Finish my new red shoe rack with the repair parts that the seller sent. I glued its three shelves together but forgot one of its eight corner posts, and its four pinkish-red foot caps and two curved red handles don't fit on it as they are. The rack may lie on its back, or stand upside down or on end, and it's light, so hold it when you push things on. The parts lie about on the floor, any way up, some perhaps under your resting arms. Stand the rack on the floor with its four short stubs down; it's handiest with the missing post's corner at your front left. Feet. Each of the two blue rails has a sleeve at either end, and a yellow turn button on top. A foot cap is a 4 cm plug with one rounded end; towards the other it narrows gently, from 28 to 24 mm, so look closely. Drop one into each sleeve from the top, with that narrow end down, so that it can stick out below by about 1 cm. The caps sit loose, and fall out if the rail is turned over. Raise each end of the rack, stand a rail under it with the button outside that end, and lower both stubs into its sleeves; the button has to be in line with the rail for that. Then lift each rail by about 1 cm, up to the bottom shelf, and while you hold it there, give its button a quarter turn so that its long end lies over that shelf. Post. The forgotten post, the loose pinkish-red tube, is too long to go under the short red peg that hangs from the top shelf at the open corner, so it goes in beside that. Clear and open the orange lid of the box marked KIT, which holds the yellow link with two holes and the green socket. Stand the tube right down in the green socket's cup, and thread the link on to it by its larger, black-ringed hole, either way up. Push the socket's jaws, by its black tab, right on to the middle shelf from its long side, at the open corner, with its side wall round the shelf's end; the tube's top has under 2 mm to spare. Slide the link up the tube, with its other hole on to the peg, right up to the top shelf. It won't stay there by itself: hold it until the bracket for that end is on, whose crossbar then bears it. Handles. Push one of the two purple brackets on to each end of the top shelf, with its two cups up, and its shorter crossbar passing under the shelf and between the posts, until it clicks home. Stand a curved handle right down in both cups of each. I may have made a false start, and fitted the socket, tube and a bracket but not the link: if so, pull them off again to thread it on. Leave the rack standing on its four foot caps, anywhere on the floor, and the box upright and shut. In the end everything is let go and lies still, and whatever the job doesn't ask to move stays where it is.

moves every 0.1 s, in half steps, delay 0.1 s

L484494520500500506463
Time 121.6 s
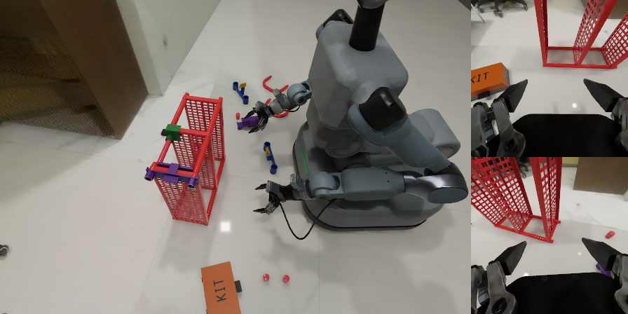C554 R509747475420557484480500598102e653674508 L517750371420559510513501599101e661673352

L470490542502502510463
L462488558504504512473e474530492
L458486558502502514491e468532486
L462488556502502514500
L462488558504504512500
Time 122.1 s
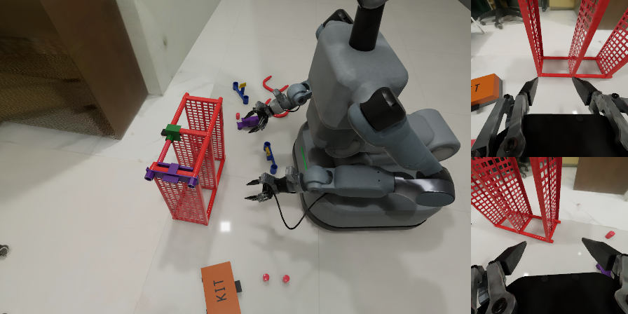C554 R509747475420557484480500598102e653674508 L508747382414550511514501599065e656679352

L460488558504504512500e466534498
L456484558502502516500e460536494
L472492542502502510500
L474494544502504508500
L464488552502502512500
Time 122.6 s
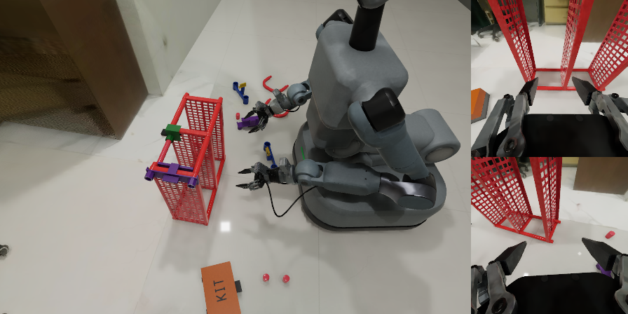C554 R509747475420557484480500598102e653674508 L499744394410541514516501599065e648687352

L458486558502502514500e454536498
L472494542502502510500e458526480
L478494536502504508500
L480494534502502506500
L478492530500502508500
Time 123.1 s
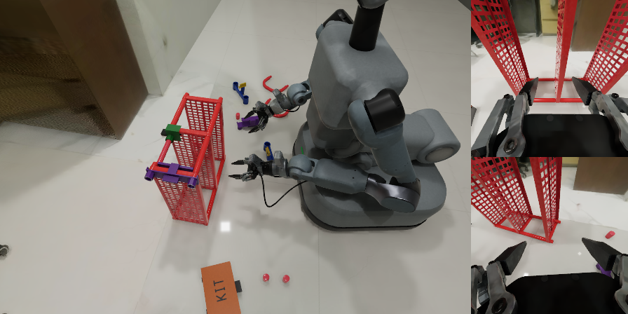C554 R509747475420557484480500598102e653674508 L492741405407532516517501598065e640693353

L482494526500502506500e468516484
L486498520502500504500e468514476
L488496518
L492498516500502504500
L492498514
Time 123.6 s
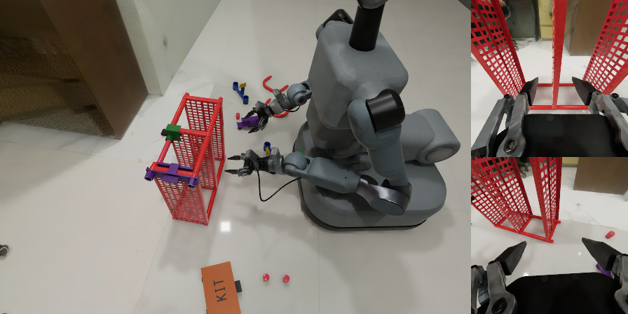C554 R509747475420557484480500598102e653674508 L488739410405527517518501598065e634696351

L492498514e478508486
L492496514500500504500e474508482
L494496510
L498502506
hold
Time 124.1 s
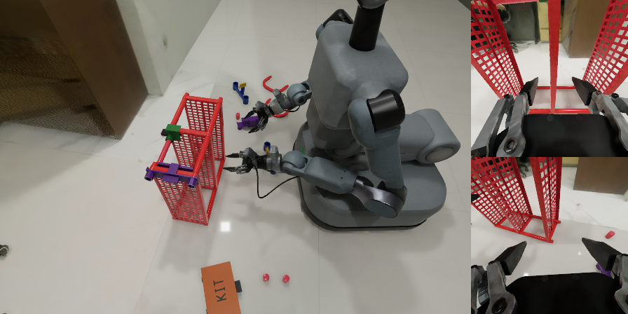C554 R509747475420557484480500598102e653674508 L486739413405525517518501598065e630698350

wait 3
L476504504502500498500
L452508508
L436508510500500498500
L440514508e438524502
L448512506e442518492
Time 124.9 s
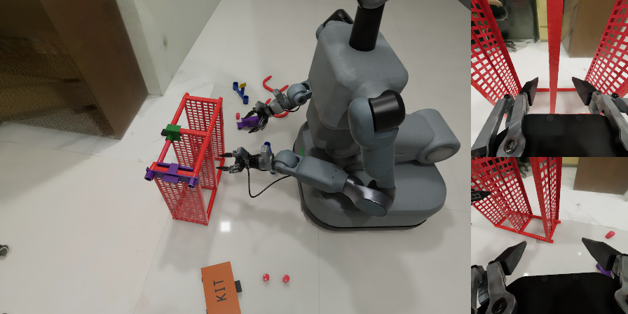C554 R509747475420557484480500598102e653674508 L477741415405527518518500598065e623702353

L470508506
L478508506
L478510506
L476508506e466506490
L480508504e466504484
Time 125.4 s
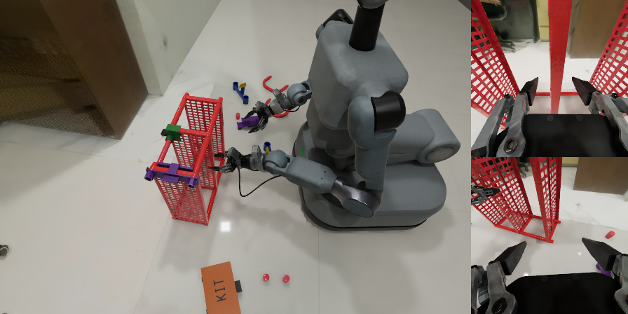C554 R509747475420557484480500598102e653674508 L469743416405527518518500598065e614705353

L482504504
L486504504
L486504504
L486504504e478502490
L488504504e476500486
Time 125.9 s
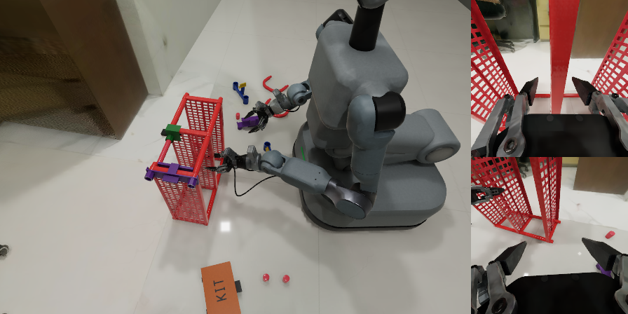C554 R509747475420557484480500598102e653674508 L465744416405527518518501598065e609706352

L494500502
hold
hold
hold
L500500500500500500460
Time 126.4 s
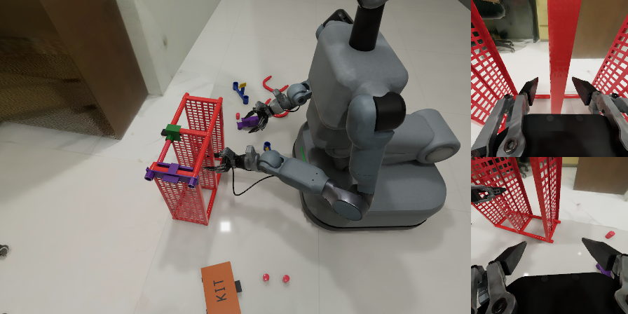C554 R509747475420557484480500598102e653674508 L463744417405527518519501598065e606706350

L500500500500500500460
L500500500500500500460
L500500500500500500465
L500500500500500500477
L500500502500500500481
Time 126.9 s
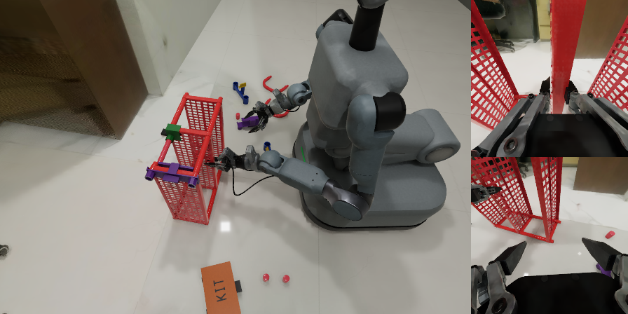C554 R509747475420557484480500598102e653674508 L463744417405527517518501598019e606706350

L500500502500500500481
L500500500500500500481
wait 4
R508494518 L500474500498502502490
R514490534 L500446500
R520484552 L500430498488504514490
R524480560 L494420496482506526490
R526480568 L494434496480508528490
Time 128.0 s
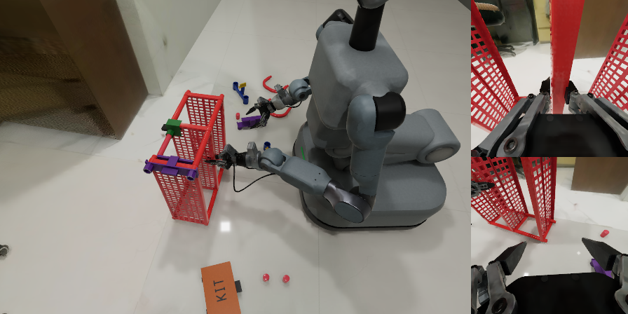C554 R512745482420557483480501598102e656668511 L465738416405525518521509597019e606705347

R528480568 L494440496480508526490
R522484554 L494450498484506520490
R522484554 L494452498486506522490
R524480560 L494446498484508526490
R522484556 L494456494486506520490
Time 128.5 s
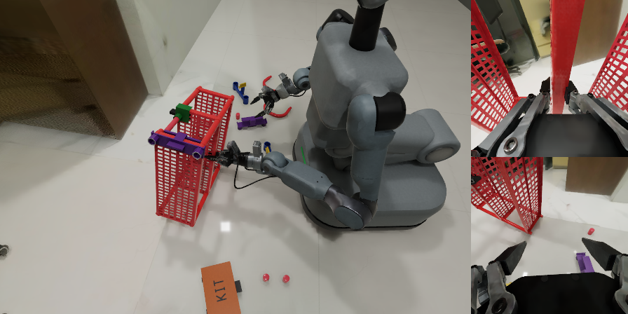C554 R518740497420557483480501598102e660657515 L465729416403511522524530592019e604702340

R512494530 L496460494484508522490
R504500508 L496454496478510530490
L494460492476512532490
Re498494510 L496468492478514530490
Re498494510 L498476492478514530490
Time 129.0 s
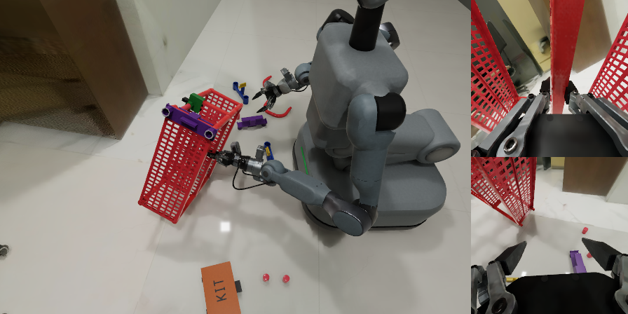C554 R520738502420557484480500598102e661653516 L465722415405497530524550583019e601700333

L496478492480514530490
L496484494480516528490
L496486490478518528490
L496488490478518528490
L494490490480518528490
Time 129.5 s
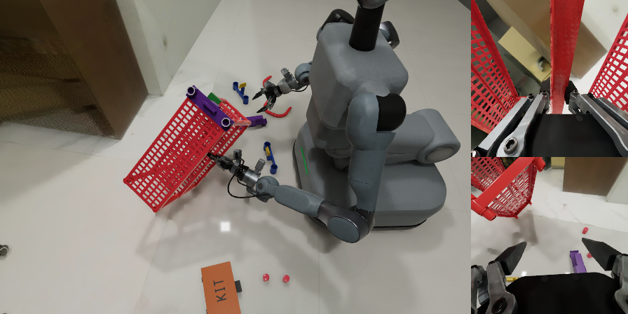C554 R520738502420557484480500598102e661652517 L466721414415482549521573564019e594696326

L496492490480520528490
L494494488480520526490
L494498488480520524490
L494500490480520522490
L494508488480522522490
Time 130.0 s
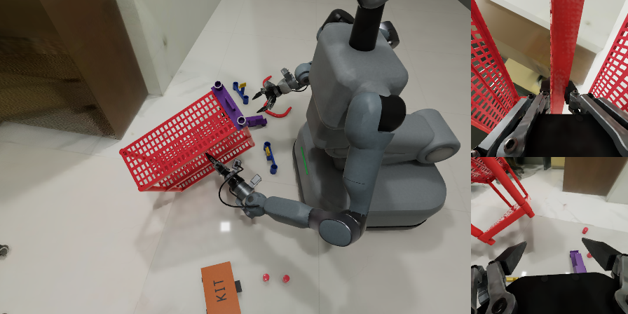C554 R520738502420557484480500598102e661652517 L468723414431477569515589544019e584692321

L492512486480522520490
L490522486478522518490
L492528486478522516490e434476492
L490536488478522514490e428474496
L492542490476524514490
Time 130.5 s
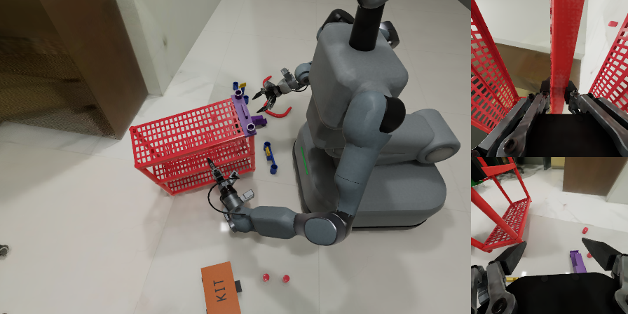C554 R520738502420557484480500598102e661652517 L469733412452486587508598520019e571688320

L490540490478522512490
L488530490484518510490
L488508492492508506490
L488506496498504504490e464482504
L492508500500504504490e460484508
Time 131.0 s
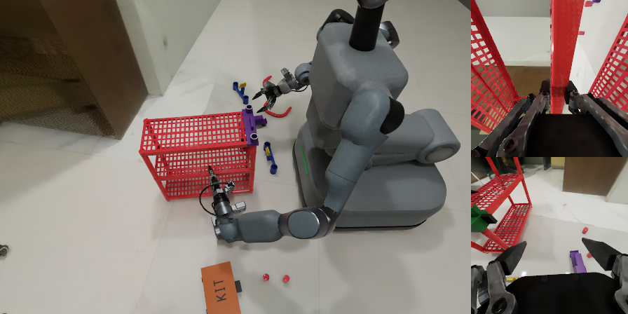C554 R520738502420557484480500598102e661652517 L469744410468499595502600502019e559685322

L492510502496506504490
L492502500
L490496500
L492496502
L492500500e480494510
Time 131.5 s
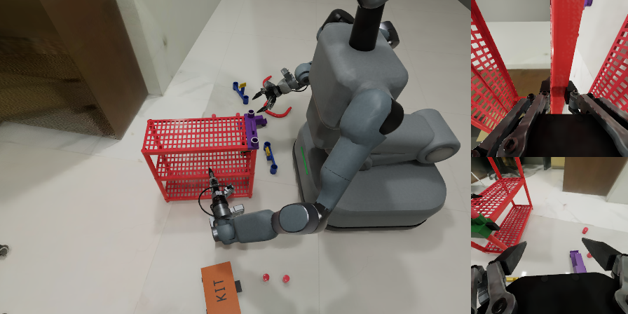C554 R520738502420557484480500598102e661652517 L469749410471502596501600498019e554684324

L494504500e478492510
L496508500
L498508500
L500506500
L502506500
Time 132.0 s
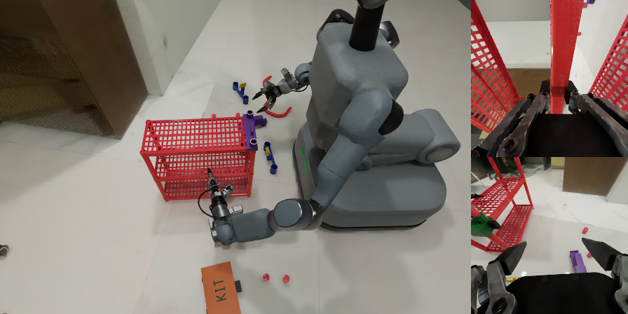C554 R520738502420557484480500598102e661652517 L468749410470499595500600501019e550683327

L502506500
L502506500
L502506500
L502506500
L502506500
L502506500
L502506500
L502506500
L502506500
L502506500
L502506500
R494502494504494506462 L502506500498500500537
R486502488506490512462 L502506500498500500537
R478506480508484518472 L506504484500500500531
R472506476512480522491 L510502468500500500513
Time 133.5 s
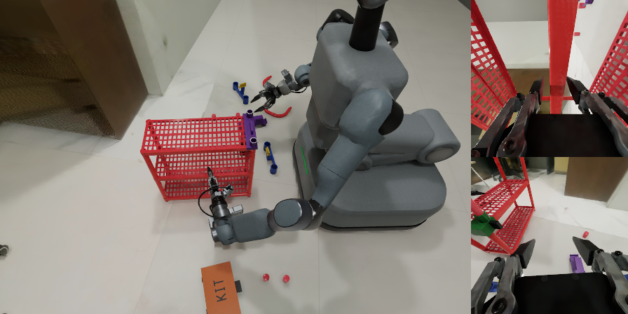C554 R518738501417552481475495597069e660654518 L468750410470500596500600500048e550683327

R470512474512478524500 L514504450
R468512472512476524500 L516502444e500482476
R468514472514476524500 L516502444e498482480
R468510472514476526500 L516502446
R468512472514476526500 L506500466
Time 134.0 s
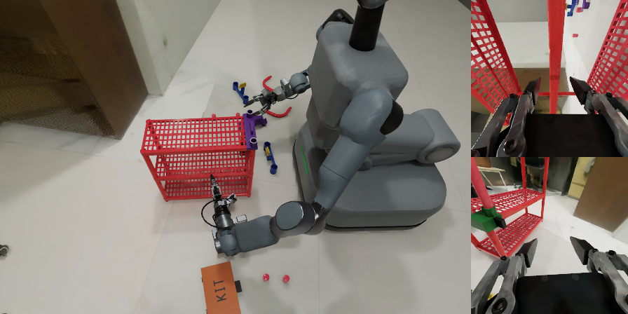C554 R511739493412535468459476588064e652663522 L472750399471500596500600500056e551681323

R466514474514476526500 L500500486
R464512474514476526500
R464512474514478526500
R464510474514478526500
R466512474514478526500
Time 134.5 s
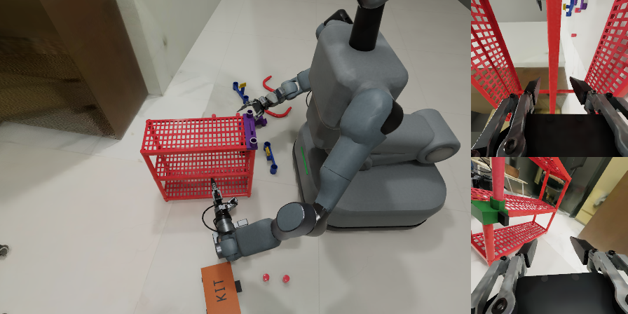C554 R502741485414519452449453572064e640675525 L473751396470500595500600500056e551680322

R464510476514476528500
R464512476514476528500e418526542
R462512478514478526500e370474620 Le490492500
R468516472516476524500e340454630 Le488492500
R474518464516472524500
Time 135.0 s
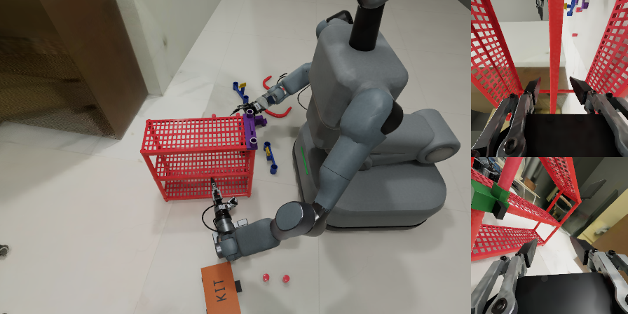C554 R494742479421505438451434557064e621680535 L473750396470500595500600500056e551679322

R474520464516472524500
R470516468518474526500
R468514472518476526500
R464510474516476526500e392502494
R462510474514476526500e394504484
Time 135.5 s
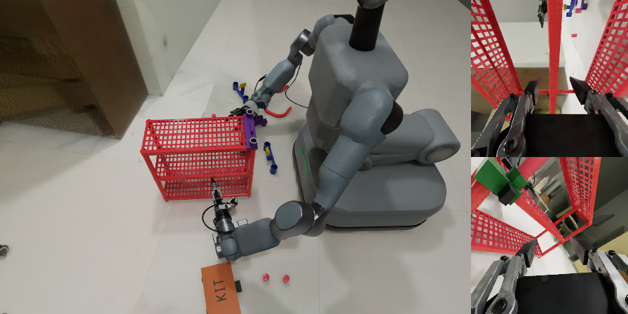C554 R487745470439498421460415533064e585676547 L473750396470500596500600500056e550679322

R462512472516476528500
R462512470516476528500
R460508474514478526500e418512462
R458508476516478528500
R464510476516478526500
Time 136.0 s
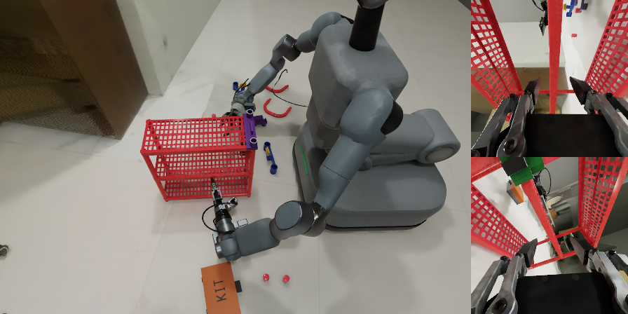C554 R479747462460496409477404514064e564679540 L473750396470500596500600500056e550679322

R466506480512482520500 Le490494500
R472506486510486518500 Le490492500
R480504492506494510500e458494480 L504504502
R484504492504494508500e464490484
R494506490506490510500
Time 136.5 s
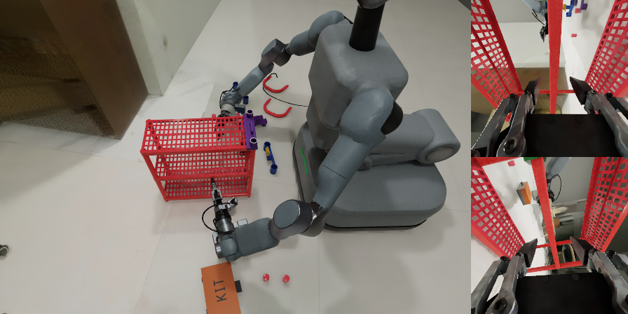C554 R473749459472499404491401504064e550680532 L473750396471500596500600500056e549678322

R484502488506492510500
R486502490506492510500
R486502488506492510500
R486502488504492510500
R490500492502496506500
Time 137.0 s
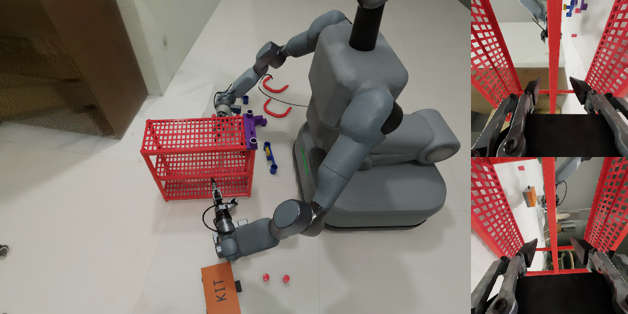C554 R471750456479501402498400499064e544680527 L473750396470500596500600500056e549678322

R492500498e488494496
R498500500
hold
hold
hold
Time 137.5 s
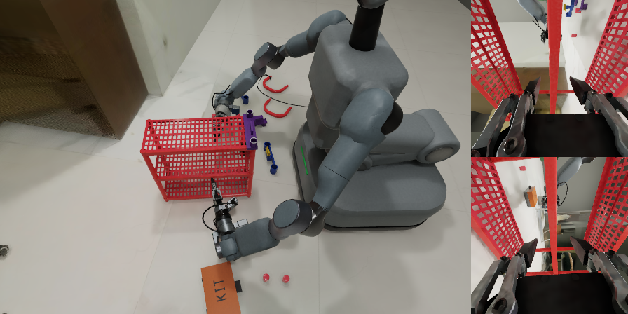C554 R470750456481502402500400498064e542679525 L473750396470500596500600500056e549678322

hold
R492498476
R486498452
R484494434496500500500
R486494434
R490498446
R494498470
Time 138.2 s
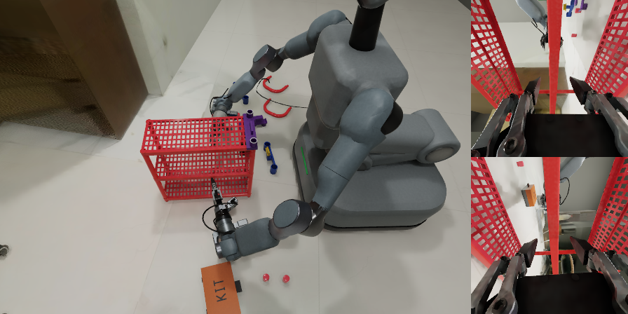C554 R467750444480502402500400498064e540681522 L473750396470500596500600500056e549678322

R494496474
R494498474
R496496470e484496488
R496496474e484494488
R502502478
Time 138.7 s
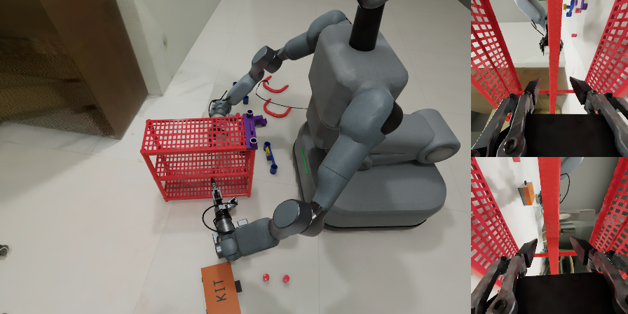C554 R465749438479501402500400499064e539681520 L473750396470500596500600500056e549678322

R500502482
R498500482
R498500482
R498500486
R498498490
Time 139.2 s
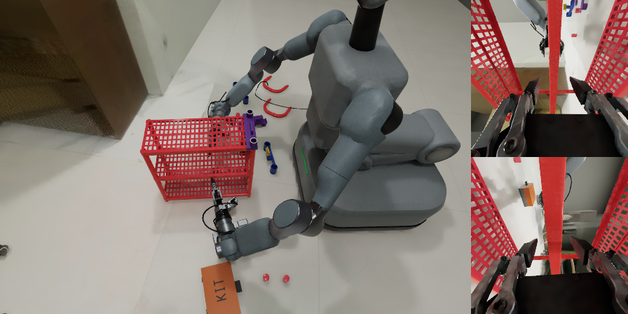C554 R465750434480501402500400499064e538681519 L473750396470500596500600500056e549678322

R498498494
hold
hold
hold
R498498498498500500460
R500498498498500500460
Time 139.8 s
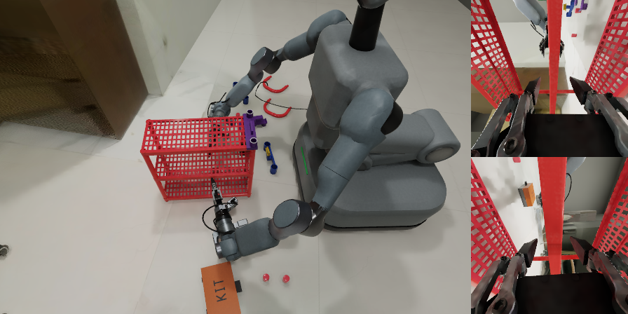C554 R465750433480501402500400499059e537681518 L473750396470500596500600500056e549678322

R502500498500500500460
R502502500500500500466
R500500502500500500477
R500504502500500500481
R500502502500500500481
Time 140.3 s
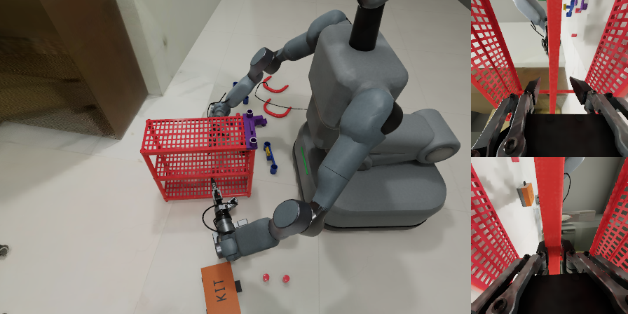C554 R465749433480500402500400500020e537681518 L473750396470500596500600500056e549678322

R500502502502500500481
R502502500
hold
hold
hold
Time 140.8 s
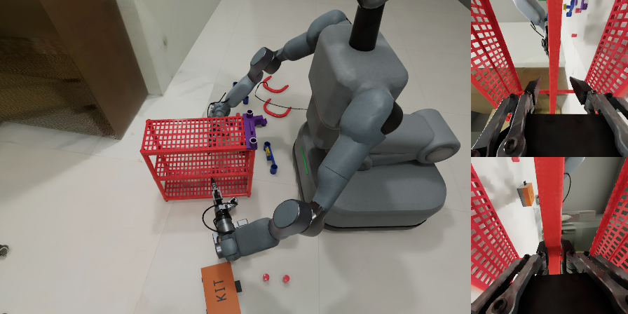C554 R465749433480501402500400499020e537681518 L473750396470500596500600500056e549678321

L494486498506494500500
L488474496512488500500
L488466494516482498500
L486460494520478498500
L486448494524476500500
L484446494526474500500
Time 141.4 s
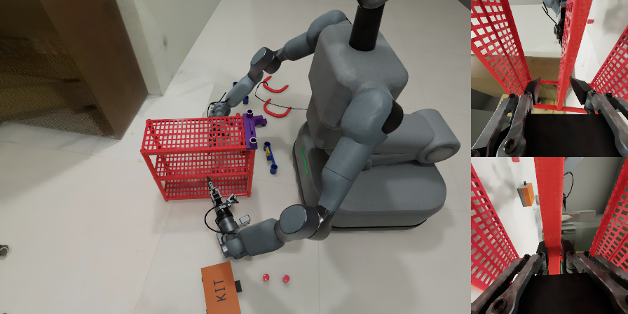C554 R465749433480501402500400499020e537681518 L468742394456488589499599513056e554678318

L482444492526474498500
Re490494496 L482444494526474498500
Re488492496 L484444492526474500500
L488450492526474498500
L492460484526474496500
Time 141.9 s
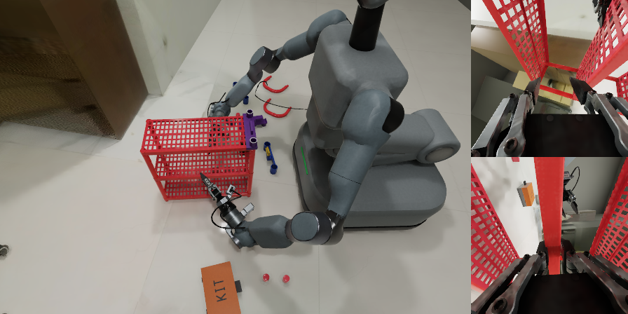C554 R465749433480501402500400499020e536680518 L462728390435469570493593535056e562680315

L496464480526474494500e546520500
L502472476526474492500e552522500
L504474470526472492500
L508482468524472492500
L510486468524474490500
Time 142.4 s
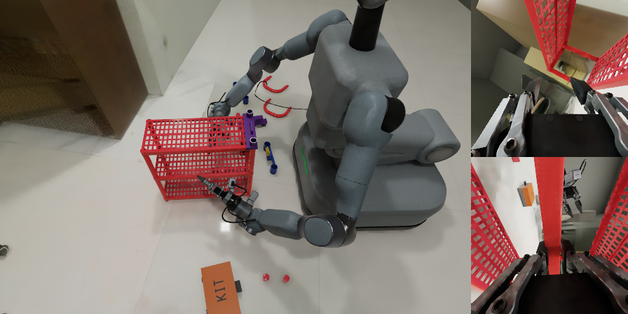C554 R465749433480501402501400499020e536680518 L461720383419461543487584553056e573684315

L512492464526474488500
L516492462526474488500
Re490494494 L518498460524476488500e552516506
Re488494494 L520500460524476488500e556516508
L520506452524474486500
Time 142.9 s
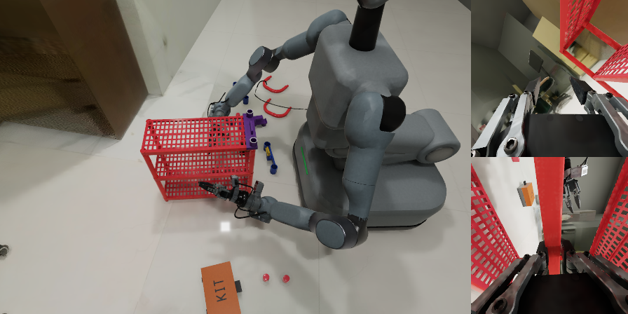C554 R465749433480501402500400499020e535679518 L463719372408464513481573566056e583687316

L522504456524474484500
L524508454524476484500
L528508454526476486500e552508508
L528512448524476484500e556510512
L528516450524476484500
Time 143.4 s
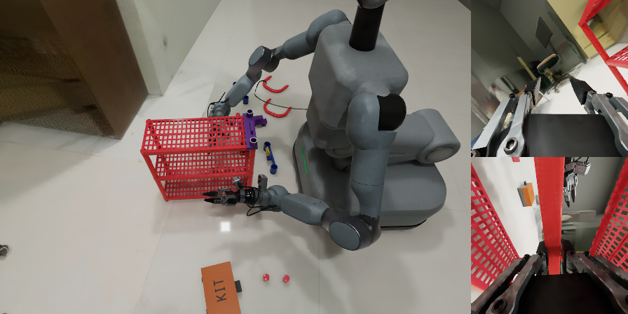C554 R465749433480501402501400499020e535679518 L469722359404479484474561575056e594689317

L530516448524476484500
L530516450524476484500
L530516450524476484500e548504512
L530516450524476484500e552504516
L534518450526476484500
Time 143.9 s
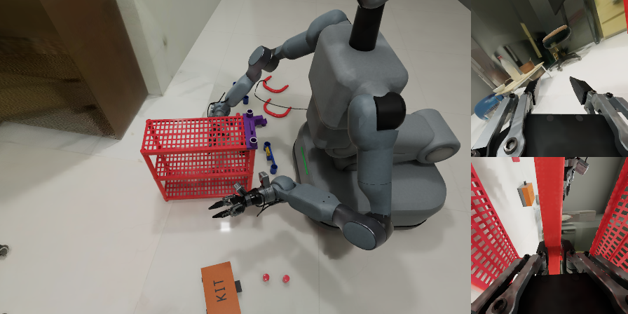C554 R465749433480501402501400499020e535678518 L477728346408500460465549580056e604690319

Re492496494 L532516450524478484500
Re490494494 L532514454524478484500
L534514454524478484500e544500516
L536514456526480484500e550502522
L540518456528480484500
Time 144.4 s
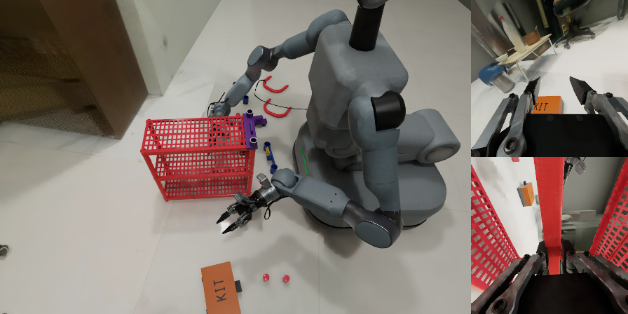C554 R465749433480501402500400499020e534678518 L484734334419523446456538581056e612690321

L538514460526480484500
L538514464526480484500
L542512470528482484500e538500522
L546512474528484484500e544500528
L552514484530484486500
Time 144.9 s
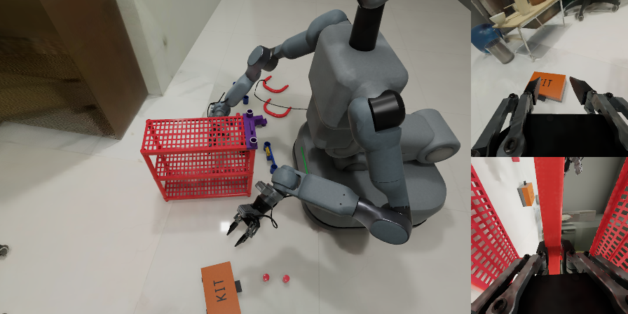C554 R465749433480501402500400499020e534678518 L496741325437553443447524581056e622689325

L554512492530488488500
L560512504532492488500
L564512512534494488500
L566512514532494488500
L566512512532494488500
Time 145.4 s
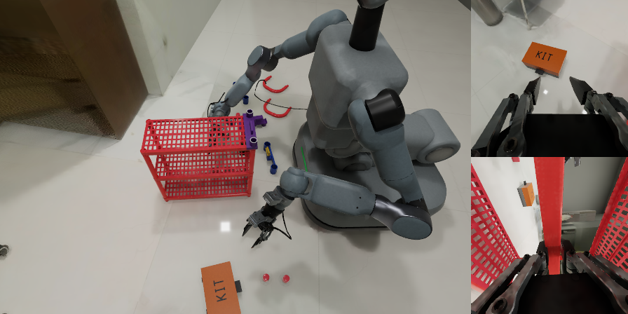C554 R465749433480501402500400499020e534677518 L510747326449574456442508581056e633685327

R498478498500502500490 L538504506518496494500e524462476
R498454494500506500490 L510494494e502474470
R494454484496518500490 L500496498
R488458470492528502490e528482548
R492462454490534502490e530496534
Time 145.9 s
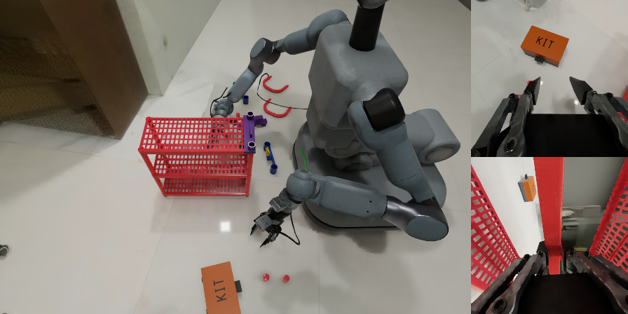C554 R464748433471505404500400495020e537674527 L519748327455582466440500580056e638679324

R494464450490536500490 Le494486482
R492466450490536500490 Le494486478
R490466452490536502490
R486464454490536504490
R486468452490536502490
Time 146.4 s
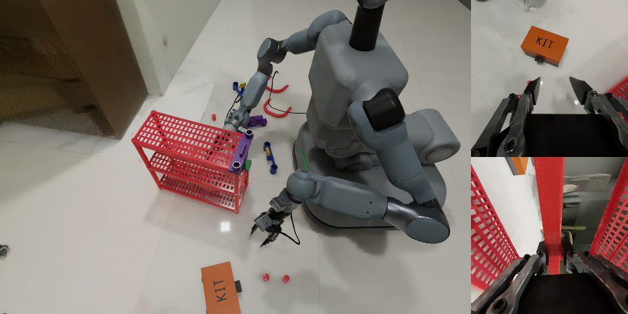C554 R463747424444505417499400495020e545676531 L519748327454582466440500580056e637677322

R488468450490536502490
R488468454492538504490
R486468454492538504490
R486470456492536502490 Le496492488
R486472462492532502490e534554440 Le496492488
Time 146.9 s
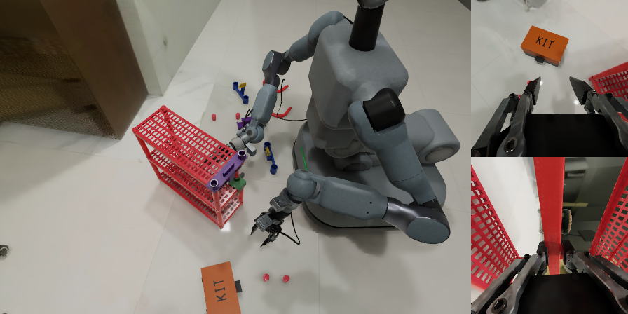C554 R460747414417504444499400496020e551688522 L519748327455582466440500580056e637677321

R486472466492528504490e538552438
R484484478492524504490
R484494486494516504490
R486490494496510506490
R486490500496506504490e522516478
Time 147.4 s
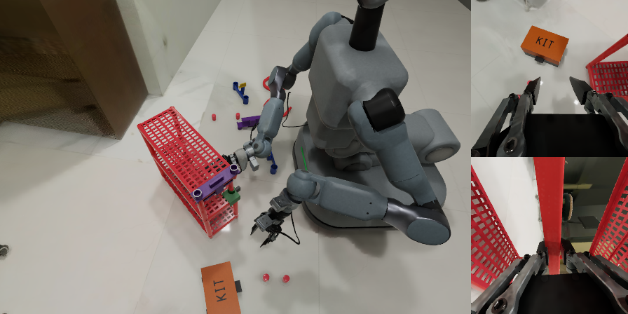C554 R460748407408503460498400498020e557698509 L519748327455582466440500580056e636676320

R488496504496504504490e524516484
R488502506496504502490
R490504504
R492506506
R492506508e520510490
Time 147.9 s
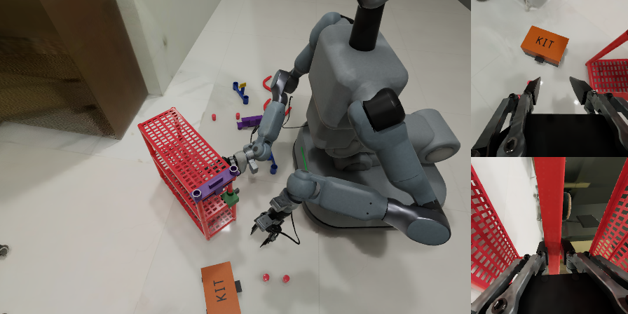C554 R459749406408500461500400499020e561701505 L519748327455582466440500580056e636676320

R494504508e520510494
R496504512
R496504510
R496504510
R496504510
R496504510
R496504510
R496504510
R496504510
R496504510
R496504510
R496504510
R496504510
R496502506500502500536
R498500502500502500536
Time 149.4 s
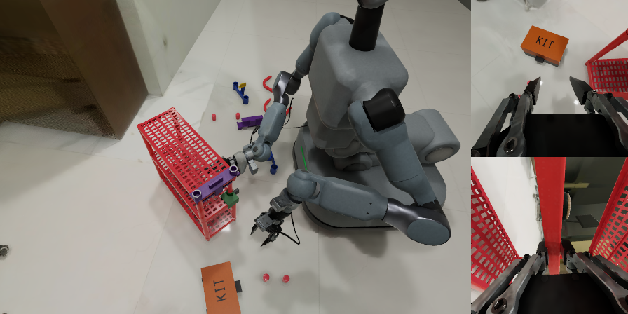C554 R459749406408499461501400499020e563702504 L519748327455582466440500580056e636676320

R502496502500500500531
R508488498498498502512
R520488506e534508508
R530490512e546510512
R544496526
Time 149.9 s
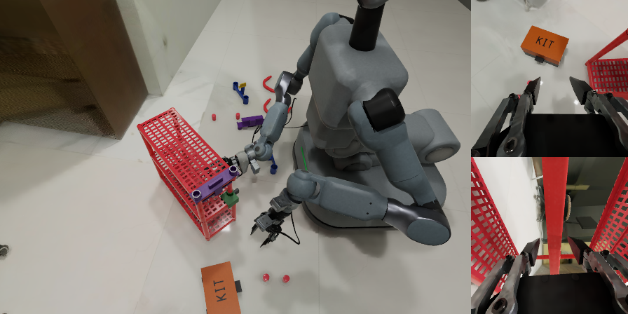C554 R462750406408500460501400498055e566702506 L519748327455582466440500580056e636676320

R548490530496500500500
R538488522
R528488518498488502500e530492534
R524488518498480502500e524486544
R516496534498486500500
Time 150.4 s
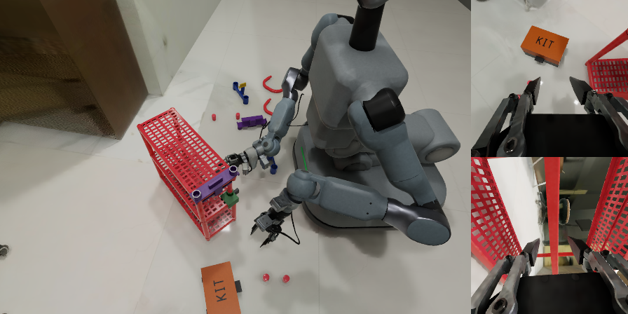C554 R473751411411501454500400499055e575701513 L519748327455582466440500580056e636676320

R512488522496488502500
R504486508496494502500
R502490508498492502500
R504488508498488502500
R502490516498488504500
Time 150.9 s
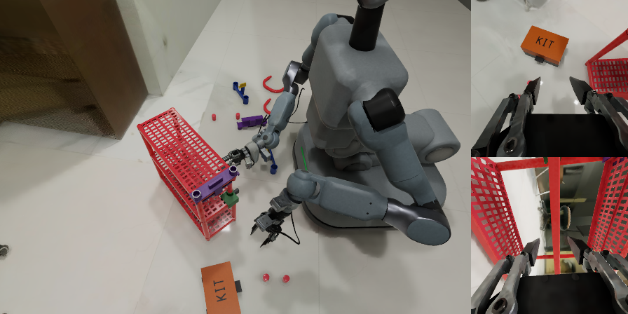C554 R477752415416502446499400499055e576698521 L519748327455582466440500580056e636676320

R502486512498486504500
R502490512498486502500
R498488512498490502500e498488518
R496488504e502496506
R494490504
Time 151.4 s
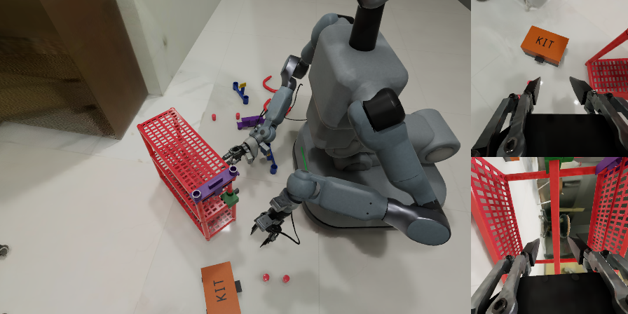C554 R479752418423501437500400499055e575694526 L519748327455582466440500580056e636676320

R494490504
R494488502
R494488502
R496490500
R496494502
R498496502
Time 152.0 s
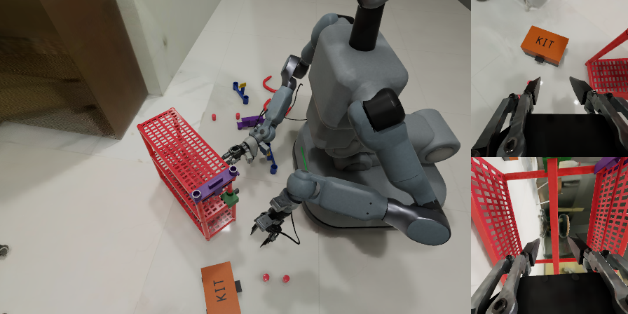C554 R479751418422500437500400500055e574694526 L519748327455582466440500580056e636676320

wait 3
R482496482500500500508
R464494464500500500508
R450492452500502500506
R452496458
R458498466
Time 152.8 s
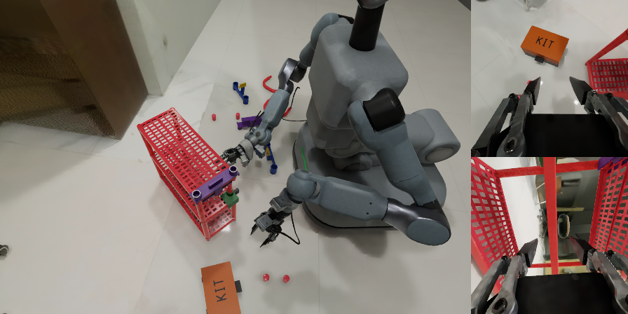C554 R472750412422500437500400500063e571696521 L519748327455582466440500580056e636676320

R474502482
R480502484
R480504482
R478500480
R482502484
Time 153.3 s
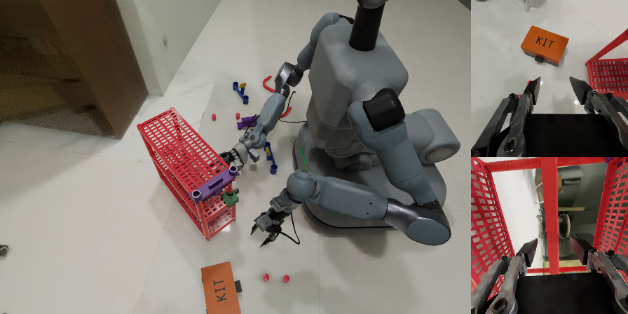C554 R465749406422500438500400500063e567698516 L519748327455582466440500580056e636676320

R486502488
R488500488
R488500488
R488502488
R488502490
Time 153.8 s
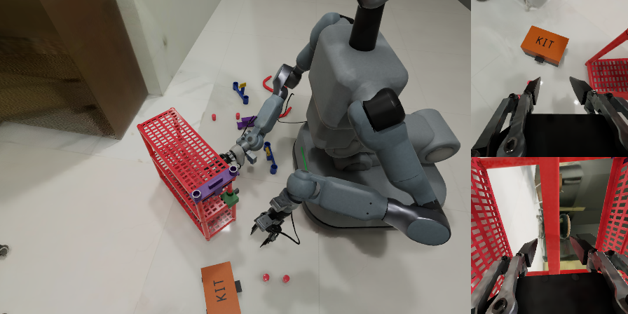C554 R462749404422500438500400500063e564699513 L519748327455582466440500580056e636676320

R492502494
R498500496
hold
hold
R500502498500500500460
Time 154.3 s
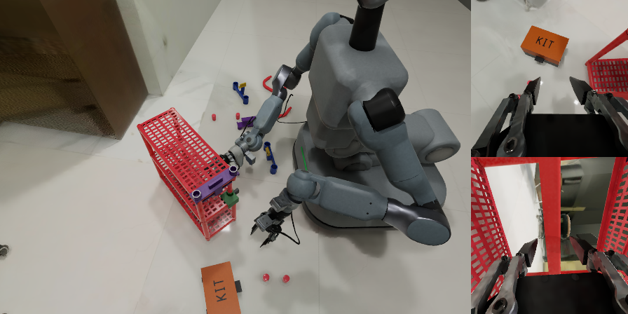C554 R460749403422500438500400500063e563699512 L519748327455582466440500580056e636676320

R500502498500500500460
R500500498500500500460
R500500498500498500466
R500500498500498500478
R500502500500500500481
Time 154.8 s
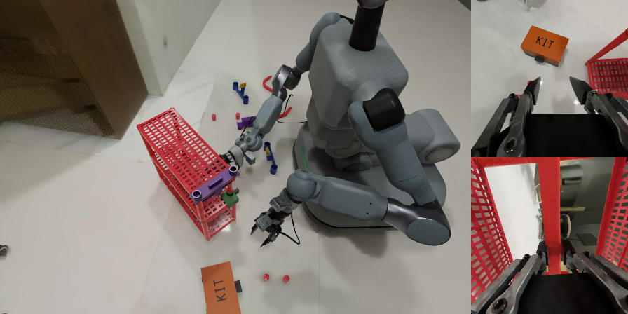C554 R460749403422500437500400500020e563699512 L519748327455582466440500580056e636676320

R502502500500500500481
R502502500500500500481
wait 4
R496478506500502500490
R492456510500506500490
R472456532498514500490
R454460548496522504490
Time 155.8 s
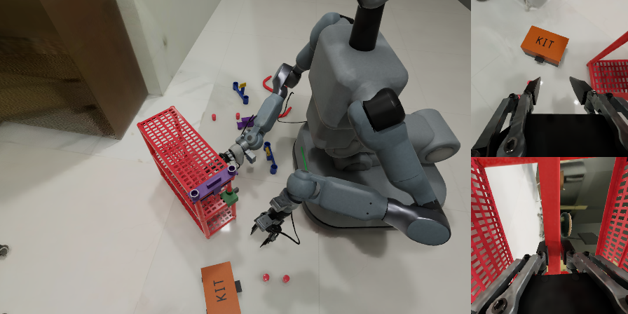C554 R460748405420503440498400498020e564698514 L519748327455582466440500580056e636676320

R458468542498520504490
R462478536498518504490
R462480532496518504490
R462480534496518504490
R470486526496514504490
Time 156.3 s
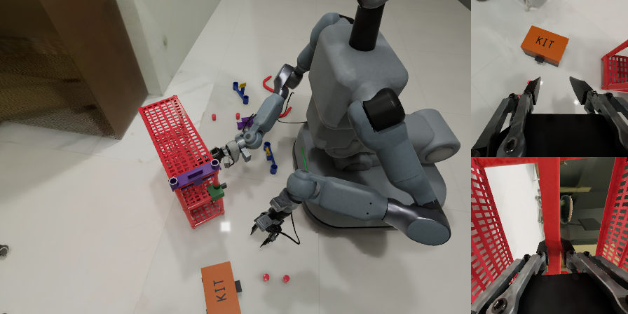C554 R451747417411503455498400498020e566699513 L519748327455582466440500580056e636676320

R476490516496510506490
R480492512496508504490
R482490510498506504490e510510484
R486492506e512508486
R492498502
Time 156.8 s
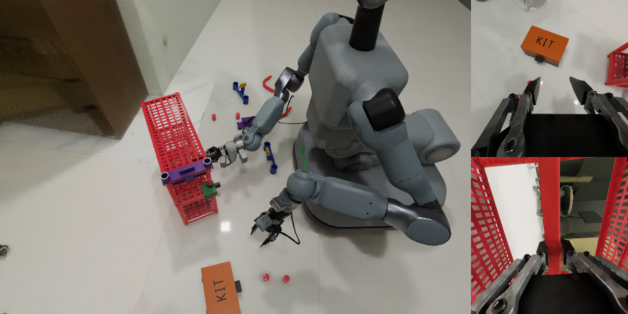C554 R447748421408502462499400498020e567701509 L519748327455582466440500580056e636676320

R494502502
R496506502
R496508502
R496508502
R496506504
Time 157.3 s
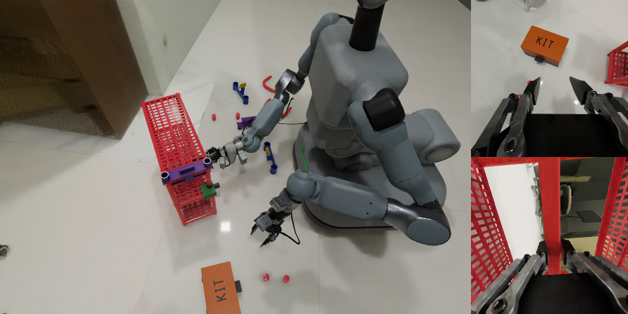C554 R446749420407499462501400500020e568702507 L519748327455582466440500580056e636676320

R498506504
R498506504
R498506504
R498506504
R498506504
R498506504
R498506504
R498506504
R498506504
R498506504
R498506504
R498506504
R500504502500500500536
R500502500500500500536
R504498502500500500531
R508494500500500500512
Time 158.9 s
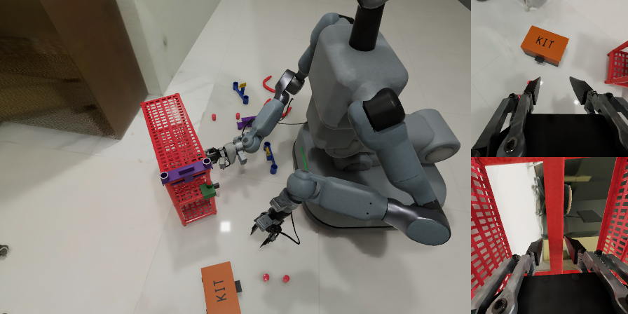C554 R446750421407500463501400499044e568702506 L519748327455582466440500580056e636676320

R518496506
R528498512
R548500520
R562498526498500500500
R542498518
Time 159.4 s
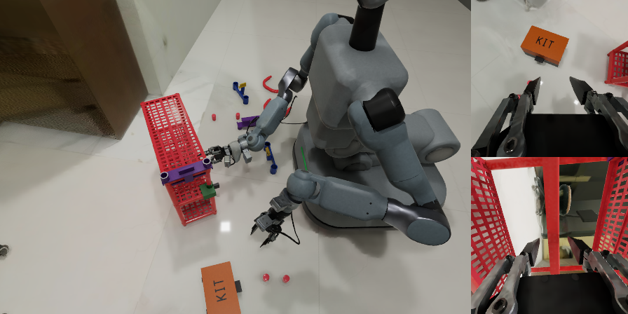C554 R454750424407500463501400499055e573702510 L519748327455582466440500580056e636676320

R532500528490506500500e546506504
R532500548484514500500e560508496
R538512550484514496500
R528508554482518496500
R520506564478522498500
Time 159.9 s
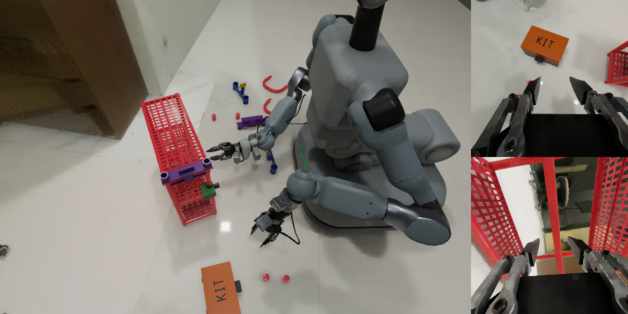C554 R463752434404498471499400509055e585703512 L519748327455582466440500580056e636676320

R516508548482516498500
R516510550482516496500
R518508564478522496500
R518508548482516498500
R516508548482516498500
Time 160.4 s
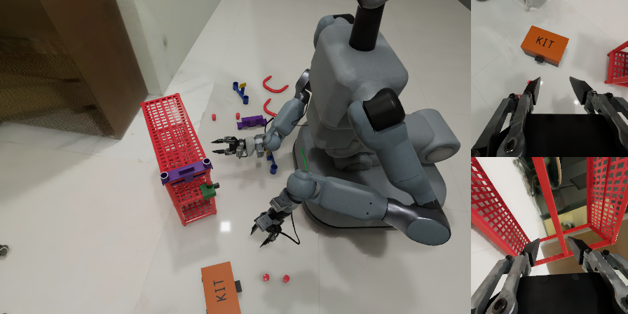C554 R468754447401497488499403526055e594704510 L519748327455582466440500580056e636676320

R518508564478522498500
R518508550482518498500
R516508550482516498500
R518508564478522498500
R516506550484518498500
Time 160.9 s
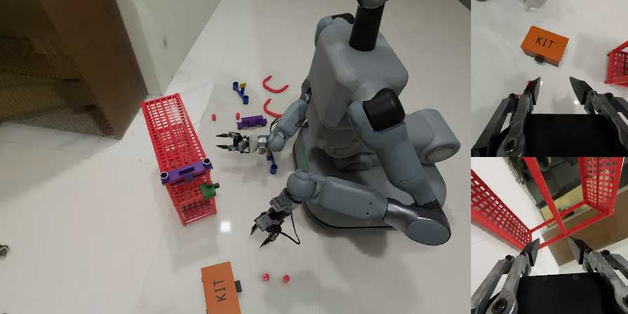C554 R472757460400499503502409541055e601704507 L519748327455582466440500580056e636676320

R516506546482516498500
R518506562476520498500
R516506552482516498500
R516504550482518498500
R518506562478522498500
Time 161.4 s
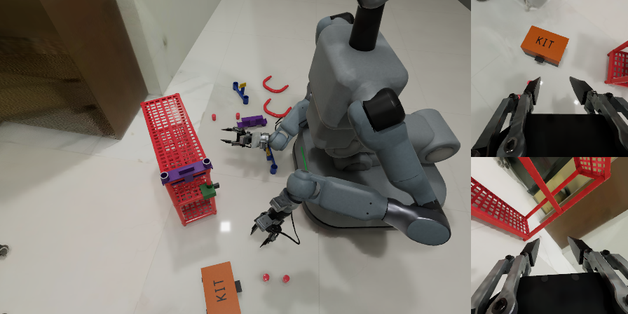C554 R478761475402505521508418557055e608703505 L519748327455582466440500580056e636676320

R516504548482516498500e512494506
R516504552482518498500e510494510
R518504560478520498500
R514502548484516500500
R514502550484516500500
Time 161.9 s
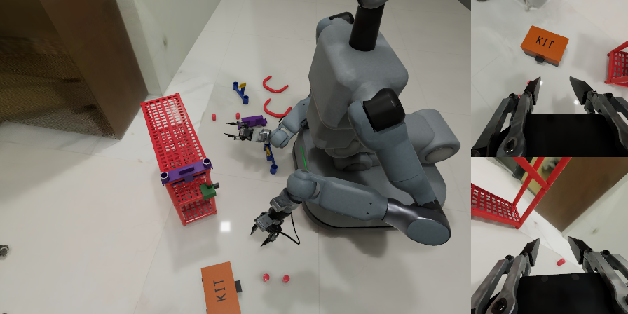C554 R483764489408513536517429568055e613702506 L519748327455582466440500580056e636676320

R520508562478522498500
R516504550482516498500
R514502548482516500500e510492512
R518506562478522498500e510492514
R512500552484516500500
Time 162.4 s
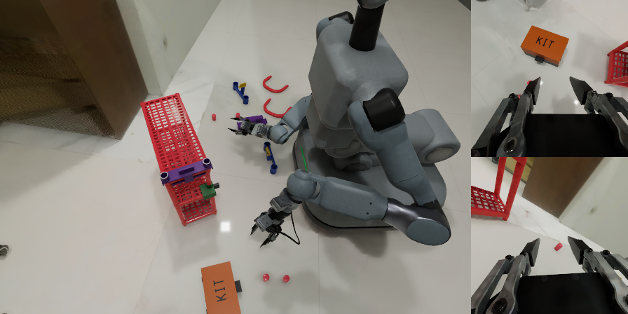C554 R489767502415523548527441576055e617700506 L519748327455582466440500580056e636676320

R512500550484516500500
R520508562478520498500
R514502552484516500500
R512500552484516500500
R518506562478522498500
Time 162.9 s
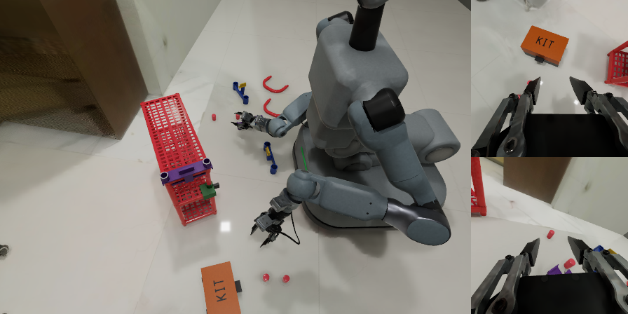C554 R493770514423532556537451579055e620699507 L519748327455582466440500580056e636676320

R512500552484518498500
R512500552484516500500e504490518
R518506560478520498500e506488520
R512498554486516500500
R510498552484516500500
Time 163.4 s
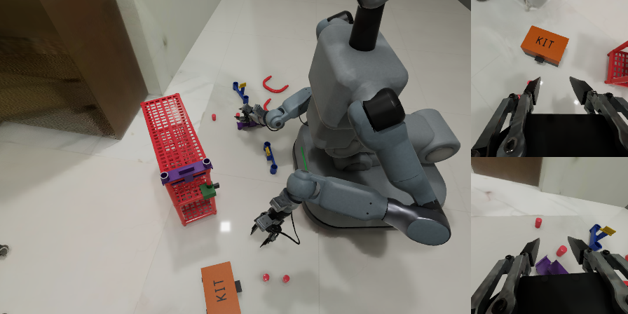C554 R499774529436546561551465579055e623697509 L519748327455582466440500580056e636676320

R518508562478520498500
R512498556486516500500
R512498554486516500500
R518508560478520498500
R512498554484518500500
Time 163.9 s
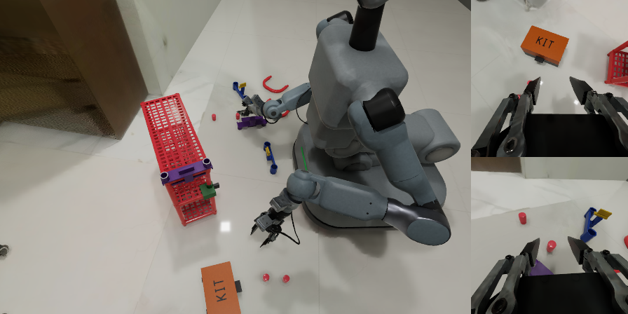C554 R504777542448559562562477575055e625695510 L519748327455582466440500580056e636676320

R510496556486518500500
R516506562480520498500
R510500556484516500500
R510498558484516500500
R516504562480520498500
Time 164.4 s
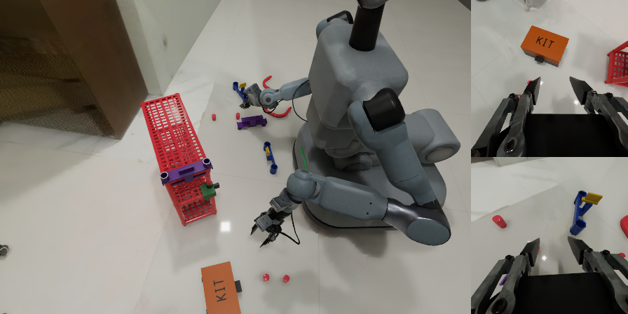C554 R509780555459570558574487567055e625695511 L519748327455582466440500580056e636676320

R508496558486518500500
R506498556486518500500
R512504554484518500500
R512498560486516500500
R504498536492510500500
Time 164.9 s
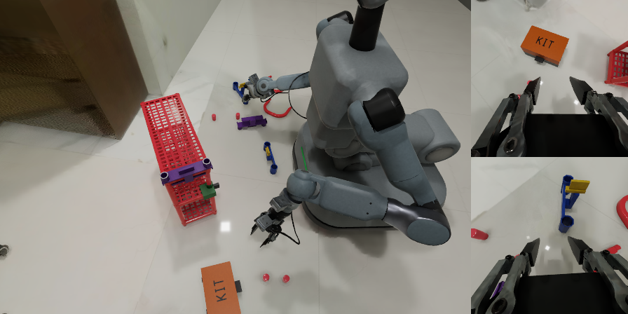C554 R514783568470580552583496555055e622696512 L519748327455582466440500580056e636676320

R500494532494508500500
R502500526492508500500e488490528
R502496534494510500500e490486534
R502496526496506500500
R500498520496504500500
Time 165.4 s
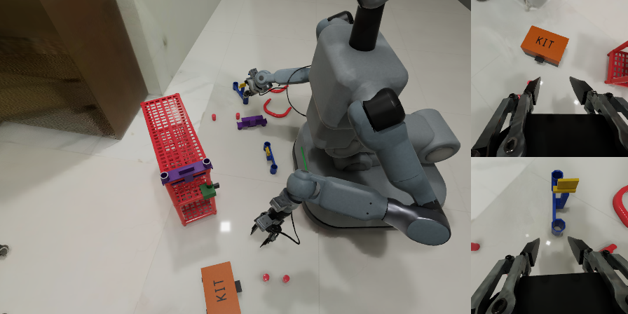C554 R516784574475584547587498549055e620694517 L519748327455582466440500580056e636676320

R500496520496506500500
R498494520496506502500
R498494520496504502500e494484530
R498496518498504500500e496482536
R500496514
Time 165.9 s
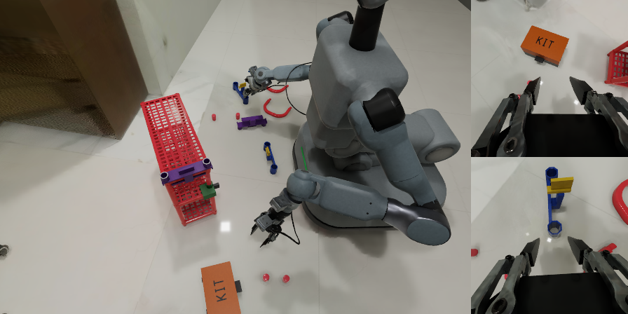C554 R517785577477587544589501545055e618694520 L519748327455582466440500580056e636676320

hold
R494494502
R492494504
R494494502
R496496500
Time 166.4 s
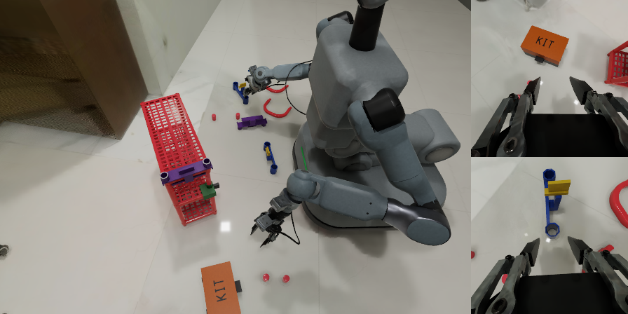C554 R518784579478587545590500544055e618692522 L519748327455582466440500580056e636676320

hold
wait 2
R496518508500500500509
R494536514500500500509
R494544518500500500506
R494542518
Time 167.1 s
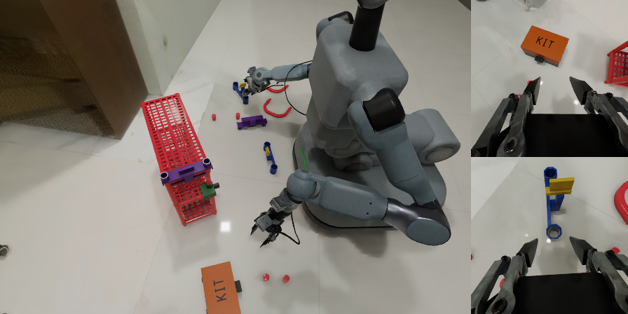C554 R516787580477586545590500544063e616693522 L519748327455582466440500580056e636676320

R496536516
R498522510
R498518510e486498512
R494516510e484498512
R496516508
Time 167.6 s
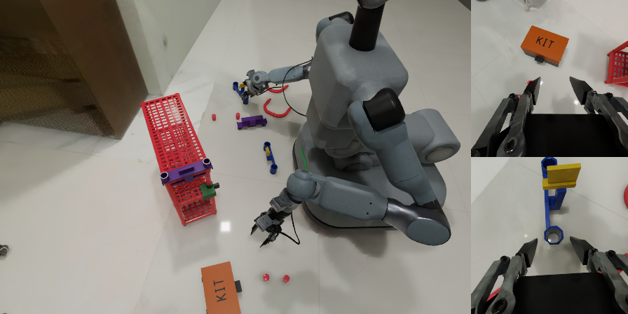C554 R515795584478586545590500544064e611694524 L519748327455582466440500580056e636676320

R496516506
R496514508
R496512508
R496512508
R496508504
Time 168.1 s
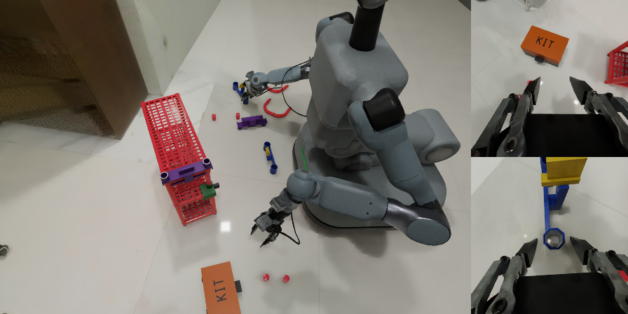C554 R514799585478587545590500544064e609694524 L519748327455582466440500580056e636676320

R498504502
hold
hold
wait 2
R498500500500500500460
R500500500500502500460
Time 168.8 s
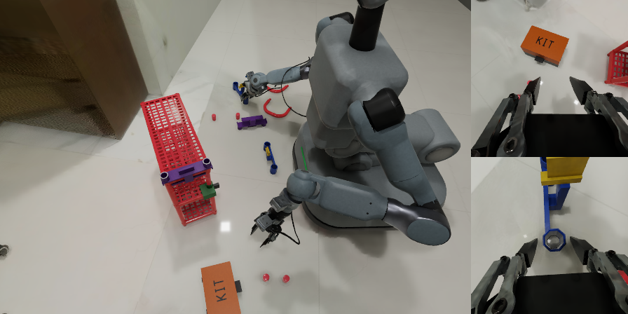C554 R514799586478586545590500544058e608694524 L519748327455582466440500580056e636676320

R500500500500502500460
R502500500500500500465
R500500500500500500465
R502500500500500500465
R502474500
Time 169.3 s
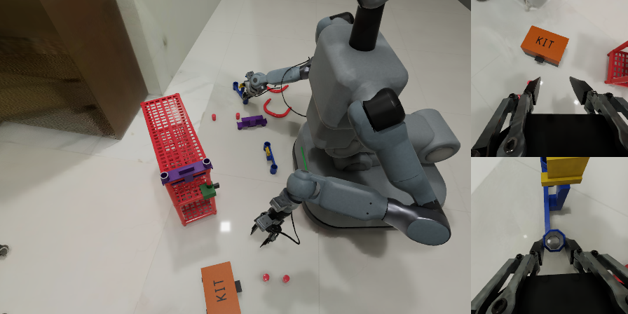C554 R514799586478586545590500544036e608694524 L519748327455582466440500580056e636676320

R500450500
R496430502
R494420504
R494450504
R494480504
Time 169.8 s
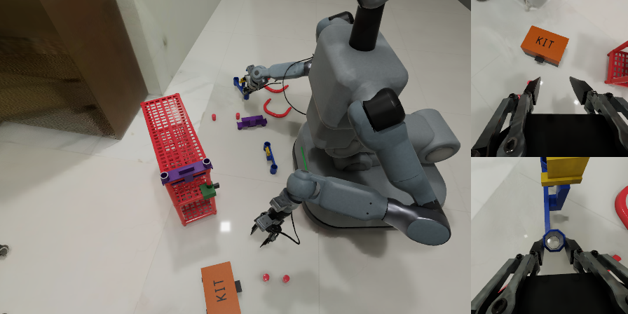C554 R514787585478587545590500544036e613692526 L519748327455582466440500580056e636676320

hold
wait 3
R502488480500496498490
R504478458502490496490
R502472440502486498490
R504470430500484496490e534478510
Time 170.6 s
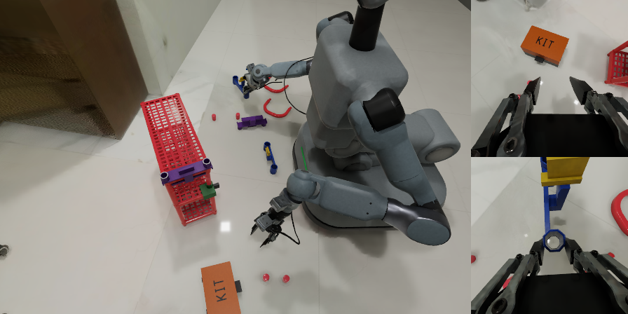C554 R515783581477586545588498548036e616690526 L519748327455582466440500580056e636676320

R504476440500488496490e524476518
R500476444502486498490
R502480434502484498490
R506480426502484498490
R504486422500484498490
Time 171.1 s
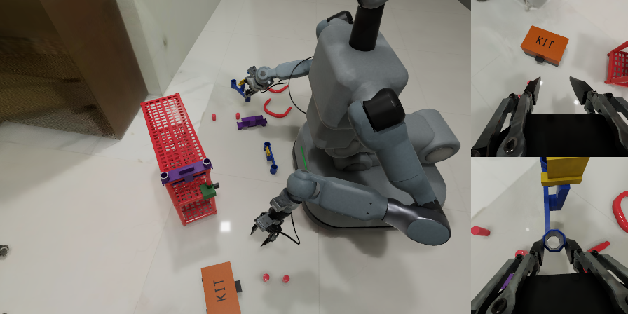C554 R516777565475587543581495558036e622686528 L519748327455582466440500580056e636676320

R504494422500484498490e514484510
R506496422500484498490e510484512
R506500422500484498490
R506502424500484498490
R506504422498484500490
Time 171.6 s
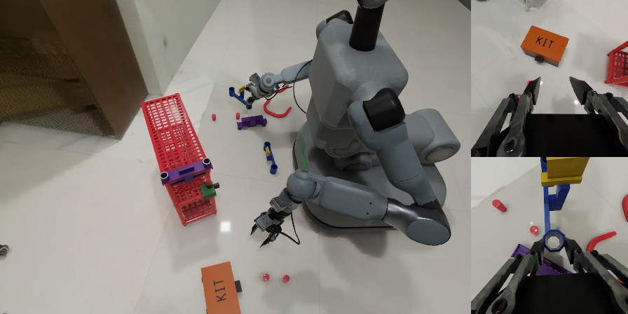C554 R517775546470587540572493569036e626684528 L519748327455582466440500580056e636676320

R508506422498486500490
R506508420498486500490
R506508420498486500490
R506506452498492500490
R506508454498494500490
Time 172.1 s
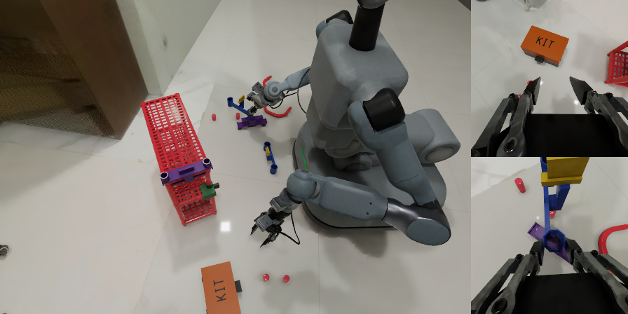C554 R519777528466587535564494577036e628685526 L519748327455582466440500580056e636676320

R504510440500490502490
R506516420496488502490
R504520422496488502490
R504524426496488504490
R506528426496488504490
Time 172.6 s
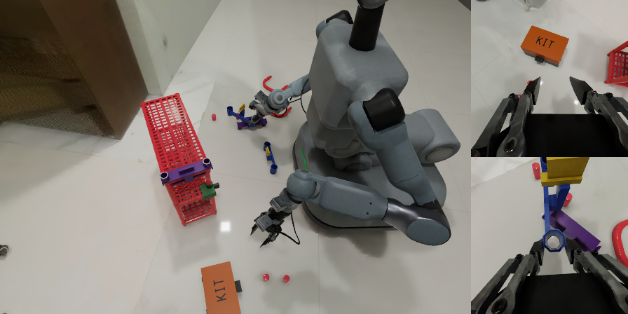C554 R520780513462587531556495582036e629686523 L519748327455582466440500580056e636676320

R508534430496490502490
R506536430496490502490
R504534436496490502490
R506536442496492502490
R502534450498494502490
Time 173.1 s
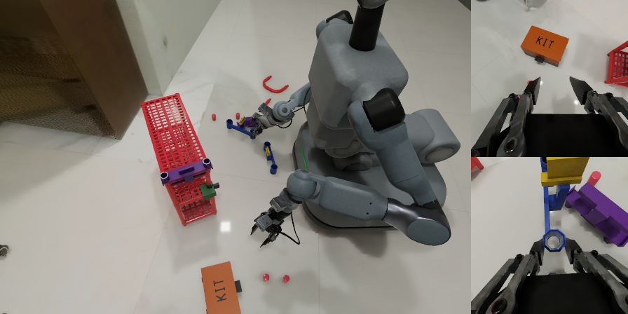C554 R522788497457587525549499587036e629689518 L519748327455582466440500580056e636676320

R502530458498494502490
R500528472
R502526486
R500524488
R498516490
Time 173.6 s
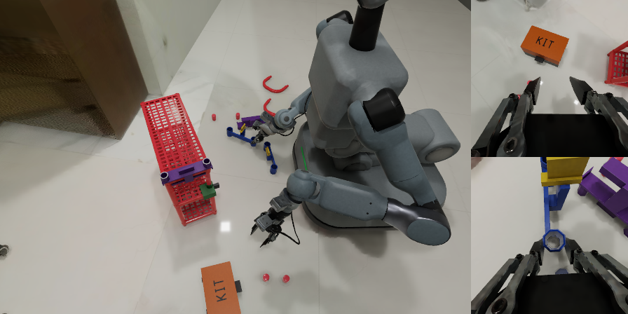C554 R523795490455586523546500589036e627692515 L519748327455582466440500580056e636676320

R496512494
R496512496
R496514496
R498516496
R498516496
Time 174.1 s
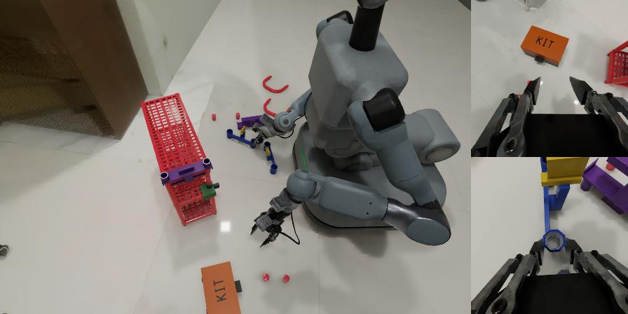C554 R523799489455587523546500589036e626693514 L519748327455582466440500580056e636676320

R498510496
R502508496
R504508494
R504508494
R506508494
R506508494
R506508494
R506508494
R506508494
R506508494
R506508494
R506508494
R506508494
R506508494
R504504496500498498530
R502502498500500500530
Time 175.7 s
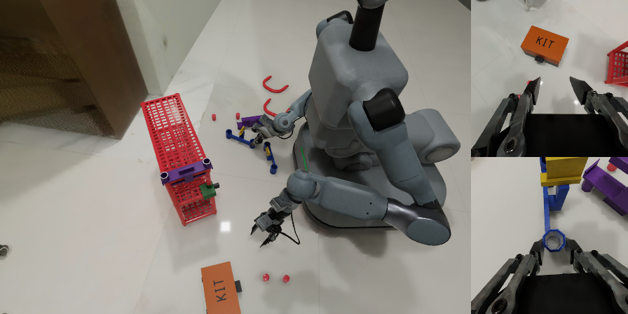C554 R522799489454586523546501589037e626693513 L519748327455582466440500580056e636676320

R502496498500500500527
R502492498500500500509
R508482494
R514476494
R510458488500496502500
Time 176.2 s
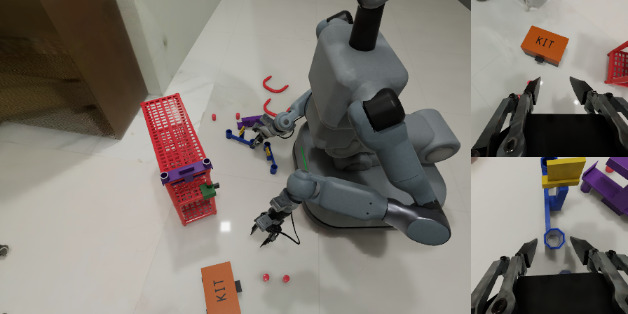C554 R523797489455586523546501589064e627693514 L519748327455582466440500580056e636676320

R504442486502490504500
R470440484502480510500
R440446482502472514500
R428454488502470516500
R430462488502472516500
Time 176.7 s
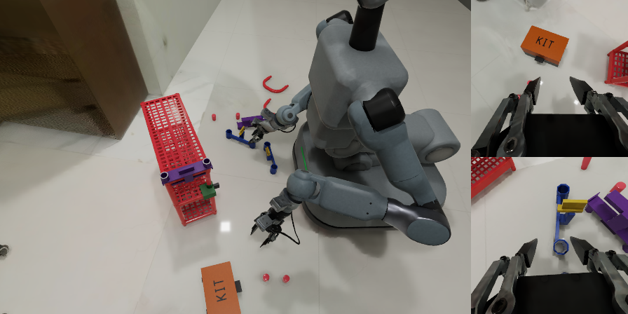C554 R516784486445582517532502595064e627689521 L519748327455582466440500580056e636676320

R446472492502478512500e478496524
R446472490502476510500
R438468492504474512500
R446470496504478510500
R452474490502474508500
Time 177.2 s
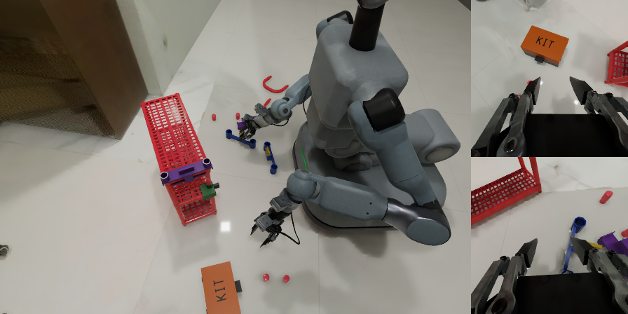C554 R501776484434575505510502599064e619686530 L519748327455582466440500580056e636676320

R444470490504468512500
R458478498504480508500
R468484496504480506500
R460480488506468506500
R454476498510464508500
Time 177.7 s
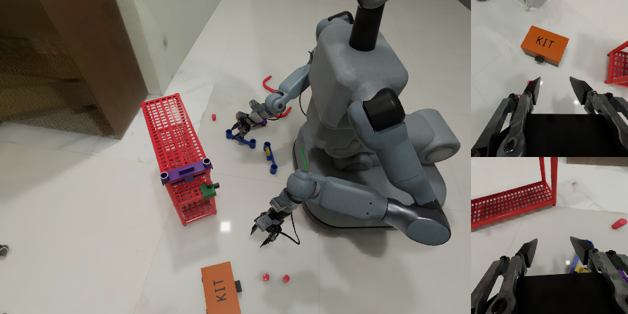C554 R490770481429570491487499599064e611682538 L519748327455582466440500580056e636676320

R460478498510464506500
R474486498510464502500
R478488500512464502500
R486494506514464500500
R490498514514464498500
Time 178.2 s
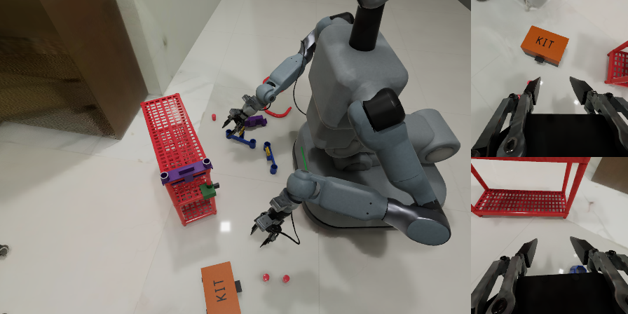C554 R482765480432568474455489589064e599673549 L519748327455582466440500580056e636676320

R494502524516466496500
R498504530518468494500e468468522
R504510538518468490500
R506512546518470488500
R510516558520472488500
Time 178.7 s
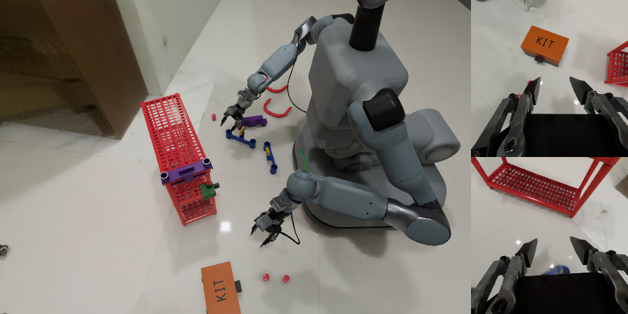C554 R482765486446577465429482568064e590664555 L519748327455582466440500580056e636676320

R516520562520472486500
R518522570522476484500
R516520574522480486500
R512514552514486490500
R514516552512488488500
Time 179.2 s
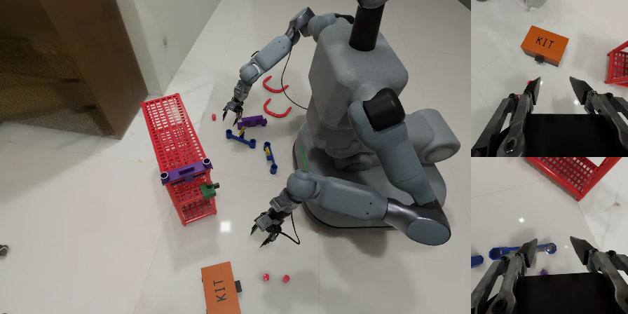C554 R487770502464588469414481547064e584656559 L519748327455582466440500580056e636676320

R520518562516486486500
R516516572518488486500
R518516570516490486500
R518518572516492486500
R520518574516492486500
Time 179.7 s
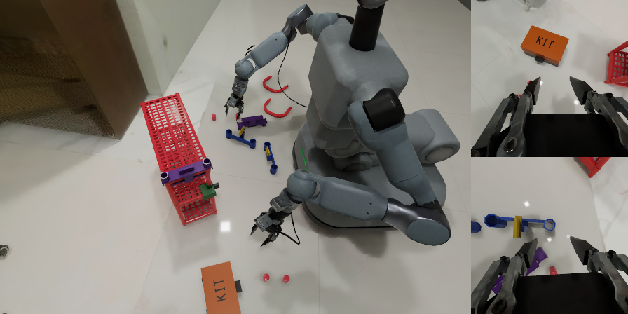C554 R491774515477595477407486535064e580654559 L519748327455582466440500580056e636676320

R512510546510496492500
R512510546510496492500
R520516560514494488500
R518516568514494486500
R512512544510496490500
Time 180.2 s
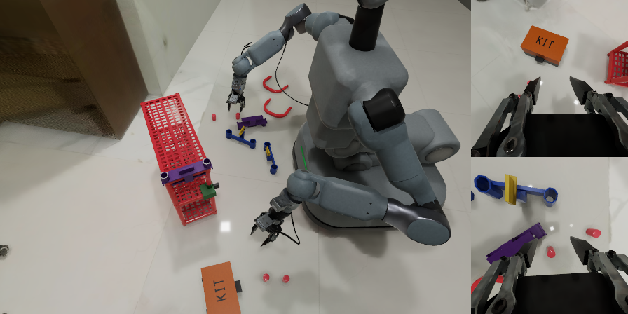C554 R496777530488598488404492528064e578653560 L519748327455582466440500580056e636676320

R508510534508498494500
R512510532508496492500
R512510532508496492500
R506508524504498494500
R508508520504498496500
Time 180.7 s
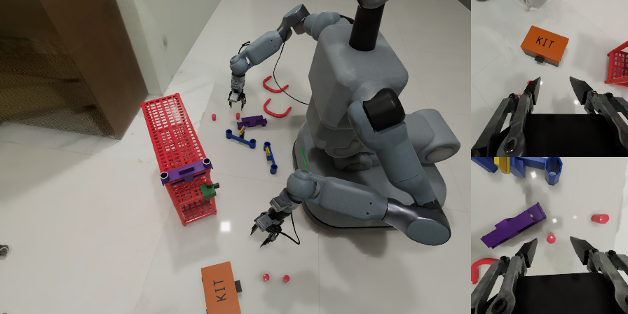C554 R499780541496600496403497524064e576654559 L519748327455582466440500580056e636676320

R506506518
R506504514504498496500
R506504516504498496500
R504504512502500496500
R506506514502498496500
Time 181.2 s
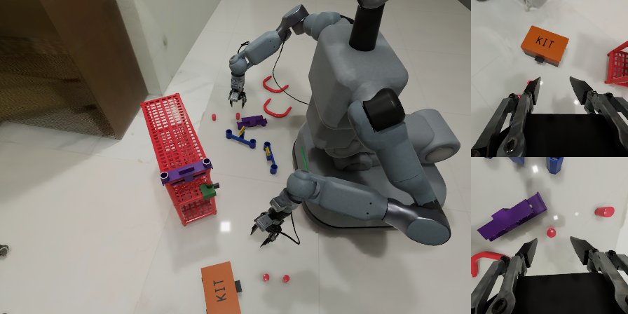C554 R500780545498600499403499522064e575654559 L519748327455582466440500580056e636676320

R502504508
hold
hold
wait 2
Re516524492
Re532548484
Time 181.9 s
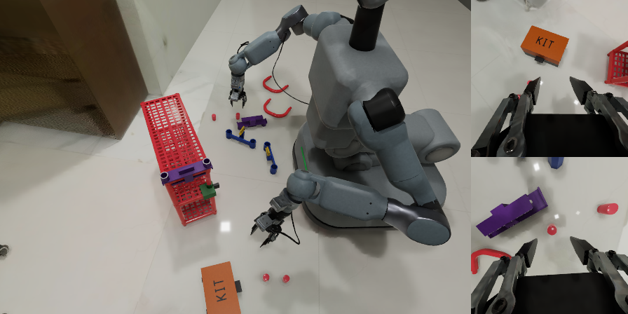C554 R501781547500600500402500521064e575655558 L519748327455582466440500580056e636676320

R502502496e538558478
Re538562472
R512504504e540566466
R524510506e542572460
R522508510e542576452
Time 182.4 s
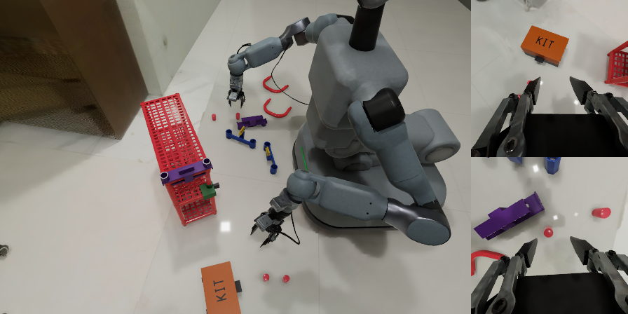C554 R498780545499600499402499520064e581667553 L519748327455582466440500580056e636676320

R518504514e540576448
R518504516e536576442
R516502516502504498500e530572440
R516502514502504498500
R518504514
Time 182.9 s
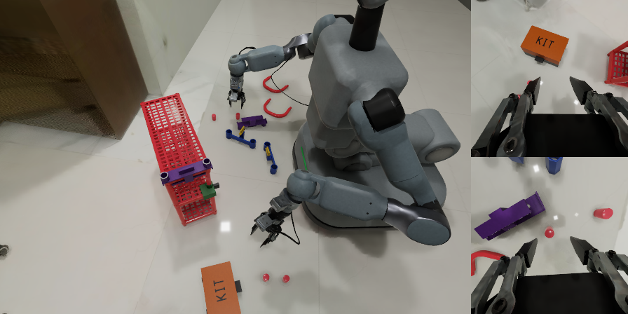C554 R499781545499600499402499521064e586680544 L519748327455582466440500580056e636676320

R514502512
R510502506
R504502504
R504502504
R504500502
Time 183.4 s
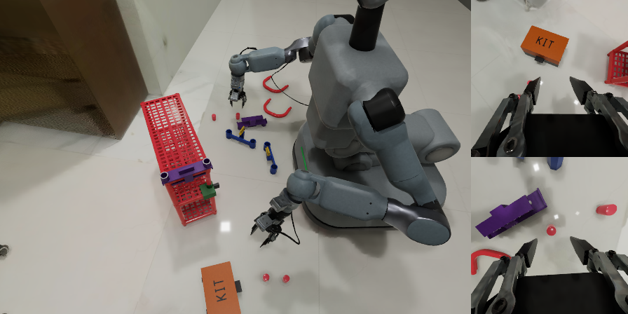C554 R500781546500600500402500521064e588683542 L519748327455582466440500580056e636676320

hold
hold
hold
hold
R502522500500502498491
R504542500502502498491
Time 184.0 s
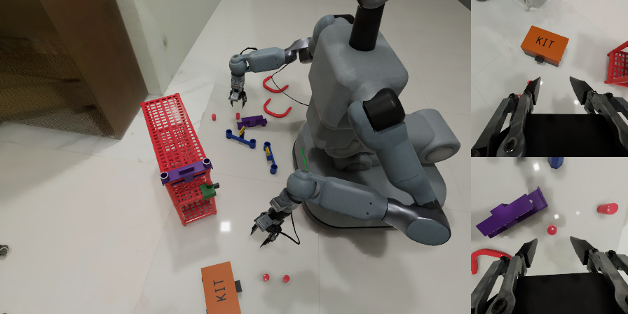C554 R501782547500600500402500522063e588683541 L519748327455582466440500580056e636676320

R504554500502500500494
R502550500e486502498
R502542502e484498502
R502526508
R500520506
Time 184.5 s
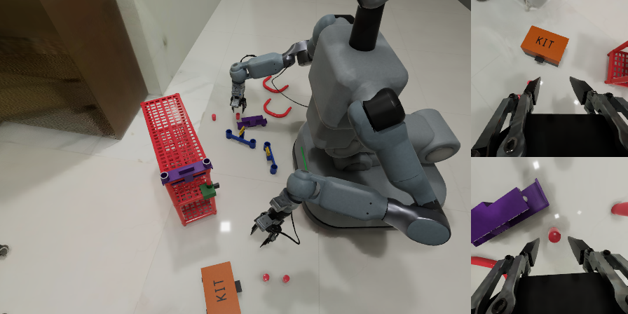C554 R502793546500600501402500522056e586685539 L519748327455582466440500580056e636676320

R498520500
R498520500
R498516500
R498514500
R498514500
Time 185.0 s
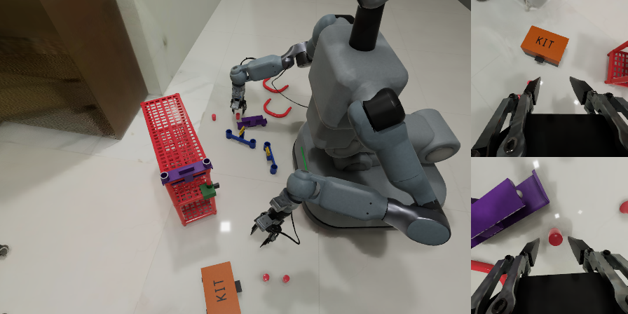C554 R502797547501600501402500522056e584686538 L519748327455582466440500580056e636676320

R498516500e486498502
R496512500e488496504
R498504506
R496498506
R496498506
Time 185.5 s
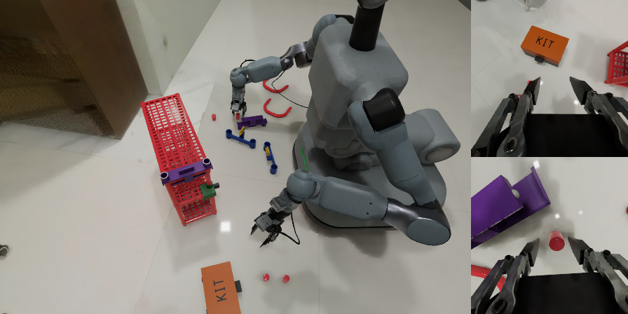C554 R502800546501600501402501522056e583687537 L519748327455582466440500580056e636676320

R496498504
hold
hold
hold
R500500500500502498460
R500500500500502498460
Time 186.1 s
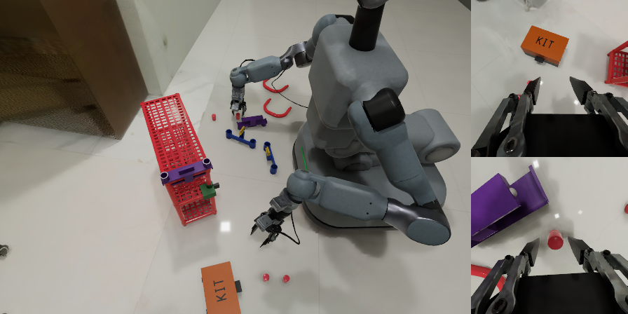C554 R502800547501600501402500522051e583686538 L519748327455582466440500580056e636676320

R500500500500500500460
R502502498500500500473
R502502498498500500474
R502502500500500500474
R502476500
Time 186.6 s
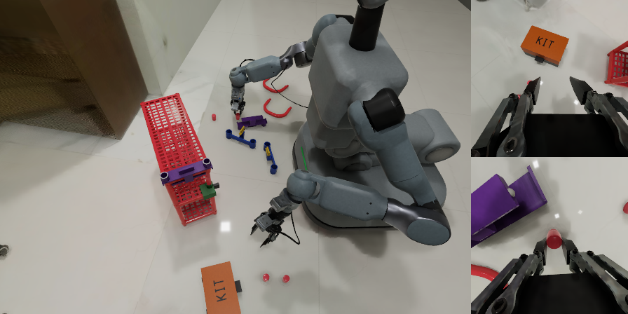C554 R501800547501600501403500522027e583686538 L519748327455582466440500580056e636676320

R502450500
R496430504
R492424502
R494454500
R494482500e500486512
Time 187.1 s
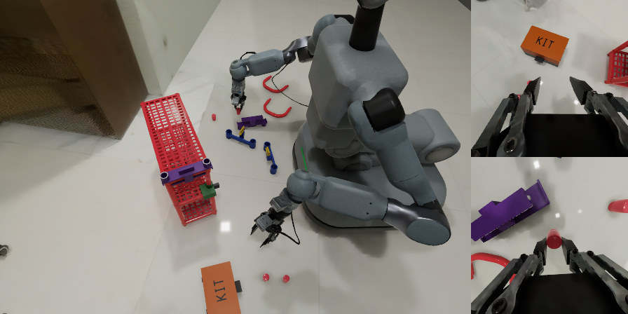C554 R503789547501600501403501523027e586682542 L519748327455582466440500580056e636676320

Re498492508
hold
hold
hold
R492496482500492500490
R484494464500486500490
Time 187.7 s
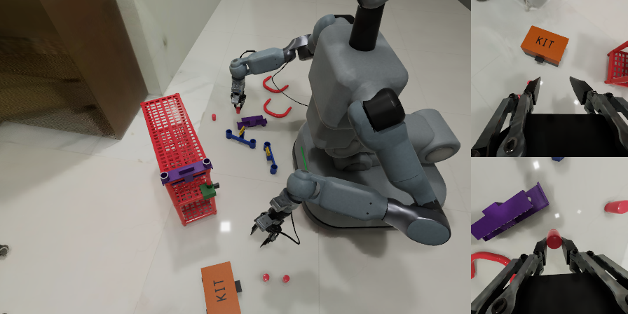C554 R502787547501600501403501523027e586681544 L519748327455582466440500580056e636676320

R476492442498478500490
R474492428498474500490
R484496452500484500490e478492506
R482494452500484500490e476490508
R480492448502478500490
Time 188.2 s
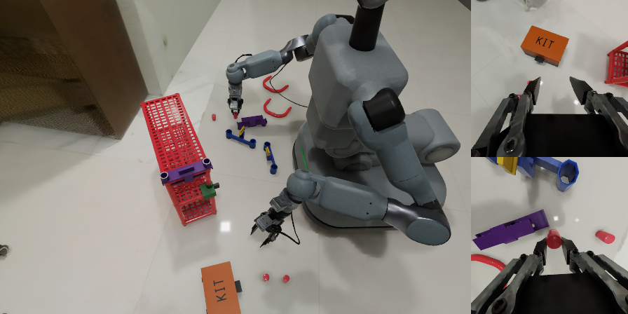C554 R498785534501600501400501506027e582681543 L519748327455582466440500580056e636676320

R476490438498478500490
R478492436498478500490
R476492440500478500490
R478494438500478500490e464494498
R486496462500488500490e472486506
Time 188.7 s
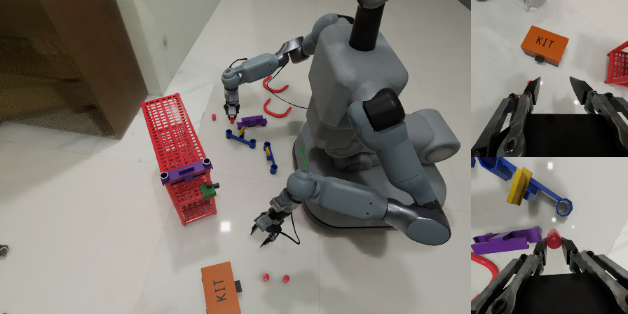C554 R492784520501600501401501486027e575682541 L519748327455582466440500580056e636676320

R488494476500490500490
R490494476500490500490
R490496472500490500490
R492498472500490500490
R492498478500492500490e480488506
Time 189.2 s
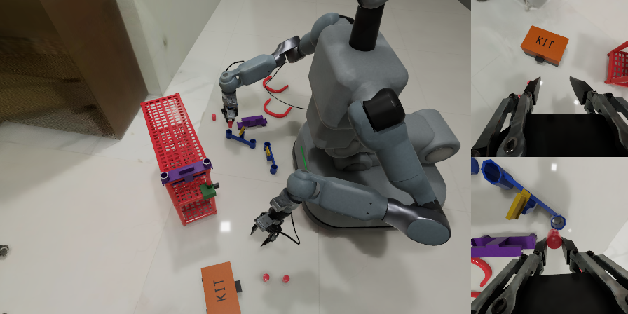C554 R490783513501600502403501477027e570681541 L519748327455582466440500580056e636676320

R494496480500494500490e478482510
R492496490500494500490
R492496486500494500490
R492498486500494500490
R496500486
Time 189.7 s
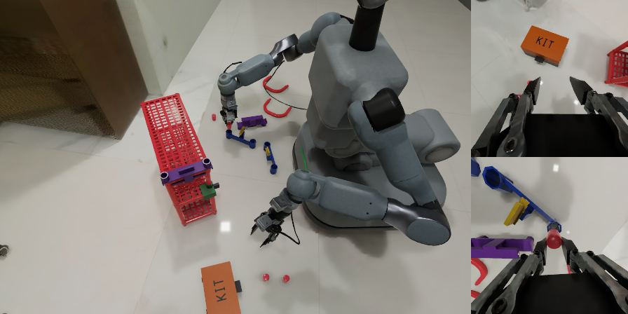C554 R488782509500600502404501472027e567679541 L519748327455582466440500580056e636676320

R498500494e490488506
Re492488508
R498498506
hold
hold
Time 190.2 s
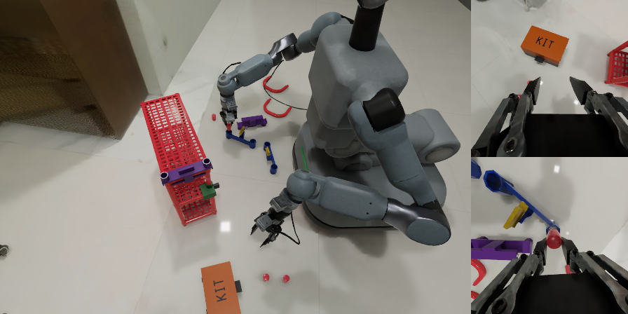C554 R488782507501600501404501471027e565678541 L519748327455582466440500580056e636676320

R498514502
R498526502
R502526498500498502490
R502520498
R504520498
R504518498e490496500
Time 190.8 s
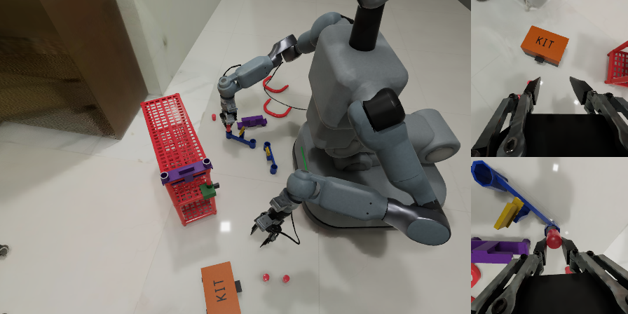C554 R487786508499600502404500470027e565679540 L519748327455582466440500580056e636676320

R504518496e488494500
R500514502
R500514502
R500512498
R500506496
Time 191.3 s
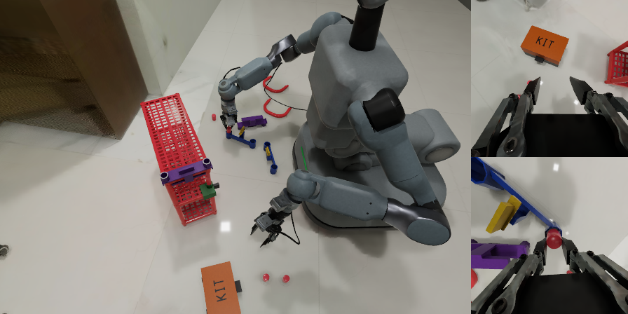C554 R488790508500600502404500470027e564679540 L519748327455582466440500580056e636676320

R500502496
R500500496
R500500496
R500502496
hold
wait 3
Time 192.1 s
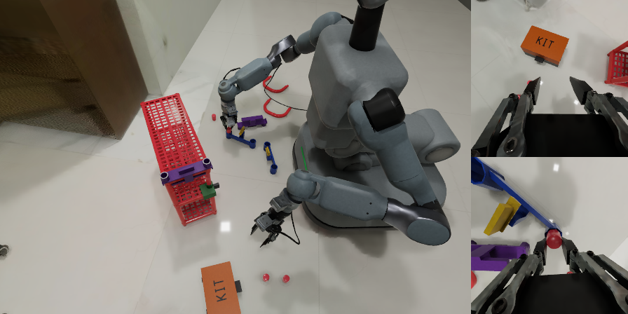C554 R488791508500600502405500470027e564680540 L519748327455582466440500580056e636676320

R498500500500500500530
R500500500500500500530
R500500500500500500525
R500500500500500500508
hold
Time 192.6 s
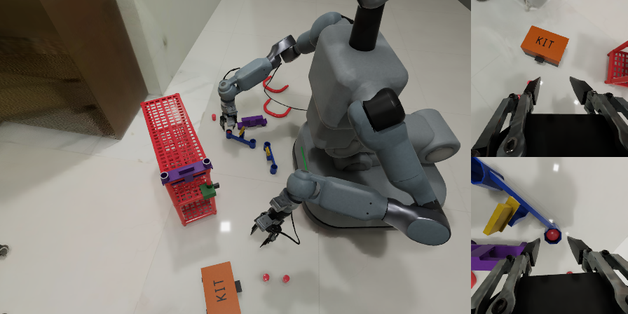C554 R487791508500600502405500470055e564679540 L519748327455582466440500580056e636676320

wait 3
R500474502500502500500
R500450502
R490452516494514502500
R484466526488526504500
R484486544488532506500
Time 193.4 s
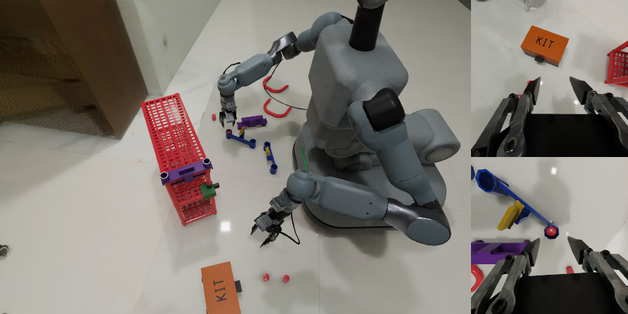C554 R487783509499600498403499477055e565677542 L519748327455582466440500580056e636676320

R484498548488534504500
R486502550486536504500
R482500550486536506500
R486502552488536504500
R486502550486536504500
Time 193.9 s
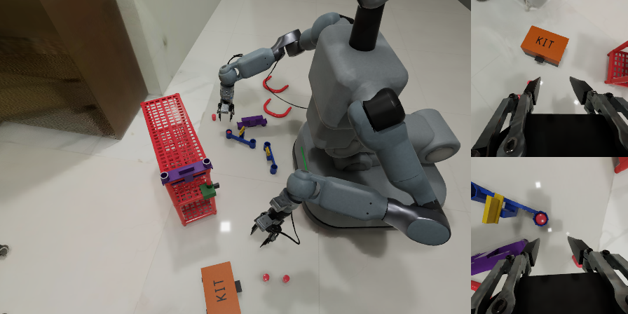C554 R482782518492599486401493507055e571676545 L519748327455582466440500580056e636676320

R484502550486536504500
R484502552488536504500
R484502550486536504500
R486504548486536504500
R486504546486536504500
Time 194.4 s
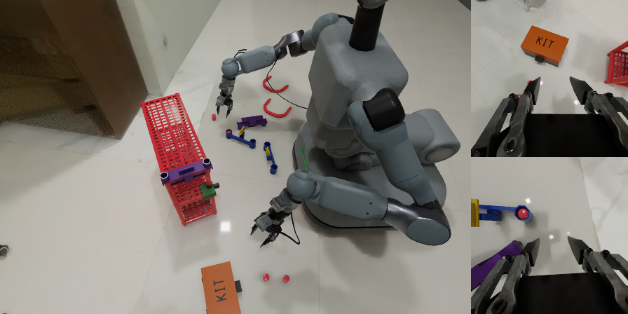C554 R477782529482596477408492539055e575677545 L519748327455582466440500580056e636676320

R486504544486534504500
R484504546486536506500
R484502546484536506500
R496504528490520502500
R494502528494518502500
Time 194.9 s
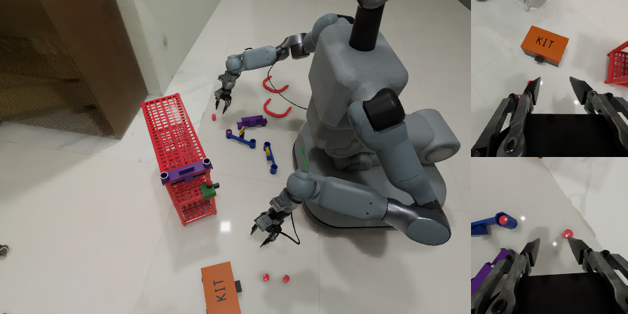C554 R473782538470591472423494564055e577679544 L519748327455582466440500580056e636676320

R490500524490522502500
R492502528490522502500
R496504518496514502500
R498502514496512500500
R496500512494512500500
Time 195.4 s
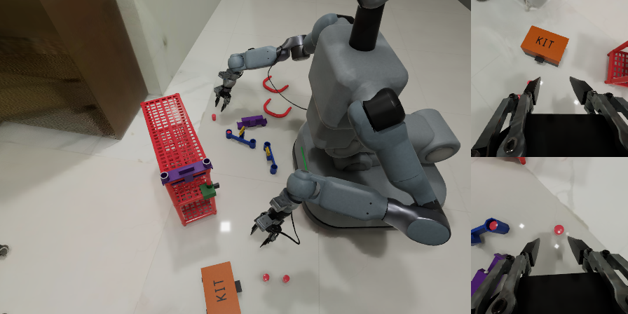C554 R471783544464589472434497576055e578681543 L519748327455582466440500580056e636676320

R494500516494512502500
R492500516494512502500
R494500516494512502500
R492498514496512502500
R496498508498508502500
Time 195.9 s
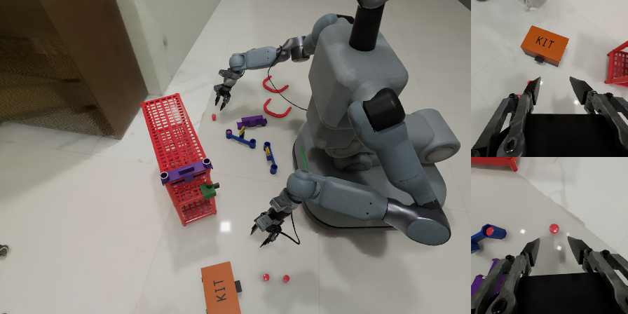C554 R470783547460587471441500581055e578682542 L519748327455582466440500580056e636676320

hold
hold
hold
hold
R490518494
R482538488
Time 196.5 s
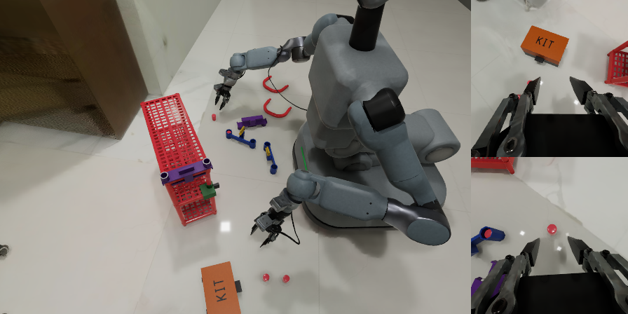C554 R469783548458587472444500583055e578682541 L519748327455582466440500580056e636676320

R480546484
R482542488
R484536492
R490524496
R492520498
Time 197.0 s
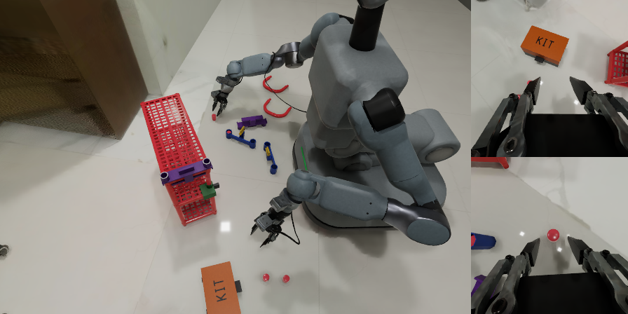C554 R464793545458586472444500583055e570686535 L519748327455582466440500580056e636676320

R492518498
R492518494
R492514496
R492512496
R494512498
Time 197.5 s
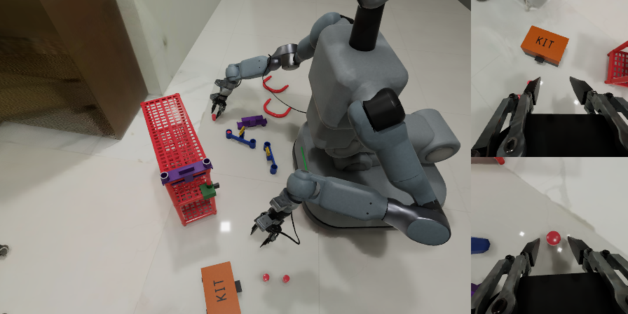C554 R462797544458586472445501583055e565687532 L519748327455582466440500580056e636676320

R494514498
R496510498
R498504498
hold
hold
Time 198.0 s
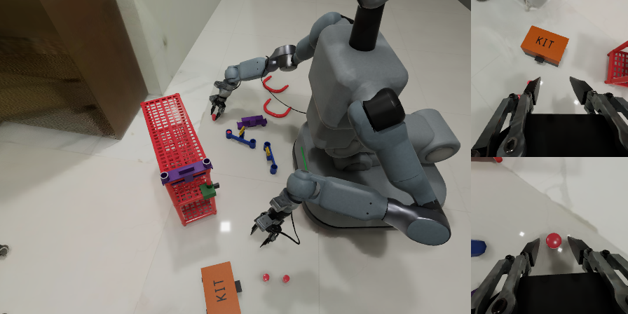C554 R461799543458586472445501583055e562687531 L519748327455582466440500580056e636676320

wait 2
R500500502500498500460
R500500502500498500460
R500500500500500500460
R500500498500500500474
R502502500500500500474
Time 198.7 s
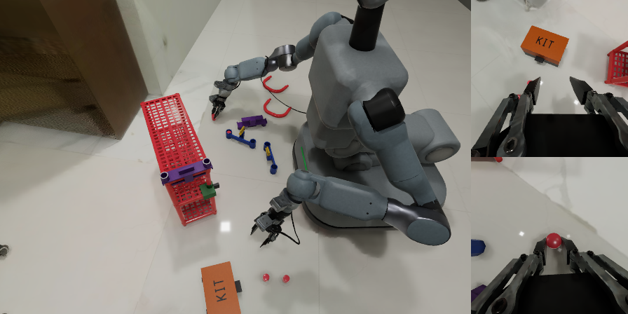C554 R461799543458586472444500583027e562687531 L519748327455582466440500580056e636676320

R502502500500500500474
R500476500
R500450500
R496428504
R494422500
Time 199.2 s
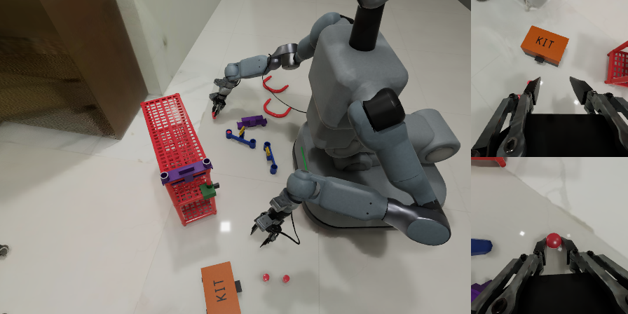C554 R462793543459587472445501583027e566686534 L519748327455582466440500580056e636676320

R496452496
R496482496
hold
hold
hold
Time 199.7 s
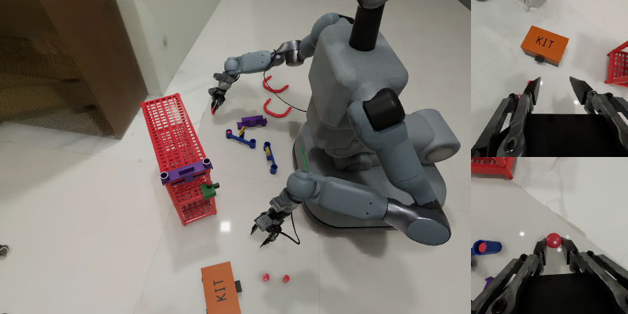C554 R461786543458586472444500583027e572684538 L519748327455582466440500580056e636676320

R520484492
R538470486498498500490
R556456482498494500490
R564446474498492498490
R578442466498492498490
R582438460496492500490
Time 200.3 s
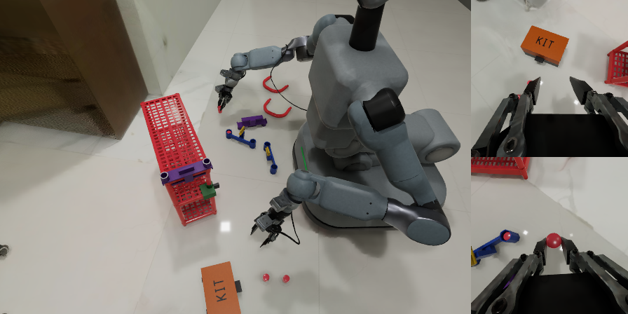C554 R474777538461587469442503581027e586681543 L519748327455582466440500580056e636676320

R574454460498492500490
R560466462
R556472460500496500490
R534482476
R532486474
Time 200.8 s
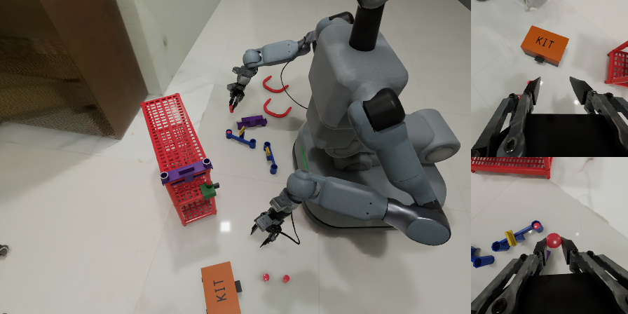C554 R491768529463586465438505579027e605674547 L519748327455582466440500580056e636676320

R542488466
R556490450
R534492468
R530494468498500500490
R538498460e540488492
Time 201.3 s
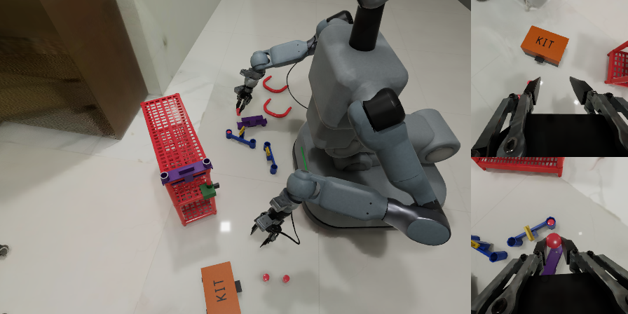C554 R501766521463586465438505578027e615672545 L519748327455582466440500580056e636676320

R554502446500502500490e550484488
R534498466
R528504462500502500490
R530512456502504502490
R546520440500504502490
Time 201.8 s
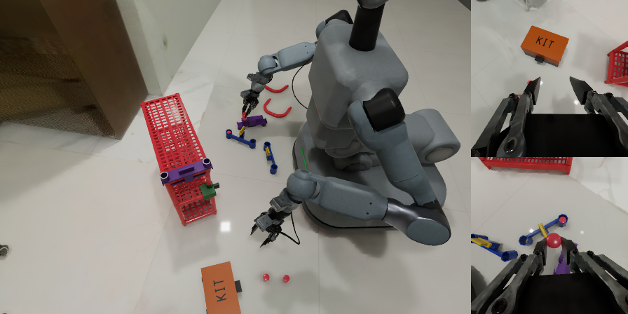C554 R510767511462586467440504580027e624671542 L519748327455582466440500580056e636676320

R528512462
R520518462502502500490e512502490
R518530456504504500490e512510484
R530536438500504500490
R520524460
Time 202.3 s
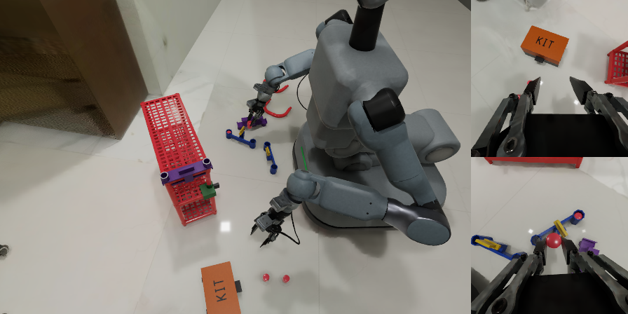C554 R517773500460587470443503582027e630673537 L519748327455582466440500580056e636676320

R514520468502502500490
R508520474
R510520468500502500490e502508492
R504516478
R504512482502502500490
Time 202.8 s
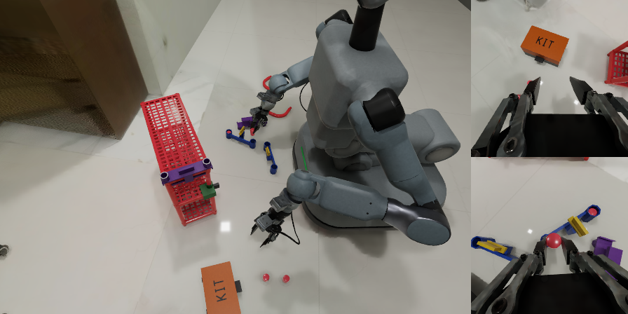C554 R521778492460587472445502583027e633676532 L519748327455582466440500580056e636676320

R502510488
R502508486
R500508488
R500508488500502502490
R502508488
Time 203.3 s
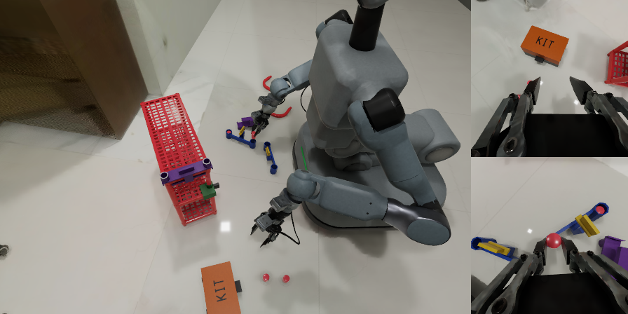C554 R522781489460587473446501584027e633677530 L519748327455582466440500580056e636676320

R502506492e494496508
R500504498e492494512
hold
hold
hold
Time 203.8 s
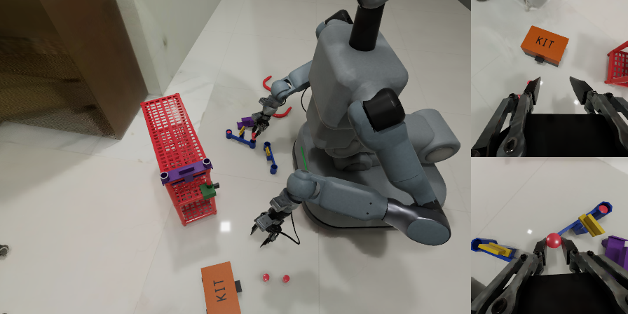C554 R523782488459587473447501585027e633677530 L519748327455582466440500580056e636676320

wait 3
R496514500
R496526502502502500490
R496528502
R500522498
R498518498
R500518498
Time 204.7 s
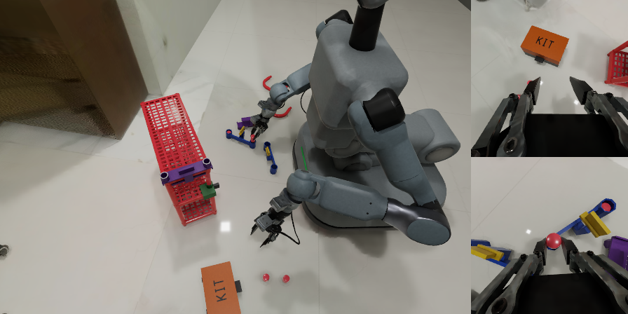C554 R522787488459587474447500585027e631680529 L519748327455582466440500580056e636676320

R500516498e490502506
R502516500e490500508
R502516502
R502512500
R500506500
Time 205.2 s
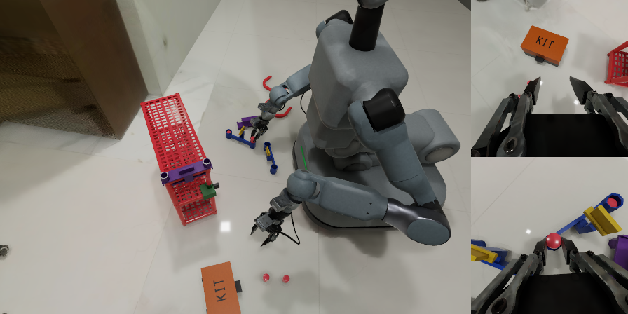C554 R522790488459587474447500585027e629680530 L519748327455582466440500580056e636676320

hold
hold
hold
R500500498500500500530 L506506520506496498514
R500500498500500500530 L512514540512490496514
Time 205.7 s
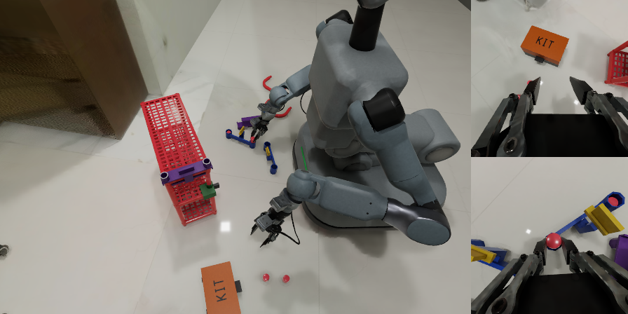C554 R522791488459587474447500585027e629681530 L519748327455582466440500580056e636676320

R506488502500500500525 L516518560518486494509
R512476506500500500508 L516520568520484494500
R512478508 L510512552514490496500
R510478510 L510514552514490496500
R514472510e508472522 L516518560516484494500e500540560
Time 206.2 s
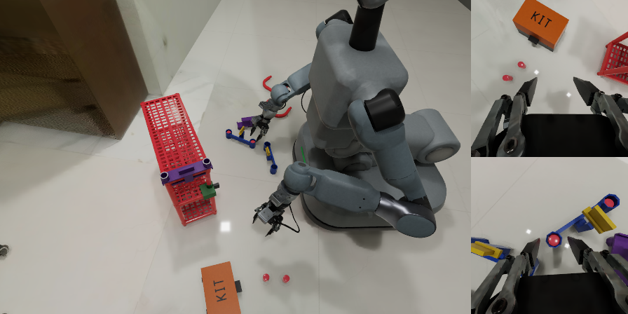C554 R523787489458587474447500585055e631678531 L523753341463589473430493572069e635685330

R514472512e506468526 L516518564518484494500e502538566
R508484508 L516520564518486494500
R504494504 L518520564518484494500
L518520564518486494500
R502500504 L518520564518486492500
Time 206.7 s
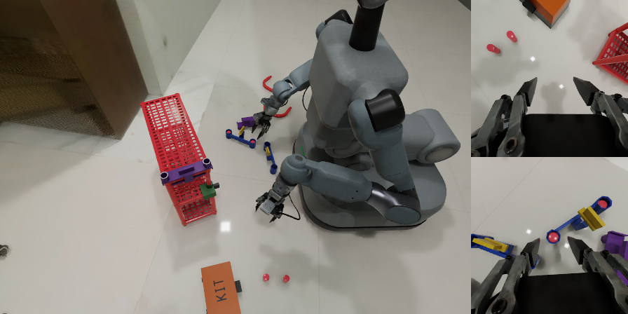C554 R525783490458587474447500585055e632674534 L528758357472594483421487559069e635693344

L520522566518484492500
Re490492516 L516520564518484494500
Re488490518 L518522564518484492500
R502500498 L518522566518484492500e492508508
R502500496 L518520564518486494500e490502490
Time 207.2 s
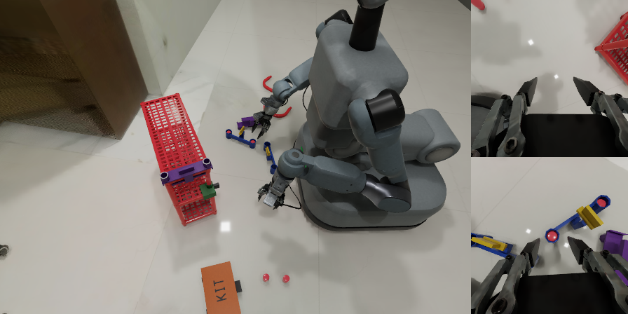C554 R525783491459587475447500585055e631673536 L533763373480598495412484544069e635697354

L520520558516488494500
L520522564518486492500
Re488492516 L522522564518484492500e494502496
Re486490518 L522522562518484492500e492500480
L520522562516486492500
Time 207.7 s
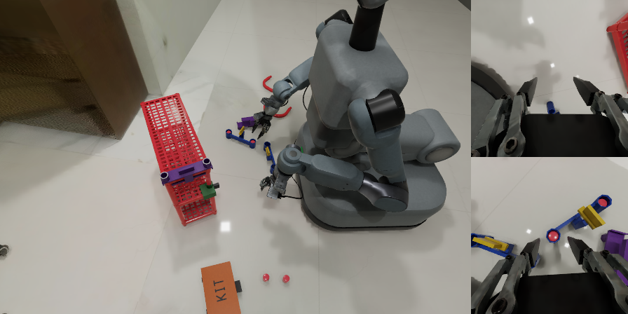C554 R526783490459587474447500585055e630672537 L538768390486599509406484528069e634697355

L518520562516486492500
L520520566518486492500e498500494
L524524566518484492500e496498482
Re486490518 L520522556516488494500
Re484490518 L520520562518486492500
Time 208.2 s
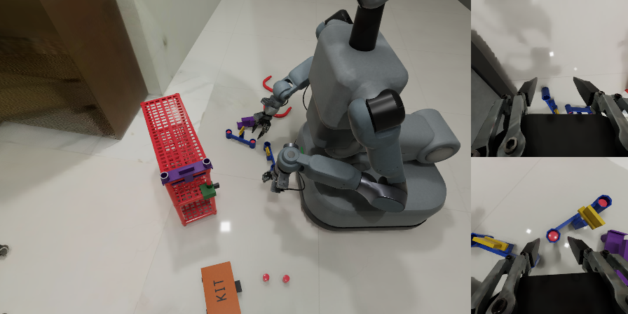C554 R525783490459587474447500585055e630671538 L542773406489597522402486513069e634698355

L524522566518484492500e504498502
L522522560516484492500e498498486
L524524556516486492500
L520522562518486492500
Re484490518 L524522556516486492500e502498500
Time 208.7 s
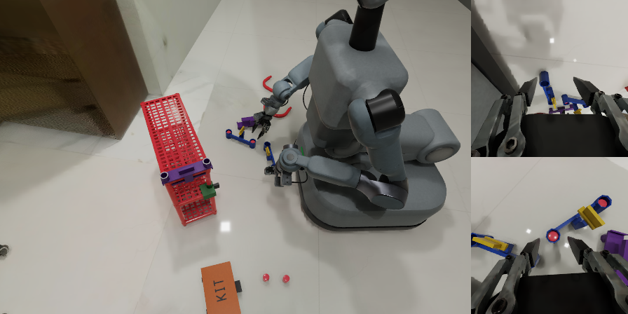C554 R525783490459587474447500585055e628670540 L547778422491593537400492497069e635697358

Re482488520 L514514532508492496500e490500474
L514514522506496496500
L508510532508492496500
L510512528508492496500e494502492
L510508524506494496500e490502478
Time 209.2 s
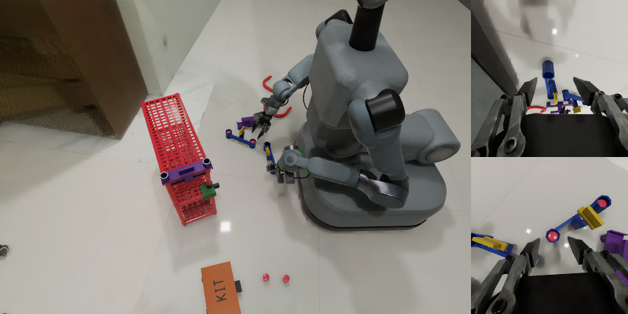C554 R525783490459587474447500585055e626669542 L550781432491589545401497488069e636697358

Re484490516 L508510514502498498500
Re482488518 L506504518504498498500
L506504516506496498500
L506504516506496498500e492500484
L506508512e488502480
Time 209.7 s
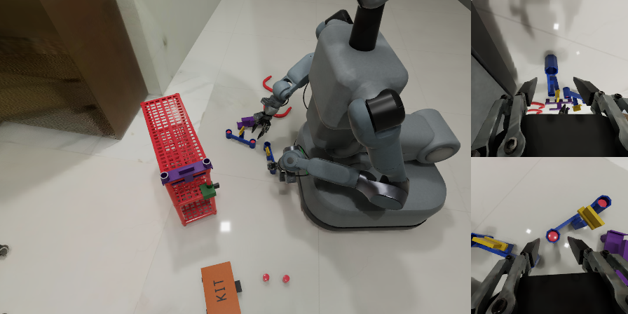C554 R525783490459587474447500585055e624668544 L552782436491587548401499484069e635697357

L502506508500500500500
Re486492514 L502502508
Re486492512 L502500504
hold
hold
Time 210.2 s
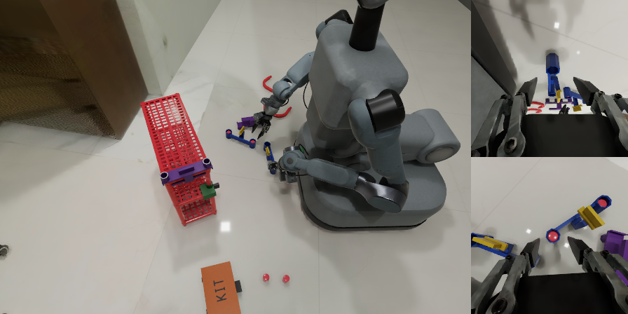C554 R525783490459587474447500585055e623667545 L552783437491587549401499483069e634697355

hold
hold
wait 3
L498518512500500500496
L496536522
L496546526
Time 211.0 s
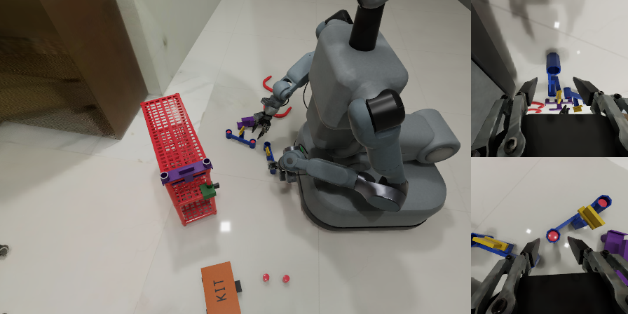C554 R525783490459587474447500585055e623667546 L552785439491587549401500483067e633698356

L496546520e472514500
L496538518e470514490
L498528508
L498522508
L496520510
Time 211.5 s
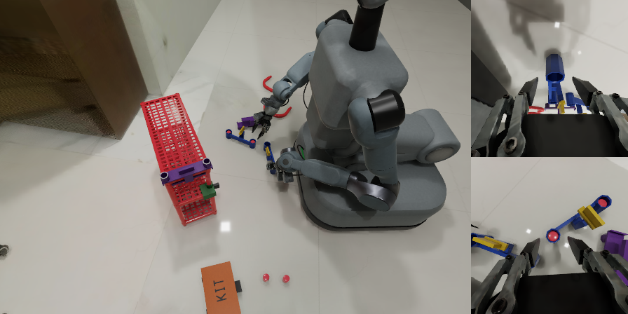C554 R525783490459587474447500585055e623667546 L552794444491587549401500483066e628701357

L496516508e478506488
L496514506e476506480
L496516502
L498514506
L498514506
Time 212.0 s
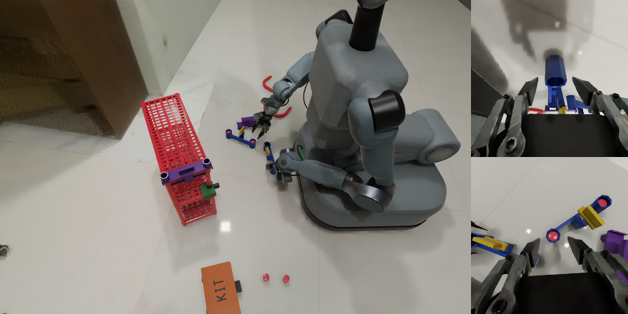C554 R525783490459587474447500585055e623667546 L551798446491587549401500483066e625702356

L496510504e484504488
L496504500e484502486
L496502496
hold
hold
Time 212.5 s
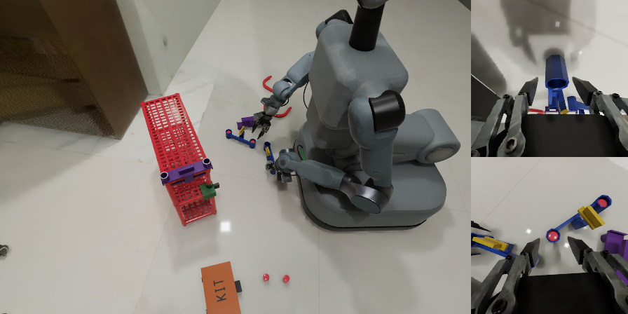C554 R525783490459587474447500585055e623667546 L551799447492587549401500483066e623703356

hold
hold
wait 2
L500502498500498500460
L500502500500498500460
L502500500500500500460
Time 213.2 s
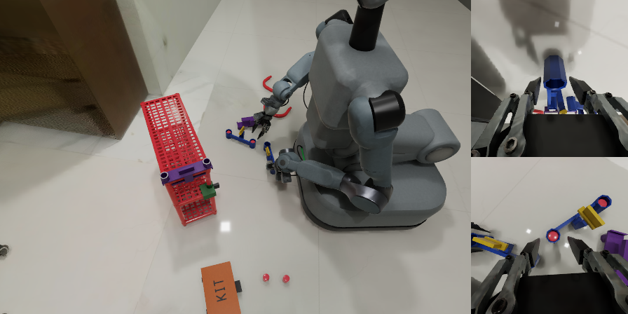C554 R525783490459587474447500585055e623667546 L551799447491587549401499483045e623703356

L502500500502500500464
L500500502502500500466
L500500500500500500465
L500500500500500500465
L500474500
L500448500
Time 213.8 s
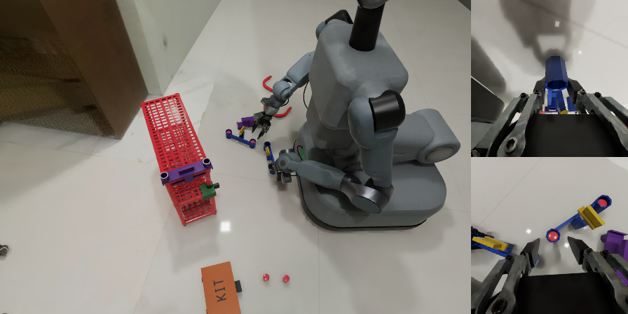C554 R525783490459587474447500585055e623667546 L551799447491587549402500483035e623703355

L496428506
L496422508
L498450506
L498480506
L502498502
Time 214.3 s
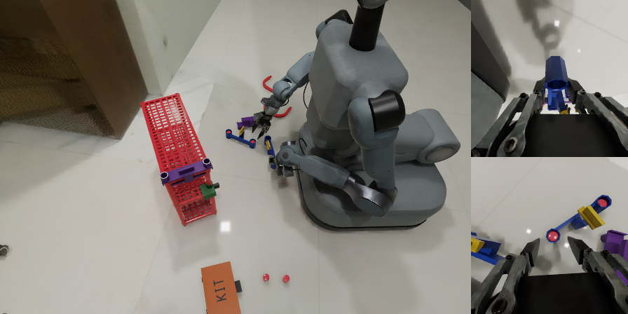C554 R525783490459587474447500585055e623667546 L550786447491587549402500483035e624701352

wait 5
L494500478500496500490
L488502456500494500490
L482506436498490500490
L478504430500488500490
L482502446500490500490e524486494
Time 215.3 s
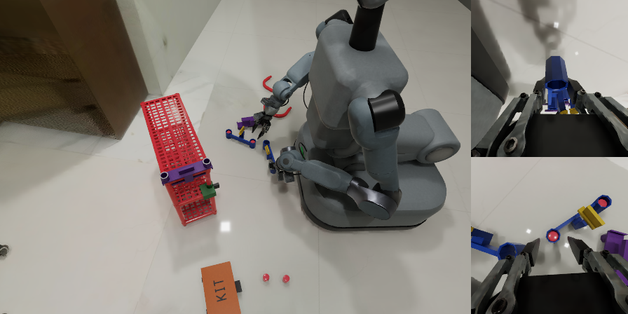C554 R525783490459587474447500585055e623667546 L549786440490587549402500479035e626700349

L480504442498490502490e524488498
L482502442502490500490
L480506428500488500490
L478506426498488502490
L480506428498488500490
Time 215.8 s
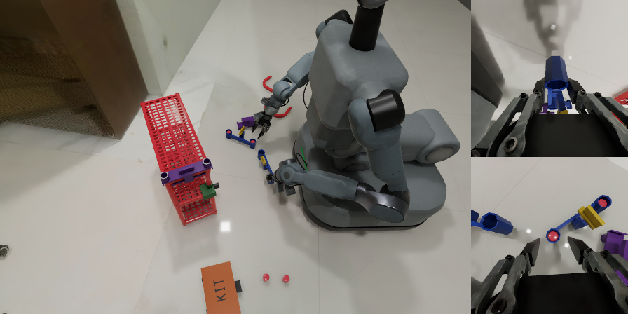C554 R525783490459587474447500585055e623667546 L544787422485586548405500470035e631696345

L478506428498490500490
L478506428500490502490e518490502
L482508426500488500490e522492508
L484508426500486498490
L480506426498488500490
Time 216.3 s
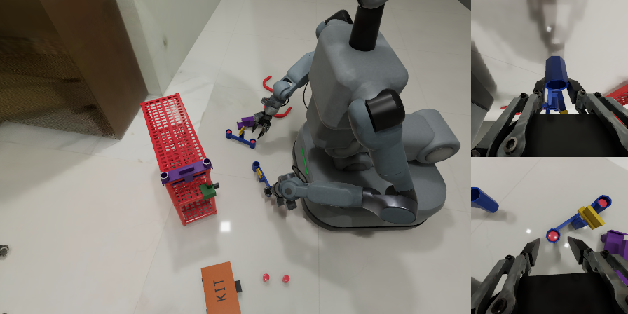C554 R525783490459587474447500585055e623667546 L539788405480586546408500461035e635693343

L480508424498490500490
L482508428500488500490e510502518
L480508426498488500490e512506528
L482508428500486500490
L480506430500488500490
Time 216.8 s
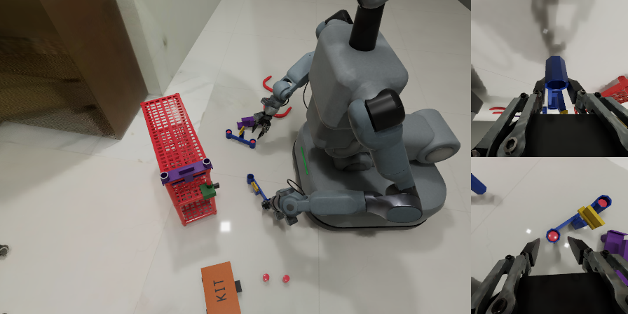C554 R525783490459587474447500585055e623667546 L534790387476586544412500452035e636692344

L486510436498490500490
L484510446498492500490e496512524
L486510454500494500490e496516530
L486514470500494502490
L492522478
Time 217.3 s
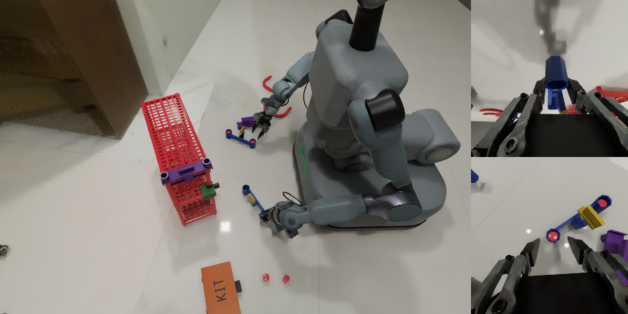C554 R525783490459587474447500585055e623667546 L531792374473587542416499446035e636694347

L496522488
L496514490500498500490
L496510496e494508516
L496512498e494510518
L496514500
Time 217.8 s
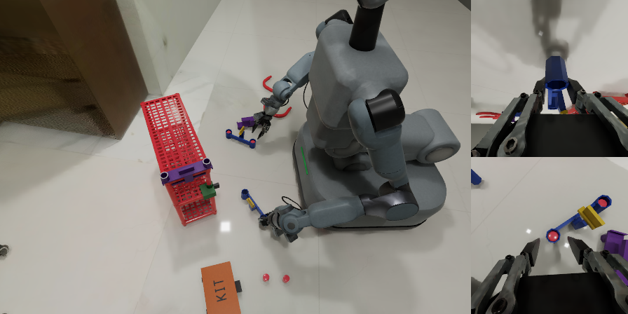C554 R525783490459587474447500585055e623667546 L531796372472587541416499446035e634695348

L496514496
L496514498
L498508500
hold
hold
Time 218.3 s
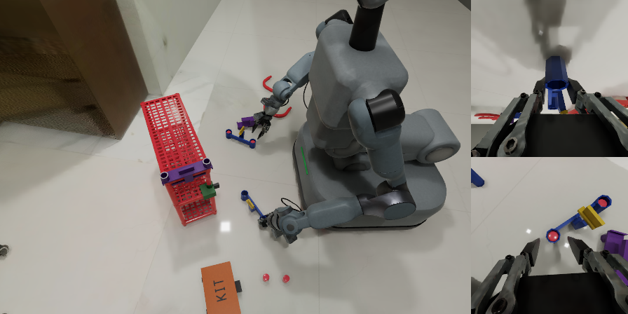C554 R525783490459587474447500585055e623667546 L530799372472587541416499445035e633696349

hold
L498502500500498500530
L498502500500498500530
L500500500500500500527
L500500498500500500510
hold
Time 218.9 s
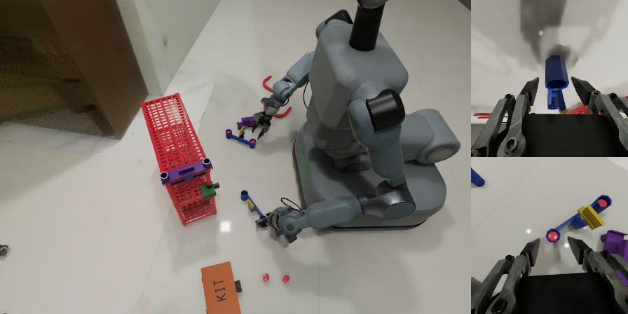C554 R525783490459587474447500585055e623667546 L530799372472587541417499445063e634696350

hold
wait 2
L506478488
L514456478
L524450452494502498500
L528452436490506496500
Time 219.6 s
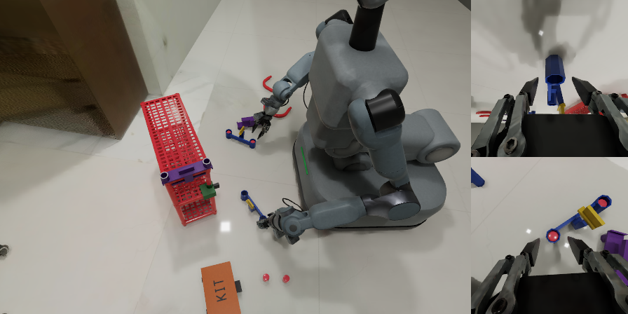C554 R525783490459587474447500585055e623667546 L532794368472587541416499445064e636694348

L526466428488508494500e512484478
L522480432486508494500e504490486
L520486434486508494500
L514492454490506496500
L516494452490506496500
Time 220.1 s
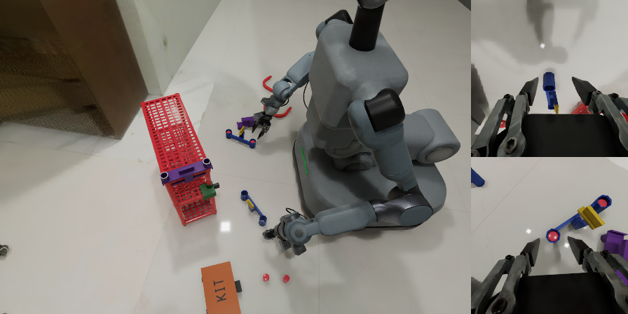C554 R525783490459587474447500585055e623667546 L538788353479592533413498451064e638690341

L524492444488508492500
L524490428484510492500
L514492454490506496500
L518494456490506496500
L524492444488508494500
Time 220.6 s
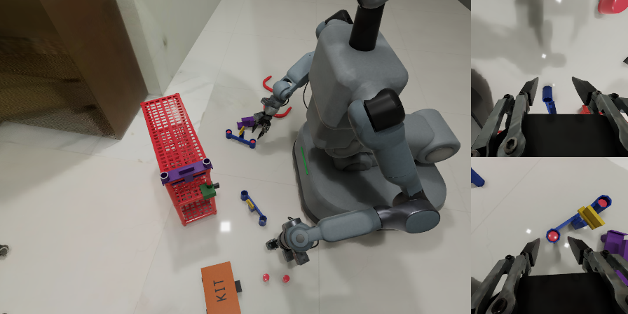C554 R525783490459587474447500585055e623667546 L542786338486596524410497457064e638686333

L524490430486510492500
L516494454490506494500
L518496452490506494500
L524494442488508492500e498470462
L524492430484508494500e498464456
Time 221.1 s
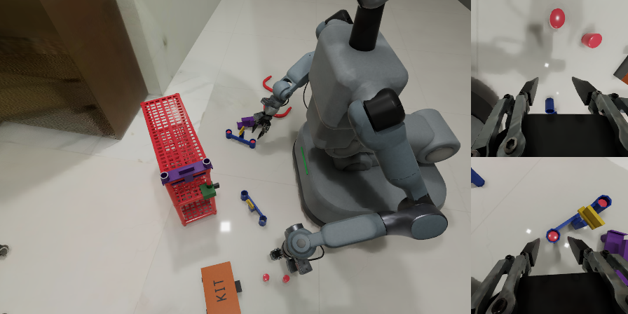C554 R525783490459587474447500585055e623667546 L547784324492599514407498464064e637681326

L518496454490506496500
L520498466492504494500
L516496464492504494500
L514496466492504496500
L512498470494504496500
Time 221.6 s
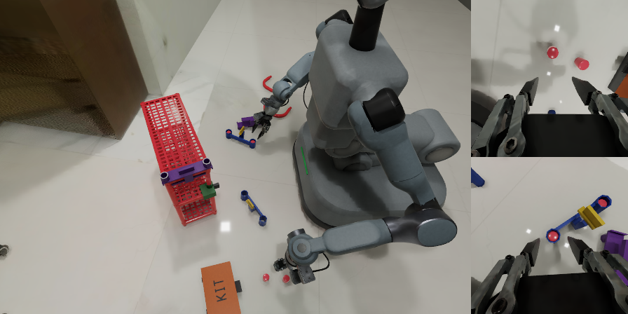C554 R525783490459587474447500585055e623667546 L550782313497600506405499469064e636676320

L512498478e498478478
L510498480496502498500e498478478
L512500484
L510502490498502498500
L508500488496502498500
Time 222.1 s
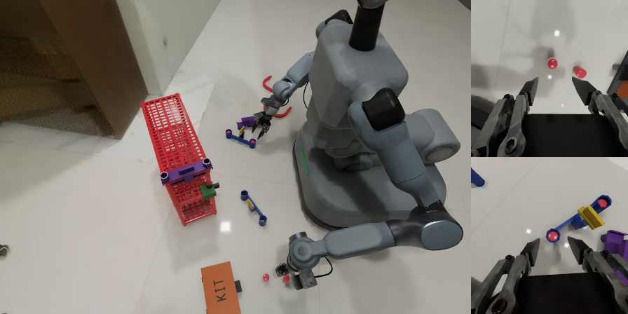C554 R525783490459587474447500585055e623667546 L552781307499600502404499471064e636672316

L506498486
L506498492498502498500
L504500496e496488488
Le498490490
L506502500
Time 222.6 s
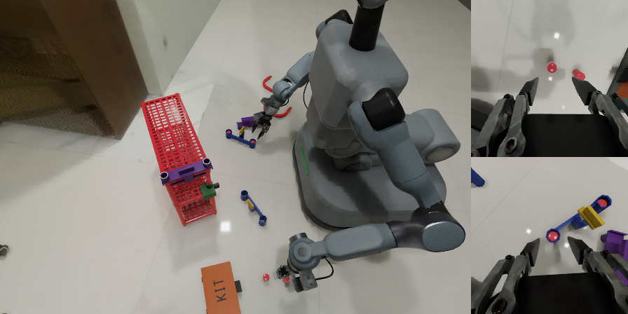C554 R525783490459587474447500585055e623667546 L552781304499600500404499473064e636670314

L506502502
L504502502
hold
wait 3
L502520500500500500491
L502542498500500500491
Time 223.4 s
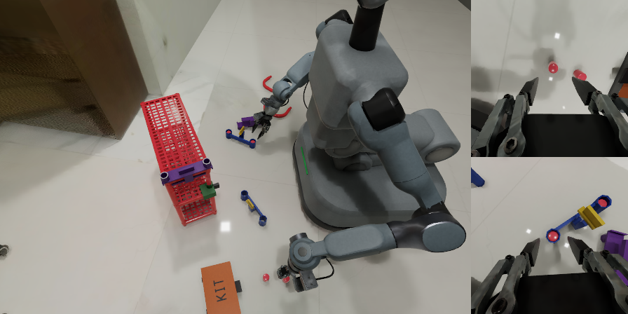C554 R525783490459587474447500585055e623667546 L553781304500600500404500473064e636670314

L504554500502500500494
L502550500
L502542498
L500526498
L500520500
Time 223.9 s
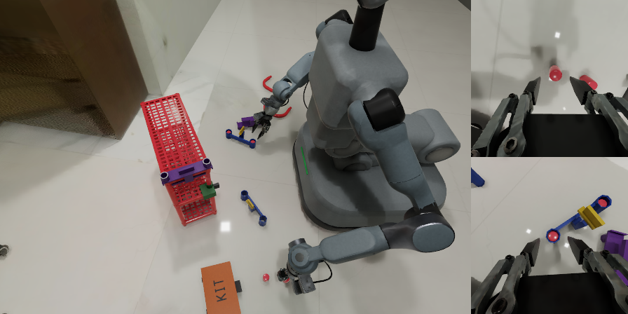C554 R525783490459587474447500585055e623667546 L554793304500600501404500473056e633675316

L498520500
L498520502
L498518500
L498516500
L498514500
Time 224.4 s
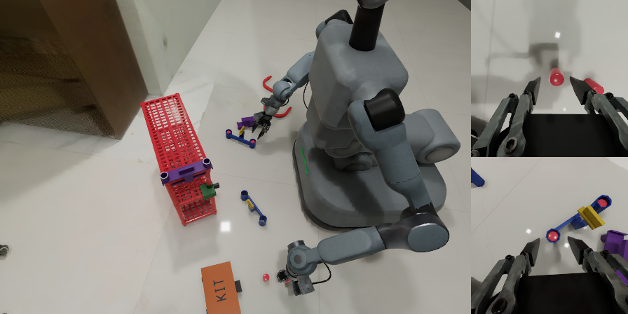C554 R525783490459587474447500585055e623667546 L554798304500600501404500473056e631677317

L496514500
L496512500
L498506500
hold
hold
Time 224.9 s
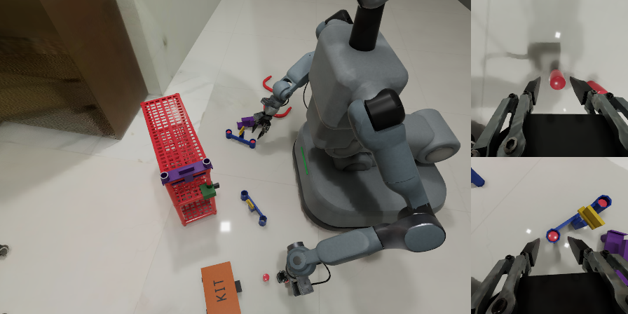C554 R525783490459587474447500585055e623667546 L554800304500600501404500473056e630678317

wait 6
L500500500500500500460
L500500500500500500460
L500500500500500500460
L500500500500500500473
L500500500500500500474
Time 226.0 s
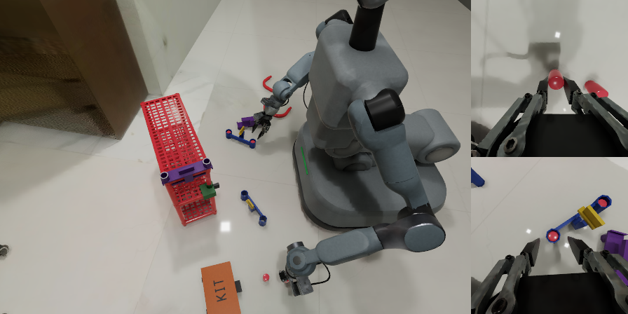C554 R525783490459587474447500585055e623667546 L554800304500600501404500473026e631678317

L500500500500500500474
hold
L500474500
L500448500
L496430498
L496426500
L498456500
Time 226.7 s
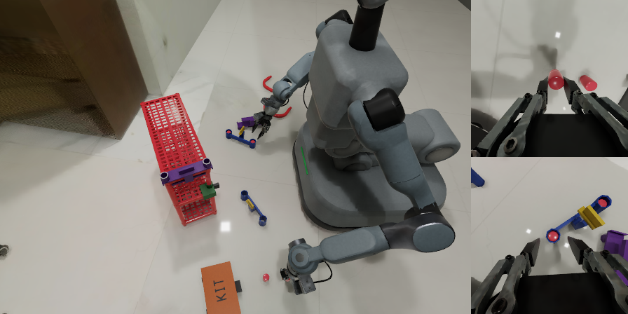C554 R525783490459587474447500585055e623667546 L554790304500600501404500472026e633674316

L500486500
L504500502
hold
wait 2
L492492524502502500490
L484484546504506500490
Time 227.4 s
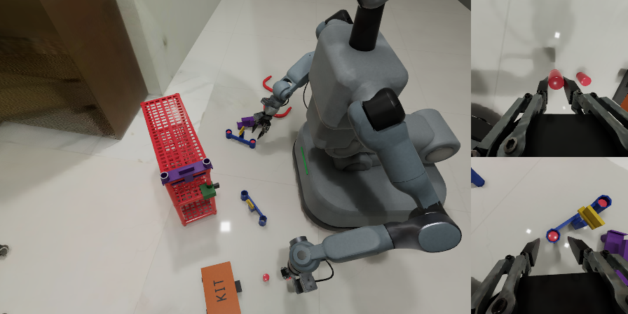C554 R525783490459587474447500585055e623667546 L554786305500600501404500473026e634672315

L474480564508510500490
L470478566508512500490
L472480558506510500490
L472480558506510500490
L472478562506512500490
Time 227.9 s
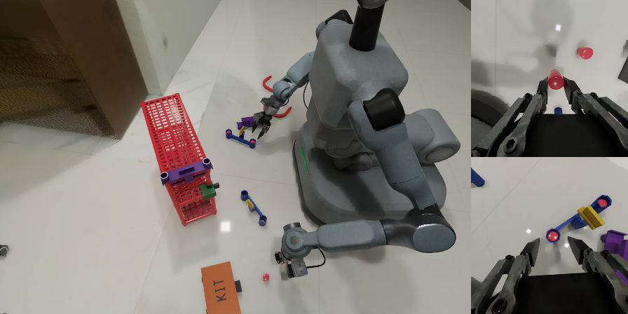C554 R525783490459587474447500585055e623667546 L549782319501600507402502480026e632673314

L468478566506512500490e470498480
L478486544504508500490e474490478
L480486542504510500490
L478486556504512500490
L468482568506514502490
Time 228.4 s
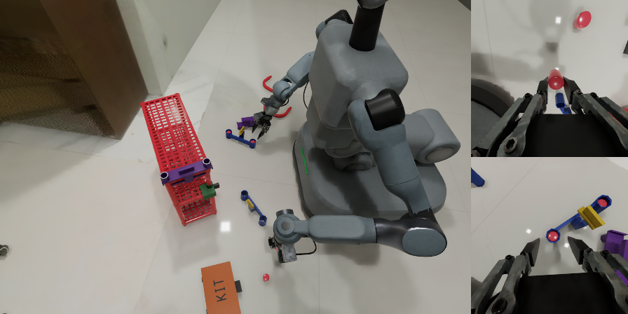C554 R525783490459587474447500585055e623667546 L543778333502599511401504489026e625674311

L478488546504508502490e470496482
L480490544504508500490e464494480
L478490554502514498490
L470488570504516500490
L478490548504510502490
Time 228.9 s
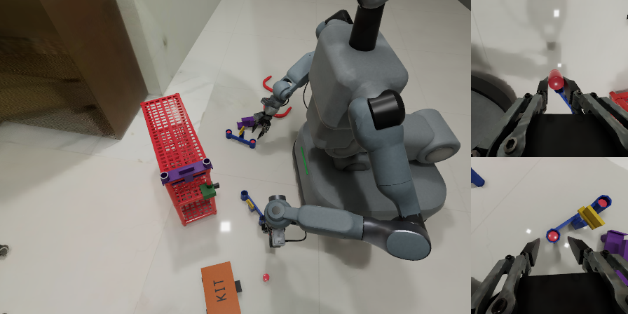C554 R525783490459587474447500585055e623667546 L538775345504599514400504498026e618676309

L480492546504510502490e464498488
L478494556502514500490e450502486
L470492566502518502490
L480494546502512502490
L480494546502512502490
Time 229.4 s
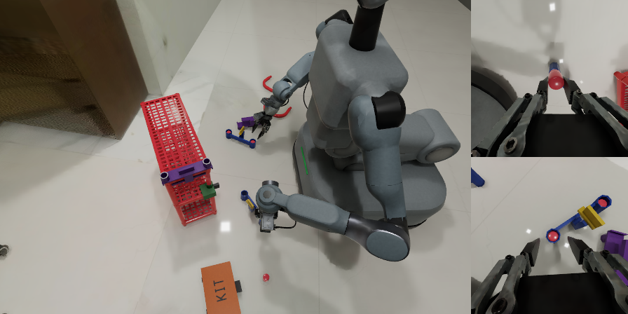C554 R525783490459587474447500585055e623667546 L532773361505599516401503510026e606680309

L476494556502516500490e444508498
L470492570502520502490e430510500
L478494536498514502490
L482496544500514502490
L476496554498520502490e440512512
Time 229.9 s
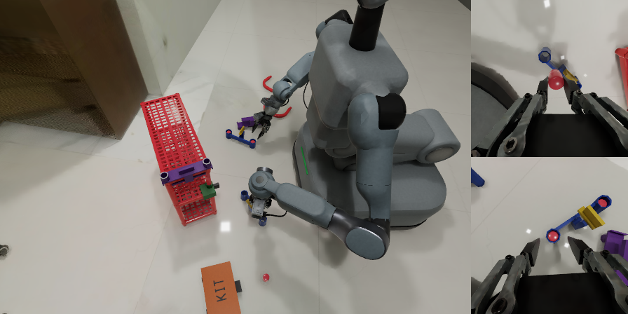C554 R525783490459587474447500585055e623667546 L527771373506598517402502522026e596683310

L472494570500524504490e426512516
L478496540498514502490
L480504542496518502490
L472512550494524504490e430510524
L474508556496524504490e428502520
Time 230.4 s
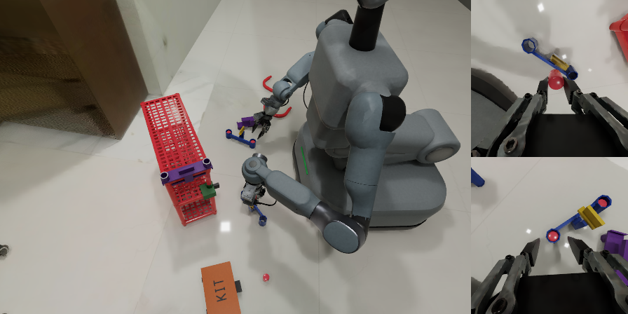C554 R525783490459587474447500585055e623667546 L521771385506599514407500537026e584687315

L472520538492524506490
L474528536490524506490
L480528534490522504490e444502526
L486516518494512504490e454486506
L486514508496510504490
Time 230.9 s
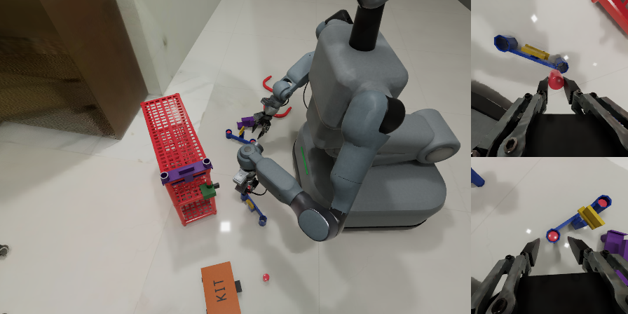C554 R525783490459587474447500585055e623667546 L515776398503600507418499557026e567689323

L490518506494512502490
L488518512494510502490
L490514510496508502490e464488506
L492512506496508502490e462480498
L490510500494508504490
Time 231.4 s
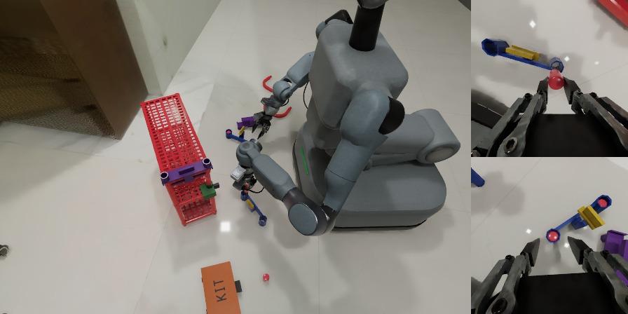C554 R525783490459587474447500585055e623667546 L513780401501600503423499564026e560688325

L492512504496506502490
L494512508498506502490
L492508504e472486502
L496504502e476484498
L492500494
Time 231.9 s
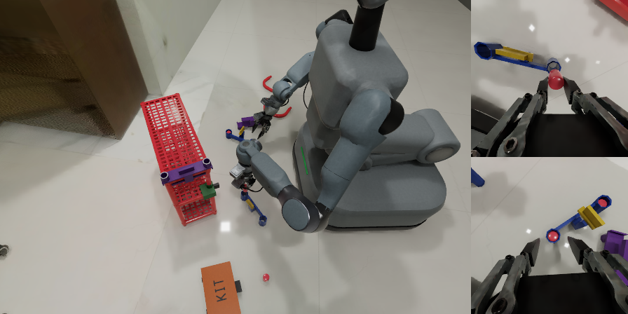C554 R525783490459587474447500585055e623667546 L511782403500600502426499567026e555686326

L498502494
L498500494
L498500494
hold
hold
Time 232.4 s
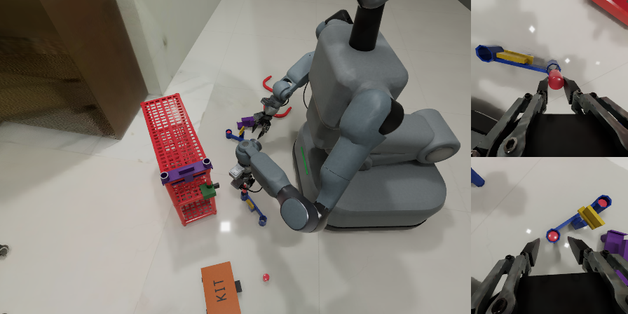C554 R525783490459587474447500585055e623667546 L511782403499600501426499568026e554685326

hold
L500516498
L500528498498500500490
L504530498
L504524502
L502520500e486494504
L504518502e484492504
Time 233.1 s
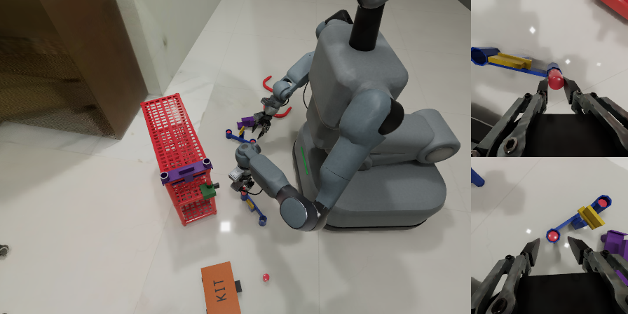C554 R525783490459587474447500585055e623667546 L510787402499600500426499567026e554686327

L500516498
L500516500
L502516502
L504512502
L504506502
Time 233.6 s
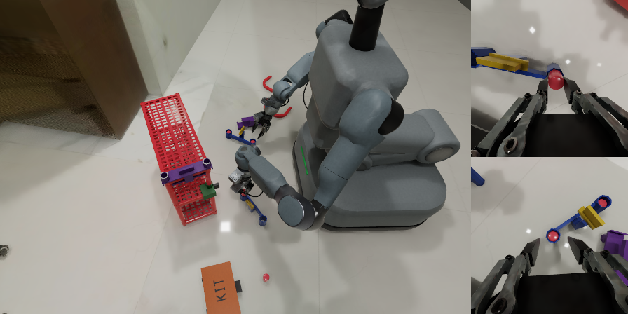C554 R525783490459587474447500585055e623667546 L510791402499600500426500567026e553686328

L502502502
L504502502
L504502504
Le492496502
Le492496502
hold
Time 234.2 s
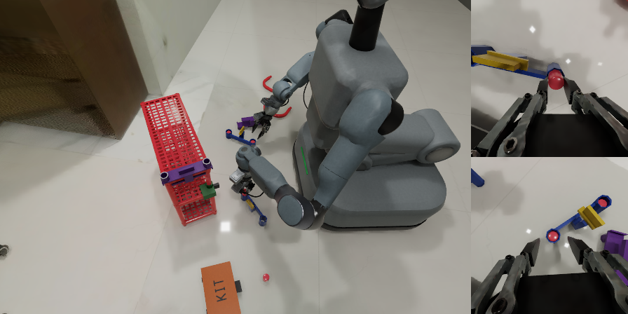C554 R525783490459587474447500585055e623667546 L511792402500600500426500568026e552686328

hold
hold
hold
L498500500498500500530
L500500498498500500530
L500500500500500500526
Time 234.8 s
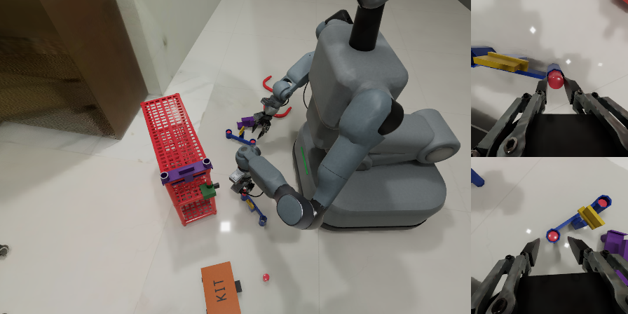C554 R525783490459587474447500585055e623667546 L511792402499600499426500567038e552685328

L500500500500500500509
hold
hold
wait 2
L502474500
L502450500
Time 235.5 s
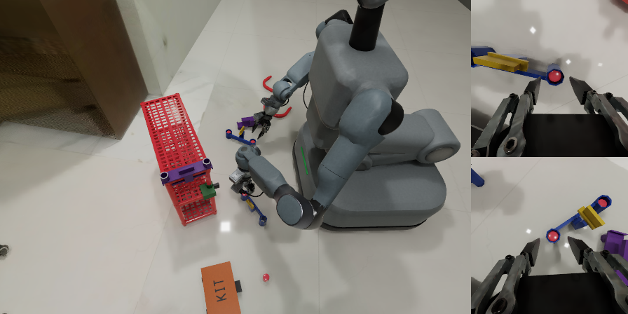C554 R525783490459587474447500585055e623667546 L511791402500600499426500567055e552685327

L512426498502496504500
L526414494504492506500
L544410482504490508500
L552410476504486510500
L550434464500488508500
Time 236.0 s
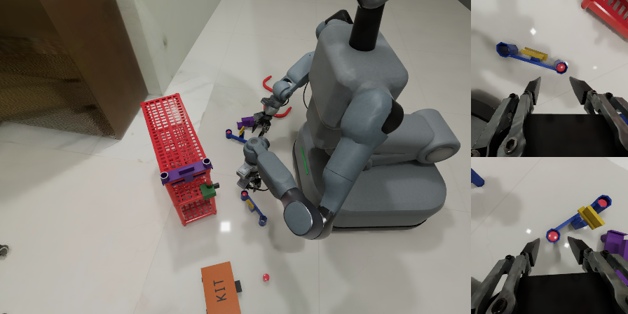C554 R525783490459587474447500585055e623667546 L517773397495600499421497561055e556679318

L540458456498492508500
L534470446496490506500
L524482470498494502500
L518490466496496504500
L518494444494494506500
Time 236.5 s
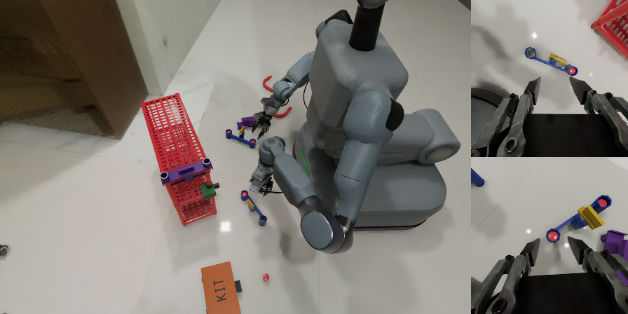C554 R525783490459587474447500585055e623667546 L525763386490599496417494555055e564671306

L526496430492494506500
L516496460496498504500
L518498462494498502500
L518500444492496504500
L524502430490496504500e548474474
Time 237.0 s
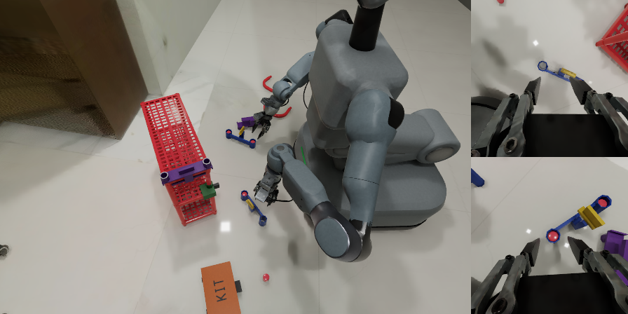C554 R525783490459587474447500585055e623667546 L529762372485598489415493552055e571664300

L516500458494498502500e538490486
L514504460494498502500
L510506442492498504500
L518510426488496504500
L514506456492498502500
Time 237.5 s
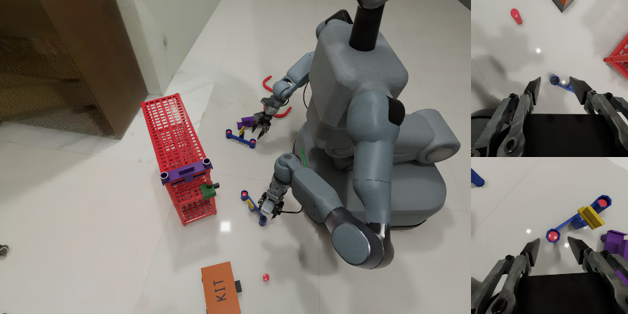C554 R525783490459587474447500585055e623667546 L532763357482597481414494550055e580658295

L512512458494498502500e530492494
L508518442492498504500e538490492
L516524426488498502500
L508516456492500502500
L506520456492500502500
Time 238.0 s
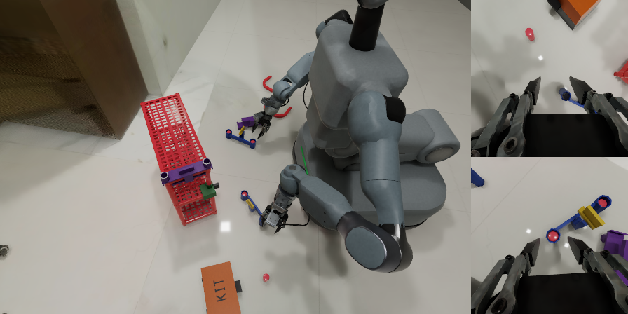C554 R525783490459587474447500585055e623667546 L535767344480594474413495550055e587654292

L506526444492500502500
L512532426488500502500e528494496
L508522454492500500500e526504500
L508524456492498500500
L500530446492500504500
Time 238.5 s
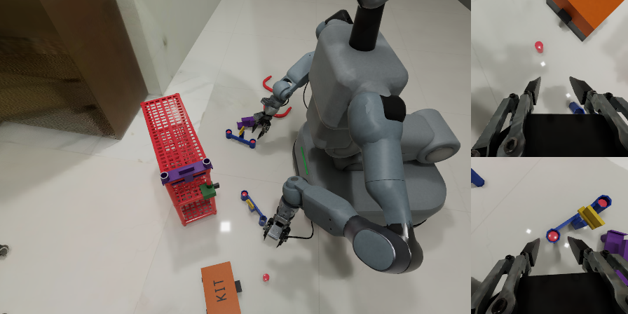C554 R525783490459587474447500585055e623667546 L536772332478592468414497550055e591653292

L506534436490500502500
L510524452492500500500
L506520464494500500500e520508504
L504518466494500500500e522512504
L506518468494500502500
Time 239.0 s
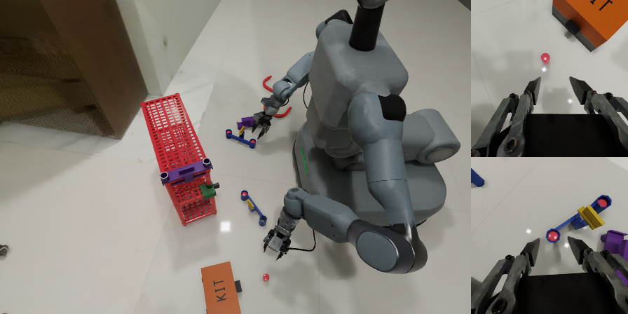C554 R525783490459587474447500585055e623667546 L536778321475589462414498551055e593653292

L502514474
L504514478496500500500
L502510480
L504510486
L504508486498500500500e518510504
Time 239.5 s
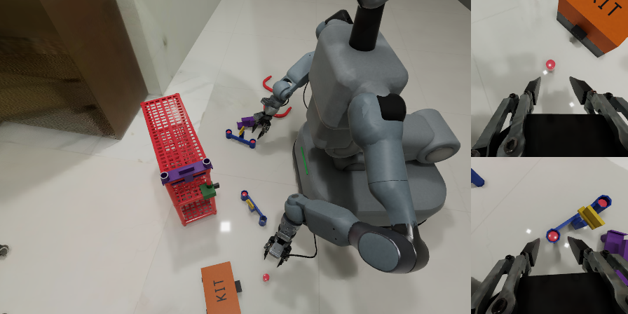C554 R525783490459587474447500585055e623667546 L536781315475588459414499551055e595654292

L504508484e520512506
L504510486498498500500
L500506490
hold
hold
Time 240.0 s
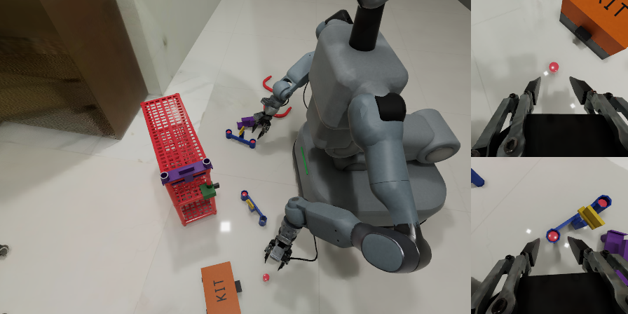C554 R525783490459587474447500585055e623667546 L537783312475587458414500551055e598656293

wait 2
Le526514508
Le552526516
L506502500e562530522
L504500498e566532526
L508500496e570534532
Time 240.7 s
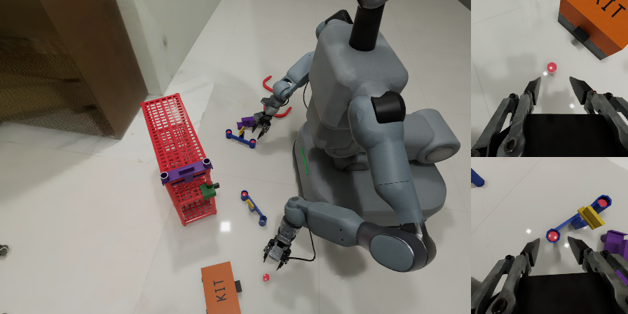C554 R525783490459587474447500585055e623667546 L535783313474587458414499551055e606660296

L516502494e576536538
L516500490e580538544
L514498486e580538550
L512498484e578538556
L510496482e576540560
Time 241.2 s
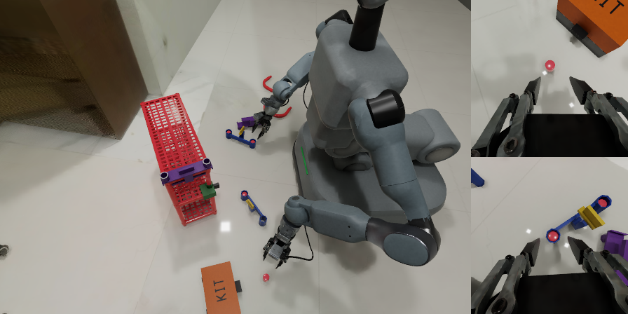C554 R525783490459587474447500585055e623667546 L535783314474587459415499552055e618668303

L512498482e574540564
L514498484e568538568
L512498486e560536566
L510498486
L508498488
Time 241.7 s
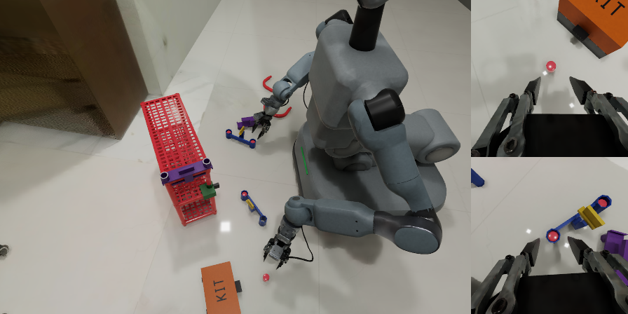C554 R525783490459587474447500585055e623667546 L536783313474587459414499552055e629675313

L506500492
L506500496
L504500496
hold
hold
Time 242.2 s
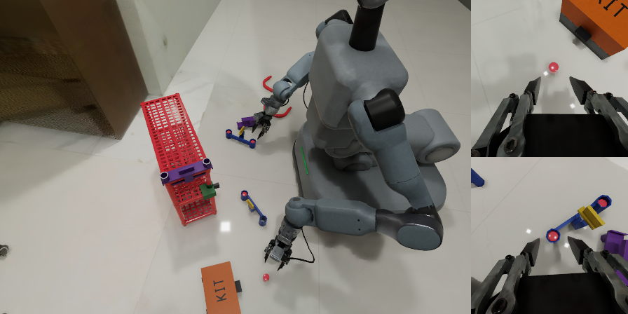C554 R525783490459587474447500585055e623667546 L537783312474587458414500551055e631676317

hold
hold
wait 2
L496520492
L490538482498500502500
L486546476
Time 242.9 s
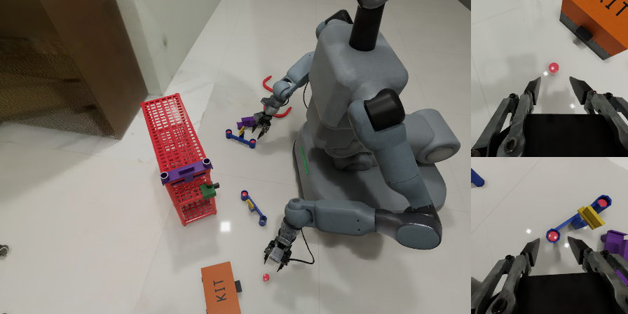C554 R525783490459587474447500585055e623667546 L536785311474587457414500551055e631678318

L488544478
L490536480
L494524488
L494520492
L490518494
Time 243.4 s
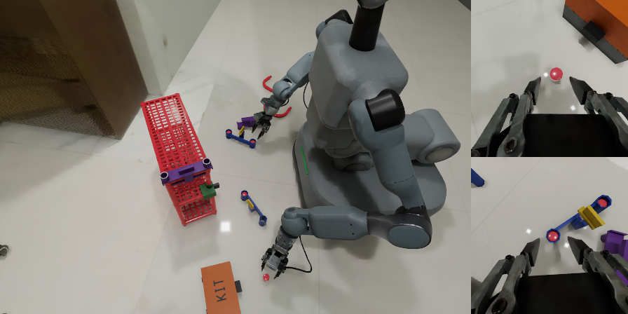C554 R525783490459587474447500585055e623667546 L534794306474586457414500551055e628681319

L492516492
L494514494
L494514494
L494514496
L494512494
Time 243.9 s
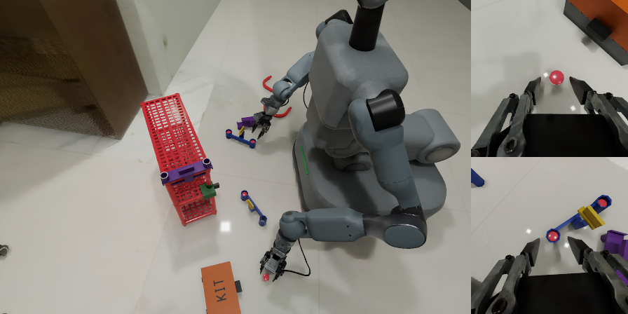C554 R525783490459587474447500585055e623667546 L533798304474586457414500551055e626683320

L496510498
L496504500
L496502502
L496500502
L496500502
L496500504
L496500504
hold
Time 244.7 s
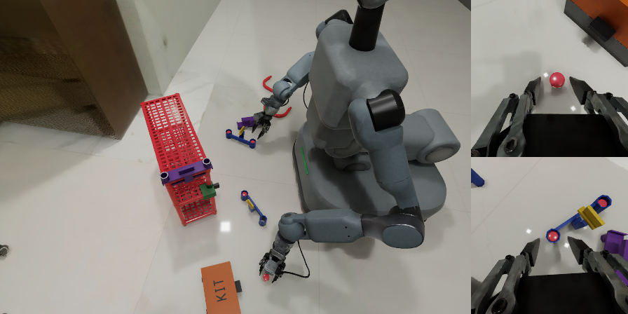C554 R525783490459587474447500585055e623667546 L532799303474586457414500551055e625684320

hold
hold
L500500500500502500460
L500500500500502500460
L502500498500500500460
L502500498500500500474
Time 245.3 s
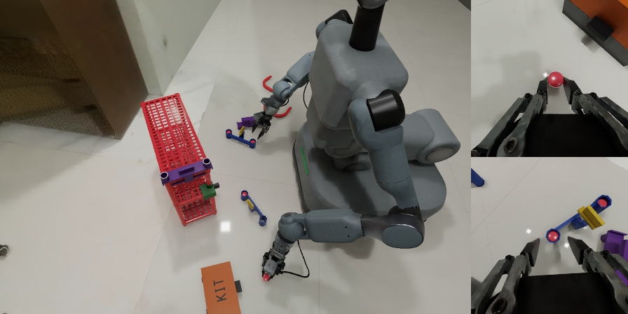C554 R525783490459587474447500585055e623667546 L532799304474586457414499552026e625684320

L502500498500500500475
L502500498500500500475
L502474500
L500450500
L494432500
L494426502
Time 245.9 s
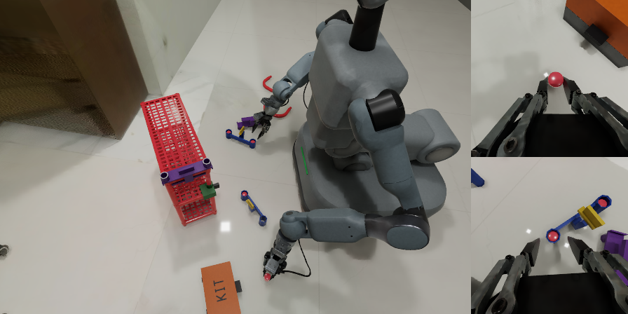C554 R525783490459587474447500585055e623667546 L533793303474586457414500551026e627681318

L496454504
L494484504
hold
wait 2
L500498520500508500490
L500496538500516500490
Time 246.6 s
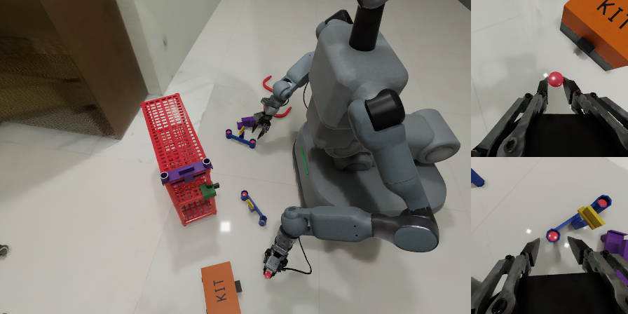C554 R525783490459587474447500585055e623667546 L532786304473586457415499552026e629677315

L500498560500524500490
L500496568500530498490
L502496576500532498490
L500494576500532500490
L502498558502522498490
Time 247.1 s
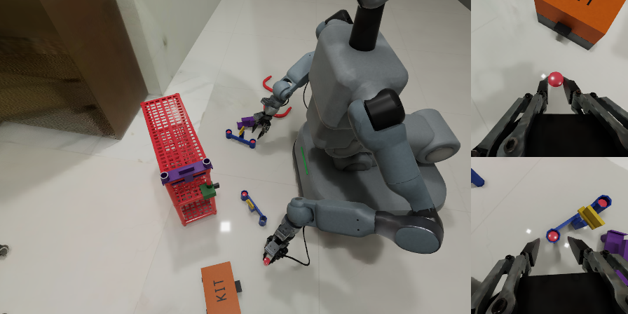C554 R525783490459587474447500585055e623667546 L532785319464586464429501571026e629674313

L502496556502524498490
L496494564500530500490
L502498558500522500490
L502498558500522498490
L496494568500530500490
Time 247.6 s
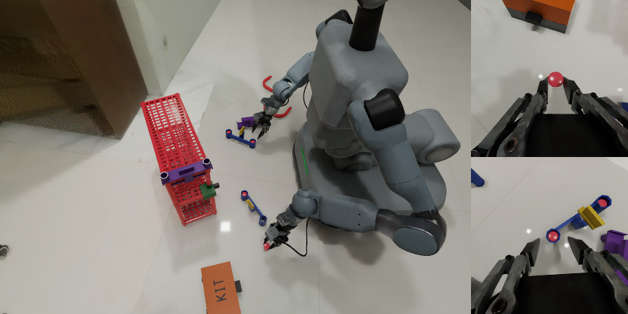C554 R525783490459587474447500585055e623667546 L532784332459586471445501583026e629673311

L496494556502524500490
L500496556502522498490
L496492566500528500490
L498494558500524500490
L498496554500522500490
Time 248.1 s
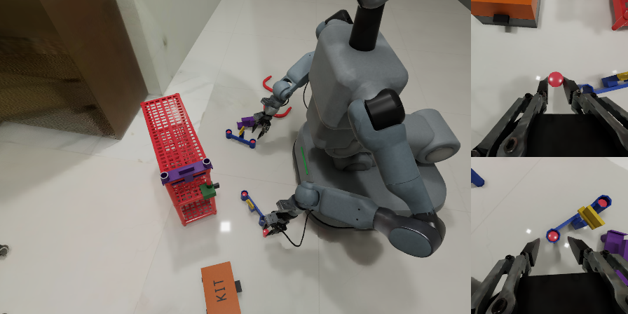C554 R525783490459587474447500585055e623667546 L532783348454587483467502595026e626672310

L496494554500524500490
L498494556502522500490
L496496532500514500490
L498496526500510500490
L496496526500512500490
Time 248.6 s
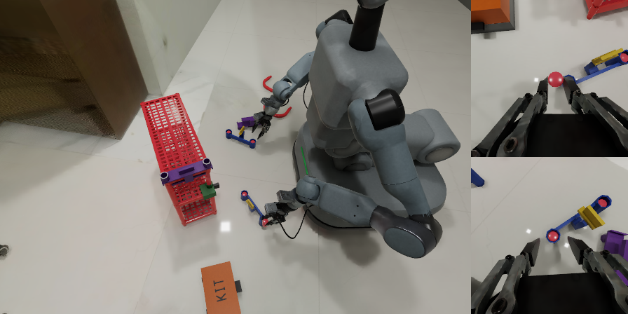C554 R525783490459587474447500585055e623667546 L532782359452587490483502599026e624673310

L498496528500512500490
L496496522500510502490
L498498520502508500490
L498498518500506500490
L496496516500506500490
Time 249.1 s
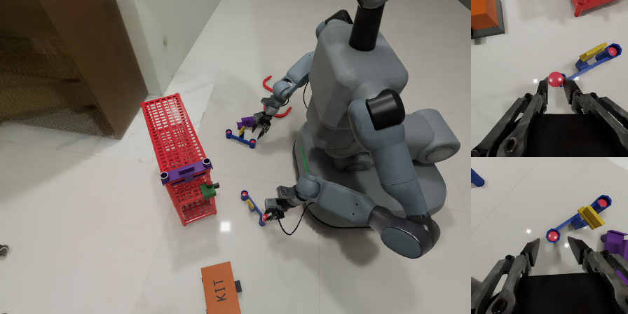C554 R525783490459587474447500585055e623667546 L532782365452587494492502600026e623674309

L498498518500508500490
L496498516500506502490
L498498510
L498498504
hold
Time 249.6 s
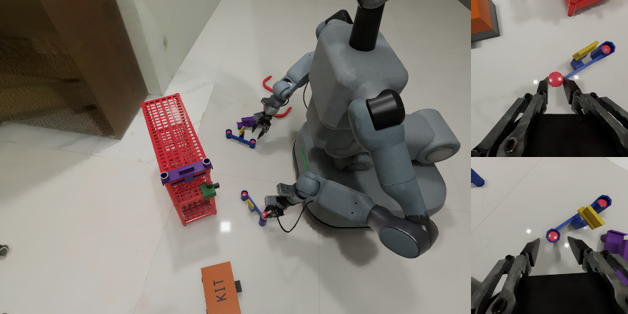C554 R525783490459587474447500585055e623667546 L532782367451587496496502600026e622675310

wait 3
L496514504
L496528504502498500490
L498532502
L500526498
L500520500
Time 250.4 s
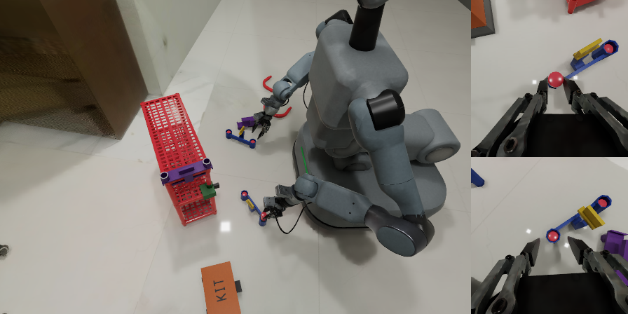C554 R525783490459587474447500585055e623667546 L531786368451587497496501600026e622677312

L502518500
L500518500
L500518500
L500516500
L502514500
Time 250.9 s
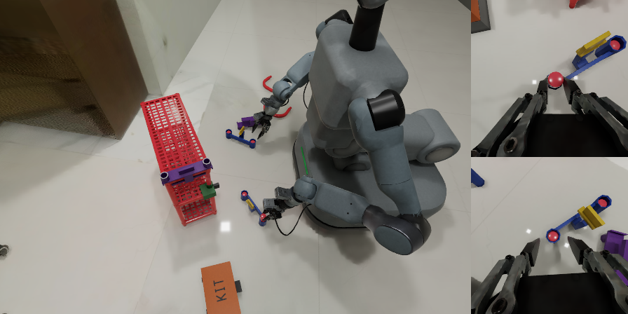C554 R525783490459587474447500585055e623667546 L531790368451587497496501600026e621679313

L502508500
hold
hold
hold
R494496504500508498518 L500500500500498498530
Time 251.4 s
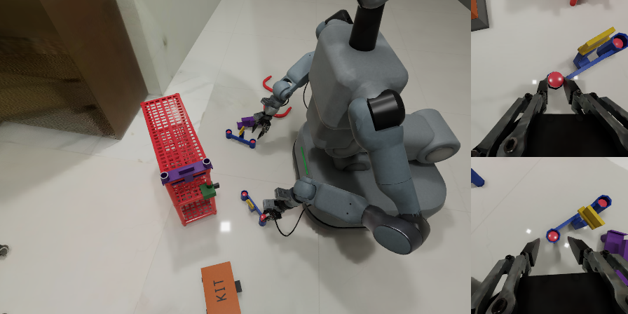C554 R525783490459587474447500585055e623667546 L531791368451587497496501600026e621679313

R490494506500516498518 L500500500500498498530
R484488506500526498513 L506486500500500500526
R486486506500532498500 L514472500500500500509
R482482506500534498500e516522474 L522462500
R480482508500538496500e510522476 L524458504
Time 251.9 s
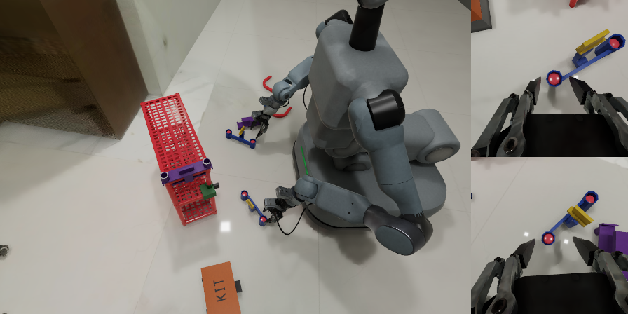C554 R523781493457589484466500594073e628672539 L533788368452587496495502600055e622678312

R476480508500536498500 L516474502
R476478506498536498500 L506492502
R476478510498538498500
R474478510500540500500e498538460
R476480510500538498500e484532474
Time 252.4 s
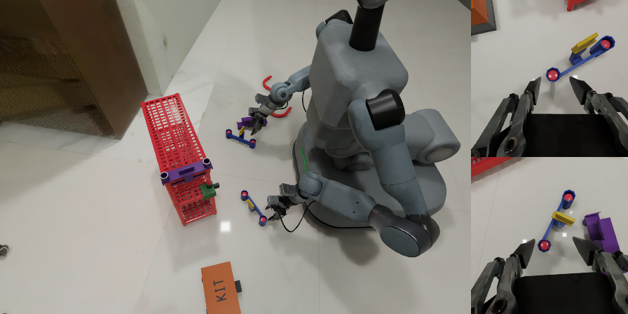C554 R518777496457590499500501600073e631681528 L535783369451587497495501600055e623675310

R476480506500536498500
R478482504500534498500
R480484504498528498500e480530474
R480486506500522500500e476520492
R488492502500512500500
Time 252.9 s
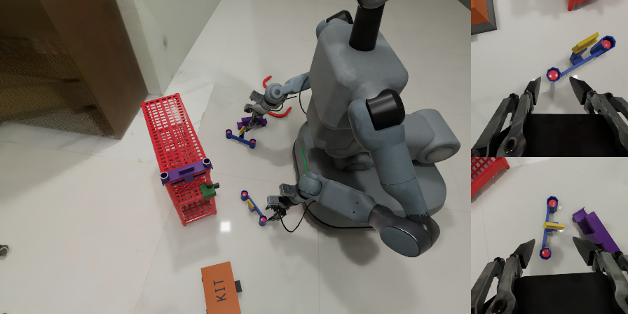C554 R514773499461591512530500595073e628689519 L535784369452588497495501600055e623675310

R492494498498512500500
R490492504500518498500e476510504
R486488504500522498500e466510512
R484488506502516500500
R492496500500508500500
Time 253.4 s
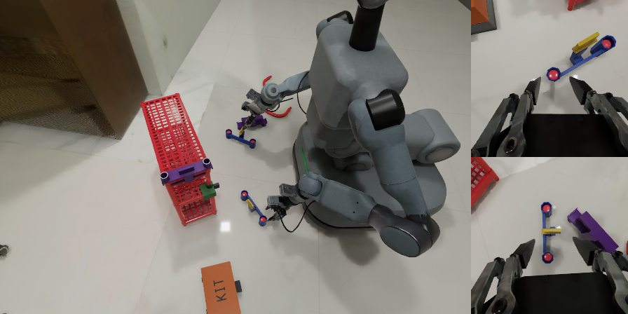C554 R512771500465592517543500590073e623692519 L535784369452588496495501600055e623675310

Re494500506
Re496496510
hold
hold
hold
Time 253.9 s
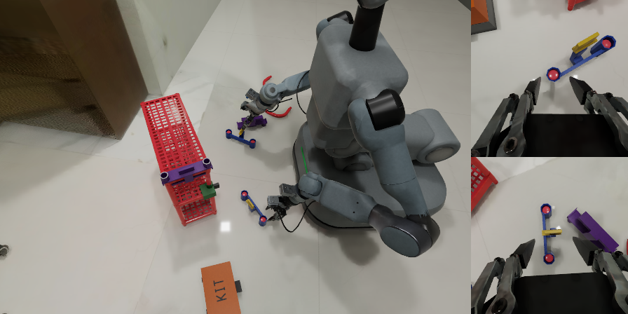C554 R511771500465592519546500589073e621692520 L535784369452588496495501600055e623675310

hold
R496516502
R490532506
R488538508e466492538
R488534510e460486548
R490528510
R496520502
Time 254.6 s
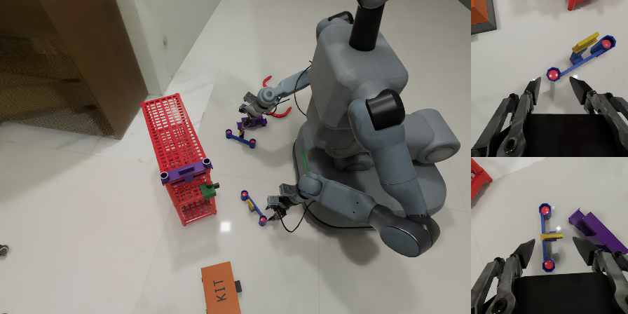C554 R508778502465592519547500588073e615691525 L535784369452588496495501600055e623675310

R496516502e478492522
R494514502e474490528
R492514504
R494514502
R494514502
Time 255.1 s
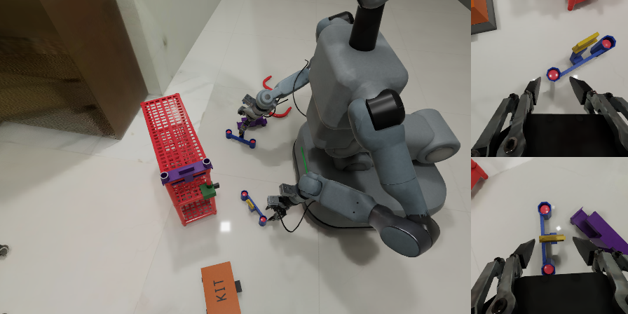C554 R507782502465592519547499588073e611690529 L535784369452588496495501600055e623675310

R496512502e482494514
R498506500e484494516
hold
hold
hold
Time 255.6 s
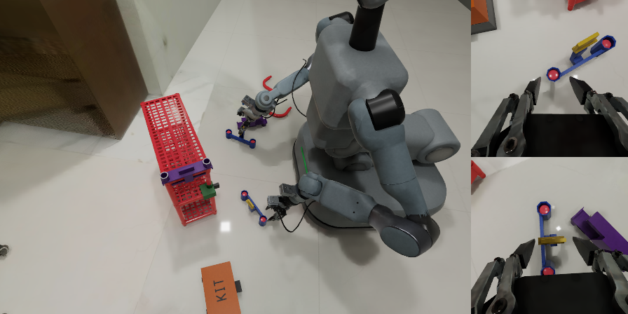C554 R506784503465592519547499588073e609690530 L535784369452588496495501600055e623675310

R498500498500500500460
R498500500500500500460
R500500500500500500460
R502502500500500498460
R500502500500500500460
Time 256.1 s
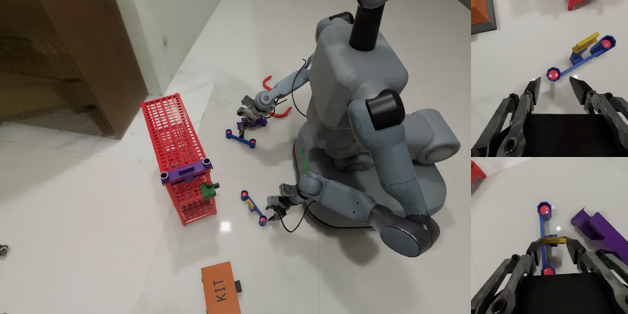C554 R506784503465592519547499588044e609689531 L535784369452588496495501600055e623675310

R500500500500500500460
R502502500
hold
R502502500500484498490
R502502498500468498490
R504502500502462500490e476446566
R506502500502462500490e470442568
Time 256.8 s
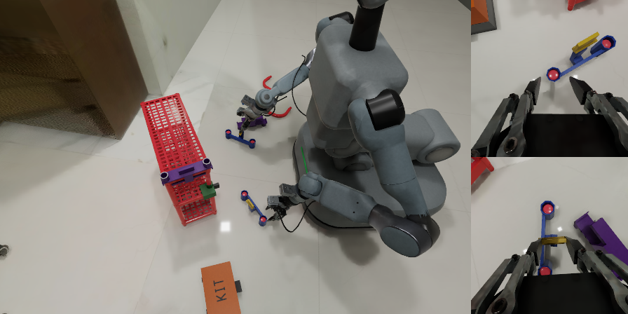C554 R506784502463592513533500594044e607685536 L535784369452588496495501600055e623675310

R504502500500462498490
R504502500500462498490
R504502502500462498490
R504502502502464498490e460446544
R502502502502464498490e456446542
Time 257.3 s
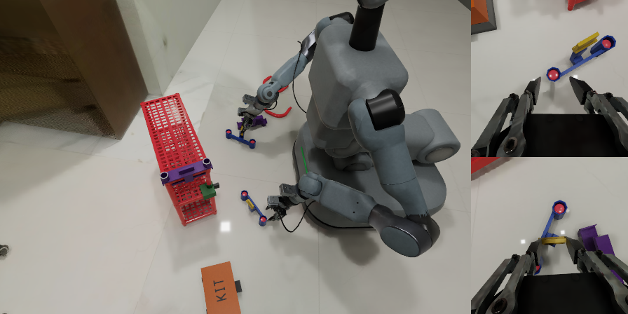C554 R506784502461592501502500600044e602673548 L535784369452588496495501600055e623675310

R502502502502462500490
R504502504500462500490
R504502504500464498490
R502502504502464498490
R502502504502464498490e466466516
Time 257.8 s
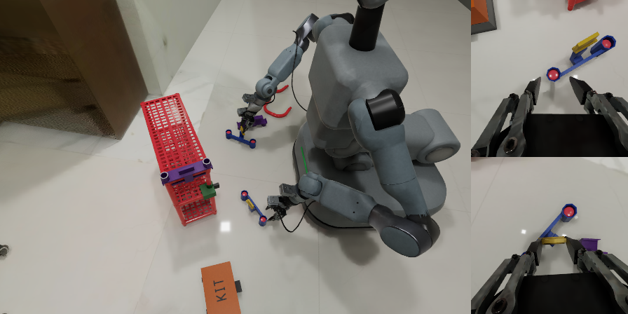C554 R506784501463592487465500594044e592661557 L535784369452588496495501600055e623675310

R502502506502464498490e466468516
R502502506500464500490
R502502504500464500490
R502502506502464498490
R500502504502464498490
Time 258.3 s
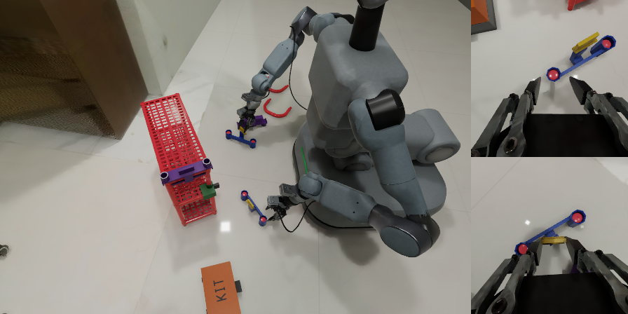C554 R507784501470592475436500577044e586655559 L535784369452588496495501600055e623675310

R500502506500464500490
R500502506500464500490
R500502508502466498490
R500502508502466498490
R500502504500464500490
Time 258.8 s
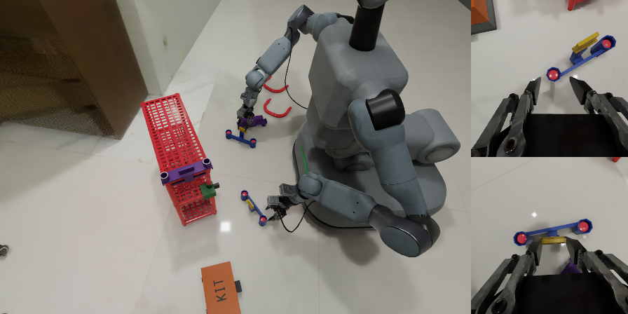C554 R507784501481592467414500551044e581654560 L535784369452588496495501600055e623675310

R500502502500480500490
hold
hold
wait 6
R488488504
R476476508
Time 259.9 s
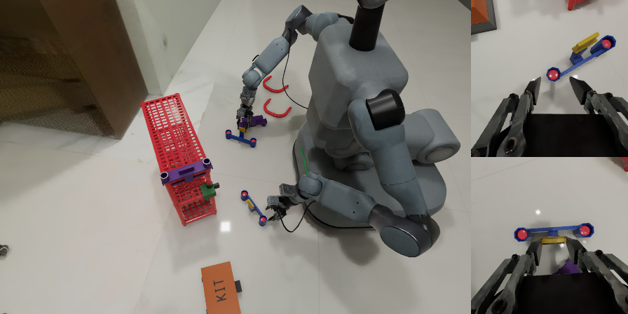C554 R507784502485593465408500540044e579654559 L535784369452588496495501600055e623675310

R462462510
R452454512
R450452512
R452454510
R468470508
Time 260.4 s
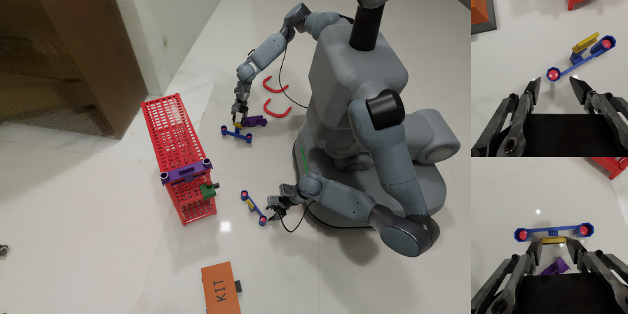C554 R499776504486593465408501540044e577652560 L535784369452588496495501600055e623675310

R484484502
R498494500
R498494500
R496494500
R496494498
R496496498
R498496498
hold
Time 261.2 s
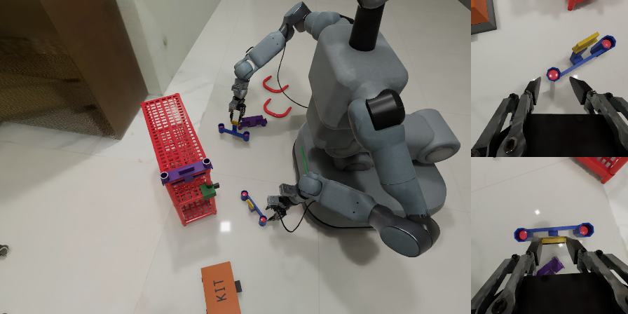C554 R497773505485593465408500540044e576651560 L535784369452588496495501600055e623675310

hold
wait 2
R480496500500502500490 L488490510508496504509
R462492498500504500490 L478480520514494508508
R440488494498506502490 L466468528520490512506
R432488494498508500490 L460464534526488514500
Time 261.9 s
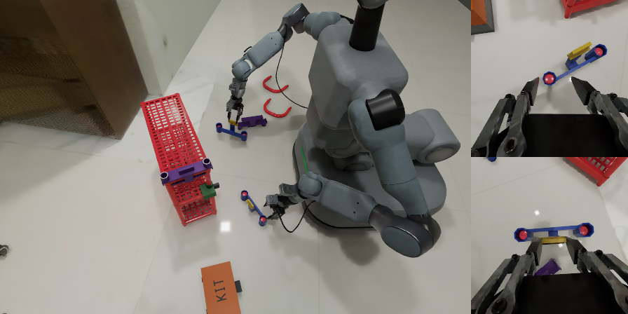C554 R492772504484592465409500542044e574653559 L532781371449586501492494599062e624674310

R426486498500510500490 L456462536526488514500
R422484498500510502490 L456462532524488514500
R440488498500506502490 L466470528520490512500
R472496500 L466470528522490512500
R494500502 L460464536526488514500
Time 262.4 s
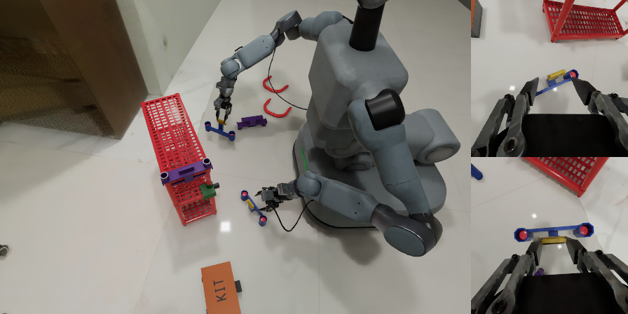C554 R476768503482592465412500547044e567659555 L522772380438577513484471594063e626675311

L468472524518490510500
L468474526520490510500
L458466534526486514500
L470478522518490510500
L468480524518490510500
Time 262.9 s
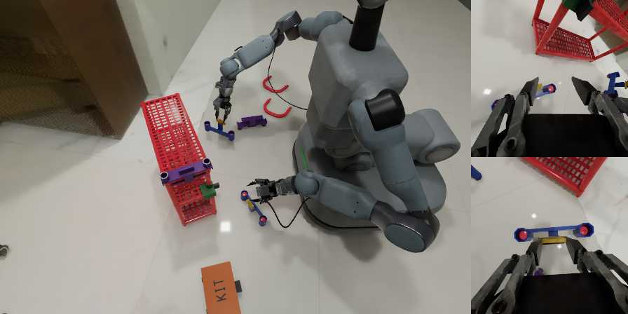C554 R476768503482592466412500547044e567659555 L513764388428566521479450584063e628678315

L454474532526486514500
L468482524518492510500
L468486520518492510500
L454478532526486514500
L446478540530484516500
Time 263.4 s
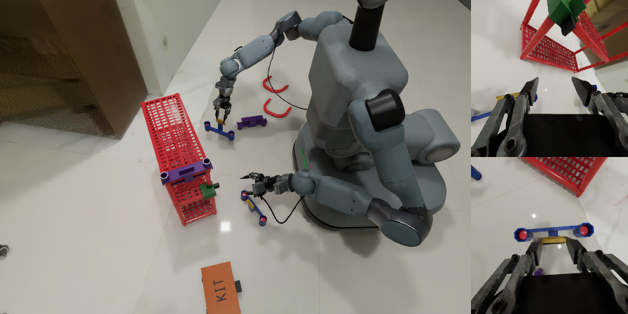C554 R476768503482592466412500547044e567659555 L504758395420554526478433571063e629683322

L448480540530484518500
L450488538530484516500
L450492540532486516500
L448494540530486516500
L450500540528484514500
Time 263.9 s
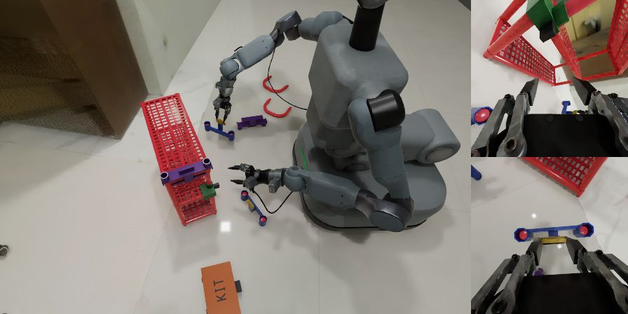C554 R476768503482592466412500547044e567659555 L490752406409532527483412545063e628694338

L450500542530484516500
Re494490502 L450502540530486516500
Re492490502 L454508536528486514500
R498500504 L460506528522488512500e454526544
L468506522518490508500e452520524
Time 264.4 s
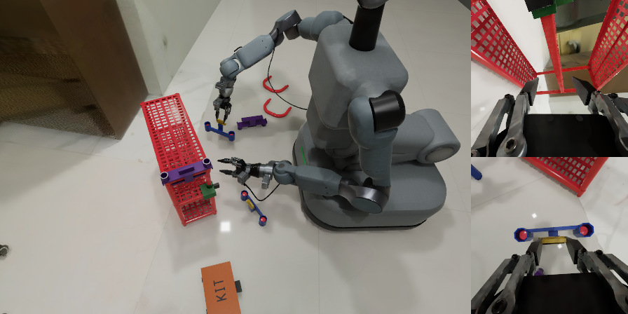C554 R476769503482592466412500547044e566658555 L478750416403511520492402517063e621703357

L482504516508496504500
L486502518508498504500
L484500516510496506500
L482500516508496506500e466510506
L486502510506496504500e464508494
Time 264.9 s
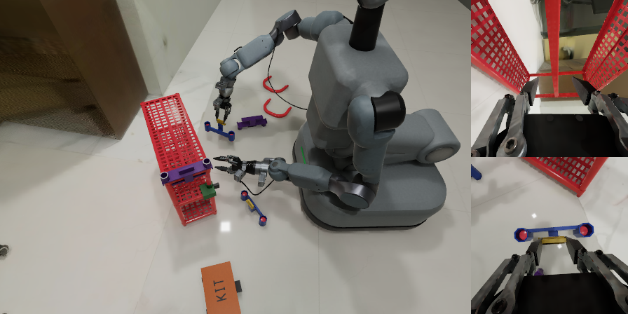C554 R476769503482592466412500547044e566658555 L473750420401504516497400507063e614707362

L488500512506498504500
L488500514508498504500
L488500514506498504500
L488502508504496502500e474504500
L492502504e478502492
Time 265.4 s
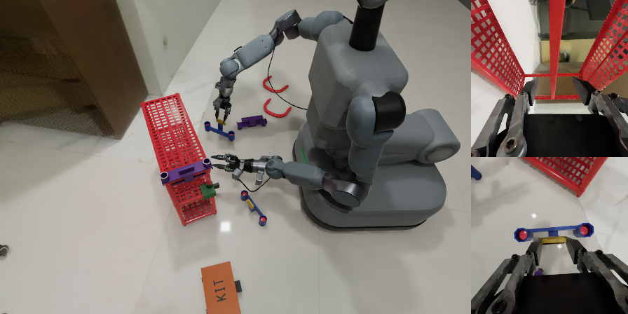C554 R476769503482592466412500547044e566658555 L470750422401500513500400501063e609708364

L498498508
hold
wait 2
L476498502
L452498506
L434494508
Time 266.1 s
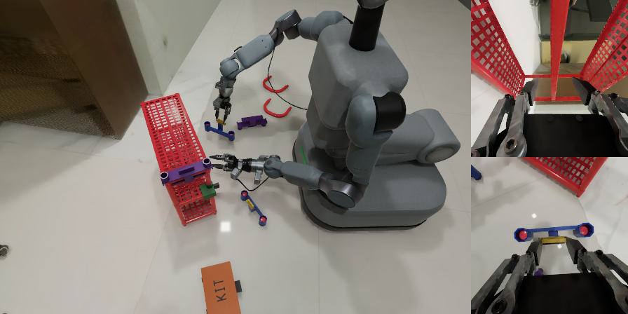C554 R476769503482592466412500547044e566658555 L468751423401500513500400501063e605709363

L436496506e440504502
L446500504500500498500e444502496
L470500506
L476500506
L476502506
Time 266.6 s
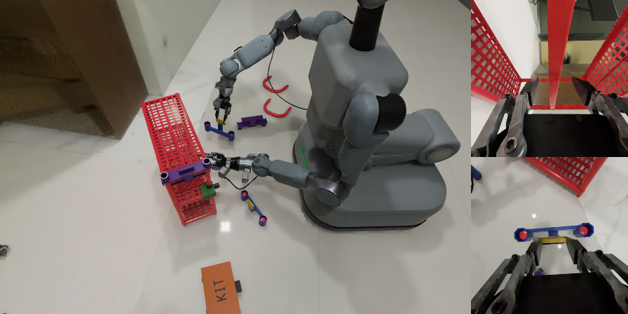C554 R476769503482592466412500547044e566658555 L454750424401500513500400500063e593710365

L474498506
L478500504e468498492
L482502502e468498488
L484496506
L484498504
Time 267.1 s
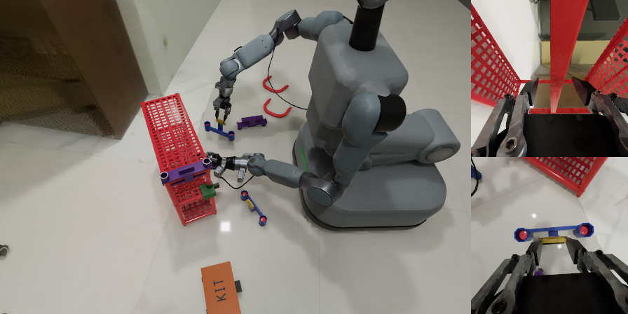C554 R476769503482592466412500547044e566658555 L449750425401500513500400500063e587709364

L484500504
L486498504
L492500502e484498494
Le488498494
hold
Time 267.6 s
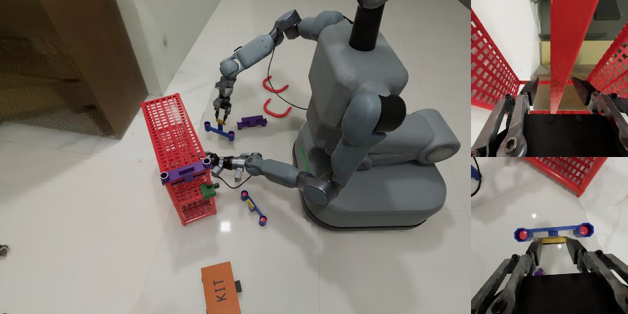C554 R476769503482592466412500547044e566658555 L446750425401501512499400500063e584709364

hold
hold
hold
L500498502500500500460
L500498502500500500460
L500498502500500500460
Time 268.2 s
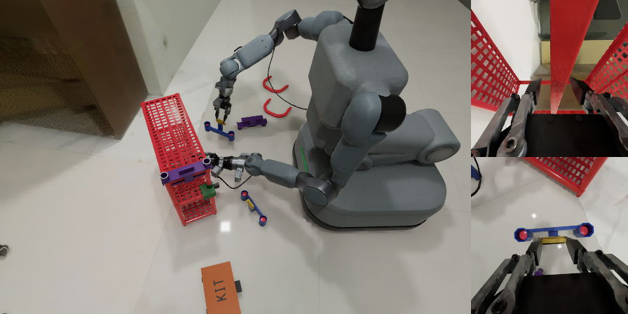C554 R476769503482592466412500547044e566658555 L446750425401501513499400500043e583709364

L500498500500500500466
L500500500500500500477
L502504500500500498481
L500504500500500500481
L500504500500500500481
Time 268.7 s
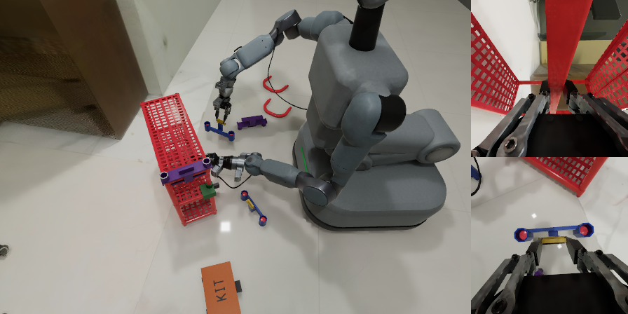C554 R476769503482592466412500547044e566658555 L446750426401500513500400500019e583709364

hold
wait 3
L500478500
L500456500500504498490
L502446500500516502490
L500442500502526506490
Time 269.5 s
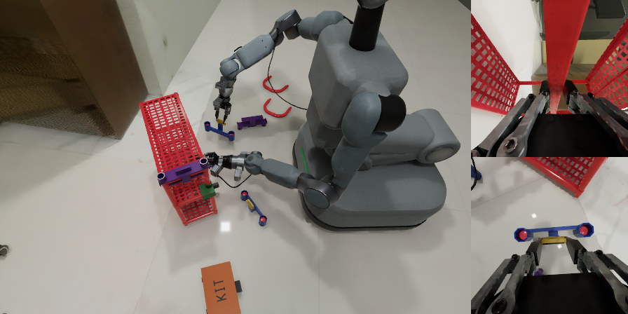C554 R476769503482592466412500547044e566658555 L446748425401504515496400501020e584708360

L496442498502530508490
L490438500502534510490
L488438500502534510490
L490440496502534508490
L490442498504534508490
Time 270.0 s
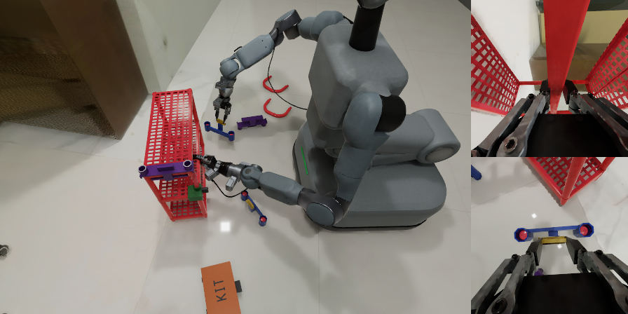C554 R476769503482592466412500547044e566658555 L447743424409504540496400501020e582704342

L490442498504534508490
L490444498504534508490
L488446494502534508490
L488448492502532508490
L488448492504532508490
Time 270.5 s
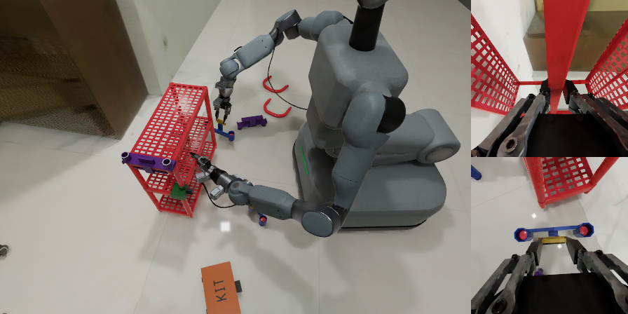C554 R476769503482592466412500547044e566658555 L448737423428503570497400501020e572695329

L488450494504534506490
L486452492504534506490
L484458492504518508490
L484470496502502506490
L496478504
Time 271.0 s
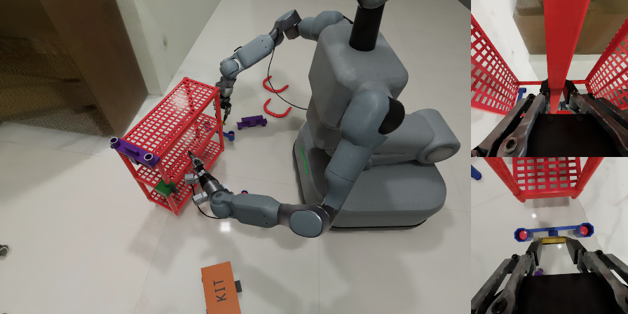C554 R476769503482592466412500547044e566658555 L447731421447502585498400502020e561689326

L498474508504500504490
L496470506506500506490
L496470506506500506490
L494480504
L494486504
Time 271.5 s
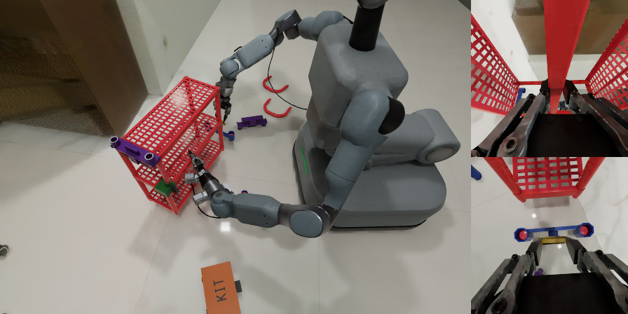C554 R476769503482592466412500547044e566658555 L447730421447501585499400501020e562689326

L496488502
L498492500
hold
hold
hold
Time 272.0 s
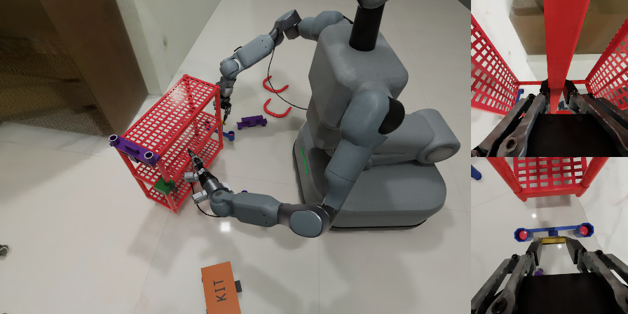C554 R476769503482592466412500547044e566659554 L446729422447500585500400500020e561689326

hold
R492508484
R484518468
R478528448498500498490
R478530448
R480524462
R484518472
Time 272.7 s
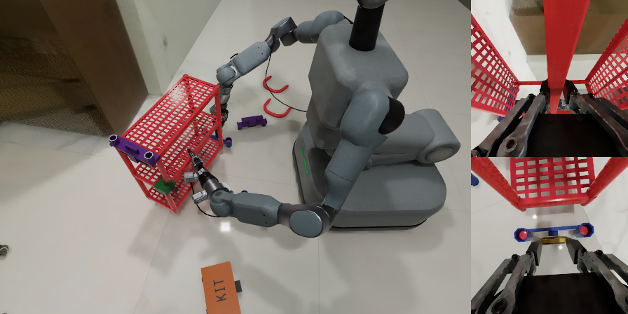C554 R472774494482592465412501548044e561664550 L446728422447500585500400500020e561689326

R486516476
R488514474
R490512478
R492510484
R494510486502500498490
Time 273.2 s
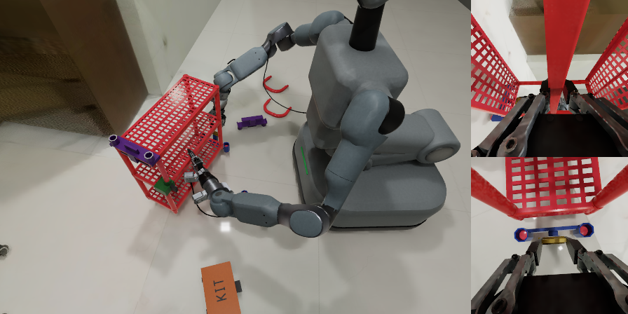C554 R468777489482592465412501548044e557668546 L446728422447500585500400500020e561689326

R494510486
R494506484
R496508486
R496506490
R498502492e490494500
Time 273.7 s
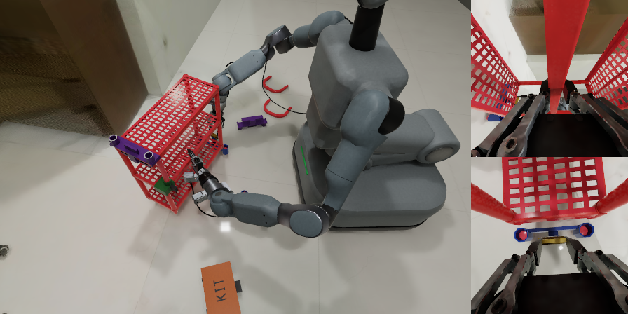C554 R467779486483592466412502548044e555670544 L446728422447500585500400500020e561689326

Re492492502
hold
hold
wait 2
R490494486
R482488474
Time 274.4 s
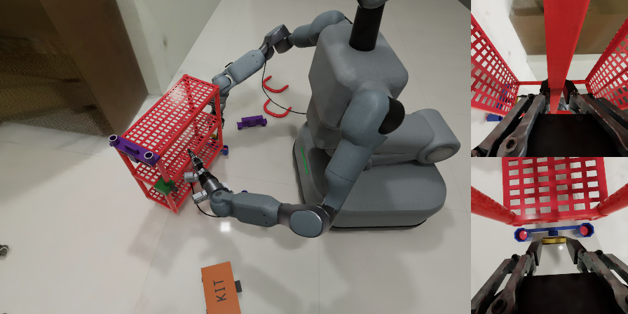C554 R467779485483593466412502548044e554669543 L446728422447500585500400500020e561689326

R480484468498500502490
R484484474
R490482486
R492478490
R498478494
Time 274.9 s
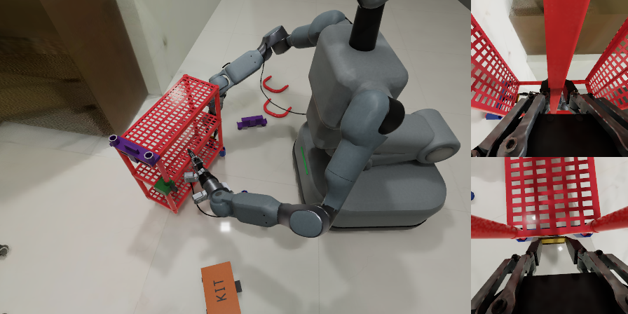C554 R463776480482592466412501548044e551669542 L446728422447500585500400500020e561689326

R498480498
R498480498e494480510
R498480498e494480510
R498482500
R502486498
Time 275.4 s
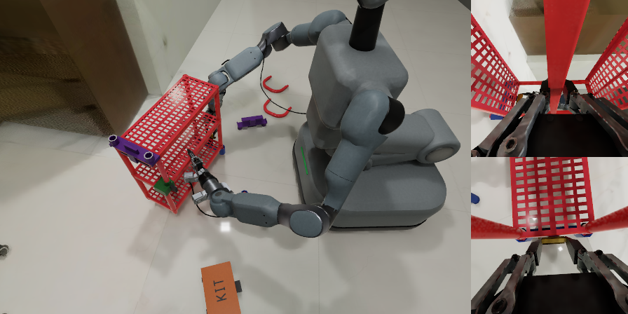C554 R463771480482592466412501548044e551666544 L446728421447500585501400500019e561689326

R502492498
R500494496
R498496496 L500504500
R498496496 L500504500
R498496496 L502504500
R500496496 L502504500
R500498496 L502504500
R500498496 L502504500
L502504500
L502504500
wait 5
R498498498500514500504
R498498498498528498500
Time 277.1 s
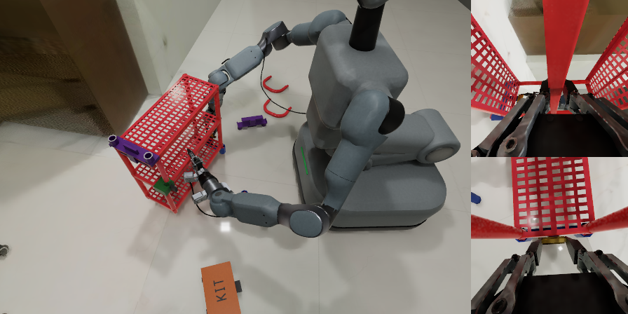C554 R463770480482592466413501550044e551665544 L446728421447499585501400499020e561689326

R500500498498534496500
R500500500498536494500
R500498500500532496500
R498496500502530496500 L502498504
R500500498502532494500e472464502 L502498504
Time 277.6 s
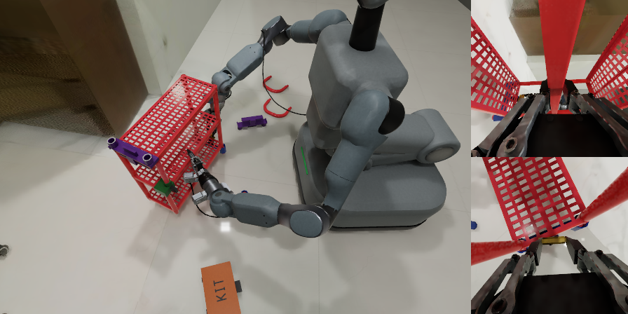C554 R463770480476593472434506575044e550661547 L446728421446500584501400500020e561689326

R498498500502532496500 L500498504
R498498498502532496500 L500498504
R500500496500534494500e492502494
R498500494502534496500
R496498494502536496500 L498496500
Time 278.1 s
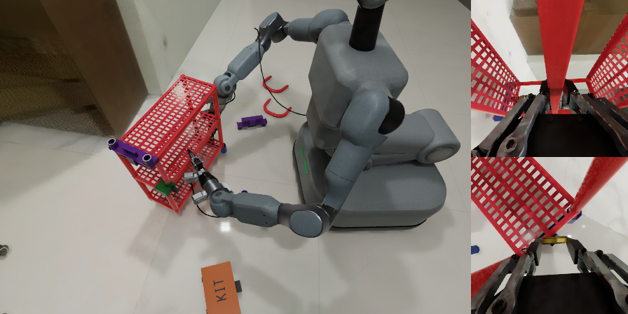C554 R463770481473595482462507592045e546657546 L446729422447500585500400500020e561689326

R498500494500536496500 L498496500
R498500494500536496500e480498488 L498496500
R498500494502536496500e474492488
R496498496504534496500
R498500494498532498500
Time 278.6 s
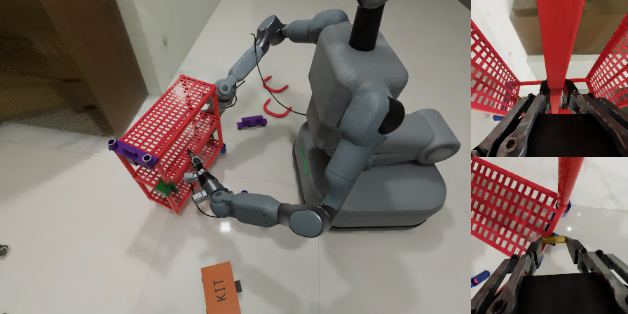C554 R462769482473596493497506600045e544659544 L446729421447500585500400500020e561689326

R500502494492532502500 L502496502
R502502494490534502500 L502496502
R502500494490534500500
R500500492488532500500
R500500488488532500500
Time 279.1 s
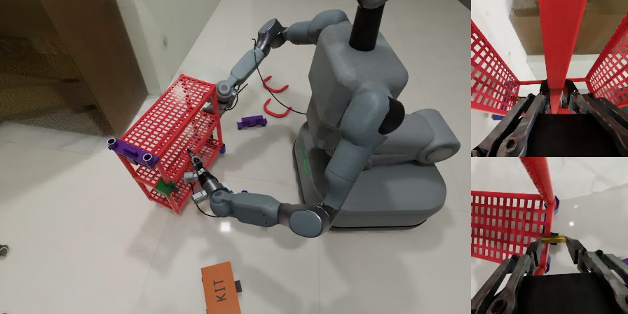C554 R462769482471596497526511596045e545662543 L446728422447500585501400500020e561689326

R500500488488532500500
R498500488488532500500
R498500486492518500500
R498498488496504500504
R498498488
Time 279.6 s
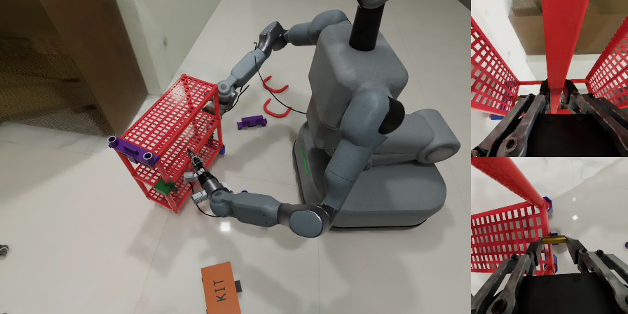C554 R463770482471596497551518584045e547665542 L446728422447499585501400500020e561689326

R498500488
R498500488
R498500488
R498498490
R498498490
R498498490
R498498490
R498500490
R498500490
R498498492
R498498492
R498498492
R498498492
R498498494498498500517
R498498496500500500517
R502504508502500500512
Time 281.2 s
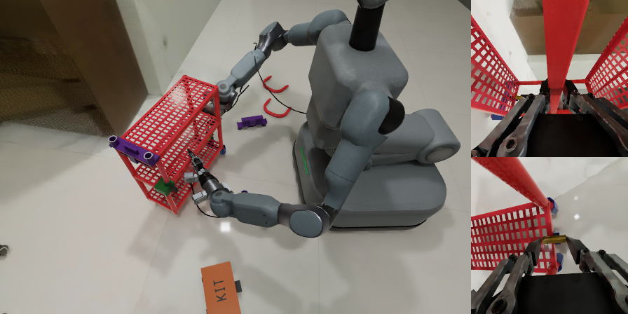C554 R462769480471595495551520584054e547665542 L446729421447500585500400500020e561689326

R504504510 L498494500e486486490
R508496512 L498494502e484484488
R512488512 L498494502
R520482524 L494500496502492500490
R526478538 L494506492502486500490
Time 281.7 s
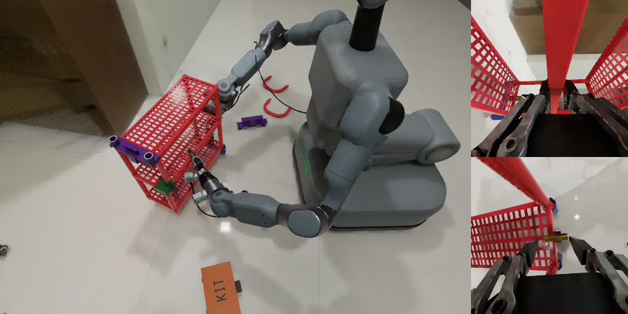C554 R463767480470595494550521584061e548664543 L446729422446500584500400500020e560688325

R536482562 L494510490504480500490
R544486570504502496500 L492510488506476500490
R536496554504502496500 L494506490504482498490
R518504528 L496510490504478498490
R512510514 L490510484506470500490
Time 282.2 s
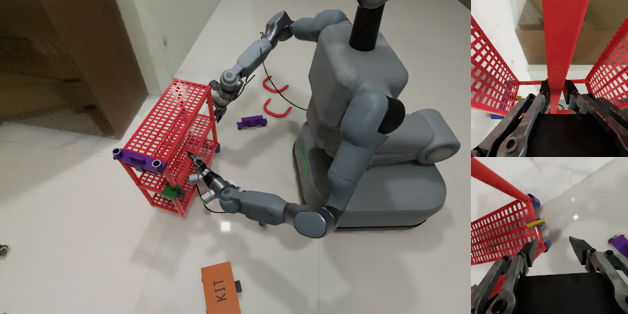C554 R468761490470595495551521584061e554657551 L445732420433498574500400498020e567692327

R510510518 L492516486508468500490
R510510518 L496518490506468500490
R506508516 L496516490506472500490
R506506510 L496514490506476500490
R504504506 L496518492504482500490
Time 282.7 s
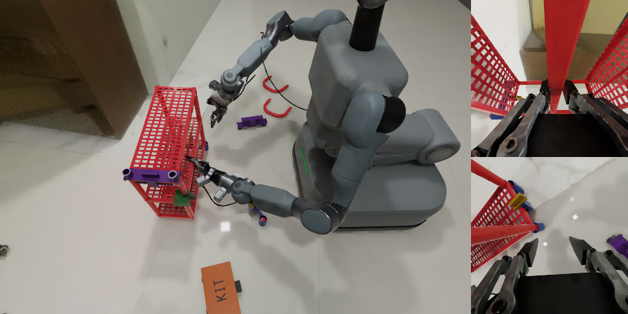C554 R469762491470595495551520584061e555657551 L443736417416495554501400493020e574698333

R502502504 L498524492502488500490
L498524492500492500490
L498514492
L498510494
L498510496
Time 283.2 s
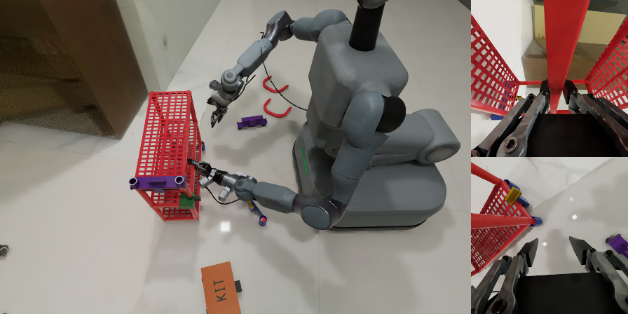C554 R470762491471596496551519584061e555657551 L443741417412495547501400491020e576701338

L498514498
L498514498
L498510498
L498504498
hold
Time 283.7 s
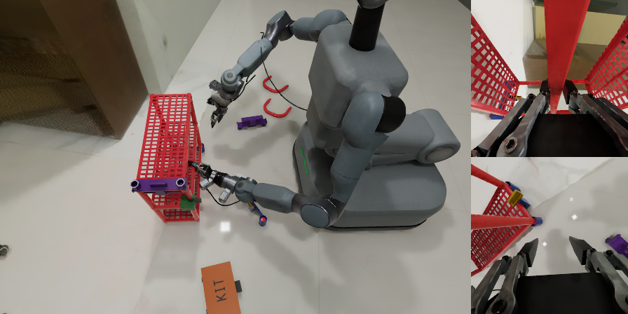C554 R470762491471596496551519584061e555657551 L443744416411495546501400490020e576701339

hold
hold
L498500500498500502537
L498498498498500502537
L498502496498500500531
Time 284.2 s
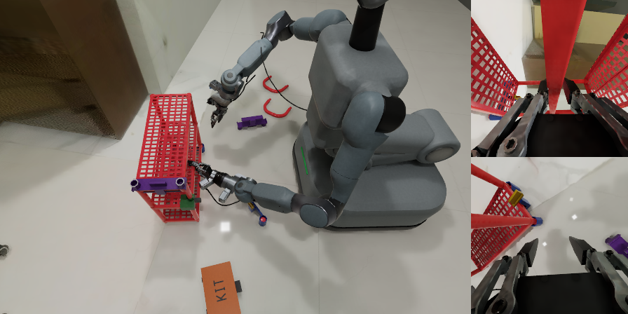C554 R470762491471596496551519584061e555657551 L443743417412493546502401490034e575701339

L504516496498500496512
L506520498
L504514500
L502508498
L502504500
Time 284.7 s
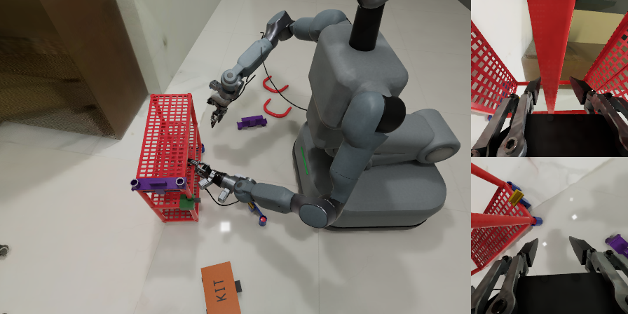C554 R470762491471596496551519584061e555657551 L442743416412494546502400491055e574701339

L524504488
L546504476
L562498468498502504500
L564486470496504508500
L546486478498504506500
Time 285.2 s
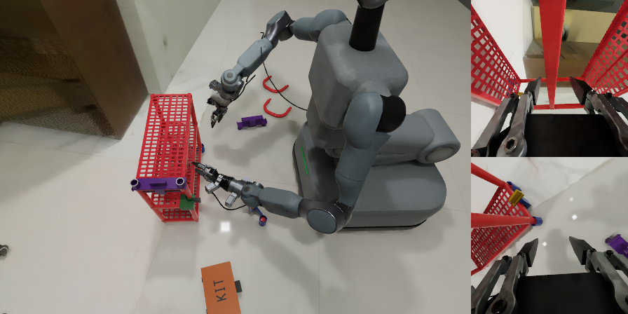C554 R470762491471596496551519584061e555657551 L452744411412493547503400492055e581699333

L534462488492508514500
L530434492484514524500
L526422488482516530500
L524420494482516530500e502472460
L522420496482516530500e502472462
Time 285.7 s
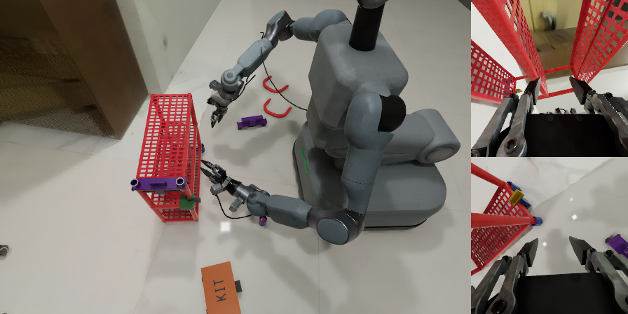C554 R470762491471596496551519584061e555657551 L461731407420485557521402503055e584693322

L520420490482516530500
L522426490482516530500
L524426494482516530500
L528438498482518528500
L532442500482518530500
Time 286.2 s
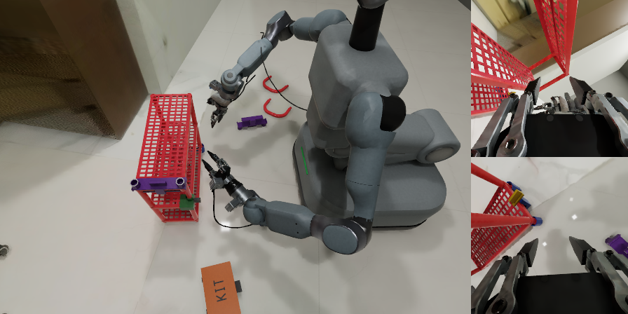C554 R470762491471596496551519584061e555657551 L468714406435476572547413514055e584684312

L534452500482518530500
L538458502482520528500
L540466504482520528500
L542470504484518528500
L546478508484520528500
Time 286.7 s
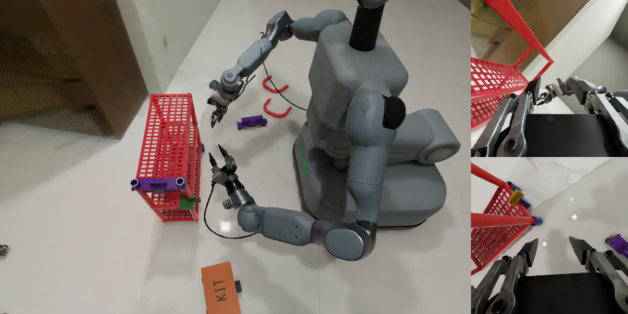C554 R470762491471596496551519584061e555657551 L478704406455475586571431517055e581676305

L550484508482520528500
L550490508482520528500
L552496510482520526500
L552500510482522526500
L552504506482522526500
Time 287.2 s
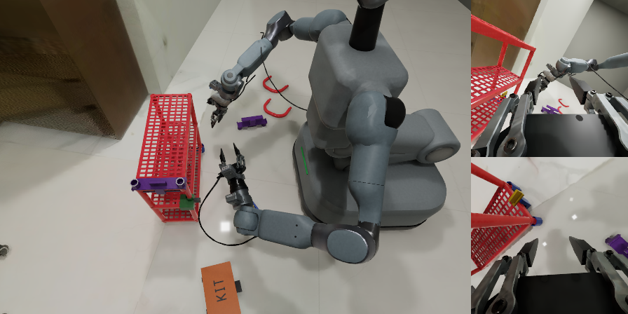C554 R470762491471596496551519584061e555657551 L491702408476481595587452513055e580671302

L548508502482522526500e498490494
L548512500482522526500e498490494
L542514496482520526500
L544520494480522524500
L542526492480522524500
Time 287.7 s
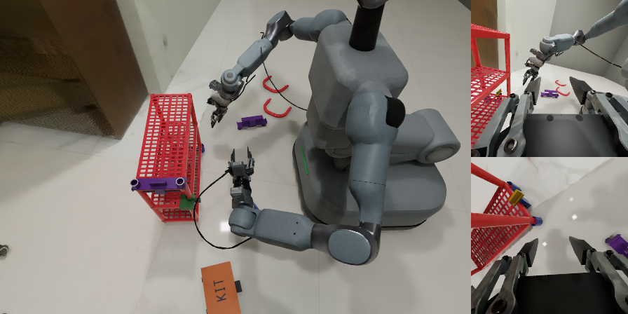C554 R470762491471596496551519584061e555657551 L506707408501498600597477499055e578667300

L540528492482522524500
L540534488480524522500
L538538484480524522500
L532540480480522522500
L532546480478522522500
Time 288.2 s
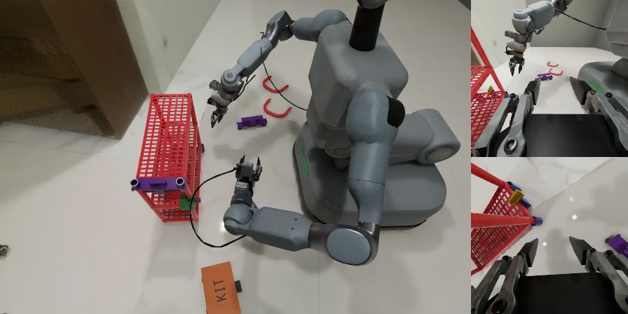C554 R470762491471596496551519584061e555657551 L517717405520518596598495480055e576664299

L528546480478524522500e478480496
L524546480480524520500e474482496
L516550478478524520500
L514552478476524520500
L506548480478522520500
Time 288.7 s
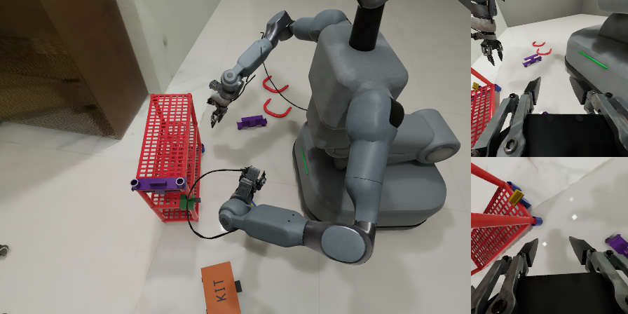C554 R470762491471596496551519584061e555657551 L524731398534543584591507459055e571661298

L502550480478522520500
L496554478476524520500e464492508
L492552480476524518500e458492510
L482554478476522518500
L478558478476522518500
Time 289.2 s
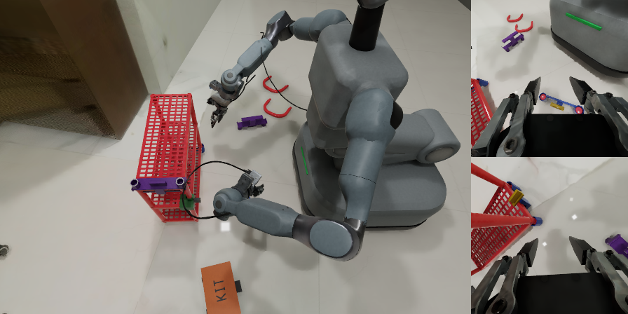C554 R470762491471596496551519584061e555657551 L523746392540566563578510439055e564661300

L476558476474522518500
L474558476474520516500e456498520
L474554478476518514500e456492518
L476546478480516514500
L482536484484514512500
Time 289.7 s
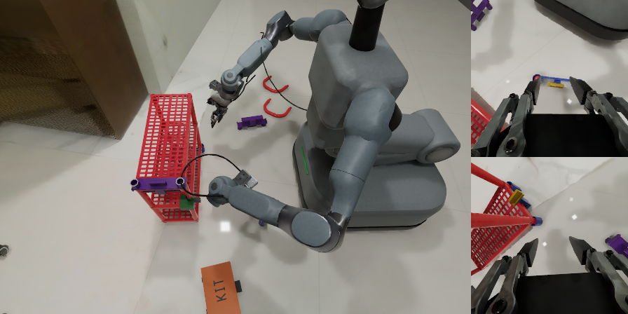C554 R470762491471596496551519584061e555657551 L518761385538584538564505424055e554662305

L490520492490506506500
L490514496494504504500
L488518490492506506500e476486508
L490518494492508506500e472484508
L490514492492506504500
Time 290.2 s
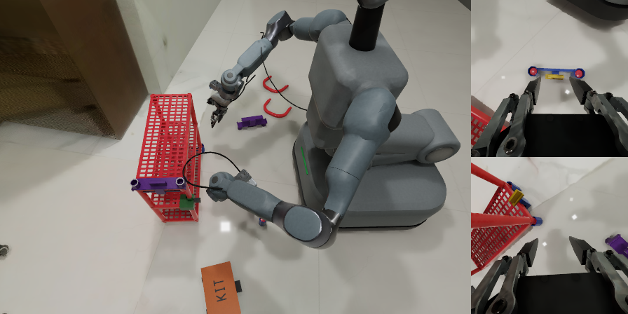C554 R470762491471596496551519584061e555657551 L515767383536589528558502419055e550662308

L490512496494504504500
L490512494494504504500
L492510496494504504500
L490510496494504504500e482488506
L494506498e484486504
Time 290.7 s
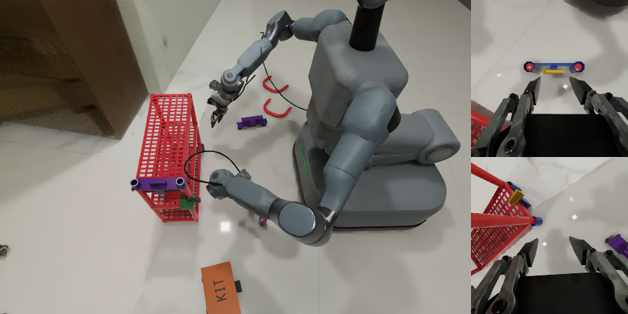C554 R470762491471596496551519584061e555657551 L514771381534592521555499416055e548661309

L494502498
hold
L496498500
L496498502
L496498502
hold
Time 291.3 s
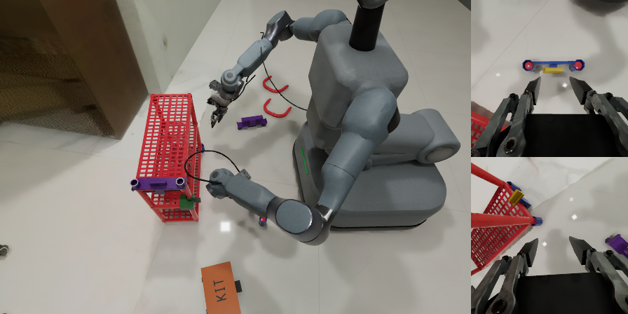C554 R470762491471596496551519584061e555657551 L513771381533592520554499416055e546660310

hold
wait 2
L506516504500500500518
L514532506502500502518
L522540506500502500513
L522534502
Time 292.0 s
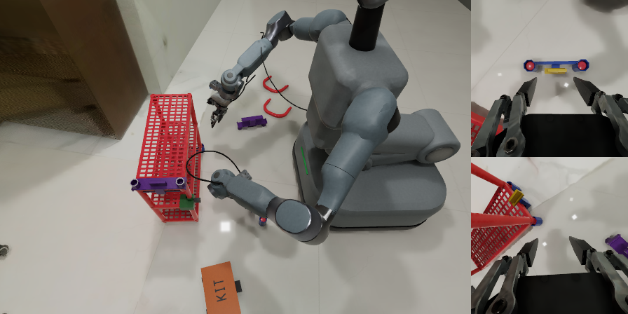C554 R470762491471596496551519584061e555657551 L514775382532592521554500416071e546661311

L514528506
L510520500
L510516500
L506516500
L508516502
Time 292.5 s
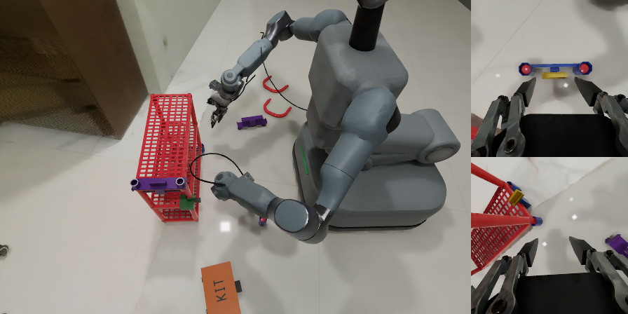C554 R470762491471596496551519584061e555657551 L516780383532592520554500416073e546664312

L508516502
L508516502
L508516500
L506510498
L506504498
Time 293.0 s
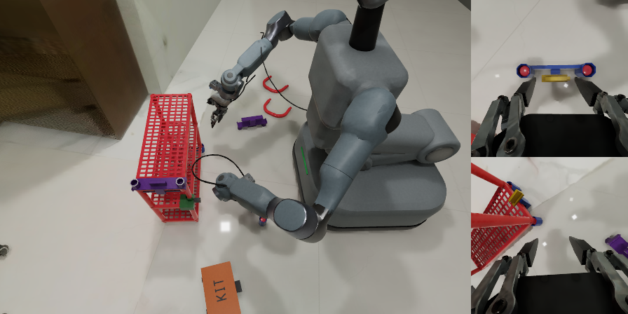C554 R470762491471596496551519584061e555657551 L517784384533592520554500416073e546665313

L504502498
L504502498
L504502498
L504502498
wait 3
L500500500502500500460
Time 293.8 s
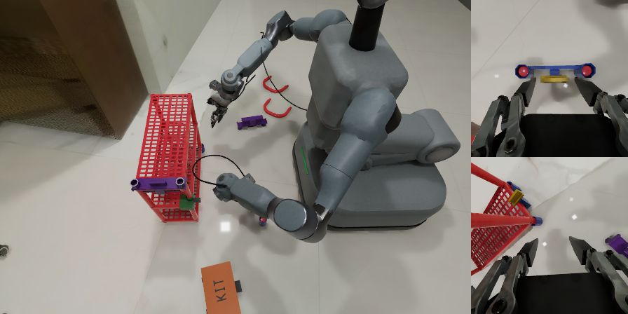C554 R470762491471596496551519584061e555657551 L518784384533592520554499416073e546666313

L500500500502500500460
L500500498500500500460
L498500500500500500460
L498500500500500500460
L498500500500500500460
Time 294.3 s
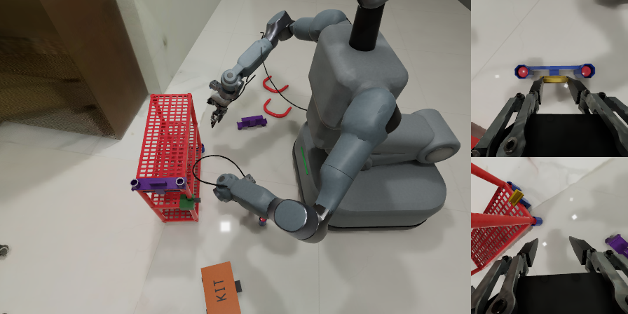C554 R470762492471596496551519584061e555657551 L518784384533592521554500416043e546665313

L498500500500500500460
L498480500
L500460500
L496442504
L496436506
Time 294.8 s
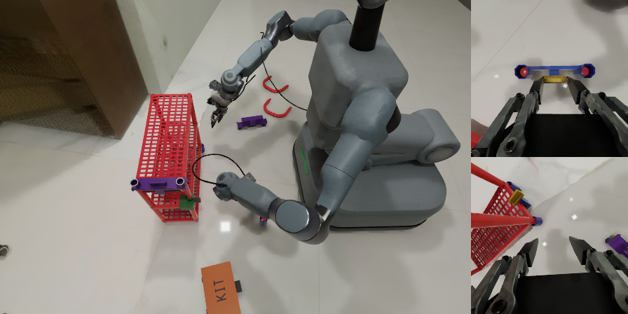C554 R470762492471596496551519584061e555657551 L519781383533592520554499416043e547664312

L496460506
L496484506
L500496504
hold
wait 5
R498496484494500506500 L490500494500490500490
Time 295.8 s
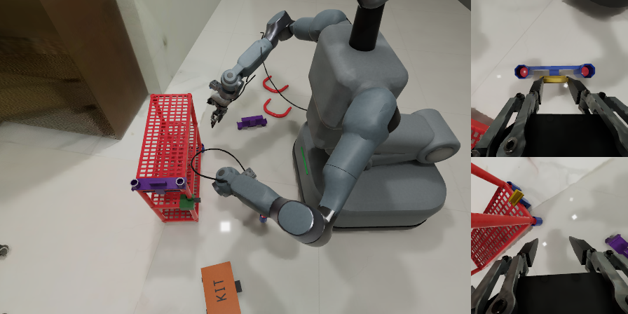C554 R470762492471596496551519584061e555657551 L518773384533592521553500415043e547661309

R496492470488502512500 L482498488500482500490
R498490454482502516500 L474500476500476500490
R498486444478502518500 L470500474500472500490
R498484436474502520500 L464500470500466500490
R496482430470504524500 L462500470500462500490
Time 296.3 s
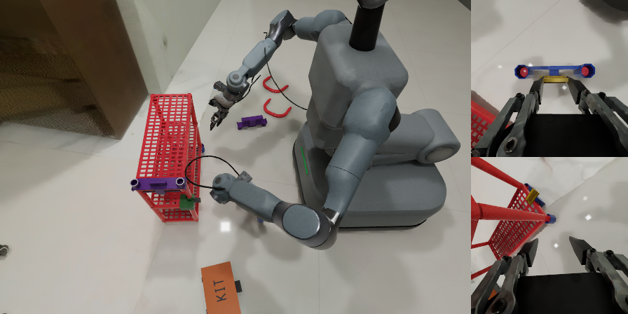C554 R468759482458589483549538578061e559657553 L512772380528592527569500428043e550659307

R498482430470504524500 L462500466498462500490
R500484432472504522500 L462500466500464500490
R498482432472504524500 L462500468500464500490
R498482428470502524500e528538488 L462500466498462500490
R502486428470502522500e528544484 L462500468500462500490
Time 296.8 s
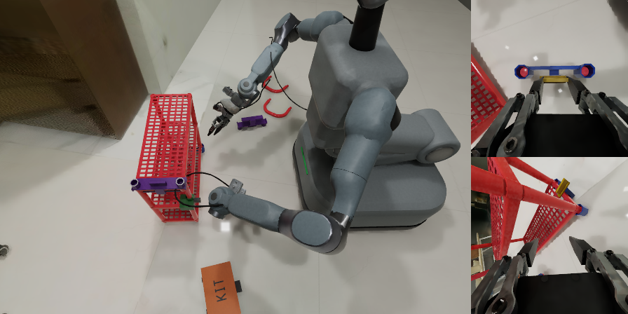C554 R466754464439570464539567563061e566662553 L502771372518592535589500455043e555658303

R498486434472506522500 L462500468500464500490
R496486434472506524500 L462500464500462500490
R496484430470504524500 L460498468500462500490
R496488434472504522500 L462500466498464500490
R494488436472504522500 L462500468500464500490
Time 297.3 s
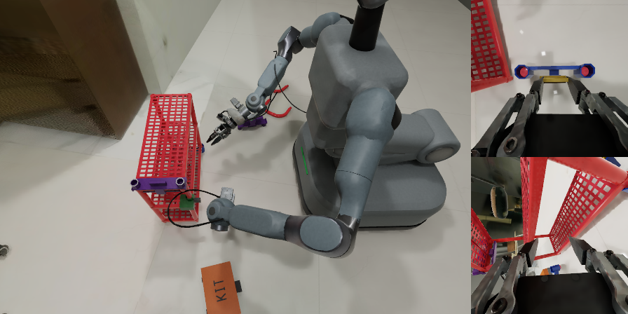C554 R464748446424543450523588540061e571674546 L491770365505592539599500488043e559657300

R494486436472504524500 L462500468500462500490
R494488438472506524500 L462500464498462500490
R494490440472506522500e522570430 L462498466500464500490
R494492446476504520500e520562428 L466500470500468500490
R496500468484504512500 L478502476500478500490
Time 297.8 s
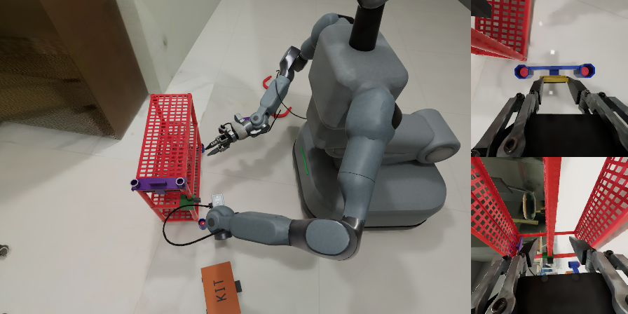C554 R463743429417511446503599515061e574689533 L481769357492592538598500522043e562657299

R496504490494502504500 L480502480500480500490
L476500478500476500490
L476500478498476500490
L488502486498488500490
L492502490500490500490
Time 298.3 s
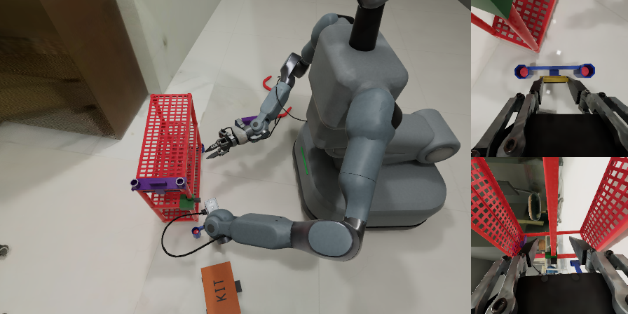C554 R463743426416506446500599511061e575693527 L476769352485592536592500540043e563657299

L490502490500488500490
L488502488500488500490
L488500488500490500490
L488502488500488500490
L488502490500488500490
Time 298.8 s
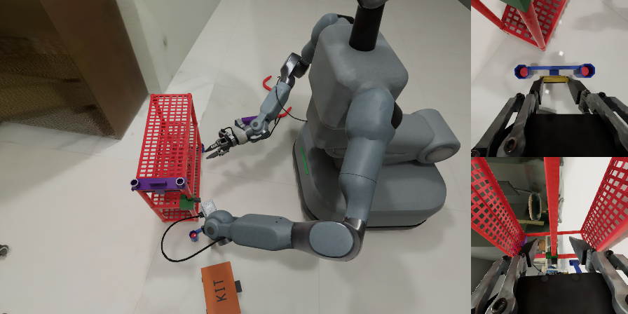C554 R462743426416505446500599510061e575693527 L472768350481592534587500549043e564658299

L494502494500492500490
L498502498
hold
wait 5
R478502488
R456506478500502500500
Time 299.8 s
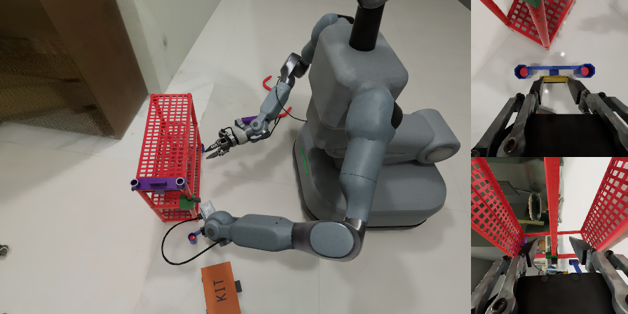C554 R462743426416505446500599510061e574694526 L471769349479592533585500553043e564658299

R440504470
R442508474
R448506478
R468506490
R476504490e492508478
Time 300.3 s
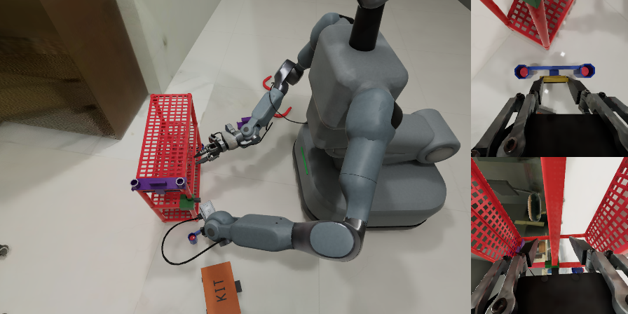C554 R450744419415505447499600510061e567697518 L471769349479592533585500553043e564658299

R476506490e494510478
R476502488
R480504494
R484502494
R486502494
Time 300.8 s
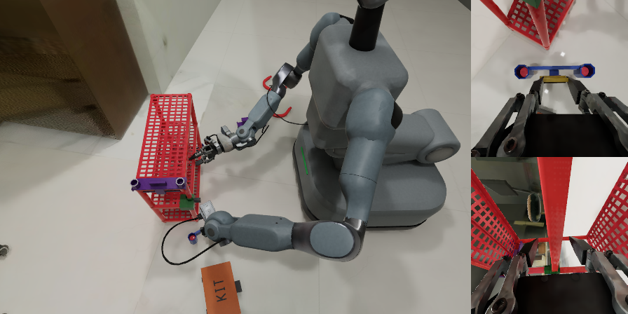C554 R445745416415505447500599510061e564699513 L471769349479592533585500553043e564658299

R486502492
R486502492
R486502494
R492500498
hold
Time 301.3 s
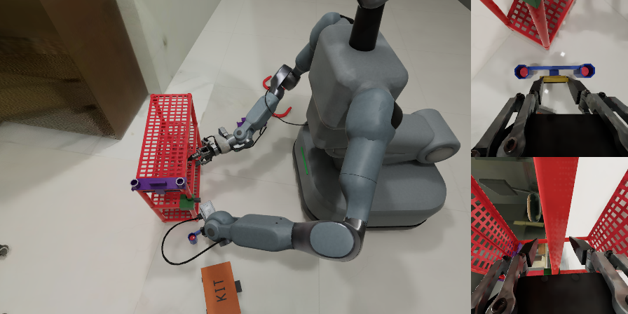C554 R442745414415505447500599510061e562699511 L471769349479592533585500553043e564658299

hold
hold
R498502500500500500460
R498500500500500500460
R500500500500500500460
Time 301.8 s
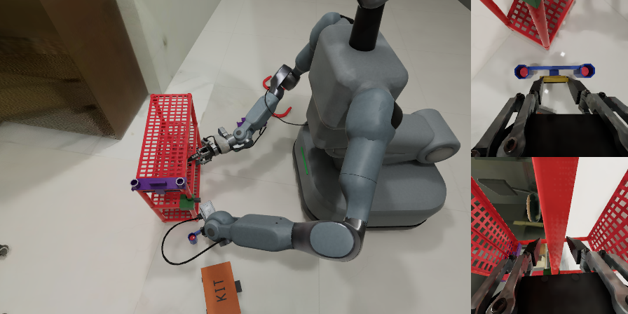C554 R442745414415505447500599510041e562699511 L471769349479592533585500553043e564658299

R500500500500500500469
R500502500500500500480
R500504502500500500481
R500504502500500500481
R500504500
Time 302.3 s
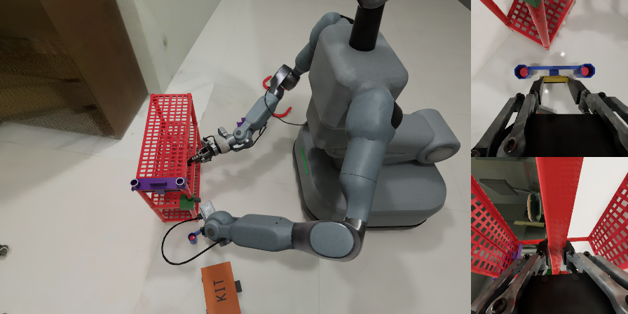C554 R441744414415505447499600510020e562699511 L471769349479592533585500553043e564658299

R500502500
R502502502
hold
R500478502
R500452504500496498490
R498444508496484500490
R492440510492472504490
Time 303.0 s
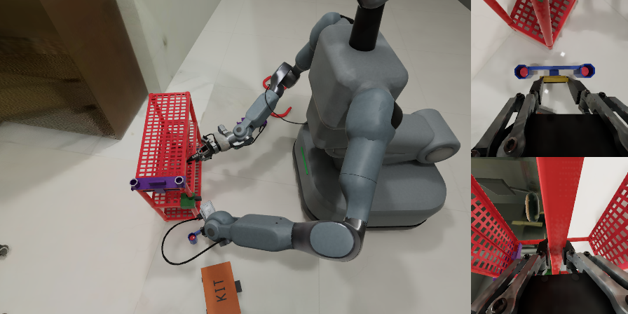C554 R442743415417508445503599511020e562697515 L471769349479592533585500553043e564658299

R484436514490468506490
R478434518490466506490
R480442520490466506490
R480446522490466506490e458472510
R478448522490466504490e452472500
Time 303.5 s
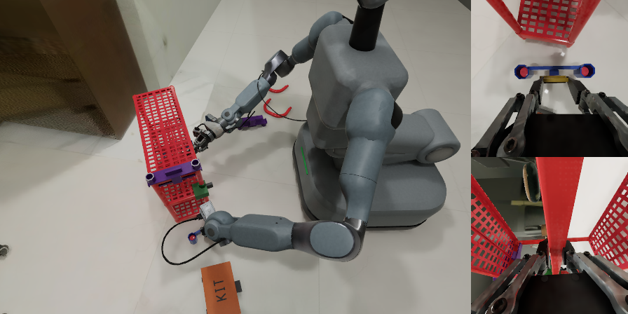C554 R442736419439505421502600505020e554689524 L471769349479592533585500553043e564658299

R476446526488468504490
R474454518492484506490
R480468504496498504490
R494476492494500502490
R496470490494498504490
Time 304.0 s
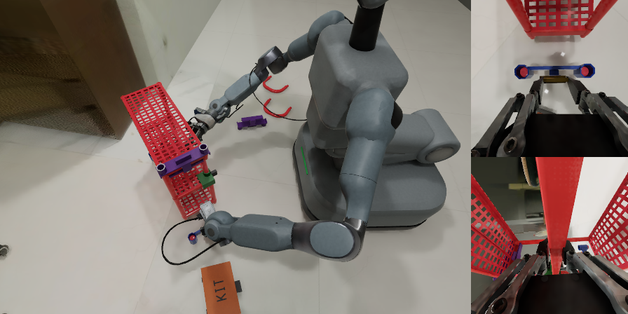C554 R440732424453503412502600503020e547684523 L471769349479592533585500553043e564658299

R494470490494500504490
R494468492494500504490
R494472494494500504490
R494482498
R496492498
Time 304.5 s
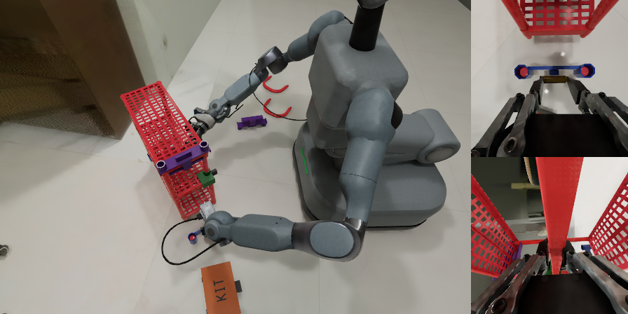C554 R440730423453501412501600501020e547684523 L471769349479592533585500553043e564658299

hold
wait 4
L490510516
L480520532
L472528548
L470528544
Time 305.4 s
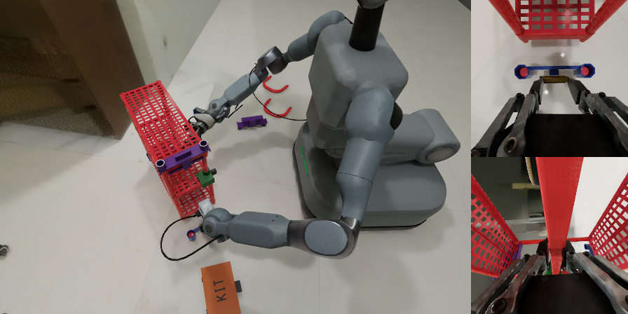C554 R439729423453500412500600500020e546684523 L469771354479592534585500553043e561661302

L476524532
L480520524
L482518518
L486514518
L488510514
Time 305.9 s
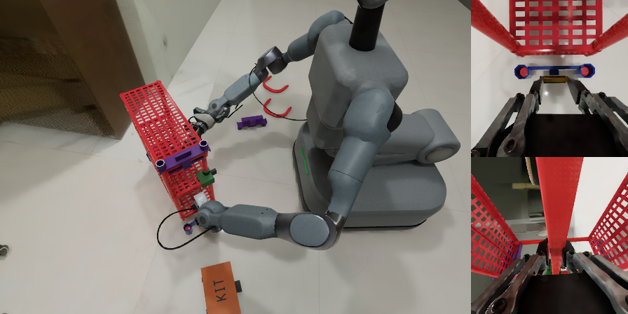C554 R439729423453500412500600500020e546684523 L463777363479592534585500553043e555667308

L490510508e480496510
L490508510e480494508
L492506506
L492506508
L494506508498500498490
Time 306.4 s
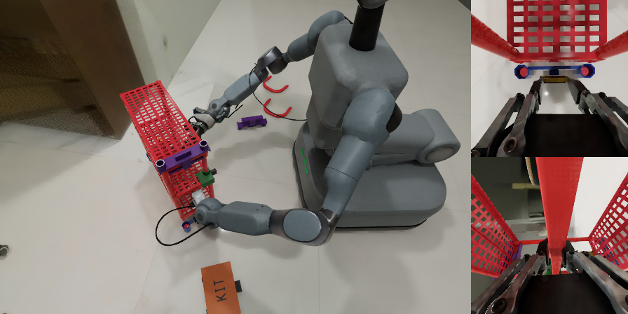C554 R439729423453500412500600500020e546684523 L461779366479592533585500553043e551667311

L494506508
L496502504
hold
L500500496
L500500496
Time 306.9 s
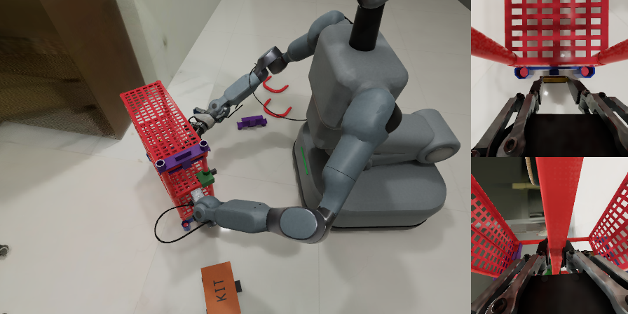C554 R439729423453500412500600500020e546684523 L460780368480592533585499553043e550668312

L500500496
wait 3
L492494512
L486490526502502502490
L488490526
L494488514
L494482510
L494476510
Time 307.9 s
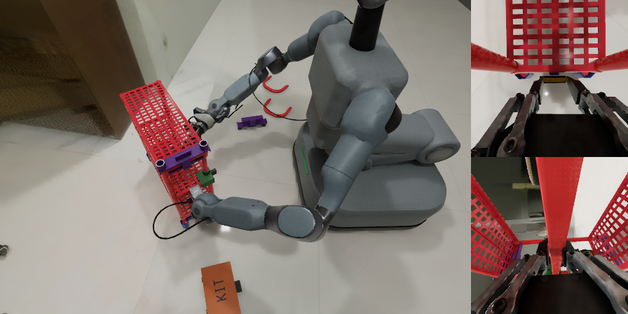C554 R439729423453500412500600500020e546684523 L458778370480592533585500553043e548668313

L496476506
L498478502e494480490
L498480504e494480490
L498482502
L500484504
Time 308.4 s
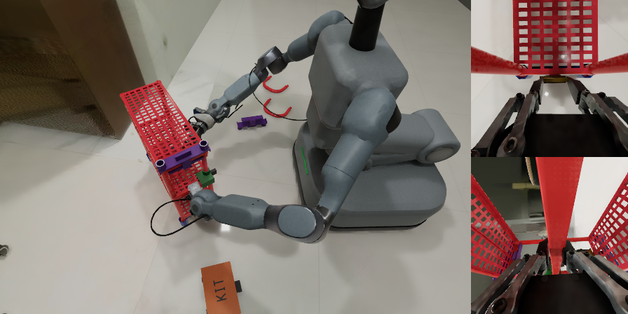C554 R439729423453500412500600500020e546684523 L458773371480592533585500553043e547665312

L500490504
L500494504
L500498504
L500498504
L500498504
L500498504
L500498504
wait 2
L500498502498514504504
L500498502496528506500
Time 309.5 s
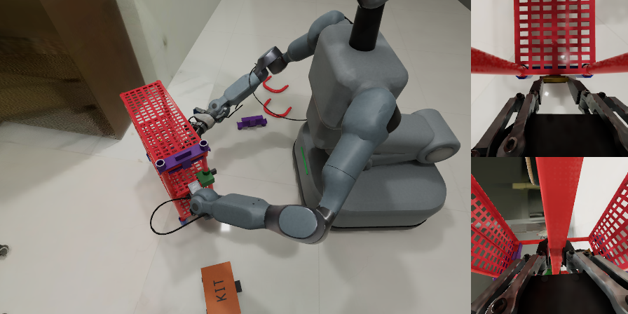C554 R439729423453500412500600500020e546684523 L458772371480592533585500552043e548664311

L498498500494534506500
L496500500492534508500
R502504500 L496498500492534508500
R502506500 L496498500492534506500
R502506502 L494496500492534506500
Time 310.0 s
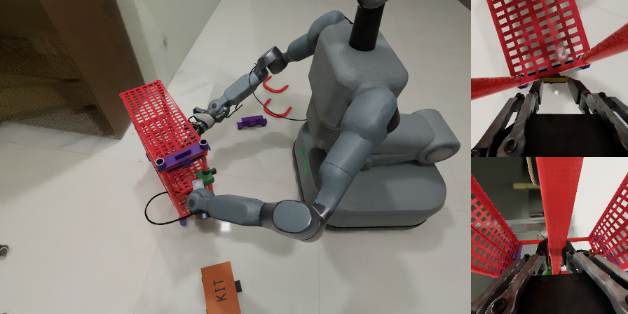C554 R439728423453499412499600499020e546684523 L459772371485593533597508522044e543660312

R502506502 L494498502492536506500
R502506500 L496498502490536506504
R502504502 L496498502490536506500
L496498502490536504500
L496498502490536504500
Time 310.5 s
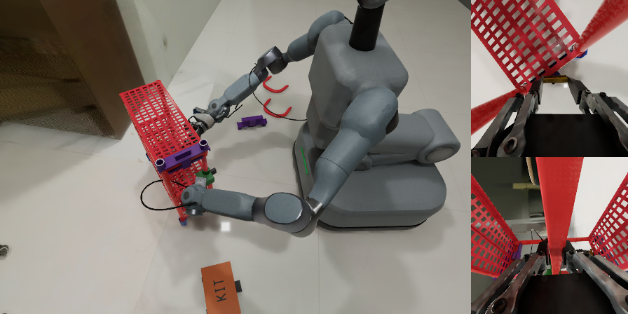C554 R439728423453499412500600500020e546684523 L459772371491595529599512489045e538657315

L494498502490536504500
L494496500490538502500
L494496500494536506500
L492496500498534508500
L494498500500534508500
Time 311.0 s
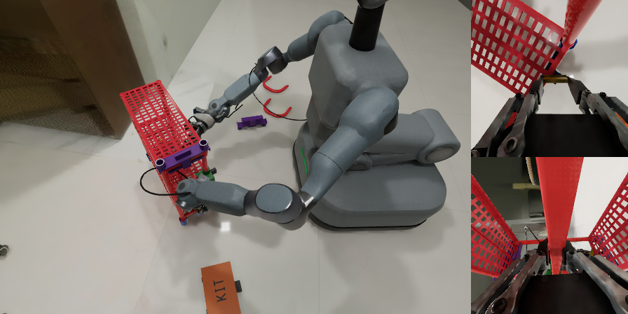C554 R439728423453500412500600500020e546684523 L459772371498597524588513455045e532654319

L492498500500536510500
L492496502500536510500
L492496502500534510500
L492496502500534510500
L492496502500536510500
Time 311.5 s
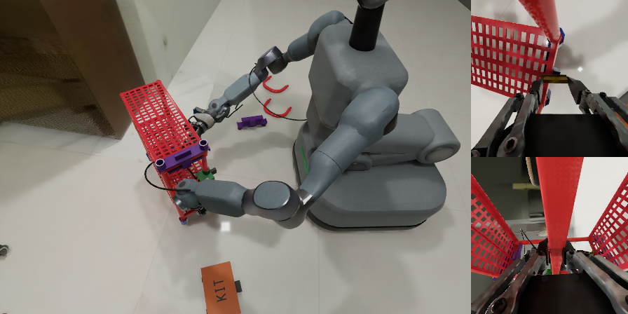C554 R439728423453500412500600500020e546684523 L459772371499597525568519429045e531653319

L492494504500536510500
L492494504502534512500
L490494504502520508500
L494494506
L492494506
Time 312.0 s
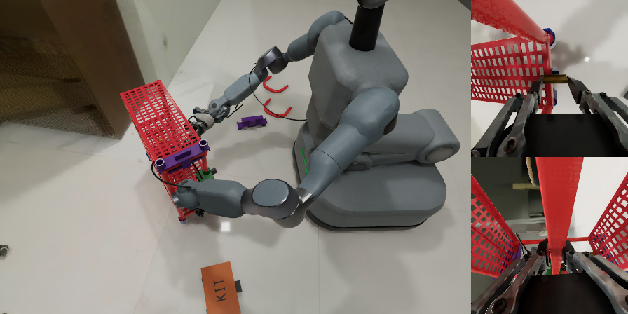C554 R439728423453500412500600500020e546684523 L459772371499597525546523414045e530651319

L492494506
L492494506
L492494506
L494496506
L496496504
L496496504
L496498504
L496498504
L498498504
L498498504
L498498504
L498498504
L498498504
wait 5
L500498502500500500517
L500498502500500500517
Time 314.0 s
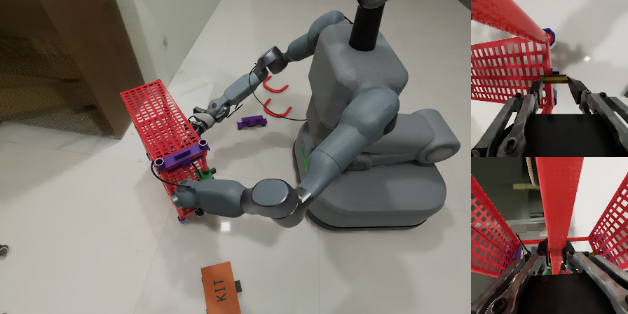C554 R439728423453500412500600500020e546684523 L458771371498597525545523414047e530651320

L502502496498500498513
L504506494
L504506492
L504504492
L504504492
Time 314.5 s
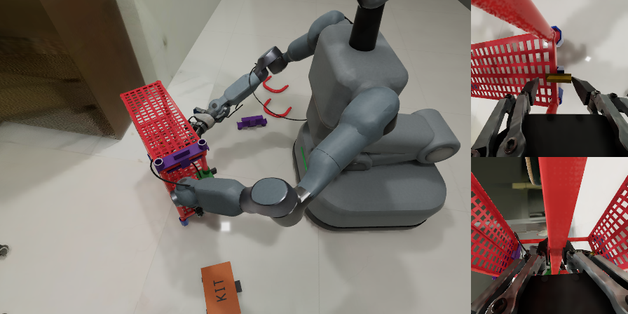C554 R439729423453500412500600500020e546684523 L458771372498597525545524414062e530651320

R496498500 L504504492
R496498502 L508486484
R496498502 L512470474
R494500506 L520466458
R494502510e488484508 L530470446
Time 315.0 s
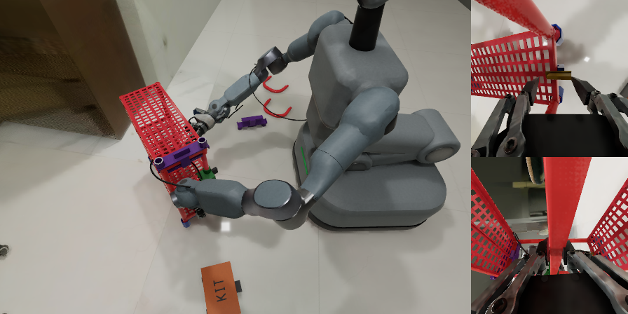C554 R440728422454499411500600499021e546684523 L460767369498597525546523414062e532649317

R494500508e484482510 L526486460
R486486498498506502490 L532488464
R476480488494512504490 L546480460
R482492488496512502490 L544480450e536466460
R488510490498512498490 L546478458e536464464
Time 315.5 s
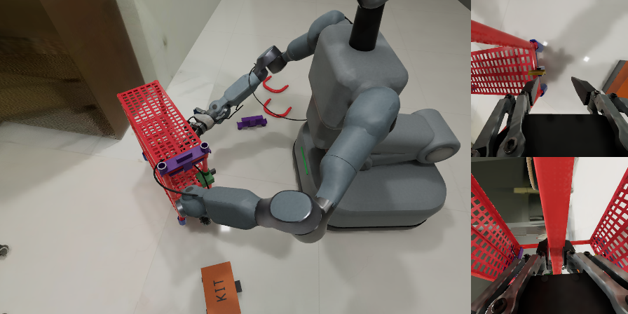C554 R437729423448500414499600501020e546684523 L467761358498597526546524414062e540643307

R482510492498516498490 L552472460
R478504490498516500490 L552472454
R486504488498512500490 L548476464
R492508490498508500490 L542480470
R496510492 L538486472
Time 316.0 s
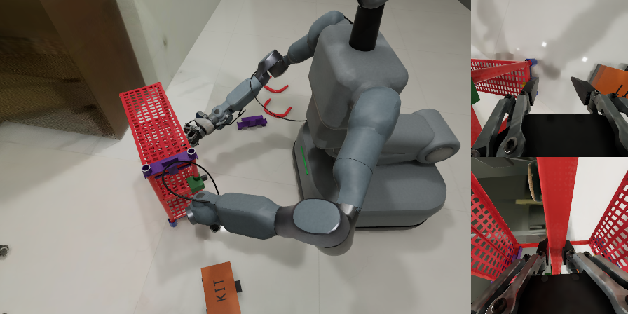C554 R432733422438501421499600501020e547687520 L476752349498597526546524414062e551636298

R494510496498504500490 L532490476
R494506498 L526492480
R496502496498504500490 L522496482
R500498496 L516502486
R502502496 L512506490e500486498
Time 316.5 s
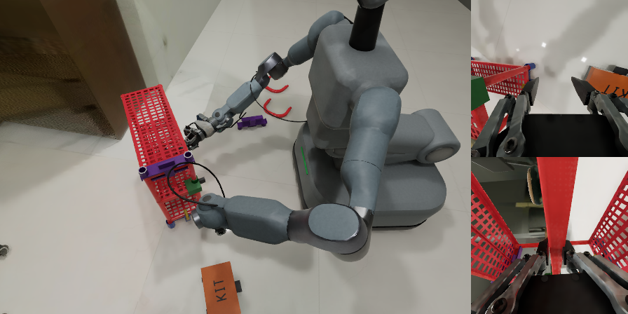C554 R431735421436501423500600501020e547689517 L481749346498597526546524414062e556633295

R502508494 L510506492e498486500
R502512494 L508506492
R502512496 L508508494
R504512496 L508508494
R502508494 L506506496
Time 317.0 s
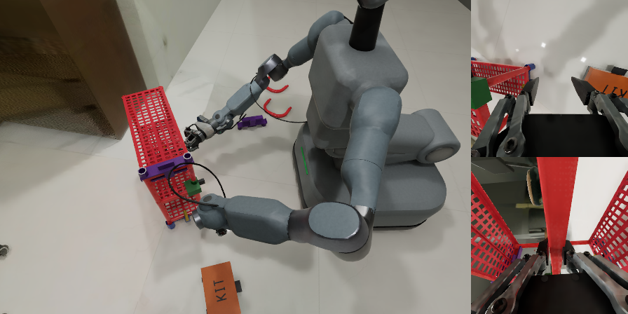C554 R430738421435500424500600501020e547689516 L482749345498597526545524414062e556632294

R502502494 L504504496
R504500494 L502502498
R504500496
R504500496
R504500496
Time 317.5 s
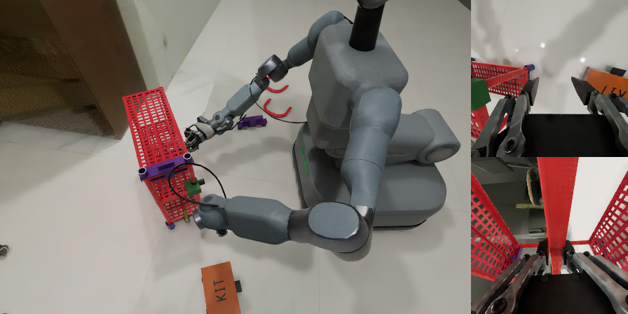C554 R430738421435500424500600500020e547690515 L483749345499597525545523414062e556632295

hold
hold
hold
hold
hold
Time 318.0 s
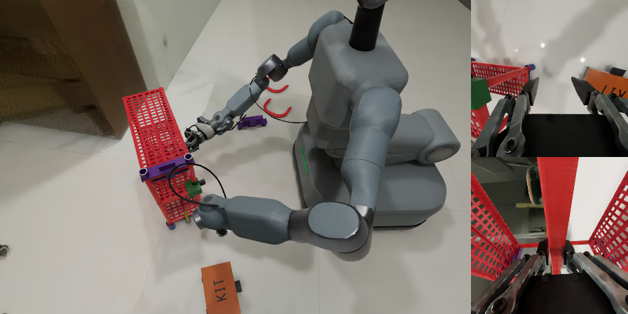C554 R431738421436500424500600500020e546689515 L483749345499597525546523414062e556632295

R500500500500500500537
R500500500500500500537
R500502500502500500531
R504518504504500498512
R504518504
R504514502
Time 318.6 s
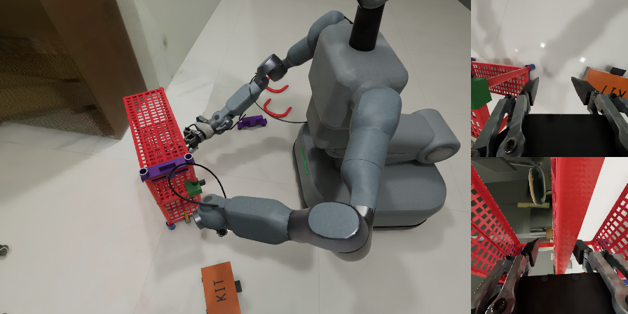C554 R430736420436498423498600499055e546689515 L483749345498597525545523414062e556632295

R504510498
R504506498
R512502512
R522502524
R526502536
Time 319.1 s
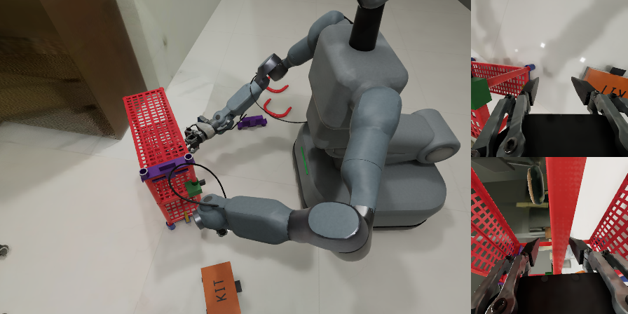C554 R432738422436500423499600500056e547689517 L483749345498597525545523414062e556632295

R526498532
R520494526
R510494514
R506494512
R508494514
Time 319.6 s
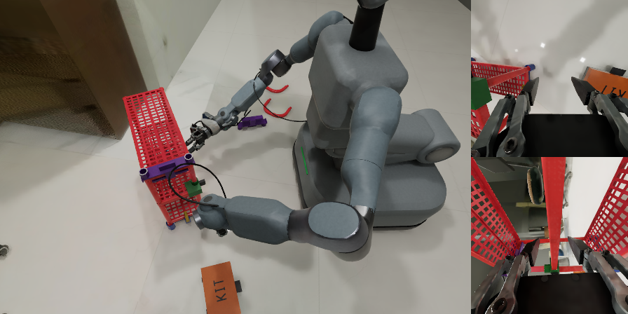C554 R438739428436500423499600501056e551688523 L483749345498597525545523414062e556632295

R508496518
R506496516
R506494514
R506494514
R506496514
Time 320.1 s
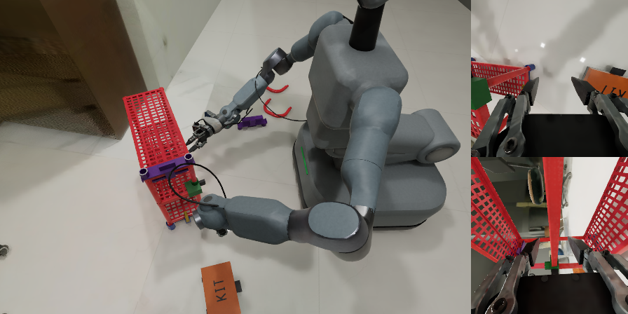C554 R440739431436500423499600501056e553687525 L483749345498597525545523414062e556632295

R502496510
R498496506
R498494502
R496494502
R498498502
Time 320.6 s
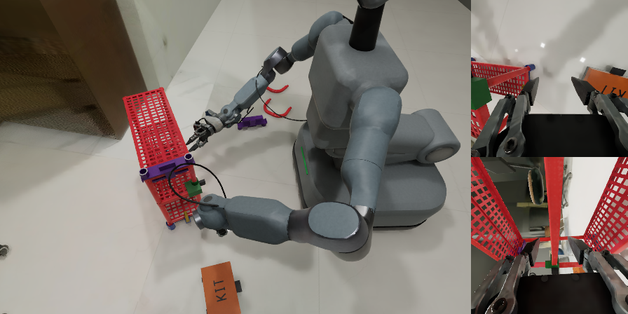C554 R441738432436500423499600501056e554687527 L483749345498597525545523414062e556632295

hold
L500502502e502502498
L498508506500502502500e502508500
L494516516500504506500e500516502
L492524526502504508500e500524504
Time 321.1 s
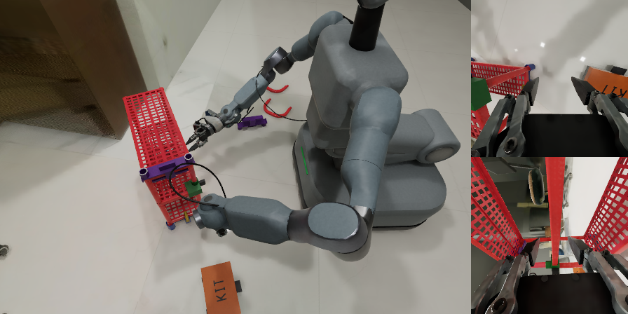C554 R441738432436500423499600500056e554687527 L482750345497597524544523413062e556633295

L492530538502506508500e498534506
L490536544502506510500e498544508
L488540554504508512500e502552510
L490544560504508514500e506558512
L490546564506506516500e512564514
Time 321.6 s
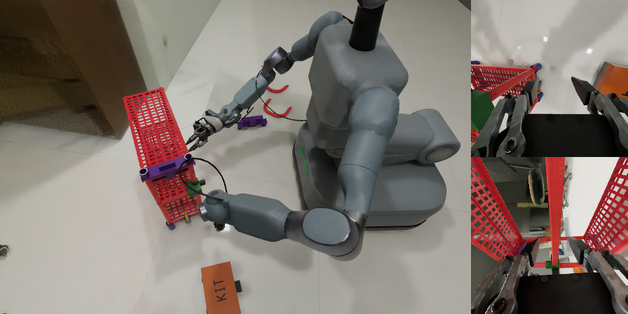C554 R441738432436500423499600500056e554687527 L478759354489596525536528411062e557643297

L492544568508506518500e520570514
L492544566508504520500e530576516
L492542566508502522500e538578520
L496538560510498522500e548580520
L498534548510496522500e560578522
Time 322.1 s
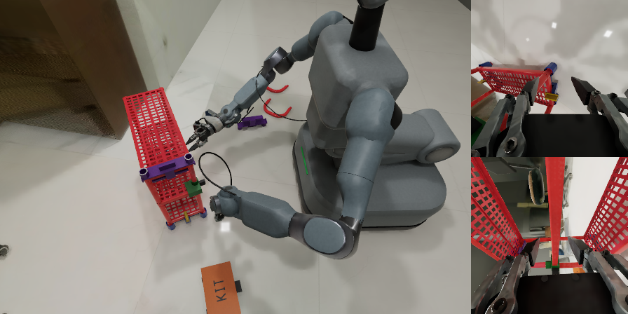C554 R441738432436500423499600500056e554687527 L474770370471591531526538411062e563661301

L502532532508492524500e572574522
L506528514506490524500e584568524
L516528494504488524500e594562526
L518524470500486524500e602552526
L532524448496484522500e610540526
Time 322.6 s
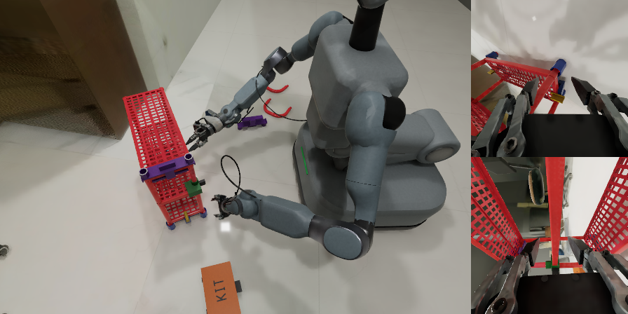C554 R441738432436500423499600500056e554687527 L473776375450581532521547414062e580677307

L540520428492482520500e614530528
L554522410488484518500e618518528
L564518394484484518500e618504528
L578516380480486514500e618492526
L588510376476488512500e614482526
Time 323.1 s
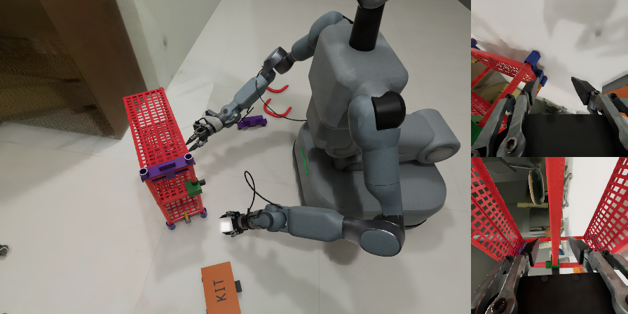C554 R441738432436500423499600500056e554687527 L484781353430570515523541412062e611684314

L594504370474490510500e606472524
L602500376472492506500e600464524
L602494378472494504500e590458522
L600486392474498502500e580456520
L594484398472500498500e570454518
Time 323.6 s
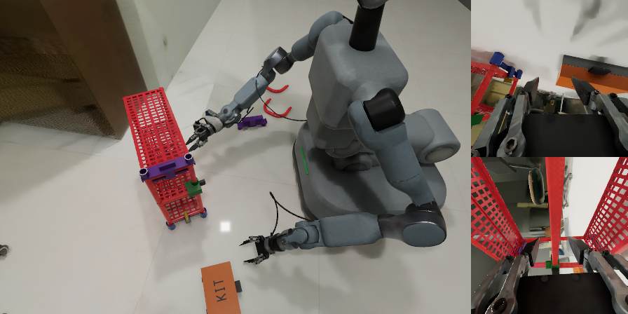C554 R441738432436500423499600500056e554687527 L508780322425565494526521406062e636676320

L586482414476502498500e560456516
L572480428480502498500e548460514
L562484442482502496500e538466510
L542486460488502498500e526474508
L526490476494502500500e516484504
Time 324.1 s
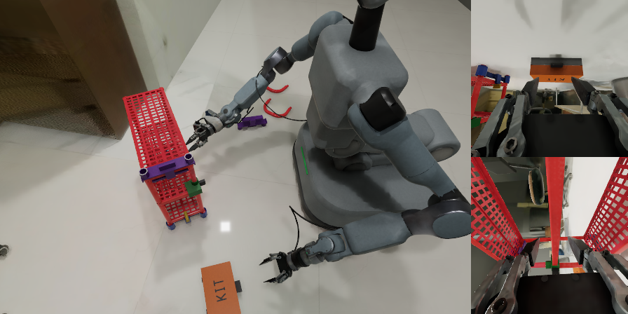C554 R441738432436500423499600500056e554687527 L525777304425564483524502403062e649667324

L512496488e506492502
L506500494
hold
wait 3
L488510496
L476520494
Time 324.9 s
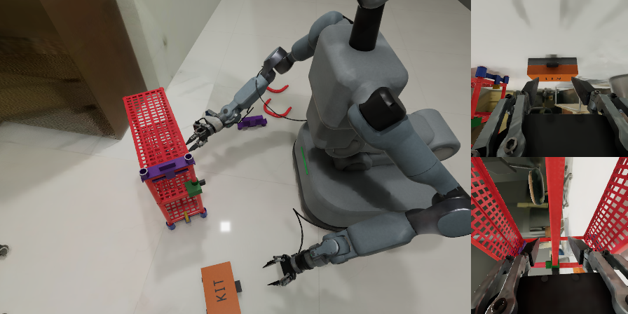C554 R441738432436500423499600500056e554687527 L528775302425564482523500403062e651665324

L464528494
L464532492
L472524492
L478520494
L482518496
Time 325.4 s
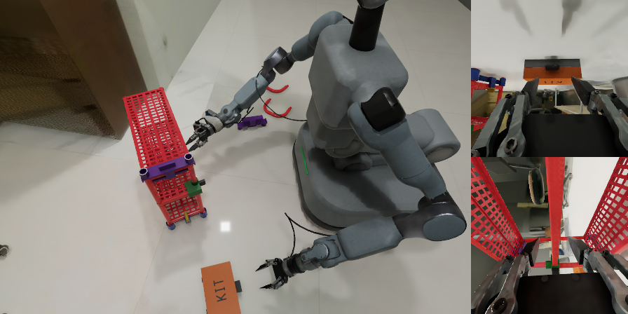C554 R441738432436500423499600500056e554687527 L521782299425564482523500403062e644673324

L482516496
L486514498500500498500
L486512498
L486510498
L488510498
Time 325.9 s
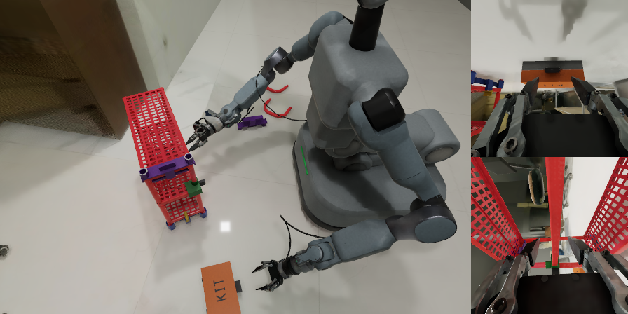C554 R441738432436500423499600500056e554687527 L517785298426564482523500403062e641676324

L488510498
L492506500
L496504500
hold
hold
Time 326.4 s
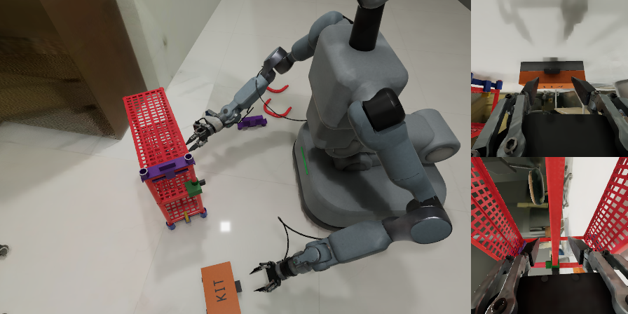C554 R441738432436500423499600500056e554687527 L516787298426564482523499403062e638678324

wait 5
L484512500
L470524498
L462530496
L466530494
L472526494
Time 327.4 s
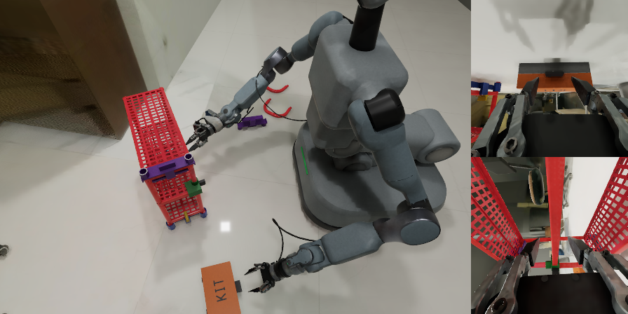C554 R441738432436500423499600500056e554687527 L510791298425564482523499403062e633682324

L482518496
L486514496
L486514496
L486512496
L490510496
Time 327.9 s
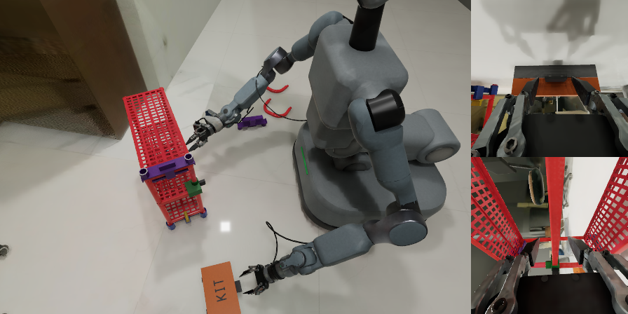C554 R441738432436500423499600500056e554687527 L505795297426564482523499403062e628687325

L490510496
L490510498
L488510498
L492506498
hold
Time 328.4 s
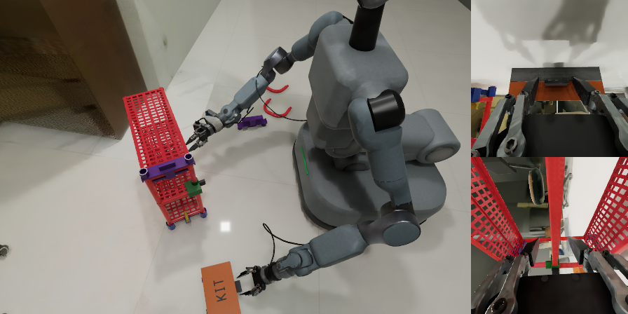C554 R441738432436500423499600500056e554687527 L502798296426565482523499403062e624689326

hold
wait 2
L500500502500498500495
L500500500500498500495
L500500500500500500494
L500500498498500500494
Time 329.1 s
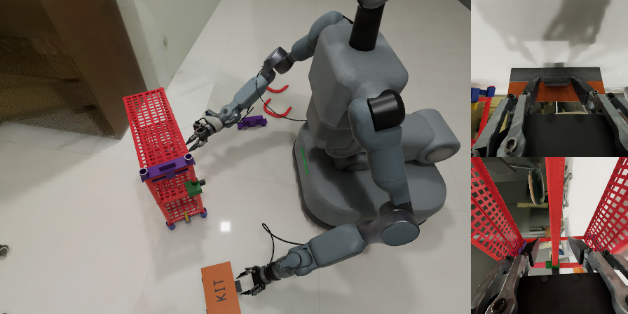C554 R441738432436500423499600500056e554687527 L502798296426564482524500403058e624689326

L500500498498500500494
L500500500500500500494
L500500500500500500494
L500500500500500500494
L500500500500500500494
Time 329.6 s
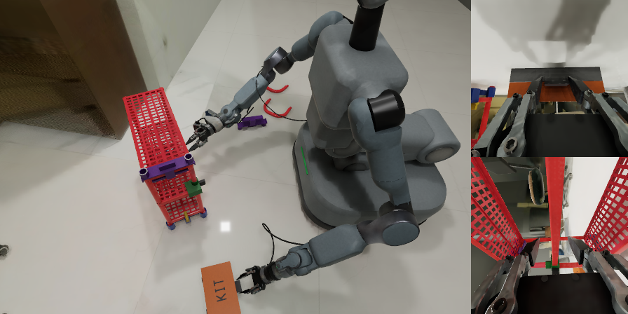C554 R441738432436500423499600500056e554687527 L502798296426564482523499403049e624689326

L500500500500500500494
L500500500500500500494
L500500502500500500494
L500500502500500500495
L500500502500500500495
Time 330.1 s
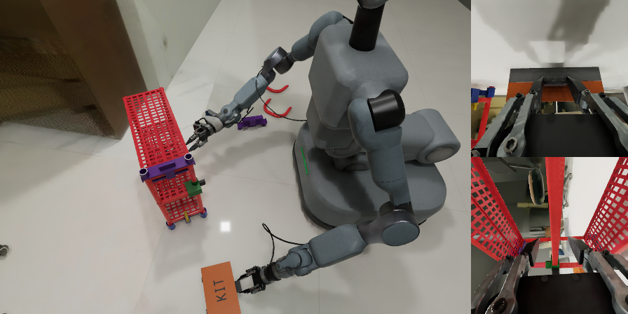C554 R441738432436500423499600500056e554687527 L502798296426564481524499403044e624689326

L498474502500500500507
L498450502
L488430496
L480424494
L470422492
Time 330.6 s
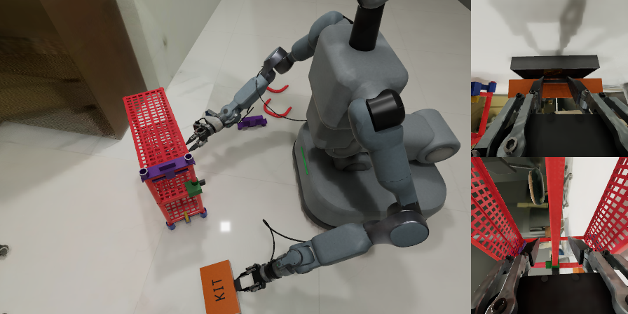C554 R441738432436500423499600500056e554687527 L502789296427565482524499403044e628685323

L464424490
L456428488
L452432488
L444436486
L436440484
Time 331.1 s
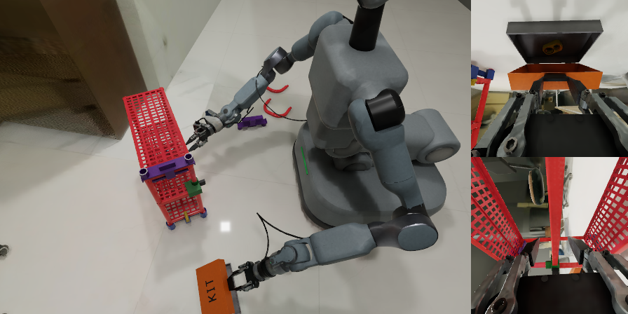C554 R441738432436500423499600500056e554687527 L493774294427566482524499403044e627681319

L430448482
L430454480
L456472486
L456482486
L444484482
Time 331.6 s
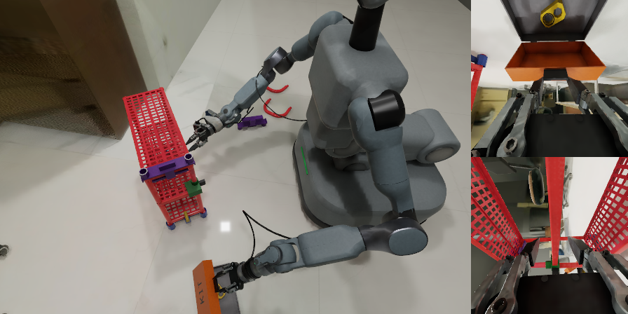C554 R441738432436500423499600500056e554687527 L480764291426564482523499403044e620682315

L458488486
L458496486
L448498484
L462500486
L474504488502498488500
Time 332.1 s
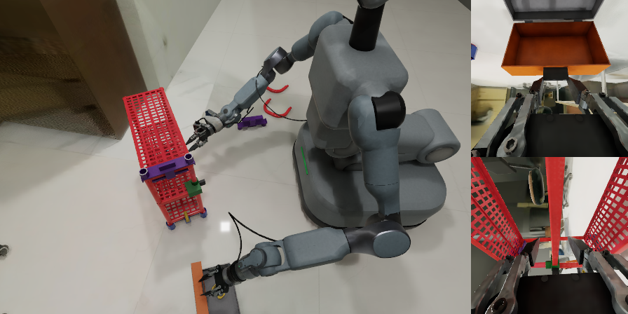C554 R441738432436500423499600500056e554687527 L466761288426564482523499403044e608685314

L472508488506498478500
L472508490506500478500
L478508490504500482500
L482508492502498484500
L484510492502498486500e454476476
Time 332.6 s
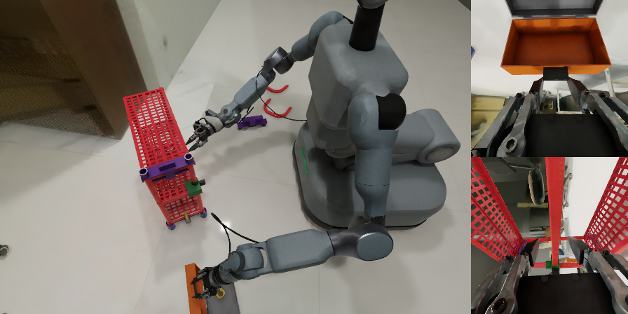C554 R441738432436500423499600500056e554687527 L460762287436575484523500403044e596685312

L492508494502500492500e474470472
L496508494500502492500
L494508492500500490500
L494508492502498490500
L494508492502498490500e468476482
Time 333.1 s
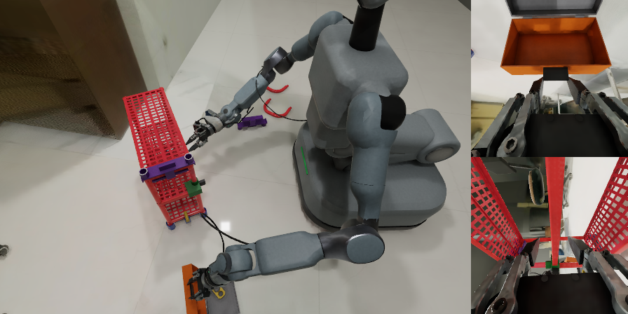C554 R441738432436500423499600500056e554687527 L456763286443581486524499403044e587681309

L492510492502500488500e462468478
L494510494500502490500
L498506494
L502504494
L504504496
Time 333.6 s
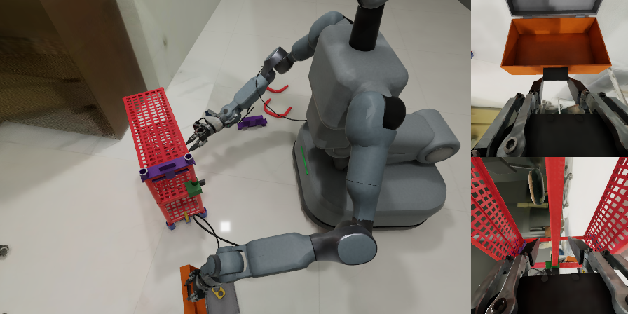C554 R441738432436500423499600500056e554687527 L454764285448584487523499403044e581677306

L504504496
L504504496
L504504496
L504504496
L504504496
L504504496
L504504496
L504504496
L504504498
L504502498
L504502498
L504504498
L504502498
L504502498
L504502498
L502502500
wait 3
L502502500500500498523
L502502500500500498523
L492494504500500502516
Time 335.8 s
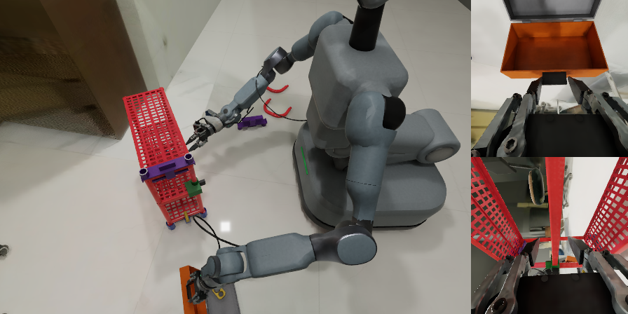C554 R441738432436500423499600500056e554687527 L456766284450586486524498403055e580677306

L488488506
L490490506
L492494504
L494496502
L508478504
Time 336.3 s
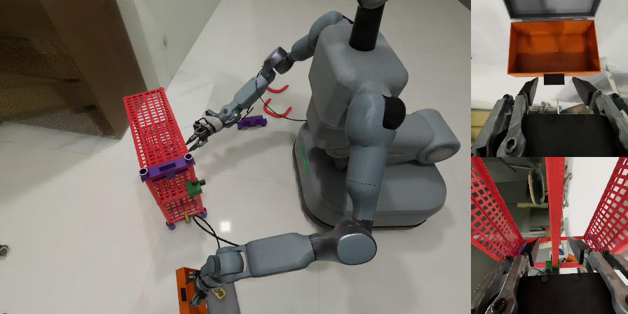C554 R441738432436500423499600500056e554687527 L455765285449585486524498403065e581677306

L522462506
L544470508502496494500
L562488516506492486500e530454464
L564518516506492482500e510452466
L556540508502494480500
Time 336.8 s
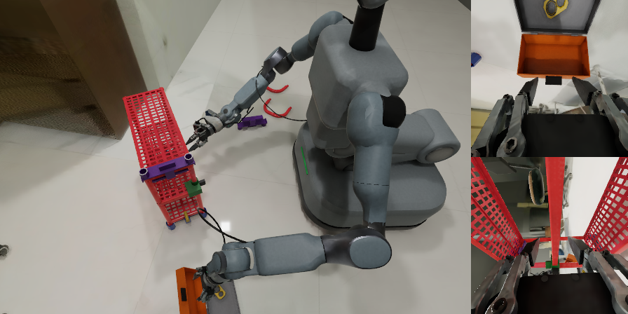C554 R441738432436500423499600500056e554687527 L465760287455588487529501404065e586672302

L548548512504492480500
L528526504502494488500e486478488
L522520498500496490500
L524522496502496490500
L524524504504496490500e490486494
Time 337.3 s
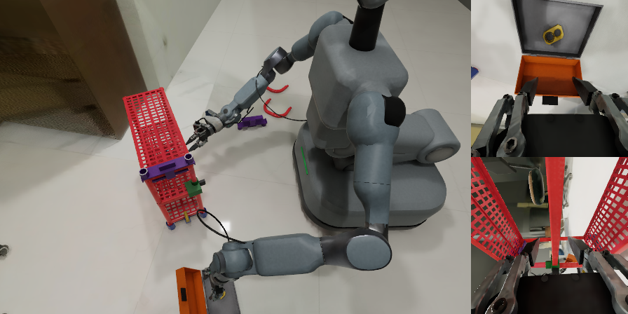C554 R441738432436500423499600500056e554687527 L473767289466593488534500406065e584667299

L520520500502496492500e488480490
L516514494498498494500
L516512496500498494500
L514512500502498494500
L512512500500496496500e486478490
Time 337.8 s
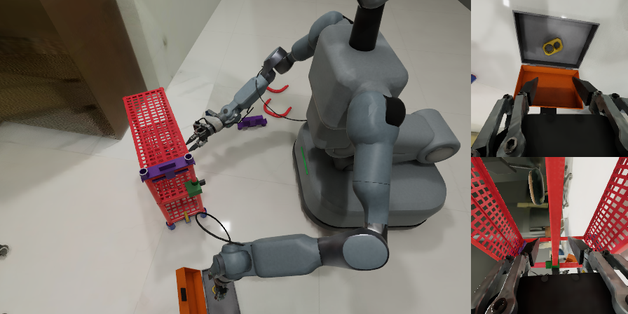C554 R441738432436500423499600500056e554687527 L478772290473596489537500407065e582665298

L512512502500496496500e482470488
L512508494
L506504496
L504502496
L502500496
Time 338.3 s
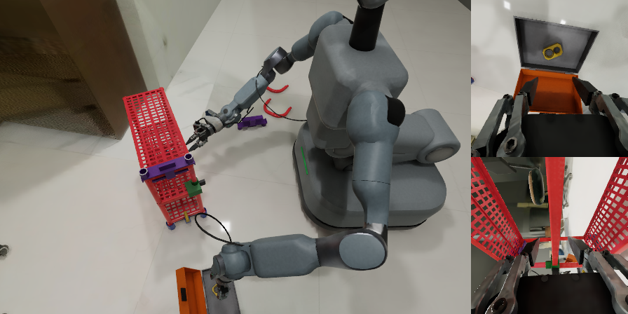C554 R441738432436500423499600500056e554687527 L480774290475596489538500408065e580662296

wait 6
R514500484500498500508
R526502468500498500508
R542506452500496498505
R546506448498494498500
R538502456498494498500
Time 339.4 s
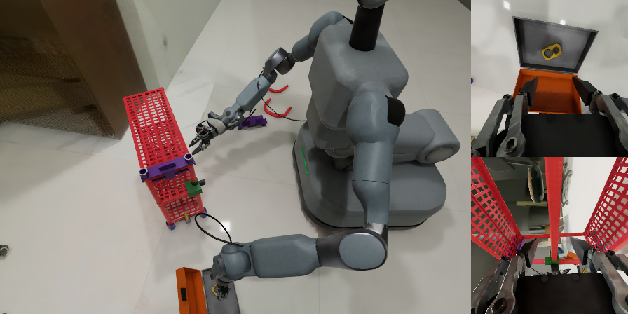C554 R446738427437500423499600501063e556688526 L480774290476596489538499408065e580662296

R528502466
R524502470500496500500
R526504470
R520502476
R518502480
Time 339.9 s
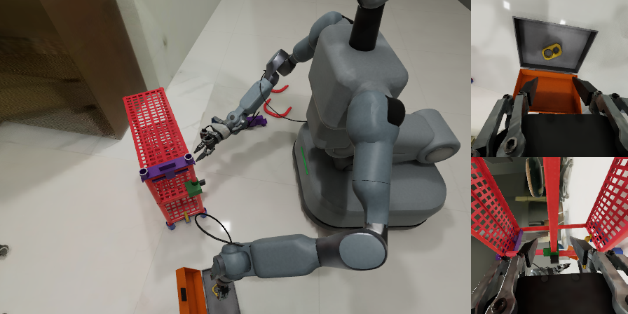C554 R451739420439500421499600500063e557689526 L480774290476596489538499408065e580662296

R514502484
R514502484500496500500
R514502484
R512502484e510508494
R510500486e510508494
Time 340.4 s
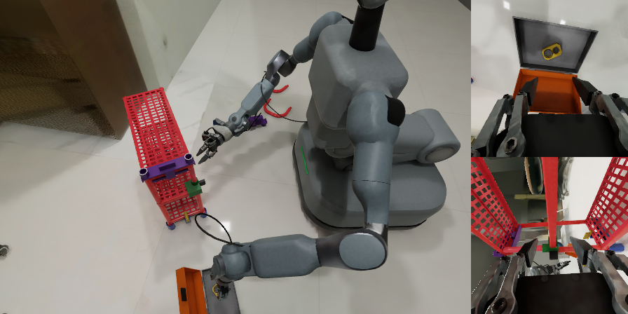C554 R455739416440500420499600500063e558690525 L480774290476596489538499408065e580662296

R506500492
hold
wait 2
R484498480
R470498462500498498500
R460496450
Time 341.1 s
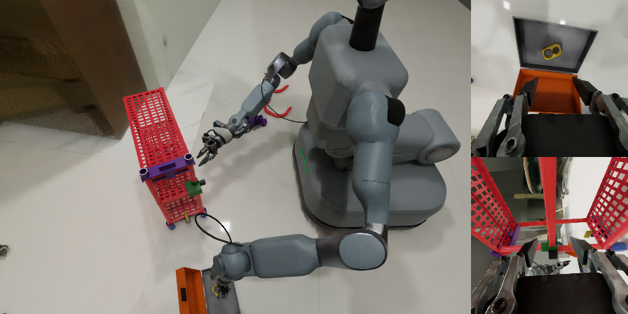C554 R454740412441500420500600500063e558691522 L480774290476596489538499408065e580662296

R460498456
R468502460
R480504478
R484502484
R484504482
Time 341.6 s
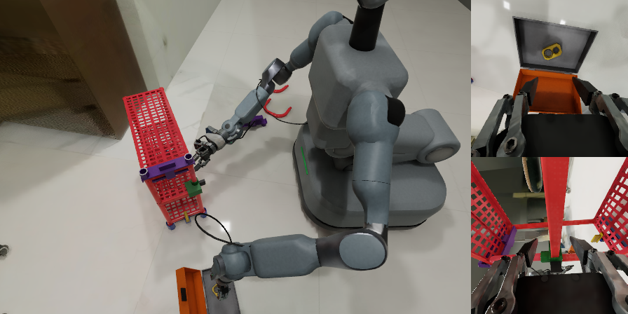C554 R446739403441500419500600500063e552693513 L480774290476596489538499408065e580662296

R486500478e492508474
R488502482e496508478
R488502490
R490502490
R490498490
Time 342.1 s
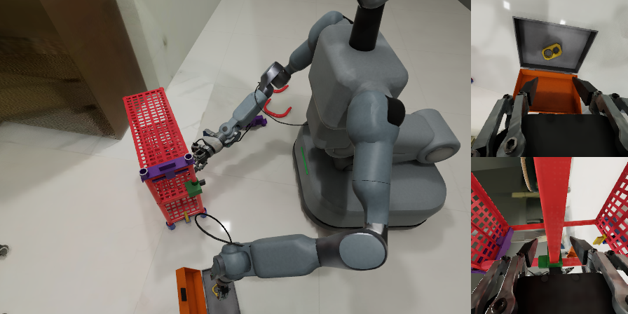C554 R444739398441500419501600500063e550695509 L480774290476596489538499408065e580662296

R488498490
R490500492
R494498496
hold
hold
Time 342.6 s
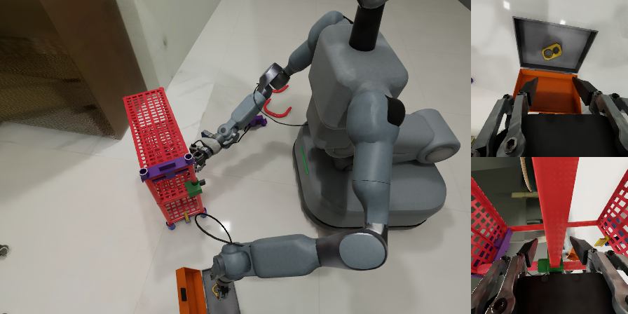C554 R442739396441500419500600500063e548695506 L480774290476596489538499408065e580662296

hold
R498500500498500500460
R500500500498500500460
R500500500500500500460
R500498500500500500467
R500500500500500500478
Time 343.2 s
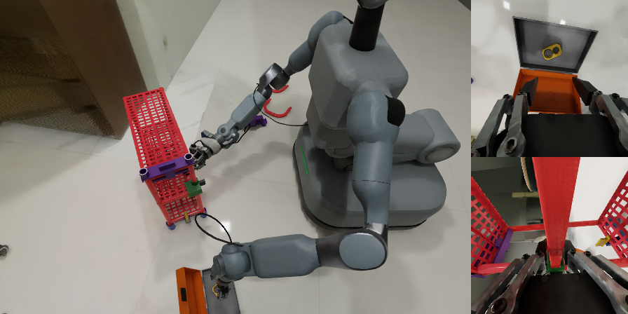C554 R442739396441500419500600499021e548695506 L480774290476596489538499408065e580662296

R500504502500500500481
R500502502500500500480
R500502500500500500481
hold
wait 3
L482486510502504504518
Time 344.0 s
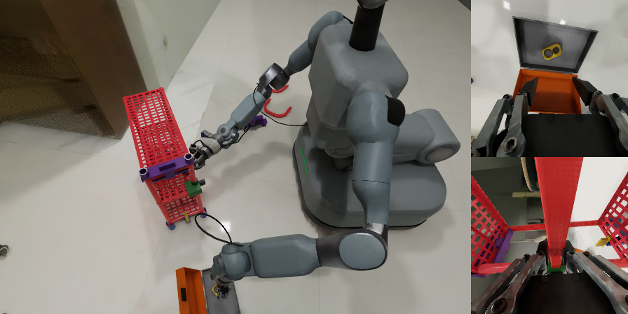C554 R442739396441499419500600499020e548695506 L480774290476596489538499408065e580662296

L462472522504510508518
L438456534504514514513
L428448540506516518500e482474490
L420440546506518522500e478470490
L416436544504520522500
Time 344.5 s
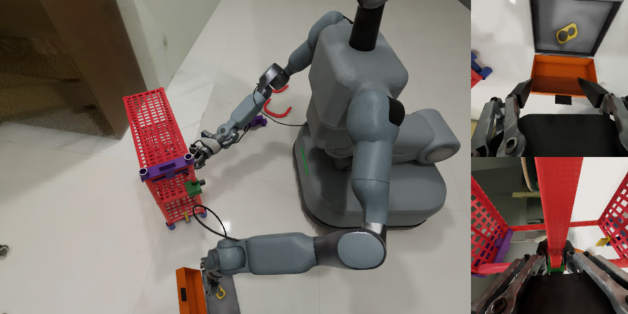C554 R442739396441499419500600499020e548695506 L467765297464593496528506404083e577659296

L416436554506522520500
L418434556508522520500
L424430556508522522500
L428428554506522522500e476476496
L434424560506524520500e474472496
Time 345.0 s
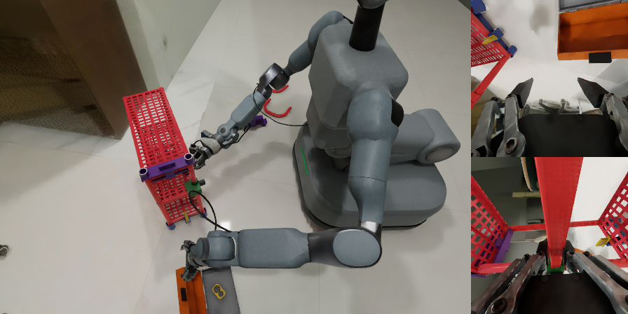C554 R442739396441499419500600499020e548695506 L447748309448585509507515401083e572656295

L438420560504526518500
L444418564504528518500
L448418570506528518500
L456416570504530518500
L460414570502532518500
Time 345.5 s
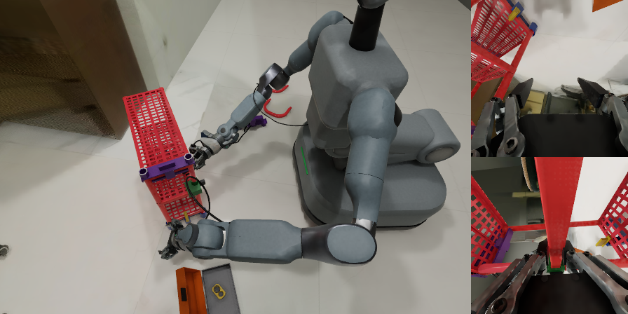C554 R442739396441499419500600499020e548695506 L434730324440576525483518403083e567651295

L468412572502532516500
L474410574502534514500e472470502
L486412570500536514500e474466500
L494414566498536514500
L506418564498536510500
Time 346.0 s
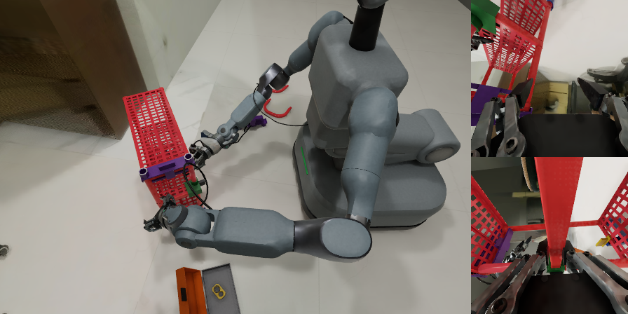C554 R442739396441499419500600499020e548695506 L427705343442566547449514415083e560645295

L512418562496538510500
L520422554494538508500
L526428546492536506500
L532434540490536504500
L540438536488536504500
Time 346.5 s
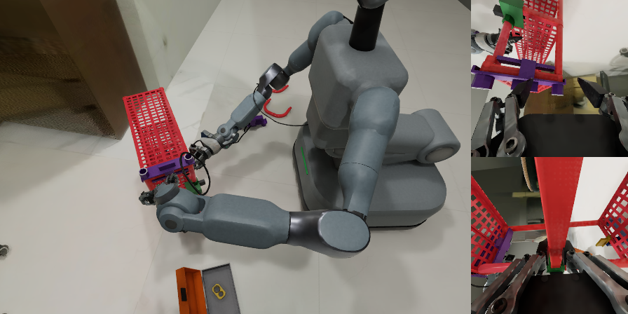C554 R442739396441499419500600499020e548695506 L433686357456566561422506437083e555638296

L542438532488536502500
L546438532488536502500
L524462520494522502500
L506488508498506502500
L500504502
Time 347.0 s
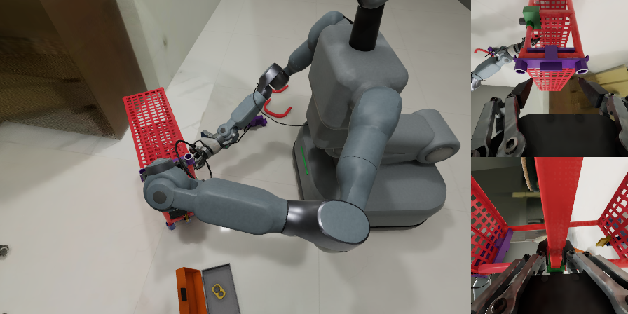C554 R442739396441499419500600499020e548695506 L442674363471571564409500459083e552631297

L502502504
hold
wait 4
L500516510
L498532520500504500500
L500536528
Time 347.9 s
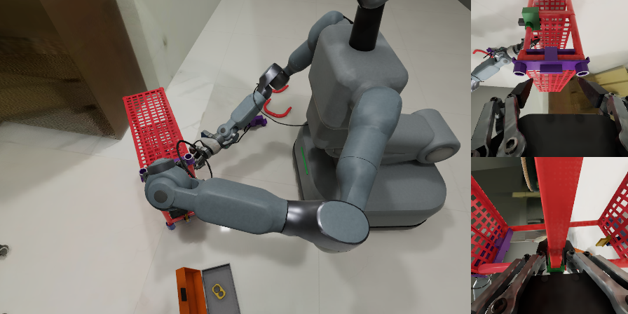C554 R442739396441499419500600499020e548695506 L442676364471571564409500459083e552632297

L496530524
L496524518
L498516516
L498512514
L498510512
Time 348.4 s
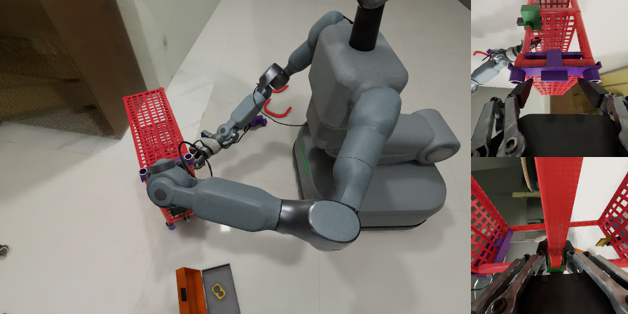C554 R442739396441499419500600499020e548695506 L441683369472571564408500460083e550634298

L498512512
L496512512
L496510512
L496510512
L498506506
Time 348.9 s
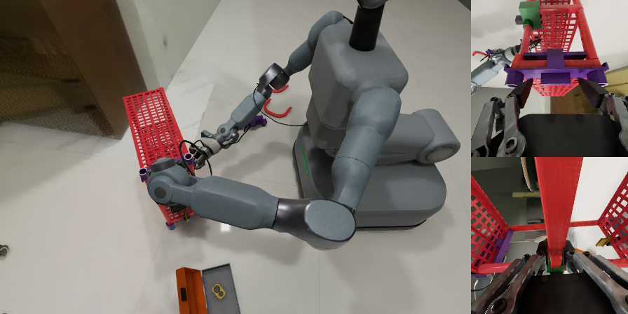C554 R442739396441499419500600499020e548695506 L440685372472571564408500461083e548635299

L500504504e496490502
Le496490500
L498498496
L498496498
L498496498
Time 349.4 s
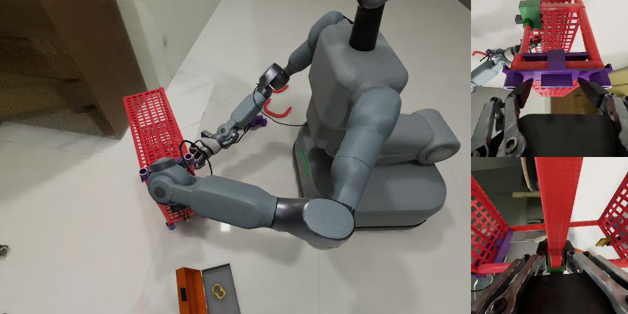C554 R442739396441499419500600499020e548695506 L440686373473571564408500461083e548634299

hold
hold
L500500500500502500460
L500500500500502500460
L500502500500500500460
L500500502500500500460
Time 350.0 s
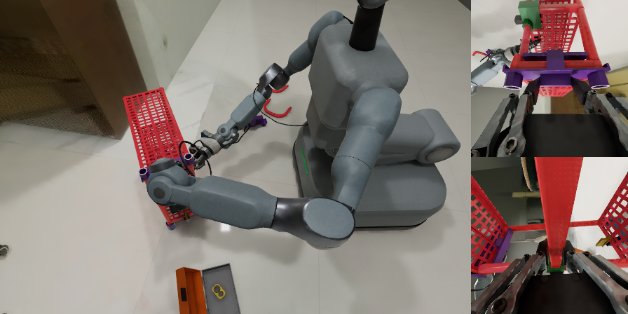C554 R442739396441499419500600499020e548695506 L440686372473571565408500461055e548634299

L500500502500500500460
L502502502500500500460
L502502500
L500500500
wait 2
R498502504 L504500494
R498502506 L506500488
R496502508 L508500482
R496502512 L508500480
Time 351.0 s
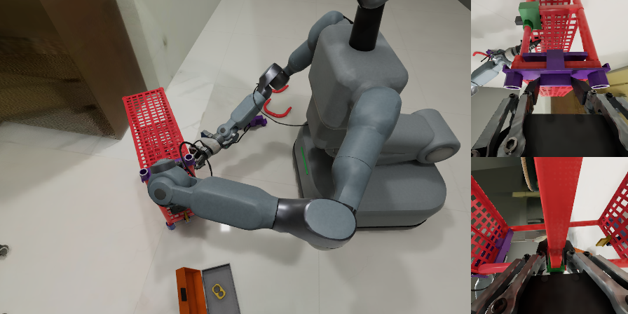C554 R442739396442499419500600499020e548695506 L441686371473571565408500461056e549634299

R496502512 L508500478
R494502510 L506502478
R496502506 L506500480
R498502506 L506500480
R498502502 L506500478
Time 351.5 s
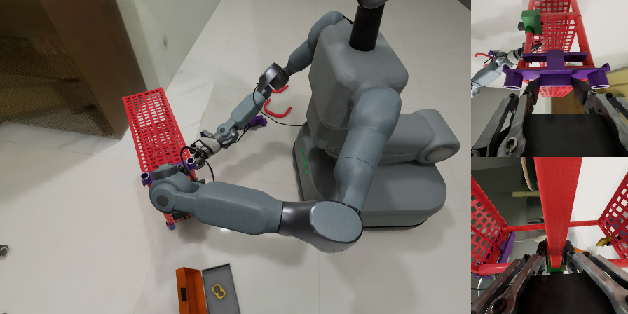C554 R442739396442499419500600499020e548695506 L443686367473571565408500461056e551633297

R500502498 L506500478
L508500472
L510500470
L508498474
L506498478
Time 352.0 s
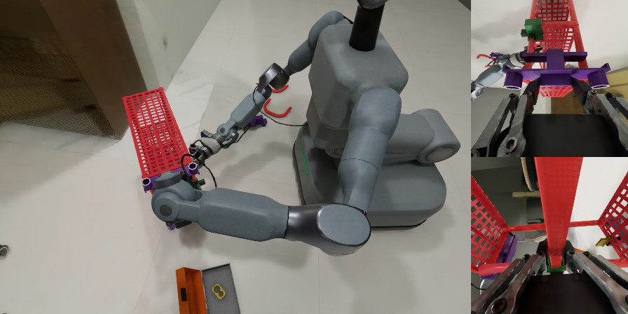C554 R442739396441499419500600499020e548695506 L445686362473571565408500461056e554633296

L506498482
L504500482
L504500484
L504498484
L504498484
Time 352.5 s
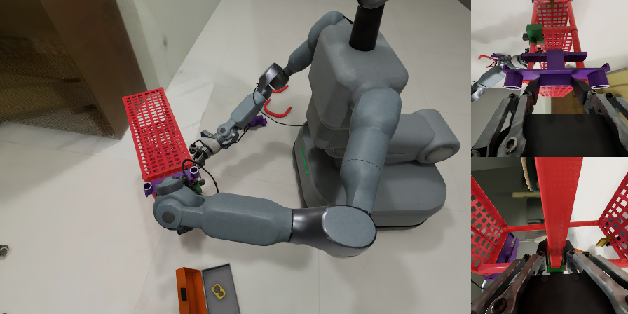C554 R441739396441499419500600499020e548695506 L447686358473571565408500461056e556633295

L502498488
L500498494
hold
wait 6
Le498528506
Le496558512
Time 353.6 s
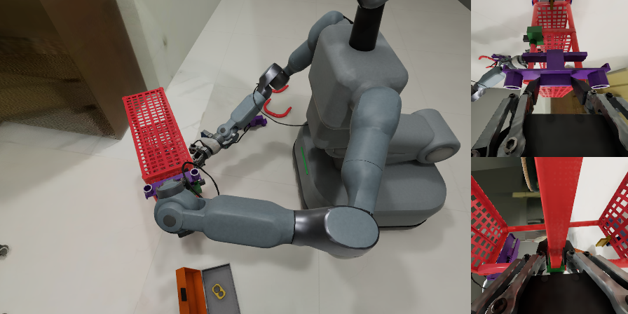C554 R441739396441499419500600499020e548695506 L447686356473571565408500461056e557632294

L498498506e492572518
L498498504e492574522
L504508498e492576528
L510522496500498494490
L510524494500498494490
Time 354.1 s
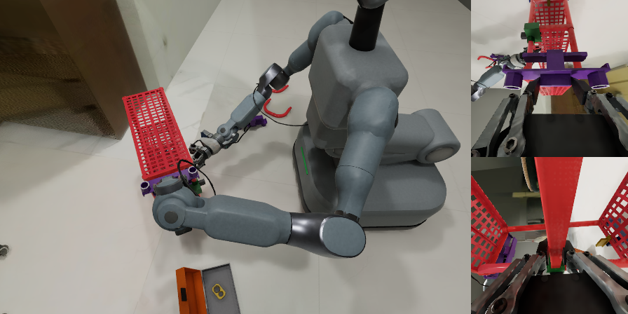C554 R441739396441499419500600499020e548695506 L446683357472570565408498462056e555646298

L508516490
L504512494
L502504496
L498494496
L498494496
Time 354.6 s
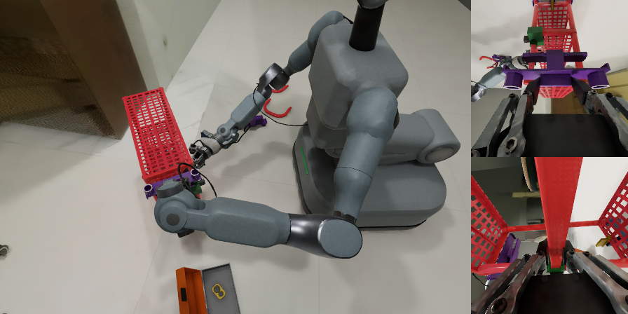C554 R441739396441499419500600499020e548695506 L447686356473571565408500461056e555649299

hold
hold
hold
hold
L496494498506496500490
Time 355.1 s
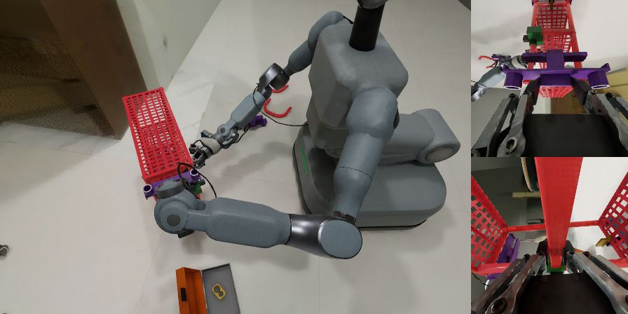C554 R442739396441499419500600499020e548695506 L447686356473571565408500461056e556650299

L494490498514490498490
L490488494520484498490
L490486490524482498490e530490482
L488484488528480498490e534488480
L488488484526478498490
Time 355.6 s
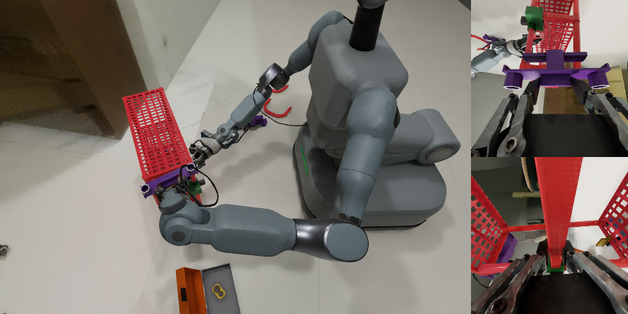C554 R442739396441499419500600499020e548695506 L445681356466559573413509452056e560651298

L488488488528478498490
L490486490530478498490
L490490486528476496490
L492496482528476494490
L494502480526476494490
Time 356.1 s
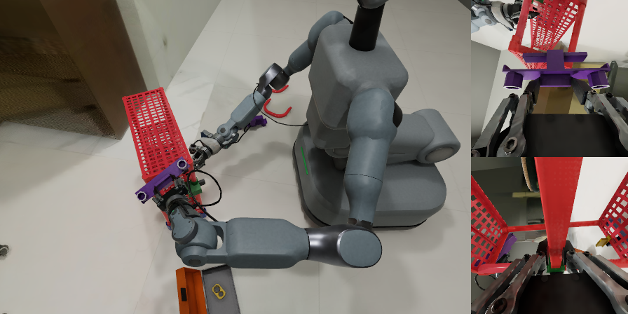C554 R442739396441499419500600499020e548695506 L441677353451540577425526439056e568654296

L496510476526476492490
L498516472526476490490e540500490
L496520468524474490490e540494490
L498530466520474488490
L502532468522476486490
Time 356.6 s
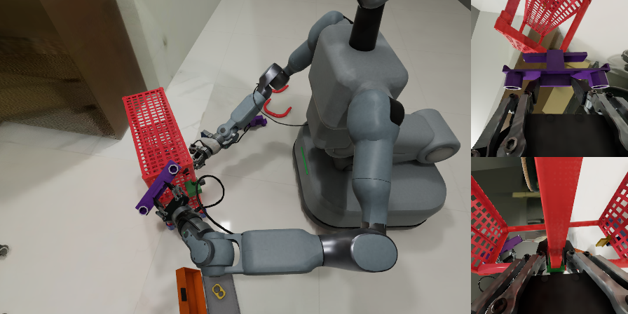C554 R442739396441499419500600499020e548695506 L439680346435526572444547432056e578656294

L502534462522476486490
L500538458522474484490
L504544458520474482490
L506544460520474482490e530492494
L510546460520476482490e528490494
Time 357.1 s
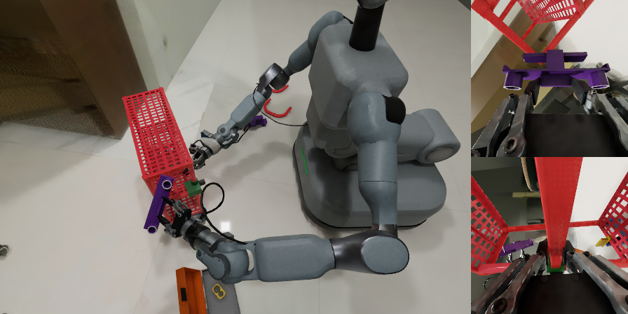C554 R442739396441499419500600499020e548695506 L439690336423523560469568434056e586658294

L516554464518478480490
L520558464518476480490
L524554464518476480490
L528558468518478478490
L530558470518478478490
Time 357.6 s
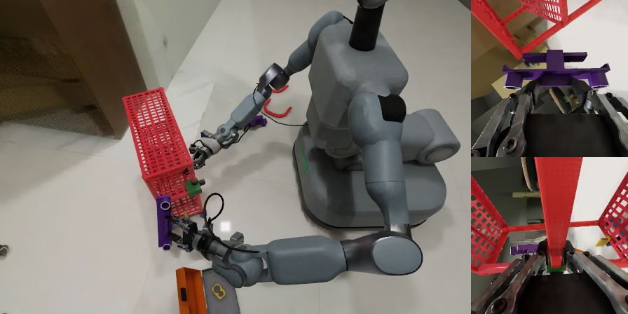C554 R442739396441499419500600499020e548695506 L443704326416528546497583444056e594657293

L520536484510488488490
L524536486510490488490
L528546478514484484490
L526546482510486484490
L528542486510488484490
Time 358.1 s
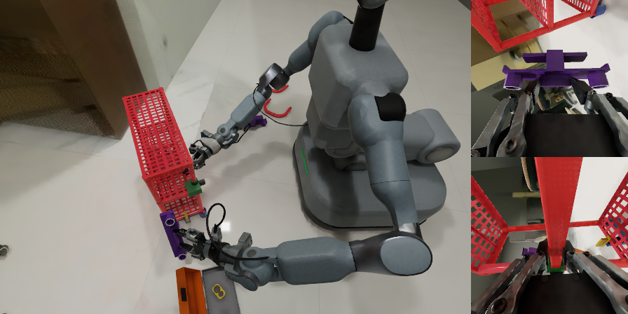C554 R442739396441499419500600499020e548695506 L450716320414536537517588456056e599655293

L532544482512486484490
L532546484510488484490
L534546488512488484490
L536546484512486482490
L536550486510488482490
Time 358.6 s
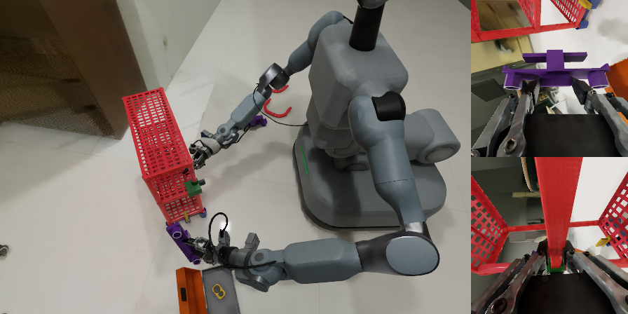C554 R442739396441499419500600499020e548695506 L458728316416545532535588469056e602654292

L536548488512488484490
L540550488514486482490
L540550490512490482490
L540546494512490482490
L546550494514486480490
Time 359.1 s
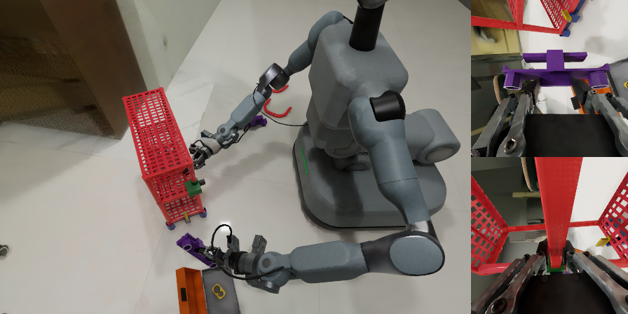C554 R442739396441499419500600499020e548695506 L467739314421554529551584482056e605653292

L542546496510490482490
L542542500512490484490
L548546502516488482490
L548546502512490482490
L546542504512490482490
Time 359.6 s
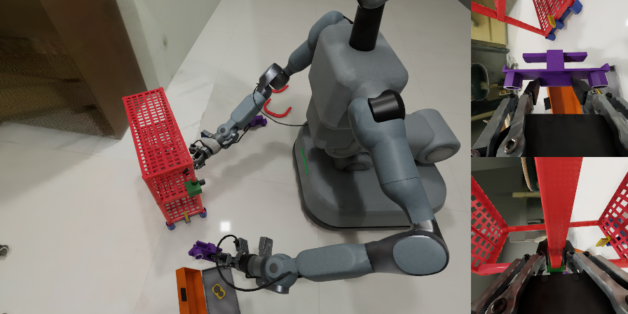C554 R442739396441499419500600499020e548695506 L479752313428563528566575501056e608652293

L550544508516490480490
L546540510514492484490
L548540510512492484490
L556544516516490480490
L552540516514490482490
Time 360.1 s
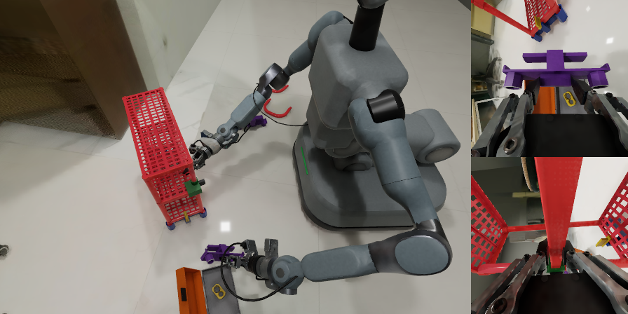C554 R442739396441499419500600499020e548695506 L491762316436570531576562516056e610652293

L552538516514492482490
L558538522516492480490
L554536520514492482490
L556536524516492482490
L558536526516492482490
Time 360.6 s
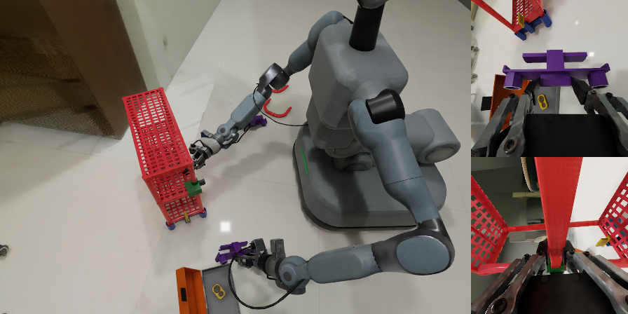C554 R442739396441499419500600499020e548695506 L504771321445575536583546531056e612653294

L558536526516492482490
L558536526516492482490
L560536526516492482490e504504502
L560534526516492482490e502504502
L560534528516494482490
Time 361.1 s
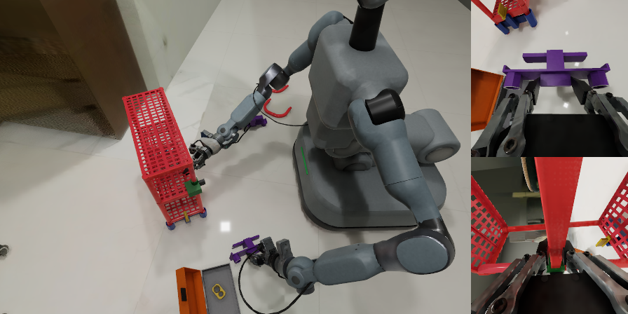C554 R441739396441499419500600499020e548695506 L517779327453577543586529542056e614654295

L558534528516492482490
L554534526514492482490
L550534522514494484490
L544532518512494486490
L536528514510494488490
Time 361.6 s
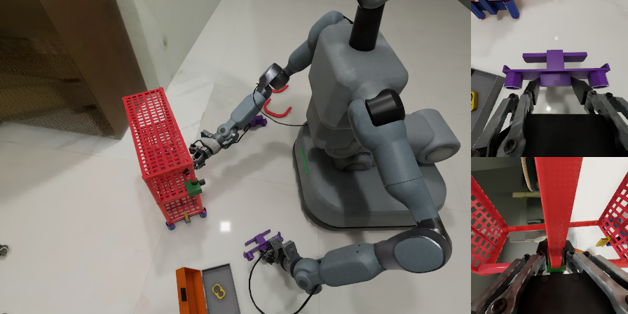C554 R441739396441499419500600499020e548695506 L531787334462577552586509550056e616658297

L522526510506496492490
L512526506504498496490
L508522504
L508516500
L504514500
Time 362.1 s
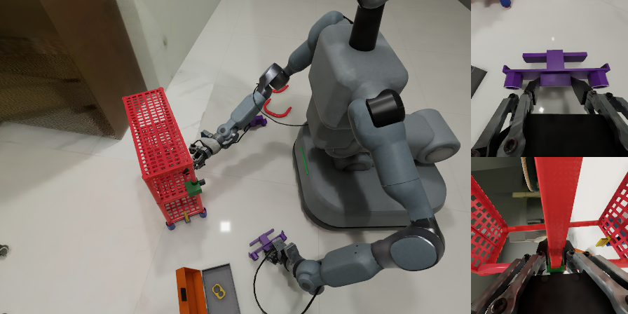C554 R441739396441499419500600499020e548695506 L536794337465576555584501553056e617664300

L500514500
L500516502
L502516500
L502516500
L500510500
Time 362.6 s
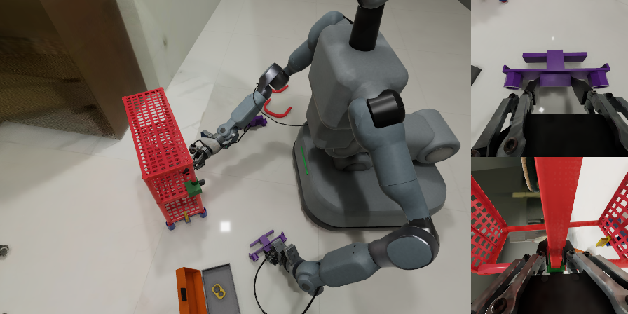C554 R441739396441499419500600499020e548695506 L537798337465576555584501553056e616667302

hold
L504504500
L504504500
L504504500
L504502500
L504502500
L504502500
L504502500
L504502500
L504502500
L504502500
L504502500
L504502500
L504502500500500498530
L504502500500500498530
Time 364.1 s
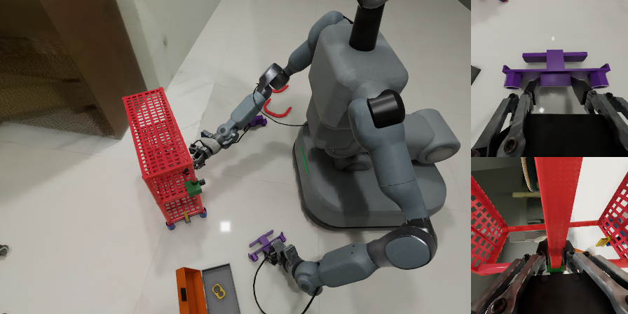C554 R441739396441499419500600499020e548695506 L536798337465576555585501553057e616668302

L502500500502500500526
L496498500502500500509
L496498500
L494496500
hold
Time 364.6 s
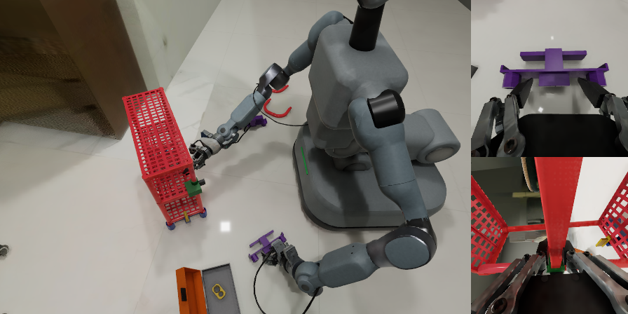C554 R441739396441499419500600499020e548695506 L537799337466576555585499553084e616667302

hold
L508480486
L516464474
L504446482500492502500
L488434504500482506500
L466436536502474508500
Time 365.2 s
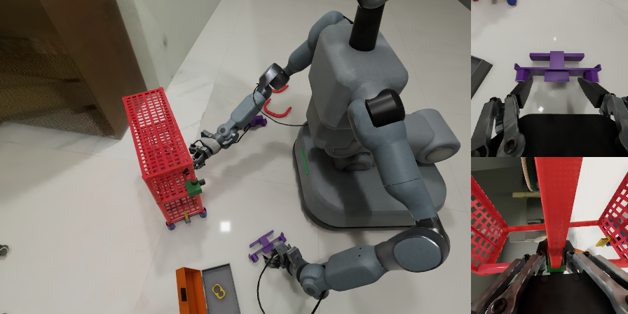C554 R441739396441499419500600499020e548695506 L537790333461576553581501558084e618660299

L454442560504470508500
L444442572506468508500
L440442570506468508500
L440442570506468510500
L438440568504466510500
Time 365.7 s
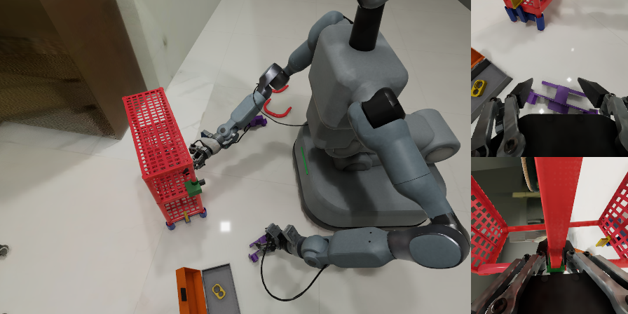C554 R441739396441499419500600499020e548695506 L523776344442571539560505580084e625655299

L440440568504466510500
L436438570506466512500
L434440568506466512500
L434440570506466510500
L434438568506466510500
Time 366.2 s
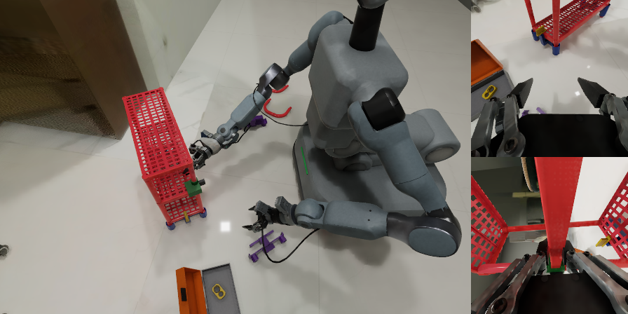C554 R441739396441499419500600499020e548695506 L507763359427566518530507595084e633668311

L434436568506466512500
L434438566504466512500
L434440568504466512500
L434440566506466512500
L436444566506466510500
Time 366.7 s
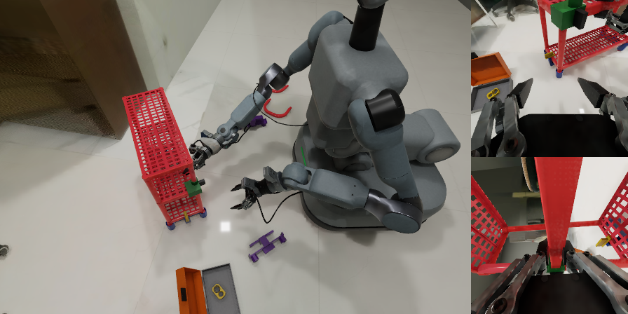C554 R441739396441499419500600499020e548695506 L493750372419559496501507600084e633689334

L434444564504466510500
L434446566504466510500e414560606
L436448566504466508500e400548596
Re502500500 L460468544502484506500e432526546
Re502500500 L486492522e468508494
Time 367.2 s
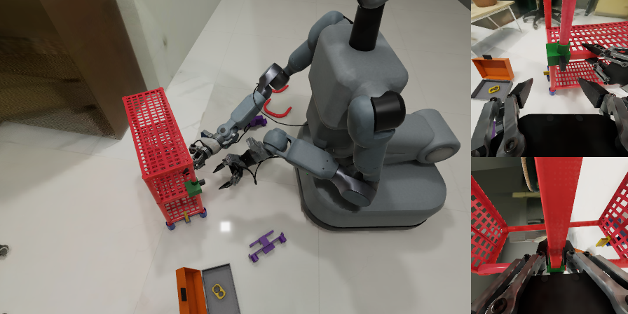C554 R442739396441499419500600499020e548695506 L476735387420552471467502594084e615707364

Re500500502 L500506498e482500470
Re500500502 L498500504e478502474
L472476526502484504500
L474478524502484504500
L484490524e470506508
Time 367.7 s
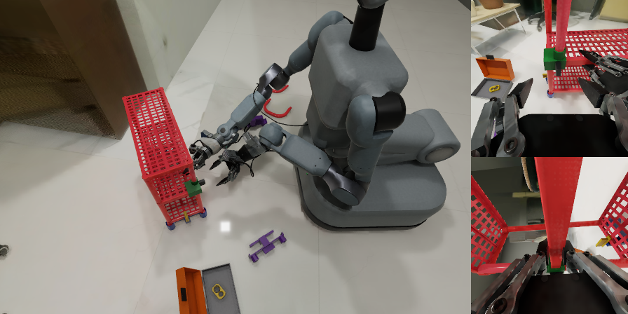C554 R442739396441499419500600499020e548695506 L473733390421551466461501592084e608708366

L502506494e488500478
hold
hold
hold
hold
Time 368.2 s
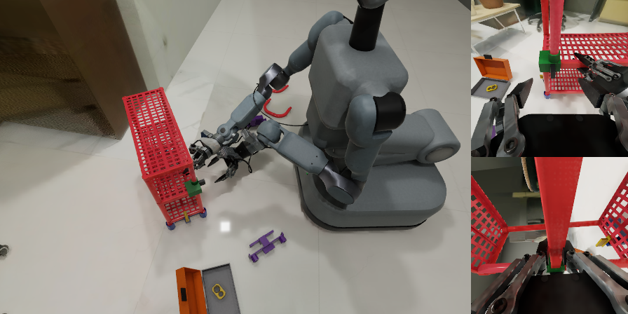C554 R442739396441499419500600499020e548695506 L472732391421551465460500592084e605709367

hold
L486510494500500500460
L474520486500498502460
L470526478498496502470e458500466
L474524480498498500489e454500460
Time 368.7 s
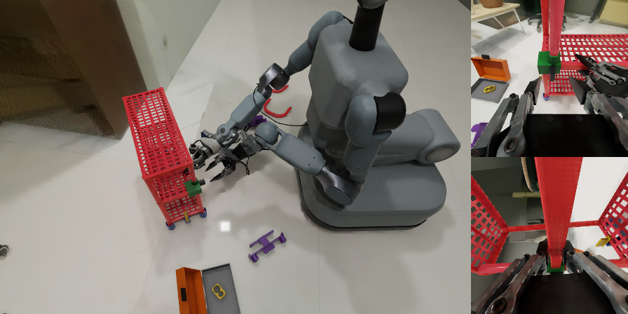C554 R442739396441499419500600499020e548695506 L469735390421550465459499591051e602709366

L474514486
L486510494
L490512494
L488510492e472498478
L486510490e468496474
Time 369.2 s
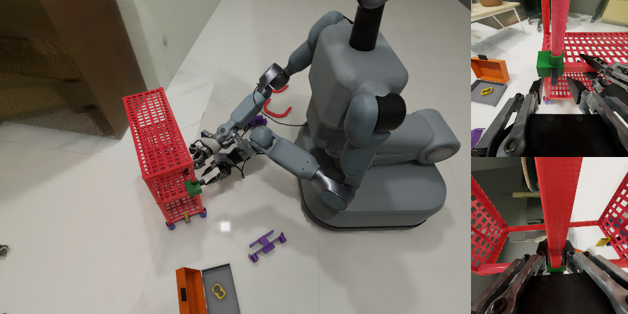C554 R442739396441499419500600499020e548695506 L465738387421550464459500591044e596709361

L486506492
L488508496
L490510496
L492506496e484498490
L498504496e488498490
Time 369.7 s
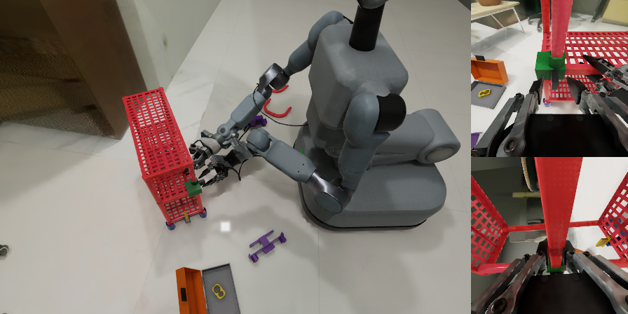C554 R442739396441499419500600499020e548695506 L462740386421550464459500591044e592709358

hold
hold
hold
L500502500500498500460
L500502500500498500460
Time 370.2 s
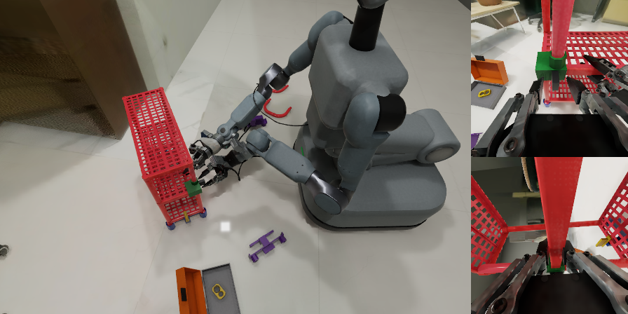C554 R442739396441499419500600499020e548695506 L461740386421550464459500591044e591708356

L500500502500500500468
L500500500500500500487
L500500500500500500489
L500500500500500500489
L500500500500500500489
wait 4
R498500498 L508500502
R498500498 L514500506
R496500498 L520500510
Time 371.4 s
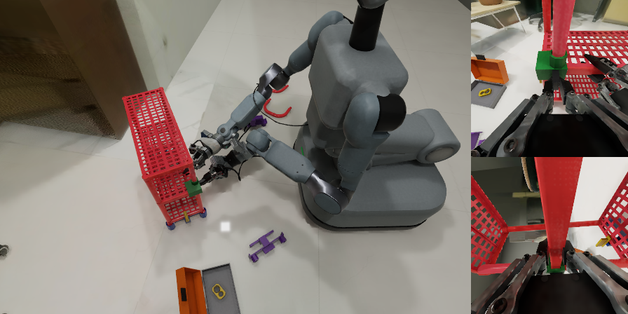C554 R442739396441499419500600499020e548695506 L462740386421550463458500591012e591708357

R496500498 L520500510
R496500498 L522500512
L522500512e504498492
L520500512e504498492
L518498510
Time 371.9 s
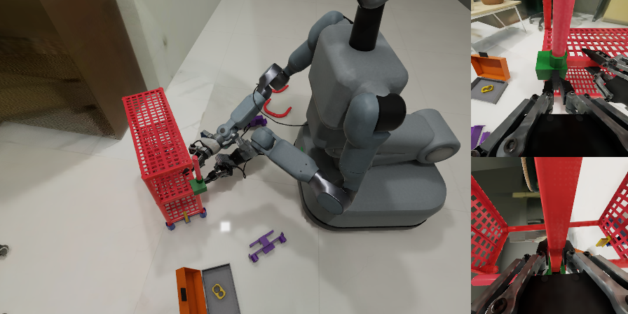C554 R441739396441499419500600499020e548695506 L467740388421550463458500591012e594708356

L520500510
L520500510
R500500500 L520500510
L520500510
R502500500 L522500512
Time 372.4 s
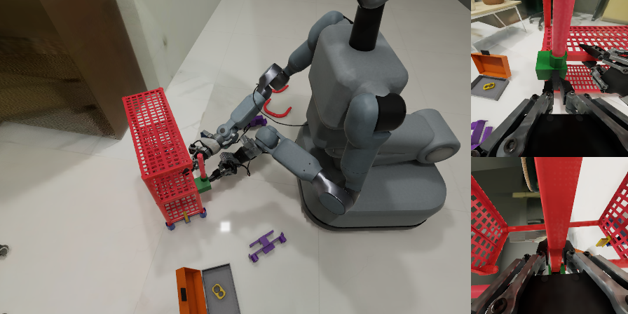C554 R441739396441499419500600499020e548695506 L472740390421550463458501591012e596708356

R504500500 L522500512
L516500508
L514500506
L514498506
L514500508
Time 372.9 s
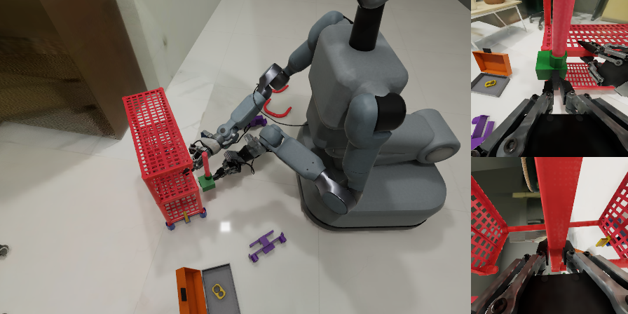C554 R441739396441499419500600499020e548695506 L476740392421550463458500591012e599708356

L514500508e518500512
L516500508e520500514
L514502506
L506500502
hold
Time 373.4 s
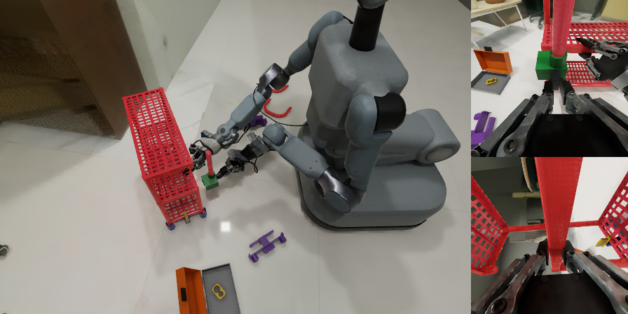C554 R441739396441499419500600499020e548695506 L479740394421550464458500591012e602708357

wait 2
R500500500500500500536 L510516498500508500490
R500500500500500500536 L516532494500516500490
R508498514500502500531 L526550486498522498490
R512490528500502502512 L528556486500526498490
R520492538 L532564484500530498490
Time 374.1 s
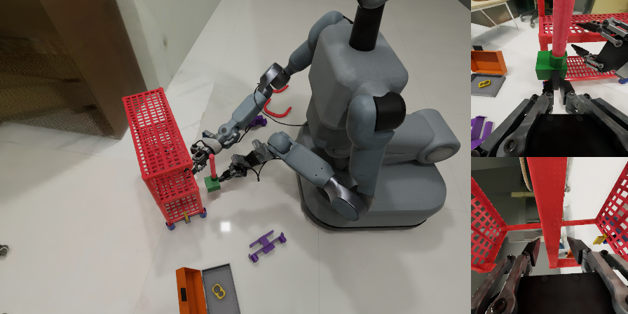C554 R443740397441500419501600500053e549695507 L481745393418549472468500595012e605706349

R520488538 L532564484500530498490
R512486526 L526548486498520498490
R514486526 L526550486498522498490
R518484534 L528558490500528500490
R512490532 L526554478496520498490
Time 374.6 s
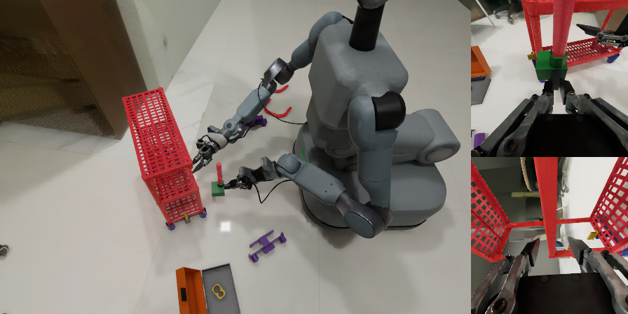C554 R450741406441501419501600501055e554694515 L488760391413550496494499600012e610696330

R502488512 L526552484498522498490
R494484500 L526556488500528500490
R492486500 L526554476496520498490
R492488502 L526554482498520498490
R492488502 L528560488500528500490
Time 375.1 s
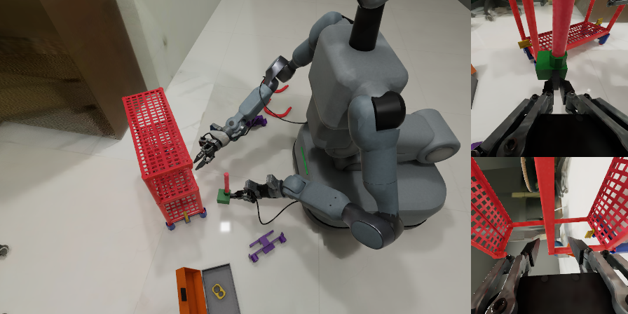C554 R452741408441501419501600501055e557693518 L495773388415550513515499599012e609689319

R492488502 L522554476496520498490
R494490500 L520552476496520498490
R496494500 L524554488502528500490
R496496500 L520548476498518498490
L514544476496512498490
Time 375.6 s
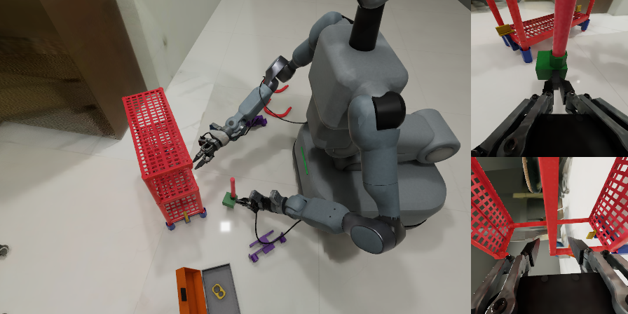C554 R451740409441500419500600500055e557693518 L501785387420550532536498593012e607685314

L510538492500516502490
L510540486498512500490
L506536486498506498490
L502526496
L500524496500502500490
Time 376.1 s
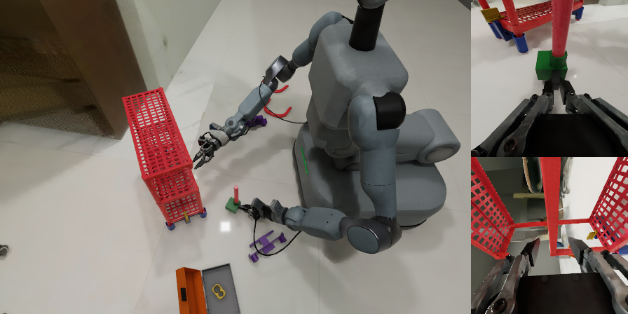C554 R451739409441500419500600500055e556693518 L505794384424551540546499589012e605686314

L500516496
L496514494
L496514496
L498514498
L498514496
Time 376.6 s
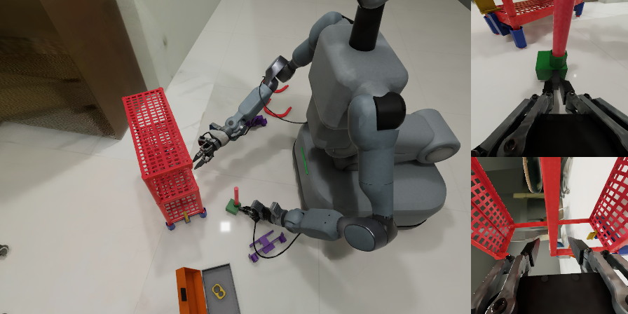C554 R451739409441500419500600500055e556693518 L505799384424551540546499589012e604688317

L498514498
L496508498
L496502498
hold
hold
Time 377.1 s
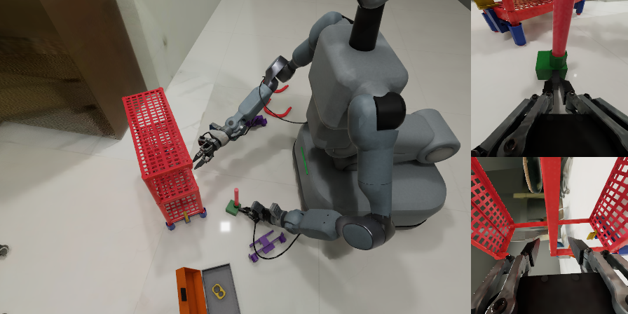C554 R451739409441500419500600500055e556693518 L505801384424551540546499589012e603689318

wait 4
L500500500498500500518
L500500500500500500518
L500500500500500500515
L500502498500500500505
hold
hold
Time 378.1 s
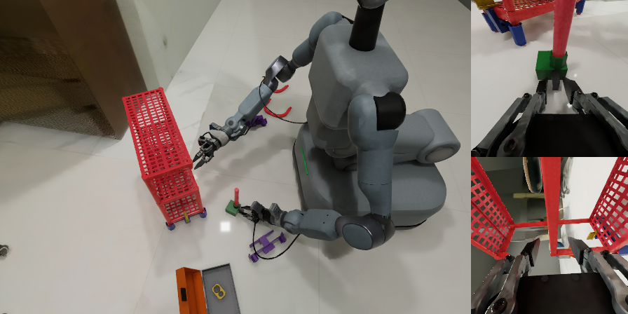C554 R451739409441500419500600500055e556693518 L505801383424551540546499589028e603689318

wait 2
L518486492
L538474482
L544472466504492496500
L536472458510484492500
L512478458514478490500
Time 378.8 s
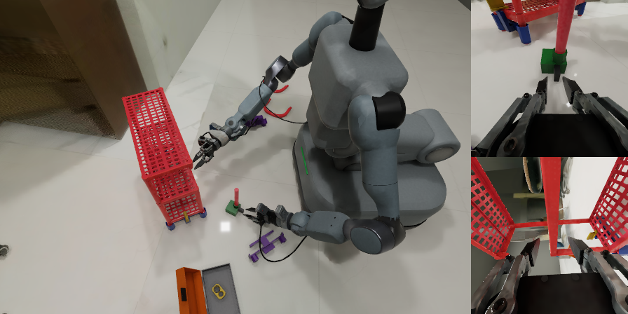C554 R451739409441500419500600500055e556693518 L511797378424552538543496590029e607684313

L496488456518472488500
L488490460518470488500
L490492456516472486500
L488492458518472486500
L486490456518472488500
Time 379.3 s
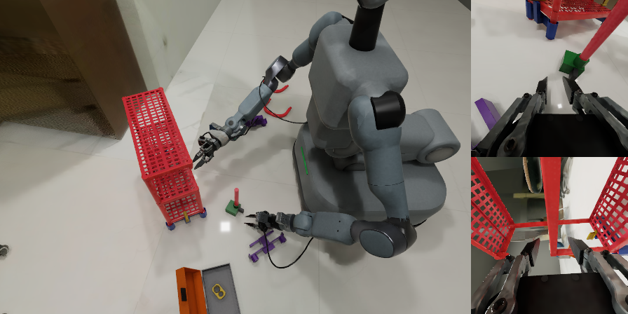C554 R451739409441500419500600500055e556693518 L510795366422556526517478596029e611680310

L488492458518472488500
L490492458518470486500
L488492458518470486500
L486492458518472488500
L486492456516472488500
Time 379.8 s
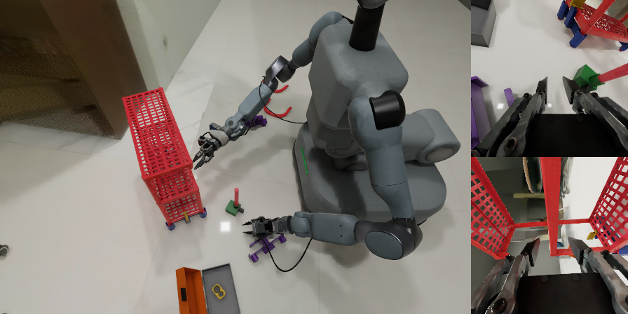C554 R451739409441500419500600500055e556693518 L507793355423562515486461591029e613678309

L488492456516470488500
L488490458518470488500
L488492456518472486500
L486490454518472486500
L484490454518470488500
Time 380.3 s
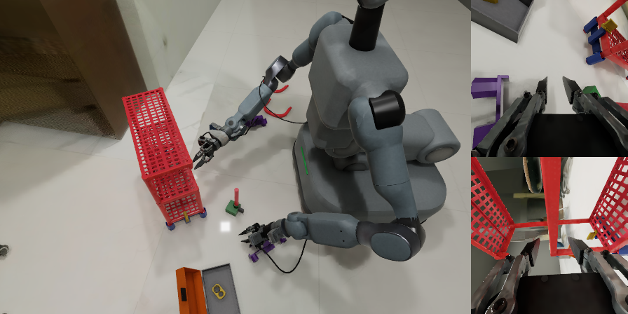C554 R451739409441500419500600500055e556693518 L504792344429570506457451576029e614676308

L486490456516470488500
L488492456516472486500
L486490458518472488500
L484490452518470488500e504506506
L484490454518470488500e502510508
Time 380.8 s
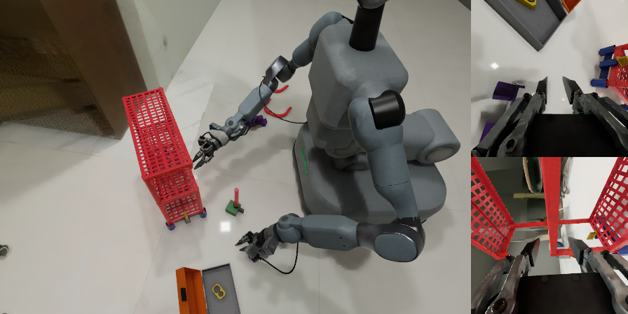C554 R451739409441500419500600500055e556693518 L501791333438579500433447552029e615675307

L484492454516470488500
L486494454516470486500
L482490454518470488500
L482490452518470488500
L484492450516470488500
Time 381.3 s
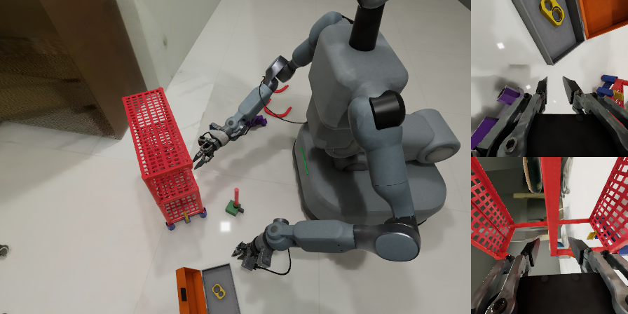C554 R451739409441500419500600500055e556693518 L498789322449586498416451522029e613678309

L482492452516470488500
L484492452518470488500
L482492452518470488500
L484492450516470486500e472524516
L484492450516470486500e468526518
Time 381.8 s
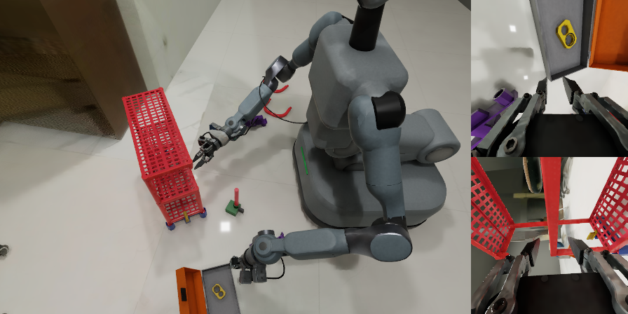C554 R451739409441500419500600500055e556693518 L496788311461592501408461491029e607681310

L482492452518468488500
L484492450518468488500
L486494450518468488500
L486494450518468486500
L486494452518468486500e442524524
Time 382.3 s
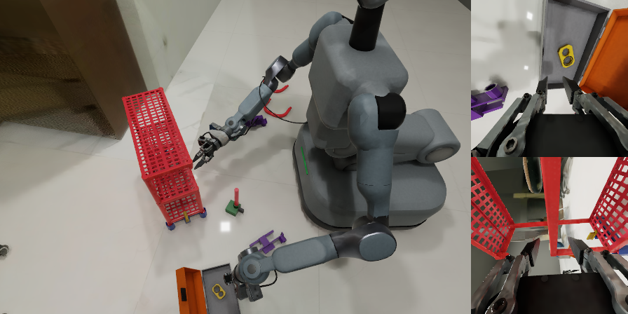C554 R451739409441500419500600500055e556693518 L492786300472596507411477460029e597685313

L484494454516472488500e444526528
L486496464514474492500
L490496468510480492500
L496500484506488496500
L496500488506490496500
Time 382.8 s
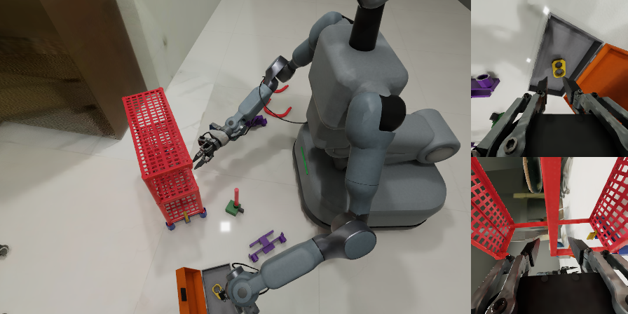C554 R451739409441500419500600500055e556693518 L490785291479597513420491441029e586688316

L498500486506490496500
L494496484506490496500e472502508
L498498486506490494500e470502510
L492498488508488496500
L494498484508488496500
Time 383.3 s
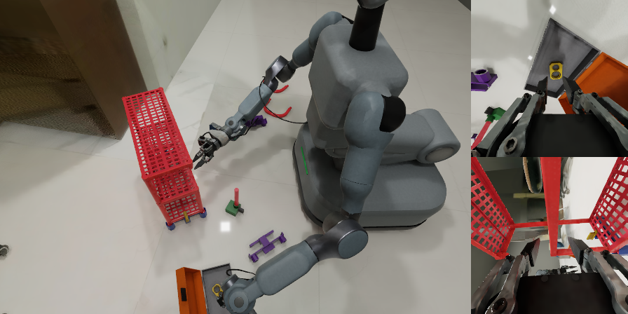C554 R451739409441500419500600500055e556693518 L489785288482597517425497434029e579688317

L498500490504494498500
L500500496
hold
hold
hold
L498520502500500500537
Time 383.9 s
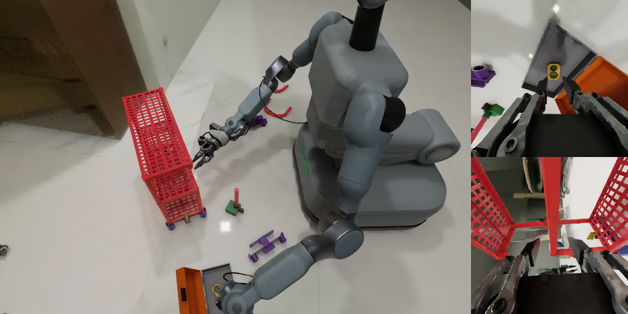C554 R451739409441500419500600500055e556693518 L488785286482597519428500431029e575687317

L494540506500498500537
L494552514500498498526
L494550514500500498509
L494540510
L496526506
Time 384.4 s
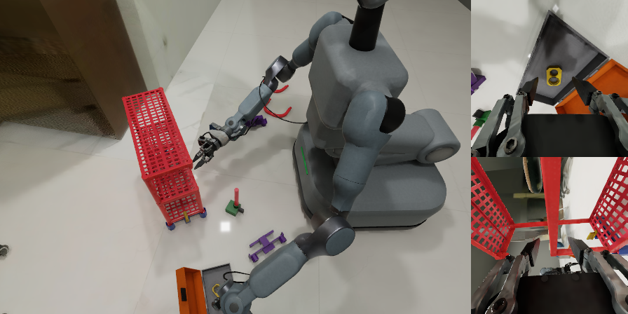C554 R451739409441500419500600500055e556693518 L486794288482597518428500431065e571688320

L498522506
L496520504
L498520506
L496516504
L496516506
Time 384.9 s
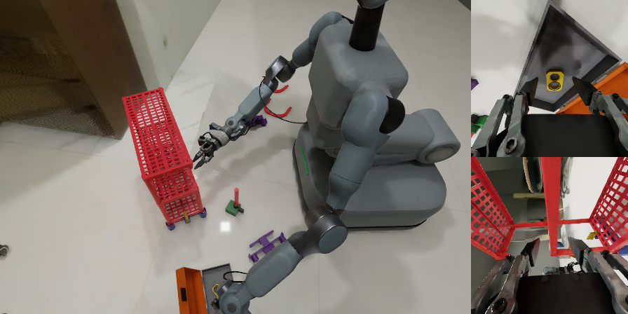C554 R451739409441500419500600500055e556693518 L486799289482597518428500431066e566688322

L496514506
L498514504
L498512502
L500506504
hold
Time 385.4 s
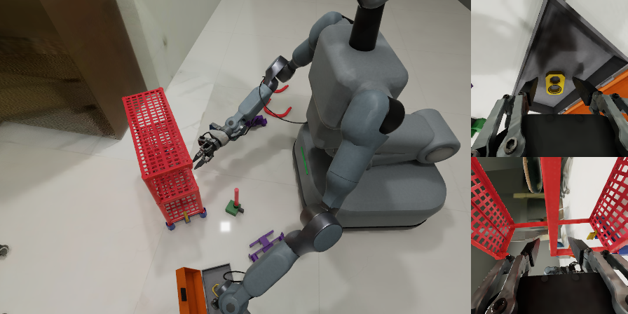C554 R451739409441500419500600500055e556693518 L485803289482597518428500430066e563687323

hold
hold
hold
L500500502500500500460
L500500502500500500460
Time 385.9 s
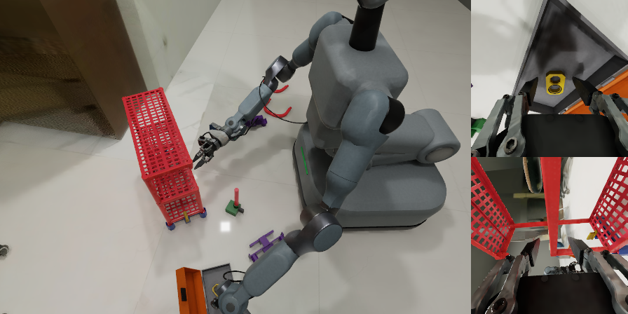C554 R451739409441500419500600500055e556693518 L485803289482597518428500431060e563687323

L500500500500500500460
L500500500502500500464
L500500500500500500465
L500500500500498500465
L500500500500500500465
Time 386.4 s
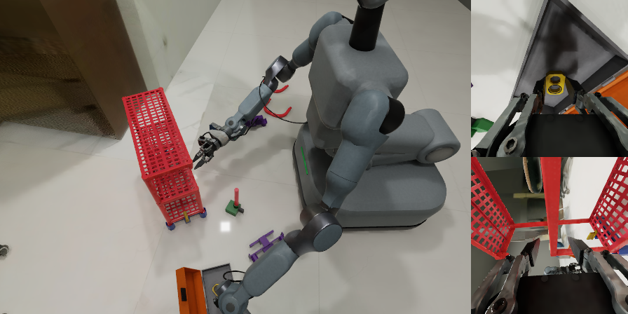C554 R451739409441500419500600500055e556693518 L485803290482597518428500430035e563687323

L500476500
L500450500
L494430494
L492424494
L492452496
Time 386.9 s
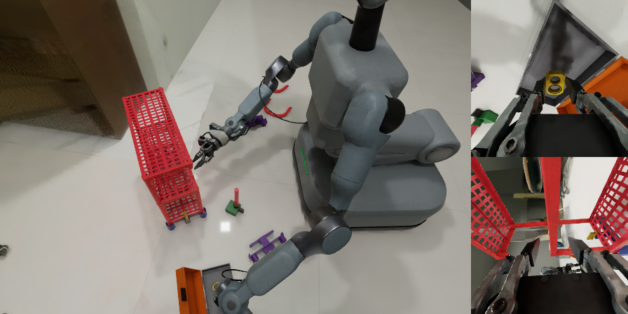C554 R451739409441500419500600500055e556693518 L486793290483597519428501430035e569688321

L494482496
hold
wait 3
L502484518498502502490
L506470536498506502490
L506456554496512504490
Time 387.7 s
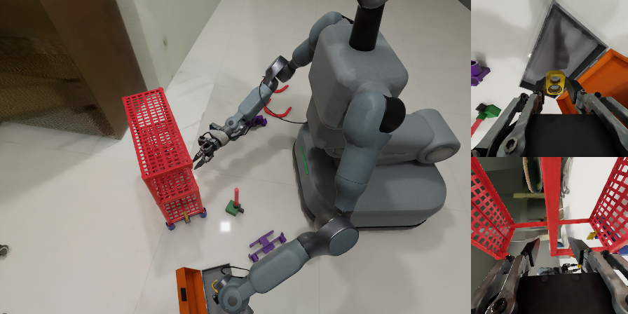C554 R451739409441500419500600500055e556693518 L486787292483597518428500431035e575689319

L506444560494514504490
L508436574492518506490
L508432580492520506490
L510434586494520506490
L510436588494520506490
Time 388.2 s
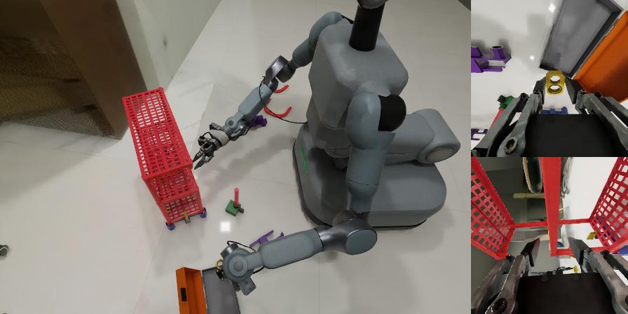C554 R451739409441500419500600500055e556693518 L489775308482597516420495440035e588691319

L510450582496520504490
L508460572498518502490e516482478
L510466562498516502490e510478474
L512470562498516500490
L512472568500516500490
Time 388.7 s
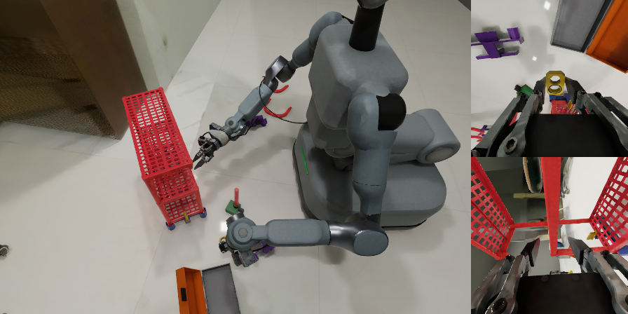C554 R451739409441500419500600500055e556693518 L492762328482597516412492453035e595688315

L508470564498516502490
L510472564498516500490e494484482
L512474568500518498490e488480480
L508472564500518500490
L508474568502516500490
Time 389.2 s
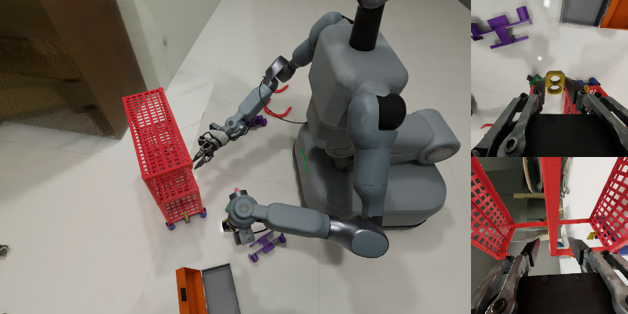C554 R451739409441500419500600500055e556693518 L495756345486597519406493466035e594686313

L508478570502516498490
L508480570502516498490e472488490
L508484572502518498490e468486488
L510488566502518498490
L510490564504516496490
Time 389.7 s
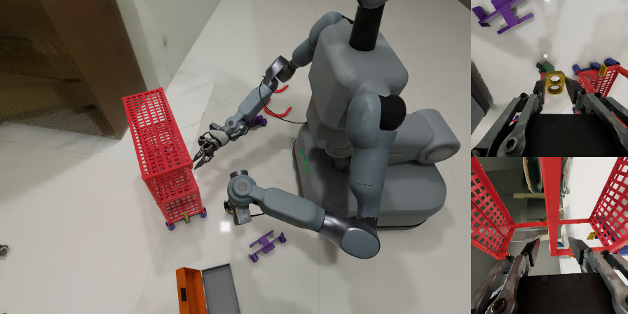C554 R451739409441500419500600500055e556693518 L497751361490597522403495478035e588684312

L504494542502510498490
L500496534500508498490e474488492
L504498534500510498490e472484488
L502498528500510500490
L504498524502506498490
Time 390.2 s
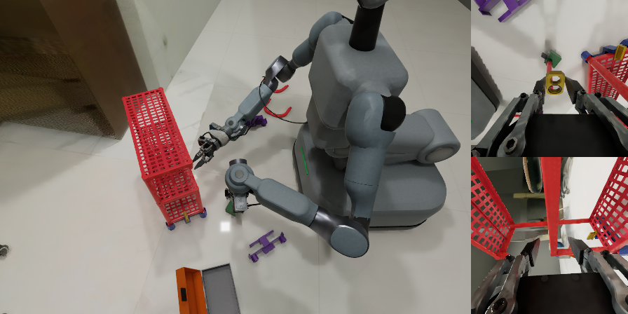C554 R451739409441500419500600500055e556693518 L500750374496597525401498489035e582684312

L502498522502506498490
L500498518e484490494
L500500514500504500490e484488490
L500500510
L502498514500504500490
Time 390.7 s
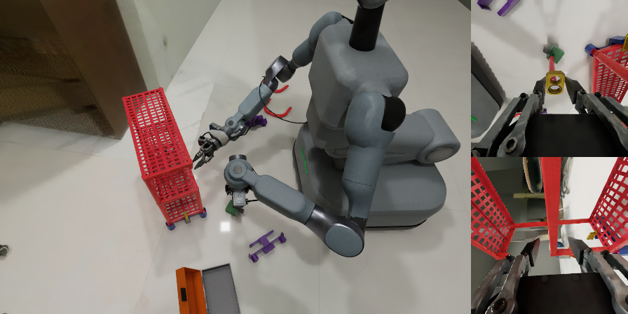C554 R451739409441500419500600500055e556693518 L500749378498596526400500493035e579683312

L502498514
L500498508
Le492494496
hold
hold
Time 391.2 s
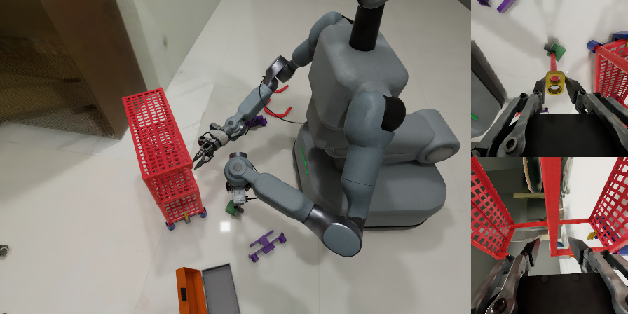C554 R451739409441500419500600500055e556693518 L501749381499596527400500494035e577683312

hold
hold
L496510506496502498490
L496520510492504496490
L500518512494504498490
L500516506
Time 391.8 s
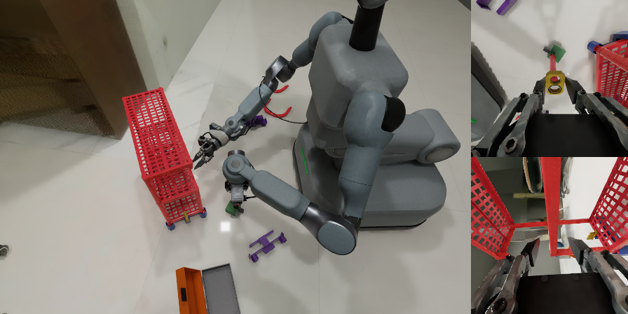C554 R451739409441500419500600500055e556693518 L501751382500597523400501496035e574683313

L500516502498500500490e490494498
L502512502e488490494
L500510498
L498512498
L500516498
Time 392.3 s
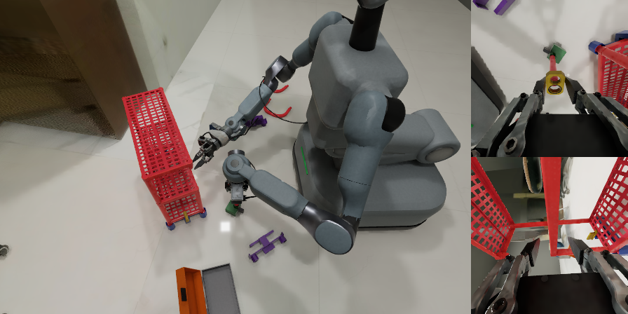C554 R451739409441500419500600500055e556693518 L500754383500598522400501497035e573682313

L502520496
L506520494
L508518494
L510518492
L510518492
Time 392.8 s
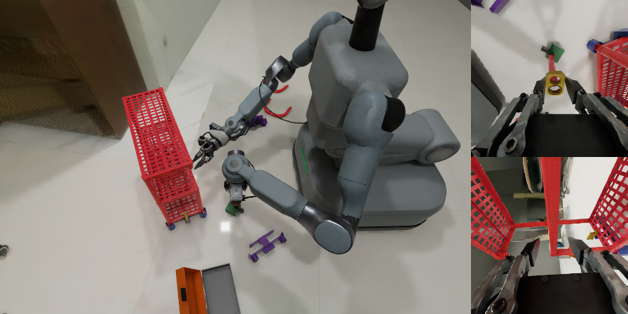C554 R451739409441500419500600500055e556693518 L499754383499597523400499497035e573682313

L510518494
L510518494
L510518492
L510516492
L510516494
L510516494
L510516494
L510516494
L510516494
L510502494
L510488496
L506488496
L498492500
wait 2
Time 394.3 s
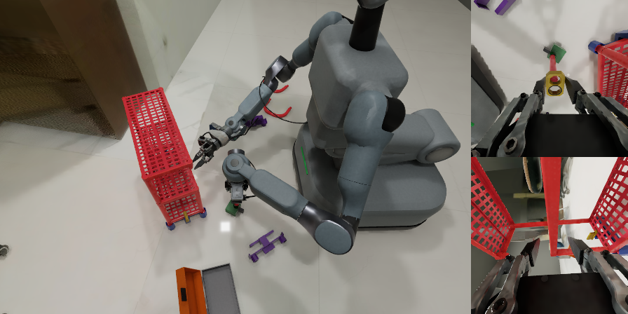C554 R451739409441500419500600500055e556693518 L500753383500598522400501497035e572682313

L498500502494500498490
L496498504488500498490
L494498512488500500490
L496500510490500500490
L498506508e476486496
L498512504e484484492
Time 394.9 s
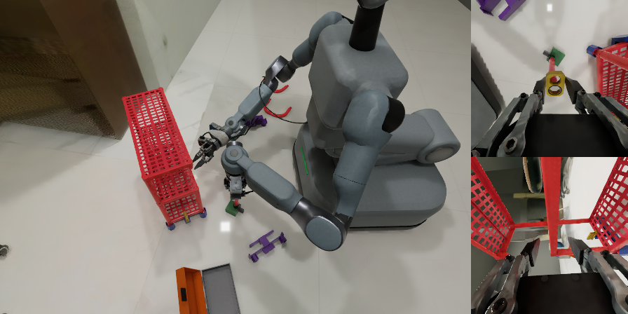C554 R451739409441500419500600500055e556693518 L500753384501599514400501496035e567681314

L500516494
L502514498
L504516498
L504522496
L506520494
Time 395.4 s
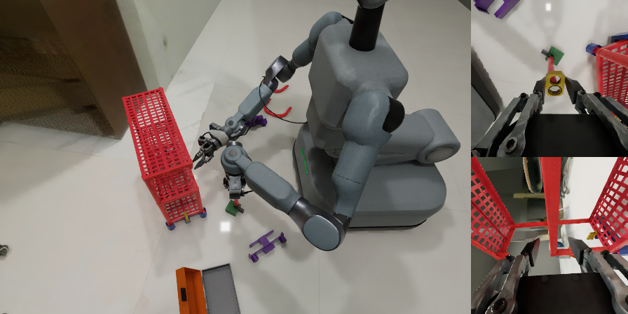C554 R451739409441500419500600500055e556693518 L498754385500599514400500496035e565680313

L508520492
L510520492
L510520492
L510520492
L510520492
L512520492
L512520492
L512520494
L512518494
L512518492
L512520492
L512520494
L512504494
L512488494
L508488496
L498492500
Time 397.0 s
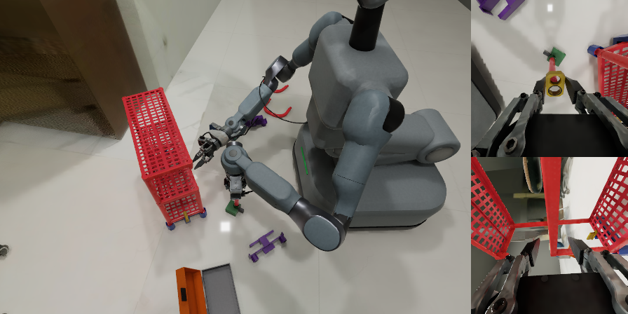C554 R451739409441500419500600500055e556693518 L500754384501599513400502496035e565680313

hold
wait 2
L500506498496500502490
L500512498494500502490
L504514502
L500514502
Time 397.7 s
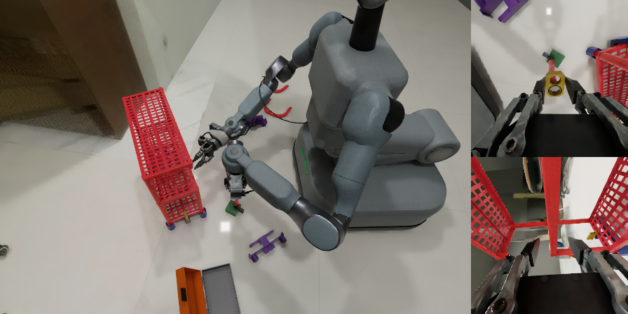C554 R451739409441500419500600500055e556693518 L499754383500599511400500496035e565679313

L502512500
L506518498
L506524496e502498496
L508524494e502496496
L510522490
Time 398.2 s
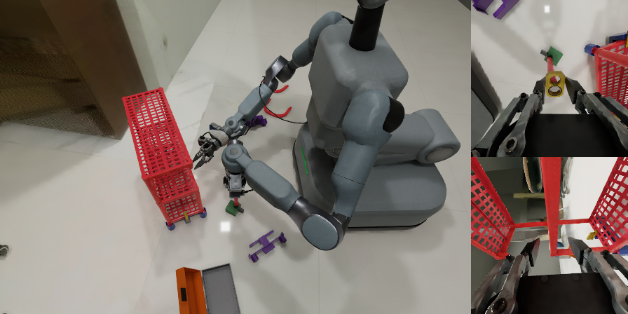C554 R451739409441500419500600500055e556693518 L498754385498599512400499496035e564679313

L512520490
L512520490
L512520492
L512520492
L512520492
L512520492
L512520492
L512518492
L512518492
L512518492
L512518492
L512518492
L512504494
L512488494
L508490496
L498492502
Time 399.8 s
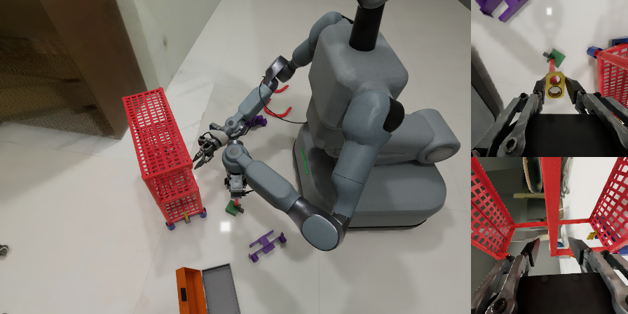C554 R451739409441500419500600500055e556693518 L500754383500599511400501496035e564678312

hold
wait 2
L498498500494500500490
L496498498488500500490
L500500506498502500490
hold
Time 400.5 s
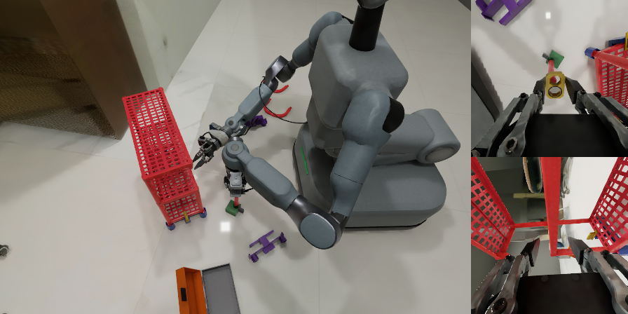C554 R451739409441500419500600500055e556693518 L499753383500600507400500497035e563680314

hold
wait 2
L500494498
L500488500
L500490500
hold
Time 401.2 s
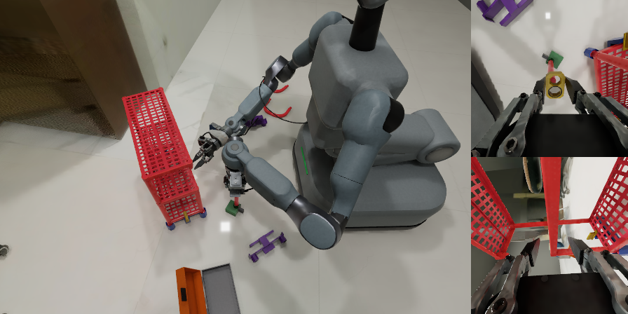C554 R451739409441500419500600500055e556693518 L499752383499600507400500497035e563679314

hold
hold
L506500498496500500490
L508502494496502504490
L506500496
L506500502
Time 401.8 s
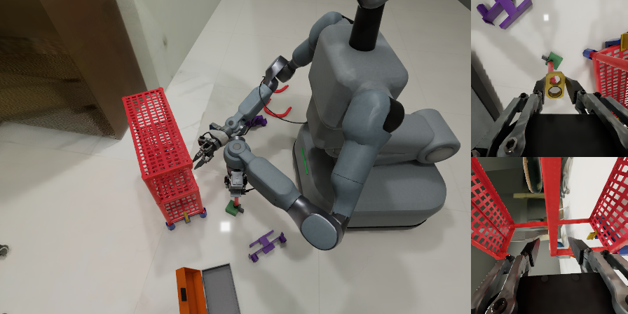C554 R451739409441500419500600500055e556693518 L500752382498600506400498499035e564679313

hold
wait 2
L500494500
L498488500
L498490500
L498494500
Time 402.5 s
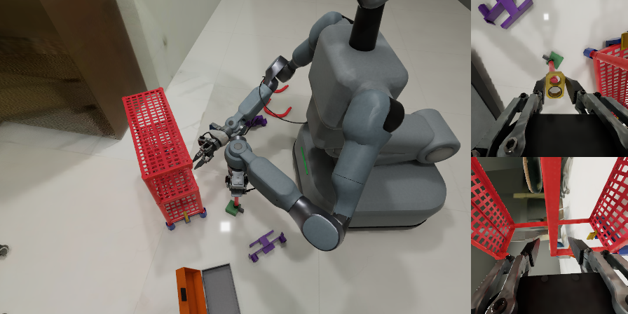C554 R451739409441500419500600500055e556693518 L500751382498600507400498499035e564678312

hold
hold
hold
L500502498498500502490
hold
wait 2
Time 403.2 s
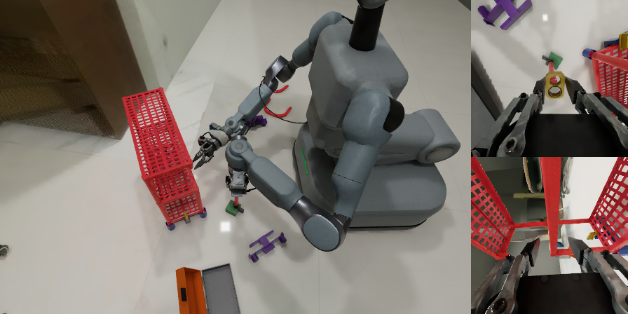C554 R451739409441500419500600500055e556693518 L500751382497600506400497499035e564678312

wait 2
L500494502
L498488502
L498490500
L498496498
hold
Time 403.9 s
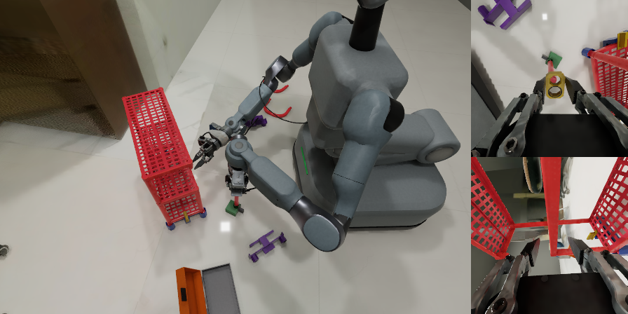C554 R451739409441500419500600500055e556693518 L500749382497600507400497500035e564678312

hold
L502506500498500500490
L502506500
L502504502
hold
hold
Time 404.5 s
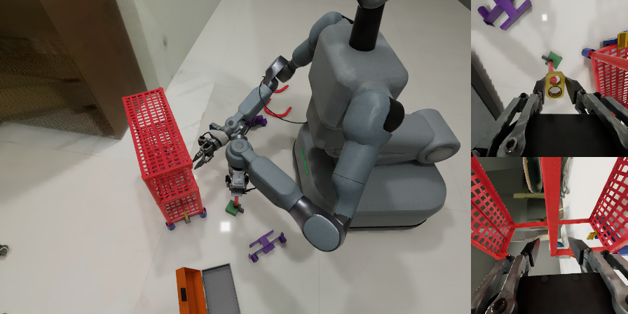C554 R451739409441500419500600500055e556693518 L500750382496600506400496500035e564678312

hold
hold
L500494500
L500488500
L498490498
L500496500
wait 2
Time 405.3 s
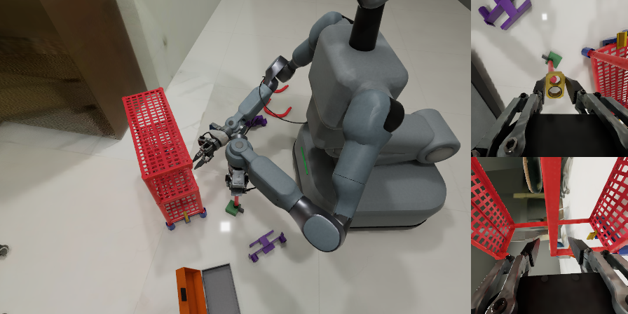C554 R451739409441500419500600500055e556693518 L500749382497600507400496500035e564677311

L502506498
L502506498
hold
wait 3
L498494502
L498488502
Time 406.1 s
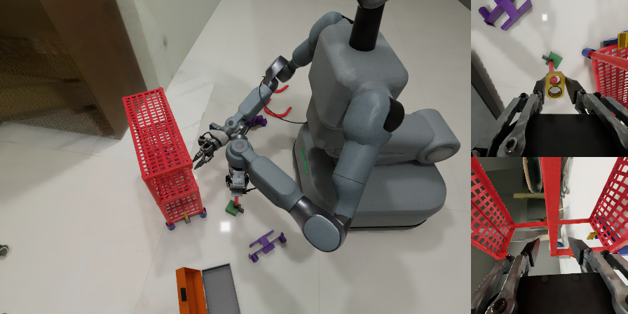C554 R451739409441500419500600500055e556693518 L500749382497600506400497500035e564677311

L498488500
L500494498
hold
hold
L500500498500508500490
L498502496498514500490
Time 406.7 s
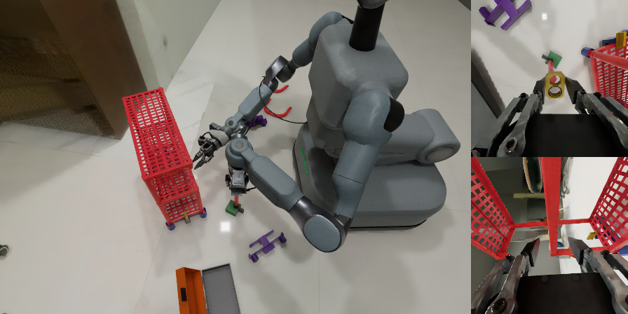C554 R451739409441500419500600500055e556693518 L500748382497600507400497501035e564676311

L496504494498516500490
L496504494498518500490e482476488
L496504492498518500490e480472486
L494504490496516500490
L496506494496516500490
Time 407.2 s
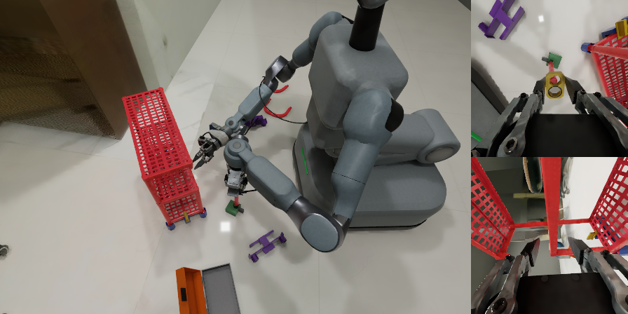C554 R451739409441500419500600500055e556693518 L499749381497600507401497515035e561673309

L496506494498518500490
L496504496498516500490e486482494
L496504494498514500490e484478492
L496508494498510500490
L498514496
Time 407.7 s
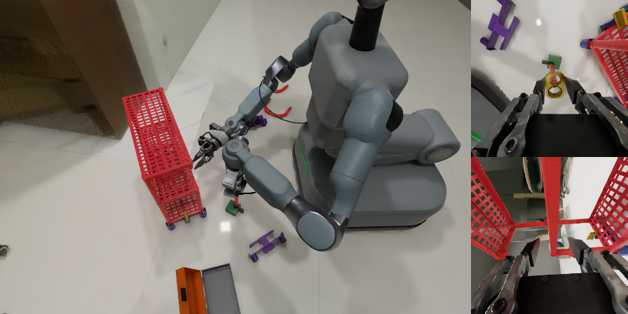C554 R451739409441500419500600500055e556693518 L499750380498600505405497530035e558670308

L500516498
L502510500
L502506500e496494498
Le494492498
hold
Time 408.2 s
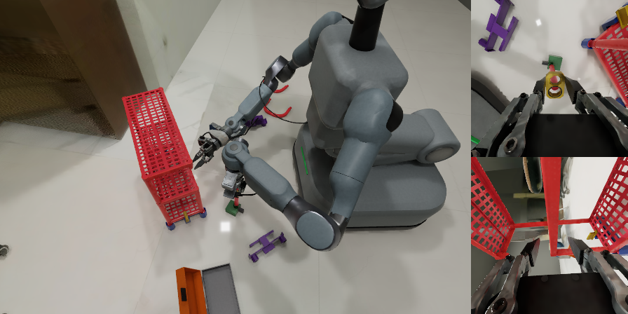C554 R451739409441500419500600500055e556693518 L499752380499600505405497531035e558669308

hold
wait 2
L500506498
L498512496
L502510498
L504512500
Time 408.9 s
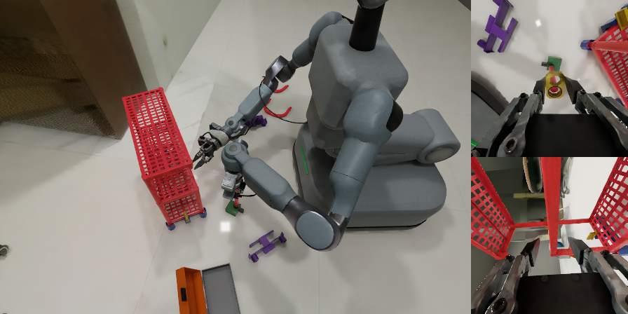C554 R451739409441500419500600500055e556693518 L498753379498600504405497531035e558669308

L502514502
L502510502
L502510502
L502516500
L504516500
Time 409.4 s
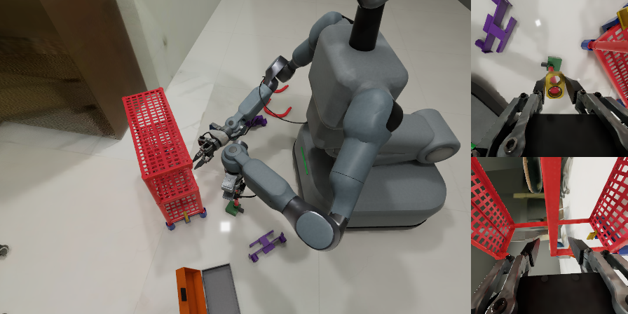C554 R451739409441500419500600500055e556693518 L498755379498600505405497531035e558670308

L506512500
L506508500e496494498
L506506500e496494498
L504504496
L502504498
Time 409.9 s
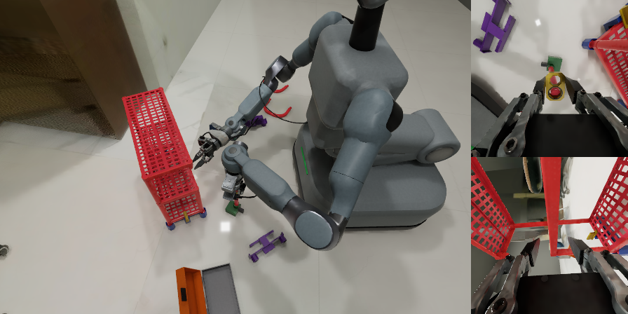C554 R451739409441500419500600500055e556693518 L498756380498600505405497531035e558669309

L504504498
L504502498
L504502500
L504502500
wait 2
L502520500
L500538500
L506550500
L502548502
L500500500
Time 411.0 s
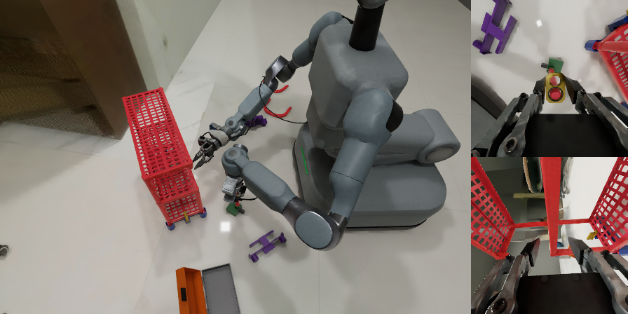C554 R451739409441500419500600500055e556693518 L499760379499600504405498531035e558670309

hold
L498504504
hold
hold
L496500502496502500490
L496500500492502502490
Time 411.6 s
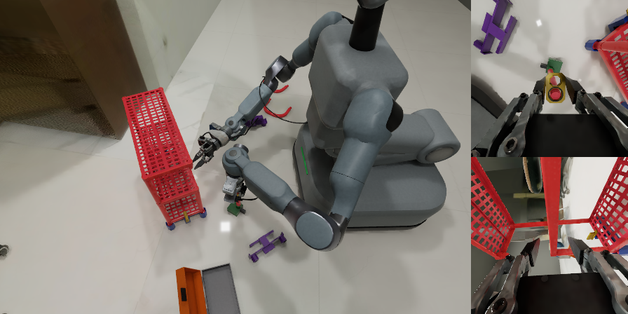C554 R451739409441500419500600500055e556693518 L499759378499600504405498531035e558670309

L496498500492504504490
L496498502492504504490
L496496502492504504490
L496496502492506504490
L494496502492506504490e476482502
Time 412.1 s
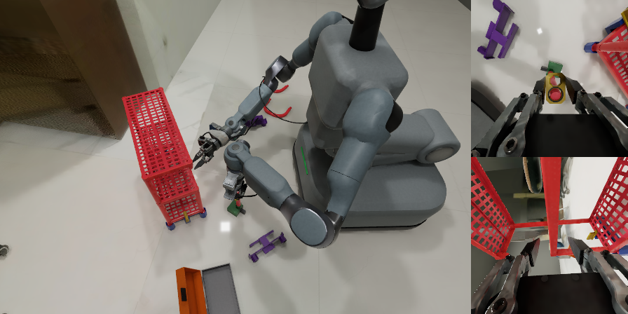C554 R451739409441500419500600500055e556693518 L499759378497600497406498534035e556670310

L496496502492504504490e472478502
L494494500492504504490
L496492504494506504490
L498488508496506504490
L500482510500508502490
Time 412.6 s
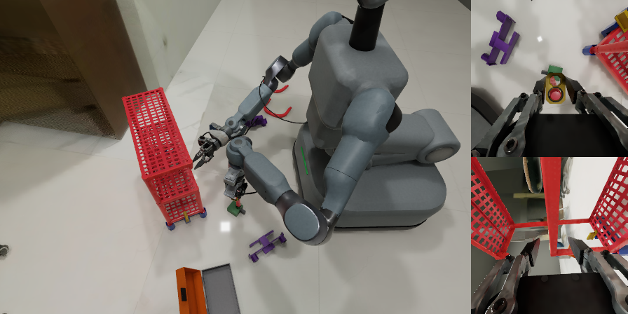C554 R451739409441500419500600500055e556693518 L499759378494599489408499538035e551667311

L498480512502508502490e482474494
L496480508502506502490e480470492
L494472506500510502490
L494466508500512502490
L492460508502516502490
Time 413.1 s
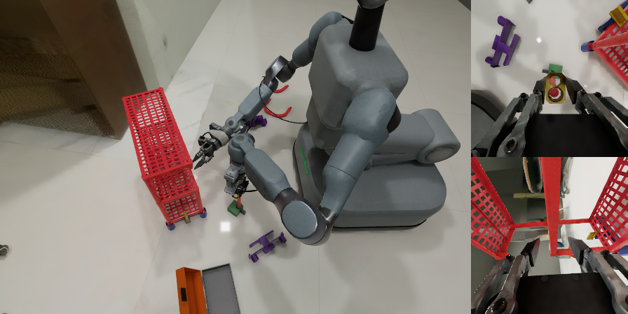C554 R451739409441500419500600500055e556693518 L500755379494599490410499545035e548663310

L492456506502518502490
L492468506500510502490e488474494
L492484508e488484500
L496494504
L496494506
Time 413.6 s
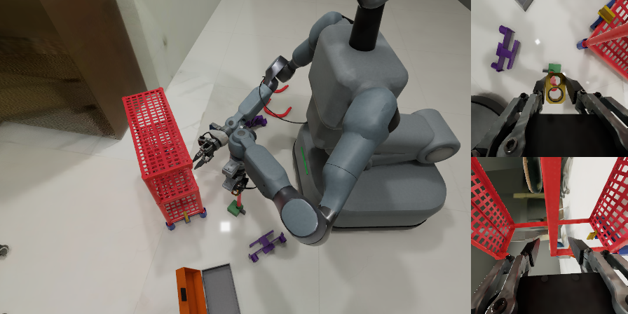C554 R451739409441500419500600500055e556693518 L499749379493599490415499552035e546659309

L496494506
L496494506
L496496504
L498496504
hold
hold
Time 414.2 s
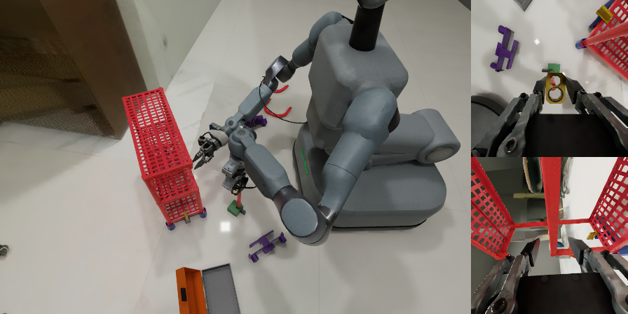C554 R451739409441500419500600500055e556693518 L499748380492599490415498552035e546659309

hold
hold
L480514492498494504490
L460528486498490506490
L450540476496488508490
L446544472494488508490
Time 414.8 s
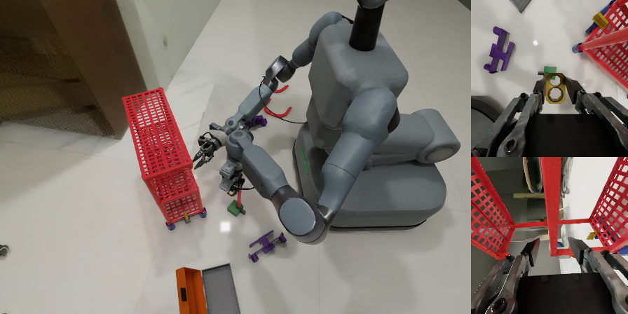C554 R451739409441500419500600500055e556693518 L493751379489599489413495549035e545660310

L454538478494490506490
L460544474492488506490
L458550468492486508490
L460554464492486506490
L476534474494490504490
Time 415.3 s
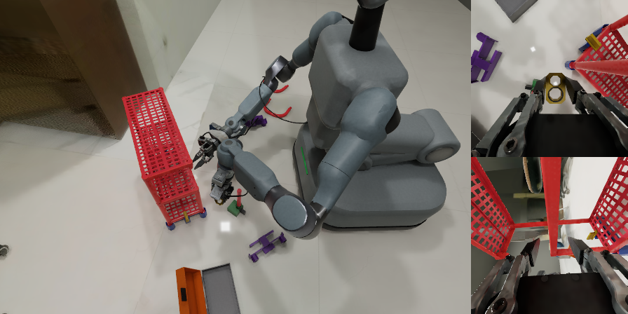C554 R451739409441500419500600500055e556693518 L480762373483597482409491540035e543664315

L482538474494490502490
L480552466492488504490
L478562456490486504490
L490542470492492500490
L498540468492492500490
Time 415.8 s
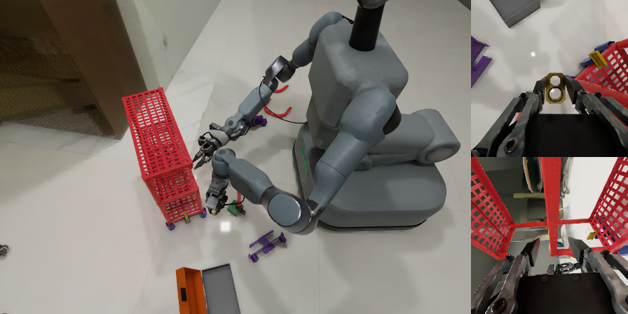C554 R451739409441500419500600500055e556693518 L474773366481595475406490531035e542669320

L500552462490488502490
L506566452488486500490e516544526
L506544468492492498490e518536518
L516542470494492496490
L514550462492490498490
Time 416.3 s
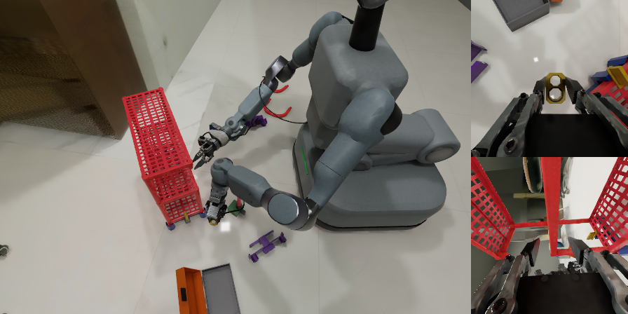C554 R451739409441500419500600500055e556693518 L474783358483593467403491525035e544675324

L522556460490490498490
L520552464490492498490e520536524
L516546474492494498490e522538526
L520542480496494496490
L512534484
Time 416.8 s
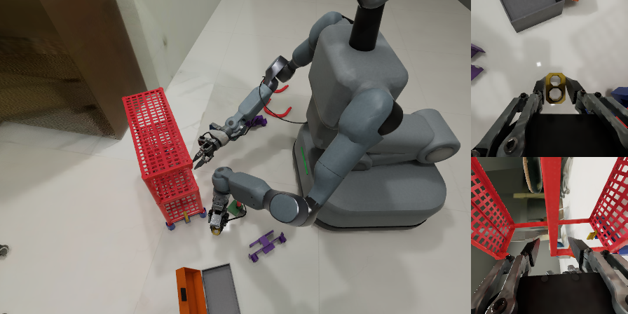C554 R451739409441500419500600500055e556693518 L477794351486590460402493519035e547682329

L506526488
L506524494498498498490e516522518
L504516496e518522516
L508516500
L504516496
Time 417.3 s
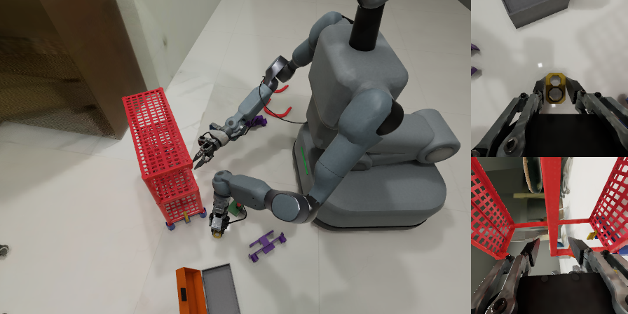C554 R451739409441500419500600500055e556693518 L478801349488590458402495517035e549687334

L502518496
L504518498
L504514496e518518510
L504508496e518516508
L508506500
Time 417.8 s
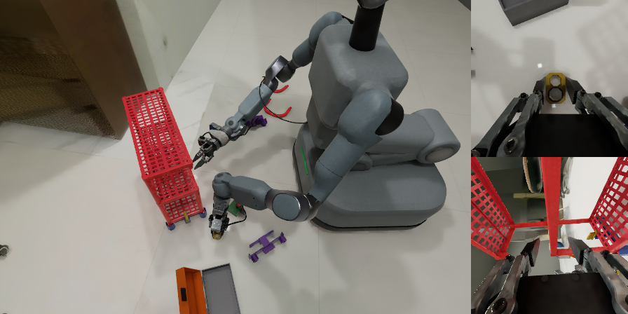C554 R451739409441500419500600500055e556693518 L478804349487590458402494517035e550689336

L504502498
L504502498
L504502498
hold
hold
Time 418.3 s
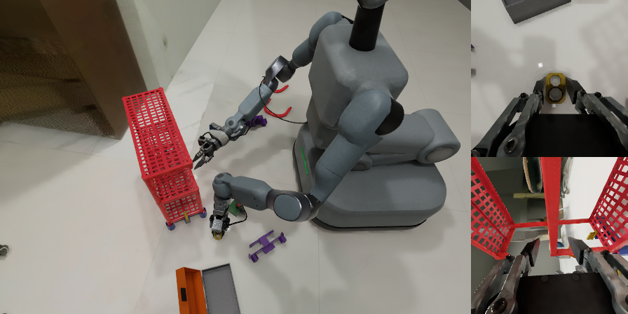C554 R451739409441500419500600500055e556693518 L479804349488590458402495517035e551690337

hold
L500500500500500500527
L500500500500500500527
L500500500500500500524
L500500500500500500508
hold
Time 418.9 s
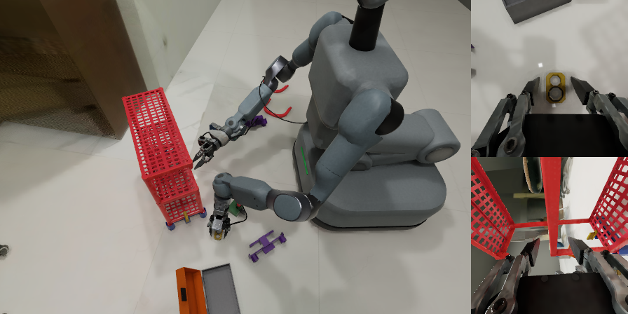C554 R451739409441500419500600500055e556693518 L479804349488590458402495517060e551690336

hold
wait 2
L500488500504500500500
L500476500506500500500
L498480500514500498500
L498490508520502496500
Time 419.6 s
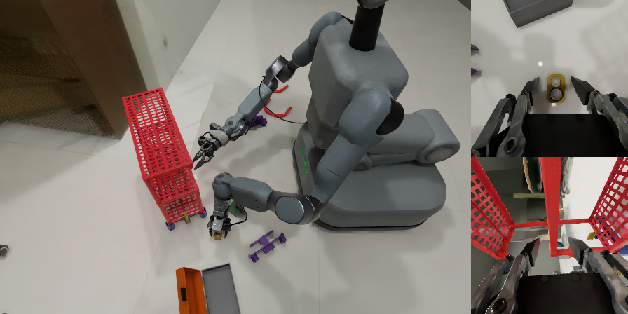C554 R451739409441500419500600500055e556693518 L479802349489592461402495517061e553689333

L496492502524500496500e524498476
L498494504530500494500e526500476
L498494502534500492500
L498492498532500492500
L496494498532498494500
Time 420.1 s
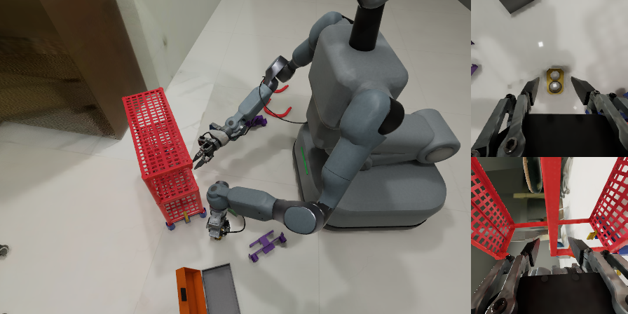C554 R451739409441500419500600500055e556693518 L479800351495599487402497518061e557687327

L498494498534498494500
L500494494532500492500
L498494494532500492500
L496494496532498492500e494508514
L496494492532498492500e490512524
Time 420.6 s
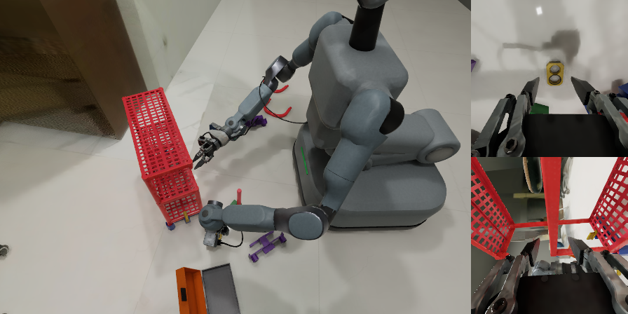C554 R451739409441500419500600500055e556693518 L479798352502598518402499519061e558685324

L498500498520496494500
L500502494504496498500
L496498504
L496498504
hold
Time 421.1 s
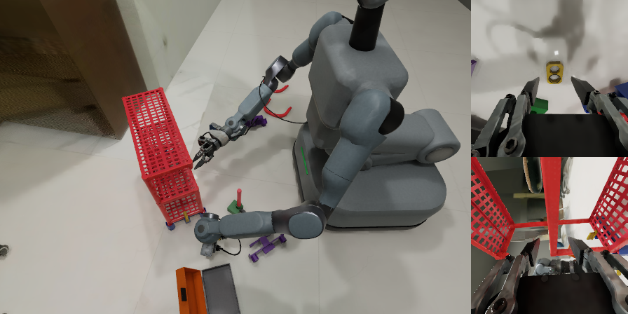C554 R451739409441500419500600500055e556693518 L479798352505596529402500518061e557687326

hold
L498510504
L500518506
L502520506
L500510502
L500508502e500512518
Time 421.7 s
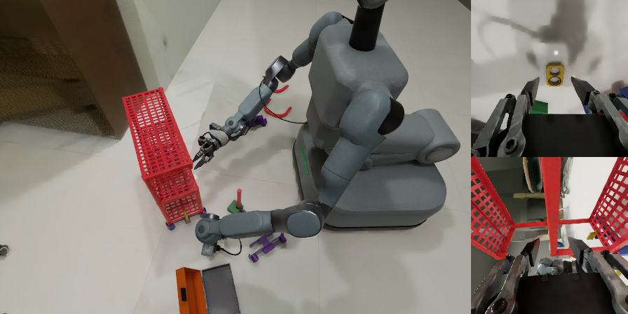C554 R451739409441500419500600500055e556693518 L479800353504596529401499517061e556688328

L498510504e500514522
L502516512
L504516504
L502510502
L500504502
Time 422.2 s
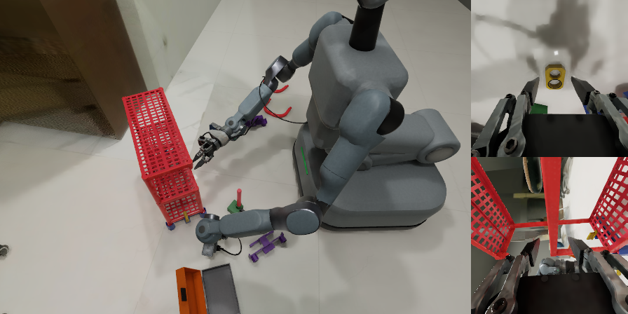C554 R451739409441500419500600500055e556693518 L479803353504596529401499517061e556690331

hold
hold
hold
L498500502500500500460
L500500500500498500460
L500500500500500500460
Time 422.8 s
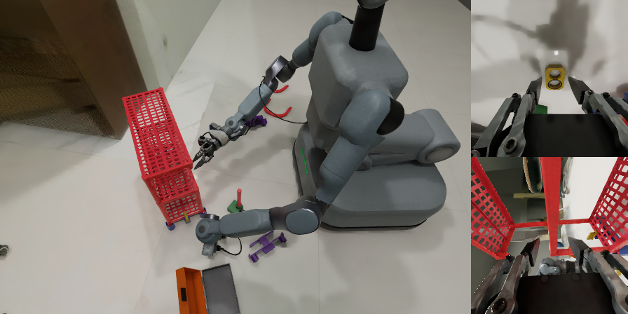C554 R451739409441500419500600500055e556693518 L479804354505596529401500517043e556690332

L500500500500500500465
L500500498500500500465
L500500498500500500465
L500480500
L500460500
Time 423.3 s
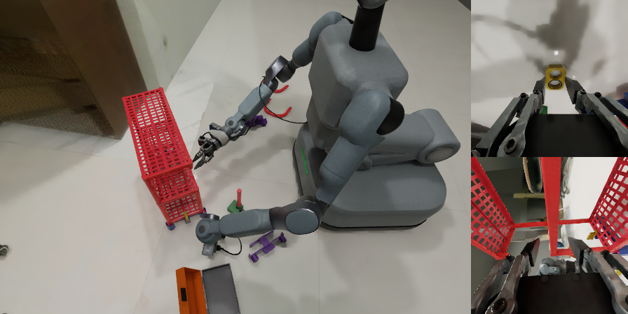C554 R451739409441500419500600500055e556693518 L479803354505596529401500517035e556690331

L498444500
L498440502
L496462504
L496488504e506506504
Le504508508
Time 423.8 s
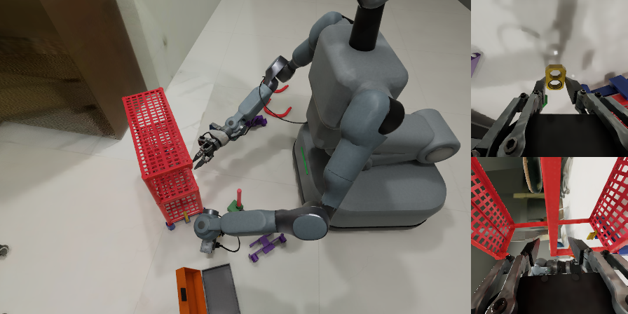C554 R451739409441500419500600500055e556693518 L479793353504596529401499517035e560688326

L504500504
hold
hold
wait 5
L498474504
L498448510500498502490
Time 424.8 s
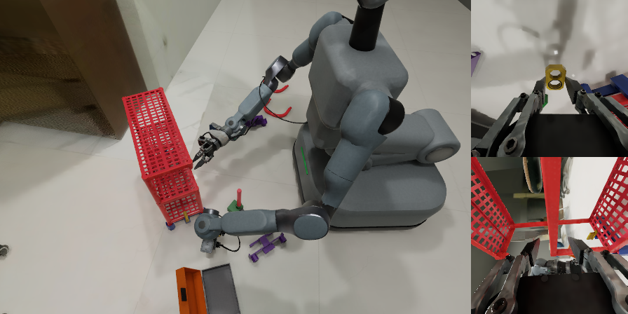C554 R451739409441500419500600500055e556693518 L480792354505596529401500517035e561689326

L492420520500498506490
L496406526498500506490
L502396540500502506490
L510392550502504506490
L526400560502504504490
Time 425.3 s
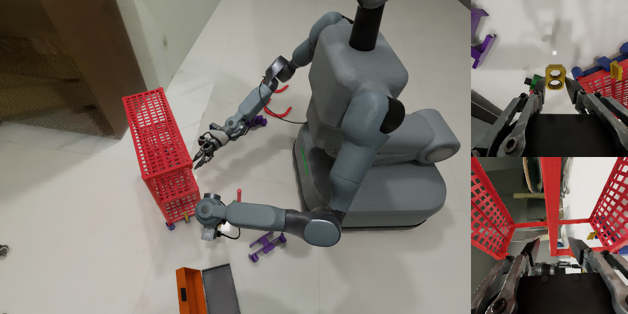C554 R451739409441500419500600500055e556693518 L480771359502596528401498515035e566686320

L538406568
L544432564502506502490
L544452554504506500490e514482476
L544464544e510478474
L530476528
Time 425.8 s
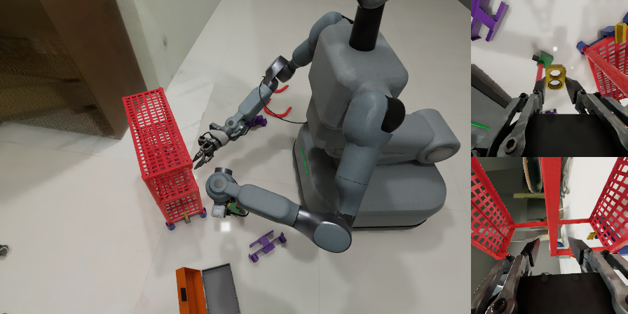C554 R451739409441500419500600500055e556693518 L491753372503595530401498516035e571684315

L528486530502506500490
L532496526
L532496524502504498490e504486486
L526496520e500482484
L518496512
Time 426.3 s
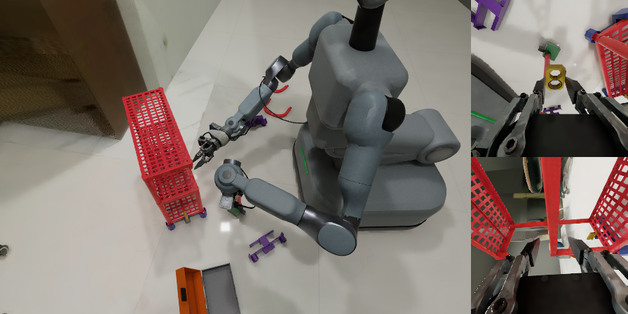C554 R451739409441500419500600500055e556693518 L498750379504595531402498519035e573681312

L514496514500502498490
L514498512
L512498512
L512498512
L512500510e498490490
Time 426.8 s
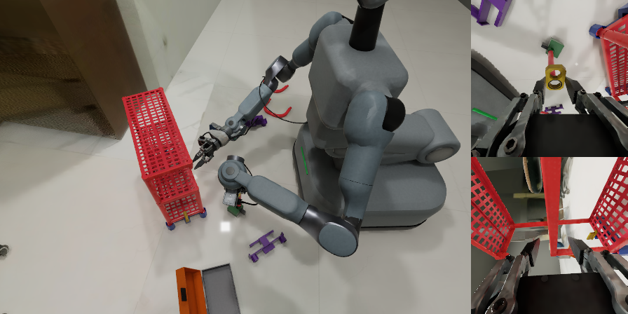C554 R451739409441500419500600500055e556693518 L502749381505595531402499520035e574680311

L508500506e496488490
hold
hold
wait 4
L500506502
L500512502502502500490
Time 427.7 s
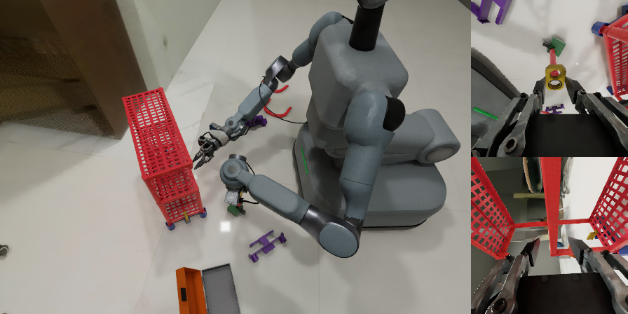C554 R451739409441500419500600500055e556693518 L503749382505595530402499520035e574679309

L500514502
L502516502
L502518504
L502518502
L502512500
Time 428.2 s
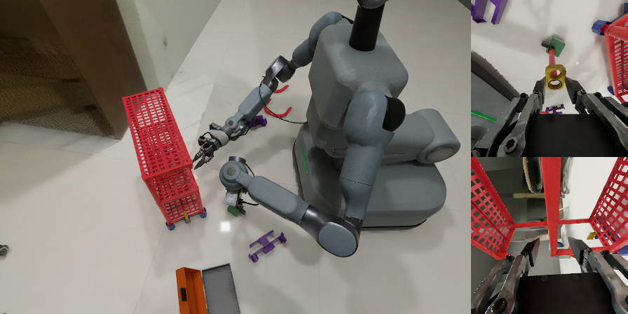C554 R451739409441500419500600500055e556693518 L502752383505595531402499521035e574680310

L502506500
hold
hold
L502506502
L502510502
L502512500
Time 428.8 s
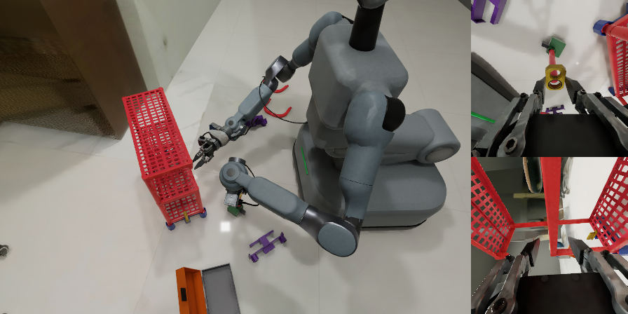C554 R451739409441500419500600500055e556693518 L503753383506595531402499521035e574680311

L502512500
L502512500
L502512500
L500512500
L500512500
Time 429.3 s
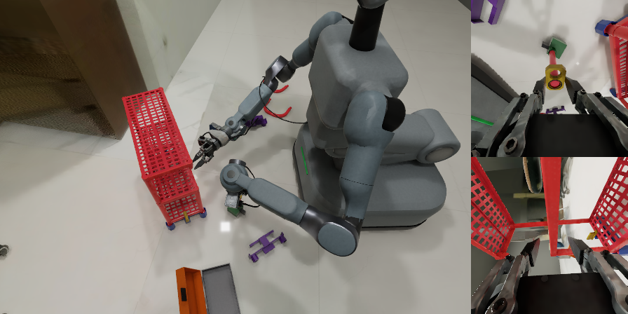C554 R451739409441500419500600500055e556693518 L503756383506595531402499521035e574681311

L502508500
hold
hold
hold
L500508500
L500514500
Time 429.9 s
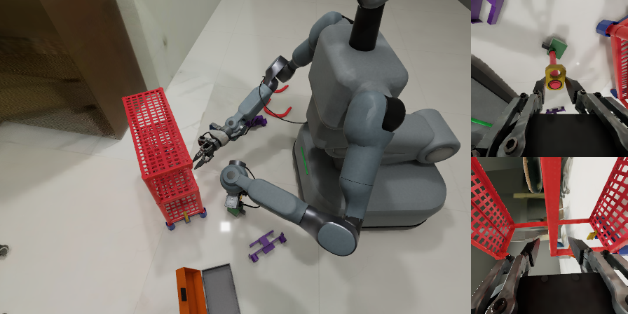C554 R451739409441500419500600500055e556693518 L503758383506595531402499521035e575681311

L502518500
L500520500
L500522500
L502524500
L502528498
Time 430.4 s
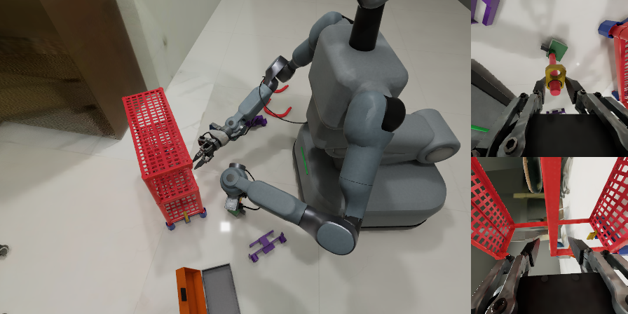C554 R451739409441500419500600500055e556693518 L503762383505595531402499521035e575683313

L502532500
L502532500e508518516
L502532500e510520518
L502532500
L498532498
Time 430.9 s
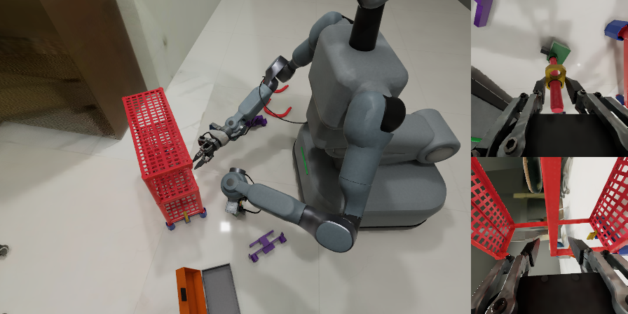C554 R451739409441500419500600500055e556693518 L503770383506595531402499521035e576686316

L500532498
L502532498
L502534498
L502534498
L502534500
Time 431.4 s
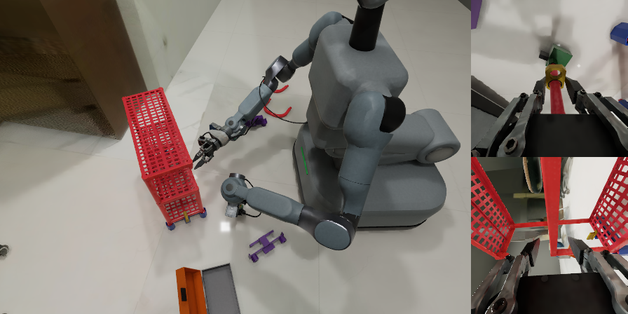C554 R451739409441500419500600500055e556693518 L503777383505595531402499521035e576688318

L502532500e508518520
L502530500e508518520
L502524500
L498520496
L498510498
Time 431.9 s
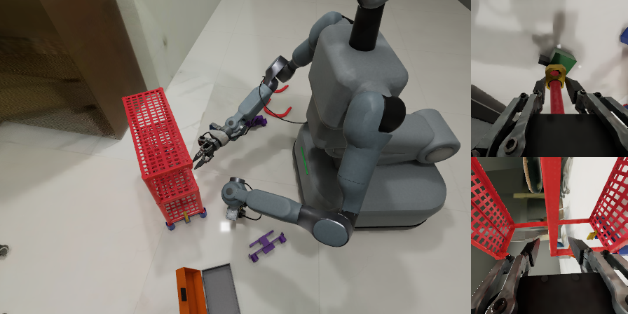C554 R451739409441500419500600500055e556693518 L503785383506595531402499521035e577691322

L500510498
L500512500
L502516500
L502516500
L502512500
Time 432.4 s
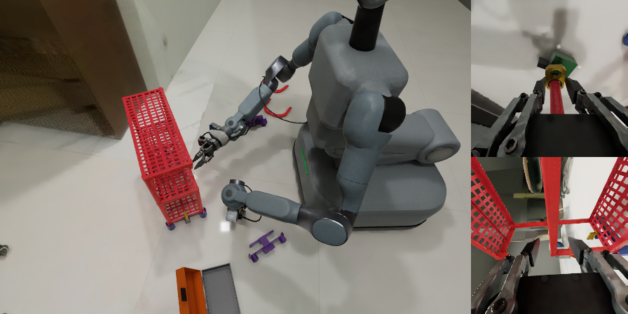C554 R451739409441500419500600500055e556693518 L503788383506595531402499521035e577692322

L500506500
hold
hold
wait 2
L500500500500500500530
L500500500500500500530
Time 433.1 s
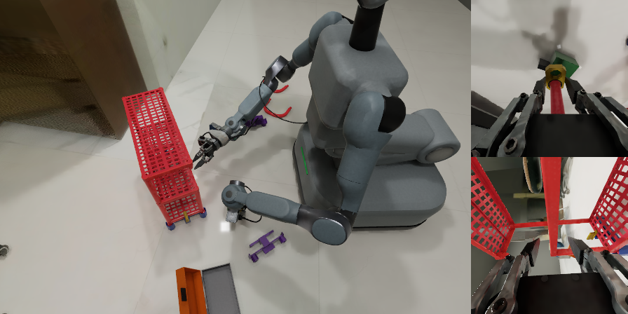C554 R451739409441500419500600500055e556693518 L503790383506595531402499521036e577692323

L500498500500500500527
L500498500500500500509
hold
hold
hold
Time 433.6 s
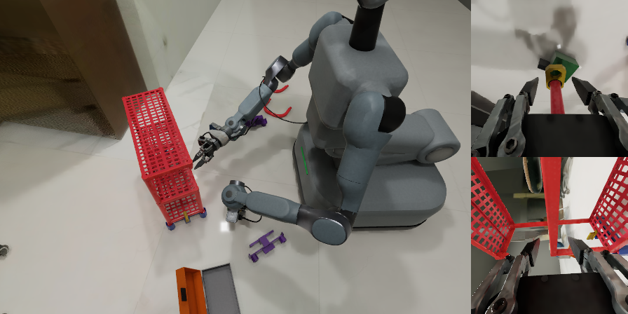C554 R451739409441500419500600500055e556693518 L503789383506595531402499521064e577692322

hold
L498476492
L496454484
L494446474494504510500
L500448470488506518500
L514468476482510524500
L518484482478512528500
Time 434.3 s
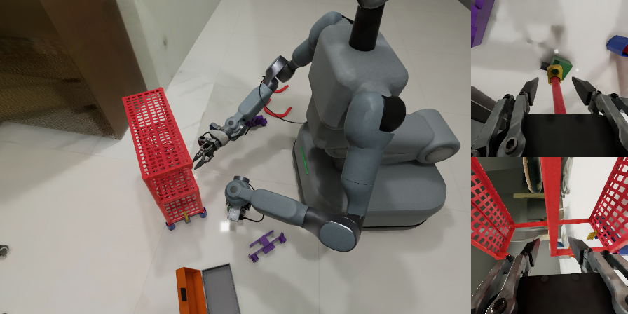C554 R451739409441500419500600500055e556693518 L503780377501596526403495523064e580688317

L526494488478514526500
L526494488478514526500
L524496486478516526500
L524498490480518526500
L524500490480518524500
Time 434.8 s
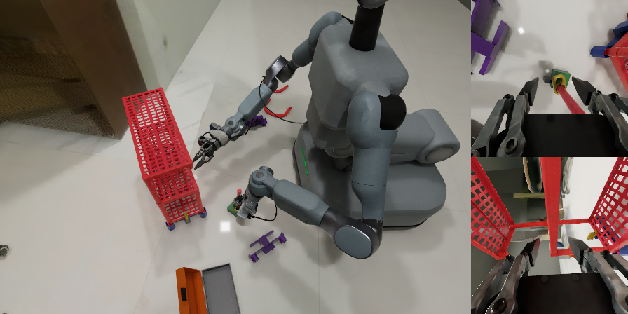C554 R451739409441500419500600500055e556693518 L506778370474597504411475539064e591682309

L526502492480520524500
L524504494482522522500
L524506494482522520500
L520506496482524522500e528492494
L522508498482526520500e528492496
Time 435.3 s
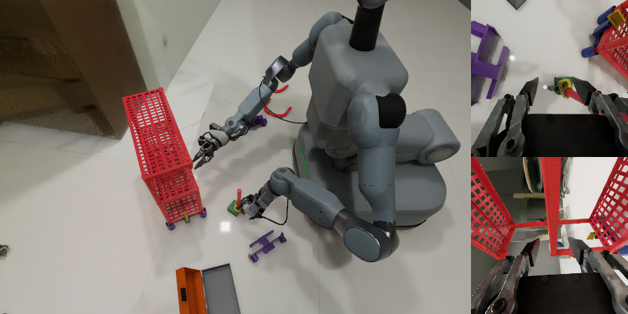C554 R451739409441500419500600500055e556693518 L509777367452587494428465560064e597678306

L524512496482526516500
L520512494482526518500
L518512494484528516500
L522516496484530514500
L516512494484532514500
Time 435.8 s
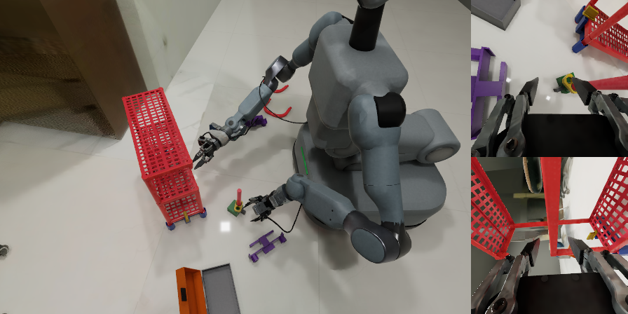C554 R451739409441500419500600500055e556693518 L511778367435576496453465581064e601674304

L520516496484532512500
L516514494484532510500
L518516496484532508500
L514514496484534508500
L512514500486534508500
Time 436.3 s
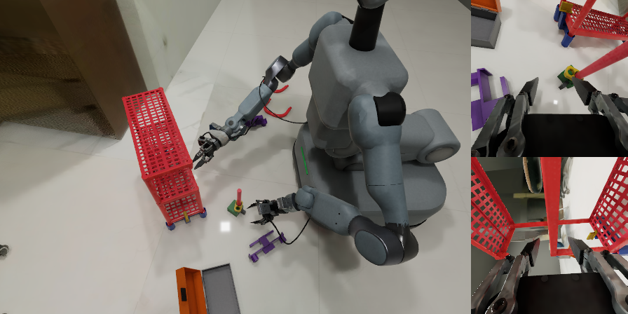C554 R451739409441500419500600500055e556693518 L514780367427568505481472594064e601670301

L508514500486534508500e500486492
L510516502486536506500
L510518502486536502500
L506518502484534502500
L502516508486534502500
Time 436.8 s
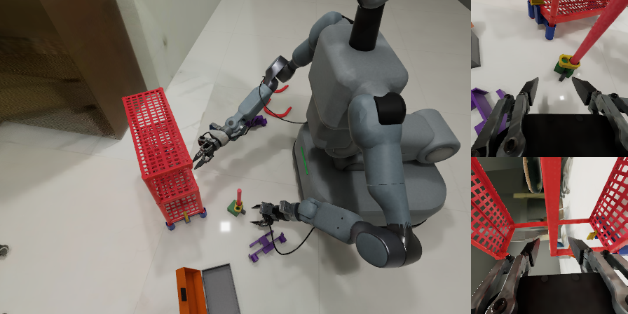C554 R451739409441500419500600500055e556693518 L517783369428565523518485597064e600666298

L506518510488536500500
L502516506488534500500
L500514504488528500500
L500512506490522500500
L502510506492522500500
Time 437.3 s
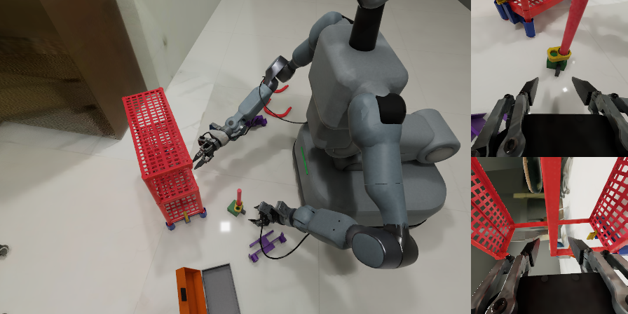C554 R451739409441500419500600500055e556693518 L517786372436568536544494590064e596665297

L502512506492522500500
L500512504490522500500
L500508502494514500500
hold
L502502498
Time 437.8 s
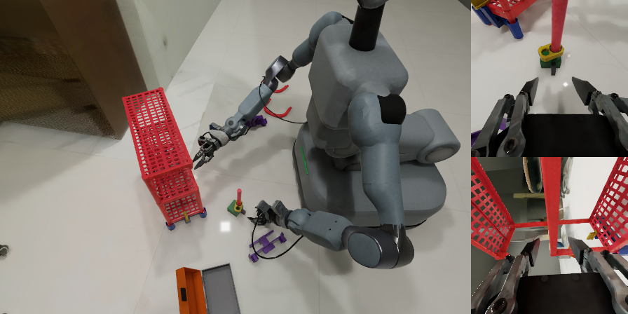C554 R451739409441500419500600500055e556693518 L518789374443570542559500581064e593664297

hold
hold
L488516508500500500474
L476530516500500500474
L468536522500502500482
L468534516500502500495
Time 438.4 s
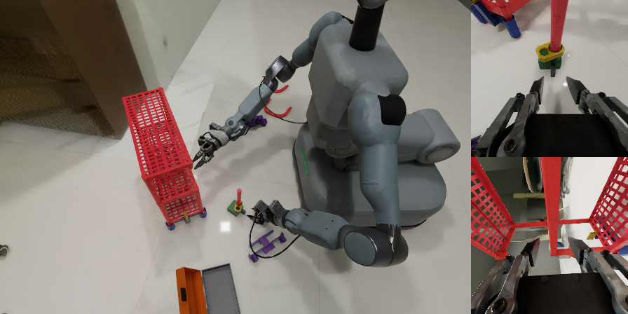C554 R451739409441500419500600500055e556693518 L515792377443570543560500580041e592668299

L472528512
L484520508
L488516508
L488516508
L488514508
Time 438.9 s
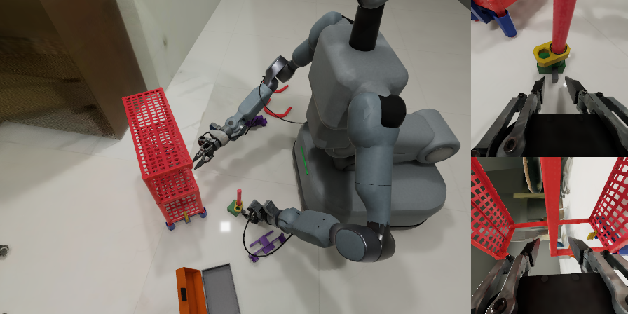C554 R451739409441500419500600500055e556693518 L510798380443570543560500580039e590674303

L490512506
L492512506
L492512506
L492512506
L494508504
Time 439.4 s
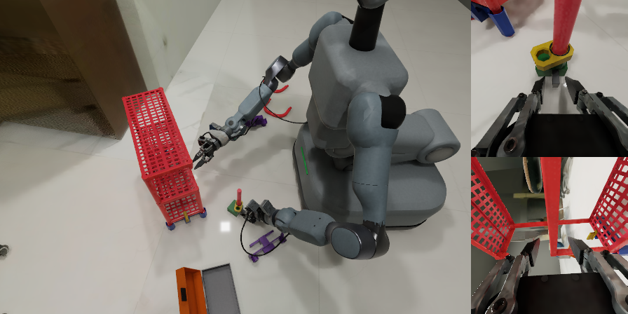C554 R451739409441500419500600500055e556693518 L508801381443570543560500580039e588677306

L498504504
hold
hold
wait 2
L500500500500500500461
L500500500500500500461
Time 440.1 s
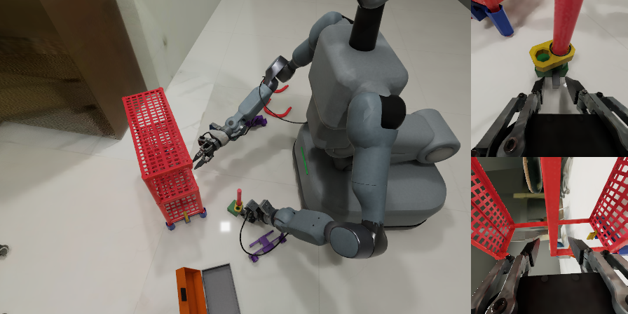C554 R451739409441500419500600500055e556693518 L507802382443570543560500580033e588678306

L500500500500500500474
L500500500500500500489
L500500500500500500489
L500500500500500500489
L500476500
L500450500
L496428502
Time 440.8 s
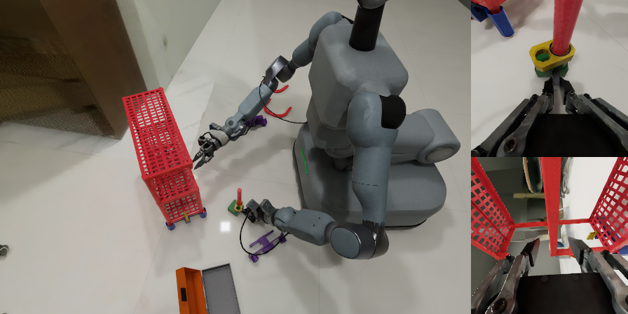C554 R451739409441500419500600500055e556693518 L508799381444571543560500580012e588677305

L496422508
L496450508
L496480508
L498496502
L498496500
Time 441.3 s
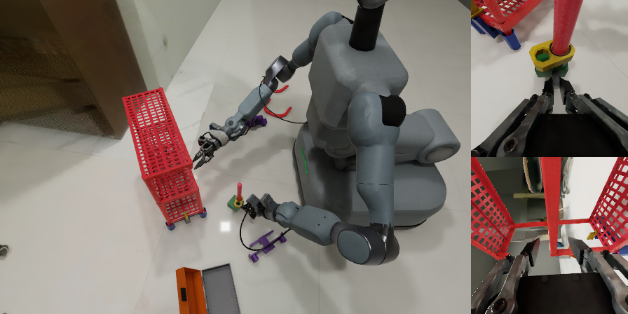C554 R451739409441500419500600500055e556693518 L507789382444571543561500580012e589670300

L498496500
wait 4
R502500500506498504508 L496486496500490500490
R502500502514498508508 L492472492500482500490
R500500504522498514506 L492456496500476500490
R502498502526496518500 L490448494500472500490
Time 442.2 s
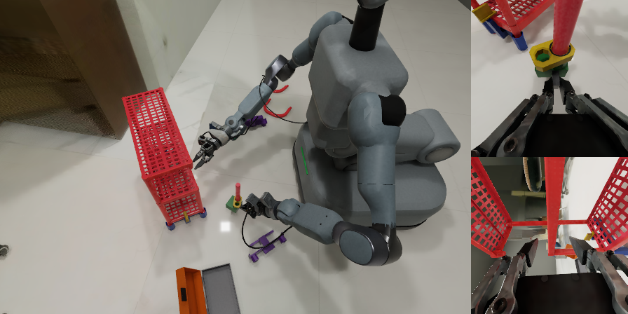C554 R451740409441503419496600507062e556692520 L506785380439571537552501585012e590669299

R502496502530494520500 L488440496502468500490
R502496502532494520500 L486436494502464500490
R502494502532496522500 L484432496502464500490
R504496500532494522500 L484432496502464502490
R504496500530494520500 L484432496504464502490
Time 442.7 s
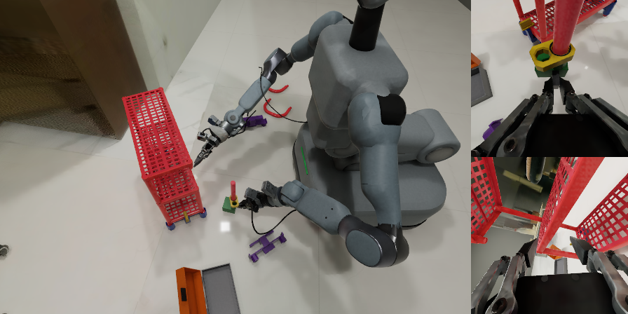C554 R451740410443516419477591534063e553687526 L502770375431571514521501598012e594668299

R500494502530496522500e498488516 L486434498504464500490
R504496502532496524500e500490514 L482432494502464502490
R502496504530498522500 L482432498502464502490
R502496502530498522500 L484434494502462500490
R504494500528496524500 L480434494502464502490
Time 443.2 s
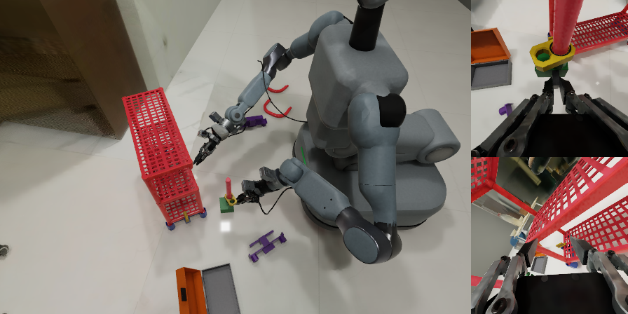C554 R452740411441528424459571558063e552683529 L498754371430571489486501599012e594675304

R504494500516496514500 L482456500502480504490
R502498502514498512500 L486464500502484502490e506532530
R500500502518500514500 L490464492500478500490e506540538
R504500500516500512500 L490462498502478502490
R502498500510498510500 L492476498502486500490
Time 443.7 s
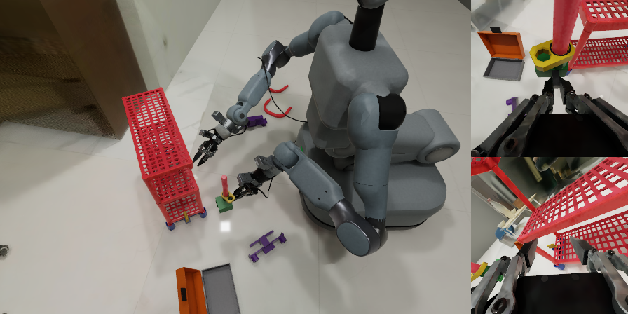C554 R452740411438532428449553568063e550681531 L495743369434570474464501593012e594685312

R500498504516498516500 L492488500
R500500506526498524500 L494494500e520514516
R504498502528498526500 Le528516520
R504498502528498526500 L504502502
R504498502526498526500e502504498
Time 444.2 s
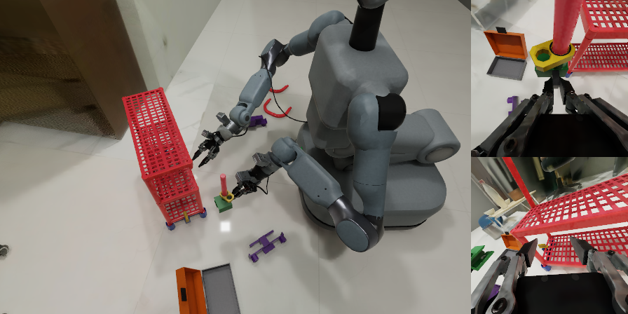C554 R452740412433534434440528575063e549679531 L494740368435571472460500592012e596689317

R504498502526498528500e504506496
R506502502526498526500 Le524514518
R508502500526498526500 Le530516524
R504500500524496528500 L504504500
R504500498524496528500
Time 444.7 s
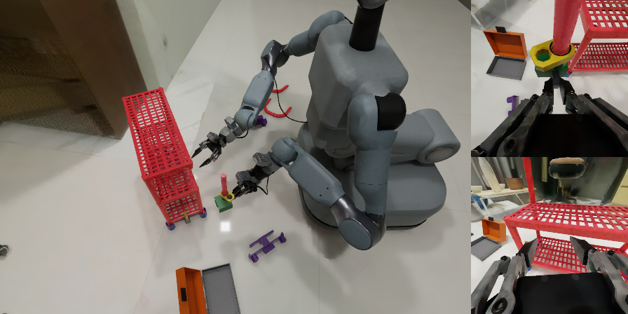C554 R453740413425530441436492577063e548680530 L494740369435571472460500592012e599691319

R502502502524496528500
R504502500524496528500 Le532516526
R502504504524496530500 Le538520532
R504504502524494530500 L504504498
R502506504524494530500e504508494
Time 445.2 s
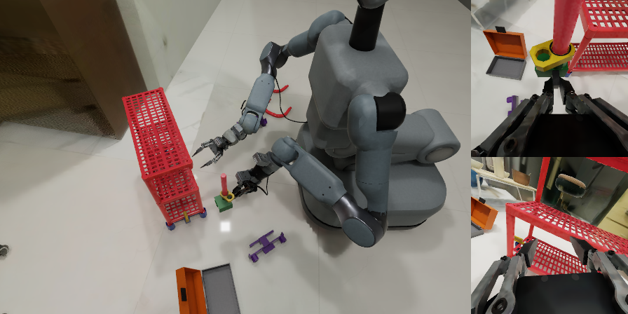C554 R454739413420521444440458569063e547680529 L494740369435571472460500592012e603693323

R500504504524494530500e504508494
R502506506522494528500 Le532516530
R502506506522492528500 Le538518536
R502504506524490530500 L506504500
R500502506524490530500
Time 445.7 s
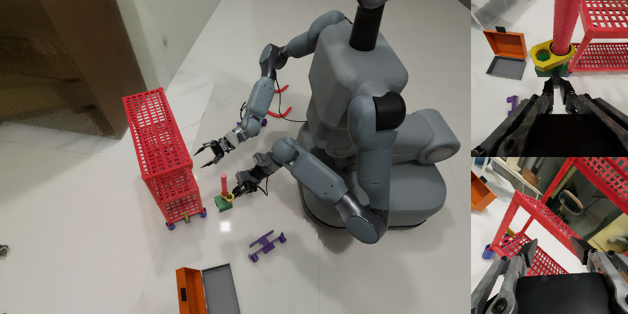C554 R454739414420511441452430553063e546681527 L494740369435571472460500592012e606695326

R500504504522490528500
R500504504522488528500 Le532514532
R500504506524486528500 Le534516538
R498502508524486528500 L504504500
R498502508524486528500e494492502
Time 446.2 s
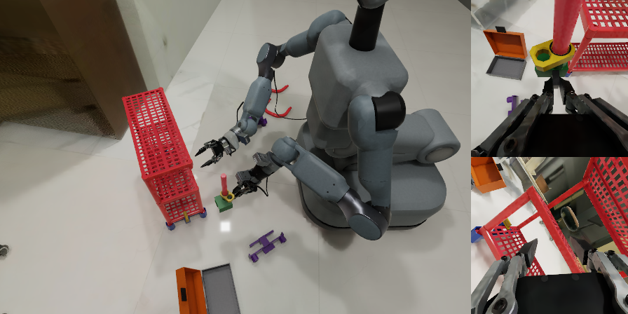C554 R455739414426503433469410531063e543679527 L495741369435571472460500592012e610696330

R498504510524486528500e494492504
R496504512522486526500 Le522510526
R496502512522484526500 Le526510528
R496502510524484528500 L502504500
R498502510524484528500 L500500498
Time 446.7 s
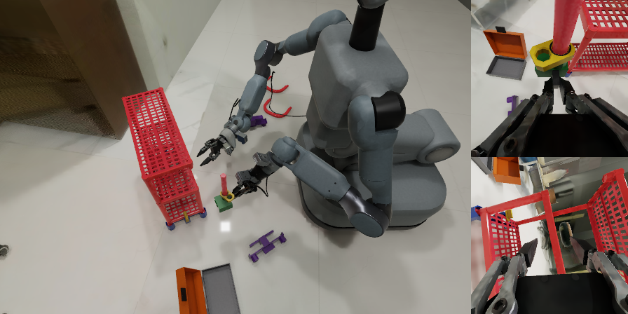C554 R456739414435500424487401511063e540676527 L494740369435571472460500592012e612697333

R496502508514492516500
R494500508
hold
hold
hold
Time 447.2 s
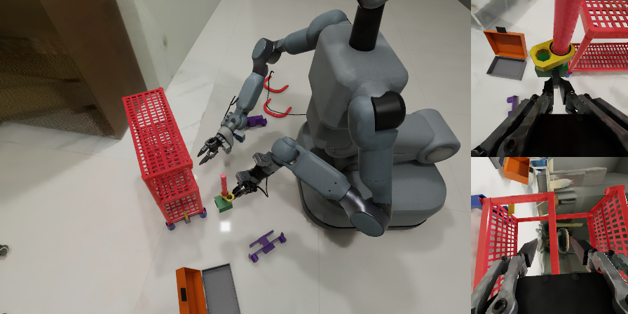C554 R456739415441501420499400500063e537674527 L494740369435571472460500592012e613698333

hold
hold
R486500480
R472500458
R462498442
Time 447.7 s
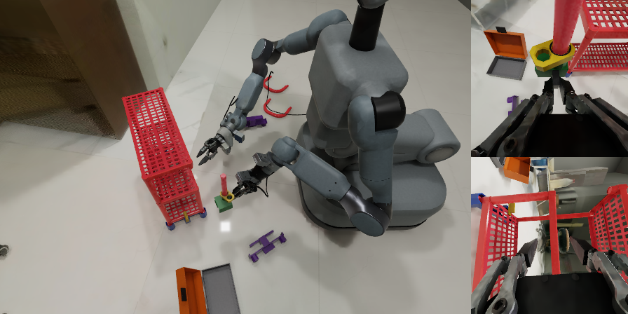C554 R454740413441501420499400499063e537674525 L494740369435571472460500592012e613698333

R460498448
R464498460
R478500478
R482500482
R482500478
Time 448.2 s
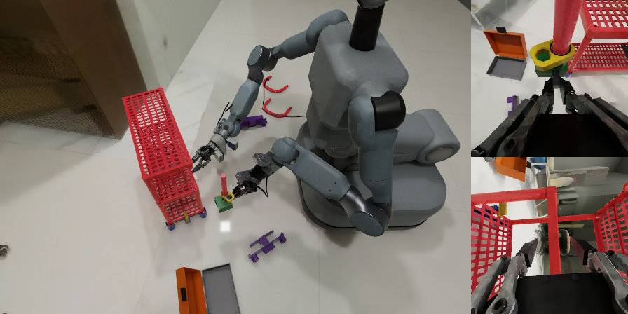C554 R447739403441501419500400499063e532677516 L494740369435571472460500592012e613698333

R482496476
R484498482
R486500486e502512484
R488498486
R490500488
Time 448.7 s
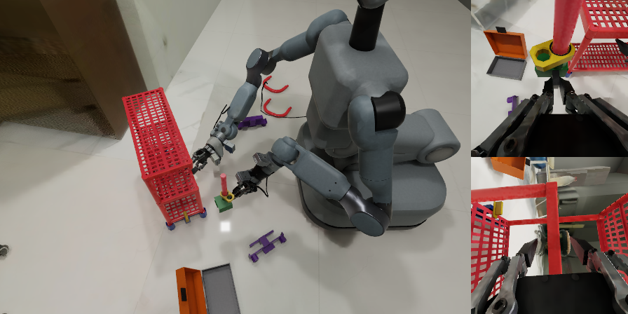C554 R444739398441501419500400499063e531678512 L494740369435571472460500592012e613698333

R492504486
R492502488
R496500492
hold
hold
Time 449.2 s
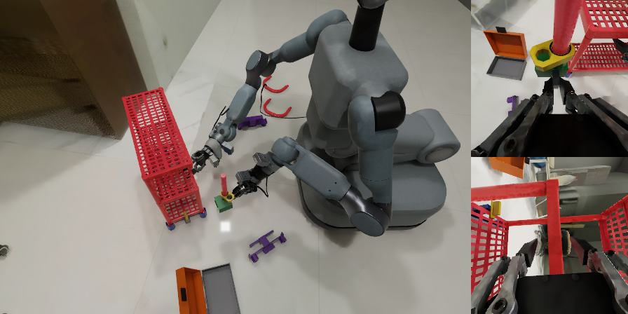C554 R442739396441501419500400499063e530679510 L494740369435571472460500592012e613698333

hold
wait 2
R500500500500500502460
R500500500500500502460
R500502500500500500460
R500502500500500500466
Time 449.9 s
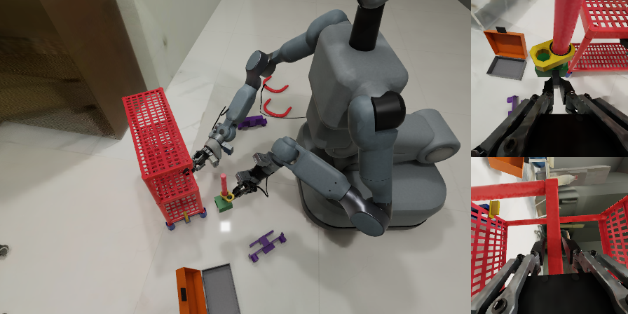C554 R442739396441500420500400499034e530679509 L494740369435571472460500592012e613698333

R500502500500500500478
R502504500500500500481
R502504500500500500481
R502504500500500500481
R502504500
R502504502
R502504502
R502504500
R502504500
R502504500
R502504500
R502504502
R502504502
R502504500
R502504500
R502504502
R502504502
R502504500 L488500520
R502504500 L476500540
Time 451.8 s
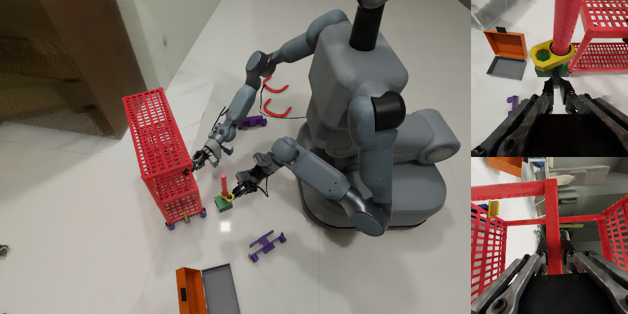C554 R442739396440500420501400500020e530679509 L494740369435571472460500592012e612698335

R502504502 L466500558500502502490
R502504502 L464502562
R502504500 L472504548e476526558
R502504500 L470502548e476524560
R502504502 L466504554
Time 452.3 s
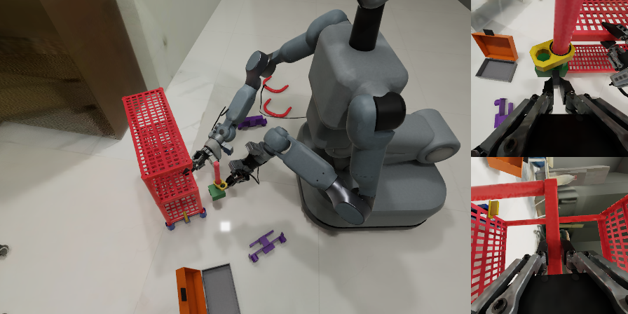C554 R442739396440500420501400500020e530679509 L487740381434570472461500592012e605705346

R502504502 L474502540
R502504500 L474502524498500502490
R502504500 L468502520
R502504502 L462502518
R502504502 L464502504
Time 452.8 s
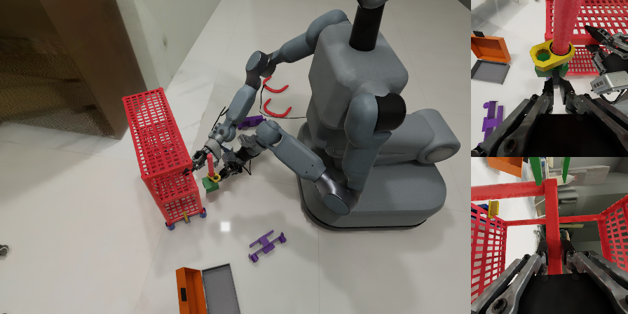C554 R442739396440500420501400500020e530679509 L479740391434569472461499592012e597708356

R502504502 L472502494e464498488
R502504502 L476500492e468496480
R502504502 L478498490
R502504502 L480500492
R502504502 L480502490
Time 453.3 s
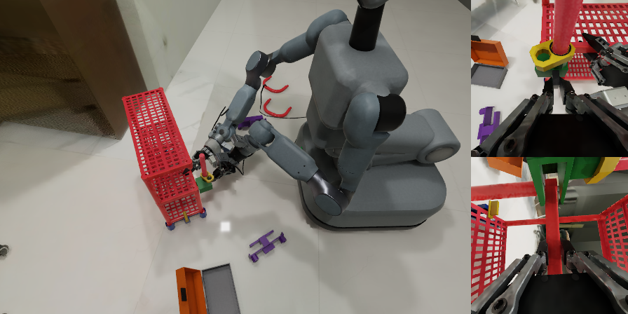C554 R442739396440500420501400500020e530679509 L473740390434569472461500592012e590708355

R502504500 L478500488
R502504502 L478500488e474494482
R502504502 L480500488e472494478
R502504502 L480500488
R502504500 L478500490
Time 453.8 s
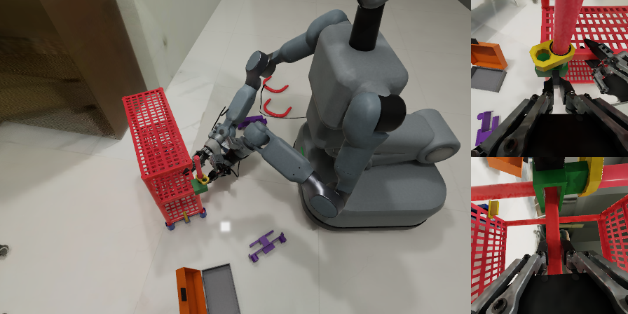C554 R441739396440500420501400500020e530679509 L468741388434570472461499592012e585707353

R506504500 L476500488
R506504502 L476500486
R506502502 L480500488e476492484
R506502502 L482500488e476492480
R506502502 L484500490
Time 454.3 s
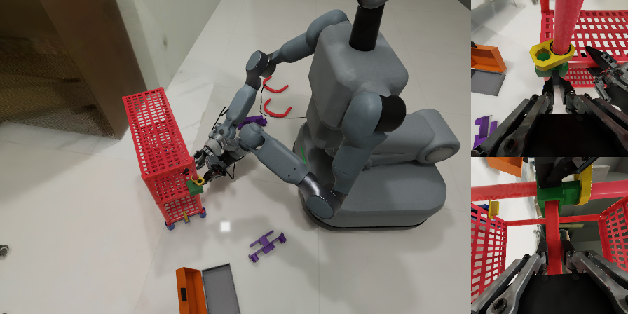C554 R442739396440500420501400500020e530679509 L463741386434570472461499592012e581706351

R504504500 L486500492
R504504500 L484500492
R506502500 L484500490
R506502500 L490500492
R506504500 L492500492e490494488
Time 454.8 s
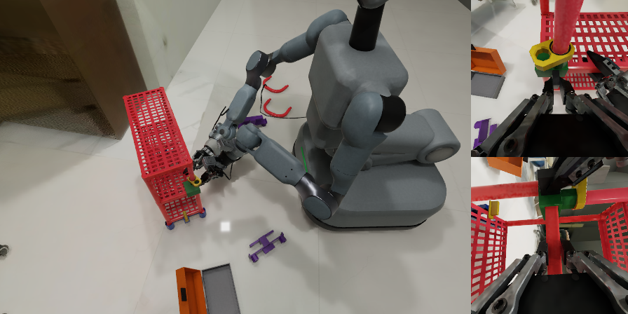C554 R442739396440500420501400500020e530679510 L461741386434570472461500592012e579706350

R506504498 L494500492e490494488
R506502498 L494500492
R506502498 L494500492
R506504498 L494500492
R508502498 L494500492
R508502498 L494500492
R506502498 L494500492
R506502498 L494500492
R508502498 L494500492
R508502498 L494500492
R506502498 L494500492
R504502498500498500537 L494500492498500500529
R502502500500500500537 L494500492498500500529
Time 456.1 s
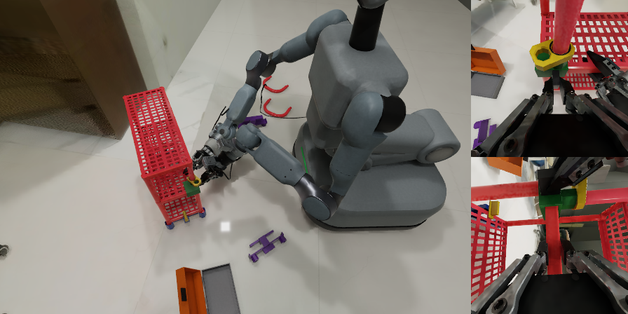C554 R442739396440500420501400500020e530679510 L461741386434570473461499592012e578705349

R500498504500500500531 L496500492500498500524
R494490506500502502512 L500500498500500500507
R498490512 L502502502
R502492514 L504502508
R512494526 L508498510
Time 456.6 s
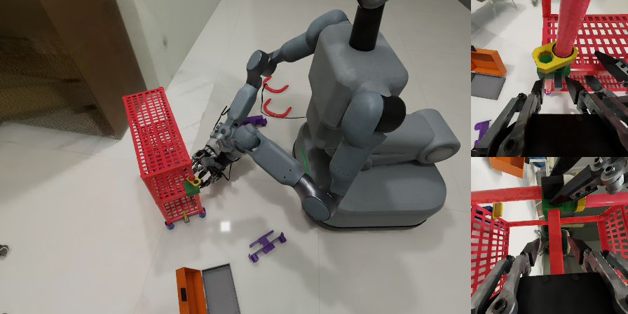C554 R443740398440500420500400500055e531679512 L460740385434569472461500592039e577705349

R522494536 L510496510e498498494
R532494550 L516488510e500498494
R540494554 L518480510
R524494532 L514486510
R506492506 L530498504504502492500
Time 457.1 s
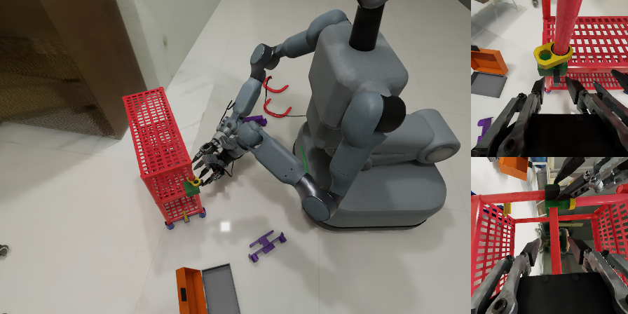C554 R451740409440501420500400499055e536677521 L462738386433569471461500592039e578705348

R496488496 L548500496504502486500
R492490500 L540518478504502484500
R492490500 L530544466504502480500
R492490500 L526552458502502480500
R494490500 L530550460504500478500e500482454
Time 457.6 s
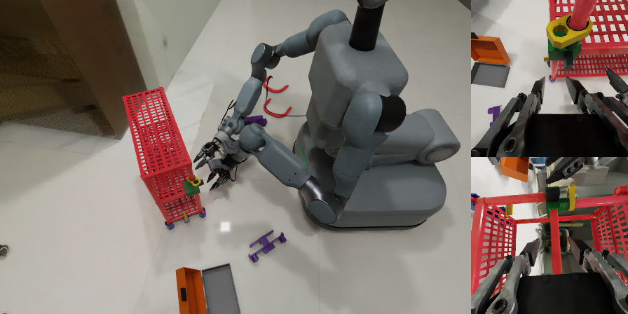C554 R452740409440501420500400499055e536677522 L471743382443579476463502593039e581704345

R496492500 L538550458506500478500e494478446
R498496500 L532544454504500480500
L522528474502500486500
L528526472502498486500e490476456
L544534468506498480500e490466438
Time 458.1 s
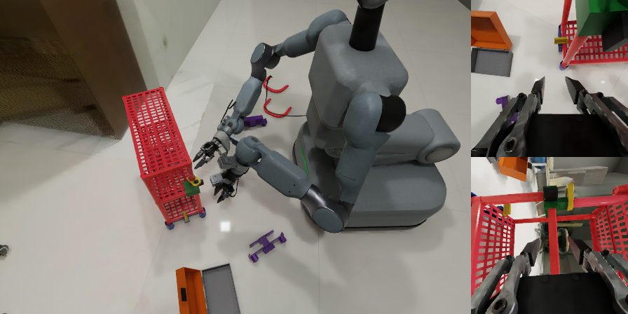C554 R451739409440500420501400500055e536677522 L479754374458589480464504593039e582701336

L546536452504496478500
L528522474504498488500
L532522472504498488500e494470454
L548530470506496482500e490458442
L550530456504496480500
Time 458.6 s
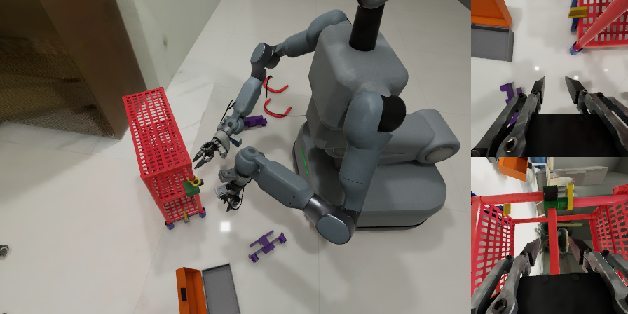C554 R451739409440500420501400500055e536677522 L490762366473595484462505592039e581693324

L532520478504498486500
L534520474504498486500e492466462
L548526470506496482500e492454450
L554530452504496480500
L534520476504498488500
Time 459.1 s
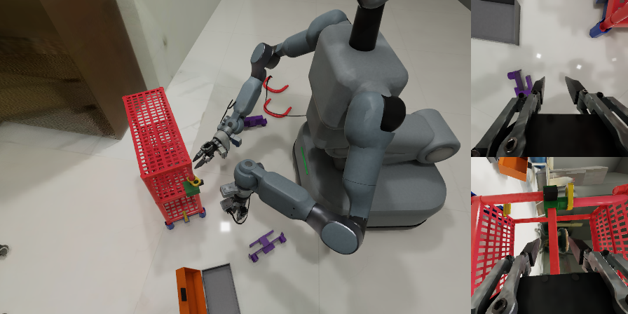C554 R451739409440500420501400500055e536677522 L501768359489599489460506592039e580684313

L536520474504496486500e494464468
L550526472508494482500e490454460
L554530450504492480500
L536520474504496486500
L536520476506494486500e494466476
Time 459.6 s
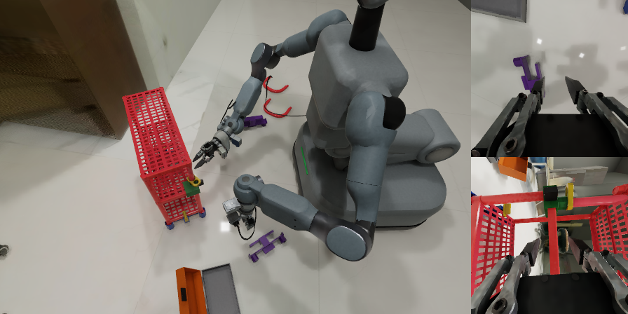C554 R451739409440500420501400500055e536677522 L512774351504600494457507590039e581676305

L548524472510492482500e492456470
L550526454504492482500
L536520472504494488500
L532516482506494490500
L532516480506492490500e492472484
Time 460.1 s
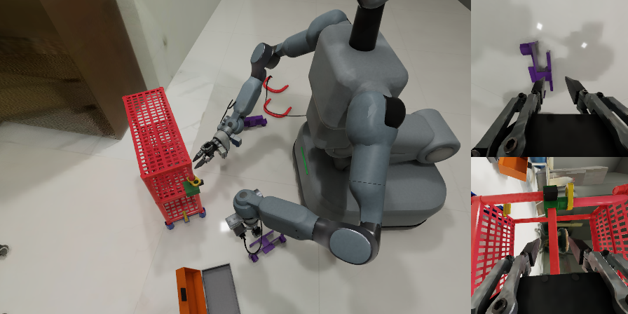C554 R451739409440500420501400500055e536677522 L522779345516599501453506588039e580670301

L526514480504494492500e488470484
L520510480500496492500
L518508490502496494500
L514506490502496496500
L516506492502498494500e492484492
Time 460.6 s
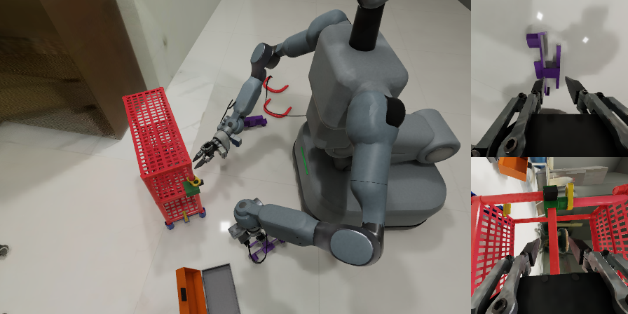C554 R451739409440500420501400500055e536677522 L527782342522597505449507586039e580666299

L514508492504498494500e490484492
L512506488
L512506488500496496500
L510504498
L506502500
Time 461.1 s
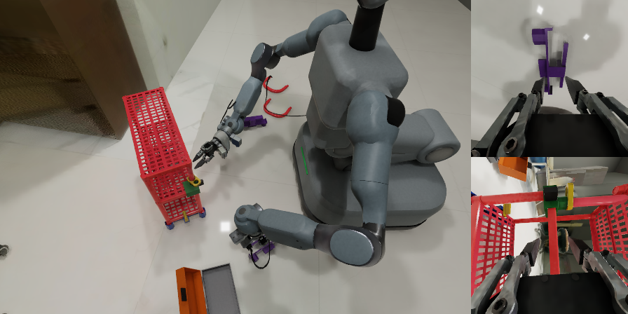C554 R451739409440500420501400500055e536677522 L530783340525596508447507584039e579663297

L504500504
L504500502
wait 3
L508520502504502502540
L512540500506502504540
L520552496504500502540
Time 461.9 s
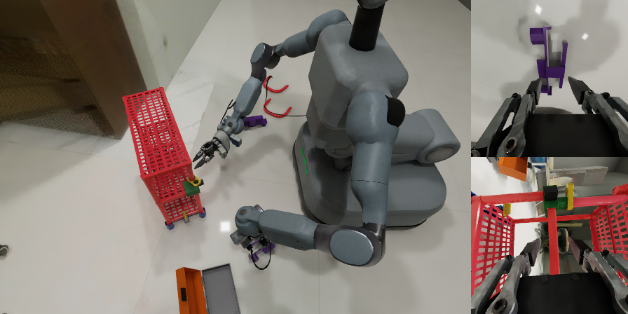C554 R451739409440500420501400500055e536677522 L530784340524597509447505585050e579664298

L518548498502498502531
L516540498502498502519
L510526498502500500509e492498500
L508522498e486496500
L502520498
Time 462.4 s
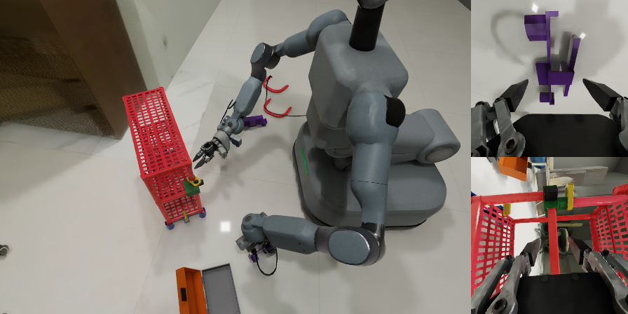C554 R451739409440500420501400500055e536677522 L534795340523597513447502585099e580666299

L502518498
L502516500
L504516500
L504516500
L504516500e486496500
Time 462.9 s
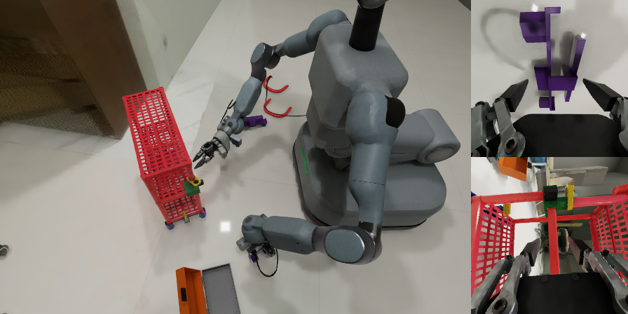C554 R451739409440500420501400500055e536677522 L535800341523597512447502585099e578667300

L502512498e484490498
L500504496
L496500494
L498498496
L496498498
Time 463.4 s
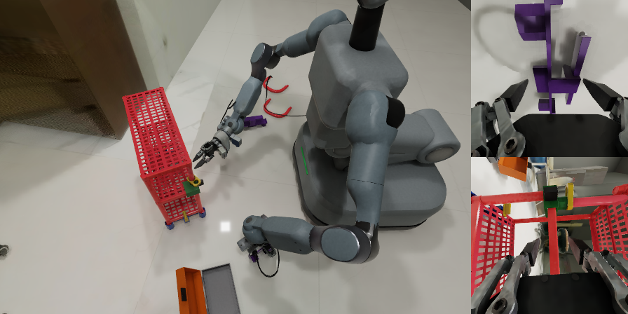C554 R451739409440500420501400500055e536677522 L536802341523597512447502585099e576667300

L496500498
hold
hold
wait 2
L500500500500500502460
L500500500500500500460
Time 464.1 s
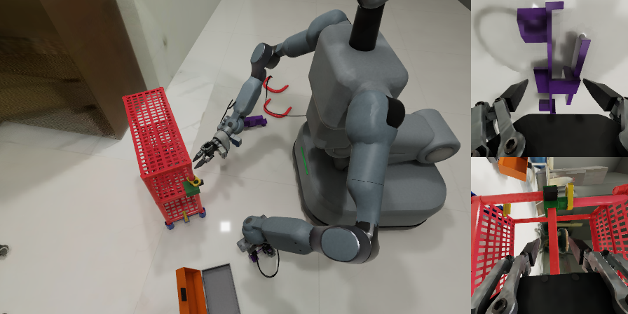C554 R451739409440500420501400500055e536677522 L535801341522597512447501585095e576667300

L504500500500500500460
L502500500500500500460
L500500500500500500460
L500500500500500500460
L500500500500500500460
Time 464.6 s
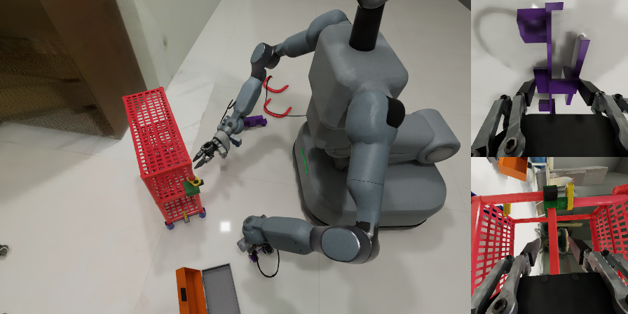C554 R451739409440500420501400500055e536677522 L535801341522597512447501585070e577666300

L500474500
L500450500
L494432500
L490426504
L492454506
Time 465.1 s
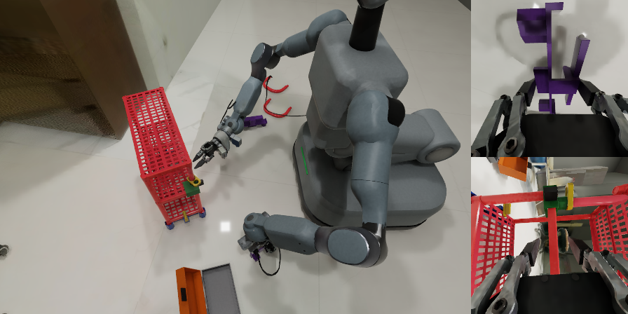C554 R451739409440500420501400500055e536677522 L536792340523597512446502584070e578662297

L492482506
L498496504
hold
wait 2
R502498496494500494500 L480494480494502506490
R504496492488500488500 L464488462486504510490
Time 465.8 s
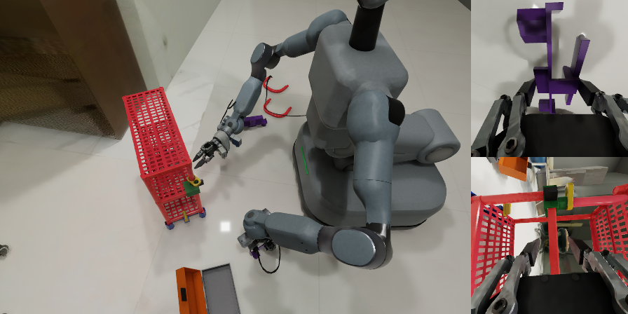C554 R451739409440500420500400500055e536677522 L535788340522597511447502585070e579658295

R508496490486500484500 L452484450482506514490
R512496486486500482500 L448484452482508516490
R512496486486500484500 L454486454484506514490
R512496488486502484500 L454484456486506512490
R512498488486502482500 L452484450484508514490
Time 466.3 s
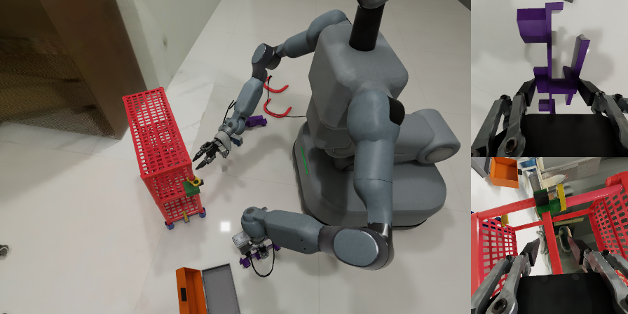C554 R452737407439498421488401511055e537678522 L525785329512599497451508587070e579656294

R514494484484500480500 L448482446482508516490
R510496490490500488500 L468488468488504510490
R510498492490500488500 L468490468488504508490
R510498492486500484500 L456486454484508512490
R512496488484500482500 L448484448482508516490
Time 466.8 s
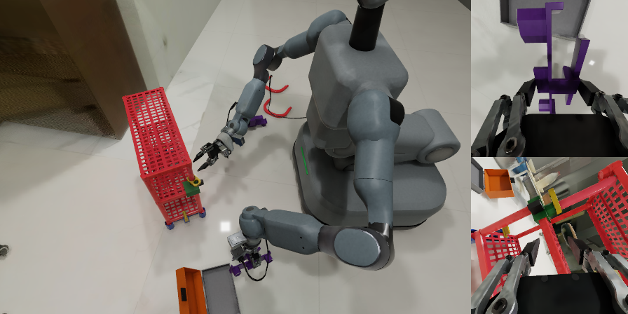C554 R454736405438498422474406524055e539679522 L514781316499598481455516588070e578655294

R510498490490500488500 L470490466488504510490
R510498488490500488500 L470490466488504508490
R510496488486500482500 L456484454482506512490
R514494484484500480500 L448478450480508516490
R512496488490500488500e514512500 L472488472490506508490
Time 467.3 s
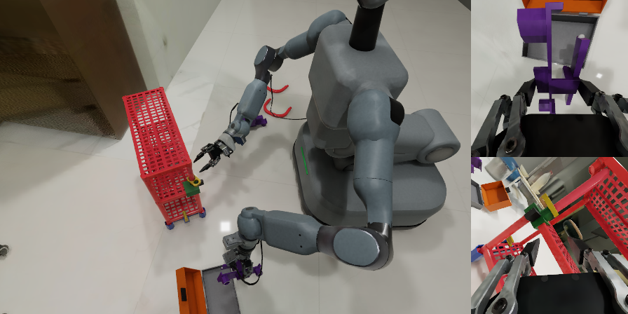C554 R456735403437497423461414534055e541681522 L502777304486594468458524588070e578655294

R512498488490500488500e516514498 L472486474490506508490
R510496488484502482500 L456476460484508514490
R512494486482500480500 L448472456482508516490
R514494482484500480500 L450470458482508516490
R514494484484500480500 L448468460482510516490
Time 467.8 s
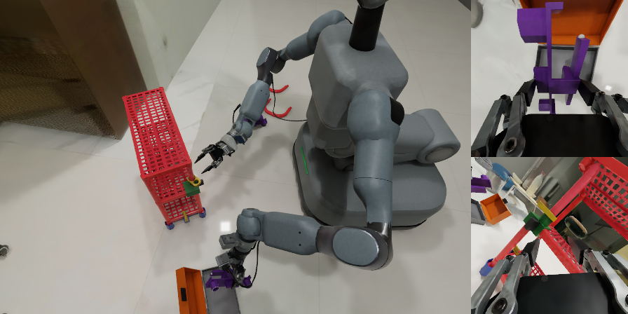C554 R457734401435497424450426545055e543683522 L492771295473586457461531587070e577654293

R516492484482500482500 L452470466482510516490
R514494484482500482500 L450466468482510516490
R514494482482500480500 L450462472482510516490
R514492484484500482500 L450460474484510516490
R516492484484500482500 L452460478484512514490
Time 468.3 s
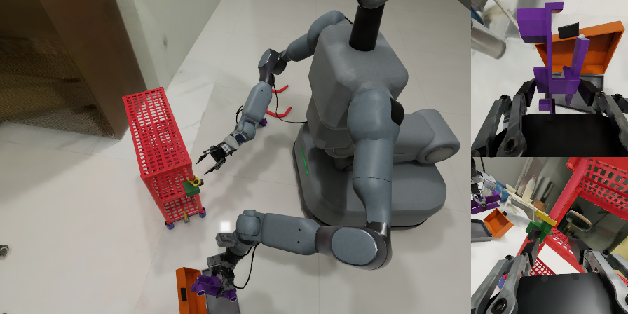C554 R460733399434497425440443556055e545685522 L479762287456573447464540584070e576654294

R514492482482500480500 L450456480482512516490
R514492482484500482500 L450454480484510516490
R514492482484500482500 L452454484484512514490
R514492484482500480500e520516496 L450450486484512516490
R516492482482500480500e522516496 L452450488484512516490
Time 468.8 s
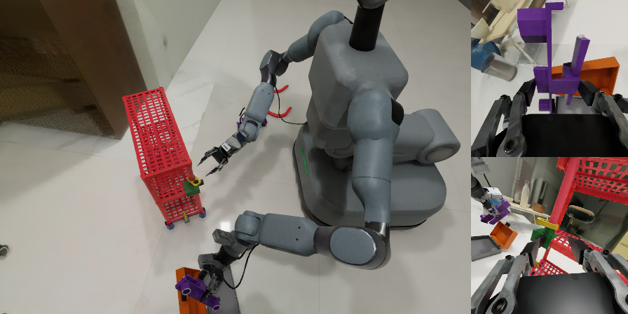C554 R462731396432498426432462563055e547686521 L466750282441557443467548582070e576653293

R514492484482502480500 L452448492484514516490
R514490484482500482500 L452446494484514516490
R514490484484500482500 L454448494484512514490
R514492484484500480500 L454446496484514514490
R516490482482500480500 L454444502484516516490
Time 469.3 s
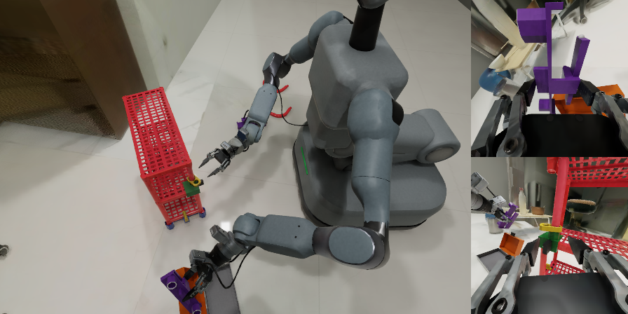C554 R464730393431499428429485568055e551689521 L453736281427539444470555578070e575653293

R514490484482500482500 L462450502486514514490
R510494488490500490500 L464448504484514514490
R504496492e512510494 L460442510482516516490
R502498494e512510494 L466454510486514514490
R504500496 L468454514486516514490
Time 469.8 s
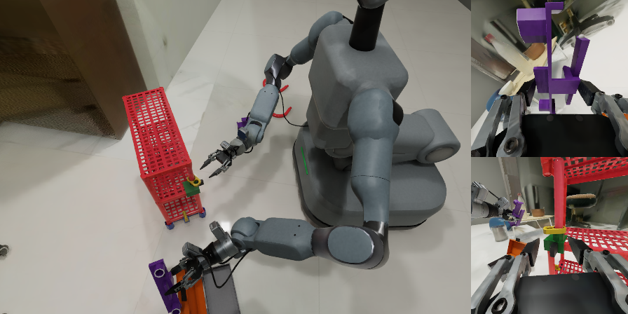C554 R466728392431500428428497569055e553690520 L443722283415521451473562574070e574652293

R504500496 L464448522482520514490
R504500496 L470456516486514512490
R504500496 L474456518486514512490
R504500498 L470448532484520514490
L476458526488516510490
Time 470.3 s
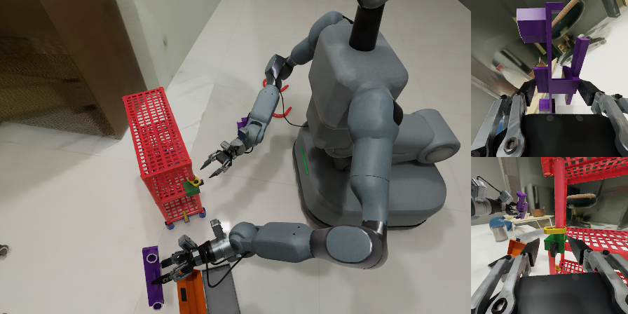C554 R466728391431500428428498569055e554691520 L435710290407504464477569569070e573651293

L480458526486516510490
L478450538482520512490
L482460530486516510490
L484462534486518510490e502504500
L484456544482522512490e502502500
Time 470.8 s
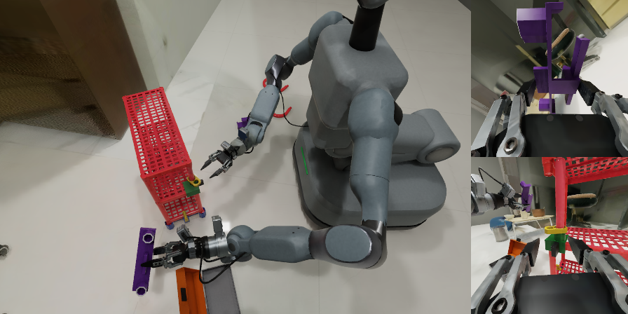C554 R466728391431500428428498569055e554691520 L430699299402491481481576563070e572650293

L490464530488516510490
L490468536486518508490
Re510506496 L490462550480524510490
Re510506496 L492472530488516508490
L496476530488516508490
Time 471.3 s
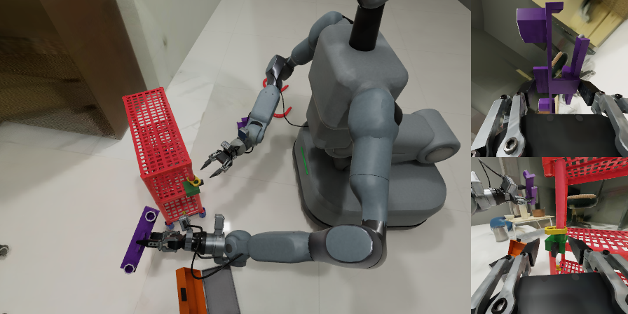C554 R466728391431500428428498569055e555691520 L427690311402481502485582555070e572649293

L498474552480526508490
L502474558478530508490
L506476554476528508490
L510486554476528508490
L514490556478530506490
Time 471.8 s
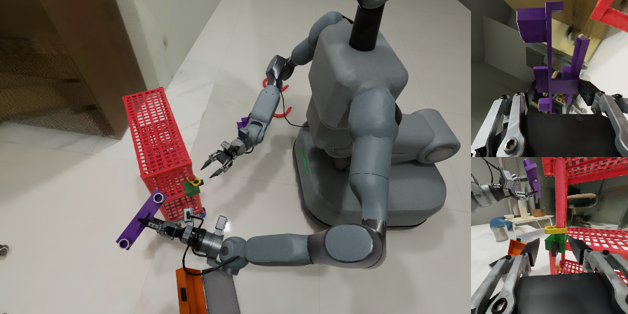C554 R466728391431500428428498569055e555692520 L428684326407478530491591541070e570648293

L518500554478528504490
L522504554476528504490
L526510554476528502490
L526510552476528502490
L526510548478526502490
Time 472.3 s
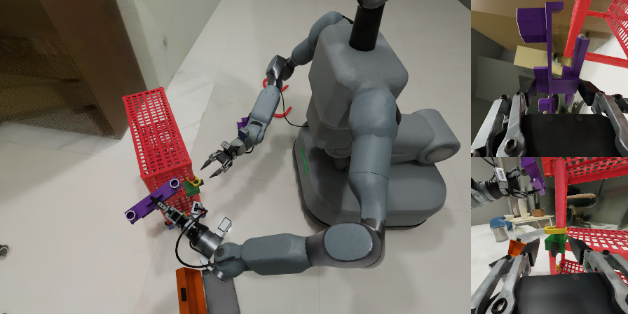C554 R466728391431500428428498569055e555692520 L435686342420485559498597522070e569646293

L520508540482522502490
L516506534486518502490
L506502518492508502490
L506500516494508500490
L508502520492510500490
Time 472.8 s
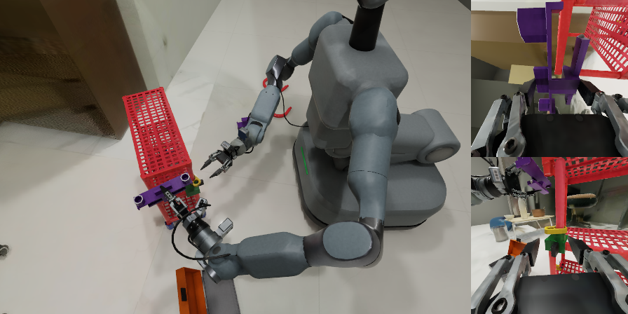C554 R466728391431500428428498569055e555692520 L439688350430492571499599510070e568645293

L506500518494508502490
Re508506496 L506502514494508502490
Re508506496 L506502514494508500490
L502498512496506500490
L504500512496506502490
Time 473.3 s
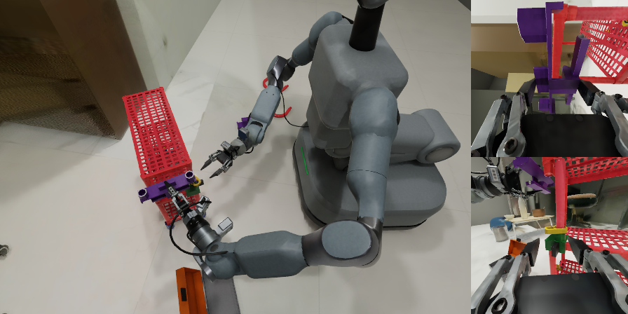C554 R466728391431500428428498569055e556692519 L442689355437497577500600503070e566644293

L506502514496506502490e488486500
L502500506e490486500
hold
hold
L498496502
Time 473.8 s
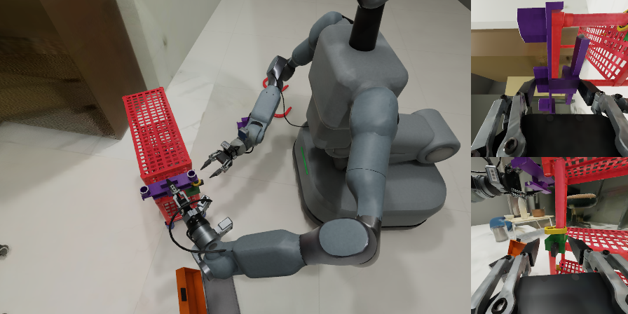C554 R466728391431500428428498569055e556692519 L443690357439499579499600501070e565642293

L498496502
hold
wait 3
R484498490498498500528
R468498482496496500528
R458494482498498500519
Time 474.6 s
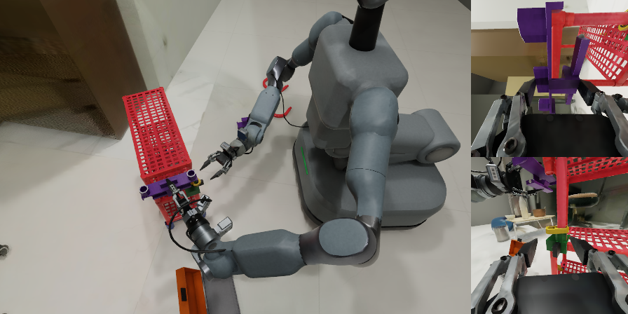C554 R466729390432500427427499568064e556693519 L443690357439498579499600501070e565642293

R462498486500500500505
R472498484
R482500490
R484498492
R486500492
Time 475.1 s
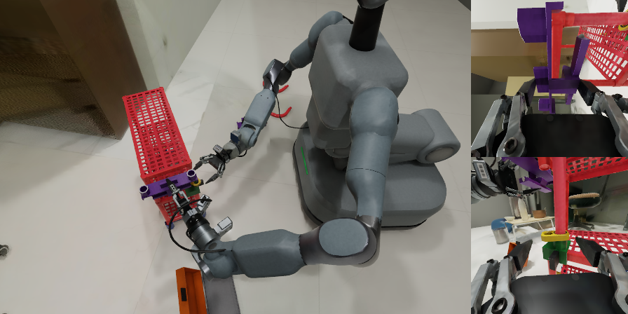C554 R459728385432499426426500568083e551693513 L443689357439498579499600501070e565642293

R484498492e500506486
R484500492e502508486
R486500494
R490502492
R492502496
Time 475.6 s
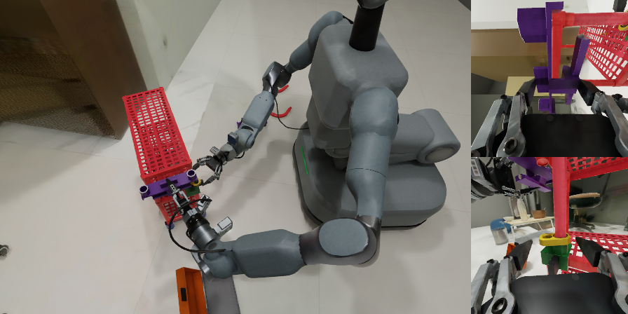C554 R456728382432499426426500568083e551694510 L443689357439498579499600501070e565642293

R494498500
R496498502
R496498502
R496498502
R496498502
R496500502
hold
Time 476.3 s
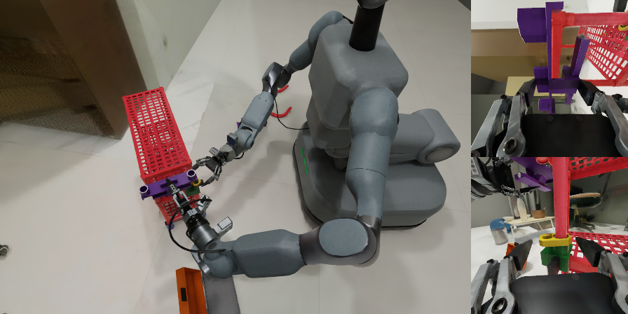C554 R455728382432499426426500568083e550695509 L443689357439498579499600501070e565642293

hold
R500498500500500500460
R500498500500500500460
R500500500500500500460
R500502502500500500460
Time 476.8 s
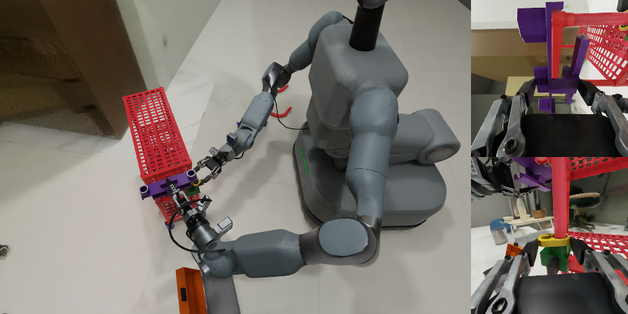C554 R455728382432499426426500568057e550694509 L443689357439498579499600501070e565642293

R500500502500500500460
R500500500500500500460
R500482500500504500490
R500464500500510500490
R500458498498518500490
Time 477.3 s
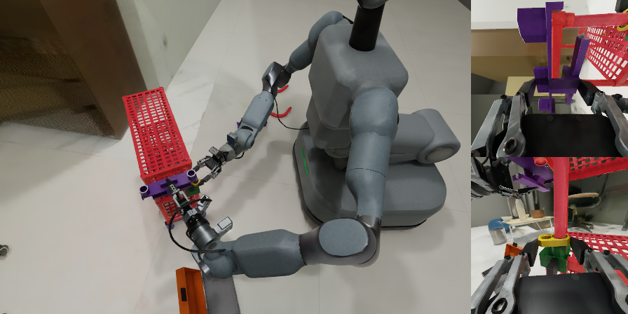C554 R455726382431500428428499569057e551695509 L443689357439498579499600501070e565642293

R502466498498524500490
R502472494498526500490
R502472494498526500490
R502472494498526498490
R502472494498528498490
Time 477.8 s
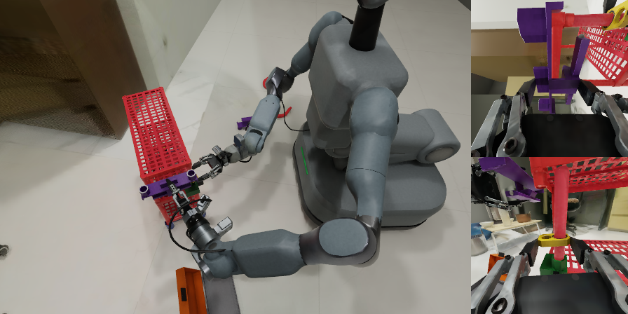C554 R454718383416499446446499584057e554698504 L443689357439498579499600501070e565642293

R502460494498524500490
R504450494498522500490
R502436496498512500490
R506428492
R500452502
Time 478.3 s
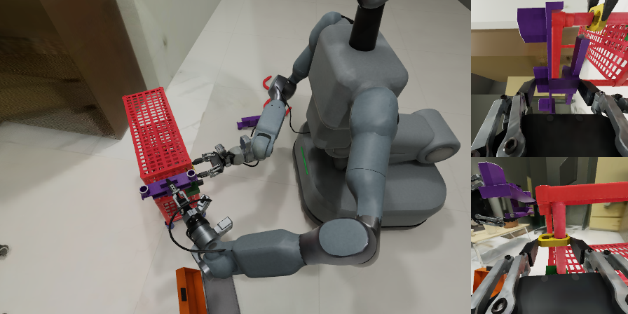C554 R454707382408500461461500592057e556702495 L443689357439498579499600501070e565642293

R500478502
hold
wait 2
R500492502502502500490
R498482502
R500476498
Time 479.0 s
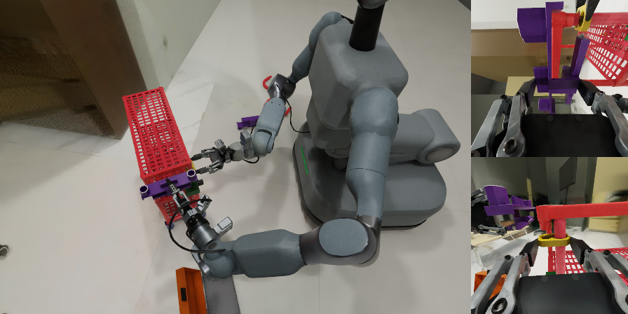C554 R454702382408500461461499592057e555701496 L443689357439498579499600501070e565642293

R498476500498502502490
R498482500
R500482498e482492502
R500480498e478490504
R502480496
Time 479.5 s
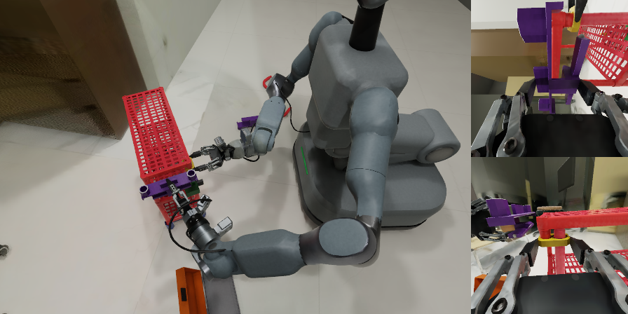C554 R454698383407500463463500593057e554700496 L443689357439498579499600501070e565642293

R500486498
R500496498
hold
hold
R500494500 L496500520
R500490500 L492500538
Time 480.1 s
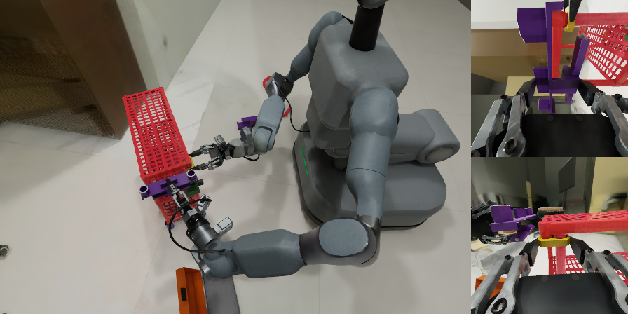C554 R454696382407499462462500593057e552700497 L442690357439499579499600501070e565642293

R500486500 L492498546
R500486500 L492496538
R500490500 L492496526
R500496500e484490504 L492496522
R498496500e482490506 L492498518498500500490
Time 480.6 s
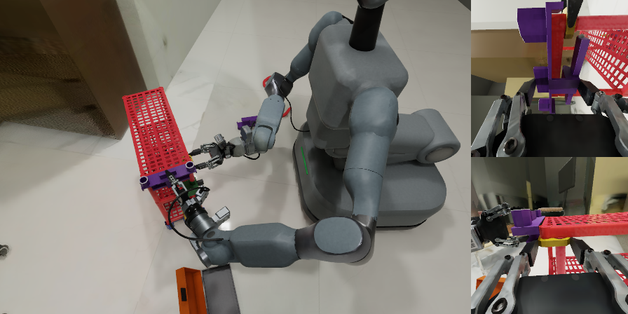C554 R454694382407499462462500593057e552699497 L440690366439499579499600501070e562643294

R500496498 L492496518e488490502
R500496498 L492498520498500498490e486488502
R502498496 L492500522496502498490
R502498494 L494498520
R502498494e484492498 L494498520
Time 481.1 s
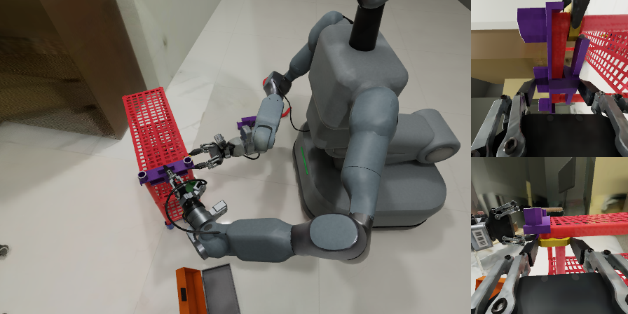C554 R454694382407499462462499593057e550698497 L438690370439501579500600499070e560642295

R504498494e482490500 L494498518
R504498492 L492498518
R504498492 L494498516
R506498490 L496498518
R506498490 L496498514
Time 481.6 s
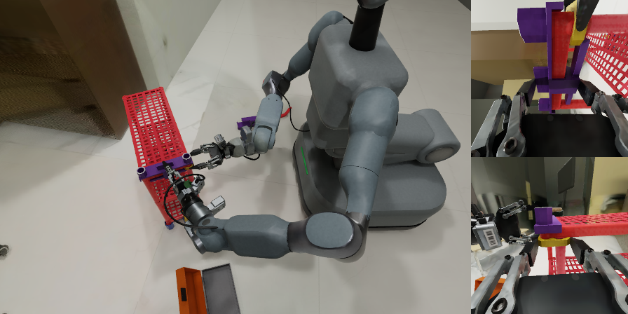C554 R454694382407499463463499593057e548697497 L437690374440501580500600498070e558643296

R506498490 L496498516
R506498488e484492498 L496498514
R508498488e486492498 L498498512
R508498488 L500498512
R510498488 L500498512
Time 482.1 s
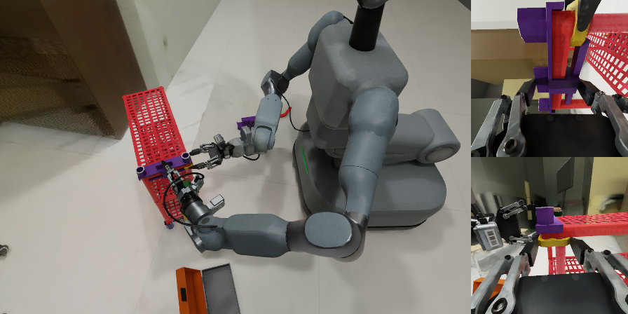C554 R453694382407499464464499593057e547697497 L436690375439501579500600499070e558643296

R510498488 L500498512
R510498488 L500498512
R510498488 L500498512
R510498488 L500498512
R510498488 L500498512
R510498488 L500498512
R510498488 L500498512
R510498488 L500498512
R510498488 L500498512
R506498492500498500521 L500498508500500500522
R504500496500498500521 L500498504500500500522
R506500500500500500519 L504498498500500500519
R502502512500502500506 L506502486500500500506
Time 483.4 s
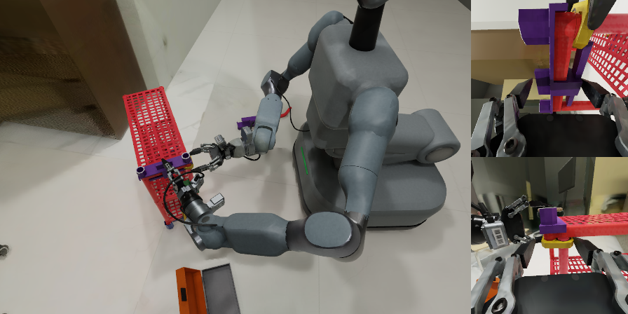C554 R454694381407499463463499593074e547697497 L436689376439501579500600499087e558643296

R516502516 L514502476
R528502520 L522506468
R544504522 L532512450502494498500
R554508526 L540518442504490496500
R540510518 L530520460502492496500
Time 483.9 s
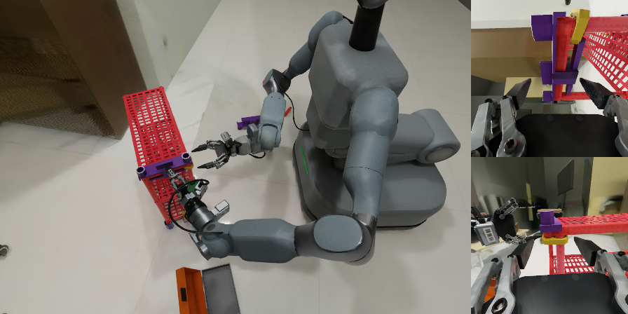C554 R461693385407498463463500593077e550697500 L440689367437500578500600500090e563641294

R516508508 L516524468508484494500
R500506506 L512528464514472492500
R498508508 L518544456514468490500
R498508508 L520542462516468490500
R498506504 L516542464516468490500
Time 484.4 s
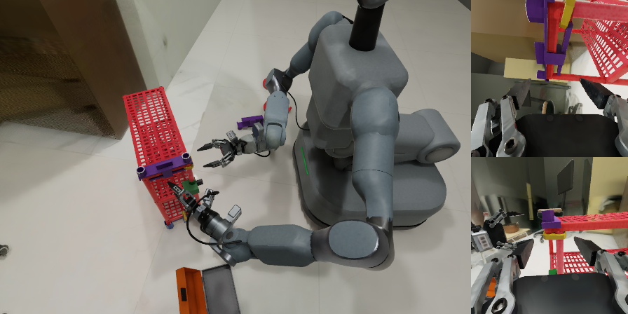C554 R465693386407498463463500593077e552698503 L443694356421496561504599511090e571641291

R498504502e488494502 L516542464516470490500
Re488494502 L516540464518470490500
L516540462518468488500
L516540462516468486500
L514538464516470486500
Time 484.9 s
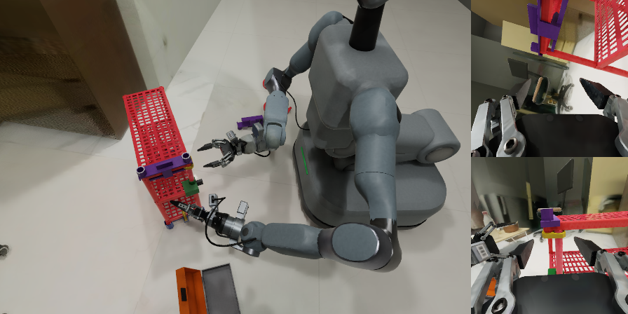C554 R465694386407499463463499593077e551697503 L445703344406496533506596529090e574643291

L514536464518472486500
L512534464518470486500
L512534466518470486500
L512532468520472486500
L512534466520474484500
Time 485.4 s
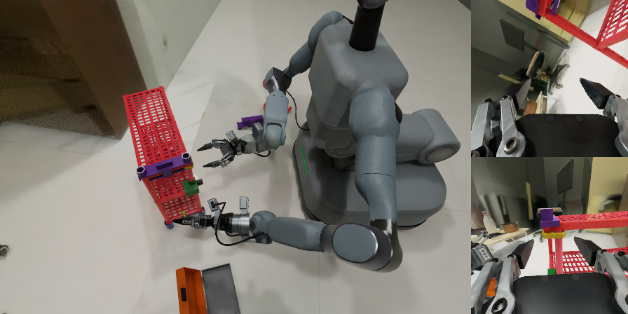C554 R464694386407499463463500593077e550697503 L447711334400504507507589544090e575645291

L510532464520474484500
L508532464520474484500
Re490494500 L508532466520474484500
Re488494500 L510530466522474482500
L510530464522476482500
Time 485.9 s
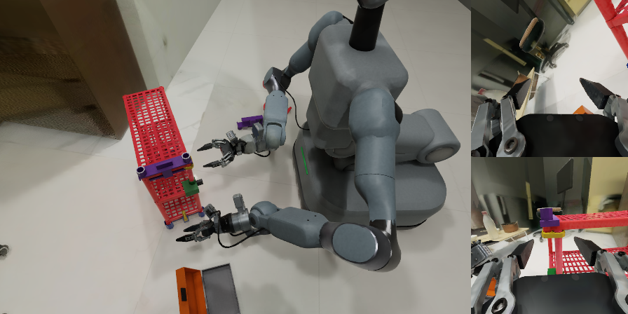C554 R464694386407499464464500593077e550696503 L450721322404523482506577564090e575646291

L508528462522478482500
L506526460522476482500
L504524460524476484500
L504524462524478484500
L506526456524480482500
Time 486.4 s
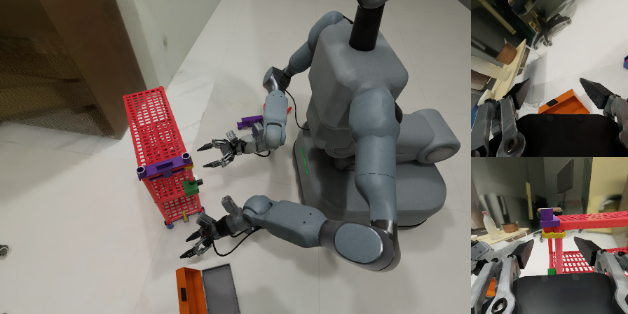C554 R464694386407499463463499593077e549696503 L453730312416545469502559581090e576645291

L504524454524480482500
L506524452524480482500
L504524454524480482500
L504524450526480484500
L504524450526480484500
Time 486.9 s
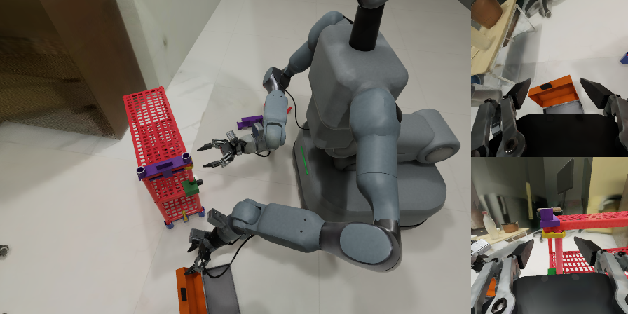C554 R464694386407499463463500593077e549696503 L455738304431565468496540591090e576643290

L506526446526482482500
Re490494500 L504524448528482484500
Re488494500 L504522448526482486500
L504518454520486488500
L502516464516490490500
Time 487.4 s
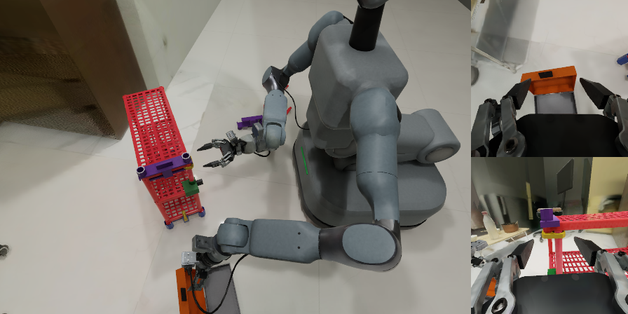C554 R464694386407499464464499593077e548695503 L457746293448583480485515598090e575642290

L500508478508494494500
L500506480506494496500
L502510486510494494500
L502510480510494494500
L500508480508494496500
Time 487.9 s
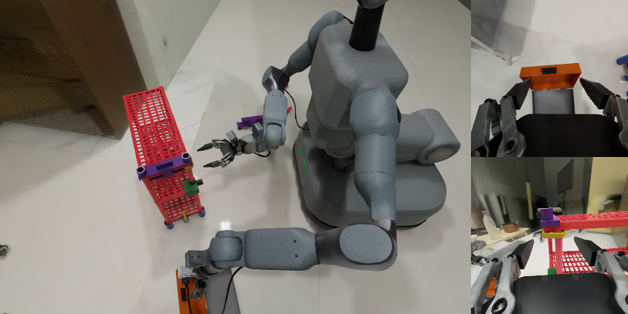C554 R464694386407499463463500593077e548695503 L458749289454588486480506598090e573642291

L502508482508494496500
L502508484508494494500e484490502
L500506484506496496500e484486500
L500504488
L504504494
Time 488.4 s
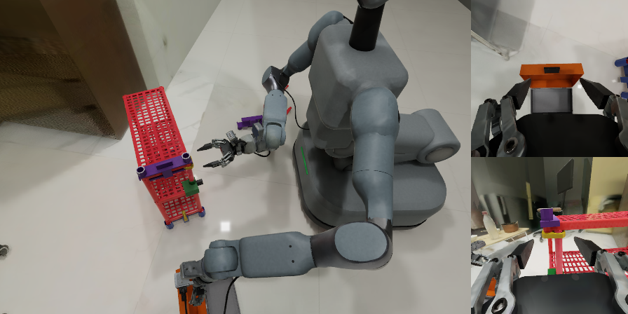C554 R464694386407499463463500593077e548695503 L458750286458590490477500597090e571641291

hold
hold
hold
L494518496500500500467
L486536492498500500467
L484548492498498498477
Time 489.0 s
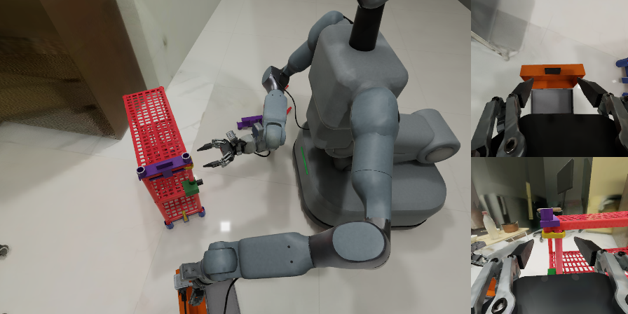C554 R464694386407499463464500593077e548695503 L457752286457590490477500597073e569642292

L486546490500498498493
L488538488
L496524486
L496520492e480496506
L494520494e478496508
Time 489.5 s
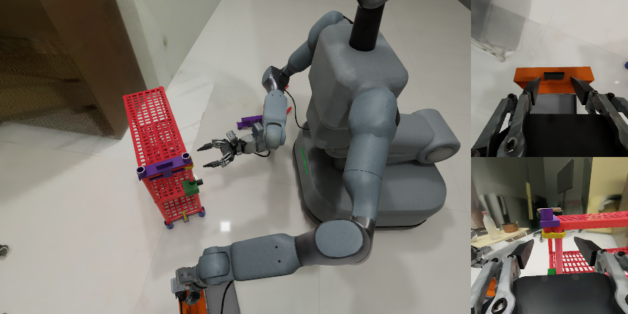C554 R464694386407499463464500593077e548695503 L454761285458590490476500597058e563647295

L494516496
L494514494
L494514496
L496514496
L498516496
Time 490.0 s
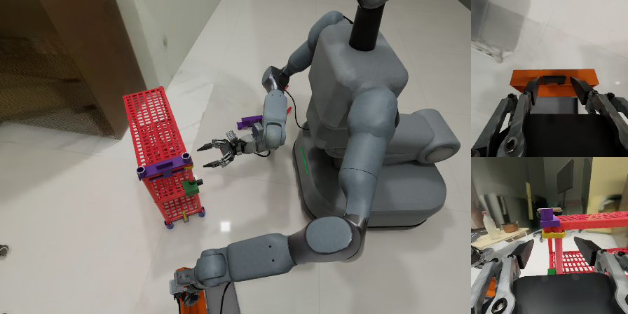C554 R464694386407499463464500593077e548695503 L451765284458590490476500597058e559647297

L498512496
L500506498e488492502
L502502496e492488500
hold
hold
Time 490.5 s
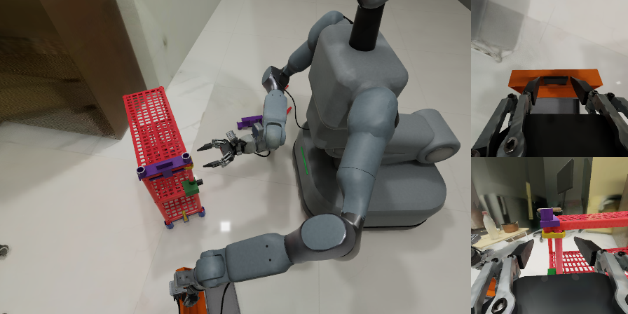C554 R464694386407499463464500593077e548695503 L451767283458590490476500597058e557647297

hold
L502500500500500500495
L502500500500500500495
L500500500500500500493
L500500500500500500493
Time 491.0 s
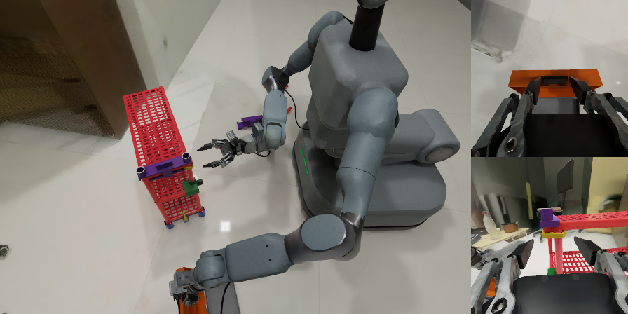C554 R464694386407499463464500593077e548695503 L451767284458590490476500597053e557647297

L500500500500500500493
L500500500500500500493
L498500500500500500493
L498498500500500500493
L500498498500500500493
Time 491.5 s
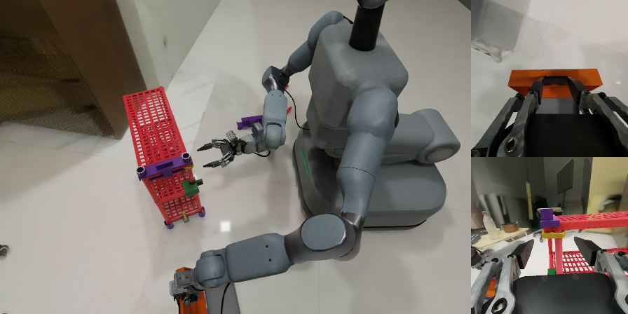C554 R464694386407499463464500593077e548695503 L451767284458590490476500597044e557647297

L500500498500500500495
L500500500500500500495
L506494502498500506506
L514490504496500514500
L524488506496500520500
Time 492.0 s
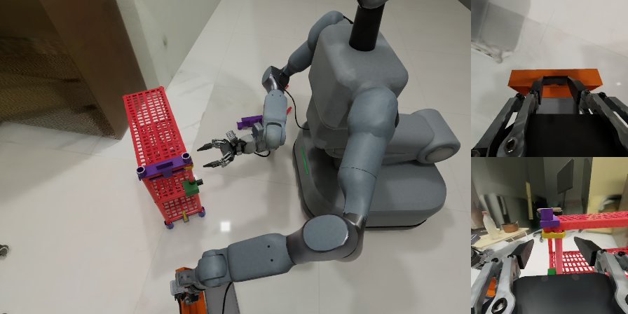C554 R464694386407499463464500593077e548695503 L452766284455589489476500597044e559646296

L530488512494500522500
L532490514494502524500
L532492518496502524500
L534494516496502522500
L534494518494502522500
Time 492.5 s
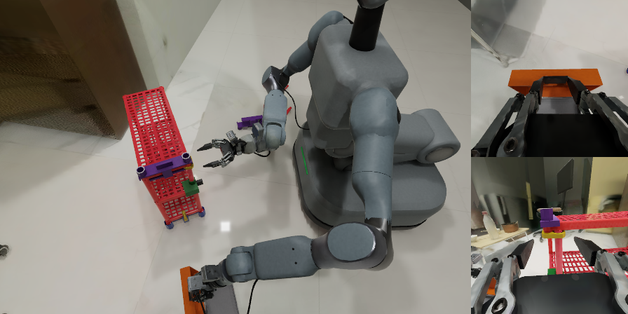C554 R464694386407499463464500593077e548695503 L458763284437576484476500597044e572643291

L536498516494502524500
L538500516496502524500
L538502514496500522500
L538504514494500522500
L538506514494502522500
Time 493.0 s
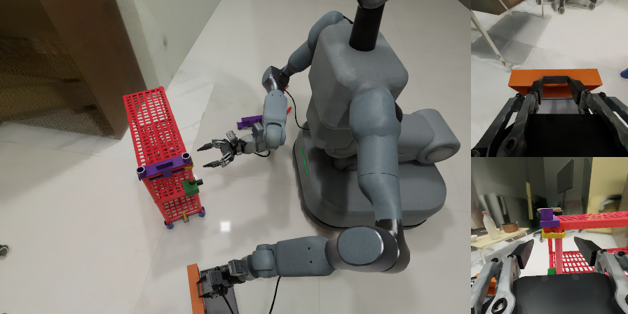C554 R464694386407499463464500593077e548695503 L465761286423561480476500597044e578643290

L538508512496502522500
L542512512496500520500
L544516512494500518500
L556526516498500510500
L568532516e532522502
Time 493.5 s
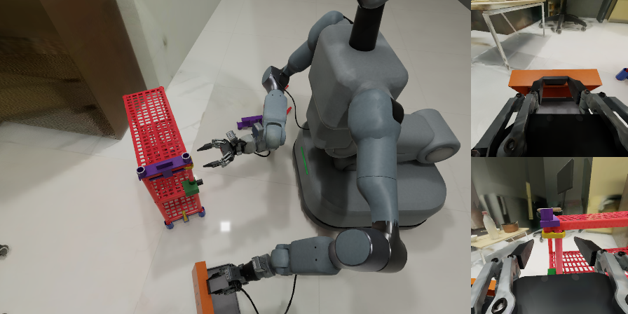C554 R464694386407499463464500593077e548695503 L475762290412541478476500597044e579649291

L548524510e534514500
L548532510
L554542512
L546536510
L546546510
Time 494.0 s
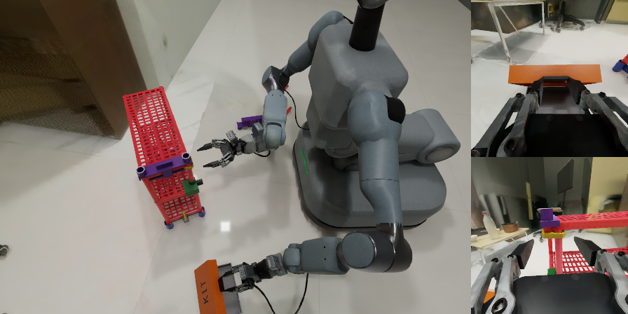C554 R464694386407499463464500593077e548695503 L487768292411540478476500597044e585654292

L546550510
L540544508
L536546506
L532552506
L530546504
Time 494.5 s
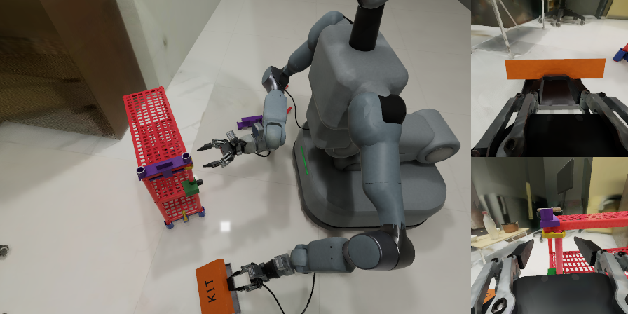C554 R464694386407499463464500593077e548695503 L495778294411540478476500597044e593663296

L526544500
L518546500e528544530
L522546502
L516538498
L510534498
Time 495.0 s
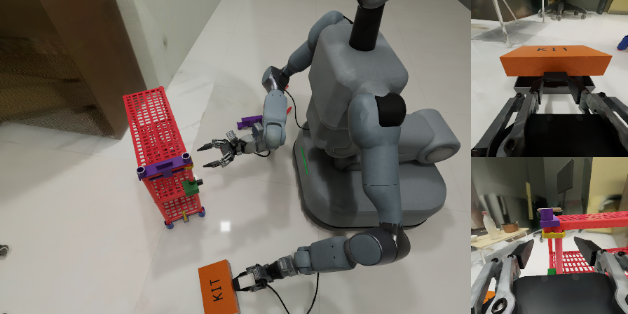C554 R464694386407499463464500593077e548695503 L500789296411541478476500597044e599673303

L508530498e528532528
L506518498e534526524
L506514494
L506516496
L506518496
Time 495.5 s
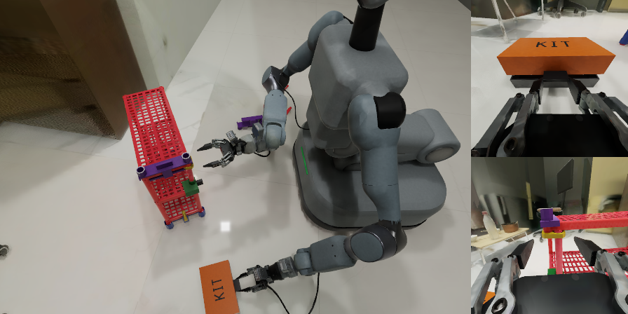C554 R464694386407499463464500593077e548695503 L501794296411541479477500597044e602680308

L506516496e524522524
L504516496e528524528
L506514494
L506508496
L506504496
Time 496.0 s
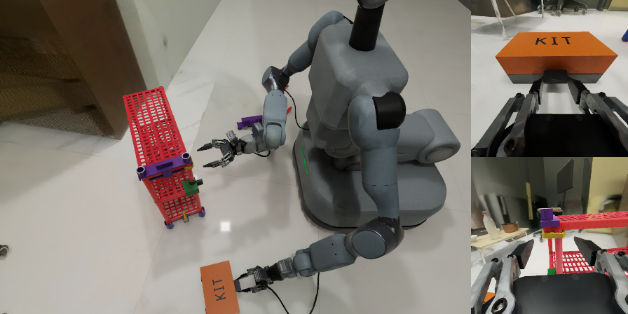C554 R464694386407499463464500593077e548695503 L501797296411541479477500597044e605684312

L504504496
L504502496
L504502496
L504502498
L504502498
L504502498
L504502498
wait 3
R506510522498502496492 L502502500500500498523
R512520546496504492492 L502502500500500498523
R514528562496506488495 L510490506500502502516
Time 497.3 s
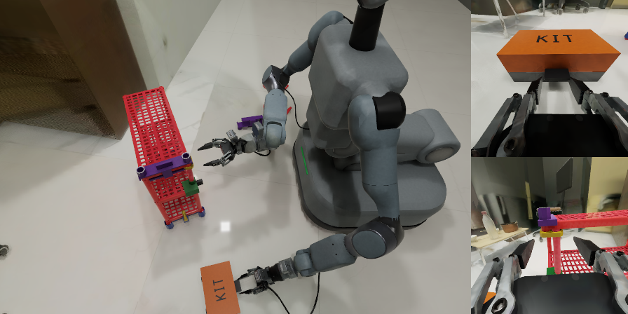C554 R465696389407500464464501593073e549695506 L502798295412542478476501597055e606684312

R514526564496506488500 L520484514e536494504
R514520558496506490500 L528488512e546494506
R516522558494506490500e544500542 L528486510
R516524562494504490500e550498546 L526482512
R516528566496504488500 L528480512
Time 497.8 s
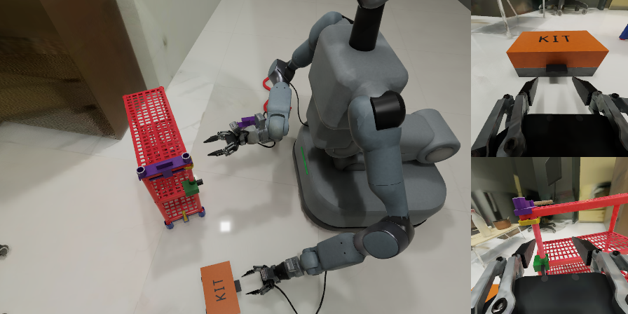C554 R468702405405508469470507595070e557694517 L508796297412542478476500597065e613682313

R510516544496504492500 L516484510e538494510
R512514542496504494500 L502492508e536506520
R514522554496506490500 L498494502
R516528566496506488500 L496496500
R510514542496504494500 L494498504
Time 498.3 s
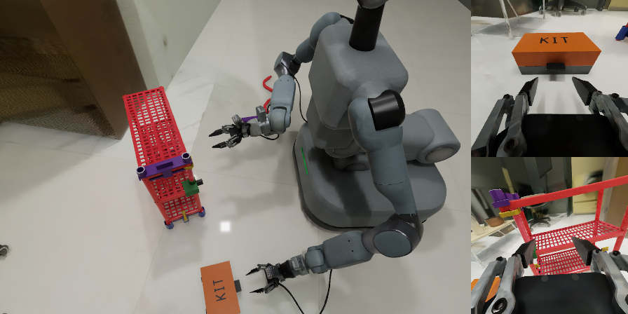C554 R471708418405515472474512596070e564691527 L512793298412542478476500597065e619681314

R512518542496504494500e534488528 L494498504e518510518
R516524552494504490500e540484534 L494498504e524512522
R518532566496506488500 L500498496
R512516542498504494500
R514520538498504494500
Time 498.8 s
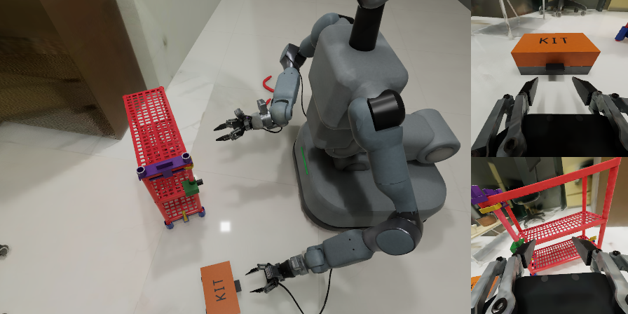C554 R475715433405522476480518596070e572685537 L512793298412541478476500597065e621682316

R518528550496504490500 Le522512524
R520534562496506488500 Le524514528
R514518540498504494500 L504500494
R516520536498504494500e528484518
R520528548496506492500e532478524
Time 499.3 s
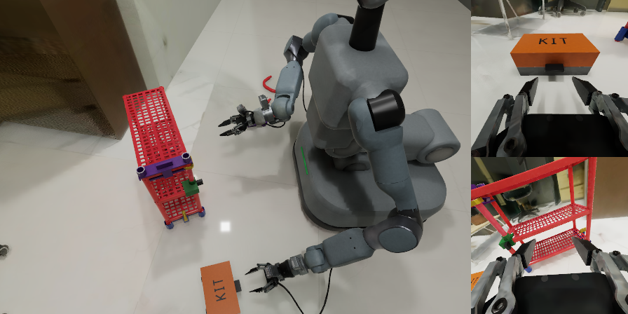C554 R479721445406528480486521597070e577679544 L511793298411541478476500597065e623684319

R524538562496508490500 Le518510522
R516524540498504492500 Le520512526
R518524536498504492500 L504500498
R522528544498506492500
R528540556498506490500
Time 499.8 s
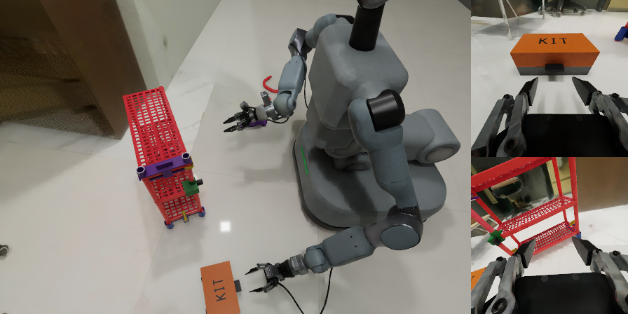C554 R484728457408535484493525597070e582673549 L511793298412541478476500597065e625685322

R518526536498504494500
R518528538500506494500 Le516510524
R524534546498506492500 Le516512524
R530544556498506490500 L502500496
R518528536500506494500e526488508
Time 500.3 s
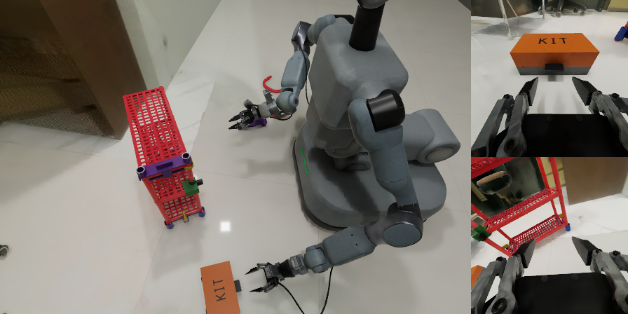C554 R490737469410541488500527596070e586666554 L511793298412541478476500597065e627686324

R520528534500506494500e528492504
R528534542498506492500
R534542556500508490500 Le512510520
R520528536500504494500 Le512510522
R522526534500504494500 L504500496
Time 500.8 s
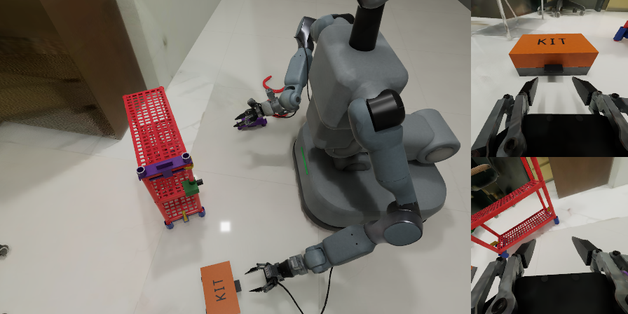C554 R495745479412547493507528596070e590662556 L511793299411541479477500597065e627687326

R530532546500508494500e528486506
R538540554500508492500e534484506
R526528538500506494500
R524524538502504494500
R530530546500506494500 Le510508518
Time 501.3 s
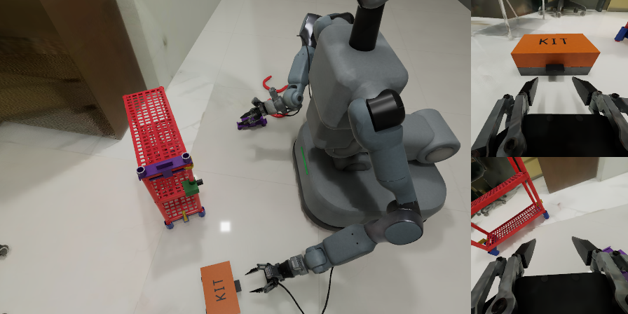C554 R503753490415552497514527595070e595658558 L511793298411541478476500597065e628687327

R540536554500508492500e528484504 Le510508520
R528526536500506494500e530492500
R528524536502506494500
R534528542500506494500
R544534552502506492500
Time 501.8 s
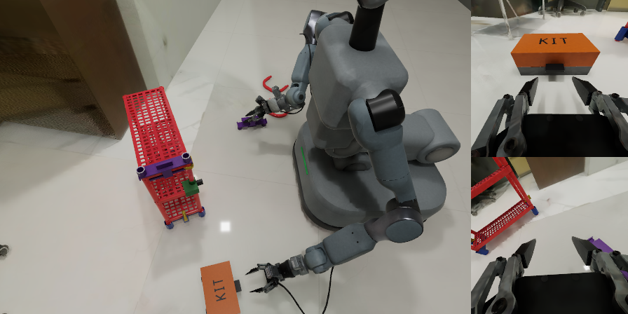C554 R510759501418556502521526594070e599655559 L511793298412541478476500597065e629688329

R530524538502504494500e528492500
R532524534502504494500e536494496 Le506508516
R540526546500508494500 Le506508518
R546532554502510492500
R530520536502504496500
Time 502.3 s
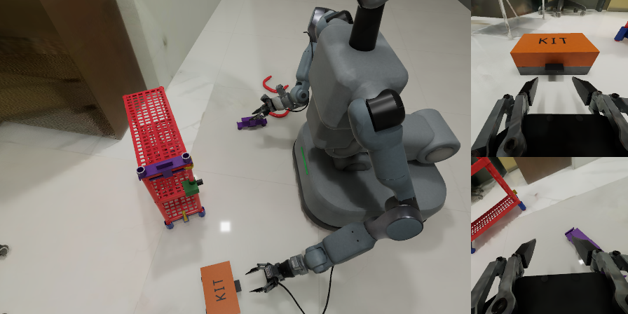C554 R518765511421561507527525593070e603652559 L511793298412541478476500597065e630689331

R530518534502504496500e534496494
R542524544502506494500e546496492
R552530552504510492500
R534522536504506496500
R534520532502506496500 Le506506514
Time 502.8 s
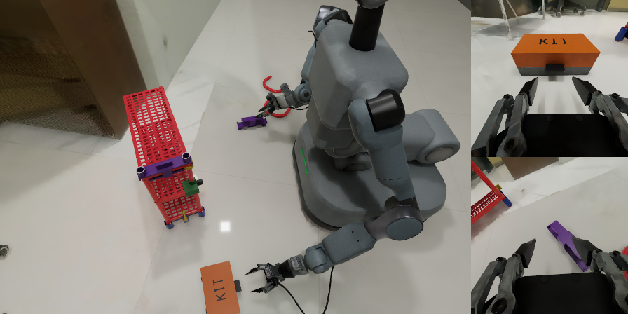C554 R529772522425565513534520592070e610649559 L511793298411541478476500597065e630689331

R544526538502508494500e546500486 Le506506516
R552530546504508492500e558500482
R538520534504506496500
R538518532504506496500
R548524534504508494500
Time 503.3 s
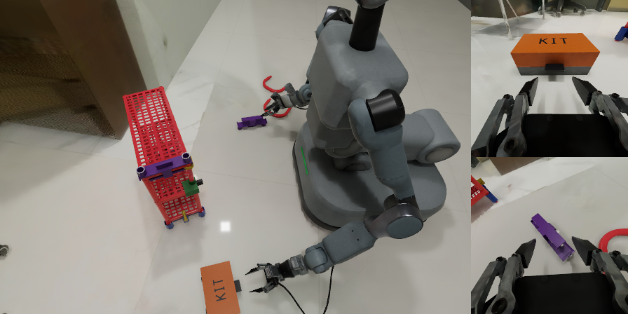C554 R538777531428567519539517590070e617649556 L511793298412541478476500597065e630690333

R560530542506508492500e562506472
R540522528504506496500e568506466
R546520532506508496500
R550520532508506494500
R564526532508508492500e556508464 Le504506514
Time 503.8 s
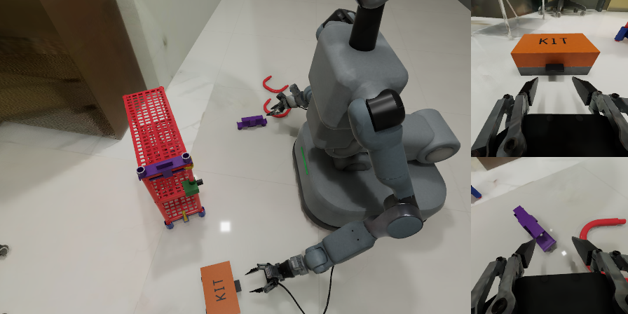C554 R550783539433569526545511588070e628651551 L511793298412541478476500597065e631690333

R548520522504506494500e562510458 Le504506514
R542516522504508496500
R530512522506506498500
R532514516504504496500
R528512512504502496500e540508466
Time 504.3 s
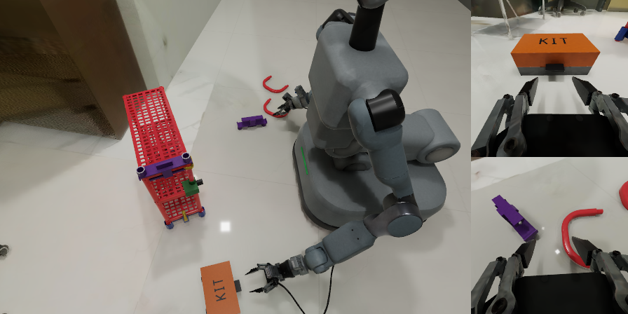C554 R560787545437571533550505586070e637652544 L511793298412541478476500597065e631691335

R524510510e546508458
R524508512502506498500
R516504512
R514506506502502498500
R516506508e526506472
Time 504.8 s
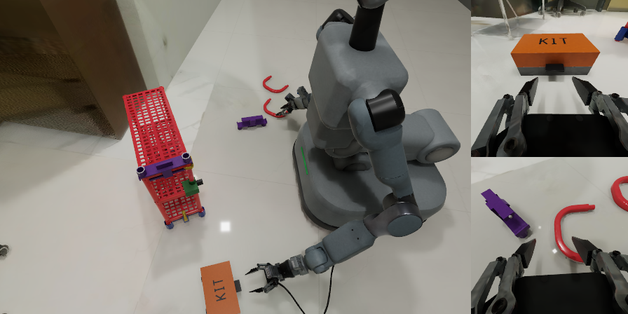C554 R565789547439571535552502585070e643654539 L511793298411541478476500597065e631691335

R516506506502502498500e530508466 Le504504512
R516504508 Le504506512
R506502506
R504502502
hold
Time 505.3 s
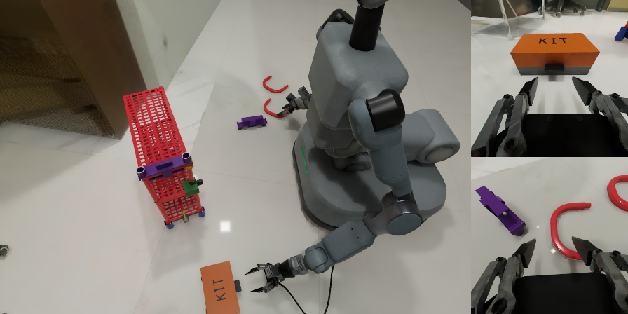C554 R567790548440571537553500585070e647654535 L511793298412541478476500597065e631692336

hold
hold
hold
hold
R488514510500500500479
R476528518500502500479
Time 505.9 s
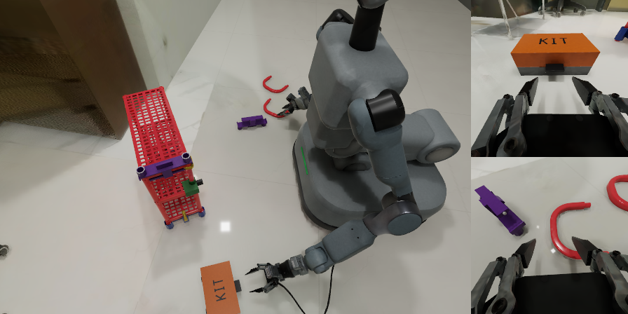C554 R567791548440571537553500585067e647655535 L511793298412541478476500597065e631692336

R466534524502502500485
R470534520e490540482
R476530516e494534482
R484520514
R484514512
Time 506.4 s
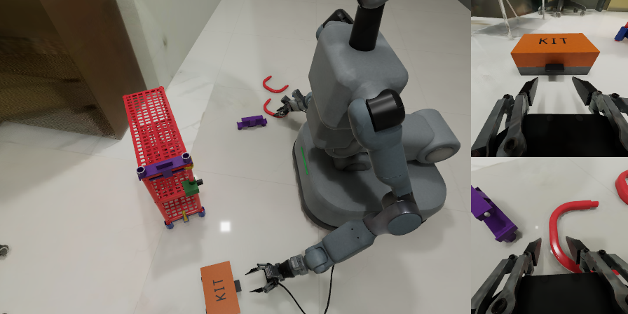C554 R561798552441572538553500585049e644663532 L511793298412541478476500597065e631692336

R488514510
R488514508
R490514504
R490514502
R492512502
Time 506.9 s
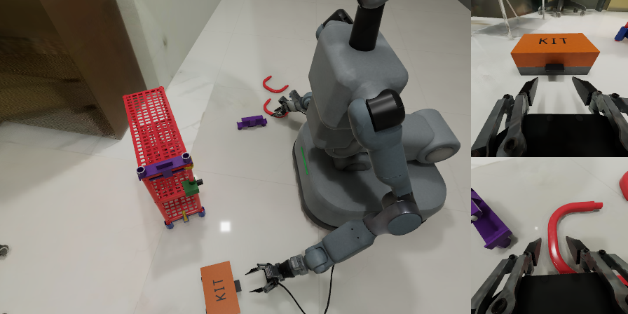C554 R558801555441571538553499585049e642667532 L511793298412541478476500597065e631692336

R492512504
R494510502
R496506500
hold
hold
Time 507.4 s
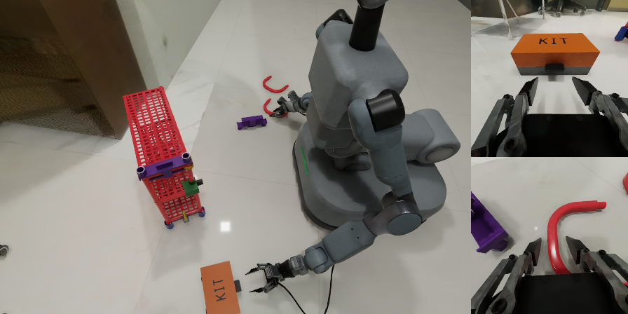C554 R556803556441571538553499585049e641669531 L511793298412541478476500597065e631692336

R500500496
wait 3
R500500500500500500460
R500500500500500500460
R500500500500500500462
R500500500500500500481
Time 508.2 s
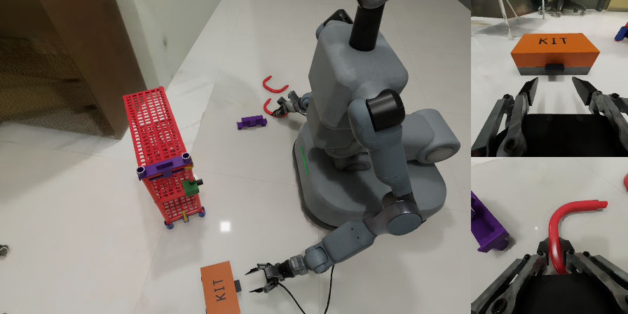C554 R556803556441571538553499585019e641668532 L511793298412541478476500597065e631692336

R500500500500500500482
R500500500500500500482
R500476500
R500450500
R498430504
R494424502
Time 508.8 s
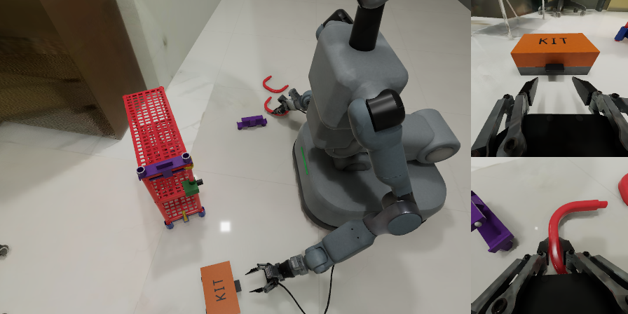C554 R557797556441572538554499584019e642664534 L511793298412541478476500597065e631692336

R494454500
R494482498
R500496502
R500498504
R498498506
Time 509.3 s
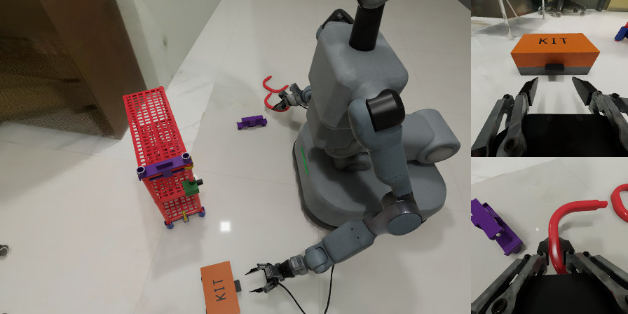C554 R556790555441571537553500585019e644657537 L511793298412541478476500597065e631692336

R498498506
R498498504
hold
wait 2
R490486482496498500490 L490480512496504502500
R480472464490496502490 L482460522492506502500
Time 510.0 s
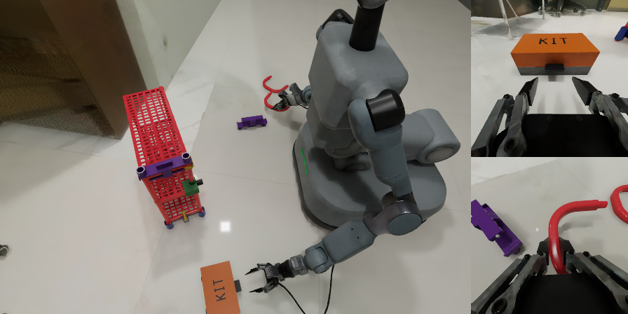C554 R556790555441571538553500585019e644657537 L511793298412541478476500597065e631692336

R466454442484494504490 L472436534488510506500
R460446430482492502490 L464422544486514508500
R452436416480490504490 L460414550484516510500
R448430412480488504490 L458406554482516510500
R448430410478488504490 L458406556484516510500
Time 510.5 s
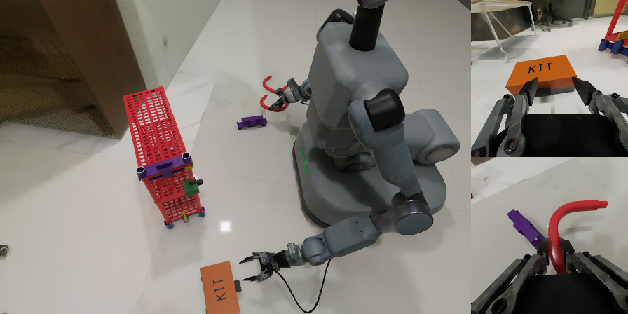C554 R548777540438575524548512587019e643648542 L503775307407534483486513598065e637687334

R446430410478488504490e500468510 L456404558484516510500
R448430410478488504490e502474506 L456404556482516510500
R448428412478490504490 L458402556482516510500
R450428412478490504490 L458404556484516510500
R448428410478490506490 L458404554484516510500
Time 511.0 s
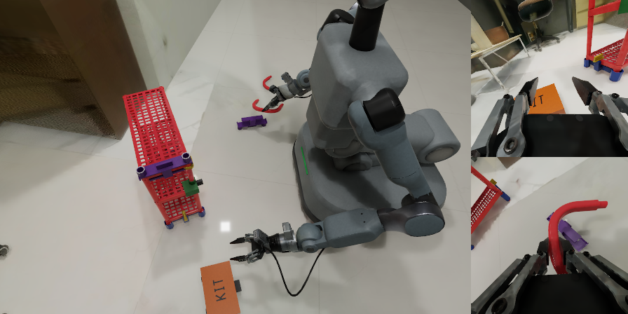C554 R535761519435576503540530587019e641640546 L493752321403524492499528596065e640682330

R450428410480488506490 L458402552482516510500
R450428412480488504490 L458402552482516510500
R450428412478488504490 L458402554484516510500
R448428412478488504490e490514504 L458402554484516510500
R446426414478490506490e488524502 L456400554482516510500
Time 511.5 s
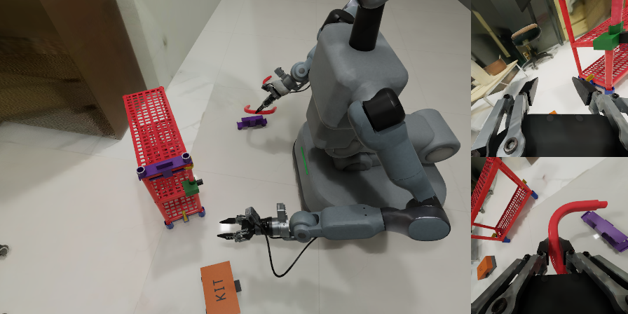C554 R524744497435574482531547583019e637638550 L482729334401516502509544590065e638678324

R444424416478490506490 L456398554482516512500
R448428414480488504490 L456400554482516512500
R446426416480490506490 L458402554482516510500
R450426414480490506490e462544508 L458400554484516510500
R452428412480488504490 L456398556484516512500
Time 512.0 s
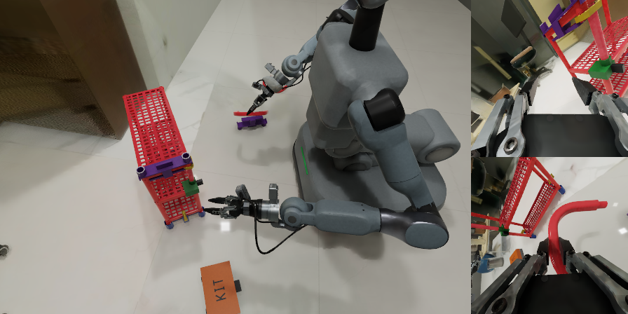C554 R511727476435567463523563574019e629645552 L472705347401510514517559579065e632676317

R450428412478488504490 L456400554482516512500
R450428414478488506490 L458402556482516510500
R458440428484490506490 L476440534490510506500
R466450440486492504490 L494476514498504504500
R470454442486494502490
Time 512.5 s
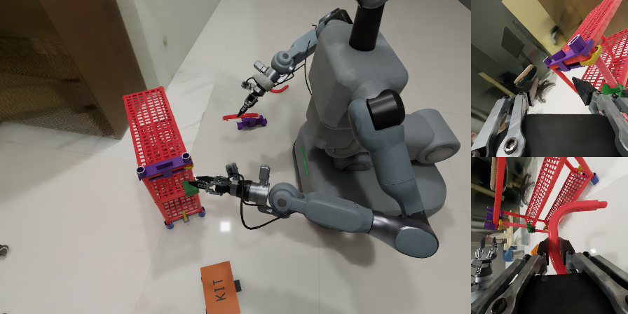C554 R500711456437557447515576564019e616657554 L463685358403505524520569569065e622676310

R478470464492496502490
R480468462492496502490
R478464452490496500490
R472454444488494504490
R480468462492496504490
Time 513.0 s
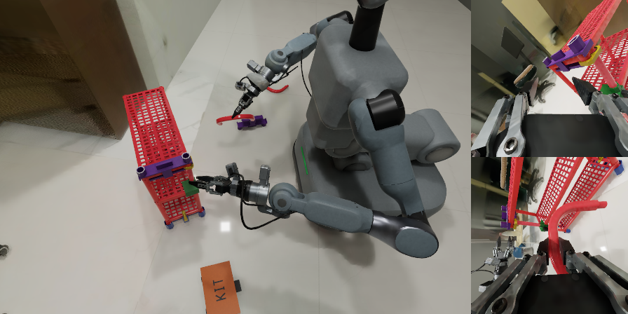C554 R494702444439552440512581558019e606666552 L463685358403505524521569569065e622676310

R482470462492498502490
R478462450490496500490
R474452442490496502490
R482468462494498502490
R486468458494498502490
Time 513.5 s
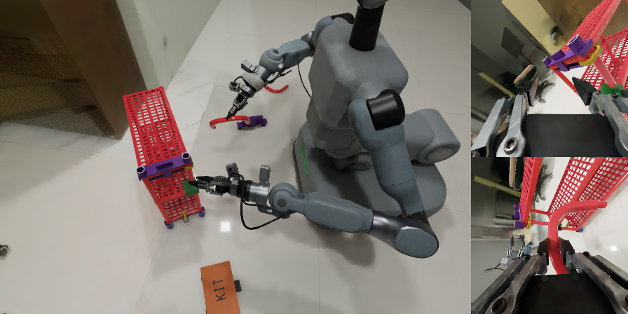C554 R488693434440547435509585552019e595678546 L463685358403505524521569569065e622676310

R480464450494498500490
R478452438492498502490
R484468460
R490468458
R488464448502502498490
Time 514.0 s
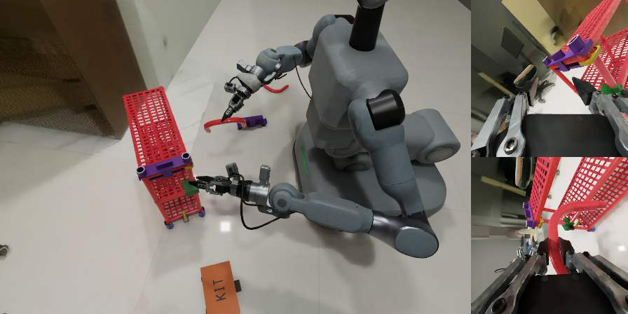C554 R484685423441544433508587549019e583687537 L463685358403505524521569569065e622676310

R486450434
R492462454
R490466458500500502490
R486462450502504500490
R486448438
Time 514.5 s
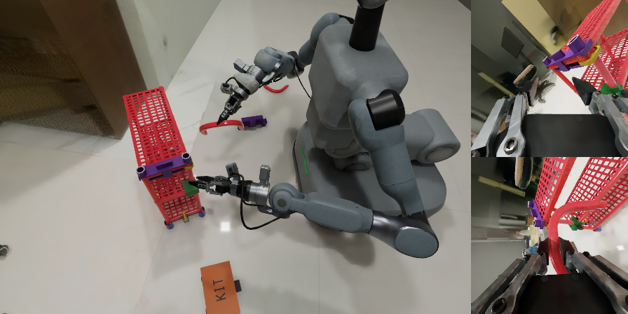C554 R481677412440546435511586551019e567693524 L463685358403505524521569569065e622676310

R492466458
R484464464498500500490
R476456460496498498490e428484460
R470442452494496498490e418474462
R478466472
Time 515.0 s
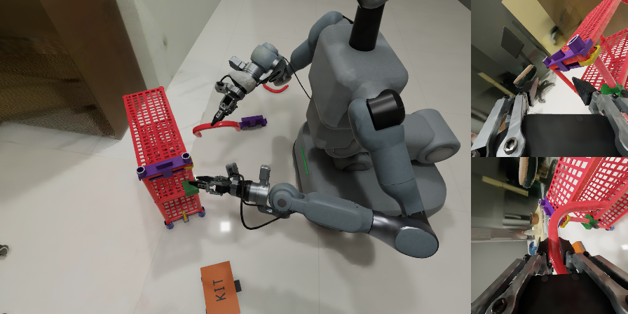C554 R476666401440545434511587549019e550693512 L463685358403505524521569569065e622676310

R474462474492496500490
R466456470488492498490
R454442470486494500490e450470490
R468460482492496500490e462470506
R468468480490494502490
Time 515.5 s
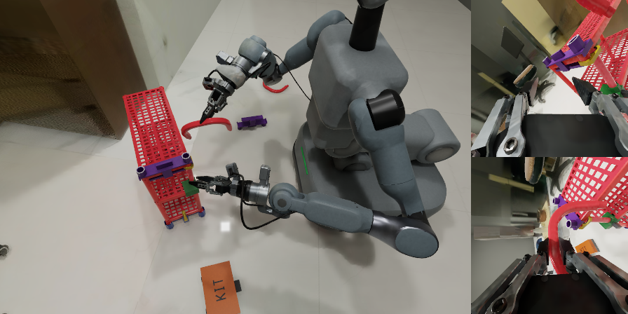C554 R470656394444541428511590542019e540689507 L463685358403505524521569569065e622676310

R462462464482492500490
R454454460478492500490
R470470476486494500490
R470480470484494502490e490492496
R466472450474492504490e490496490
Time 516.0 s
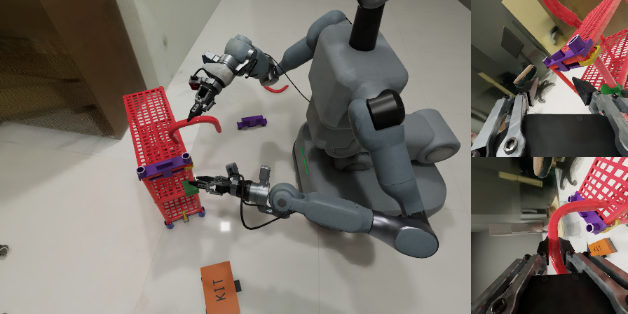C554 R461648387449531420508594532019e535687503 L463685358403505524521569569065e622676310

R468484456480492502490
R462492458480492502490
R450490454476490504490
R450502460480492502490e486492486
R446512474486496500490e480482500
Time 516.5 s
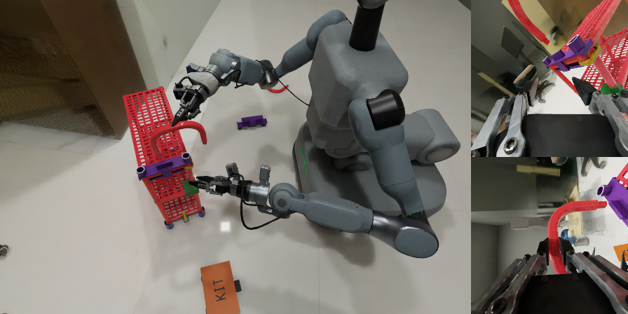C554 R451642375455509411502600509019e534687498 L463685358403505524521569569065e622676310

R450514482490496502490
R454514488492496502490
R474510490
R478506492e482480512
R482504490496498502490e480476516
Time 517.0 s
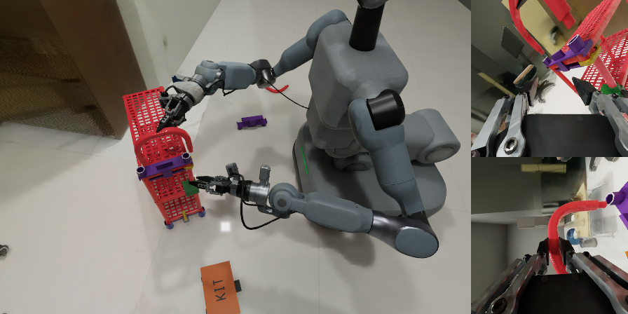C554 R441645372458502409501600502019e531685497 L463685358403505524521569569065e622676310

R478508494
R486512494
R492504494498498500490
R498502494e490486510
R498506494e490484516
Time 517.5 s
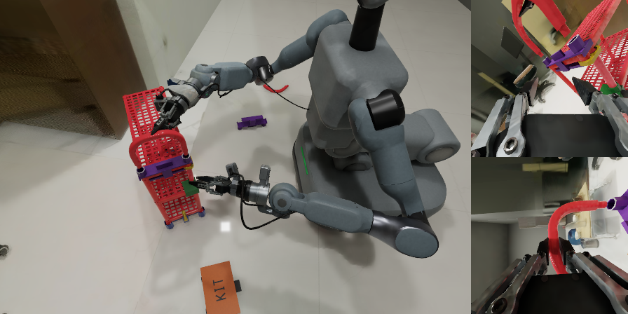C554 R437646371459499409500600499019e528682498 L463685358403505524521569569065e622676310

R498508498
R500506496
R500506498
R502508498
R502510498e496490514
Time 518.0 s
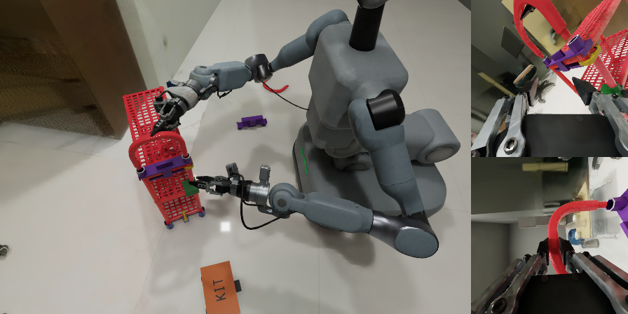C554 R436647371459499409500600499019e527680500 L463685358403505524521569569065e622676310

R502508498e494490514
hold
R502496496
R502496496
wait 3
R502506500500498502490
R504512502502494502490
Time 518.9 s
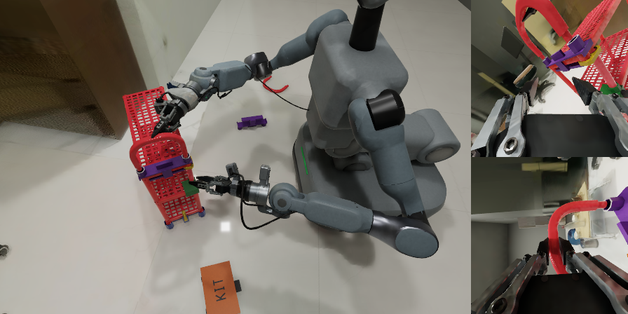C554 R436649371459499409500600499019e526679502 L463685358403505524521569569065e622676310

R502518504
R496516506
R498514502
R498518502e498492512
R500518502e498492514
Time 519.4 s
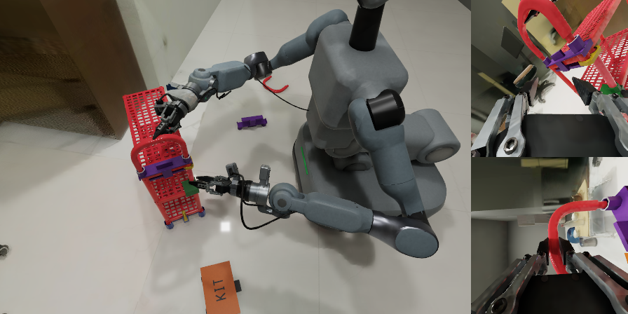C554 R437651371462499408499600500019e526679503 L463685358403505524521569569065e622676310

R498516502
R498514502
R498516502
R500518502
R500520502
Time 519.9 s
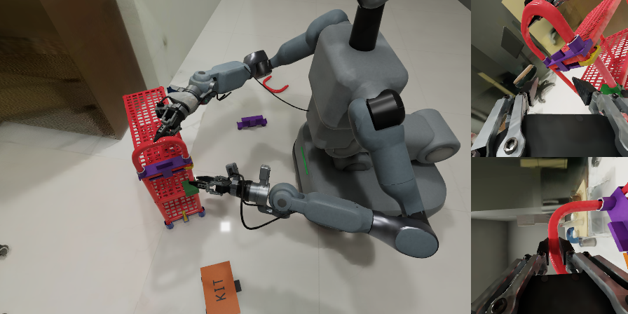C554 R437653371462499408499600500019e526678504 L463685358403505524521569569065e622676310

R500514502
R498514502
R498514502
R500512502
R500512502
R500514502
R500512502
R500512502
R500510502
R500510502
R500510502
R500510502
R498510500
R498510500
R500510502e498494506
R500510500e498494506
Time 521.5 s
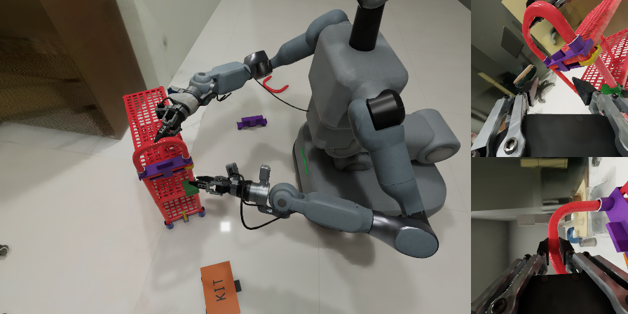C554 R437654371462499408498600499019e527678504 L463685358403505524521569569065e622676310

R500510500
R500510500
R500510500
R500498500
R500488500
R500478500
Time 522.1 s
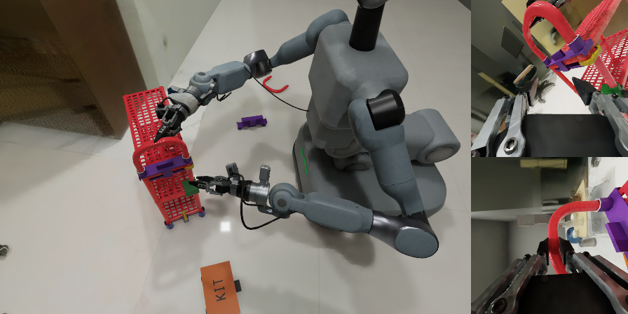C554 R437655371461499408499600499019e526678505 L463685358403505524521569569065e622676310

R500466498
R500466498
R500472500
R500482500
R500482500
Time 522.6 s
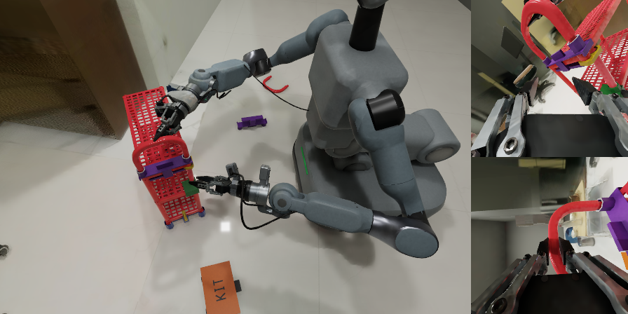C554 R437653371462501408500600501019e525676505 L463685358403505524521569569065e622676310

R500482500
R500482500
R500486500
R500490500
R500494500
hold
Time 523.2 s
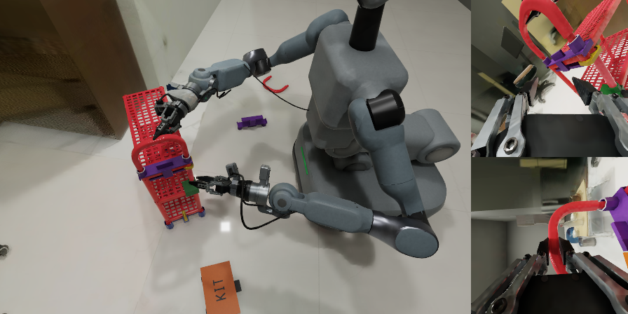C554 R437651371462500408499600501019e525676505 L463685358403505524521569569065e622676310

hold
hold
R500506500
R498514500
R500516500
R502520498
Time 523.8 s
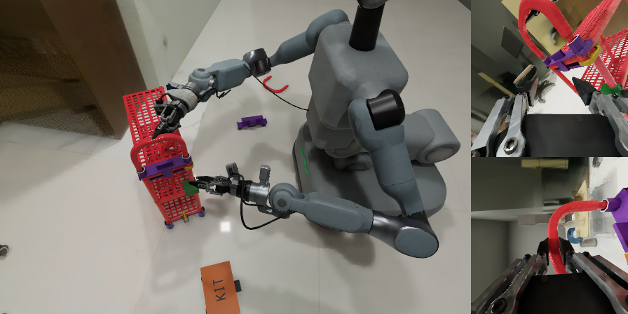C554 R437651371461499408498600500019e525676505 L463685358403505524521569569065e622676310

R502518498
R502520498
R502520498
R502522498
R502522498
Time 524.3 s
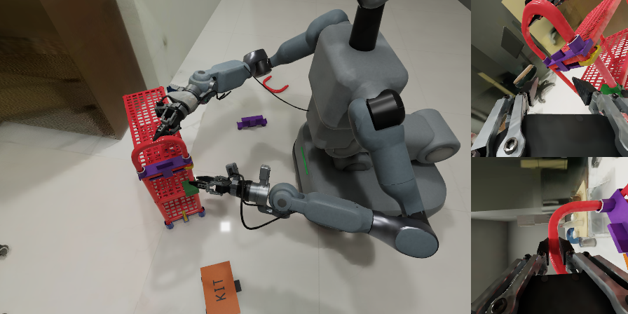C554 R436654371461499408498600500019e526677505 L463685358403505524521569569065e622676310

R504518498
R504512498e498496506
R502512498e498494506
R500510500
R500508500
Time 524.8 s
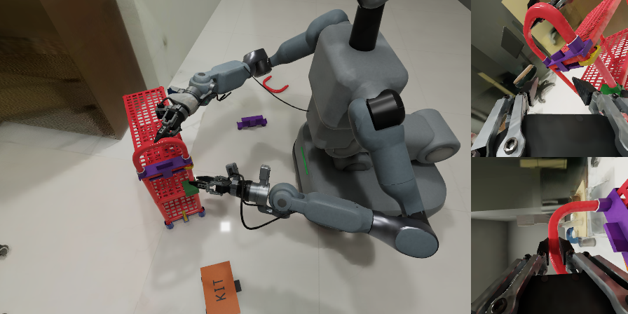C554 R437655371461499408499600500019e526677506 L463685358403505524521569569065e622676310

R500506500
R500506500
hold
hold
hold
hold
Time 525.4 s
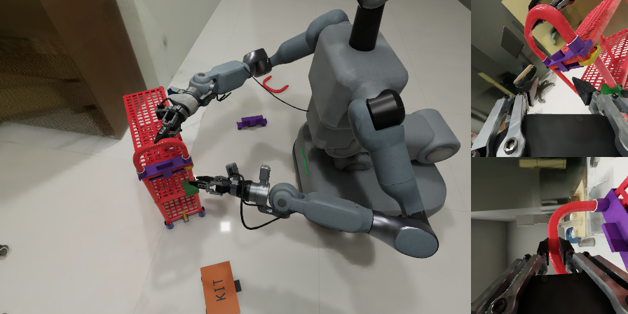C554 R437656371461500408499600500019e526677506 L463685358403505524521569569065e622676310

hold
R502506500
R502512500
R500516500
R500518500
R500516500
R500516498
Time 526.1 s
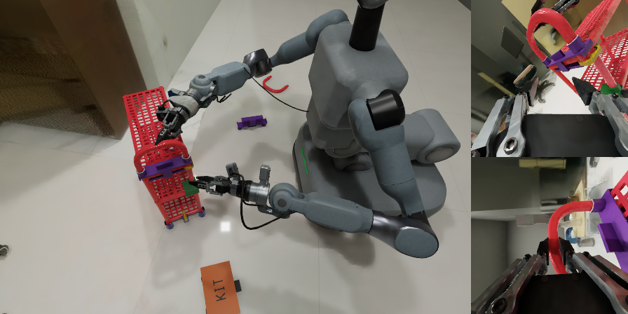C554 R437658371462500408499600500019e526677506 L463685358403505524521569569065e622676310

R500510498
R502506498
hold
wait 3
R502500498500500500530
R500498498500500500530
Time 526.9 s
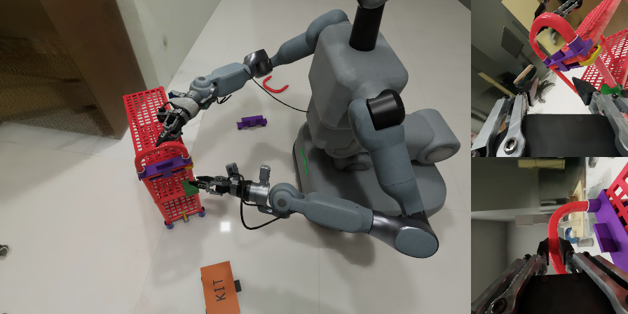C554 R437660371461500408499600500020e527678506 L463685358403505524521569569065e622676310

R500498498500500500525
R500500500500500500508
hold
hold
hold
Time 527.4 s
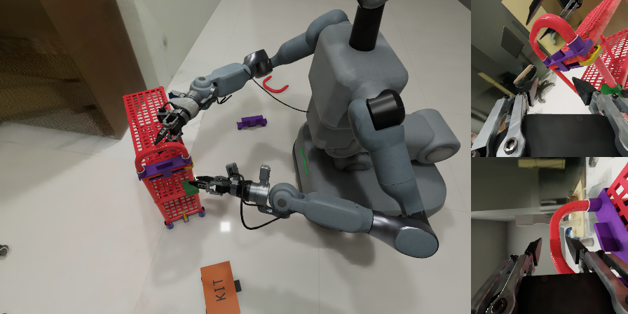C554 R437660371462500408499600500047e527678507 L463685358403505524521569569065e622676310

hold
R508500524
R518500546
R524500560
R528498560
R532510562504504500500
R532522562508506498500
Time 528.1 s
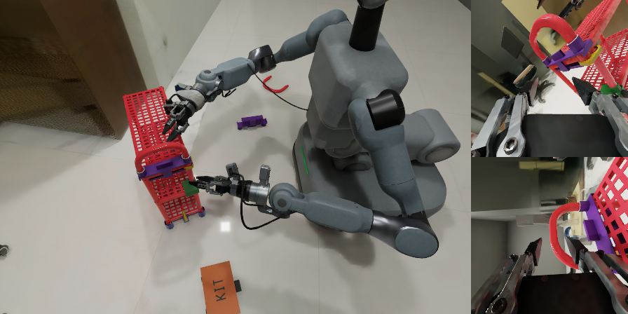C554 R441661383461501408499600501047e533678516 L463685358403505524521569569065e622676310

R532520544508504498500
R528524542510508498500
R532536544514510496500
R536544548516510496500
R524524528510506498500
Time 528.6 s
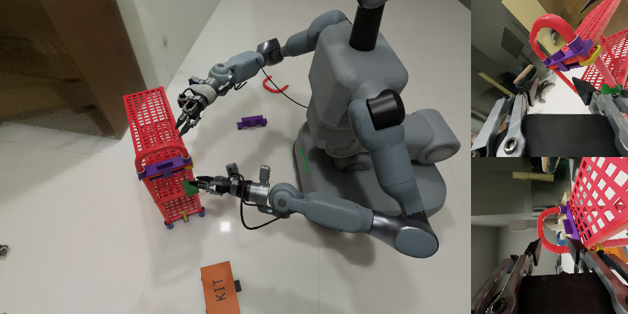C554 R449669396454511412502599511047e543677529 L463685358403505524521569569065e622676310

R524524528510508496500
R528536540514510496500
R536546548516510496500e546496536
R524528530510508498500e532502520
R524526528508508496500
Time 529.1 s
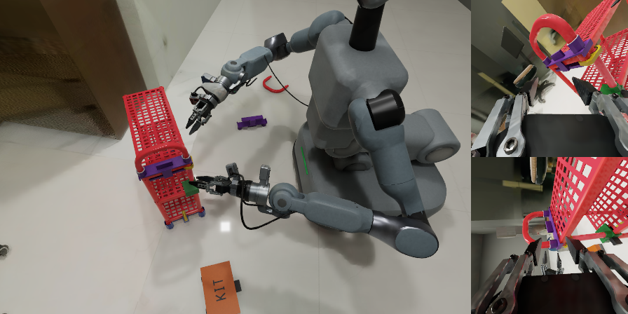C554 R455679405447523418507597523047e551675537 L463685358403505524521569569065e622676310

R528534540512510496500
R534546548516512494500
R524528528510508496500
R526528528510506496500
R530540540514510494500
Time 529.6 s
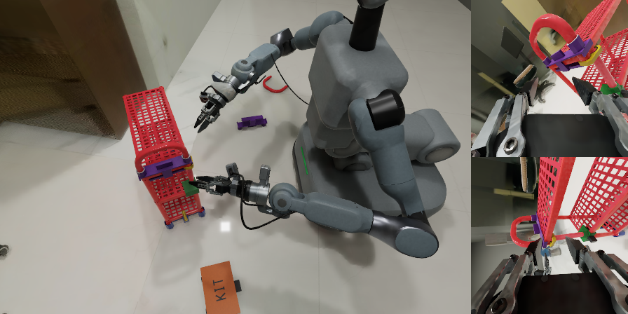C554 R460686414442532425513594530047e558673543 L463685358403505524521569569065e622676310

R536548548518512494500
R526530526510508496500
R526530526510508494500
R530540540514512494500
R536548546516512492500
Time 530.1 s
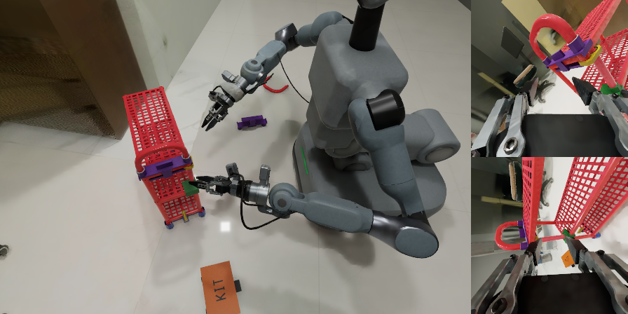C554 R467696425436544437521589540047e564669548 L463685358403505524521569569065e622676310

R528532526510506494500
R524528528512508494500
R528540542516514494500
R536548546516514492500e526496510
R528532526510508492500
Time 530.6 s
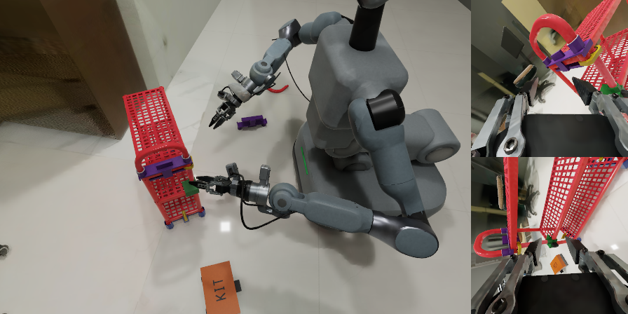C554 R473706435432555451531582549047e569666551 L463685358403505524521569569065e622676310

R524528528510508494500
R526534542514512494500
R538550548516514490500
R524532528510508494500
R526532526510510494500
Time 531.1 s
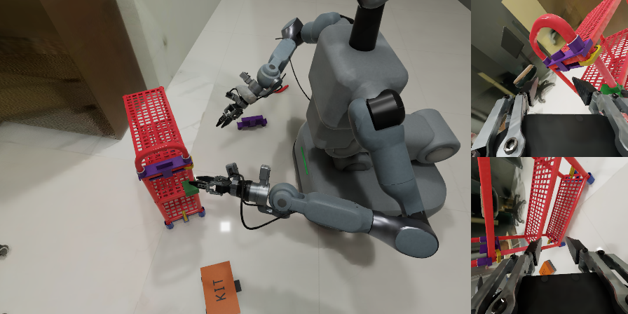C554 R480715445432564464541574554047e572666552 L463685358403505524521569569065e622676310

R528540542514514492500
R540548542514514488500
R524530528510510494500e520520492
R524530526510510494500e524526488
R530540538512514492500
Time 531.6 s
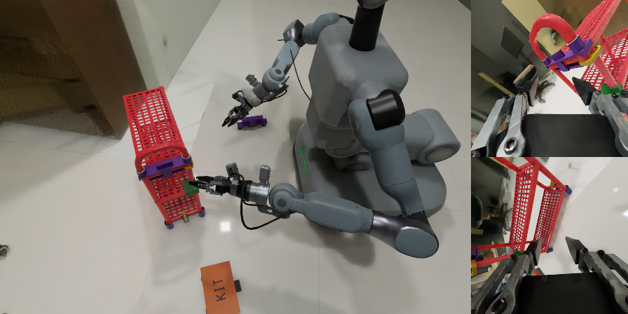C554 R486723453432570478550566557047e574667552 L463685358403505524521569569065e622676310

R534546546514516490500
R524532526510508492500
R522532526510508492500e526530482
R528540540514514492500e536540476
R538550548514518488500
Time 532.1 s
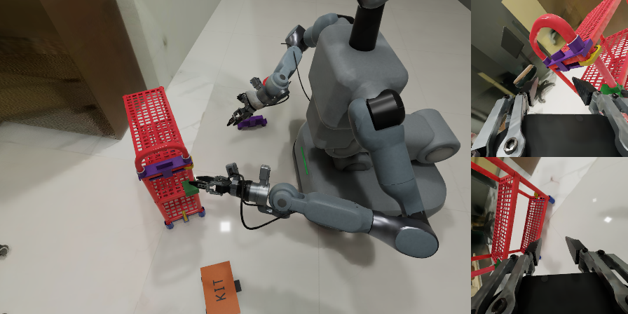C554 R492733464436576496561555557047e579673549 L463685358403505524521569569065e622676310

R522530528508512492500
R520530526510510494500e526528480
R528540540514514492500e538538472
R538552548516518488500
R534548550516518490500
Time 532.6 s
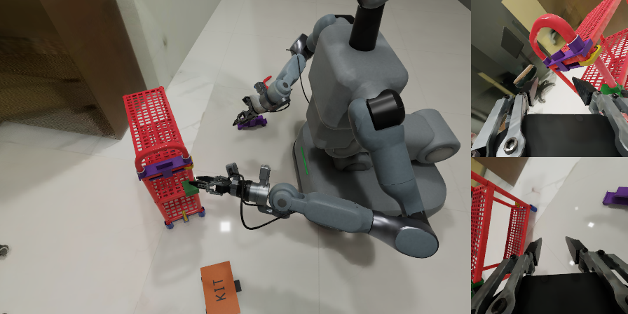C554 R499742474442580513572543554047e586680543 L463685358403505524521569569065e622676310

R534550546516518490500e540536466
R536550546516518488500e552542456
R538552548514518486500
R534548552516518490500
R538550552516520490500e620558386
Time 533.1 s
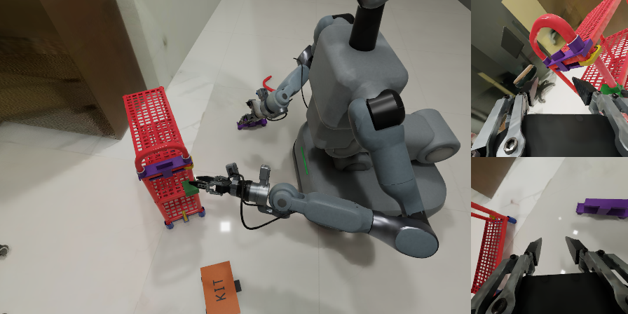C554 R507753486452581533582530548047e597690533 L463685358403505524521569569065e622676310

R544554552516520486500e600544388
R542552554516520488500
R538550552516520488500
R536550552516520488500e538520418
R538550548516520488500e530516426
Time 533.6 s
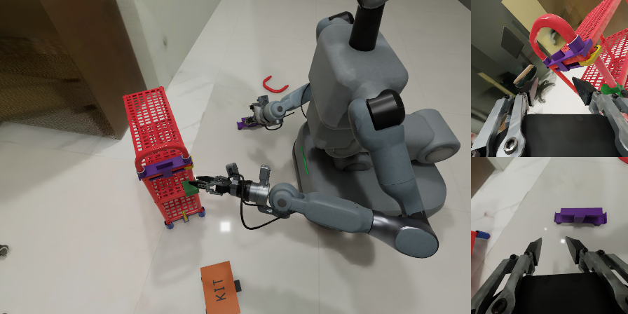C554 R515765499466578552592516537047e615699510 L463685358403505524521569569065e622676310

R536546546516518490500
R524532530510510492500
R520524524508508494500
R516520526508510496500e508506460
R516522522506510496500e508506460
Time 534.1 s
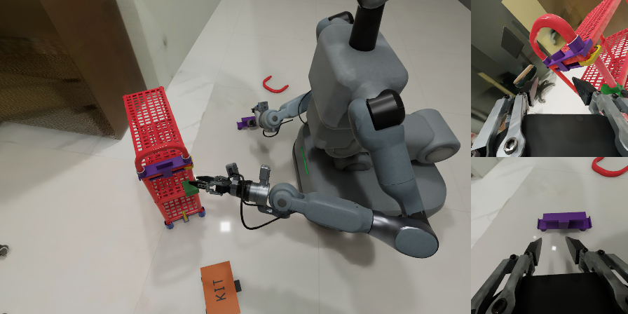C554 R521773507477574563596507528047e618702500 L463685358403505524521569569065e622676310

R516520520506506494500
R512516516506504496500
R508512514504506498500
R506510512502506498500e500504478
R506508512504504498500e502504476
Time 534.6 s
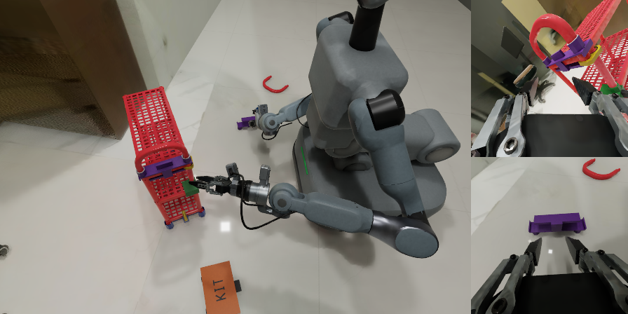C554 R525777511483572568598502522047e619703494 L463685358403505524521569569065e622676310

R508510510504504498500
R510512510
R504506506
hold
hold
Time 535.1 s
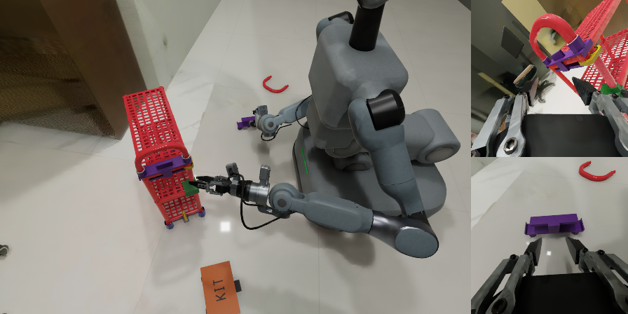C554 R526779513485570569598501520047e619703491 L463685358403505524521569569065e622676310

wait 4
R480492502504494504522
R460486504506488508522
R442478504510480512515
R432474504512476514505
R454482502508484510500
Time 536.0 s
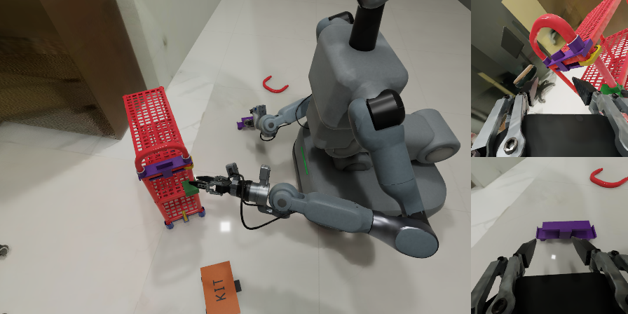C554 R517776514474565571595506530069e618703494 L463685358403505524521569569065e622676310

R454482502508484510500e498498510
R440476502510478514500e496498518
R446480504508480512500
R444478504510480512500
R434474502512476514500
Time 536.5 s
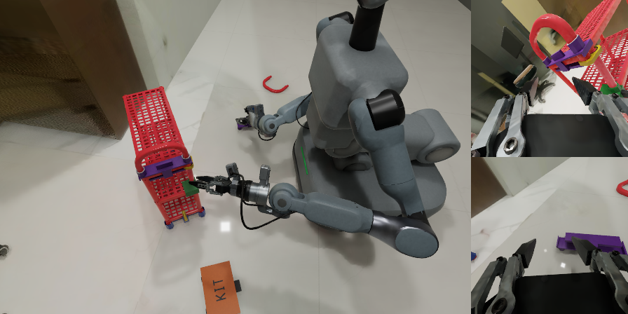C554 R504770515455556569588513546070e616703499 L463685358403505524521569569065e622676310

R444478502510478512500
R444478504510478512500
R436474500512476514500
R448478500510480510500
R450480496510478510500
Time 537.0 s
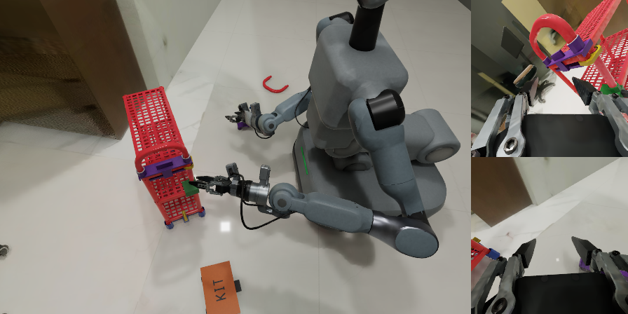C554 R488764515436543563575518564070e613702506 L463685358403505524521569569065e622676310

R438474494512472514500
R458482498510480510500
R460482494510480508500
R446478484512470512500
R440472486516466514500
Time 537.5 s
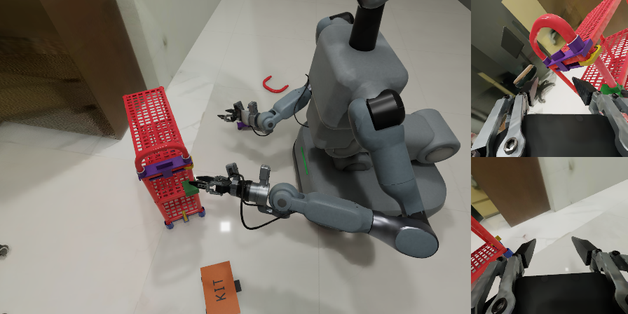C554 R475759513419531551557518580070e609699514 L463685358403505524521569569065e622676310

R446476482518466512500
R452478476516466510500
R456478474516466508500
R460478470518466508500e486488526
R464480468518466508500e486488522
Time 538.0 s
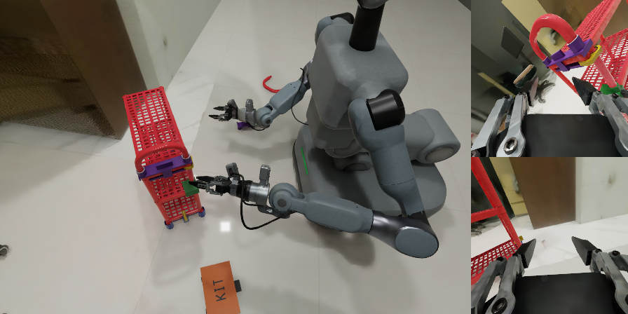C554 R462752507405516526527510596070e604695524 L463685358403505524521569569065e622676310

R472484472516466506500
R474484472518466506500
R482490470518466506500
R486496470518464504500
R492500476520464500500e488482526
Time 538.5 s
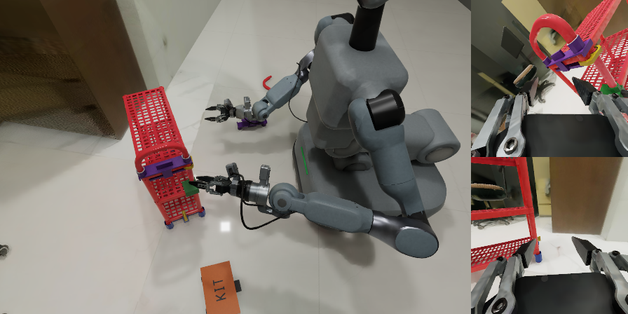C554 R455748498400509496496496600070e599691532 L463685358403505524521569569065e622676310

R496502480518466500500e490484522
R504506488518468500500
R506510490520466500500
R512514488520466498500
R518520490520468496500
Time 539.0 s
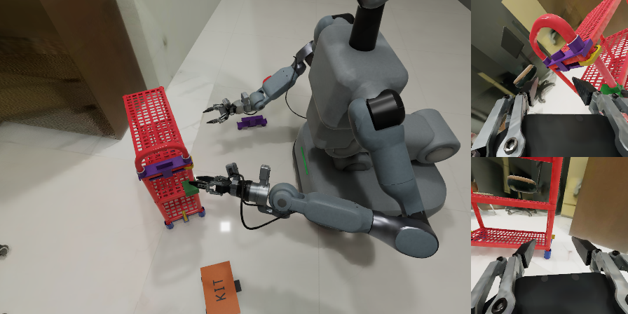C554 R456749493407512466464480591070e595685539 L463685358403505524521569569065e622676310

R526524492520468494500e490480520
R530526496520466494500e492482516
R532528508520468492500
R534530514522470492500
R540528516522468492500
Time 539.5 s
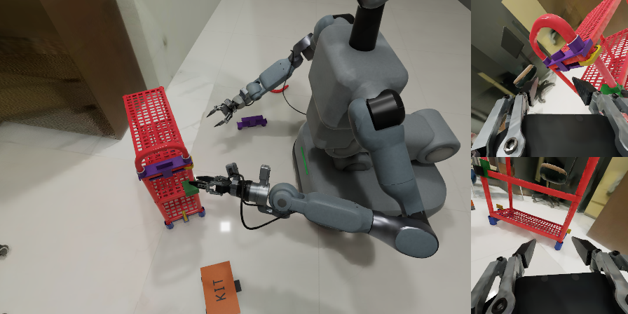C554 R464756491422525443437468571070e591679545 L463685358403505524521569569065e622676310

R546530518522468490500
R548528530522470488500
R552526534522470486500e494474518
R552526542522472486500e496476516
R548520550520476486500
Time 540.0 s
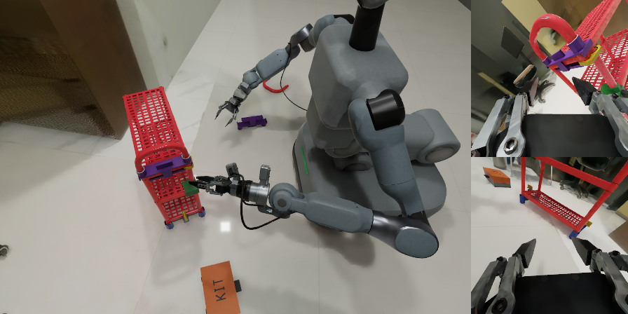C554 R477763496445545430417465543070e587671551 L463685358403505524521569569065e622676310

R534514536514484490500
R532512536512486492500
R548518542514480488500
R542516548516484488500
R538512548516486490500
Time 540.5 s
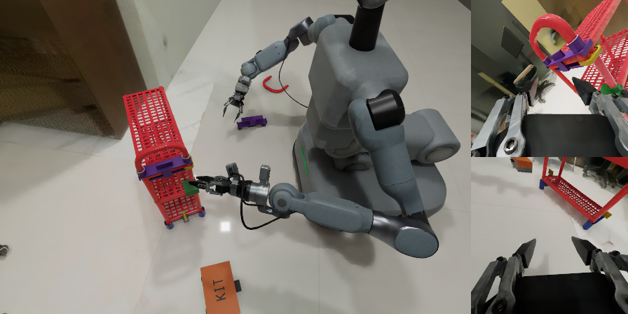C554 R488767507462559429408470524070e585665554 L463685358403505524521569569065e622676310

R548514548516482488500e500490506
R548514554516482486500e500492504
R542512556514486488500
R544512558514486488500
R546512560516486486500
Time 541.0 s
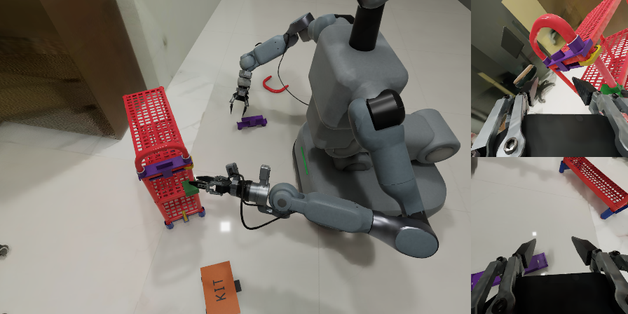C554 R500771519480572433402479506070e585661556 L463685358403505524521569569065e622676310

R530508540510490492500
R528506538510490492500
R542512548514486488500
R544510556514486488500
R530506538510492492500
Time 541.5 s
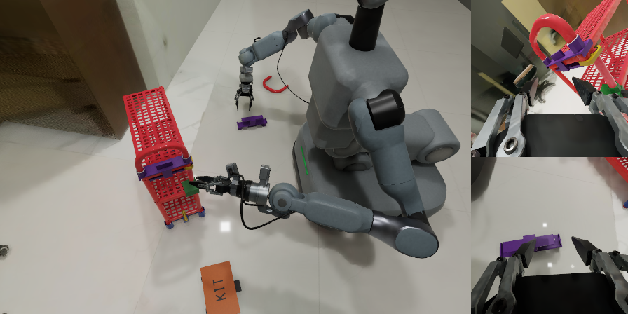C554 R510773531495580440401489493070e583659558 L463685358403505524521569569065e622676310

R524506532510492494500
R526508530508492492500e502506498
R522506528506492492500e500508496
R516504522506496496500
R512504518506496498500
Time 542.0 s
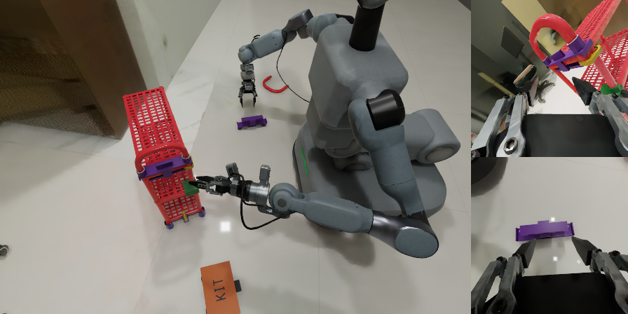C554 R517775539505584446401496485070e582658558 L463685358403505524521569569065e622676310

R514504514504496496500
R514504512502496496500
R510504512504496498500
R512504510504496496500
R510502510
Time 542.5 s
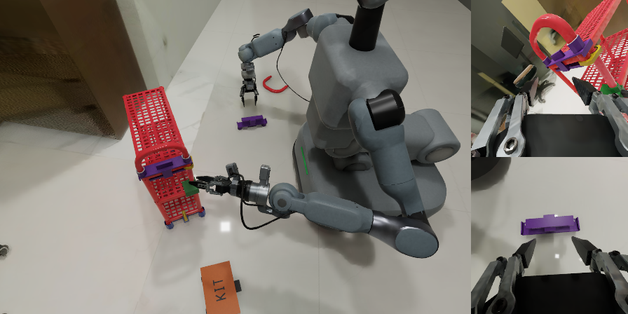C554 R520775543509586449402499482070e582658558 L463685358403505524521569569065e622676310

R506502508
R504502504
hold
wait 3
Re514524490
Re526548478
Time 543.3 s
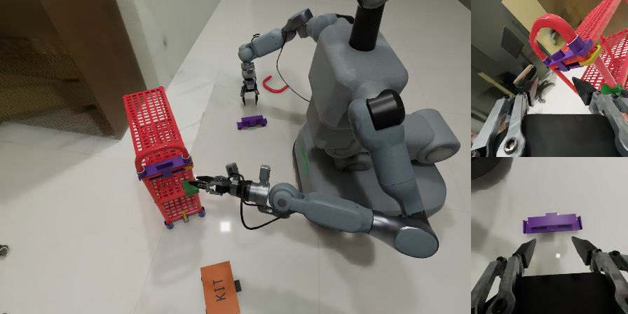C554 R521776544510586450402500481070e582659558 L463685358403505524521569569065e622676310

R496500496e528560470
Re522552472
R510504502
R524510502502498494500
R520508502
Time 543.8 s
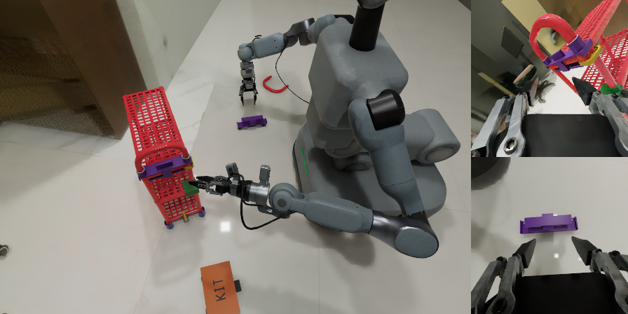C554 R518775544508586449402498482070e585666554 L463685358403505524521569569065e622676310

R510504502
R506502502
hold
hold
hold
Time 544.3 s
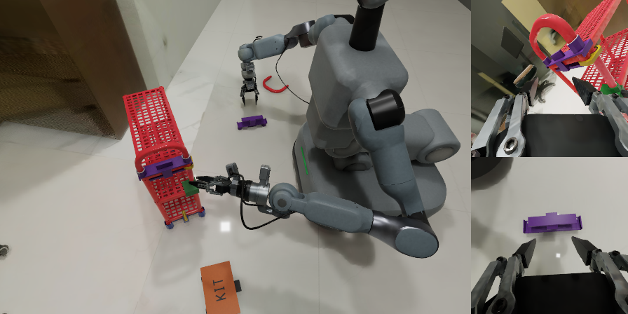C554 R521776544510586450402500481070e587668553 L463685358403505524521569569065e622676310

hold
hold
R520494492498496506500
R542488482496492514500
R560482476498490516500e568422538
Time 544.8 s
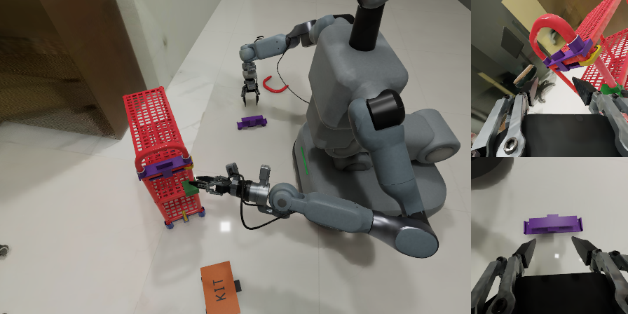C554 R523775543508586449402497479070e590666554 L463685358403505524521569569065e622676310

R564480470500488518500e564408538
R558484472502488512500
R550494456514494510500
R538496446526500514500
R536496430530500512500
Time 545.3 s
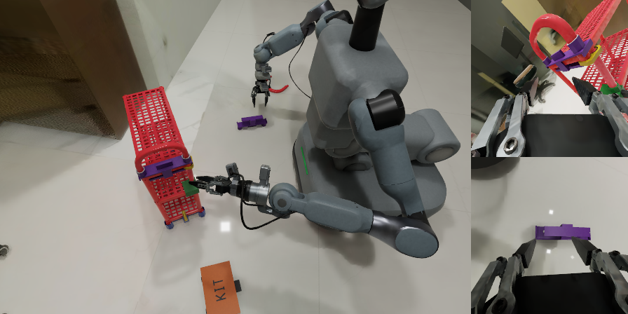C554 R535773537498590457405485474070e605649560 L463685358403505524521569569065e622676310

R526500430530502508500
R510500432530504508500
R508502436530506508500
R508504436530506506500
R506506436530506506500
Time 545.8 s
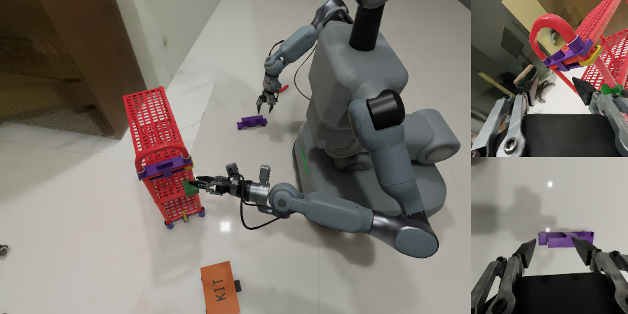C554 R540775525490599488404487474070e613645559 L463685358403505524521569569065e622676310

R498506438530508506500
R500508440528508504500
R494508442528508506500
R492508446530508506500
R492508450530508504500e490616430
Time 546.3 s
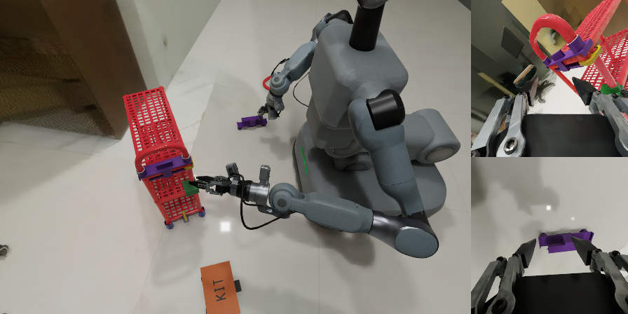C554 R541777515485597521403490479070e612663551 L463685358403505524521569569065e622676310

R488508454532508502500e490616416
R476508472530508498500
R458504492530506498500
R454498516518502498500e614612276
R506506536508510488500e576560344
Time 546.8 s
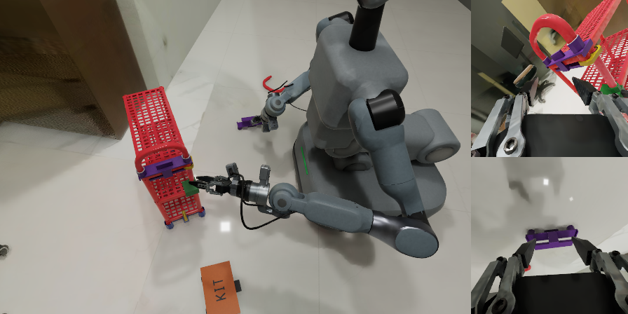C554 R530776507481587545403491477070e612690529 L463685358403505524521569569065e622676310

R500502542504508492500
R482494526504502496500
R480496516e494514474
R486498510e494508486
R488496512
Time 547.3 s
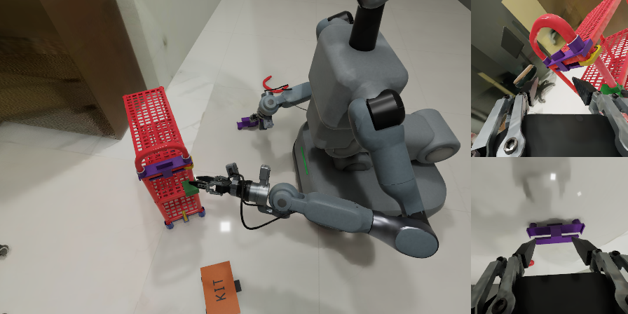C554 R529777514489586550402499481070e621699506 L463685358403505524521569569065e622676310

R488498510500498498500
R486498510
R486498510
R492498506e496508482
R496500502e500506484
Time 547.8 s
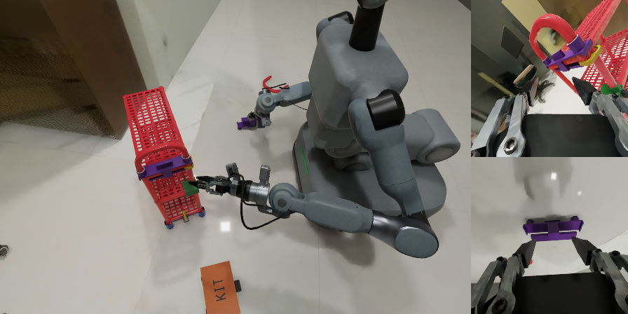C554 R527776516490586550402500481070e620700505 L463685358403505524521569569065e622676310

hold
hold
hold
R498500508492500498500
R496500516484500496500
R490494532478500496500
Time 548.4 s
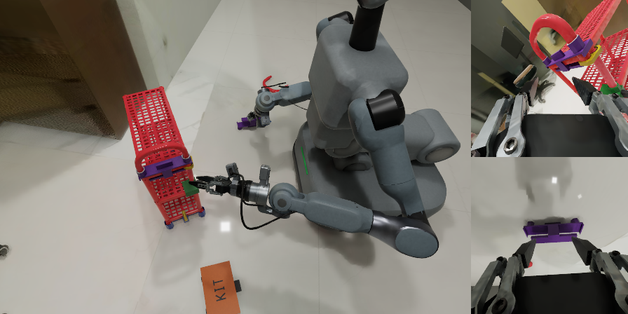C554 R527777516491589546402500481070e620700505 L463685358403505524521569569065e622676310

R490496534472500496500
R488494542470502496500
R490494544468502494500
R488494548466500494500e474478566
R490496550466502492500e470468582
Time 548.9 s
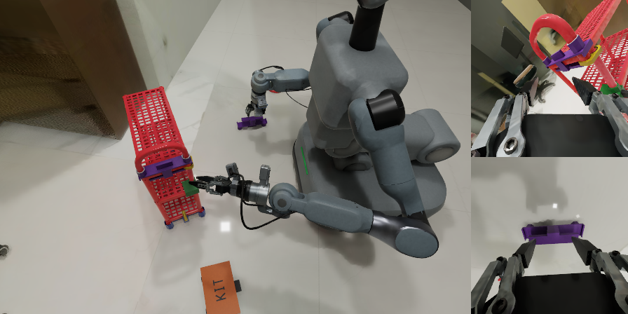C554 R525777522497599517402500480070e617697513 L463685358403505524521569569065e622676310

R490496554468502492500
R490498550468500492500
R492500548466502492500e460462572
R492500548464502492500e456450582
R498502550470500492500
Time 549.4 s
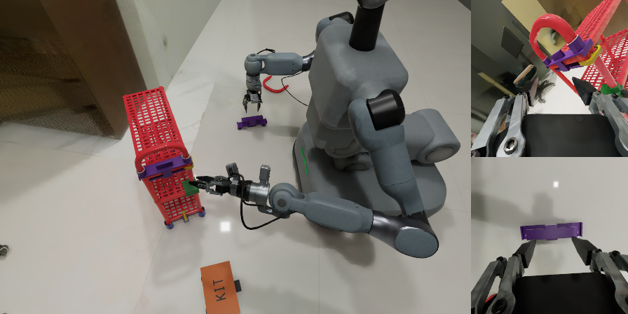C554 R522776532503598482402499480070e608690530 L463685358403505524521569569065e622676310

R498504538476502492500
R498502530480502494500e460464546
R498502520488500496500e474460544
R504504518492500494500
R500502512488500496500
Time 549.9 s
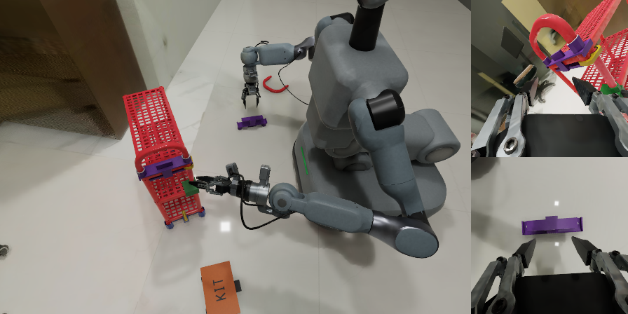C554 R522776538507593464402500480070e599681542 L463685358403505524521569569065e622676310

R496500520486500496500e468470530
R498500520486500496500e464462536
R502502524490500496500
R502502512492500496500
R500500506e486484514
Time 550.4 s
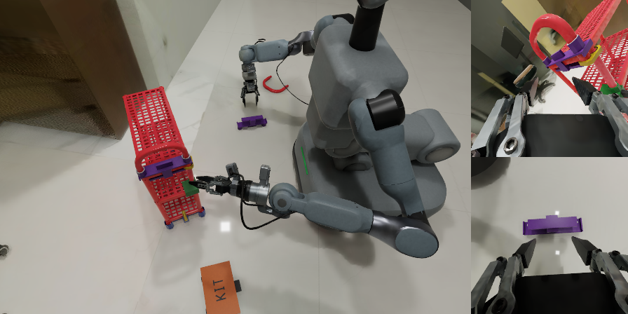C554 R521776541509588454402500480070e592677547 L463685358403505524521569569065e622676310

Re496482514
R502500506
hold
hold
hold
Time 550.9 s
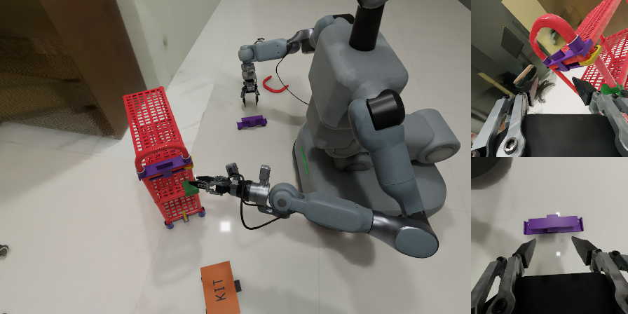C554 R521776542510587452402501480070e590675548 L463685358403505524521569569065e622676310

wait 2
R500500500502508504500
R498498500504516508500
R504498502504520510500e548456526
R502496500504524512500e552446530
R512498502508528510500
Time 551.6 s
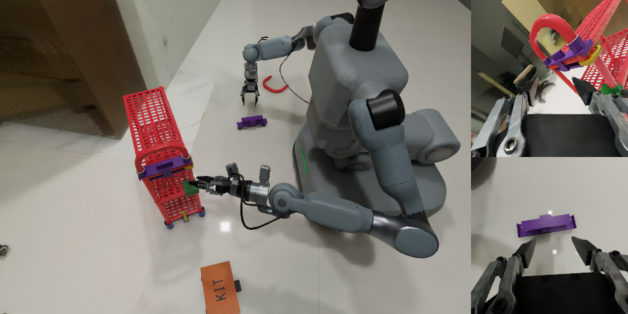C554 R519775542499588453401495491070e596671551 L463685358403505524521569569065e622676310

R510498494506530512500
R506494496506530514500
R504494496504532514500
R506494496504532514500
R504494496506532516500
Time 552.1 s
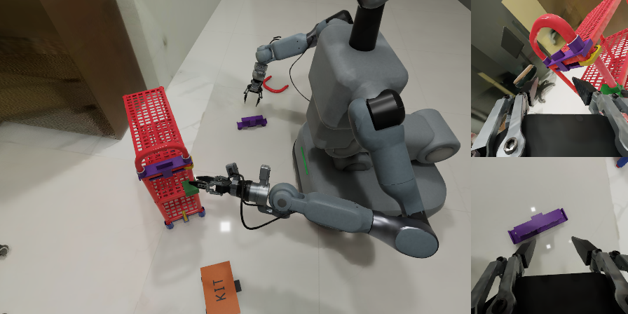C554 R520774543474589463404482522070e615664550 L463685358403505524521569569065e622676310

R502494496506532516500
R502492494506532516500
R502494496502518508500
R504496494
R498496502
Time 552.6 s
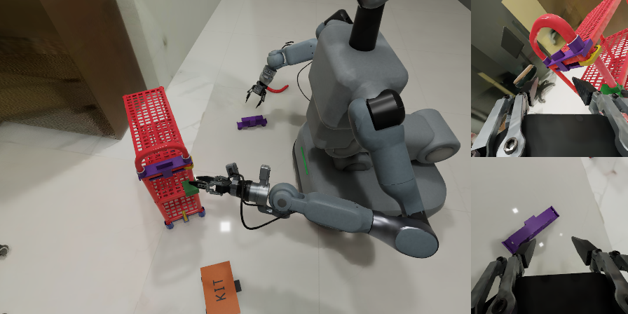C554 R520774542458587474414471542070e630666542 L463685358403505524521569569065e622676310

hold
hold
Re508522480
Re512544460
R494498498e510540462
R496498500
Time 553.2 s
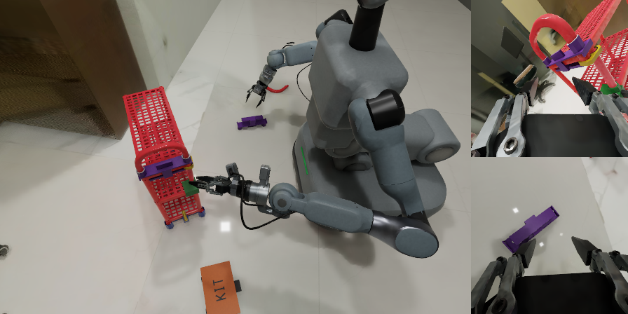C554 R521773543458587474414471542070e631670539 L463685358403505524521569569065e622676310

hold
hold
R504502500
hold
hold
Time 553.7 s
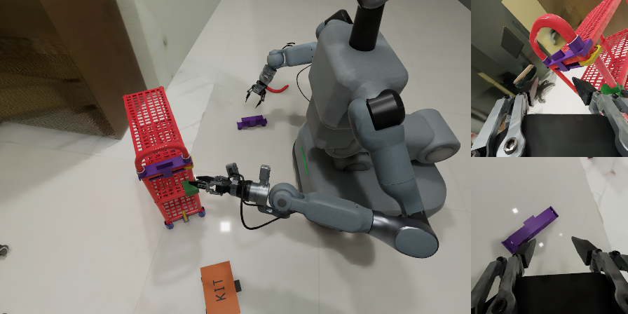C554 R520773543458587474414471542070e631672537 L463685358403505524521569569065e622676310

hold
hold
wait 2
R500496506506494500500
R502492514512488500500
R502486522516480498500
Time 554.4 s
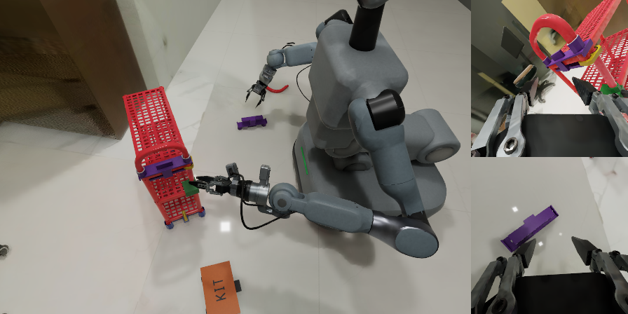C554 R520773543458588475413470539070e631672537 L463685358403505524521569569065e622676310

R504484526520476496500
R504480528524474494500
R508480528526474494500
R506480528528476494500
R506480528530478494500
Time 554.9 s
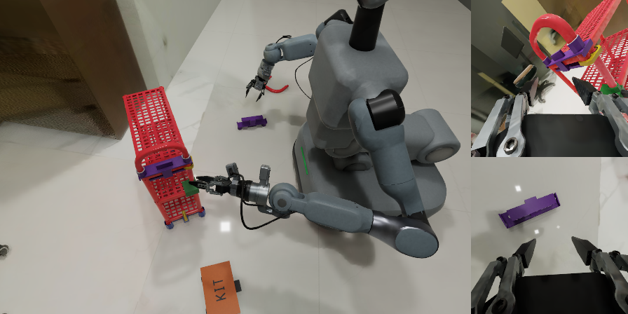C554 R521768551466593487406468513070e628664544 L463685358403505524521569569065e622676310

R504478528530480492500
R506478528532482490500
R506480528532486490500
R508482522532488490500
R508482524534490488500
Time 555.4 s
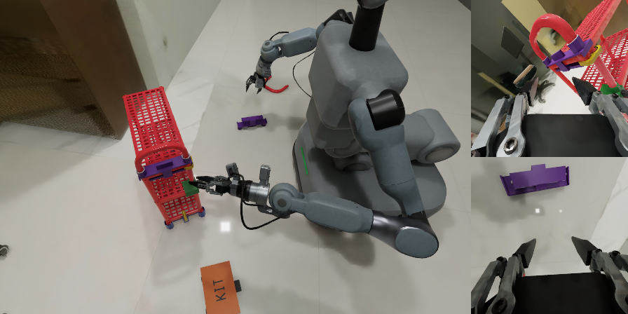C554 R522763561474596511404475490070e625657550 L463685358403505524521569569065e622676310

R506480522534492486500
R504480522534496486500
R502480522532498486500
R502482522532498486500
R502482526534500486500
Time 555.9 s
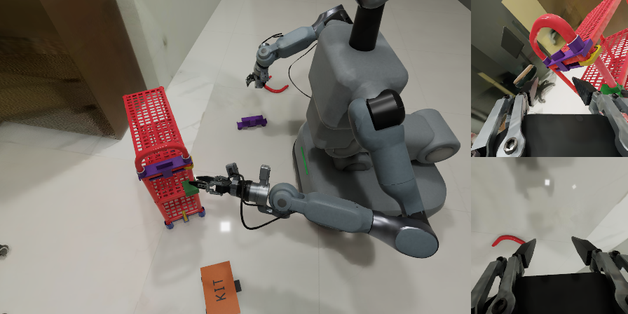C554 R524757569485590540402492482070e616652556 L463685358403505524521569569065e622676310

R502492510518500490500
Re482492508
hold
hold
hold
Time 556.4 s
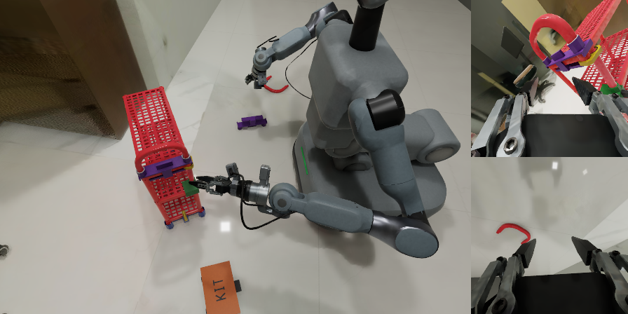C554 R524755571490586550402500481070e609652558 L463685358403505524521569569065e622676310

Re514520488
Re528544474
Re534554466
Re532558462
Re534564456
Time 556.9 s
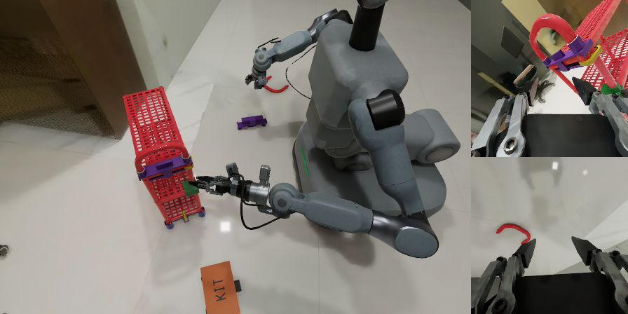C554 R524756571490586550402500481070e613658554 L463685358403505524521569569065e622676310

Re534570448
Re528562452
R502498502
R502498504
R504500504
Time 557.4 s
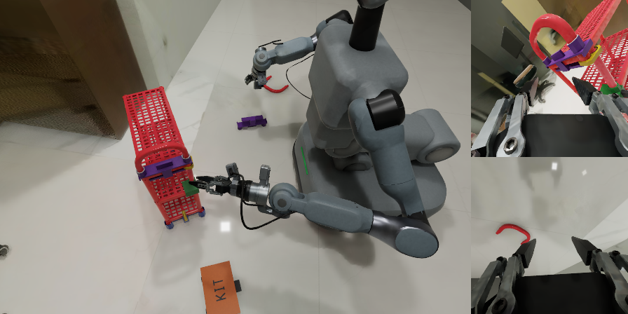C554 R524756571490586550402499481070e617667548 L463685358403505524521569569065e622676310

R504500502
hold
hold
hold
hold
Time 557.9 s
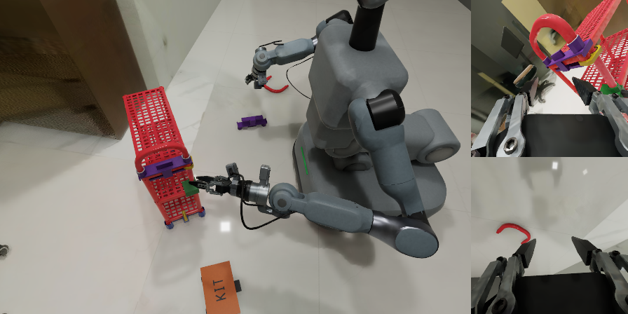C554 R524756571490586550402500481070e618669546 L463685358403505524521569569065e622676310

R500508478
R502516456
R504526434
R502526428e484510500
R502522442e482500508
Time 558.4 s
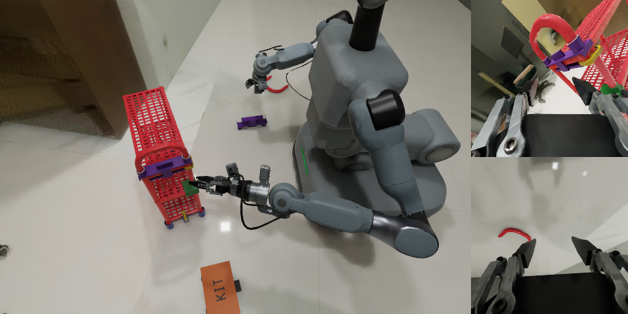C554 R525759563491586551402500482070e617672544 L463685358403505524521569569065e622676310

R500520446
R502522438
R502528426
R502528428e482522488
R502526426e480524486
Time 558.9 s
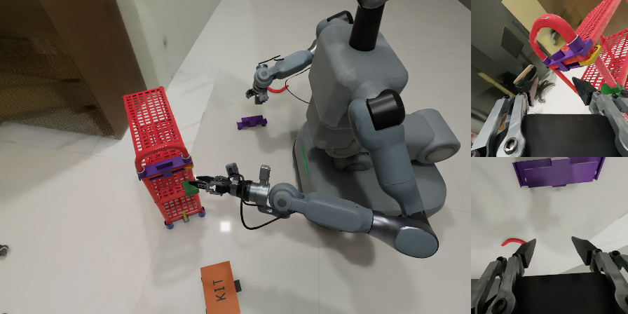C554 R525764549490586551402500482070e614677542 L463685358403505524521569569065e622676310

R504524430
R504528426
R504528428
R504526434
R504516460e510524468
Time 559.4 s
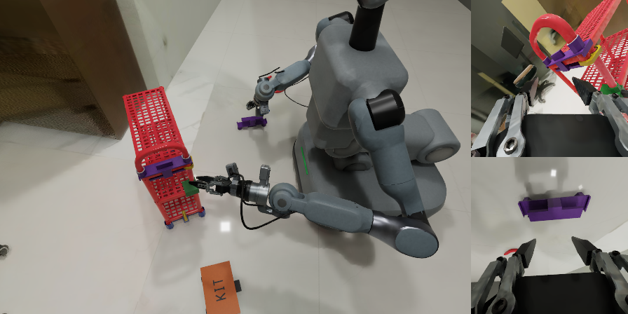C554 R526771530489586550402499481070e610685534 L463685358403505524521569569065e622676310

R502510470e590604302
R512516464e580594302
R524522466496508496500e536542390
R510512482
R504510482
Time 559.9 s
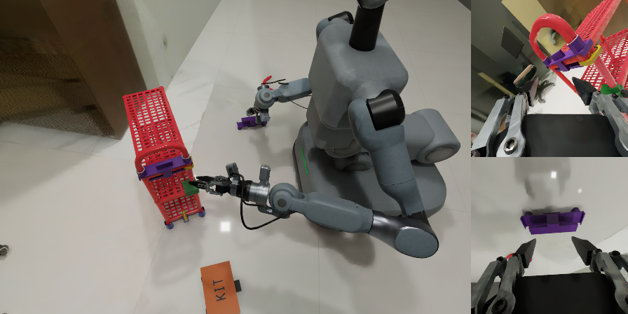C554 R526773522490586550402499481070e619698509 L463685358403505524521569569065e622676310

R504510480
R502508482
R500506484e502508476
R500506484e502508474
R502508486
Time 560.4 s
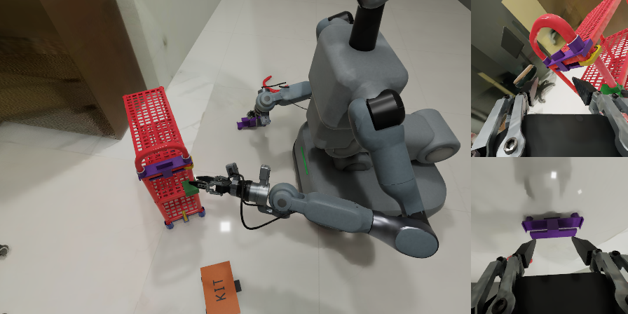C554 R526775518490586550402500481070e620700505 L463685358403505524521569569065e622676310

R500504494
R500502494
hold
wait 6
R496518510502498500492
R494538520502498498492
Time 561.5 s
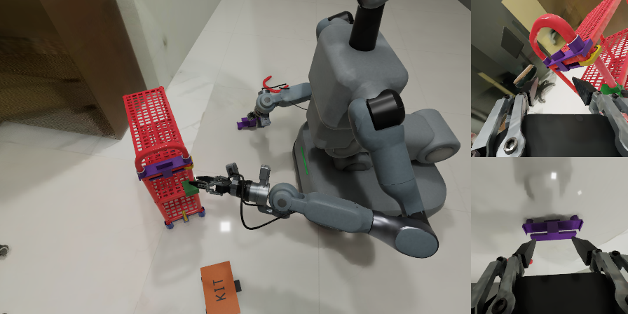C554 R526776517490586550402499481069e620700503 L463685358403505524521569569065e622676310

R498546526502500498494
R496542528
R498536526
R498524520
R500518518500500498500
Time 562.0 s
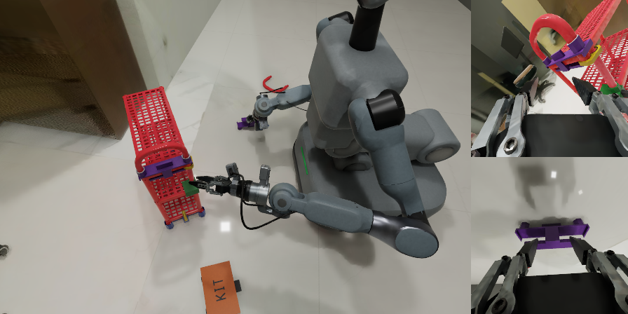C554 R525786521490586551402500480062e618701504 L463685358403505524521569569065e622676310

R498516516
R498514518
R498514514
R498512514
R498512514
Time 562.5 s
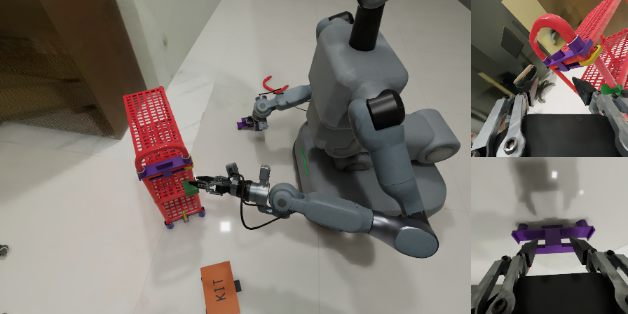C554 R525790523490586550402500480062e617701504 L463685358403505524521569569065e622676310

R498512514
R500508512e494496516
R500502508e496496514
R498500504
hold
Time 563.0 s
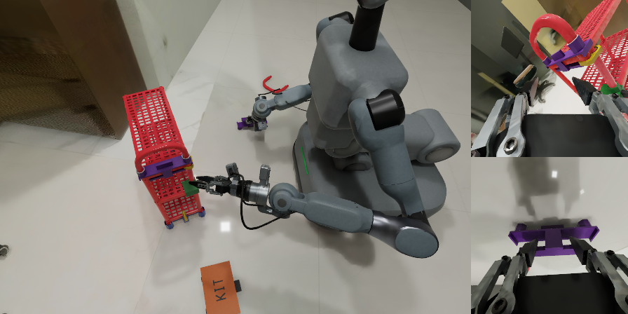C554 R524792525490586551402500480062e616701506 L463685358403505524521569569065e622676310

hold
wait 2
R500500502500500500460
R500500502500500500460
R500500502500500500460
R500500502500500500468
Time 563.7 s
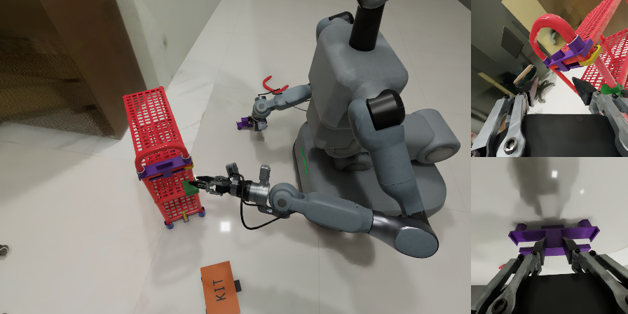C554 R524792525490586551402500480032e616701506 L463685358403505524521569569065e622676310

R500500500500500500468
R500500500500500500468
R500474500
R500448500
R498430502
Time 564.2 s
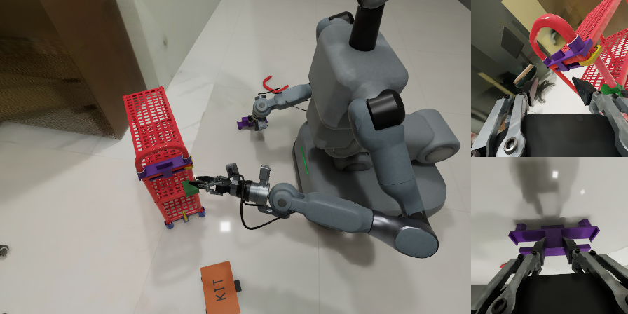C554 R525789525491586551402501480032e616701507 L463685358403505524521569569065e622676310

R498426500
R496454500
R496482500
hold
hold
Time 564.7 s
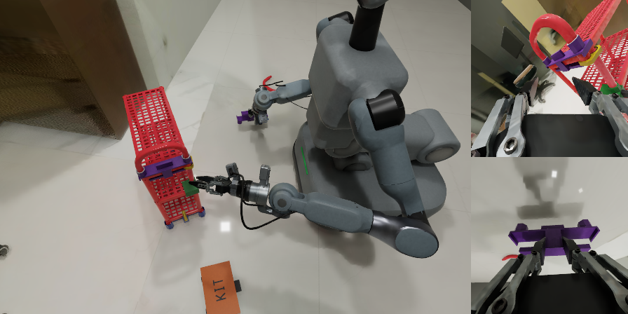C554 R524779525490586550402500480032e618699509 L463685358403505524521569569065e622676310

hold
R512502492494502496490
R522506482486504494490
R532506474478506492490
R538508466472508492490
R542508464470510490490
R546508462468512490490
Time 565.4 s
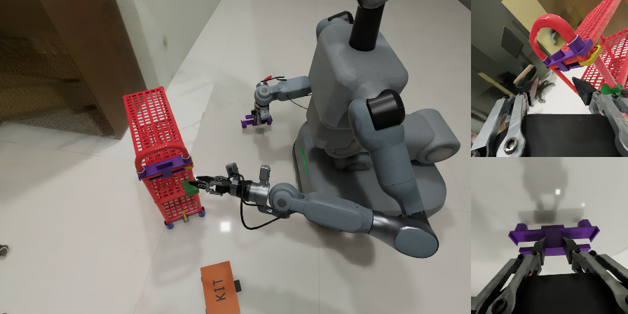C554 R530780520497593537401503483032e620698508 L463685358403505524521569569065e622676310

R540508460466512492490
R538510460466514492490e512482530
R532510464468514494490e510480536
R528510468470514496490
R524512462468518498490
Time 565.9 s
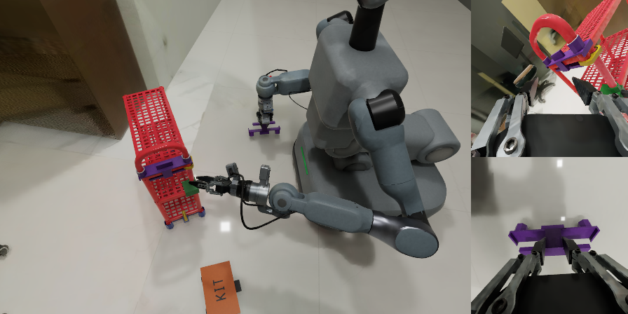C554 R541783507507600502400507494032e624695512 L463685358403505524521569569065e622676310

R518512460468520500490e518480522
R514512462468520502490e516474536
R512510472472518502490
R506508472472520504490
R498504474470524506490e518482512
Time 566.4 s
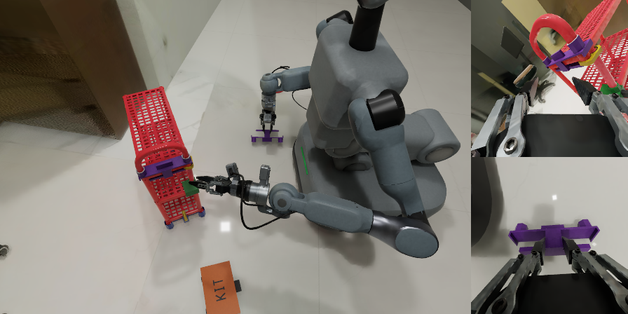C554 R544785496503596471401506508032e629691515 L463685358403505524521569569065e622676310

R492502480472526506490e518478522
R494504492476524506490
R486500488474524510490
R480498492474526510490e516494490
R476498500476528510490e514494494
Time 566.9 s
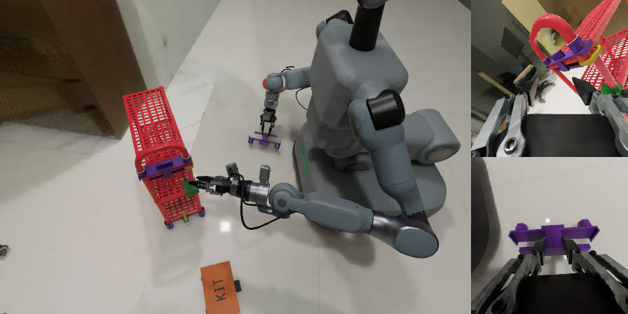C554 R540784490486584448404502529032e633689513 L463685358403505524521569569065e622676310

R478500510480528512490
R478502514480530512490
R476504518480530512490
R472508530480532514490
R472510534482532514490e500506488
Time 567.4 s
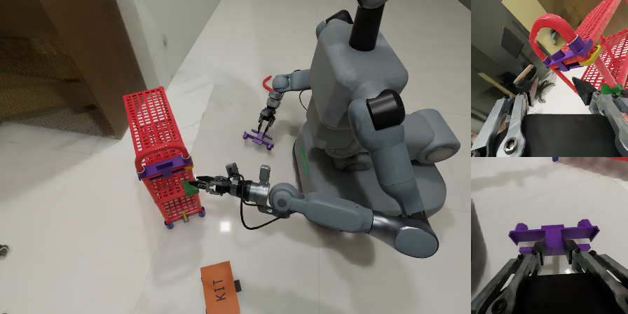C554 R533783492463570439414499552032e635690509 L463685358403505524521569569065e622676310

R472512542484532514490e496506494
R474514546484530514490
R472516550484532514490
R470516550486532514490
R474518544488530512490
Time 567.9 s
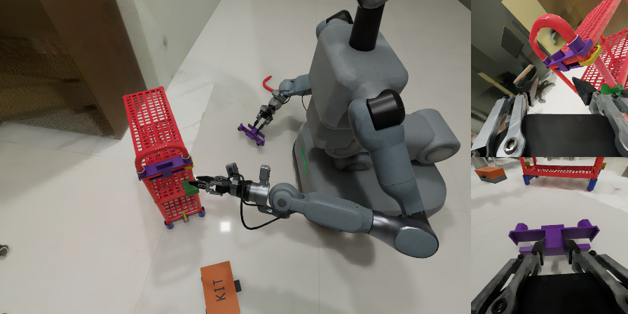C554 R525785504437554444432498573032e633693505 L463685358403505524521569569065e622676310

R478518536488526510490e482510502
R488512520492514506490e490500514
R498522508498504502490
R492522506498506502490
R492522506496506502490
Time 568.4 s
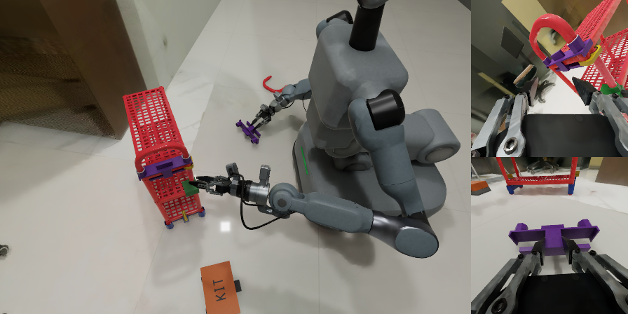C554 R521789511426546451444498583032e630695505 L463685358403505524521569569065e622676310

R494514502
R498514498
R498514496e492498512
R498516496e492498514
R500516498
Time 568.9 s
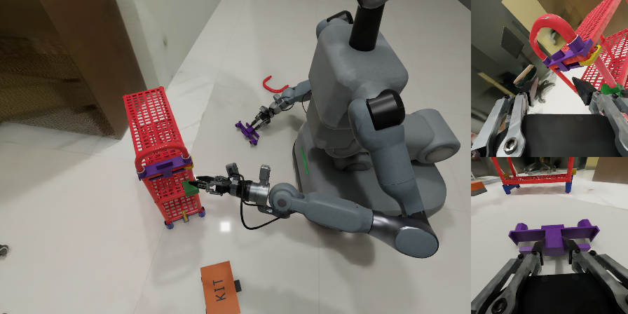C554 R520793511425545452446499584032e626696506 L463685358403505524521569569065e622676310

R498516498
R498510498
R498506498
R502506498
R502506498
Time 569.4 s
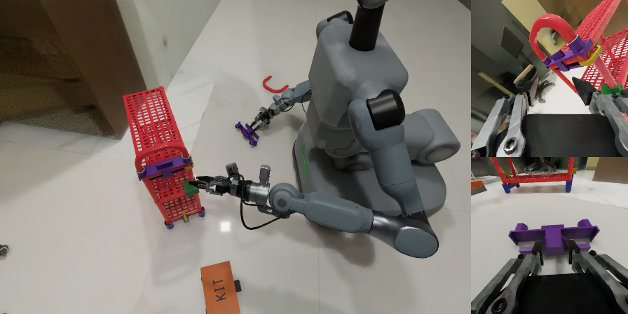C554 R520794511424544452446499584032e625697507 L463685358403505524521569569065e622676310

R502506498
R502506498
R502506498
R502506498
R502506498
R502506498
R502506498
R502506498
R502506498
R502506498
R502506498500500498530
R502506498500502498530
R502504498500502498526
R500502496500500500509
R502502496
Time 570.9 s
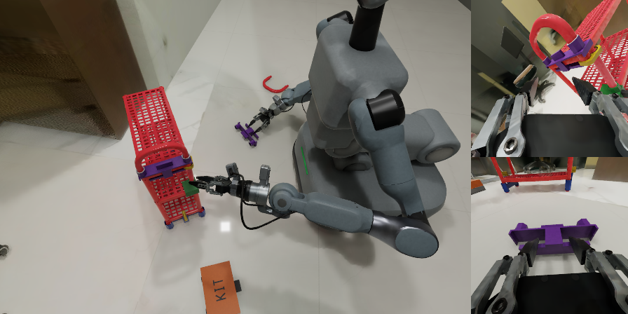C554 R520795511424545452446499584060e625697507 L463685358403505524521569569065e622676310

hold
hold
hold
R518488512
R536478522
R544476528498510496500
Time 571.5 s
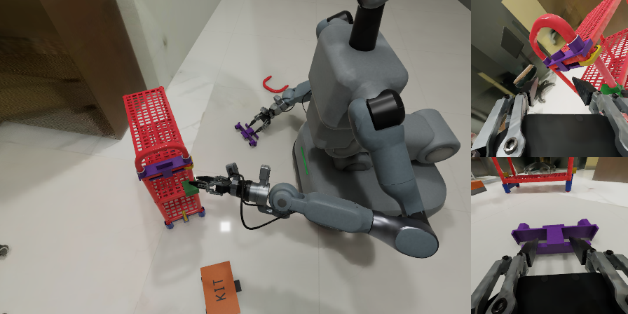C554 R521794511424544452446499584061e626696507 L463685358403505524521569569065e622676310

R536474524498520492500
R518480506496528488500
R500484494496532488500
R490486488496532490500e548474466
R490486490496534488500e546470476
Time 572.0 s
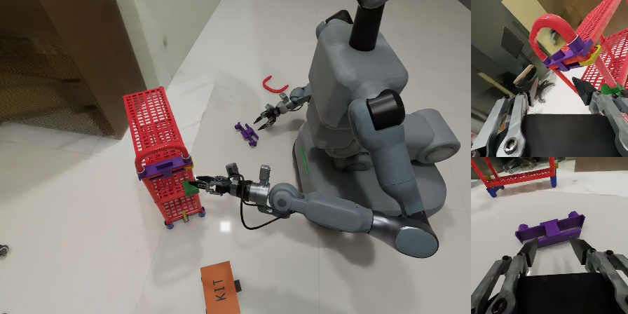C554 R527790515420551469467507594061e640691498 L463685358403505524521569569065e622676310

R496490482496532486500
R492488478494532488500
R490488482494532488500e528480470
R490486486494534488500e526480484
R492490482494532486500
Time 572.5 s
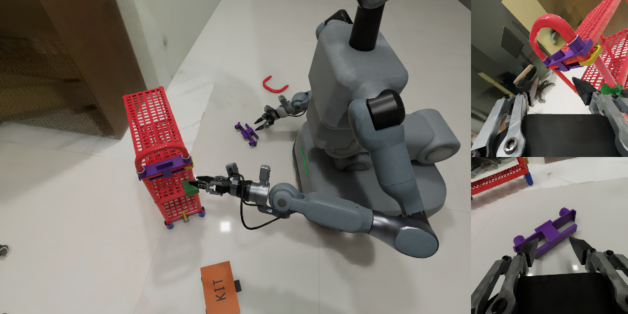C554 R526789513421561492500513599061e648686489 L463685358403505524521569569065e622676310

R492490480494532488500
R490488488498518496500e508492498 Le500500498
R490490490498520494500e508492510
R500498496498512492500e506492516 Le500500498
R494494484e504494522 Le500500500
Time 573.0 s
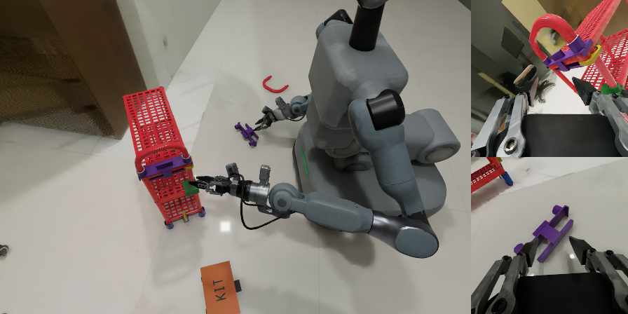C554 R525788510427568508524515596061e651684485 L463685358403505524521569569065e622675310

R500496498500514494500
R500498496498514494500e502498506 Le500500500
R490492484494520494500e496504502
R494494500500514494500e498502514 Le500500500
R490492482496518494500
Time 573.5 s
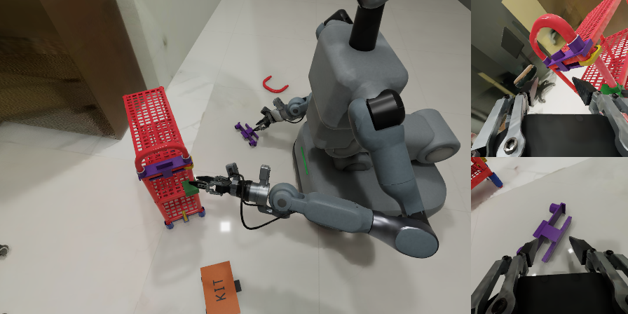C554 R525788509432572516537515591061e651683486 L463685358403505524521569569065e622675310

R494496496498514496500e494506506 Le500500500
R486492486496518496500e488512500
R494496498500514494500e490508512 Le500500500
R488492484496518494500
R494496496498514494500e488510506 Le500500500
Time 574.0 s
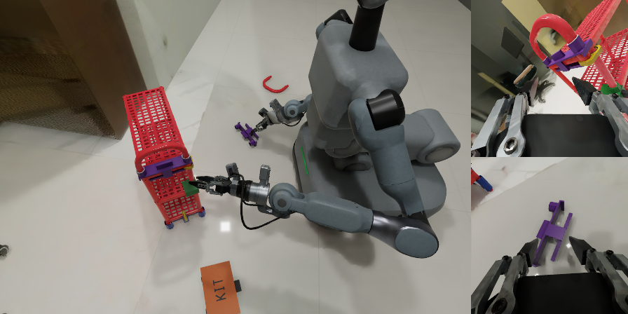C554 R525787508440576525552514584061e649685485 L463685358403505524521569569065e622675310

R488492486494520494500e482518498
R494494498498514496500e486512510 Le500500500
R486492486496518496500
R496498498500514494500e482514506 Le500500500
R486492488496518494500e472522502
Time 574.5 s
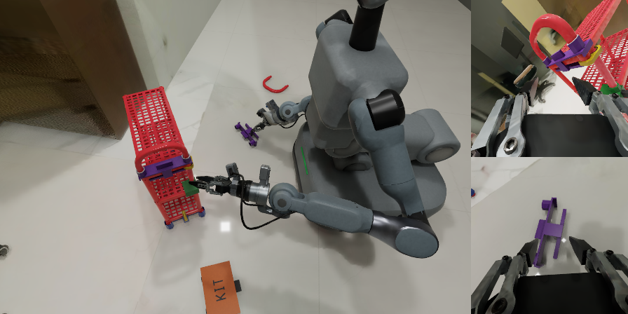C554 R525787507449580531565512575061e646689484 L463685358403505524521569569065e622675310

R494496498498512494500e480514514 Le500500500
R484492486496518496500
R496496498500516494500
R488494488496520494500e466524504
R496498496498514494500e474516534 Le500500500
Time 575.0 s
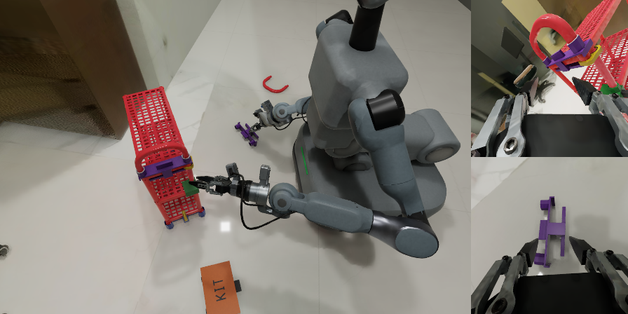C554 R523785504459584536576510564061e640693481 L463685358403505524521569569065e622675310

R484494492498516494500
R496498496498514494500
R490496494498506500500e484508518
Re496500530
R496498502
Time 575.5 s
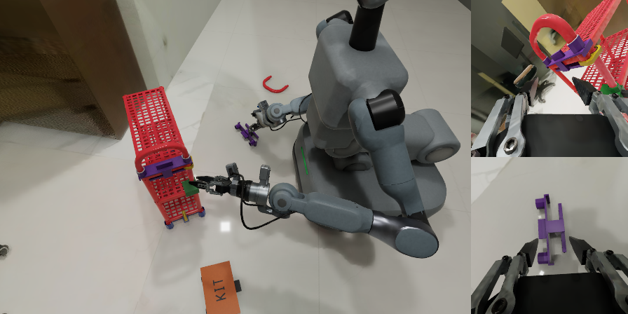C554 R523785503468586539584507553061e634697484 L463685358403505524521569569065e622675310

hold
hold
hold
hold
R490518510500500498539
R482534518502498494539
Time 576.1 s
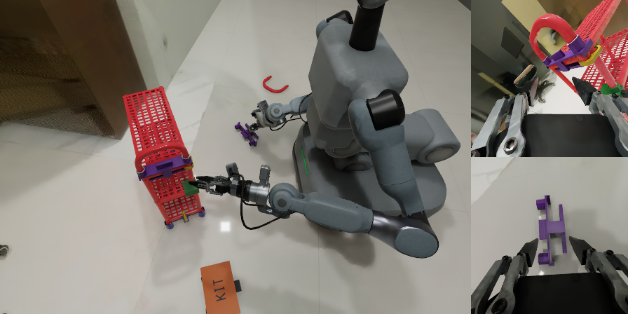C554 R522785503468586539584507554066e632698486 L463685358403505524521569569065e622675310

R478542524502498494527e454518548
R480542522502500494509e454514560
R484534520504498496500
R490524508
R496520508e478500542
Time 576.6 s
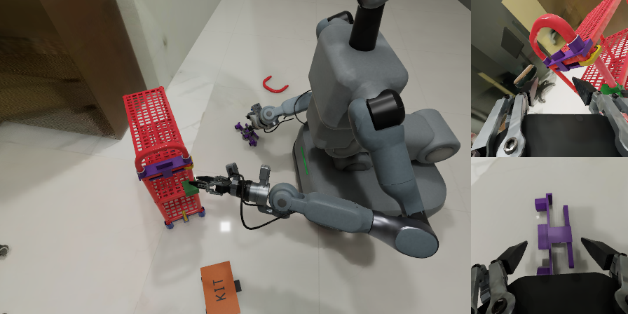C554 R517794508471587540584503555099e623701494 L463685358403505524521569569065e622675310

R494518508e474498550
R492516512
R496516504
R496514506e482500526
R496514506e480498532
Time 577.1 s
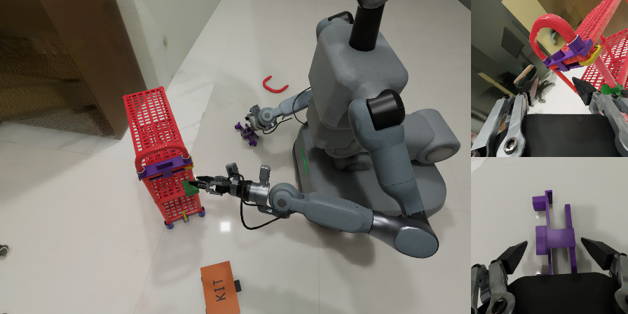C554 R516798510471587540584502555099e620701500 L463685358403505524521569569065e622675310

R496512508
R498510502
R498504502
Re492498512
Re492498512
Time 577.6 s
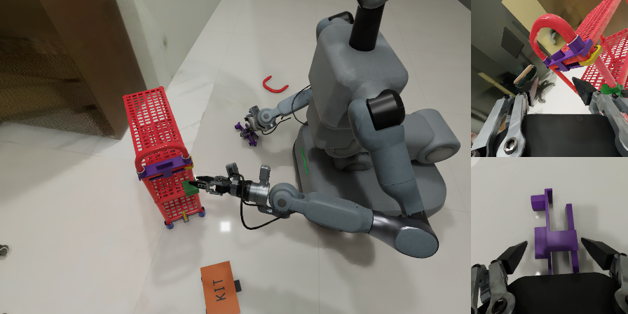C554 R515801511471587540584502555099e617701504 L463685358403505524521569569065e622675310

hold
hold
hold
R502500500500500498460
R502500500500500498460
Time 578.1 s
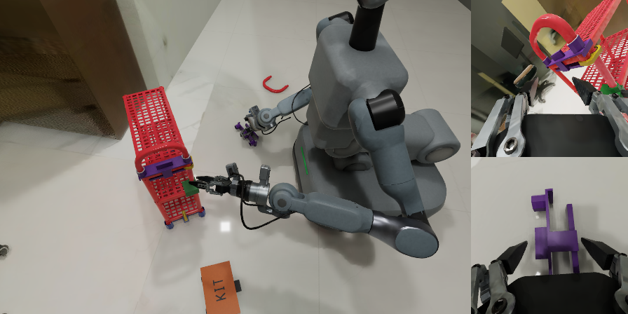C554 R515801511471587540584502555094e617701505 L463685358403505524521569569065e622675310

R498500500500500500460
R500500500500500500460
R500500500500500500460
R500500500500500500460
R500476500
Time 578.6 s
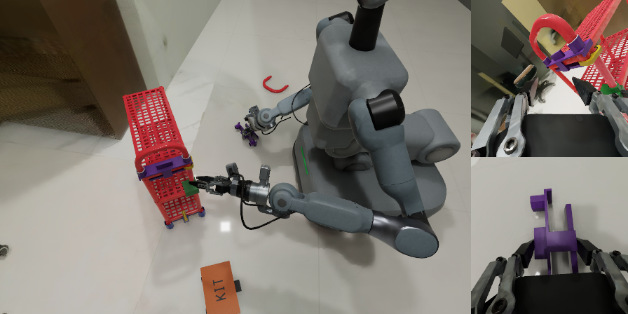C554 R515801511472587540584502555070e616701505 L463685358403505524521569569065e622675310

R500450500
R498430500
R496424500
R496454500
R496482502
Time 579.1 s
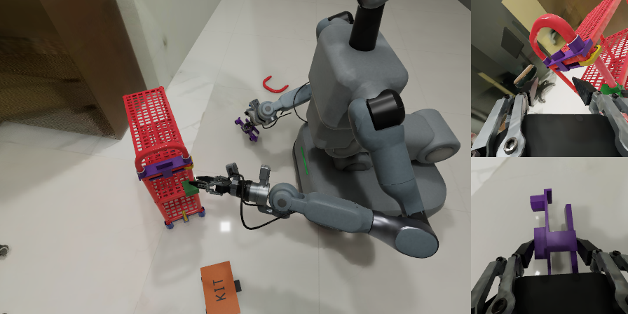C554 R515788510472587540584502555070e619699508 L463685358403505524521569569065e622675310

R502498504
R502498504
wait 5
R492482498494498506490 L508502520492502500500
R482466496488496510490 L516504538484504502500
R472446494482494516490 L522502560478506504500
R466434492478492522490 L522506568474508504500
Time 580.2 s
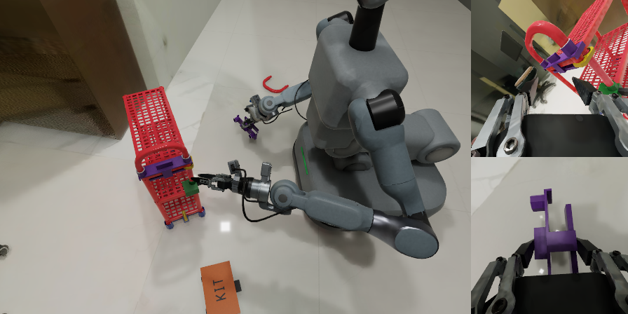C554 R513783510467588534582509556070e622696511 L465686363403506525521575562065e621675310

R480452498488494516490 L514500550484506502500
R482456498488496514490 L504500548486506504500
R474448488480494516490 L500502564478506506500
R472442498484494518490 L500502566480506506500
R474444498484494518490 L496500568482508508500
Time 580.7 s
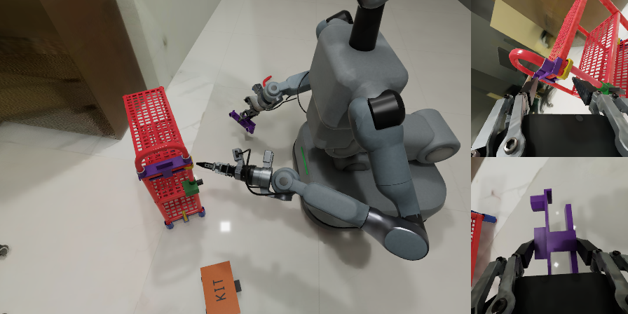C554 R506770508452586518576530557070e629690517 L467688377404508528521587545065e617677309

R476444492480494518490e528478506 L488504570478508508500
R474444498482494518490e524482502 L486506566480508508500
R474444496482496518490 L484504566482508510500
R474442496482496518490 L480508568480506510500
R474444496482494516490 L478506566482506510500
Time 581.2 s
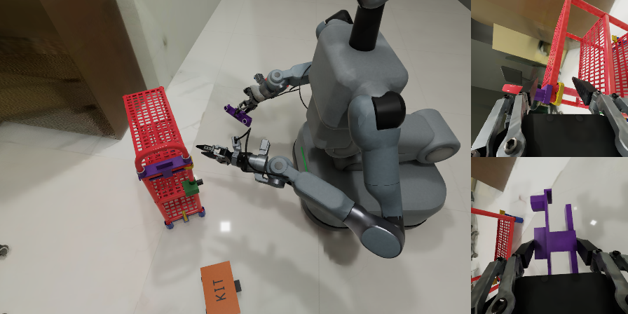C554 R500756506439579500567551554070e635684519 L464689394406506533515595526065e606684313

R474446498482494516490 L472504564482506510500
R474444498482494518490 L466506562482504510500
R474444498484494518490 L466506564482506512500
R474444498484494518490 L464508564482506512500
R474444496482494518490 L460508562482504512500
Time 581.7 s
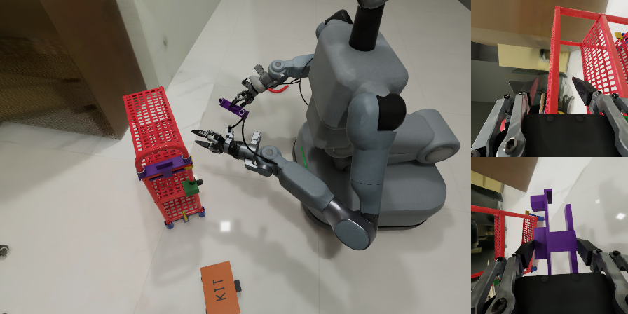C554 R494743504429569485556568548070e638680522 L458689409407503537507599511065e594691319

R476446498482496516490 L460506562484504512500
R474442498480496518490 L476506534492502506500
R470436496478494522490e494478534 L492504508
R476452500482494516490e490472542
R478454500484494514490 Le508506508
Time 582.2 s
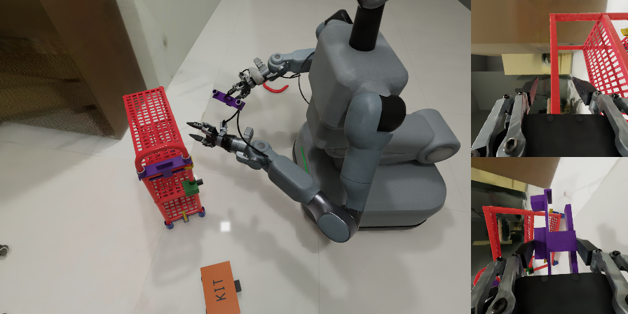C554 R486726502419550468538585536070e638677526 L451691420408500539500600500065e584696326

R474442496480494518490 Le508508510
R474448498482496518490e484482532
R472448500482496518490e480476544
R474446494480492518490
R478454496482494514490
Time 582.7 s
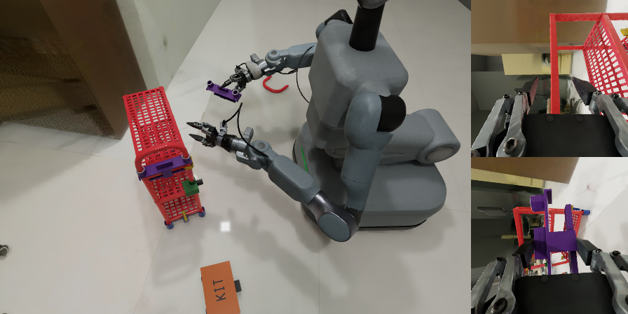C554 R480712500415530457523595522070e634673533 L451691420408500539500600500065e585696327

R474450498482496516490e474486532
R474444496480494518490e470478542
R478454496484494514490
R486478498490498508490
R488476498492498508490e480480528
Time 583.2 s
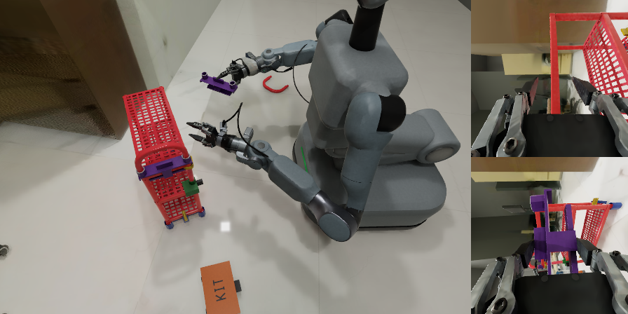C554 R475699499415512449509599508070e628671539 L451691420408500539500600500065e585696327

R488474496490498508490e476472536
R488478498492496508490
R492486498492498506490
R490482500494500506490e482482522
R492482498494498504490e480474528
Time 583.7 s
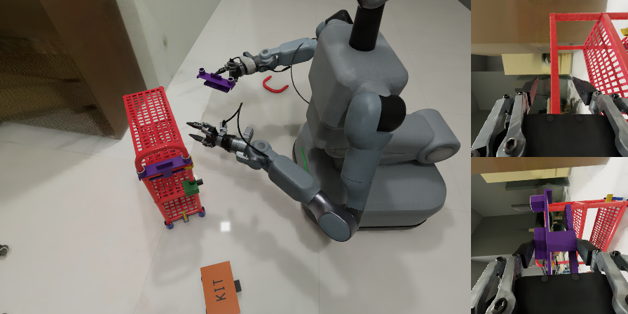C554 R472694499415504447503600502070e624669543 L451691420408500539500600500065e585696327

R496490498494498504490
R496490498494498504490 Le506506508
R494486498494498504490e484484518 Le506506508
R494488500e482476522
hold
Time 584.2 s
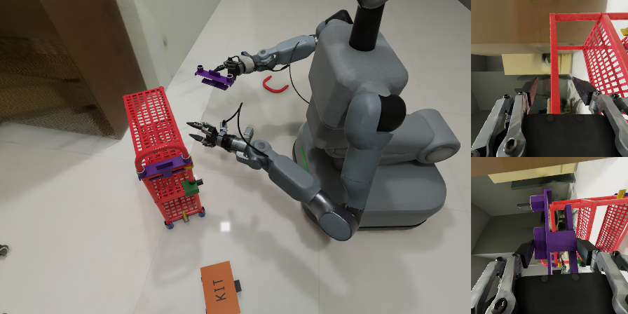C554 R471689498416497445499600497070e620665548 L451691420408500539500600500065e586697328

R500504502
hold
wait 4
L478502512
L456502522
L442500526
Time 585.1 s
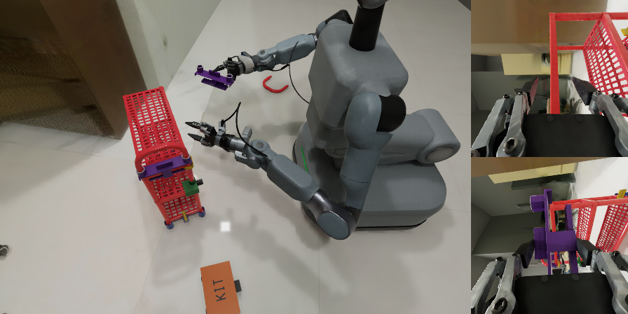C554 R470690498416497445499600497070e619663549 L448691422408500539500600501065e584698330

L442502524
L450502520498498500500
L472502512
L478502510
L476504510
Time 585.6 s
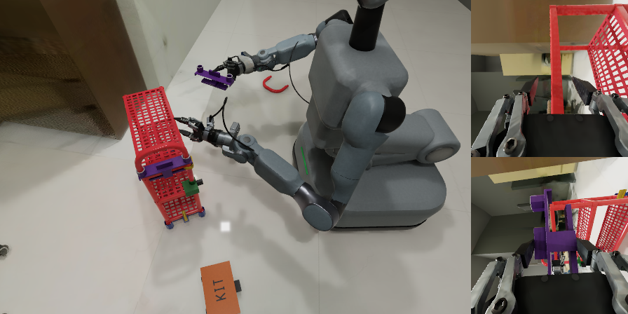C554 R470690498416497445499600497070e619663549 L437691426408500538500600500065e574700337

L474500510
L480500508
L484500508
L486500508
L486502508
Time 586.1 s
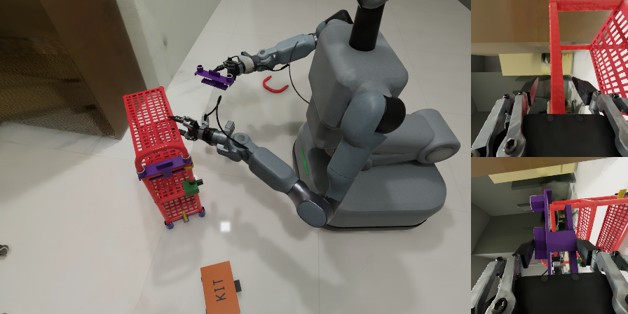C554 R470690498416497445499600497070e619663549 L432691428407500538500600500065e570700340

L486502508
L488500506
L494498504
hold
hold
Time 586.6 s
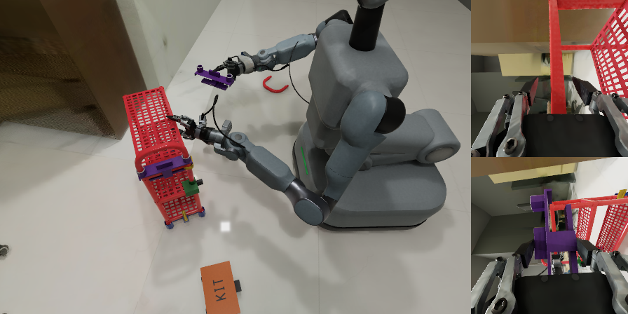C554 R470690498416497445499600497070e619663549 L430691429407500538500600500065e568700342

hold
L498500502500500500460
L498500502500500500460
L500500500500500500460
L500500500500500500464
L500500500500500500476
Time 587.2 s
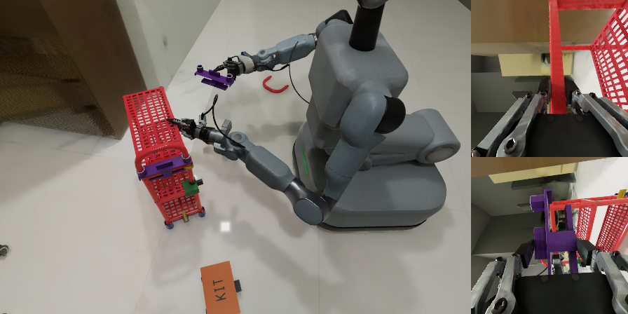C554 R470690498416497445499600497070e619663549 L430691430408500538500600500022e568700342

L500502500500500500481
L500502500500500500481
L500502500500500500481
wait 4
L502478498500504498490
L506454498500506498490
L514452496500518502490
L524456498502530506490
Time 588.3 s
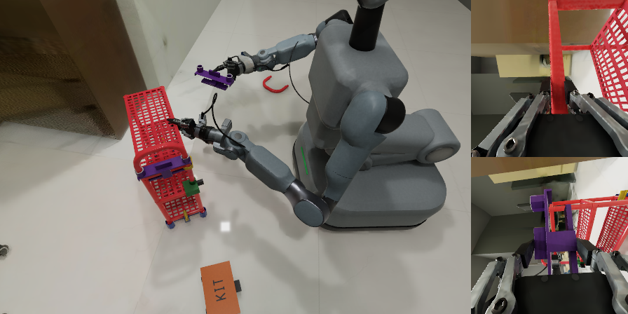C554 R470690498416497445499600497070e619663549 L431690430409503542503600499019e568699339

L524460488502534506490
L522460486500536508490
L522462488500536508490
L520462484502534508490
L520462484504536508490
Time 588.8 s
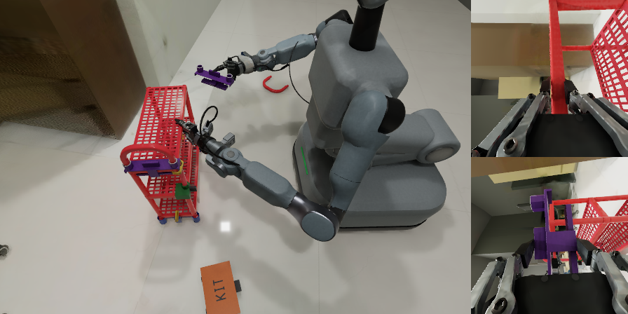C554 R470690498416497445499600497070e619663549 L438689429426504567504600499019e568691325

L518462486504536506490
L516462484502534506490
L518462488502536506490
L516464490504532506490
L512466490504528506490e454454480
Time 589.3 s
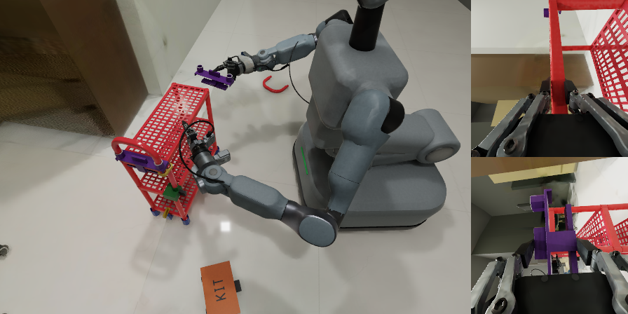C554 R470690498416497445499600497070e619663549 L447688426456503590503600498019e562682318

L508478492504520506490e456452480
L502486494502514506490
L500488500504510504490
L498484502504504504490e474462486
L498488502
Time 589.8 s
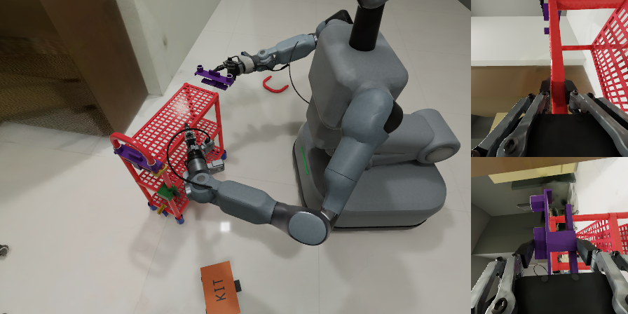C554 R470690498416497445499600497070e619663549 L450690424470502595501600498020e553673314

L498494504
L498496502
L498500504e482474492
L500500504e480466488
hold
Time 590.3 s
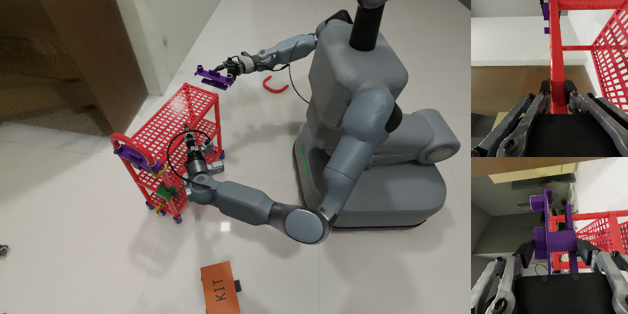C554 R470690498416497445499600497070e619663549 L449691424469500595500600500019e551669313

L502496502
L502496502
L502496502
L500496502
L500496502
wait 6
R490500484
R482500472
R488498474
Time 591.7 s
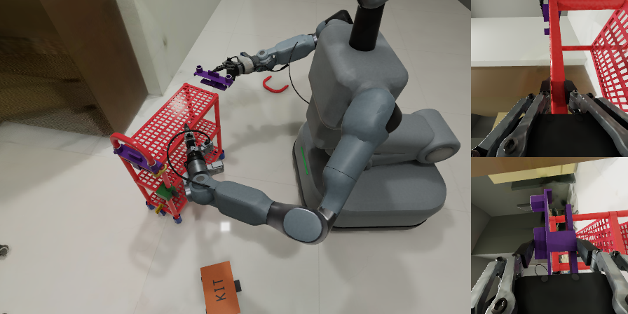C554 R470690498416497446499600497070e619664549 L449691424470501595500600499019e550667312

R490498480e482496510
R488500480e482496510
R490498478
R492498482
R492500486502498500490
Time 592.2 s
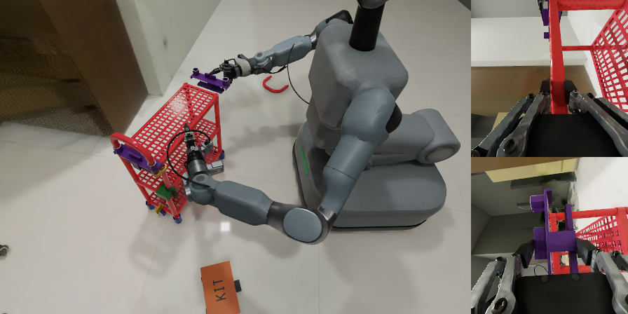C554 R466690492416497445499600497070e614665550 L449691424470501595500600499019e550667312

R492500486
R492500486
R494500490
R498500492
R500500496
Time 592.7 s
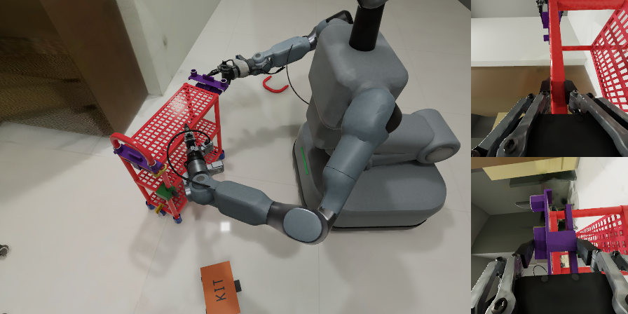C554 R464689489417498445499600498070e612666550 L449691424470501595500600499019e550667312

hold
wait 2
R488500482
R478500466498500500490
R480496466
R486498476 Le486474492
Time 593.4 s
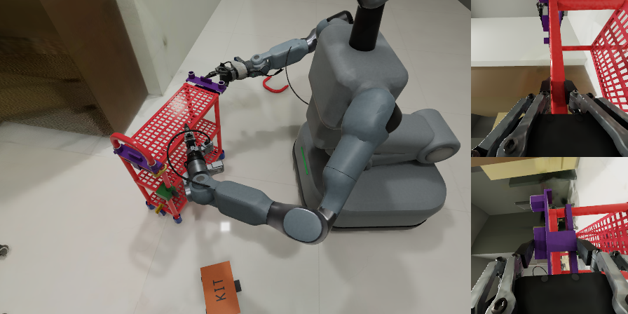C554 R461690485417497445499600497070e610669549 L449691424470501595500600499019e550667312

R490498480 Le482468490
R492500478
R490498478 L500500498
R490500480 L500500500
R490500480 L502500502e484472492
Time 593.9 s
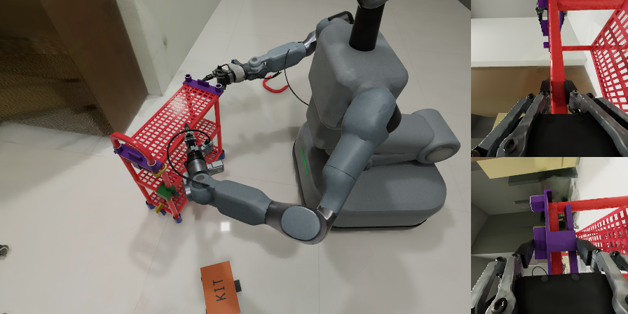C554 R459689480417497445499600497070e607673548 L449691425470501595500600499019e548664311

R490500480 L502500504e482468492
R492500480 L504500504
R494500482 L506500506
R496500482 L506500508
R496500482 L508500510e486480498
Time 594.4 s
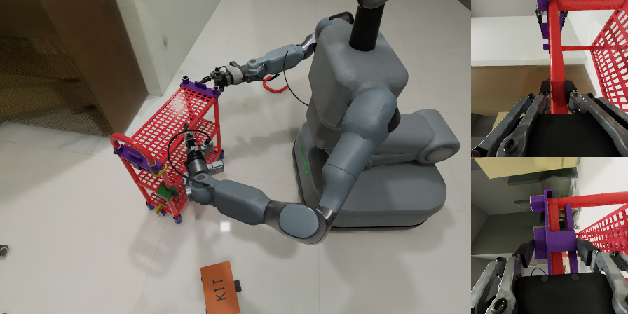C554 R456689476416497445499600497070e604676546 L449691425469501595500600499019e546660310

R494500484 L506500508e484476498
R496500482 L506500506
R500500484 L508500508
R504500486 L510500512
R504500488 L512500512
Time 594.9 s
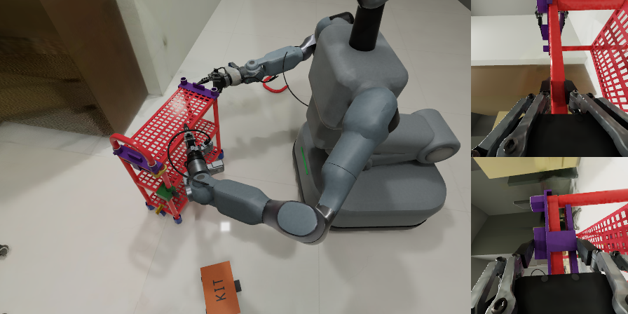C554 R454689475416497446499600497070e603678545 L449691424468501595500600499019e545658309

R504500488 L512500512
R506500488 L512500512
R506500488 L512500512
R506500488 L512500512
R506500488 L512500512
R506500488 L512500512
R506500488 L512500512
R506500488 L512500512
R506500488 L512500512
R506500488 L512500512
R504500488502498498490 L512500514
R504502488506500496490 L512500514
R506500486498500500490 L512500514
R506498486490500506490 L514500516e486482500
R506500486494502502490 L514500516e484478500
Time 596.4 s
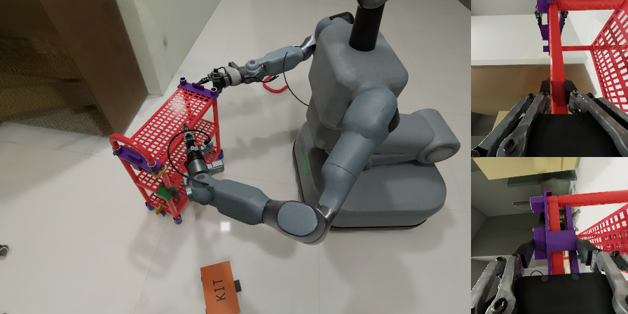C554 R454689475415497448498600497070e603678544 L448691424468501595500600499019e545657309

R506502484502500498490 L514500516
R506500484 L514500514
R508500484 L516500514
R508500486 L516500516
R508500486 L514500516
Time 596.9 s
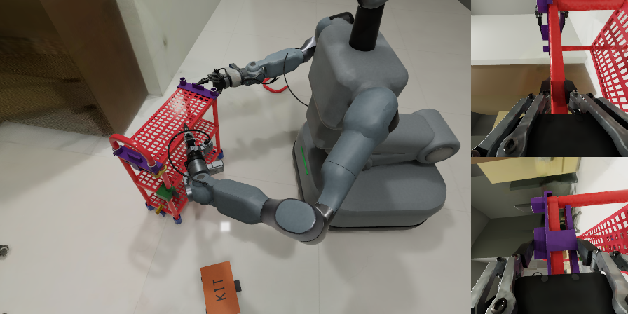C554 R454689474414497450498600497070e603679543 L448691424468501595500600499019e544655309

R508500486 L514500516
R508500486 L514498516
R508500486 L514500516
R508500486 L514500516
R508500486 L514498516
R508500486 L514498516
R508500486 L514500516
R508500486 L514500516
R508500486 L514500516
R508500486504498498490 L514500516
R508502486506500496490 L514500516
R508500486498500500490 L516498516
R506498486490500506490 L516498516
R506500486494500502490 L514500516e486480502
R506502486502500498490 L514500516e482478502
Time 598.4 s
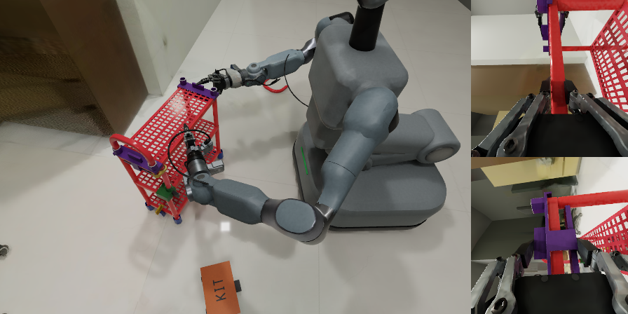C554 R454689475412496452498600496070e604680542 L448691424468501595500600499019e544655309

R508500484 L514500516500506500490
R508500484 L516500516
R508500486 L514500516
R508500486 L514500516
R508500486 L514500516
R508500486 L514498516
R508500486 L514498516
R506500486 L514500516
R506500486 L514500516
R508500486 L514500516
R508500486 L514500516
R508500486 L514498516
R508500486 L514498516
R506500486504498498490 L514500516
R506502486506500496490 L514500516
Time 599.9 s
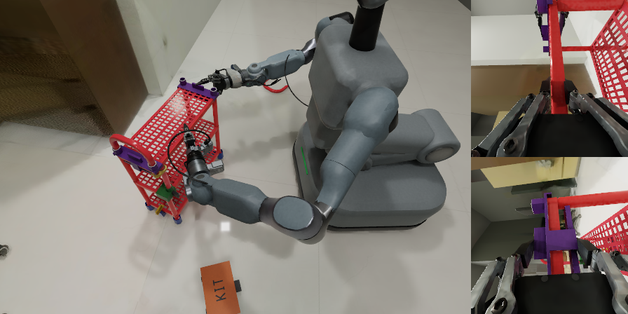C554 R453689474411497454499600497070e605681541 L448691424468501595500600499019e542652309

R508500486498500500490 L514498516
R508498486490500506490 L516498516
R506500486494500502490 L514500516e486484502
R506502486504500498490 L514500516e486480504
R506500486 L514500516
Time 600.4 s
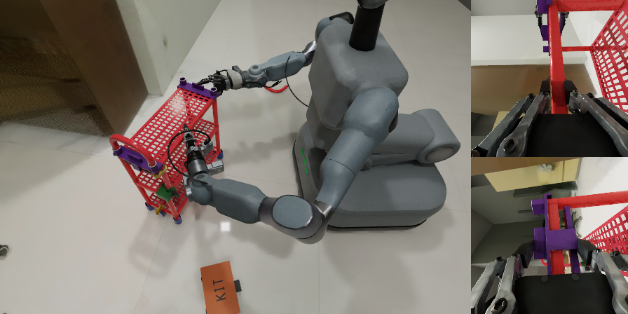C554 R453689474410496457498600496071e605682540 L449691424468501595500600499019e542651309

R508500486 L514500518
R508500486 L514500516
R508502486 L514500516
R506502486 L514500516
R506500486 L514498516
R506500486 L514498516
R506502486 L514500516
R506500486 L514500516
R506500486 L514498516
R506500486 L514498516
R506500486 L514500516
R506500486 L514500516
R506502486502498498490 L514498516
R506502486504498496490 L514498516
R506500486498500500490 L514500516
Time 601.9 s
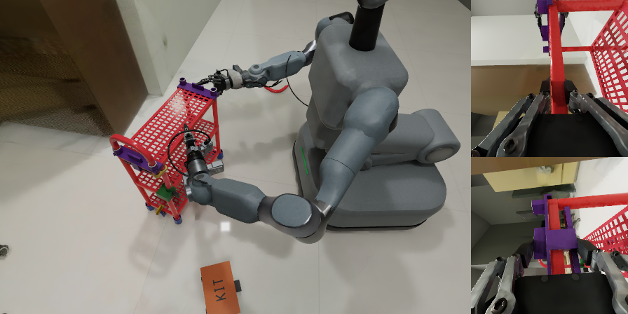C554 R453689474409498458499600498070e606682540 L449691424468501595500600499019e541650309

R508500486490500506490 L514500516
R508500486494500502490 L514498516e488484504
R506502486504500498490 L514500516e486482504
R506500486 L514500516
R506500486 L514500516
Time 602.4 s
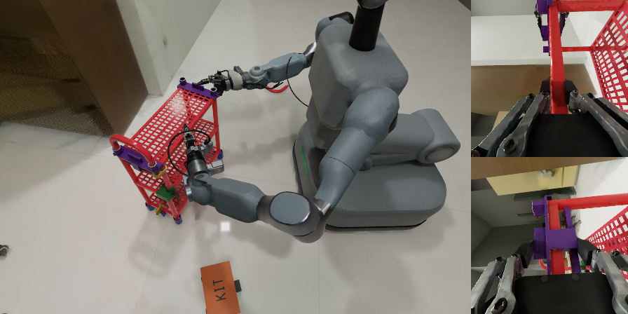C554 R453689474408497461498600497071e606683538 L449691424468501595500600499019e540648309

R506502486 L514500516
R506502486 L514498516
R506502486 L514498516
R506500486 L514500516
R506500486 L514500516
R506502486 L514498516
R506502486 L514498516
R506500486 L514500516
R506500486 L514500516
R506502486 L514498516
R506500486 L514498516
R506500486 L514500516
R506502486 L514498516
R506502486 L514498516
R506502486 L514500516
R506500486 L514500516
R506500486 L514498516
R506502486 L514498516
R506502486 L514500516
R506500486 L514500516
R506502486 L514498516
R506502486 L514498516
R506500486 L514500516
R506500486 L514500516
R506502486 L514498516
R506502486 L514498516
R506500486 L514500516
R506500486 L514500516
R504502490500496500522 L508500512500502500537
R502502494500498500522 L504500506500502500537
R504502502500500500519 L502504494498500500531
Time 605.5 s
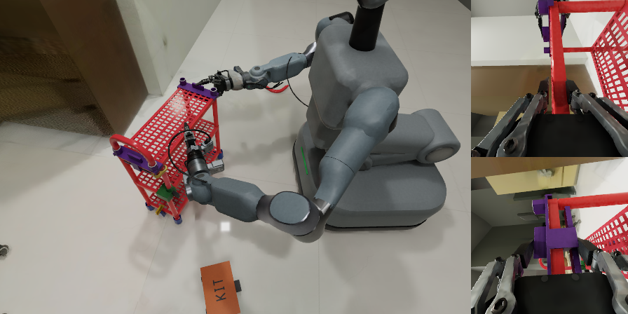C554 R453689474408497461498600497079e607683539 L449689426469499595499600500034e540648309

R508502510500502500506 L496520472496496498512
R524504516 L504524454496496498500
R538504518 L514524444e518478478
R552512528504500496500 L520528430494498496500e524474472
R558518536506500494500 L524526428494500496500
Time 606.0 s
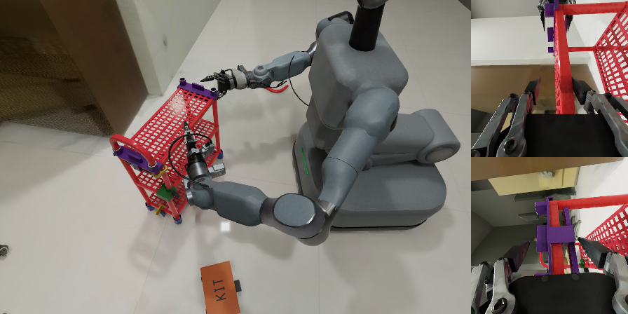C554 R459689477408497462498600498091e611680540 L451687419469498595499600502055e542646306

R544516528504500496500 L516524444494498498500
R536524532508500494500 L506526470494498498500
R538534544512500490500 L504524490
R542538552512500488500 L502524492
R528524530508500492500e528472504 L502524492e492484502
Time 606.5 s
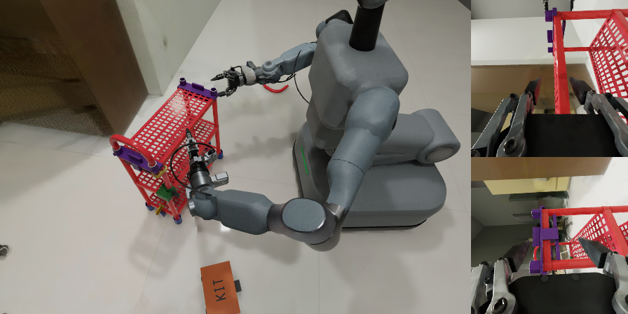C554 R470695487408505462504600505091e622668545 L453687411469498595499600501055e546643303

R526526532508500492500e526474502 L502524490e490480502
R534534542510500490500 L502524490
R538544554514502488500 L500516492
R526528536510502492500 L500510496
R526528536510500492500 L500508496
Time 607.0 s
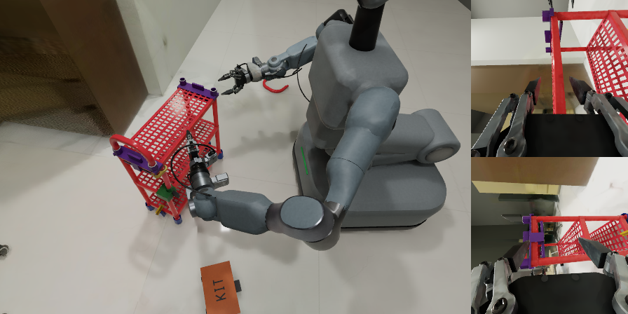C554 R477702496408515464511598513091e629659547 L454690411469500595499600499055e545641303

R534536544512500490500
R540544554514500488500 Le490484504
R526530534510500492500 Le488482504
R524528536510500492500
R534534546512500490500
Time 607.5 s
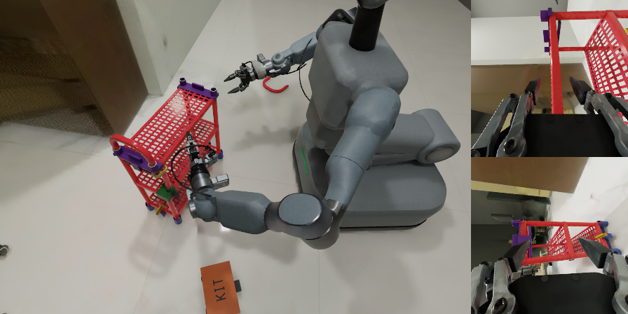C554 R484709505409525465518596521091e633652548 L454690410469501595500600499055e544639303

R540542556514502486500
R526528538510502490500
R526528536510500492500
R536538546512500490500e520484492 Le490484504
R542544556512502488500e522482490 Le488484504
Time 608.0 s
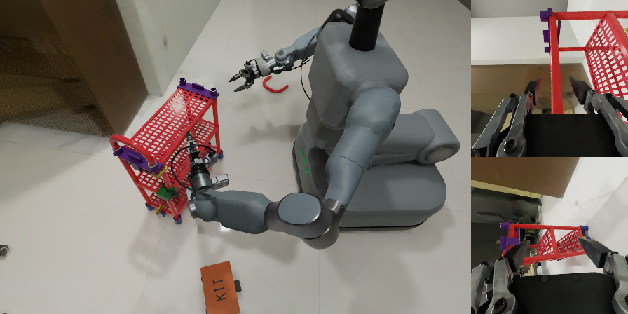C554 R492717516412536468526591531091e637645548 L454690410468501595500600499055e543639303

R528530538508502492500
R528528538510502492500
R534536548512502488500
R542544558514502486500
R528528538510500492500
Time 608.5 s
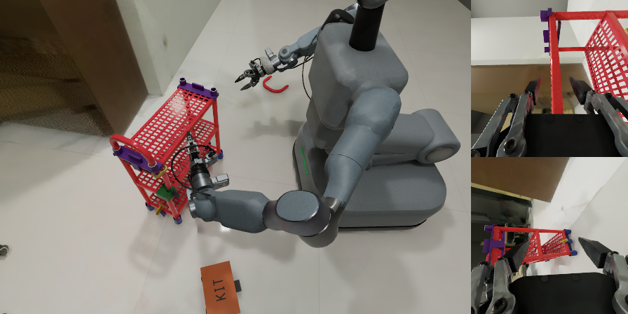C554 R499724525415544473533586538091e640642547 L454690410469501595500600499055e542637304

R528528538508500492500 Le490484504
R536534546510502490500 Le488484506
R542542556514502486500
R528530538510502490500
R528528538510500492500e506496496
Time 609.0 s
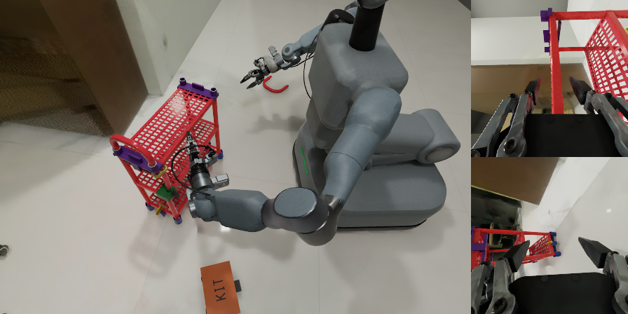C554 R507732536419554478540579546091e641638547 L454690410469501595500600499055e541635304

R536534546512500490500
R542542558512502488500
R530530538508502490500
R528528538510502490500 Le490486506
R534534546512500490500 Le488484506
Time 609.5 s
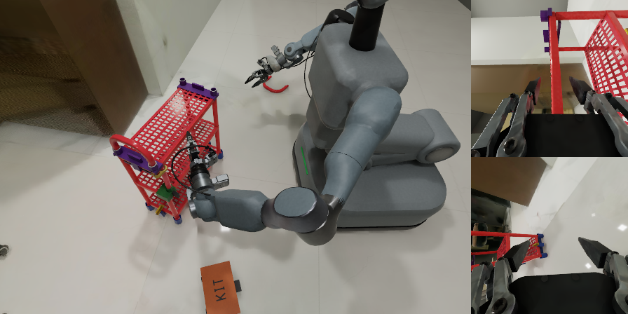C554 R515740547423562484547571553091e642636546 L454690410468501595500600499055e541635304

R542540556514500488500
R530528538510500492500
R530528538510502492500
R536536546512502488500
R544544554512502486500
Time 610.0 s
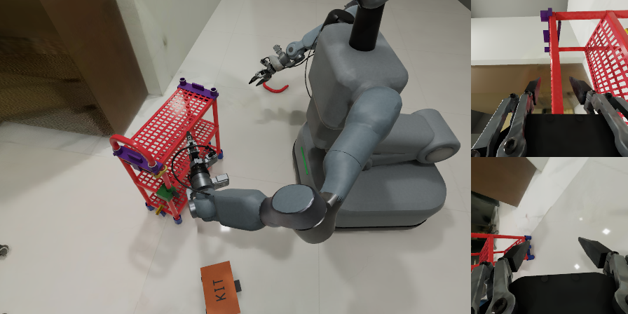C554 R522747558428569491552561560091e642635547 L454690410469501595500600499055e540633305

R530528536508500492500e500504498
R532530536510500490500e502506498 Le490488506
R536534546512502490500 Le490486506
R542540554512502488500
R528528536508500492500
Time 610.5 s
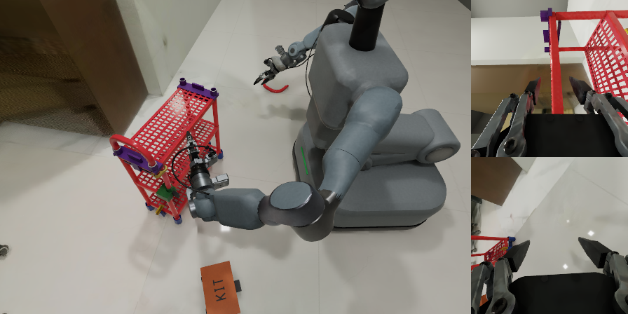C554 R531755568434575499557551565091e641635547 L454690410469501595500600499055e538632306

R526526538510500492500
R534534546512500490500
R542540554514502486500
R528528536508502490500
R526526536508500492500 Le490488506
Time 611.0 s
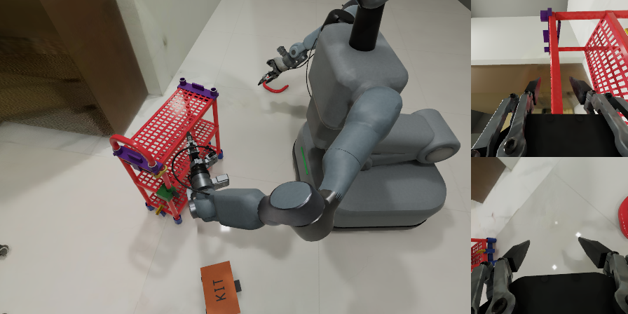C554 R538762578440580506561540569091e639635549 L454690410469501595500600499055e538632306

R534534546512500490500e494514500 Le490488506
R542540554514502488500e494518500
R528526536508502492500
R530526536508502492500
R534532546512500490500
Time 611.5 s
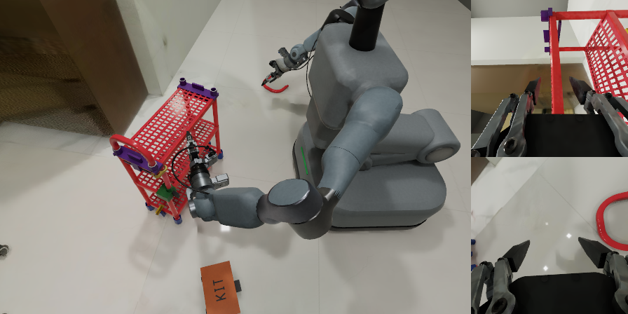C554 R545770589447583514564529571091e637638549 L454690410469501595500600499055e537630306

R544540556514500488500
R530526538510502492500
R528526538510502490500 Le490488506
R534532546512500488500 Le490488508
R540536552512500488500
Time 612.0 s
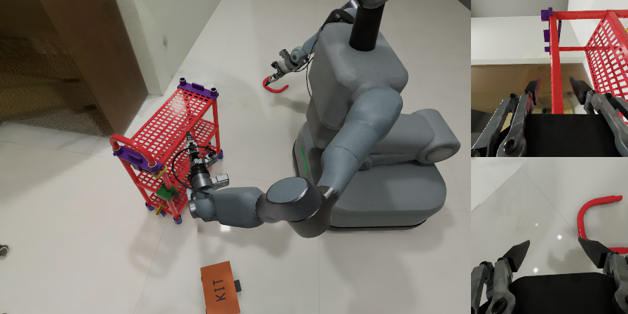C554 R553778599454586523566516573091e634641551 L454690410468501595500600499055e537629307

R530526538508502492500e496522496
R524520532508502494500e498522494
R524520530508502494500
R524520528506502494500
R520516524506500494500
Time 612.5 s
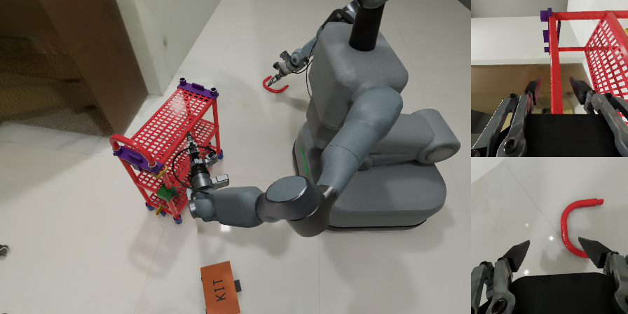C554 R558783607459586529567507574091e632646550 L454690410469501595500600499055e536629307

R518512520504500494500
R514510516504500496500 Le492490506
R510508514 Le490488508
R512508514504500496500
R512508514
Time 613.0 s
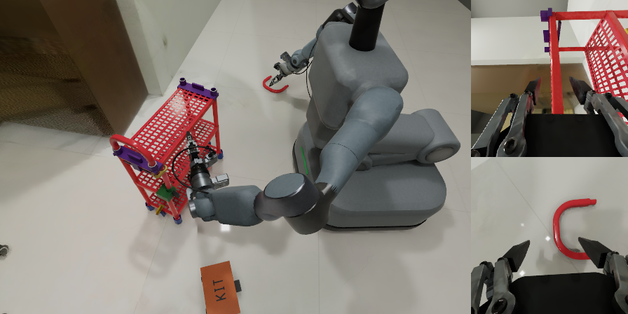C554 R561786611461587532567503574091e631648551 L454690410469501595500600499055e535627308

R512508512502502496500
R508506510
R506502504
R504500502
R504500502
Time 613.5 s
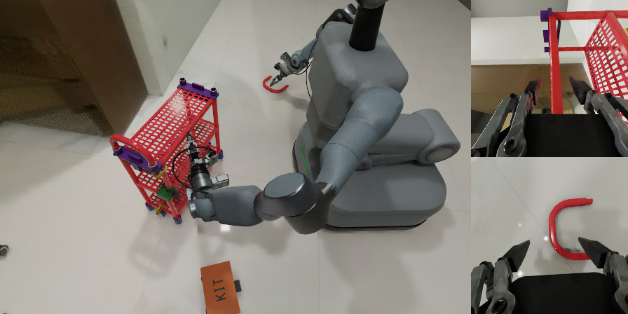C554 R563787613463587533568501573091e630650551 L454690410469501595500600499055e535627308

R504500502
R504500502
R504500502
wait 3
R492518508500500500460
R484536514500500500460
R476542516500500500468
R482542516500500500487
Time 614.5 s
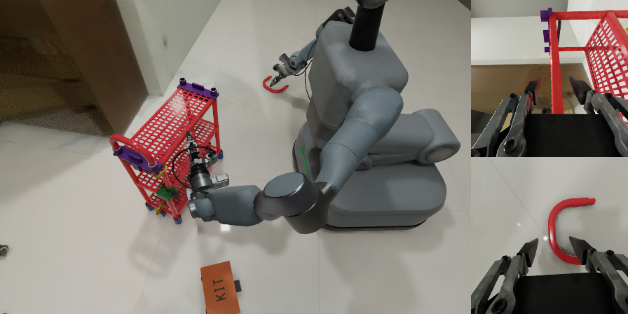C554 R561792615464587534568500574057e627654550 L454690410469501595500600499055e535627308

R486536512
R492526508
R492520506
R492520504
R492520502
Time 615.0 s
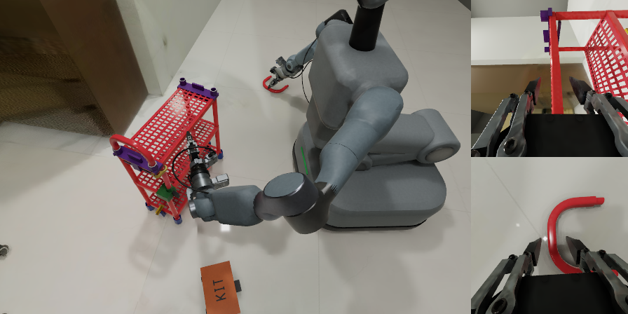C554 R558799618464587534568499574049e621662549 L454690410469501595500600499055e535627308

R494518502
R494516502
R494516502
R494516500
R496512500
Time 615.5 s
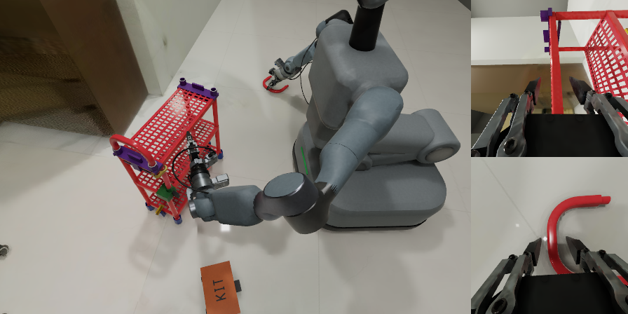C554 R557802620464587534568499574049e618666548 L454690410469501595500600499055e535627308

R498506498
R500504496
R498504494
R498504494
R498502494
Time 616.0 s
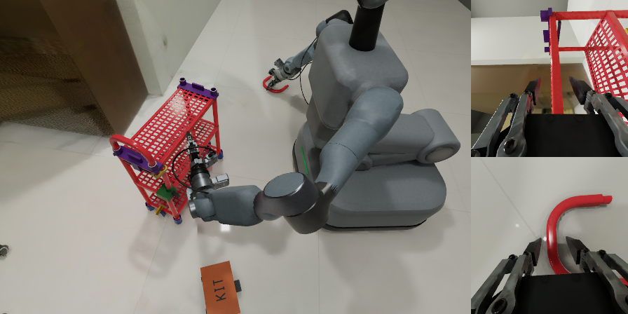C554 R557803620464587534568499573049e617667548 L454690410469501595500600499055e535627308

R498502496
hold
hold
hold
hold
R500500500500502500460
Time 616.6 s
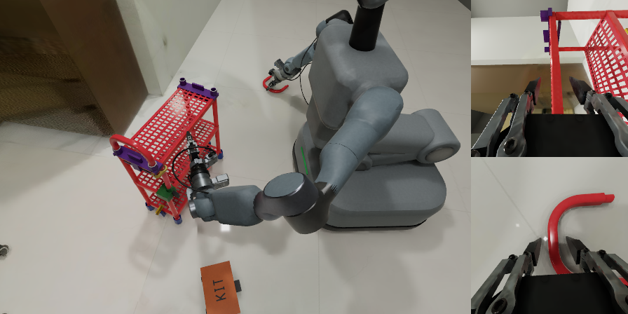C554 R556803620464587534568500574049e617667548 L454690410469501595500600499055e535627308

R500500500500502500460
R500500500500500500462
R500498502500500500481
R500498502500500500482
R500498502500500500482
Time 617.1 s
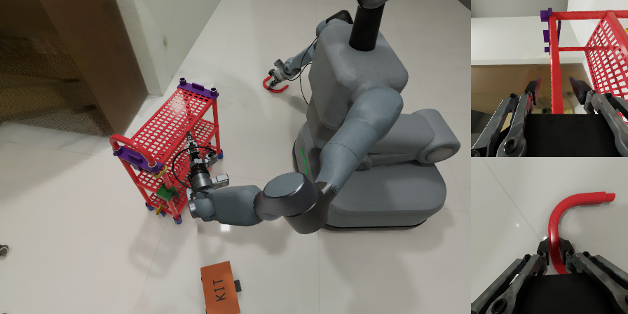C554 R556804619464587534568500573019e618666548 L454690410469501595500600499055e535627308

hold
R500474502
R500448502
R498432502
R496430496
R498458494
R498486494
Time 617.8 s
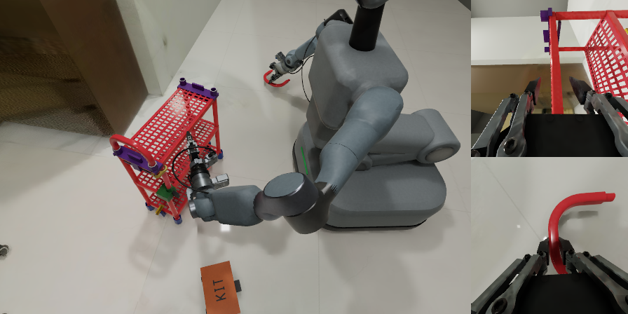C554 R557790620464587534568500573019e623656552 L454690410469501595500600499055e535627308

R500500496
hold
hold
R490484490494500508490 L506498506506498494500
R478466478490500514490 L512498514510496488500
R470452470488498518490 L520502520514498482500
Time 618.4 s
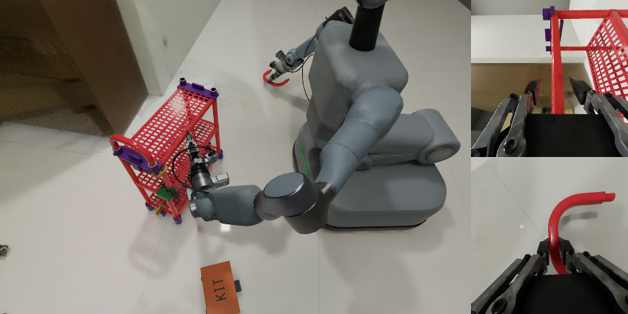C554 R555788618461587531568504573018e625653552 L454690411467499594502600502055e535627308

R460446466486498522490 L522498520516498480500
R468456474488498518490 L518500518512498484500
R472458472488498518490 L520498520512498484500
R472454466486500520490 L520496520516496482500
R468450466486500520490 L522498522516496482500
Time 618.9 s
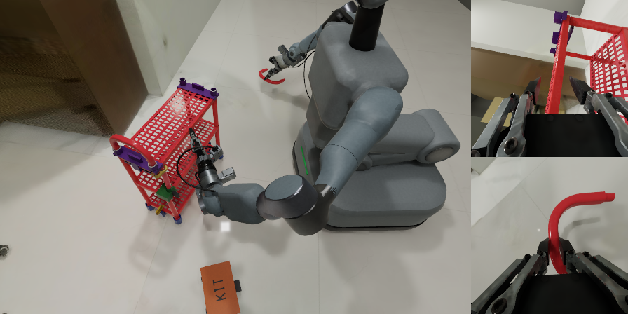C554 R547777611447582522565523573018e629647552 L457689415464494593516598513055e535629308

R466448464486498522490e530496484 L524500522516498480500
R464446464486498522490e530502482 L522496522516498480500
R468448466486500520490 L522498522516496480500
R464446466486498522490 L524496524516496480500
R464446464484498524490 L524498524516498480500
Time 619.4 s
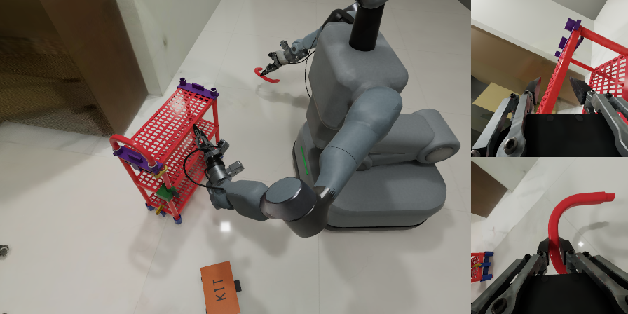C554 R537762601431571510557546568019e636645548 L462688420458486590533590529055e536632308

R468450468484500522490 L522496524516498482500
R468448468486498520490 L522496524516498482500
R466446466486498522490 L524496524518496480500
R466448466486500522490e518516482 L524496524518496480500
R466450464486500522490e516520480 L524498526516498480500
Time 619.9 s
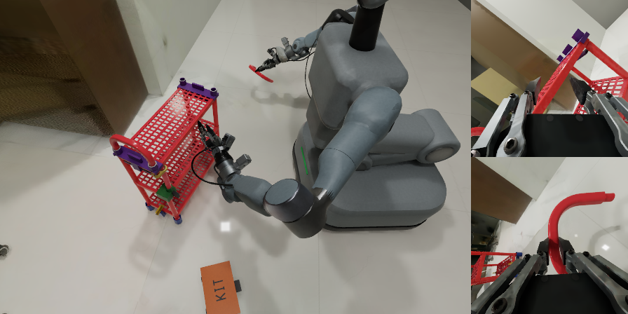C554 R528748593418557500545565561019e640646546 L466687425452481585546578543055e535635309

R460444464484498524490 L522494524516498480500
R462444466484498522490 L522494524516498482500
R464446468486500522490 L524496524518498482500
R464444464486498524490 L522496524518496480500
R464446464486498522490 L522496524516496480500
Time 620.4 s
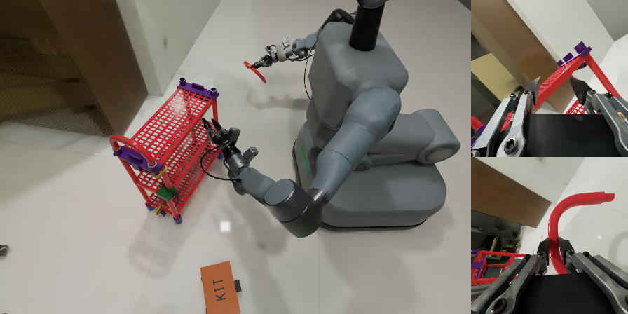C554 R520736585409541494532579552019e642649542 L470686430446478581555563554055e535639310

R462446468486500522490 L524494524516498482500
R462442464484498524490 L522494524518498482500
R464444464484498522490 L522494524518496480500e508530502
R464448464484498522490 L522494524516496480500e510532502
R464446462484498522490 L522494522516496480500
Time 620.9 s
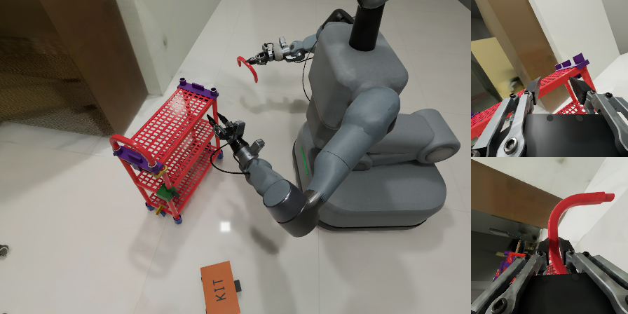C554 R510720576403519488513591540019e643654539 L475685436438476575563542565055e534645312

R464446462486500522490 L520494522516498482500
R464444462486498522490 L522494524518498482500
R464444462484498522490 L520496522518496480500e508534508
R464444464484498522490 L524496524518496480500e512538506
R464446462484498522490 L522494522516496482500
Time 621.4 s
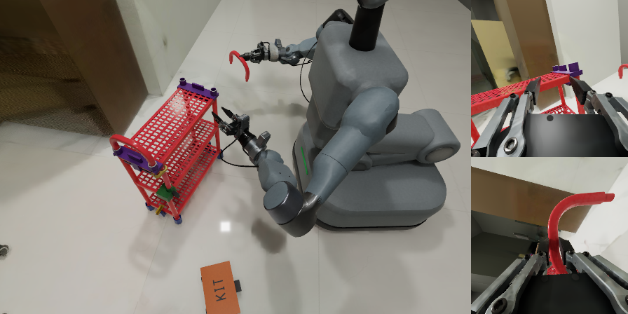C554 R501706567401498486494596528019e641660537 L480685441431477569566521573055e535651314

R464442462484498522490 L520494522516498482500
R464442462484498522490e486522498 L520494522518498480500
R478466474490498514490e490508504 L514496514510498488500e514528504
R478466474490498512490 L516494514510498490500e518532502
R470452472486500518490 L512496512514496484500
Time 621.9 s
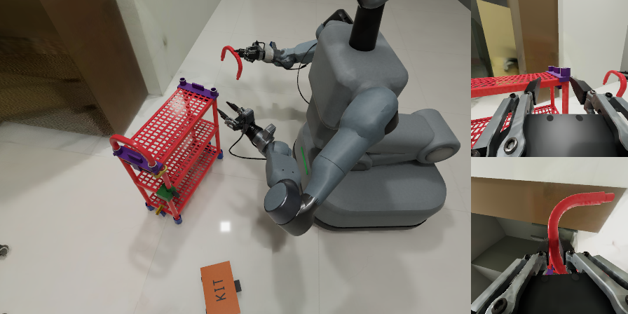C554 R494694560403481486479596515019e639666535 L484684446426479564565502576055e536658317

R464442462486498522490 L520494522516496480500
R478462474490498514490 L514494514512498488500
R478460478490498514490 L508496508506500496500e518522498
R470452474486500516490 Le522518492
R464440464484498520490 L498502496
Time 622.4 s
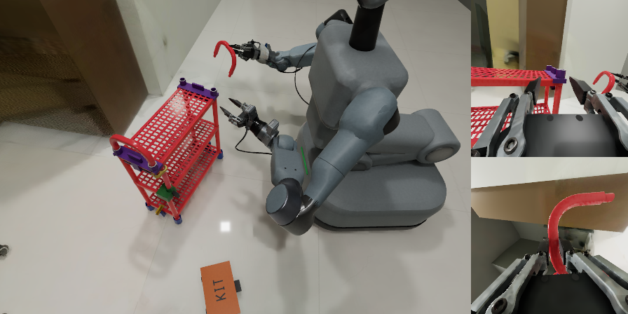C554 R487683554407466488465594505019e635672534 L487683449423482561563489577055e538664319

R476460474490498514490
R478460476490498512490
R474450476486500514490
R466438466484498518490 Le520512492
R476458476490498512490 Le522516492
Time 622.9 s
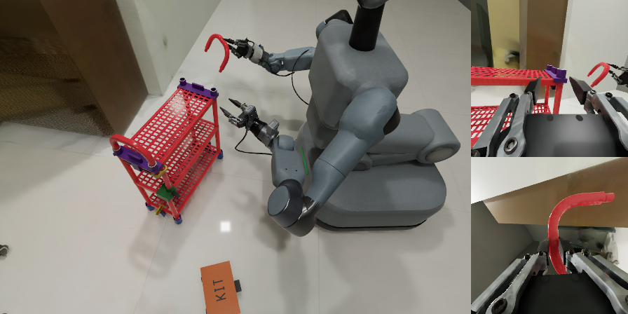C554 R480670548412452492453588494019e630679531 L487683449423481561563489577055e539665319

R478458478490498508490
R474450476486498506490
R470434466486494510490
R482454476492496508490
R482464468496494500490 Le520512494
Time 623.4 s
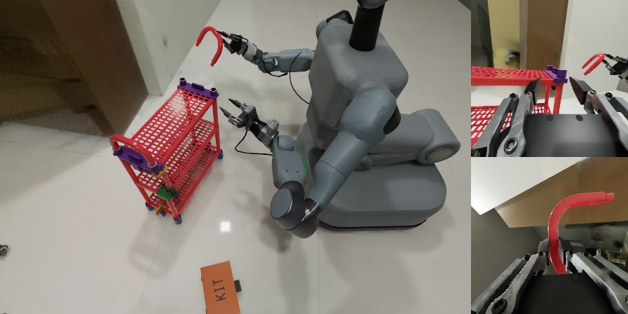C554 R474659542416446496447583484019e625683530 L487683449423481561563489577055e541667318

R476466454498490494490 Le520514492
R474454440498488496490
R484468460498492498490
R486476452504490496490
R482482440506488490490
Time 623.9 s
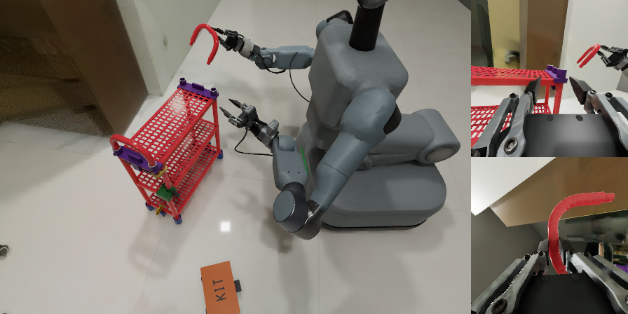C554 R468650532415448490451585478019e623682533 L487683449423481561563489577055e544668317

R482478428508486488490
R490484450506490492490 Le518512494
R490488450506488492490 Le518512494
R486494438510486486490
R486490426512484486490
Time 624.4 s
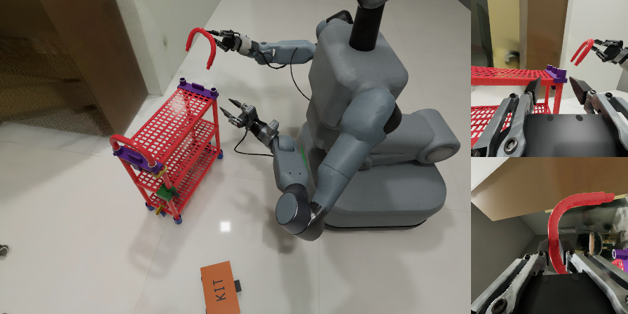C554 R464647517412458478462590479019e621678538 L487683449423481561563489577055e546670317

R492492452508490492490e492490512
R492494452508490492490
R488496438512486486490
R488492426514484486490 Le516510496
R490490428514484486490 Le518510496
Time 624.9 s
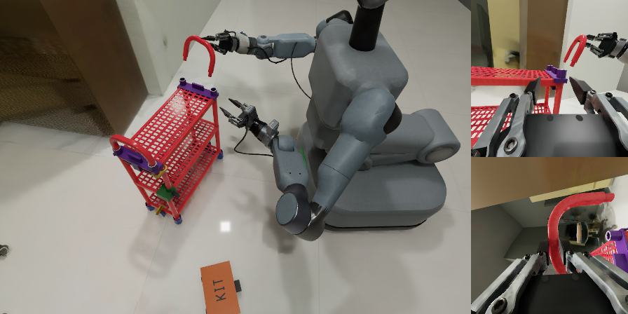C554 R461647502411472464476596485019e617672544 L487683449423481561563489577055e546670317

R488494426514484486490
R490492430512486488490e460486522
R490494434512486486490e460492518
R490494442510486488490
R492492452508490492490
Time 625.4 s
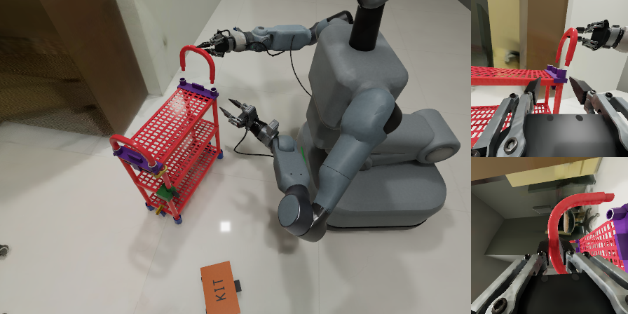C554 R458646485414489450491599494019e609667551 L487683449423481561563489577055e548671317

R496498474504496496490
R498500476504494496490e484512496 Le514508496
R496504476504494494490e480516494 Le514508496
R494496478504496496490
R496498484
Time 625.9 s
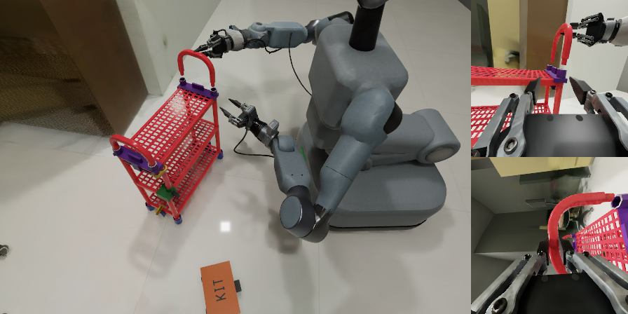C554 R456646478416496445497600498019e602667552 L487683449423481561563489577055e549672316

R498502486502496500490e490516492
R498508488502496498490e492524488
R498506494
R498504496
R500508498 Le512508496
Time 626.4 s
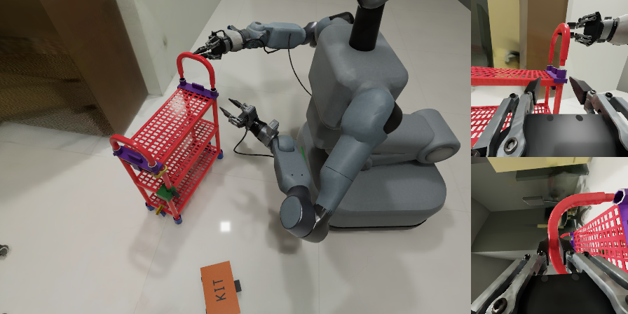C554 R456647475418498443498600500019e600669552 L487683449423481561563489577055e549672316

R500508498e502524484 Le514508496
R500508500e502528480
R498506500
hold
hold
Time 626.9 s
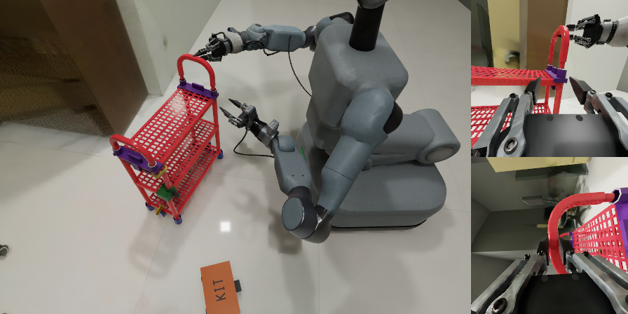C554 R456649475418499443498600500019e601673549 L487683449423481561563489577055e551673316

hold
hold
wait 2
R498506502502498498490
R498512502502498496490
R498514502
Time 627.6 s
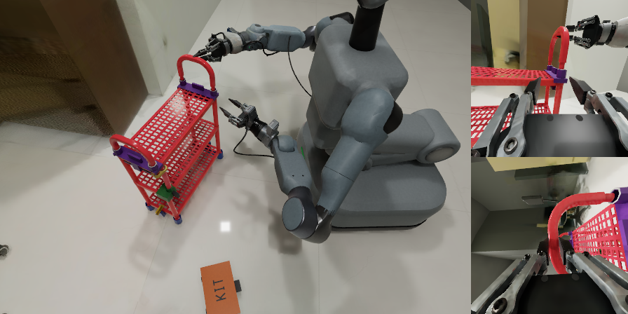C554 R456650475418499443499600500019e600673549 L487683449423481561563489577055e551674316

R498514500
R500514500e502520484
R500512502e502524482
R500508502
R498510504
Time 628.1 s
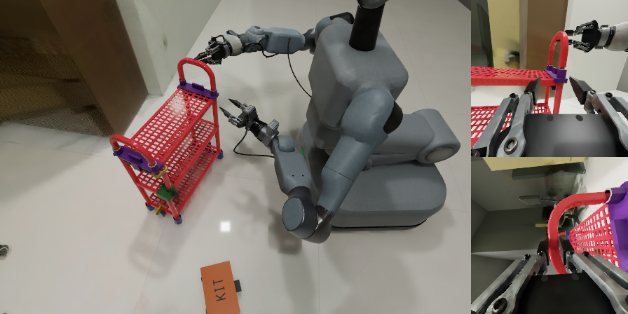C554 R456653475418500442500600501019e601675547 L487683449423481561563489577055e551674316

R500512502
R500514500
R500516500e504514488
R500516500e504516486
R500510502
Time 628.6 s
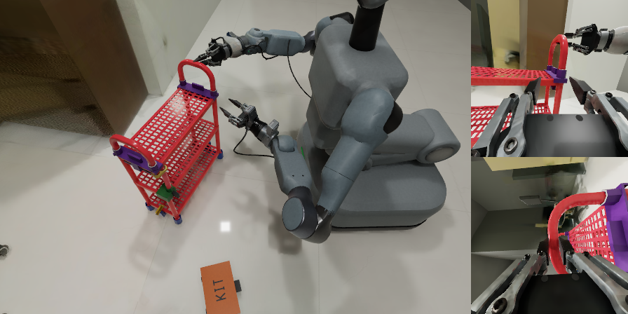C554 R456655475418500443499600501019e601677545 L487683449423481561563489577055e551674316

R500506500
hold
hold
R500510500
R500516500
R500516500
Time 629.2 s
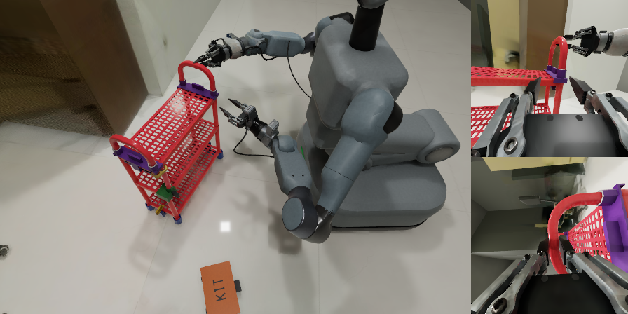C554 R455657475418500443500600501019e602678544 L487683449423481561563489577055e551674316

R502516502
R502516500
R500516500
R500510500
R500506500
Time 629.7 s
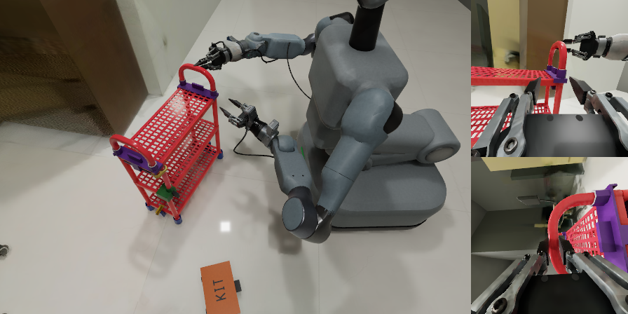C554 R455660475418500443500600501019e603679544 L487683449423481561563489577055e551674316

hold
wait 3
R500500500500500500530
R500500500500500500530
R500500500500500500525
R500500500500500500508
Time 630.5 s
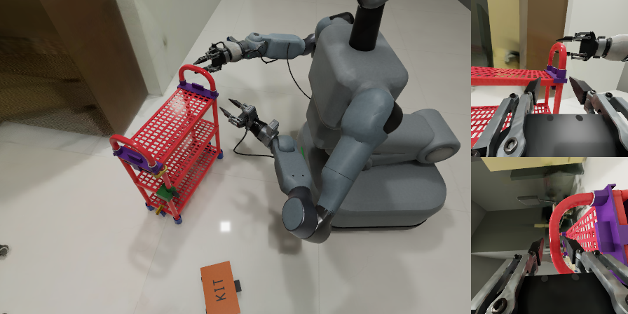C554 R455660475418500443500600501043e603679544 L487683449423481561563489577055e551674316

hold
hold
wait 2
R518500512
R536500526
R540498530
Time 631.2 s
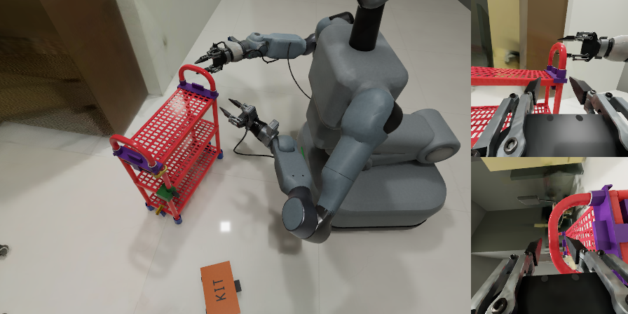C554 R458661477418500442500600501047e605678544 L487683449423481561563489577055e551674316

R536496526
R530496522
R518496514
R514496512e516482508
R516496510e518478510
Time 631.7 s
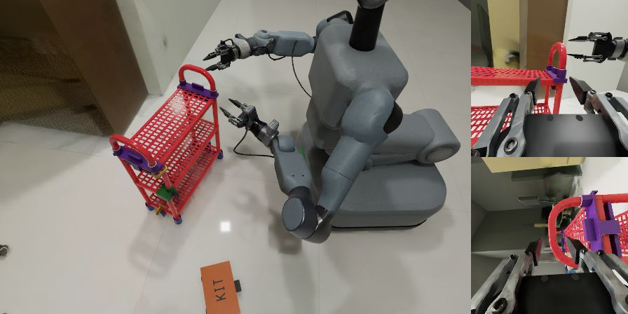C554 R465661482418500443500600501047e615675543 L487683449423481561563489577055e551674316

R514500510
R512498508
R512496510
R512496510
R512496508e514478510
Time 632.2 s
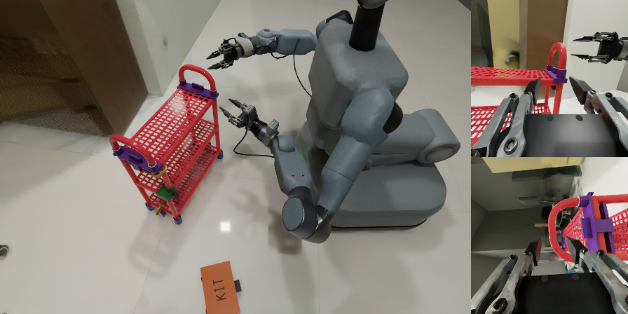C554 R468661484418501443500600501047e619672544 L487683449423481561563489577055e551674316

R508496506e508476514
R504498502
hold
R500496500
hold
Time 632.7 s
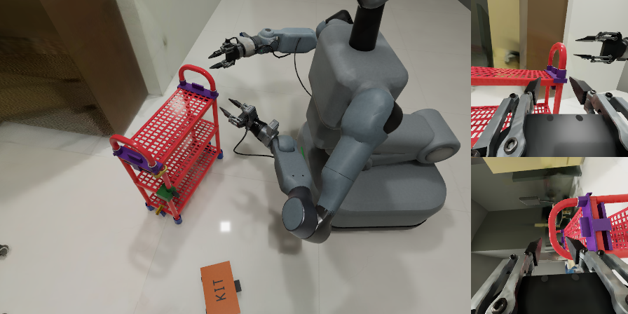C554 R470661485418500443500600501047e621669545 L487683449423481561563489577055e551674316

hold
hold
hold
hold
hold
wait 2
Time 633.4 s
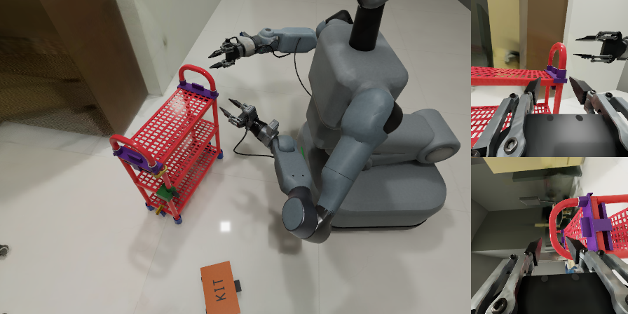C554 R470660485418500443500600501047e621669545 L487683449423481561563489577055e551674316

hold
hold
hold
hold
hold
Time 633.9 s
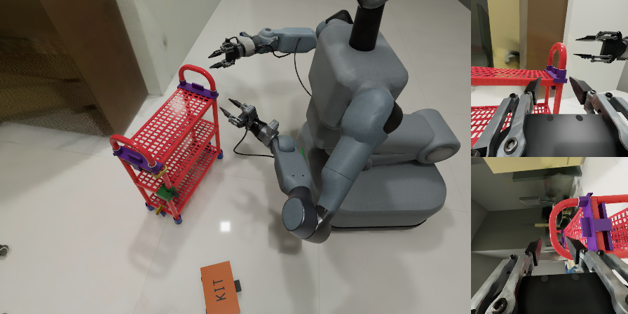C554 R470660485418500443500600501047e621669545 L487683449423481561563489577055e551674316

hold
hold
hold
hold
hold
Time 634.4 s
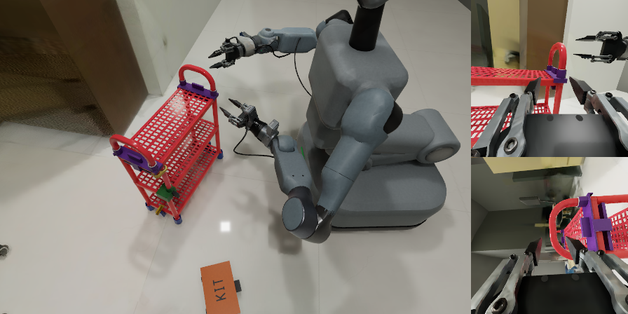C554 R470660485418500443500600501047e621669545 L487683449423481561563489577055e551674316

done
